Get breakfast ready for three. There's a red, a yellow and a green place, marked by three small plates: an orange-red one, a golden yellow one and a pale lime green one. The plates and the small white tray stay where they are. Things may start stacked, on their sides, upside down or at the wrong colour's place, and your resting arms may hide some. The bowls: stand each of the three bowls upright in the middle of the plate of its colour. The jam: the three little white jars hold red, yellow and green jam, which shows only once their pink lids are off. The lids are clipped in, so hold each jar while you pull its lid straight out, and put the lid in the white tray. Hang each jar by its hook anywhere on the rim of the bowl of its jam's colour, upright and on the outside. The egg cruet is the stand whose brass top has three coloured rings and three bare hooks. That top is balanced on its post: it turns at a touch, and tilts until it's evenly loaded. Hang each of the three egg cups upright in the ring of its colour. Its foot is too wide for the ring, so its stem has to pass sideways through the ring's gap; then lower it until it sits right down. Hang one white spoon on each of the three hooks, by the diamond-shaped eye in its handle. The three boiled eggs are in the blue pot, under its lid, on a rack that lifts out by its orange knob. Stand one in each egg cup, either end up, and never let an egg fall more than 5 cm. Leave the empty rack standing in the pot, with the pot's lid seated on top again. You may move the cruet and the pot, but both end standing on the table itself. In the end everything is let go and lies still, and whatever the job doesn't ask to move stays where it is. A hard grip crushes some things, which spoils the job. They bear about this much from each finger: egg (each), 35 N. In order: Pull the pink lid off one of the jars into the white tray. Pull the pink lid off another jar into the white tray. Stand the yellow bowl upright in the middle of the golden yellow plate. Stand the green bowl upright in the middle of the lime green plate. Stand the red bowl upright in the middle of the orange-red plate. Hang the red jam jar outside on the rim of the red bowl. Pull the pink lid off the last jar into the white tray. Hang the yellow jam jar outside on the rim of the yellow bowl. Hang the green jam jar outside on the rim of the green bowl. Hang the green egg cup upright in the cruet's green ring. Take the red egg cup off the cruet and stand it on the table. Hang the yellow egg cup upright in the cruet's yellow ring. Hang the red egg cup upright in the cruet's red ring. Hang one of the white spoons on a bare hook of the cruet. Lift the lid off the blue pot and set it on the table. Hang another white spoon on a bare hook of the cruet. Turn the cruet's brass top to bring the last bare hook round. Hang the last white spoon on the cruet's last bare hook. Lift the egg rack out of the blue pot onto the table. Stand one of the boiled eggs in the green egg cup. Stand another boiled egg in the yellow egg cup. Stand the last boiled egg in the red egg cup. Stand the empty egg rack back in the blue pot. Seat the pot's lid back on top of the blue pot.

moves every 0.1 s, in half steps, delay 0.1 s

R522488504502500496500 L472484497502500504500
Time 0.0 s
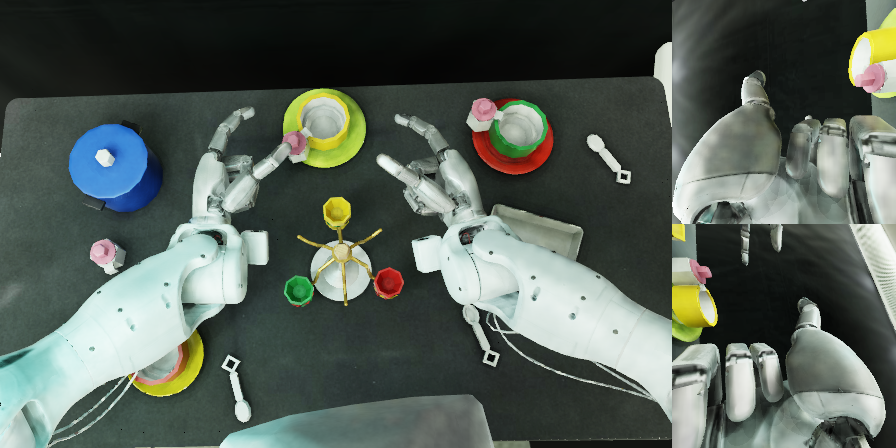C578 R519698318409488539475441423095e609662232 L479700325580502560449555566096e408655225

R543476508503502490500 L446468495501500506500
R567462515503504486500 L416450494503500510500
R581454518506504484500 L398440492503500514500
R591450519508504483500 L388436491503500514500e442446440
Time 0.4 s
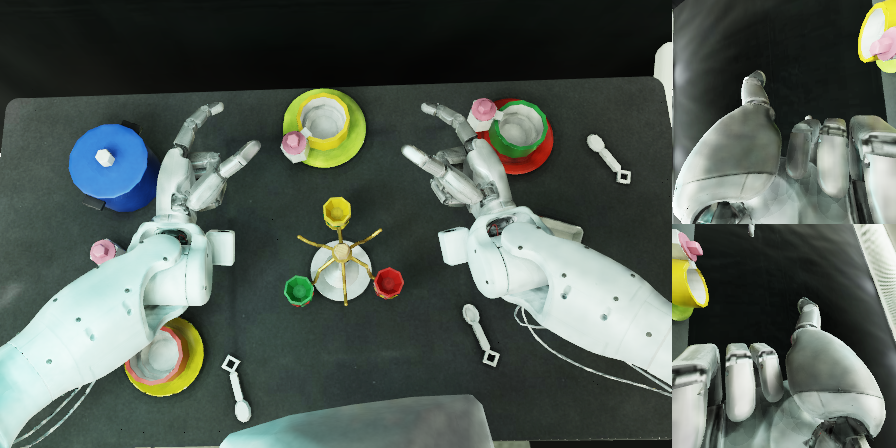C578 R530692321409495540469445422095e616655229 L465692323580506560446551567096e399647219

R593448517506504480500 L388434491505500513500e450450435
R593446519506504480500 L388436491503500514500
R593446519508504481500 L395436489503500514500
R587450517506504482500 L416450492503498510500
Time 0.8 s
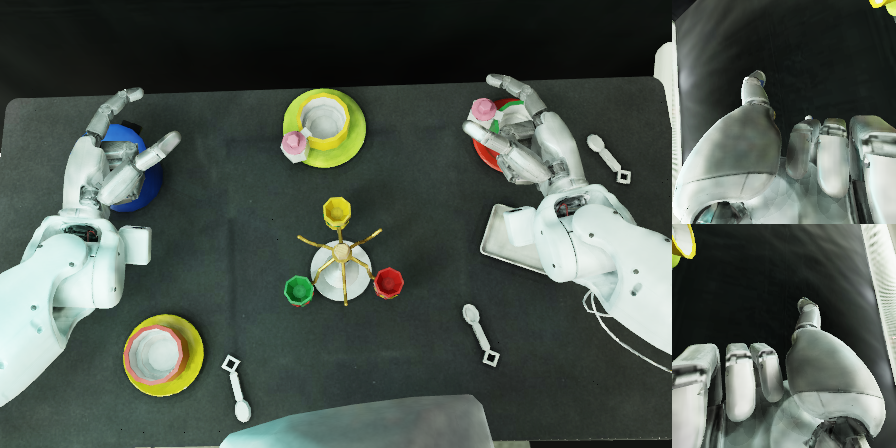C578 R548682324410504543461453421095e624645223 L445680322580512559442545569096e390636208

R583454516506504484500 L438464494503500508500
R565462513505502486500 L468480497
R549472509503502490500 L490494501
R524486504
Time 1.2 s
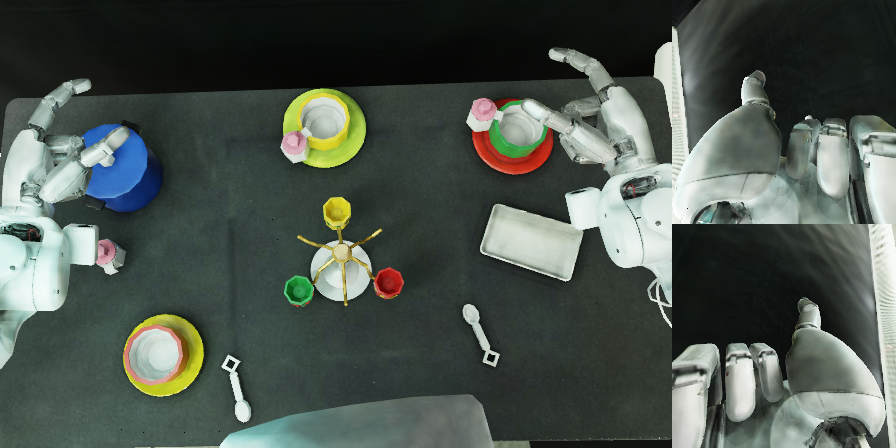C578 R566672328412514545453462420095e629638217 L431672320579516560440539569096e386631201

R504496502
R498500500
hold
hold
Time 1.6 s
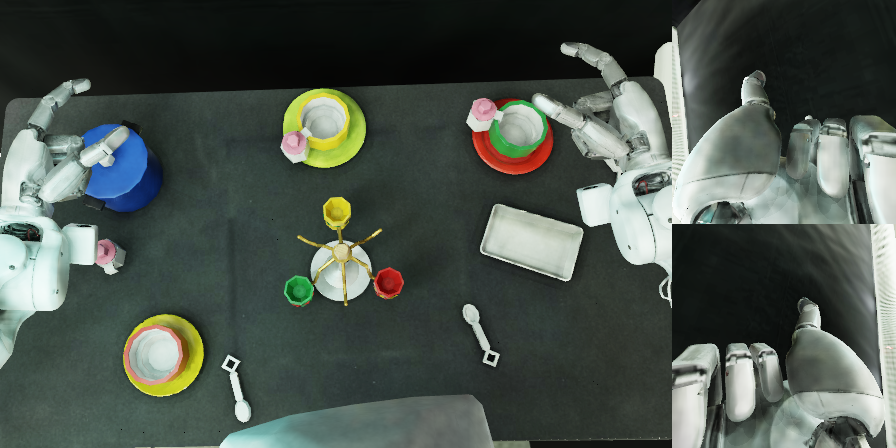C578 R568670329412515546452463420095e630637216 L431672320579516559440539569096e386631201

R474514501501492490495
R448528501502486480495
R421542502503478472490
R405552505505474466492
R393554503506470464490
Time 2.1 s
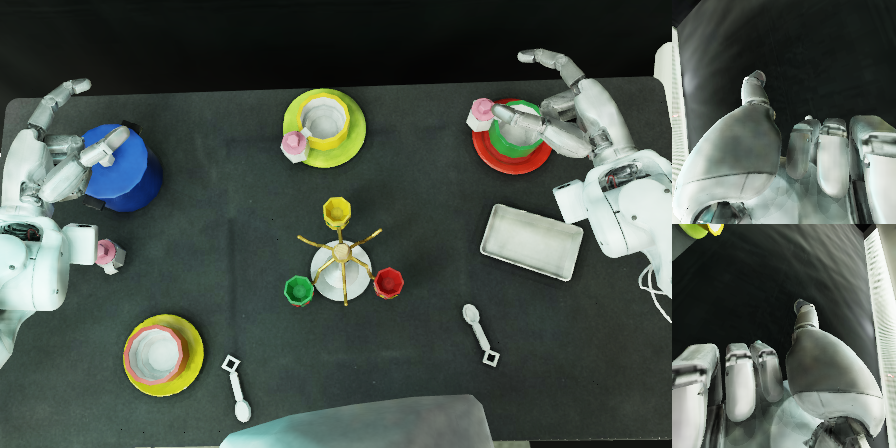C578 R555678329411529535457473414084e626639223 L431672320579516559440539569096e386631201

R393556503504470462492
R393556503504470462489
R391556503506470462492
R391556503506470462489
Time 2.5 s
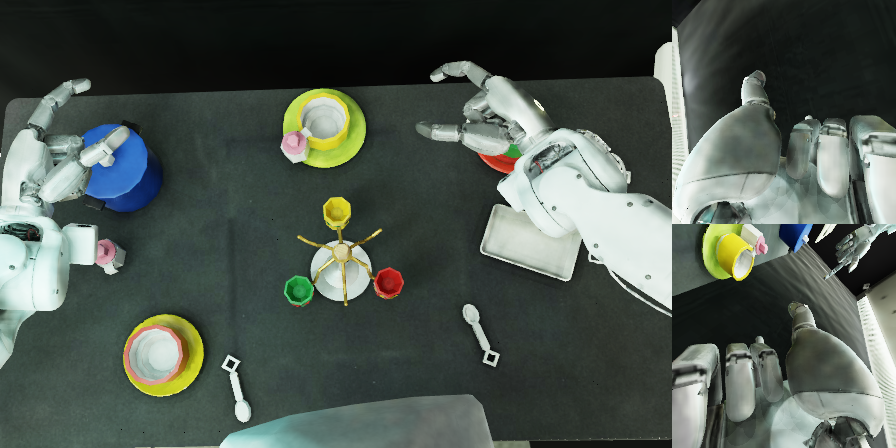C578 R532690330418554517472487405067e615641237 L431672320579516559440539569096e386631201

R391556501504470462492
R391554501504472462489
R391556503506472462492
R395554502506470464490
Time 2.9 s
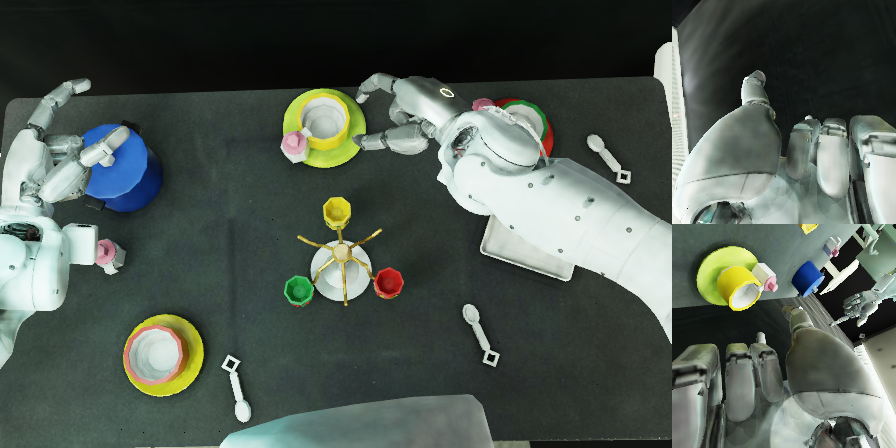C578 R509703331435576502492496400049e597642251 L431672320579516559440539569096e386631201

R398552500503472466493
R418540500503478472494
R438528498504482480500
R470514501503492490500
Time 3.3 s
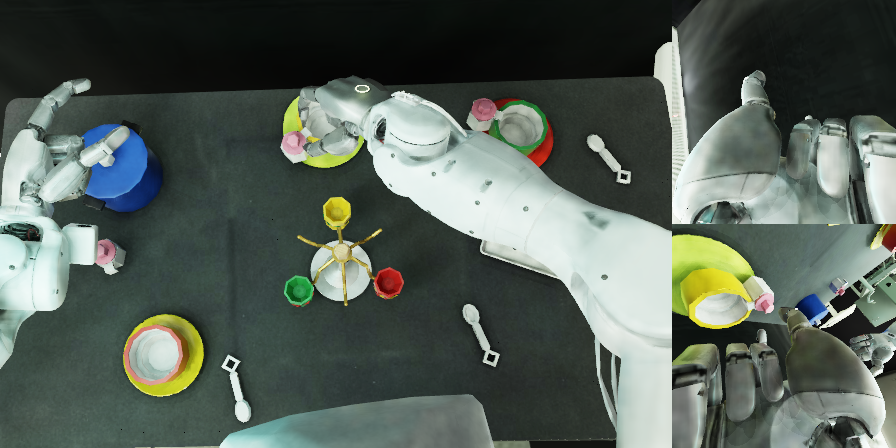C578 R490713332455589495510499400037e576642258 L431672320579516559440539569096e386631201

R490504499
hold
hold
hold
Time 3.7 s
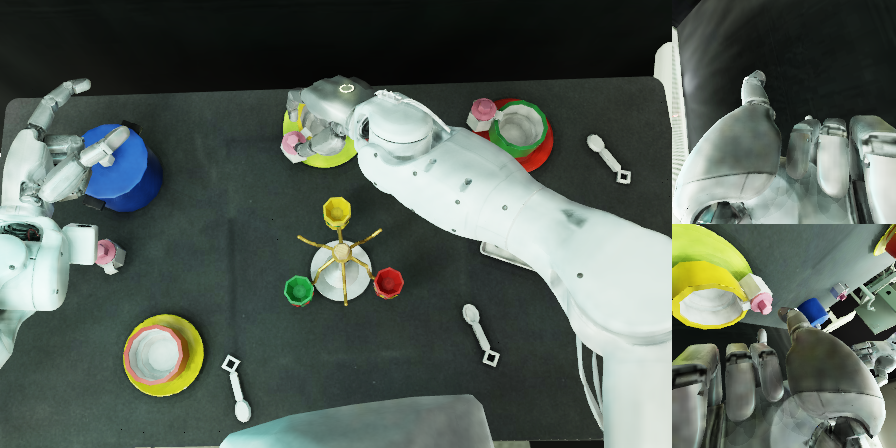C578 R488714332457590495512500401036e571643259 L431672320579516559440539569096e386631201

hold
R494520499498498500500
R490538501496498500500
R484538496
R482532496
R488518499500500502465
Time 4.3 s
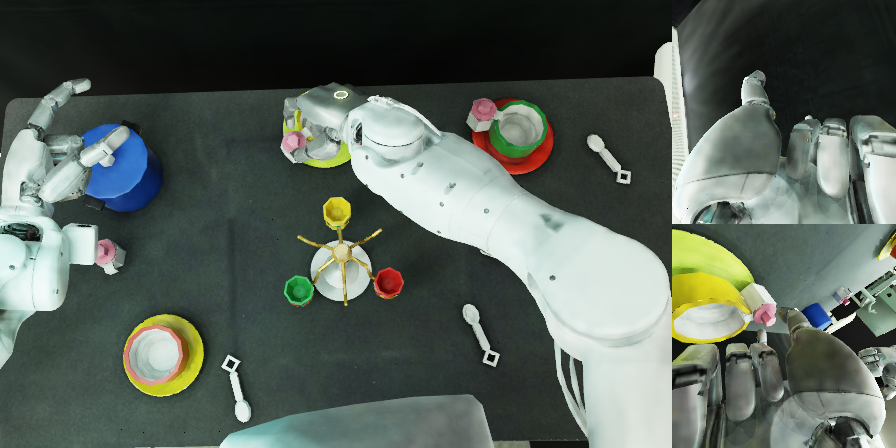C578 R486721332458590492513498401036e567646258 L431672320579516559440539569096e386631201

R496504500500500500465
R500500500500500500489
R500500500500500500489
R500500500500500500489
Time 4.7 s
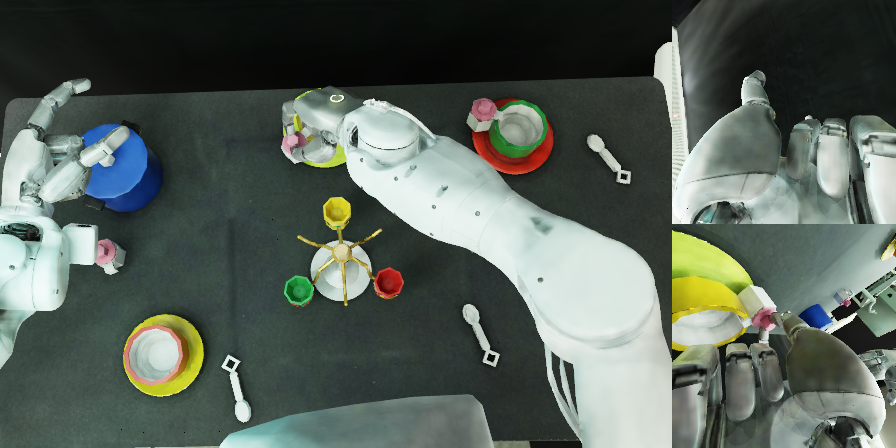C578 R485722332457590492513498401014e565648258 L431672320579516559440539569096e386631201

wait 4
R500488500
R500476500
R496470498
R493468493
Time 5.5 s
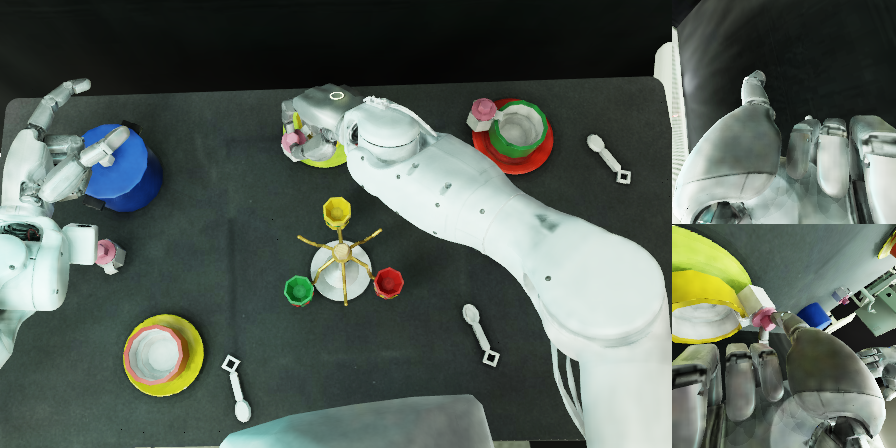C578 R485719331457590492513498401014e567645259 L431672320579516559440539569096e386631201

R486448481
R479428472500496500490
R467446444498474502490
R456470417496456504490
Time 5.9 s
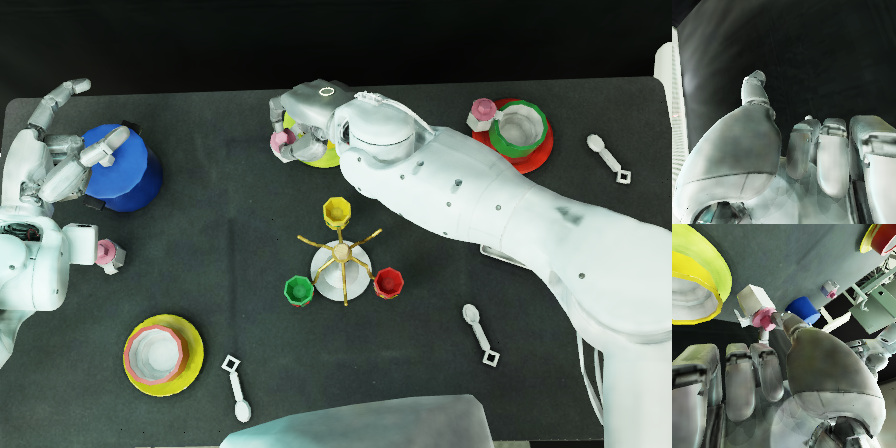C578 R480708325458590490518497402014e571639260 L431672320579516559440539569096e386631201

R455482411494452503490
R456484415493452505490
R456488415495452506490
R456490415496452504490
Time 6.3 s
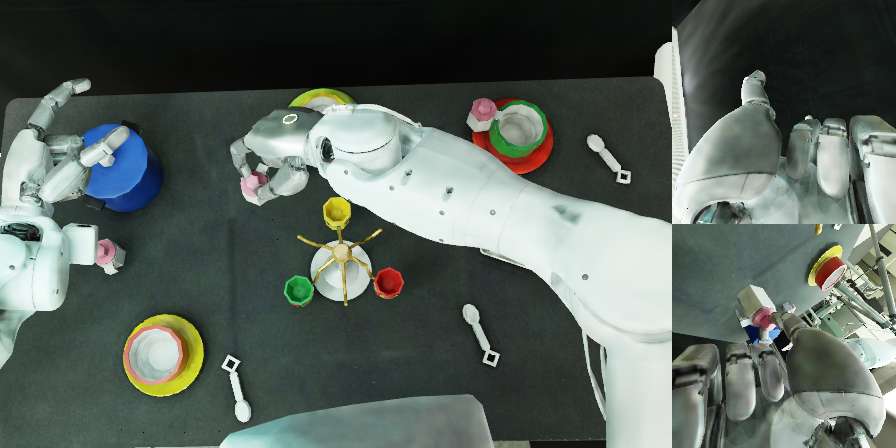C578 R471704309461588473548494412014e570636261 L431672320579516559440539569096e386631201

R468502437496464502490
R478512460498476502490
R490510481500490502490
R497502494
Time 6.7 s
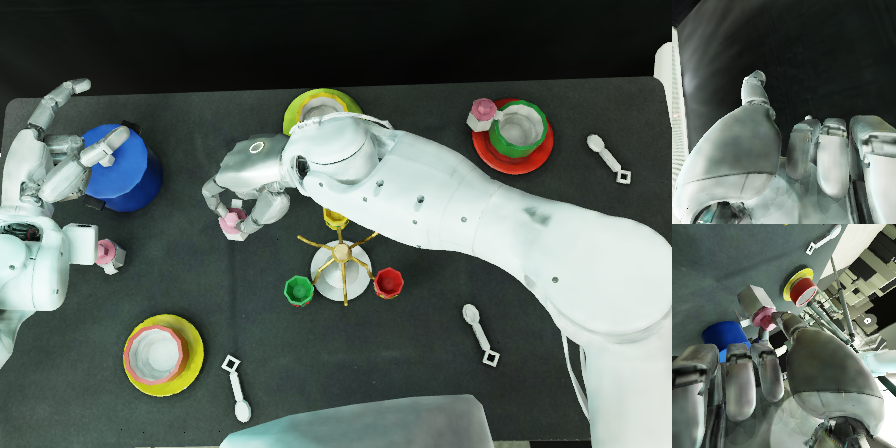C578 R464704295468586461570494429014e564636261 L431672320579516559440539569096e386631201

hold
hold
hold
Le501526486
Le503554474
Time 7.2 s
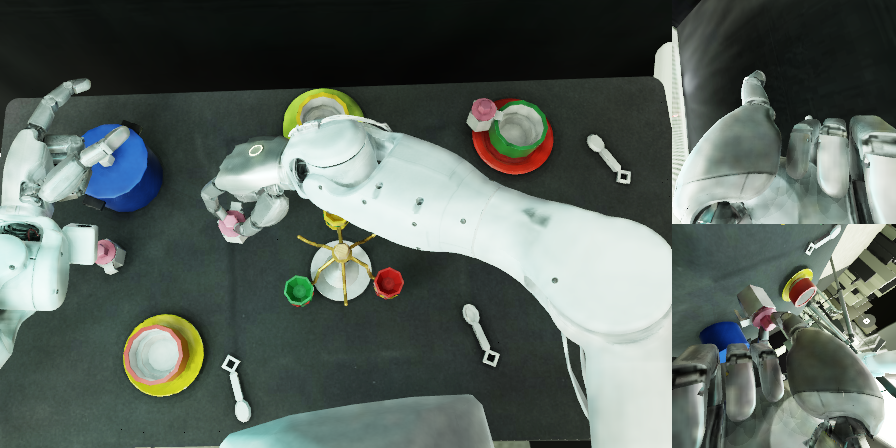C578 R464705294468586461571494429014e564637261 L431672320579516559440539569096e386631201

L498510496e507562473
L501516494e511558475
L501524492494500503500
L501530492491502505500
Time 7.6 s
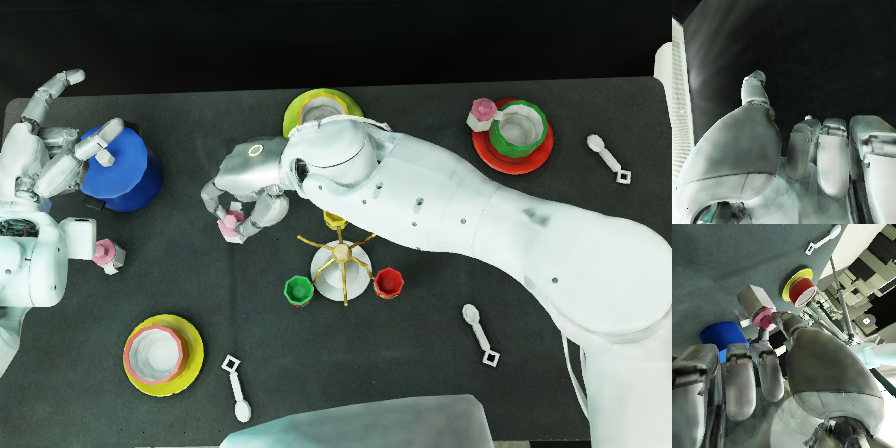C578 R464704294468586461571494429014e564637261 L431668321579512560440539570096e387642196

L501530492491502505500
L501518494
L500512496
L498504498
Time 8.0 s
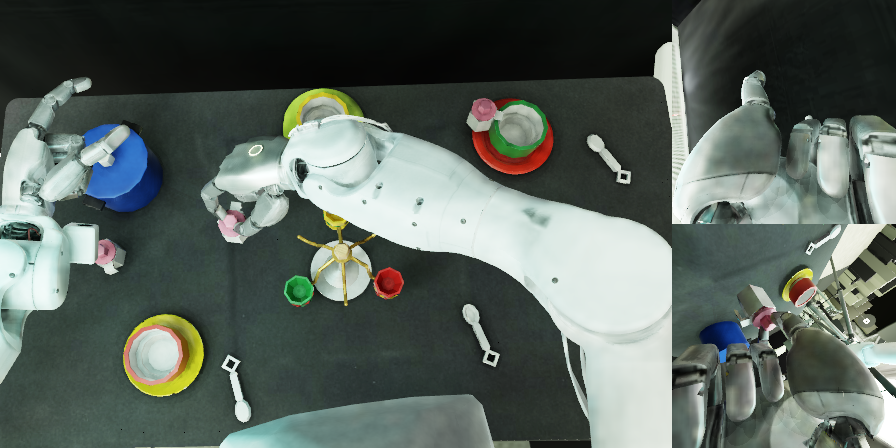C578 R464704294468586461571494429014e564637261 L431672320579516559440540569096e388643196

hold
hold
L505508488490496483500
L512518477481492468500
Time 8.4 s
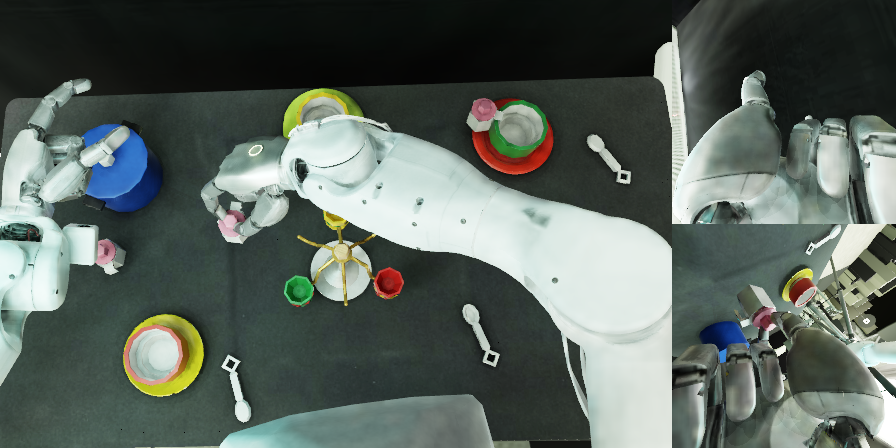C578 R464704294468586461571494429014e564637261 L431672320579515559441543568096e388643195

L517524470474488457495
L520526464469486449495
L520530462469488449500
L520530462469488449500
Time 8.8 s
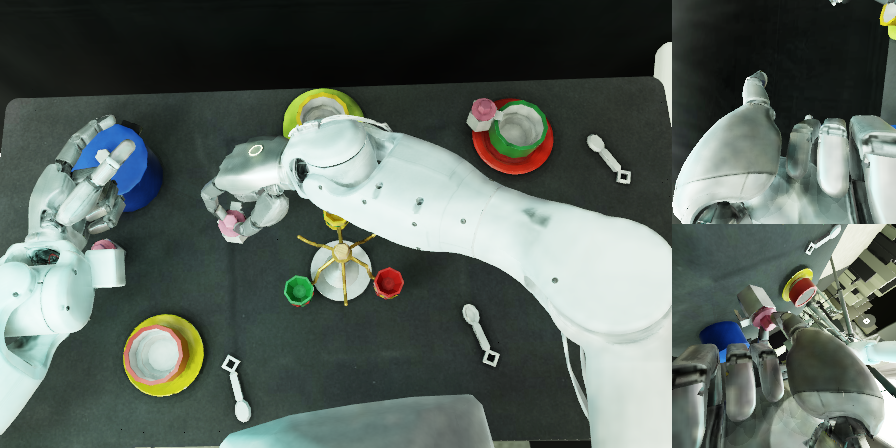C578 R464704294468586461571494429014e564637261 L437677312576500565456574552092e387643191

L520528462467486446500
L520526462467486446500
L520526462469488449494
L520528462469488449494
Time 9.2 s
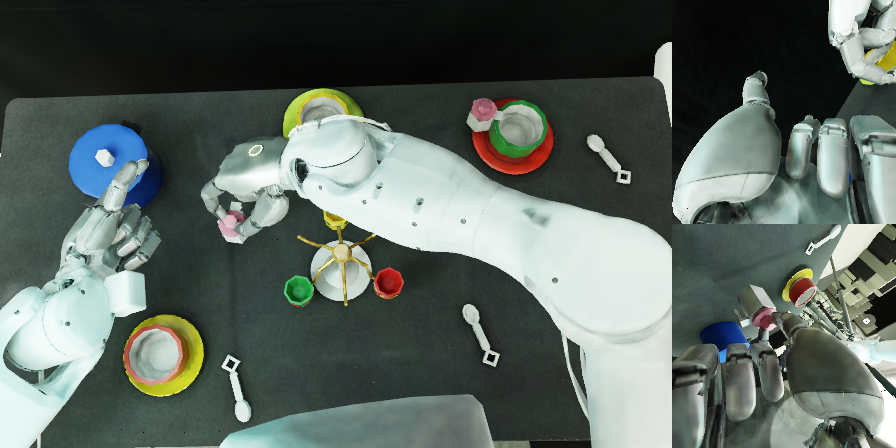C578 R464704294468586461571494429014e564637261 L442683303566487574488596527090e386642187

L522528462469488447500
L522528462469488447500
L520528464469486449495
L520526464469486449495
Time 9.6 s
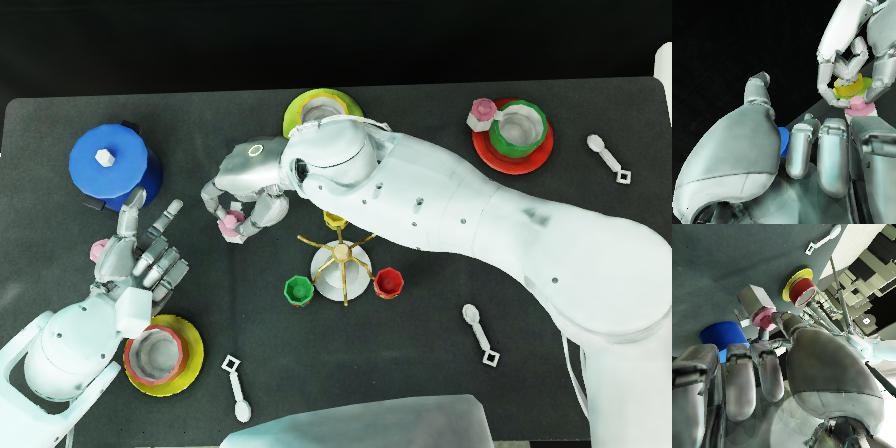C578 R464704294468586461571494429014e564637261 L448688295552482583527596504084e386642183

L522526462469488447500
L522528462469488447500
L520528462469488449500
L520526462469488447500
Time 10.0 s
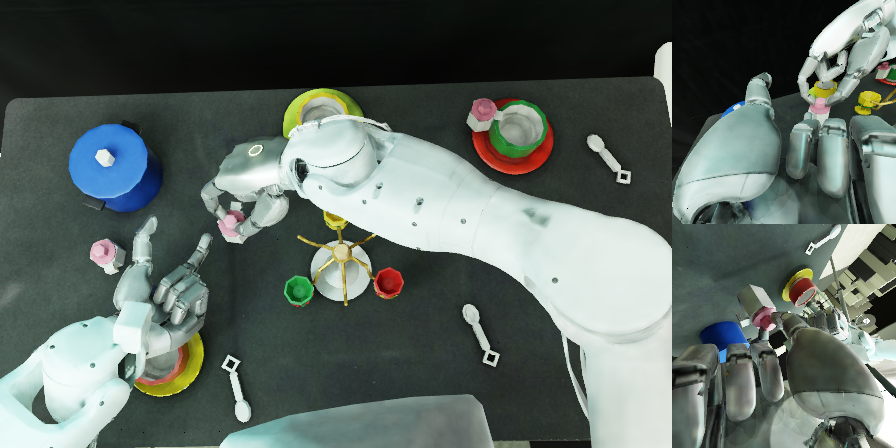C578 R464704294468586461571494429014e564637261 L453693287536485592564576487081e386641181

L522526462467488446493
L522528462467488448493
L522526464469488447500
L522526462469486447500
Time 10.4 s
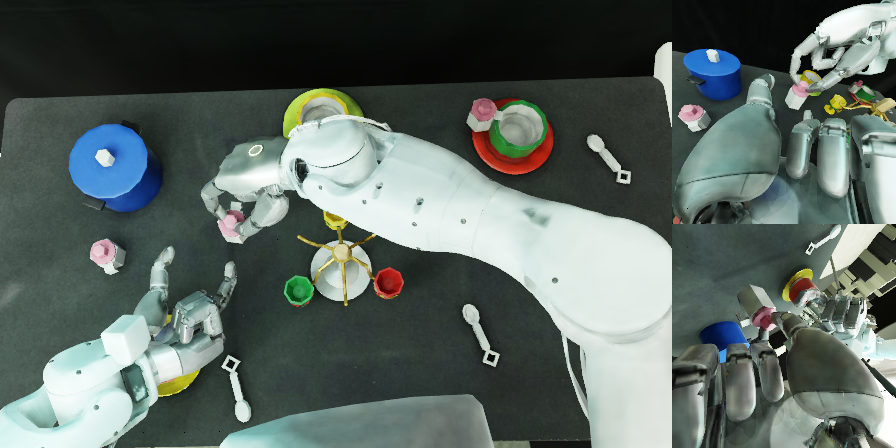C578 R464704294468586461571494429014e564637261 L457697280524495597587544480073e386641179

L521528468469486449500
L523528474471488449500
L523528514478492460495
L521528552483494470495
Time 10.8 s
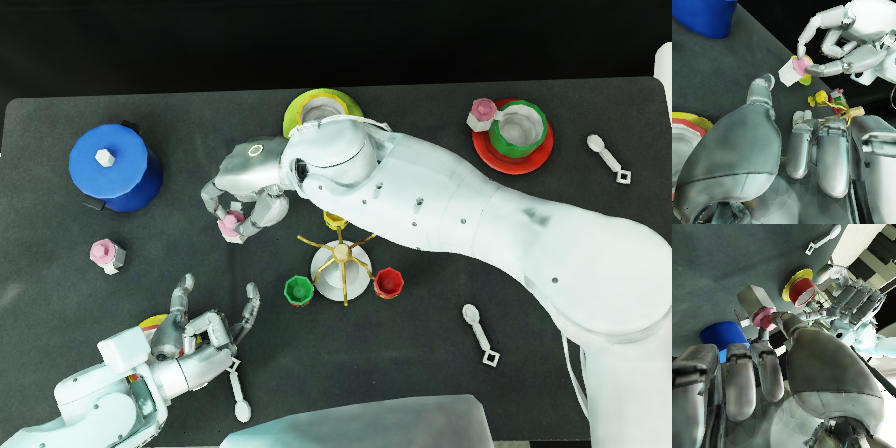C578 R464704294468586461571494429014e564637261 L462703274515512598599498485072e387646177

L516516562491496485500
L512510561
L507504535
L503498508
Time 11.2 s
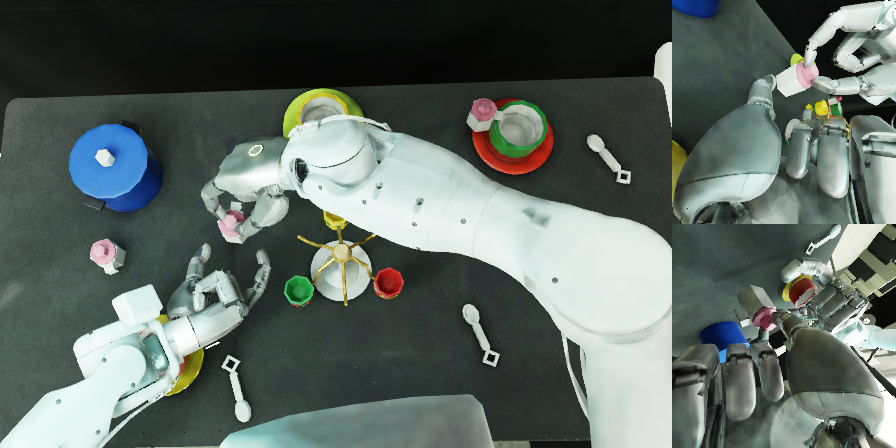C578 R464704294468586461571494429014e564637261 L464707286514516598599488488068e393659181

hold
hold
L497502514500502498500
L495506528500504496500
L499504530
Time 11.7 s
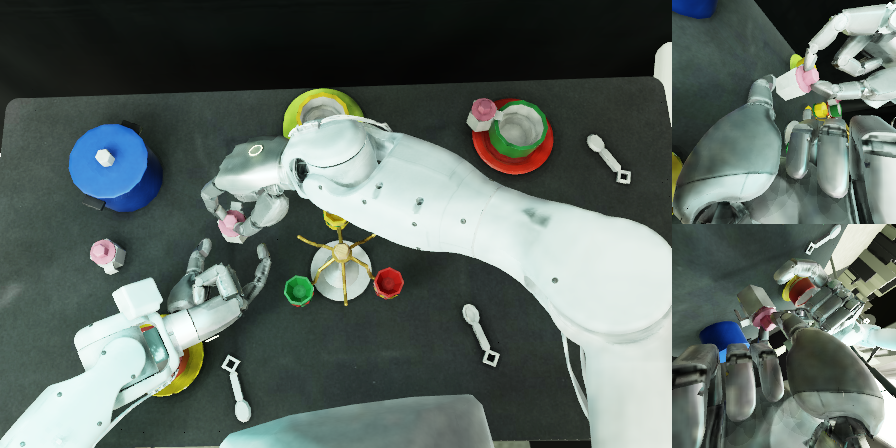C578 R464704294468586461571494429014e564637261 L464707289515516598598487487068e394660182

L501504526
L504504522
L504504520
L503502512500502500460
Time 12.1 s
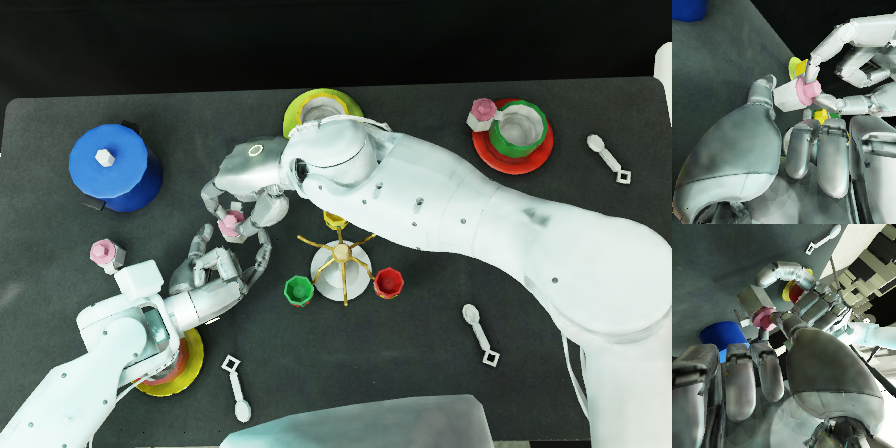C578 R464704294468586461571494429014e564637261 L465708294516516597598486486068e397664185

L500500502500502500460
L500498500500500500460
L500498500500500500460
L500500500500500500460
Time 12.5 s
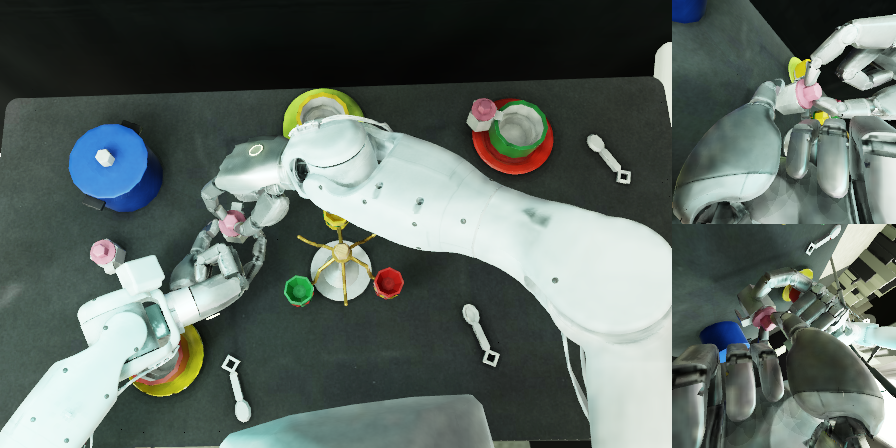C578 R464704294468586461571494429014e564637261 L465709295517516597598486485044e397665186

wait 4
R500492500
R500484500
R500474500
R500470500
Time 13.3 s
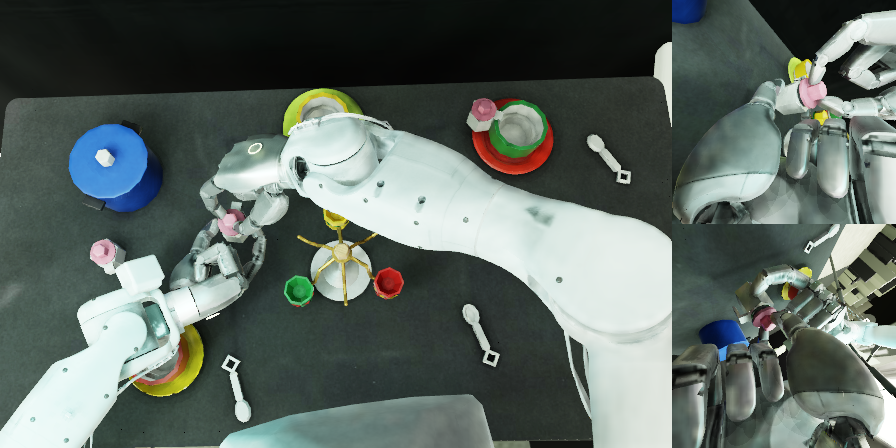C578 R464702294468586461571494429014e565635261 L465708295517516597598486485044e397665186

R502466502
R500464502
R500480502
R502496500
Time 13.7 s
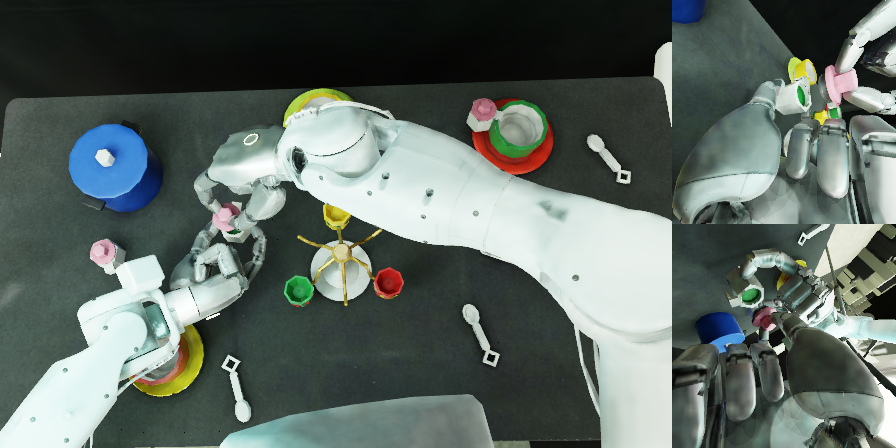C578 R463695294468586461571494429014e566632261 L465708295517516597598486485044e397665186

hold
hold
hold
R514490519498502498490
R526480537498506498490
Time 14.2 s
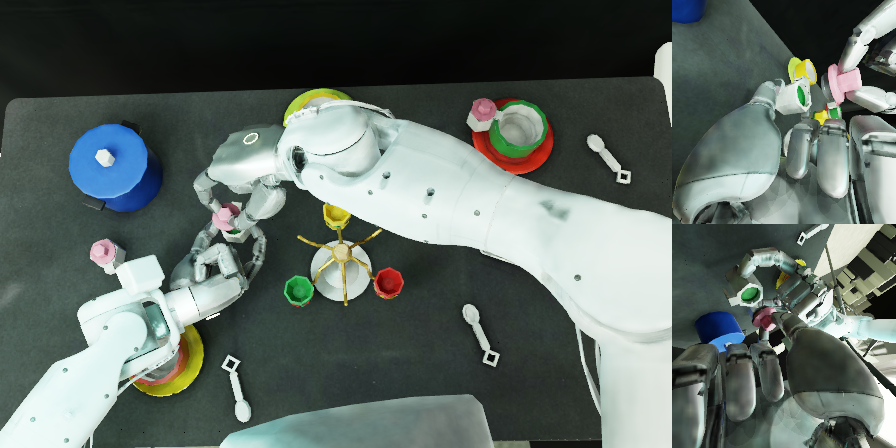C578 R463695294468586461571494429014e566632262 L465708295517516597598486485044e397665186

R570484525500516502490
R610494509500524502490
R626500509500528500490
R626500503500526502490
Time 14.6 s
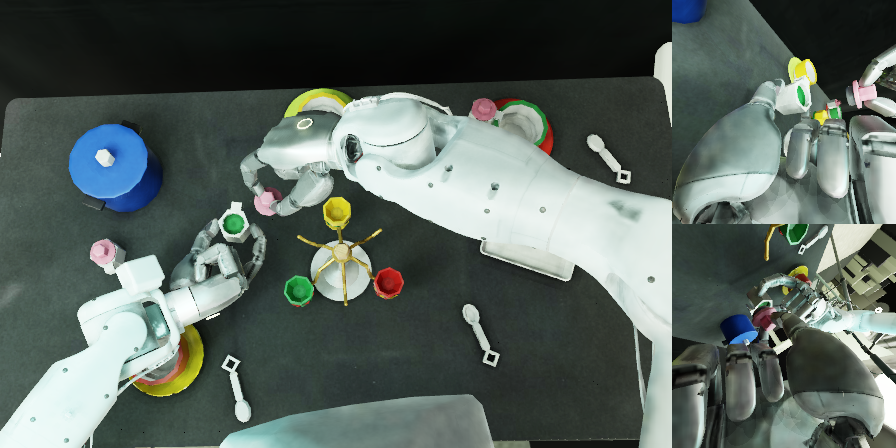C578 R482692299463586465560493421014e583628259 L465708295517516597598486485044e397665186

R627502501500526502490
R627502501500528500490
R624512502500526502490
R622524502500526502490
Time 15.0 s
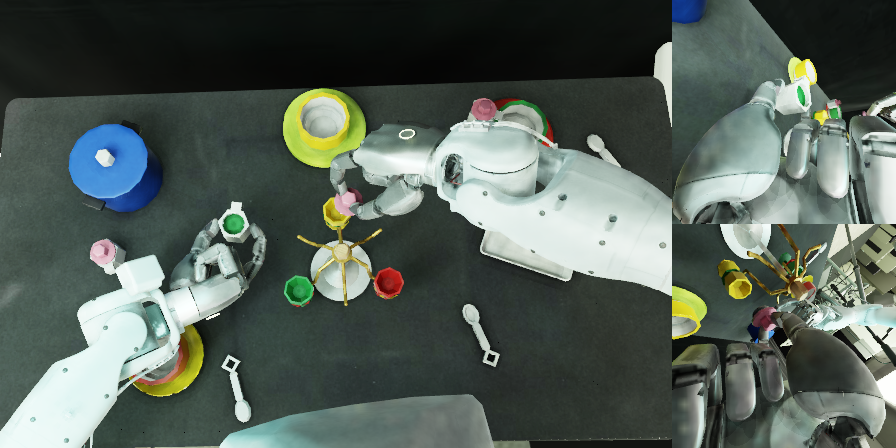C578 R509693299456585472543493410014e607627247 L465708295517516597598486485044e397665186

R619540498498526500490
R613550499498524502490
R611556499500522502490
R611560499500522500490
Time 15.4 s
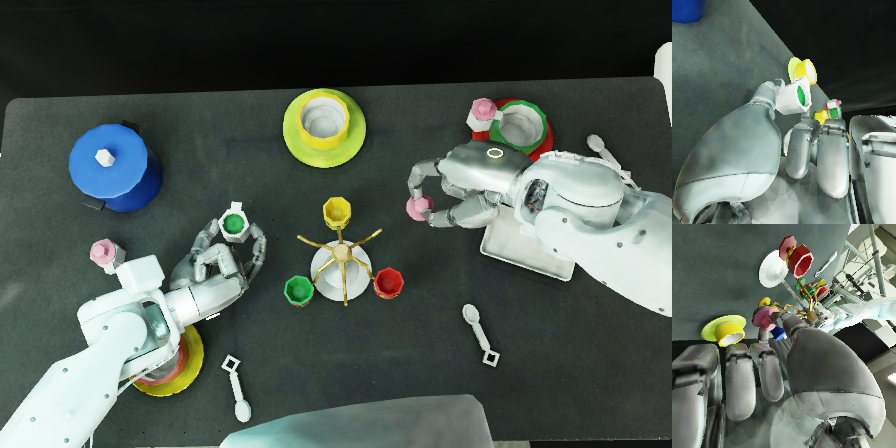C578 R532700299451585479528493404014e620629235 L465708295517516597598486485044e397665186

R609560497500524500490
R609562497500524502490
R605560498498522502490
R601558498498522500490
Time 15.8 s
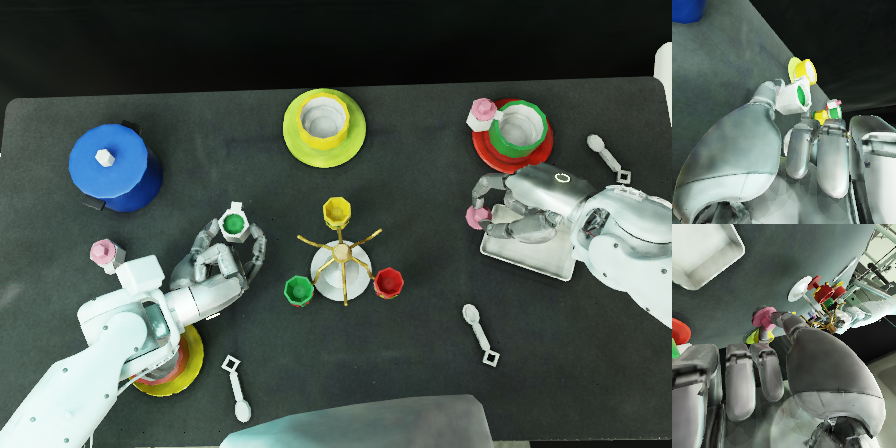C578 R559715298447584489509493401014e627632224 L465708295517516597598486485044e397665186

R570550499500514500490
R540542498500508500490
R516522500
R504504498
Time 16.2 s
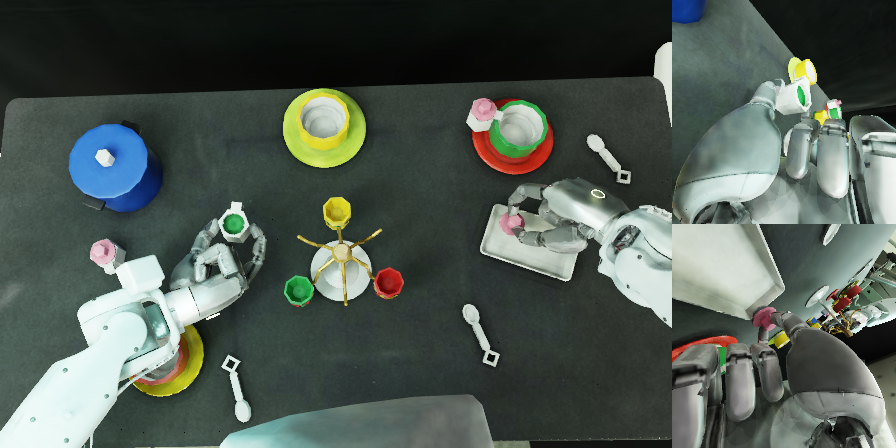C578 R572725298446584494499492400014e628635221 L465708295517516597598486485044e397665186

hold
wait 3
R498516502
R496530504500500496490
R494534503501498494490
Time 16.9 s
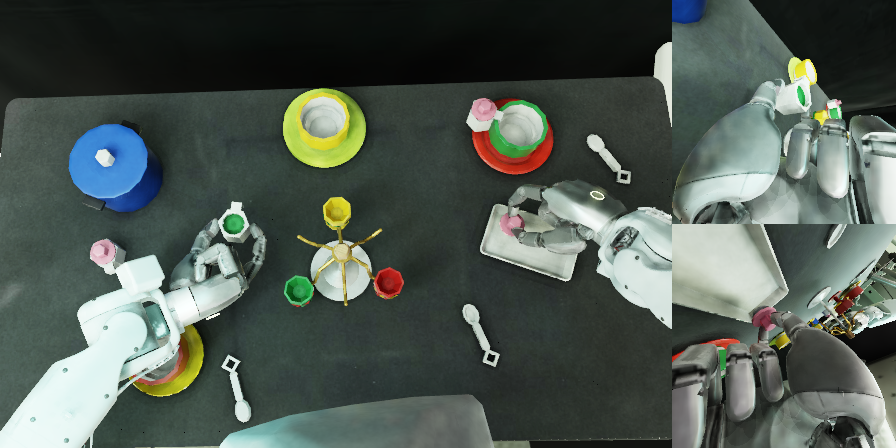C578 R572727298447584494498492400014e627636222 L465708295517516597598486485044e397665186

R496534504
R498520500500500498518
R500506500500500498518
R500500500500500498513
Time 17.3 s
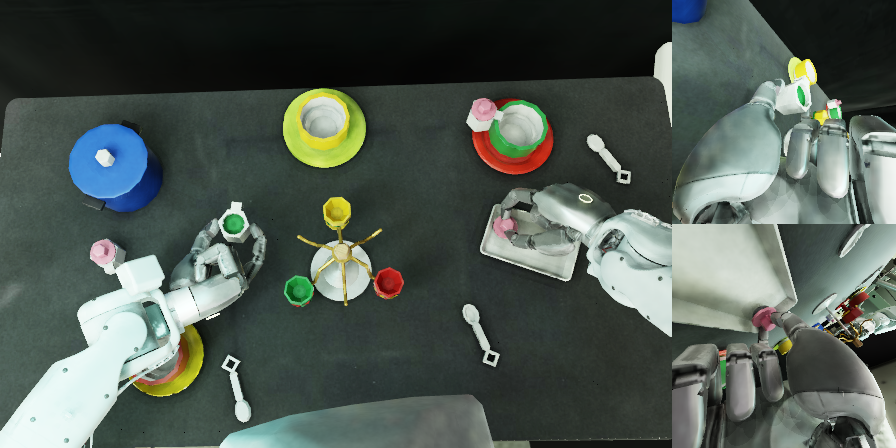C578 R571733299449586494499493400019e625638225 L465708295517516597598486485044e397665186

hold
hold
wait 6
R514478501 L495512526500494500490
R528454505 L489524551500486500490
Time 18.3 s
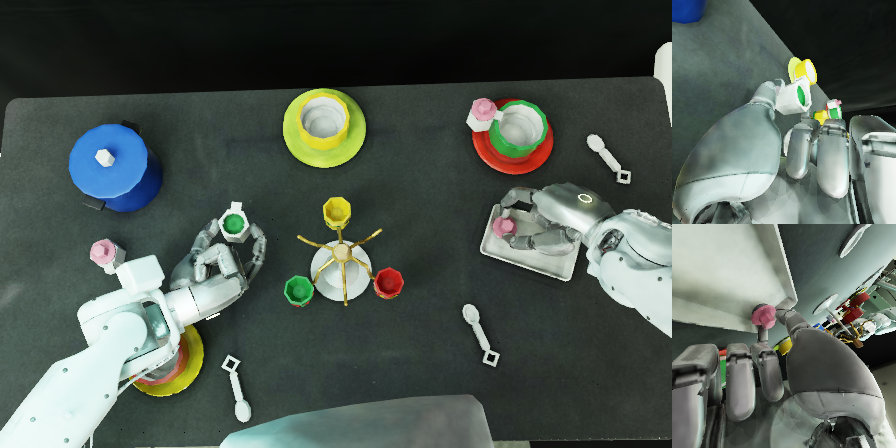C578 R572732299450586494499493400026e625637225 L464709296516516597598486486044e398666188

R517432530503500492500 L486534577500480498490
R503420551502498484500 L484544597498478500490
R484432577503498474500 L486544599498476500490
R472450596504498464500 L484542597500476500490
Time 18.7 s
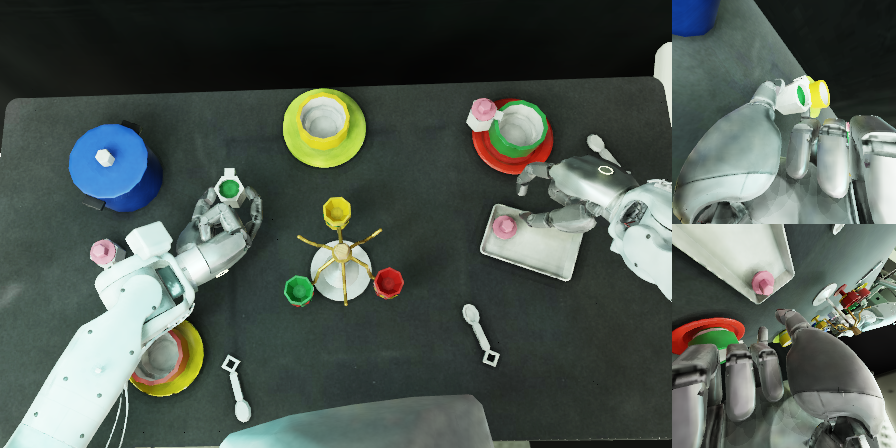C578 R575718307458591494499493400026e626632224 L460718314501517599599487502044e408674197

R463470605504496462500 L490534577500482500490
R463486611502496460500 L494522560500486498490
R459494606502494462506 L497510530500494498490
R460496603504494464506 L501500506
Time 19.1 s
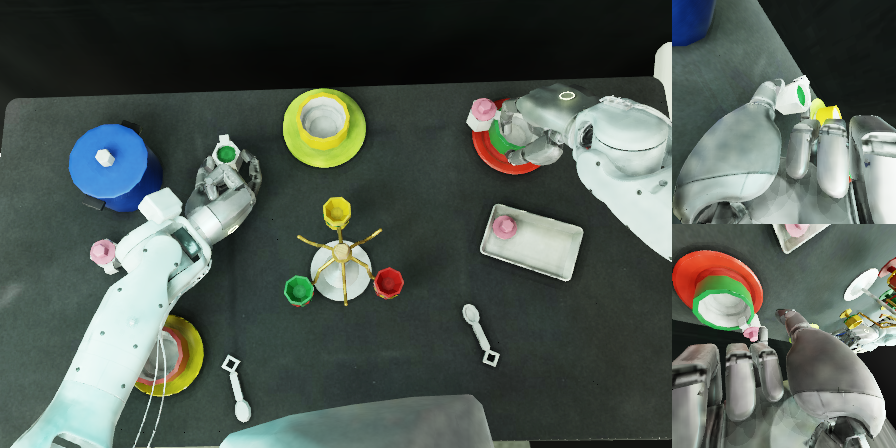C578 R568712330487599495499495400028e613629241 L458725329488518598598486514044e419678207

R468500579503496472500
R474500558500498478500
R487502529499500488500
R491500505
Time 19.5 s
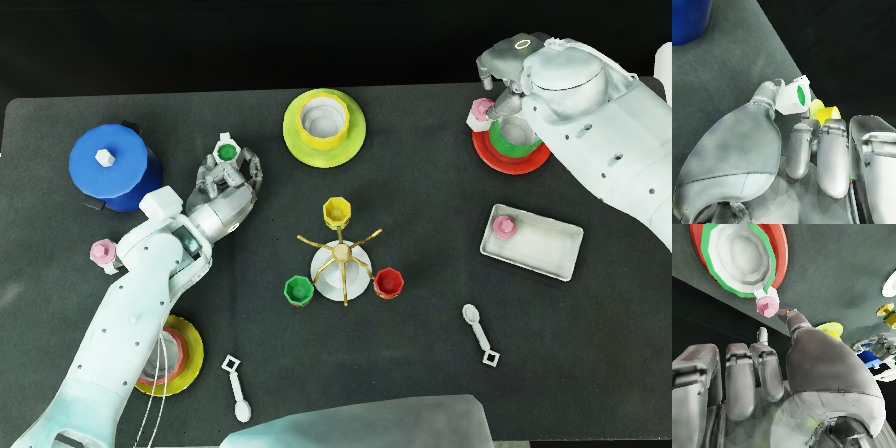C578 R563712346507600497500497400031e596630254 L458725329489517598598486514044e419678208

hold
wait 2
L500510500
L500520500502502498490
L500522500504504496490
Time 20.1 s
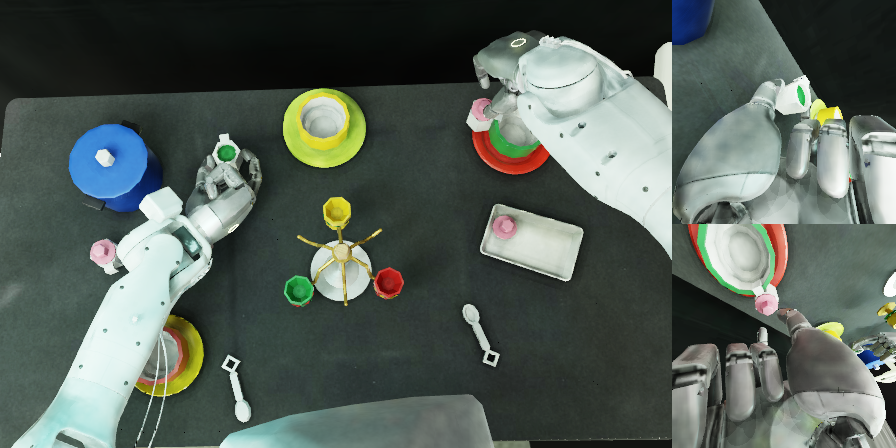C578 R562712346507600497501497400031e595630255 L457727329489517598598486514044e420679208

L500520500504504498490
L502510500502504500515
L502502502500502500515
L500500502500500498512
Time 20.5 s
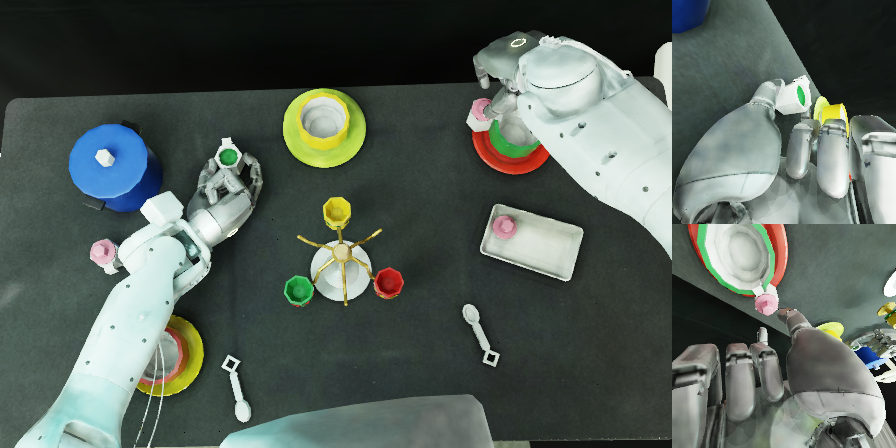C578 R562712346507600497501497400031e595630255 L457730329492515598598485511047e421679210

hold
hold
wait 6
R502520500
R502538500500502500500
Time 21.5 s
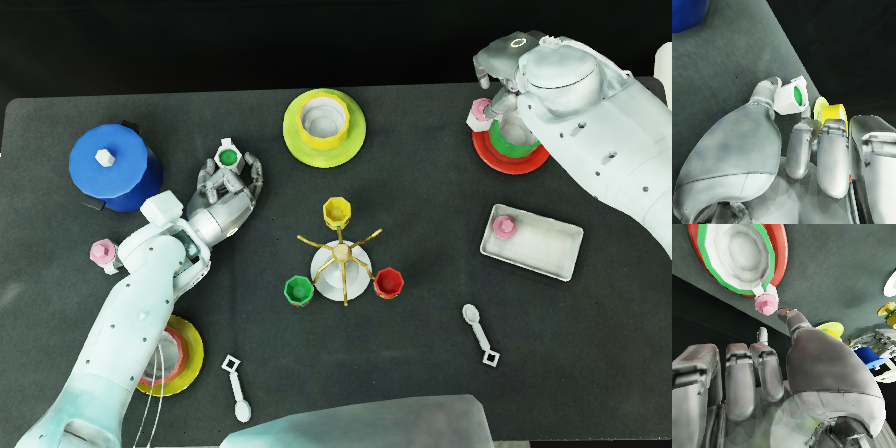C578 R563712346507600497500497400031e594630255 L457730329492515599598484511053e421679210

R500542498
R500538498
R500520498500500500467
R498504500500500500467
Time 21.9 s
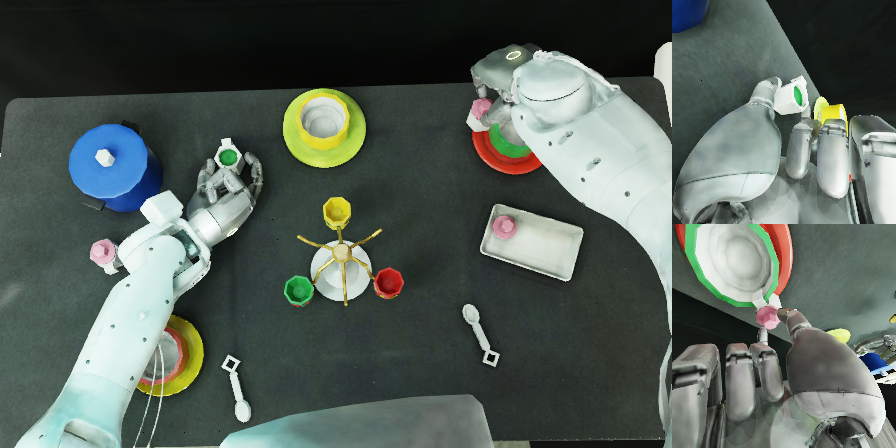C578 R563720346507600496499496400023e592635255 L457730329492515599598484511053e421679210

R498500500502500500488
R498500500502500500488
R500500502500500500488
hold
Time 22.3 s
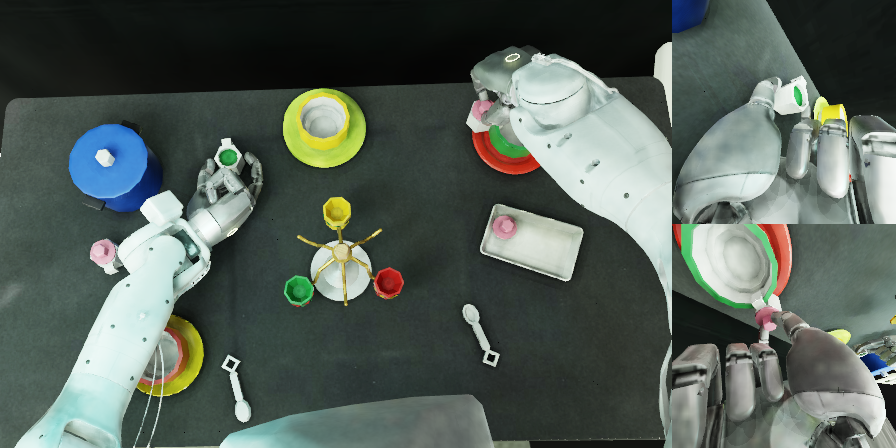C578 R563720346507600497499497400015e592635255 L457730329492515599598484511053e421679210

hold
hold
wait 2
R500492500
R500482500
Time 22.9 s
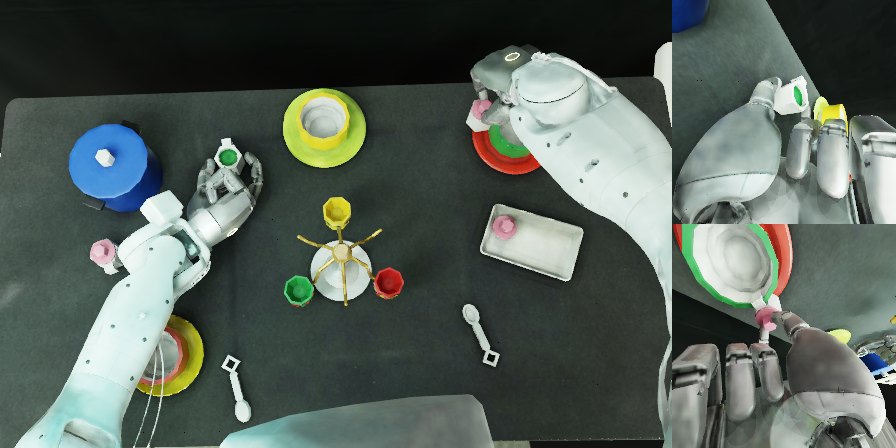C578 R563720346507600497499497400015e592635255 L457730329492515599598484511053e421679210

R500478502
R500478502
R492476503
R485472507
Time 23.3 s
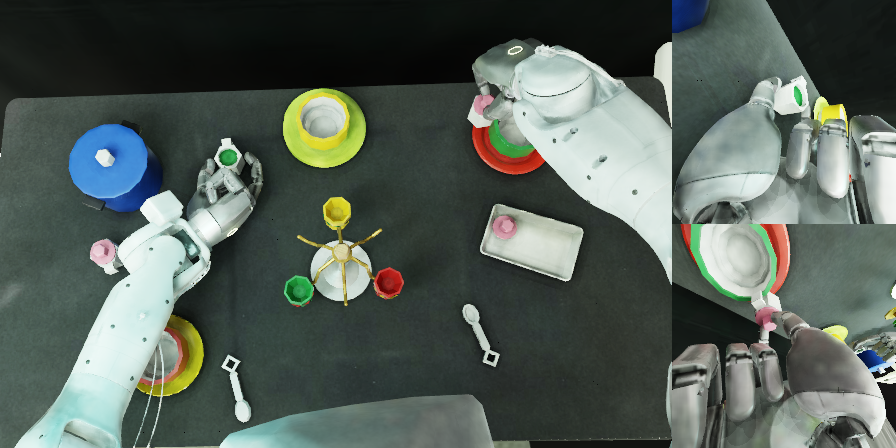C578 R563716346507600497499497400015e593632255 L457730329492515599598484511053e421679210

R491484505
hold
hold
hold
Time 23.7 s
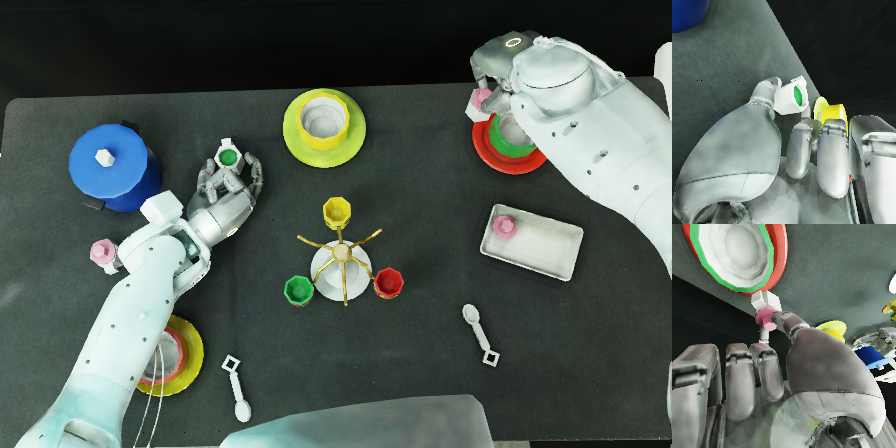C578 R561713347507600497499497400015e593632255 L457730329492515599598484511053e421679210

hold
Re513526491
Re520554484
R504504498e516556481
R507506495
R520522484494502497490
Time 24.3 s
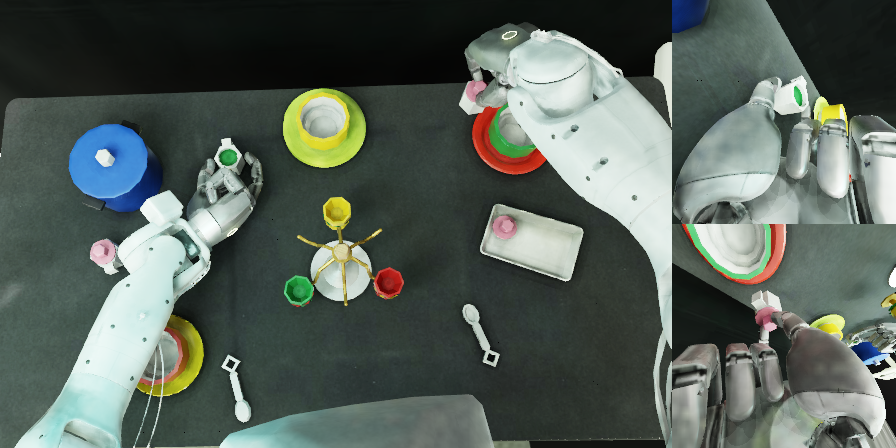C578 R558710349505600500500500400015e595638253 L457730329492515599598484511053e421679210

R524528484494502495490
R515518491
R509510493
R504504496
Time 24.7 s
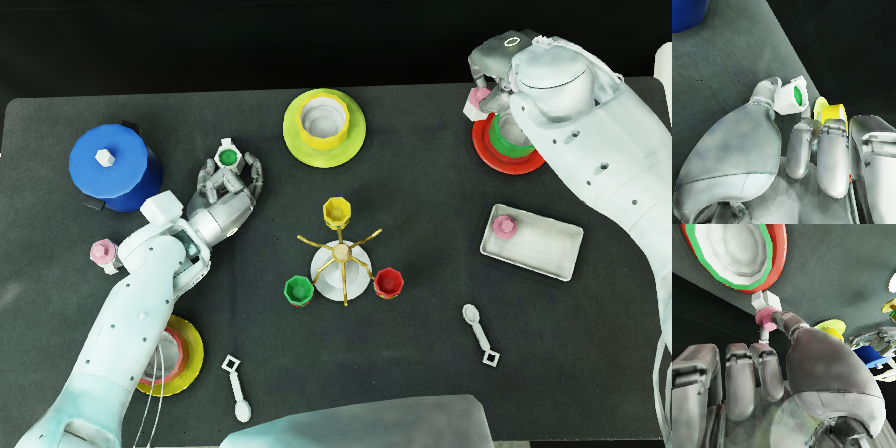C578 R560713347506600498500498400015e595639253 L457730329492515599598484511053e421679210

R504504498
R504502498
hold
hold
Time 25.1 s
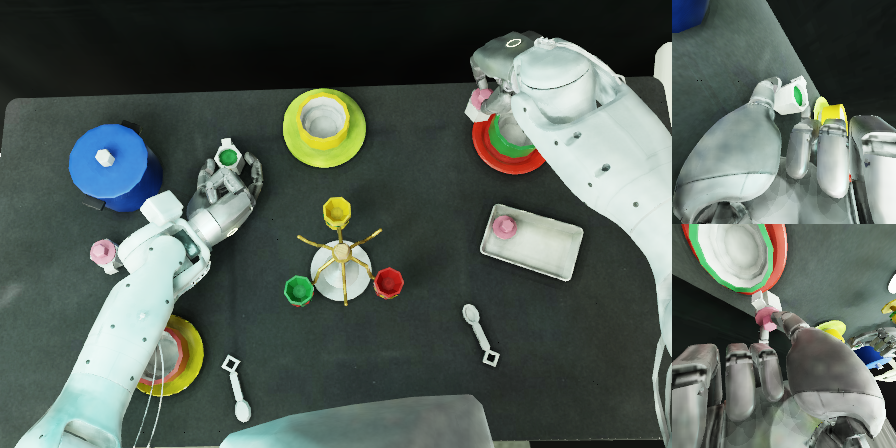C578 R561713347507600497499497400015e596640252 L457730329492515599598484511053e421679209

hold
R500468500 L505494470
R500436500 L508488442
R485410492500494500490 L514458437500508502500
R468396483500486502490 L526424438500516504500
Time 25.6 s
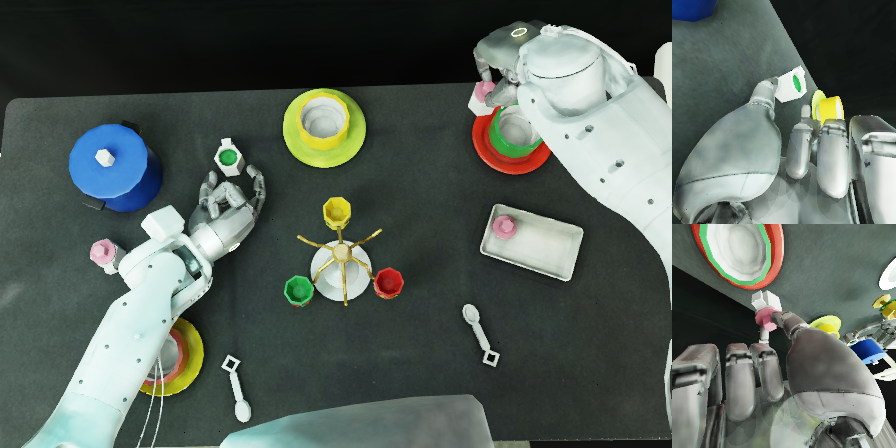C578 R560704346507600497501497400015e598636252 L460726322493515599598484509053e417679203

R431428465500468504490 L531406447500520504500
R401468448500456504490 L537396453500522502500
R389490441500452504490 L543400448500528502505
R389498443502450504490 L550410439500532504505
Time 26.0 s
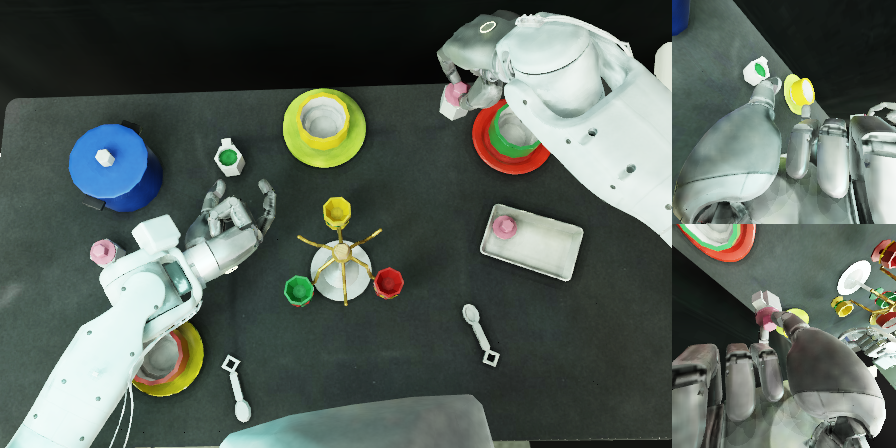C578 R543691337505600498527497404015e600630252 L468705310510515598599485493054e406673195

R389500441500450504490 L565438432500538504500
R387498441500452504490 L578466427500544504500
R385498440501452506490 L560490482500528504500
R387500441499450506490 L539506536500510502500
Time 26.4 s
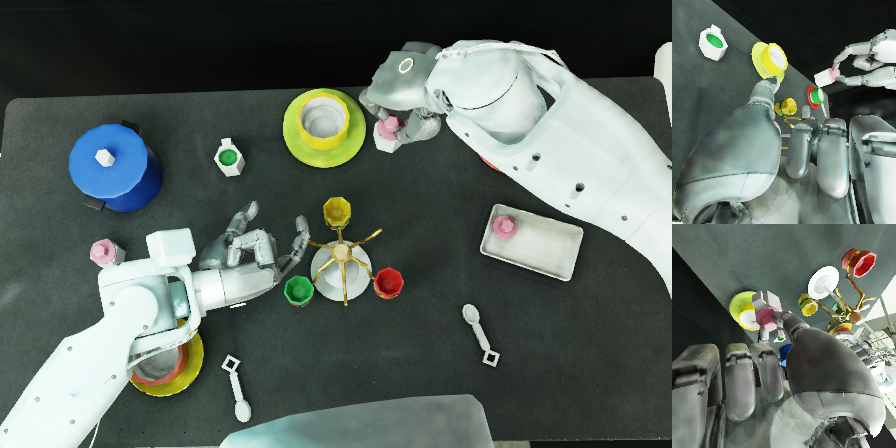C578 R518691324502600499561498420015e594629255 L483694296536516592593487466057e400667194

R391500443500450504490 L521502528
R393498445502454504490 L505500507e494488516
R414500455500464504490 Le487482511
R435500465500472502490
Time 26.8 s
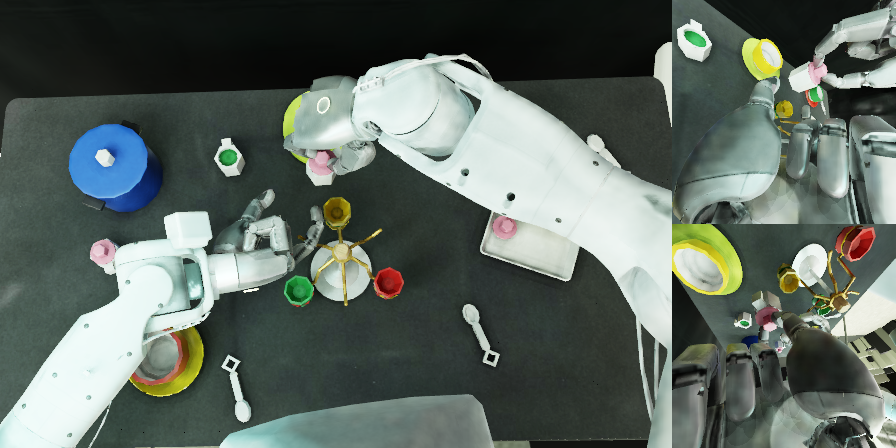C578 R495691312499600499584500446015e583629259 L487694300539516591592487463057e403668200

R467500485500486500490
R490498497
R500500500
hold
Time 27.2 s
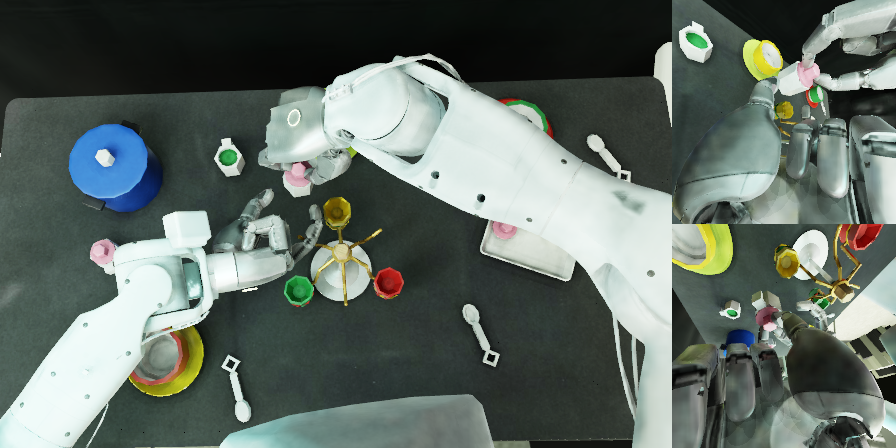C578 R488691309499600499589501454015e578629260 L487694300539516591592487463057e403668200

hold
hold
L504502519498496504500
L508504537495494506500
L511504535
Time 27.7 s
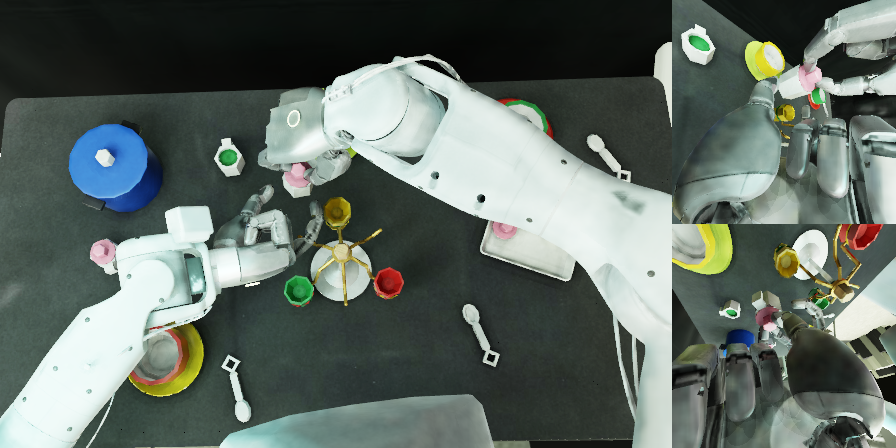C578 R488691309499600499589501454015e578629260 L488695303537518591593489465057e404668202

L513504529
L509502515500500500460
L504500502500500500460e497492508
L500500500500500500465e493490505
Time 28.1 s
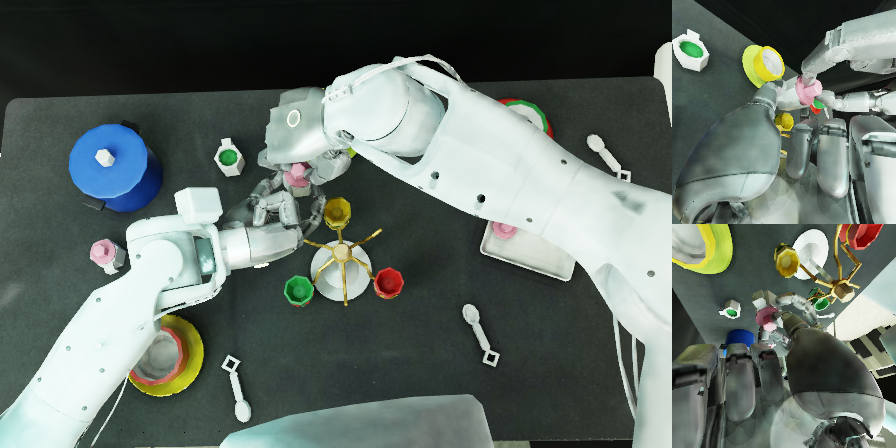C578 R488691309499600499589501454015e578629260 L489696308536519591593489466038e407670206

L498500502500500500465
L500500500500500500465
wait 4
R500492500
R502484500
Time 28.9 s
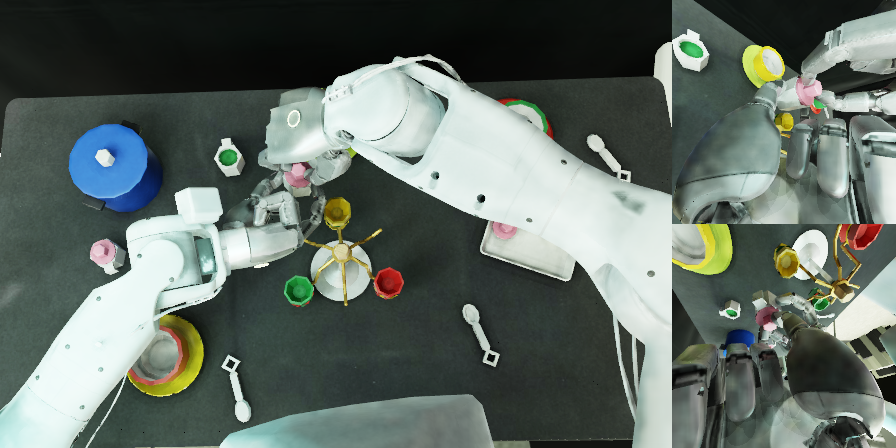C578 R488691309499600499589501454015e578629260 L489696308536519591593489466038e406668207

R502474500
R500470502
R500466502
R502464500
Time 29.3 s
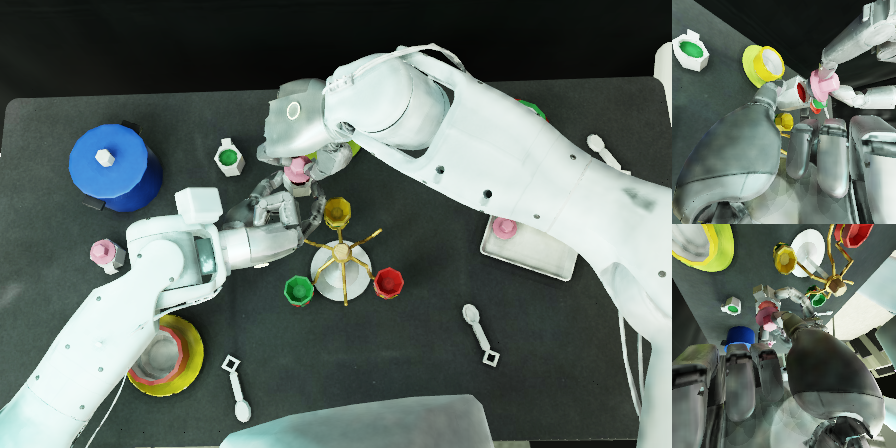C578 R489685309499600499589501454015e578626260 L489696308536519591593489466038e406668207

R500478500e502476500
R500494500e500484500
hold
hold
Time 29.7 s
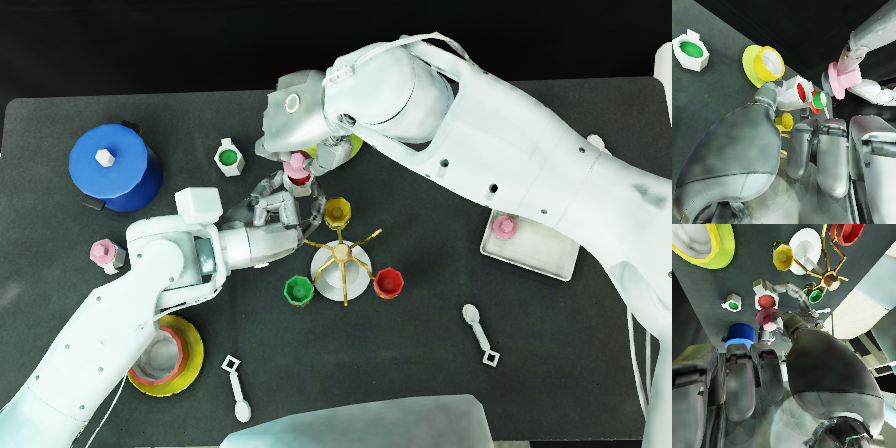C578 R489681309499600499589501454015e579623260 L489696308536519591593489466038e406668206

hold
R526514497502508500490 L487500473502492500490
R553526493502514500490 L473500447502482500490
R581538490500522500490 L458504419502474500490
R598544486500530500490 L448504398504468500490
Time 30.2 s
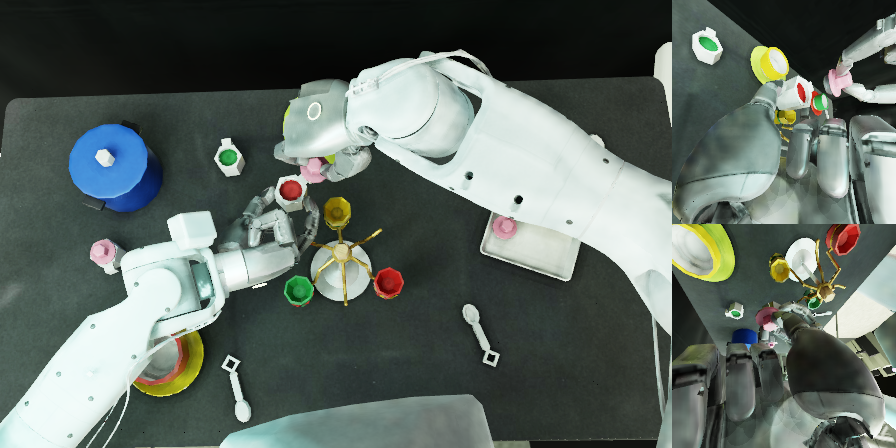C578 R497685308498600500585501448015e587625258 L485695300527517595596489475038e401666198

R606548484500532500490 L444520394502466500490
R608550485500532500490 L446532394502466500490
R608550485500532500490 L455558405502470500490
R608550485500532500490 L462582418502474500490
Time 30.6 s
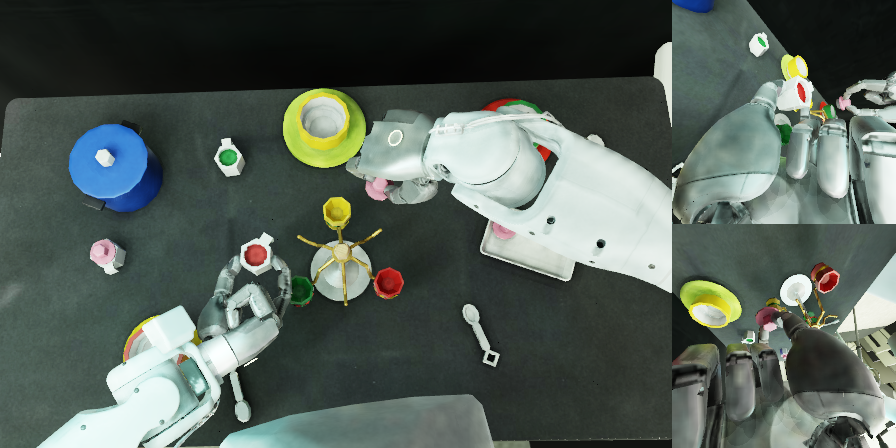C578 R517694305499600501573502431015e604629249 L474698281504515599599489498038e393658181

R608550485500532500490 L467592430502478500490
R608550485500530500490 L474594441502482500490
R608550483502530500490 L482576454502486500490
R610550483502532498490 L487558465500490498490
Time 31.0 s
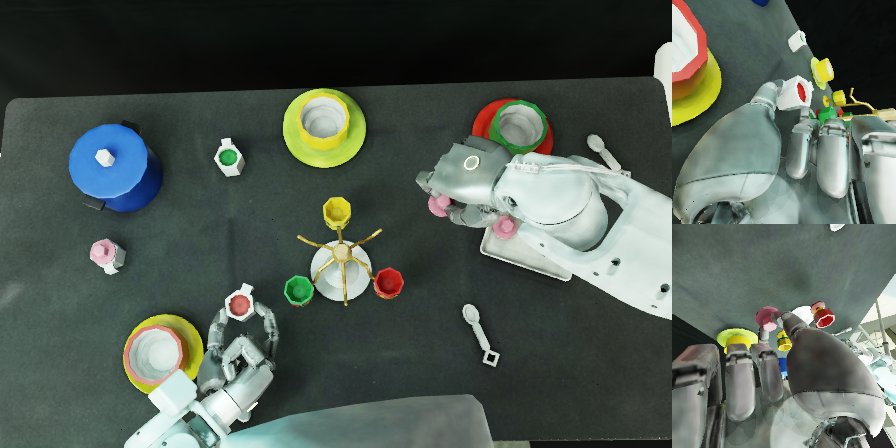C578 R544707301499600502552502414015e620632234 L466720265485513598598489516038e395661171

R608550485500532498490 L494528483
R608550485500532500490 L500504496
R604550482500530500490
R600548484500528500490
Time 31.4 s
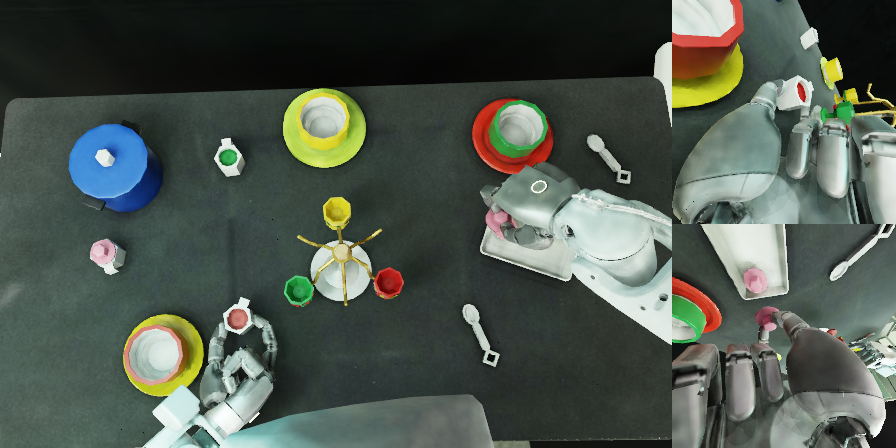C578 R567718298500600503530503405015e628633221 L464725261482513597597489519038e397663169

R578536488502522500490
R559526490500518500490
R531514495500510500490
R506504499
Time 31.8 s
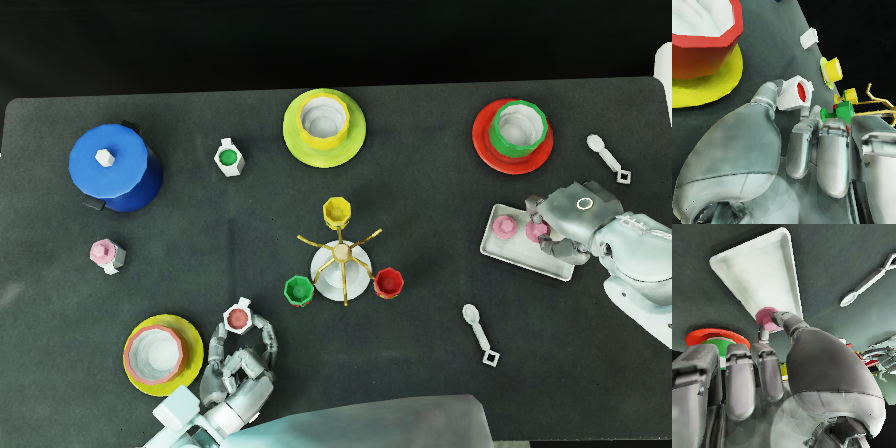C578 R583725295500600503515503401015e631633214 L465725261482513598597489519038e397663169

hold
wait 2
L498510500
L498520502502502500490
L500524502
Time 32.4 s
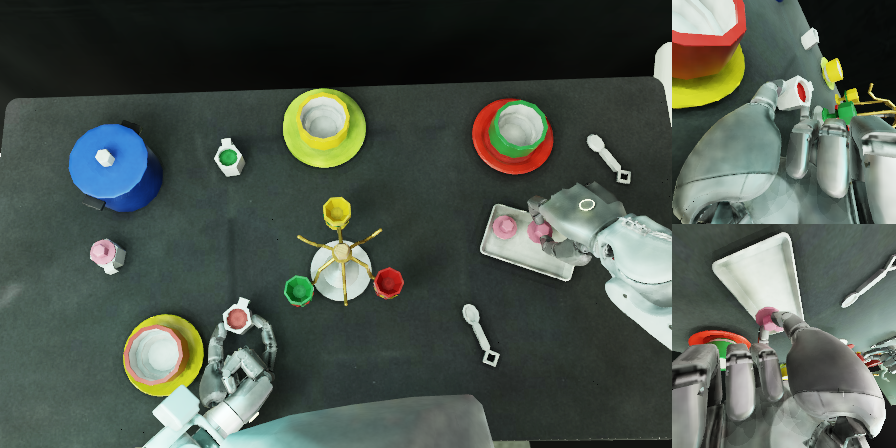C578 R583725295500600503514503401015e631633214 L464726261482513598598489519038e398663169

L500524500500502498490
L502512500500502498514
L502502500500502500512
L500500500500500500509
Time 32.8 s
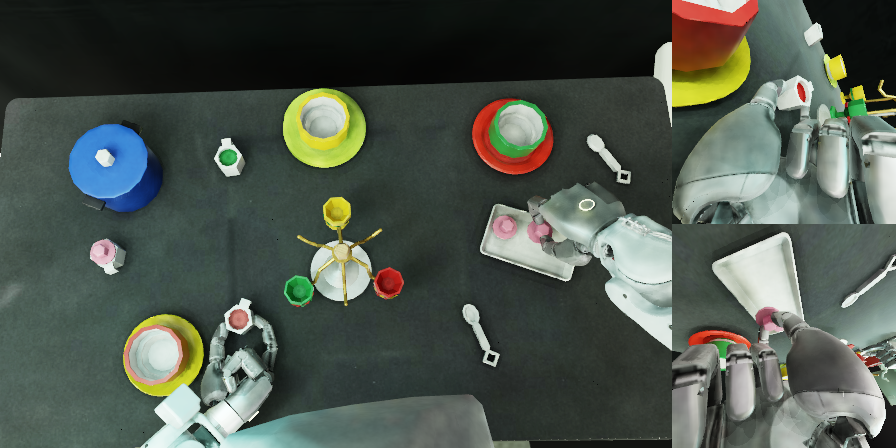C578 R583725295500600503514503401015e631633214 L464730261484512598598488518041e399665169

hold
hold
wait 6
R500514502498500500490
R500530502494502499490
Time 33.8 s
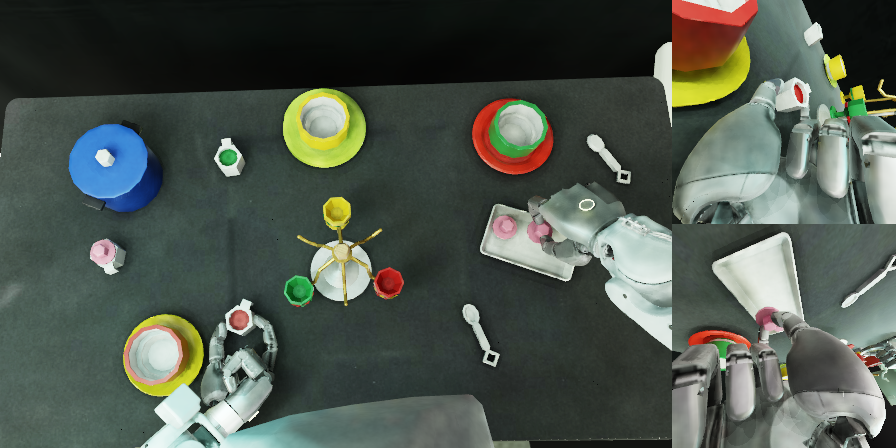C578 R583725295500600503514503401015e631634215 L464730261484512598598488518044e399665170

R498534502494502499490
R498534502494502499490
R500518500496502500518
R500504500500500500518
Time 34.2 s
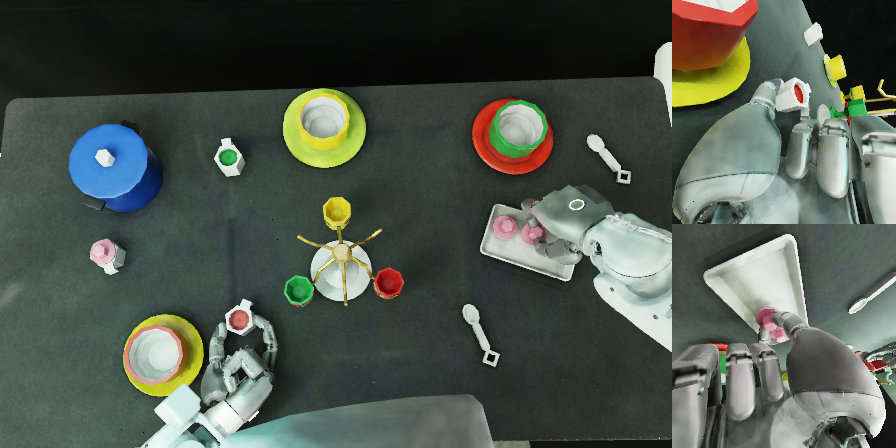C578 R583732296501600499513499401015e629636218 L464730261484512598598488518044e399665170

R500500500500500500511
hold
hold
hold
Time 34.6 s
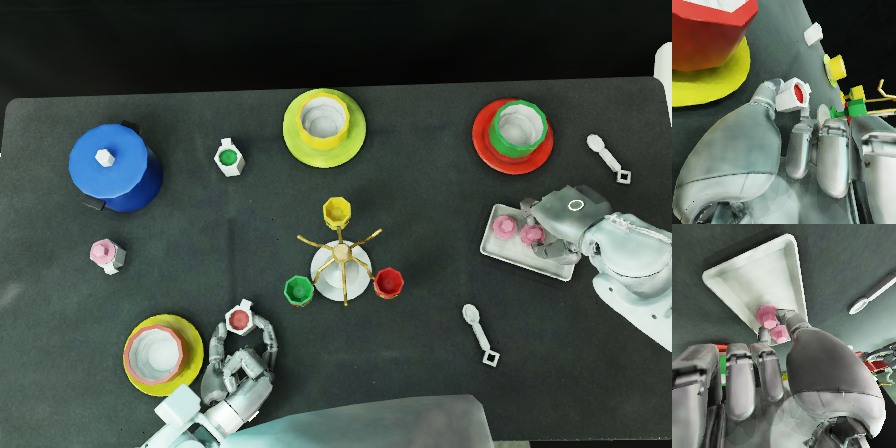C578 R583732296501600499513499401026e629636218 L464730261484512598598488518044e398665169

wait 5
R500476500 L507496473
R500452502 L512490443500502502500
R499438528 L516454478510522517500
R495434550500502500500 L518418522521538530500
R490446577502504500505 L516408546524542539500
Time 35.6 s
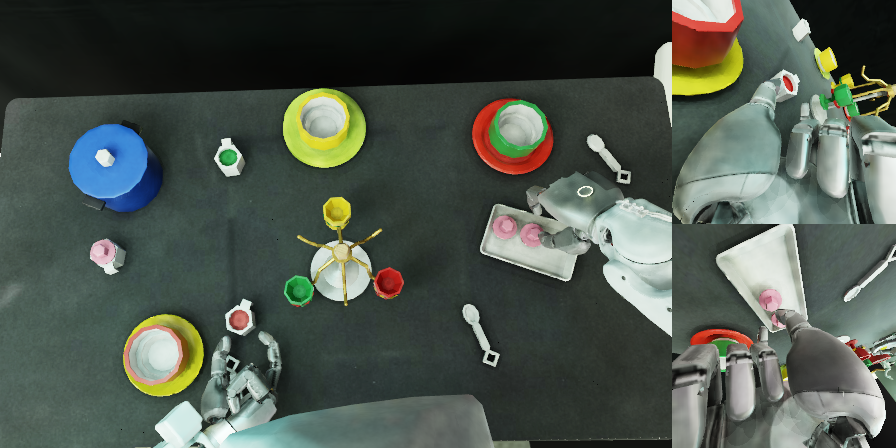C578 R583722299501600499512499401026e629634218 L468722256494506600600496506044e395660170

R490462598502506500505 L514410558526542543500
R486488597500504500505 L512420559528540543500
R486512595500504500500 L512430558528540545500
R489518573 L515454556527536547500
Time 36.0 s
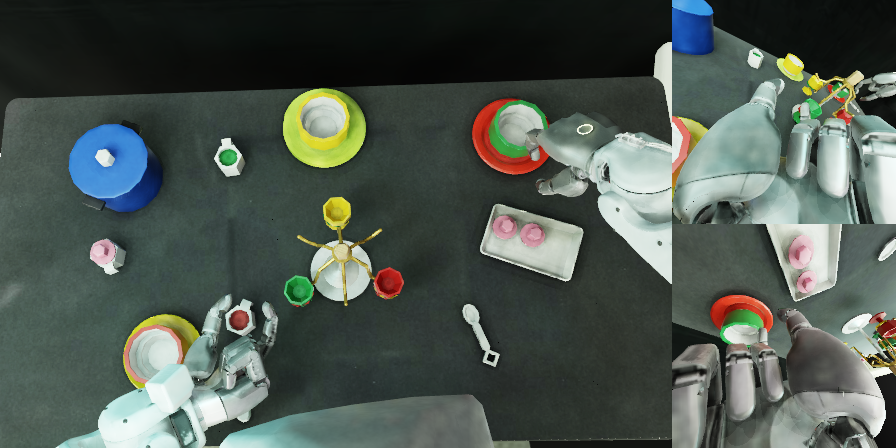C578 R581716320501600499508499400032e623634230 L472705267527489596593529477044e389650178

R488518555502502500500 L515474556529534547500
R493510527 L515488554529532549496
R495502506 L513496554531530549500
L513498552531530547500
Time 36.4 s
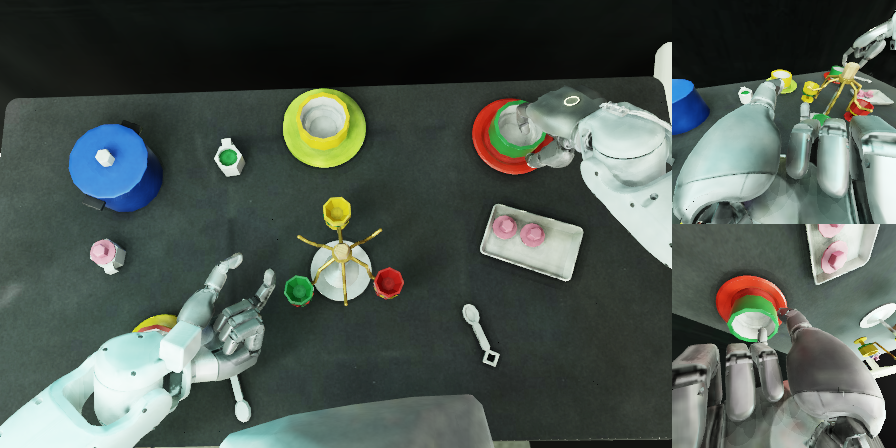C578 R580719329501600500506500400032e616637238 L476701277556485582567566466044e389651185

L515498552531530547500
L515498550533528548500
L515498548533528548500
L513498548535526548496
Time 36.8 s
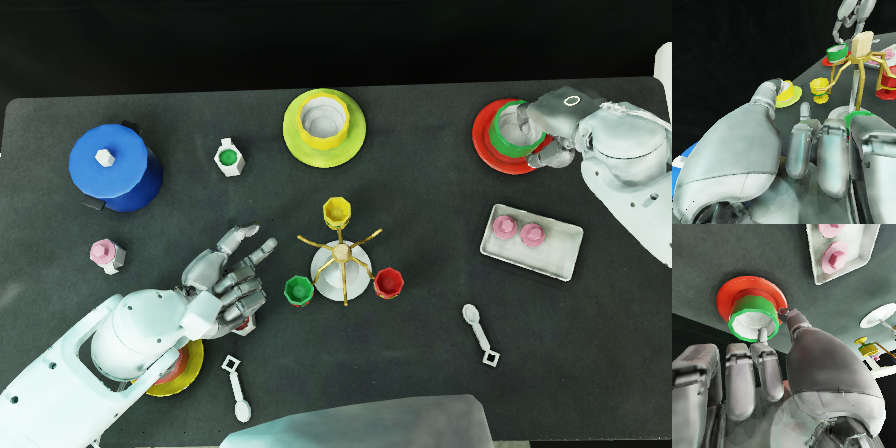C578 R580719329501600500506500400032e616637238 L479703288577492563530592476043e392654195

L513496548537526548500
L514498546536526546500
L512498545538526546500
L514498544540528544500
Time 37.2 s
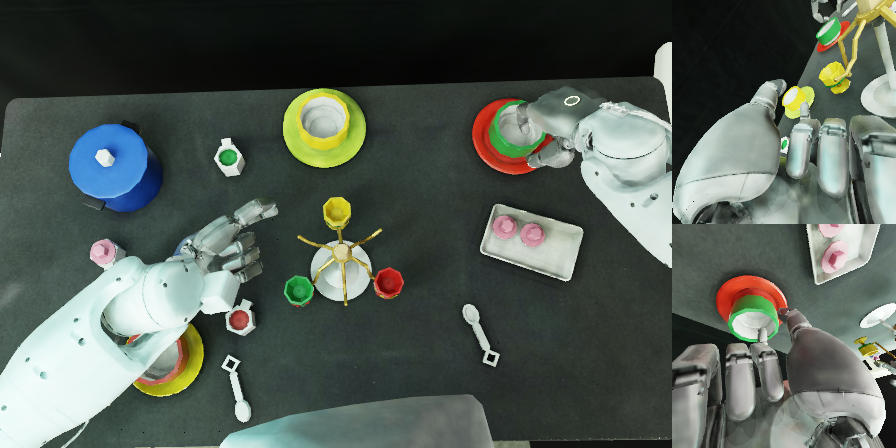C578 R580719329501600500506500400032e616637238 L480704298588507546491600501039e395654205

L514496544540528544500
L514496544540526544500
L514498544540526542500
L514500544540528540500
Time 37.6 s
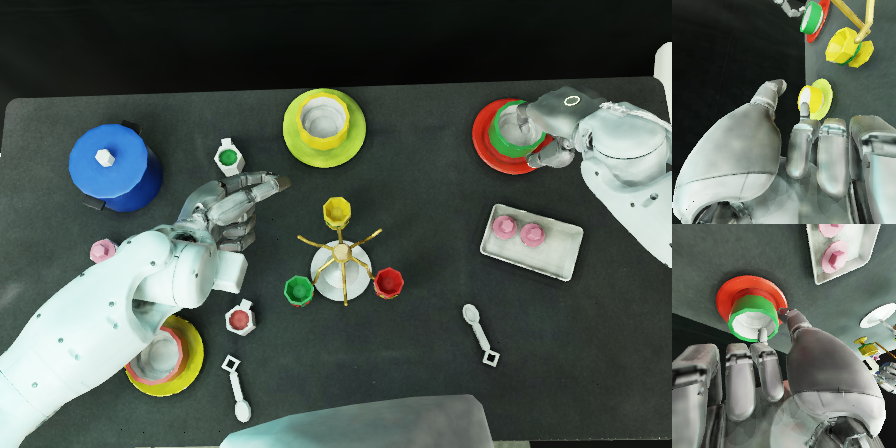C578 R580719329501600500506500400032e616637238 L482705308591527532462586535039e399652215

L512500543542530540500
L514506542542530540500
L514516542542530540500
L514530542542530538500
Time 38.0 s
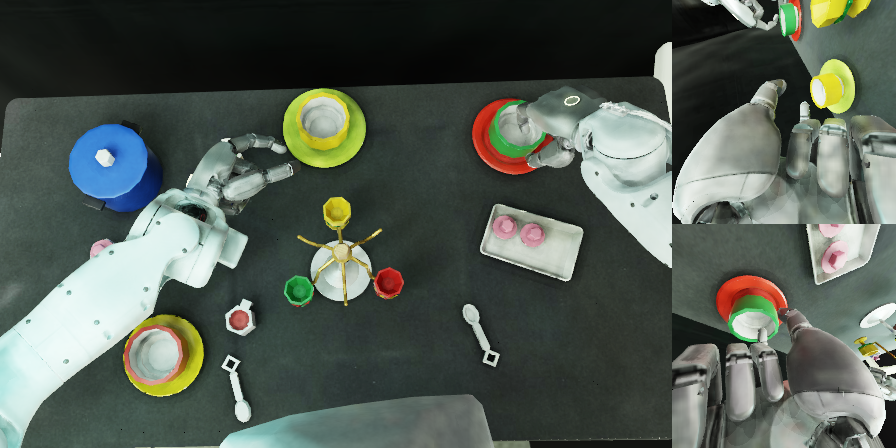C578 R580719329501600500506500400032e616637238 L483706318586546524452555568039e404650224

L514542542542530538500
L522558540541530536500
L528566541539530534500
L539558530522518520500
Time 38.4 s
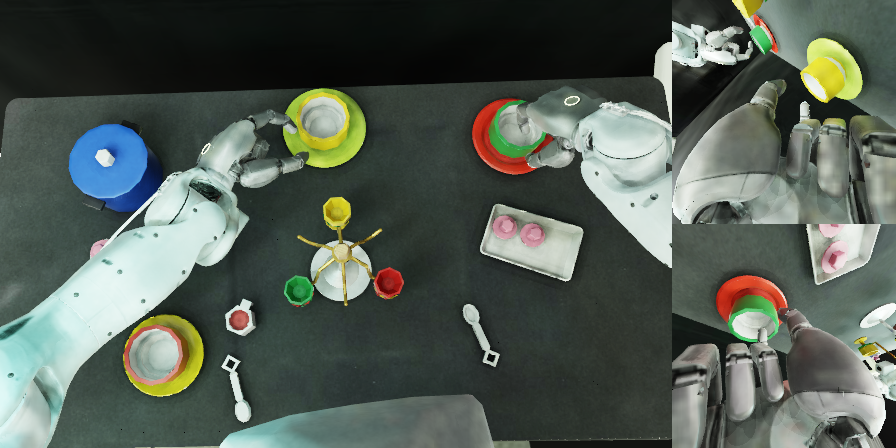C578 R580719329501600500506500400032e616637238 L486716329575562523460515590039e414653232

L548548519507506507500
L529526507
L510504501
hold
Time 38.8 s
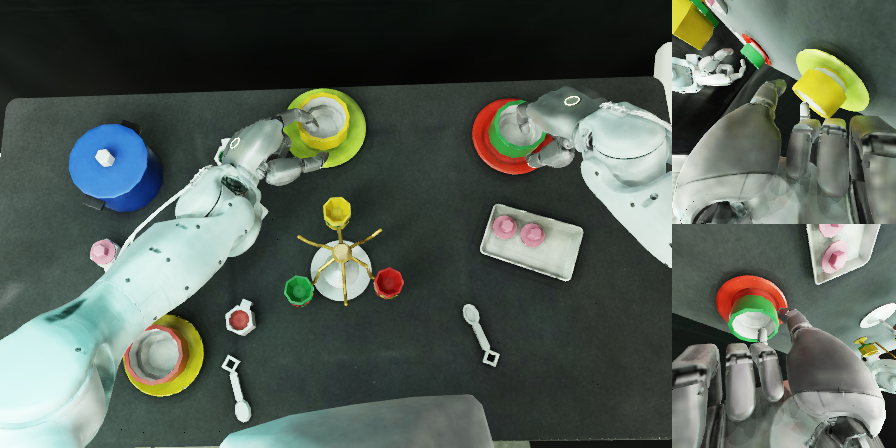C578 R580719329501600500506500400032e616637238 L493724332573565523464507593039e425657237

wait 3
L509512507500502502500
L523526514498504504500
L531528511
L529524507
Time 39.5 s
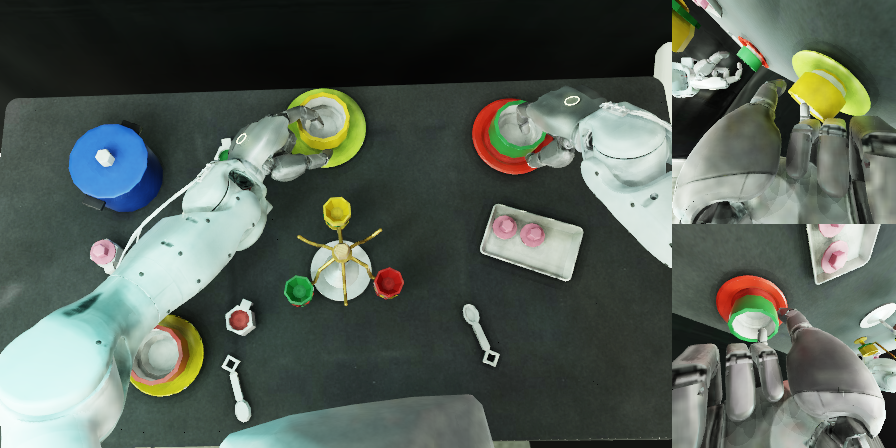C578 R580719329501600500506500400032e616637238 L495728335571566522465507593039e430658238

L518514502498502498462
L506502499498502498462
hold
hold
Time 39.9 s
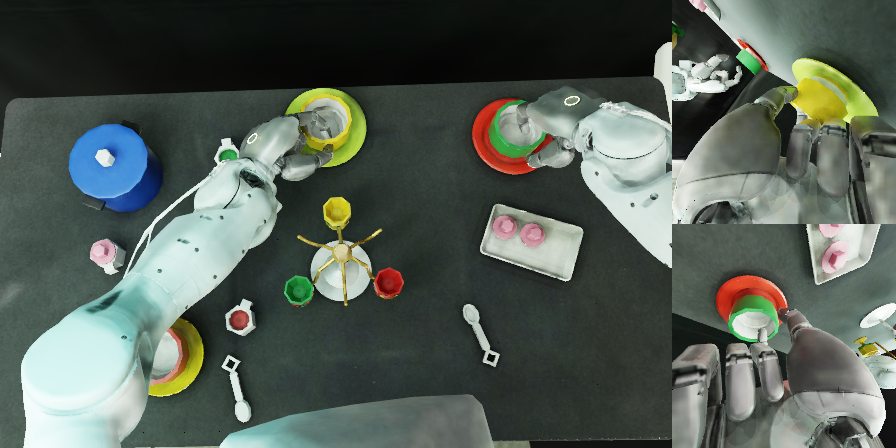C578 R580719329501600500506500400032e616637238 L498730335572566521466508594003e435660239

hold
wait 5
R496520504496498500500
R493540507492498497500
R494542503
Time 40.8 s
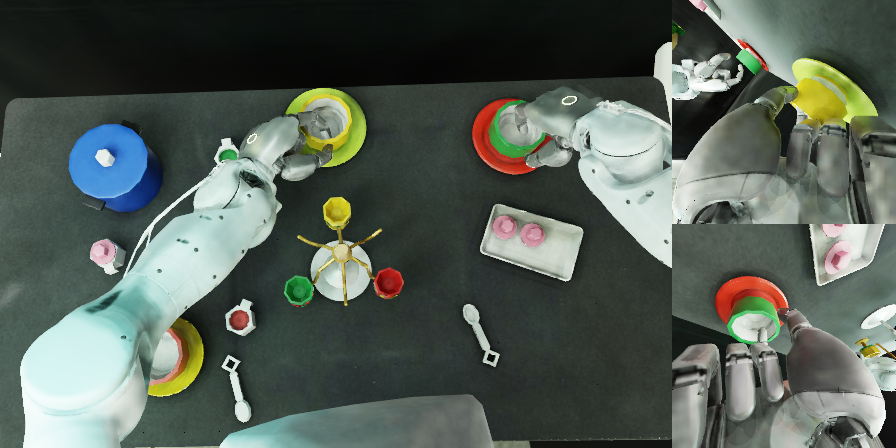C578 R579722330502600498507498400032e614638239 L498730335572566521466508594003e435660239

R498540500
R500522500500500500466
R500506498500500500466
R500500500500500500495
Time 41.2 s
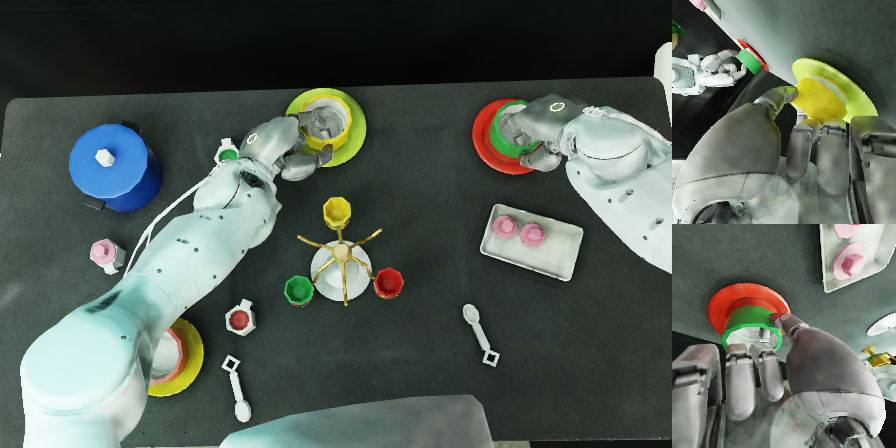C578 R579728330502600497507497400005e611641242 L498730335572566521466508594003e435660239

hold
hold
hold
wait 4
R496482498 L500478500
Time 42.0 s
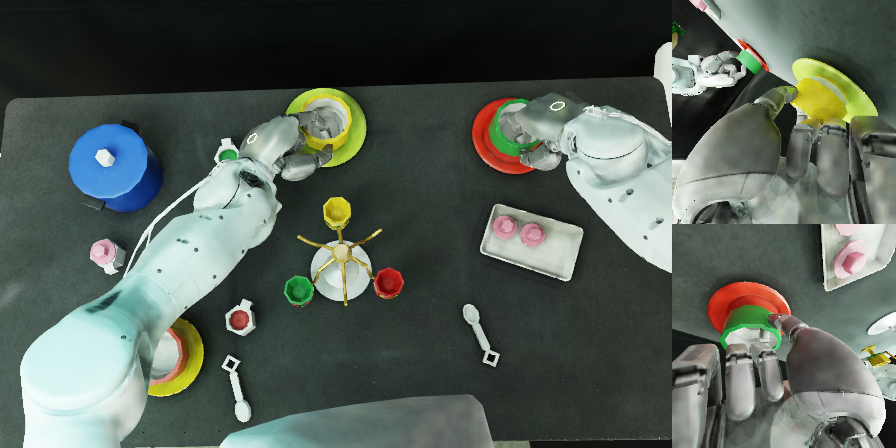C578 R579728330502600497507497400004e611641242 L498730335572566521466508594003e435660239

R494460499 L500456500
R451468503 L477442488
R409486503500502502499 L457438472
R387494503498500504499 L426454456
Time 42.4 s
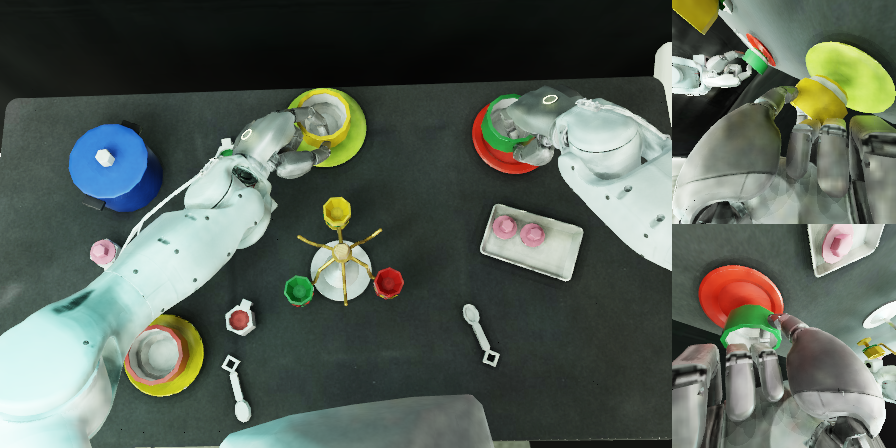C578 R571723330502600497507497400004e610639243 L496720332573566520467509594003e425654237

R385498505 L409472441504498500500
R383500502500500504499 L402480436
R383500502 L404480436502500498500
R383500502 L404480438e429478425
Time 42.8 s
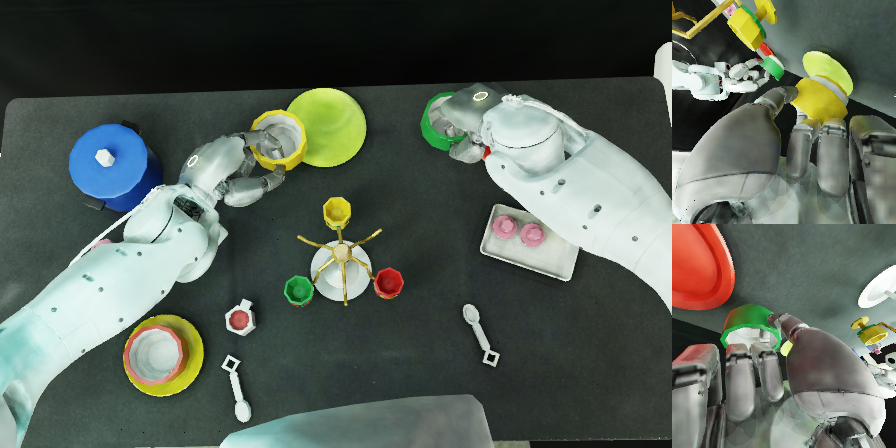C578 R546722331500600496507496400004e600642249 L478714319573565521466507594003e405647227

R383500502498500502499 L404480436e436476419
R383500504 L410484439
R383500504500500504499 L415486441502500498500
R387500501 L440498458
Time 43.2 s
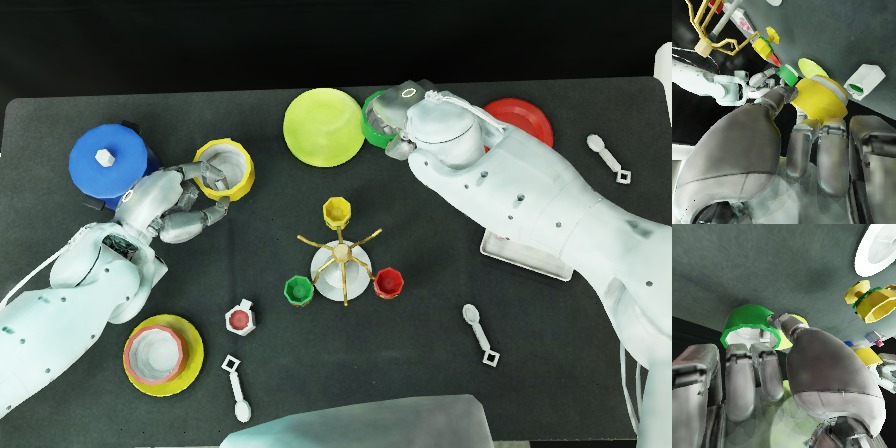C578 R520722332498600495506495400004e584645256 L458709306574564521467507594003e393641212

R391500501498500502499 L462510476
R415500502 L485506488
R436500500 L496502498
R470500501
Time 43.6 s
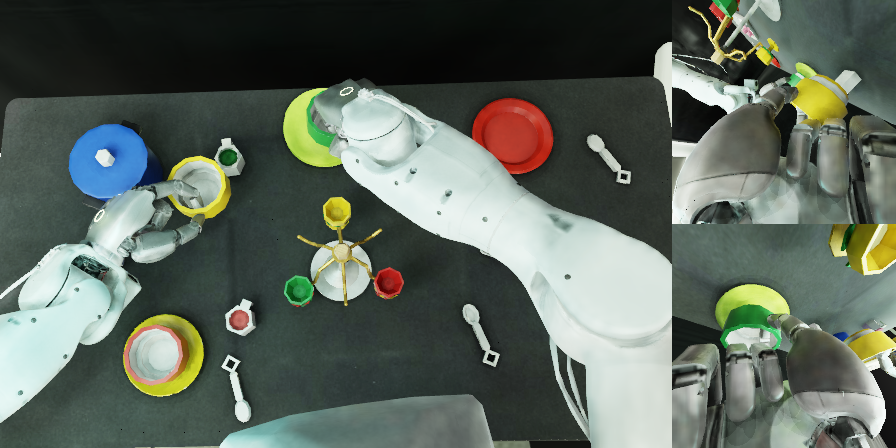C578 R501722333496600494506495400004e568647258 L451710301574564522467507594003e389639206

R492500499
hold
hold
hold
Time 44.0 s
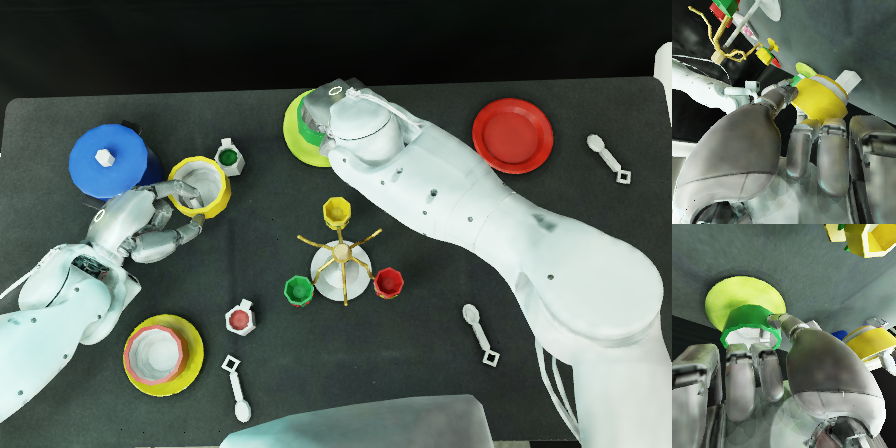C578 R498722333496600494506495400004e564648258 L451710301574564522467507594003e389639206

R500512500504502498499
R500522502507504495499
R498526502507504493499
R498526504509504493499
R500514502504502496535
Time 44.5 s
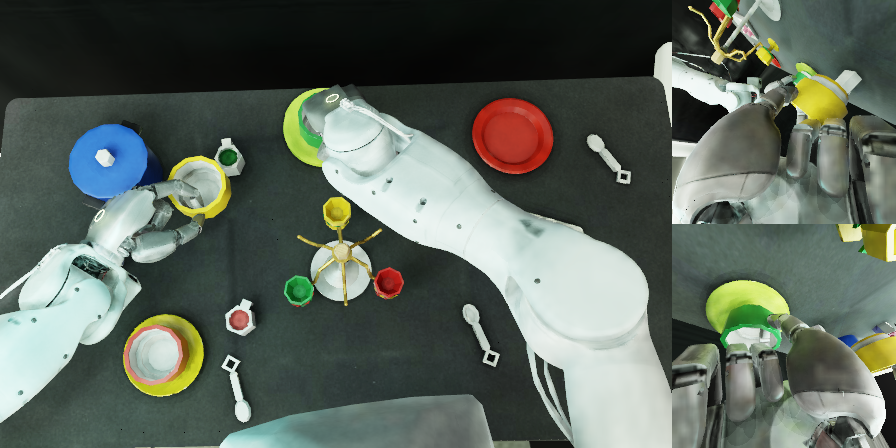C578 R498726333500600498504498400004e562649258 L451710301574564522467507594003e389639206

R500502500500500498535
R500500500500500500520
hold
hold
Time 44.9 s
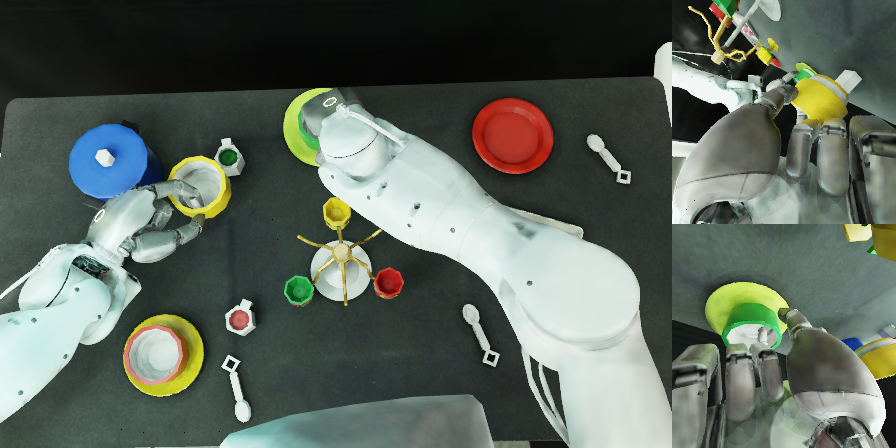C578 R497728333502600500503500400033e561650257 L451710301574564522467507594003e389639206

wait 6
R500470500
R498440498
R481432466497494508500
R465436432492486515500
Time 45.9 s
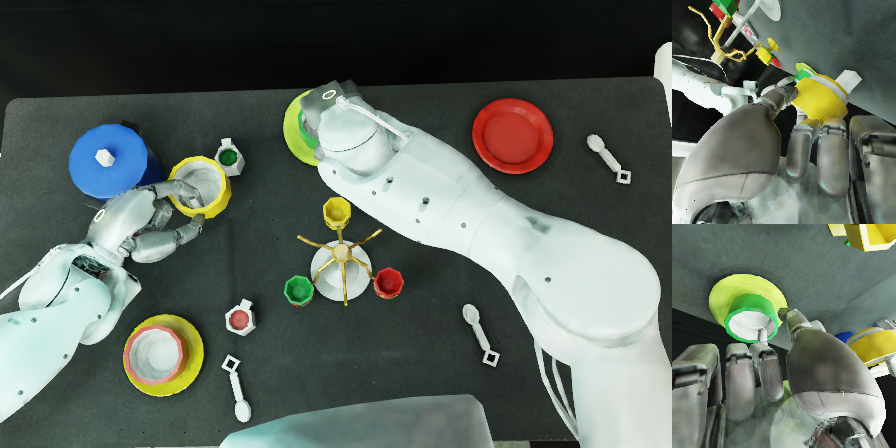C578 R496720332500600500504500400033e565647258 L451710301574564522467507594003e389639206

R456442413490482519500
R451446405490480521500
R450450401490480521500
R449450403490480523500
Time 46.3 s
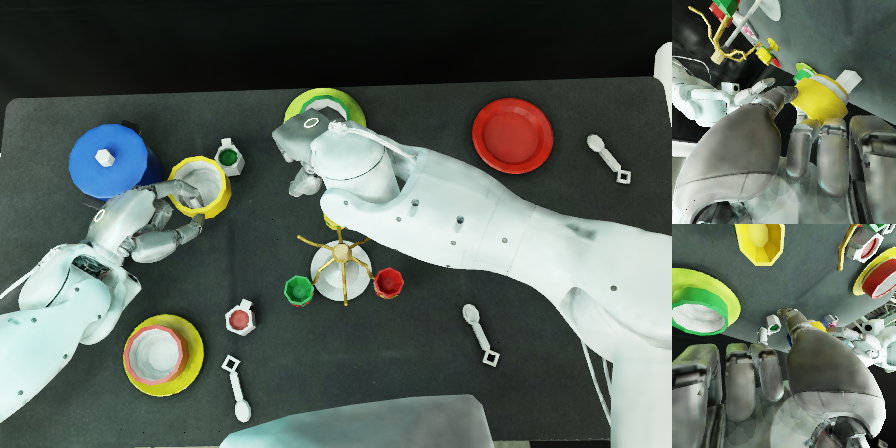C578 R485707312485599491519494402033e576645258 L451710301574564522467507594003e389639206

R448460398490478523500
R444470396490478523500
R442490394489478525500
R442504392489478525500
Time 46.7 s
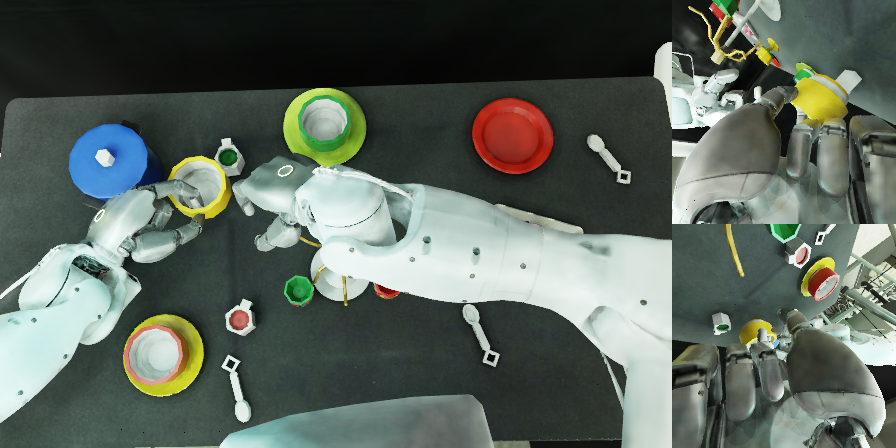C578 R473700289470593480536492407033e581647256 L451710301574564522467507594003e389639206

R443516390488478523500e491524493
R443522390488476523500e483528492
R440526392490478523500
R440530394490478523500
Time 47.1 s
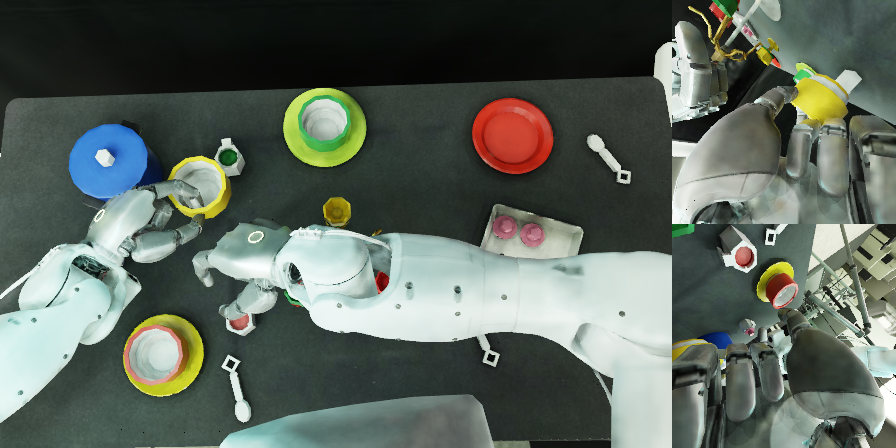C578 R459703265458584466553492416033e578654254 L451710301574564522467507594003e389639206

R441548408492484517500
R441568424495492510500
R453562445498496504500
R464552462
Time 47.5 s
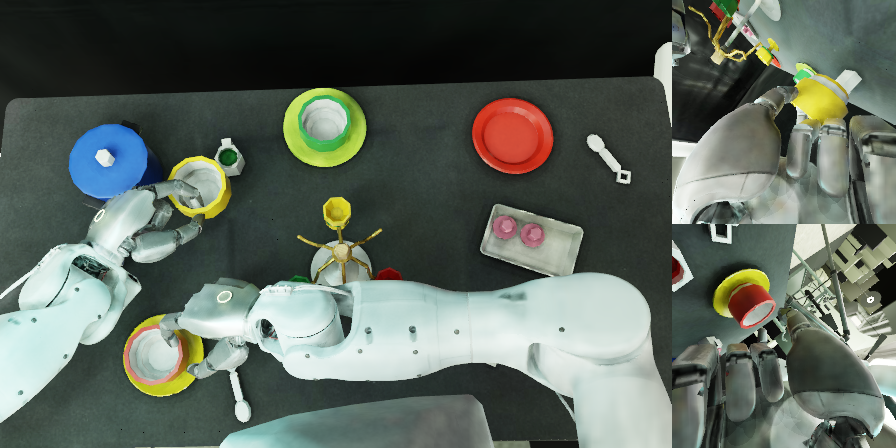C578 R448713249453578458561495421033e570663251 L451710301574564522467507594003e389639206

R482528482
R495506493
hold
hold
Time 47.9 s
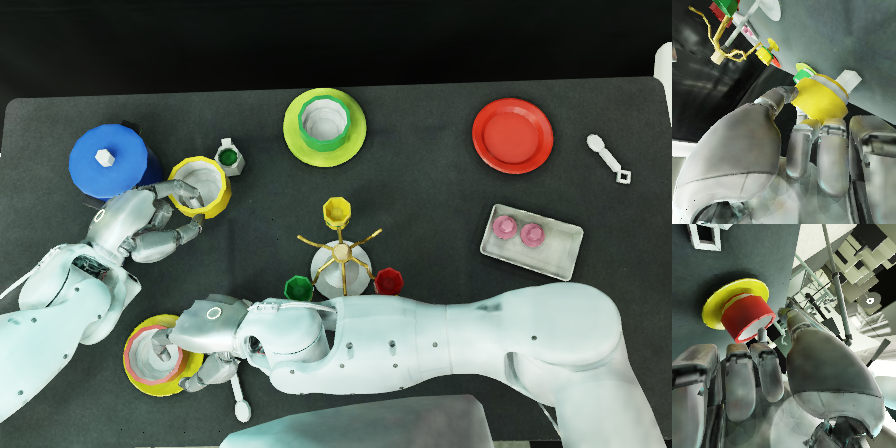C578 R443720244453577458562494422033e564667248 L451710301574564522467507594003e389639206

hold
R491514493500498498500
R481528486501498494500
R480530480
R482530482
R491516491500500500465
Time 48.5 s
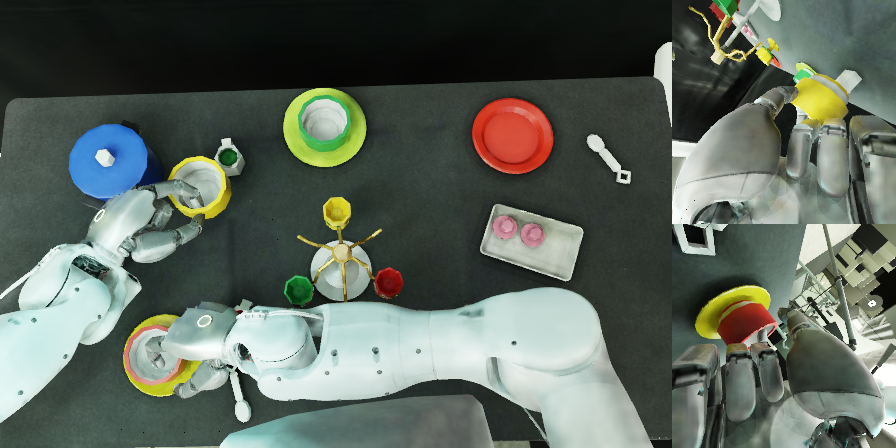C578 R440725241455579457562493422033e560668247 L451710301574564522467507594003e389639206

R498504498500500500465
R500500500502500500495
hold
hold
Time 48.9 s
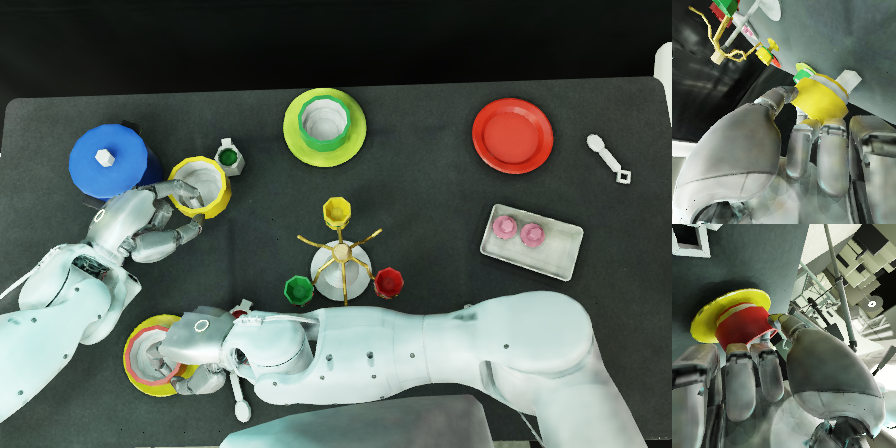C578 R439726240455579458562494422003e559669246 L451710301574564522467507594003e389639206

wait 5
R500474500
R500446500
R528430521500506502499
R558426540500512500499
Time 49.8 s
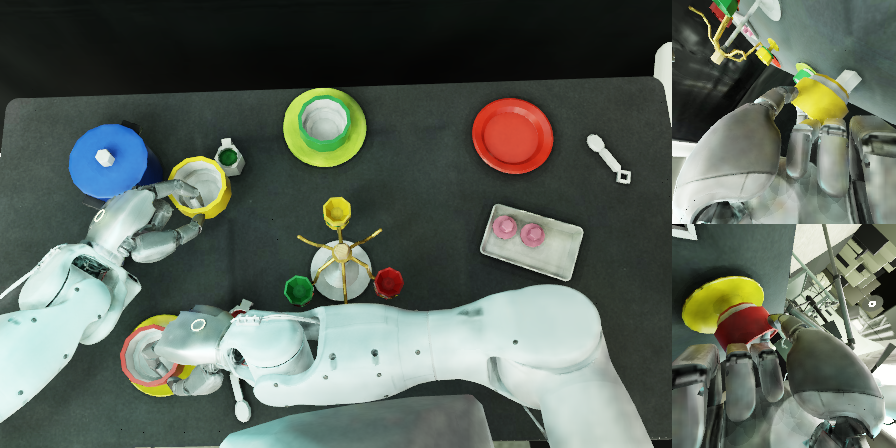C578 R440719241455579458562494421003e562667248 L451710301574564522467507594003e389639206

R577432554502516500499
R585438557502518502499
R587440559502518502499
R586440561502518502499
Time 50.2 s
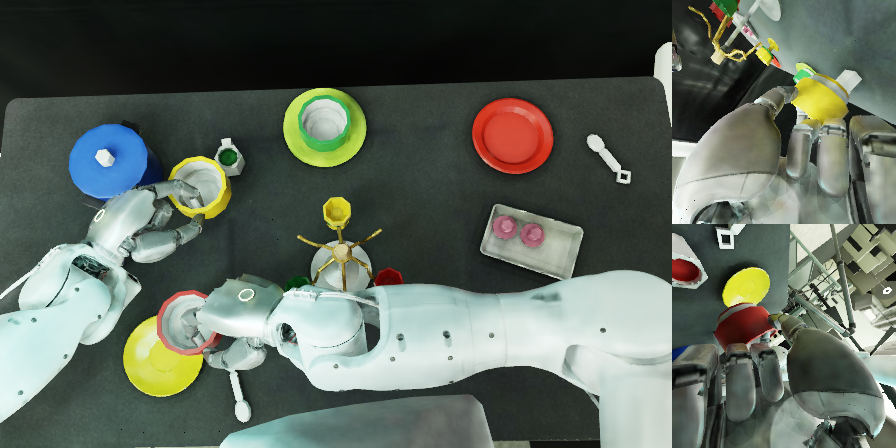C578 R457704252450579465552495415003e580660250 L451710301574564522467507594003e389639206

R586440561502518502499
R587440559502518502499
R587440559502518500499
R587438557502518500499
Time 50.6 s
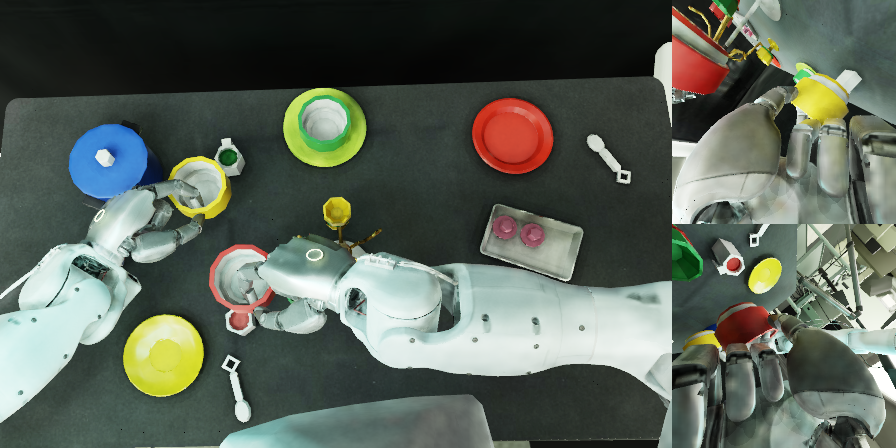C578 R476691265445579473539496408003e599651246 L451710301574564522467507594003e389639206

R587438559502518502499
R587440559502518502499
R591448559502518502499
R592456561502518502499
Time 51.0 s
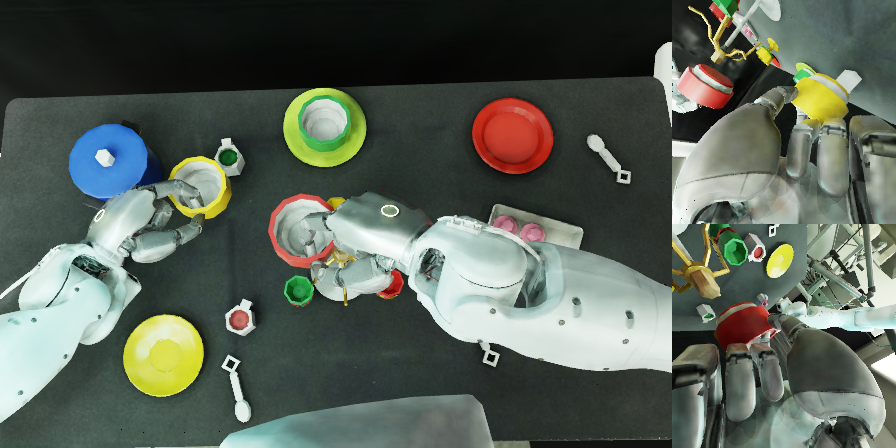C578 R496679278441579482526497404003e614643238 L451710301574564522467507594003e389639206

R594488562502520502499
R596514564502520502499
R592538561502518502499
R589554559504518502499
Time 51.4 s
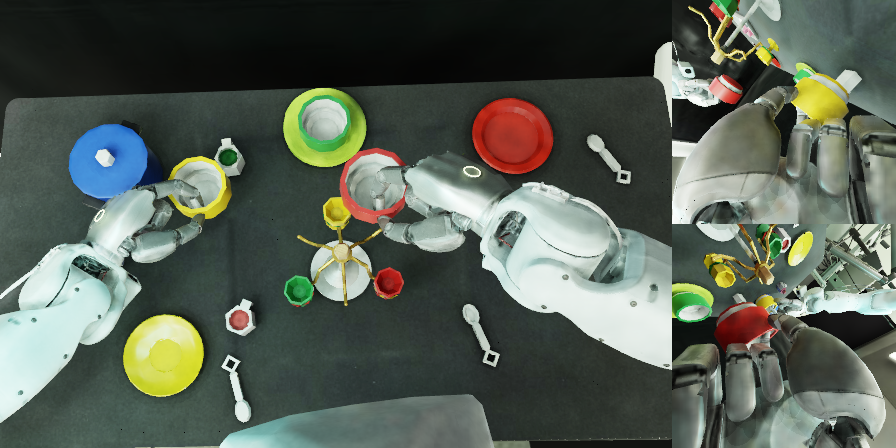C578 R517678291438578491512498401003e623639228 L451710301574564522467507594003e389639206

R585562555502518500499
R585562557502518500499
R585560557502516502499
R585560555502516502499
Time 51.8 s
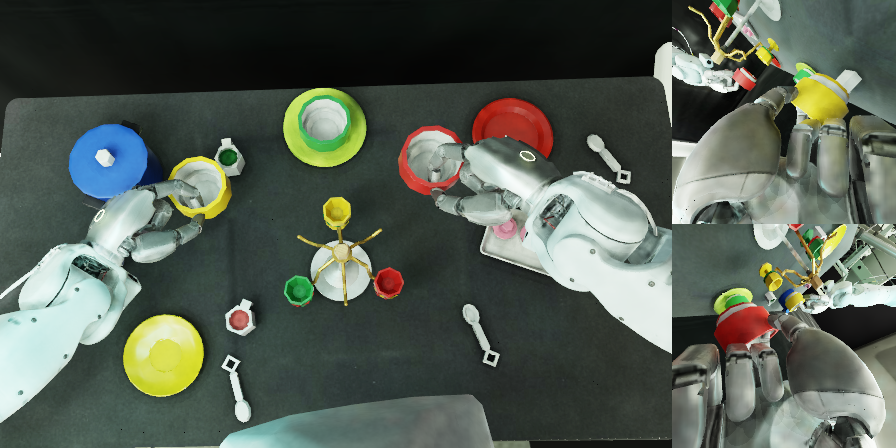C578 R536692304437578501498500400003e626640222 L451710301574564522467507594003e389639206

R583560555502518502499
R583560556502518502499
R581560556502516502499
R581560554502516502499
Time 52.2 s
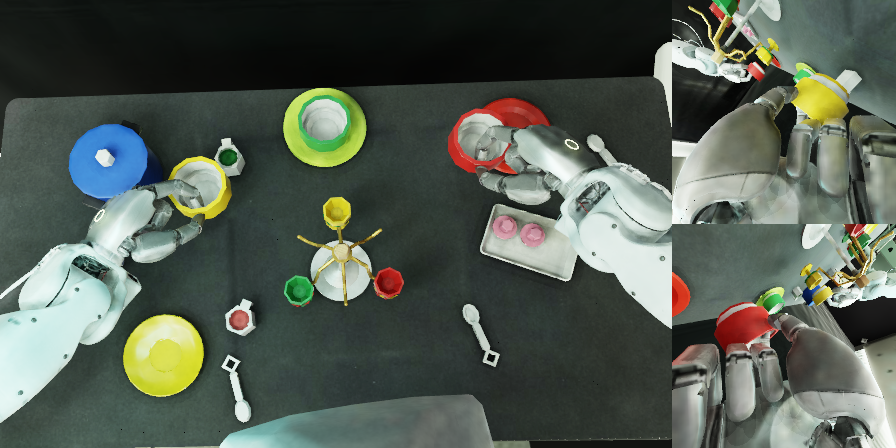C578 R556705316437577511485501401003e625643223 L451710301574564522467507594003e389639206

R577558552502516502499
R573556552502516502499
R549546535502510500499
R524538520502504500499
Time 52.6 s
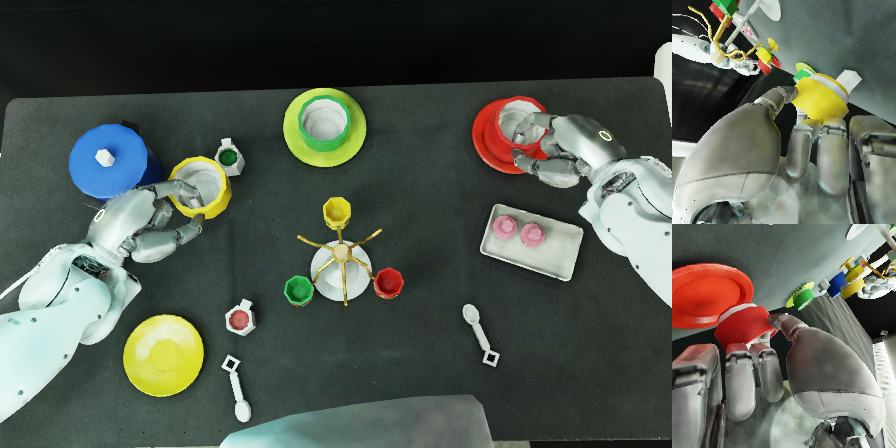C578 R573718327438576519473502404003e621648226 L451710301574564522467507594003e389639206

R509520511
hold
hold
hold
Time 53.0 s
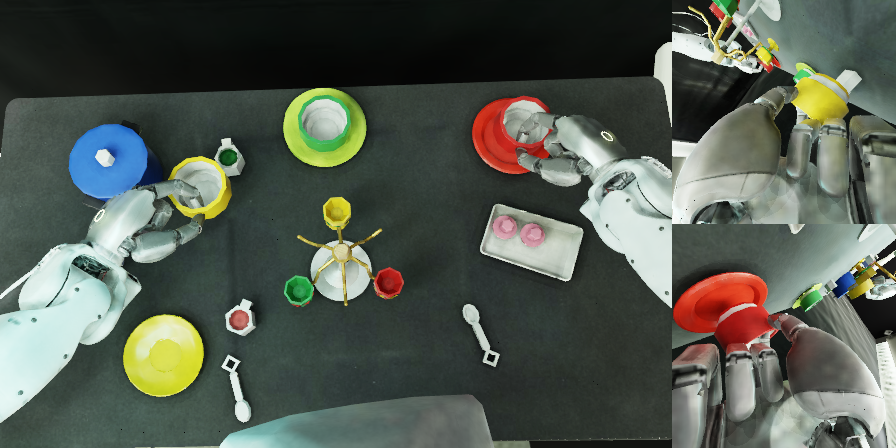C578 R575722329438576520472502404003e619651228 L451710301574564522467507594003e389639206

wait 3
R500510502496502500499
R502520504492502497499
R500526504490500497499
R499526506490502497499
R498514502494500497535
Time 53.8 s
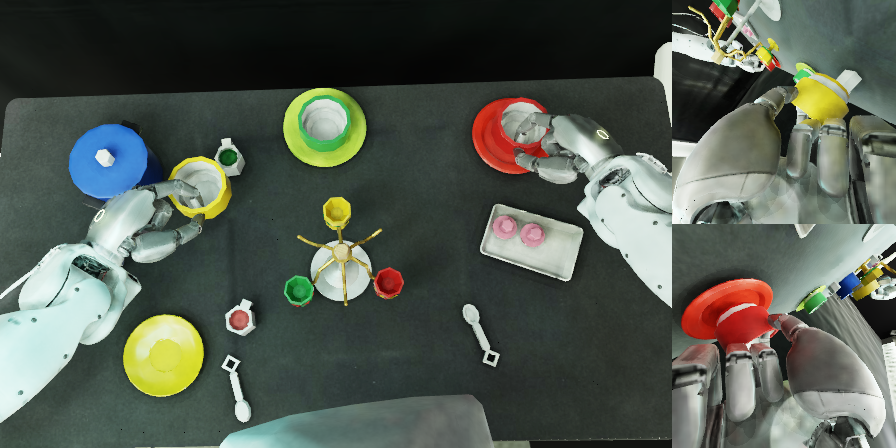C578 R575726330440578517470498405003e617652230 L451710301574564522467507594003e389639206

R498502500498500500535
R500502500498500500520
hold
hold
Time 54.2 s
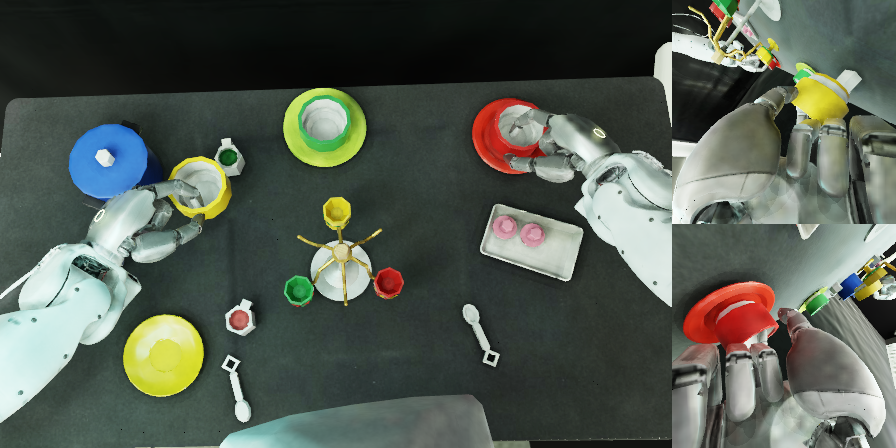C578 R575727331440579515470496405032e616652231 L451710301574564522467507594003e390640205

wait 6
Le500524480
Le502548464
L496506496e506554458
L497508494e510558459
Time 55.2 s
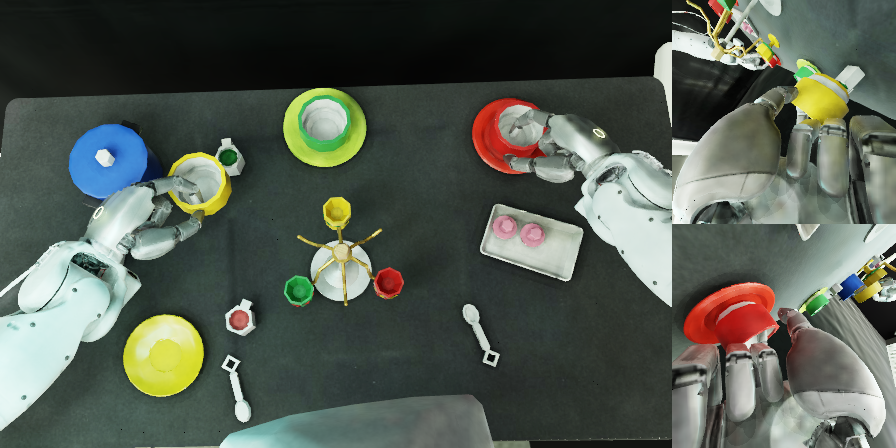C578 R575727330440579515470496405032e616652231 L452708302575562523466505594003e390645202

L497522486496500504500e517562455
L496528483493502507500e523566454
L494536477491502507500e529570453
L488538475491500505500e535578447
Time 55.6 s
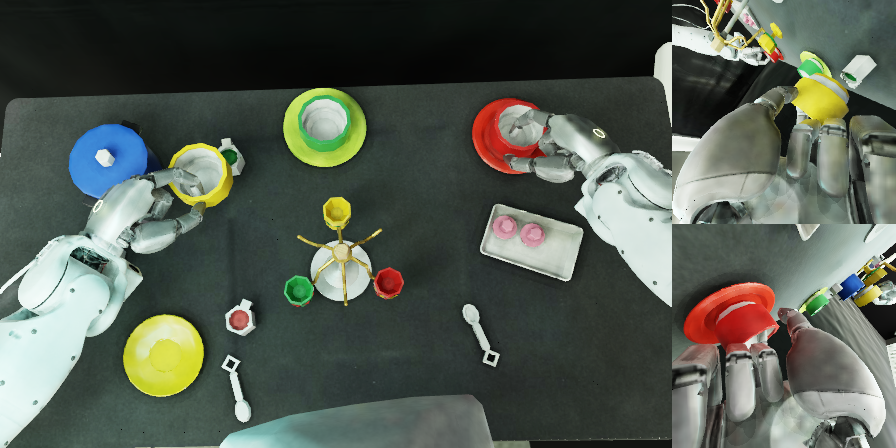C578 R575727330440579515470496405032e616652231 L453707303575561524467504594003e392654197

L485522484496498504500e548592440
L483526484493498505500e563608434
L478526484493496505500e573616429
L474528483493496505500e569610431
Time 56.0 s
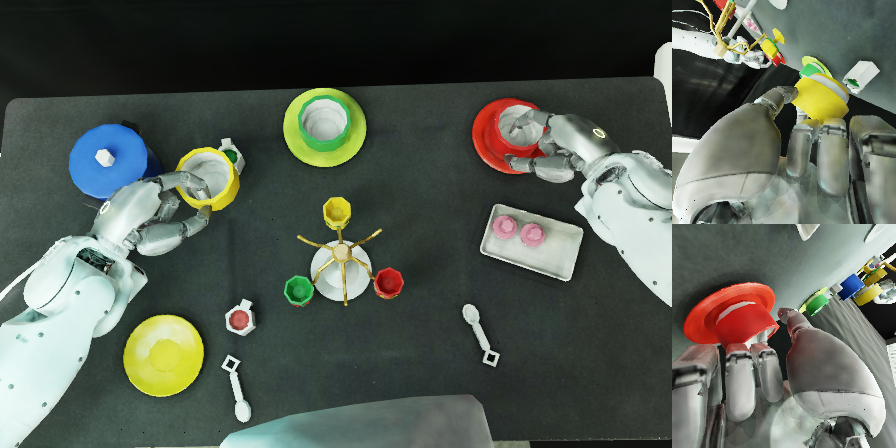C578 R575727330440579515470496405032e616652231 L455707303576561522469504595003e394658195

L468530483493494507500e565602432
L464532482491492507500e561594434
L458534482491492507500e557588435
L454536481491490507500e553580437
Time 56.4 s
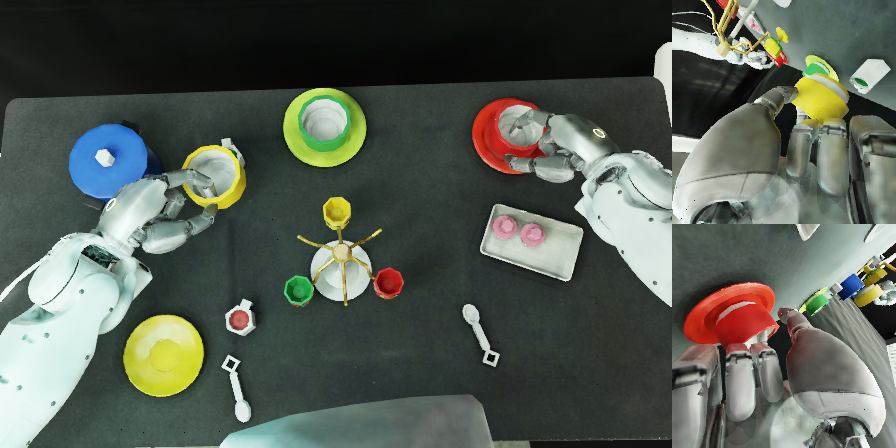C578 R575727330440579515470496405032e616652231 L457706303577560521471504596003e396661195

L452538481491490507500
L448540479489488507500
L460534482491492507500e544566446
L466530482493494507500e547568450
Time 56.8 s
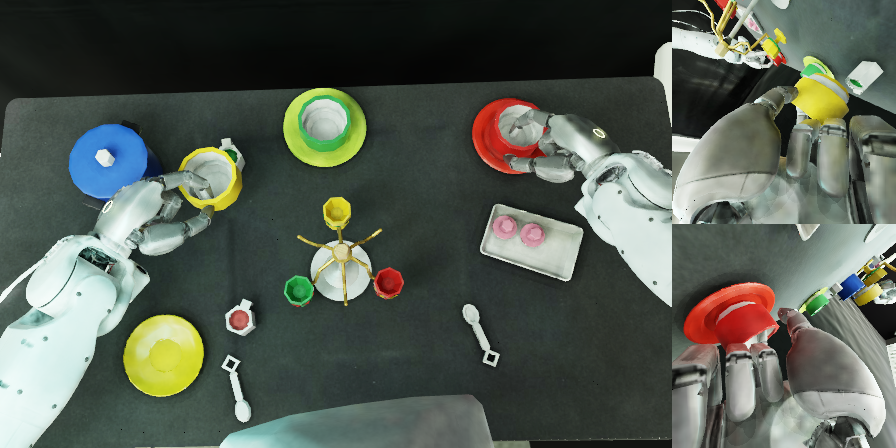C578 R575727330440579515470496405032e616652231 L456706303577561522469505595003e397663193

L464534482493494507500
L460536482491492507500
L460534482491492507500e535550453
L460534480491492507500e535550453
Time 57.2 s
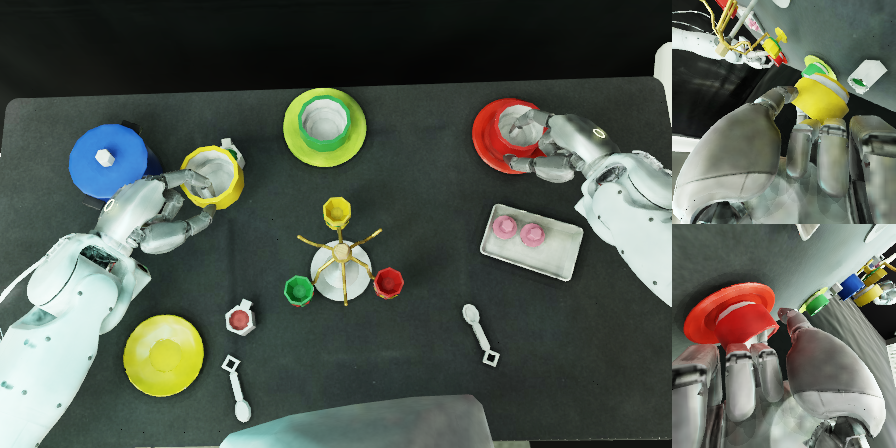C578 R575727330440579515470496405032e616652231 L456706303577560522470504595003e398665193

L457526486493490505500
L471520489496494504500
L480510494
L488508495
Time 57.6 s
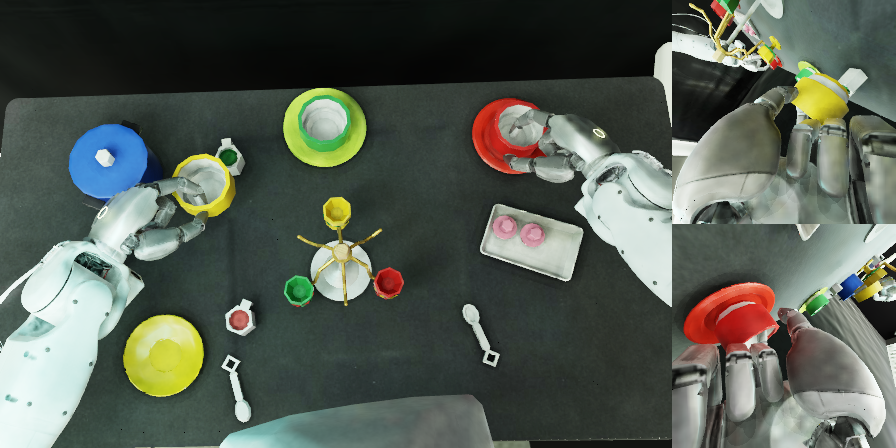C578 R575727330440579515470496405032e616652231 L453710301575563521468506594003e401670188

L490506497
L494502497
hold
hold
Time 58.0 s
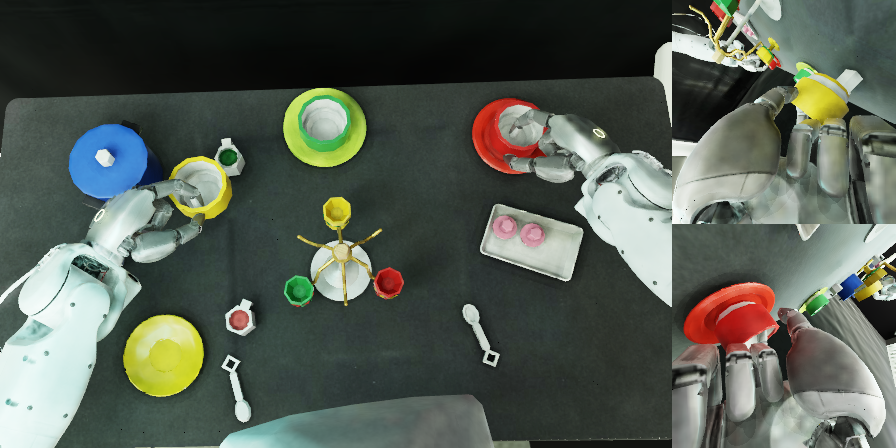C578 R575727330440579515470496405032e616652231 L452710301574563522467507594003e402671187

hold
L493506473500492500500
L487510448500486500500
L482518420500482500500
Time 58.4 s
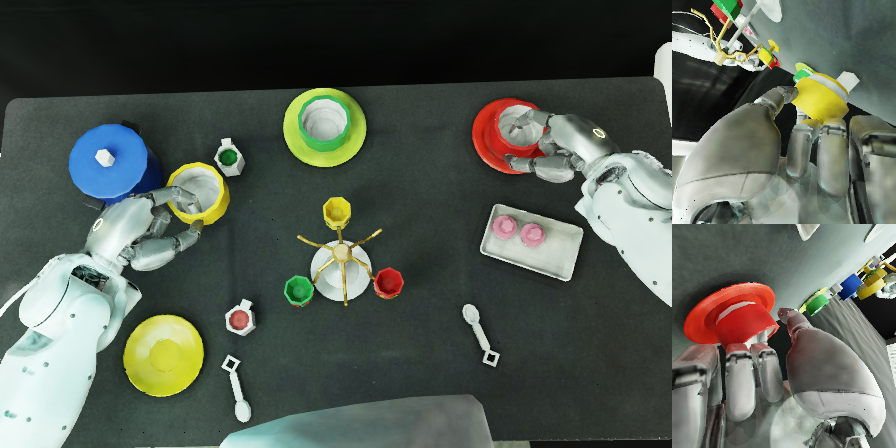C578 R575727330440579515470496405032e616652231 L450711297573563525463506593003e401669182

L478520401502478502500
L477524391500478502500
L477520389500476500500
L477524387500476500500
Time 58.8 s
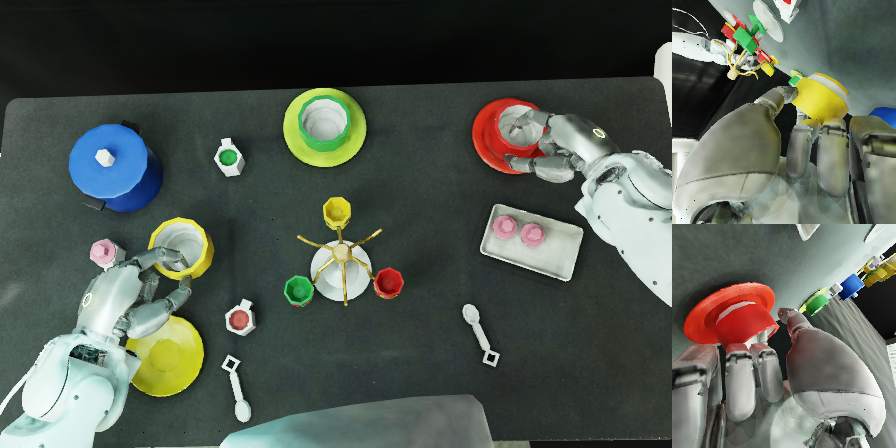C578 R575727330440579515470496405032e616652231 L446714279568564536450505587003e398662164

L477524389500476500500
L478522393500476500500
L478520397502478502500
L482514420502482500500
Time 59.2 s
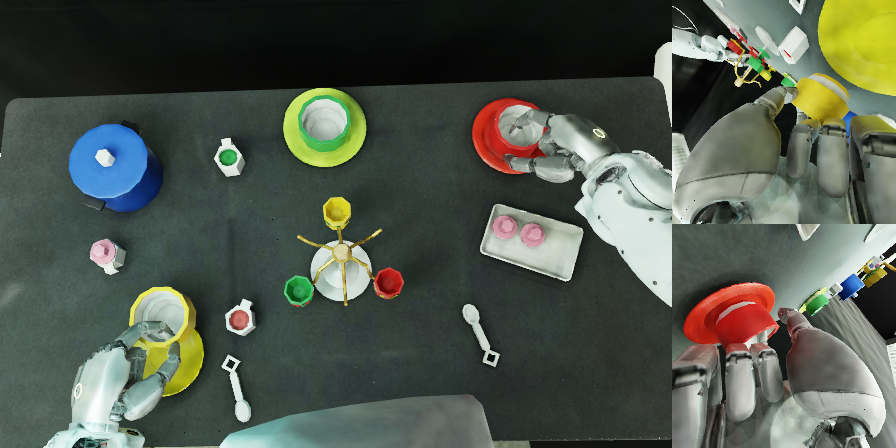C578 R575727330440579515470496405032e616652231 L440719252559563550433504574003e400650144

L488512441500486500500
L493506469500494500500
L499500492
hold
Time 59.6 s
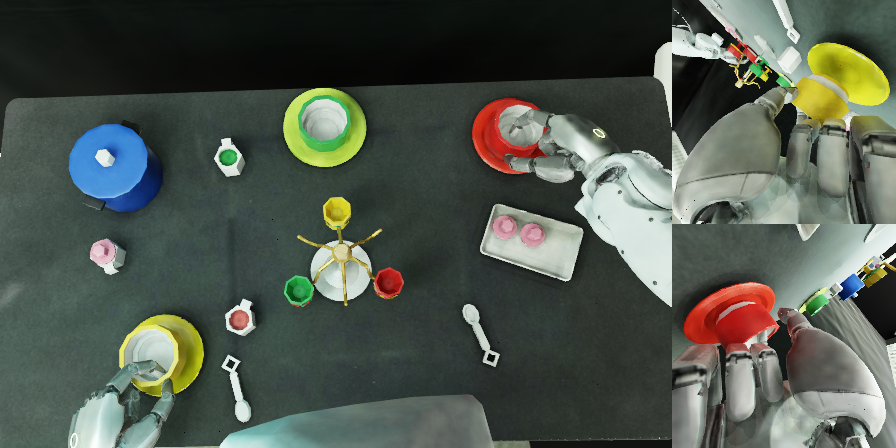C578 R575727330440579515470496405032e616652231 L438721242555563554428504569003e405646136

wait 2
L500512500502500504500
L500524502503500506500
L500528502505500507500
L500528502505500507500
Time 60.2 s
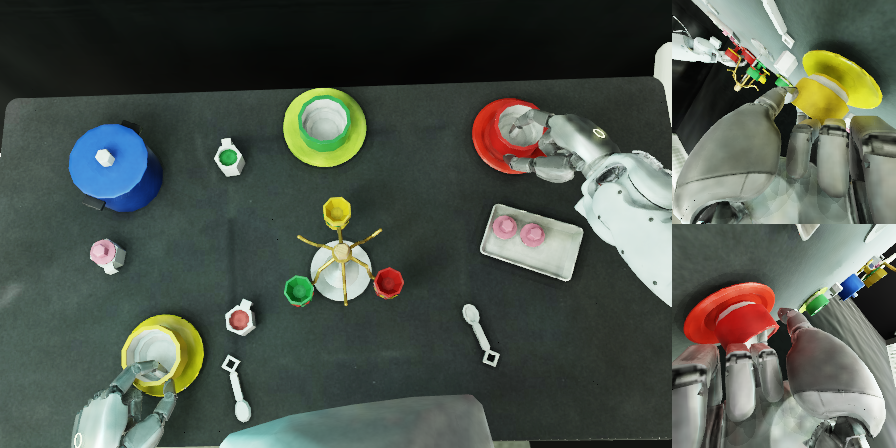C578 R575727330440579515470496405032e616652231 L438725242553564555428500569003e405648136

L500514502504500504536
L500500502502500500536
L500500500500500500519
hold
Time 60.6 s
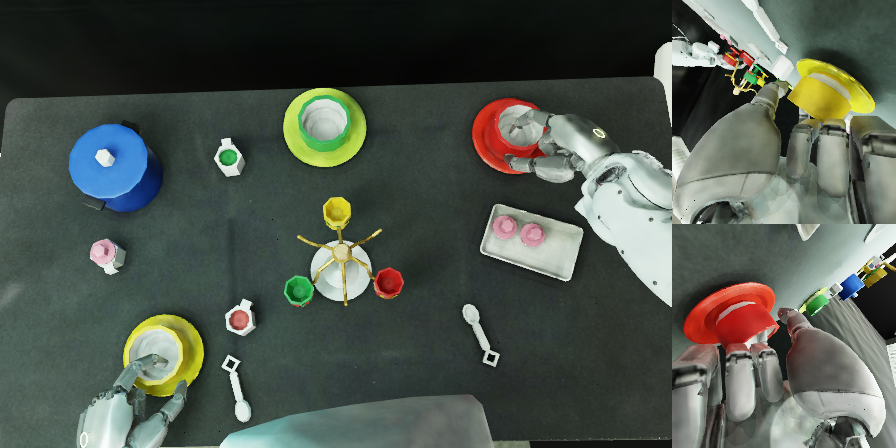C578 R575727330440579515470496405033e616652231 L438727242552564557428497569032e407651136

hold
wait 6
R517474494 L483480484
R535450489 L465460470
R512424481498490496500 L448460515496508498500
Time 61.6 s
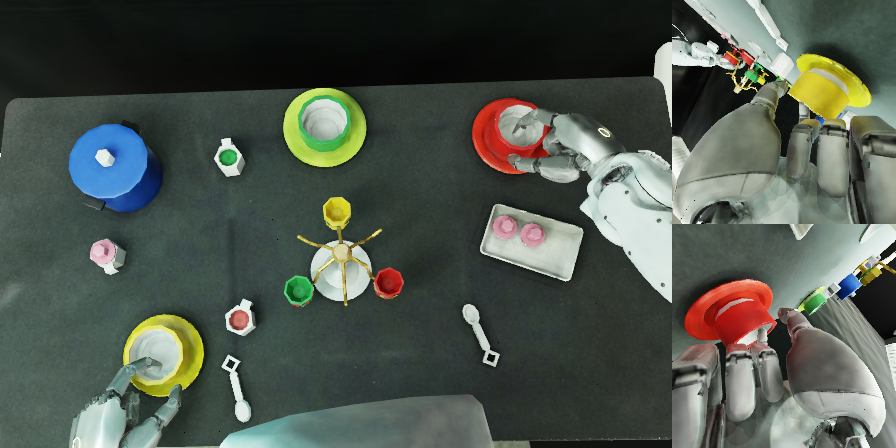C578 R577723329440579515471495405033e618650229 L435724240552564557428497569032e405648137

R475404469493478493500 L436464562494514497500
R451398463491472491500 L433468590494516497500
R437400462491468491500 L433478604492516495500
R420422454491462487505 L435490610494518495500
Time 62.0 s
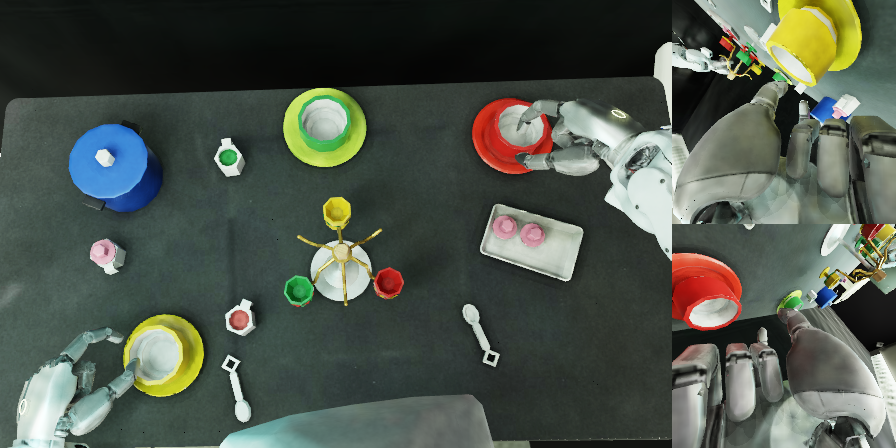C578 R572706323443582502484492402033e624641225 L423718250558565549434502575032e398643143

R409442447494456483505 L435502610494518497500
R401470442494454483509 L435512606494516497500
R396490439496454481507 L438520602494516497500
R392496435498452480510 L452520582496512498500
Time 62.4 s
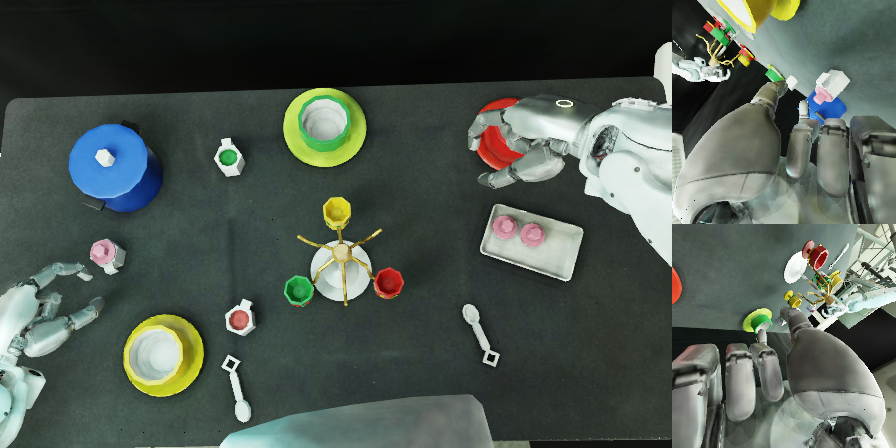C578 R550693310458588478519485403041e622636230 L407721276566566535446510583032e391650166

R392498435500452482508 L467510567498508496500
R390498435506454482510 L485506533
R388498435510456483507 L499500508
R390500435512458485510
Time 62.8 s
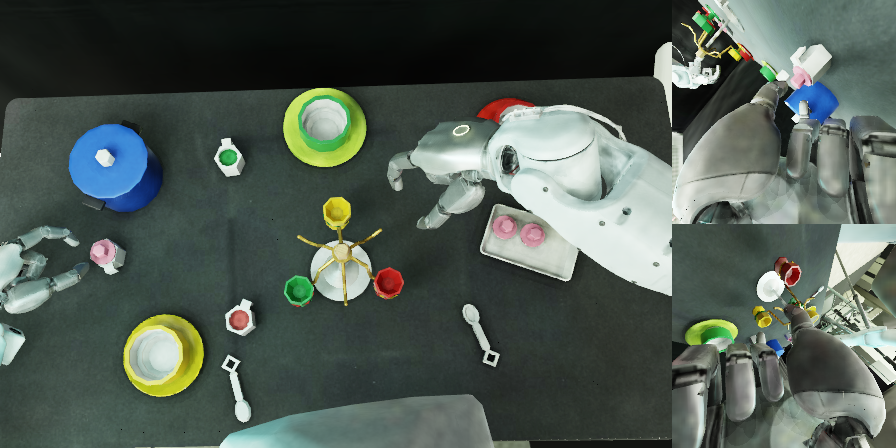C578 R529693298479593469546482413052e615636239 L401723287569566531450512586032e393659178

R390500435516458485508
R390500435519462486507
R390498433521464488500
R390498433523466492500
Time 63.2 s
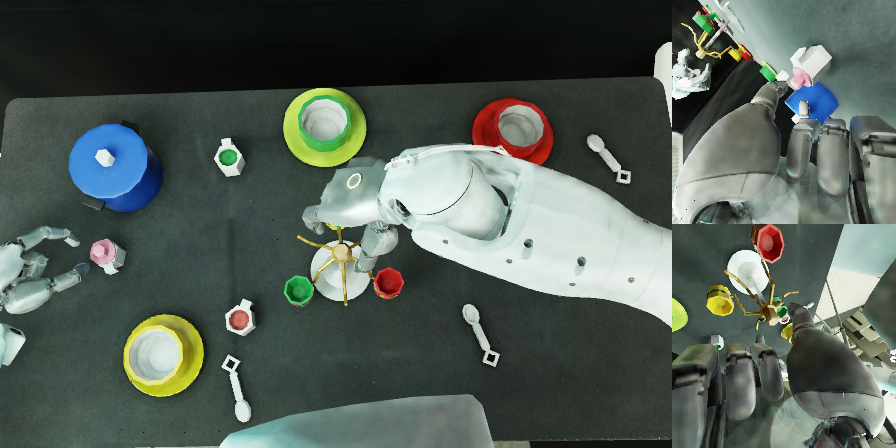C578 R501693282500598479571485431063e599635251 L401723287569565531450512586032e393659178

R390500435527470495500
R390510433529472495500
R392518433528474497500
R407550441524478498500
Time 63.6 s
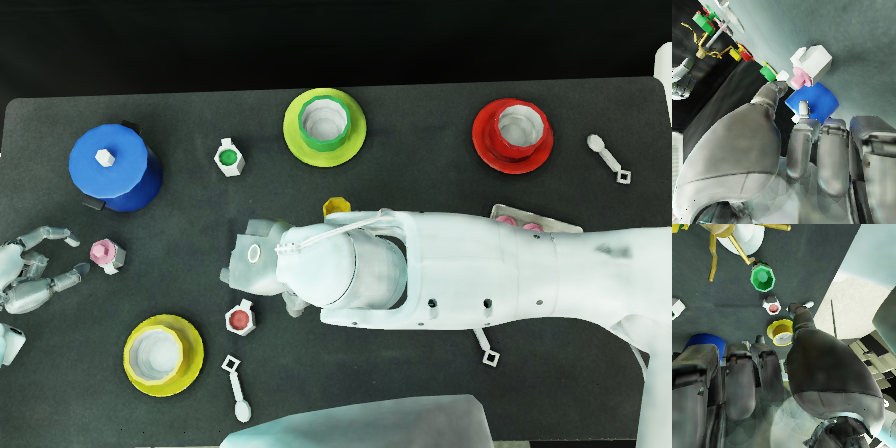C578 R477694269507600501584495446064e580636259 L401723287569565531450512586032e393659178

R421580450522484498500
R450600473514492499500
R477612492508496501500
R494596503
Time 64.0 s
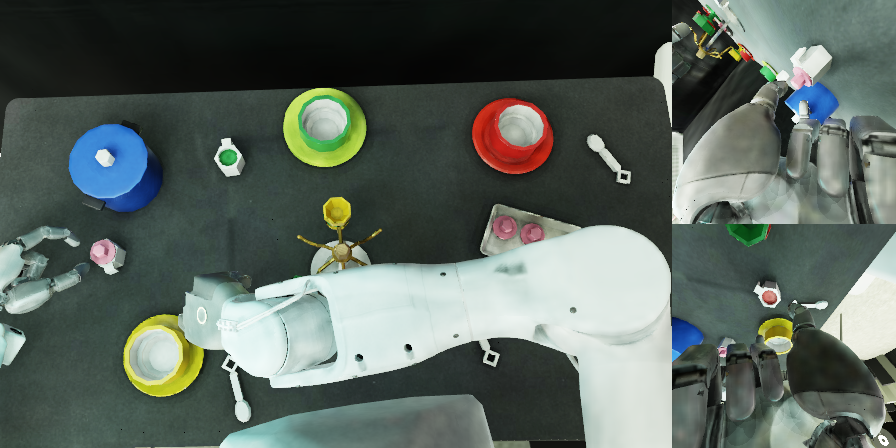C578 R463712261507598516589501454064e564643259 L401723287569565531450512586032e393659178

R499572506
R502536504e501524492
R500508498e505514494 Le504508498
Le504508498
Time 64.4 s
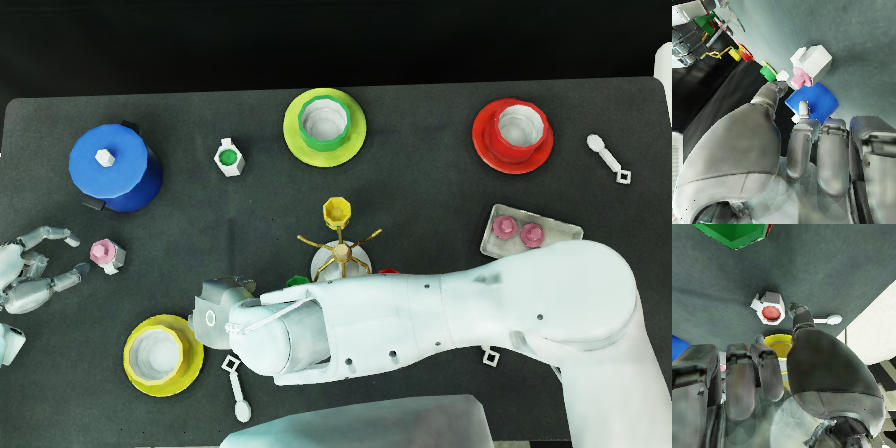C578 R463724262507598518589501455064e561650257 L401723287569565531450512586032e393659178

hold
hold
hold
hold
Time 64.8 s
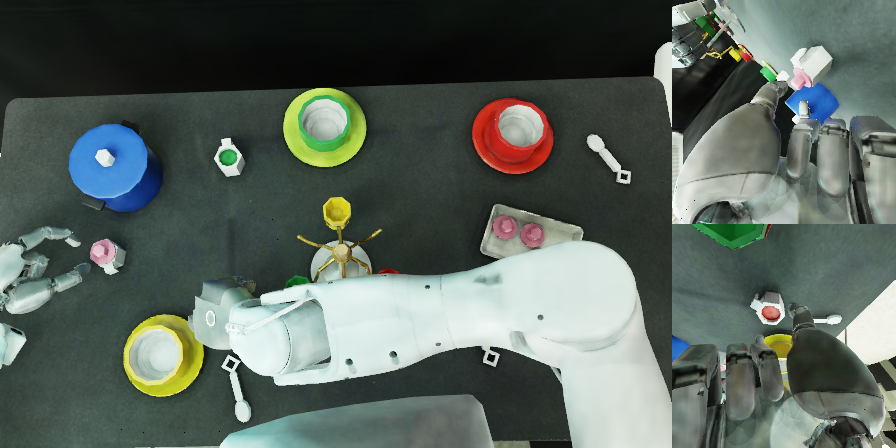C578 R463724262507598517589501455064e561650257 L401723287569565531450512586032e394660178

hold
hold
R502520502498502500500
R506540503498504498500
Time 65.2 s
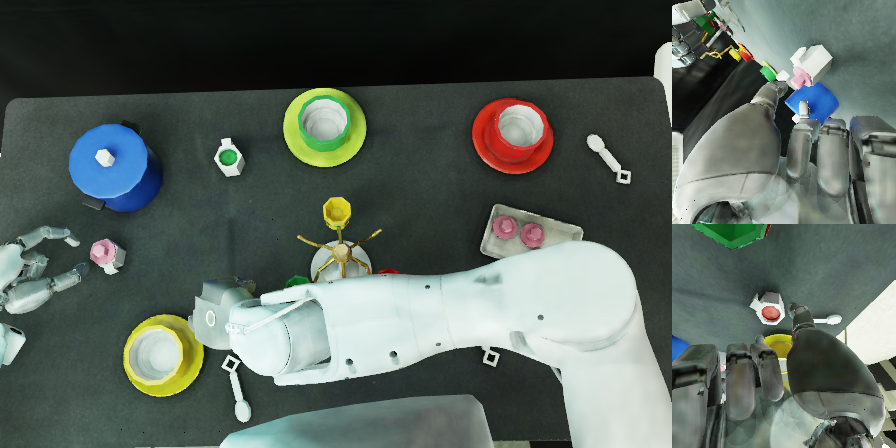C578 R463725262507598517589501455064e561650257 L401723287569565531450512586033e394660178

R506542503
R502538504
R500520502500500500460
R498504500500500500460
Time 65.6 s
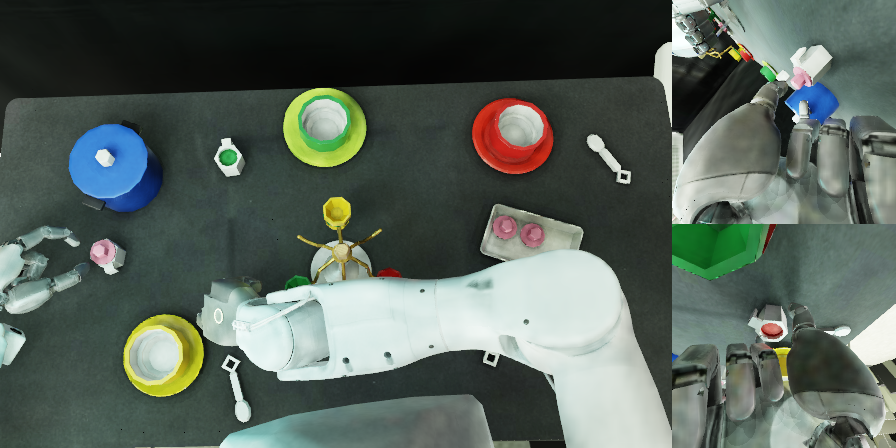C578 R464733263509598517588500453053e560654256 L401723287569565531450512586033e394660178

R498500500500500500462
R500500500500500500463
R500500500500500500463
R500500500500500500463
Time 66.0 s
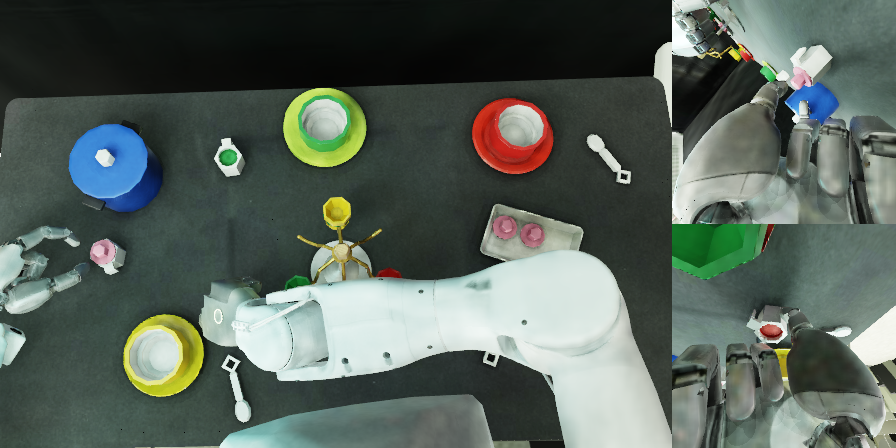C578 R464734263509598517588500453040e560654256 L401723287569565531450512586033e394660179

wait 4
L511510507500504500500
L525522515500508500500
L529524515
L527522513
L515512508502500500466
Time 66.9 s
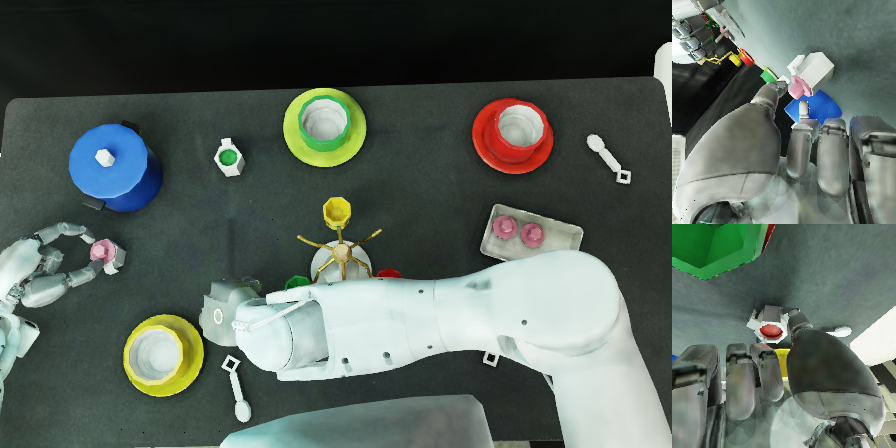C578 R464734263509598517588500453040e560654256 L405727289570566528453512588033e396663181

L504502502502500500466
L500498500500500500488
L500498500500500500488
L500500502500500500488
L500500502
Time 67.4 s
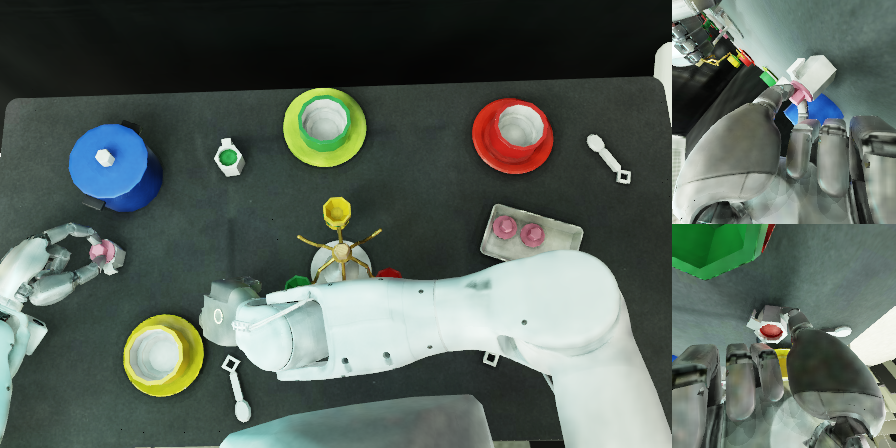C578 R464734263509598517588500453040e560654256 L407729290570566529453512588015e397664182

hold
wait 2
R500470500 L514480505500498500490
R500440500 L527462509
R500410502 L562474524502492500490
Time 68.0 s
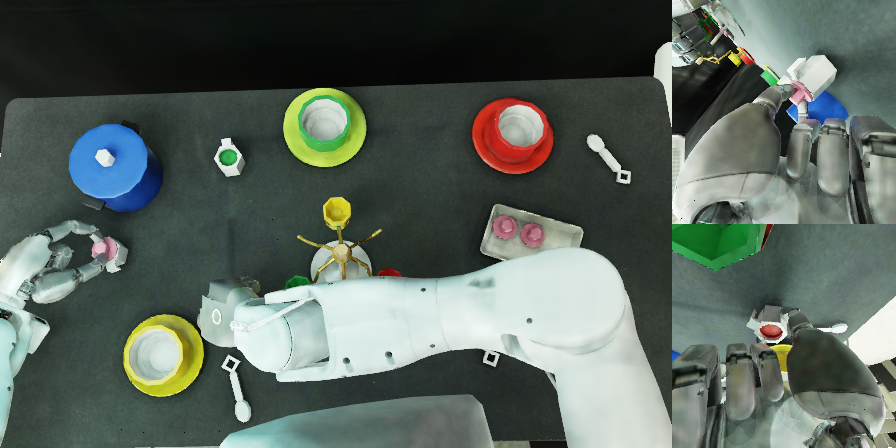C578 R464729263509598516588500453040e561651257 L410726291570565529453512587015e397664181

R500390502 L597490536502486500490
R500382504 L613498539502486500490
R500380502 L612498541502486500490
R513384511500504500490 L612498541500486500490
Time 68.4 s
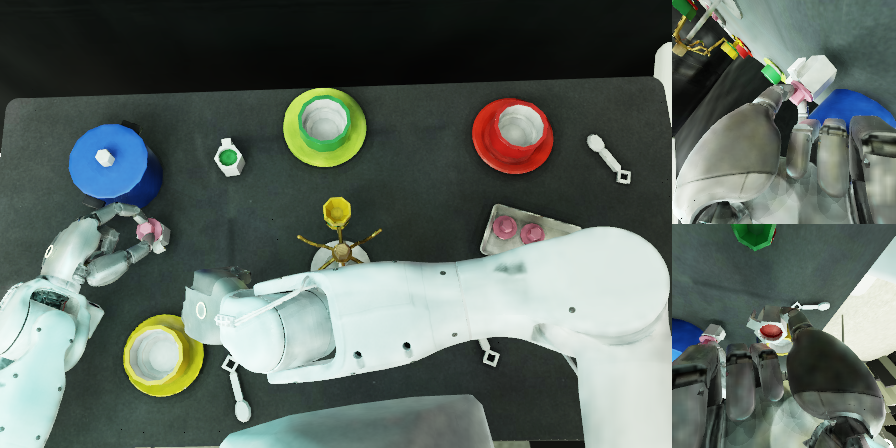C578 R464709263509598516588500453040e564643259 L427724297567566535446511583015e400668180

R526388523500508500490 L612498541502486500490
R556422548502518502490 L614498542502486500490
R582458568502524502490 L614498544502486500490
R593484578500528500490 L612496543502488500490
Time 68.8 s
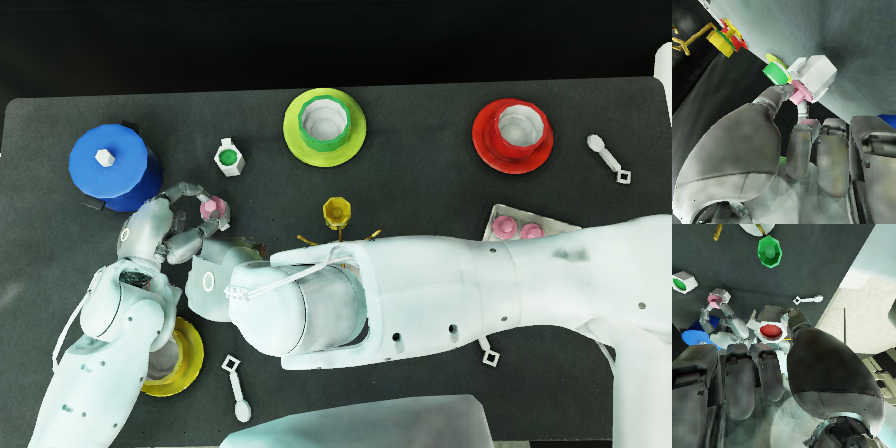C578 R473686270510598516584500445040e574634260 L454724307561566543436509576015e412679187

R593496578500528500490 L606496541502488500490
R595500578500528502490 L583496532502490498490
R595500578500528502490e569480475 L564498522500492498490
R593500578500528500490e559478476 L533498511
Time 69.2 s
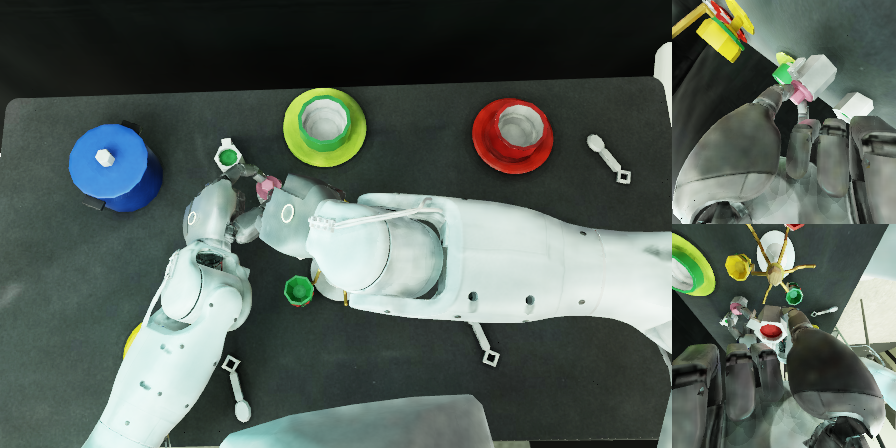C578 R494684287512598513570501429040e591632256 L474723314557566549430509571015e424686195

R593498578500530502490 L510498503e523510494
R595500578500530502490 Le519510490
R595500578500528500490
R593500578500528502490
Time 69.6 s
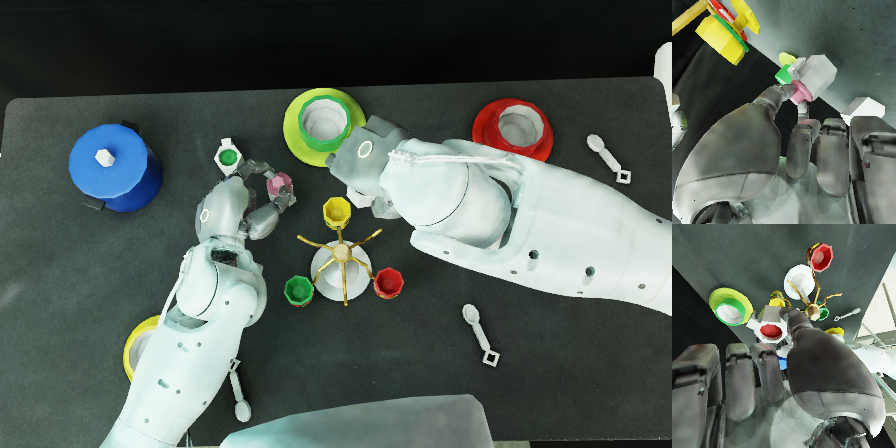C578 R515684304514599510553501415040e602630251 L477723315557565550429509570015e429688195

R593500578502528502490
R595500578502528500490
R593502576500528500490 Le519510490
R580536566500524502490 Le523510490
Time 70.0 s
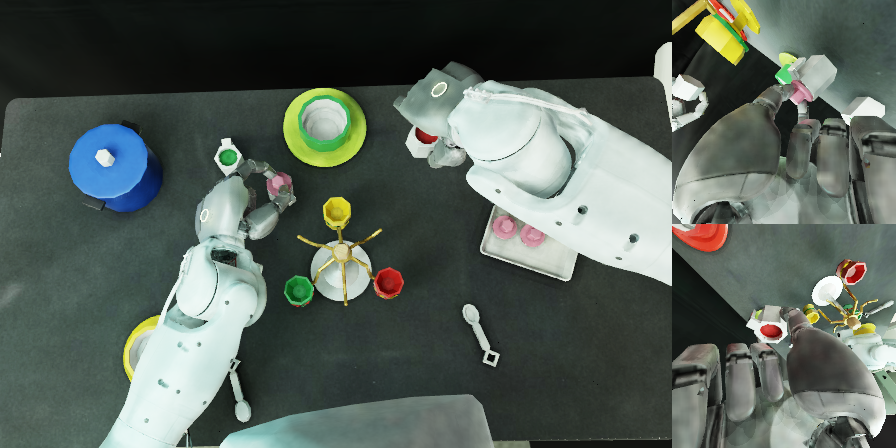C578 R533684318515599507536502407040e607629247 L477723315557565550429509570015e429688195

R569566557500520502490
R541596528500510500490
R515614510
R533608509
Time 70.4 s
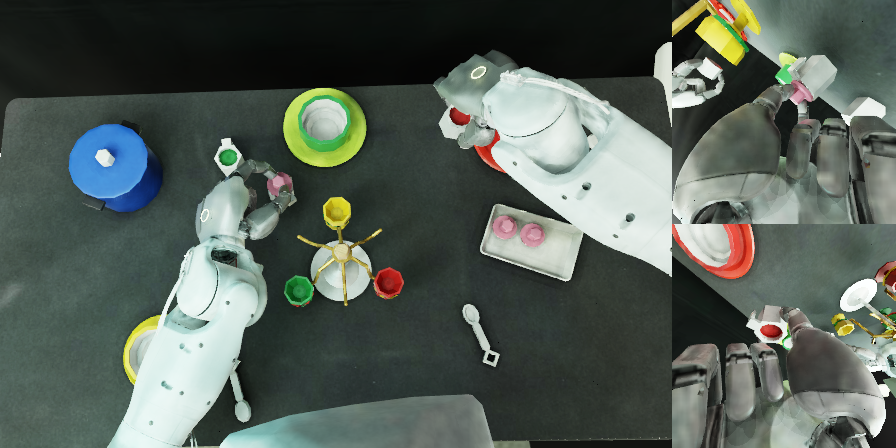C578 R548701330515599506522502402040e607634246 L477723315557565550429509570015e431689194

R557592516 Le523510490
R559566516 Le525510488
R549546513
R525522509
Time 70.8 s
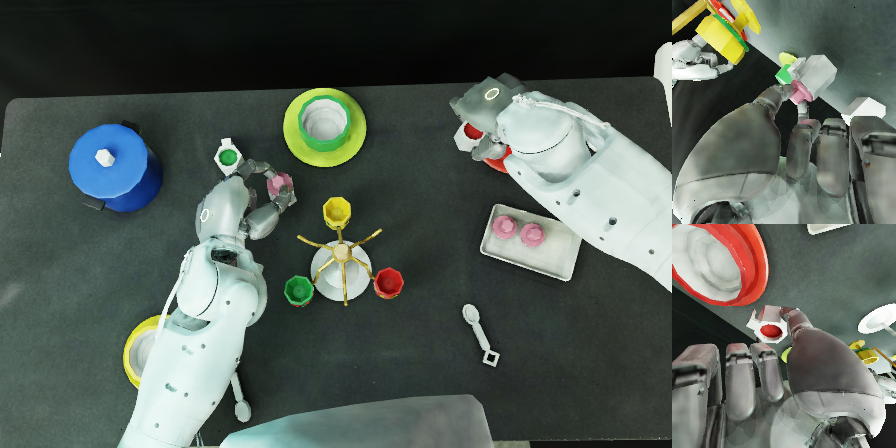C578 R558719333515599505522502402040e606640246 L477723315557565550429509570015e434690193

R504504500
hold
hold
hold
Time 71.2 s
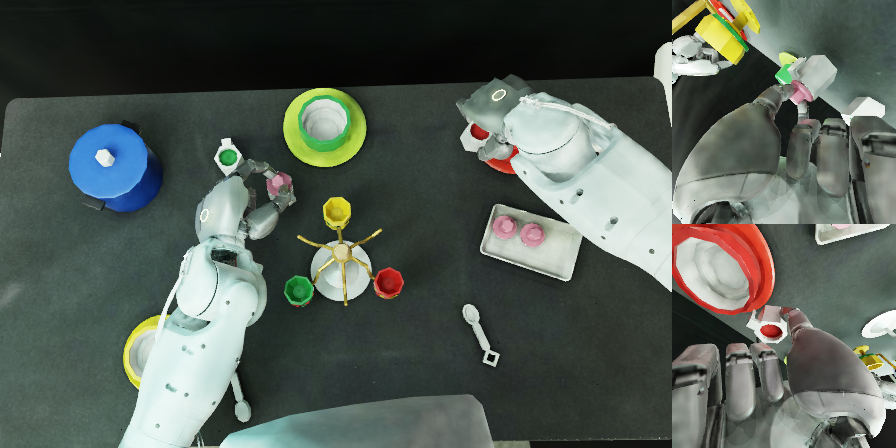C578 R560720334515599505522502403040e606641246 L477723315557565550429509570015e434690193

hold
hold
L500510502
L498520502498496500490
L498522502
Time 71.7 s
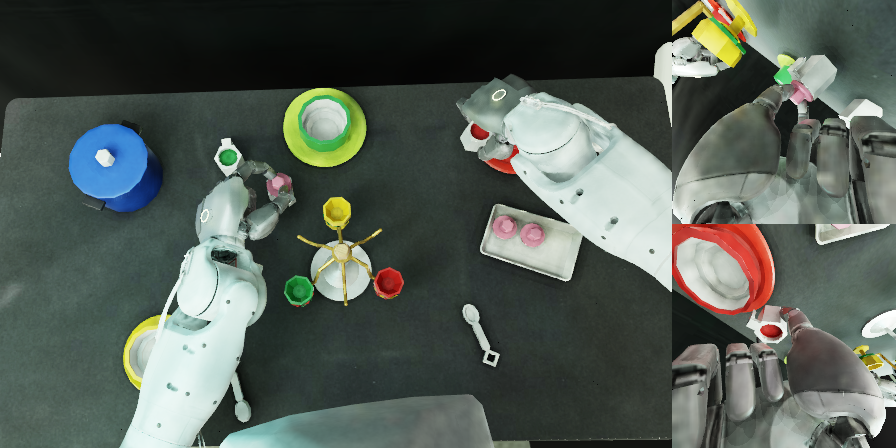C578 R560720334515599505522502402040e606641246 L477725315557566550428509569015e435690193

L498524502498496498490
L500512502498498498518e519506496
L500500500500500500518e515504495
L502500500500500500512
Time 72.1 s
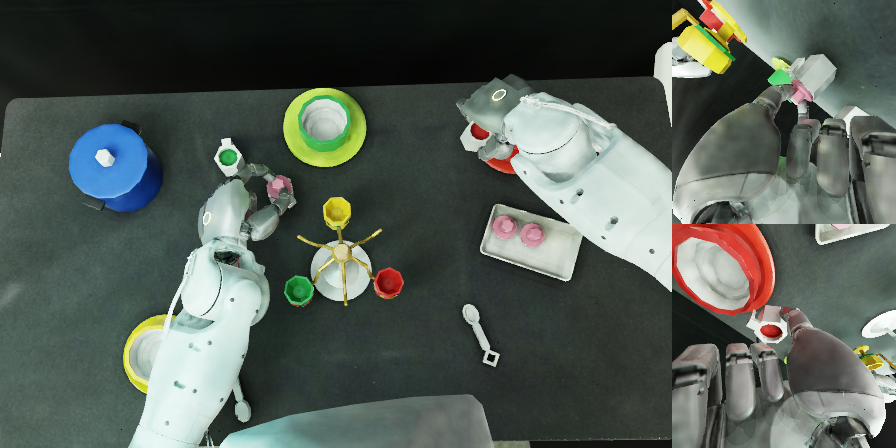C578 R560720334515599505522502402040e606641246 L476728316556566550427511568020e438691193

hold
hold
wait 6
R510504505502506500490
R519506508504510498490
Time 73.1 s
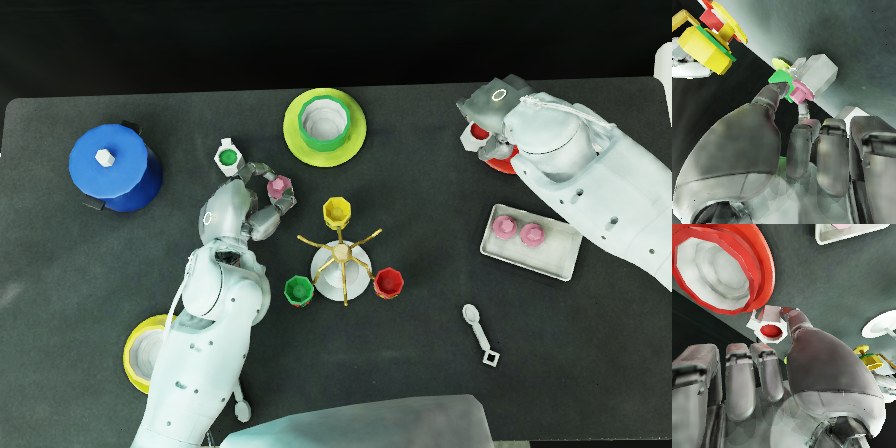C578 R561720334515599506521502402040e606641246 L477728316556566550427511568026e438691193

R520510506502506498490
R516512504
R506518501
R500522500
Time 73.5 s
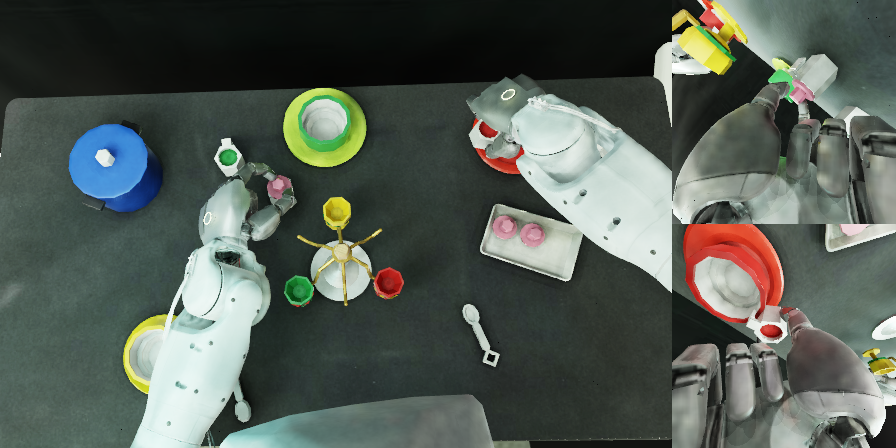C578 R565722335516598507518504402040e606642245 L477728316556566550427511568026e438691193

R498524500
R498522498
R498512498500500502519
R500504500500500502519
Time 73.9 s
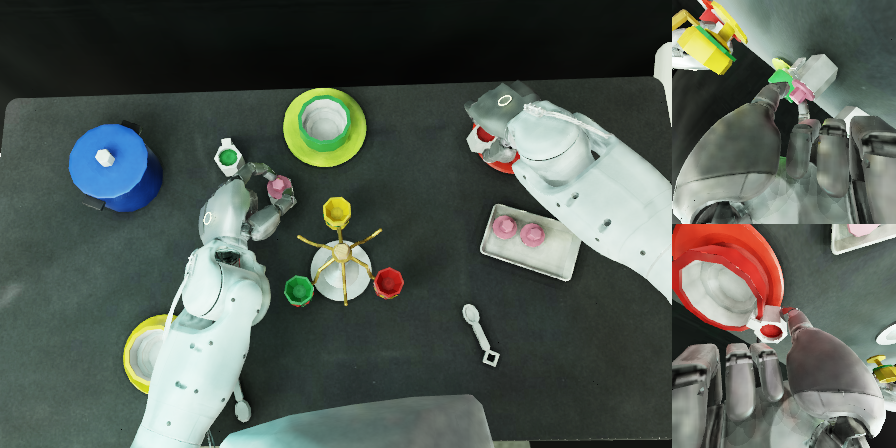C578 R564727335516598507518504402040e605644246 L477728316556566550427511568026e438691193

R500502500500500500515
hold
hold
hold
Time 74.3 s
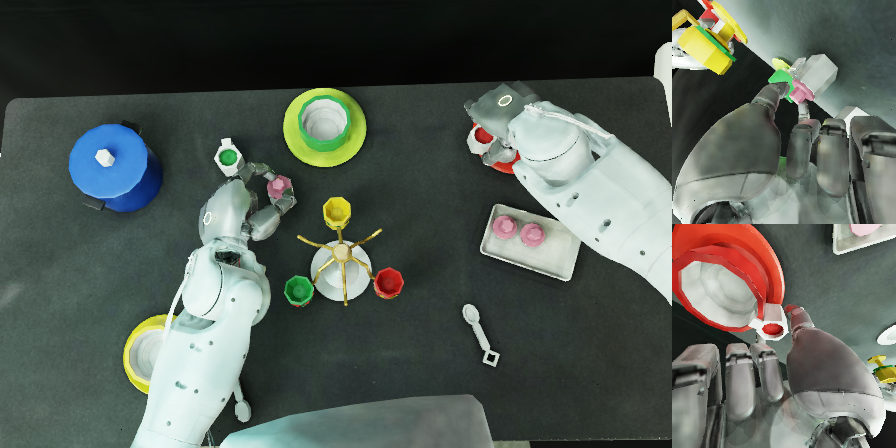C578 R565727335516599507517504402052e605644246 L477728316556566550427511568026e438691192

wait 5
R494470497 L483482486
R488442495 L467464473
R449446491497494508500 L448446481503498492500
R409462481492488515500 L437430492504498482500
R388476477490486519495 L429418505506500477508e484496482
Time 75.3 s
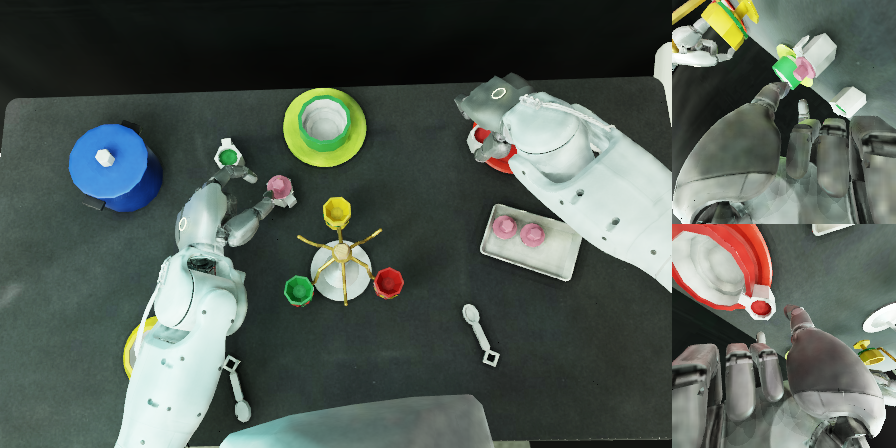C578 R556718333512599505521503402052e605641246 L468719312559562551427514567026e433690187

R380484476488486519495 L426414513509498473508e491496493
R376488474488484519495 L426412515509498471508
R378488476488484519500 L424412517509498473505
R376488476488484519500 L426410517509498473506
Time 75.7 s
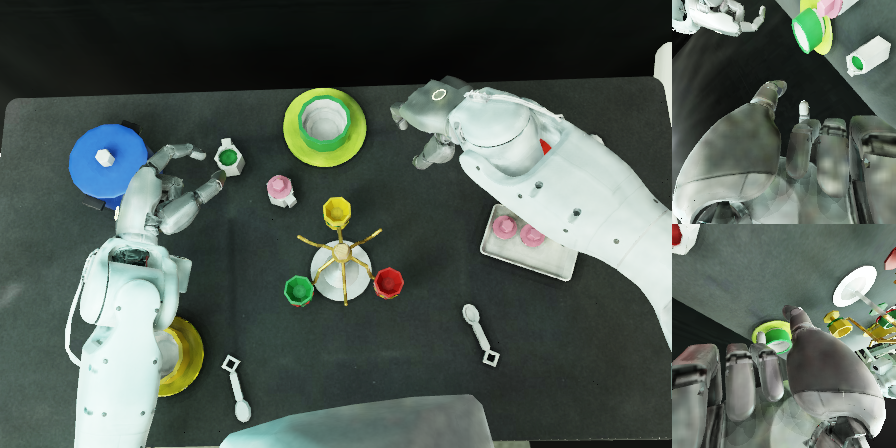C578 R530714328497600497532498405047e597642251 L453700315570545555431525568036e429689186

R376488476488484519500 L426410515509498471505
R376488474488484521493 L426412515509498471507
R376488474488484521493 L432418515507498473505
R378496474490484519495 L446436513506498480500
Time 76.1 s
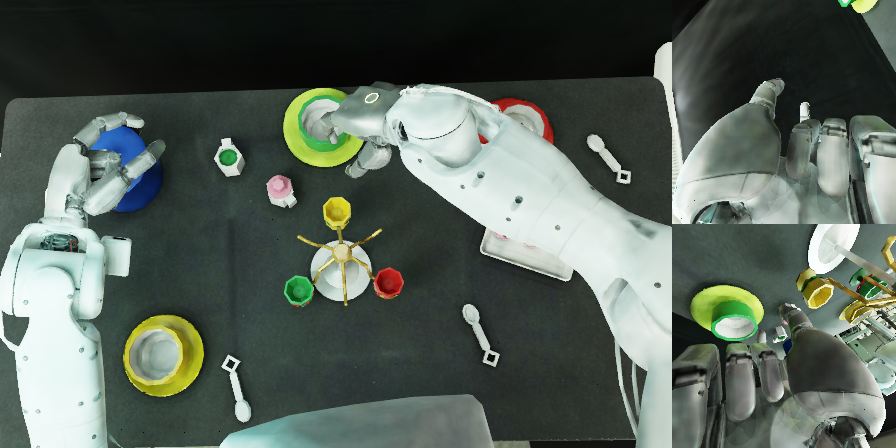C578 R502712322483598486543495410040e584645255 L438680318577525558437536569044e426687190

R382502474490486517500 L459452510505498486500
R422528478493492511500 L480476504503500492500
R460550482 L496494502
R485534490
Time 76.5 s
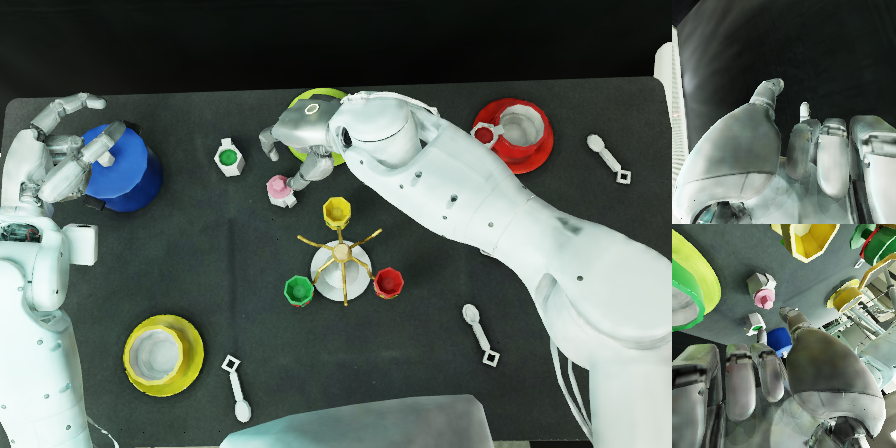C578 R482716317474594479551495414036e570649257 L431672320579516560440540569045e424686194

R494506497 Le488496497
Le488496497
hold
hold
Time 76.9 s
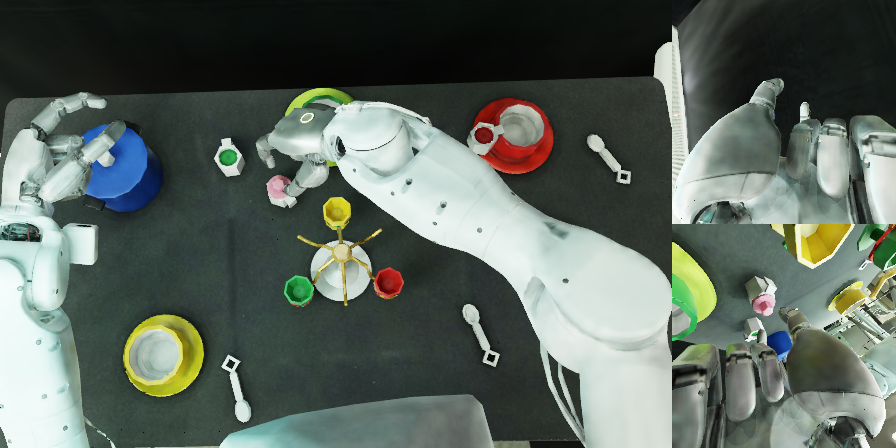C578 R481719316474594479551495414036e567651257 L431672320579516559440540569045e423685193

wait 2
R494516499500492500500
R488536497498484498500
R487540491498490498500
R487534491
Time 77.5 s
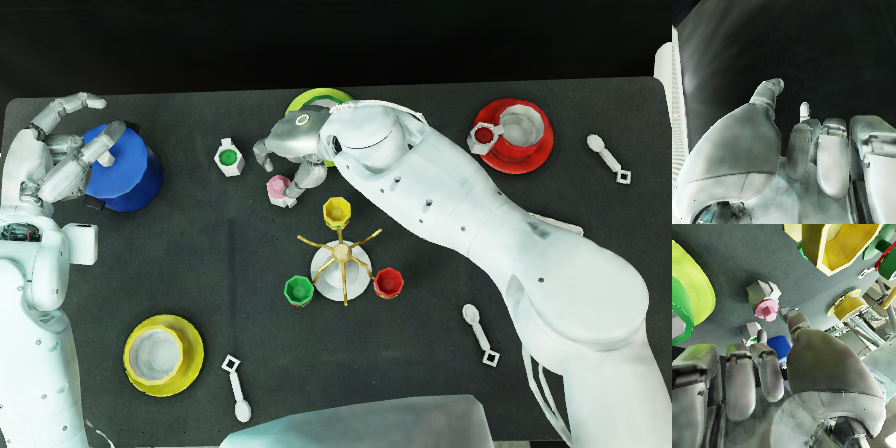C578 R479723316476594477556494418036e562652256 L431672320579516559440539569045e423685193

R494520495500500500465
R498504498500500500465
R500500500500500500488
R500502500500500500488
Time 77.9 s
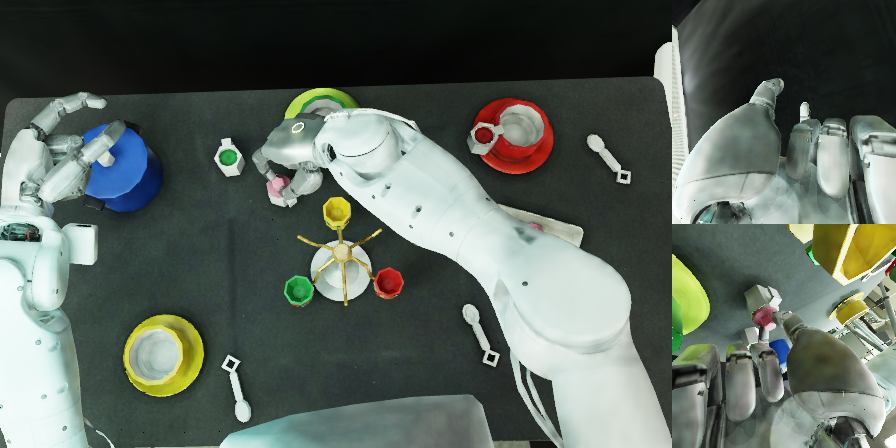C578 R478727315476594477557494418015e560654256 L431672320579516559440539569045e423685193

R500500500500500500488
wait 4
R500472500 L512522485501508508505
R500444500 L525544472503518514505
R478428474502482502490 L538568460504528522505
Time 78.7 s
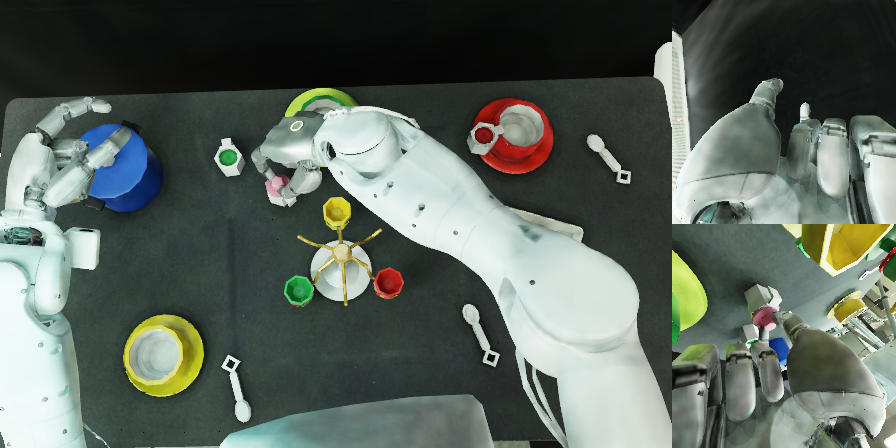C578 R478723315476594477557494418015e561652256 L433675318581518556442536572048e422685191

R456422441504462504490 L547584448507534529500
R445430430503454506490 L548590444507536531505
R441442430503452506490 L550590445507538531500
R453468445504464504490 L548586446507536529505
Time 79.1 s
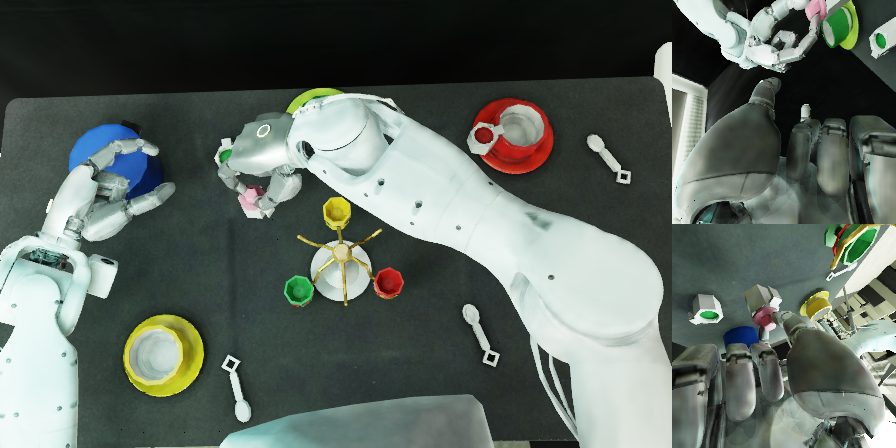C578 R468707303480594473578498437015e562646259 L443693307587534535456521588053e417683185

R469490465502478504490 L545584448505536529500
R488498483500490502490 L536566459504528522500
R496498496 L527548471504520517500
L514526485503510508500
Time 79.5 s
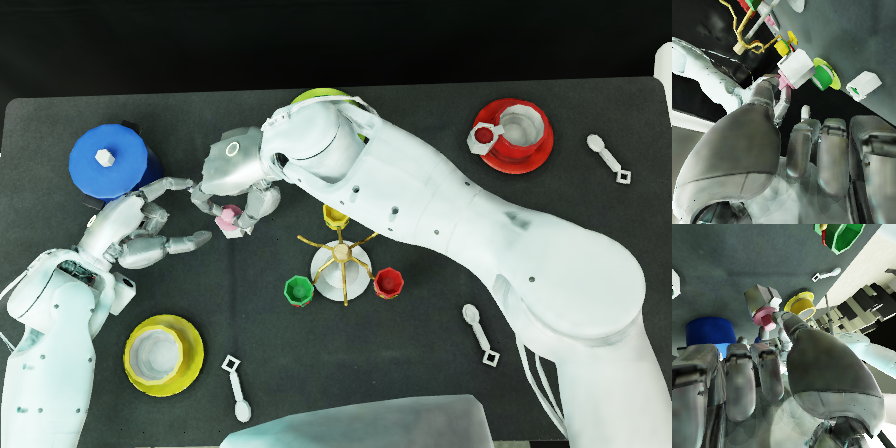C578 R462704297482594471586500449015e558644259 L452709297585549516476510596057e413680184

L502506498
hold
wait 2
L516508502
L532518503504498498500
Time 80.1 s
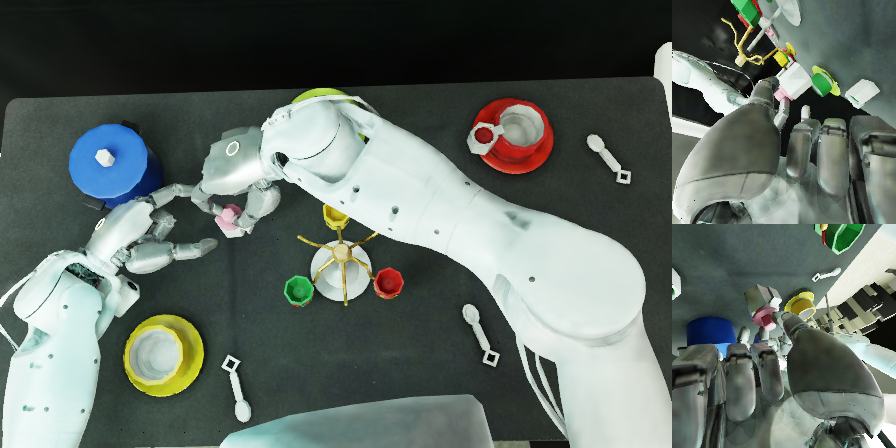C578 R462704297482594471586500449015e558644259 L454711296585551515478509597057e413680185

L532518503
L528516503
L516508504500500500460
L504502500500500500460
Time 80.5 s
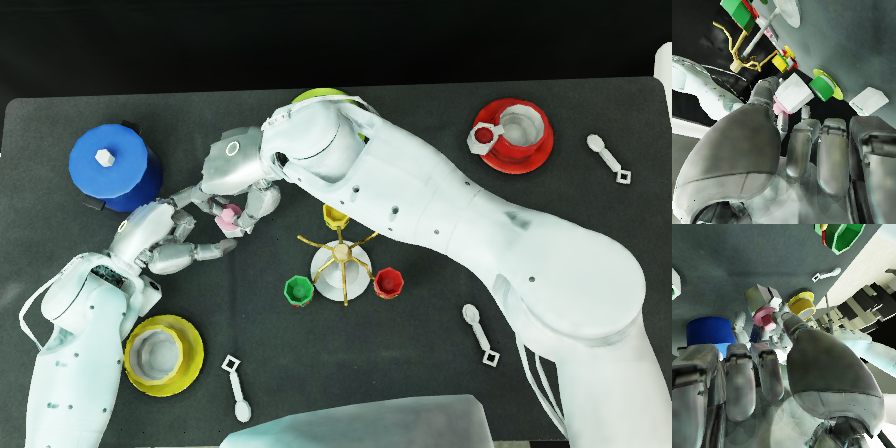C578 R462704297482594471586500449015e558644259 L460714297585550516477507597057e416682185

L500500500500500500465
L500500500500500500465
L500500500500500500465
hold
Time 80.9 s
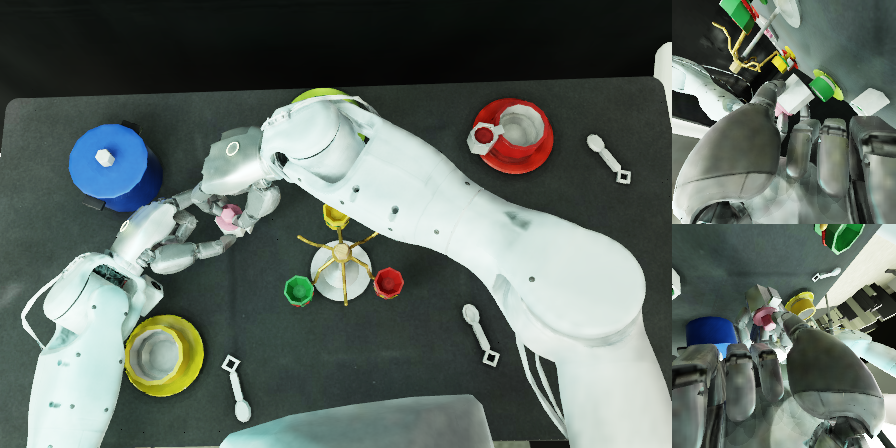C578 R462704297482594471586500449015e558643259 L460715297585550516477507597038e416683185

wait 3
R500492500
R500486500
R502476500
R502468500
R502464502
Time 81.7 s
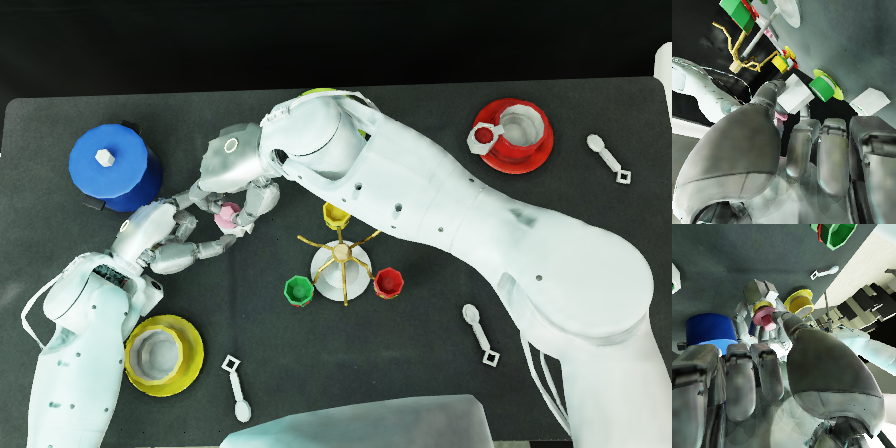C578 R462700297482594471586501449015e559642260 L460715297585550516477507597038e416683185

R500464502
R500480500
R502496498
R502500500
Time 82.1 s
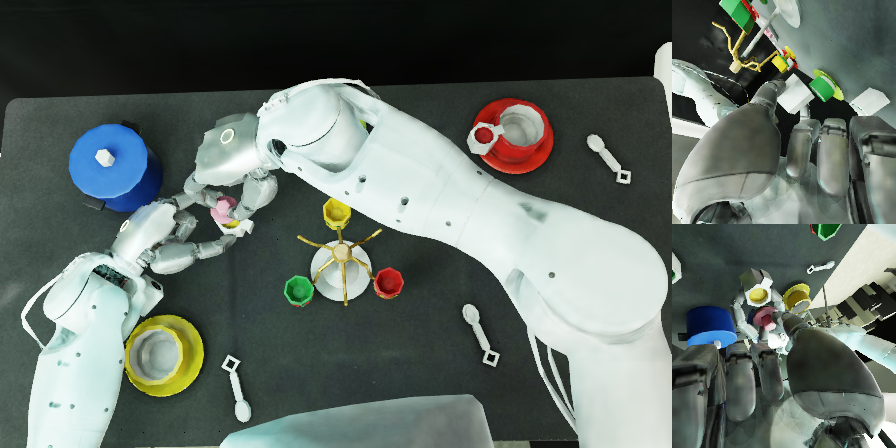C578 R462695297482594471586501449015e560639260 L460715297585550516477507597038e416683185

hold
hold
hold
R522480498500498502490 L486480481498490500490
R545460496498498504490 L472460461498482500490
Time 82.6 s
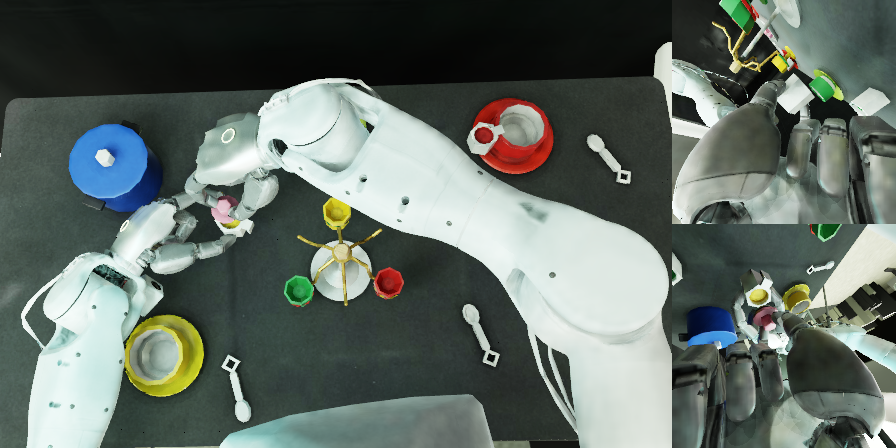C578 R463694297482594471586501449015e563639260 L460713296585550517476508597038e416682182

R580464500497506506490 L451468431498470498490
R609476499497510510490 L435478409496458498490
R623490500497514512490 L432494399494456497490
R621498498497516512490 L430498399496454498490
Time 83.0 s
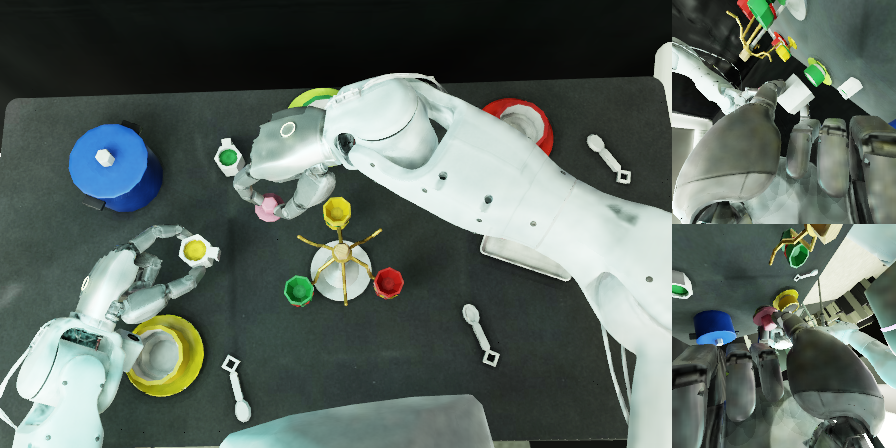C578 R479688296477592470584504447015e579637259 L449707283580550535456509589038e415679162

R623500500497518510490 L428504396494454497490
R623500498497520510490 L428504396494454497490
R623500498497524508490 L430510399496452498490
R623500498497528506490 L430520399496454498490
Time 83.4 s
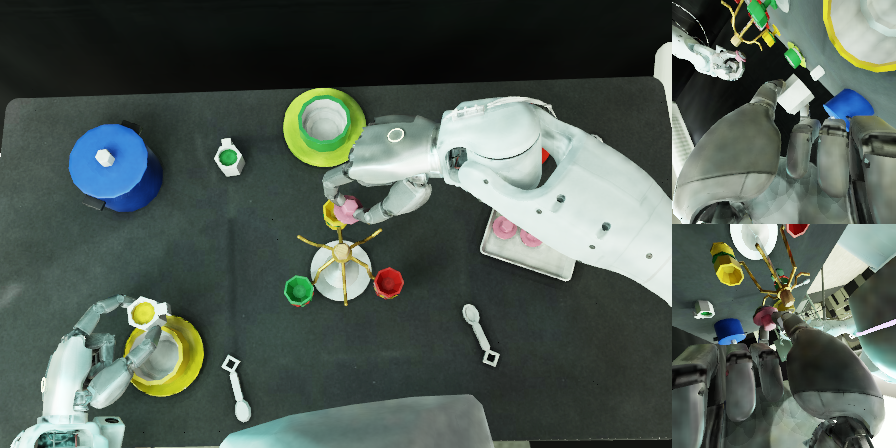C578 R509687295464589472575509434015e607638245 L431708258561550561425513565038e428667132

R623500498500532502490 L437542407496458498490
R623500496500536500490 L444560418496462498490
R623504496500538500490 L458556440498472498490
R623508496500538498490 L470548457498480498490
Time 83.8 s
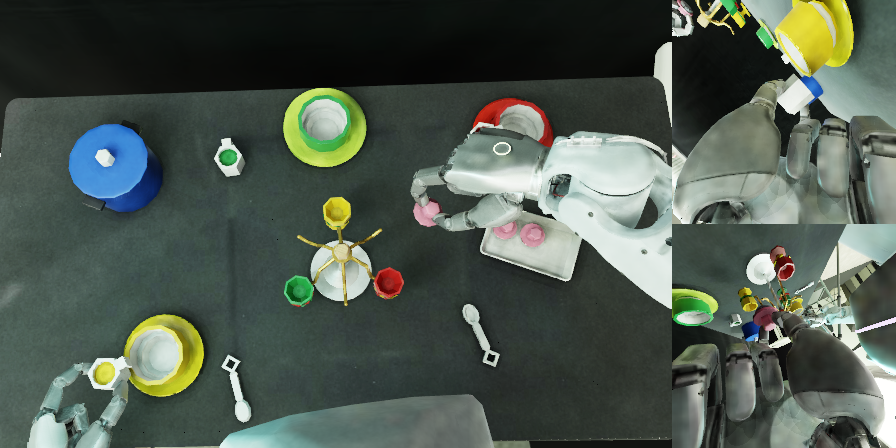C578 R536687294457588481556510418015e624635227 L417717239541551575409516539038e443659121

R617526498499536494490 L486526479500490500490e496496498
R613544497499536492490 L498504498e482492498
R603564496499534492490
R593580495497532490490
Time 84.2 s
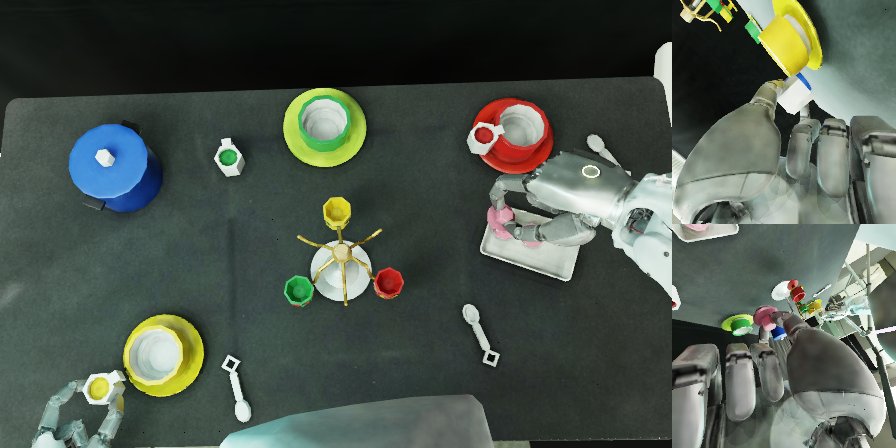C578 R561695293457590493532507405015e632632210 L415722235536551578407516533038e444659121

R587584495497532488490
R587584497497530486490
R585582496497528488490
R581580496497528488490
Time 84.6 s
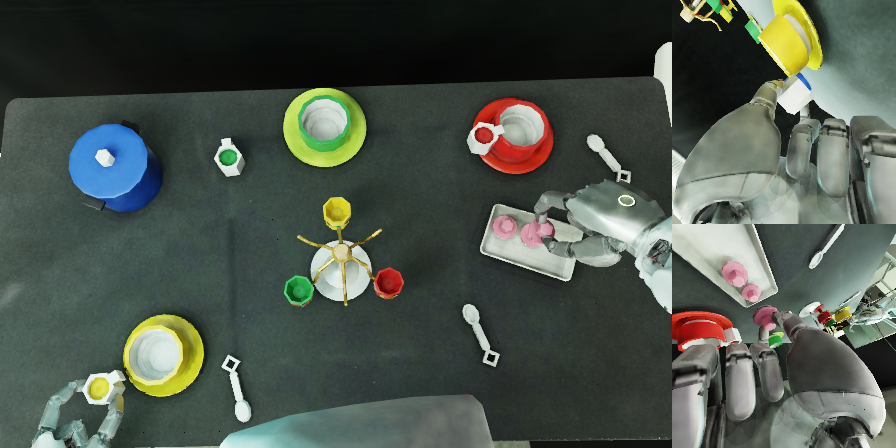C578 R578711292464593499512504401015e634632205 L415722235536551578407516533038e444659121

R563564496497524490490
R544546498499516494490 Le490494499
R522522500500508498490 Le490494499
R506506501
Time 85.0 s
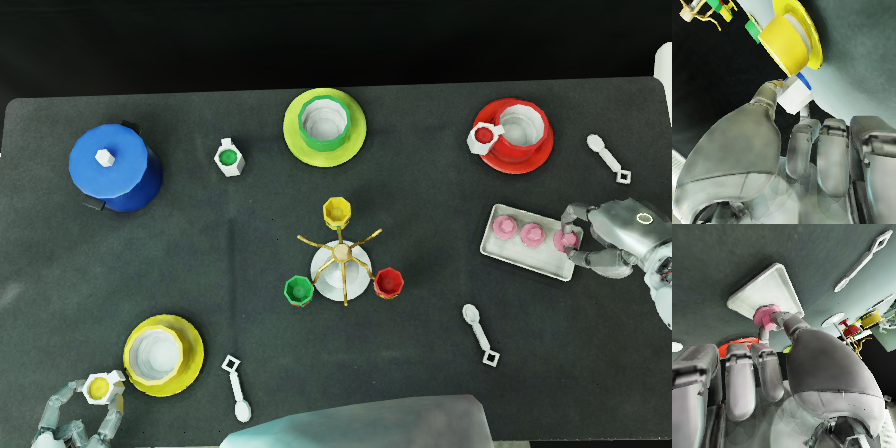C578 R593725291471596503494502400015e634633205 L414722235536551578407516533038e443658121

hold
hold
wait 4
L504508504505502494490
L509516509509506491490
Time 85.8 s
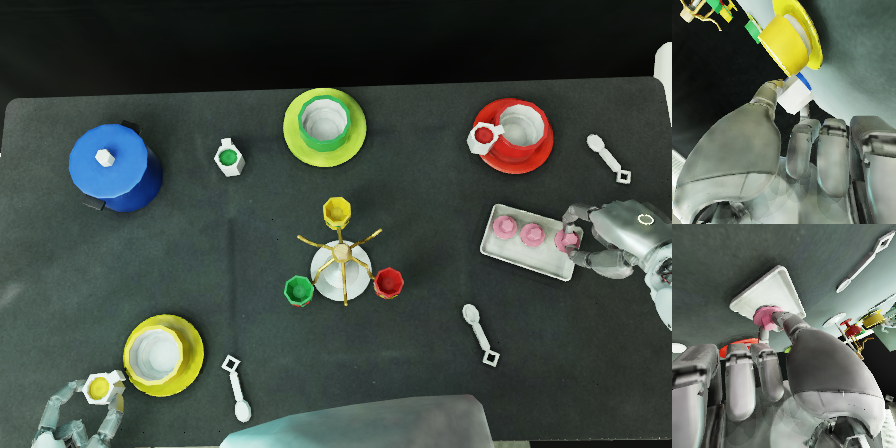C578 R593725291471596504493502400015e634633205 L415722235537550578407516533038e442659121

L513514511505504494490
L513512511
L507516507
L502520502
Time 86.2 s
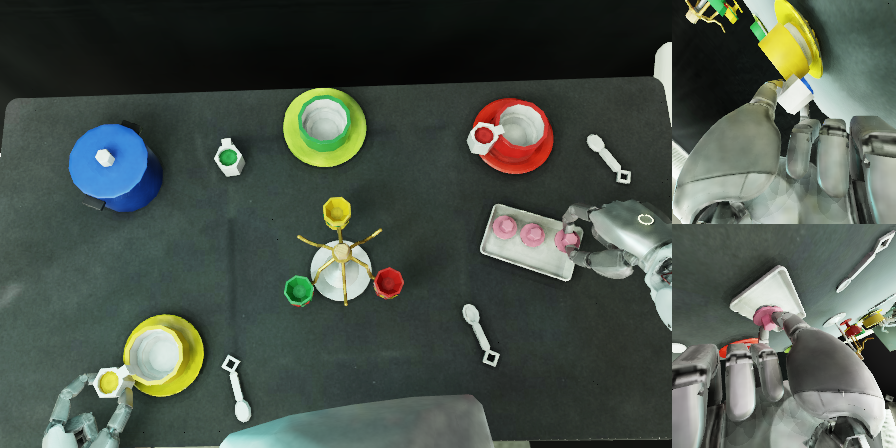C578 R593725291471596504493502400015e634633205 L417726237540547579408519536038e442662123

L502520500
L502522500
L502512502502500502514
L500502502502500502513
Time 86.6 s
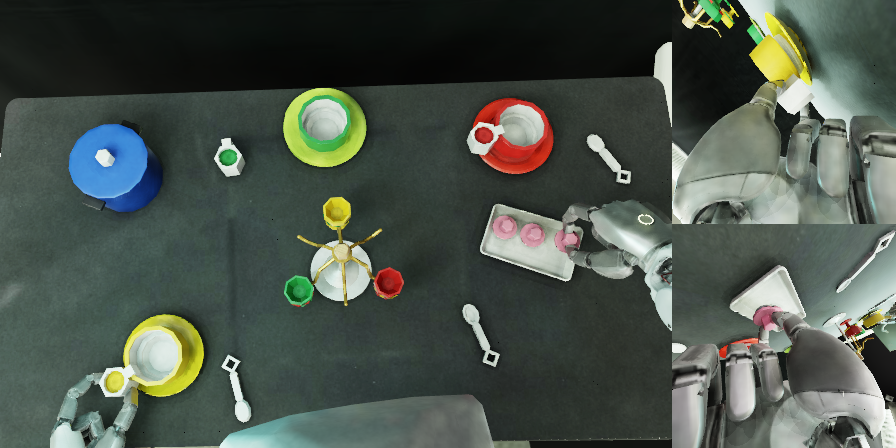C578 R593725291471596504493502400015e634633205 L417730237540547579408518535038e442664124

L500500500500500500509
hold
hold
hold
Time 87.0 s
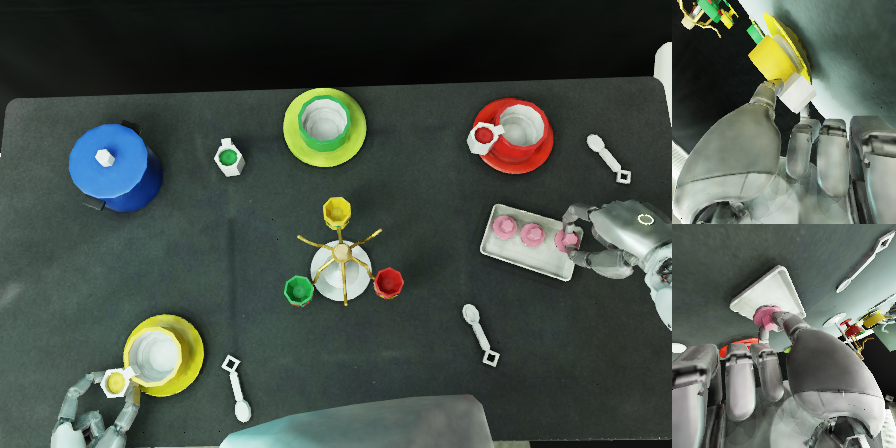C578 R593725291471596504493502400015e633634205 L417730237540547579408518536044e442664125

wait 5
R500514500496500500490
R500530502492502501490
R500534502492502501490
R502534502492502501490
R500520500494500499518
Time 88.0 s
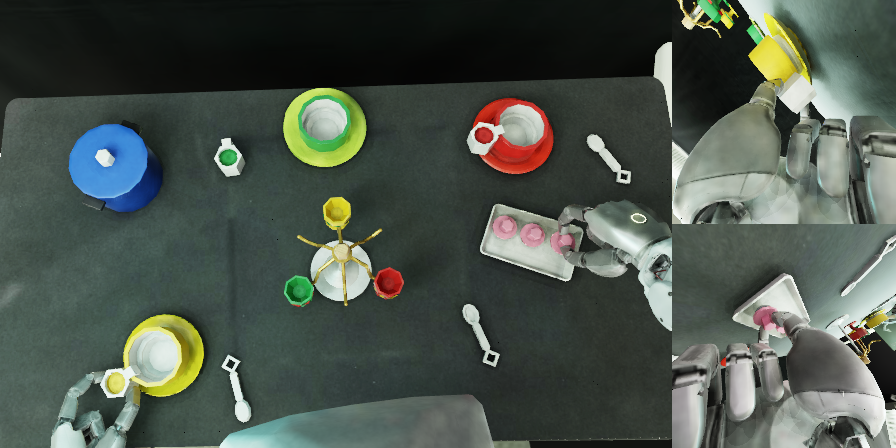C578 R594731292470595500492497400015e632636208 L417730237540547579408518536044e442664125

R498504500498500500518
R500500500500500500511
hold
hold
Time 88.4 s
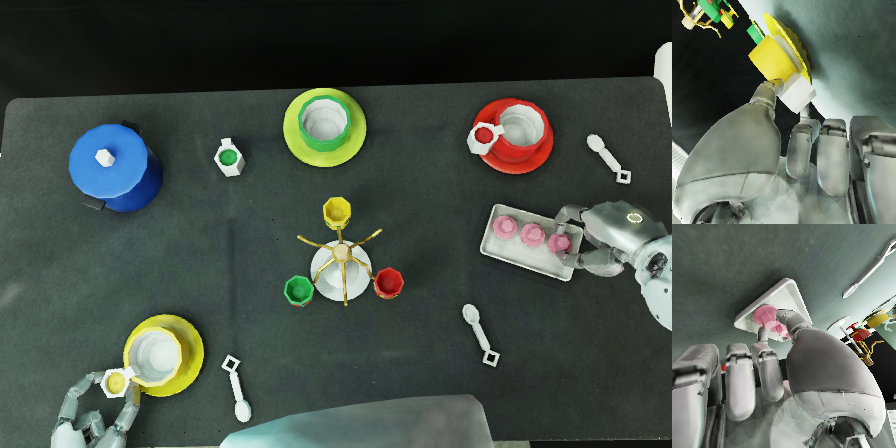C578 R593733292470595498492495400026e632637210 L417730237540547579408518536044e442664124

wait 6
L488486479
L476472455
L494454497495510510500
L515438548488520517500
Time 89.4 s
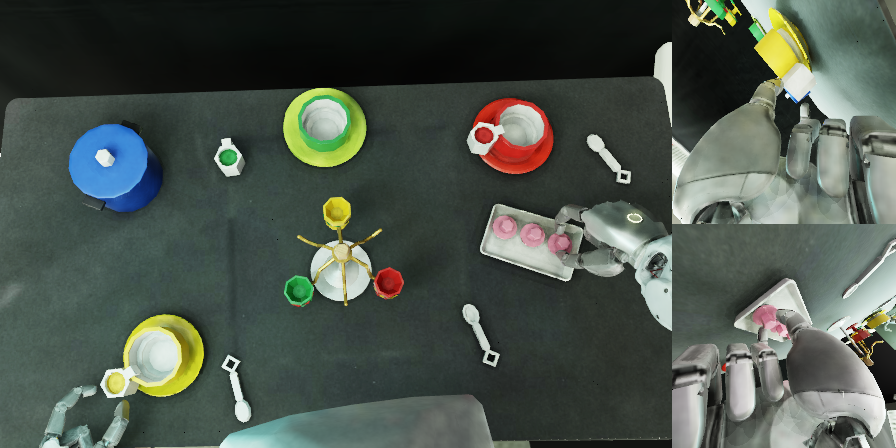C578 R593733292470595498492495400026e632637210 L415727233540546579408518535044e443660122

L532456584486526523506
L542482607485530527506
L543492615485532527508
L543496615485532527506
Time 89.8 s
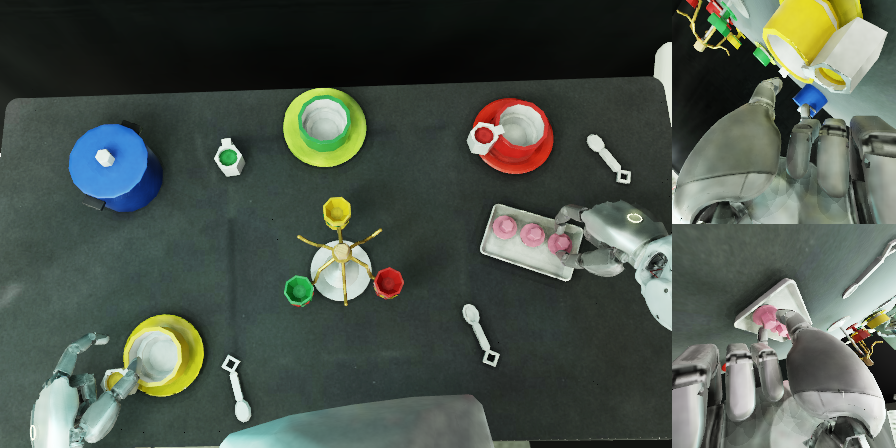C578 R593733292470595498492495400026e632637210 L422718252545563563416507553050e427663130

L543496617485532527507
L543496617485532527506
L543496615485530527508
L541494617485530529506
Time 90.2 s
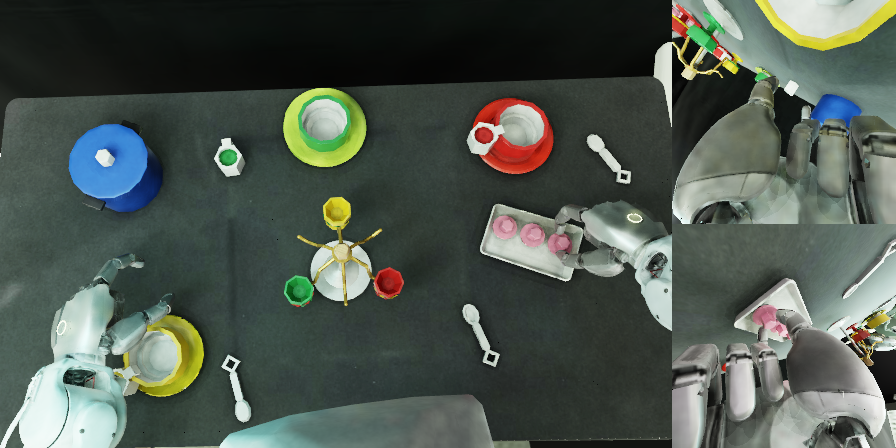C578 R593733292470595498492495400026e632637210 L432719277544579543430500572060e412672154

L541494617485532529507
L543494617485530527505
L542492619487530527507
L544494619487530527506
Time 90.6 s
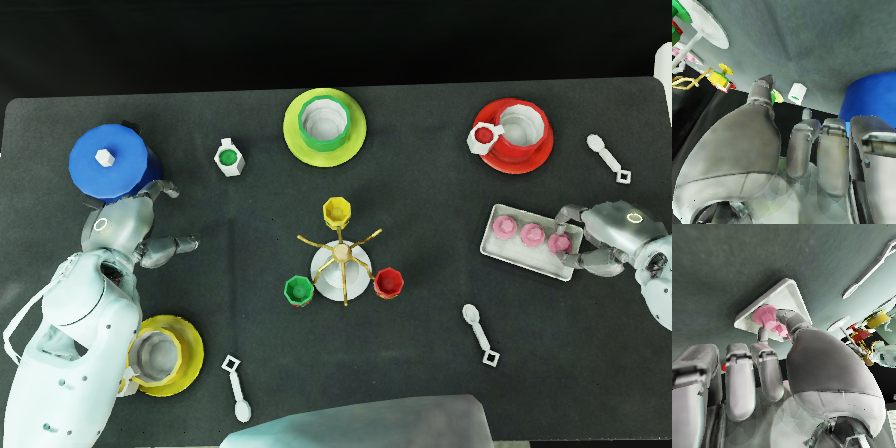C578 R593733292470595498492495400026e632637210 L440719299535590525447497585067e408677183

L543504613485530525506
L544518605486528523500
L532526580490520517500
L525534551495514512500
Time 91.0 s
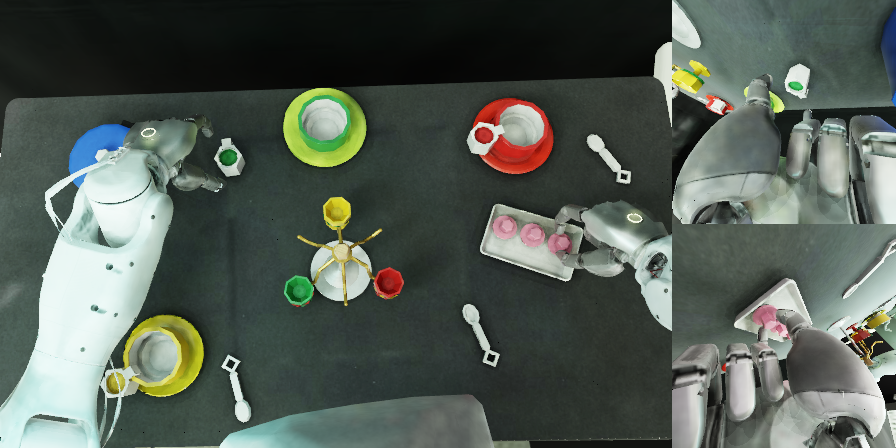C578 R593733292470595498492495400026e632637210 L449722325519598507469499595075e417672216

L512520525497508506500
L505502507e497490510
Le492492501
hold
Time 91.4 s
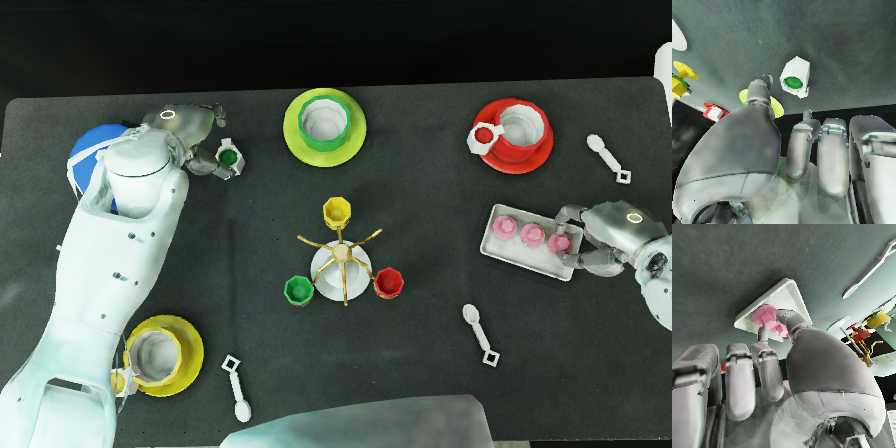C578 R593733292470595498492495400026e632637210 L452725330515599504474500597075e422669224

hold
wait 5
L500518500500498500500
L502538502500494502500
L506542501
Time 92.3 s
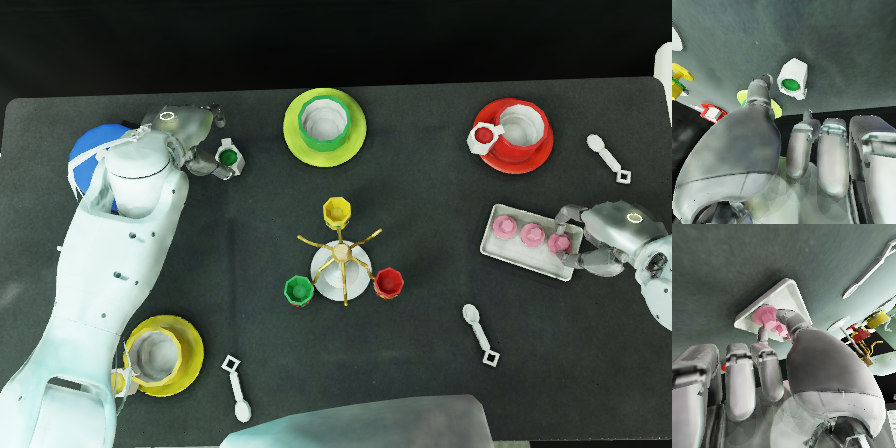C578 R593733292470595498492495400026e632637210 L451727330515599504473500596075e422669224

L508538499
L504522500500500500460e499494506
L502506500500502500460e494492503
L496498502502500500460
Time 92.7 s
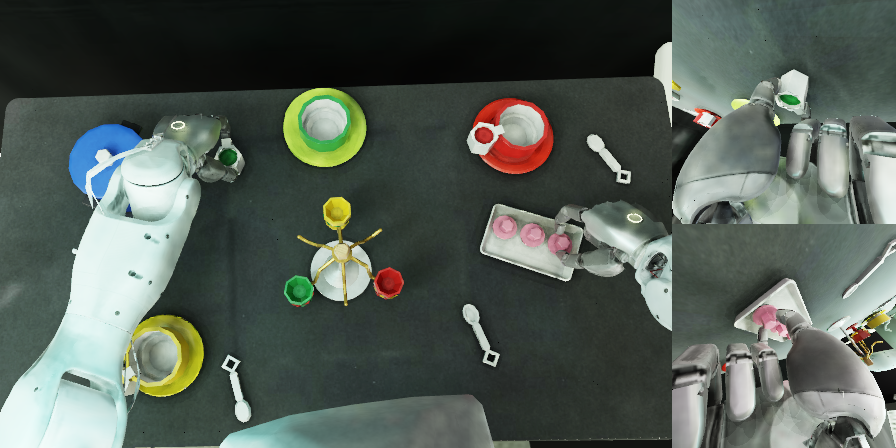C578 R593733292470595498492495400026e632637210 L452734330514599504472500596051e424670225

L500500500500500500460
L500500500500500502460
L500500500500500500460
hold
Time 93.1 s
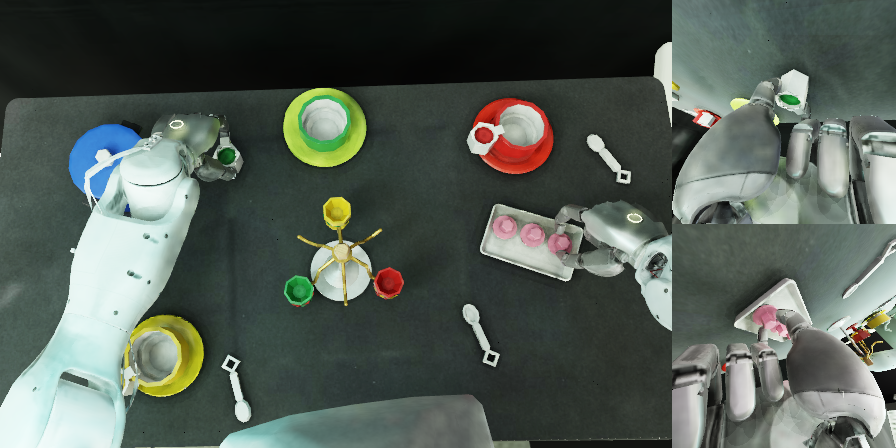C578 R593733292470595498492495400026e632637210 L452734331514599504472500596050e424669226

hold
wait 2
L514476497500504500490
L526452497500510500490
L557446494500524500490
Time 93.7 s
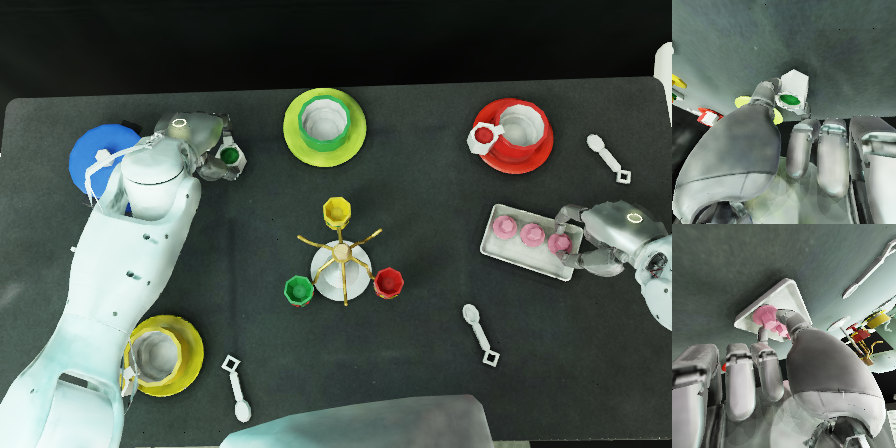C578 R593733292470595498492495400026e632637210 L454731330514599504474500597050e424669226

L589446491500536500490
L606466488502540500490
L612486487502544498490
L591496491500536498490e526476537
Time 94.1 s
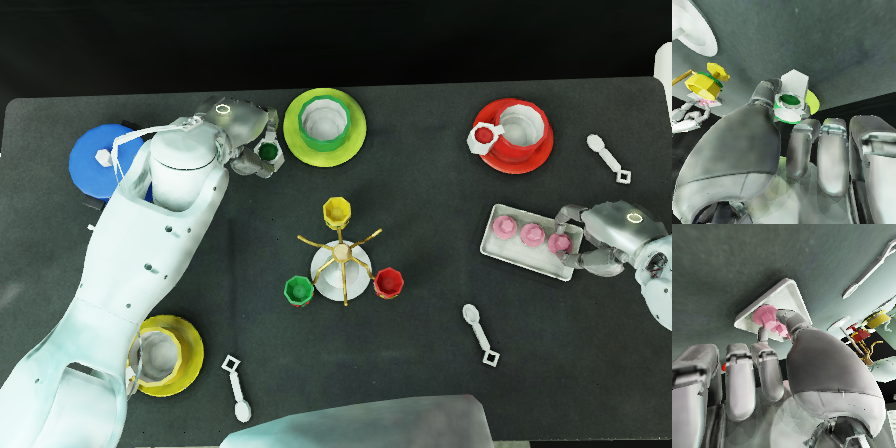C578 R593733292470595498492495400026e632637210 L475722328515599500502499600050e425666230

L569498495500526500490e521476532
L532498497500512500490
L508498499
hold
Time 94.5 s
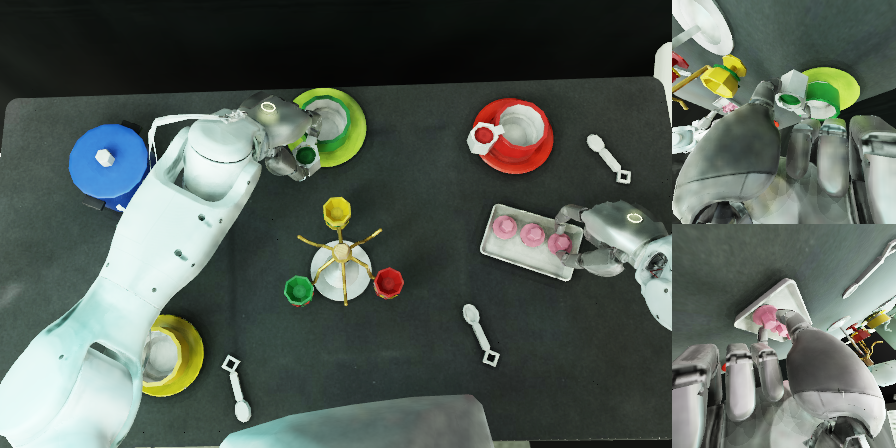C578 R593733292470595498492495400026e632637210 L487722327516599498517499598050e430662235

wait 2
L499502512500504504490
L500506522497508508490
L506506521500504504490
L509510515
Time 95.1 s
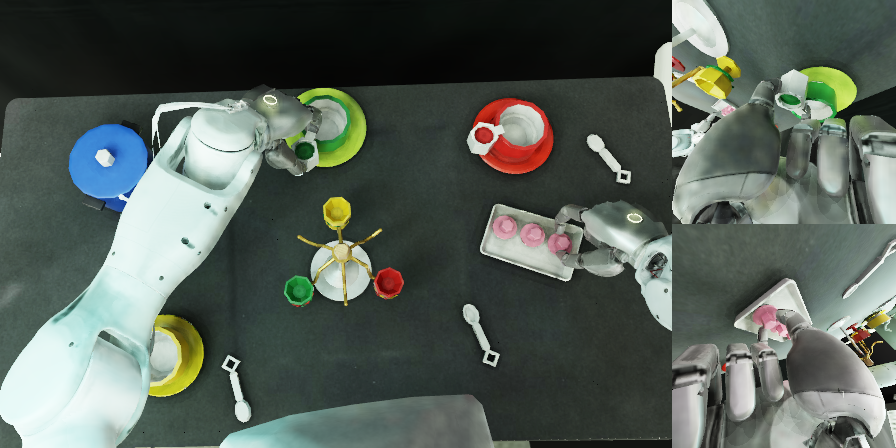C578 R593733292470595498492495400026e632637210 L487723330513599496520501598050e433660238

L503518506
L502520500e505492507
L500520498e503492506
L498518502
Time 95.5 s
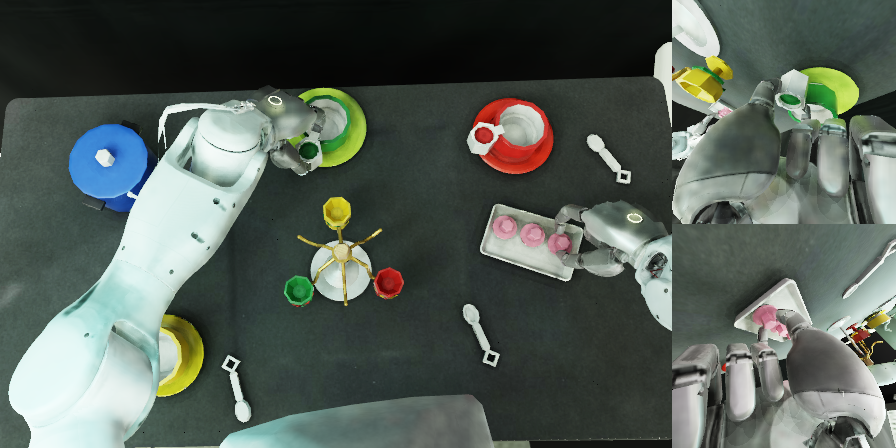C578 R593733292470595498492495400026e632637210 L488726331513599497520501598050e435660240

L500512500500500500517
L502504498500502500517
L500500500500502500513
hold
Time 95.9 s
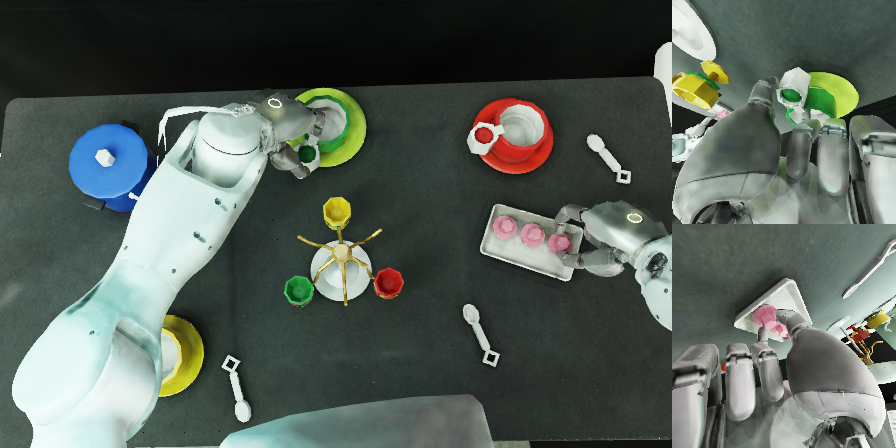C578 R593733292470595498492495400026e632637210 L488728331513599497520501598060e436660240

hold
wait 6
L496470500
L492440501
L476438461497494488500
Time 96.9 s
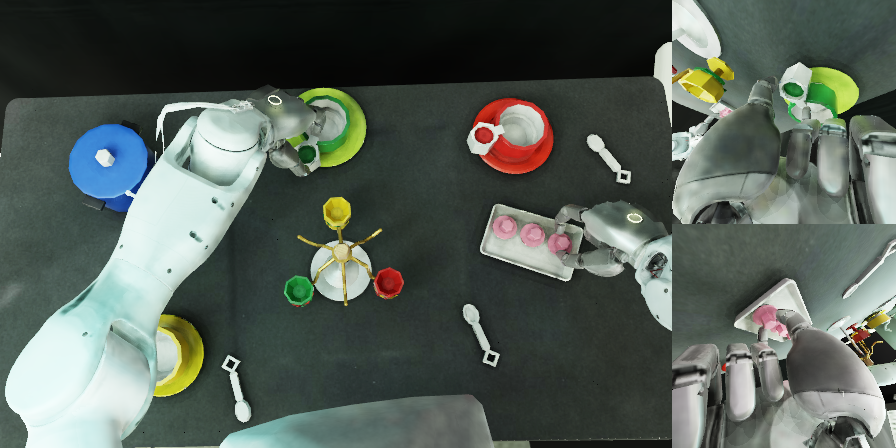C578 R593733292470595498492495400026e632637210 L487724331513599497521501598061e432659238

L466446420494490477500
L452460397490490475500
L455464387491490471500
L453468385491488471500
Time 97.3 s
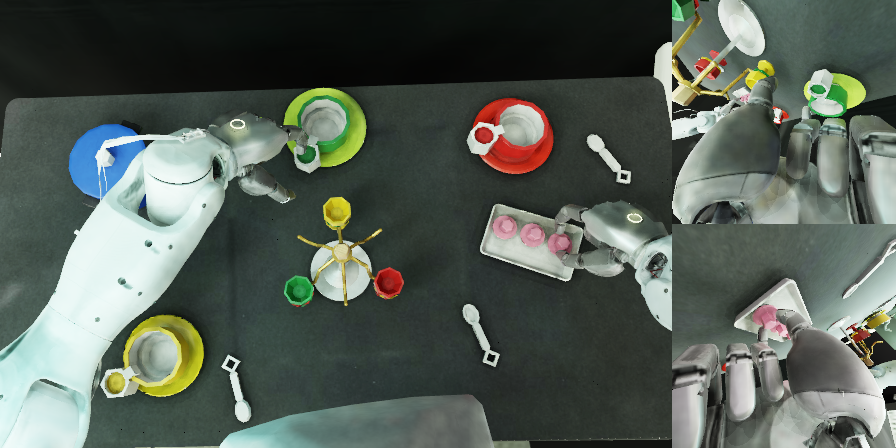C578 R593733292470595498492495400026e632637210 L481712313531595494515502599061e414662224

L455466385491490471500
L457466385491490471500
L457468385491488471500
L490506402492492475500
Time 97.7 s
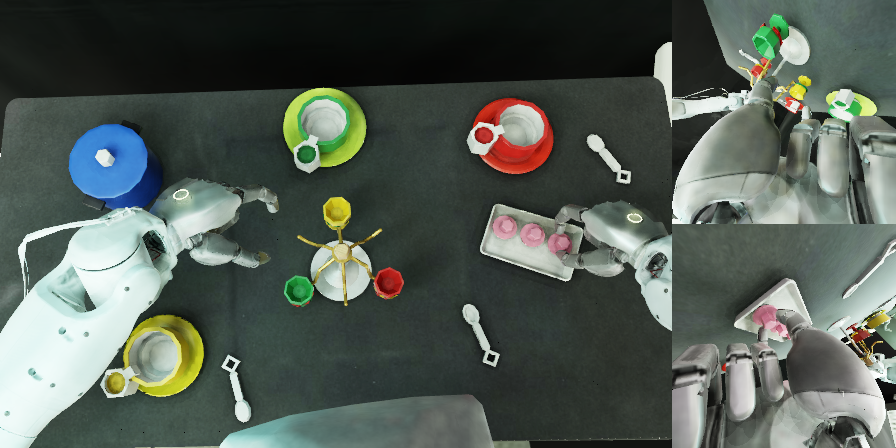C578 R593733292470595498492495400026e632637210 L473704288553584491508505600061e397660201

L522544420494494481500
L539552452495496491500
L542552482
L524526496
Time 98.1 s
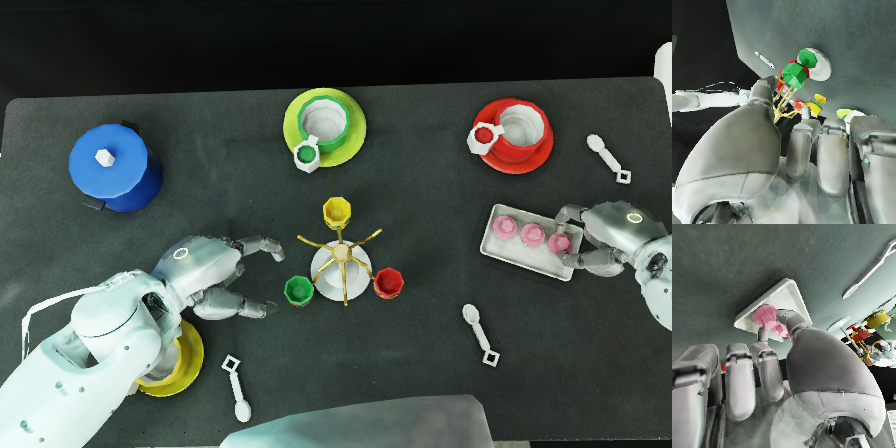C578 R593733292470595498492495400026e632637210 L478712274562578491505508600061e393658190

L504506498
hold
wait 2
L514514497502506498500
L529530495502512496500
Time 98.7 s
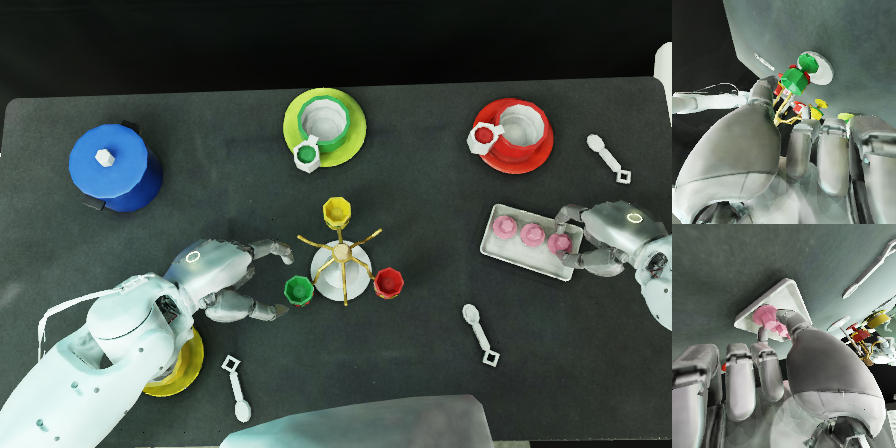C578 R593733292470595498492495400026e632637210 L480715274562578490506508600061e395661191

L531530495500508496500
L527528495
L514516497500500500460
L504504498500500500460
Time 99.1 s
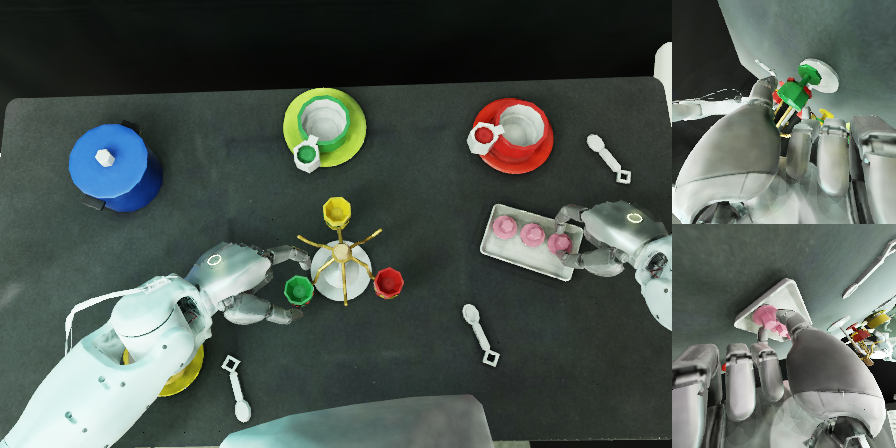C578 R593733292470595498492495400026e632637210 L486720273563577488511507599050e399665193

L500500500500500500465
L500500500500500500465
L500500500500500500465
hold
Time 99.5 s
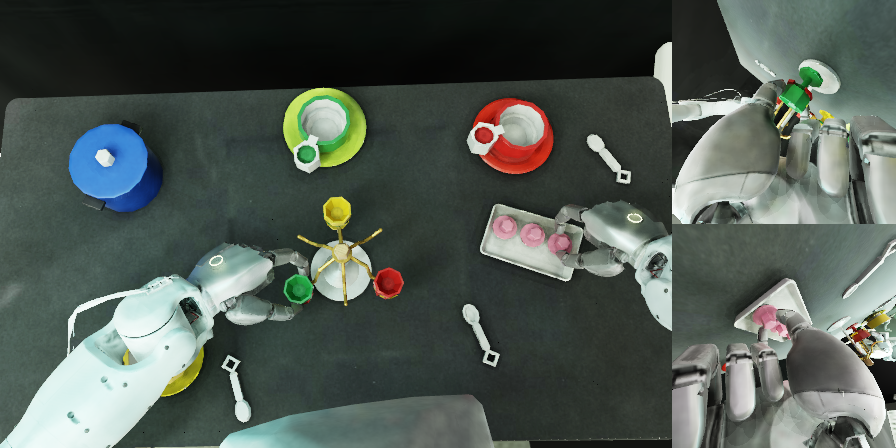C578 R593733292470595498492495400026e632637210 L486721272563577488511507599039e399665193

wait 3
L500492500500500502490
L498484500498500504490
L496478500493500509490
L496476498491500513490
L494476497493500513490
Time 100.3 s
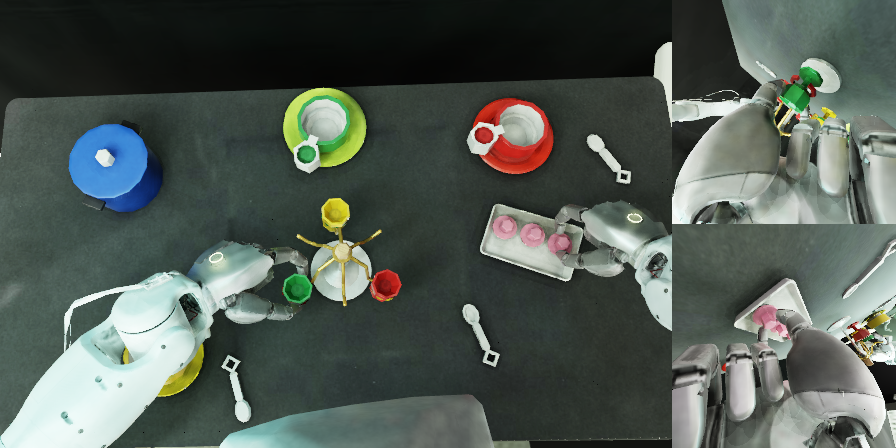C578 R593733292470595498492495400026e632637210 L486717272559580485510511599039e398664194

L494478497491500513490
L496488498495500508490
hold
hold
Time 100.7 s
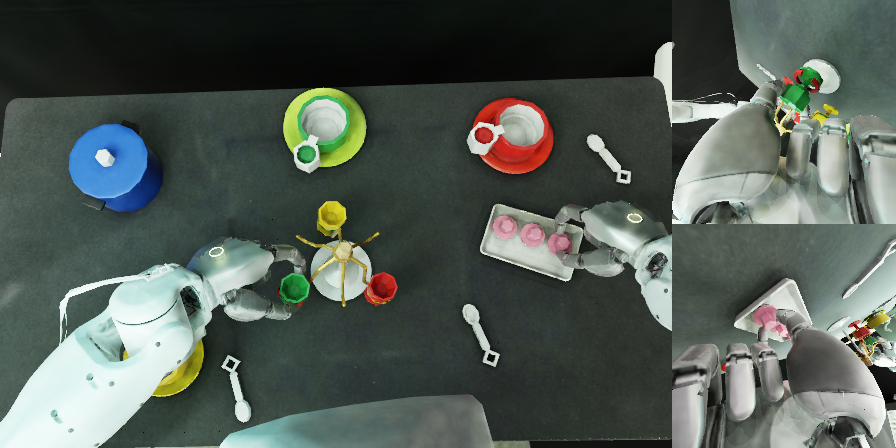C578 R593733292470595498492495400026e632636209 L485714271553583482509516598039e397662195

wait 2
R508472501 L494498495
R516444500500502502500 L487498491
R499450492488518521500 L483496490
R476468483476532540500 L483496488
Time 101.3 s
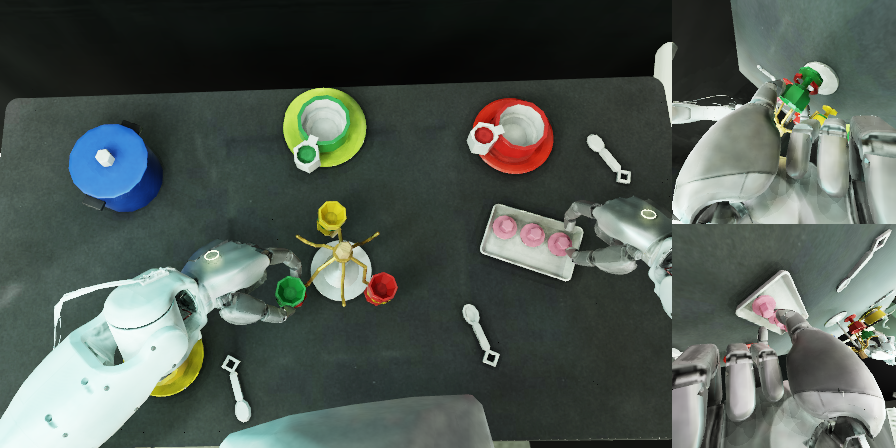C578 R595726291466594497489493401026e633634206 L483714270553583482509516598039e395661194

R466484481474536544500 L483496486
R462492480472538543500 L481496488
R460496478470536543505 L476496483
R460498478468536543505 L470494479
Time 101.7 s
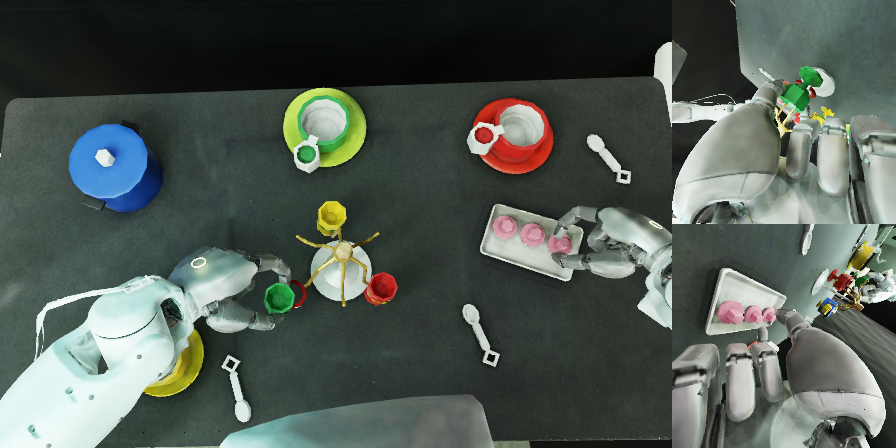C578 R587722287435576493469466411027e634633204 L479713267553583482509516598039e393656191

R460496478466536543507 L453494487500496498490
R460496478464534541505 L440496498502492496490
R460496480464532541507 L449496547507482493490
R460496480462532542506 L461494593511474489490
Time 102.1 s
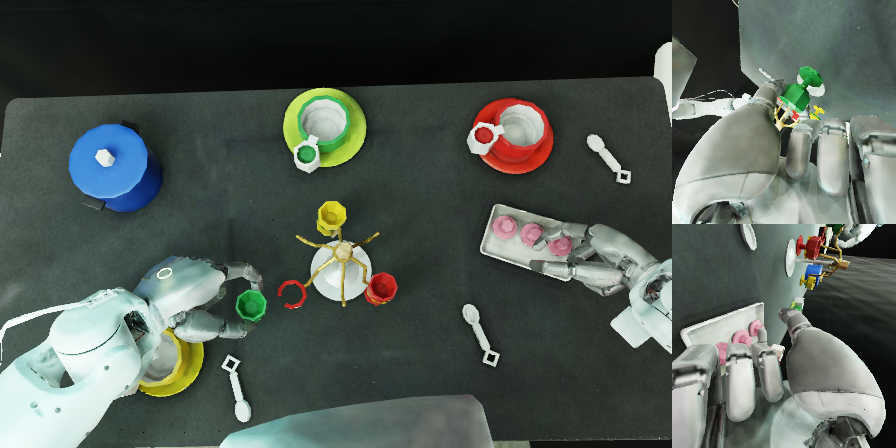C578 R577721282413549498464433435035e634634204 L468712268556582486504514599039e389650187

R460498478460530540508 L472494600511476489490
R458496478460528540506 L477496594509478489490
R458496478458528540508 L485504567507484491490
R460496480456528540506 L492514539505490494490
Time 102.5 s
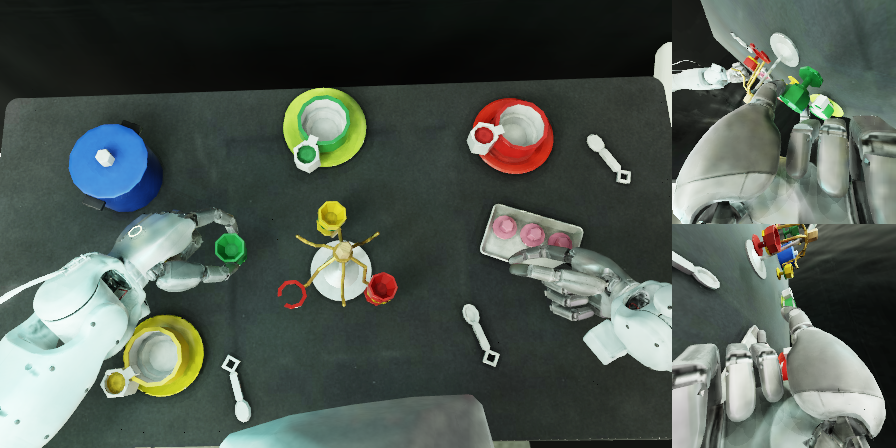C578 R568720277403520509478408467044e634635204 L462711288563578503488507599039e392656191

R460496480456526540507 L498510518
R460496478456526540506 L502502504
R460496478456526540508
R460496480456524538506
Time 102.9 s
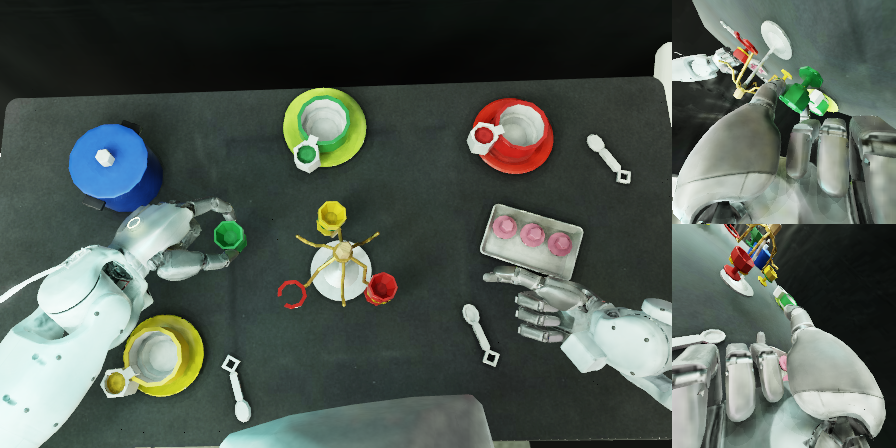C578 R559719273404496528505400503053e633637206 L461713291564577506485506599039e394659192

R460494480454524538506
R460496480454524538505
R460496480454522538505
R460496478452522539500
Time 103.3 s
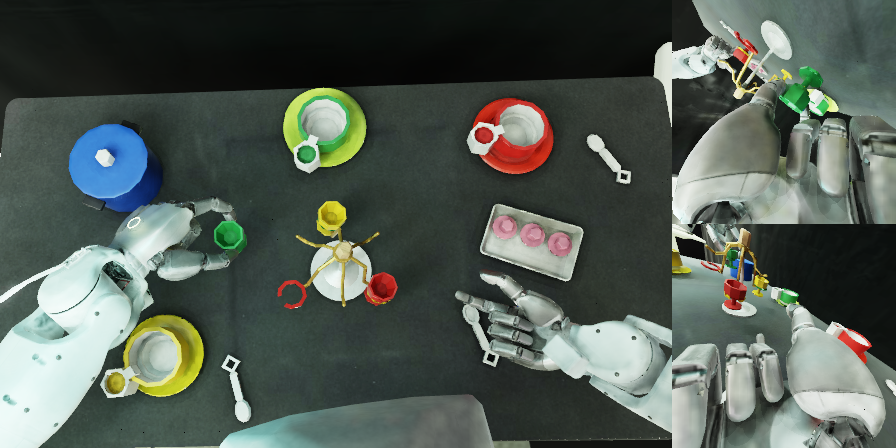C578 R550717269415482549537413533061e632639207 L461713291564577506485505599039e394659192

R460496478452524537500
R458496480452524537500
R460496480452522537500
R460496478452522535500
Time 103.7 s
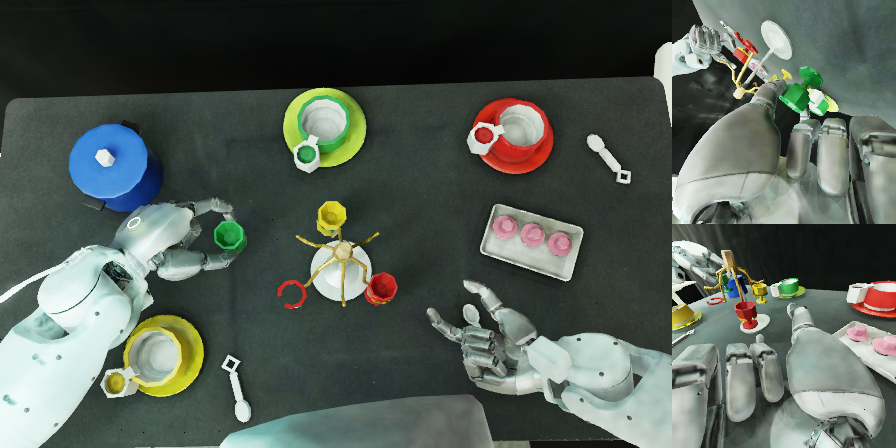C578 R542716265429481568563440549062e631642208 L461713291564577506485505599039e394659192

R460496478450524535500
R460496480450524535500
R460496480452522533500
R458494480450524533500
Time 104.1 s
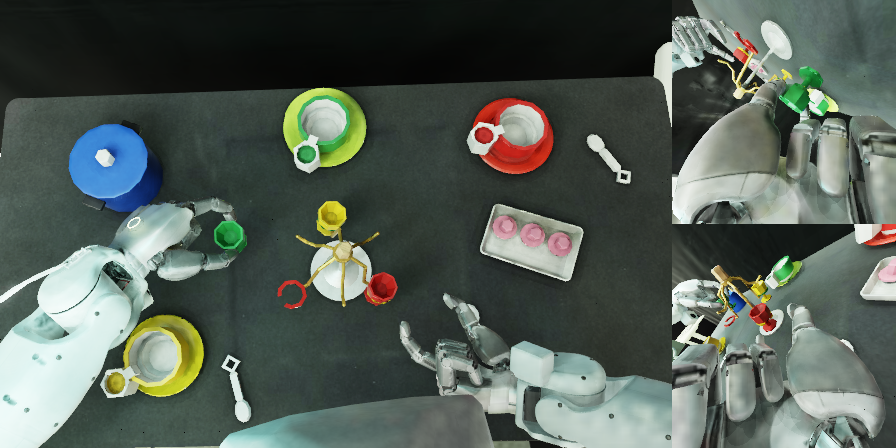C578 R533714261450496586586486549062e630646210 L461713291564577506485505599039e394659192

R457496488451524531500
R458498494455522530500
R462504520472512519500
R467510545489506509500
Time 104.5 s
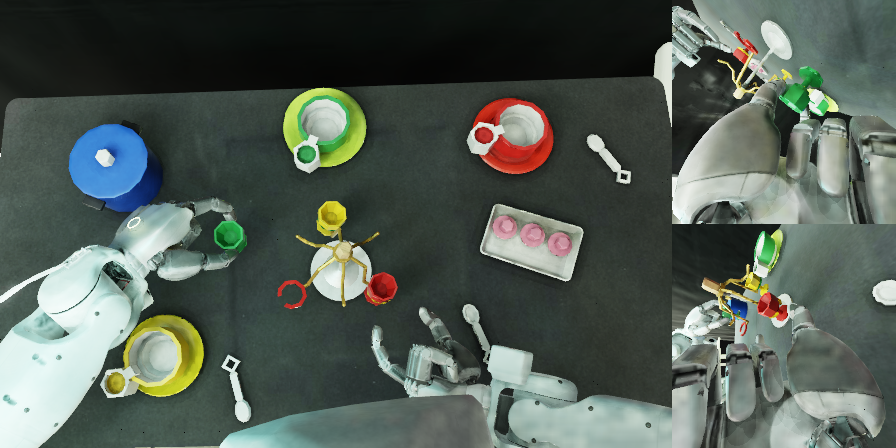C578 R525714259463516592592519534062e627651211 L461713291564577506485505599039e394659192

R483506530496502504500
R495500506
hold
hold
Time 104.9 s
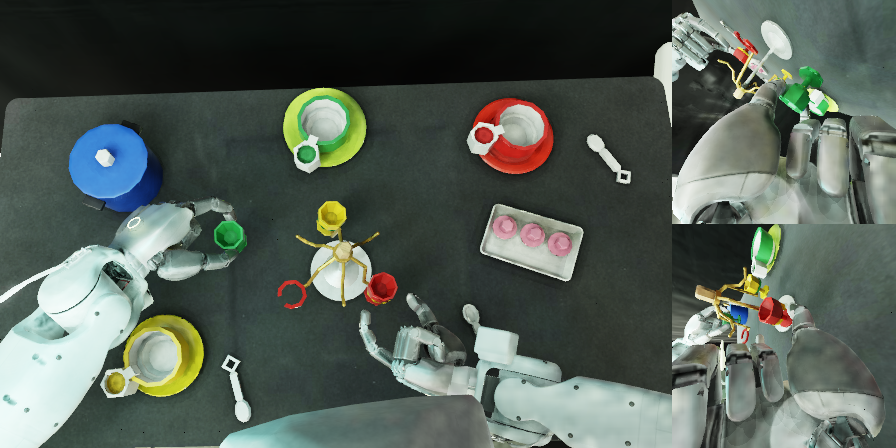C578 R521715265464520591592524531062e624654215 L461713291564577506485505599039e394659192

hold
R492502515
R485504531500502498500
R482506534
R485506533
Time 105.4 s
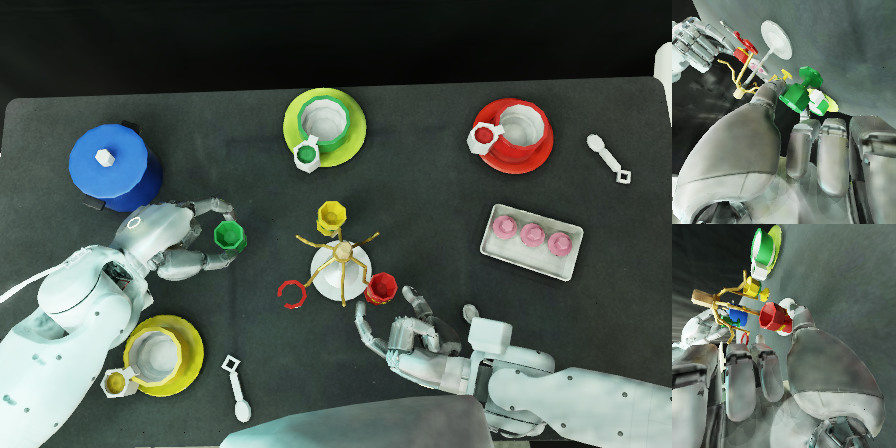C578 R519716269465520592592523530062e623656217 L461713291564577506485505599039e394659192

R492504517500500502460
R498500504500500502460
R500500500500500500463
R500500500500500500465
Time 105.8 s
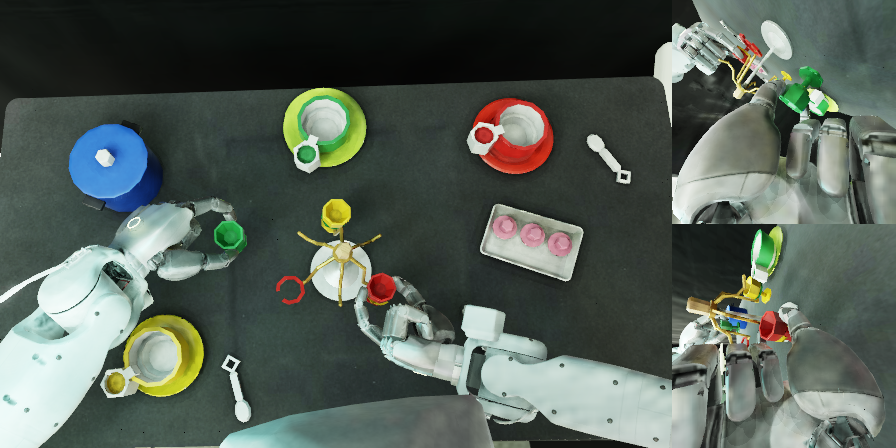C578 R518716272465520592592524530038e621657219 L461713291564577506485505599039e394659192

R500500500500500500465
R500500500500500500465
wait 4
R500492500498500498490
R502484498497500494490
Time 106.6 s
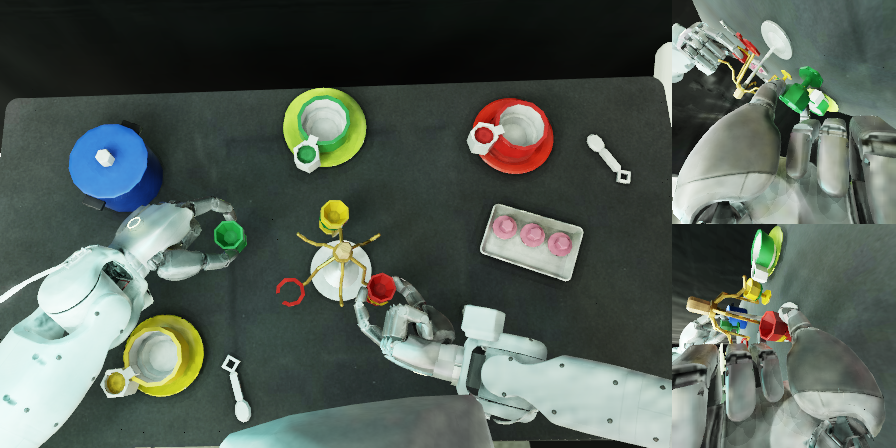C578 R518716272465520592592524530038e621657219 L461713291564577506485505599039e394659192

R506478499493500489490
R508478499487498485490
R510478499488498483490
R510476499488498483490
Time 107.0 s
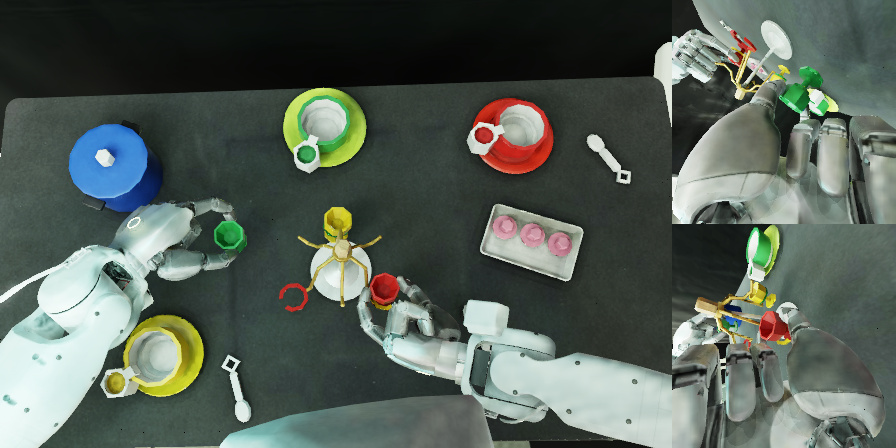C578 R519712272467530589594517529038e624652218 L461713291564577506485505599039e394659192

R504486498493500489490
hold
hold
hold
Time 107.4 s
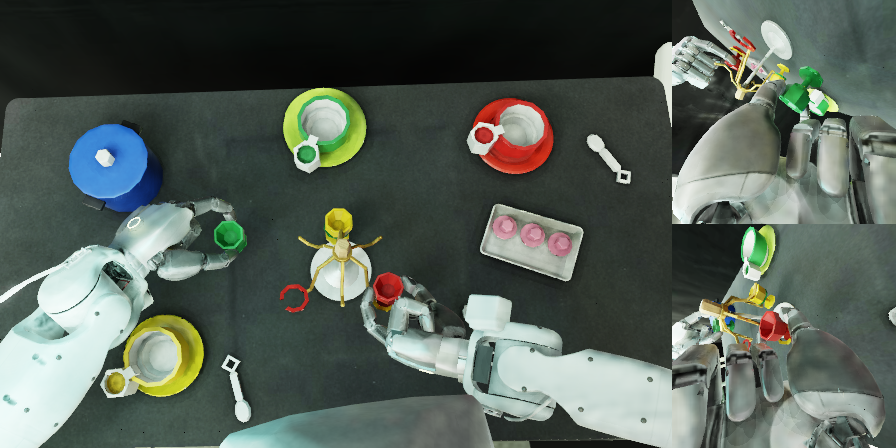C578 R520709272469535588595512529038e625650218 L461713291564577506485505599039e394659192

hold
R501504494
R499506488
R507502487
R517498488
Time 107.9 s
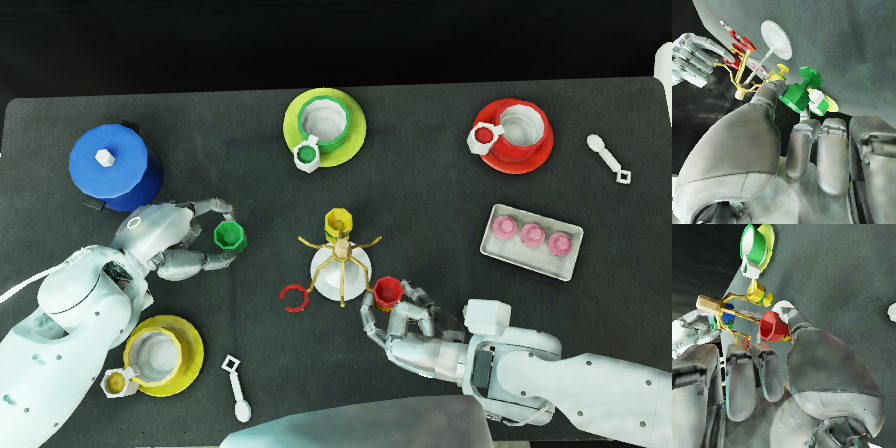C578 R520710270469535588595512529038e626650217 L461713291564577506485505599039e394659192

R521498488
R521500488
R534496479
R545492470
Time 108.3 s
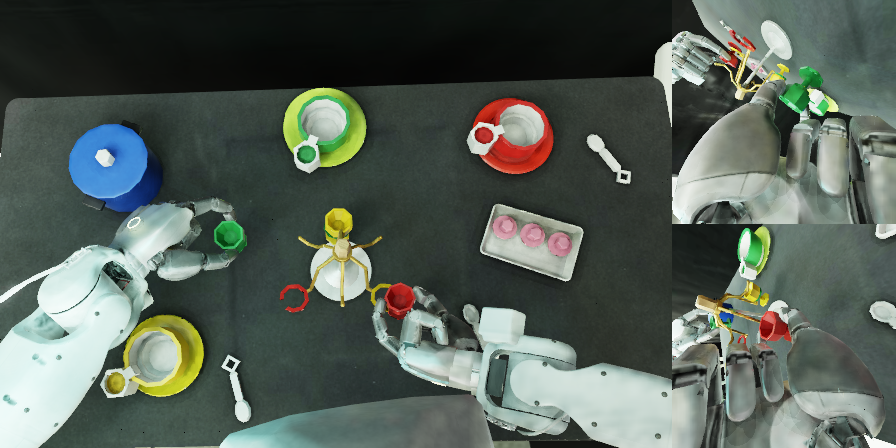C578 R525710267469535588595512529038e628647214 L461713291564577506485505599039e394659192

R498496460504484504490
R449500451505470507490
R412512457507464509490
R389524469511458509490
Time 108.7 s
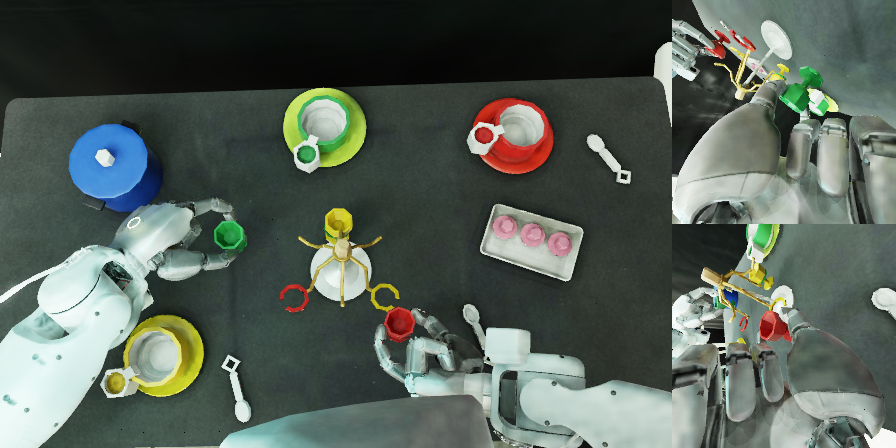C578 R520709258455531583589514543038e628647212 L461713291564577506485505599039e394659192

R380528470511456509490
R380526472509458511490e428572555
R382526472509460509490e421568550
R386528473509462509490
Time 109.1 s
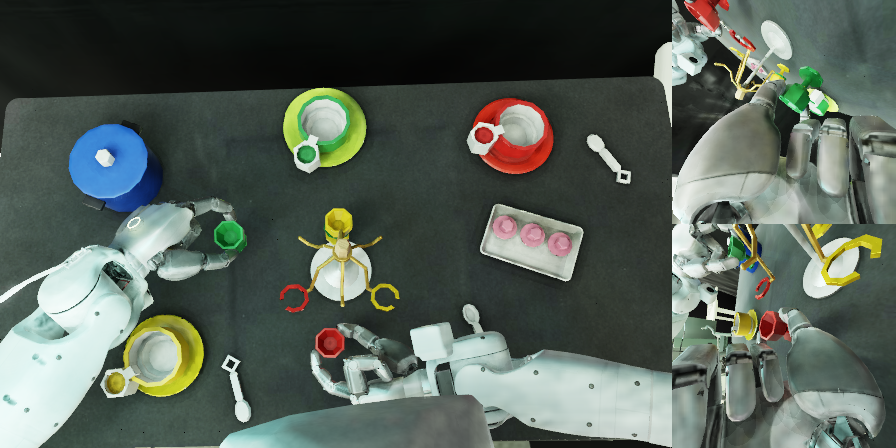C578 R498715252431522569572515568038e617660224 L461713291564577506485505599039e394659192

R411526481505476507490
R435524487502490502490
R467514493
R492502497
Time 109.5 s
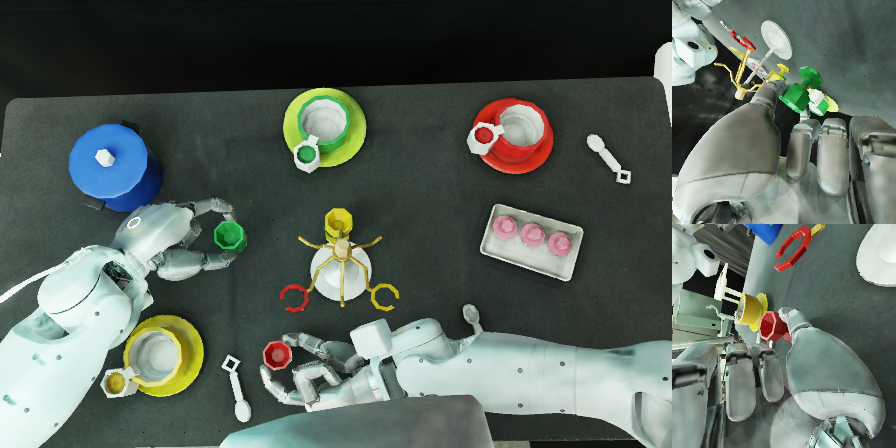C578 R478721248418516555558514581038e601670232 L461713291564577506485505599039e394659192

hold
hold
R502510498498500498490
R502518498496500496490
R502522498496500496490
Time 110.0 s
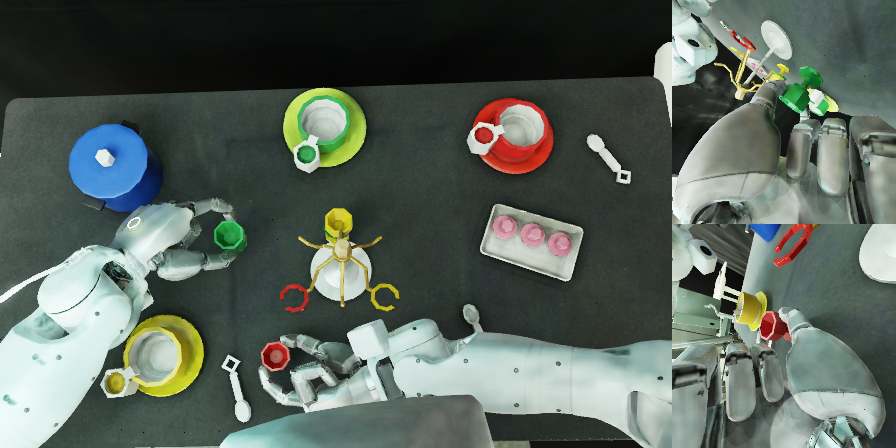C578 R478722248418517555557514581038e600670232 L461713291564577506485505599039e394659192

R502522498496498496490
R500512498496498498531
R500500500498500500531
R500498500500500500524
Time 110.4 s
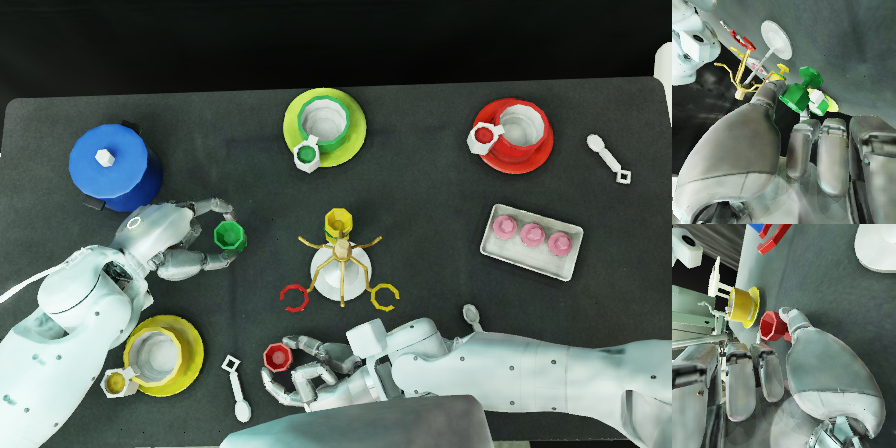C578 R478726247419521554557514581049e599671232 L461713291564577506485505599039e394659192

R500500500500500500505
hold
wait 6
R526494484
R549488469
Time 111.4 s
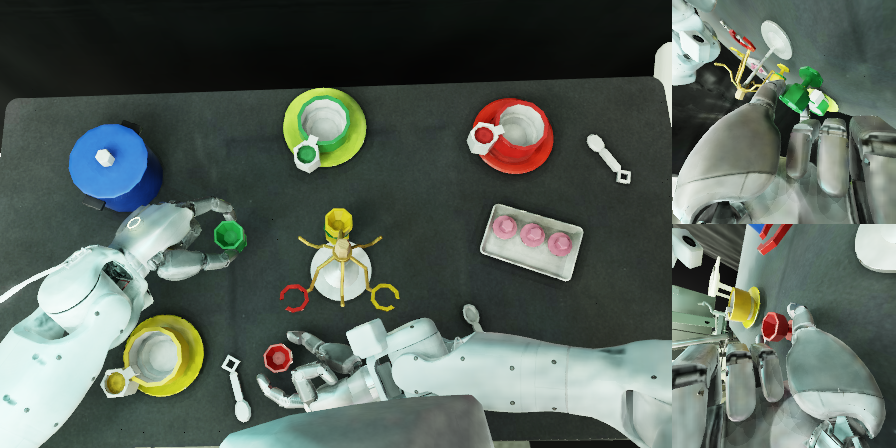C578 R479725246418521554557514581063e601670232 L461713291564577506485505599039e394659192

R582492482
R609494497
R617484516513498495500
R614472527525496494500
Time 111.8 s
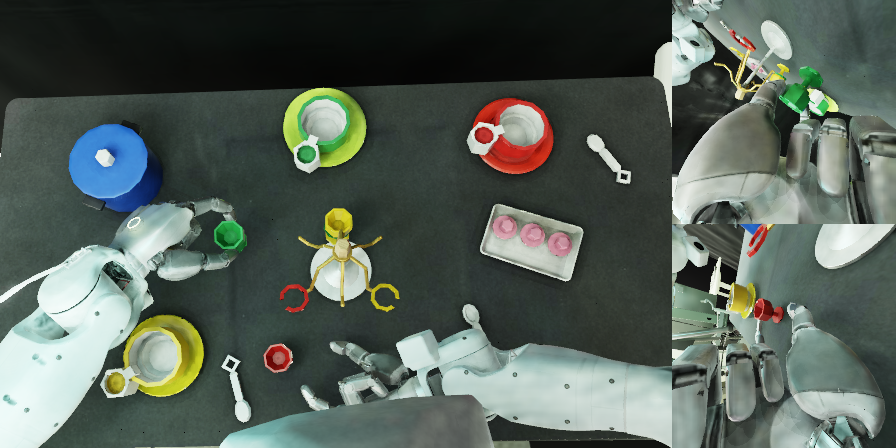C578 R495724243418520554557515581063e612663226 L461713291564577506485505599039e394659192

R569450533543492492500
R527432535559488488500
R507424535565488488500
R501424534565488490500
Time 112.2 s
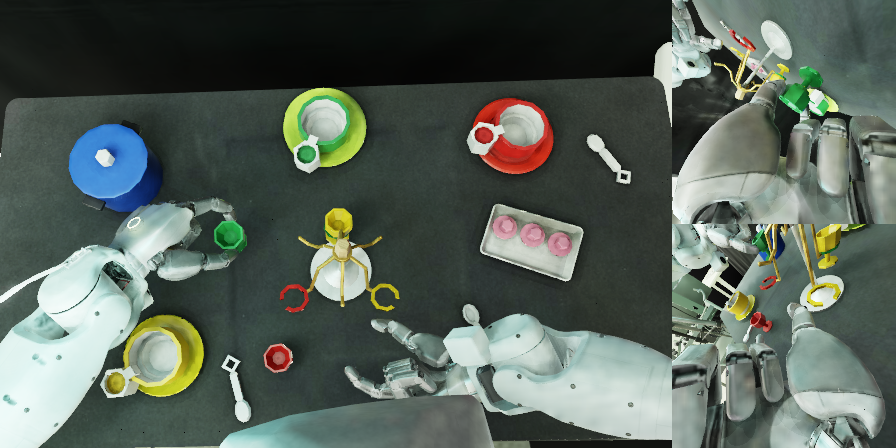C578 R510711250415506552550478584063e624649220 L461713291564577506485505599039e394659192

R499424534563488490500
R499424534563488490500
R499424532565486492500
R499424532565486492500
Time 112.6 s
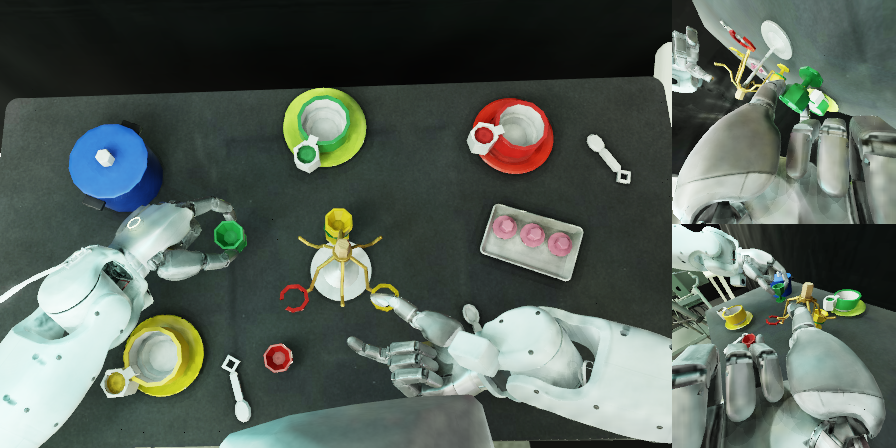C578 R510695257410489542539436566063e627643219 L461713291564577506485505599039e394659192

R499424534565486492500
R499424534563486492500
R497422534563484492500
R497422532565482494500
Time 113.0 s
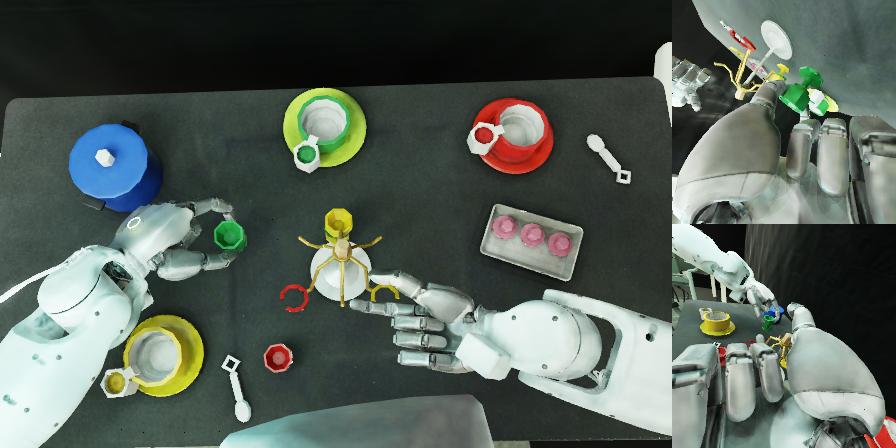C578 R510679264405478522528409531063e629638218 L461713291564577506485505599039e394659192

R497422532563480494500
R499422532563480492500
R499436532563478492500
R497450534561476492500
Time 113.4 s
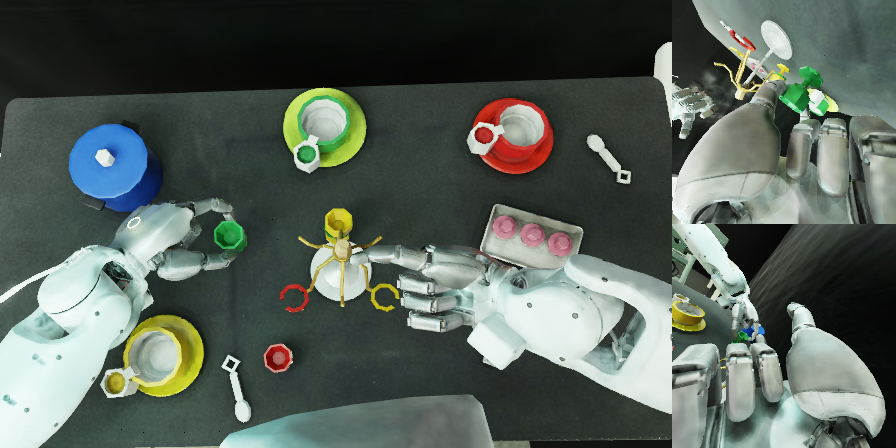C578 R509663271402479496521403487063e628634220 L461713291564577506485505599039e394659192

R497482532559476492500
R497512532559474492500
R497536532559472490500
R495550532558470488500
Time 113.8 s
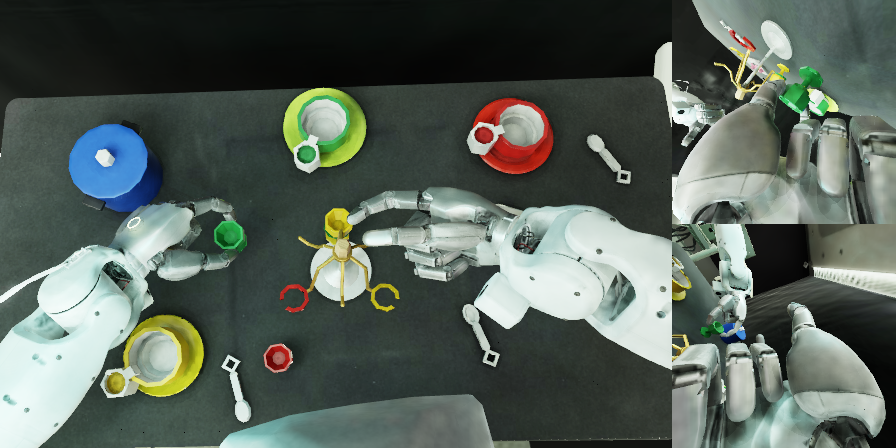C578 R509662279405494470521417448063e625634226 L461713291564577506485505599039e394659192

R495554532556468485500
R495554532554468483500
R495554532552466483500
R495554532552464481500
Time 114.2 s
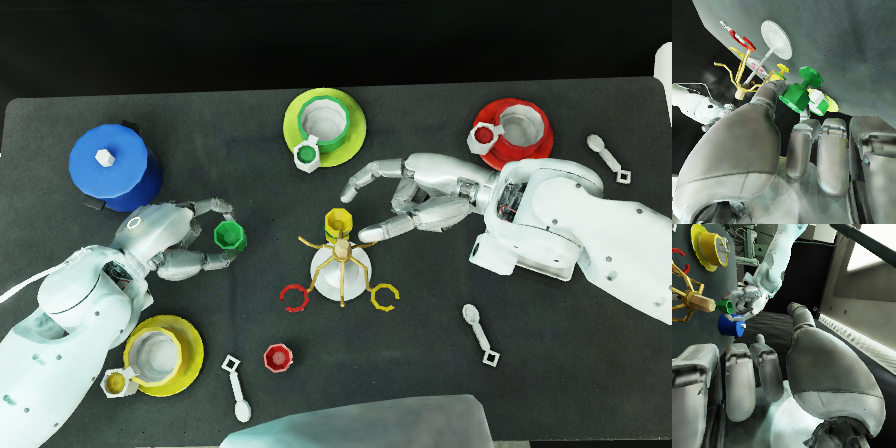C578 R509674287416523451529443423063e618636235 L461713291564577506485505599039e394659192

R495554532551464477500
R495554532551464477500
R495554532549464473500
R495554532545464470500
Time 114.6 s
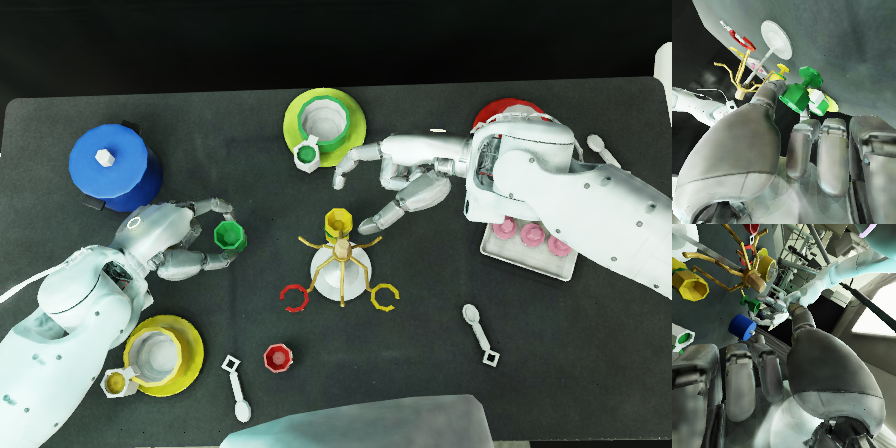C578 R508686295438558447544469415063e608636245 L461713291564577506485505599039e394659192

R495554534543464468500
R495556532544466464500
R489566525542468466500
R486576519538468466500
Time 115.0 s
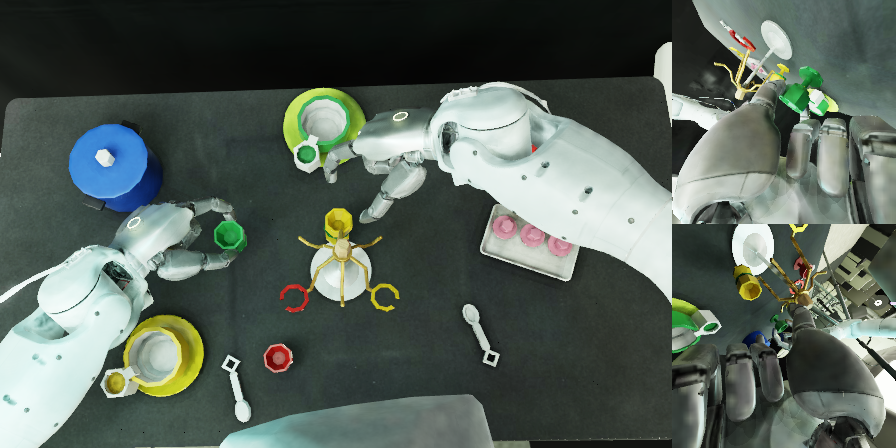C578 R508699303470586460560484421063e597633253 L461713291564577506485505599039e394659192

R482570496520482480500
R478560478504496496500e486536501
R490534483e498528496
R496506496
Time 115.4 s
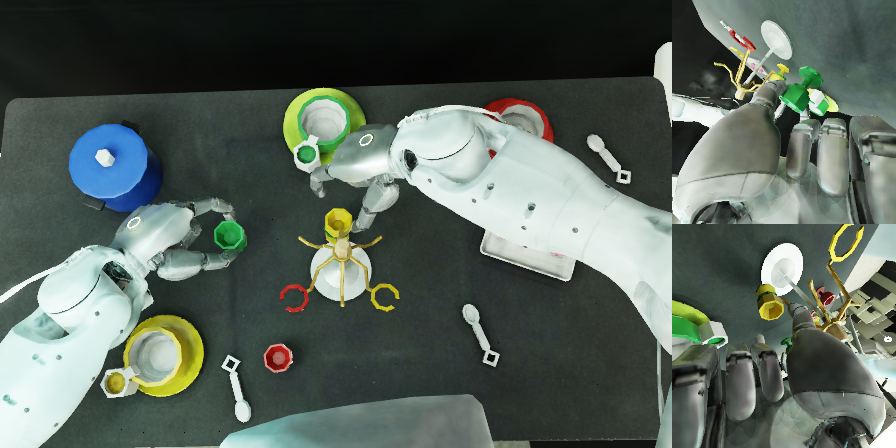C578 R504713302485594469566486426063e590636256 L461713291564577506485505599039e394659192

hold
hold
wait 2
R499522492498502504500
R499542486495504506500
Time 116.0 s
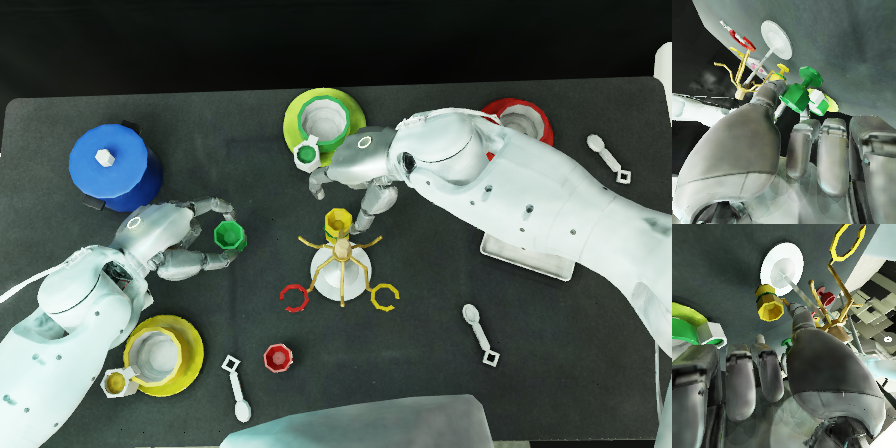C578 R504714301484594469566487426063e590637256 L461713291564577506485505599039e394659192

R498544484
R493540485
R495522493500500502460
R498504498500500502460
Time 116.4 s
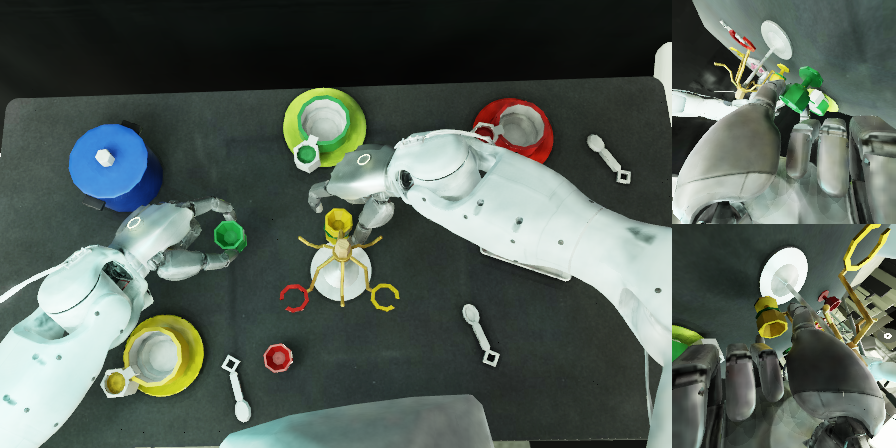C578 R503722298482593467565487425051e589642255 L461713291564577506485505599039e394659192

R500500500500500500463
R500500500500500500465
R500500500500500500465
R500500500500500500465
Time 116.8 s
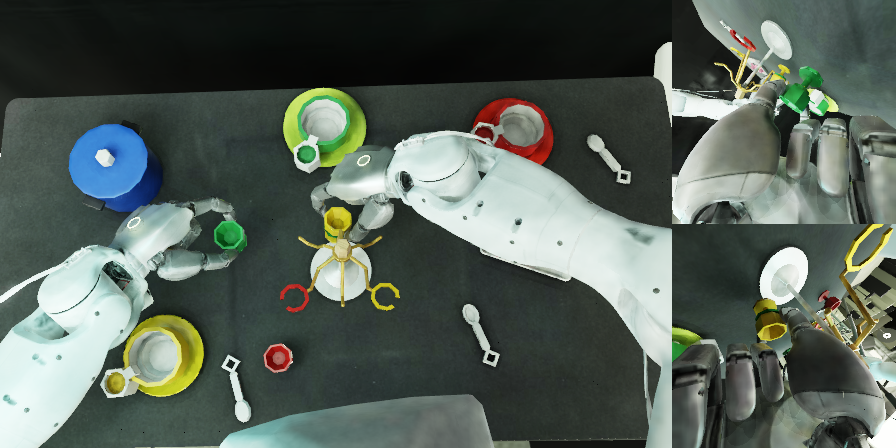C578 R503723298481593467565487425038e589642255 L461713291564577506485505599039e394659192

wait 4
R502492502502500498490
R502484504506500499490
R501478510512500497490
R503476514519500496490
R503476514520500498490
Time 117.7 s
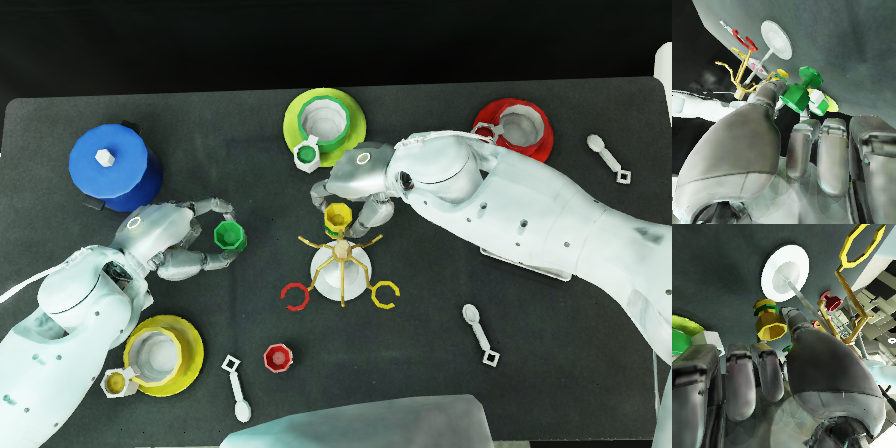C578 R503719300483595474565491425038e591640255 L461713291564577506485505599039e394659192

R503478512520500498490
R501488506510500497490
R502496502
hold
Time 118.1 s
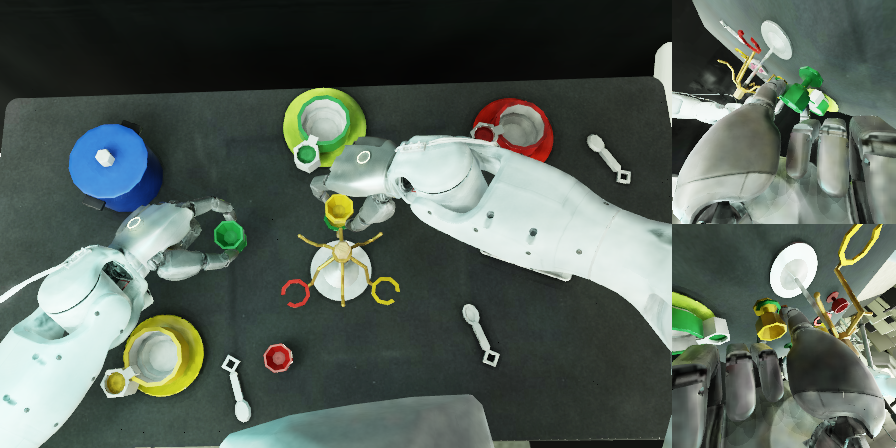C578 R504715302484597484565498424038e593637254 L461713291564577506485505599039e394659192

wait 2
R498506504
R495510508
R496506516
R498502524
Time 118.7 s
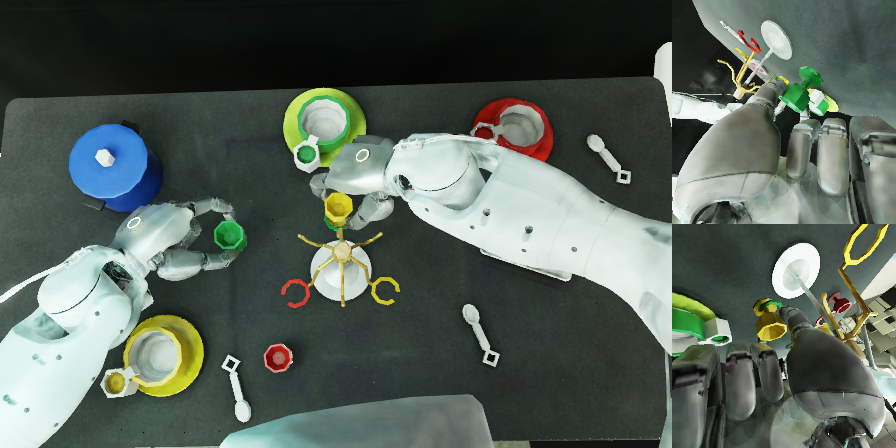C578 R503716303485597484565497424038e591638255 L461713291564577506485505599039e394659192

R497502526
R497502526
R496486540
R495472554
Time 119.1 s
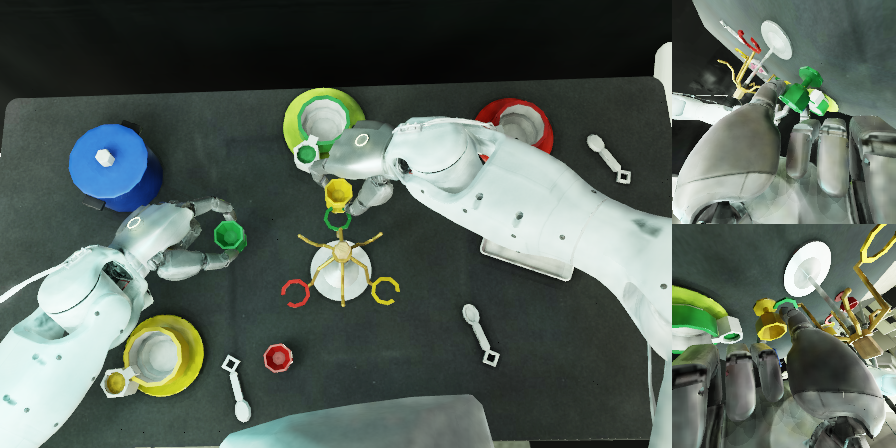C578 R503716310485597484565497424038e588638256 L461713291564577506485505599039e394659192

R503448526500502500490
R513428495500506500490
R529432471500510500490
R537442449500512500490
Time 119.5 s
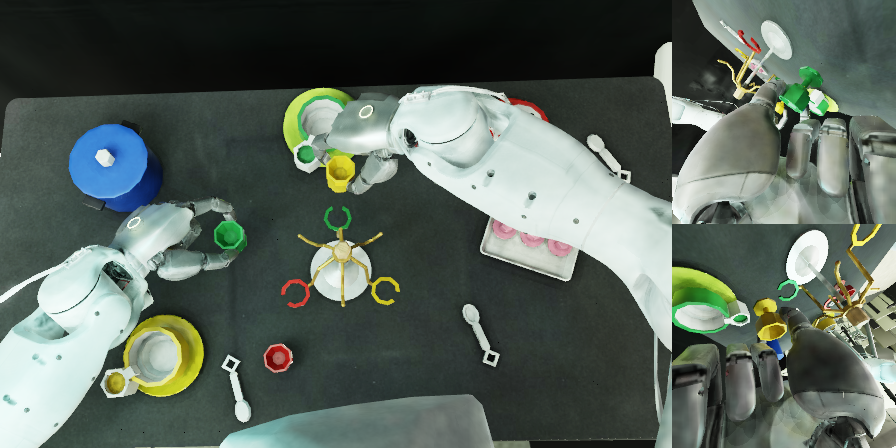C578 R505704312484597484563497422038e591633256 L461713291564577506485505599039e394659192

R542448442498512500490
R540450440498512500490
R543460436500514498490
R545468432500514498490
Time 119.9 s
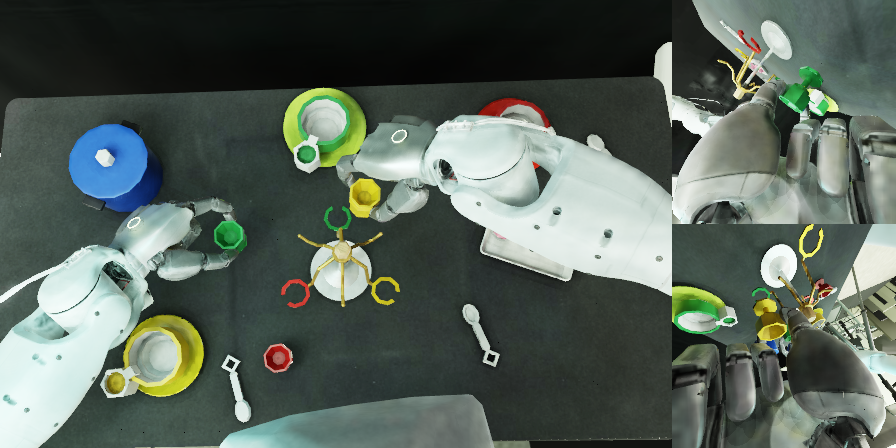C578 R513693299483597484555496417038e606628247 L461713291564577506485505599039e394659192

R545492430498514500490
R545514430498514500490
R543536434498512500490
R538550439498512500490
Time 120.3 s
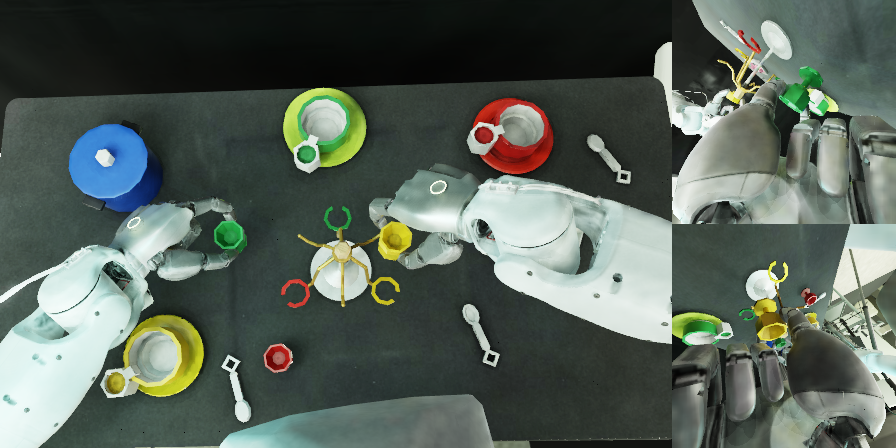C578 R523694283482597485547495412038e619627236 L461713291564577506485505599039e394659192

R536556441498512498490
R536558441500510498490
R534558443500510500490
R534560445498512500490
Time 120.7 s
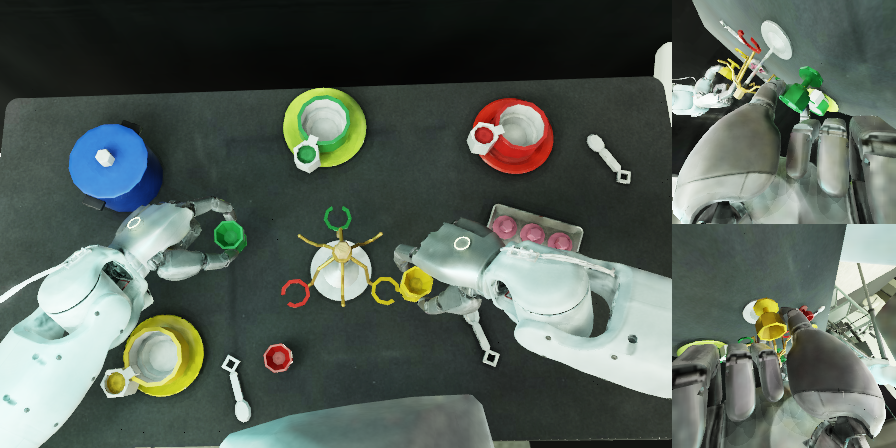C578 R531706270482597486539494408038e625631227 L461713291564577506485505599039e394659192

R510544477498510500490
R489530505498506500490
R489514507
hold
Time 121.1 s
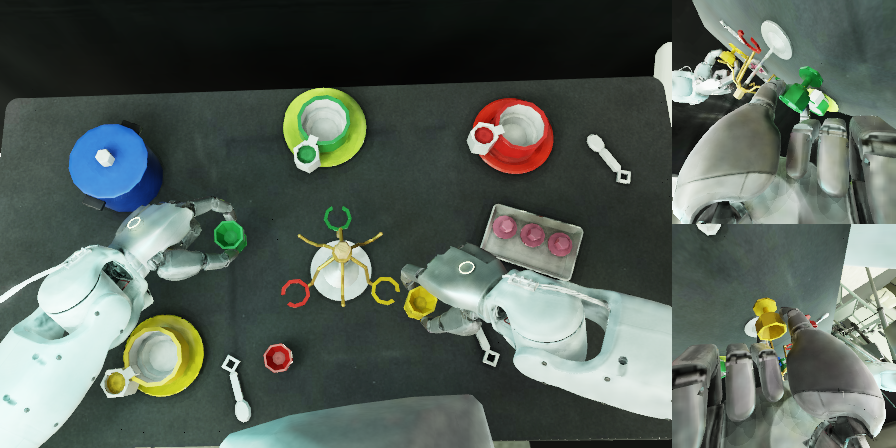C578 R533714266481597485534492406038e626634225 L461713291564577506485505599039e394659192

hold
hold
R485498507
R471498511
R471498511
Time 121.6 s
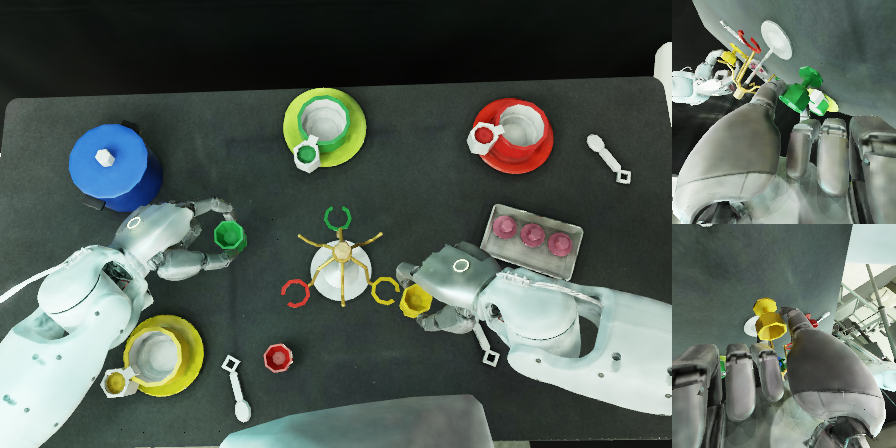C578 R530714267481597485534492406038e624634227 L461713291564577506485505599039e394659192

R477498512
R479500510
R479500510
R479500510
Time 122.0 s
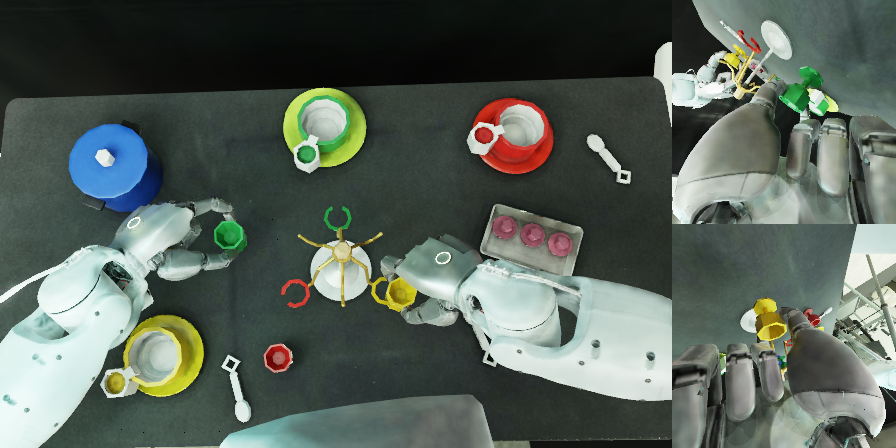C578 R525714269481597485534492406038e621635232 L461713291564577506485505599039e394659192

R481500510
R483506508
R485510507
R492516503
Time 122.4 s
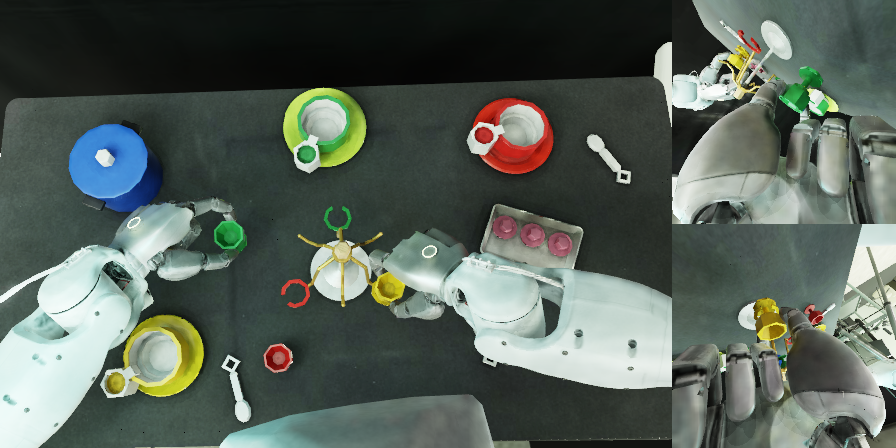C578 R521715271481597485534492406038e618636236 L461713291564577506485505599039e394659192

R498520500
R500512498502500500531
R500502498502500500531
R500500500500500500524
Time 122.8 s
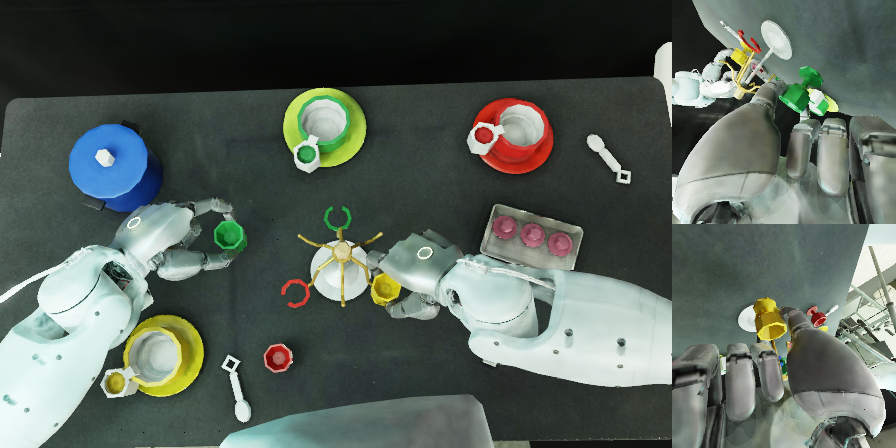C578 R521718272481597486534493406049e617638237 L461713291564577506485505599039e394659192

R500500500500500500505
hold
hold
hold
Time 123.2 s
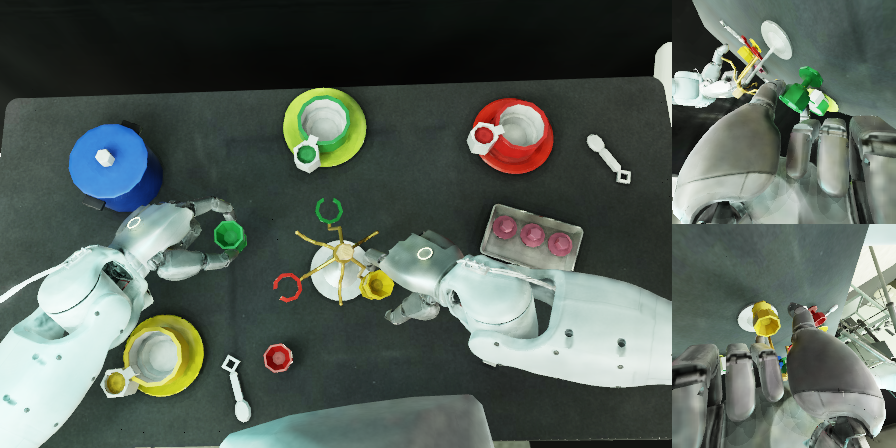C578 R521718271481597486534493406063e617637236 L461713291564577506485505599039e395659194

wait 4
R508472505 L522500520499510506490
R515444510 L544500541499518510490
R551464531502516504500 L568498561501528510490
R586490549503532506500 L583502575501534514490
R603510554503540506493 L592500582501536514490
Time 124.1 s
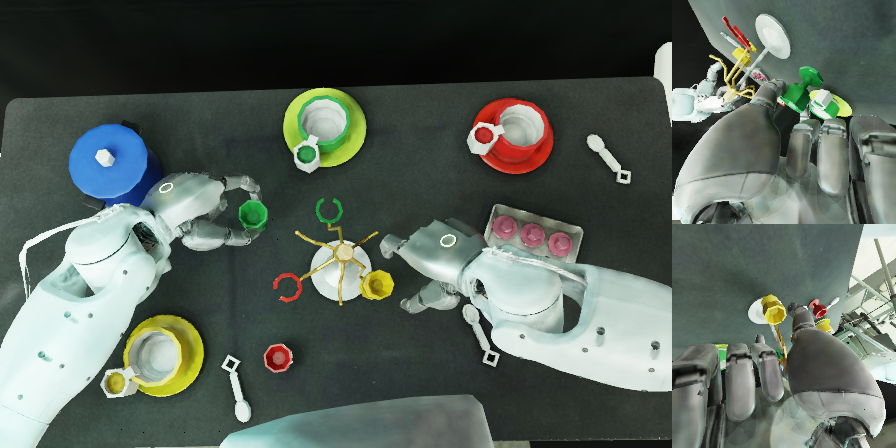C578 R529711276478597489526495404063e622634231 L472714301557582495501505600039e403663207

R607522557503544508493 L594498584500536516490
R609526555503544510493 L595496578500536516490
R609524555505544509500 L593498572498536516490
R609524557503544508495 L563498514499522510490
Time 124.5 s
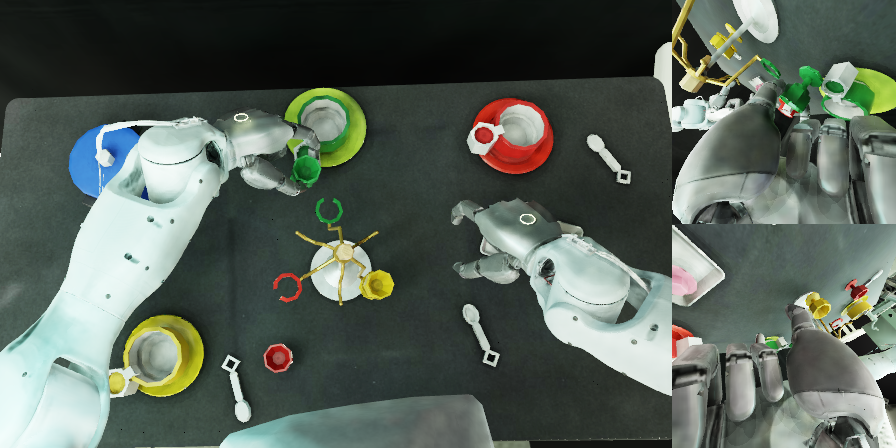C578 R552715289470595501493499400055e629634219 L491714319543588481527508596039e422662231

R609526557503544508500 L532498457502510502490
R607524557505542509494 L503508468
R607524557505542509500 L499502494
R607524557503544508495
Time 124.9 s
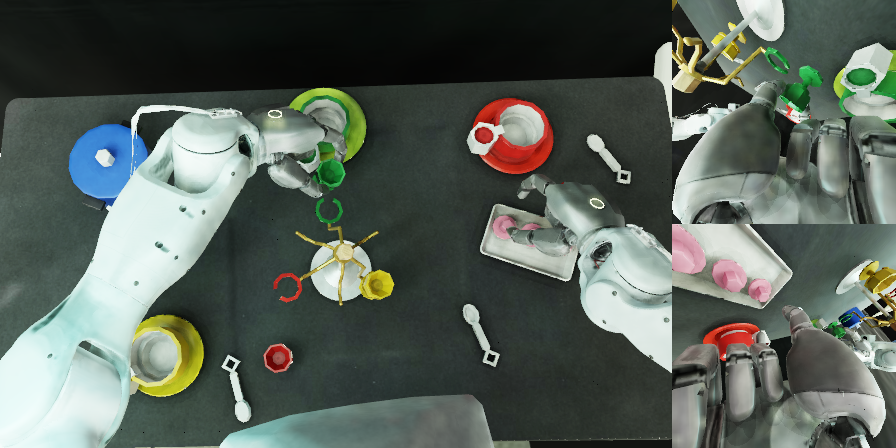C578 R577721301466593514461500408046e630634215 L498714316539589478534508594039e427660235

R607524557503544508500
R605524557505542509495
R605526557505542509500
R601524556503542508495
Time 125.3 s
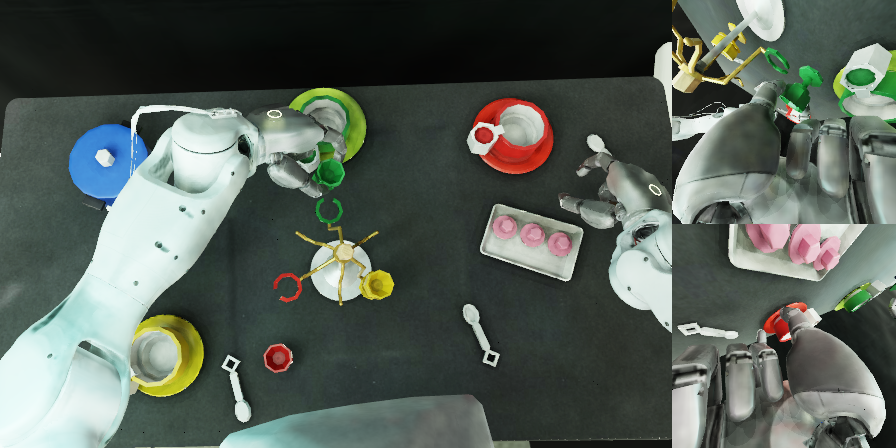C578 R601726313468590529432499427038e629637218 L498714316539589478534508594039e427660235

R597522554503540508500
R576518544503530506500
R555514532503522506500
R526506517502512504500
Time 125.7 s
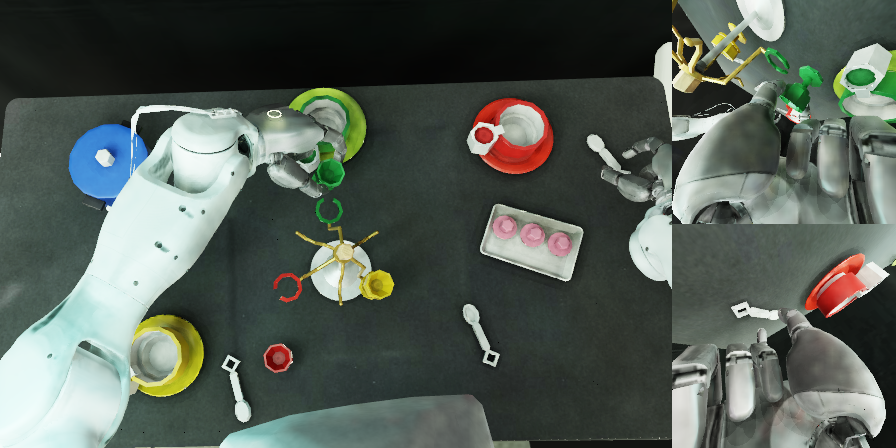C578 R620730324472588539415496447033e625641223 L498714316539589478534508594039e427660235

R504502504
hold
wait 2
L503500486498500502490
L507498473
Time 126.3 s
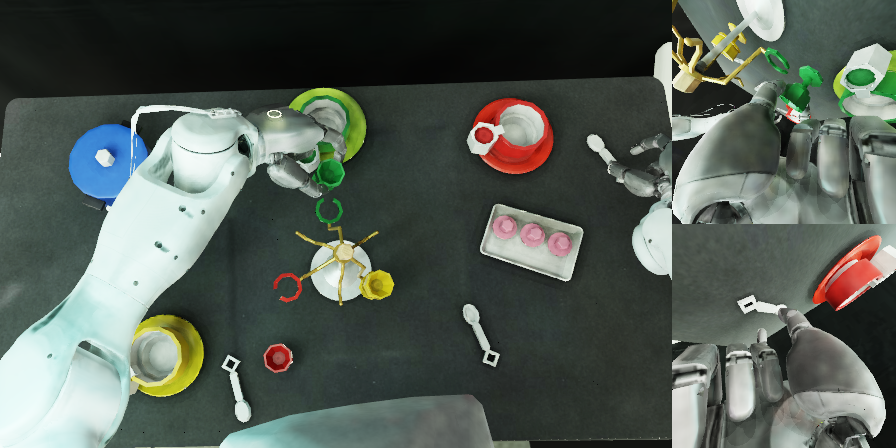C578 R622731325472587540413496450033e624642224 L498714315539589478534509594039e427661235

L505500472
L500502478500498502490
L500502480
L500502480
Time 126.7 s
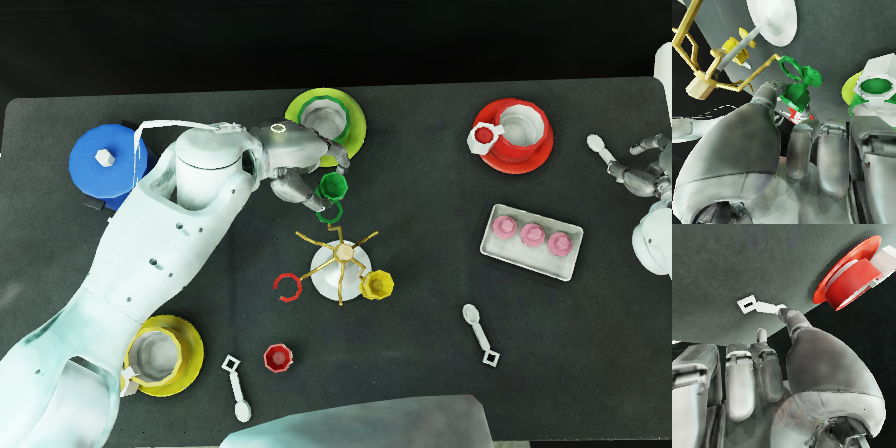C578 R622731325472587540413496450033e624642224 L499714310538590477533510594039e423662232

L500502480
L500502480
L500504480
L500504482
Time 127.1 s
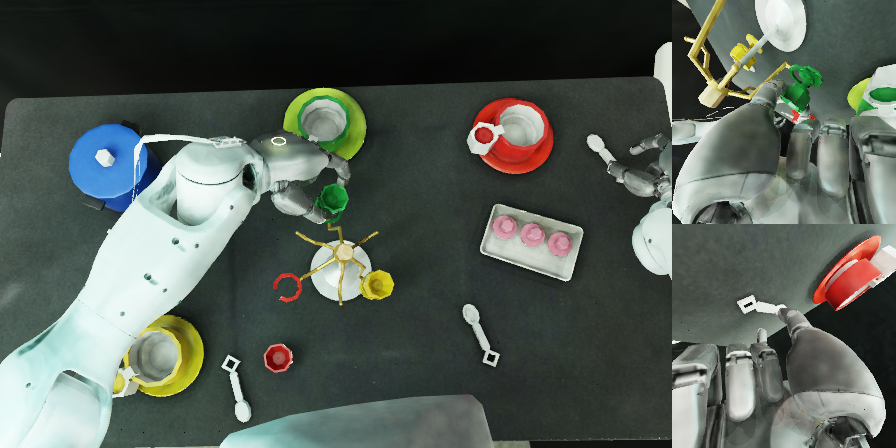C578 R622731325472587540413496450033e624642224 L499714305538590477533510594039e421664229

L497510490
L496516496
L496518498
L496518500
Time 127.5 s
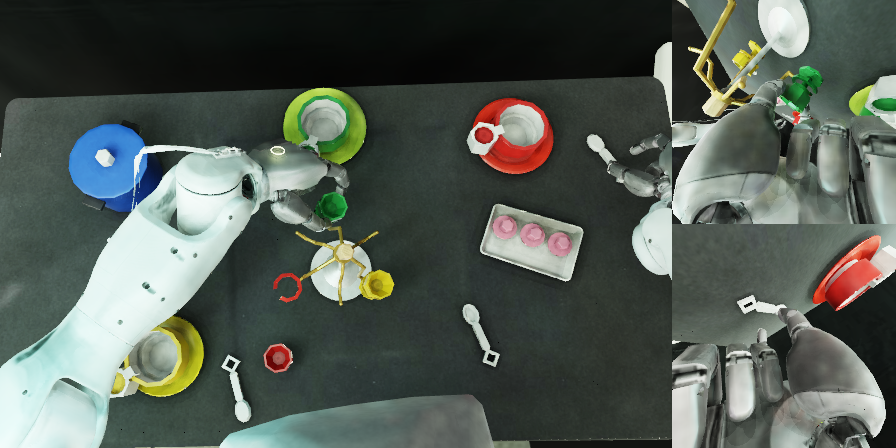C578 R622731325472587540413496450033e624642224 L498717303538590477533510594039e419665227

L498512502500500500531
L500504500500502500531
L500500500502502500523
hold
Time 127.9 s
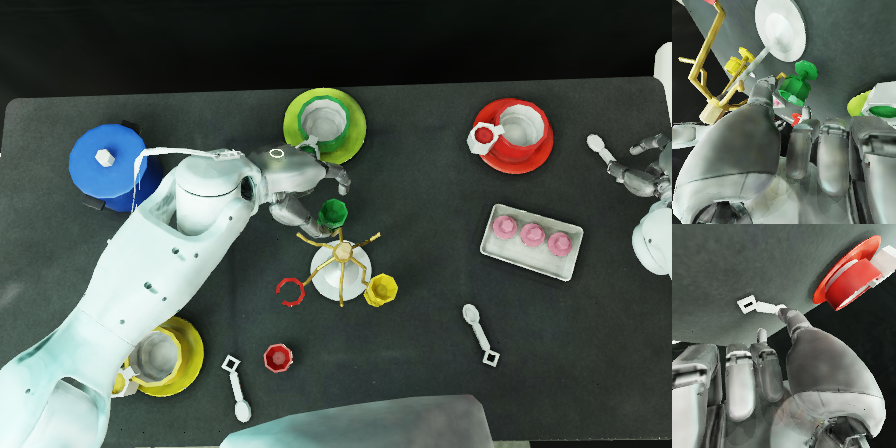C578 R622731325472587540413496450033e624642224 L498719303538589477534510594062e420665227

hold
hold
hold
hold
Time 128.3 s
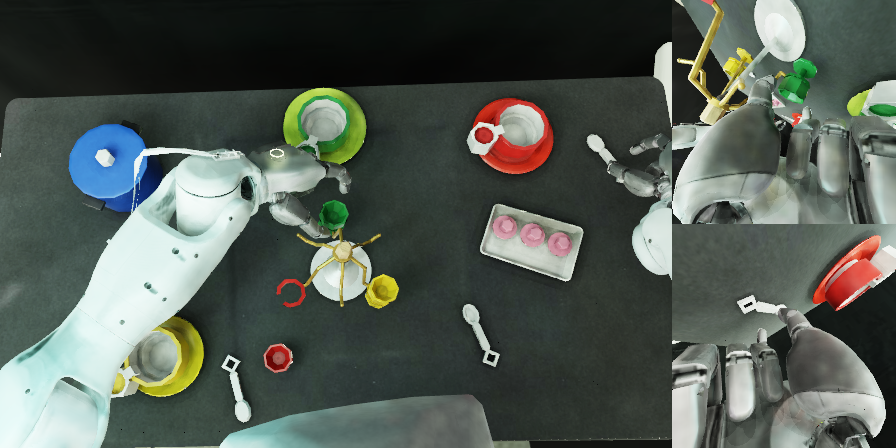C578 R622731325472587540413496450033e624642224 L498719303538590477534509594064e420665227

hold
hold
hold
L489474507
L481450514
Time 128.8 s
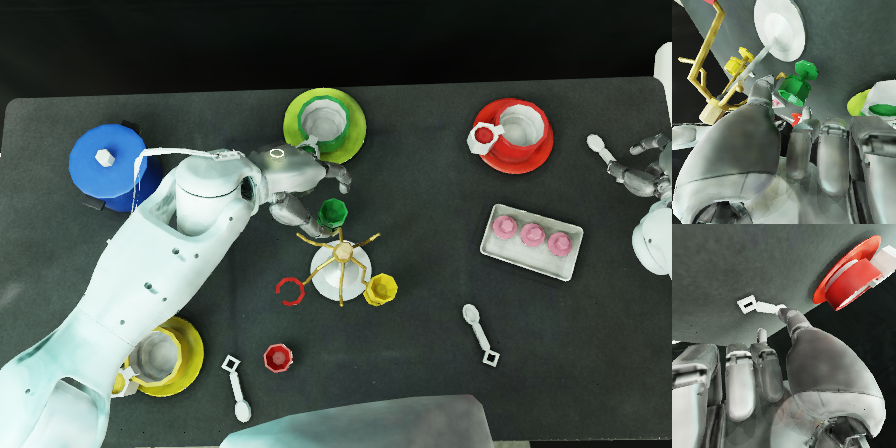C578 R622731325472587540413496450033e624642224 L497718303538590477534509594064e419664227

L478422500
L478402482500502502500
L469420445504506502500
L465440412506508503500
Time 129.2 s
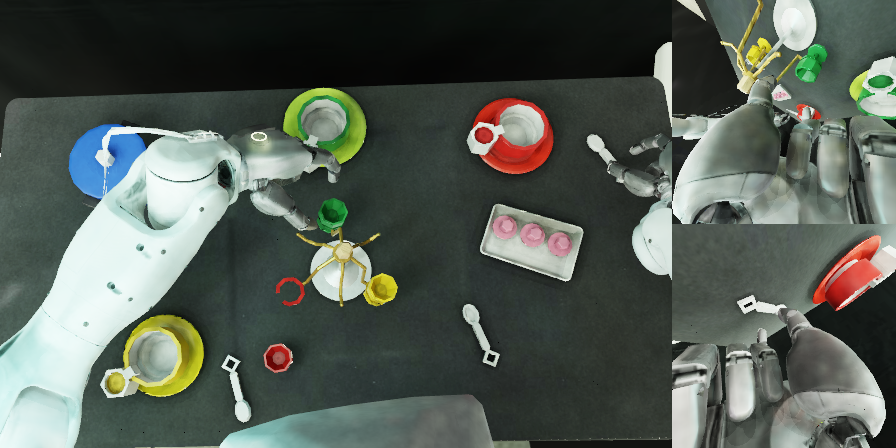C578 R622731325472587540413496450033e624642224 L493701301537590478535509593064e412660225

L458472395506508505500
L457494389506510505500
L457510387505510507500
L457516389506510505500
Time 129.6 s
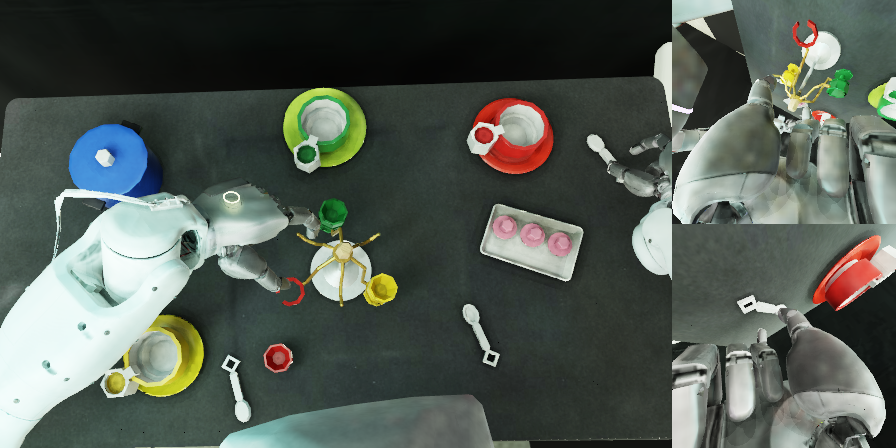C578 R622731325472587540413496450033e624642224 L485695278533592480542505591064e398655209

L461548404504510504500
L466578416504508504500
L476592435504506502500
L480602454
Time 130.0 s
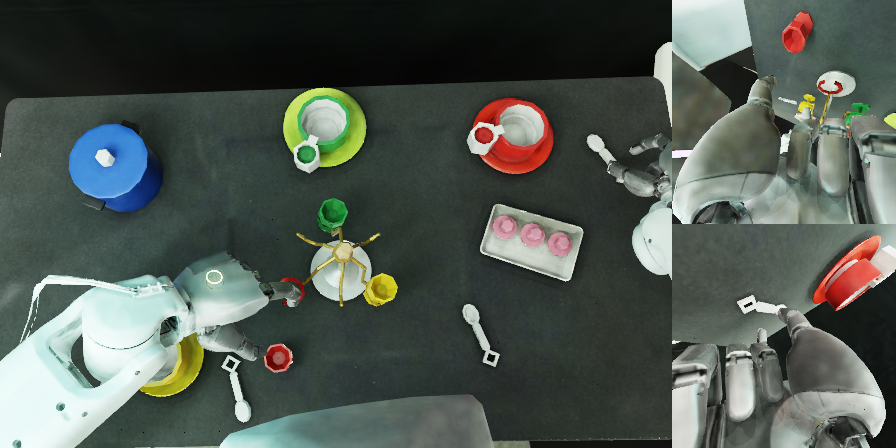C578 R622731325472587540413496450033e624642224 L478707258529594482548502588064e389648194

L487582465500502502500
L493560473500504502500
L497530488
L500506498
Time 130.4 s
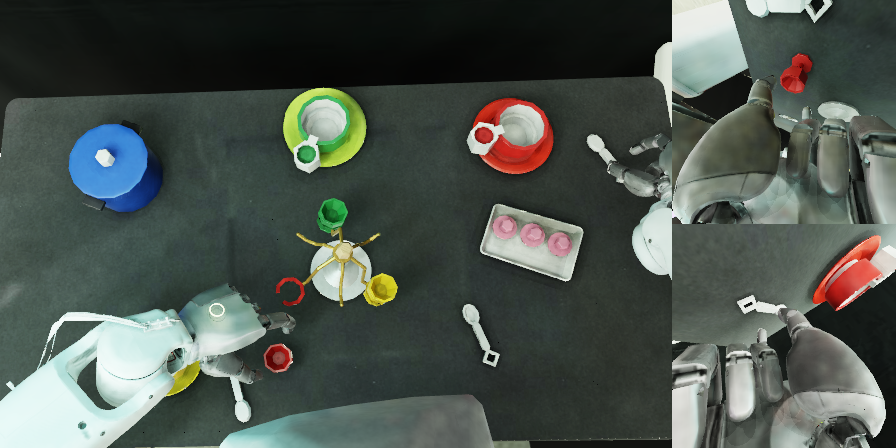C578 R622731325472587540413496450033e624642224 L475723251527595482550503587064e389649191

hold
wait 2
L507518493502496502500
L511534487502494504500
L511536487
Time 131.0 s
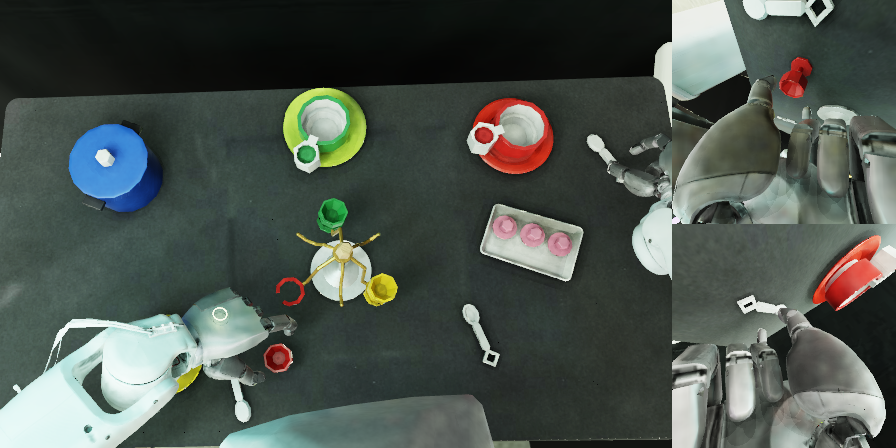C578 R622731325472587540413496450033e624642224 L476726250526595483548503588064e390651191

L511534493
L506520497500498500460
L502504498500498498460
L500500500500500498462
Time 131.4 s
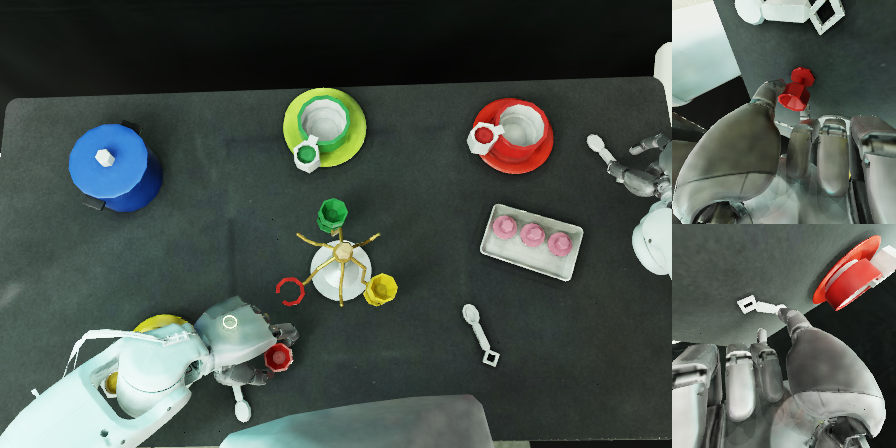C578 R622731325472587540413496450033e624642224 L477731249526595483547503588039e391654191

L500500500500500500465
L500500500500500500465
L500500500500500500465
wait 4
L500478502500498502490
L499454506
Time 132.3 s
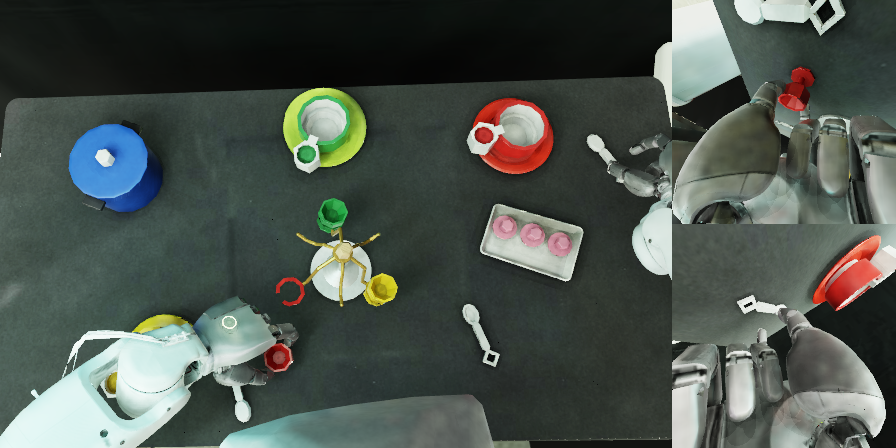C578 R622731325472587540413496450033e624642224 L477731249526595483547503588039e391654191

L494432520498492504490
L491416529497484508490
L487428549499476512490
L484444565498468516490
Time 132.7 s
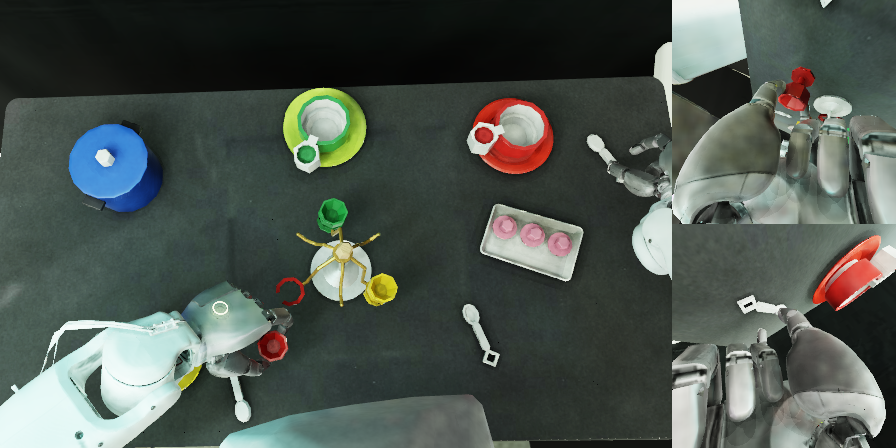C578 R622731325472587540413496450033e624642224 L476716254523596484538506592039e389648191

L488470561499470514490
L491494553499476512490
L495500528499488506490
L501498506
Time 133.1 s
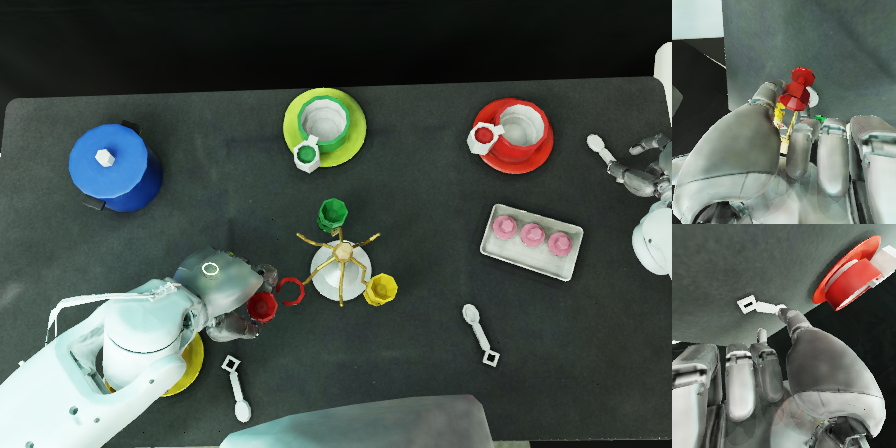C578 R622731325472587540413496450033e624642224 L472710266516598487518510598039e391651196

hold
hold
L513504507498500500490
L525506515496502498490
L527504515
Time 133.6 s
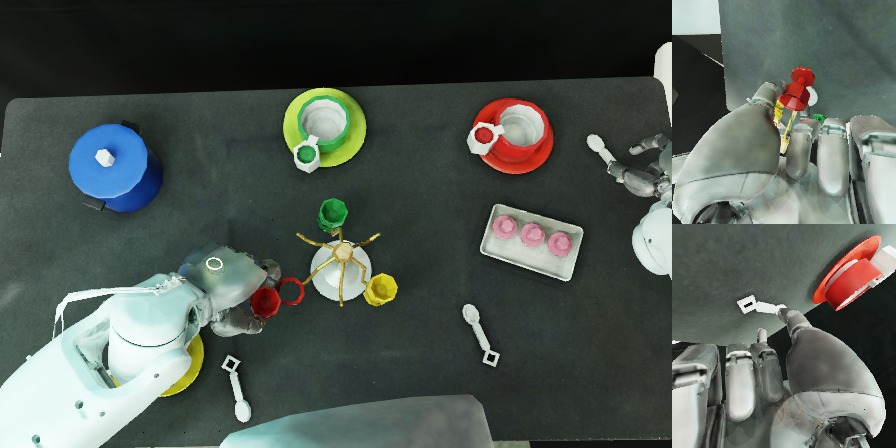C578 R622731325472587540413496450033e624642224 L474711268517598486518511598039e392653198

L523504512
L519504512
L519504512
L519504512
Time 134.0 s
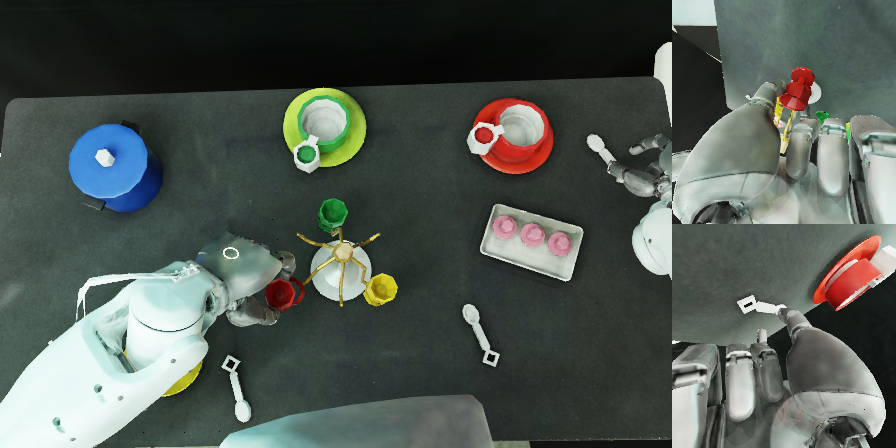C578 R622731325472587540413496450033e624642224 L479712270517597486519511598039e396657202

L519504512
L513508509
L510514505
L504518500
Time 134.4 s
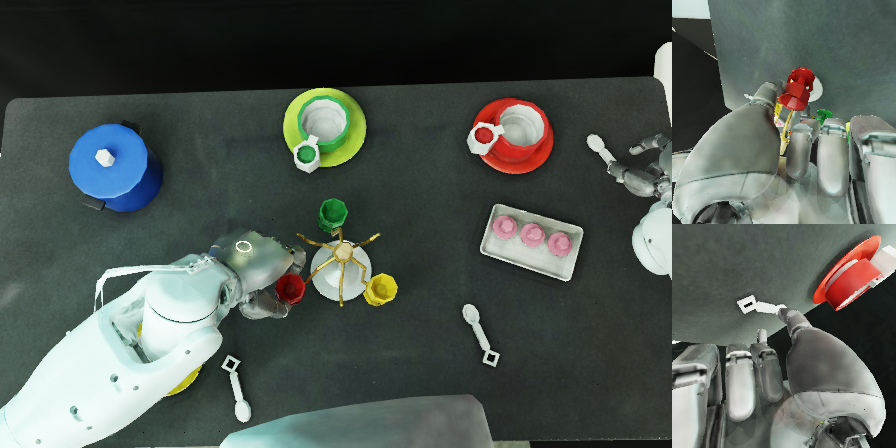C578 R622731325472587540413496450033e624642224 L482713273517597486519511598039e398660204

L498522500
L498514500500502500531
L500502498500502500531
L500500500500500500523
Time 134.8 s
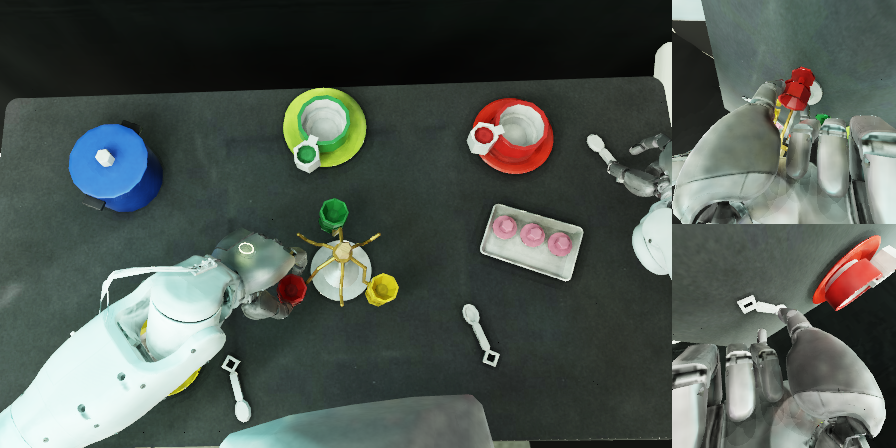C578 R622731325472587540413496450033e624642224 L482716273517597485519511597050e399661204

hold
hold
hold
hold
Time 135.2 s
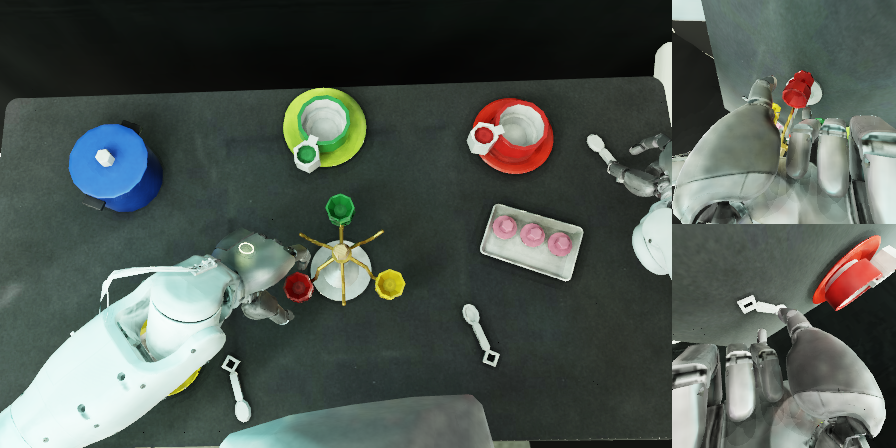C578 R622731325472587540413496450033e624642225 L482716273517597485519511597064e399661204

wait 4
R498498502489490489500
R495496506476480480500
R495494510474478479500
R495494510476478480500
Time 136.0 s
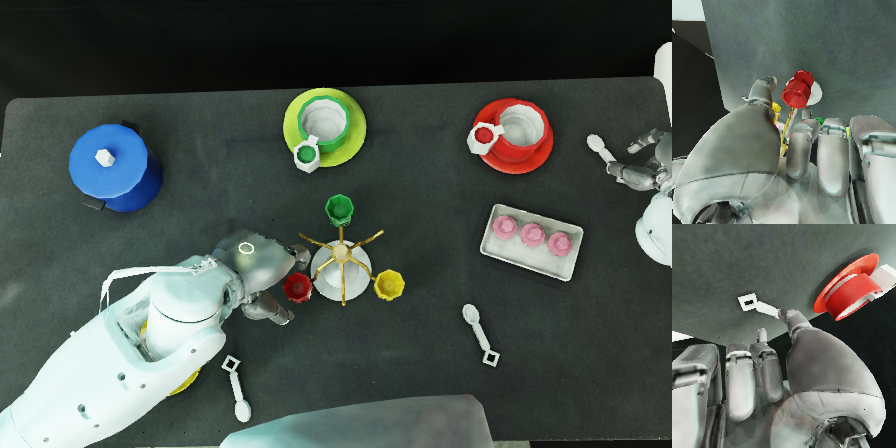C578 R622731325478594527419497442033e623641227 L482717273517597485519511597064e399661204

R497496506487488489500
hold
hold
hold
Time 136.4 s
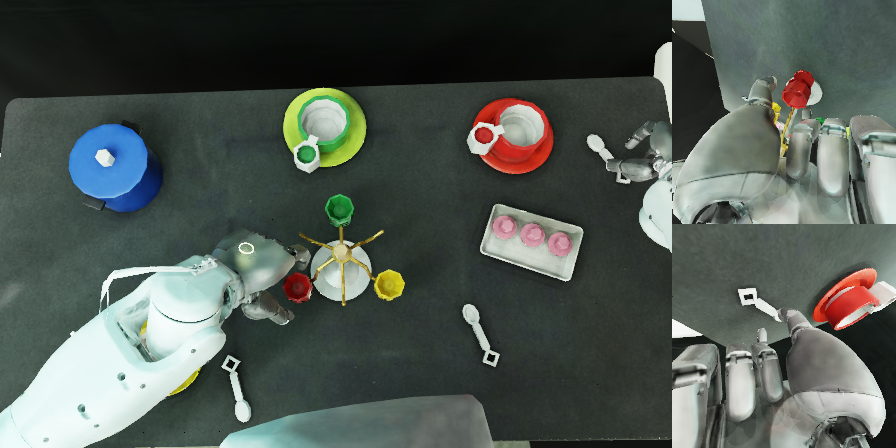C578 R621730327483597518423498436033e622640230 L482717273517597485519511597064e399661204

hold
R498514504498502500500
R497528508498504500500
R493526507
R493522507
R495520506
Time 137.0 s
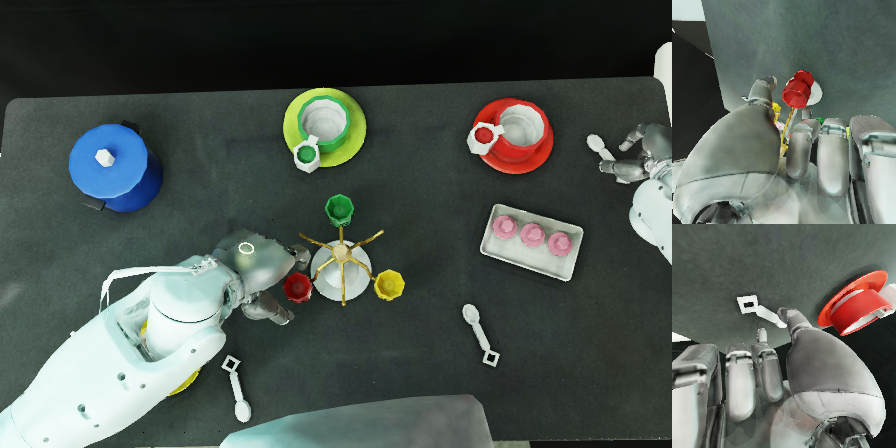C578 R621735328483597517422497438033e619642232 L482717273517597485519511597064e399661204

R496520504
R498510504500500500468
R498502502500500500468
hold
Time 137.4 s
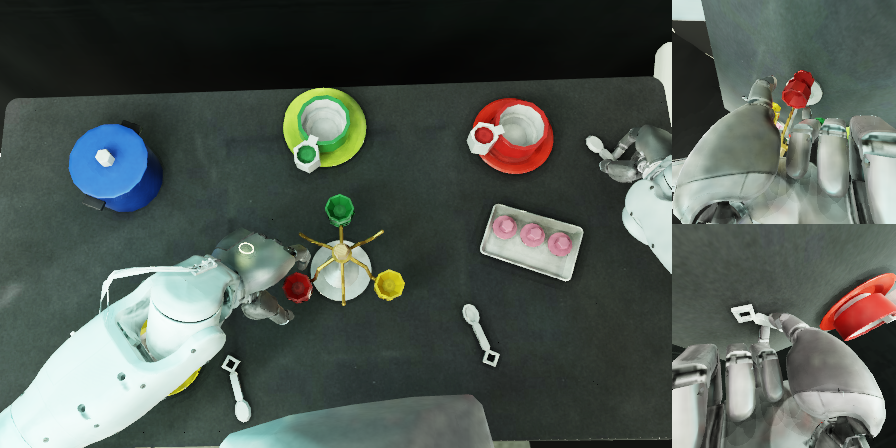C578 R620738328483597517422497438007e617644234 L482717273517597485519511597064e399661204

hold
hold
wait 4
R500470500 L493472505
R500440500 L487444511
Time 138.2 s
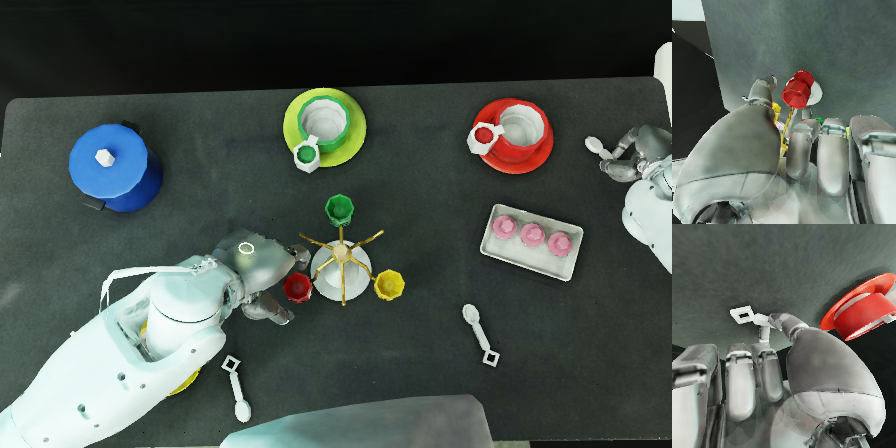C578 R620738328483597517422497438006e617644234 L482717273517597485519511597064e399661204

R474440483489506525496 L454454536502494504500
R443450464481510552496 L424472557503488506500
R436462459478512560496 L407486567505484509493
R434472457478514560496 L401496570505484509493
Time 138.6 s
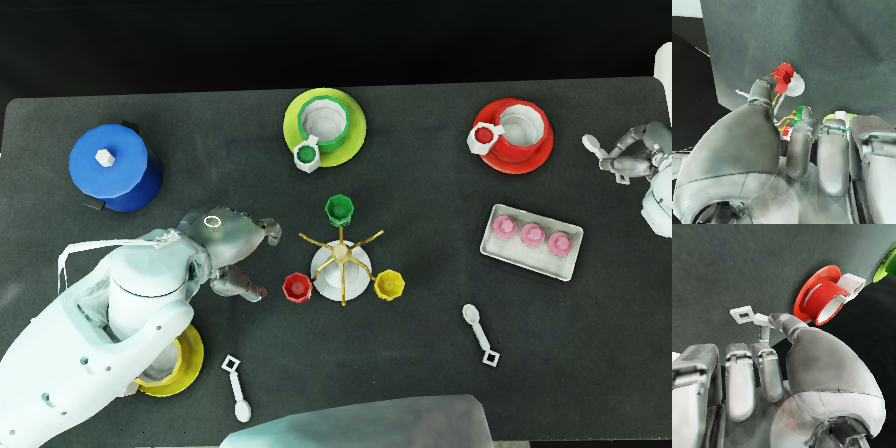C578 R611726323459591509423471444006e623638228 L470707282515598488513510599063e396655205

R432474457478516560496 L399500570505484509493
R432476457476516560496 L398500572507484509500
R432476457476518558496 L400500572507484509495
R432476457476520556496 L400500572505484509500
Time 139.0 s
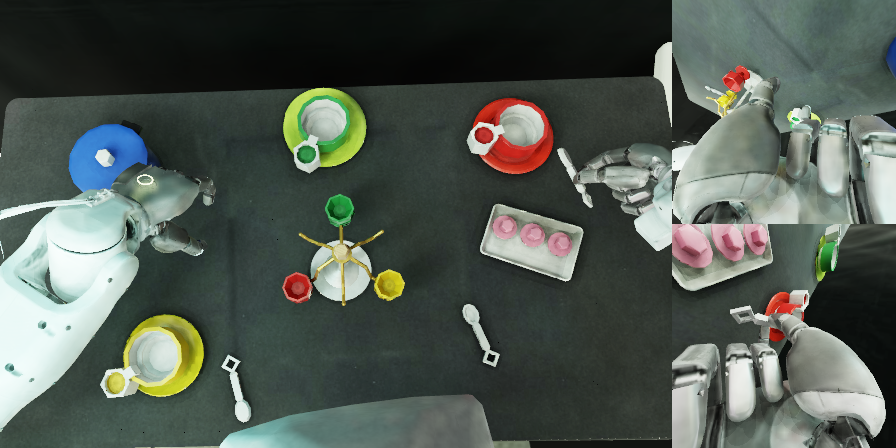C578 R595720313422563503441429462006e626637223 L447707297509599494500506600054e394651206

R432476457476522556496 L402500573505484509495
R432476455474524556496 L400498572507484509500
R432478455474526556496 L405498569507484509495
R432478457475528554496e510494483 L409500567505484509500
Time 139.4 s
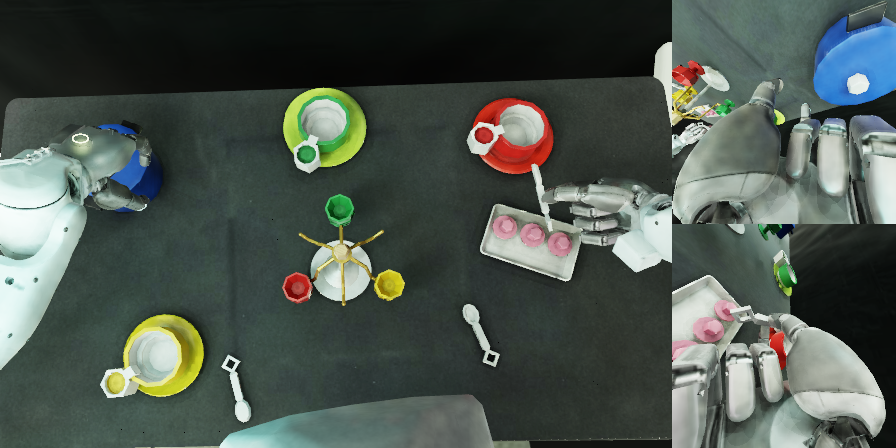C578 R578715303404525510474405486006e629638218 L424707313503600499487501599046e395650211

R432476457473530552496e510492481 L430500553503490506500
R432474459471532549496 L450498541504492504500
R432478457469534547496 L474498522
R432478457469536545496 L495498506
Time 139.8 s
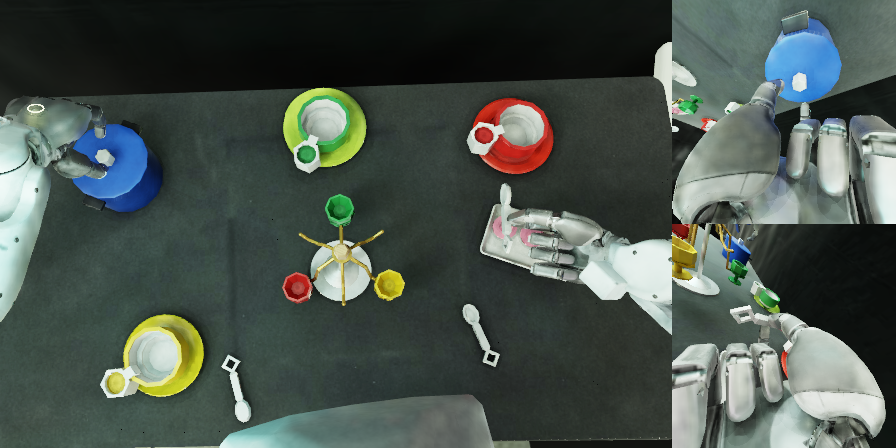C578 R562709294406490532513401510006e630637214 L410707323498600502479498598043e398649217

R432480455468538543496
R432480455468538541496
R443468464473532533496
R455458471477526528496
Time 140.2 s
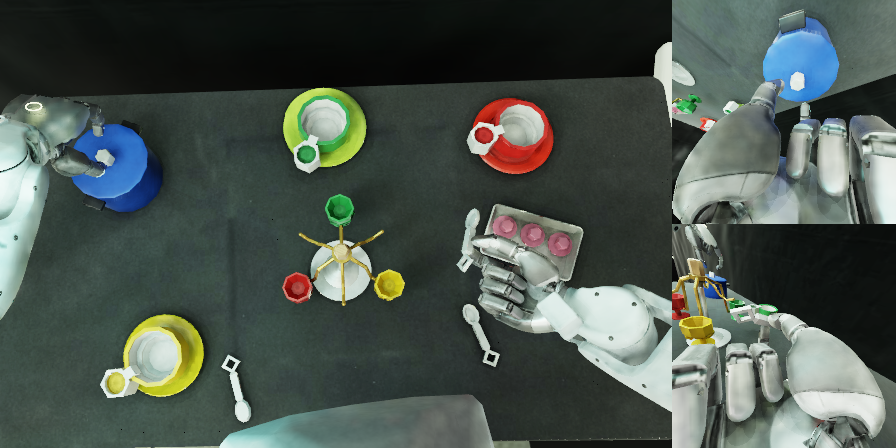C578 R546703285425474561549416523006e632638210 L409707324498600502478498598043e399649217

R460444476474518522496
R464434476468508517496
R458454474464508519496
R451480471460510522496
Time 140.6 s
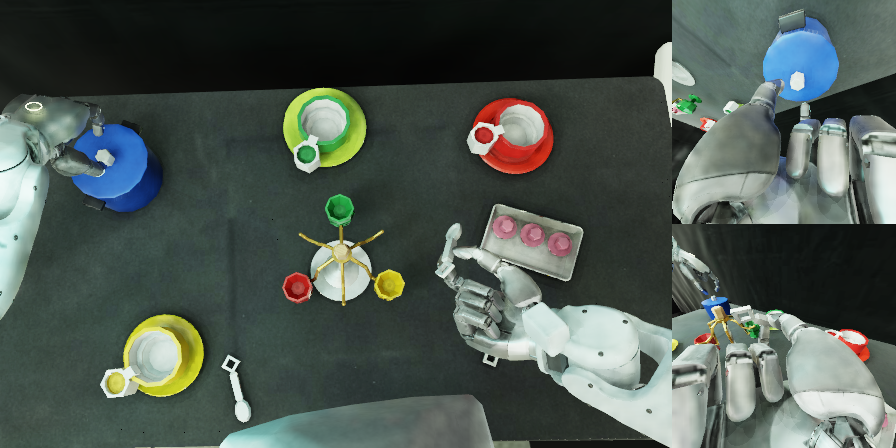C578 R538692280437477574563429532006e633635206 L409707324498600502479498598043e399649217

R449492469457510524496
R449496469455510524496
R447500469456508522496
R447500469458508522496
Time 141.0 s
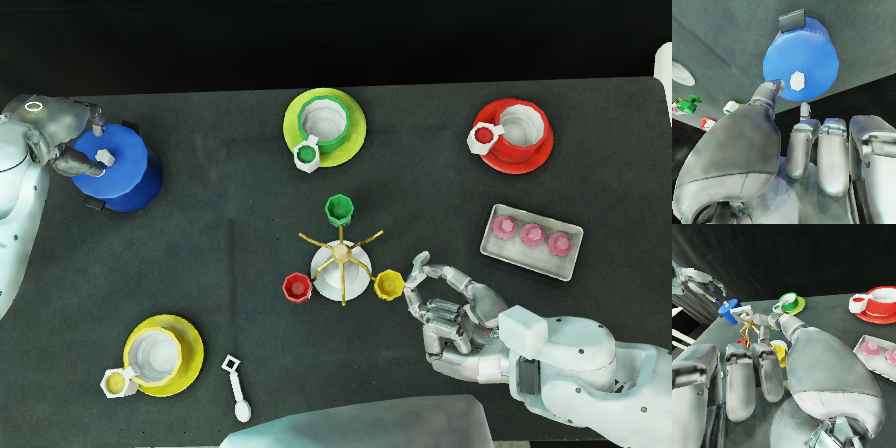C578 R526689272447495585578459547006e632637210 L409707324498600502479498598043e399649217

R447498469457510524496
R447498469455510524496
R447502469456510522496
R449506469458510522496
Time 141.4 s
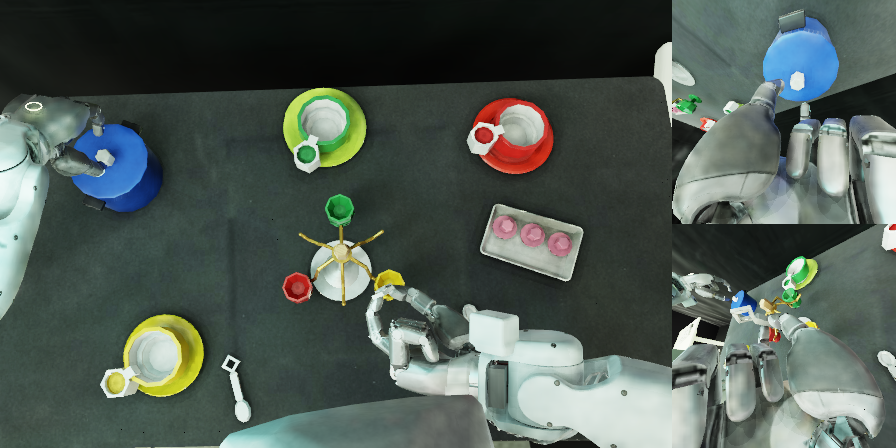C578 R514689265452516586587492549006e628642216 L409707324498600502479498598043e399649217

R449520469457510524496
R447534469457510524496
R464570478470506515496
R479602488483502508496
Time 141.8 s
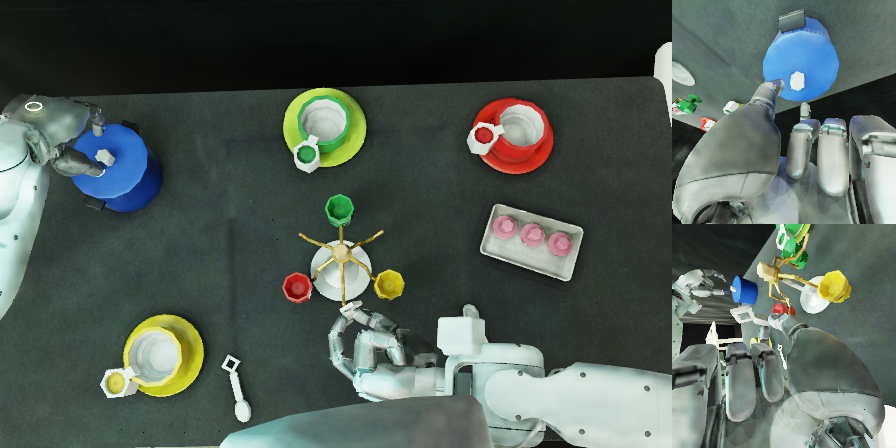C578 R504696259454535582589521541006e623650222 L409707324498600502479498598043e399649217

R490590495494502503496
R498570498e483538490
R500536500e493524487
R498508498
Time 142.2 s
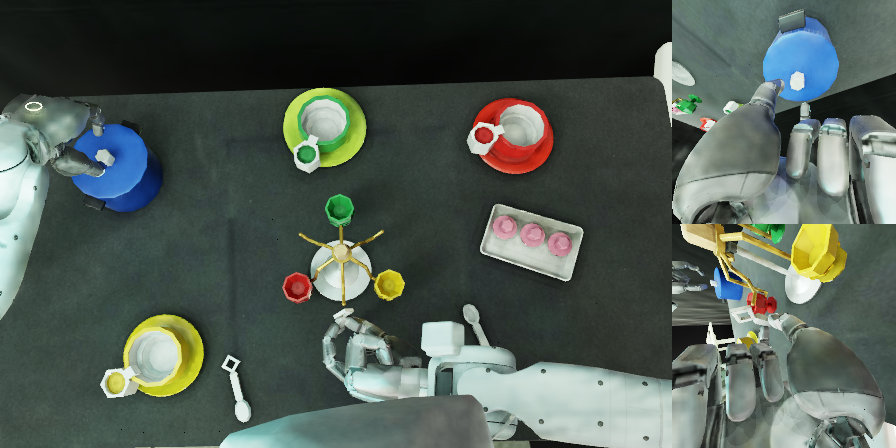C578 R502713258454538581589525539006e618658223 L409707324498600502479498598043e399649217

R500498502
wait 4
R501508506504500502496
R503514510508500505496
R501512514
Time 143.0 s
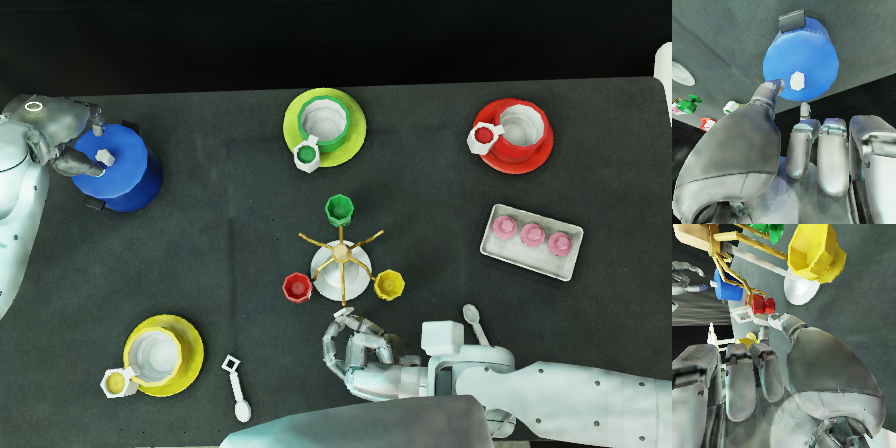C578 R502714259454536581589525539006e618659223 L409707324498600502479498598043e399649217

R498510518
R498508520
R500506520
R500508518e497512494
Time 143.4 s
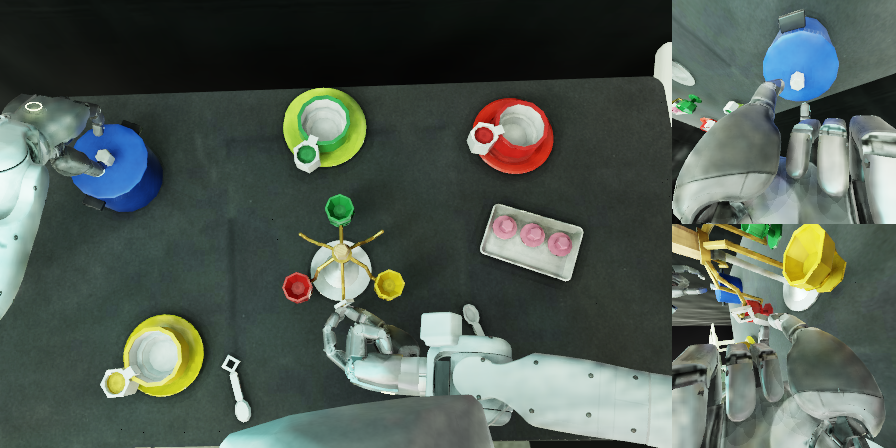C578 R502716263453534582588525540006e616660223 L409707324498600502479498598043e399649217

R498512516e495516491
R499510506500500500526
R500500502500500502526
R500498500500500502516
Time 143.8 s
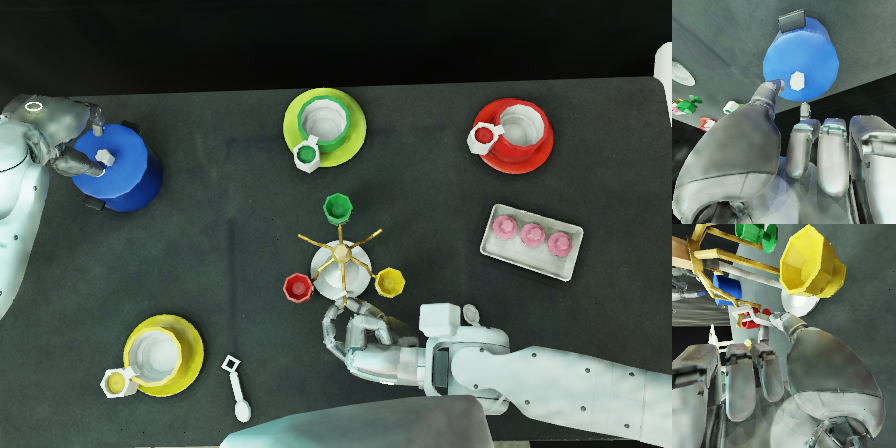C578 R502718266453534582588526540018e616662223 L409707324498600502479498598043e399649217

hold
hold
hold
hold
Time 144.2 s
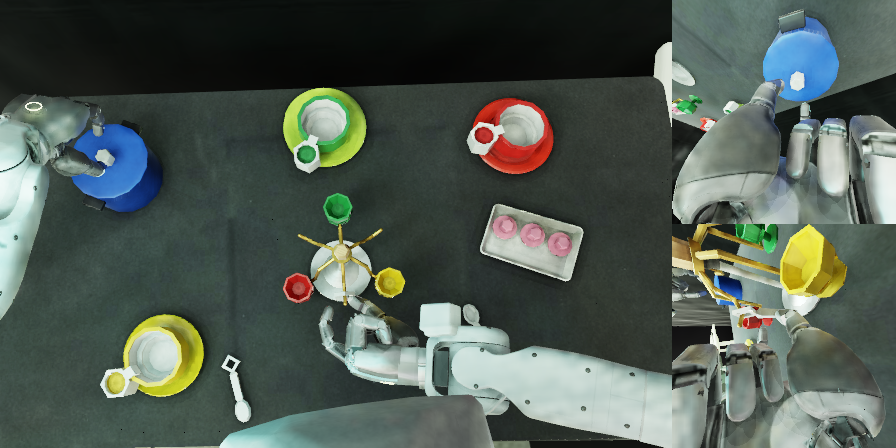C578 R502718266453534582588526540027e616662223 L409707324498600502479498598043e399649217

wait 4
L500518500500490500500
L500536500500478500500
L502542500500486500500
L502540500
L500522498498498500460
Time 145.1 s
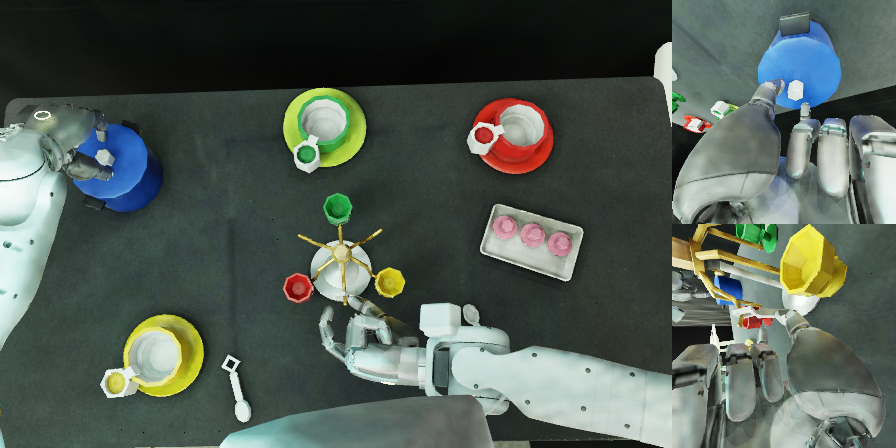C578 R502718266453534582588526540027e616662223 L409714324498600502469497595043e400652217

L500504498498498500460
L500500500500500500485
L500500500500500500485
L500500500500500500485
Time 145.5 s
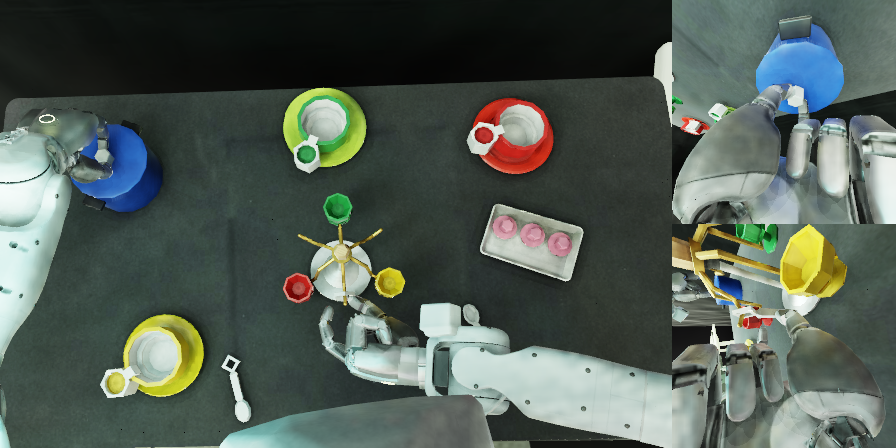C578 R502718266453534582588526540027e616662222 L409716324498600501469498595018e400653217

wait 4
R514490477 L491478491500498500490
R529478455502498498500 L482454482500496500490
R544464484527494489500 L452450457502488500490
R552454521550488479500 L430454433502482500490
R550454541557486476500 L414480419502480502490
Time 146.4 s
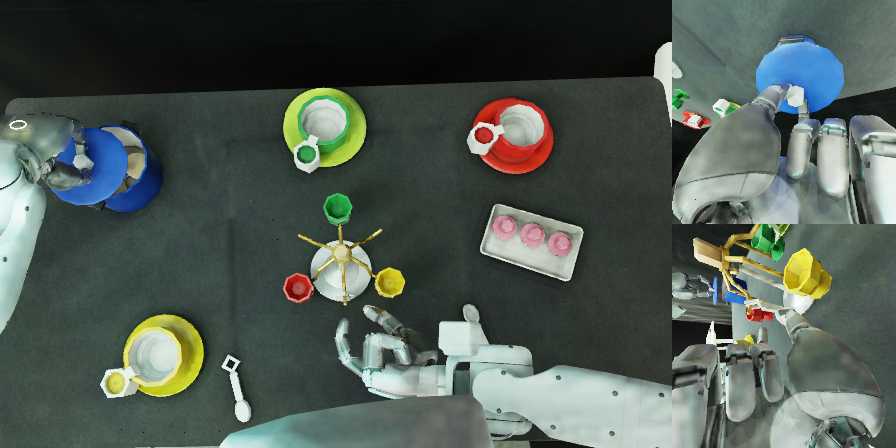C578 R509711262452524584588514546027e622656218 L402707316498600502463497593018e395649209

R547456551557488476500 L412502415502480502490
R547456553557488472505 L419542422500480502490
R545456553557488470505 L428570433502482502490
R545456553557490470506 L441586442500486500490
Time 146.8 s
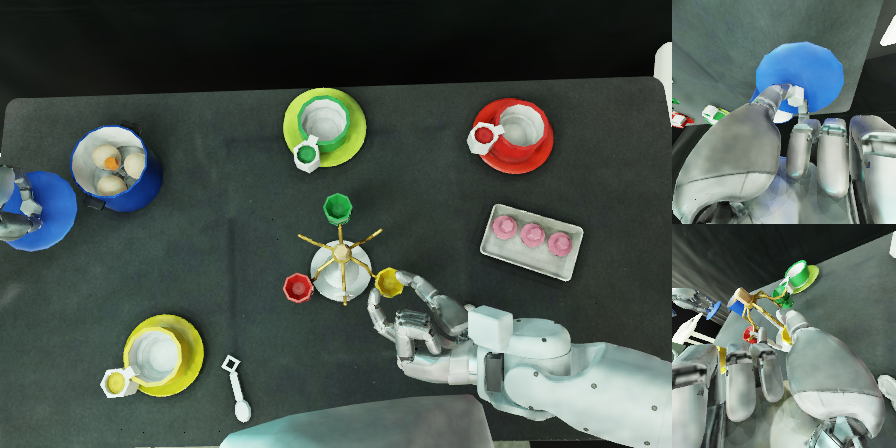C578 R519701272445496583581474552030e627647216 L385711299497600503450495586018e387643194

R545456553558492468500 L451592451500488500490
R545456553556492465505 L467576465500492500490
R545456553554492463500 L477558474500494500490
R545458553554494461505 L487528489
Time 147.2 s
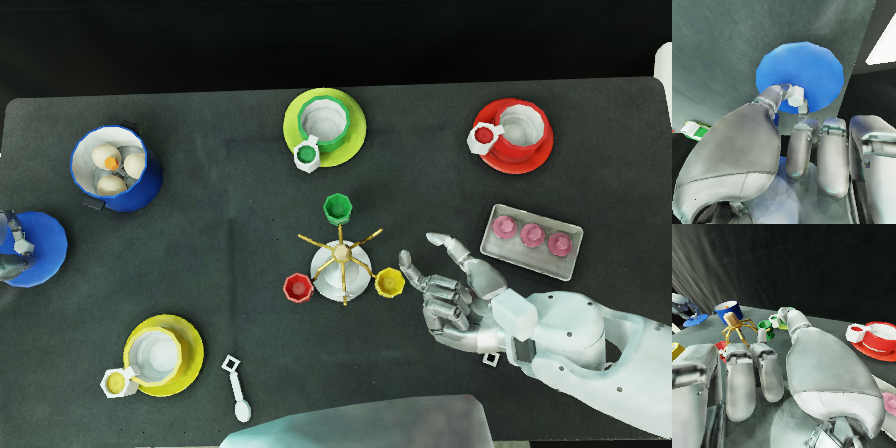C578 R529692283435477573566434537036e630641213 L375728290496600503443495582018e387644190

R543460553552496461500 L498506498
R543466551552498461506 L500498502
R545468551552498459505
R543472553550498459505
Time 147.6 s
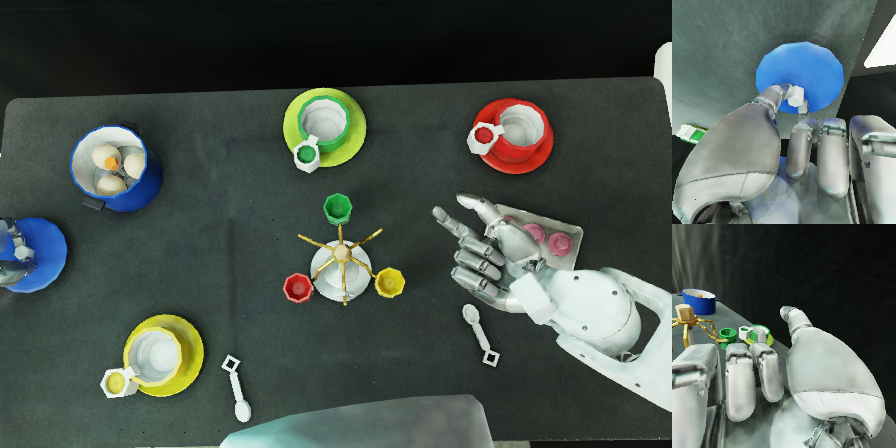C578 R538684294425471559540409506042e631637211 L374731288496600503442495581018e387645190

R543476553549500457500
R543478551549500455500
R545478553549500457500
R543478553547500454500
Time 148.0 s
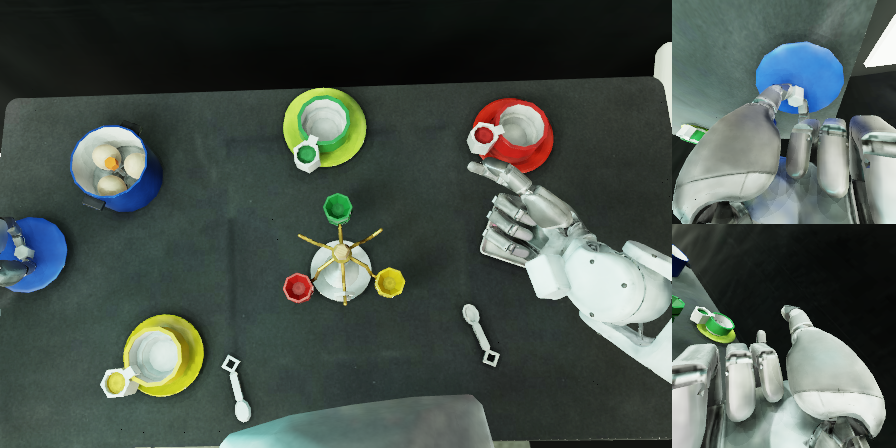C578 R548680305415478548508405469045e632636211 L374731289496600503442495581018e387645190

R543476551545502452500
R543476551545502452500
R543478551545502452500
R541476550543502452500
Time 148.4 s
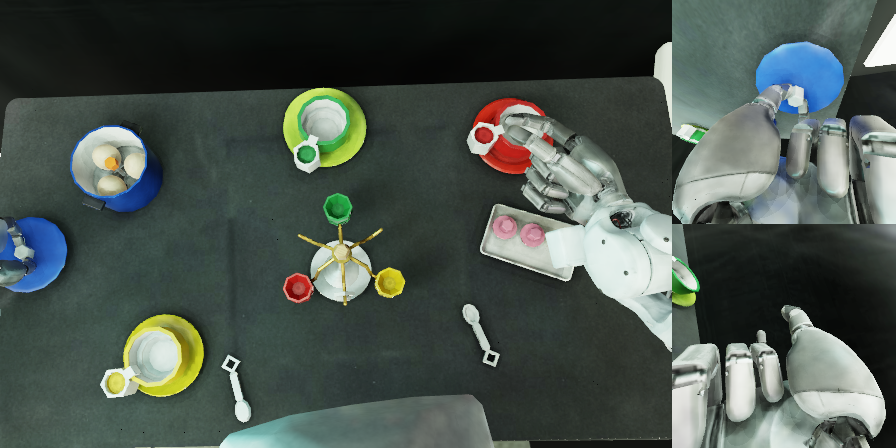C578 R558675317410494543475425438045e631635213 L374731289496600503442495581018e387645190

R541476552541502450500
R536480544536502459500
R529484535529502467500
R514492518514500481500
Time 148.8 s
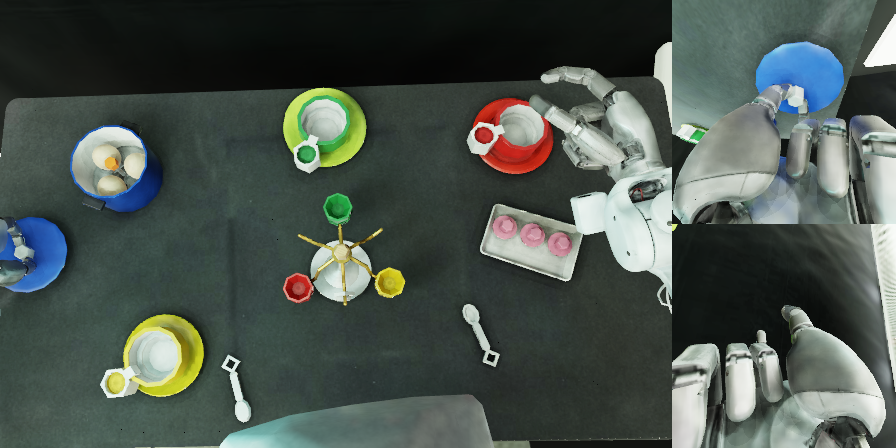C578 R567671327412512545454459421045e630635216 L374731289496600503442495581018e387645190

R504496504
hold
hold
hold
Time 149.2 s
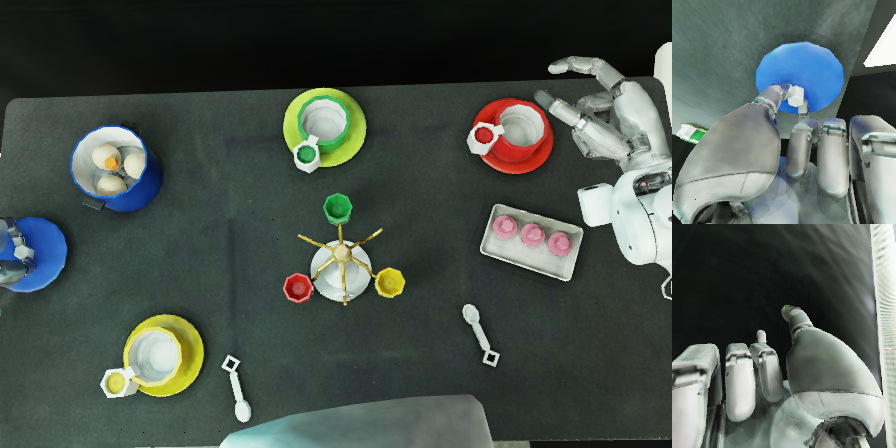C578 R568670329412515545452464420045e630634216 L374731289496600503442495581018e387645190

L500510500
L500520500
L500524500
L500524502498498498490
L500514500498498498525
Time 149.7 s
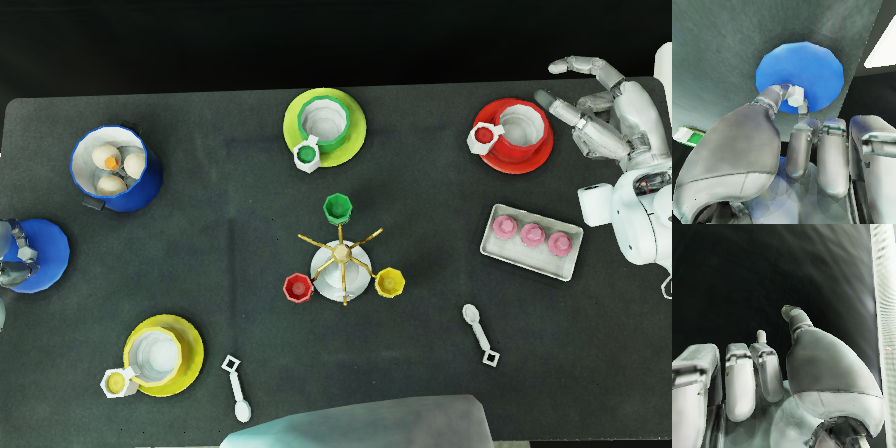C578 R568670329412515545452464420045e630634216 L373734289496600503442495581018e388647191

L502504498500500500525
L500502500500500500516
hold
hold
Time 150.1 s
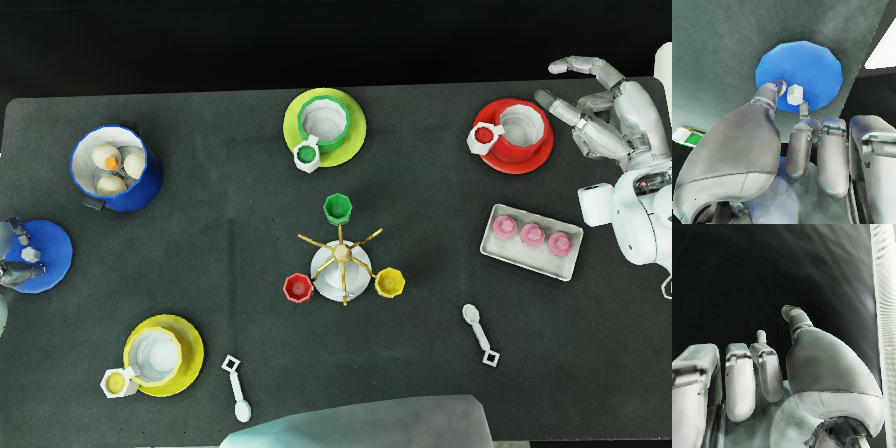C578 R568670329412515545452464420045e630634216 L373736289497600503441496581037e389649191

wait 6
Le509524487
Le518550476
L502504496e527558475
L503510488e533562475
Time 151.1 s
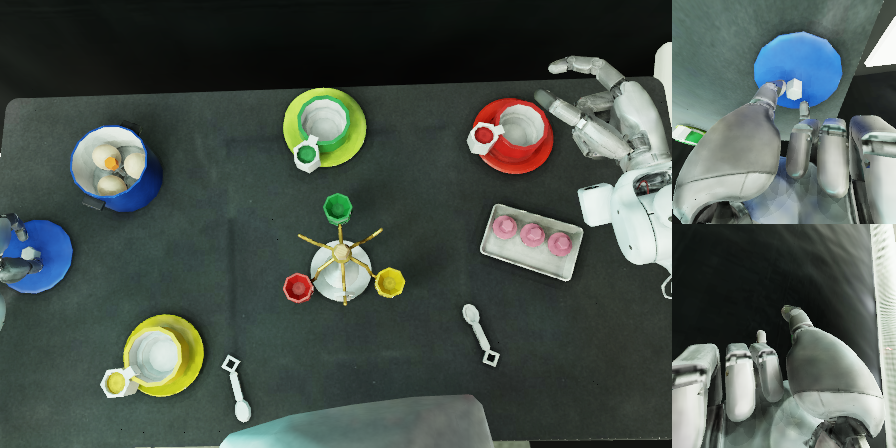C578 R568670329412515545452464420045e630634216 L373733291496600505441494581037e391654190

L506526477492500499500e541570476
L508542463488500499500e547572477
L502538462490498499500
L491524469492496501500
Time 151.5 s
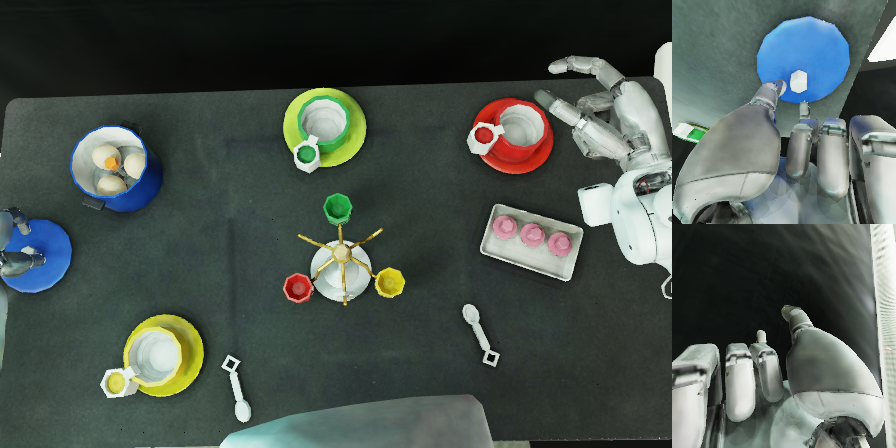C578 R568670329412515545452464420045e630634216 L375733292497600506442494581037e396663188

L490514479494498501500
L493510485
L491500493
L490496499
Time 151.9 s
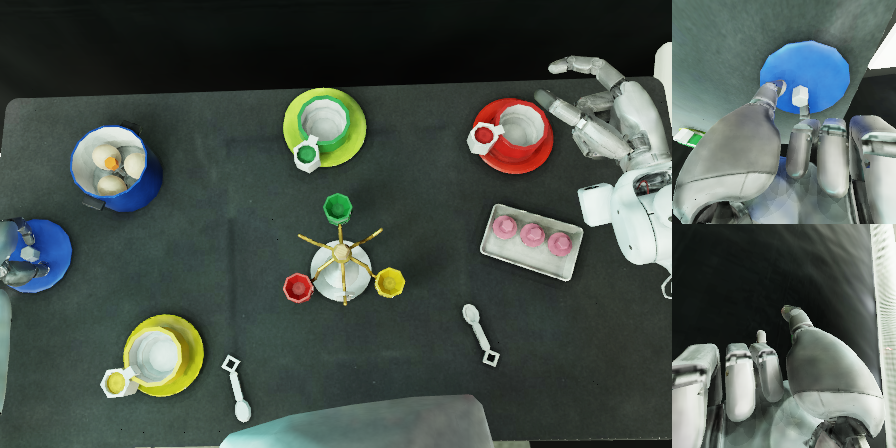C578 R568670329412515545452464420045e630634216 L375736289497600502442496581037e398666186

L494498499
L496498498
hold
hold
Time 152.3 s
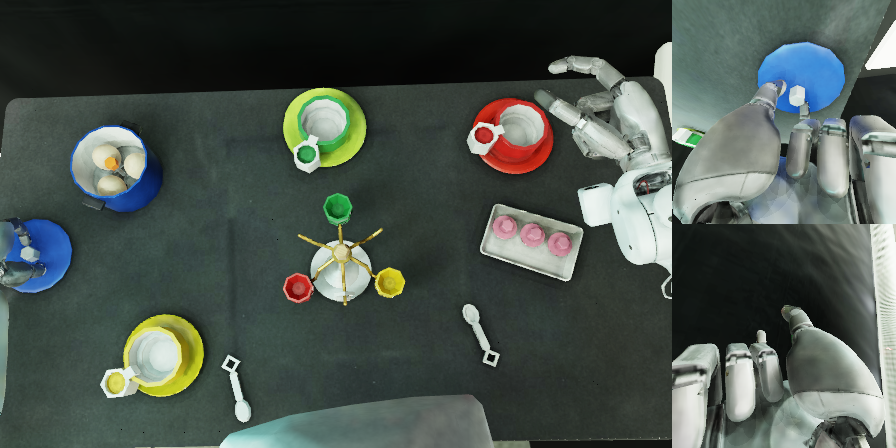C578 R568670329412515545452464420045e630634216 L374736289497600502441496581037e398666186

hold
L500470500
L500442500
L519418496502504500500
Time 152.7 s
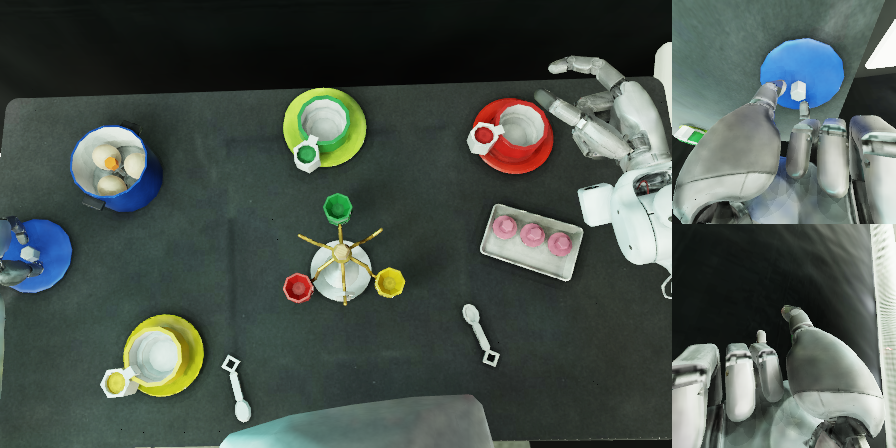C578 R568670329412515545452464420045e630634216 L374731289497600502441496581037e397665185

L541406490502508498500
L556402487500512496500e473456471
L564400486500516496500e476458478
L570400487500516498500
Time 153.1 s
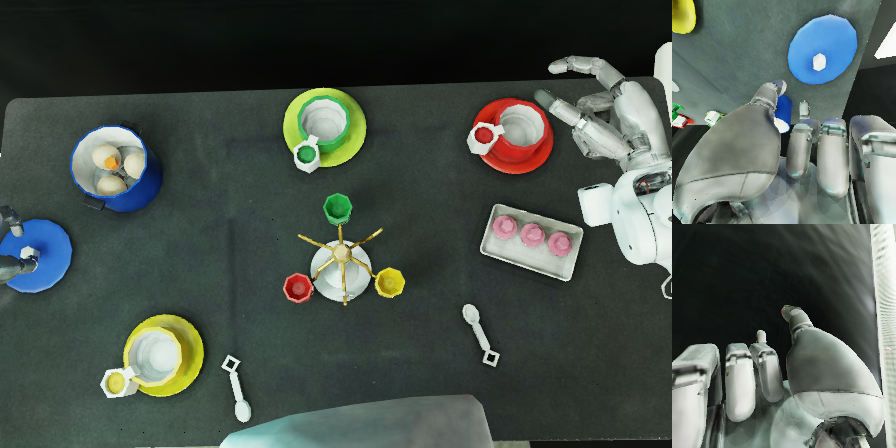C578 R568670329412515545452464420045e630634216 L384710287499600504448496585037e393658179

L574406485500516496500
L590428483501520494500
L604448480501524494500
L613472479503526494500e492482497
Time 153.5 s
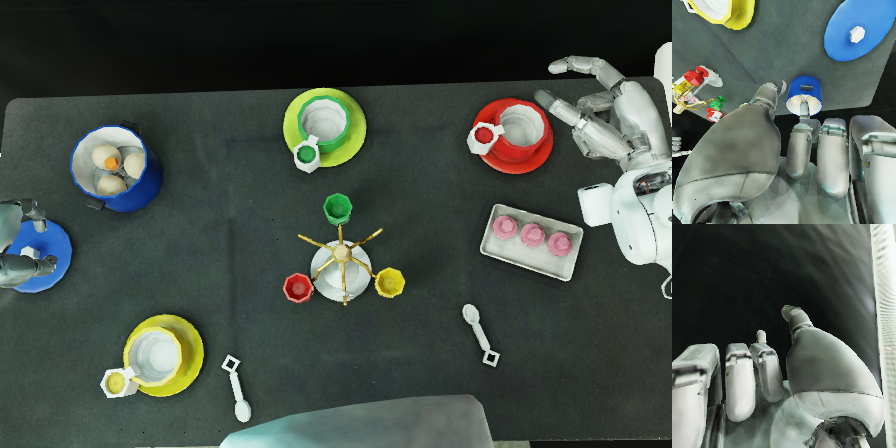C578 R568670329412515545452464420045e630634216 L403692284504600504461498592037e391654177

L619492480503526492500e490480501
L619498478501526492500
L621498478501526494500
L621500478503528494496
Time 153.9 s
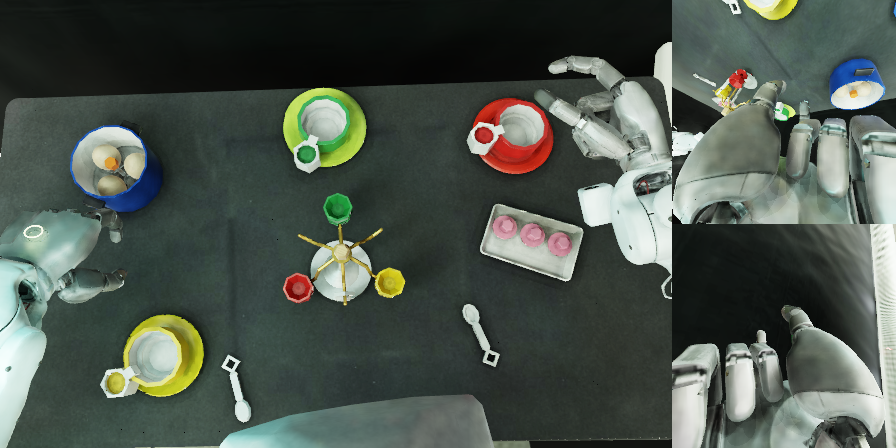C578 R568670329412515545452464420045e630634216 L430690280510599504480498598037e390653178

L621498480503528492500e507512531
L621498480503526492500e510518541
L621496480503526492500
L623498480501528492500
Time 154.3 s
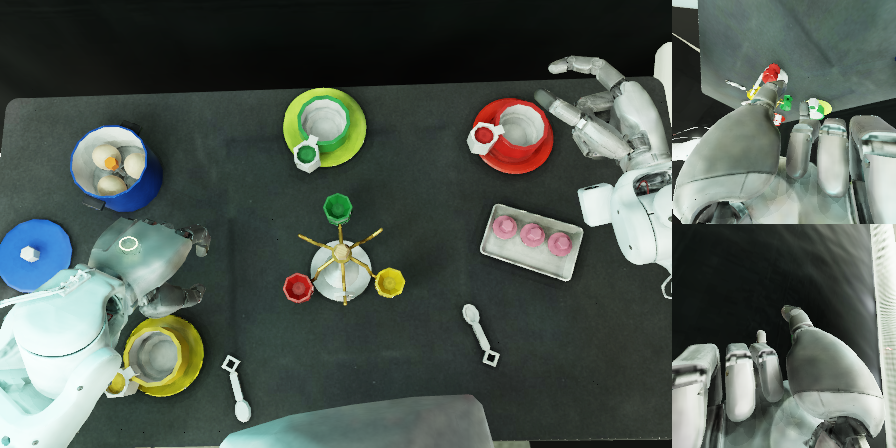C578 R568670329412515545452464420045e630634216 L457691275516599503501497600036e393658185

L623498480503528492500
L623496480503526492500e536534558
L623498480501526492500e542528564
L623496480503528492495
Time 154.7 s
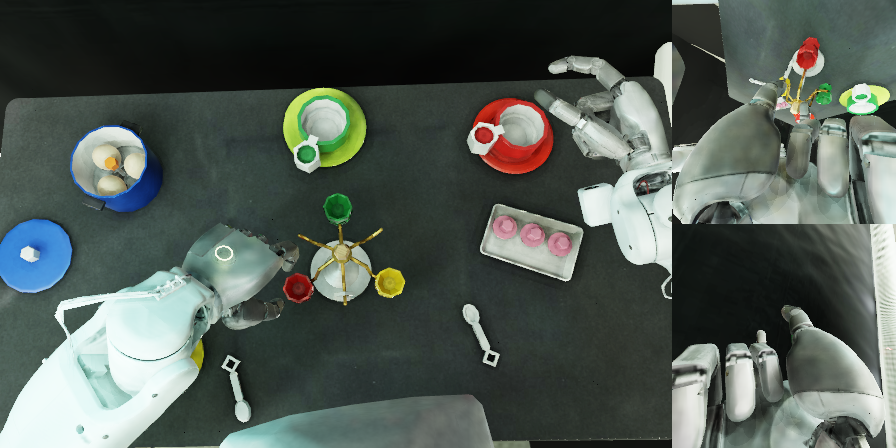C578 R568670329412515545452464420045e630634216 L485691271521598499521496598036e402667197

L623496478503528492495
L623498478501528492500
L625498478503528492500e562512568
L623506478503526492500e560504564
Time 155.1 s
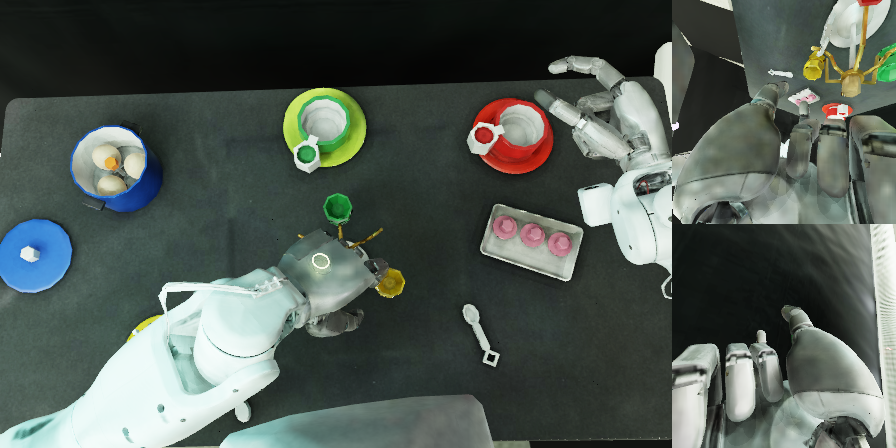C578 R568670329412515545452464420045e630634216 L509691267526597496539494592030e414674209

L619518480501526492500
L608546481501524492500
L596570481503522492500
L580586484503518494500
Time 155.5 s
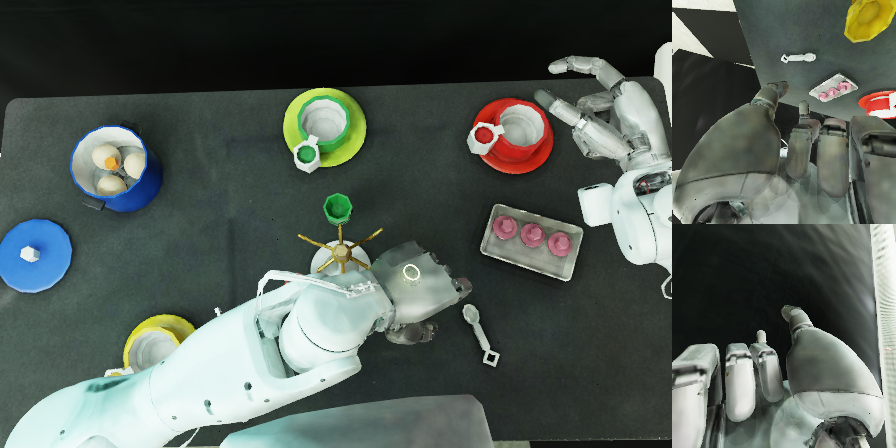C578 R568670329412515545452464420045e630634216 L538699262530595491557489581030e429676221

L570598485500514496500
L558602486500510498500
L550602483500506498500e541504510
L536582485e531498513
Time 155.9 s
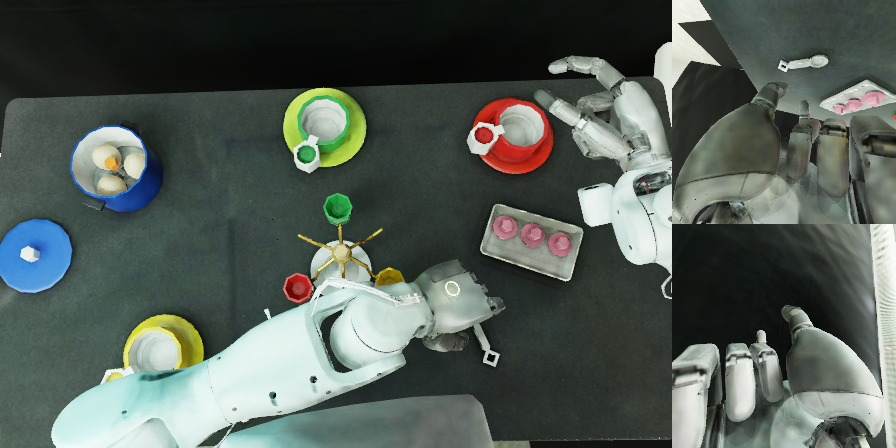C578 R568670329412515545452464420045e630634216 L552721259532594489564487576030e438679223

L523562490
L513532495
L504506498
hold
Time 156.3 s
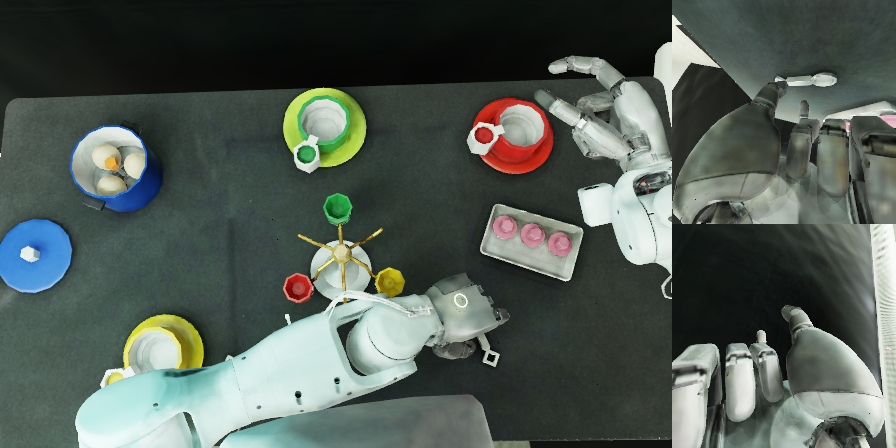C578 R568670329412515545452464420045e630634216 L556732257532594489565487575030e443679224

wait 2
L506514499498500502500
L513528495496500504500
L511526493
L509522495e508488519
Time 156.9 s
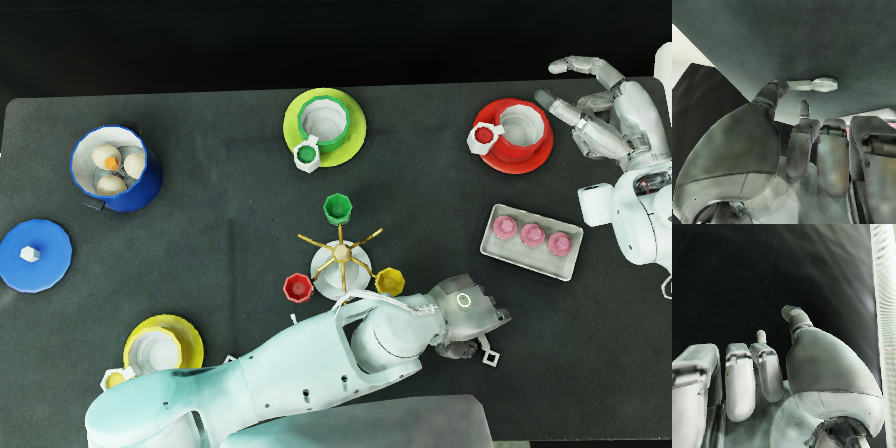C578 R568670329412515545452464420045e630634216 L558735257530594487565489575030e446679224

L508520497e508484523
L506518501
L502510498500500500471
L500502498500500500471
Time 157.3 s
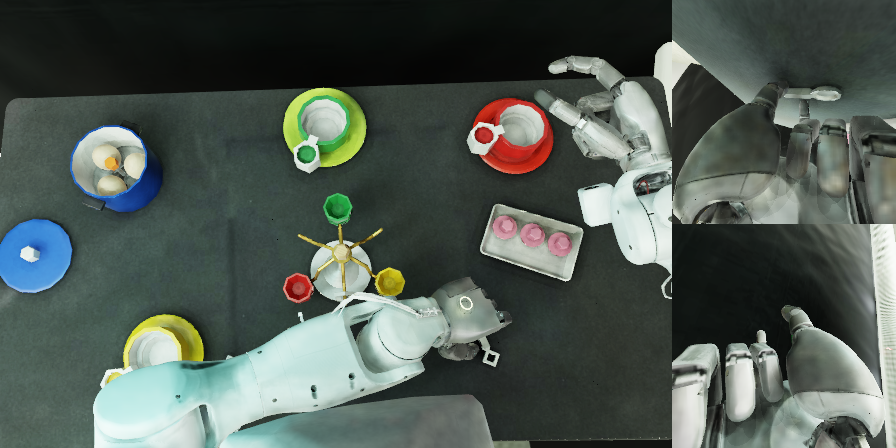C578 R568670329412515545452464420045e630634216 L559739256531594487565489575030e447678226

hold
hold
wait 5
L500472500
L500444500
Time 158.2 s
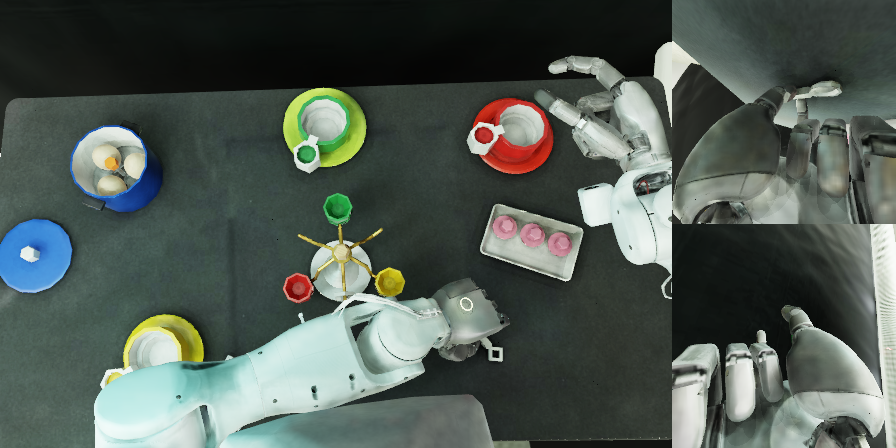C578 R568670329412515545452464420045e630634216 L559738256530594487565489575007e447678226

L487416509496496496496
L472398515493494491496
L451400525489488487496
L437404532485482484496
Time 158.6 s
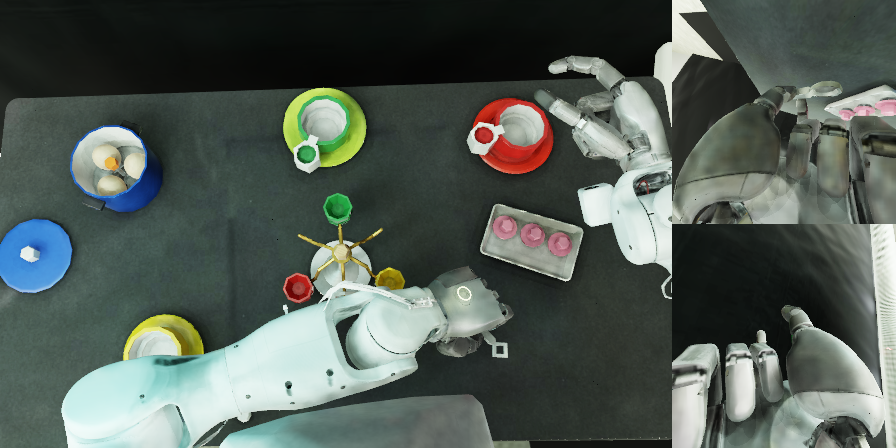C578 R568670329412515545452464420045e630634216 L556722257534593485563490577007e441675228

L430408537484482482496
L428408537484482480496
L428408535484480480496
L428410535482480482496
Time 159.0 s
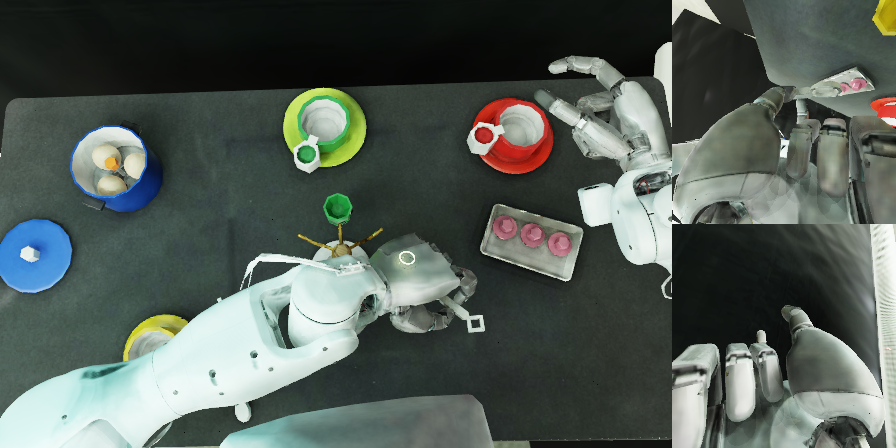C578 R568670329412515545452464420045e630634216 L540699265550584479549492587007e424672223

L428410535482482482496
L428408535484482480496
L418430540482478478496e456492457
L405452545478476476496e455496447
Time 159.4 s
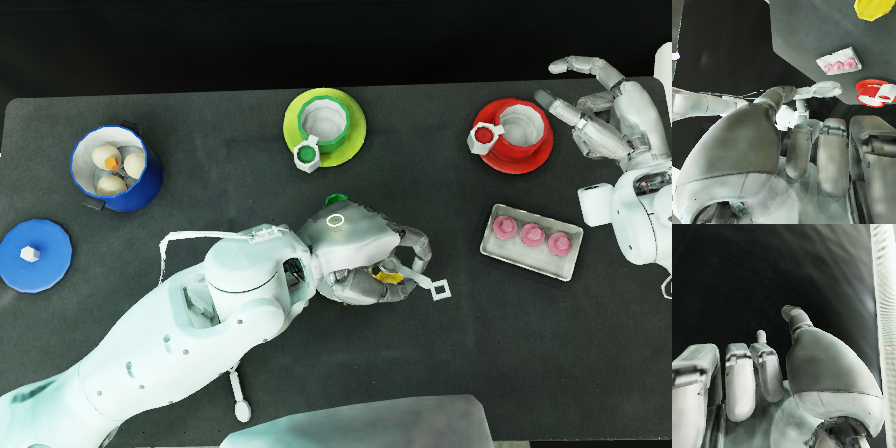C578 R568670329412515545452464420045e630634216 L524680273565572477534499594007e413668217

L405506545477476474496
L409552547478474474496
L411572541478476478496
L416576540480478478496
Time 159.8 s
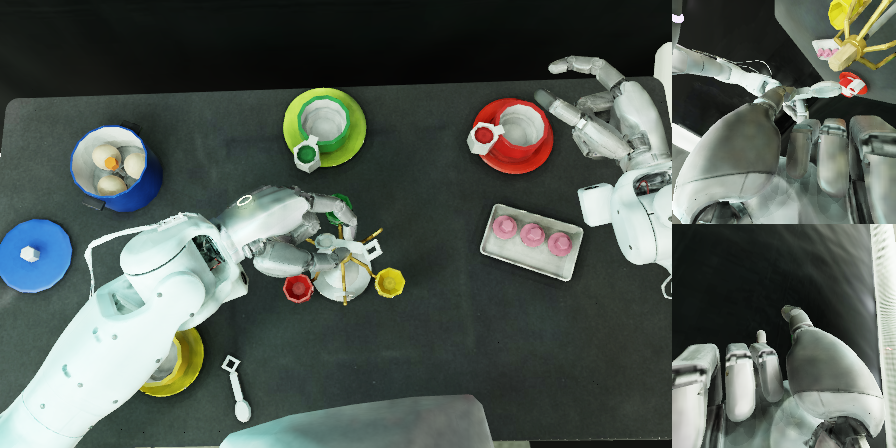C578 R568670329412515545452464420045e630634216 L503684283582554480517510598007e405668205

L418576540480478478496
L418578540480478478496
L422578536480478478496
L429576531482478478496
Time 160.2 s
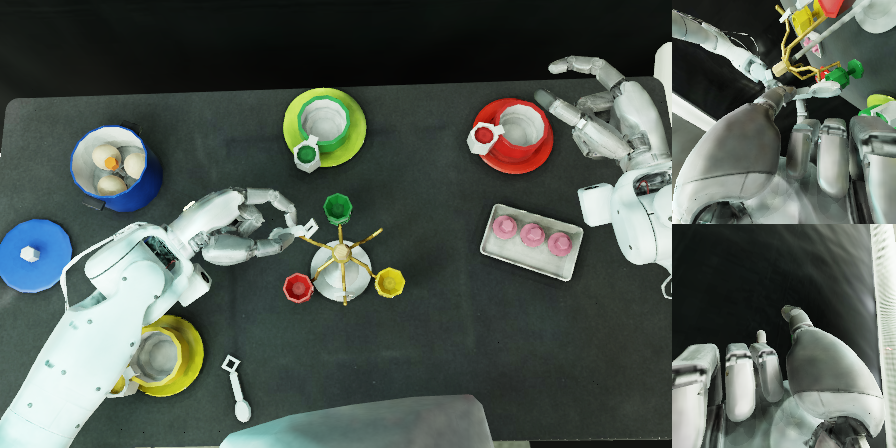C578 R568670329412515545452464420045e630634216 L485702291592537488503524597007e405671199

L465558507489486485496
L502542484495494491496
L505520488
hold
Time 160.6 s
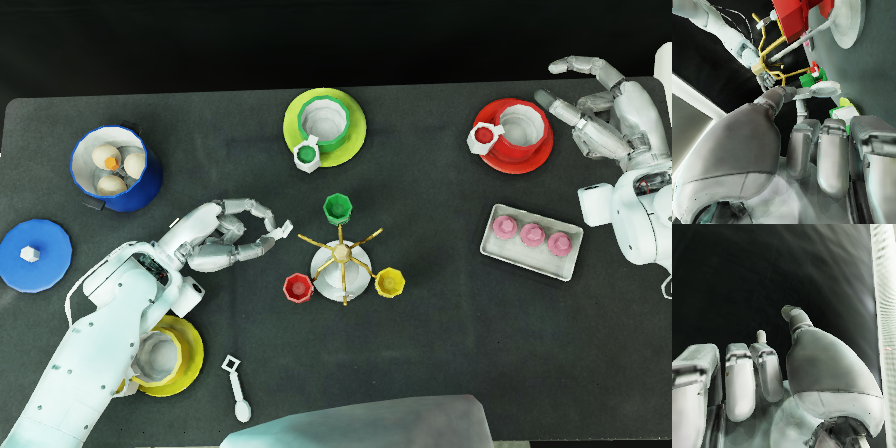C578 R568670329412515545452464420045e630634216 L479714292596528493498532595007e408674197

hold
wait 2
L506500499498498504496
L512504497495494508496
L515508495495496506496
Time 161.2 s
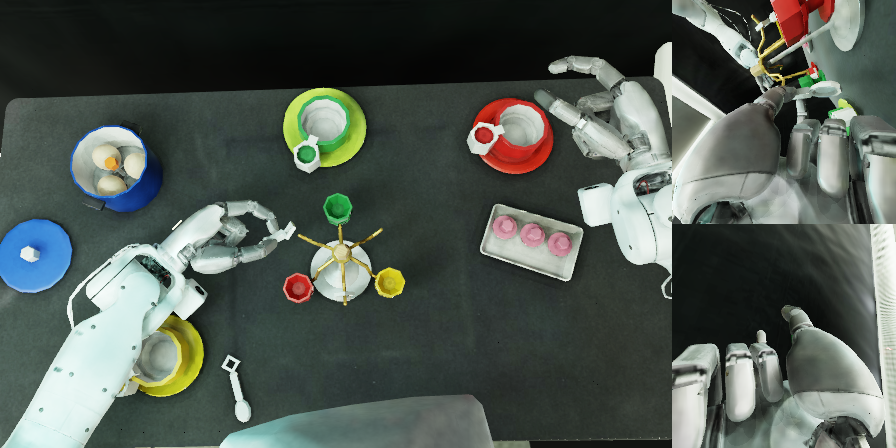C578 R568670329412515545452464420045e630634216 L479714291596529494497532595007e408674196

L517508492
L519508492
L517510492
L517512492
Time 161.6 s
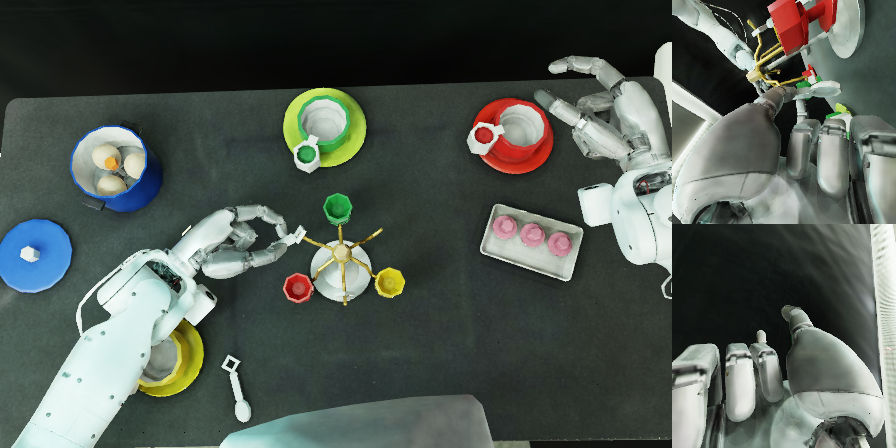C578 R568670329412515545452464420045e630634216 L483716290595531495494534594007e408675195

L515514493
L508508497500500500526
L502502498500500500526
L500500500500500500514
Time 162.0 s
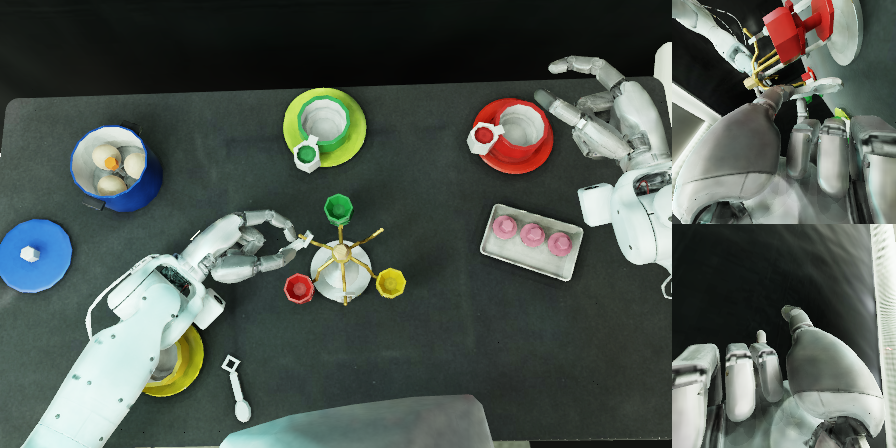C578 R568670329412515545452464420045e630634216 L485718289595531495494534594019e409676195

hold
hold
hold
hold
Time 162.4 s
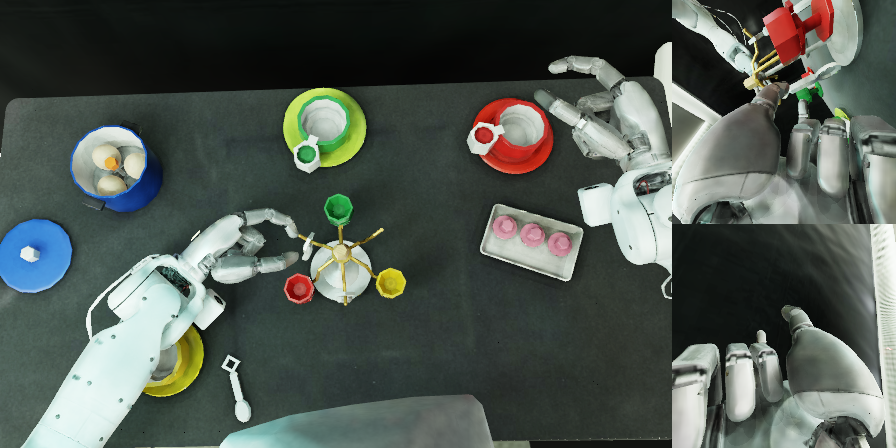C578 R568670329412515545452464420045e630634216 L485718289595531495494534594027e409676195

hold
hold
hold
hold
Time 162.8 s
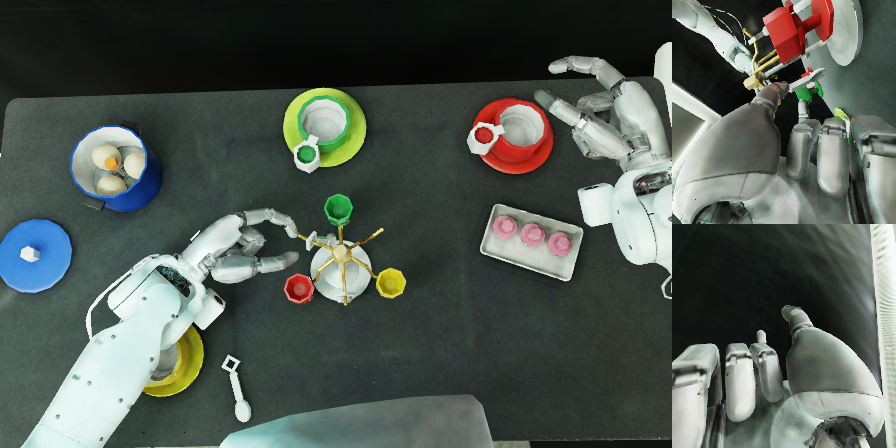C578 R568670329412515545452464420045e630634216 L485718289595531495494534594027e409676195

hold
hold
hold
hold
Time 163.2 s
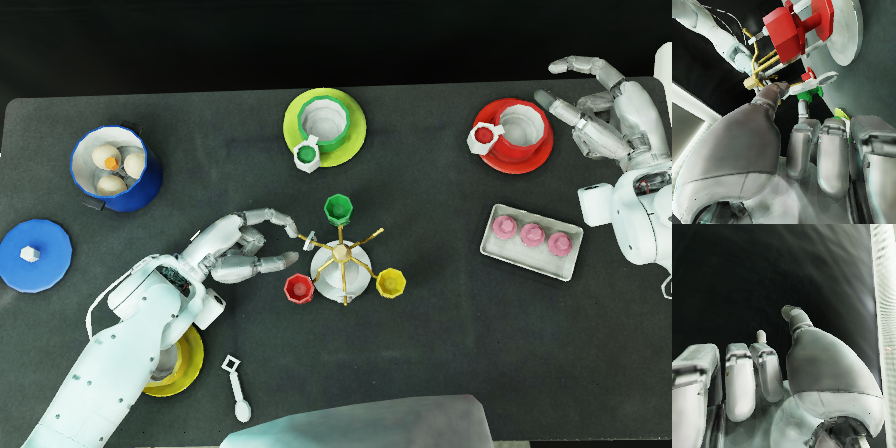C578 R568670329412515545452464420045e630634216 L485718289595531495494534594027e409676195

hold
hold
hold
hold
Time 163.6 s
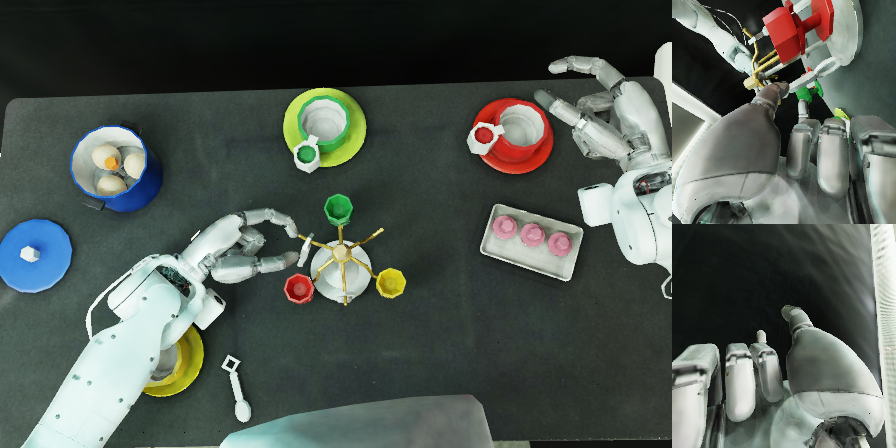C578 R568670329412515545452464420045e630634216 L485718289595531495494534594027e409676195

hold
hold
hold
hold
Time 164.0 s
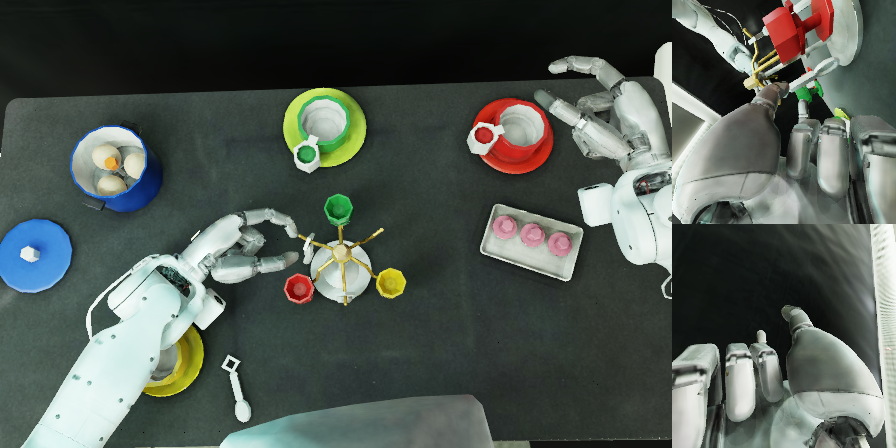C578 R568670329412515545452464420045e630634216 L485718289595531495494534594027e409676195

hold
hold
hold
hold
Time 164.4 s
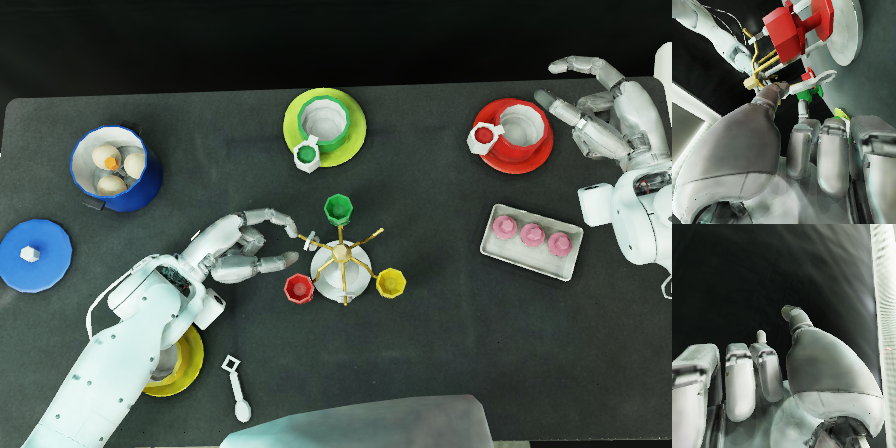C578 R568670329412515545452464420045e630634216 L485718289595531495494534594027e409676195

hold
hold
hold
hold
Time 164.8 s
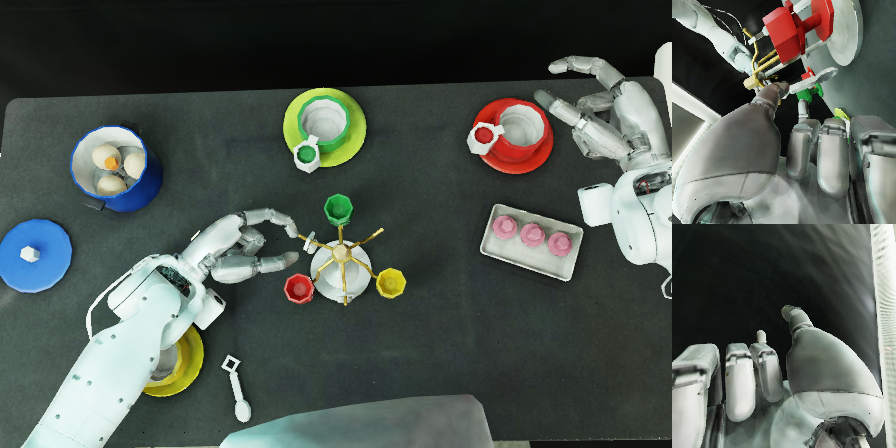C578 R568670329412515545452464420045e630634216 L485718289595531495494534594027e409676195

hold
hold
hold
hold
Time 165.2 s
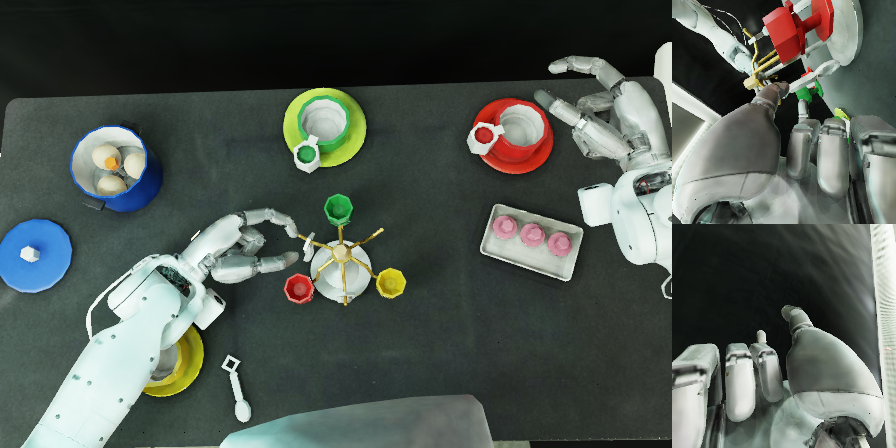C578 R568670329412515545452464420045e630634216 L485718289595531495494534594027e409676194

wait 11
L474492501
L447482503
L471446493506484497505
L504414482513470495505
L529428473515462495507
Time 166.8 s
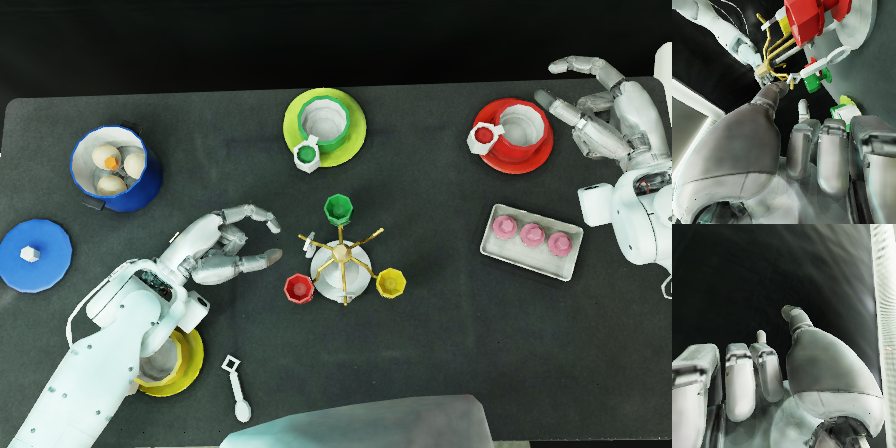C578 R568670329412515545452464420045e630634216 L480711289596530501490532594029e405673191

L547444471517456494506
L553472469517456492507
L551490469517456492506
L549498471513460491506
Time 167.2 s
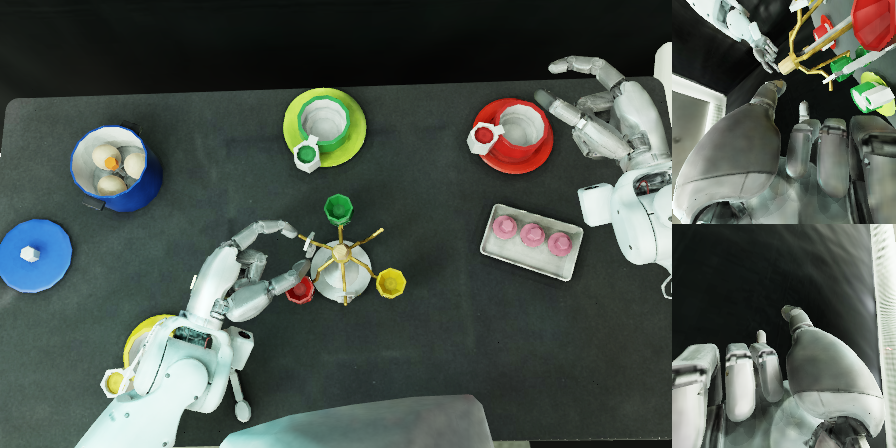C578 R568670329412515545452464420045e630634216 L489698283590522539457519588038e408676177

L543500474513464493500e573544457
L523500486506480497500
L506500497
hold
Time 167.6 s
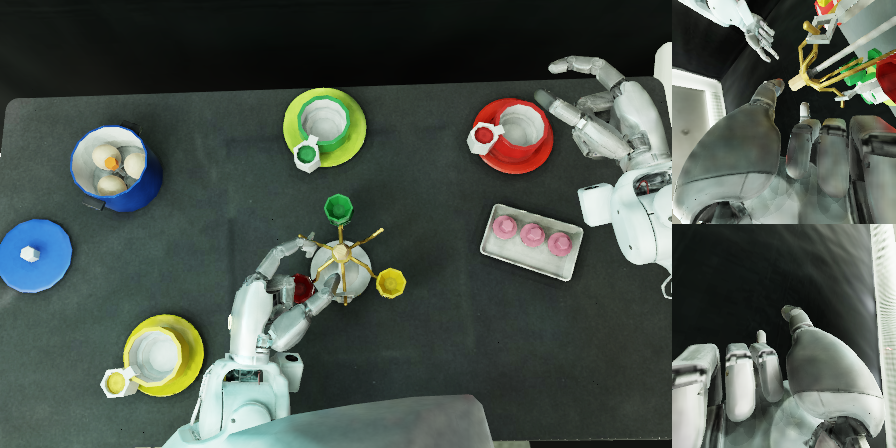C578 R568670329412515545452464420045e630634216 L496698279581516557441515579042e419683170

hold
hold
L509502509500502498500
L520504518501502494500
L524502517
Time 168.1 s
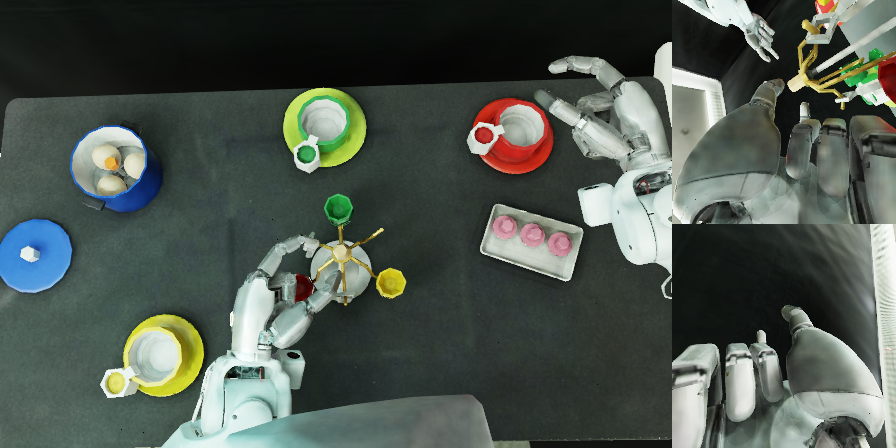C578 R568670329412515545452464420045e630634216 L497698280581515557442516580042e420684171

L523502514
L519502514
L519502512e526512505
L512502505500500500465e518508498
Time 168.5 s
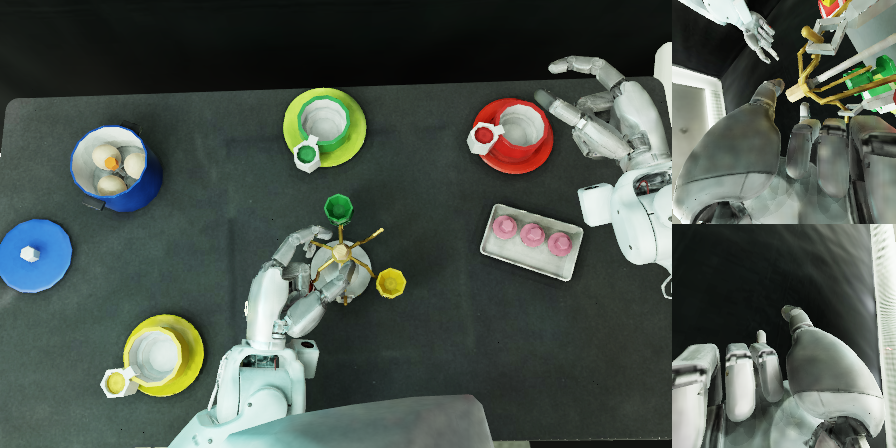C578 R568670329412515545452464420045e630634216 L502698283581513556442516580042e424686174

L502500500500500500465
L500500500500500500491
L500502500500500500494
L500500500500500500494
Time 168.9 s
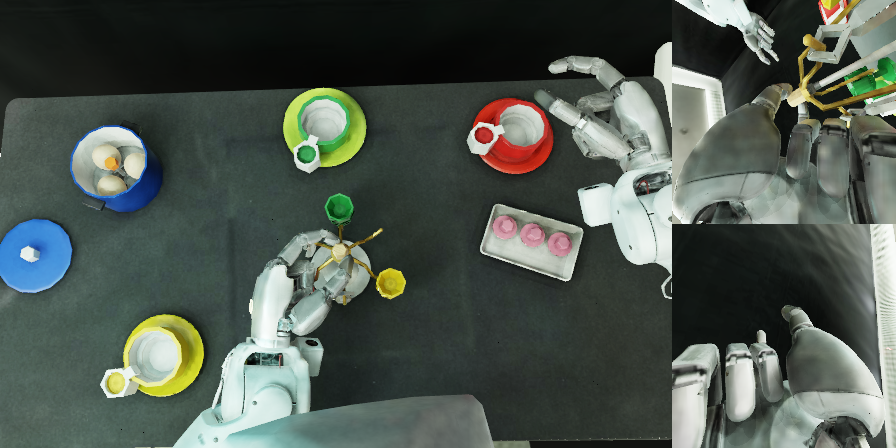C578 R568670329412515545452464420045e630634216 L503698284582513556442516580019e426687174

L500500500500500500494
L500500500500518500490
L500500500500536500490
L498500502500544500490
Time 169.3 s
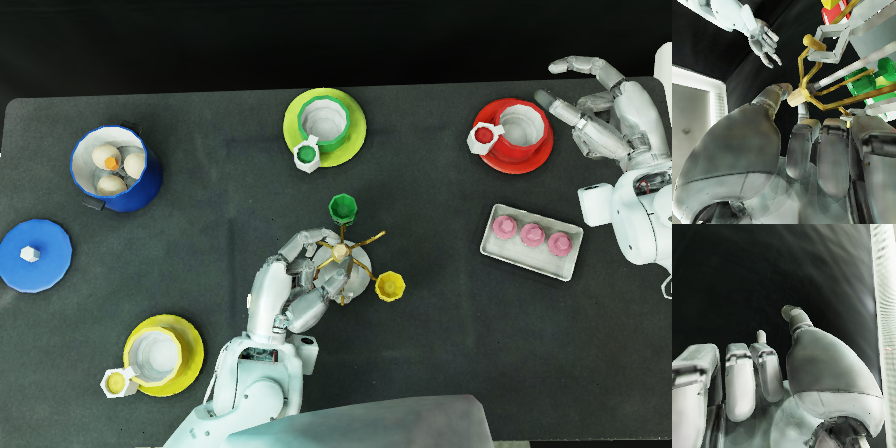C578 R568670329412515545452464420045e630634216 L503698284587513548450517585019e423686176

L498500502500548500490
L498500502500548500490
L498500502500546500490
L498500502500546500490
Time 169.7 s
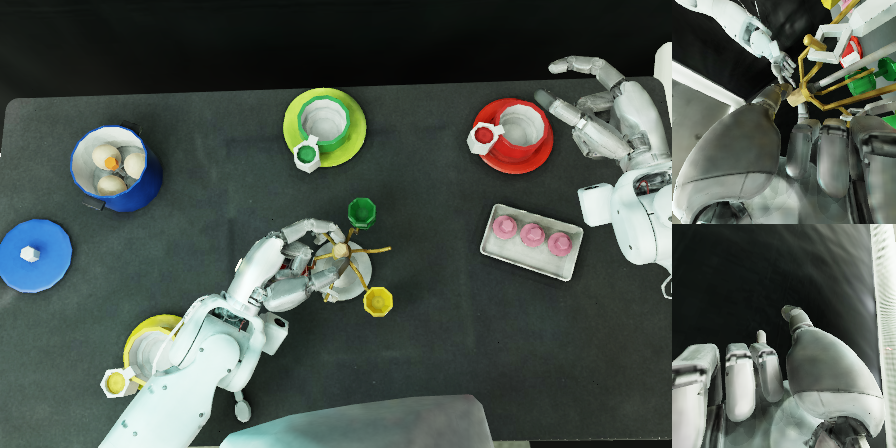C578 R568670329412515545452464420045e630634216 L504698284598513514484517597019e416682186

L500500502502548500490
L500500502502546502490
L498500504500546502490
L500500504500544500490
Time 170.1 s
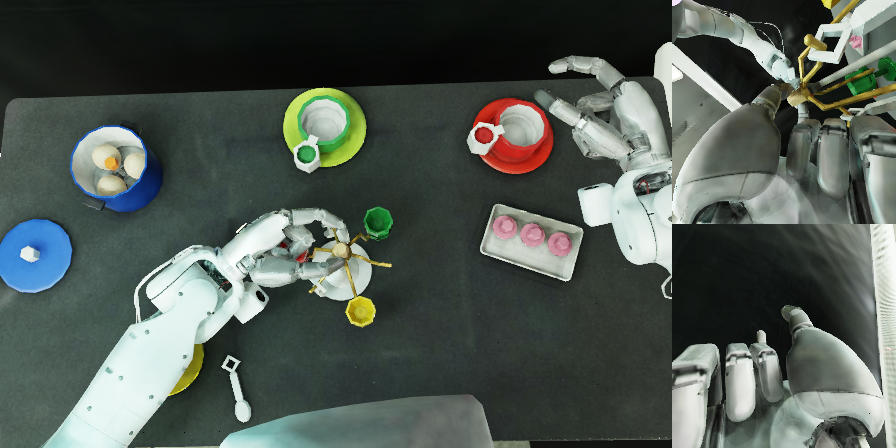C578 R568670329412515545452464420045e630634216 L504698283598513482515516598019e415679198

L500500502500540500490
L502500502500520502530e519498530
L502502502500504502530e510506501
L500502498500500500517
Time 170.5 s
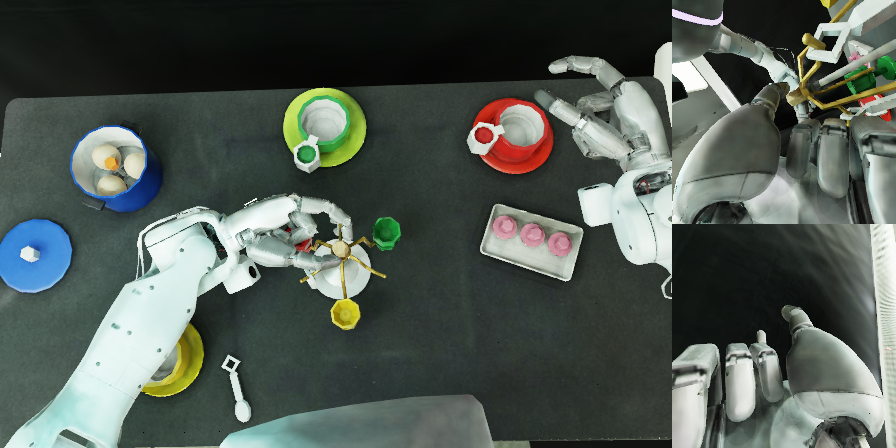C578 R568670329412515545452464420045e630634216 L505699283590513458540517590033e419677210

hold
hold
hold
hold
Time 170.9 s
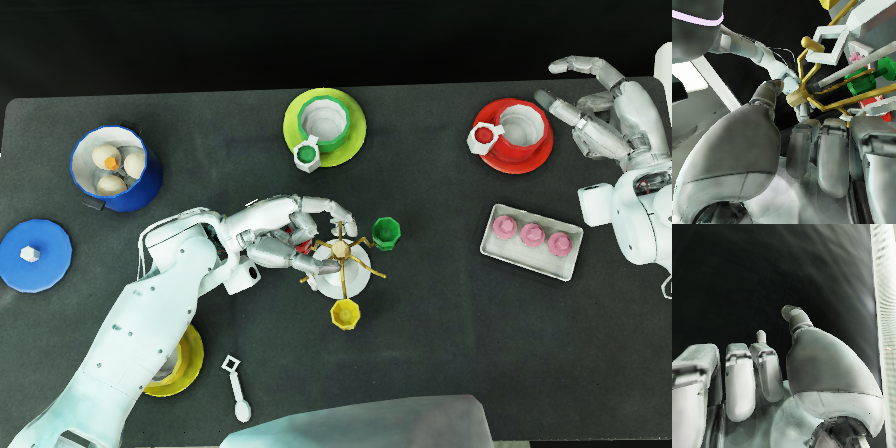C578 R568670329412515545452464420045e630634216 L505699283590513458540516590043e419677210

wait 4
R476500480507488493500 L477496512
R452500459516476485500 L451494523
R439500448520468482500 L428500533499490508500
R430500439520462478500 L414508538496478518500
R428500437522462476496 L408514537495470526500
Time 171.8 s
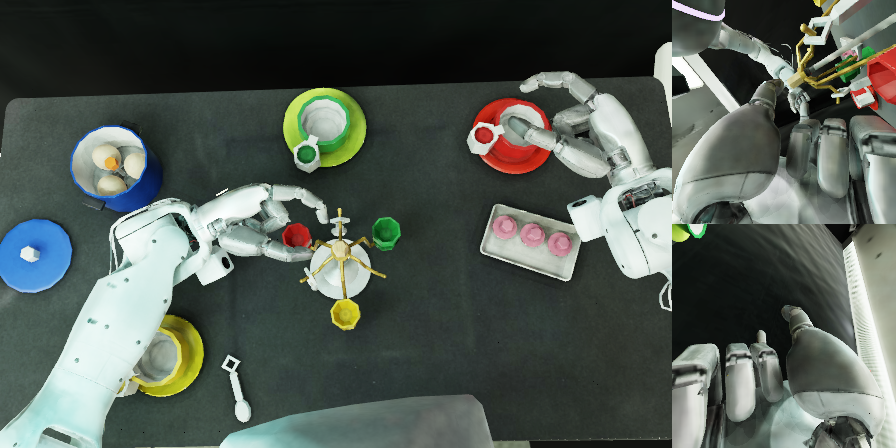C578 R557670319407522529466479408045e630634216 L492699289591517463534519592043e415675209

R430500439522462478500 L406518535495466530500
R428500439522462478500 L406520535495464530500e464486458
R426500438522462476500 L406520537495464530500e472488461
R428500439522462476500 L406522535495464532495
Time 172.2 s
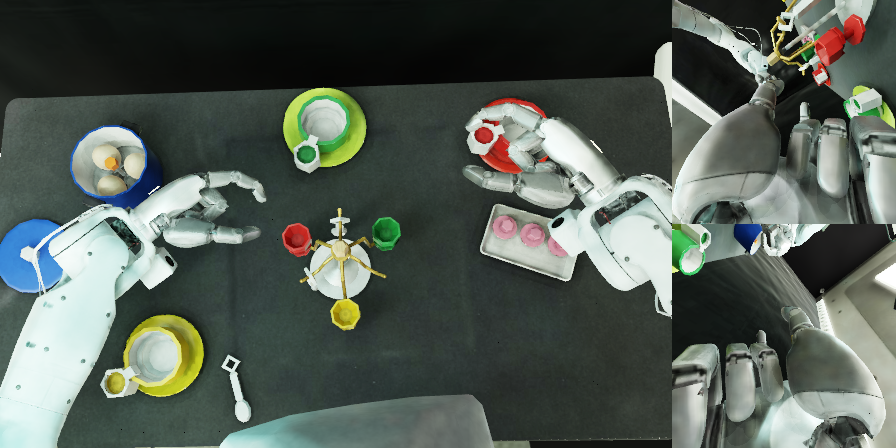C578 R541670306407536507493500400044e630634217 L471703297592537486504526596043e406670202

R428500439522462478500 L404520535495464532495
R426500436522462478494 L406520535495464530500
R426498436522460476494 L408520535495464530500
R428498439520462476500 L406520535495466532500
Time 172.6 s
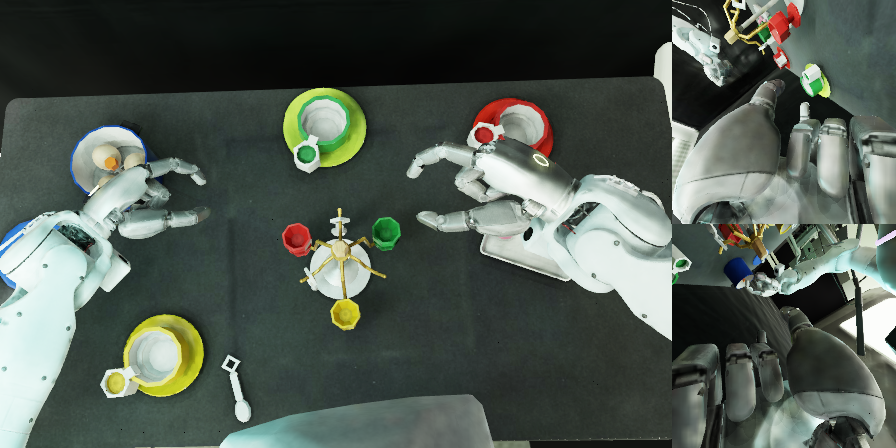C578 R525670292416552488524516404039e627633222 L449708305581558509471527592041e400666196

R428500439522462476500 L406520535495466530500
R426502436522460476500 L408518535497464530495
R426502436522462478500 L408520535495464532495
R428516439522462478494 L408518537495464530500
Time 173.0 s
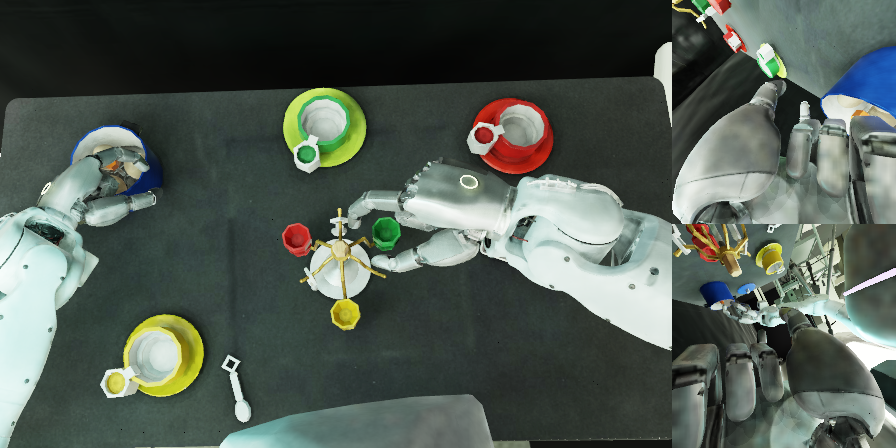C578 R509670278433570476554524420038e622632231 L427712313560576526441519579036e398664196

R428530439522462476494 L410518537497466530500
R428554439520462476500 L429514529498472524500
R430574439520462478500 L448510521496478518500
R435586443520466480500 L475506512497490508500
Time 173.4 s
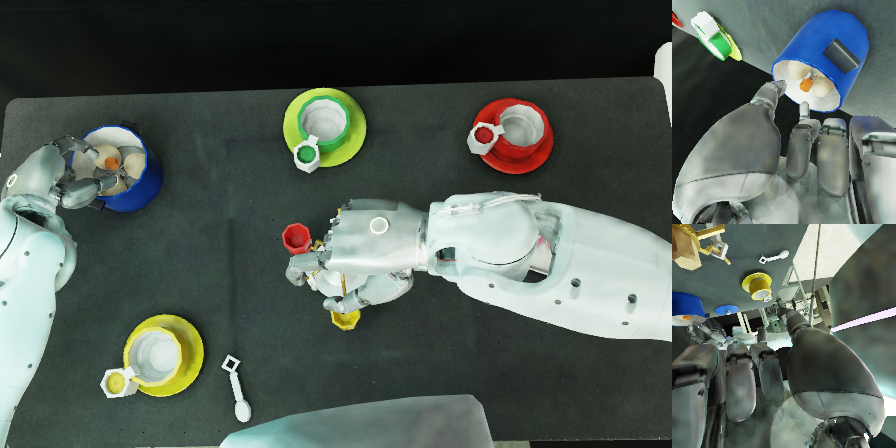C578 R495677267452583472576524440032e612631243 L410715319538586535423508563035e399664199

R439592446518468480500 L496500504
R439594446518468482500e411534545 Le506510497
R439596446518468482500e404538539 Le506510497
R437596444518468480500
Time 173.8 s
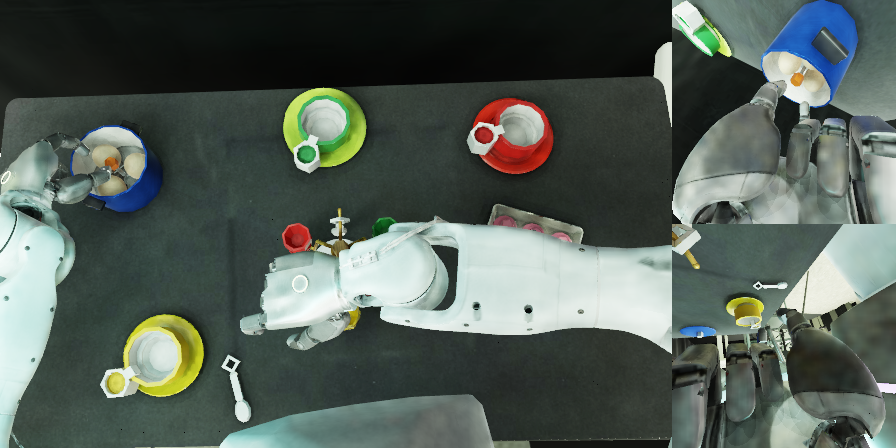C578 R481697255472593476592519465032e594635254 L406716320533587536420506560035e400665201

R437594445518468480500
R441592448516468481500
R443588448516470481500
R454570457514476485500
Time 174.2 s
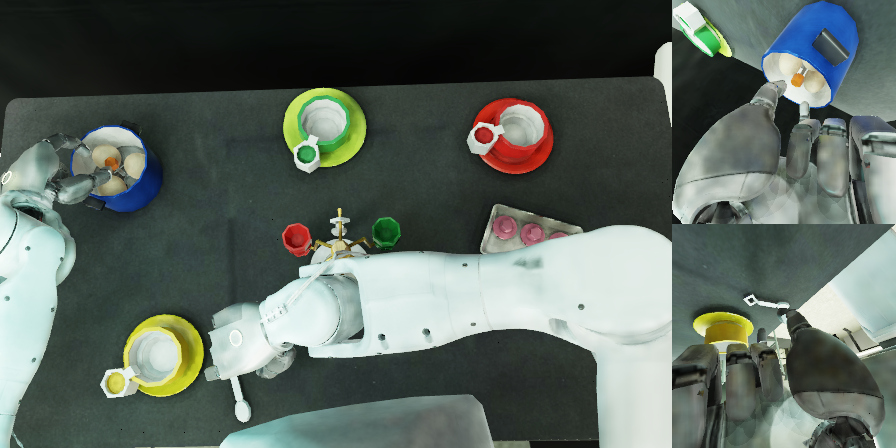C578 R466720243494599486600505493032e568642259 L406716320533587536420506560035e400665201

R465552466511480489500
R483526484507490495500e471522491
R497506494e501516494
hold
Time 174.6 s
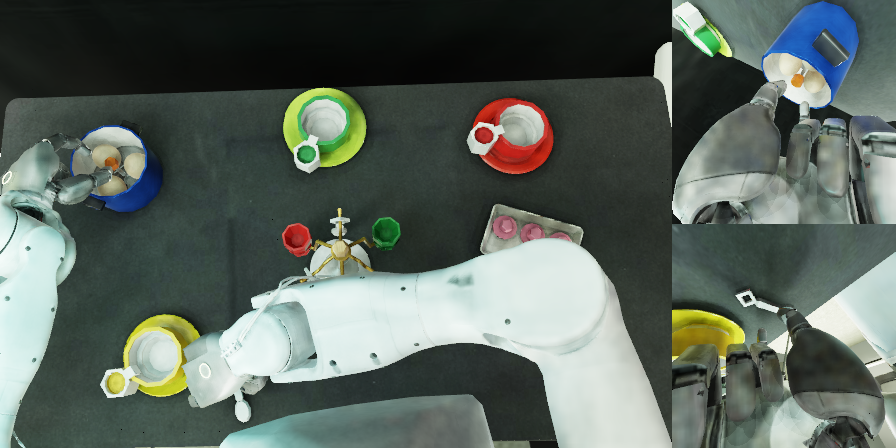C578 R460729237501600493600499504032e554647258 L406716320533587535420506560035e400665200

hold
hold
R502514496
R503530490502500502500
R501530492
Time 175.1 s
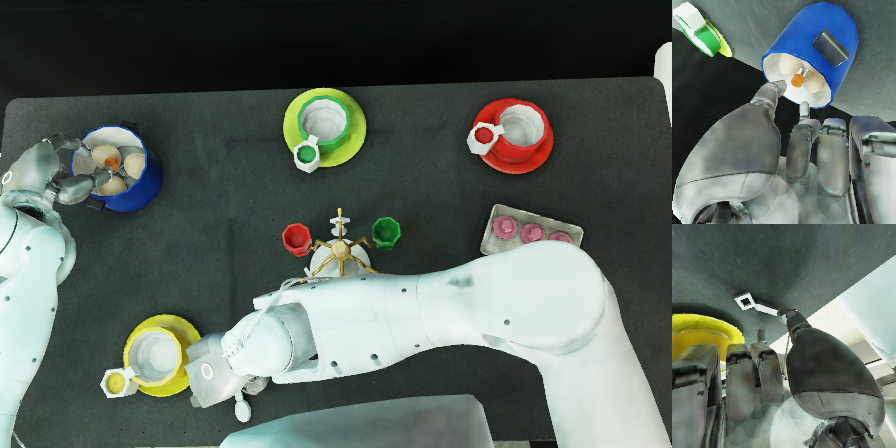C578 R461732237501600493600499504032e555648257 L406716320533587535420506560035e400665200

R500524496e505530488
R500522498e507532489
R502522498
R500512498500500502469
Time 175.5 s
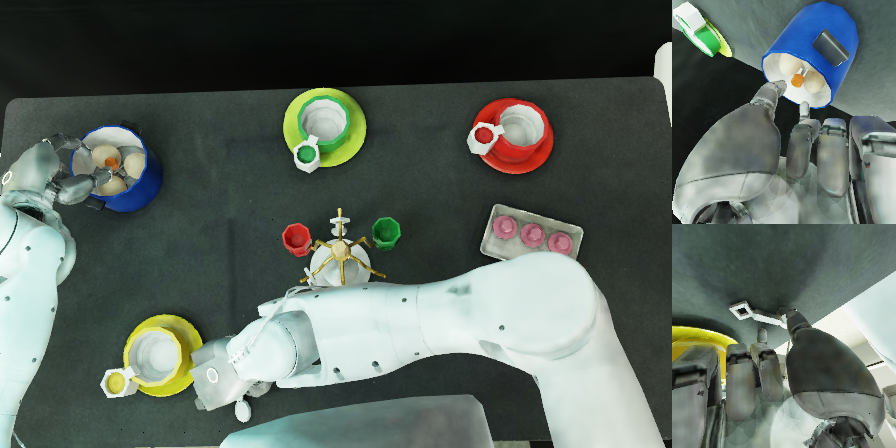C578 R461737236500600493600500504032e555653255 L406716320533587535420506560035e400665200

R498502498500498502469
R500500500500500500495
R500500500500500500495
R500500500500500500495
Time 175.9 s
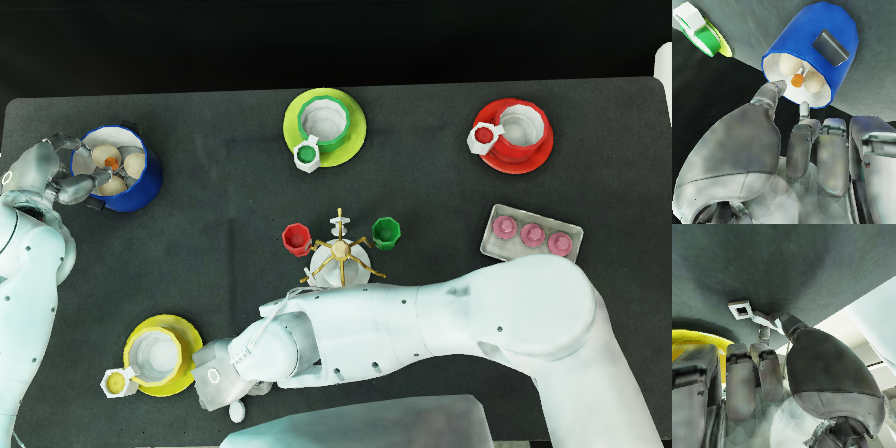C578 R461738236500600493600501504007e555654255 L406716320533587535420506560035e401665201

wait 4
L508518505502498500500
L513534511
L517534514
L515528514
L507516507502500498466
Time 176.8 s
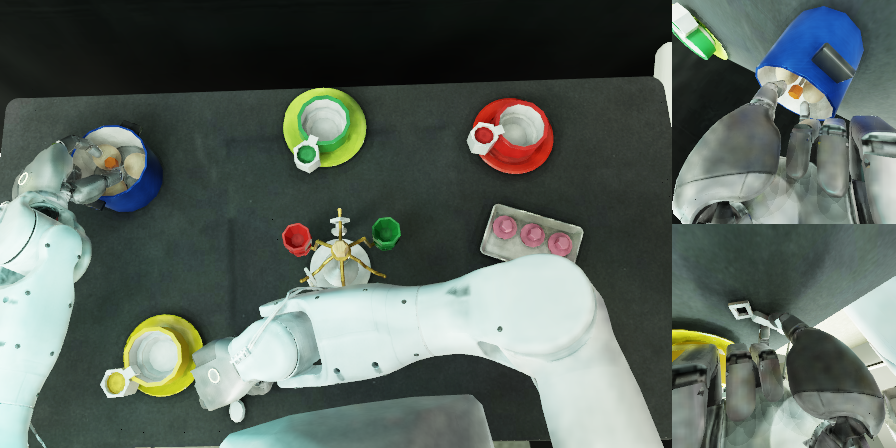C578 R461738236500600493600501504007e555654255 L409722322533587536420506559035e404668203

L502502502502500498466
L500500502500500500489
L500498502500500500489
L500498500500500500489
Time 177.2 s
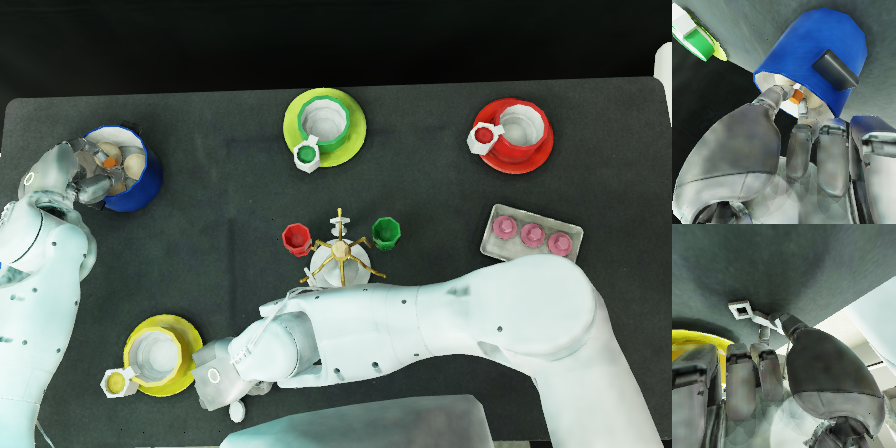C578 R461738236500600493600501504007e555654255 L409724323533587537420506559014e405668204

hold
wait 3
R506472503490506499495 L500476500
R512442505482514500495 L500452500
R525424515466526501495 L498440500
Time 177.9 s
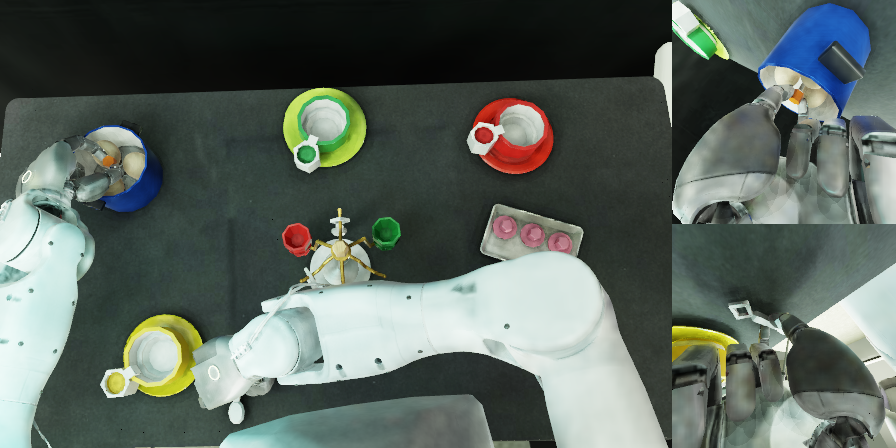C578 R462734235500599488600501501007e558653256 L410720323533587537420506559014e404667203

R536414520452536499495 L500434500
R540412524450540499495 L500430502
R538412522450542499495 L498430502
R538414520450542495495 L511444491500510502490
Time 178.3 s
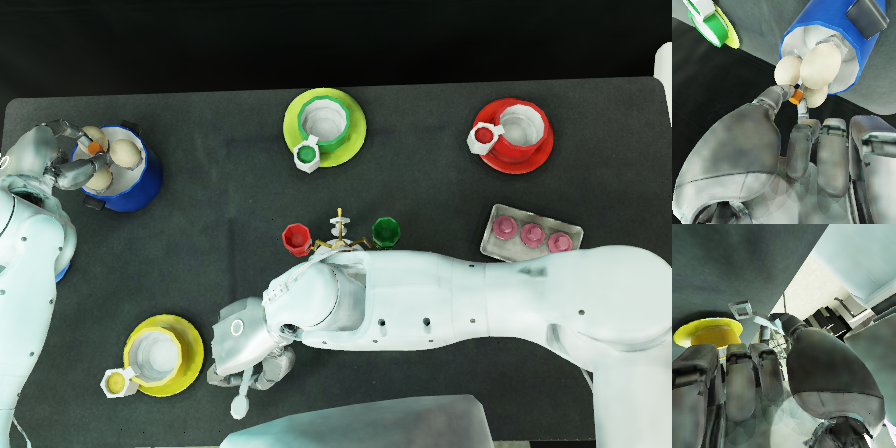C578 R469715239492589455597496474007e574652256 L410706323533587536420506559014e400663202

R538414520450544495495 L524460480500520502490
R538414520452544493495e575506471 L539480470500530502490
R538416520453544491495 L550496461498538502490
R538418518453546491495 L561502452496540502490
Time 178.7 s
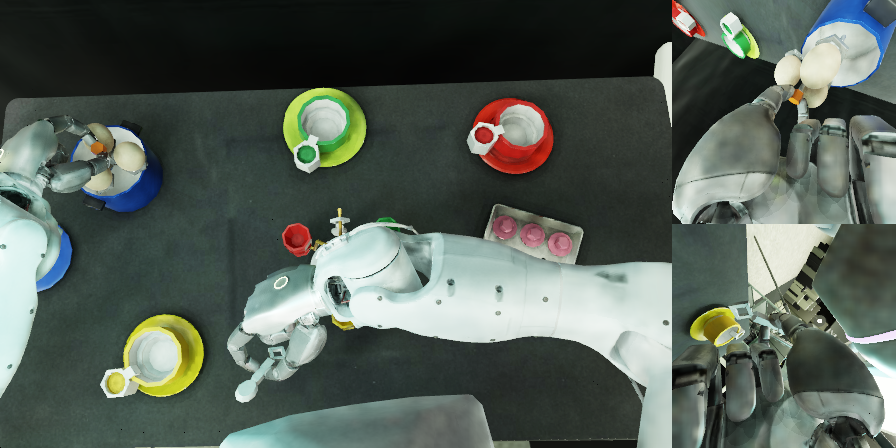C578 R477695243475567430582476448007e591652251 L417698318538587530432505573014e396659199

R538418518453546489495 L567500448498538502490e492494479
R536430520453544489495 L570508447496530502490e494500477
R536444520455544487495 L572516445496524502490
R536464518455546485495 L565536448498518502490
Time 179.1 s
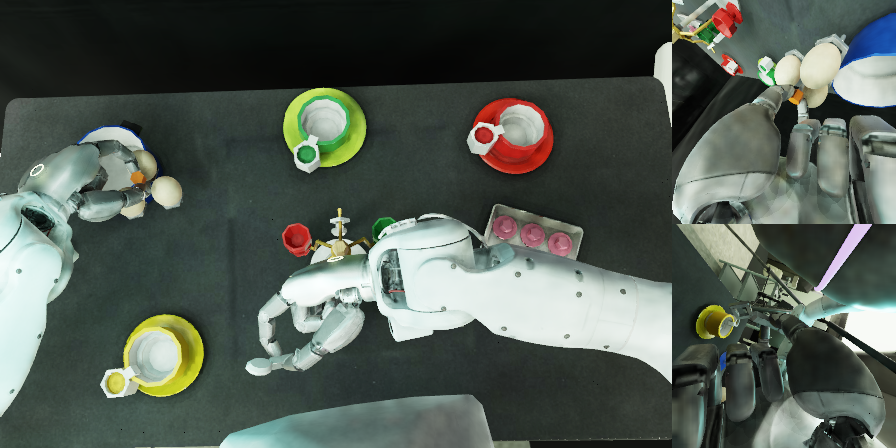C578 R485679246453541422559449438007e605649243 L432699307544588517453507588014e394658195

R536480520455546485495 L559554454498512502490
R536494518453544485495 L555566457496508500490
R536500518453544485495e541464470 L552572463498506500490
R534502518453544485495e539458474 L543562468
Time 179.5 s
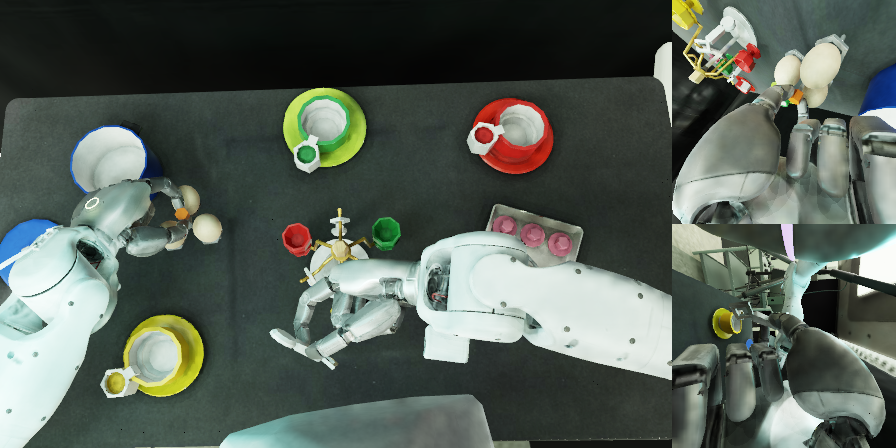C578 R492675248433523429534425443007e614647236 L443709299544589511460508591014e395660191

R536500520453544485495 L535550473498504500490
R536500518453544485495 L517526488
R534502518451544485495 L504504498
R534502518451542487495e522456480
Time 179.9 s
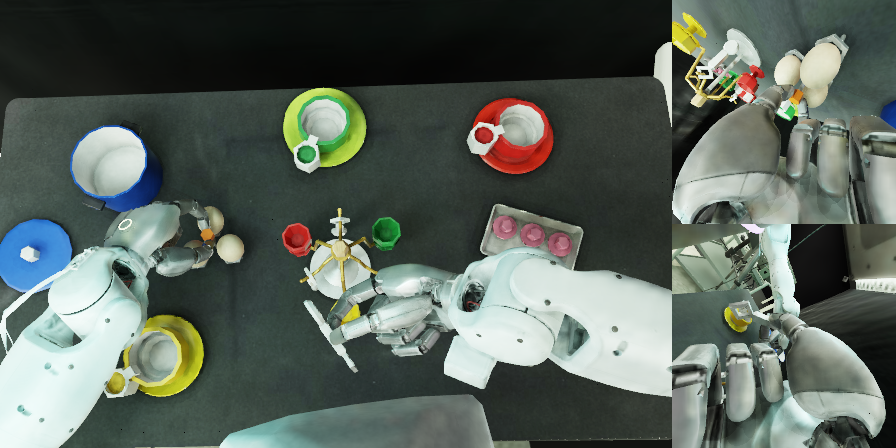C578 R500674252412507453506404473007e622639229 L451720293544589509463509592014e397664190

R534500518451542487495
R534506519451542487495
R534514518451540489495
R536526518451540491495 Le506508497
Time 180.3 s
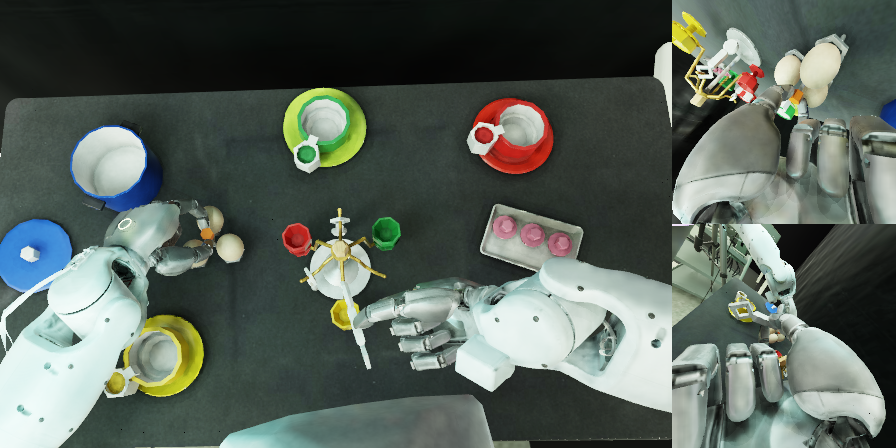C578 R508675255402503482494401512007e626633225 L451720293544589509463509592014e397664190

R537538516448540493495 Le507508495
R534546518448542495495
R534550518448542495495e505496490
R535552516448540499495e505494492
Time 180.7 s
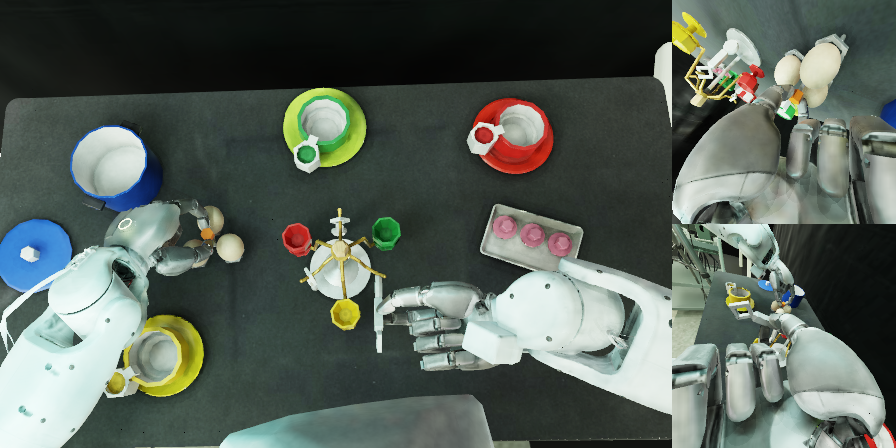C578 R515683259401507511500414552007e628633220 L451720293544589509463509592014e398665189

R534552519450540501495
R536552518450540501495
R537552516449542503495
R535552516451542507495
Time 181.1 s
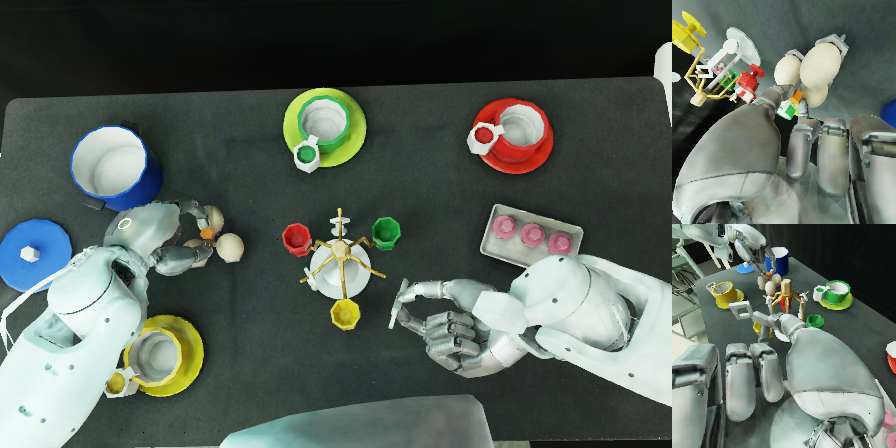C578 R522694263409516537522441578007e629634219 L451719293544589509463509592014e398665189

R535554516451542509495
R530554519453542511495
R524556520455540512495
R492548523473524507495
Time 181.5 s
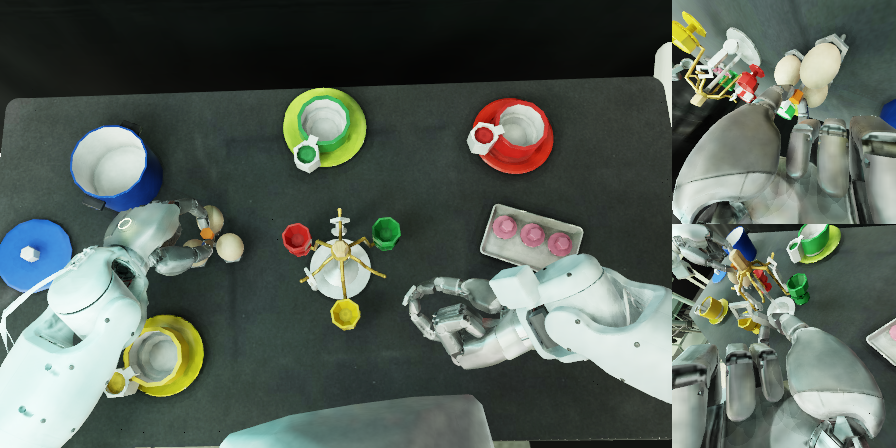C578 R529705267423527557552475582007e629637218 L450719293544589509463509592014e398665189

R461540528490510503495
R472520515
R494504503
hold
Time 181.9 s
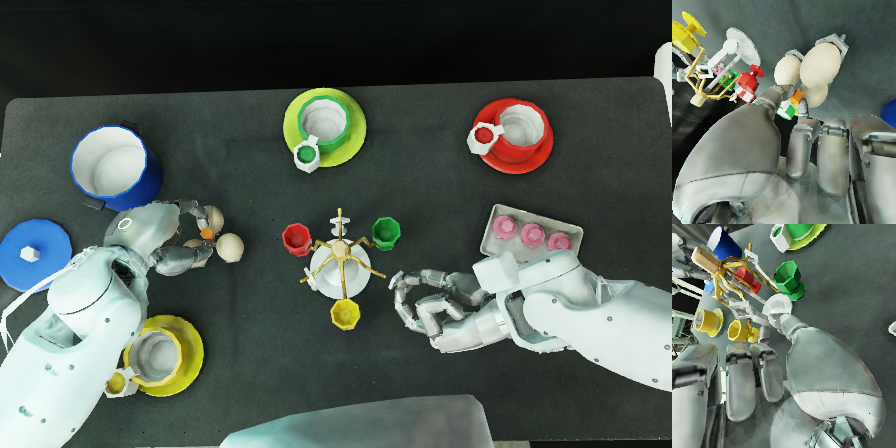C578 R524712272427531561559484579007e625641224 L450719293544589509463509592014e398665189

hold
L500512500502502496490
L498522498507504495490
L498524498506504497490
L498524500506504497490
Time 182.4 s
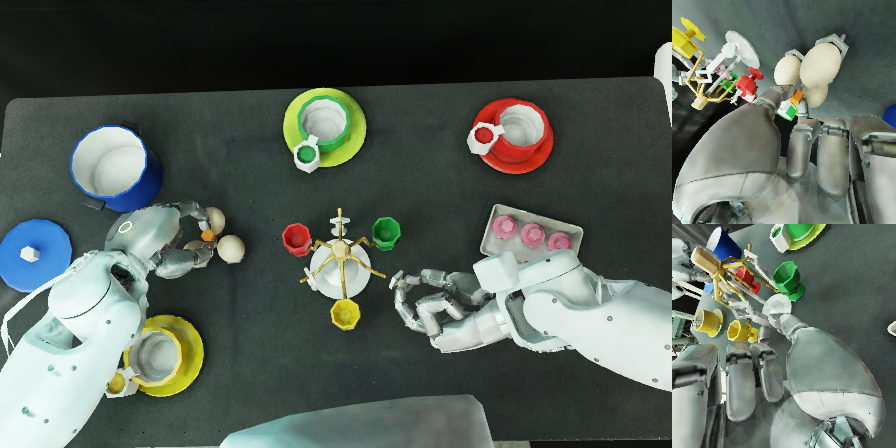C578 R524712272427531561559484579007e625641224 L450722293546588511465507593014e398665188

L498514500504502496522
L500504500502500498522
L500500500500498500514
hold
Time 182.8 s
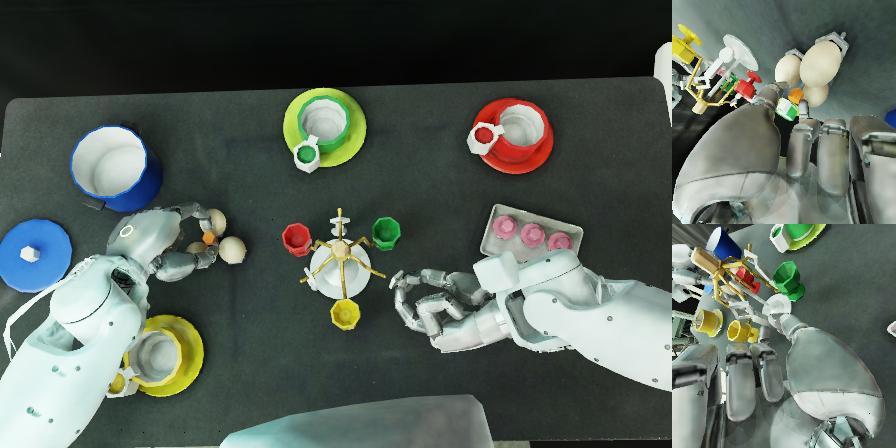C578 R524712272427531561559484579007e625641224 L450725293548587513466505594029e399666188

hold
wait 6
R494506501500496500495
R487512505498492498495
R483512506498494498495
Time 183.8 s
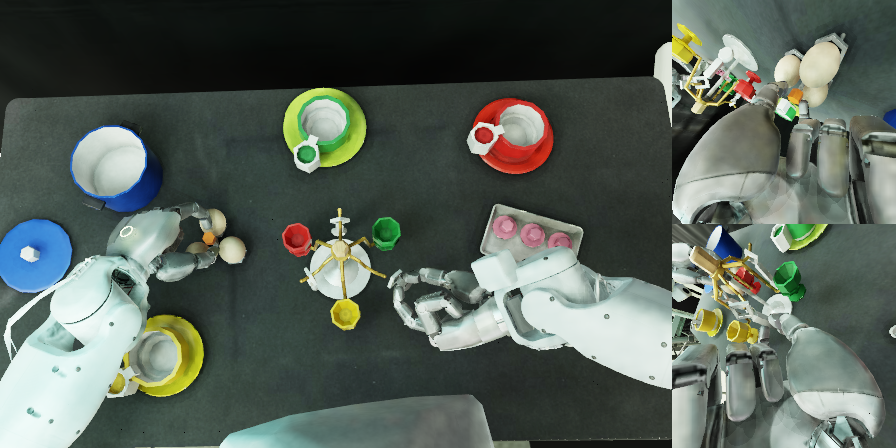C578 R524713272426531559557484580007e624641225 L450725293548587513466505594030e399666188

R483510508
R483510508
R483508508
R485510507
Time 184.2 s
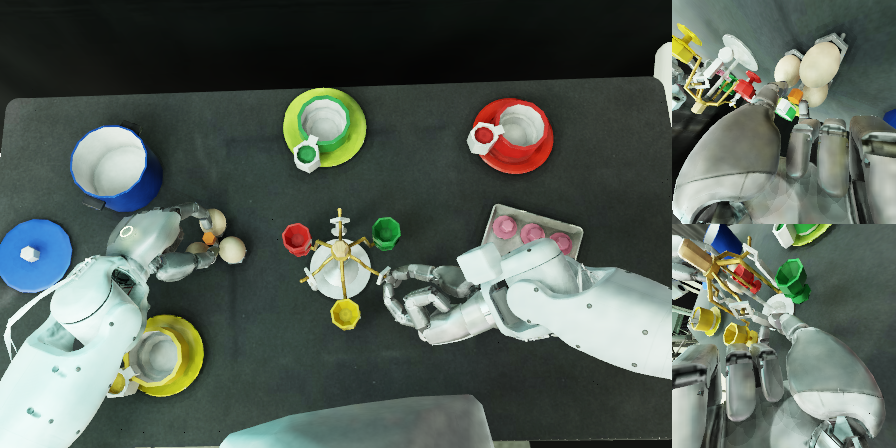C578 R520715274425532558556484582007e621643229 L450725293548587513465505594030e399666188

R487514507
R494510503500500500525
R498502500500500500525
R500500500500500500516
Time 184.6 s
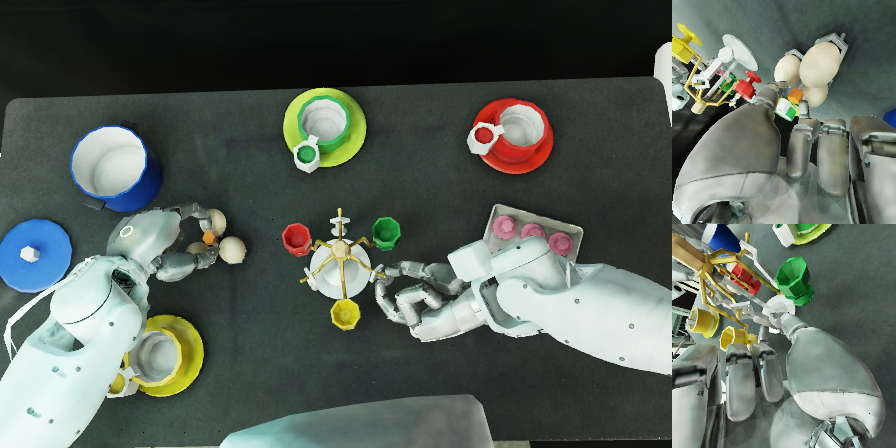C578 R518717275425532558556484581010e619645231 L450725293548587513465505594030e399666188

hold
hold
hold
hold
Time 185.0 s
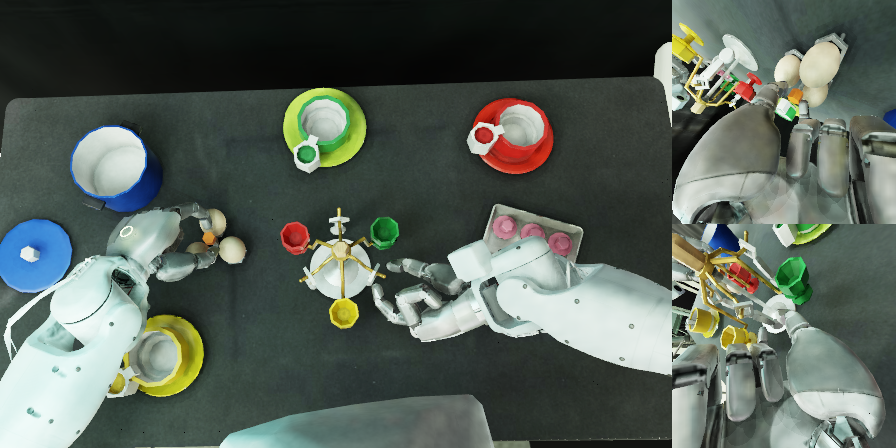C578 R518717275425532558556484582026e619645231 L450725293548587513465505594030e399666188

hold
hold
hold
hold
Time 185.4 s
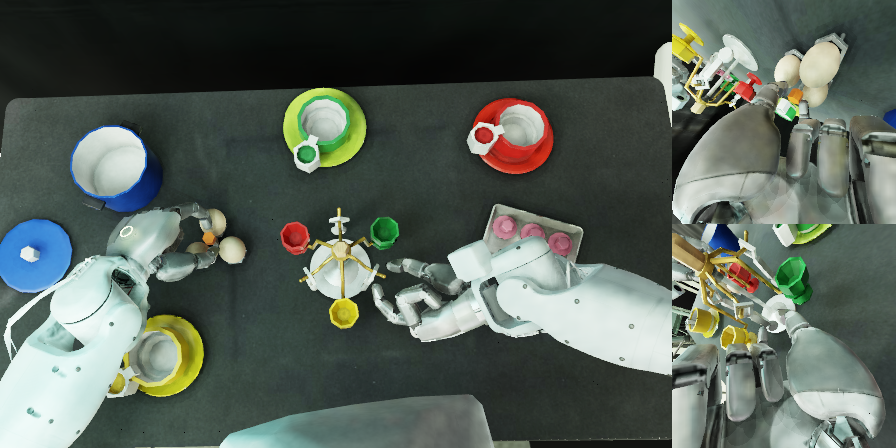C578 R518717275425532558556484582026e619645231 L450725293548587513465505594030e399666188

hold
hold
hold
hold
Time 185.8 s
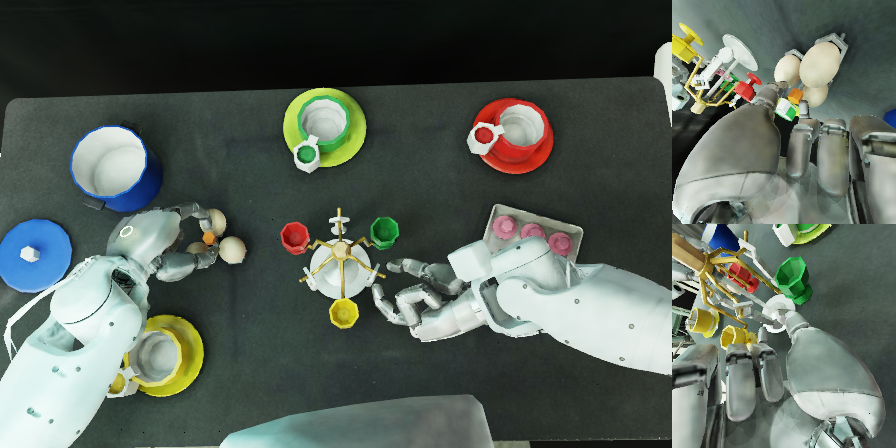C578 R518717275425532558556484582026e619645231 L450725293548587513465505594030e399666188

hold
hold
hold
hold
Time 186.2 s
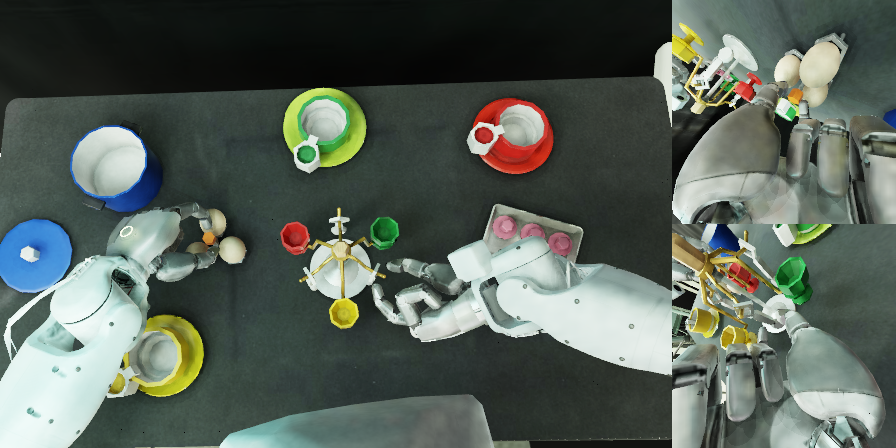C578 R518717275425532558556484582026e619645231 L450725293548587513465505594030e399666188

hold
hold
hold
R522490484 L486474497500502502500
R543480470 L473450493
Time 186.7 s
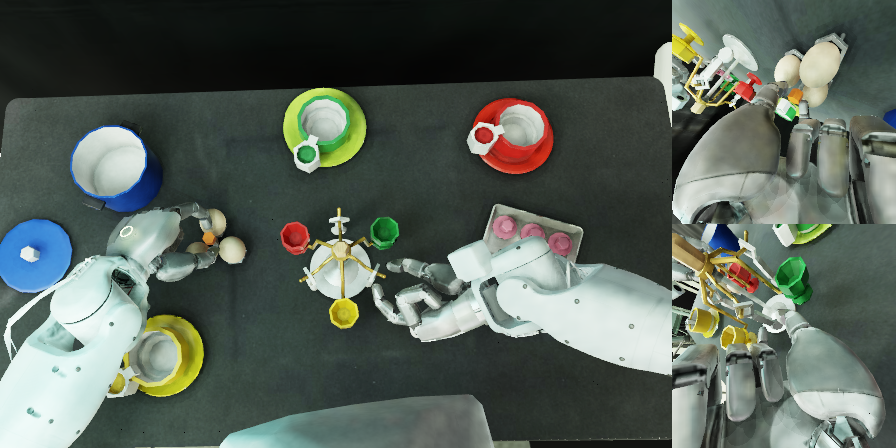C578 R519716274425532558556484582026e620644230 L450724293548587512466505594030e398666188

R553470495523494486500 L486468495502516518507
R554460521545486474500 L507490493505528535507
R546458539549484469505 L517502496504530537509
R537460550552486467505 L520512498504532537507
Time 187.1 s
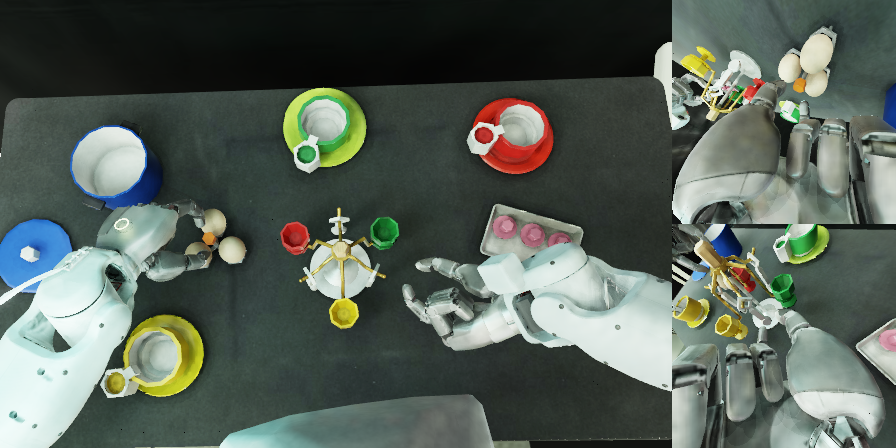C578 R529709275424528559546459579027e627638222 L448718292533594508479499598037e395661190

R535460552553484469505 L526514497504532537510
R537460550553484469500 L526514497504530539507
R537460550554484467500 L524514498504532537509
R537462550554484467500 L524514498502532536507
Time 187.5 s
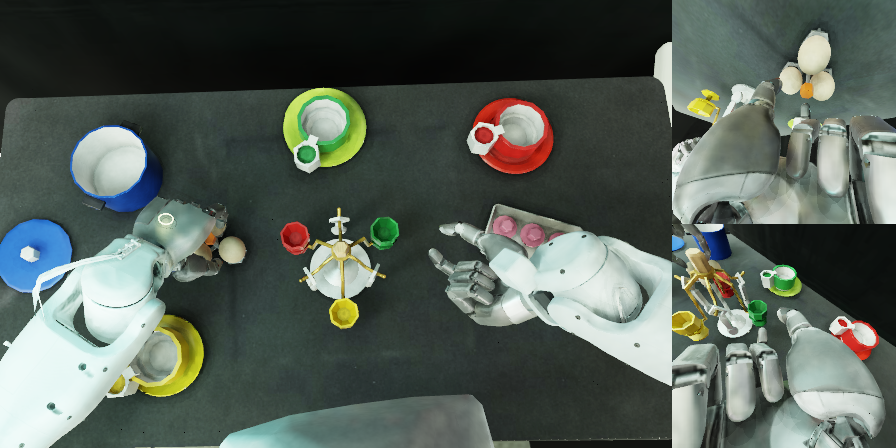C578 R537701286423522560522422558032e629633219 L453721291506600506505494600049e397661197

R535462550551484469505 L522512498503528534509
R535460550551484469505 L524510498503526530506
R535460550554484467500 L514506497502514516500e499480530
R535460550554484467500 L504500500e490472519
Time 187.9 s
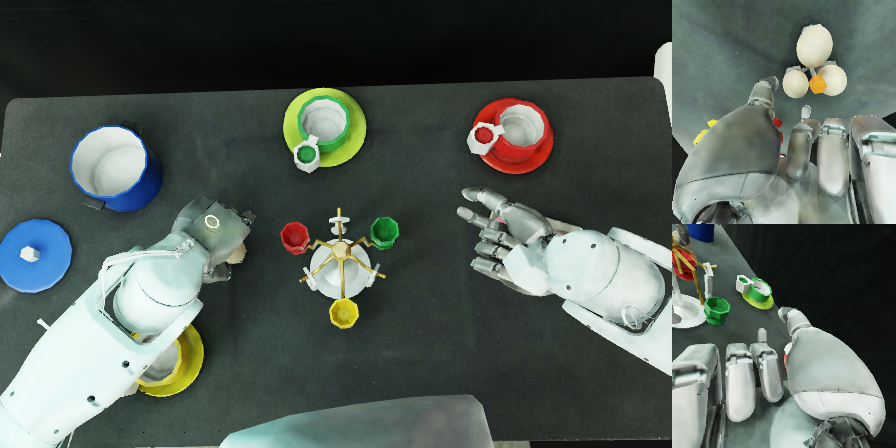C578 R545693297420518558494403522036e630631216 L458724291484598508526496597058e399661204

R535462550553484469505 L496498504
R537462550553484469505
R537460550553484469500
R537460550553486469500 Le495482512
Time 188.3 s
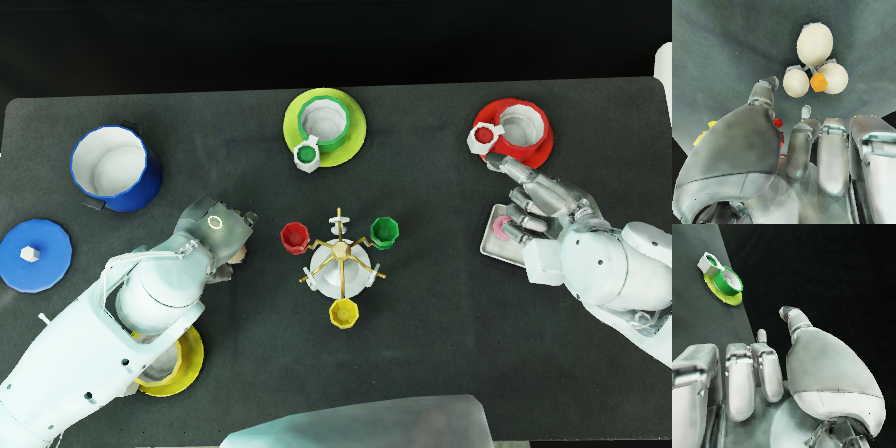C578 R554685308417514554470407479040e631630215 L458724291483598509526496596058e398658206

R535462550553486469505 Le493478513
R535462550552484467505
R535462548552484467500
R533462548551484469500
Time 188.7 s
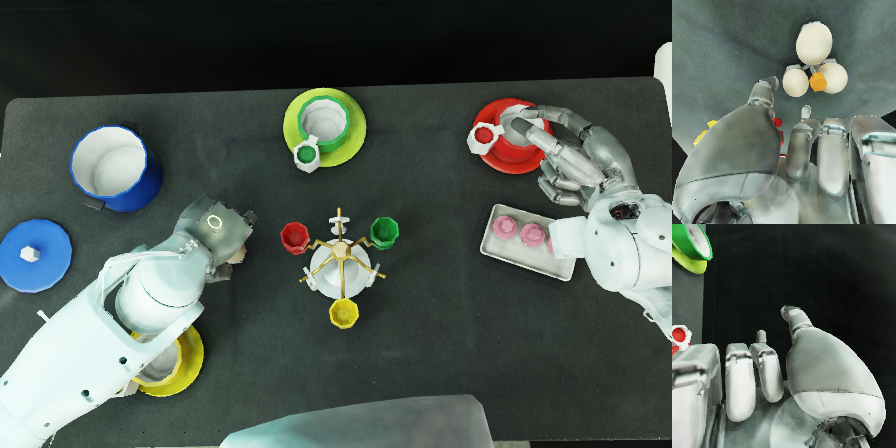C578 R562677320414514550455434440044e631629216 L458723291484598509526495596058e397656208

R526470541543486474500
R521476532534490479500 Le495480512
R513488515517494490500 Le495482512
R502498502
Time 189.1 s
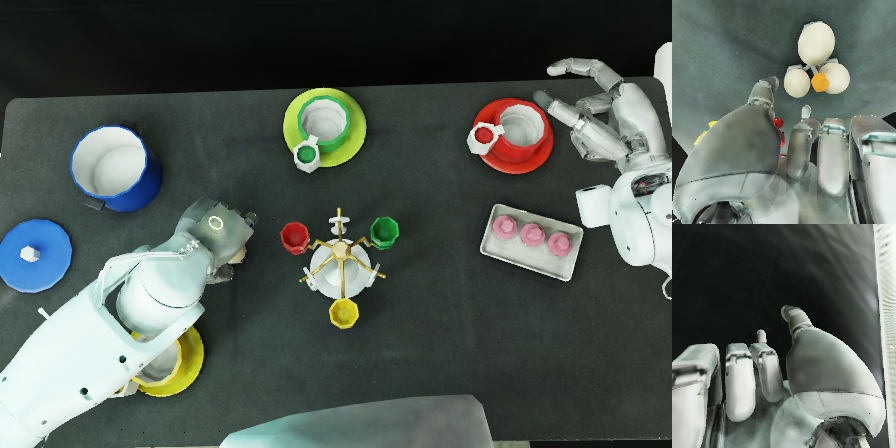C578 R568670328412515546452463421044e630629219 L458724291484598509526495596058e397654209

hold
hold
hold
hold
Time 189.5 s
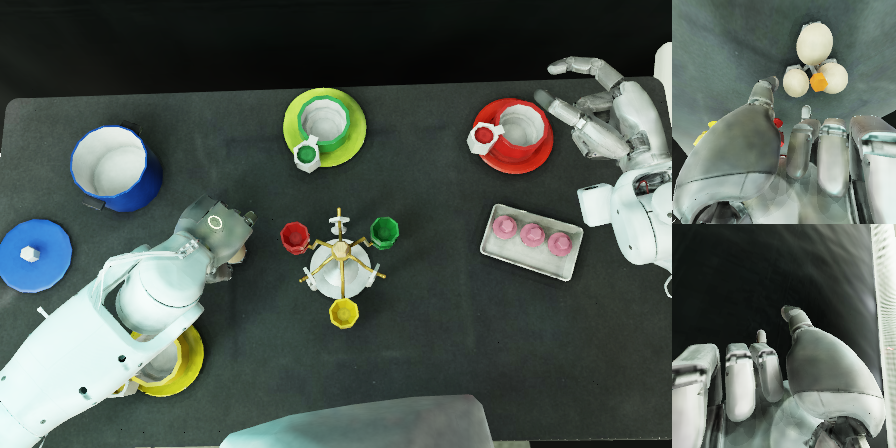C578 R568670328412515545452463420044e630629219 L458724291483598509526495596058e397654209

hold
hold
hold
L496518502496498498500
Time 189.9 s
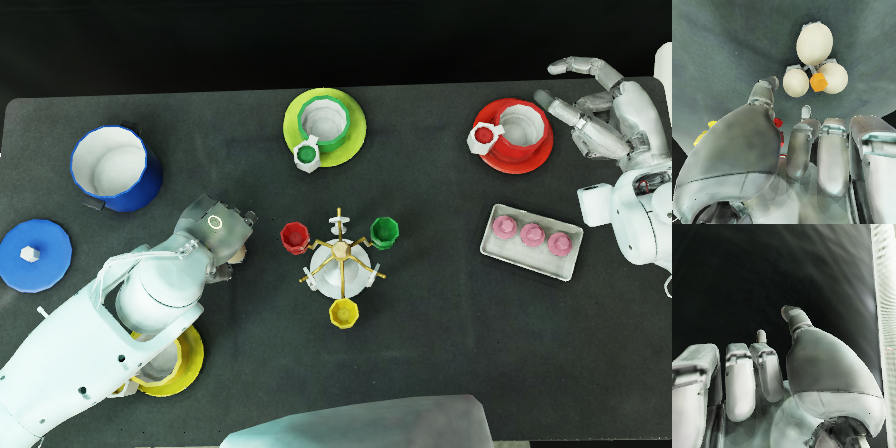C578 R568670328412515545452463420044e630629219 L458724291483598509526495596058e397654209

L492536503492498497500
L494540499494498497500
L496538500
L496522500500500500460
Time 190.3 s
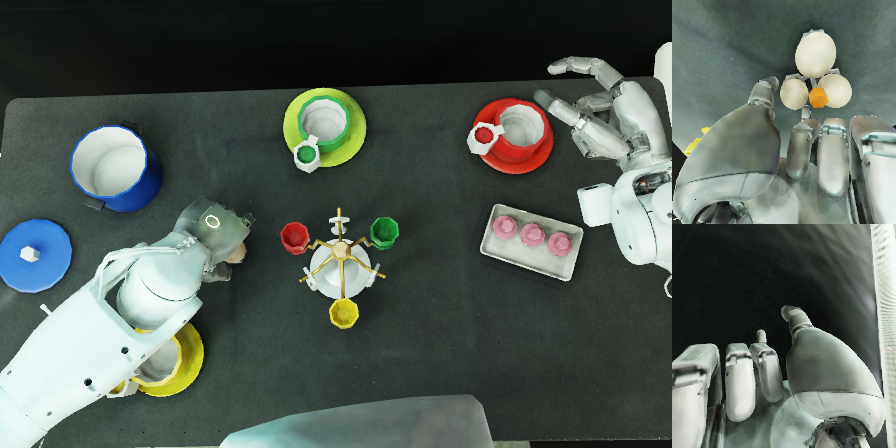C578 R568670328412515545452463420044e630629219 L456731291485599506524498597058e398655210

L500504500500502500460e499494506
L502500500500502502465e499492508
L500498500500500502465
L500500500500500500465
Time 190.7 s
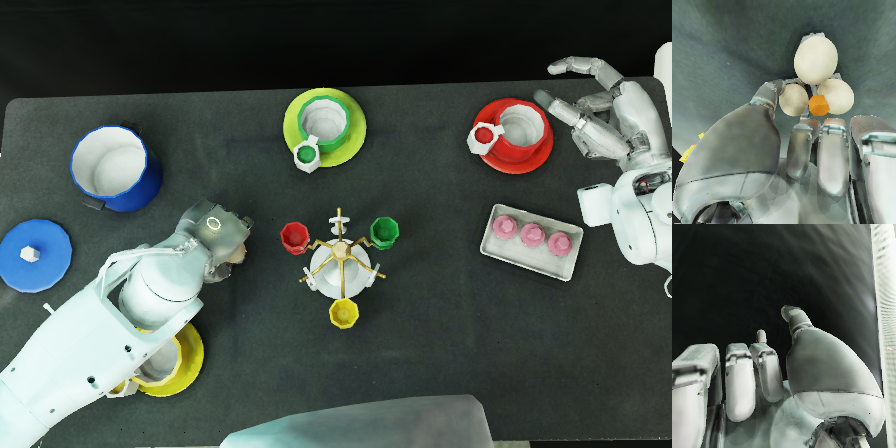C578 R568670328412515545452463420044e630629219 L456732291485599506525499597038e398655210

hold
hold
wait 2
L504478498
L510458497
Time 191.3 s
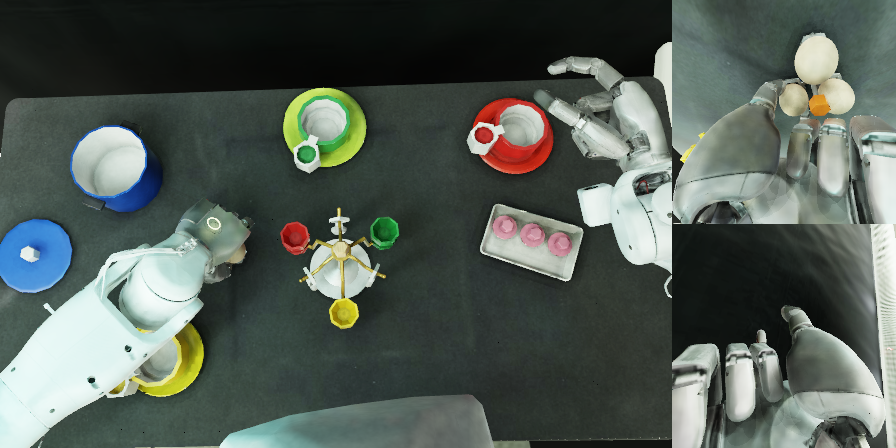C578 R568670328412515545452463420044e630629219 L457731291485599505525499597038e398655210

L521440486
L533430473
L550420485500500498490
L564412500498502498490
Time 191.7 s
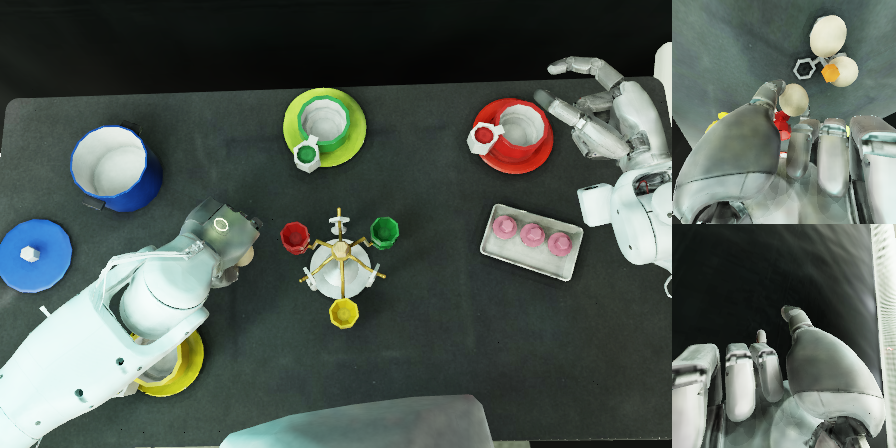C578 R568670328412515545452463420044e630629219 L463718288485599505525498597038e397652211

L569410511500504498490
L569408517500506496490
L572410521500506496490
L576414522500504496490
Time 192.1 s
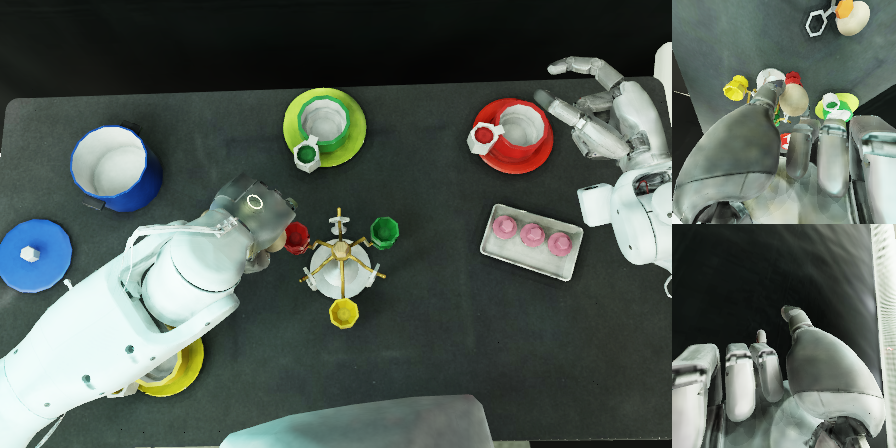C578 R568670328412515545452463420044e630629219 L478698290487599505528498596038e402652220

L594446523500506496490
L606474529500508496490e571494569
L606512527499508494490e572496559
L602540526501506494490
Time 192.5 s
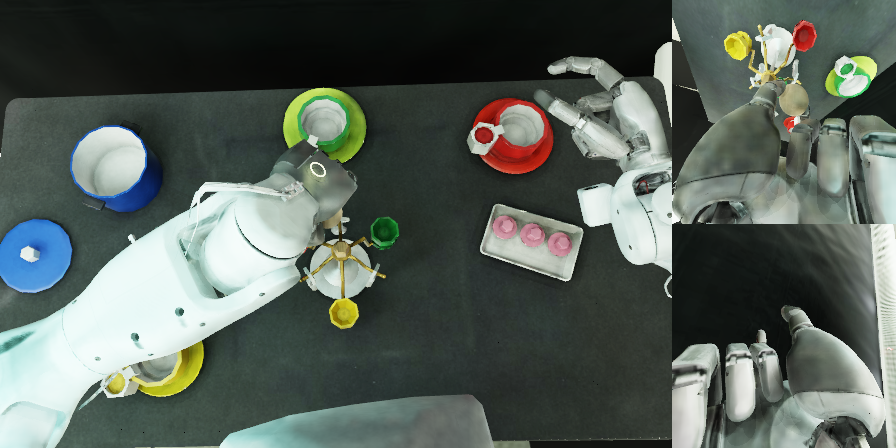C578 R568670328412515545452463420044e630629219 L498689296490599506532498595038e416653233

L591560511500506496490
L580568500
L544562484
L515552473
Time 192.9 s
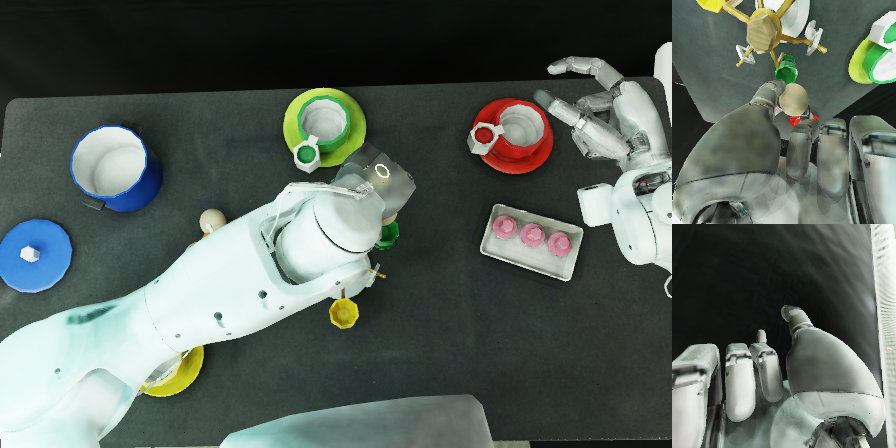C578 R568670328412515545452463420044e630629219 L516702298493600507535496594038e429657239

L504530484
L500508496
hold
hold
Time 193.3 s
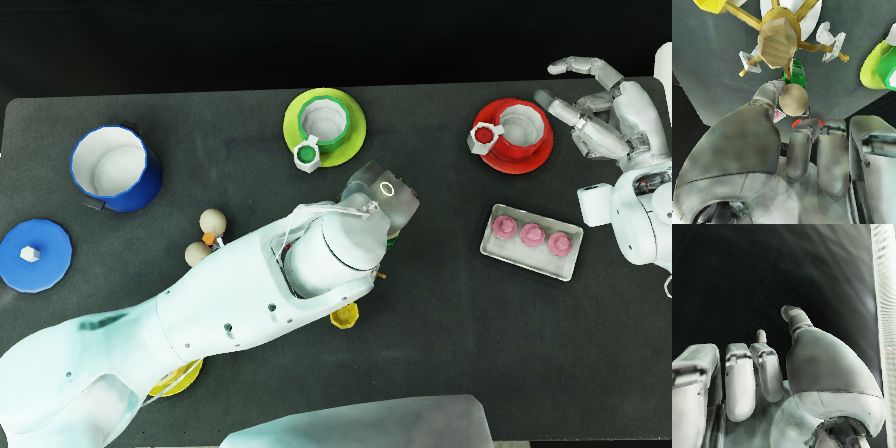C578 R568670328412515545452463420044e630629219 L517707295493600506535497594038e430660237

L502512500
L502524500500498502490
L504528498500496504490
L504528500500494504490
L502516500500498502524
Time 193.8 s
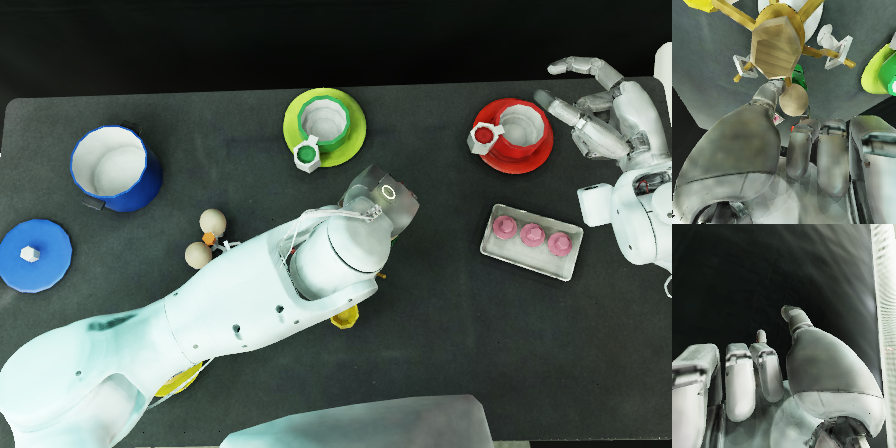C578 R568670328412515545452463420044e630629219 L517712296491599506533497594038e431661237

L502504498500500500524
L500500500500500500517
hold
hold
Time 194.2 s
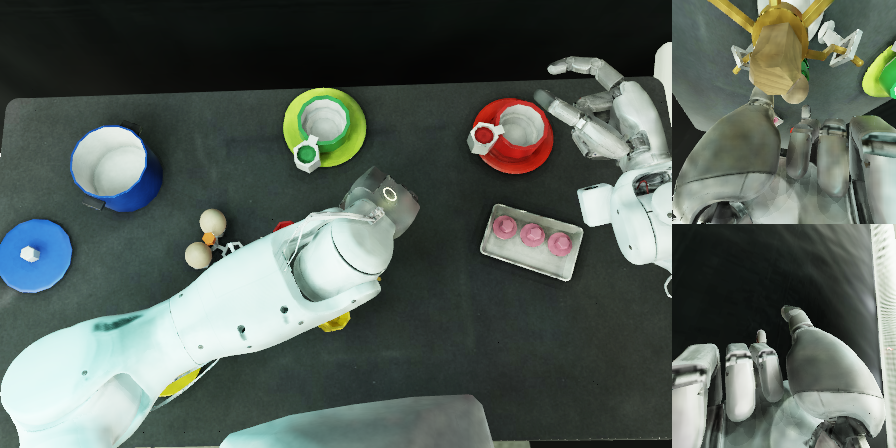C578 R568670328412515545452463420044e630629219 L517713296490599506532497595055e432662237

hold
hold
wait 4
L502472498
L504444498
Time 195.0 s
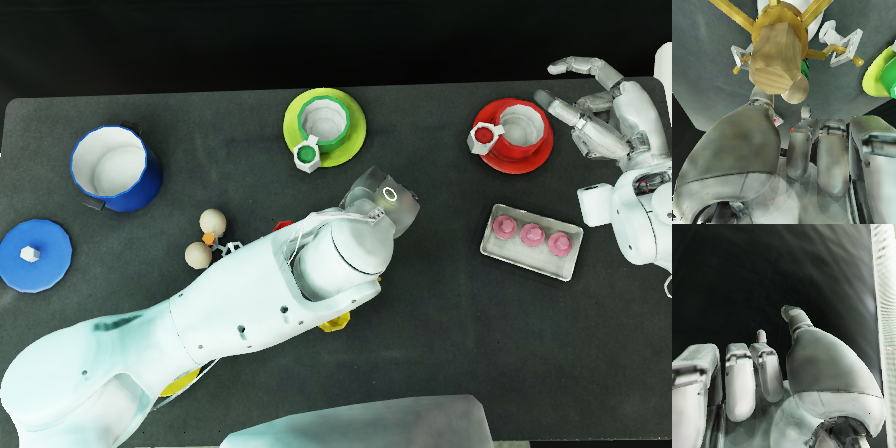C578 R568670328412515545452463420044e630629219 L517713296490599506532497595055e432662237

L488418499501496490500
L472404495502492482500
L452400495503490474500
L442398494501488468500
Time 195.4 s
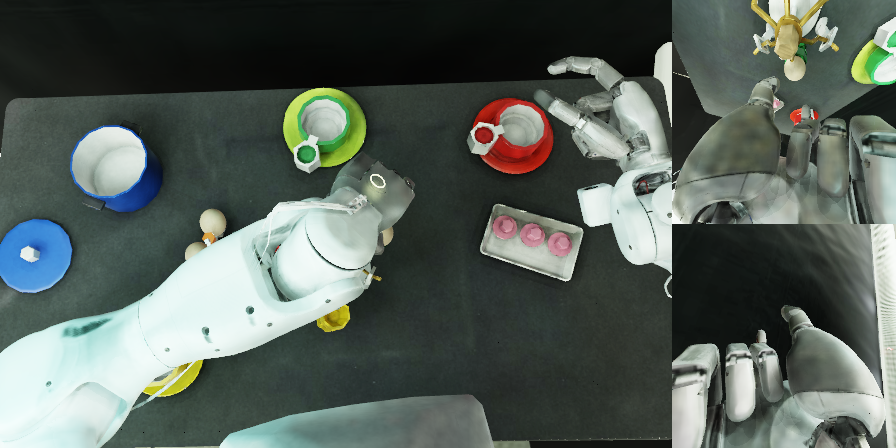C578 R568670328412515545452463420044e630629219 L513694294500600506528494596055e425660234

L428432495502486464500
L420468492502484458500
L418528492500482458500e423522390
L418578492500482462500e437524381
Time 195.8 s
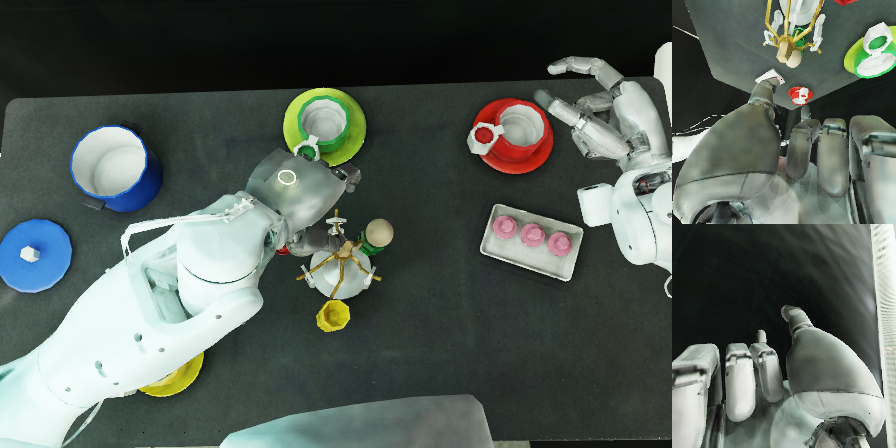C578 R568670328412515545452463420044e630629219 L499682293529595509515486598055e408659220

L409570487497470474500
L399546488491458485500
L403524488488456497500
L407508487488454503500
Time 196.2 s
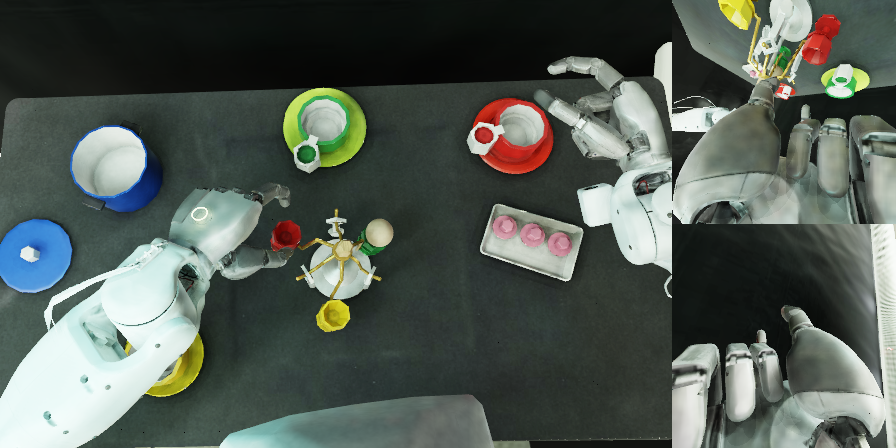C578 R568670328412515545452463420044e630629219 L478694290542589516487489599055e397661199

L409500489488452503500
L422500492490462501500e525554432
L450500493494474503500e629672414
L435516485488464503500e714698415
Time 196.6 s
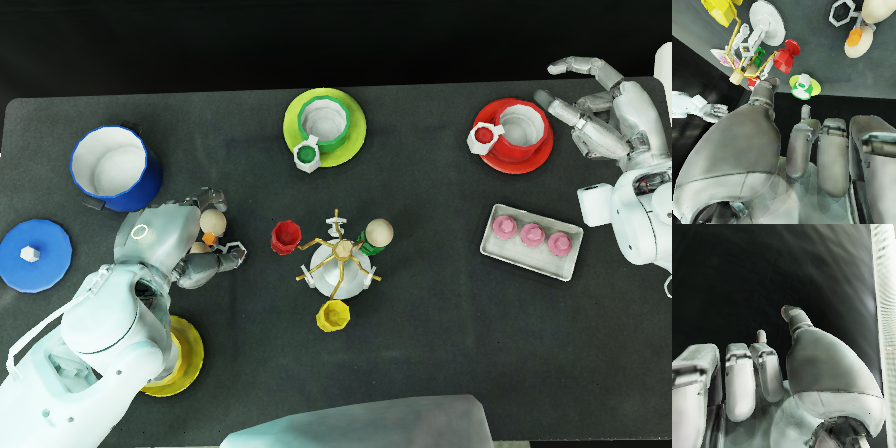C578 R568670328412515545452463420044e630629219 L461694288534592521459494591055e399664187

L411520485486450501500e711638445
L419554484486454499500e629562457
L439584488490464499500
L464602494494480501500
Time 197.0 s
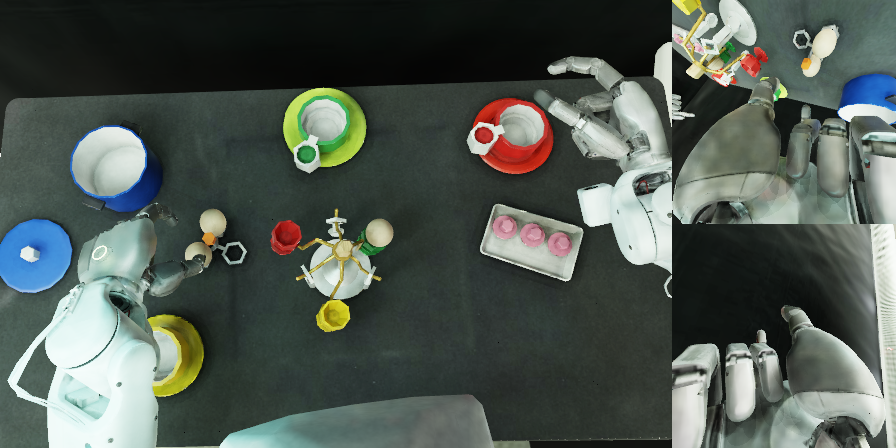C578 R568670328412515545452463420044e630629219 L445700285527594522436500577055e431690176

L490610499
L498588498e508500481
L500566498e509500489
L500534500
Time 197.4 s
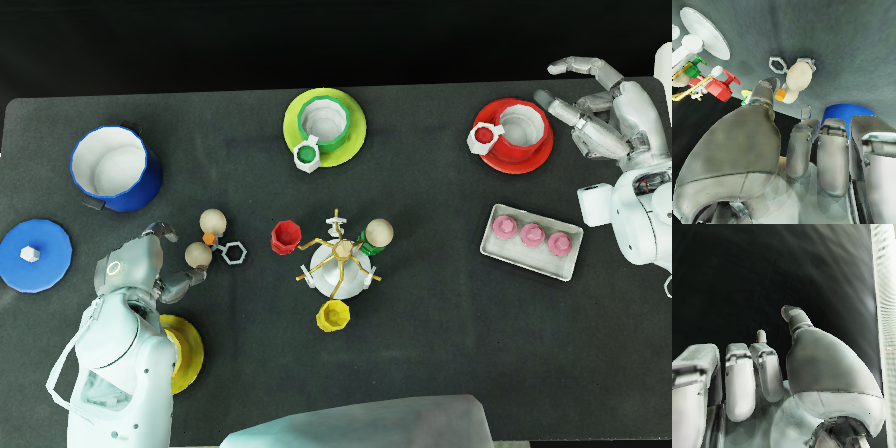C578 R568670328412515545452463420044e630629219 L441721284524595522429502571055e433689169

L498506500
hold
hold
L504518504
L507536509
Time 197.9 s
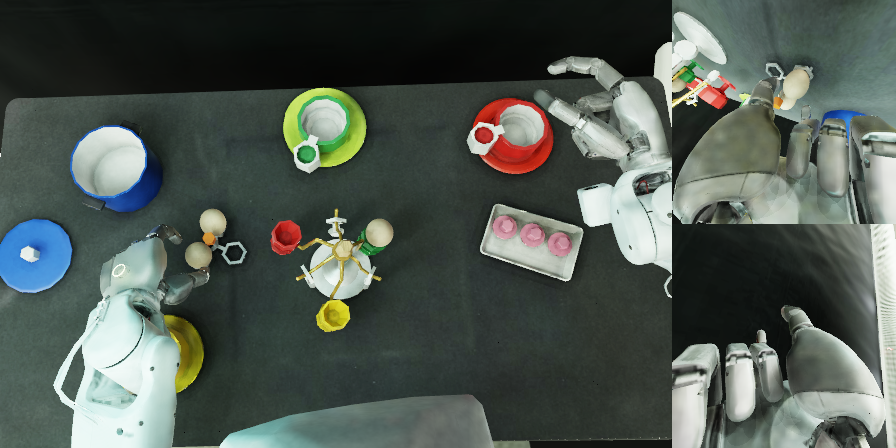C578 R568670328412515545452463420044e630629219 L441726285524595522429502571055e433689169

L509536509
L509532509
L506518505502498500460
L502504500500498500460e490496501
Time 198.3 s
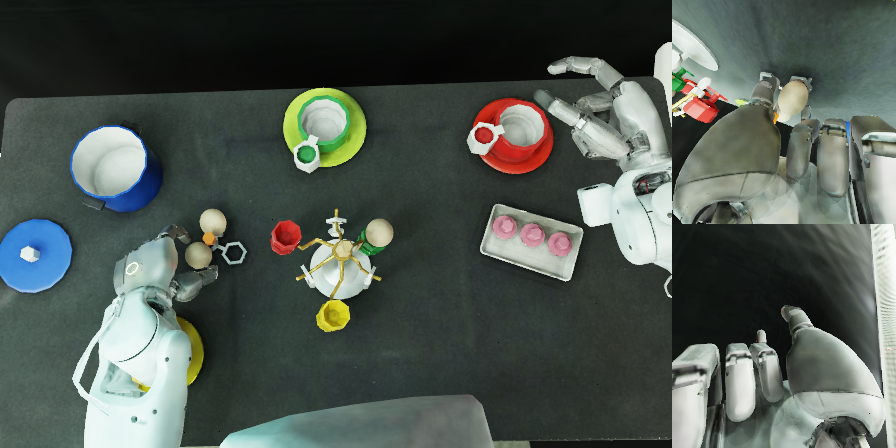C578 R568670328412515545452463420044e630629219 L443733286524595522429502570047e433690171

L500500500500500500465e486496501
L498500500500500500465
L500500500500500500465
hold
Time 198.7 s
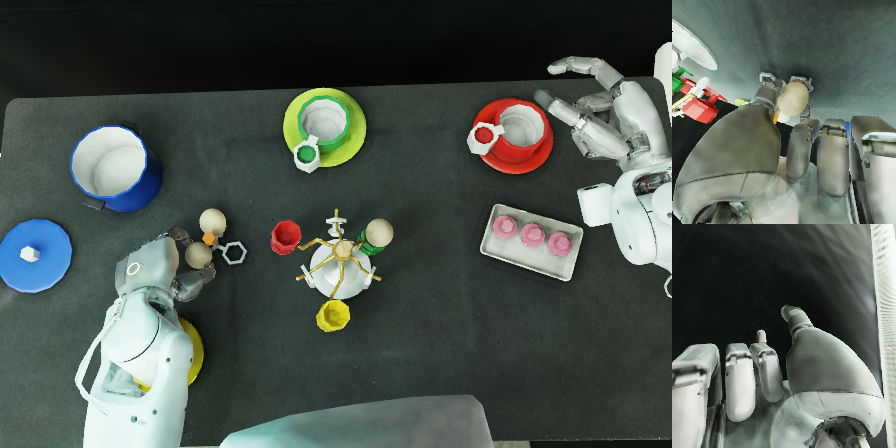C578 R568670328412515545452463420044e630629219 L443734286524594522429502570038e432689171

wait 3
L494478497
L491456493
L477438488500502500490
L463426484500504500490
L504422478498524504490
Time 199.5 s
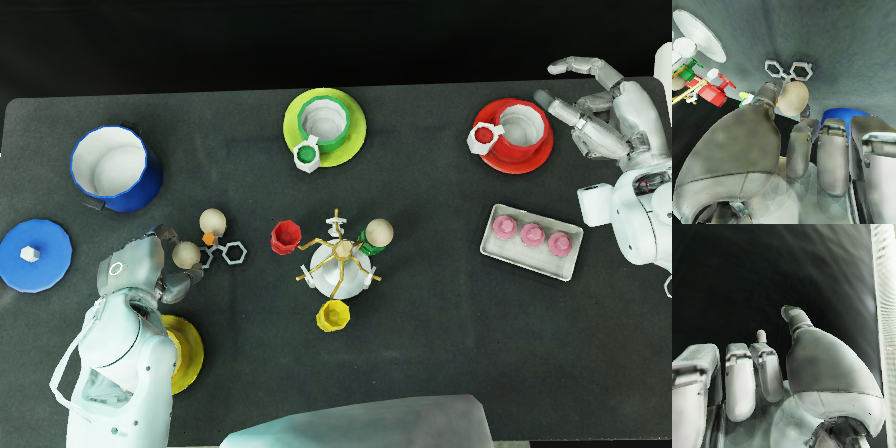C578 R568670328412515545452463420044e630629219 L439723284525594522430502571038e429688170

L551424473495544506490
L567428473493548505490
L573430473493548505490
L575436473495548506490
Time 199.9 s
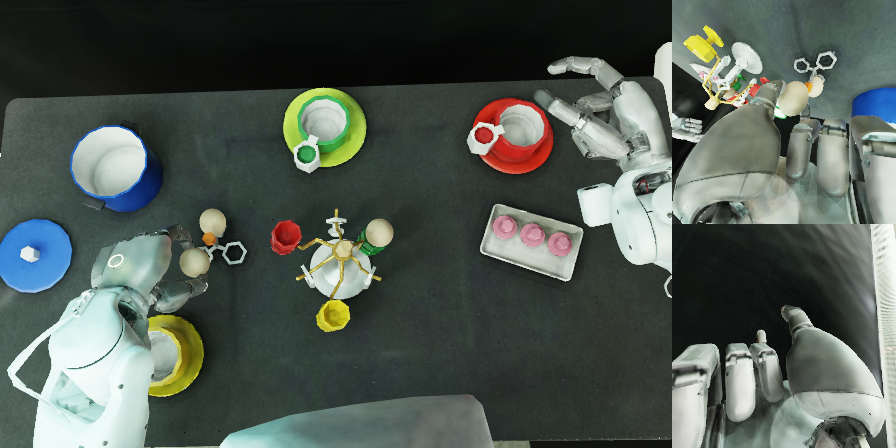C578 R568670328412515545452463420044e630629219 L450706279526596510455503589038e422685173

L573442475495546506490
L573458475495546506490
L575470475495548506490e450466561
L575484473495548506490e443454567
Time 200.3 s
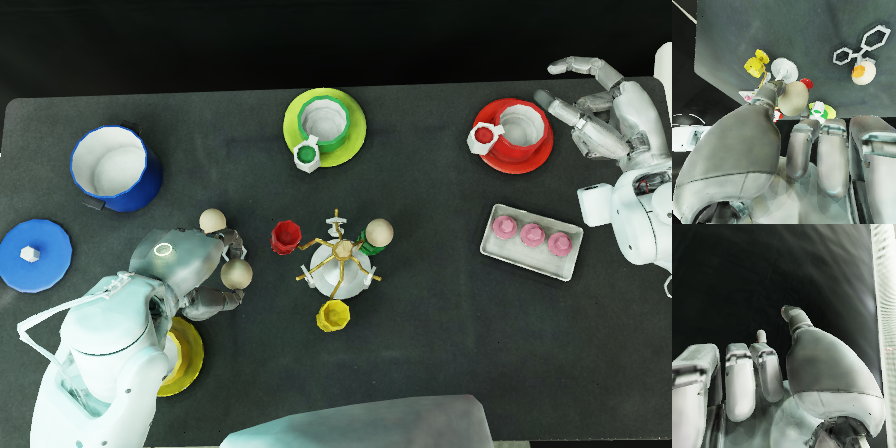C578 R568670328412515545452463420044e630629219 L467696274524597497490506599038e416682184

L571494475495548508490
L573502475495548506490
L575508475495546506490
L579522478495544506490e496466578
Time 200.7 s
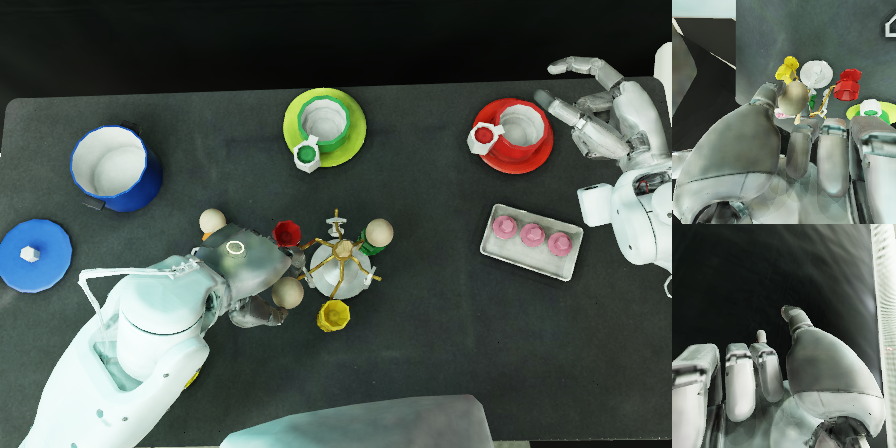C578 R568670328412515545452463420044e630629219 L485695268516598485526510596038e409675199

L580534480495542506490e508470577
L557542492498524504490
L538548502500506500490
L520528502
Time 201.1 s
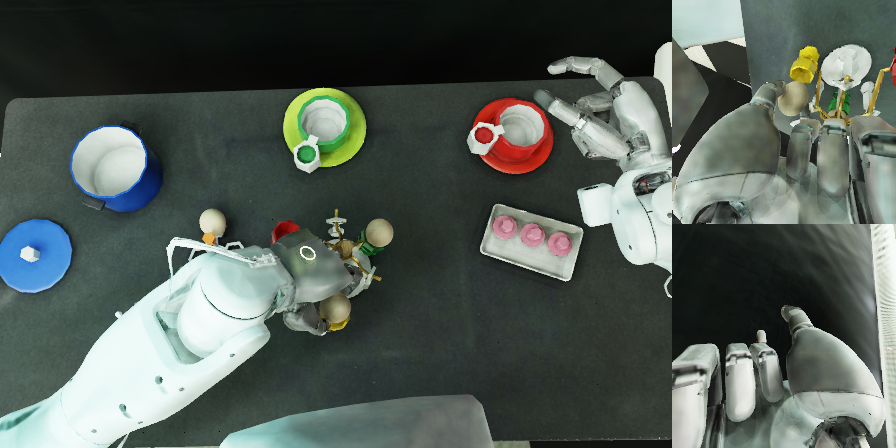C578 R568670328412515545452463420044e630629219 L499703265509598480547514587038e411671211

L506504501e493490507
Le489486507
hold
hold
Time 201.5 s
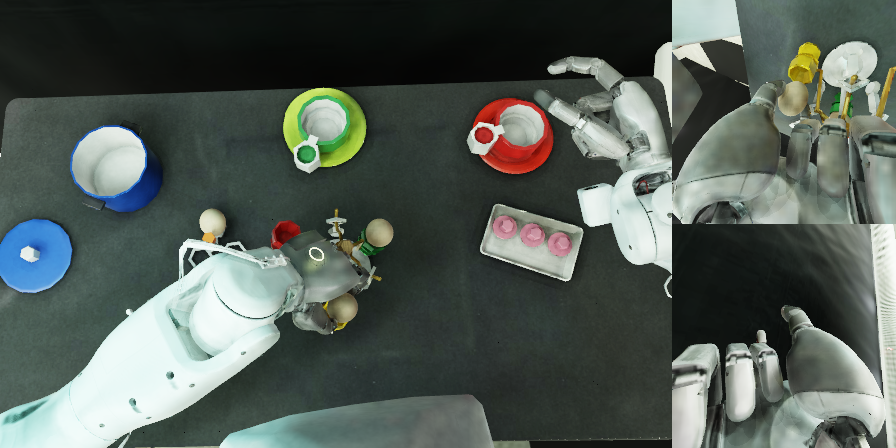C578 R568670328412515545452463420044e630629219 L501705265509598480547514587038e411670212

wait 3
L496514498498502496490
L492528495497502492490
L491534493497502492490
L493534493497504490490e479482492
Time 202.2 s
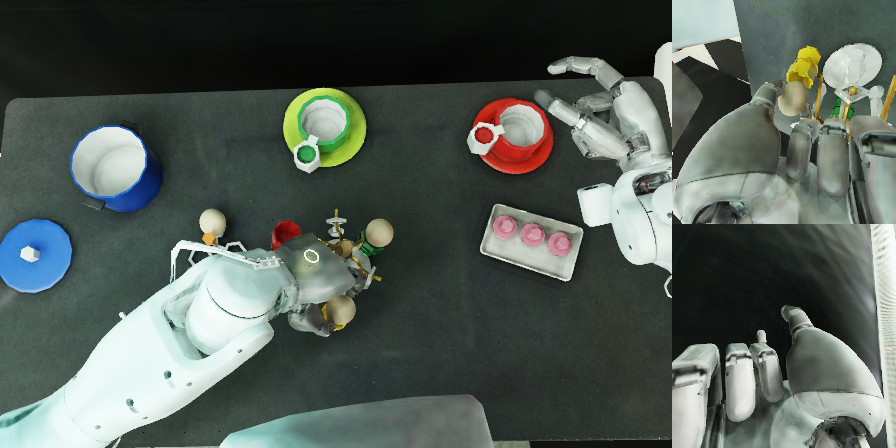C578 R568670328412515545452463420044e630629219 L500709265513597478549513586038e409669211

L494518497499502494524e484484500
L496502500500500500524
L500500500500500500518
L500500500
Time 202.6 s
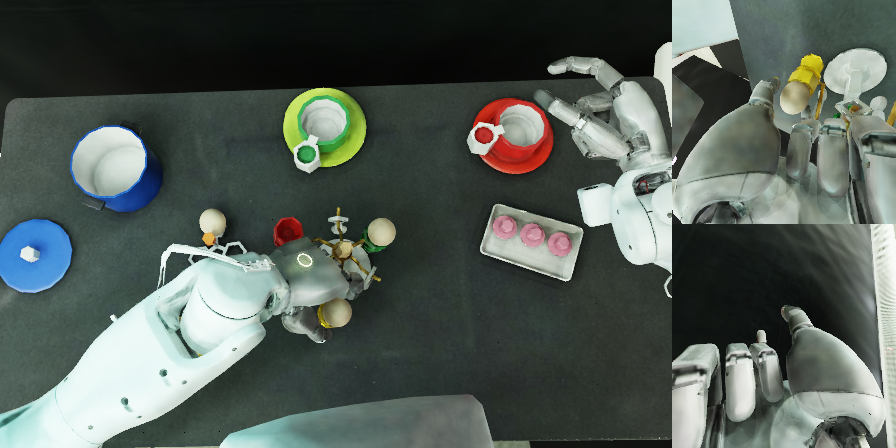C578 R568670328412515545452463420044e630629219 L500713264516596477550512586054e407667210

hold
hold
hold
hold
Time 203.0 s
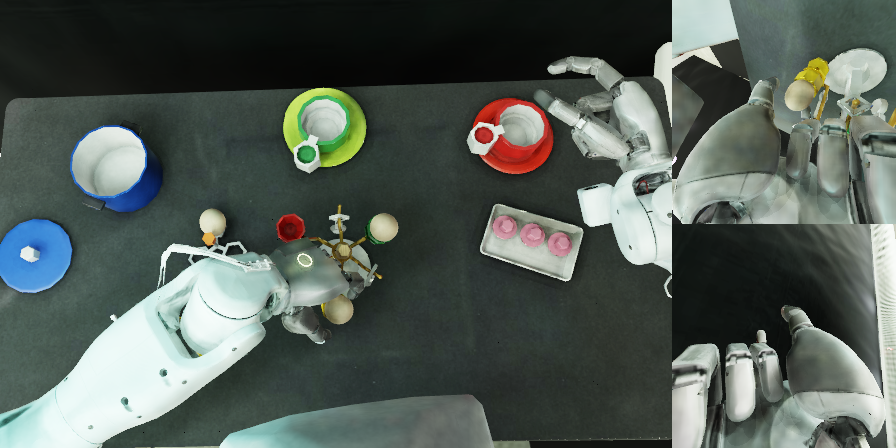C578 R568670328412515545452463420044e630629219 L500713264516596477550512585056e407667210

hold
hold
hold
hold
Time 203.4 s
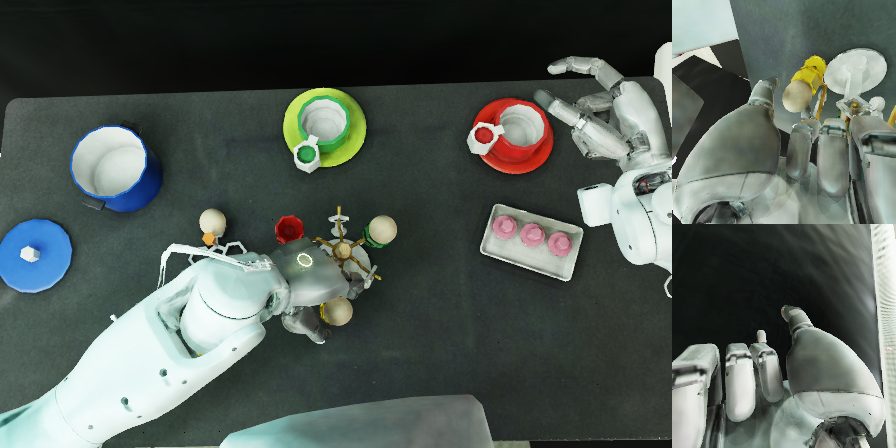C578 R568670328412515545452463420044e630629219 L500713264516596477550512586056e407667210

hold
hold
L495474508
L491446513
L473424505
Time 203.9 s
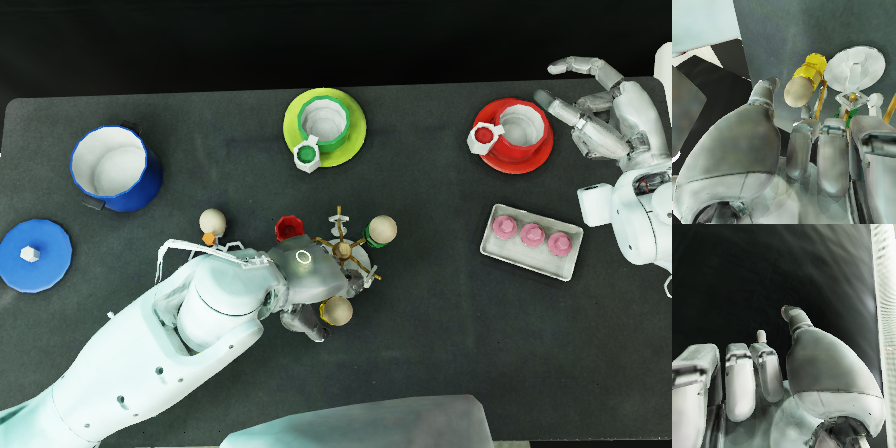C578 R568670328412515545452463420044e630629219 L499710264516596477551512585056e407667211

L458414494502500502500
L431464525509500507500e452440493
L409512561513500507500e454436493
L402530577513498509500
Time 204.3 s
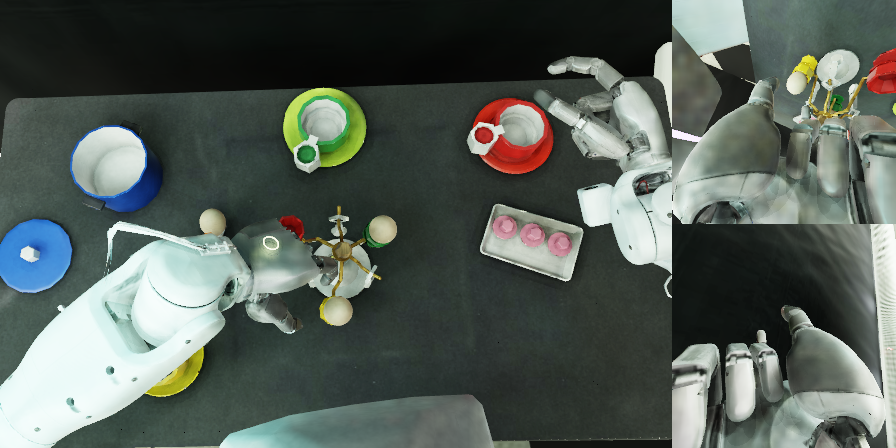C578 R568670328412515545452463420044e630629219 L487697269514597481551510586056e400658210

L408538577513500509500
L412538576513500507500
L412538576513500507500
L412538576513500509500
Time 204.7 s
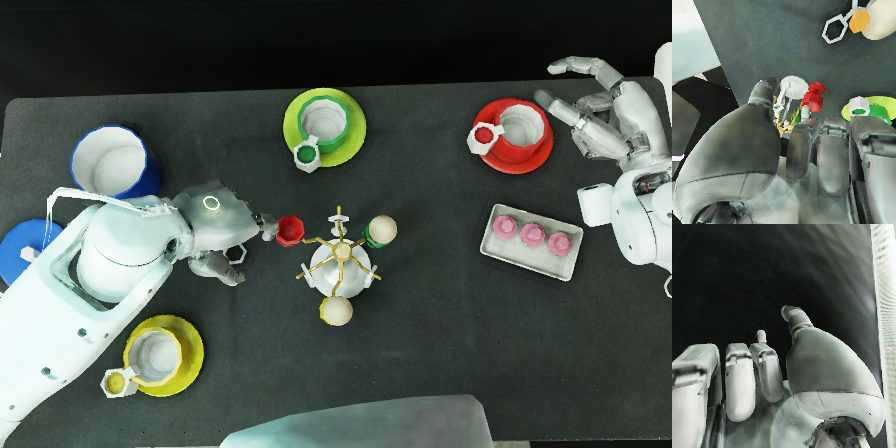C578 R568670328412515545452463420044e630629219 L467705286508599491550504587056e396651210

L414538574513500509500
L425550565513500507500
L436564558513500507500e511492527
L478564524506502505500e508492521
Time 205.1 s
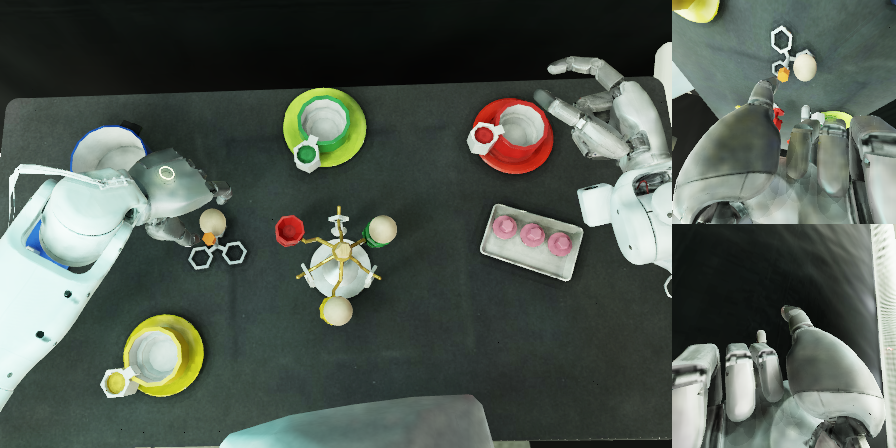C578 R568670328412515545452463420044e630629219 L449716302501600501550499587056e397651213

L513554493
L515530489
L504508496
hold
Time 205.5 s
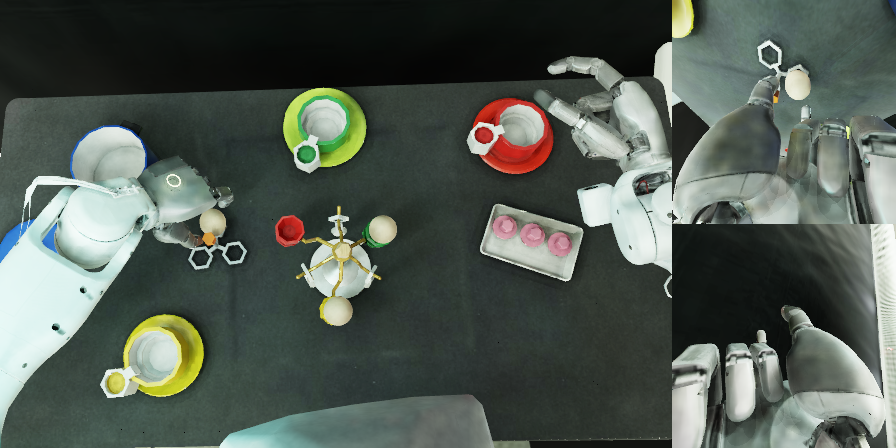C578 R568670328412515545452463420044e630629219 L449724302500600502550498587056e399651215

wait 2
L498518504496496500500
L497534508492490499500
L502538504494494499500
L502536500e508494517
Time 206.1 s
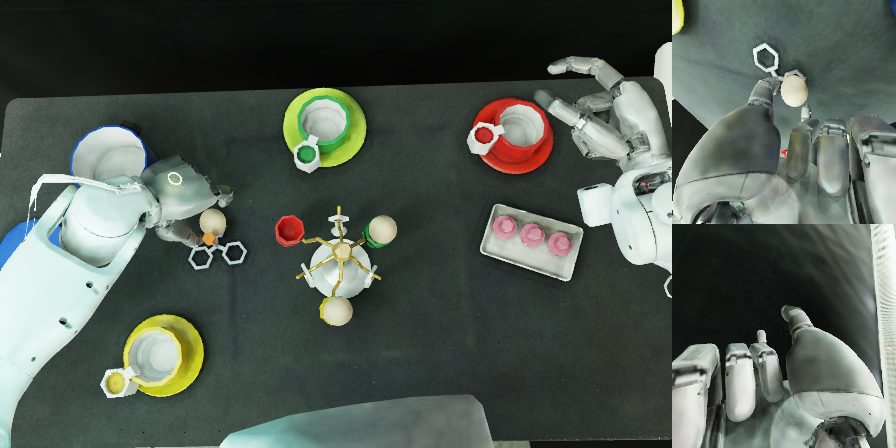C578 R568670328412515545452463420044e630629219 L449729303500600499547501588056e401653217

L502520498500500500460e501488512
L500502502500500500460
L500500500500500498465
L500498500500500498465
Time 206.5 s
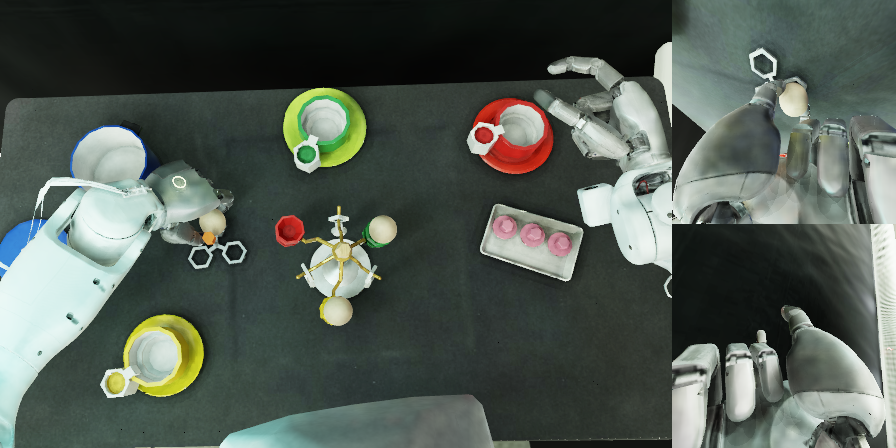C578 R568670328412515545452463420044e630629219 L449733303500600498546501589039e401652219

L500500500500500500465
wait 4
L497476506
L497454512
L509428513502500502490
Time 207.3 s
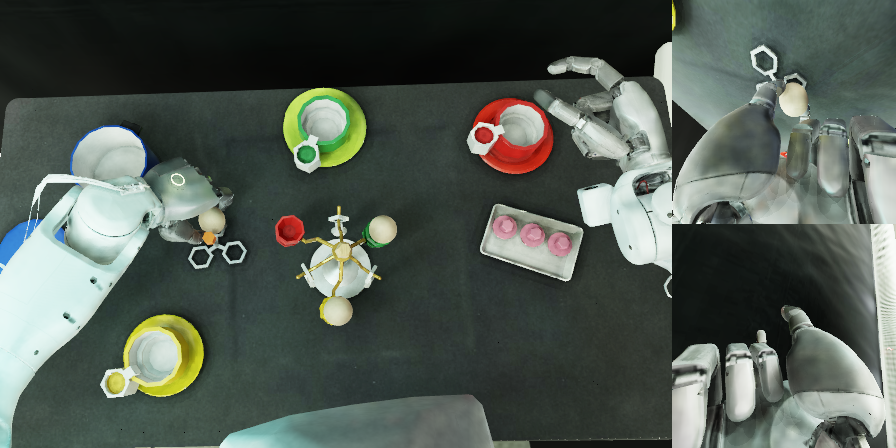C578 R568670328412515545452463420044e630629219 L449729304500600499547501588039e401651219

L520408506504500502490
L535396495510502505490e477456494
L548394487511502509490e480456494
L568406479515502512490
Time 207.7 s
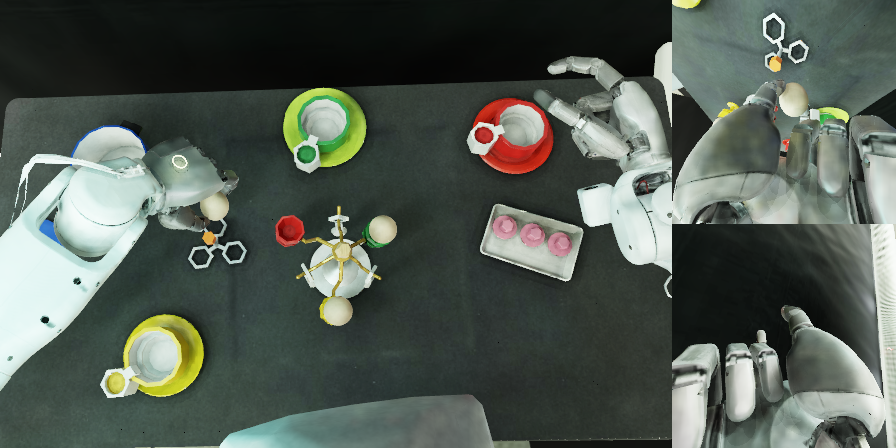C578 R568670328412515545452463420044e630629219 L455709304497600503548499588039e397644218

L585422474519504514490
L598472470521506514490
L604512468523506514490
L579534472517504512490
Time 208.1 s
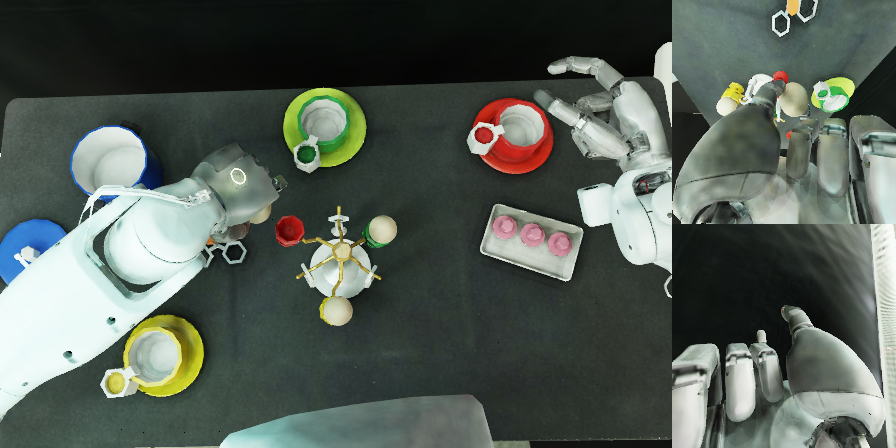C578 R568670328412515545452463420044e630629219 L474697299487597518551491586039e399643221

L554542481511504509490
L525526492504502504490
L506504499e501494506
Le498490504
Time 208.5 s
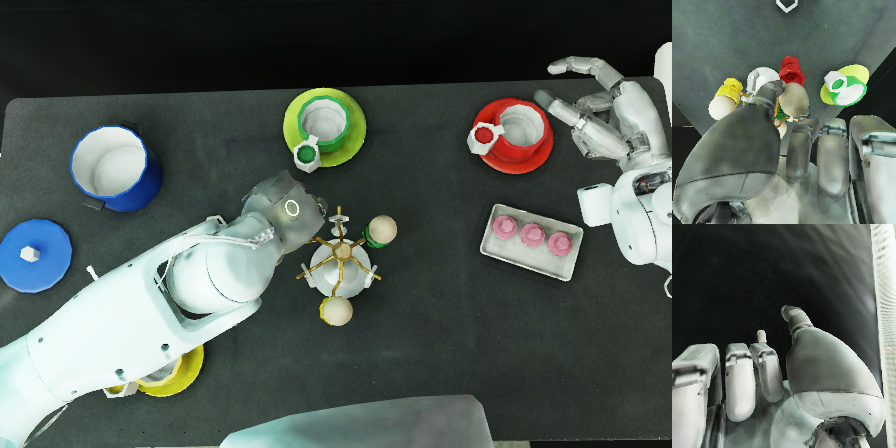C578 R568670328412515545452463420044e630629219 L484703295482595525553488584039e403648224

hold
hold
hold
L498512500
L496524502502502498490
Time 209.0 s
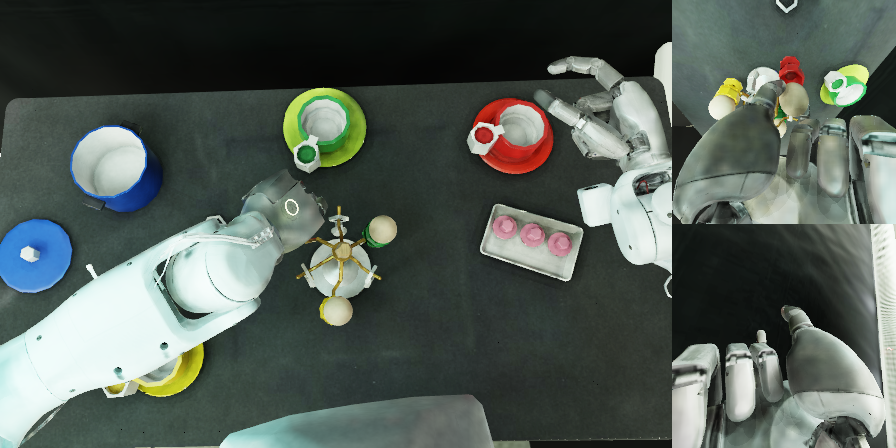C578 R568670328412515545452463420044e630629219 L484703295482595525553488584039e403647225

L494528501
L494526501
L496514502500500500523e497486506
L500504500500502500523e497482506
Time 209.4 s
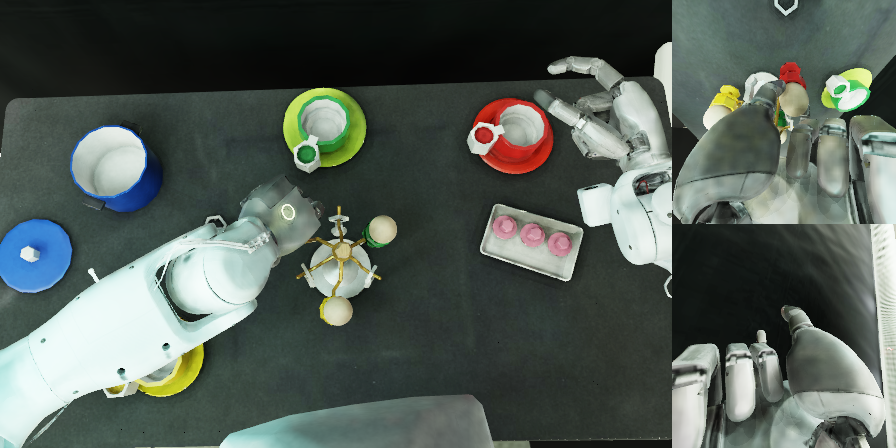C578 R568670328412515545452463420044e630629219 L483709296483595526554487583039e403648224

L498498502502500500517
hold
hold
hold
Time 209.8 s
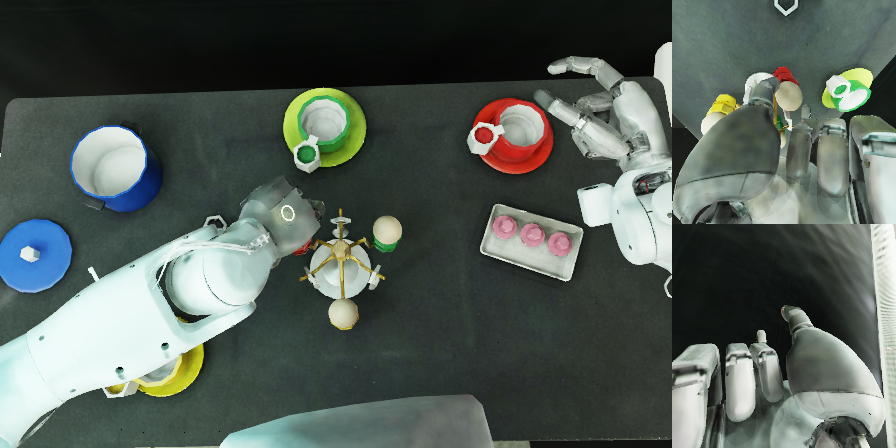C578 R568670328412515545452463420044e630629219 L482709296483595526554486583055e403646225

hold
hold
hold
hold
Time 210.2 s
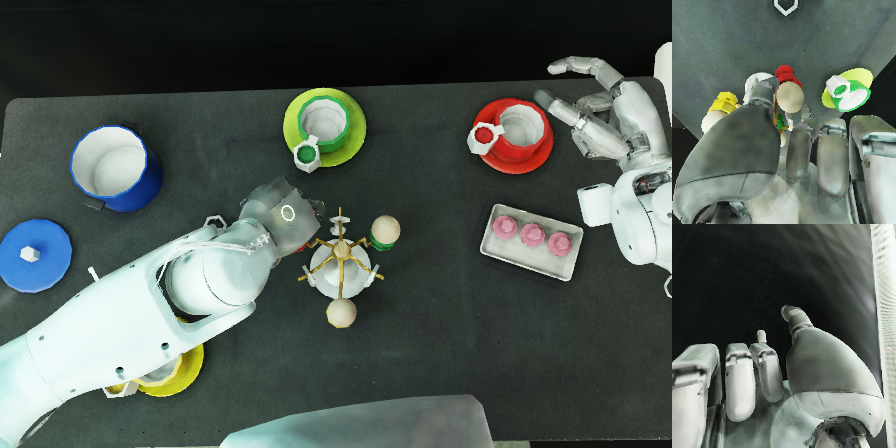C578 R568670328412515545452463420044e630629219 L482709296483595527554486583055e403646225

hold
hold
hold
L505474492
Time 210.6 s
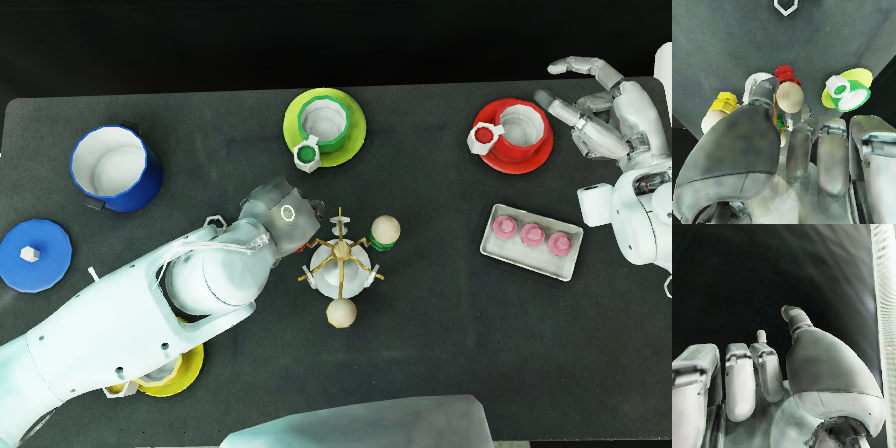C578 R568670328412515545452463420044e630629219 L482709296483595527554486583055e402646224

L507448487500500498500
L483466490493482485500
L456492494488466477500
L444512496488462475492
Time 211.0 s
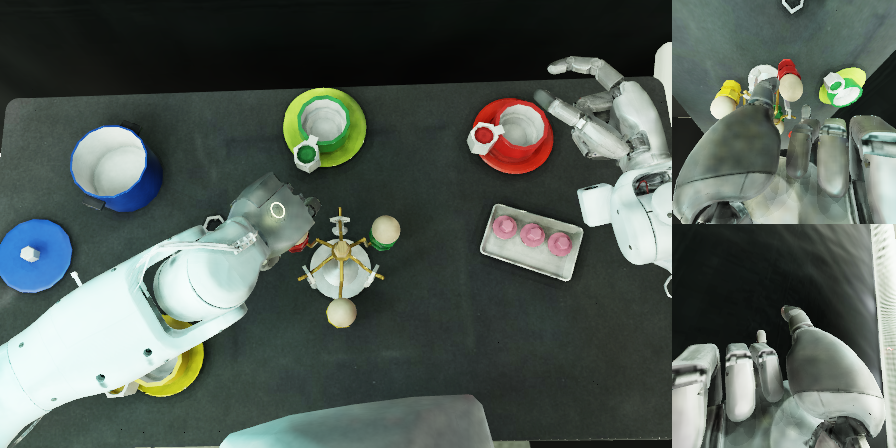C578 R568670328412515545452463420044e630629219 L480702294488597522545485588055e400645221

L442524500489462473492
L442528500487462473493
L442528500487462473500
L444526500487462473495
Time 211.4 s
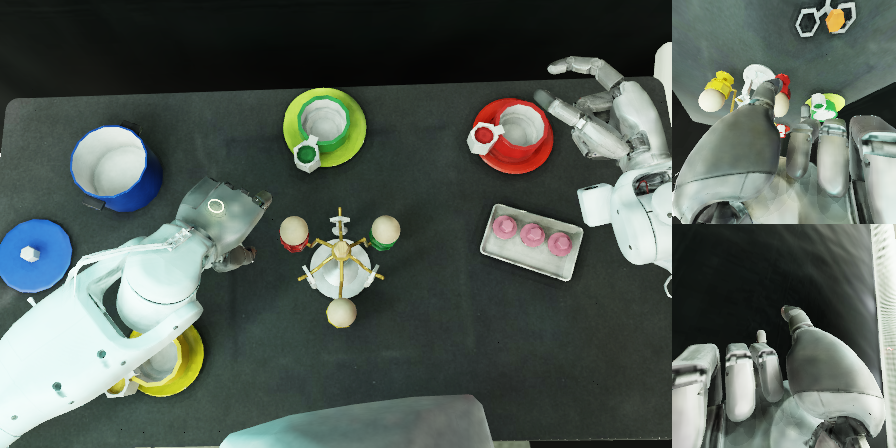C578 R568670328412515545452463420044e630629219 L469706293502599513518487597048e394646212

L442526500487462473500
L442526500489462473494
L444526500488462475500
L450524499488466477500
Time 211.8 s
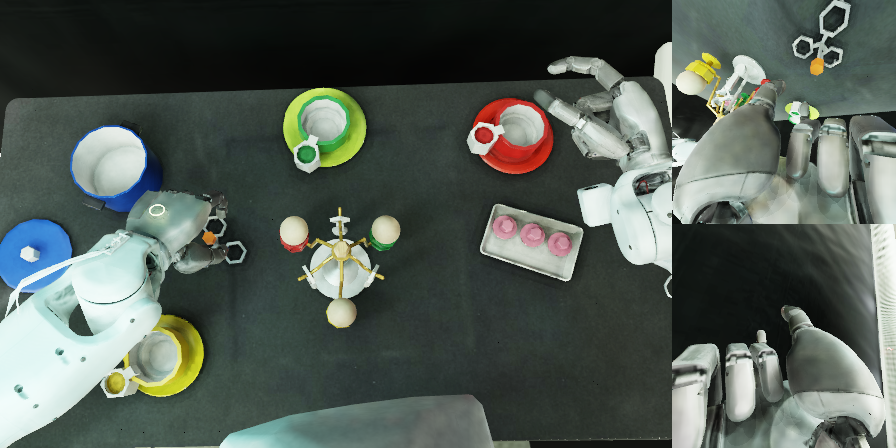C578 R568670328412515545452463420044e630629219 L456712293520598507487495599039e391645204

L456520500490470479500
L476510500495484489500
L494504499
hold
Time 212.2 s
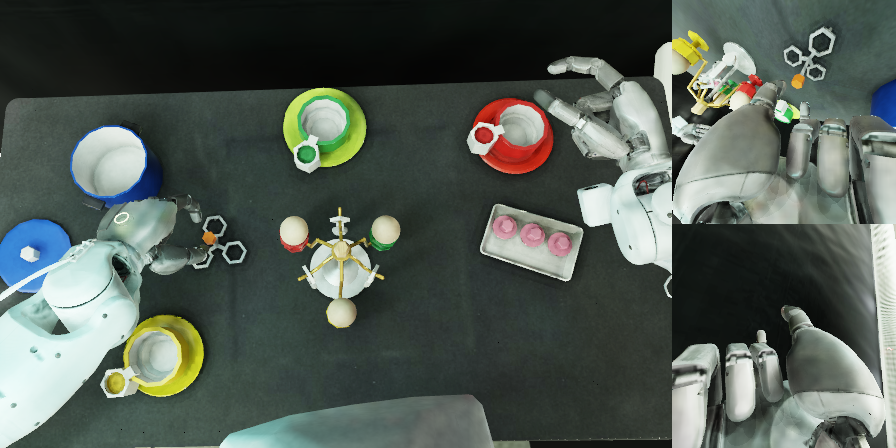C578 R568670328412515545452463420044e630629219 L447716293532594506467505594037e389644199

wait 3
L508518503500502502500
L514536503500506504500
L516538502
L514536501
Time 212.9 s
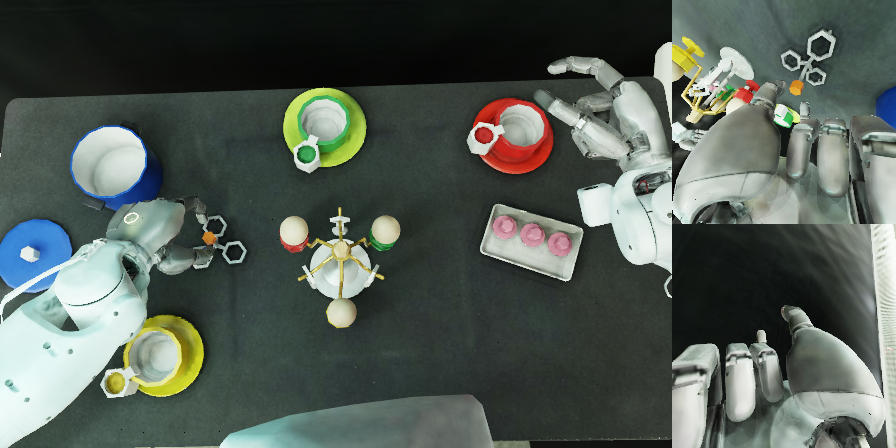C578 R568670328412515545452463420044e630629219 L449721293531595506469505595037e390647201

L508520501500500500464
L504504500500500500464
L500500500500500500489
L500500500500500500489
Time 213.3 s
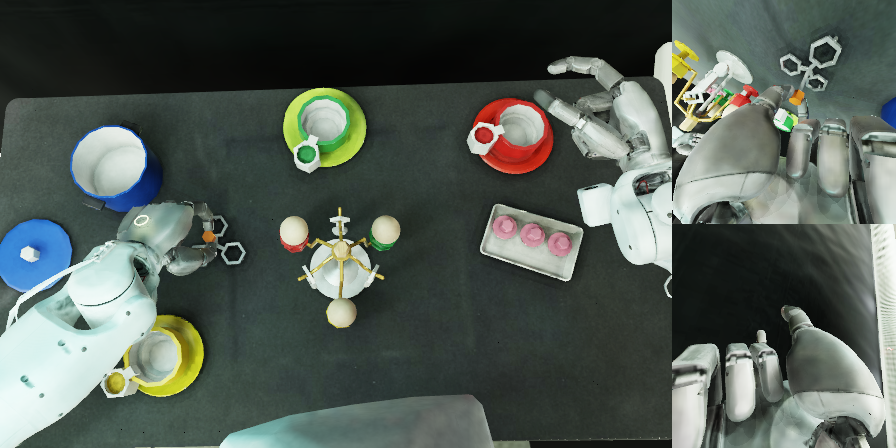C578 R568670328412515545452463420044e630629219 L450725294531595506469505595014e392649202

L500500500500500500489
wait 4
L500470500
L500442500
L468426523502494500490
L439418544502488500490
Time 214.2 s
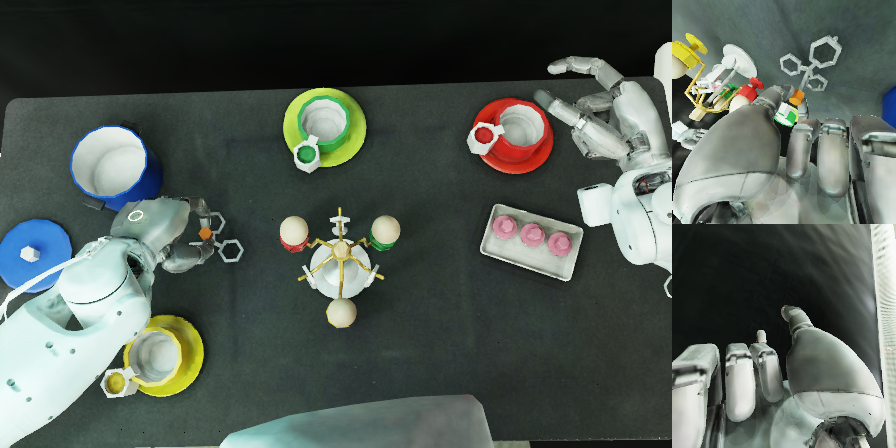C578 R568670328412515545452463420044e630629219 L449716294531595506468504595014e390646202

L424420557502486498490
L417428562502484498490
L411442566502482500490
L409452567502482498490
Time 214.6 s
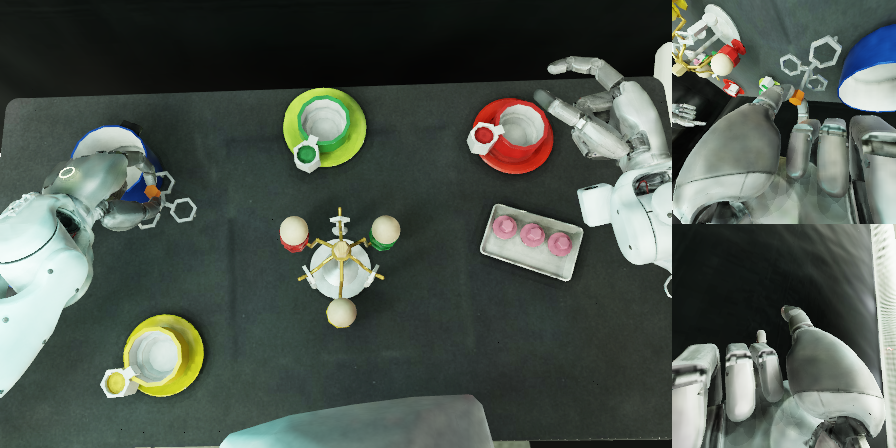C578 R568670328412515545452463420044e630629219 L432700307530595511458503591014e389640202

L409470569502484498490
L409484569502484498490
L443514545500488498490
L476538524e516528518
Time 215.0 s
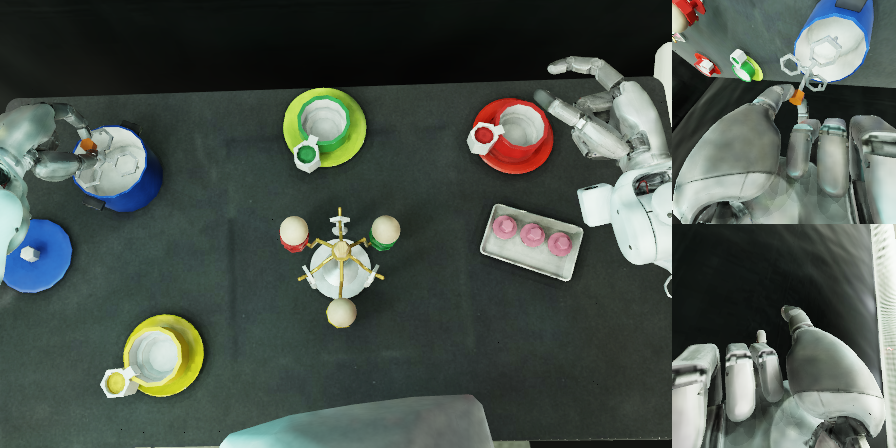C578 R568670328412515545452463420044e630629219 L413695320530594516447503585014e390640207

L491526509e509522507
L500508500
hold
hold
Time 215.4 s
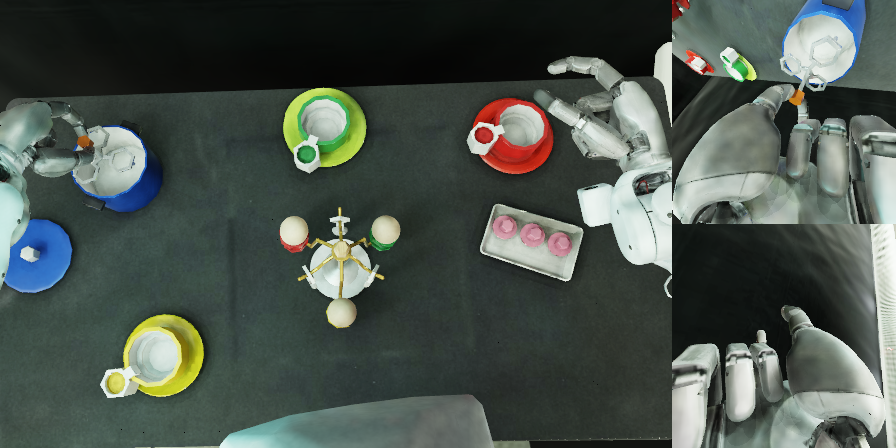C578 R568670328412515545452463420044e630629219 L410700323530594516446503584014e393644209

L502506502500494502490
L502512504502490502490
L504518502502494500490
L502522500
L500522500
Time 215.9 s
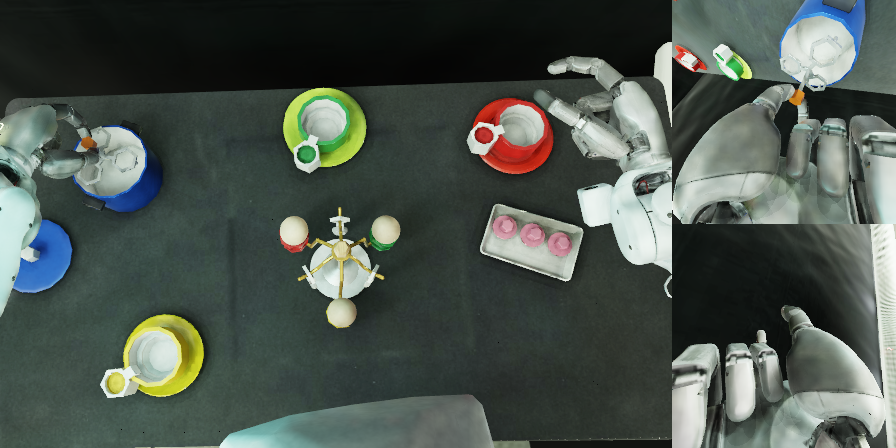C578 R568670328412515545452463420044e630629219 L410703323528594518442502581014e393645210

L500522500
L500522500
L502522500
L502522500
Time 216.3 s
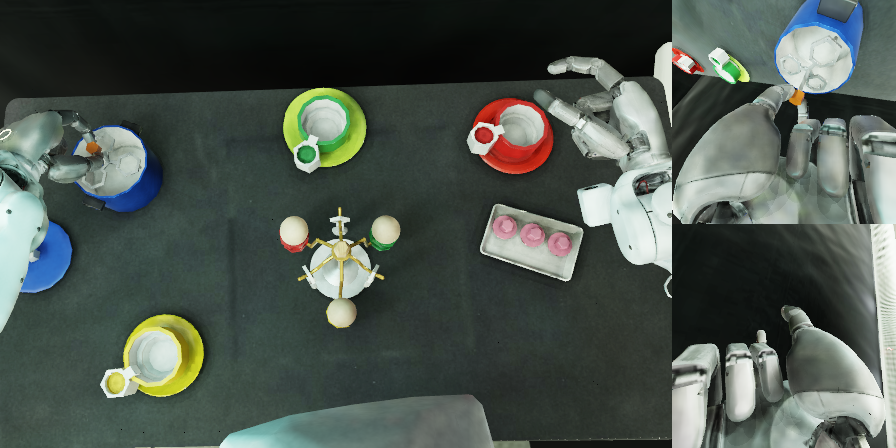C578 R568670328412515545452463420044e630629219 L410707323528594518442502581014e394647210

L502522500
L500522500
L500522500
L502522500
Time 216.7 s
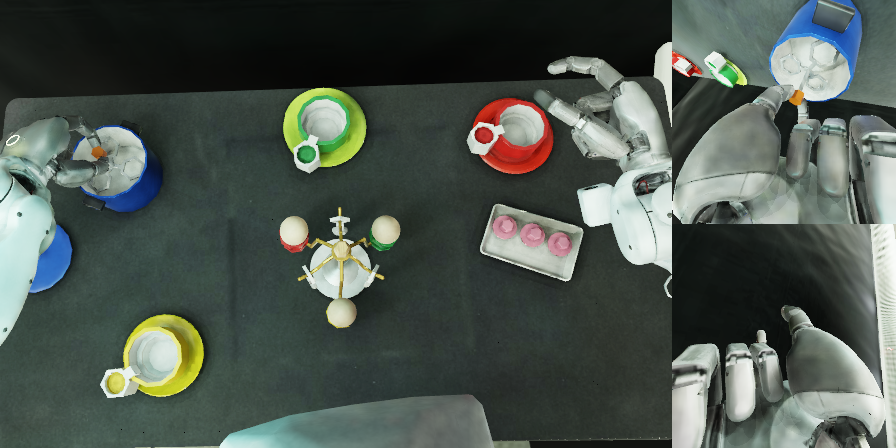C578 R568670328412515545452463420044e630629219 L410712323528594518442502581014e395649211

L502522500
L500522500
L500522500
L502522498
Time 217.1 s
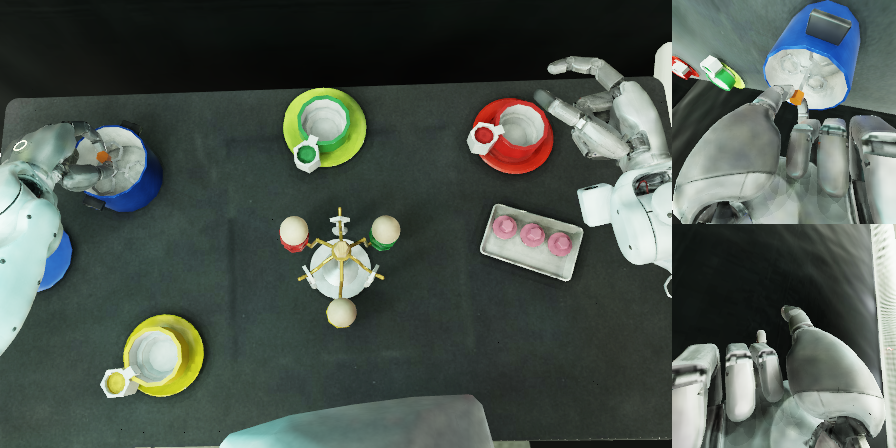C578 R568670328412515545452463420044e630629219 L410717323528594518442502581014e396650212

L502522498
L500522500
L502522500
L502512500500500500522
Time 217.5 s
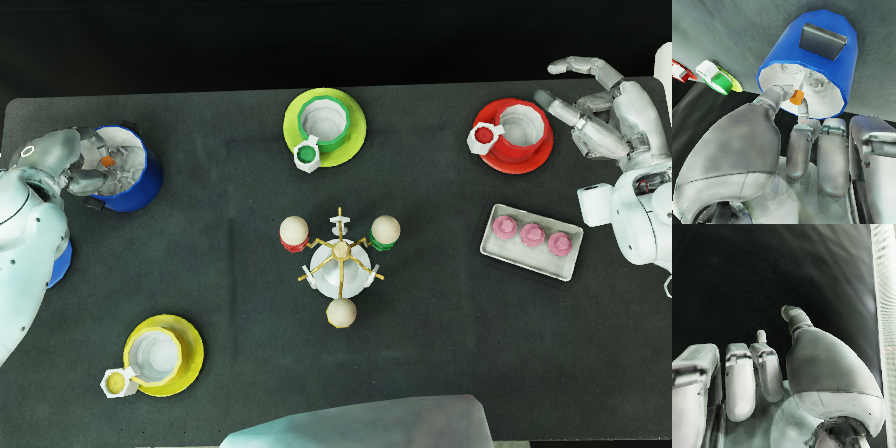C578 R568670328412515545452463420044e630629219 L410722323528594518442502581014e397652212

L500504500500500500522
L500500502500500500514
hold
hold
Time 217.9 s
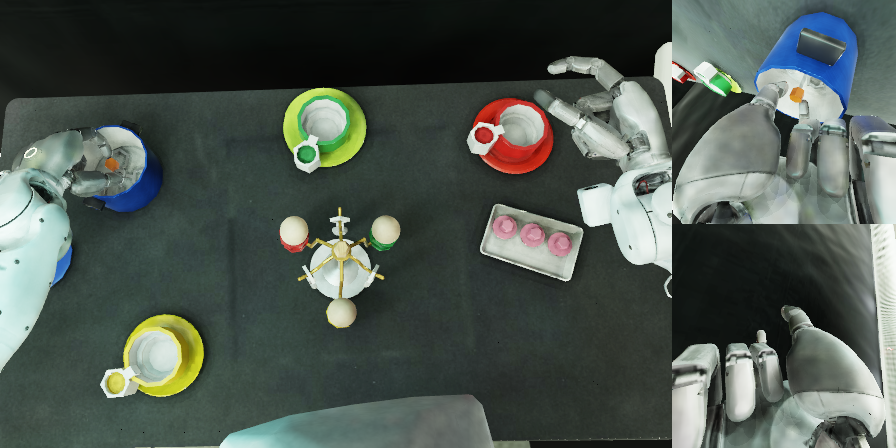C578 R568670328412515545452463420044e630629219 L410723323528594518441502581030e398652212

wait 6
L492476495
L485452490
L459454470495500506500
L441466448493502511500
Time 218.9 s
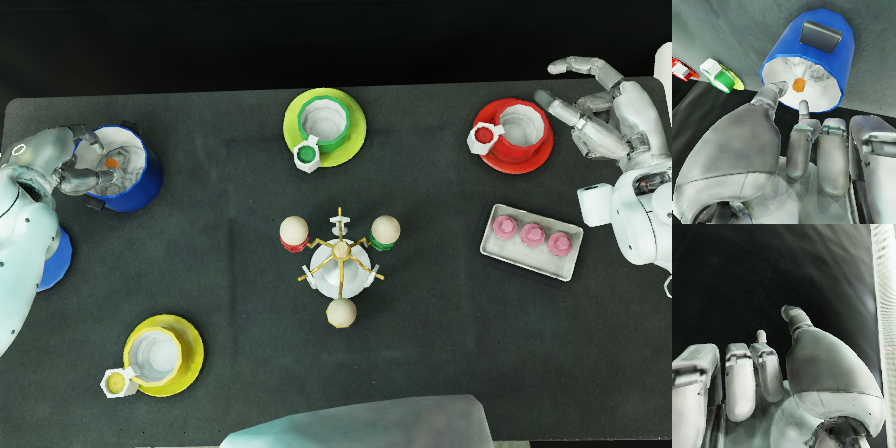C578 R568670328412515545452463420044e630629219 L407717321527595517442502581030e395649210

L424486432492502517505
L419504424490502521505
L421524424488502521500
L423538426488502521500
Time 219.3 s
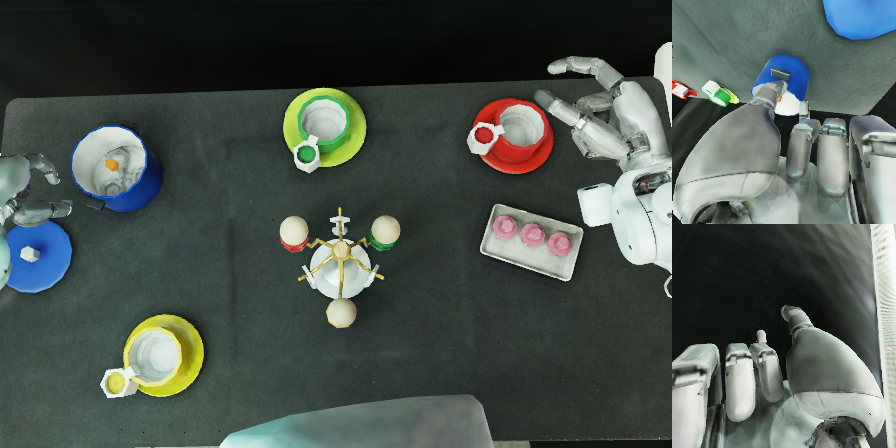C578 R568670328412515545452463420044e630629219 L392715306515598510444500583034e388641200

L432548433490502519500
L438552438492502517500
L451542451495502514500
L463530464495502510500
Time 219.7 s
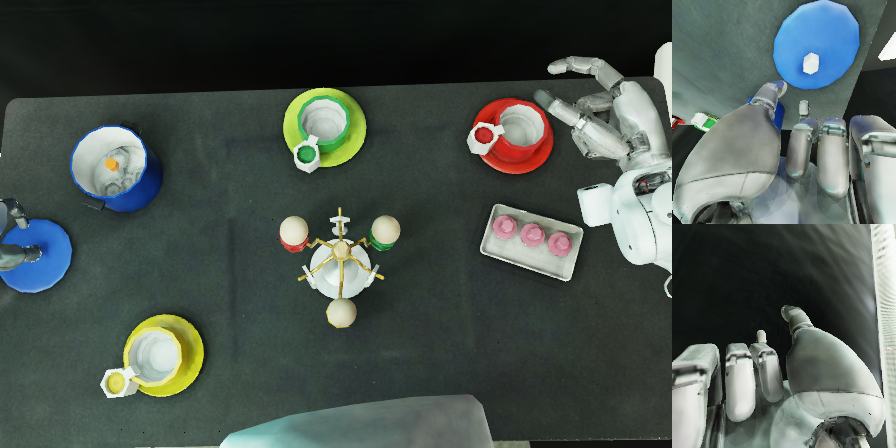C578 R568670328412515545452463420044e630629219 L379724293502600504445498584034e386638194

L482516482
L496504498
hold
hold
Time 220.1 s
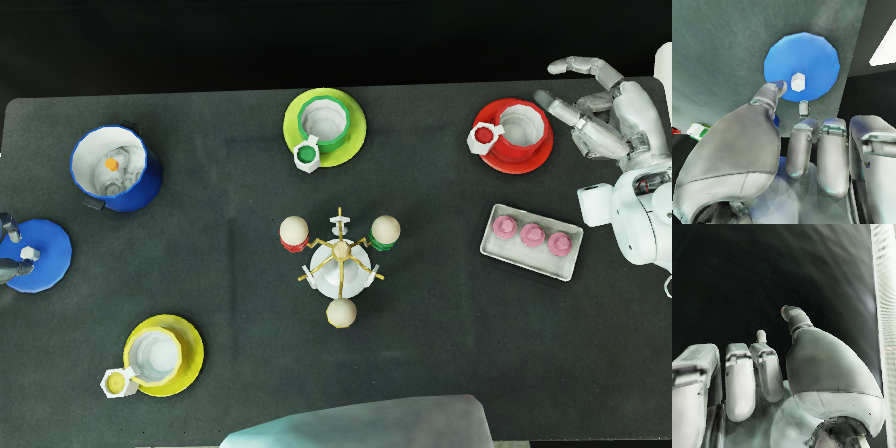C578 R568670328412515545452463420044e630629219 L374727289498600501446498584034e386639193

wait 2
L498518502500496500500
L496536504498492500500
L498540500498494500500
L502536500
L502520500500500500464
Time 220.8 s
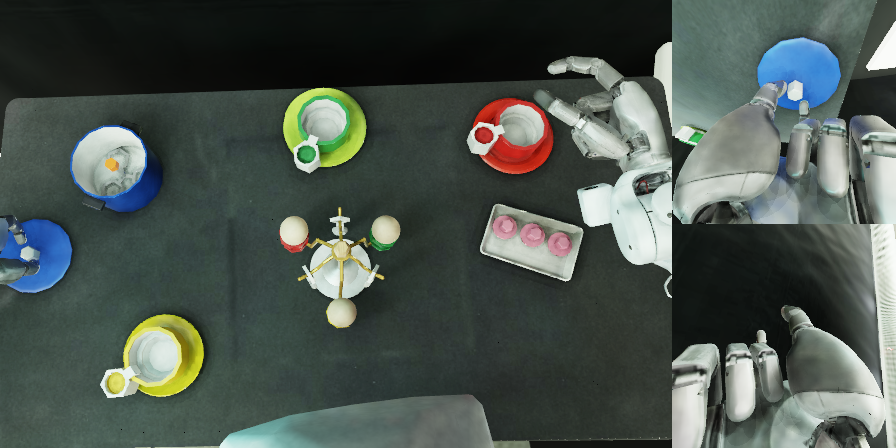C578 R568670328412515545452463420044e630629219 L373734289498600500443498582034e387642195

L502506500500500500464
L500500500500500500485
L500500500500500500485
L500500500500500500485
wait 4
L505472507500502500490
L513444511500504500490
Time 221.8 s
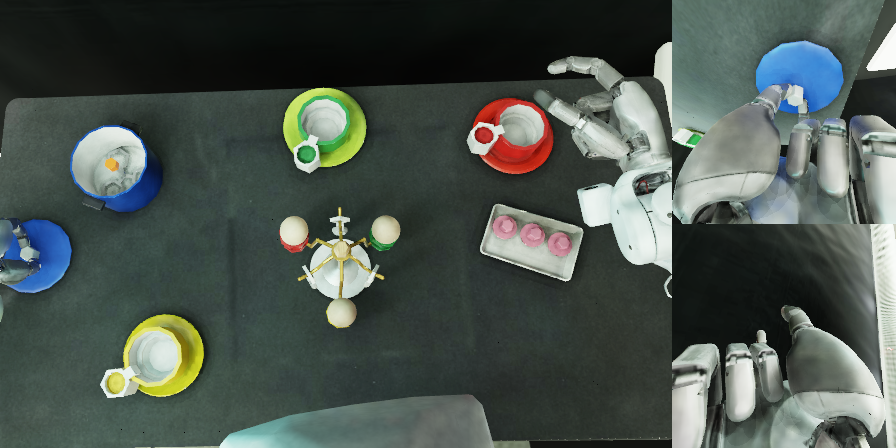C578 R568670328412515545452463420044e630629219 L374735289498600500443499582018e388642196

L525414527502508500490
L538398538502512500490
L545396549502514500490
L555400556500516500490
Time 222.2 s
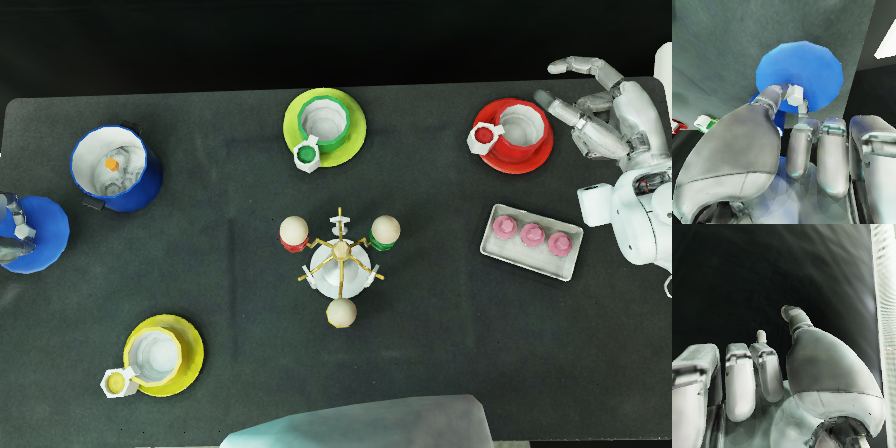C578 R568670328412515545452463420044e630629219 L381716296498600501449498586018e386637195

L571430569502522500490
L584458581502528500490
L590492581500528500490
L588516581502526498490
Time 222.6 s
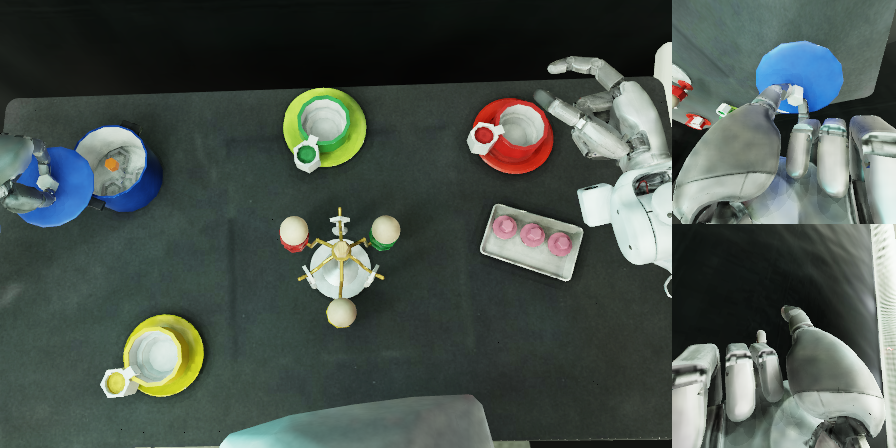C578 R568670328412515545452463420044e630629219 L396704312497600502465497594018e390639205

L566532559502520498490
L546540541502512500490e536532544
L522524520e522522522
L510506505
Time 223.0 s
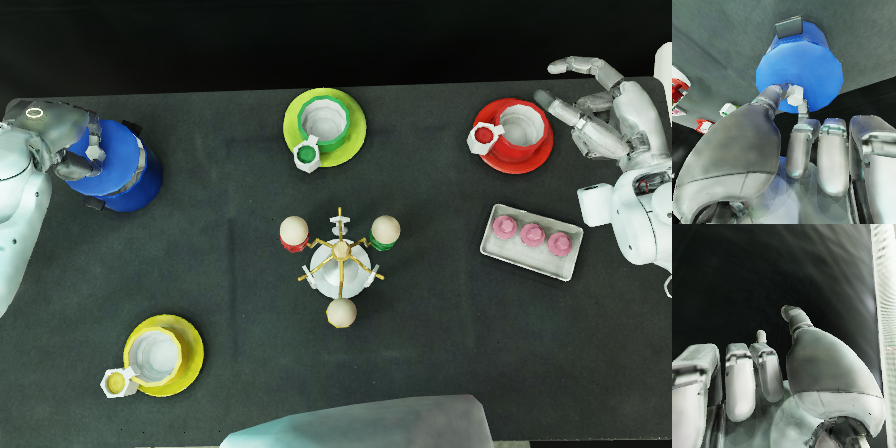C578 R568670328412515545452463420044e630629219 L409710323498600503477497597018e397645217

hold
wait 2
L500510500
L500520502500502502490
L500522500
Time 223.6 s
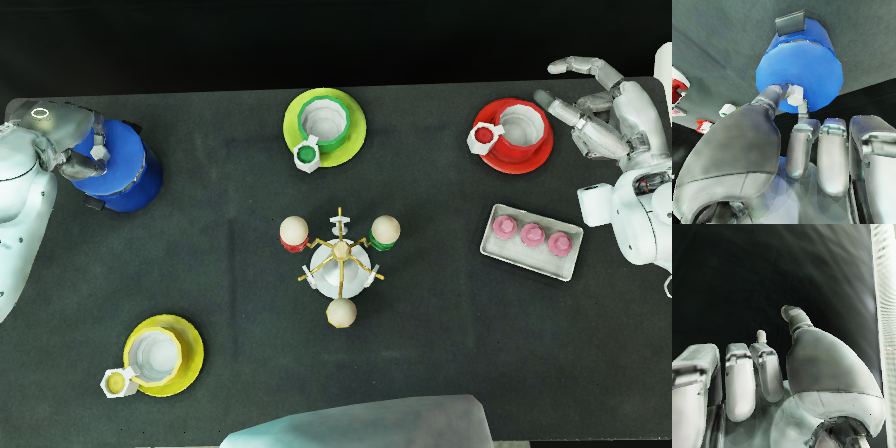C578 R568670328412515545452463420044e630629219 L409712324498600503478496597018e398647218

L502522500
L500512500500500500524
L502502500500500500524
L500500500500500500516
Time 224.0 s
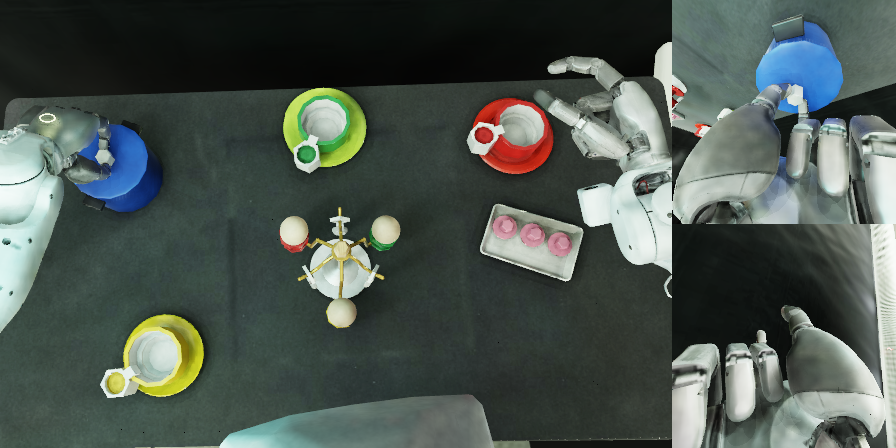C578 R568670328412515545452463420044e630629219 L409715324497600503478497598027e399648219

hold
hold
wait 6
L502472500
L502444500500500498500
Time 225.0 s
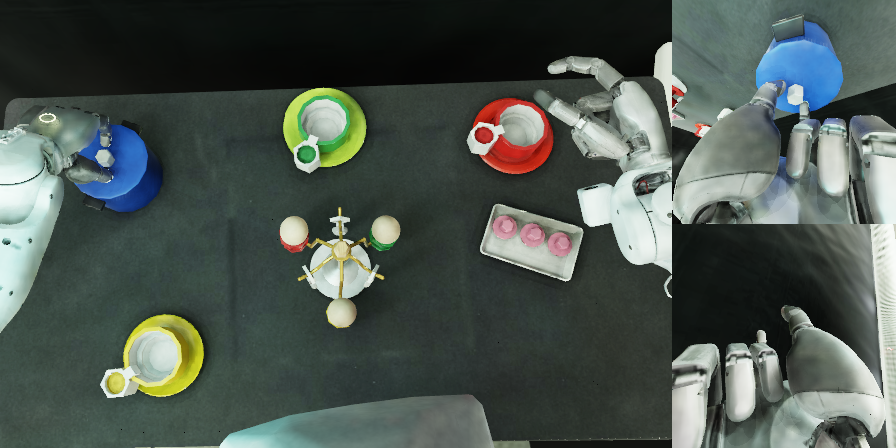C578 R568670328412515545452463420045e630629219 L409714324497600503478497598037e399647218

L508432499507488475500
L519430496511478455500
L521442494511476449500
L523452494512474445500
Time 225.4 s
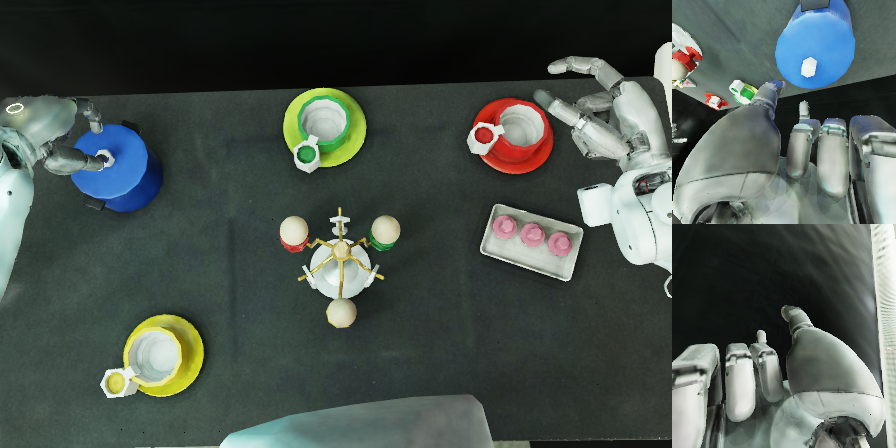C578 R568670328412515545452463420045e630629219 L413700323520598509467498595037e395645213

L523458492510474445505
L523456492512474445505
L523456492512472445500
L523456492512474445500
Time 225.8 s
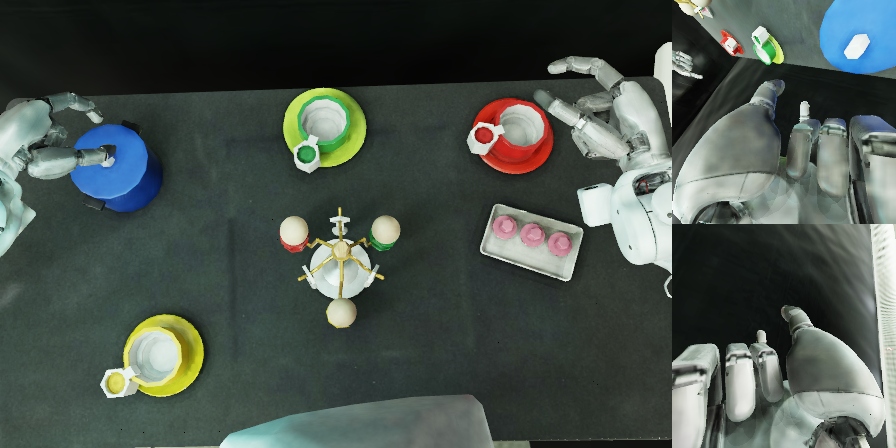C578 R568670328412515545452463420045e630629219 L420690322556579526450508586041e392648204

L523456494512474443500e498524462
L525458494510474443500e502528462
L527458493510474445506
L525458492512474445506
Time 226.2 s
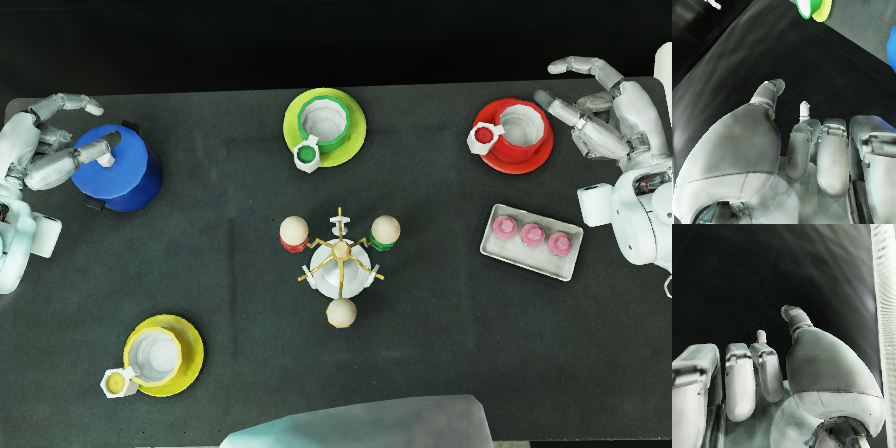C578 R568670328412515545452463420045e630629219 L426679321577546545440525576042e391652196

L521466494511478453500
L519472496508482461500
L510486497504490478500
hold
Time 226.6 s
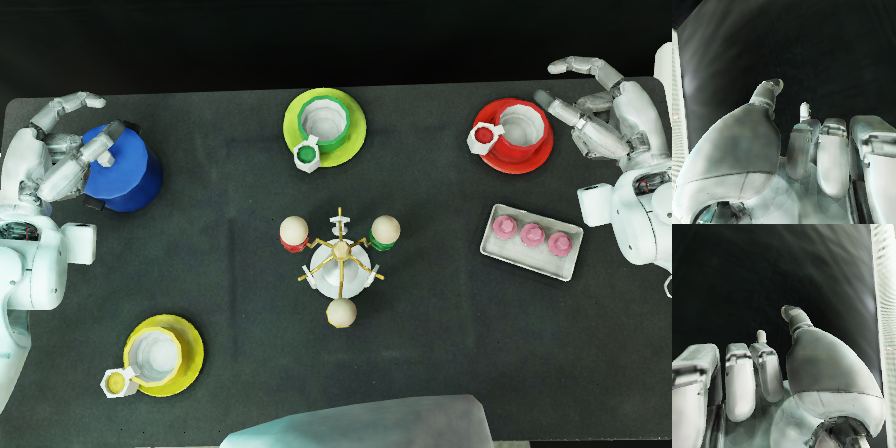C578 R568670328412515545452463420045e630629219 L431672320579516559440539569046e393656192

hold
hold
hold
hold
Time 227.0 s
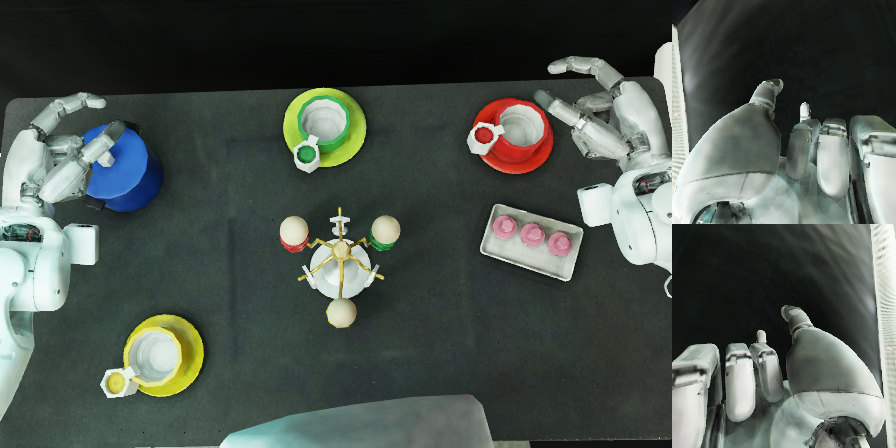C578 R568670328412515545452463420045e630629219 L431672320579515560440540569046e393657191

hold
hold
hold
hold
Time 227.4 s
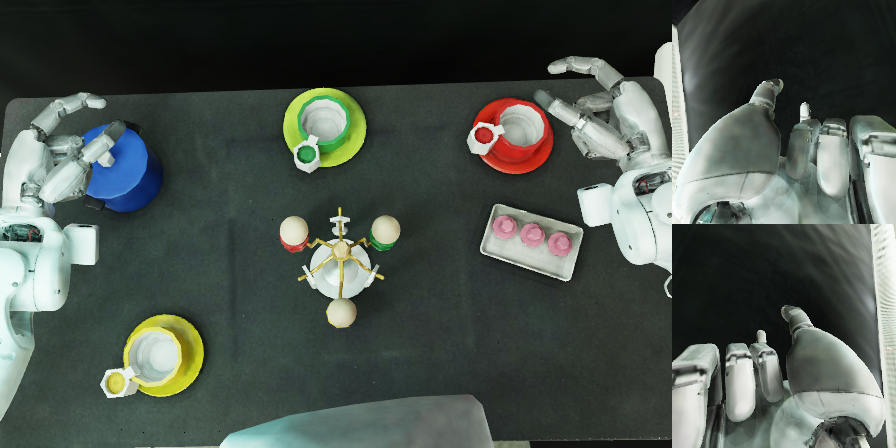C578 R568670328412515545452463420045e630629219 L431672320579515560440540569046e393657191

hold
hold
hold
hold
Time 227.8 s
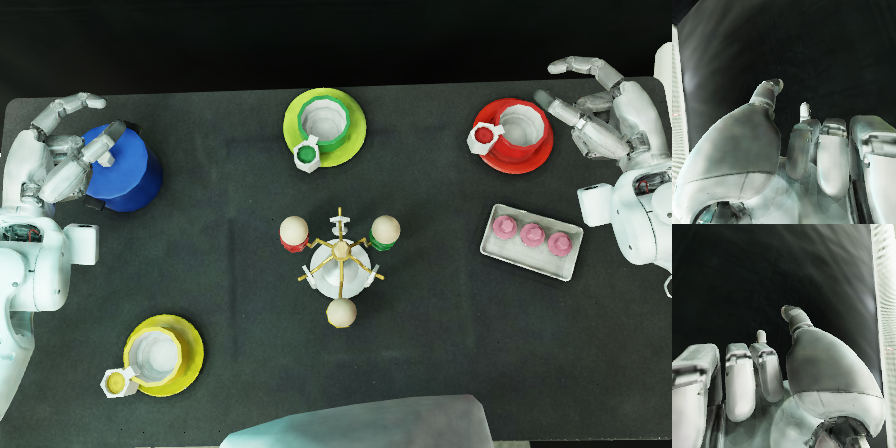C578 R568670328412515545452463420045e630629219 L431672320579515560440540569046e393657191

done
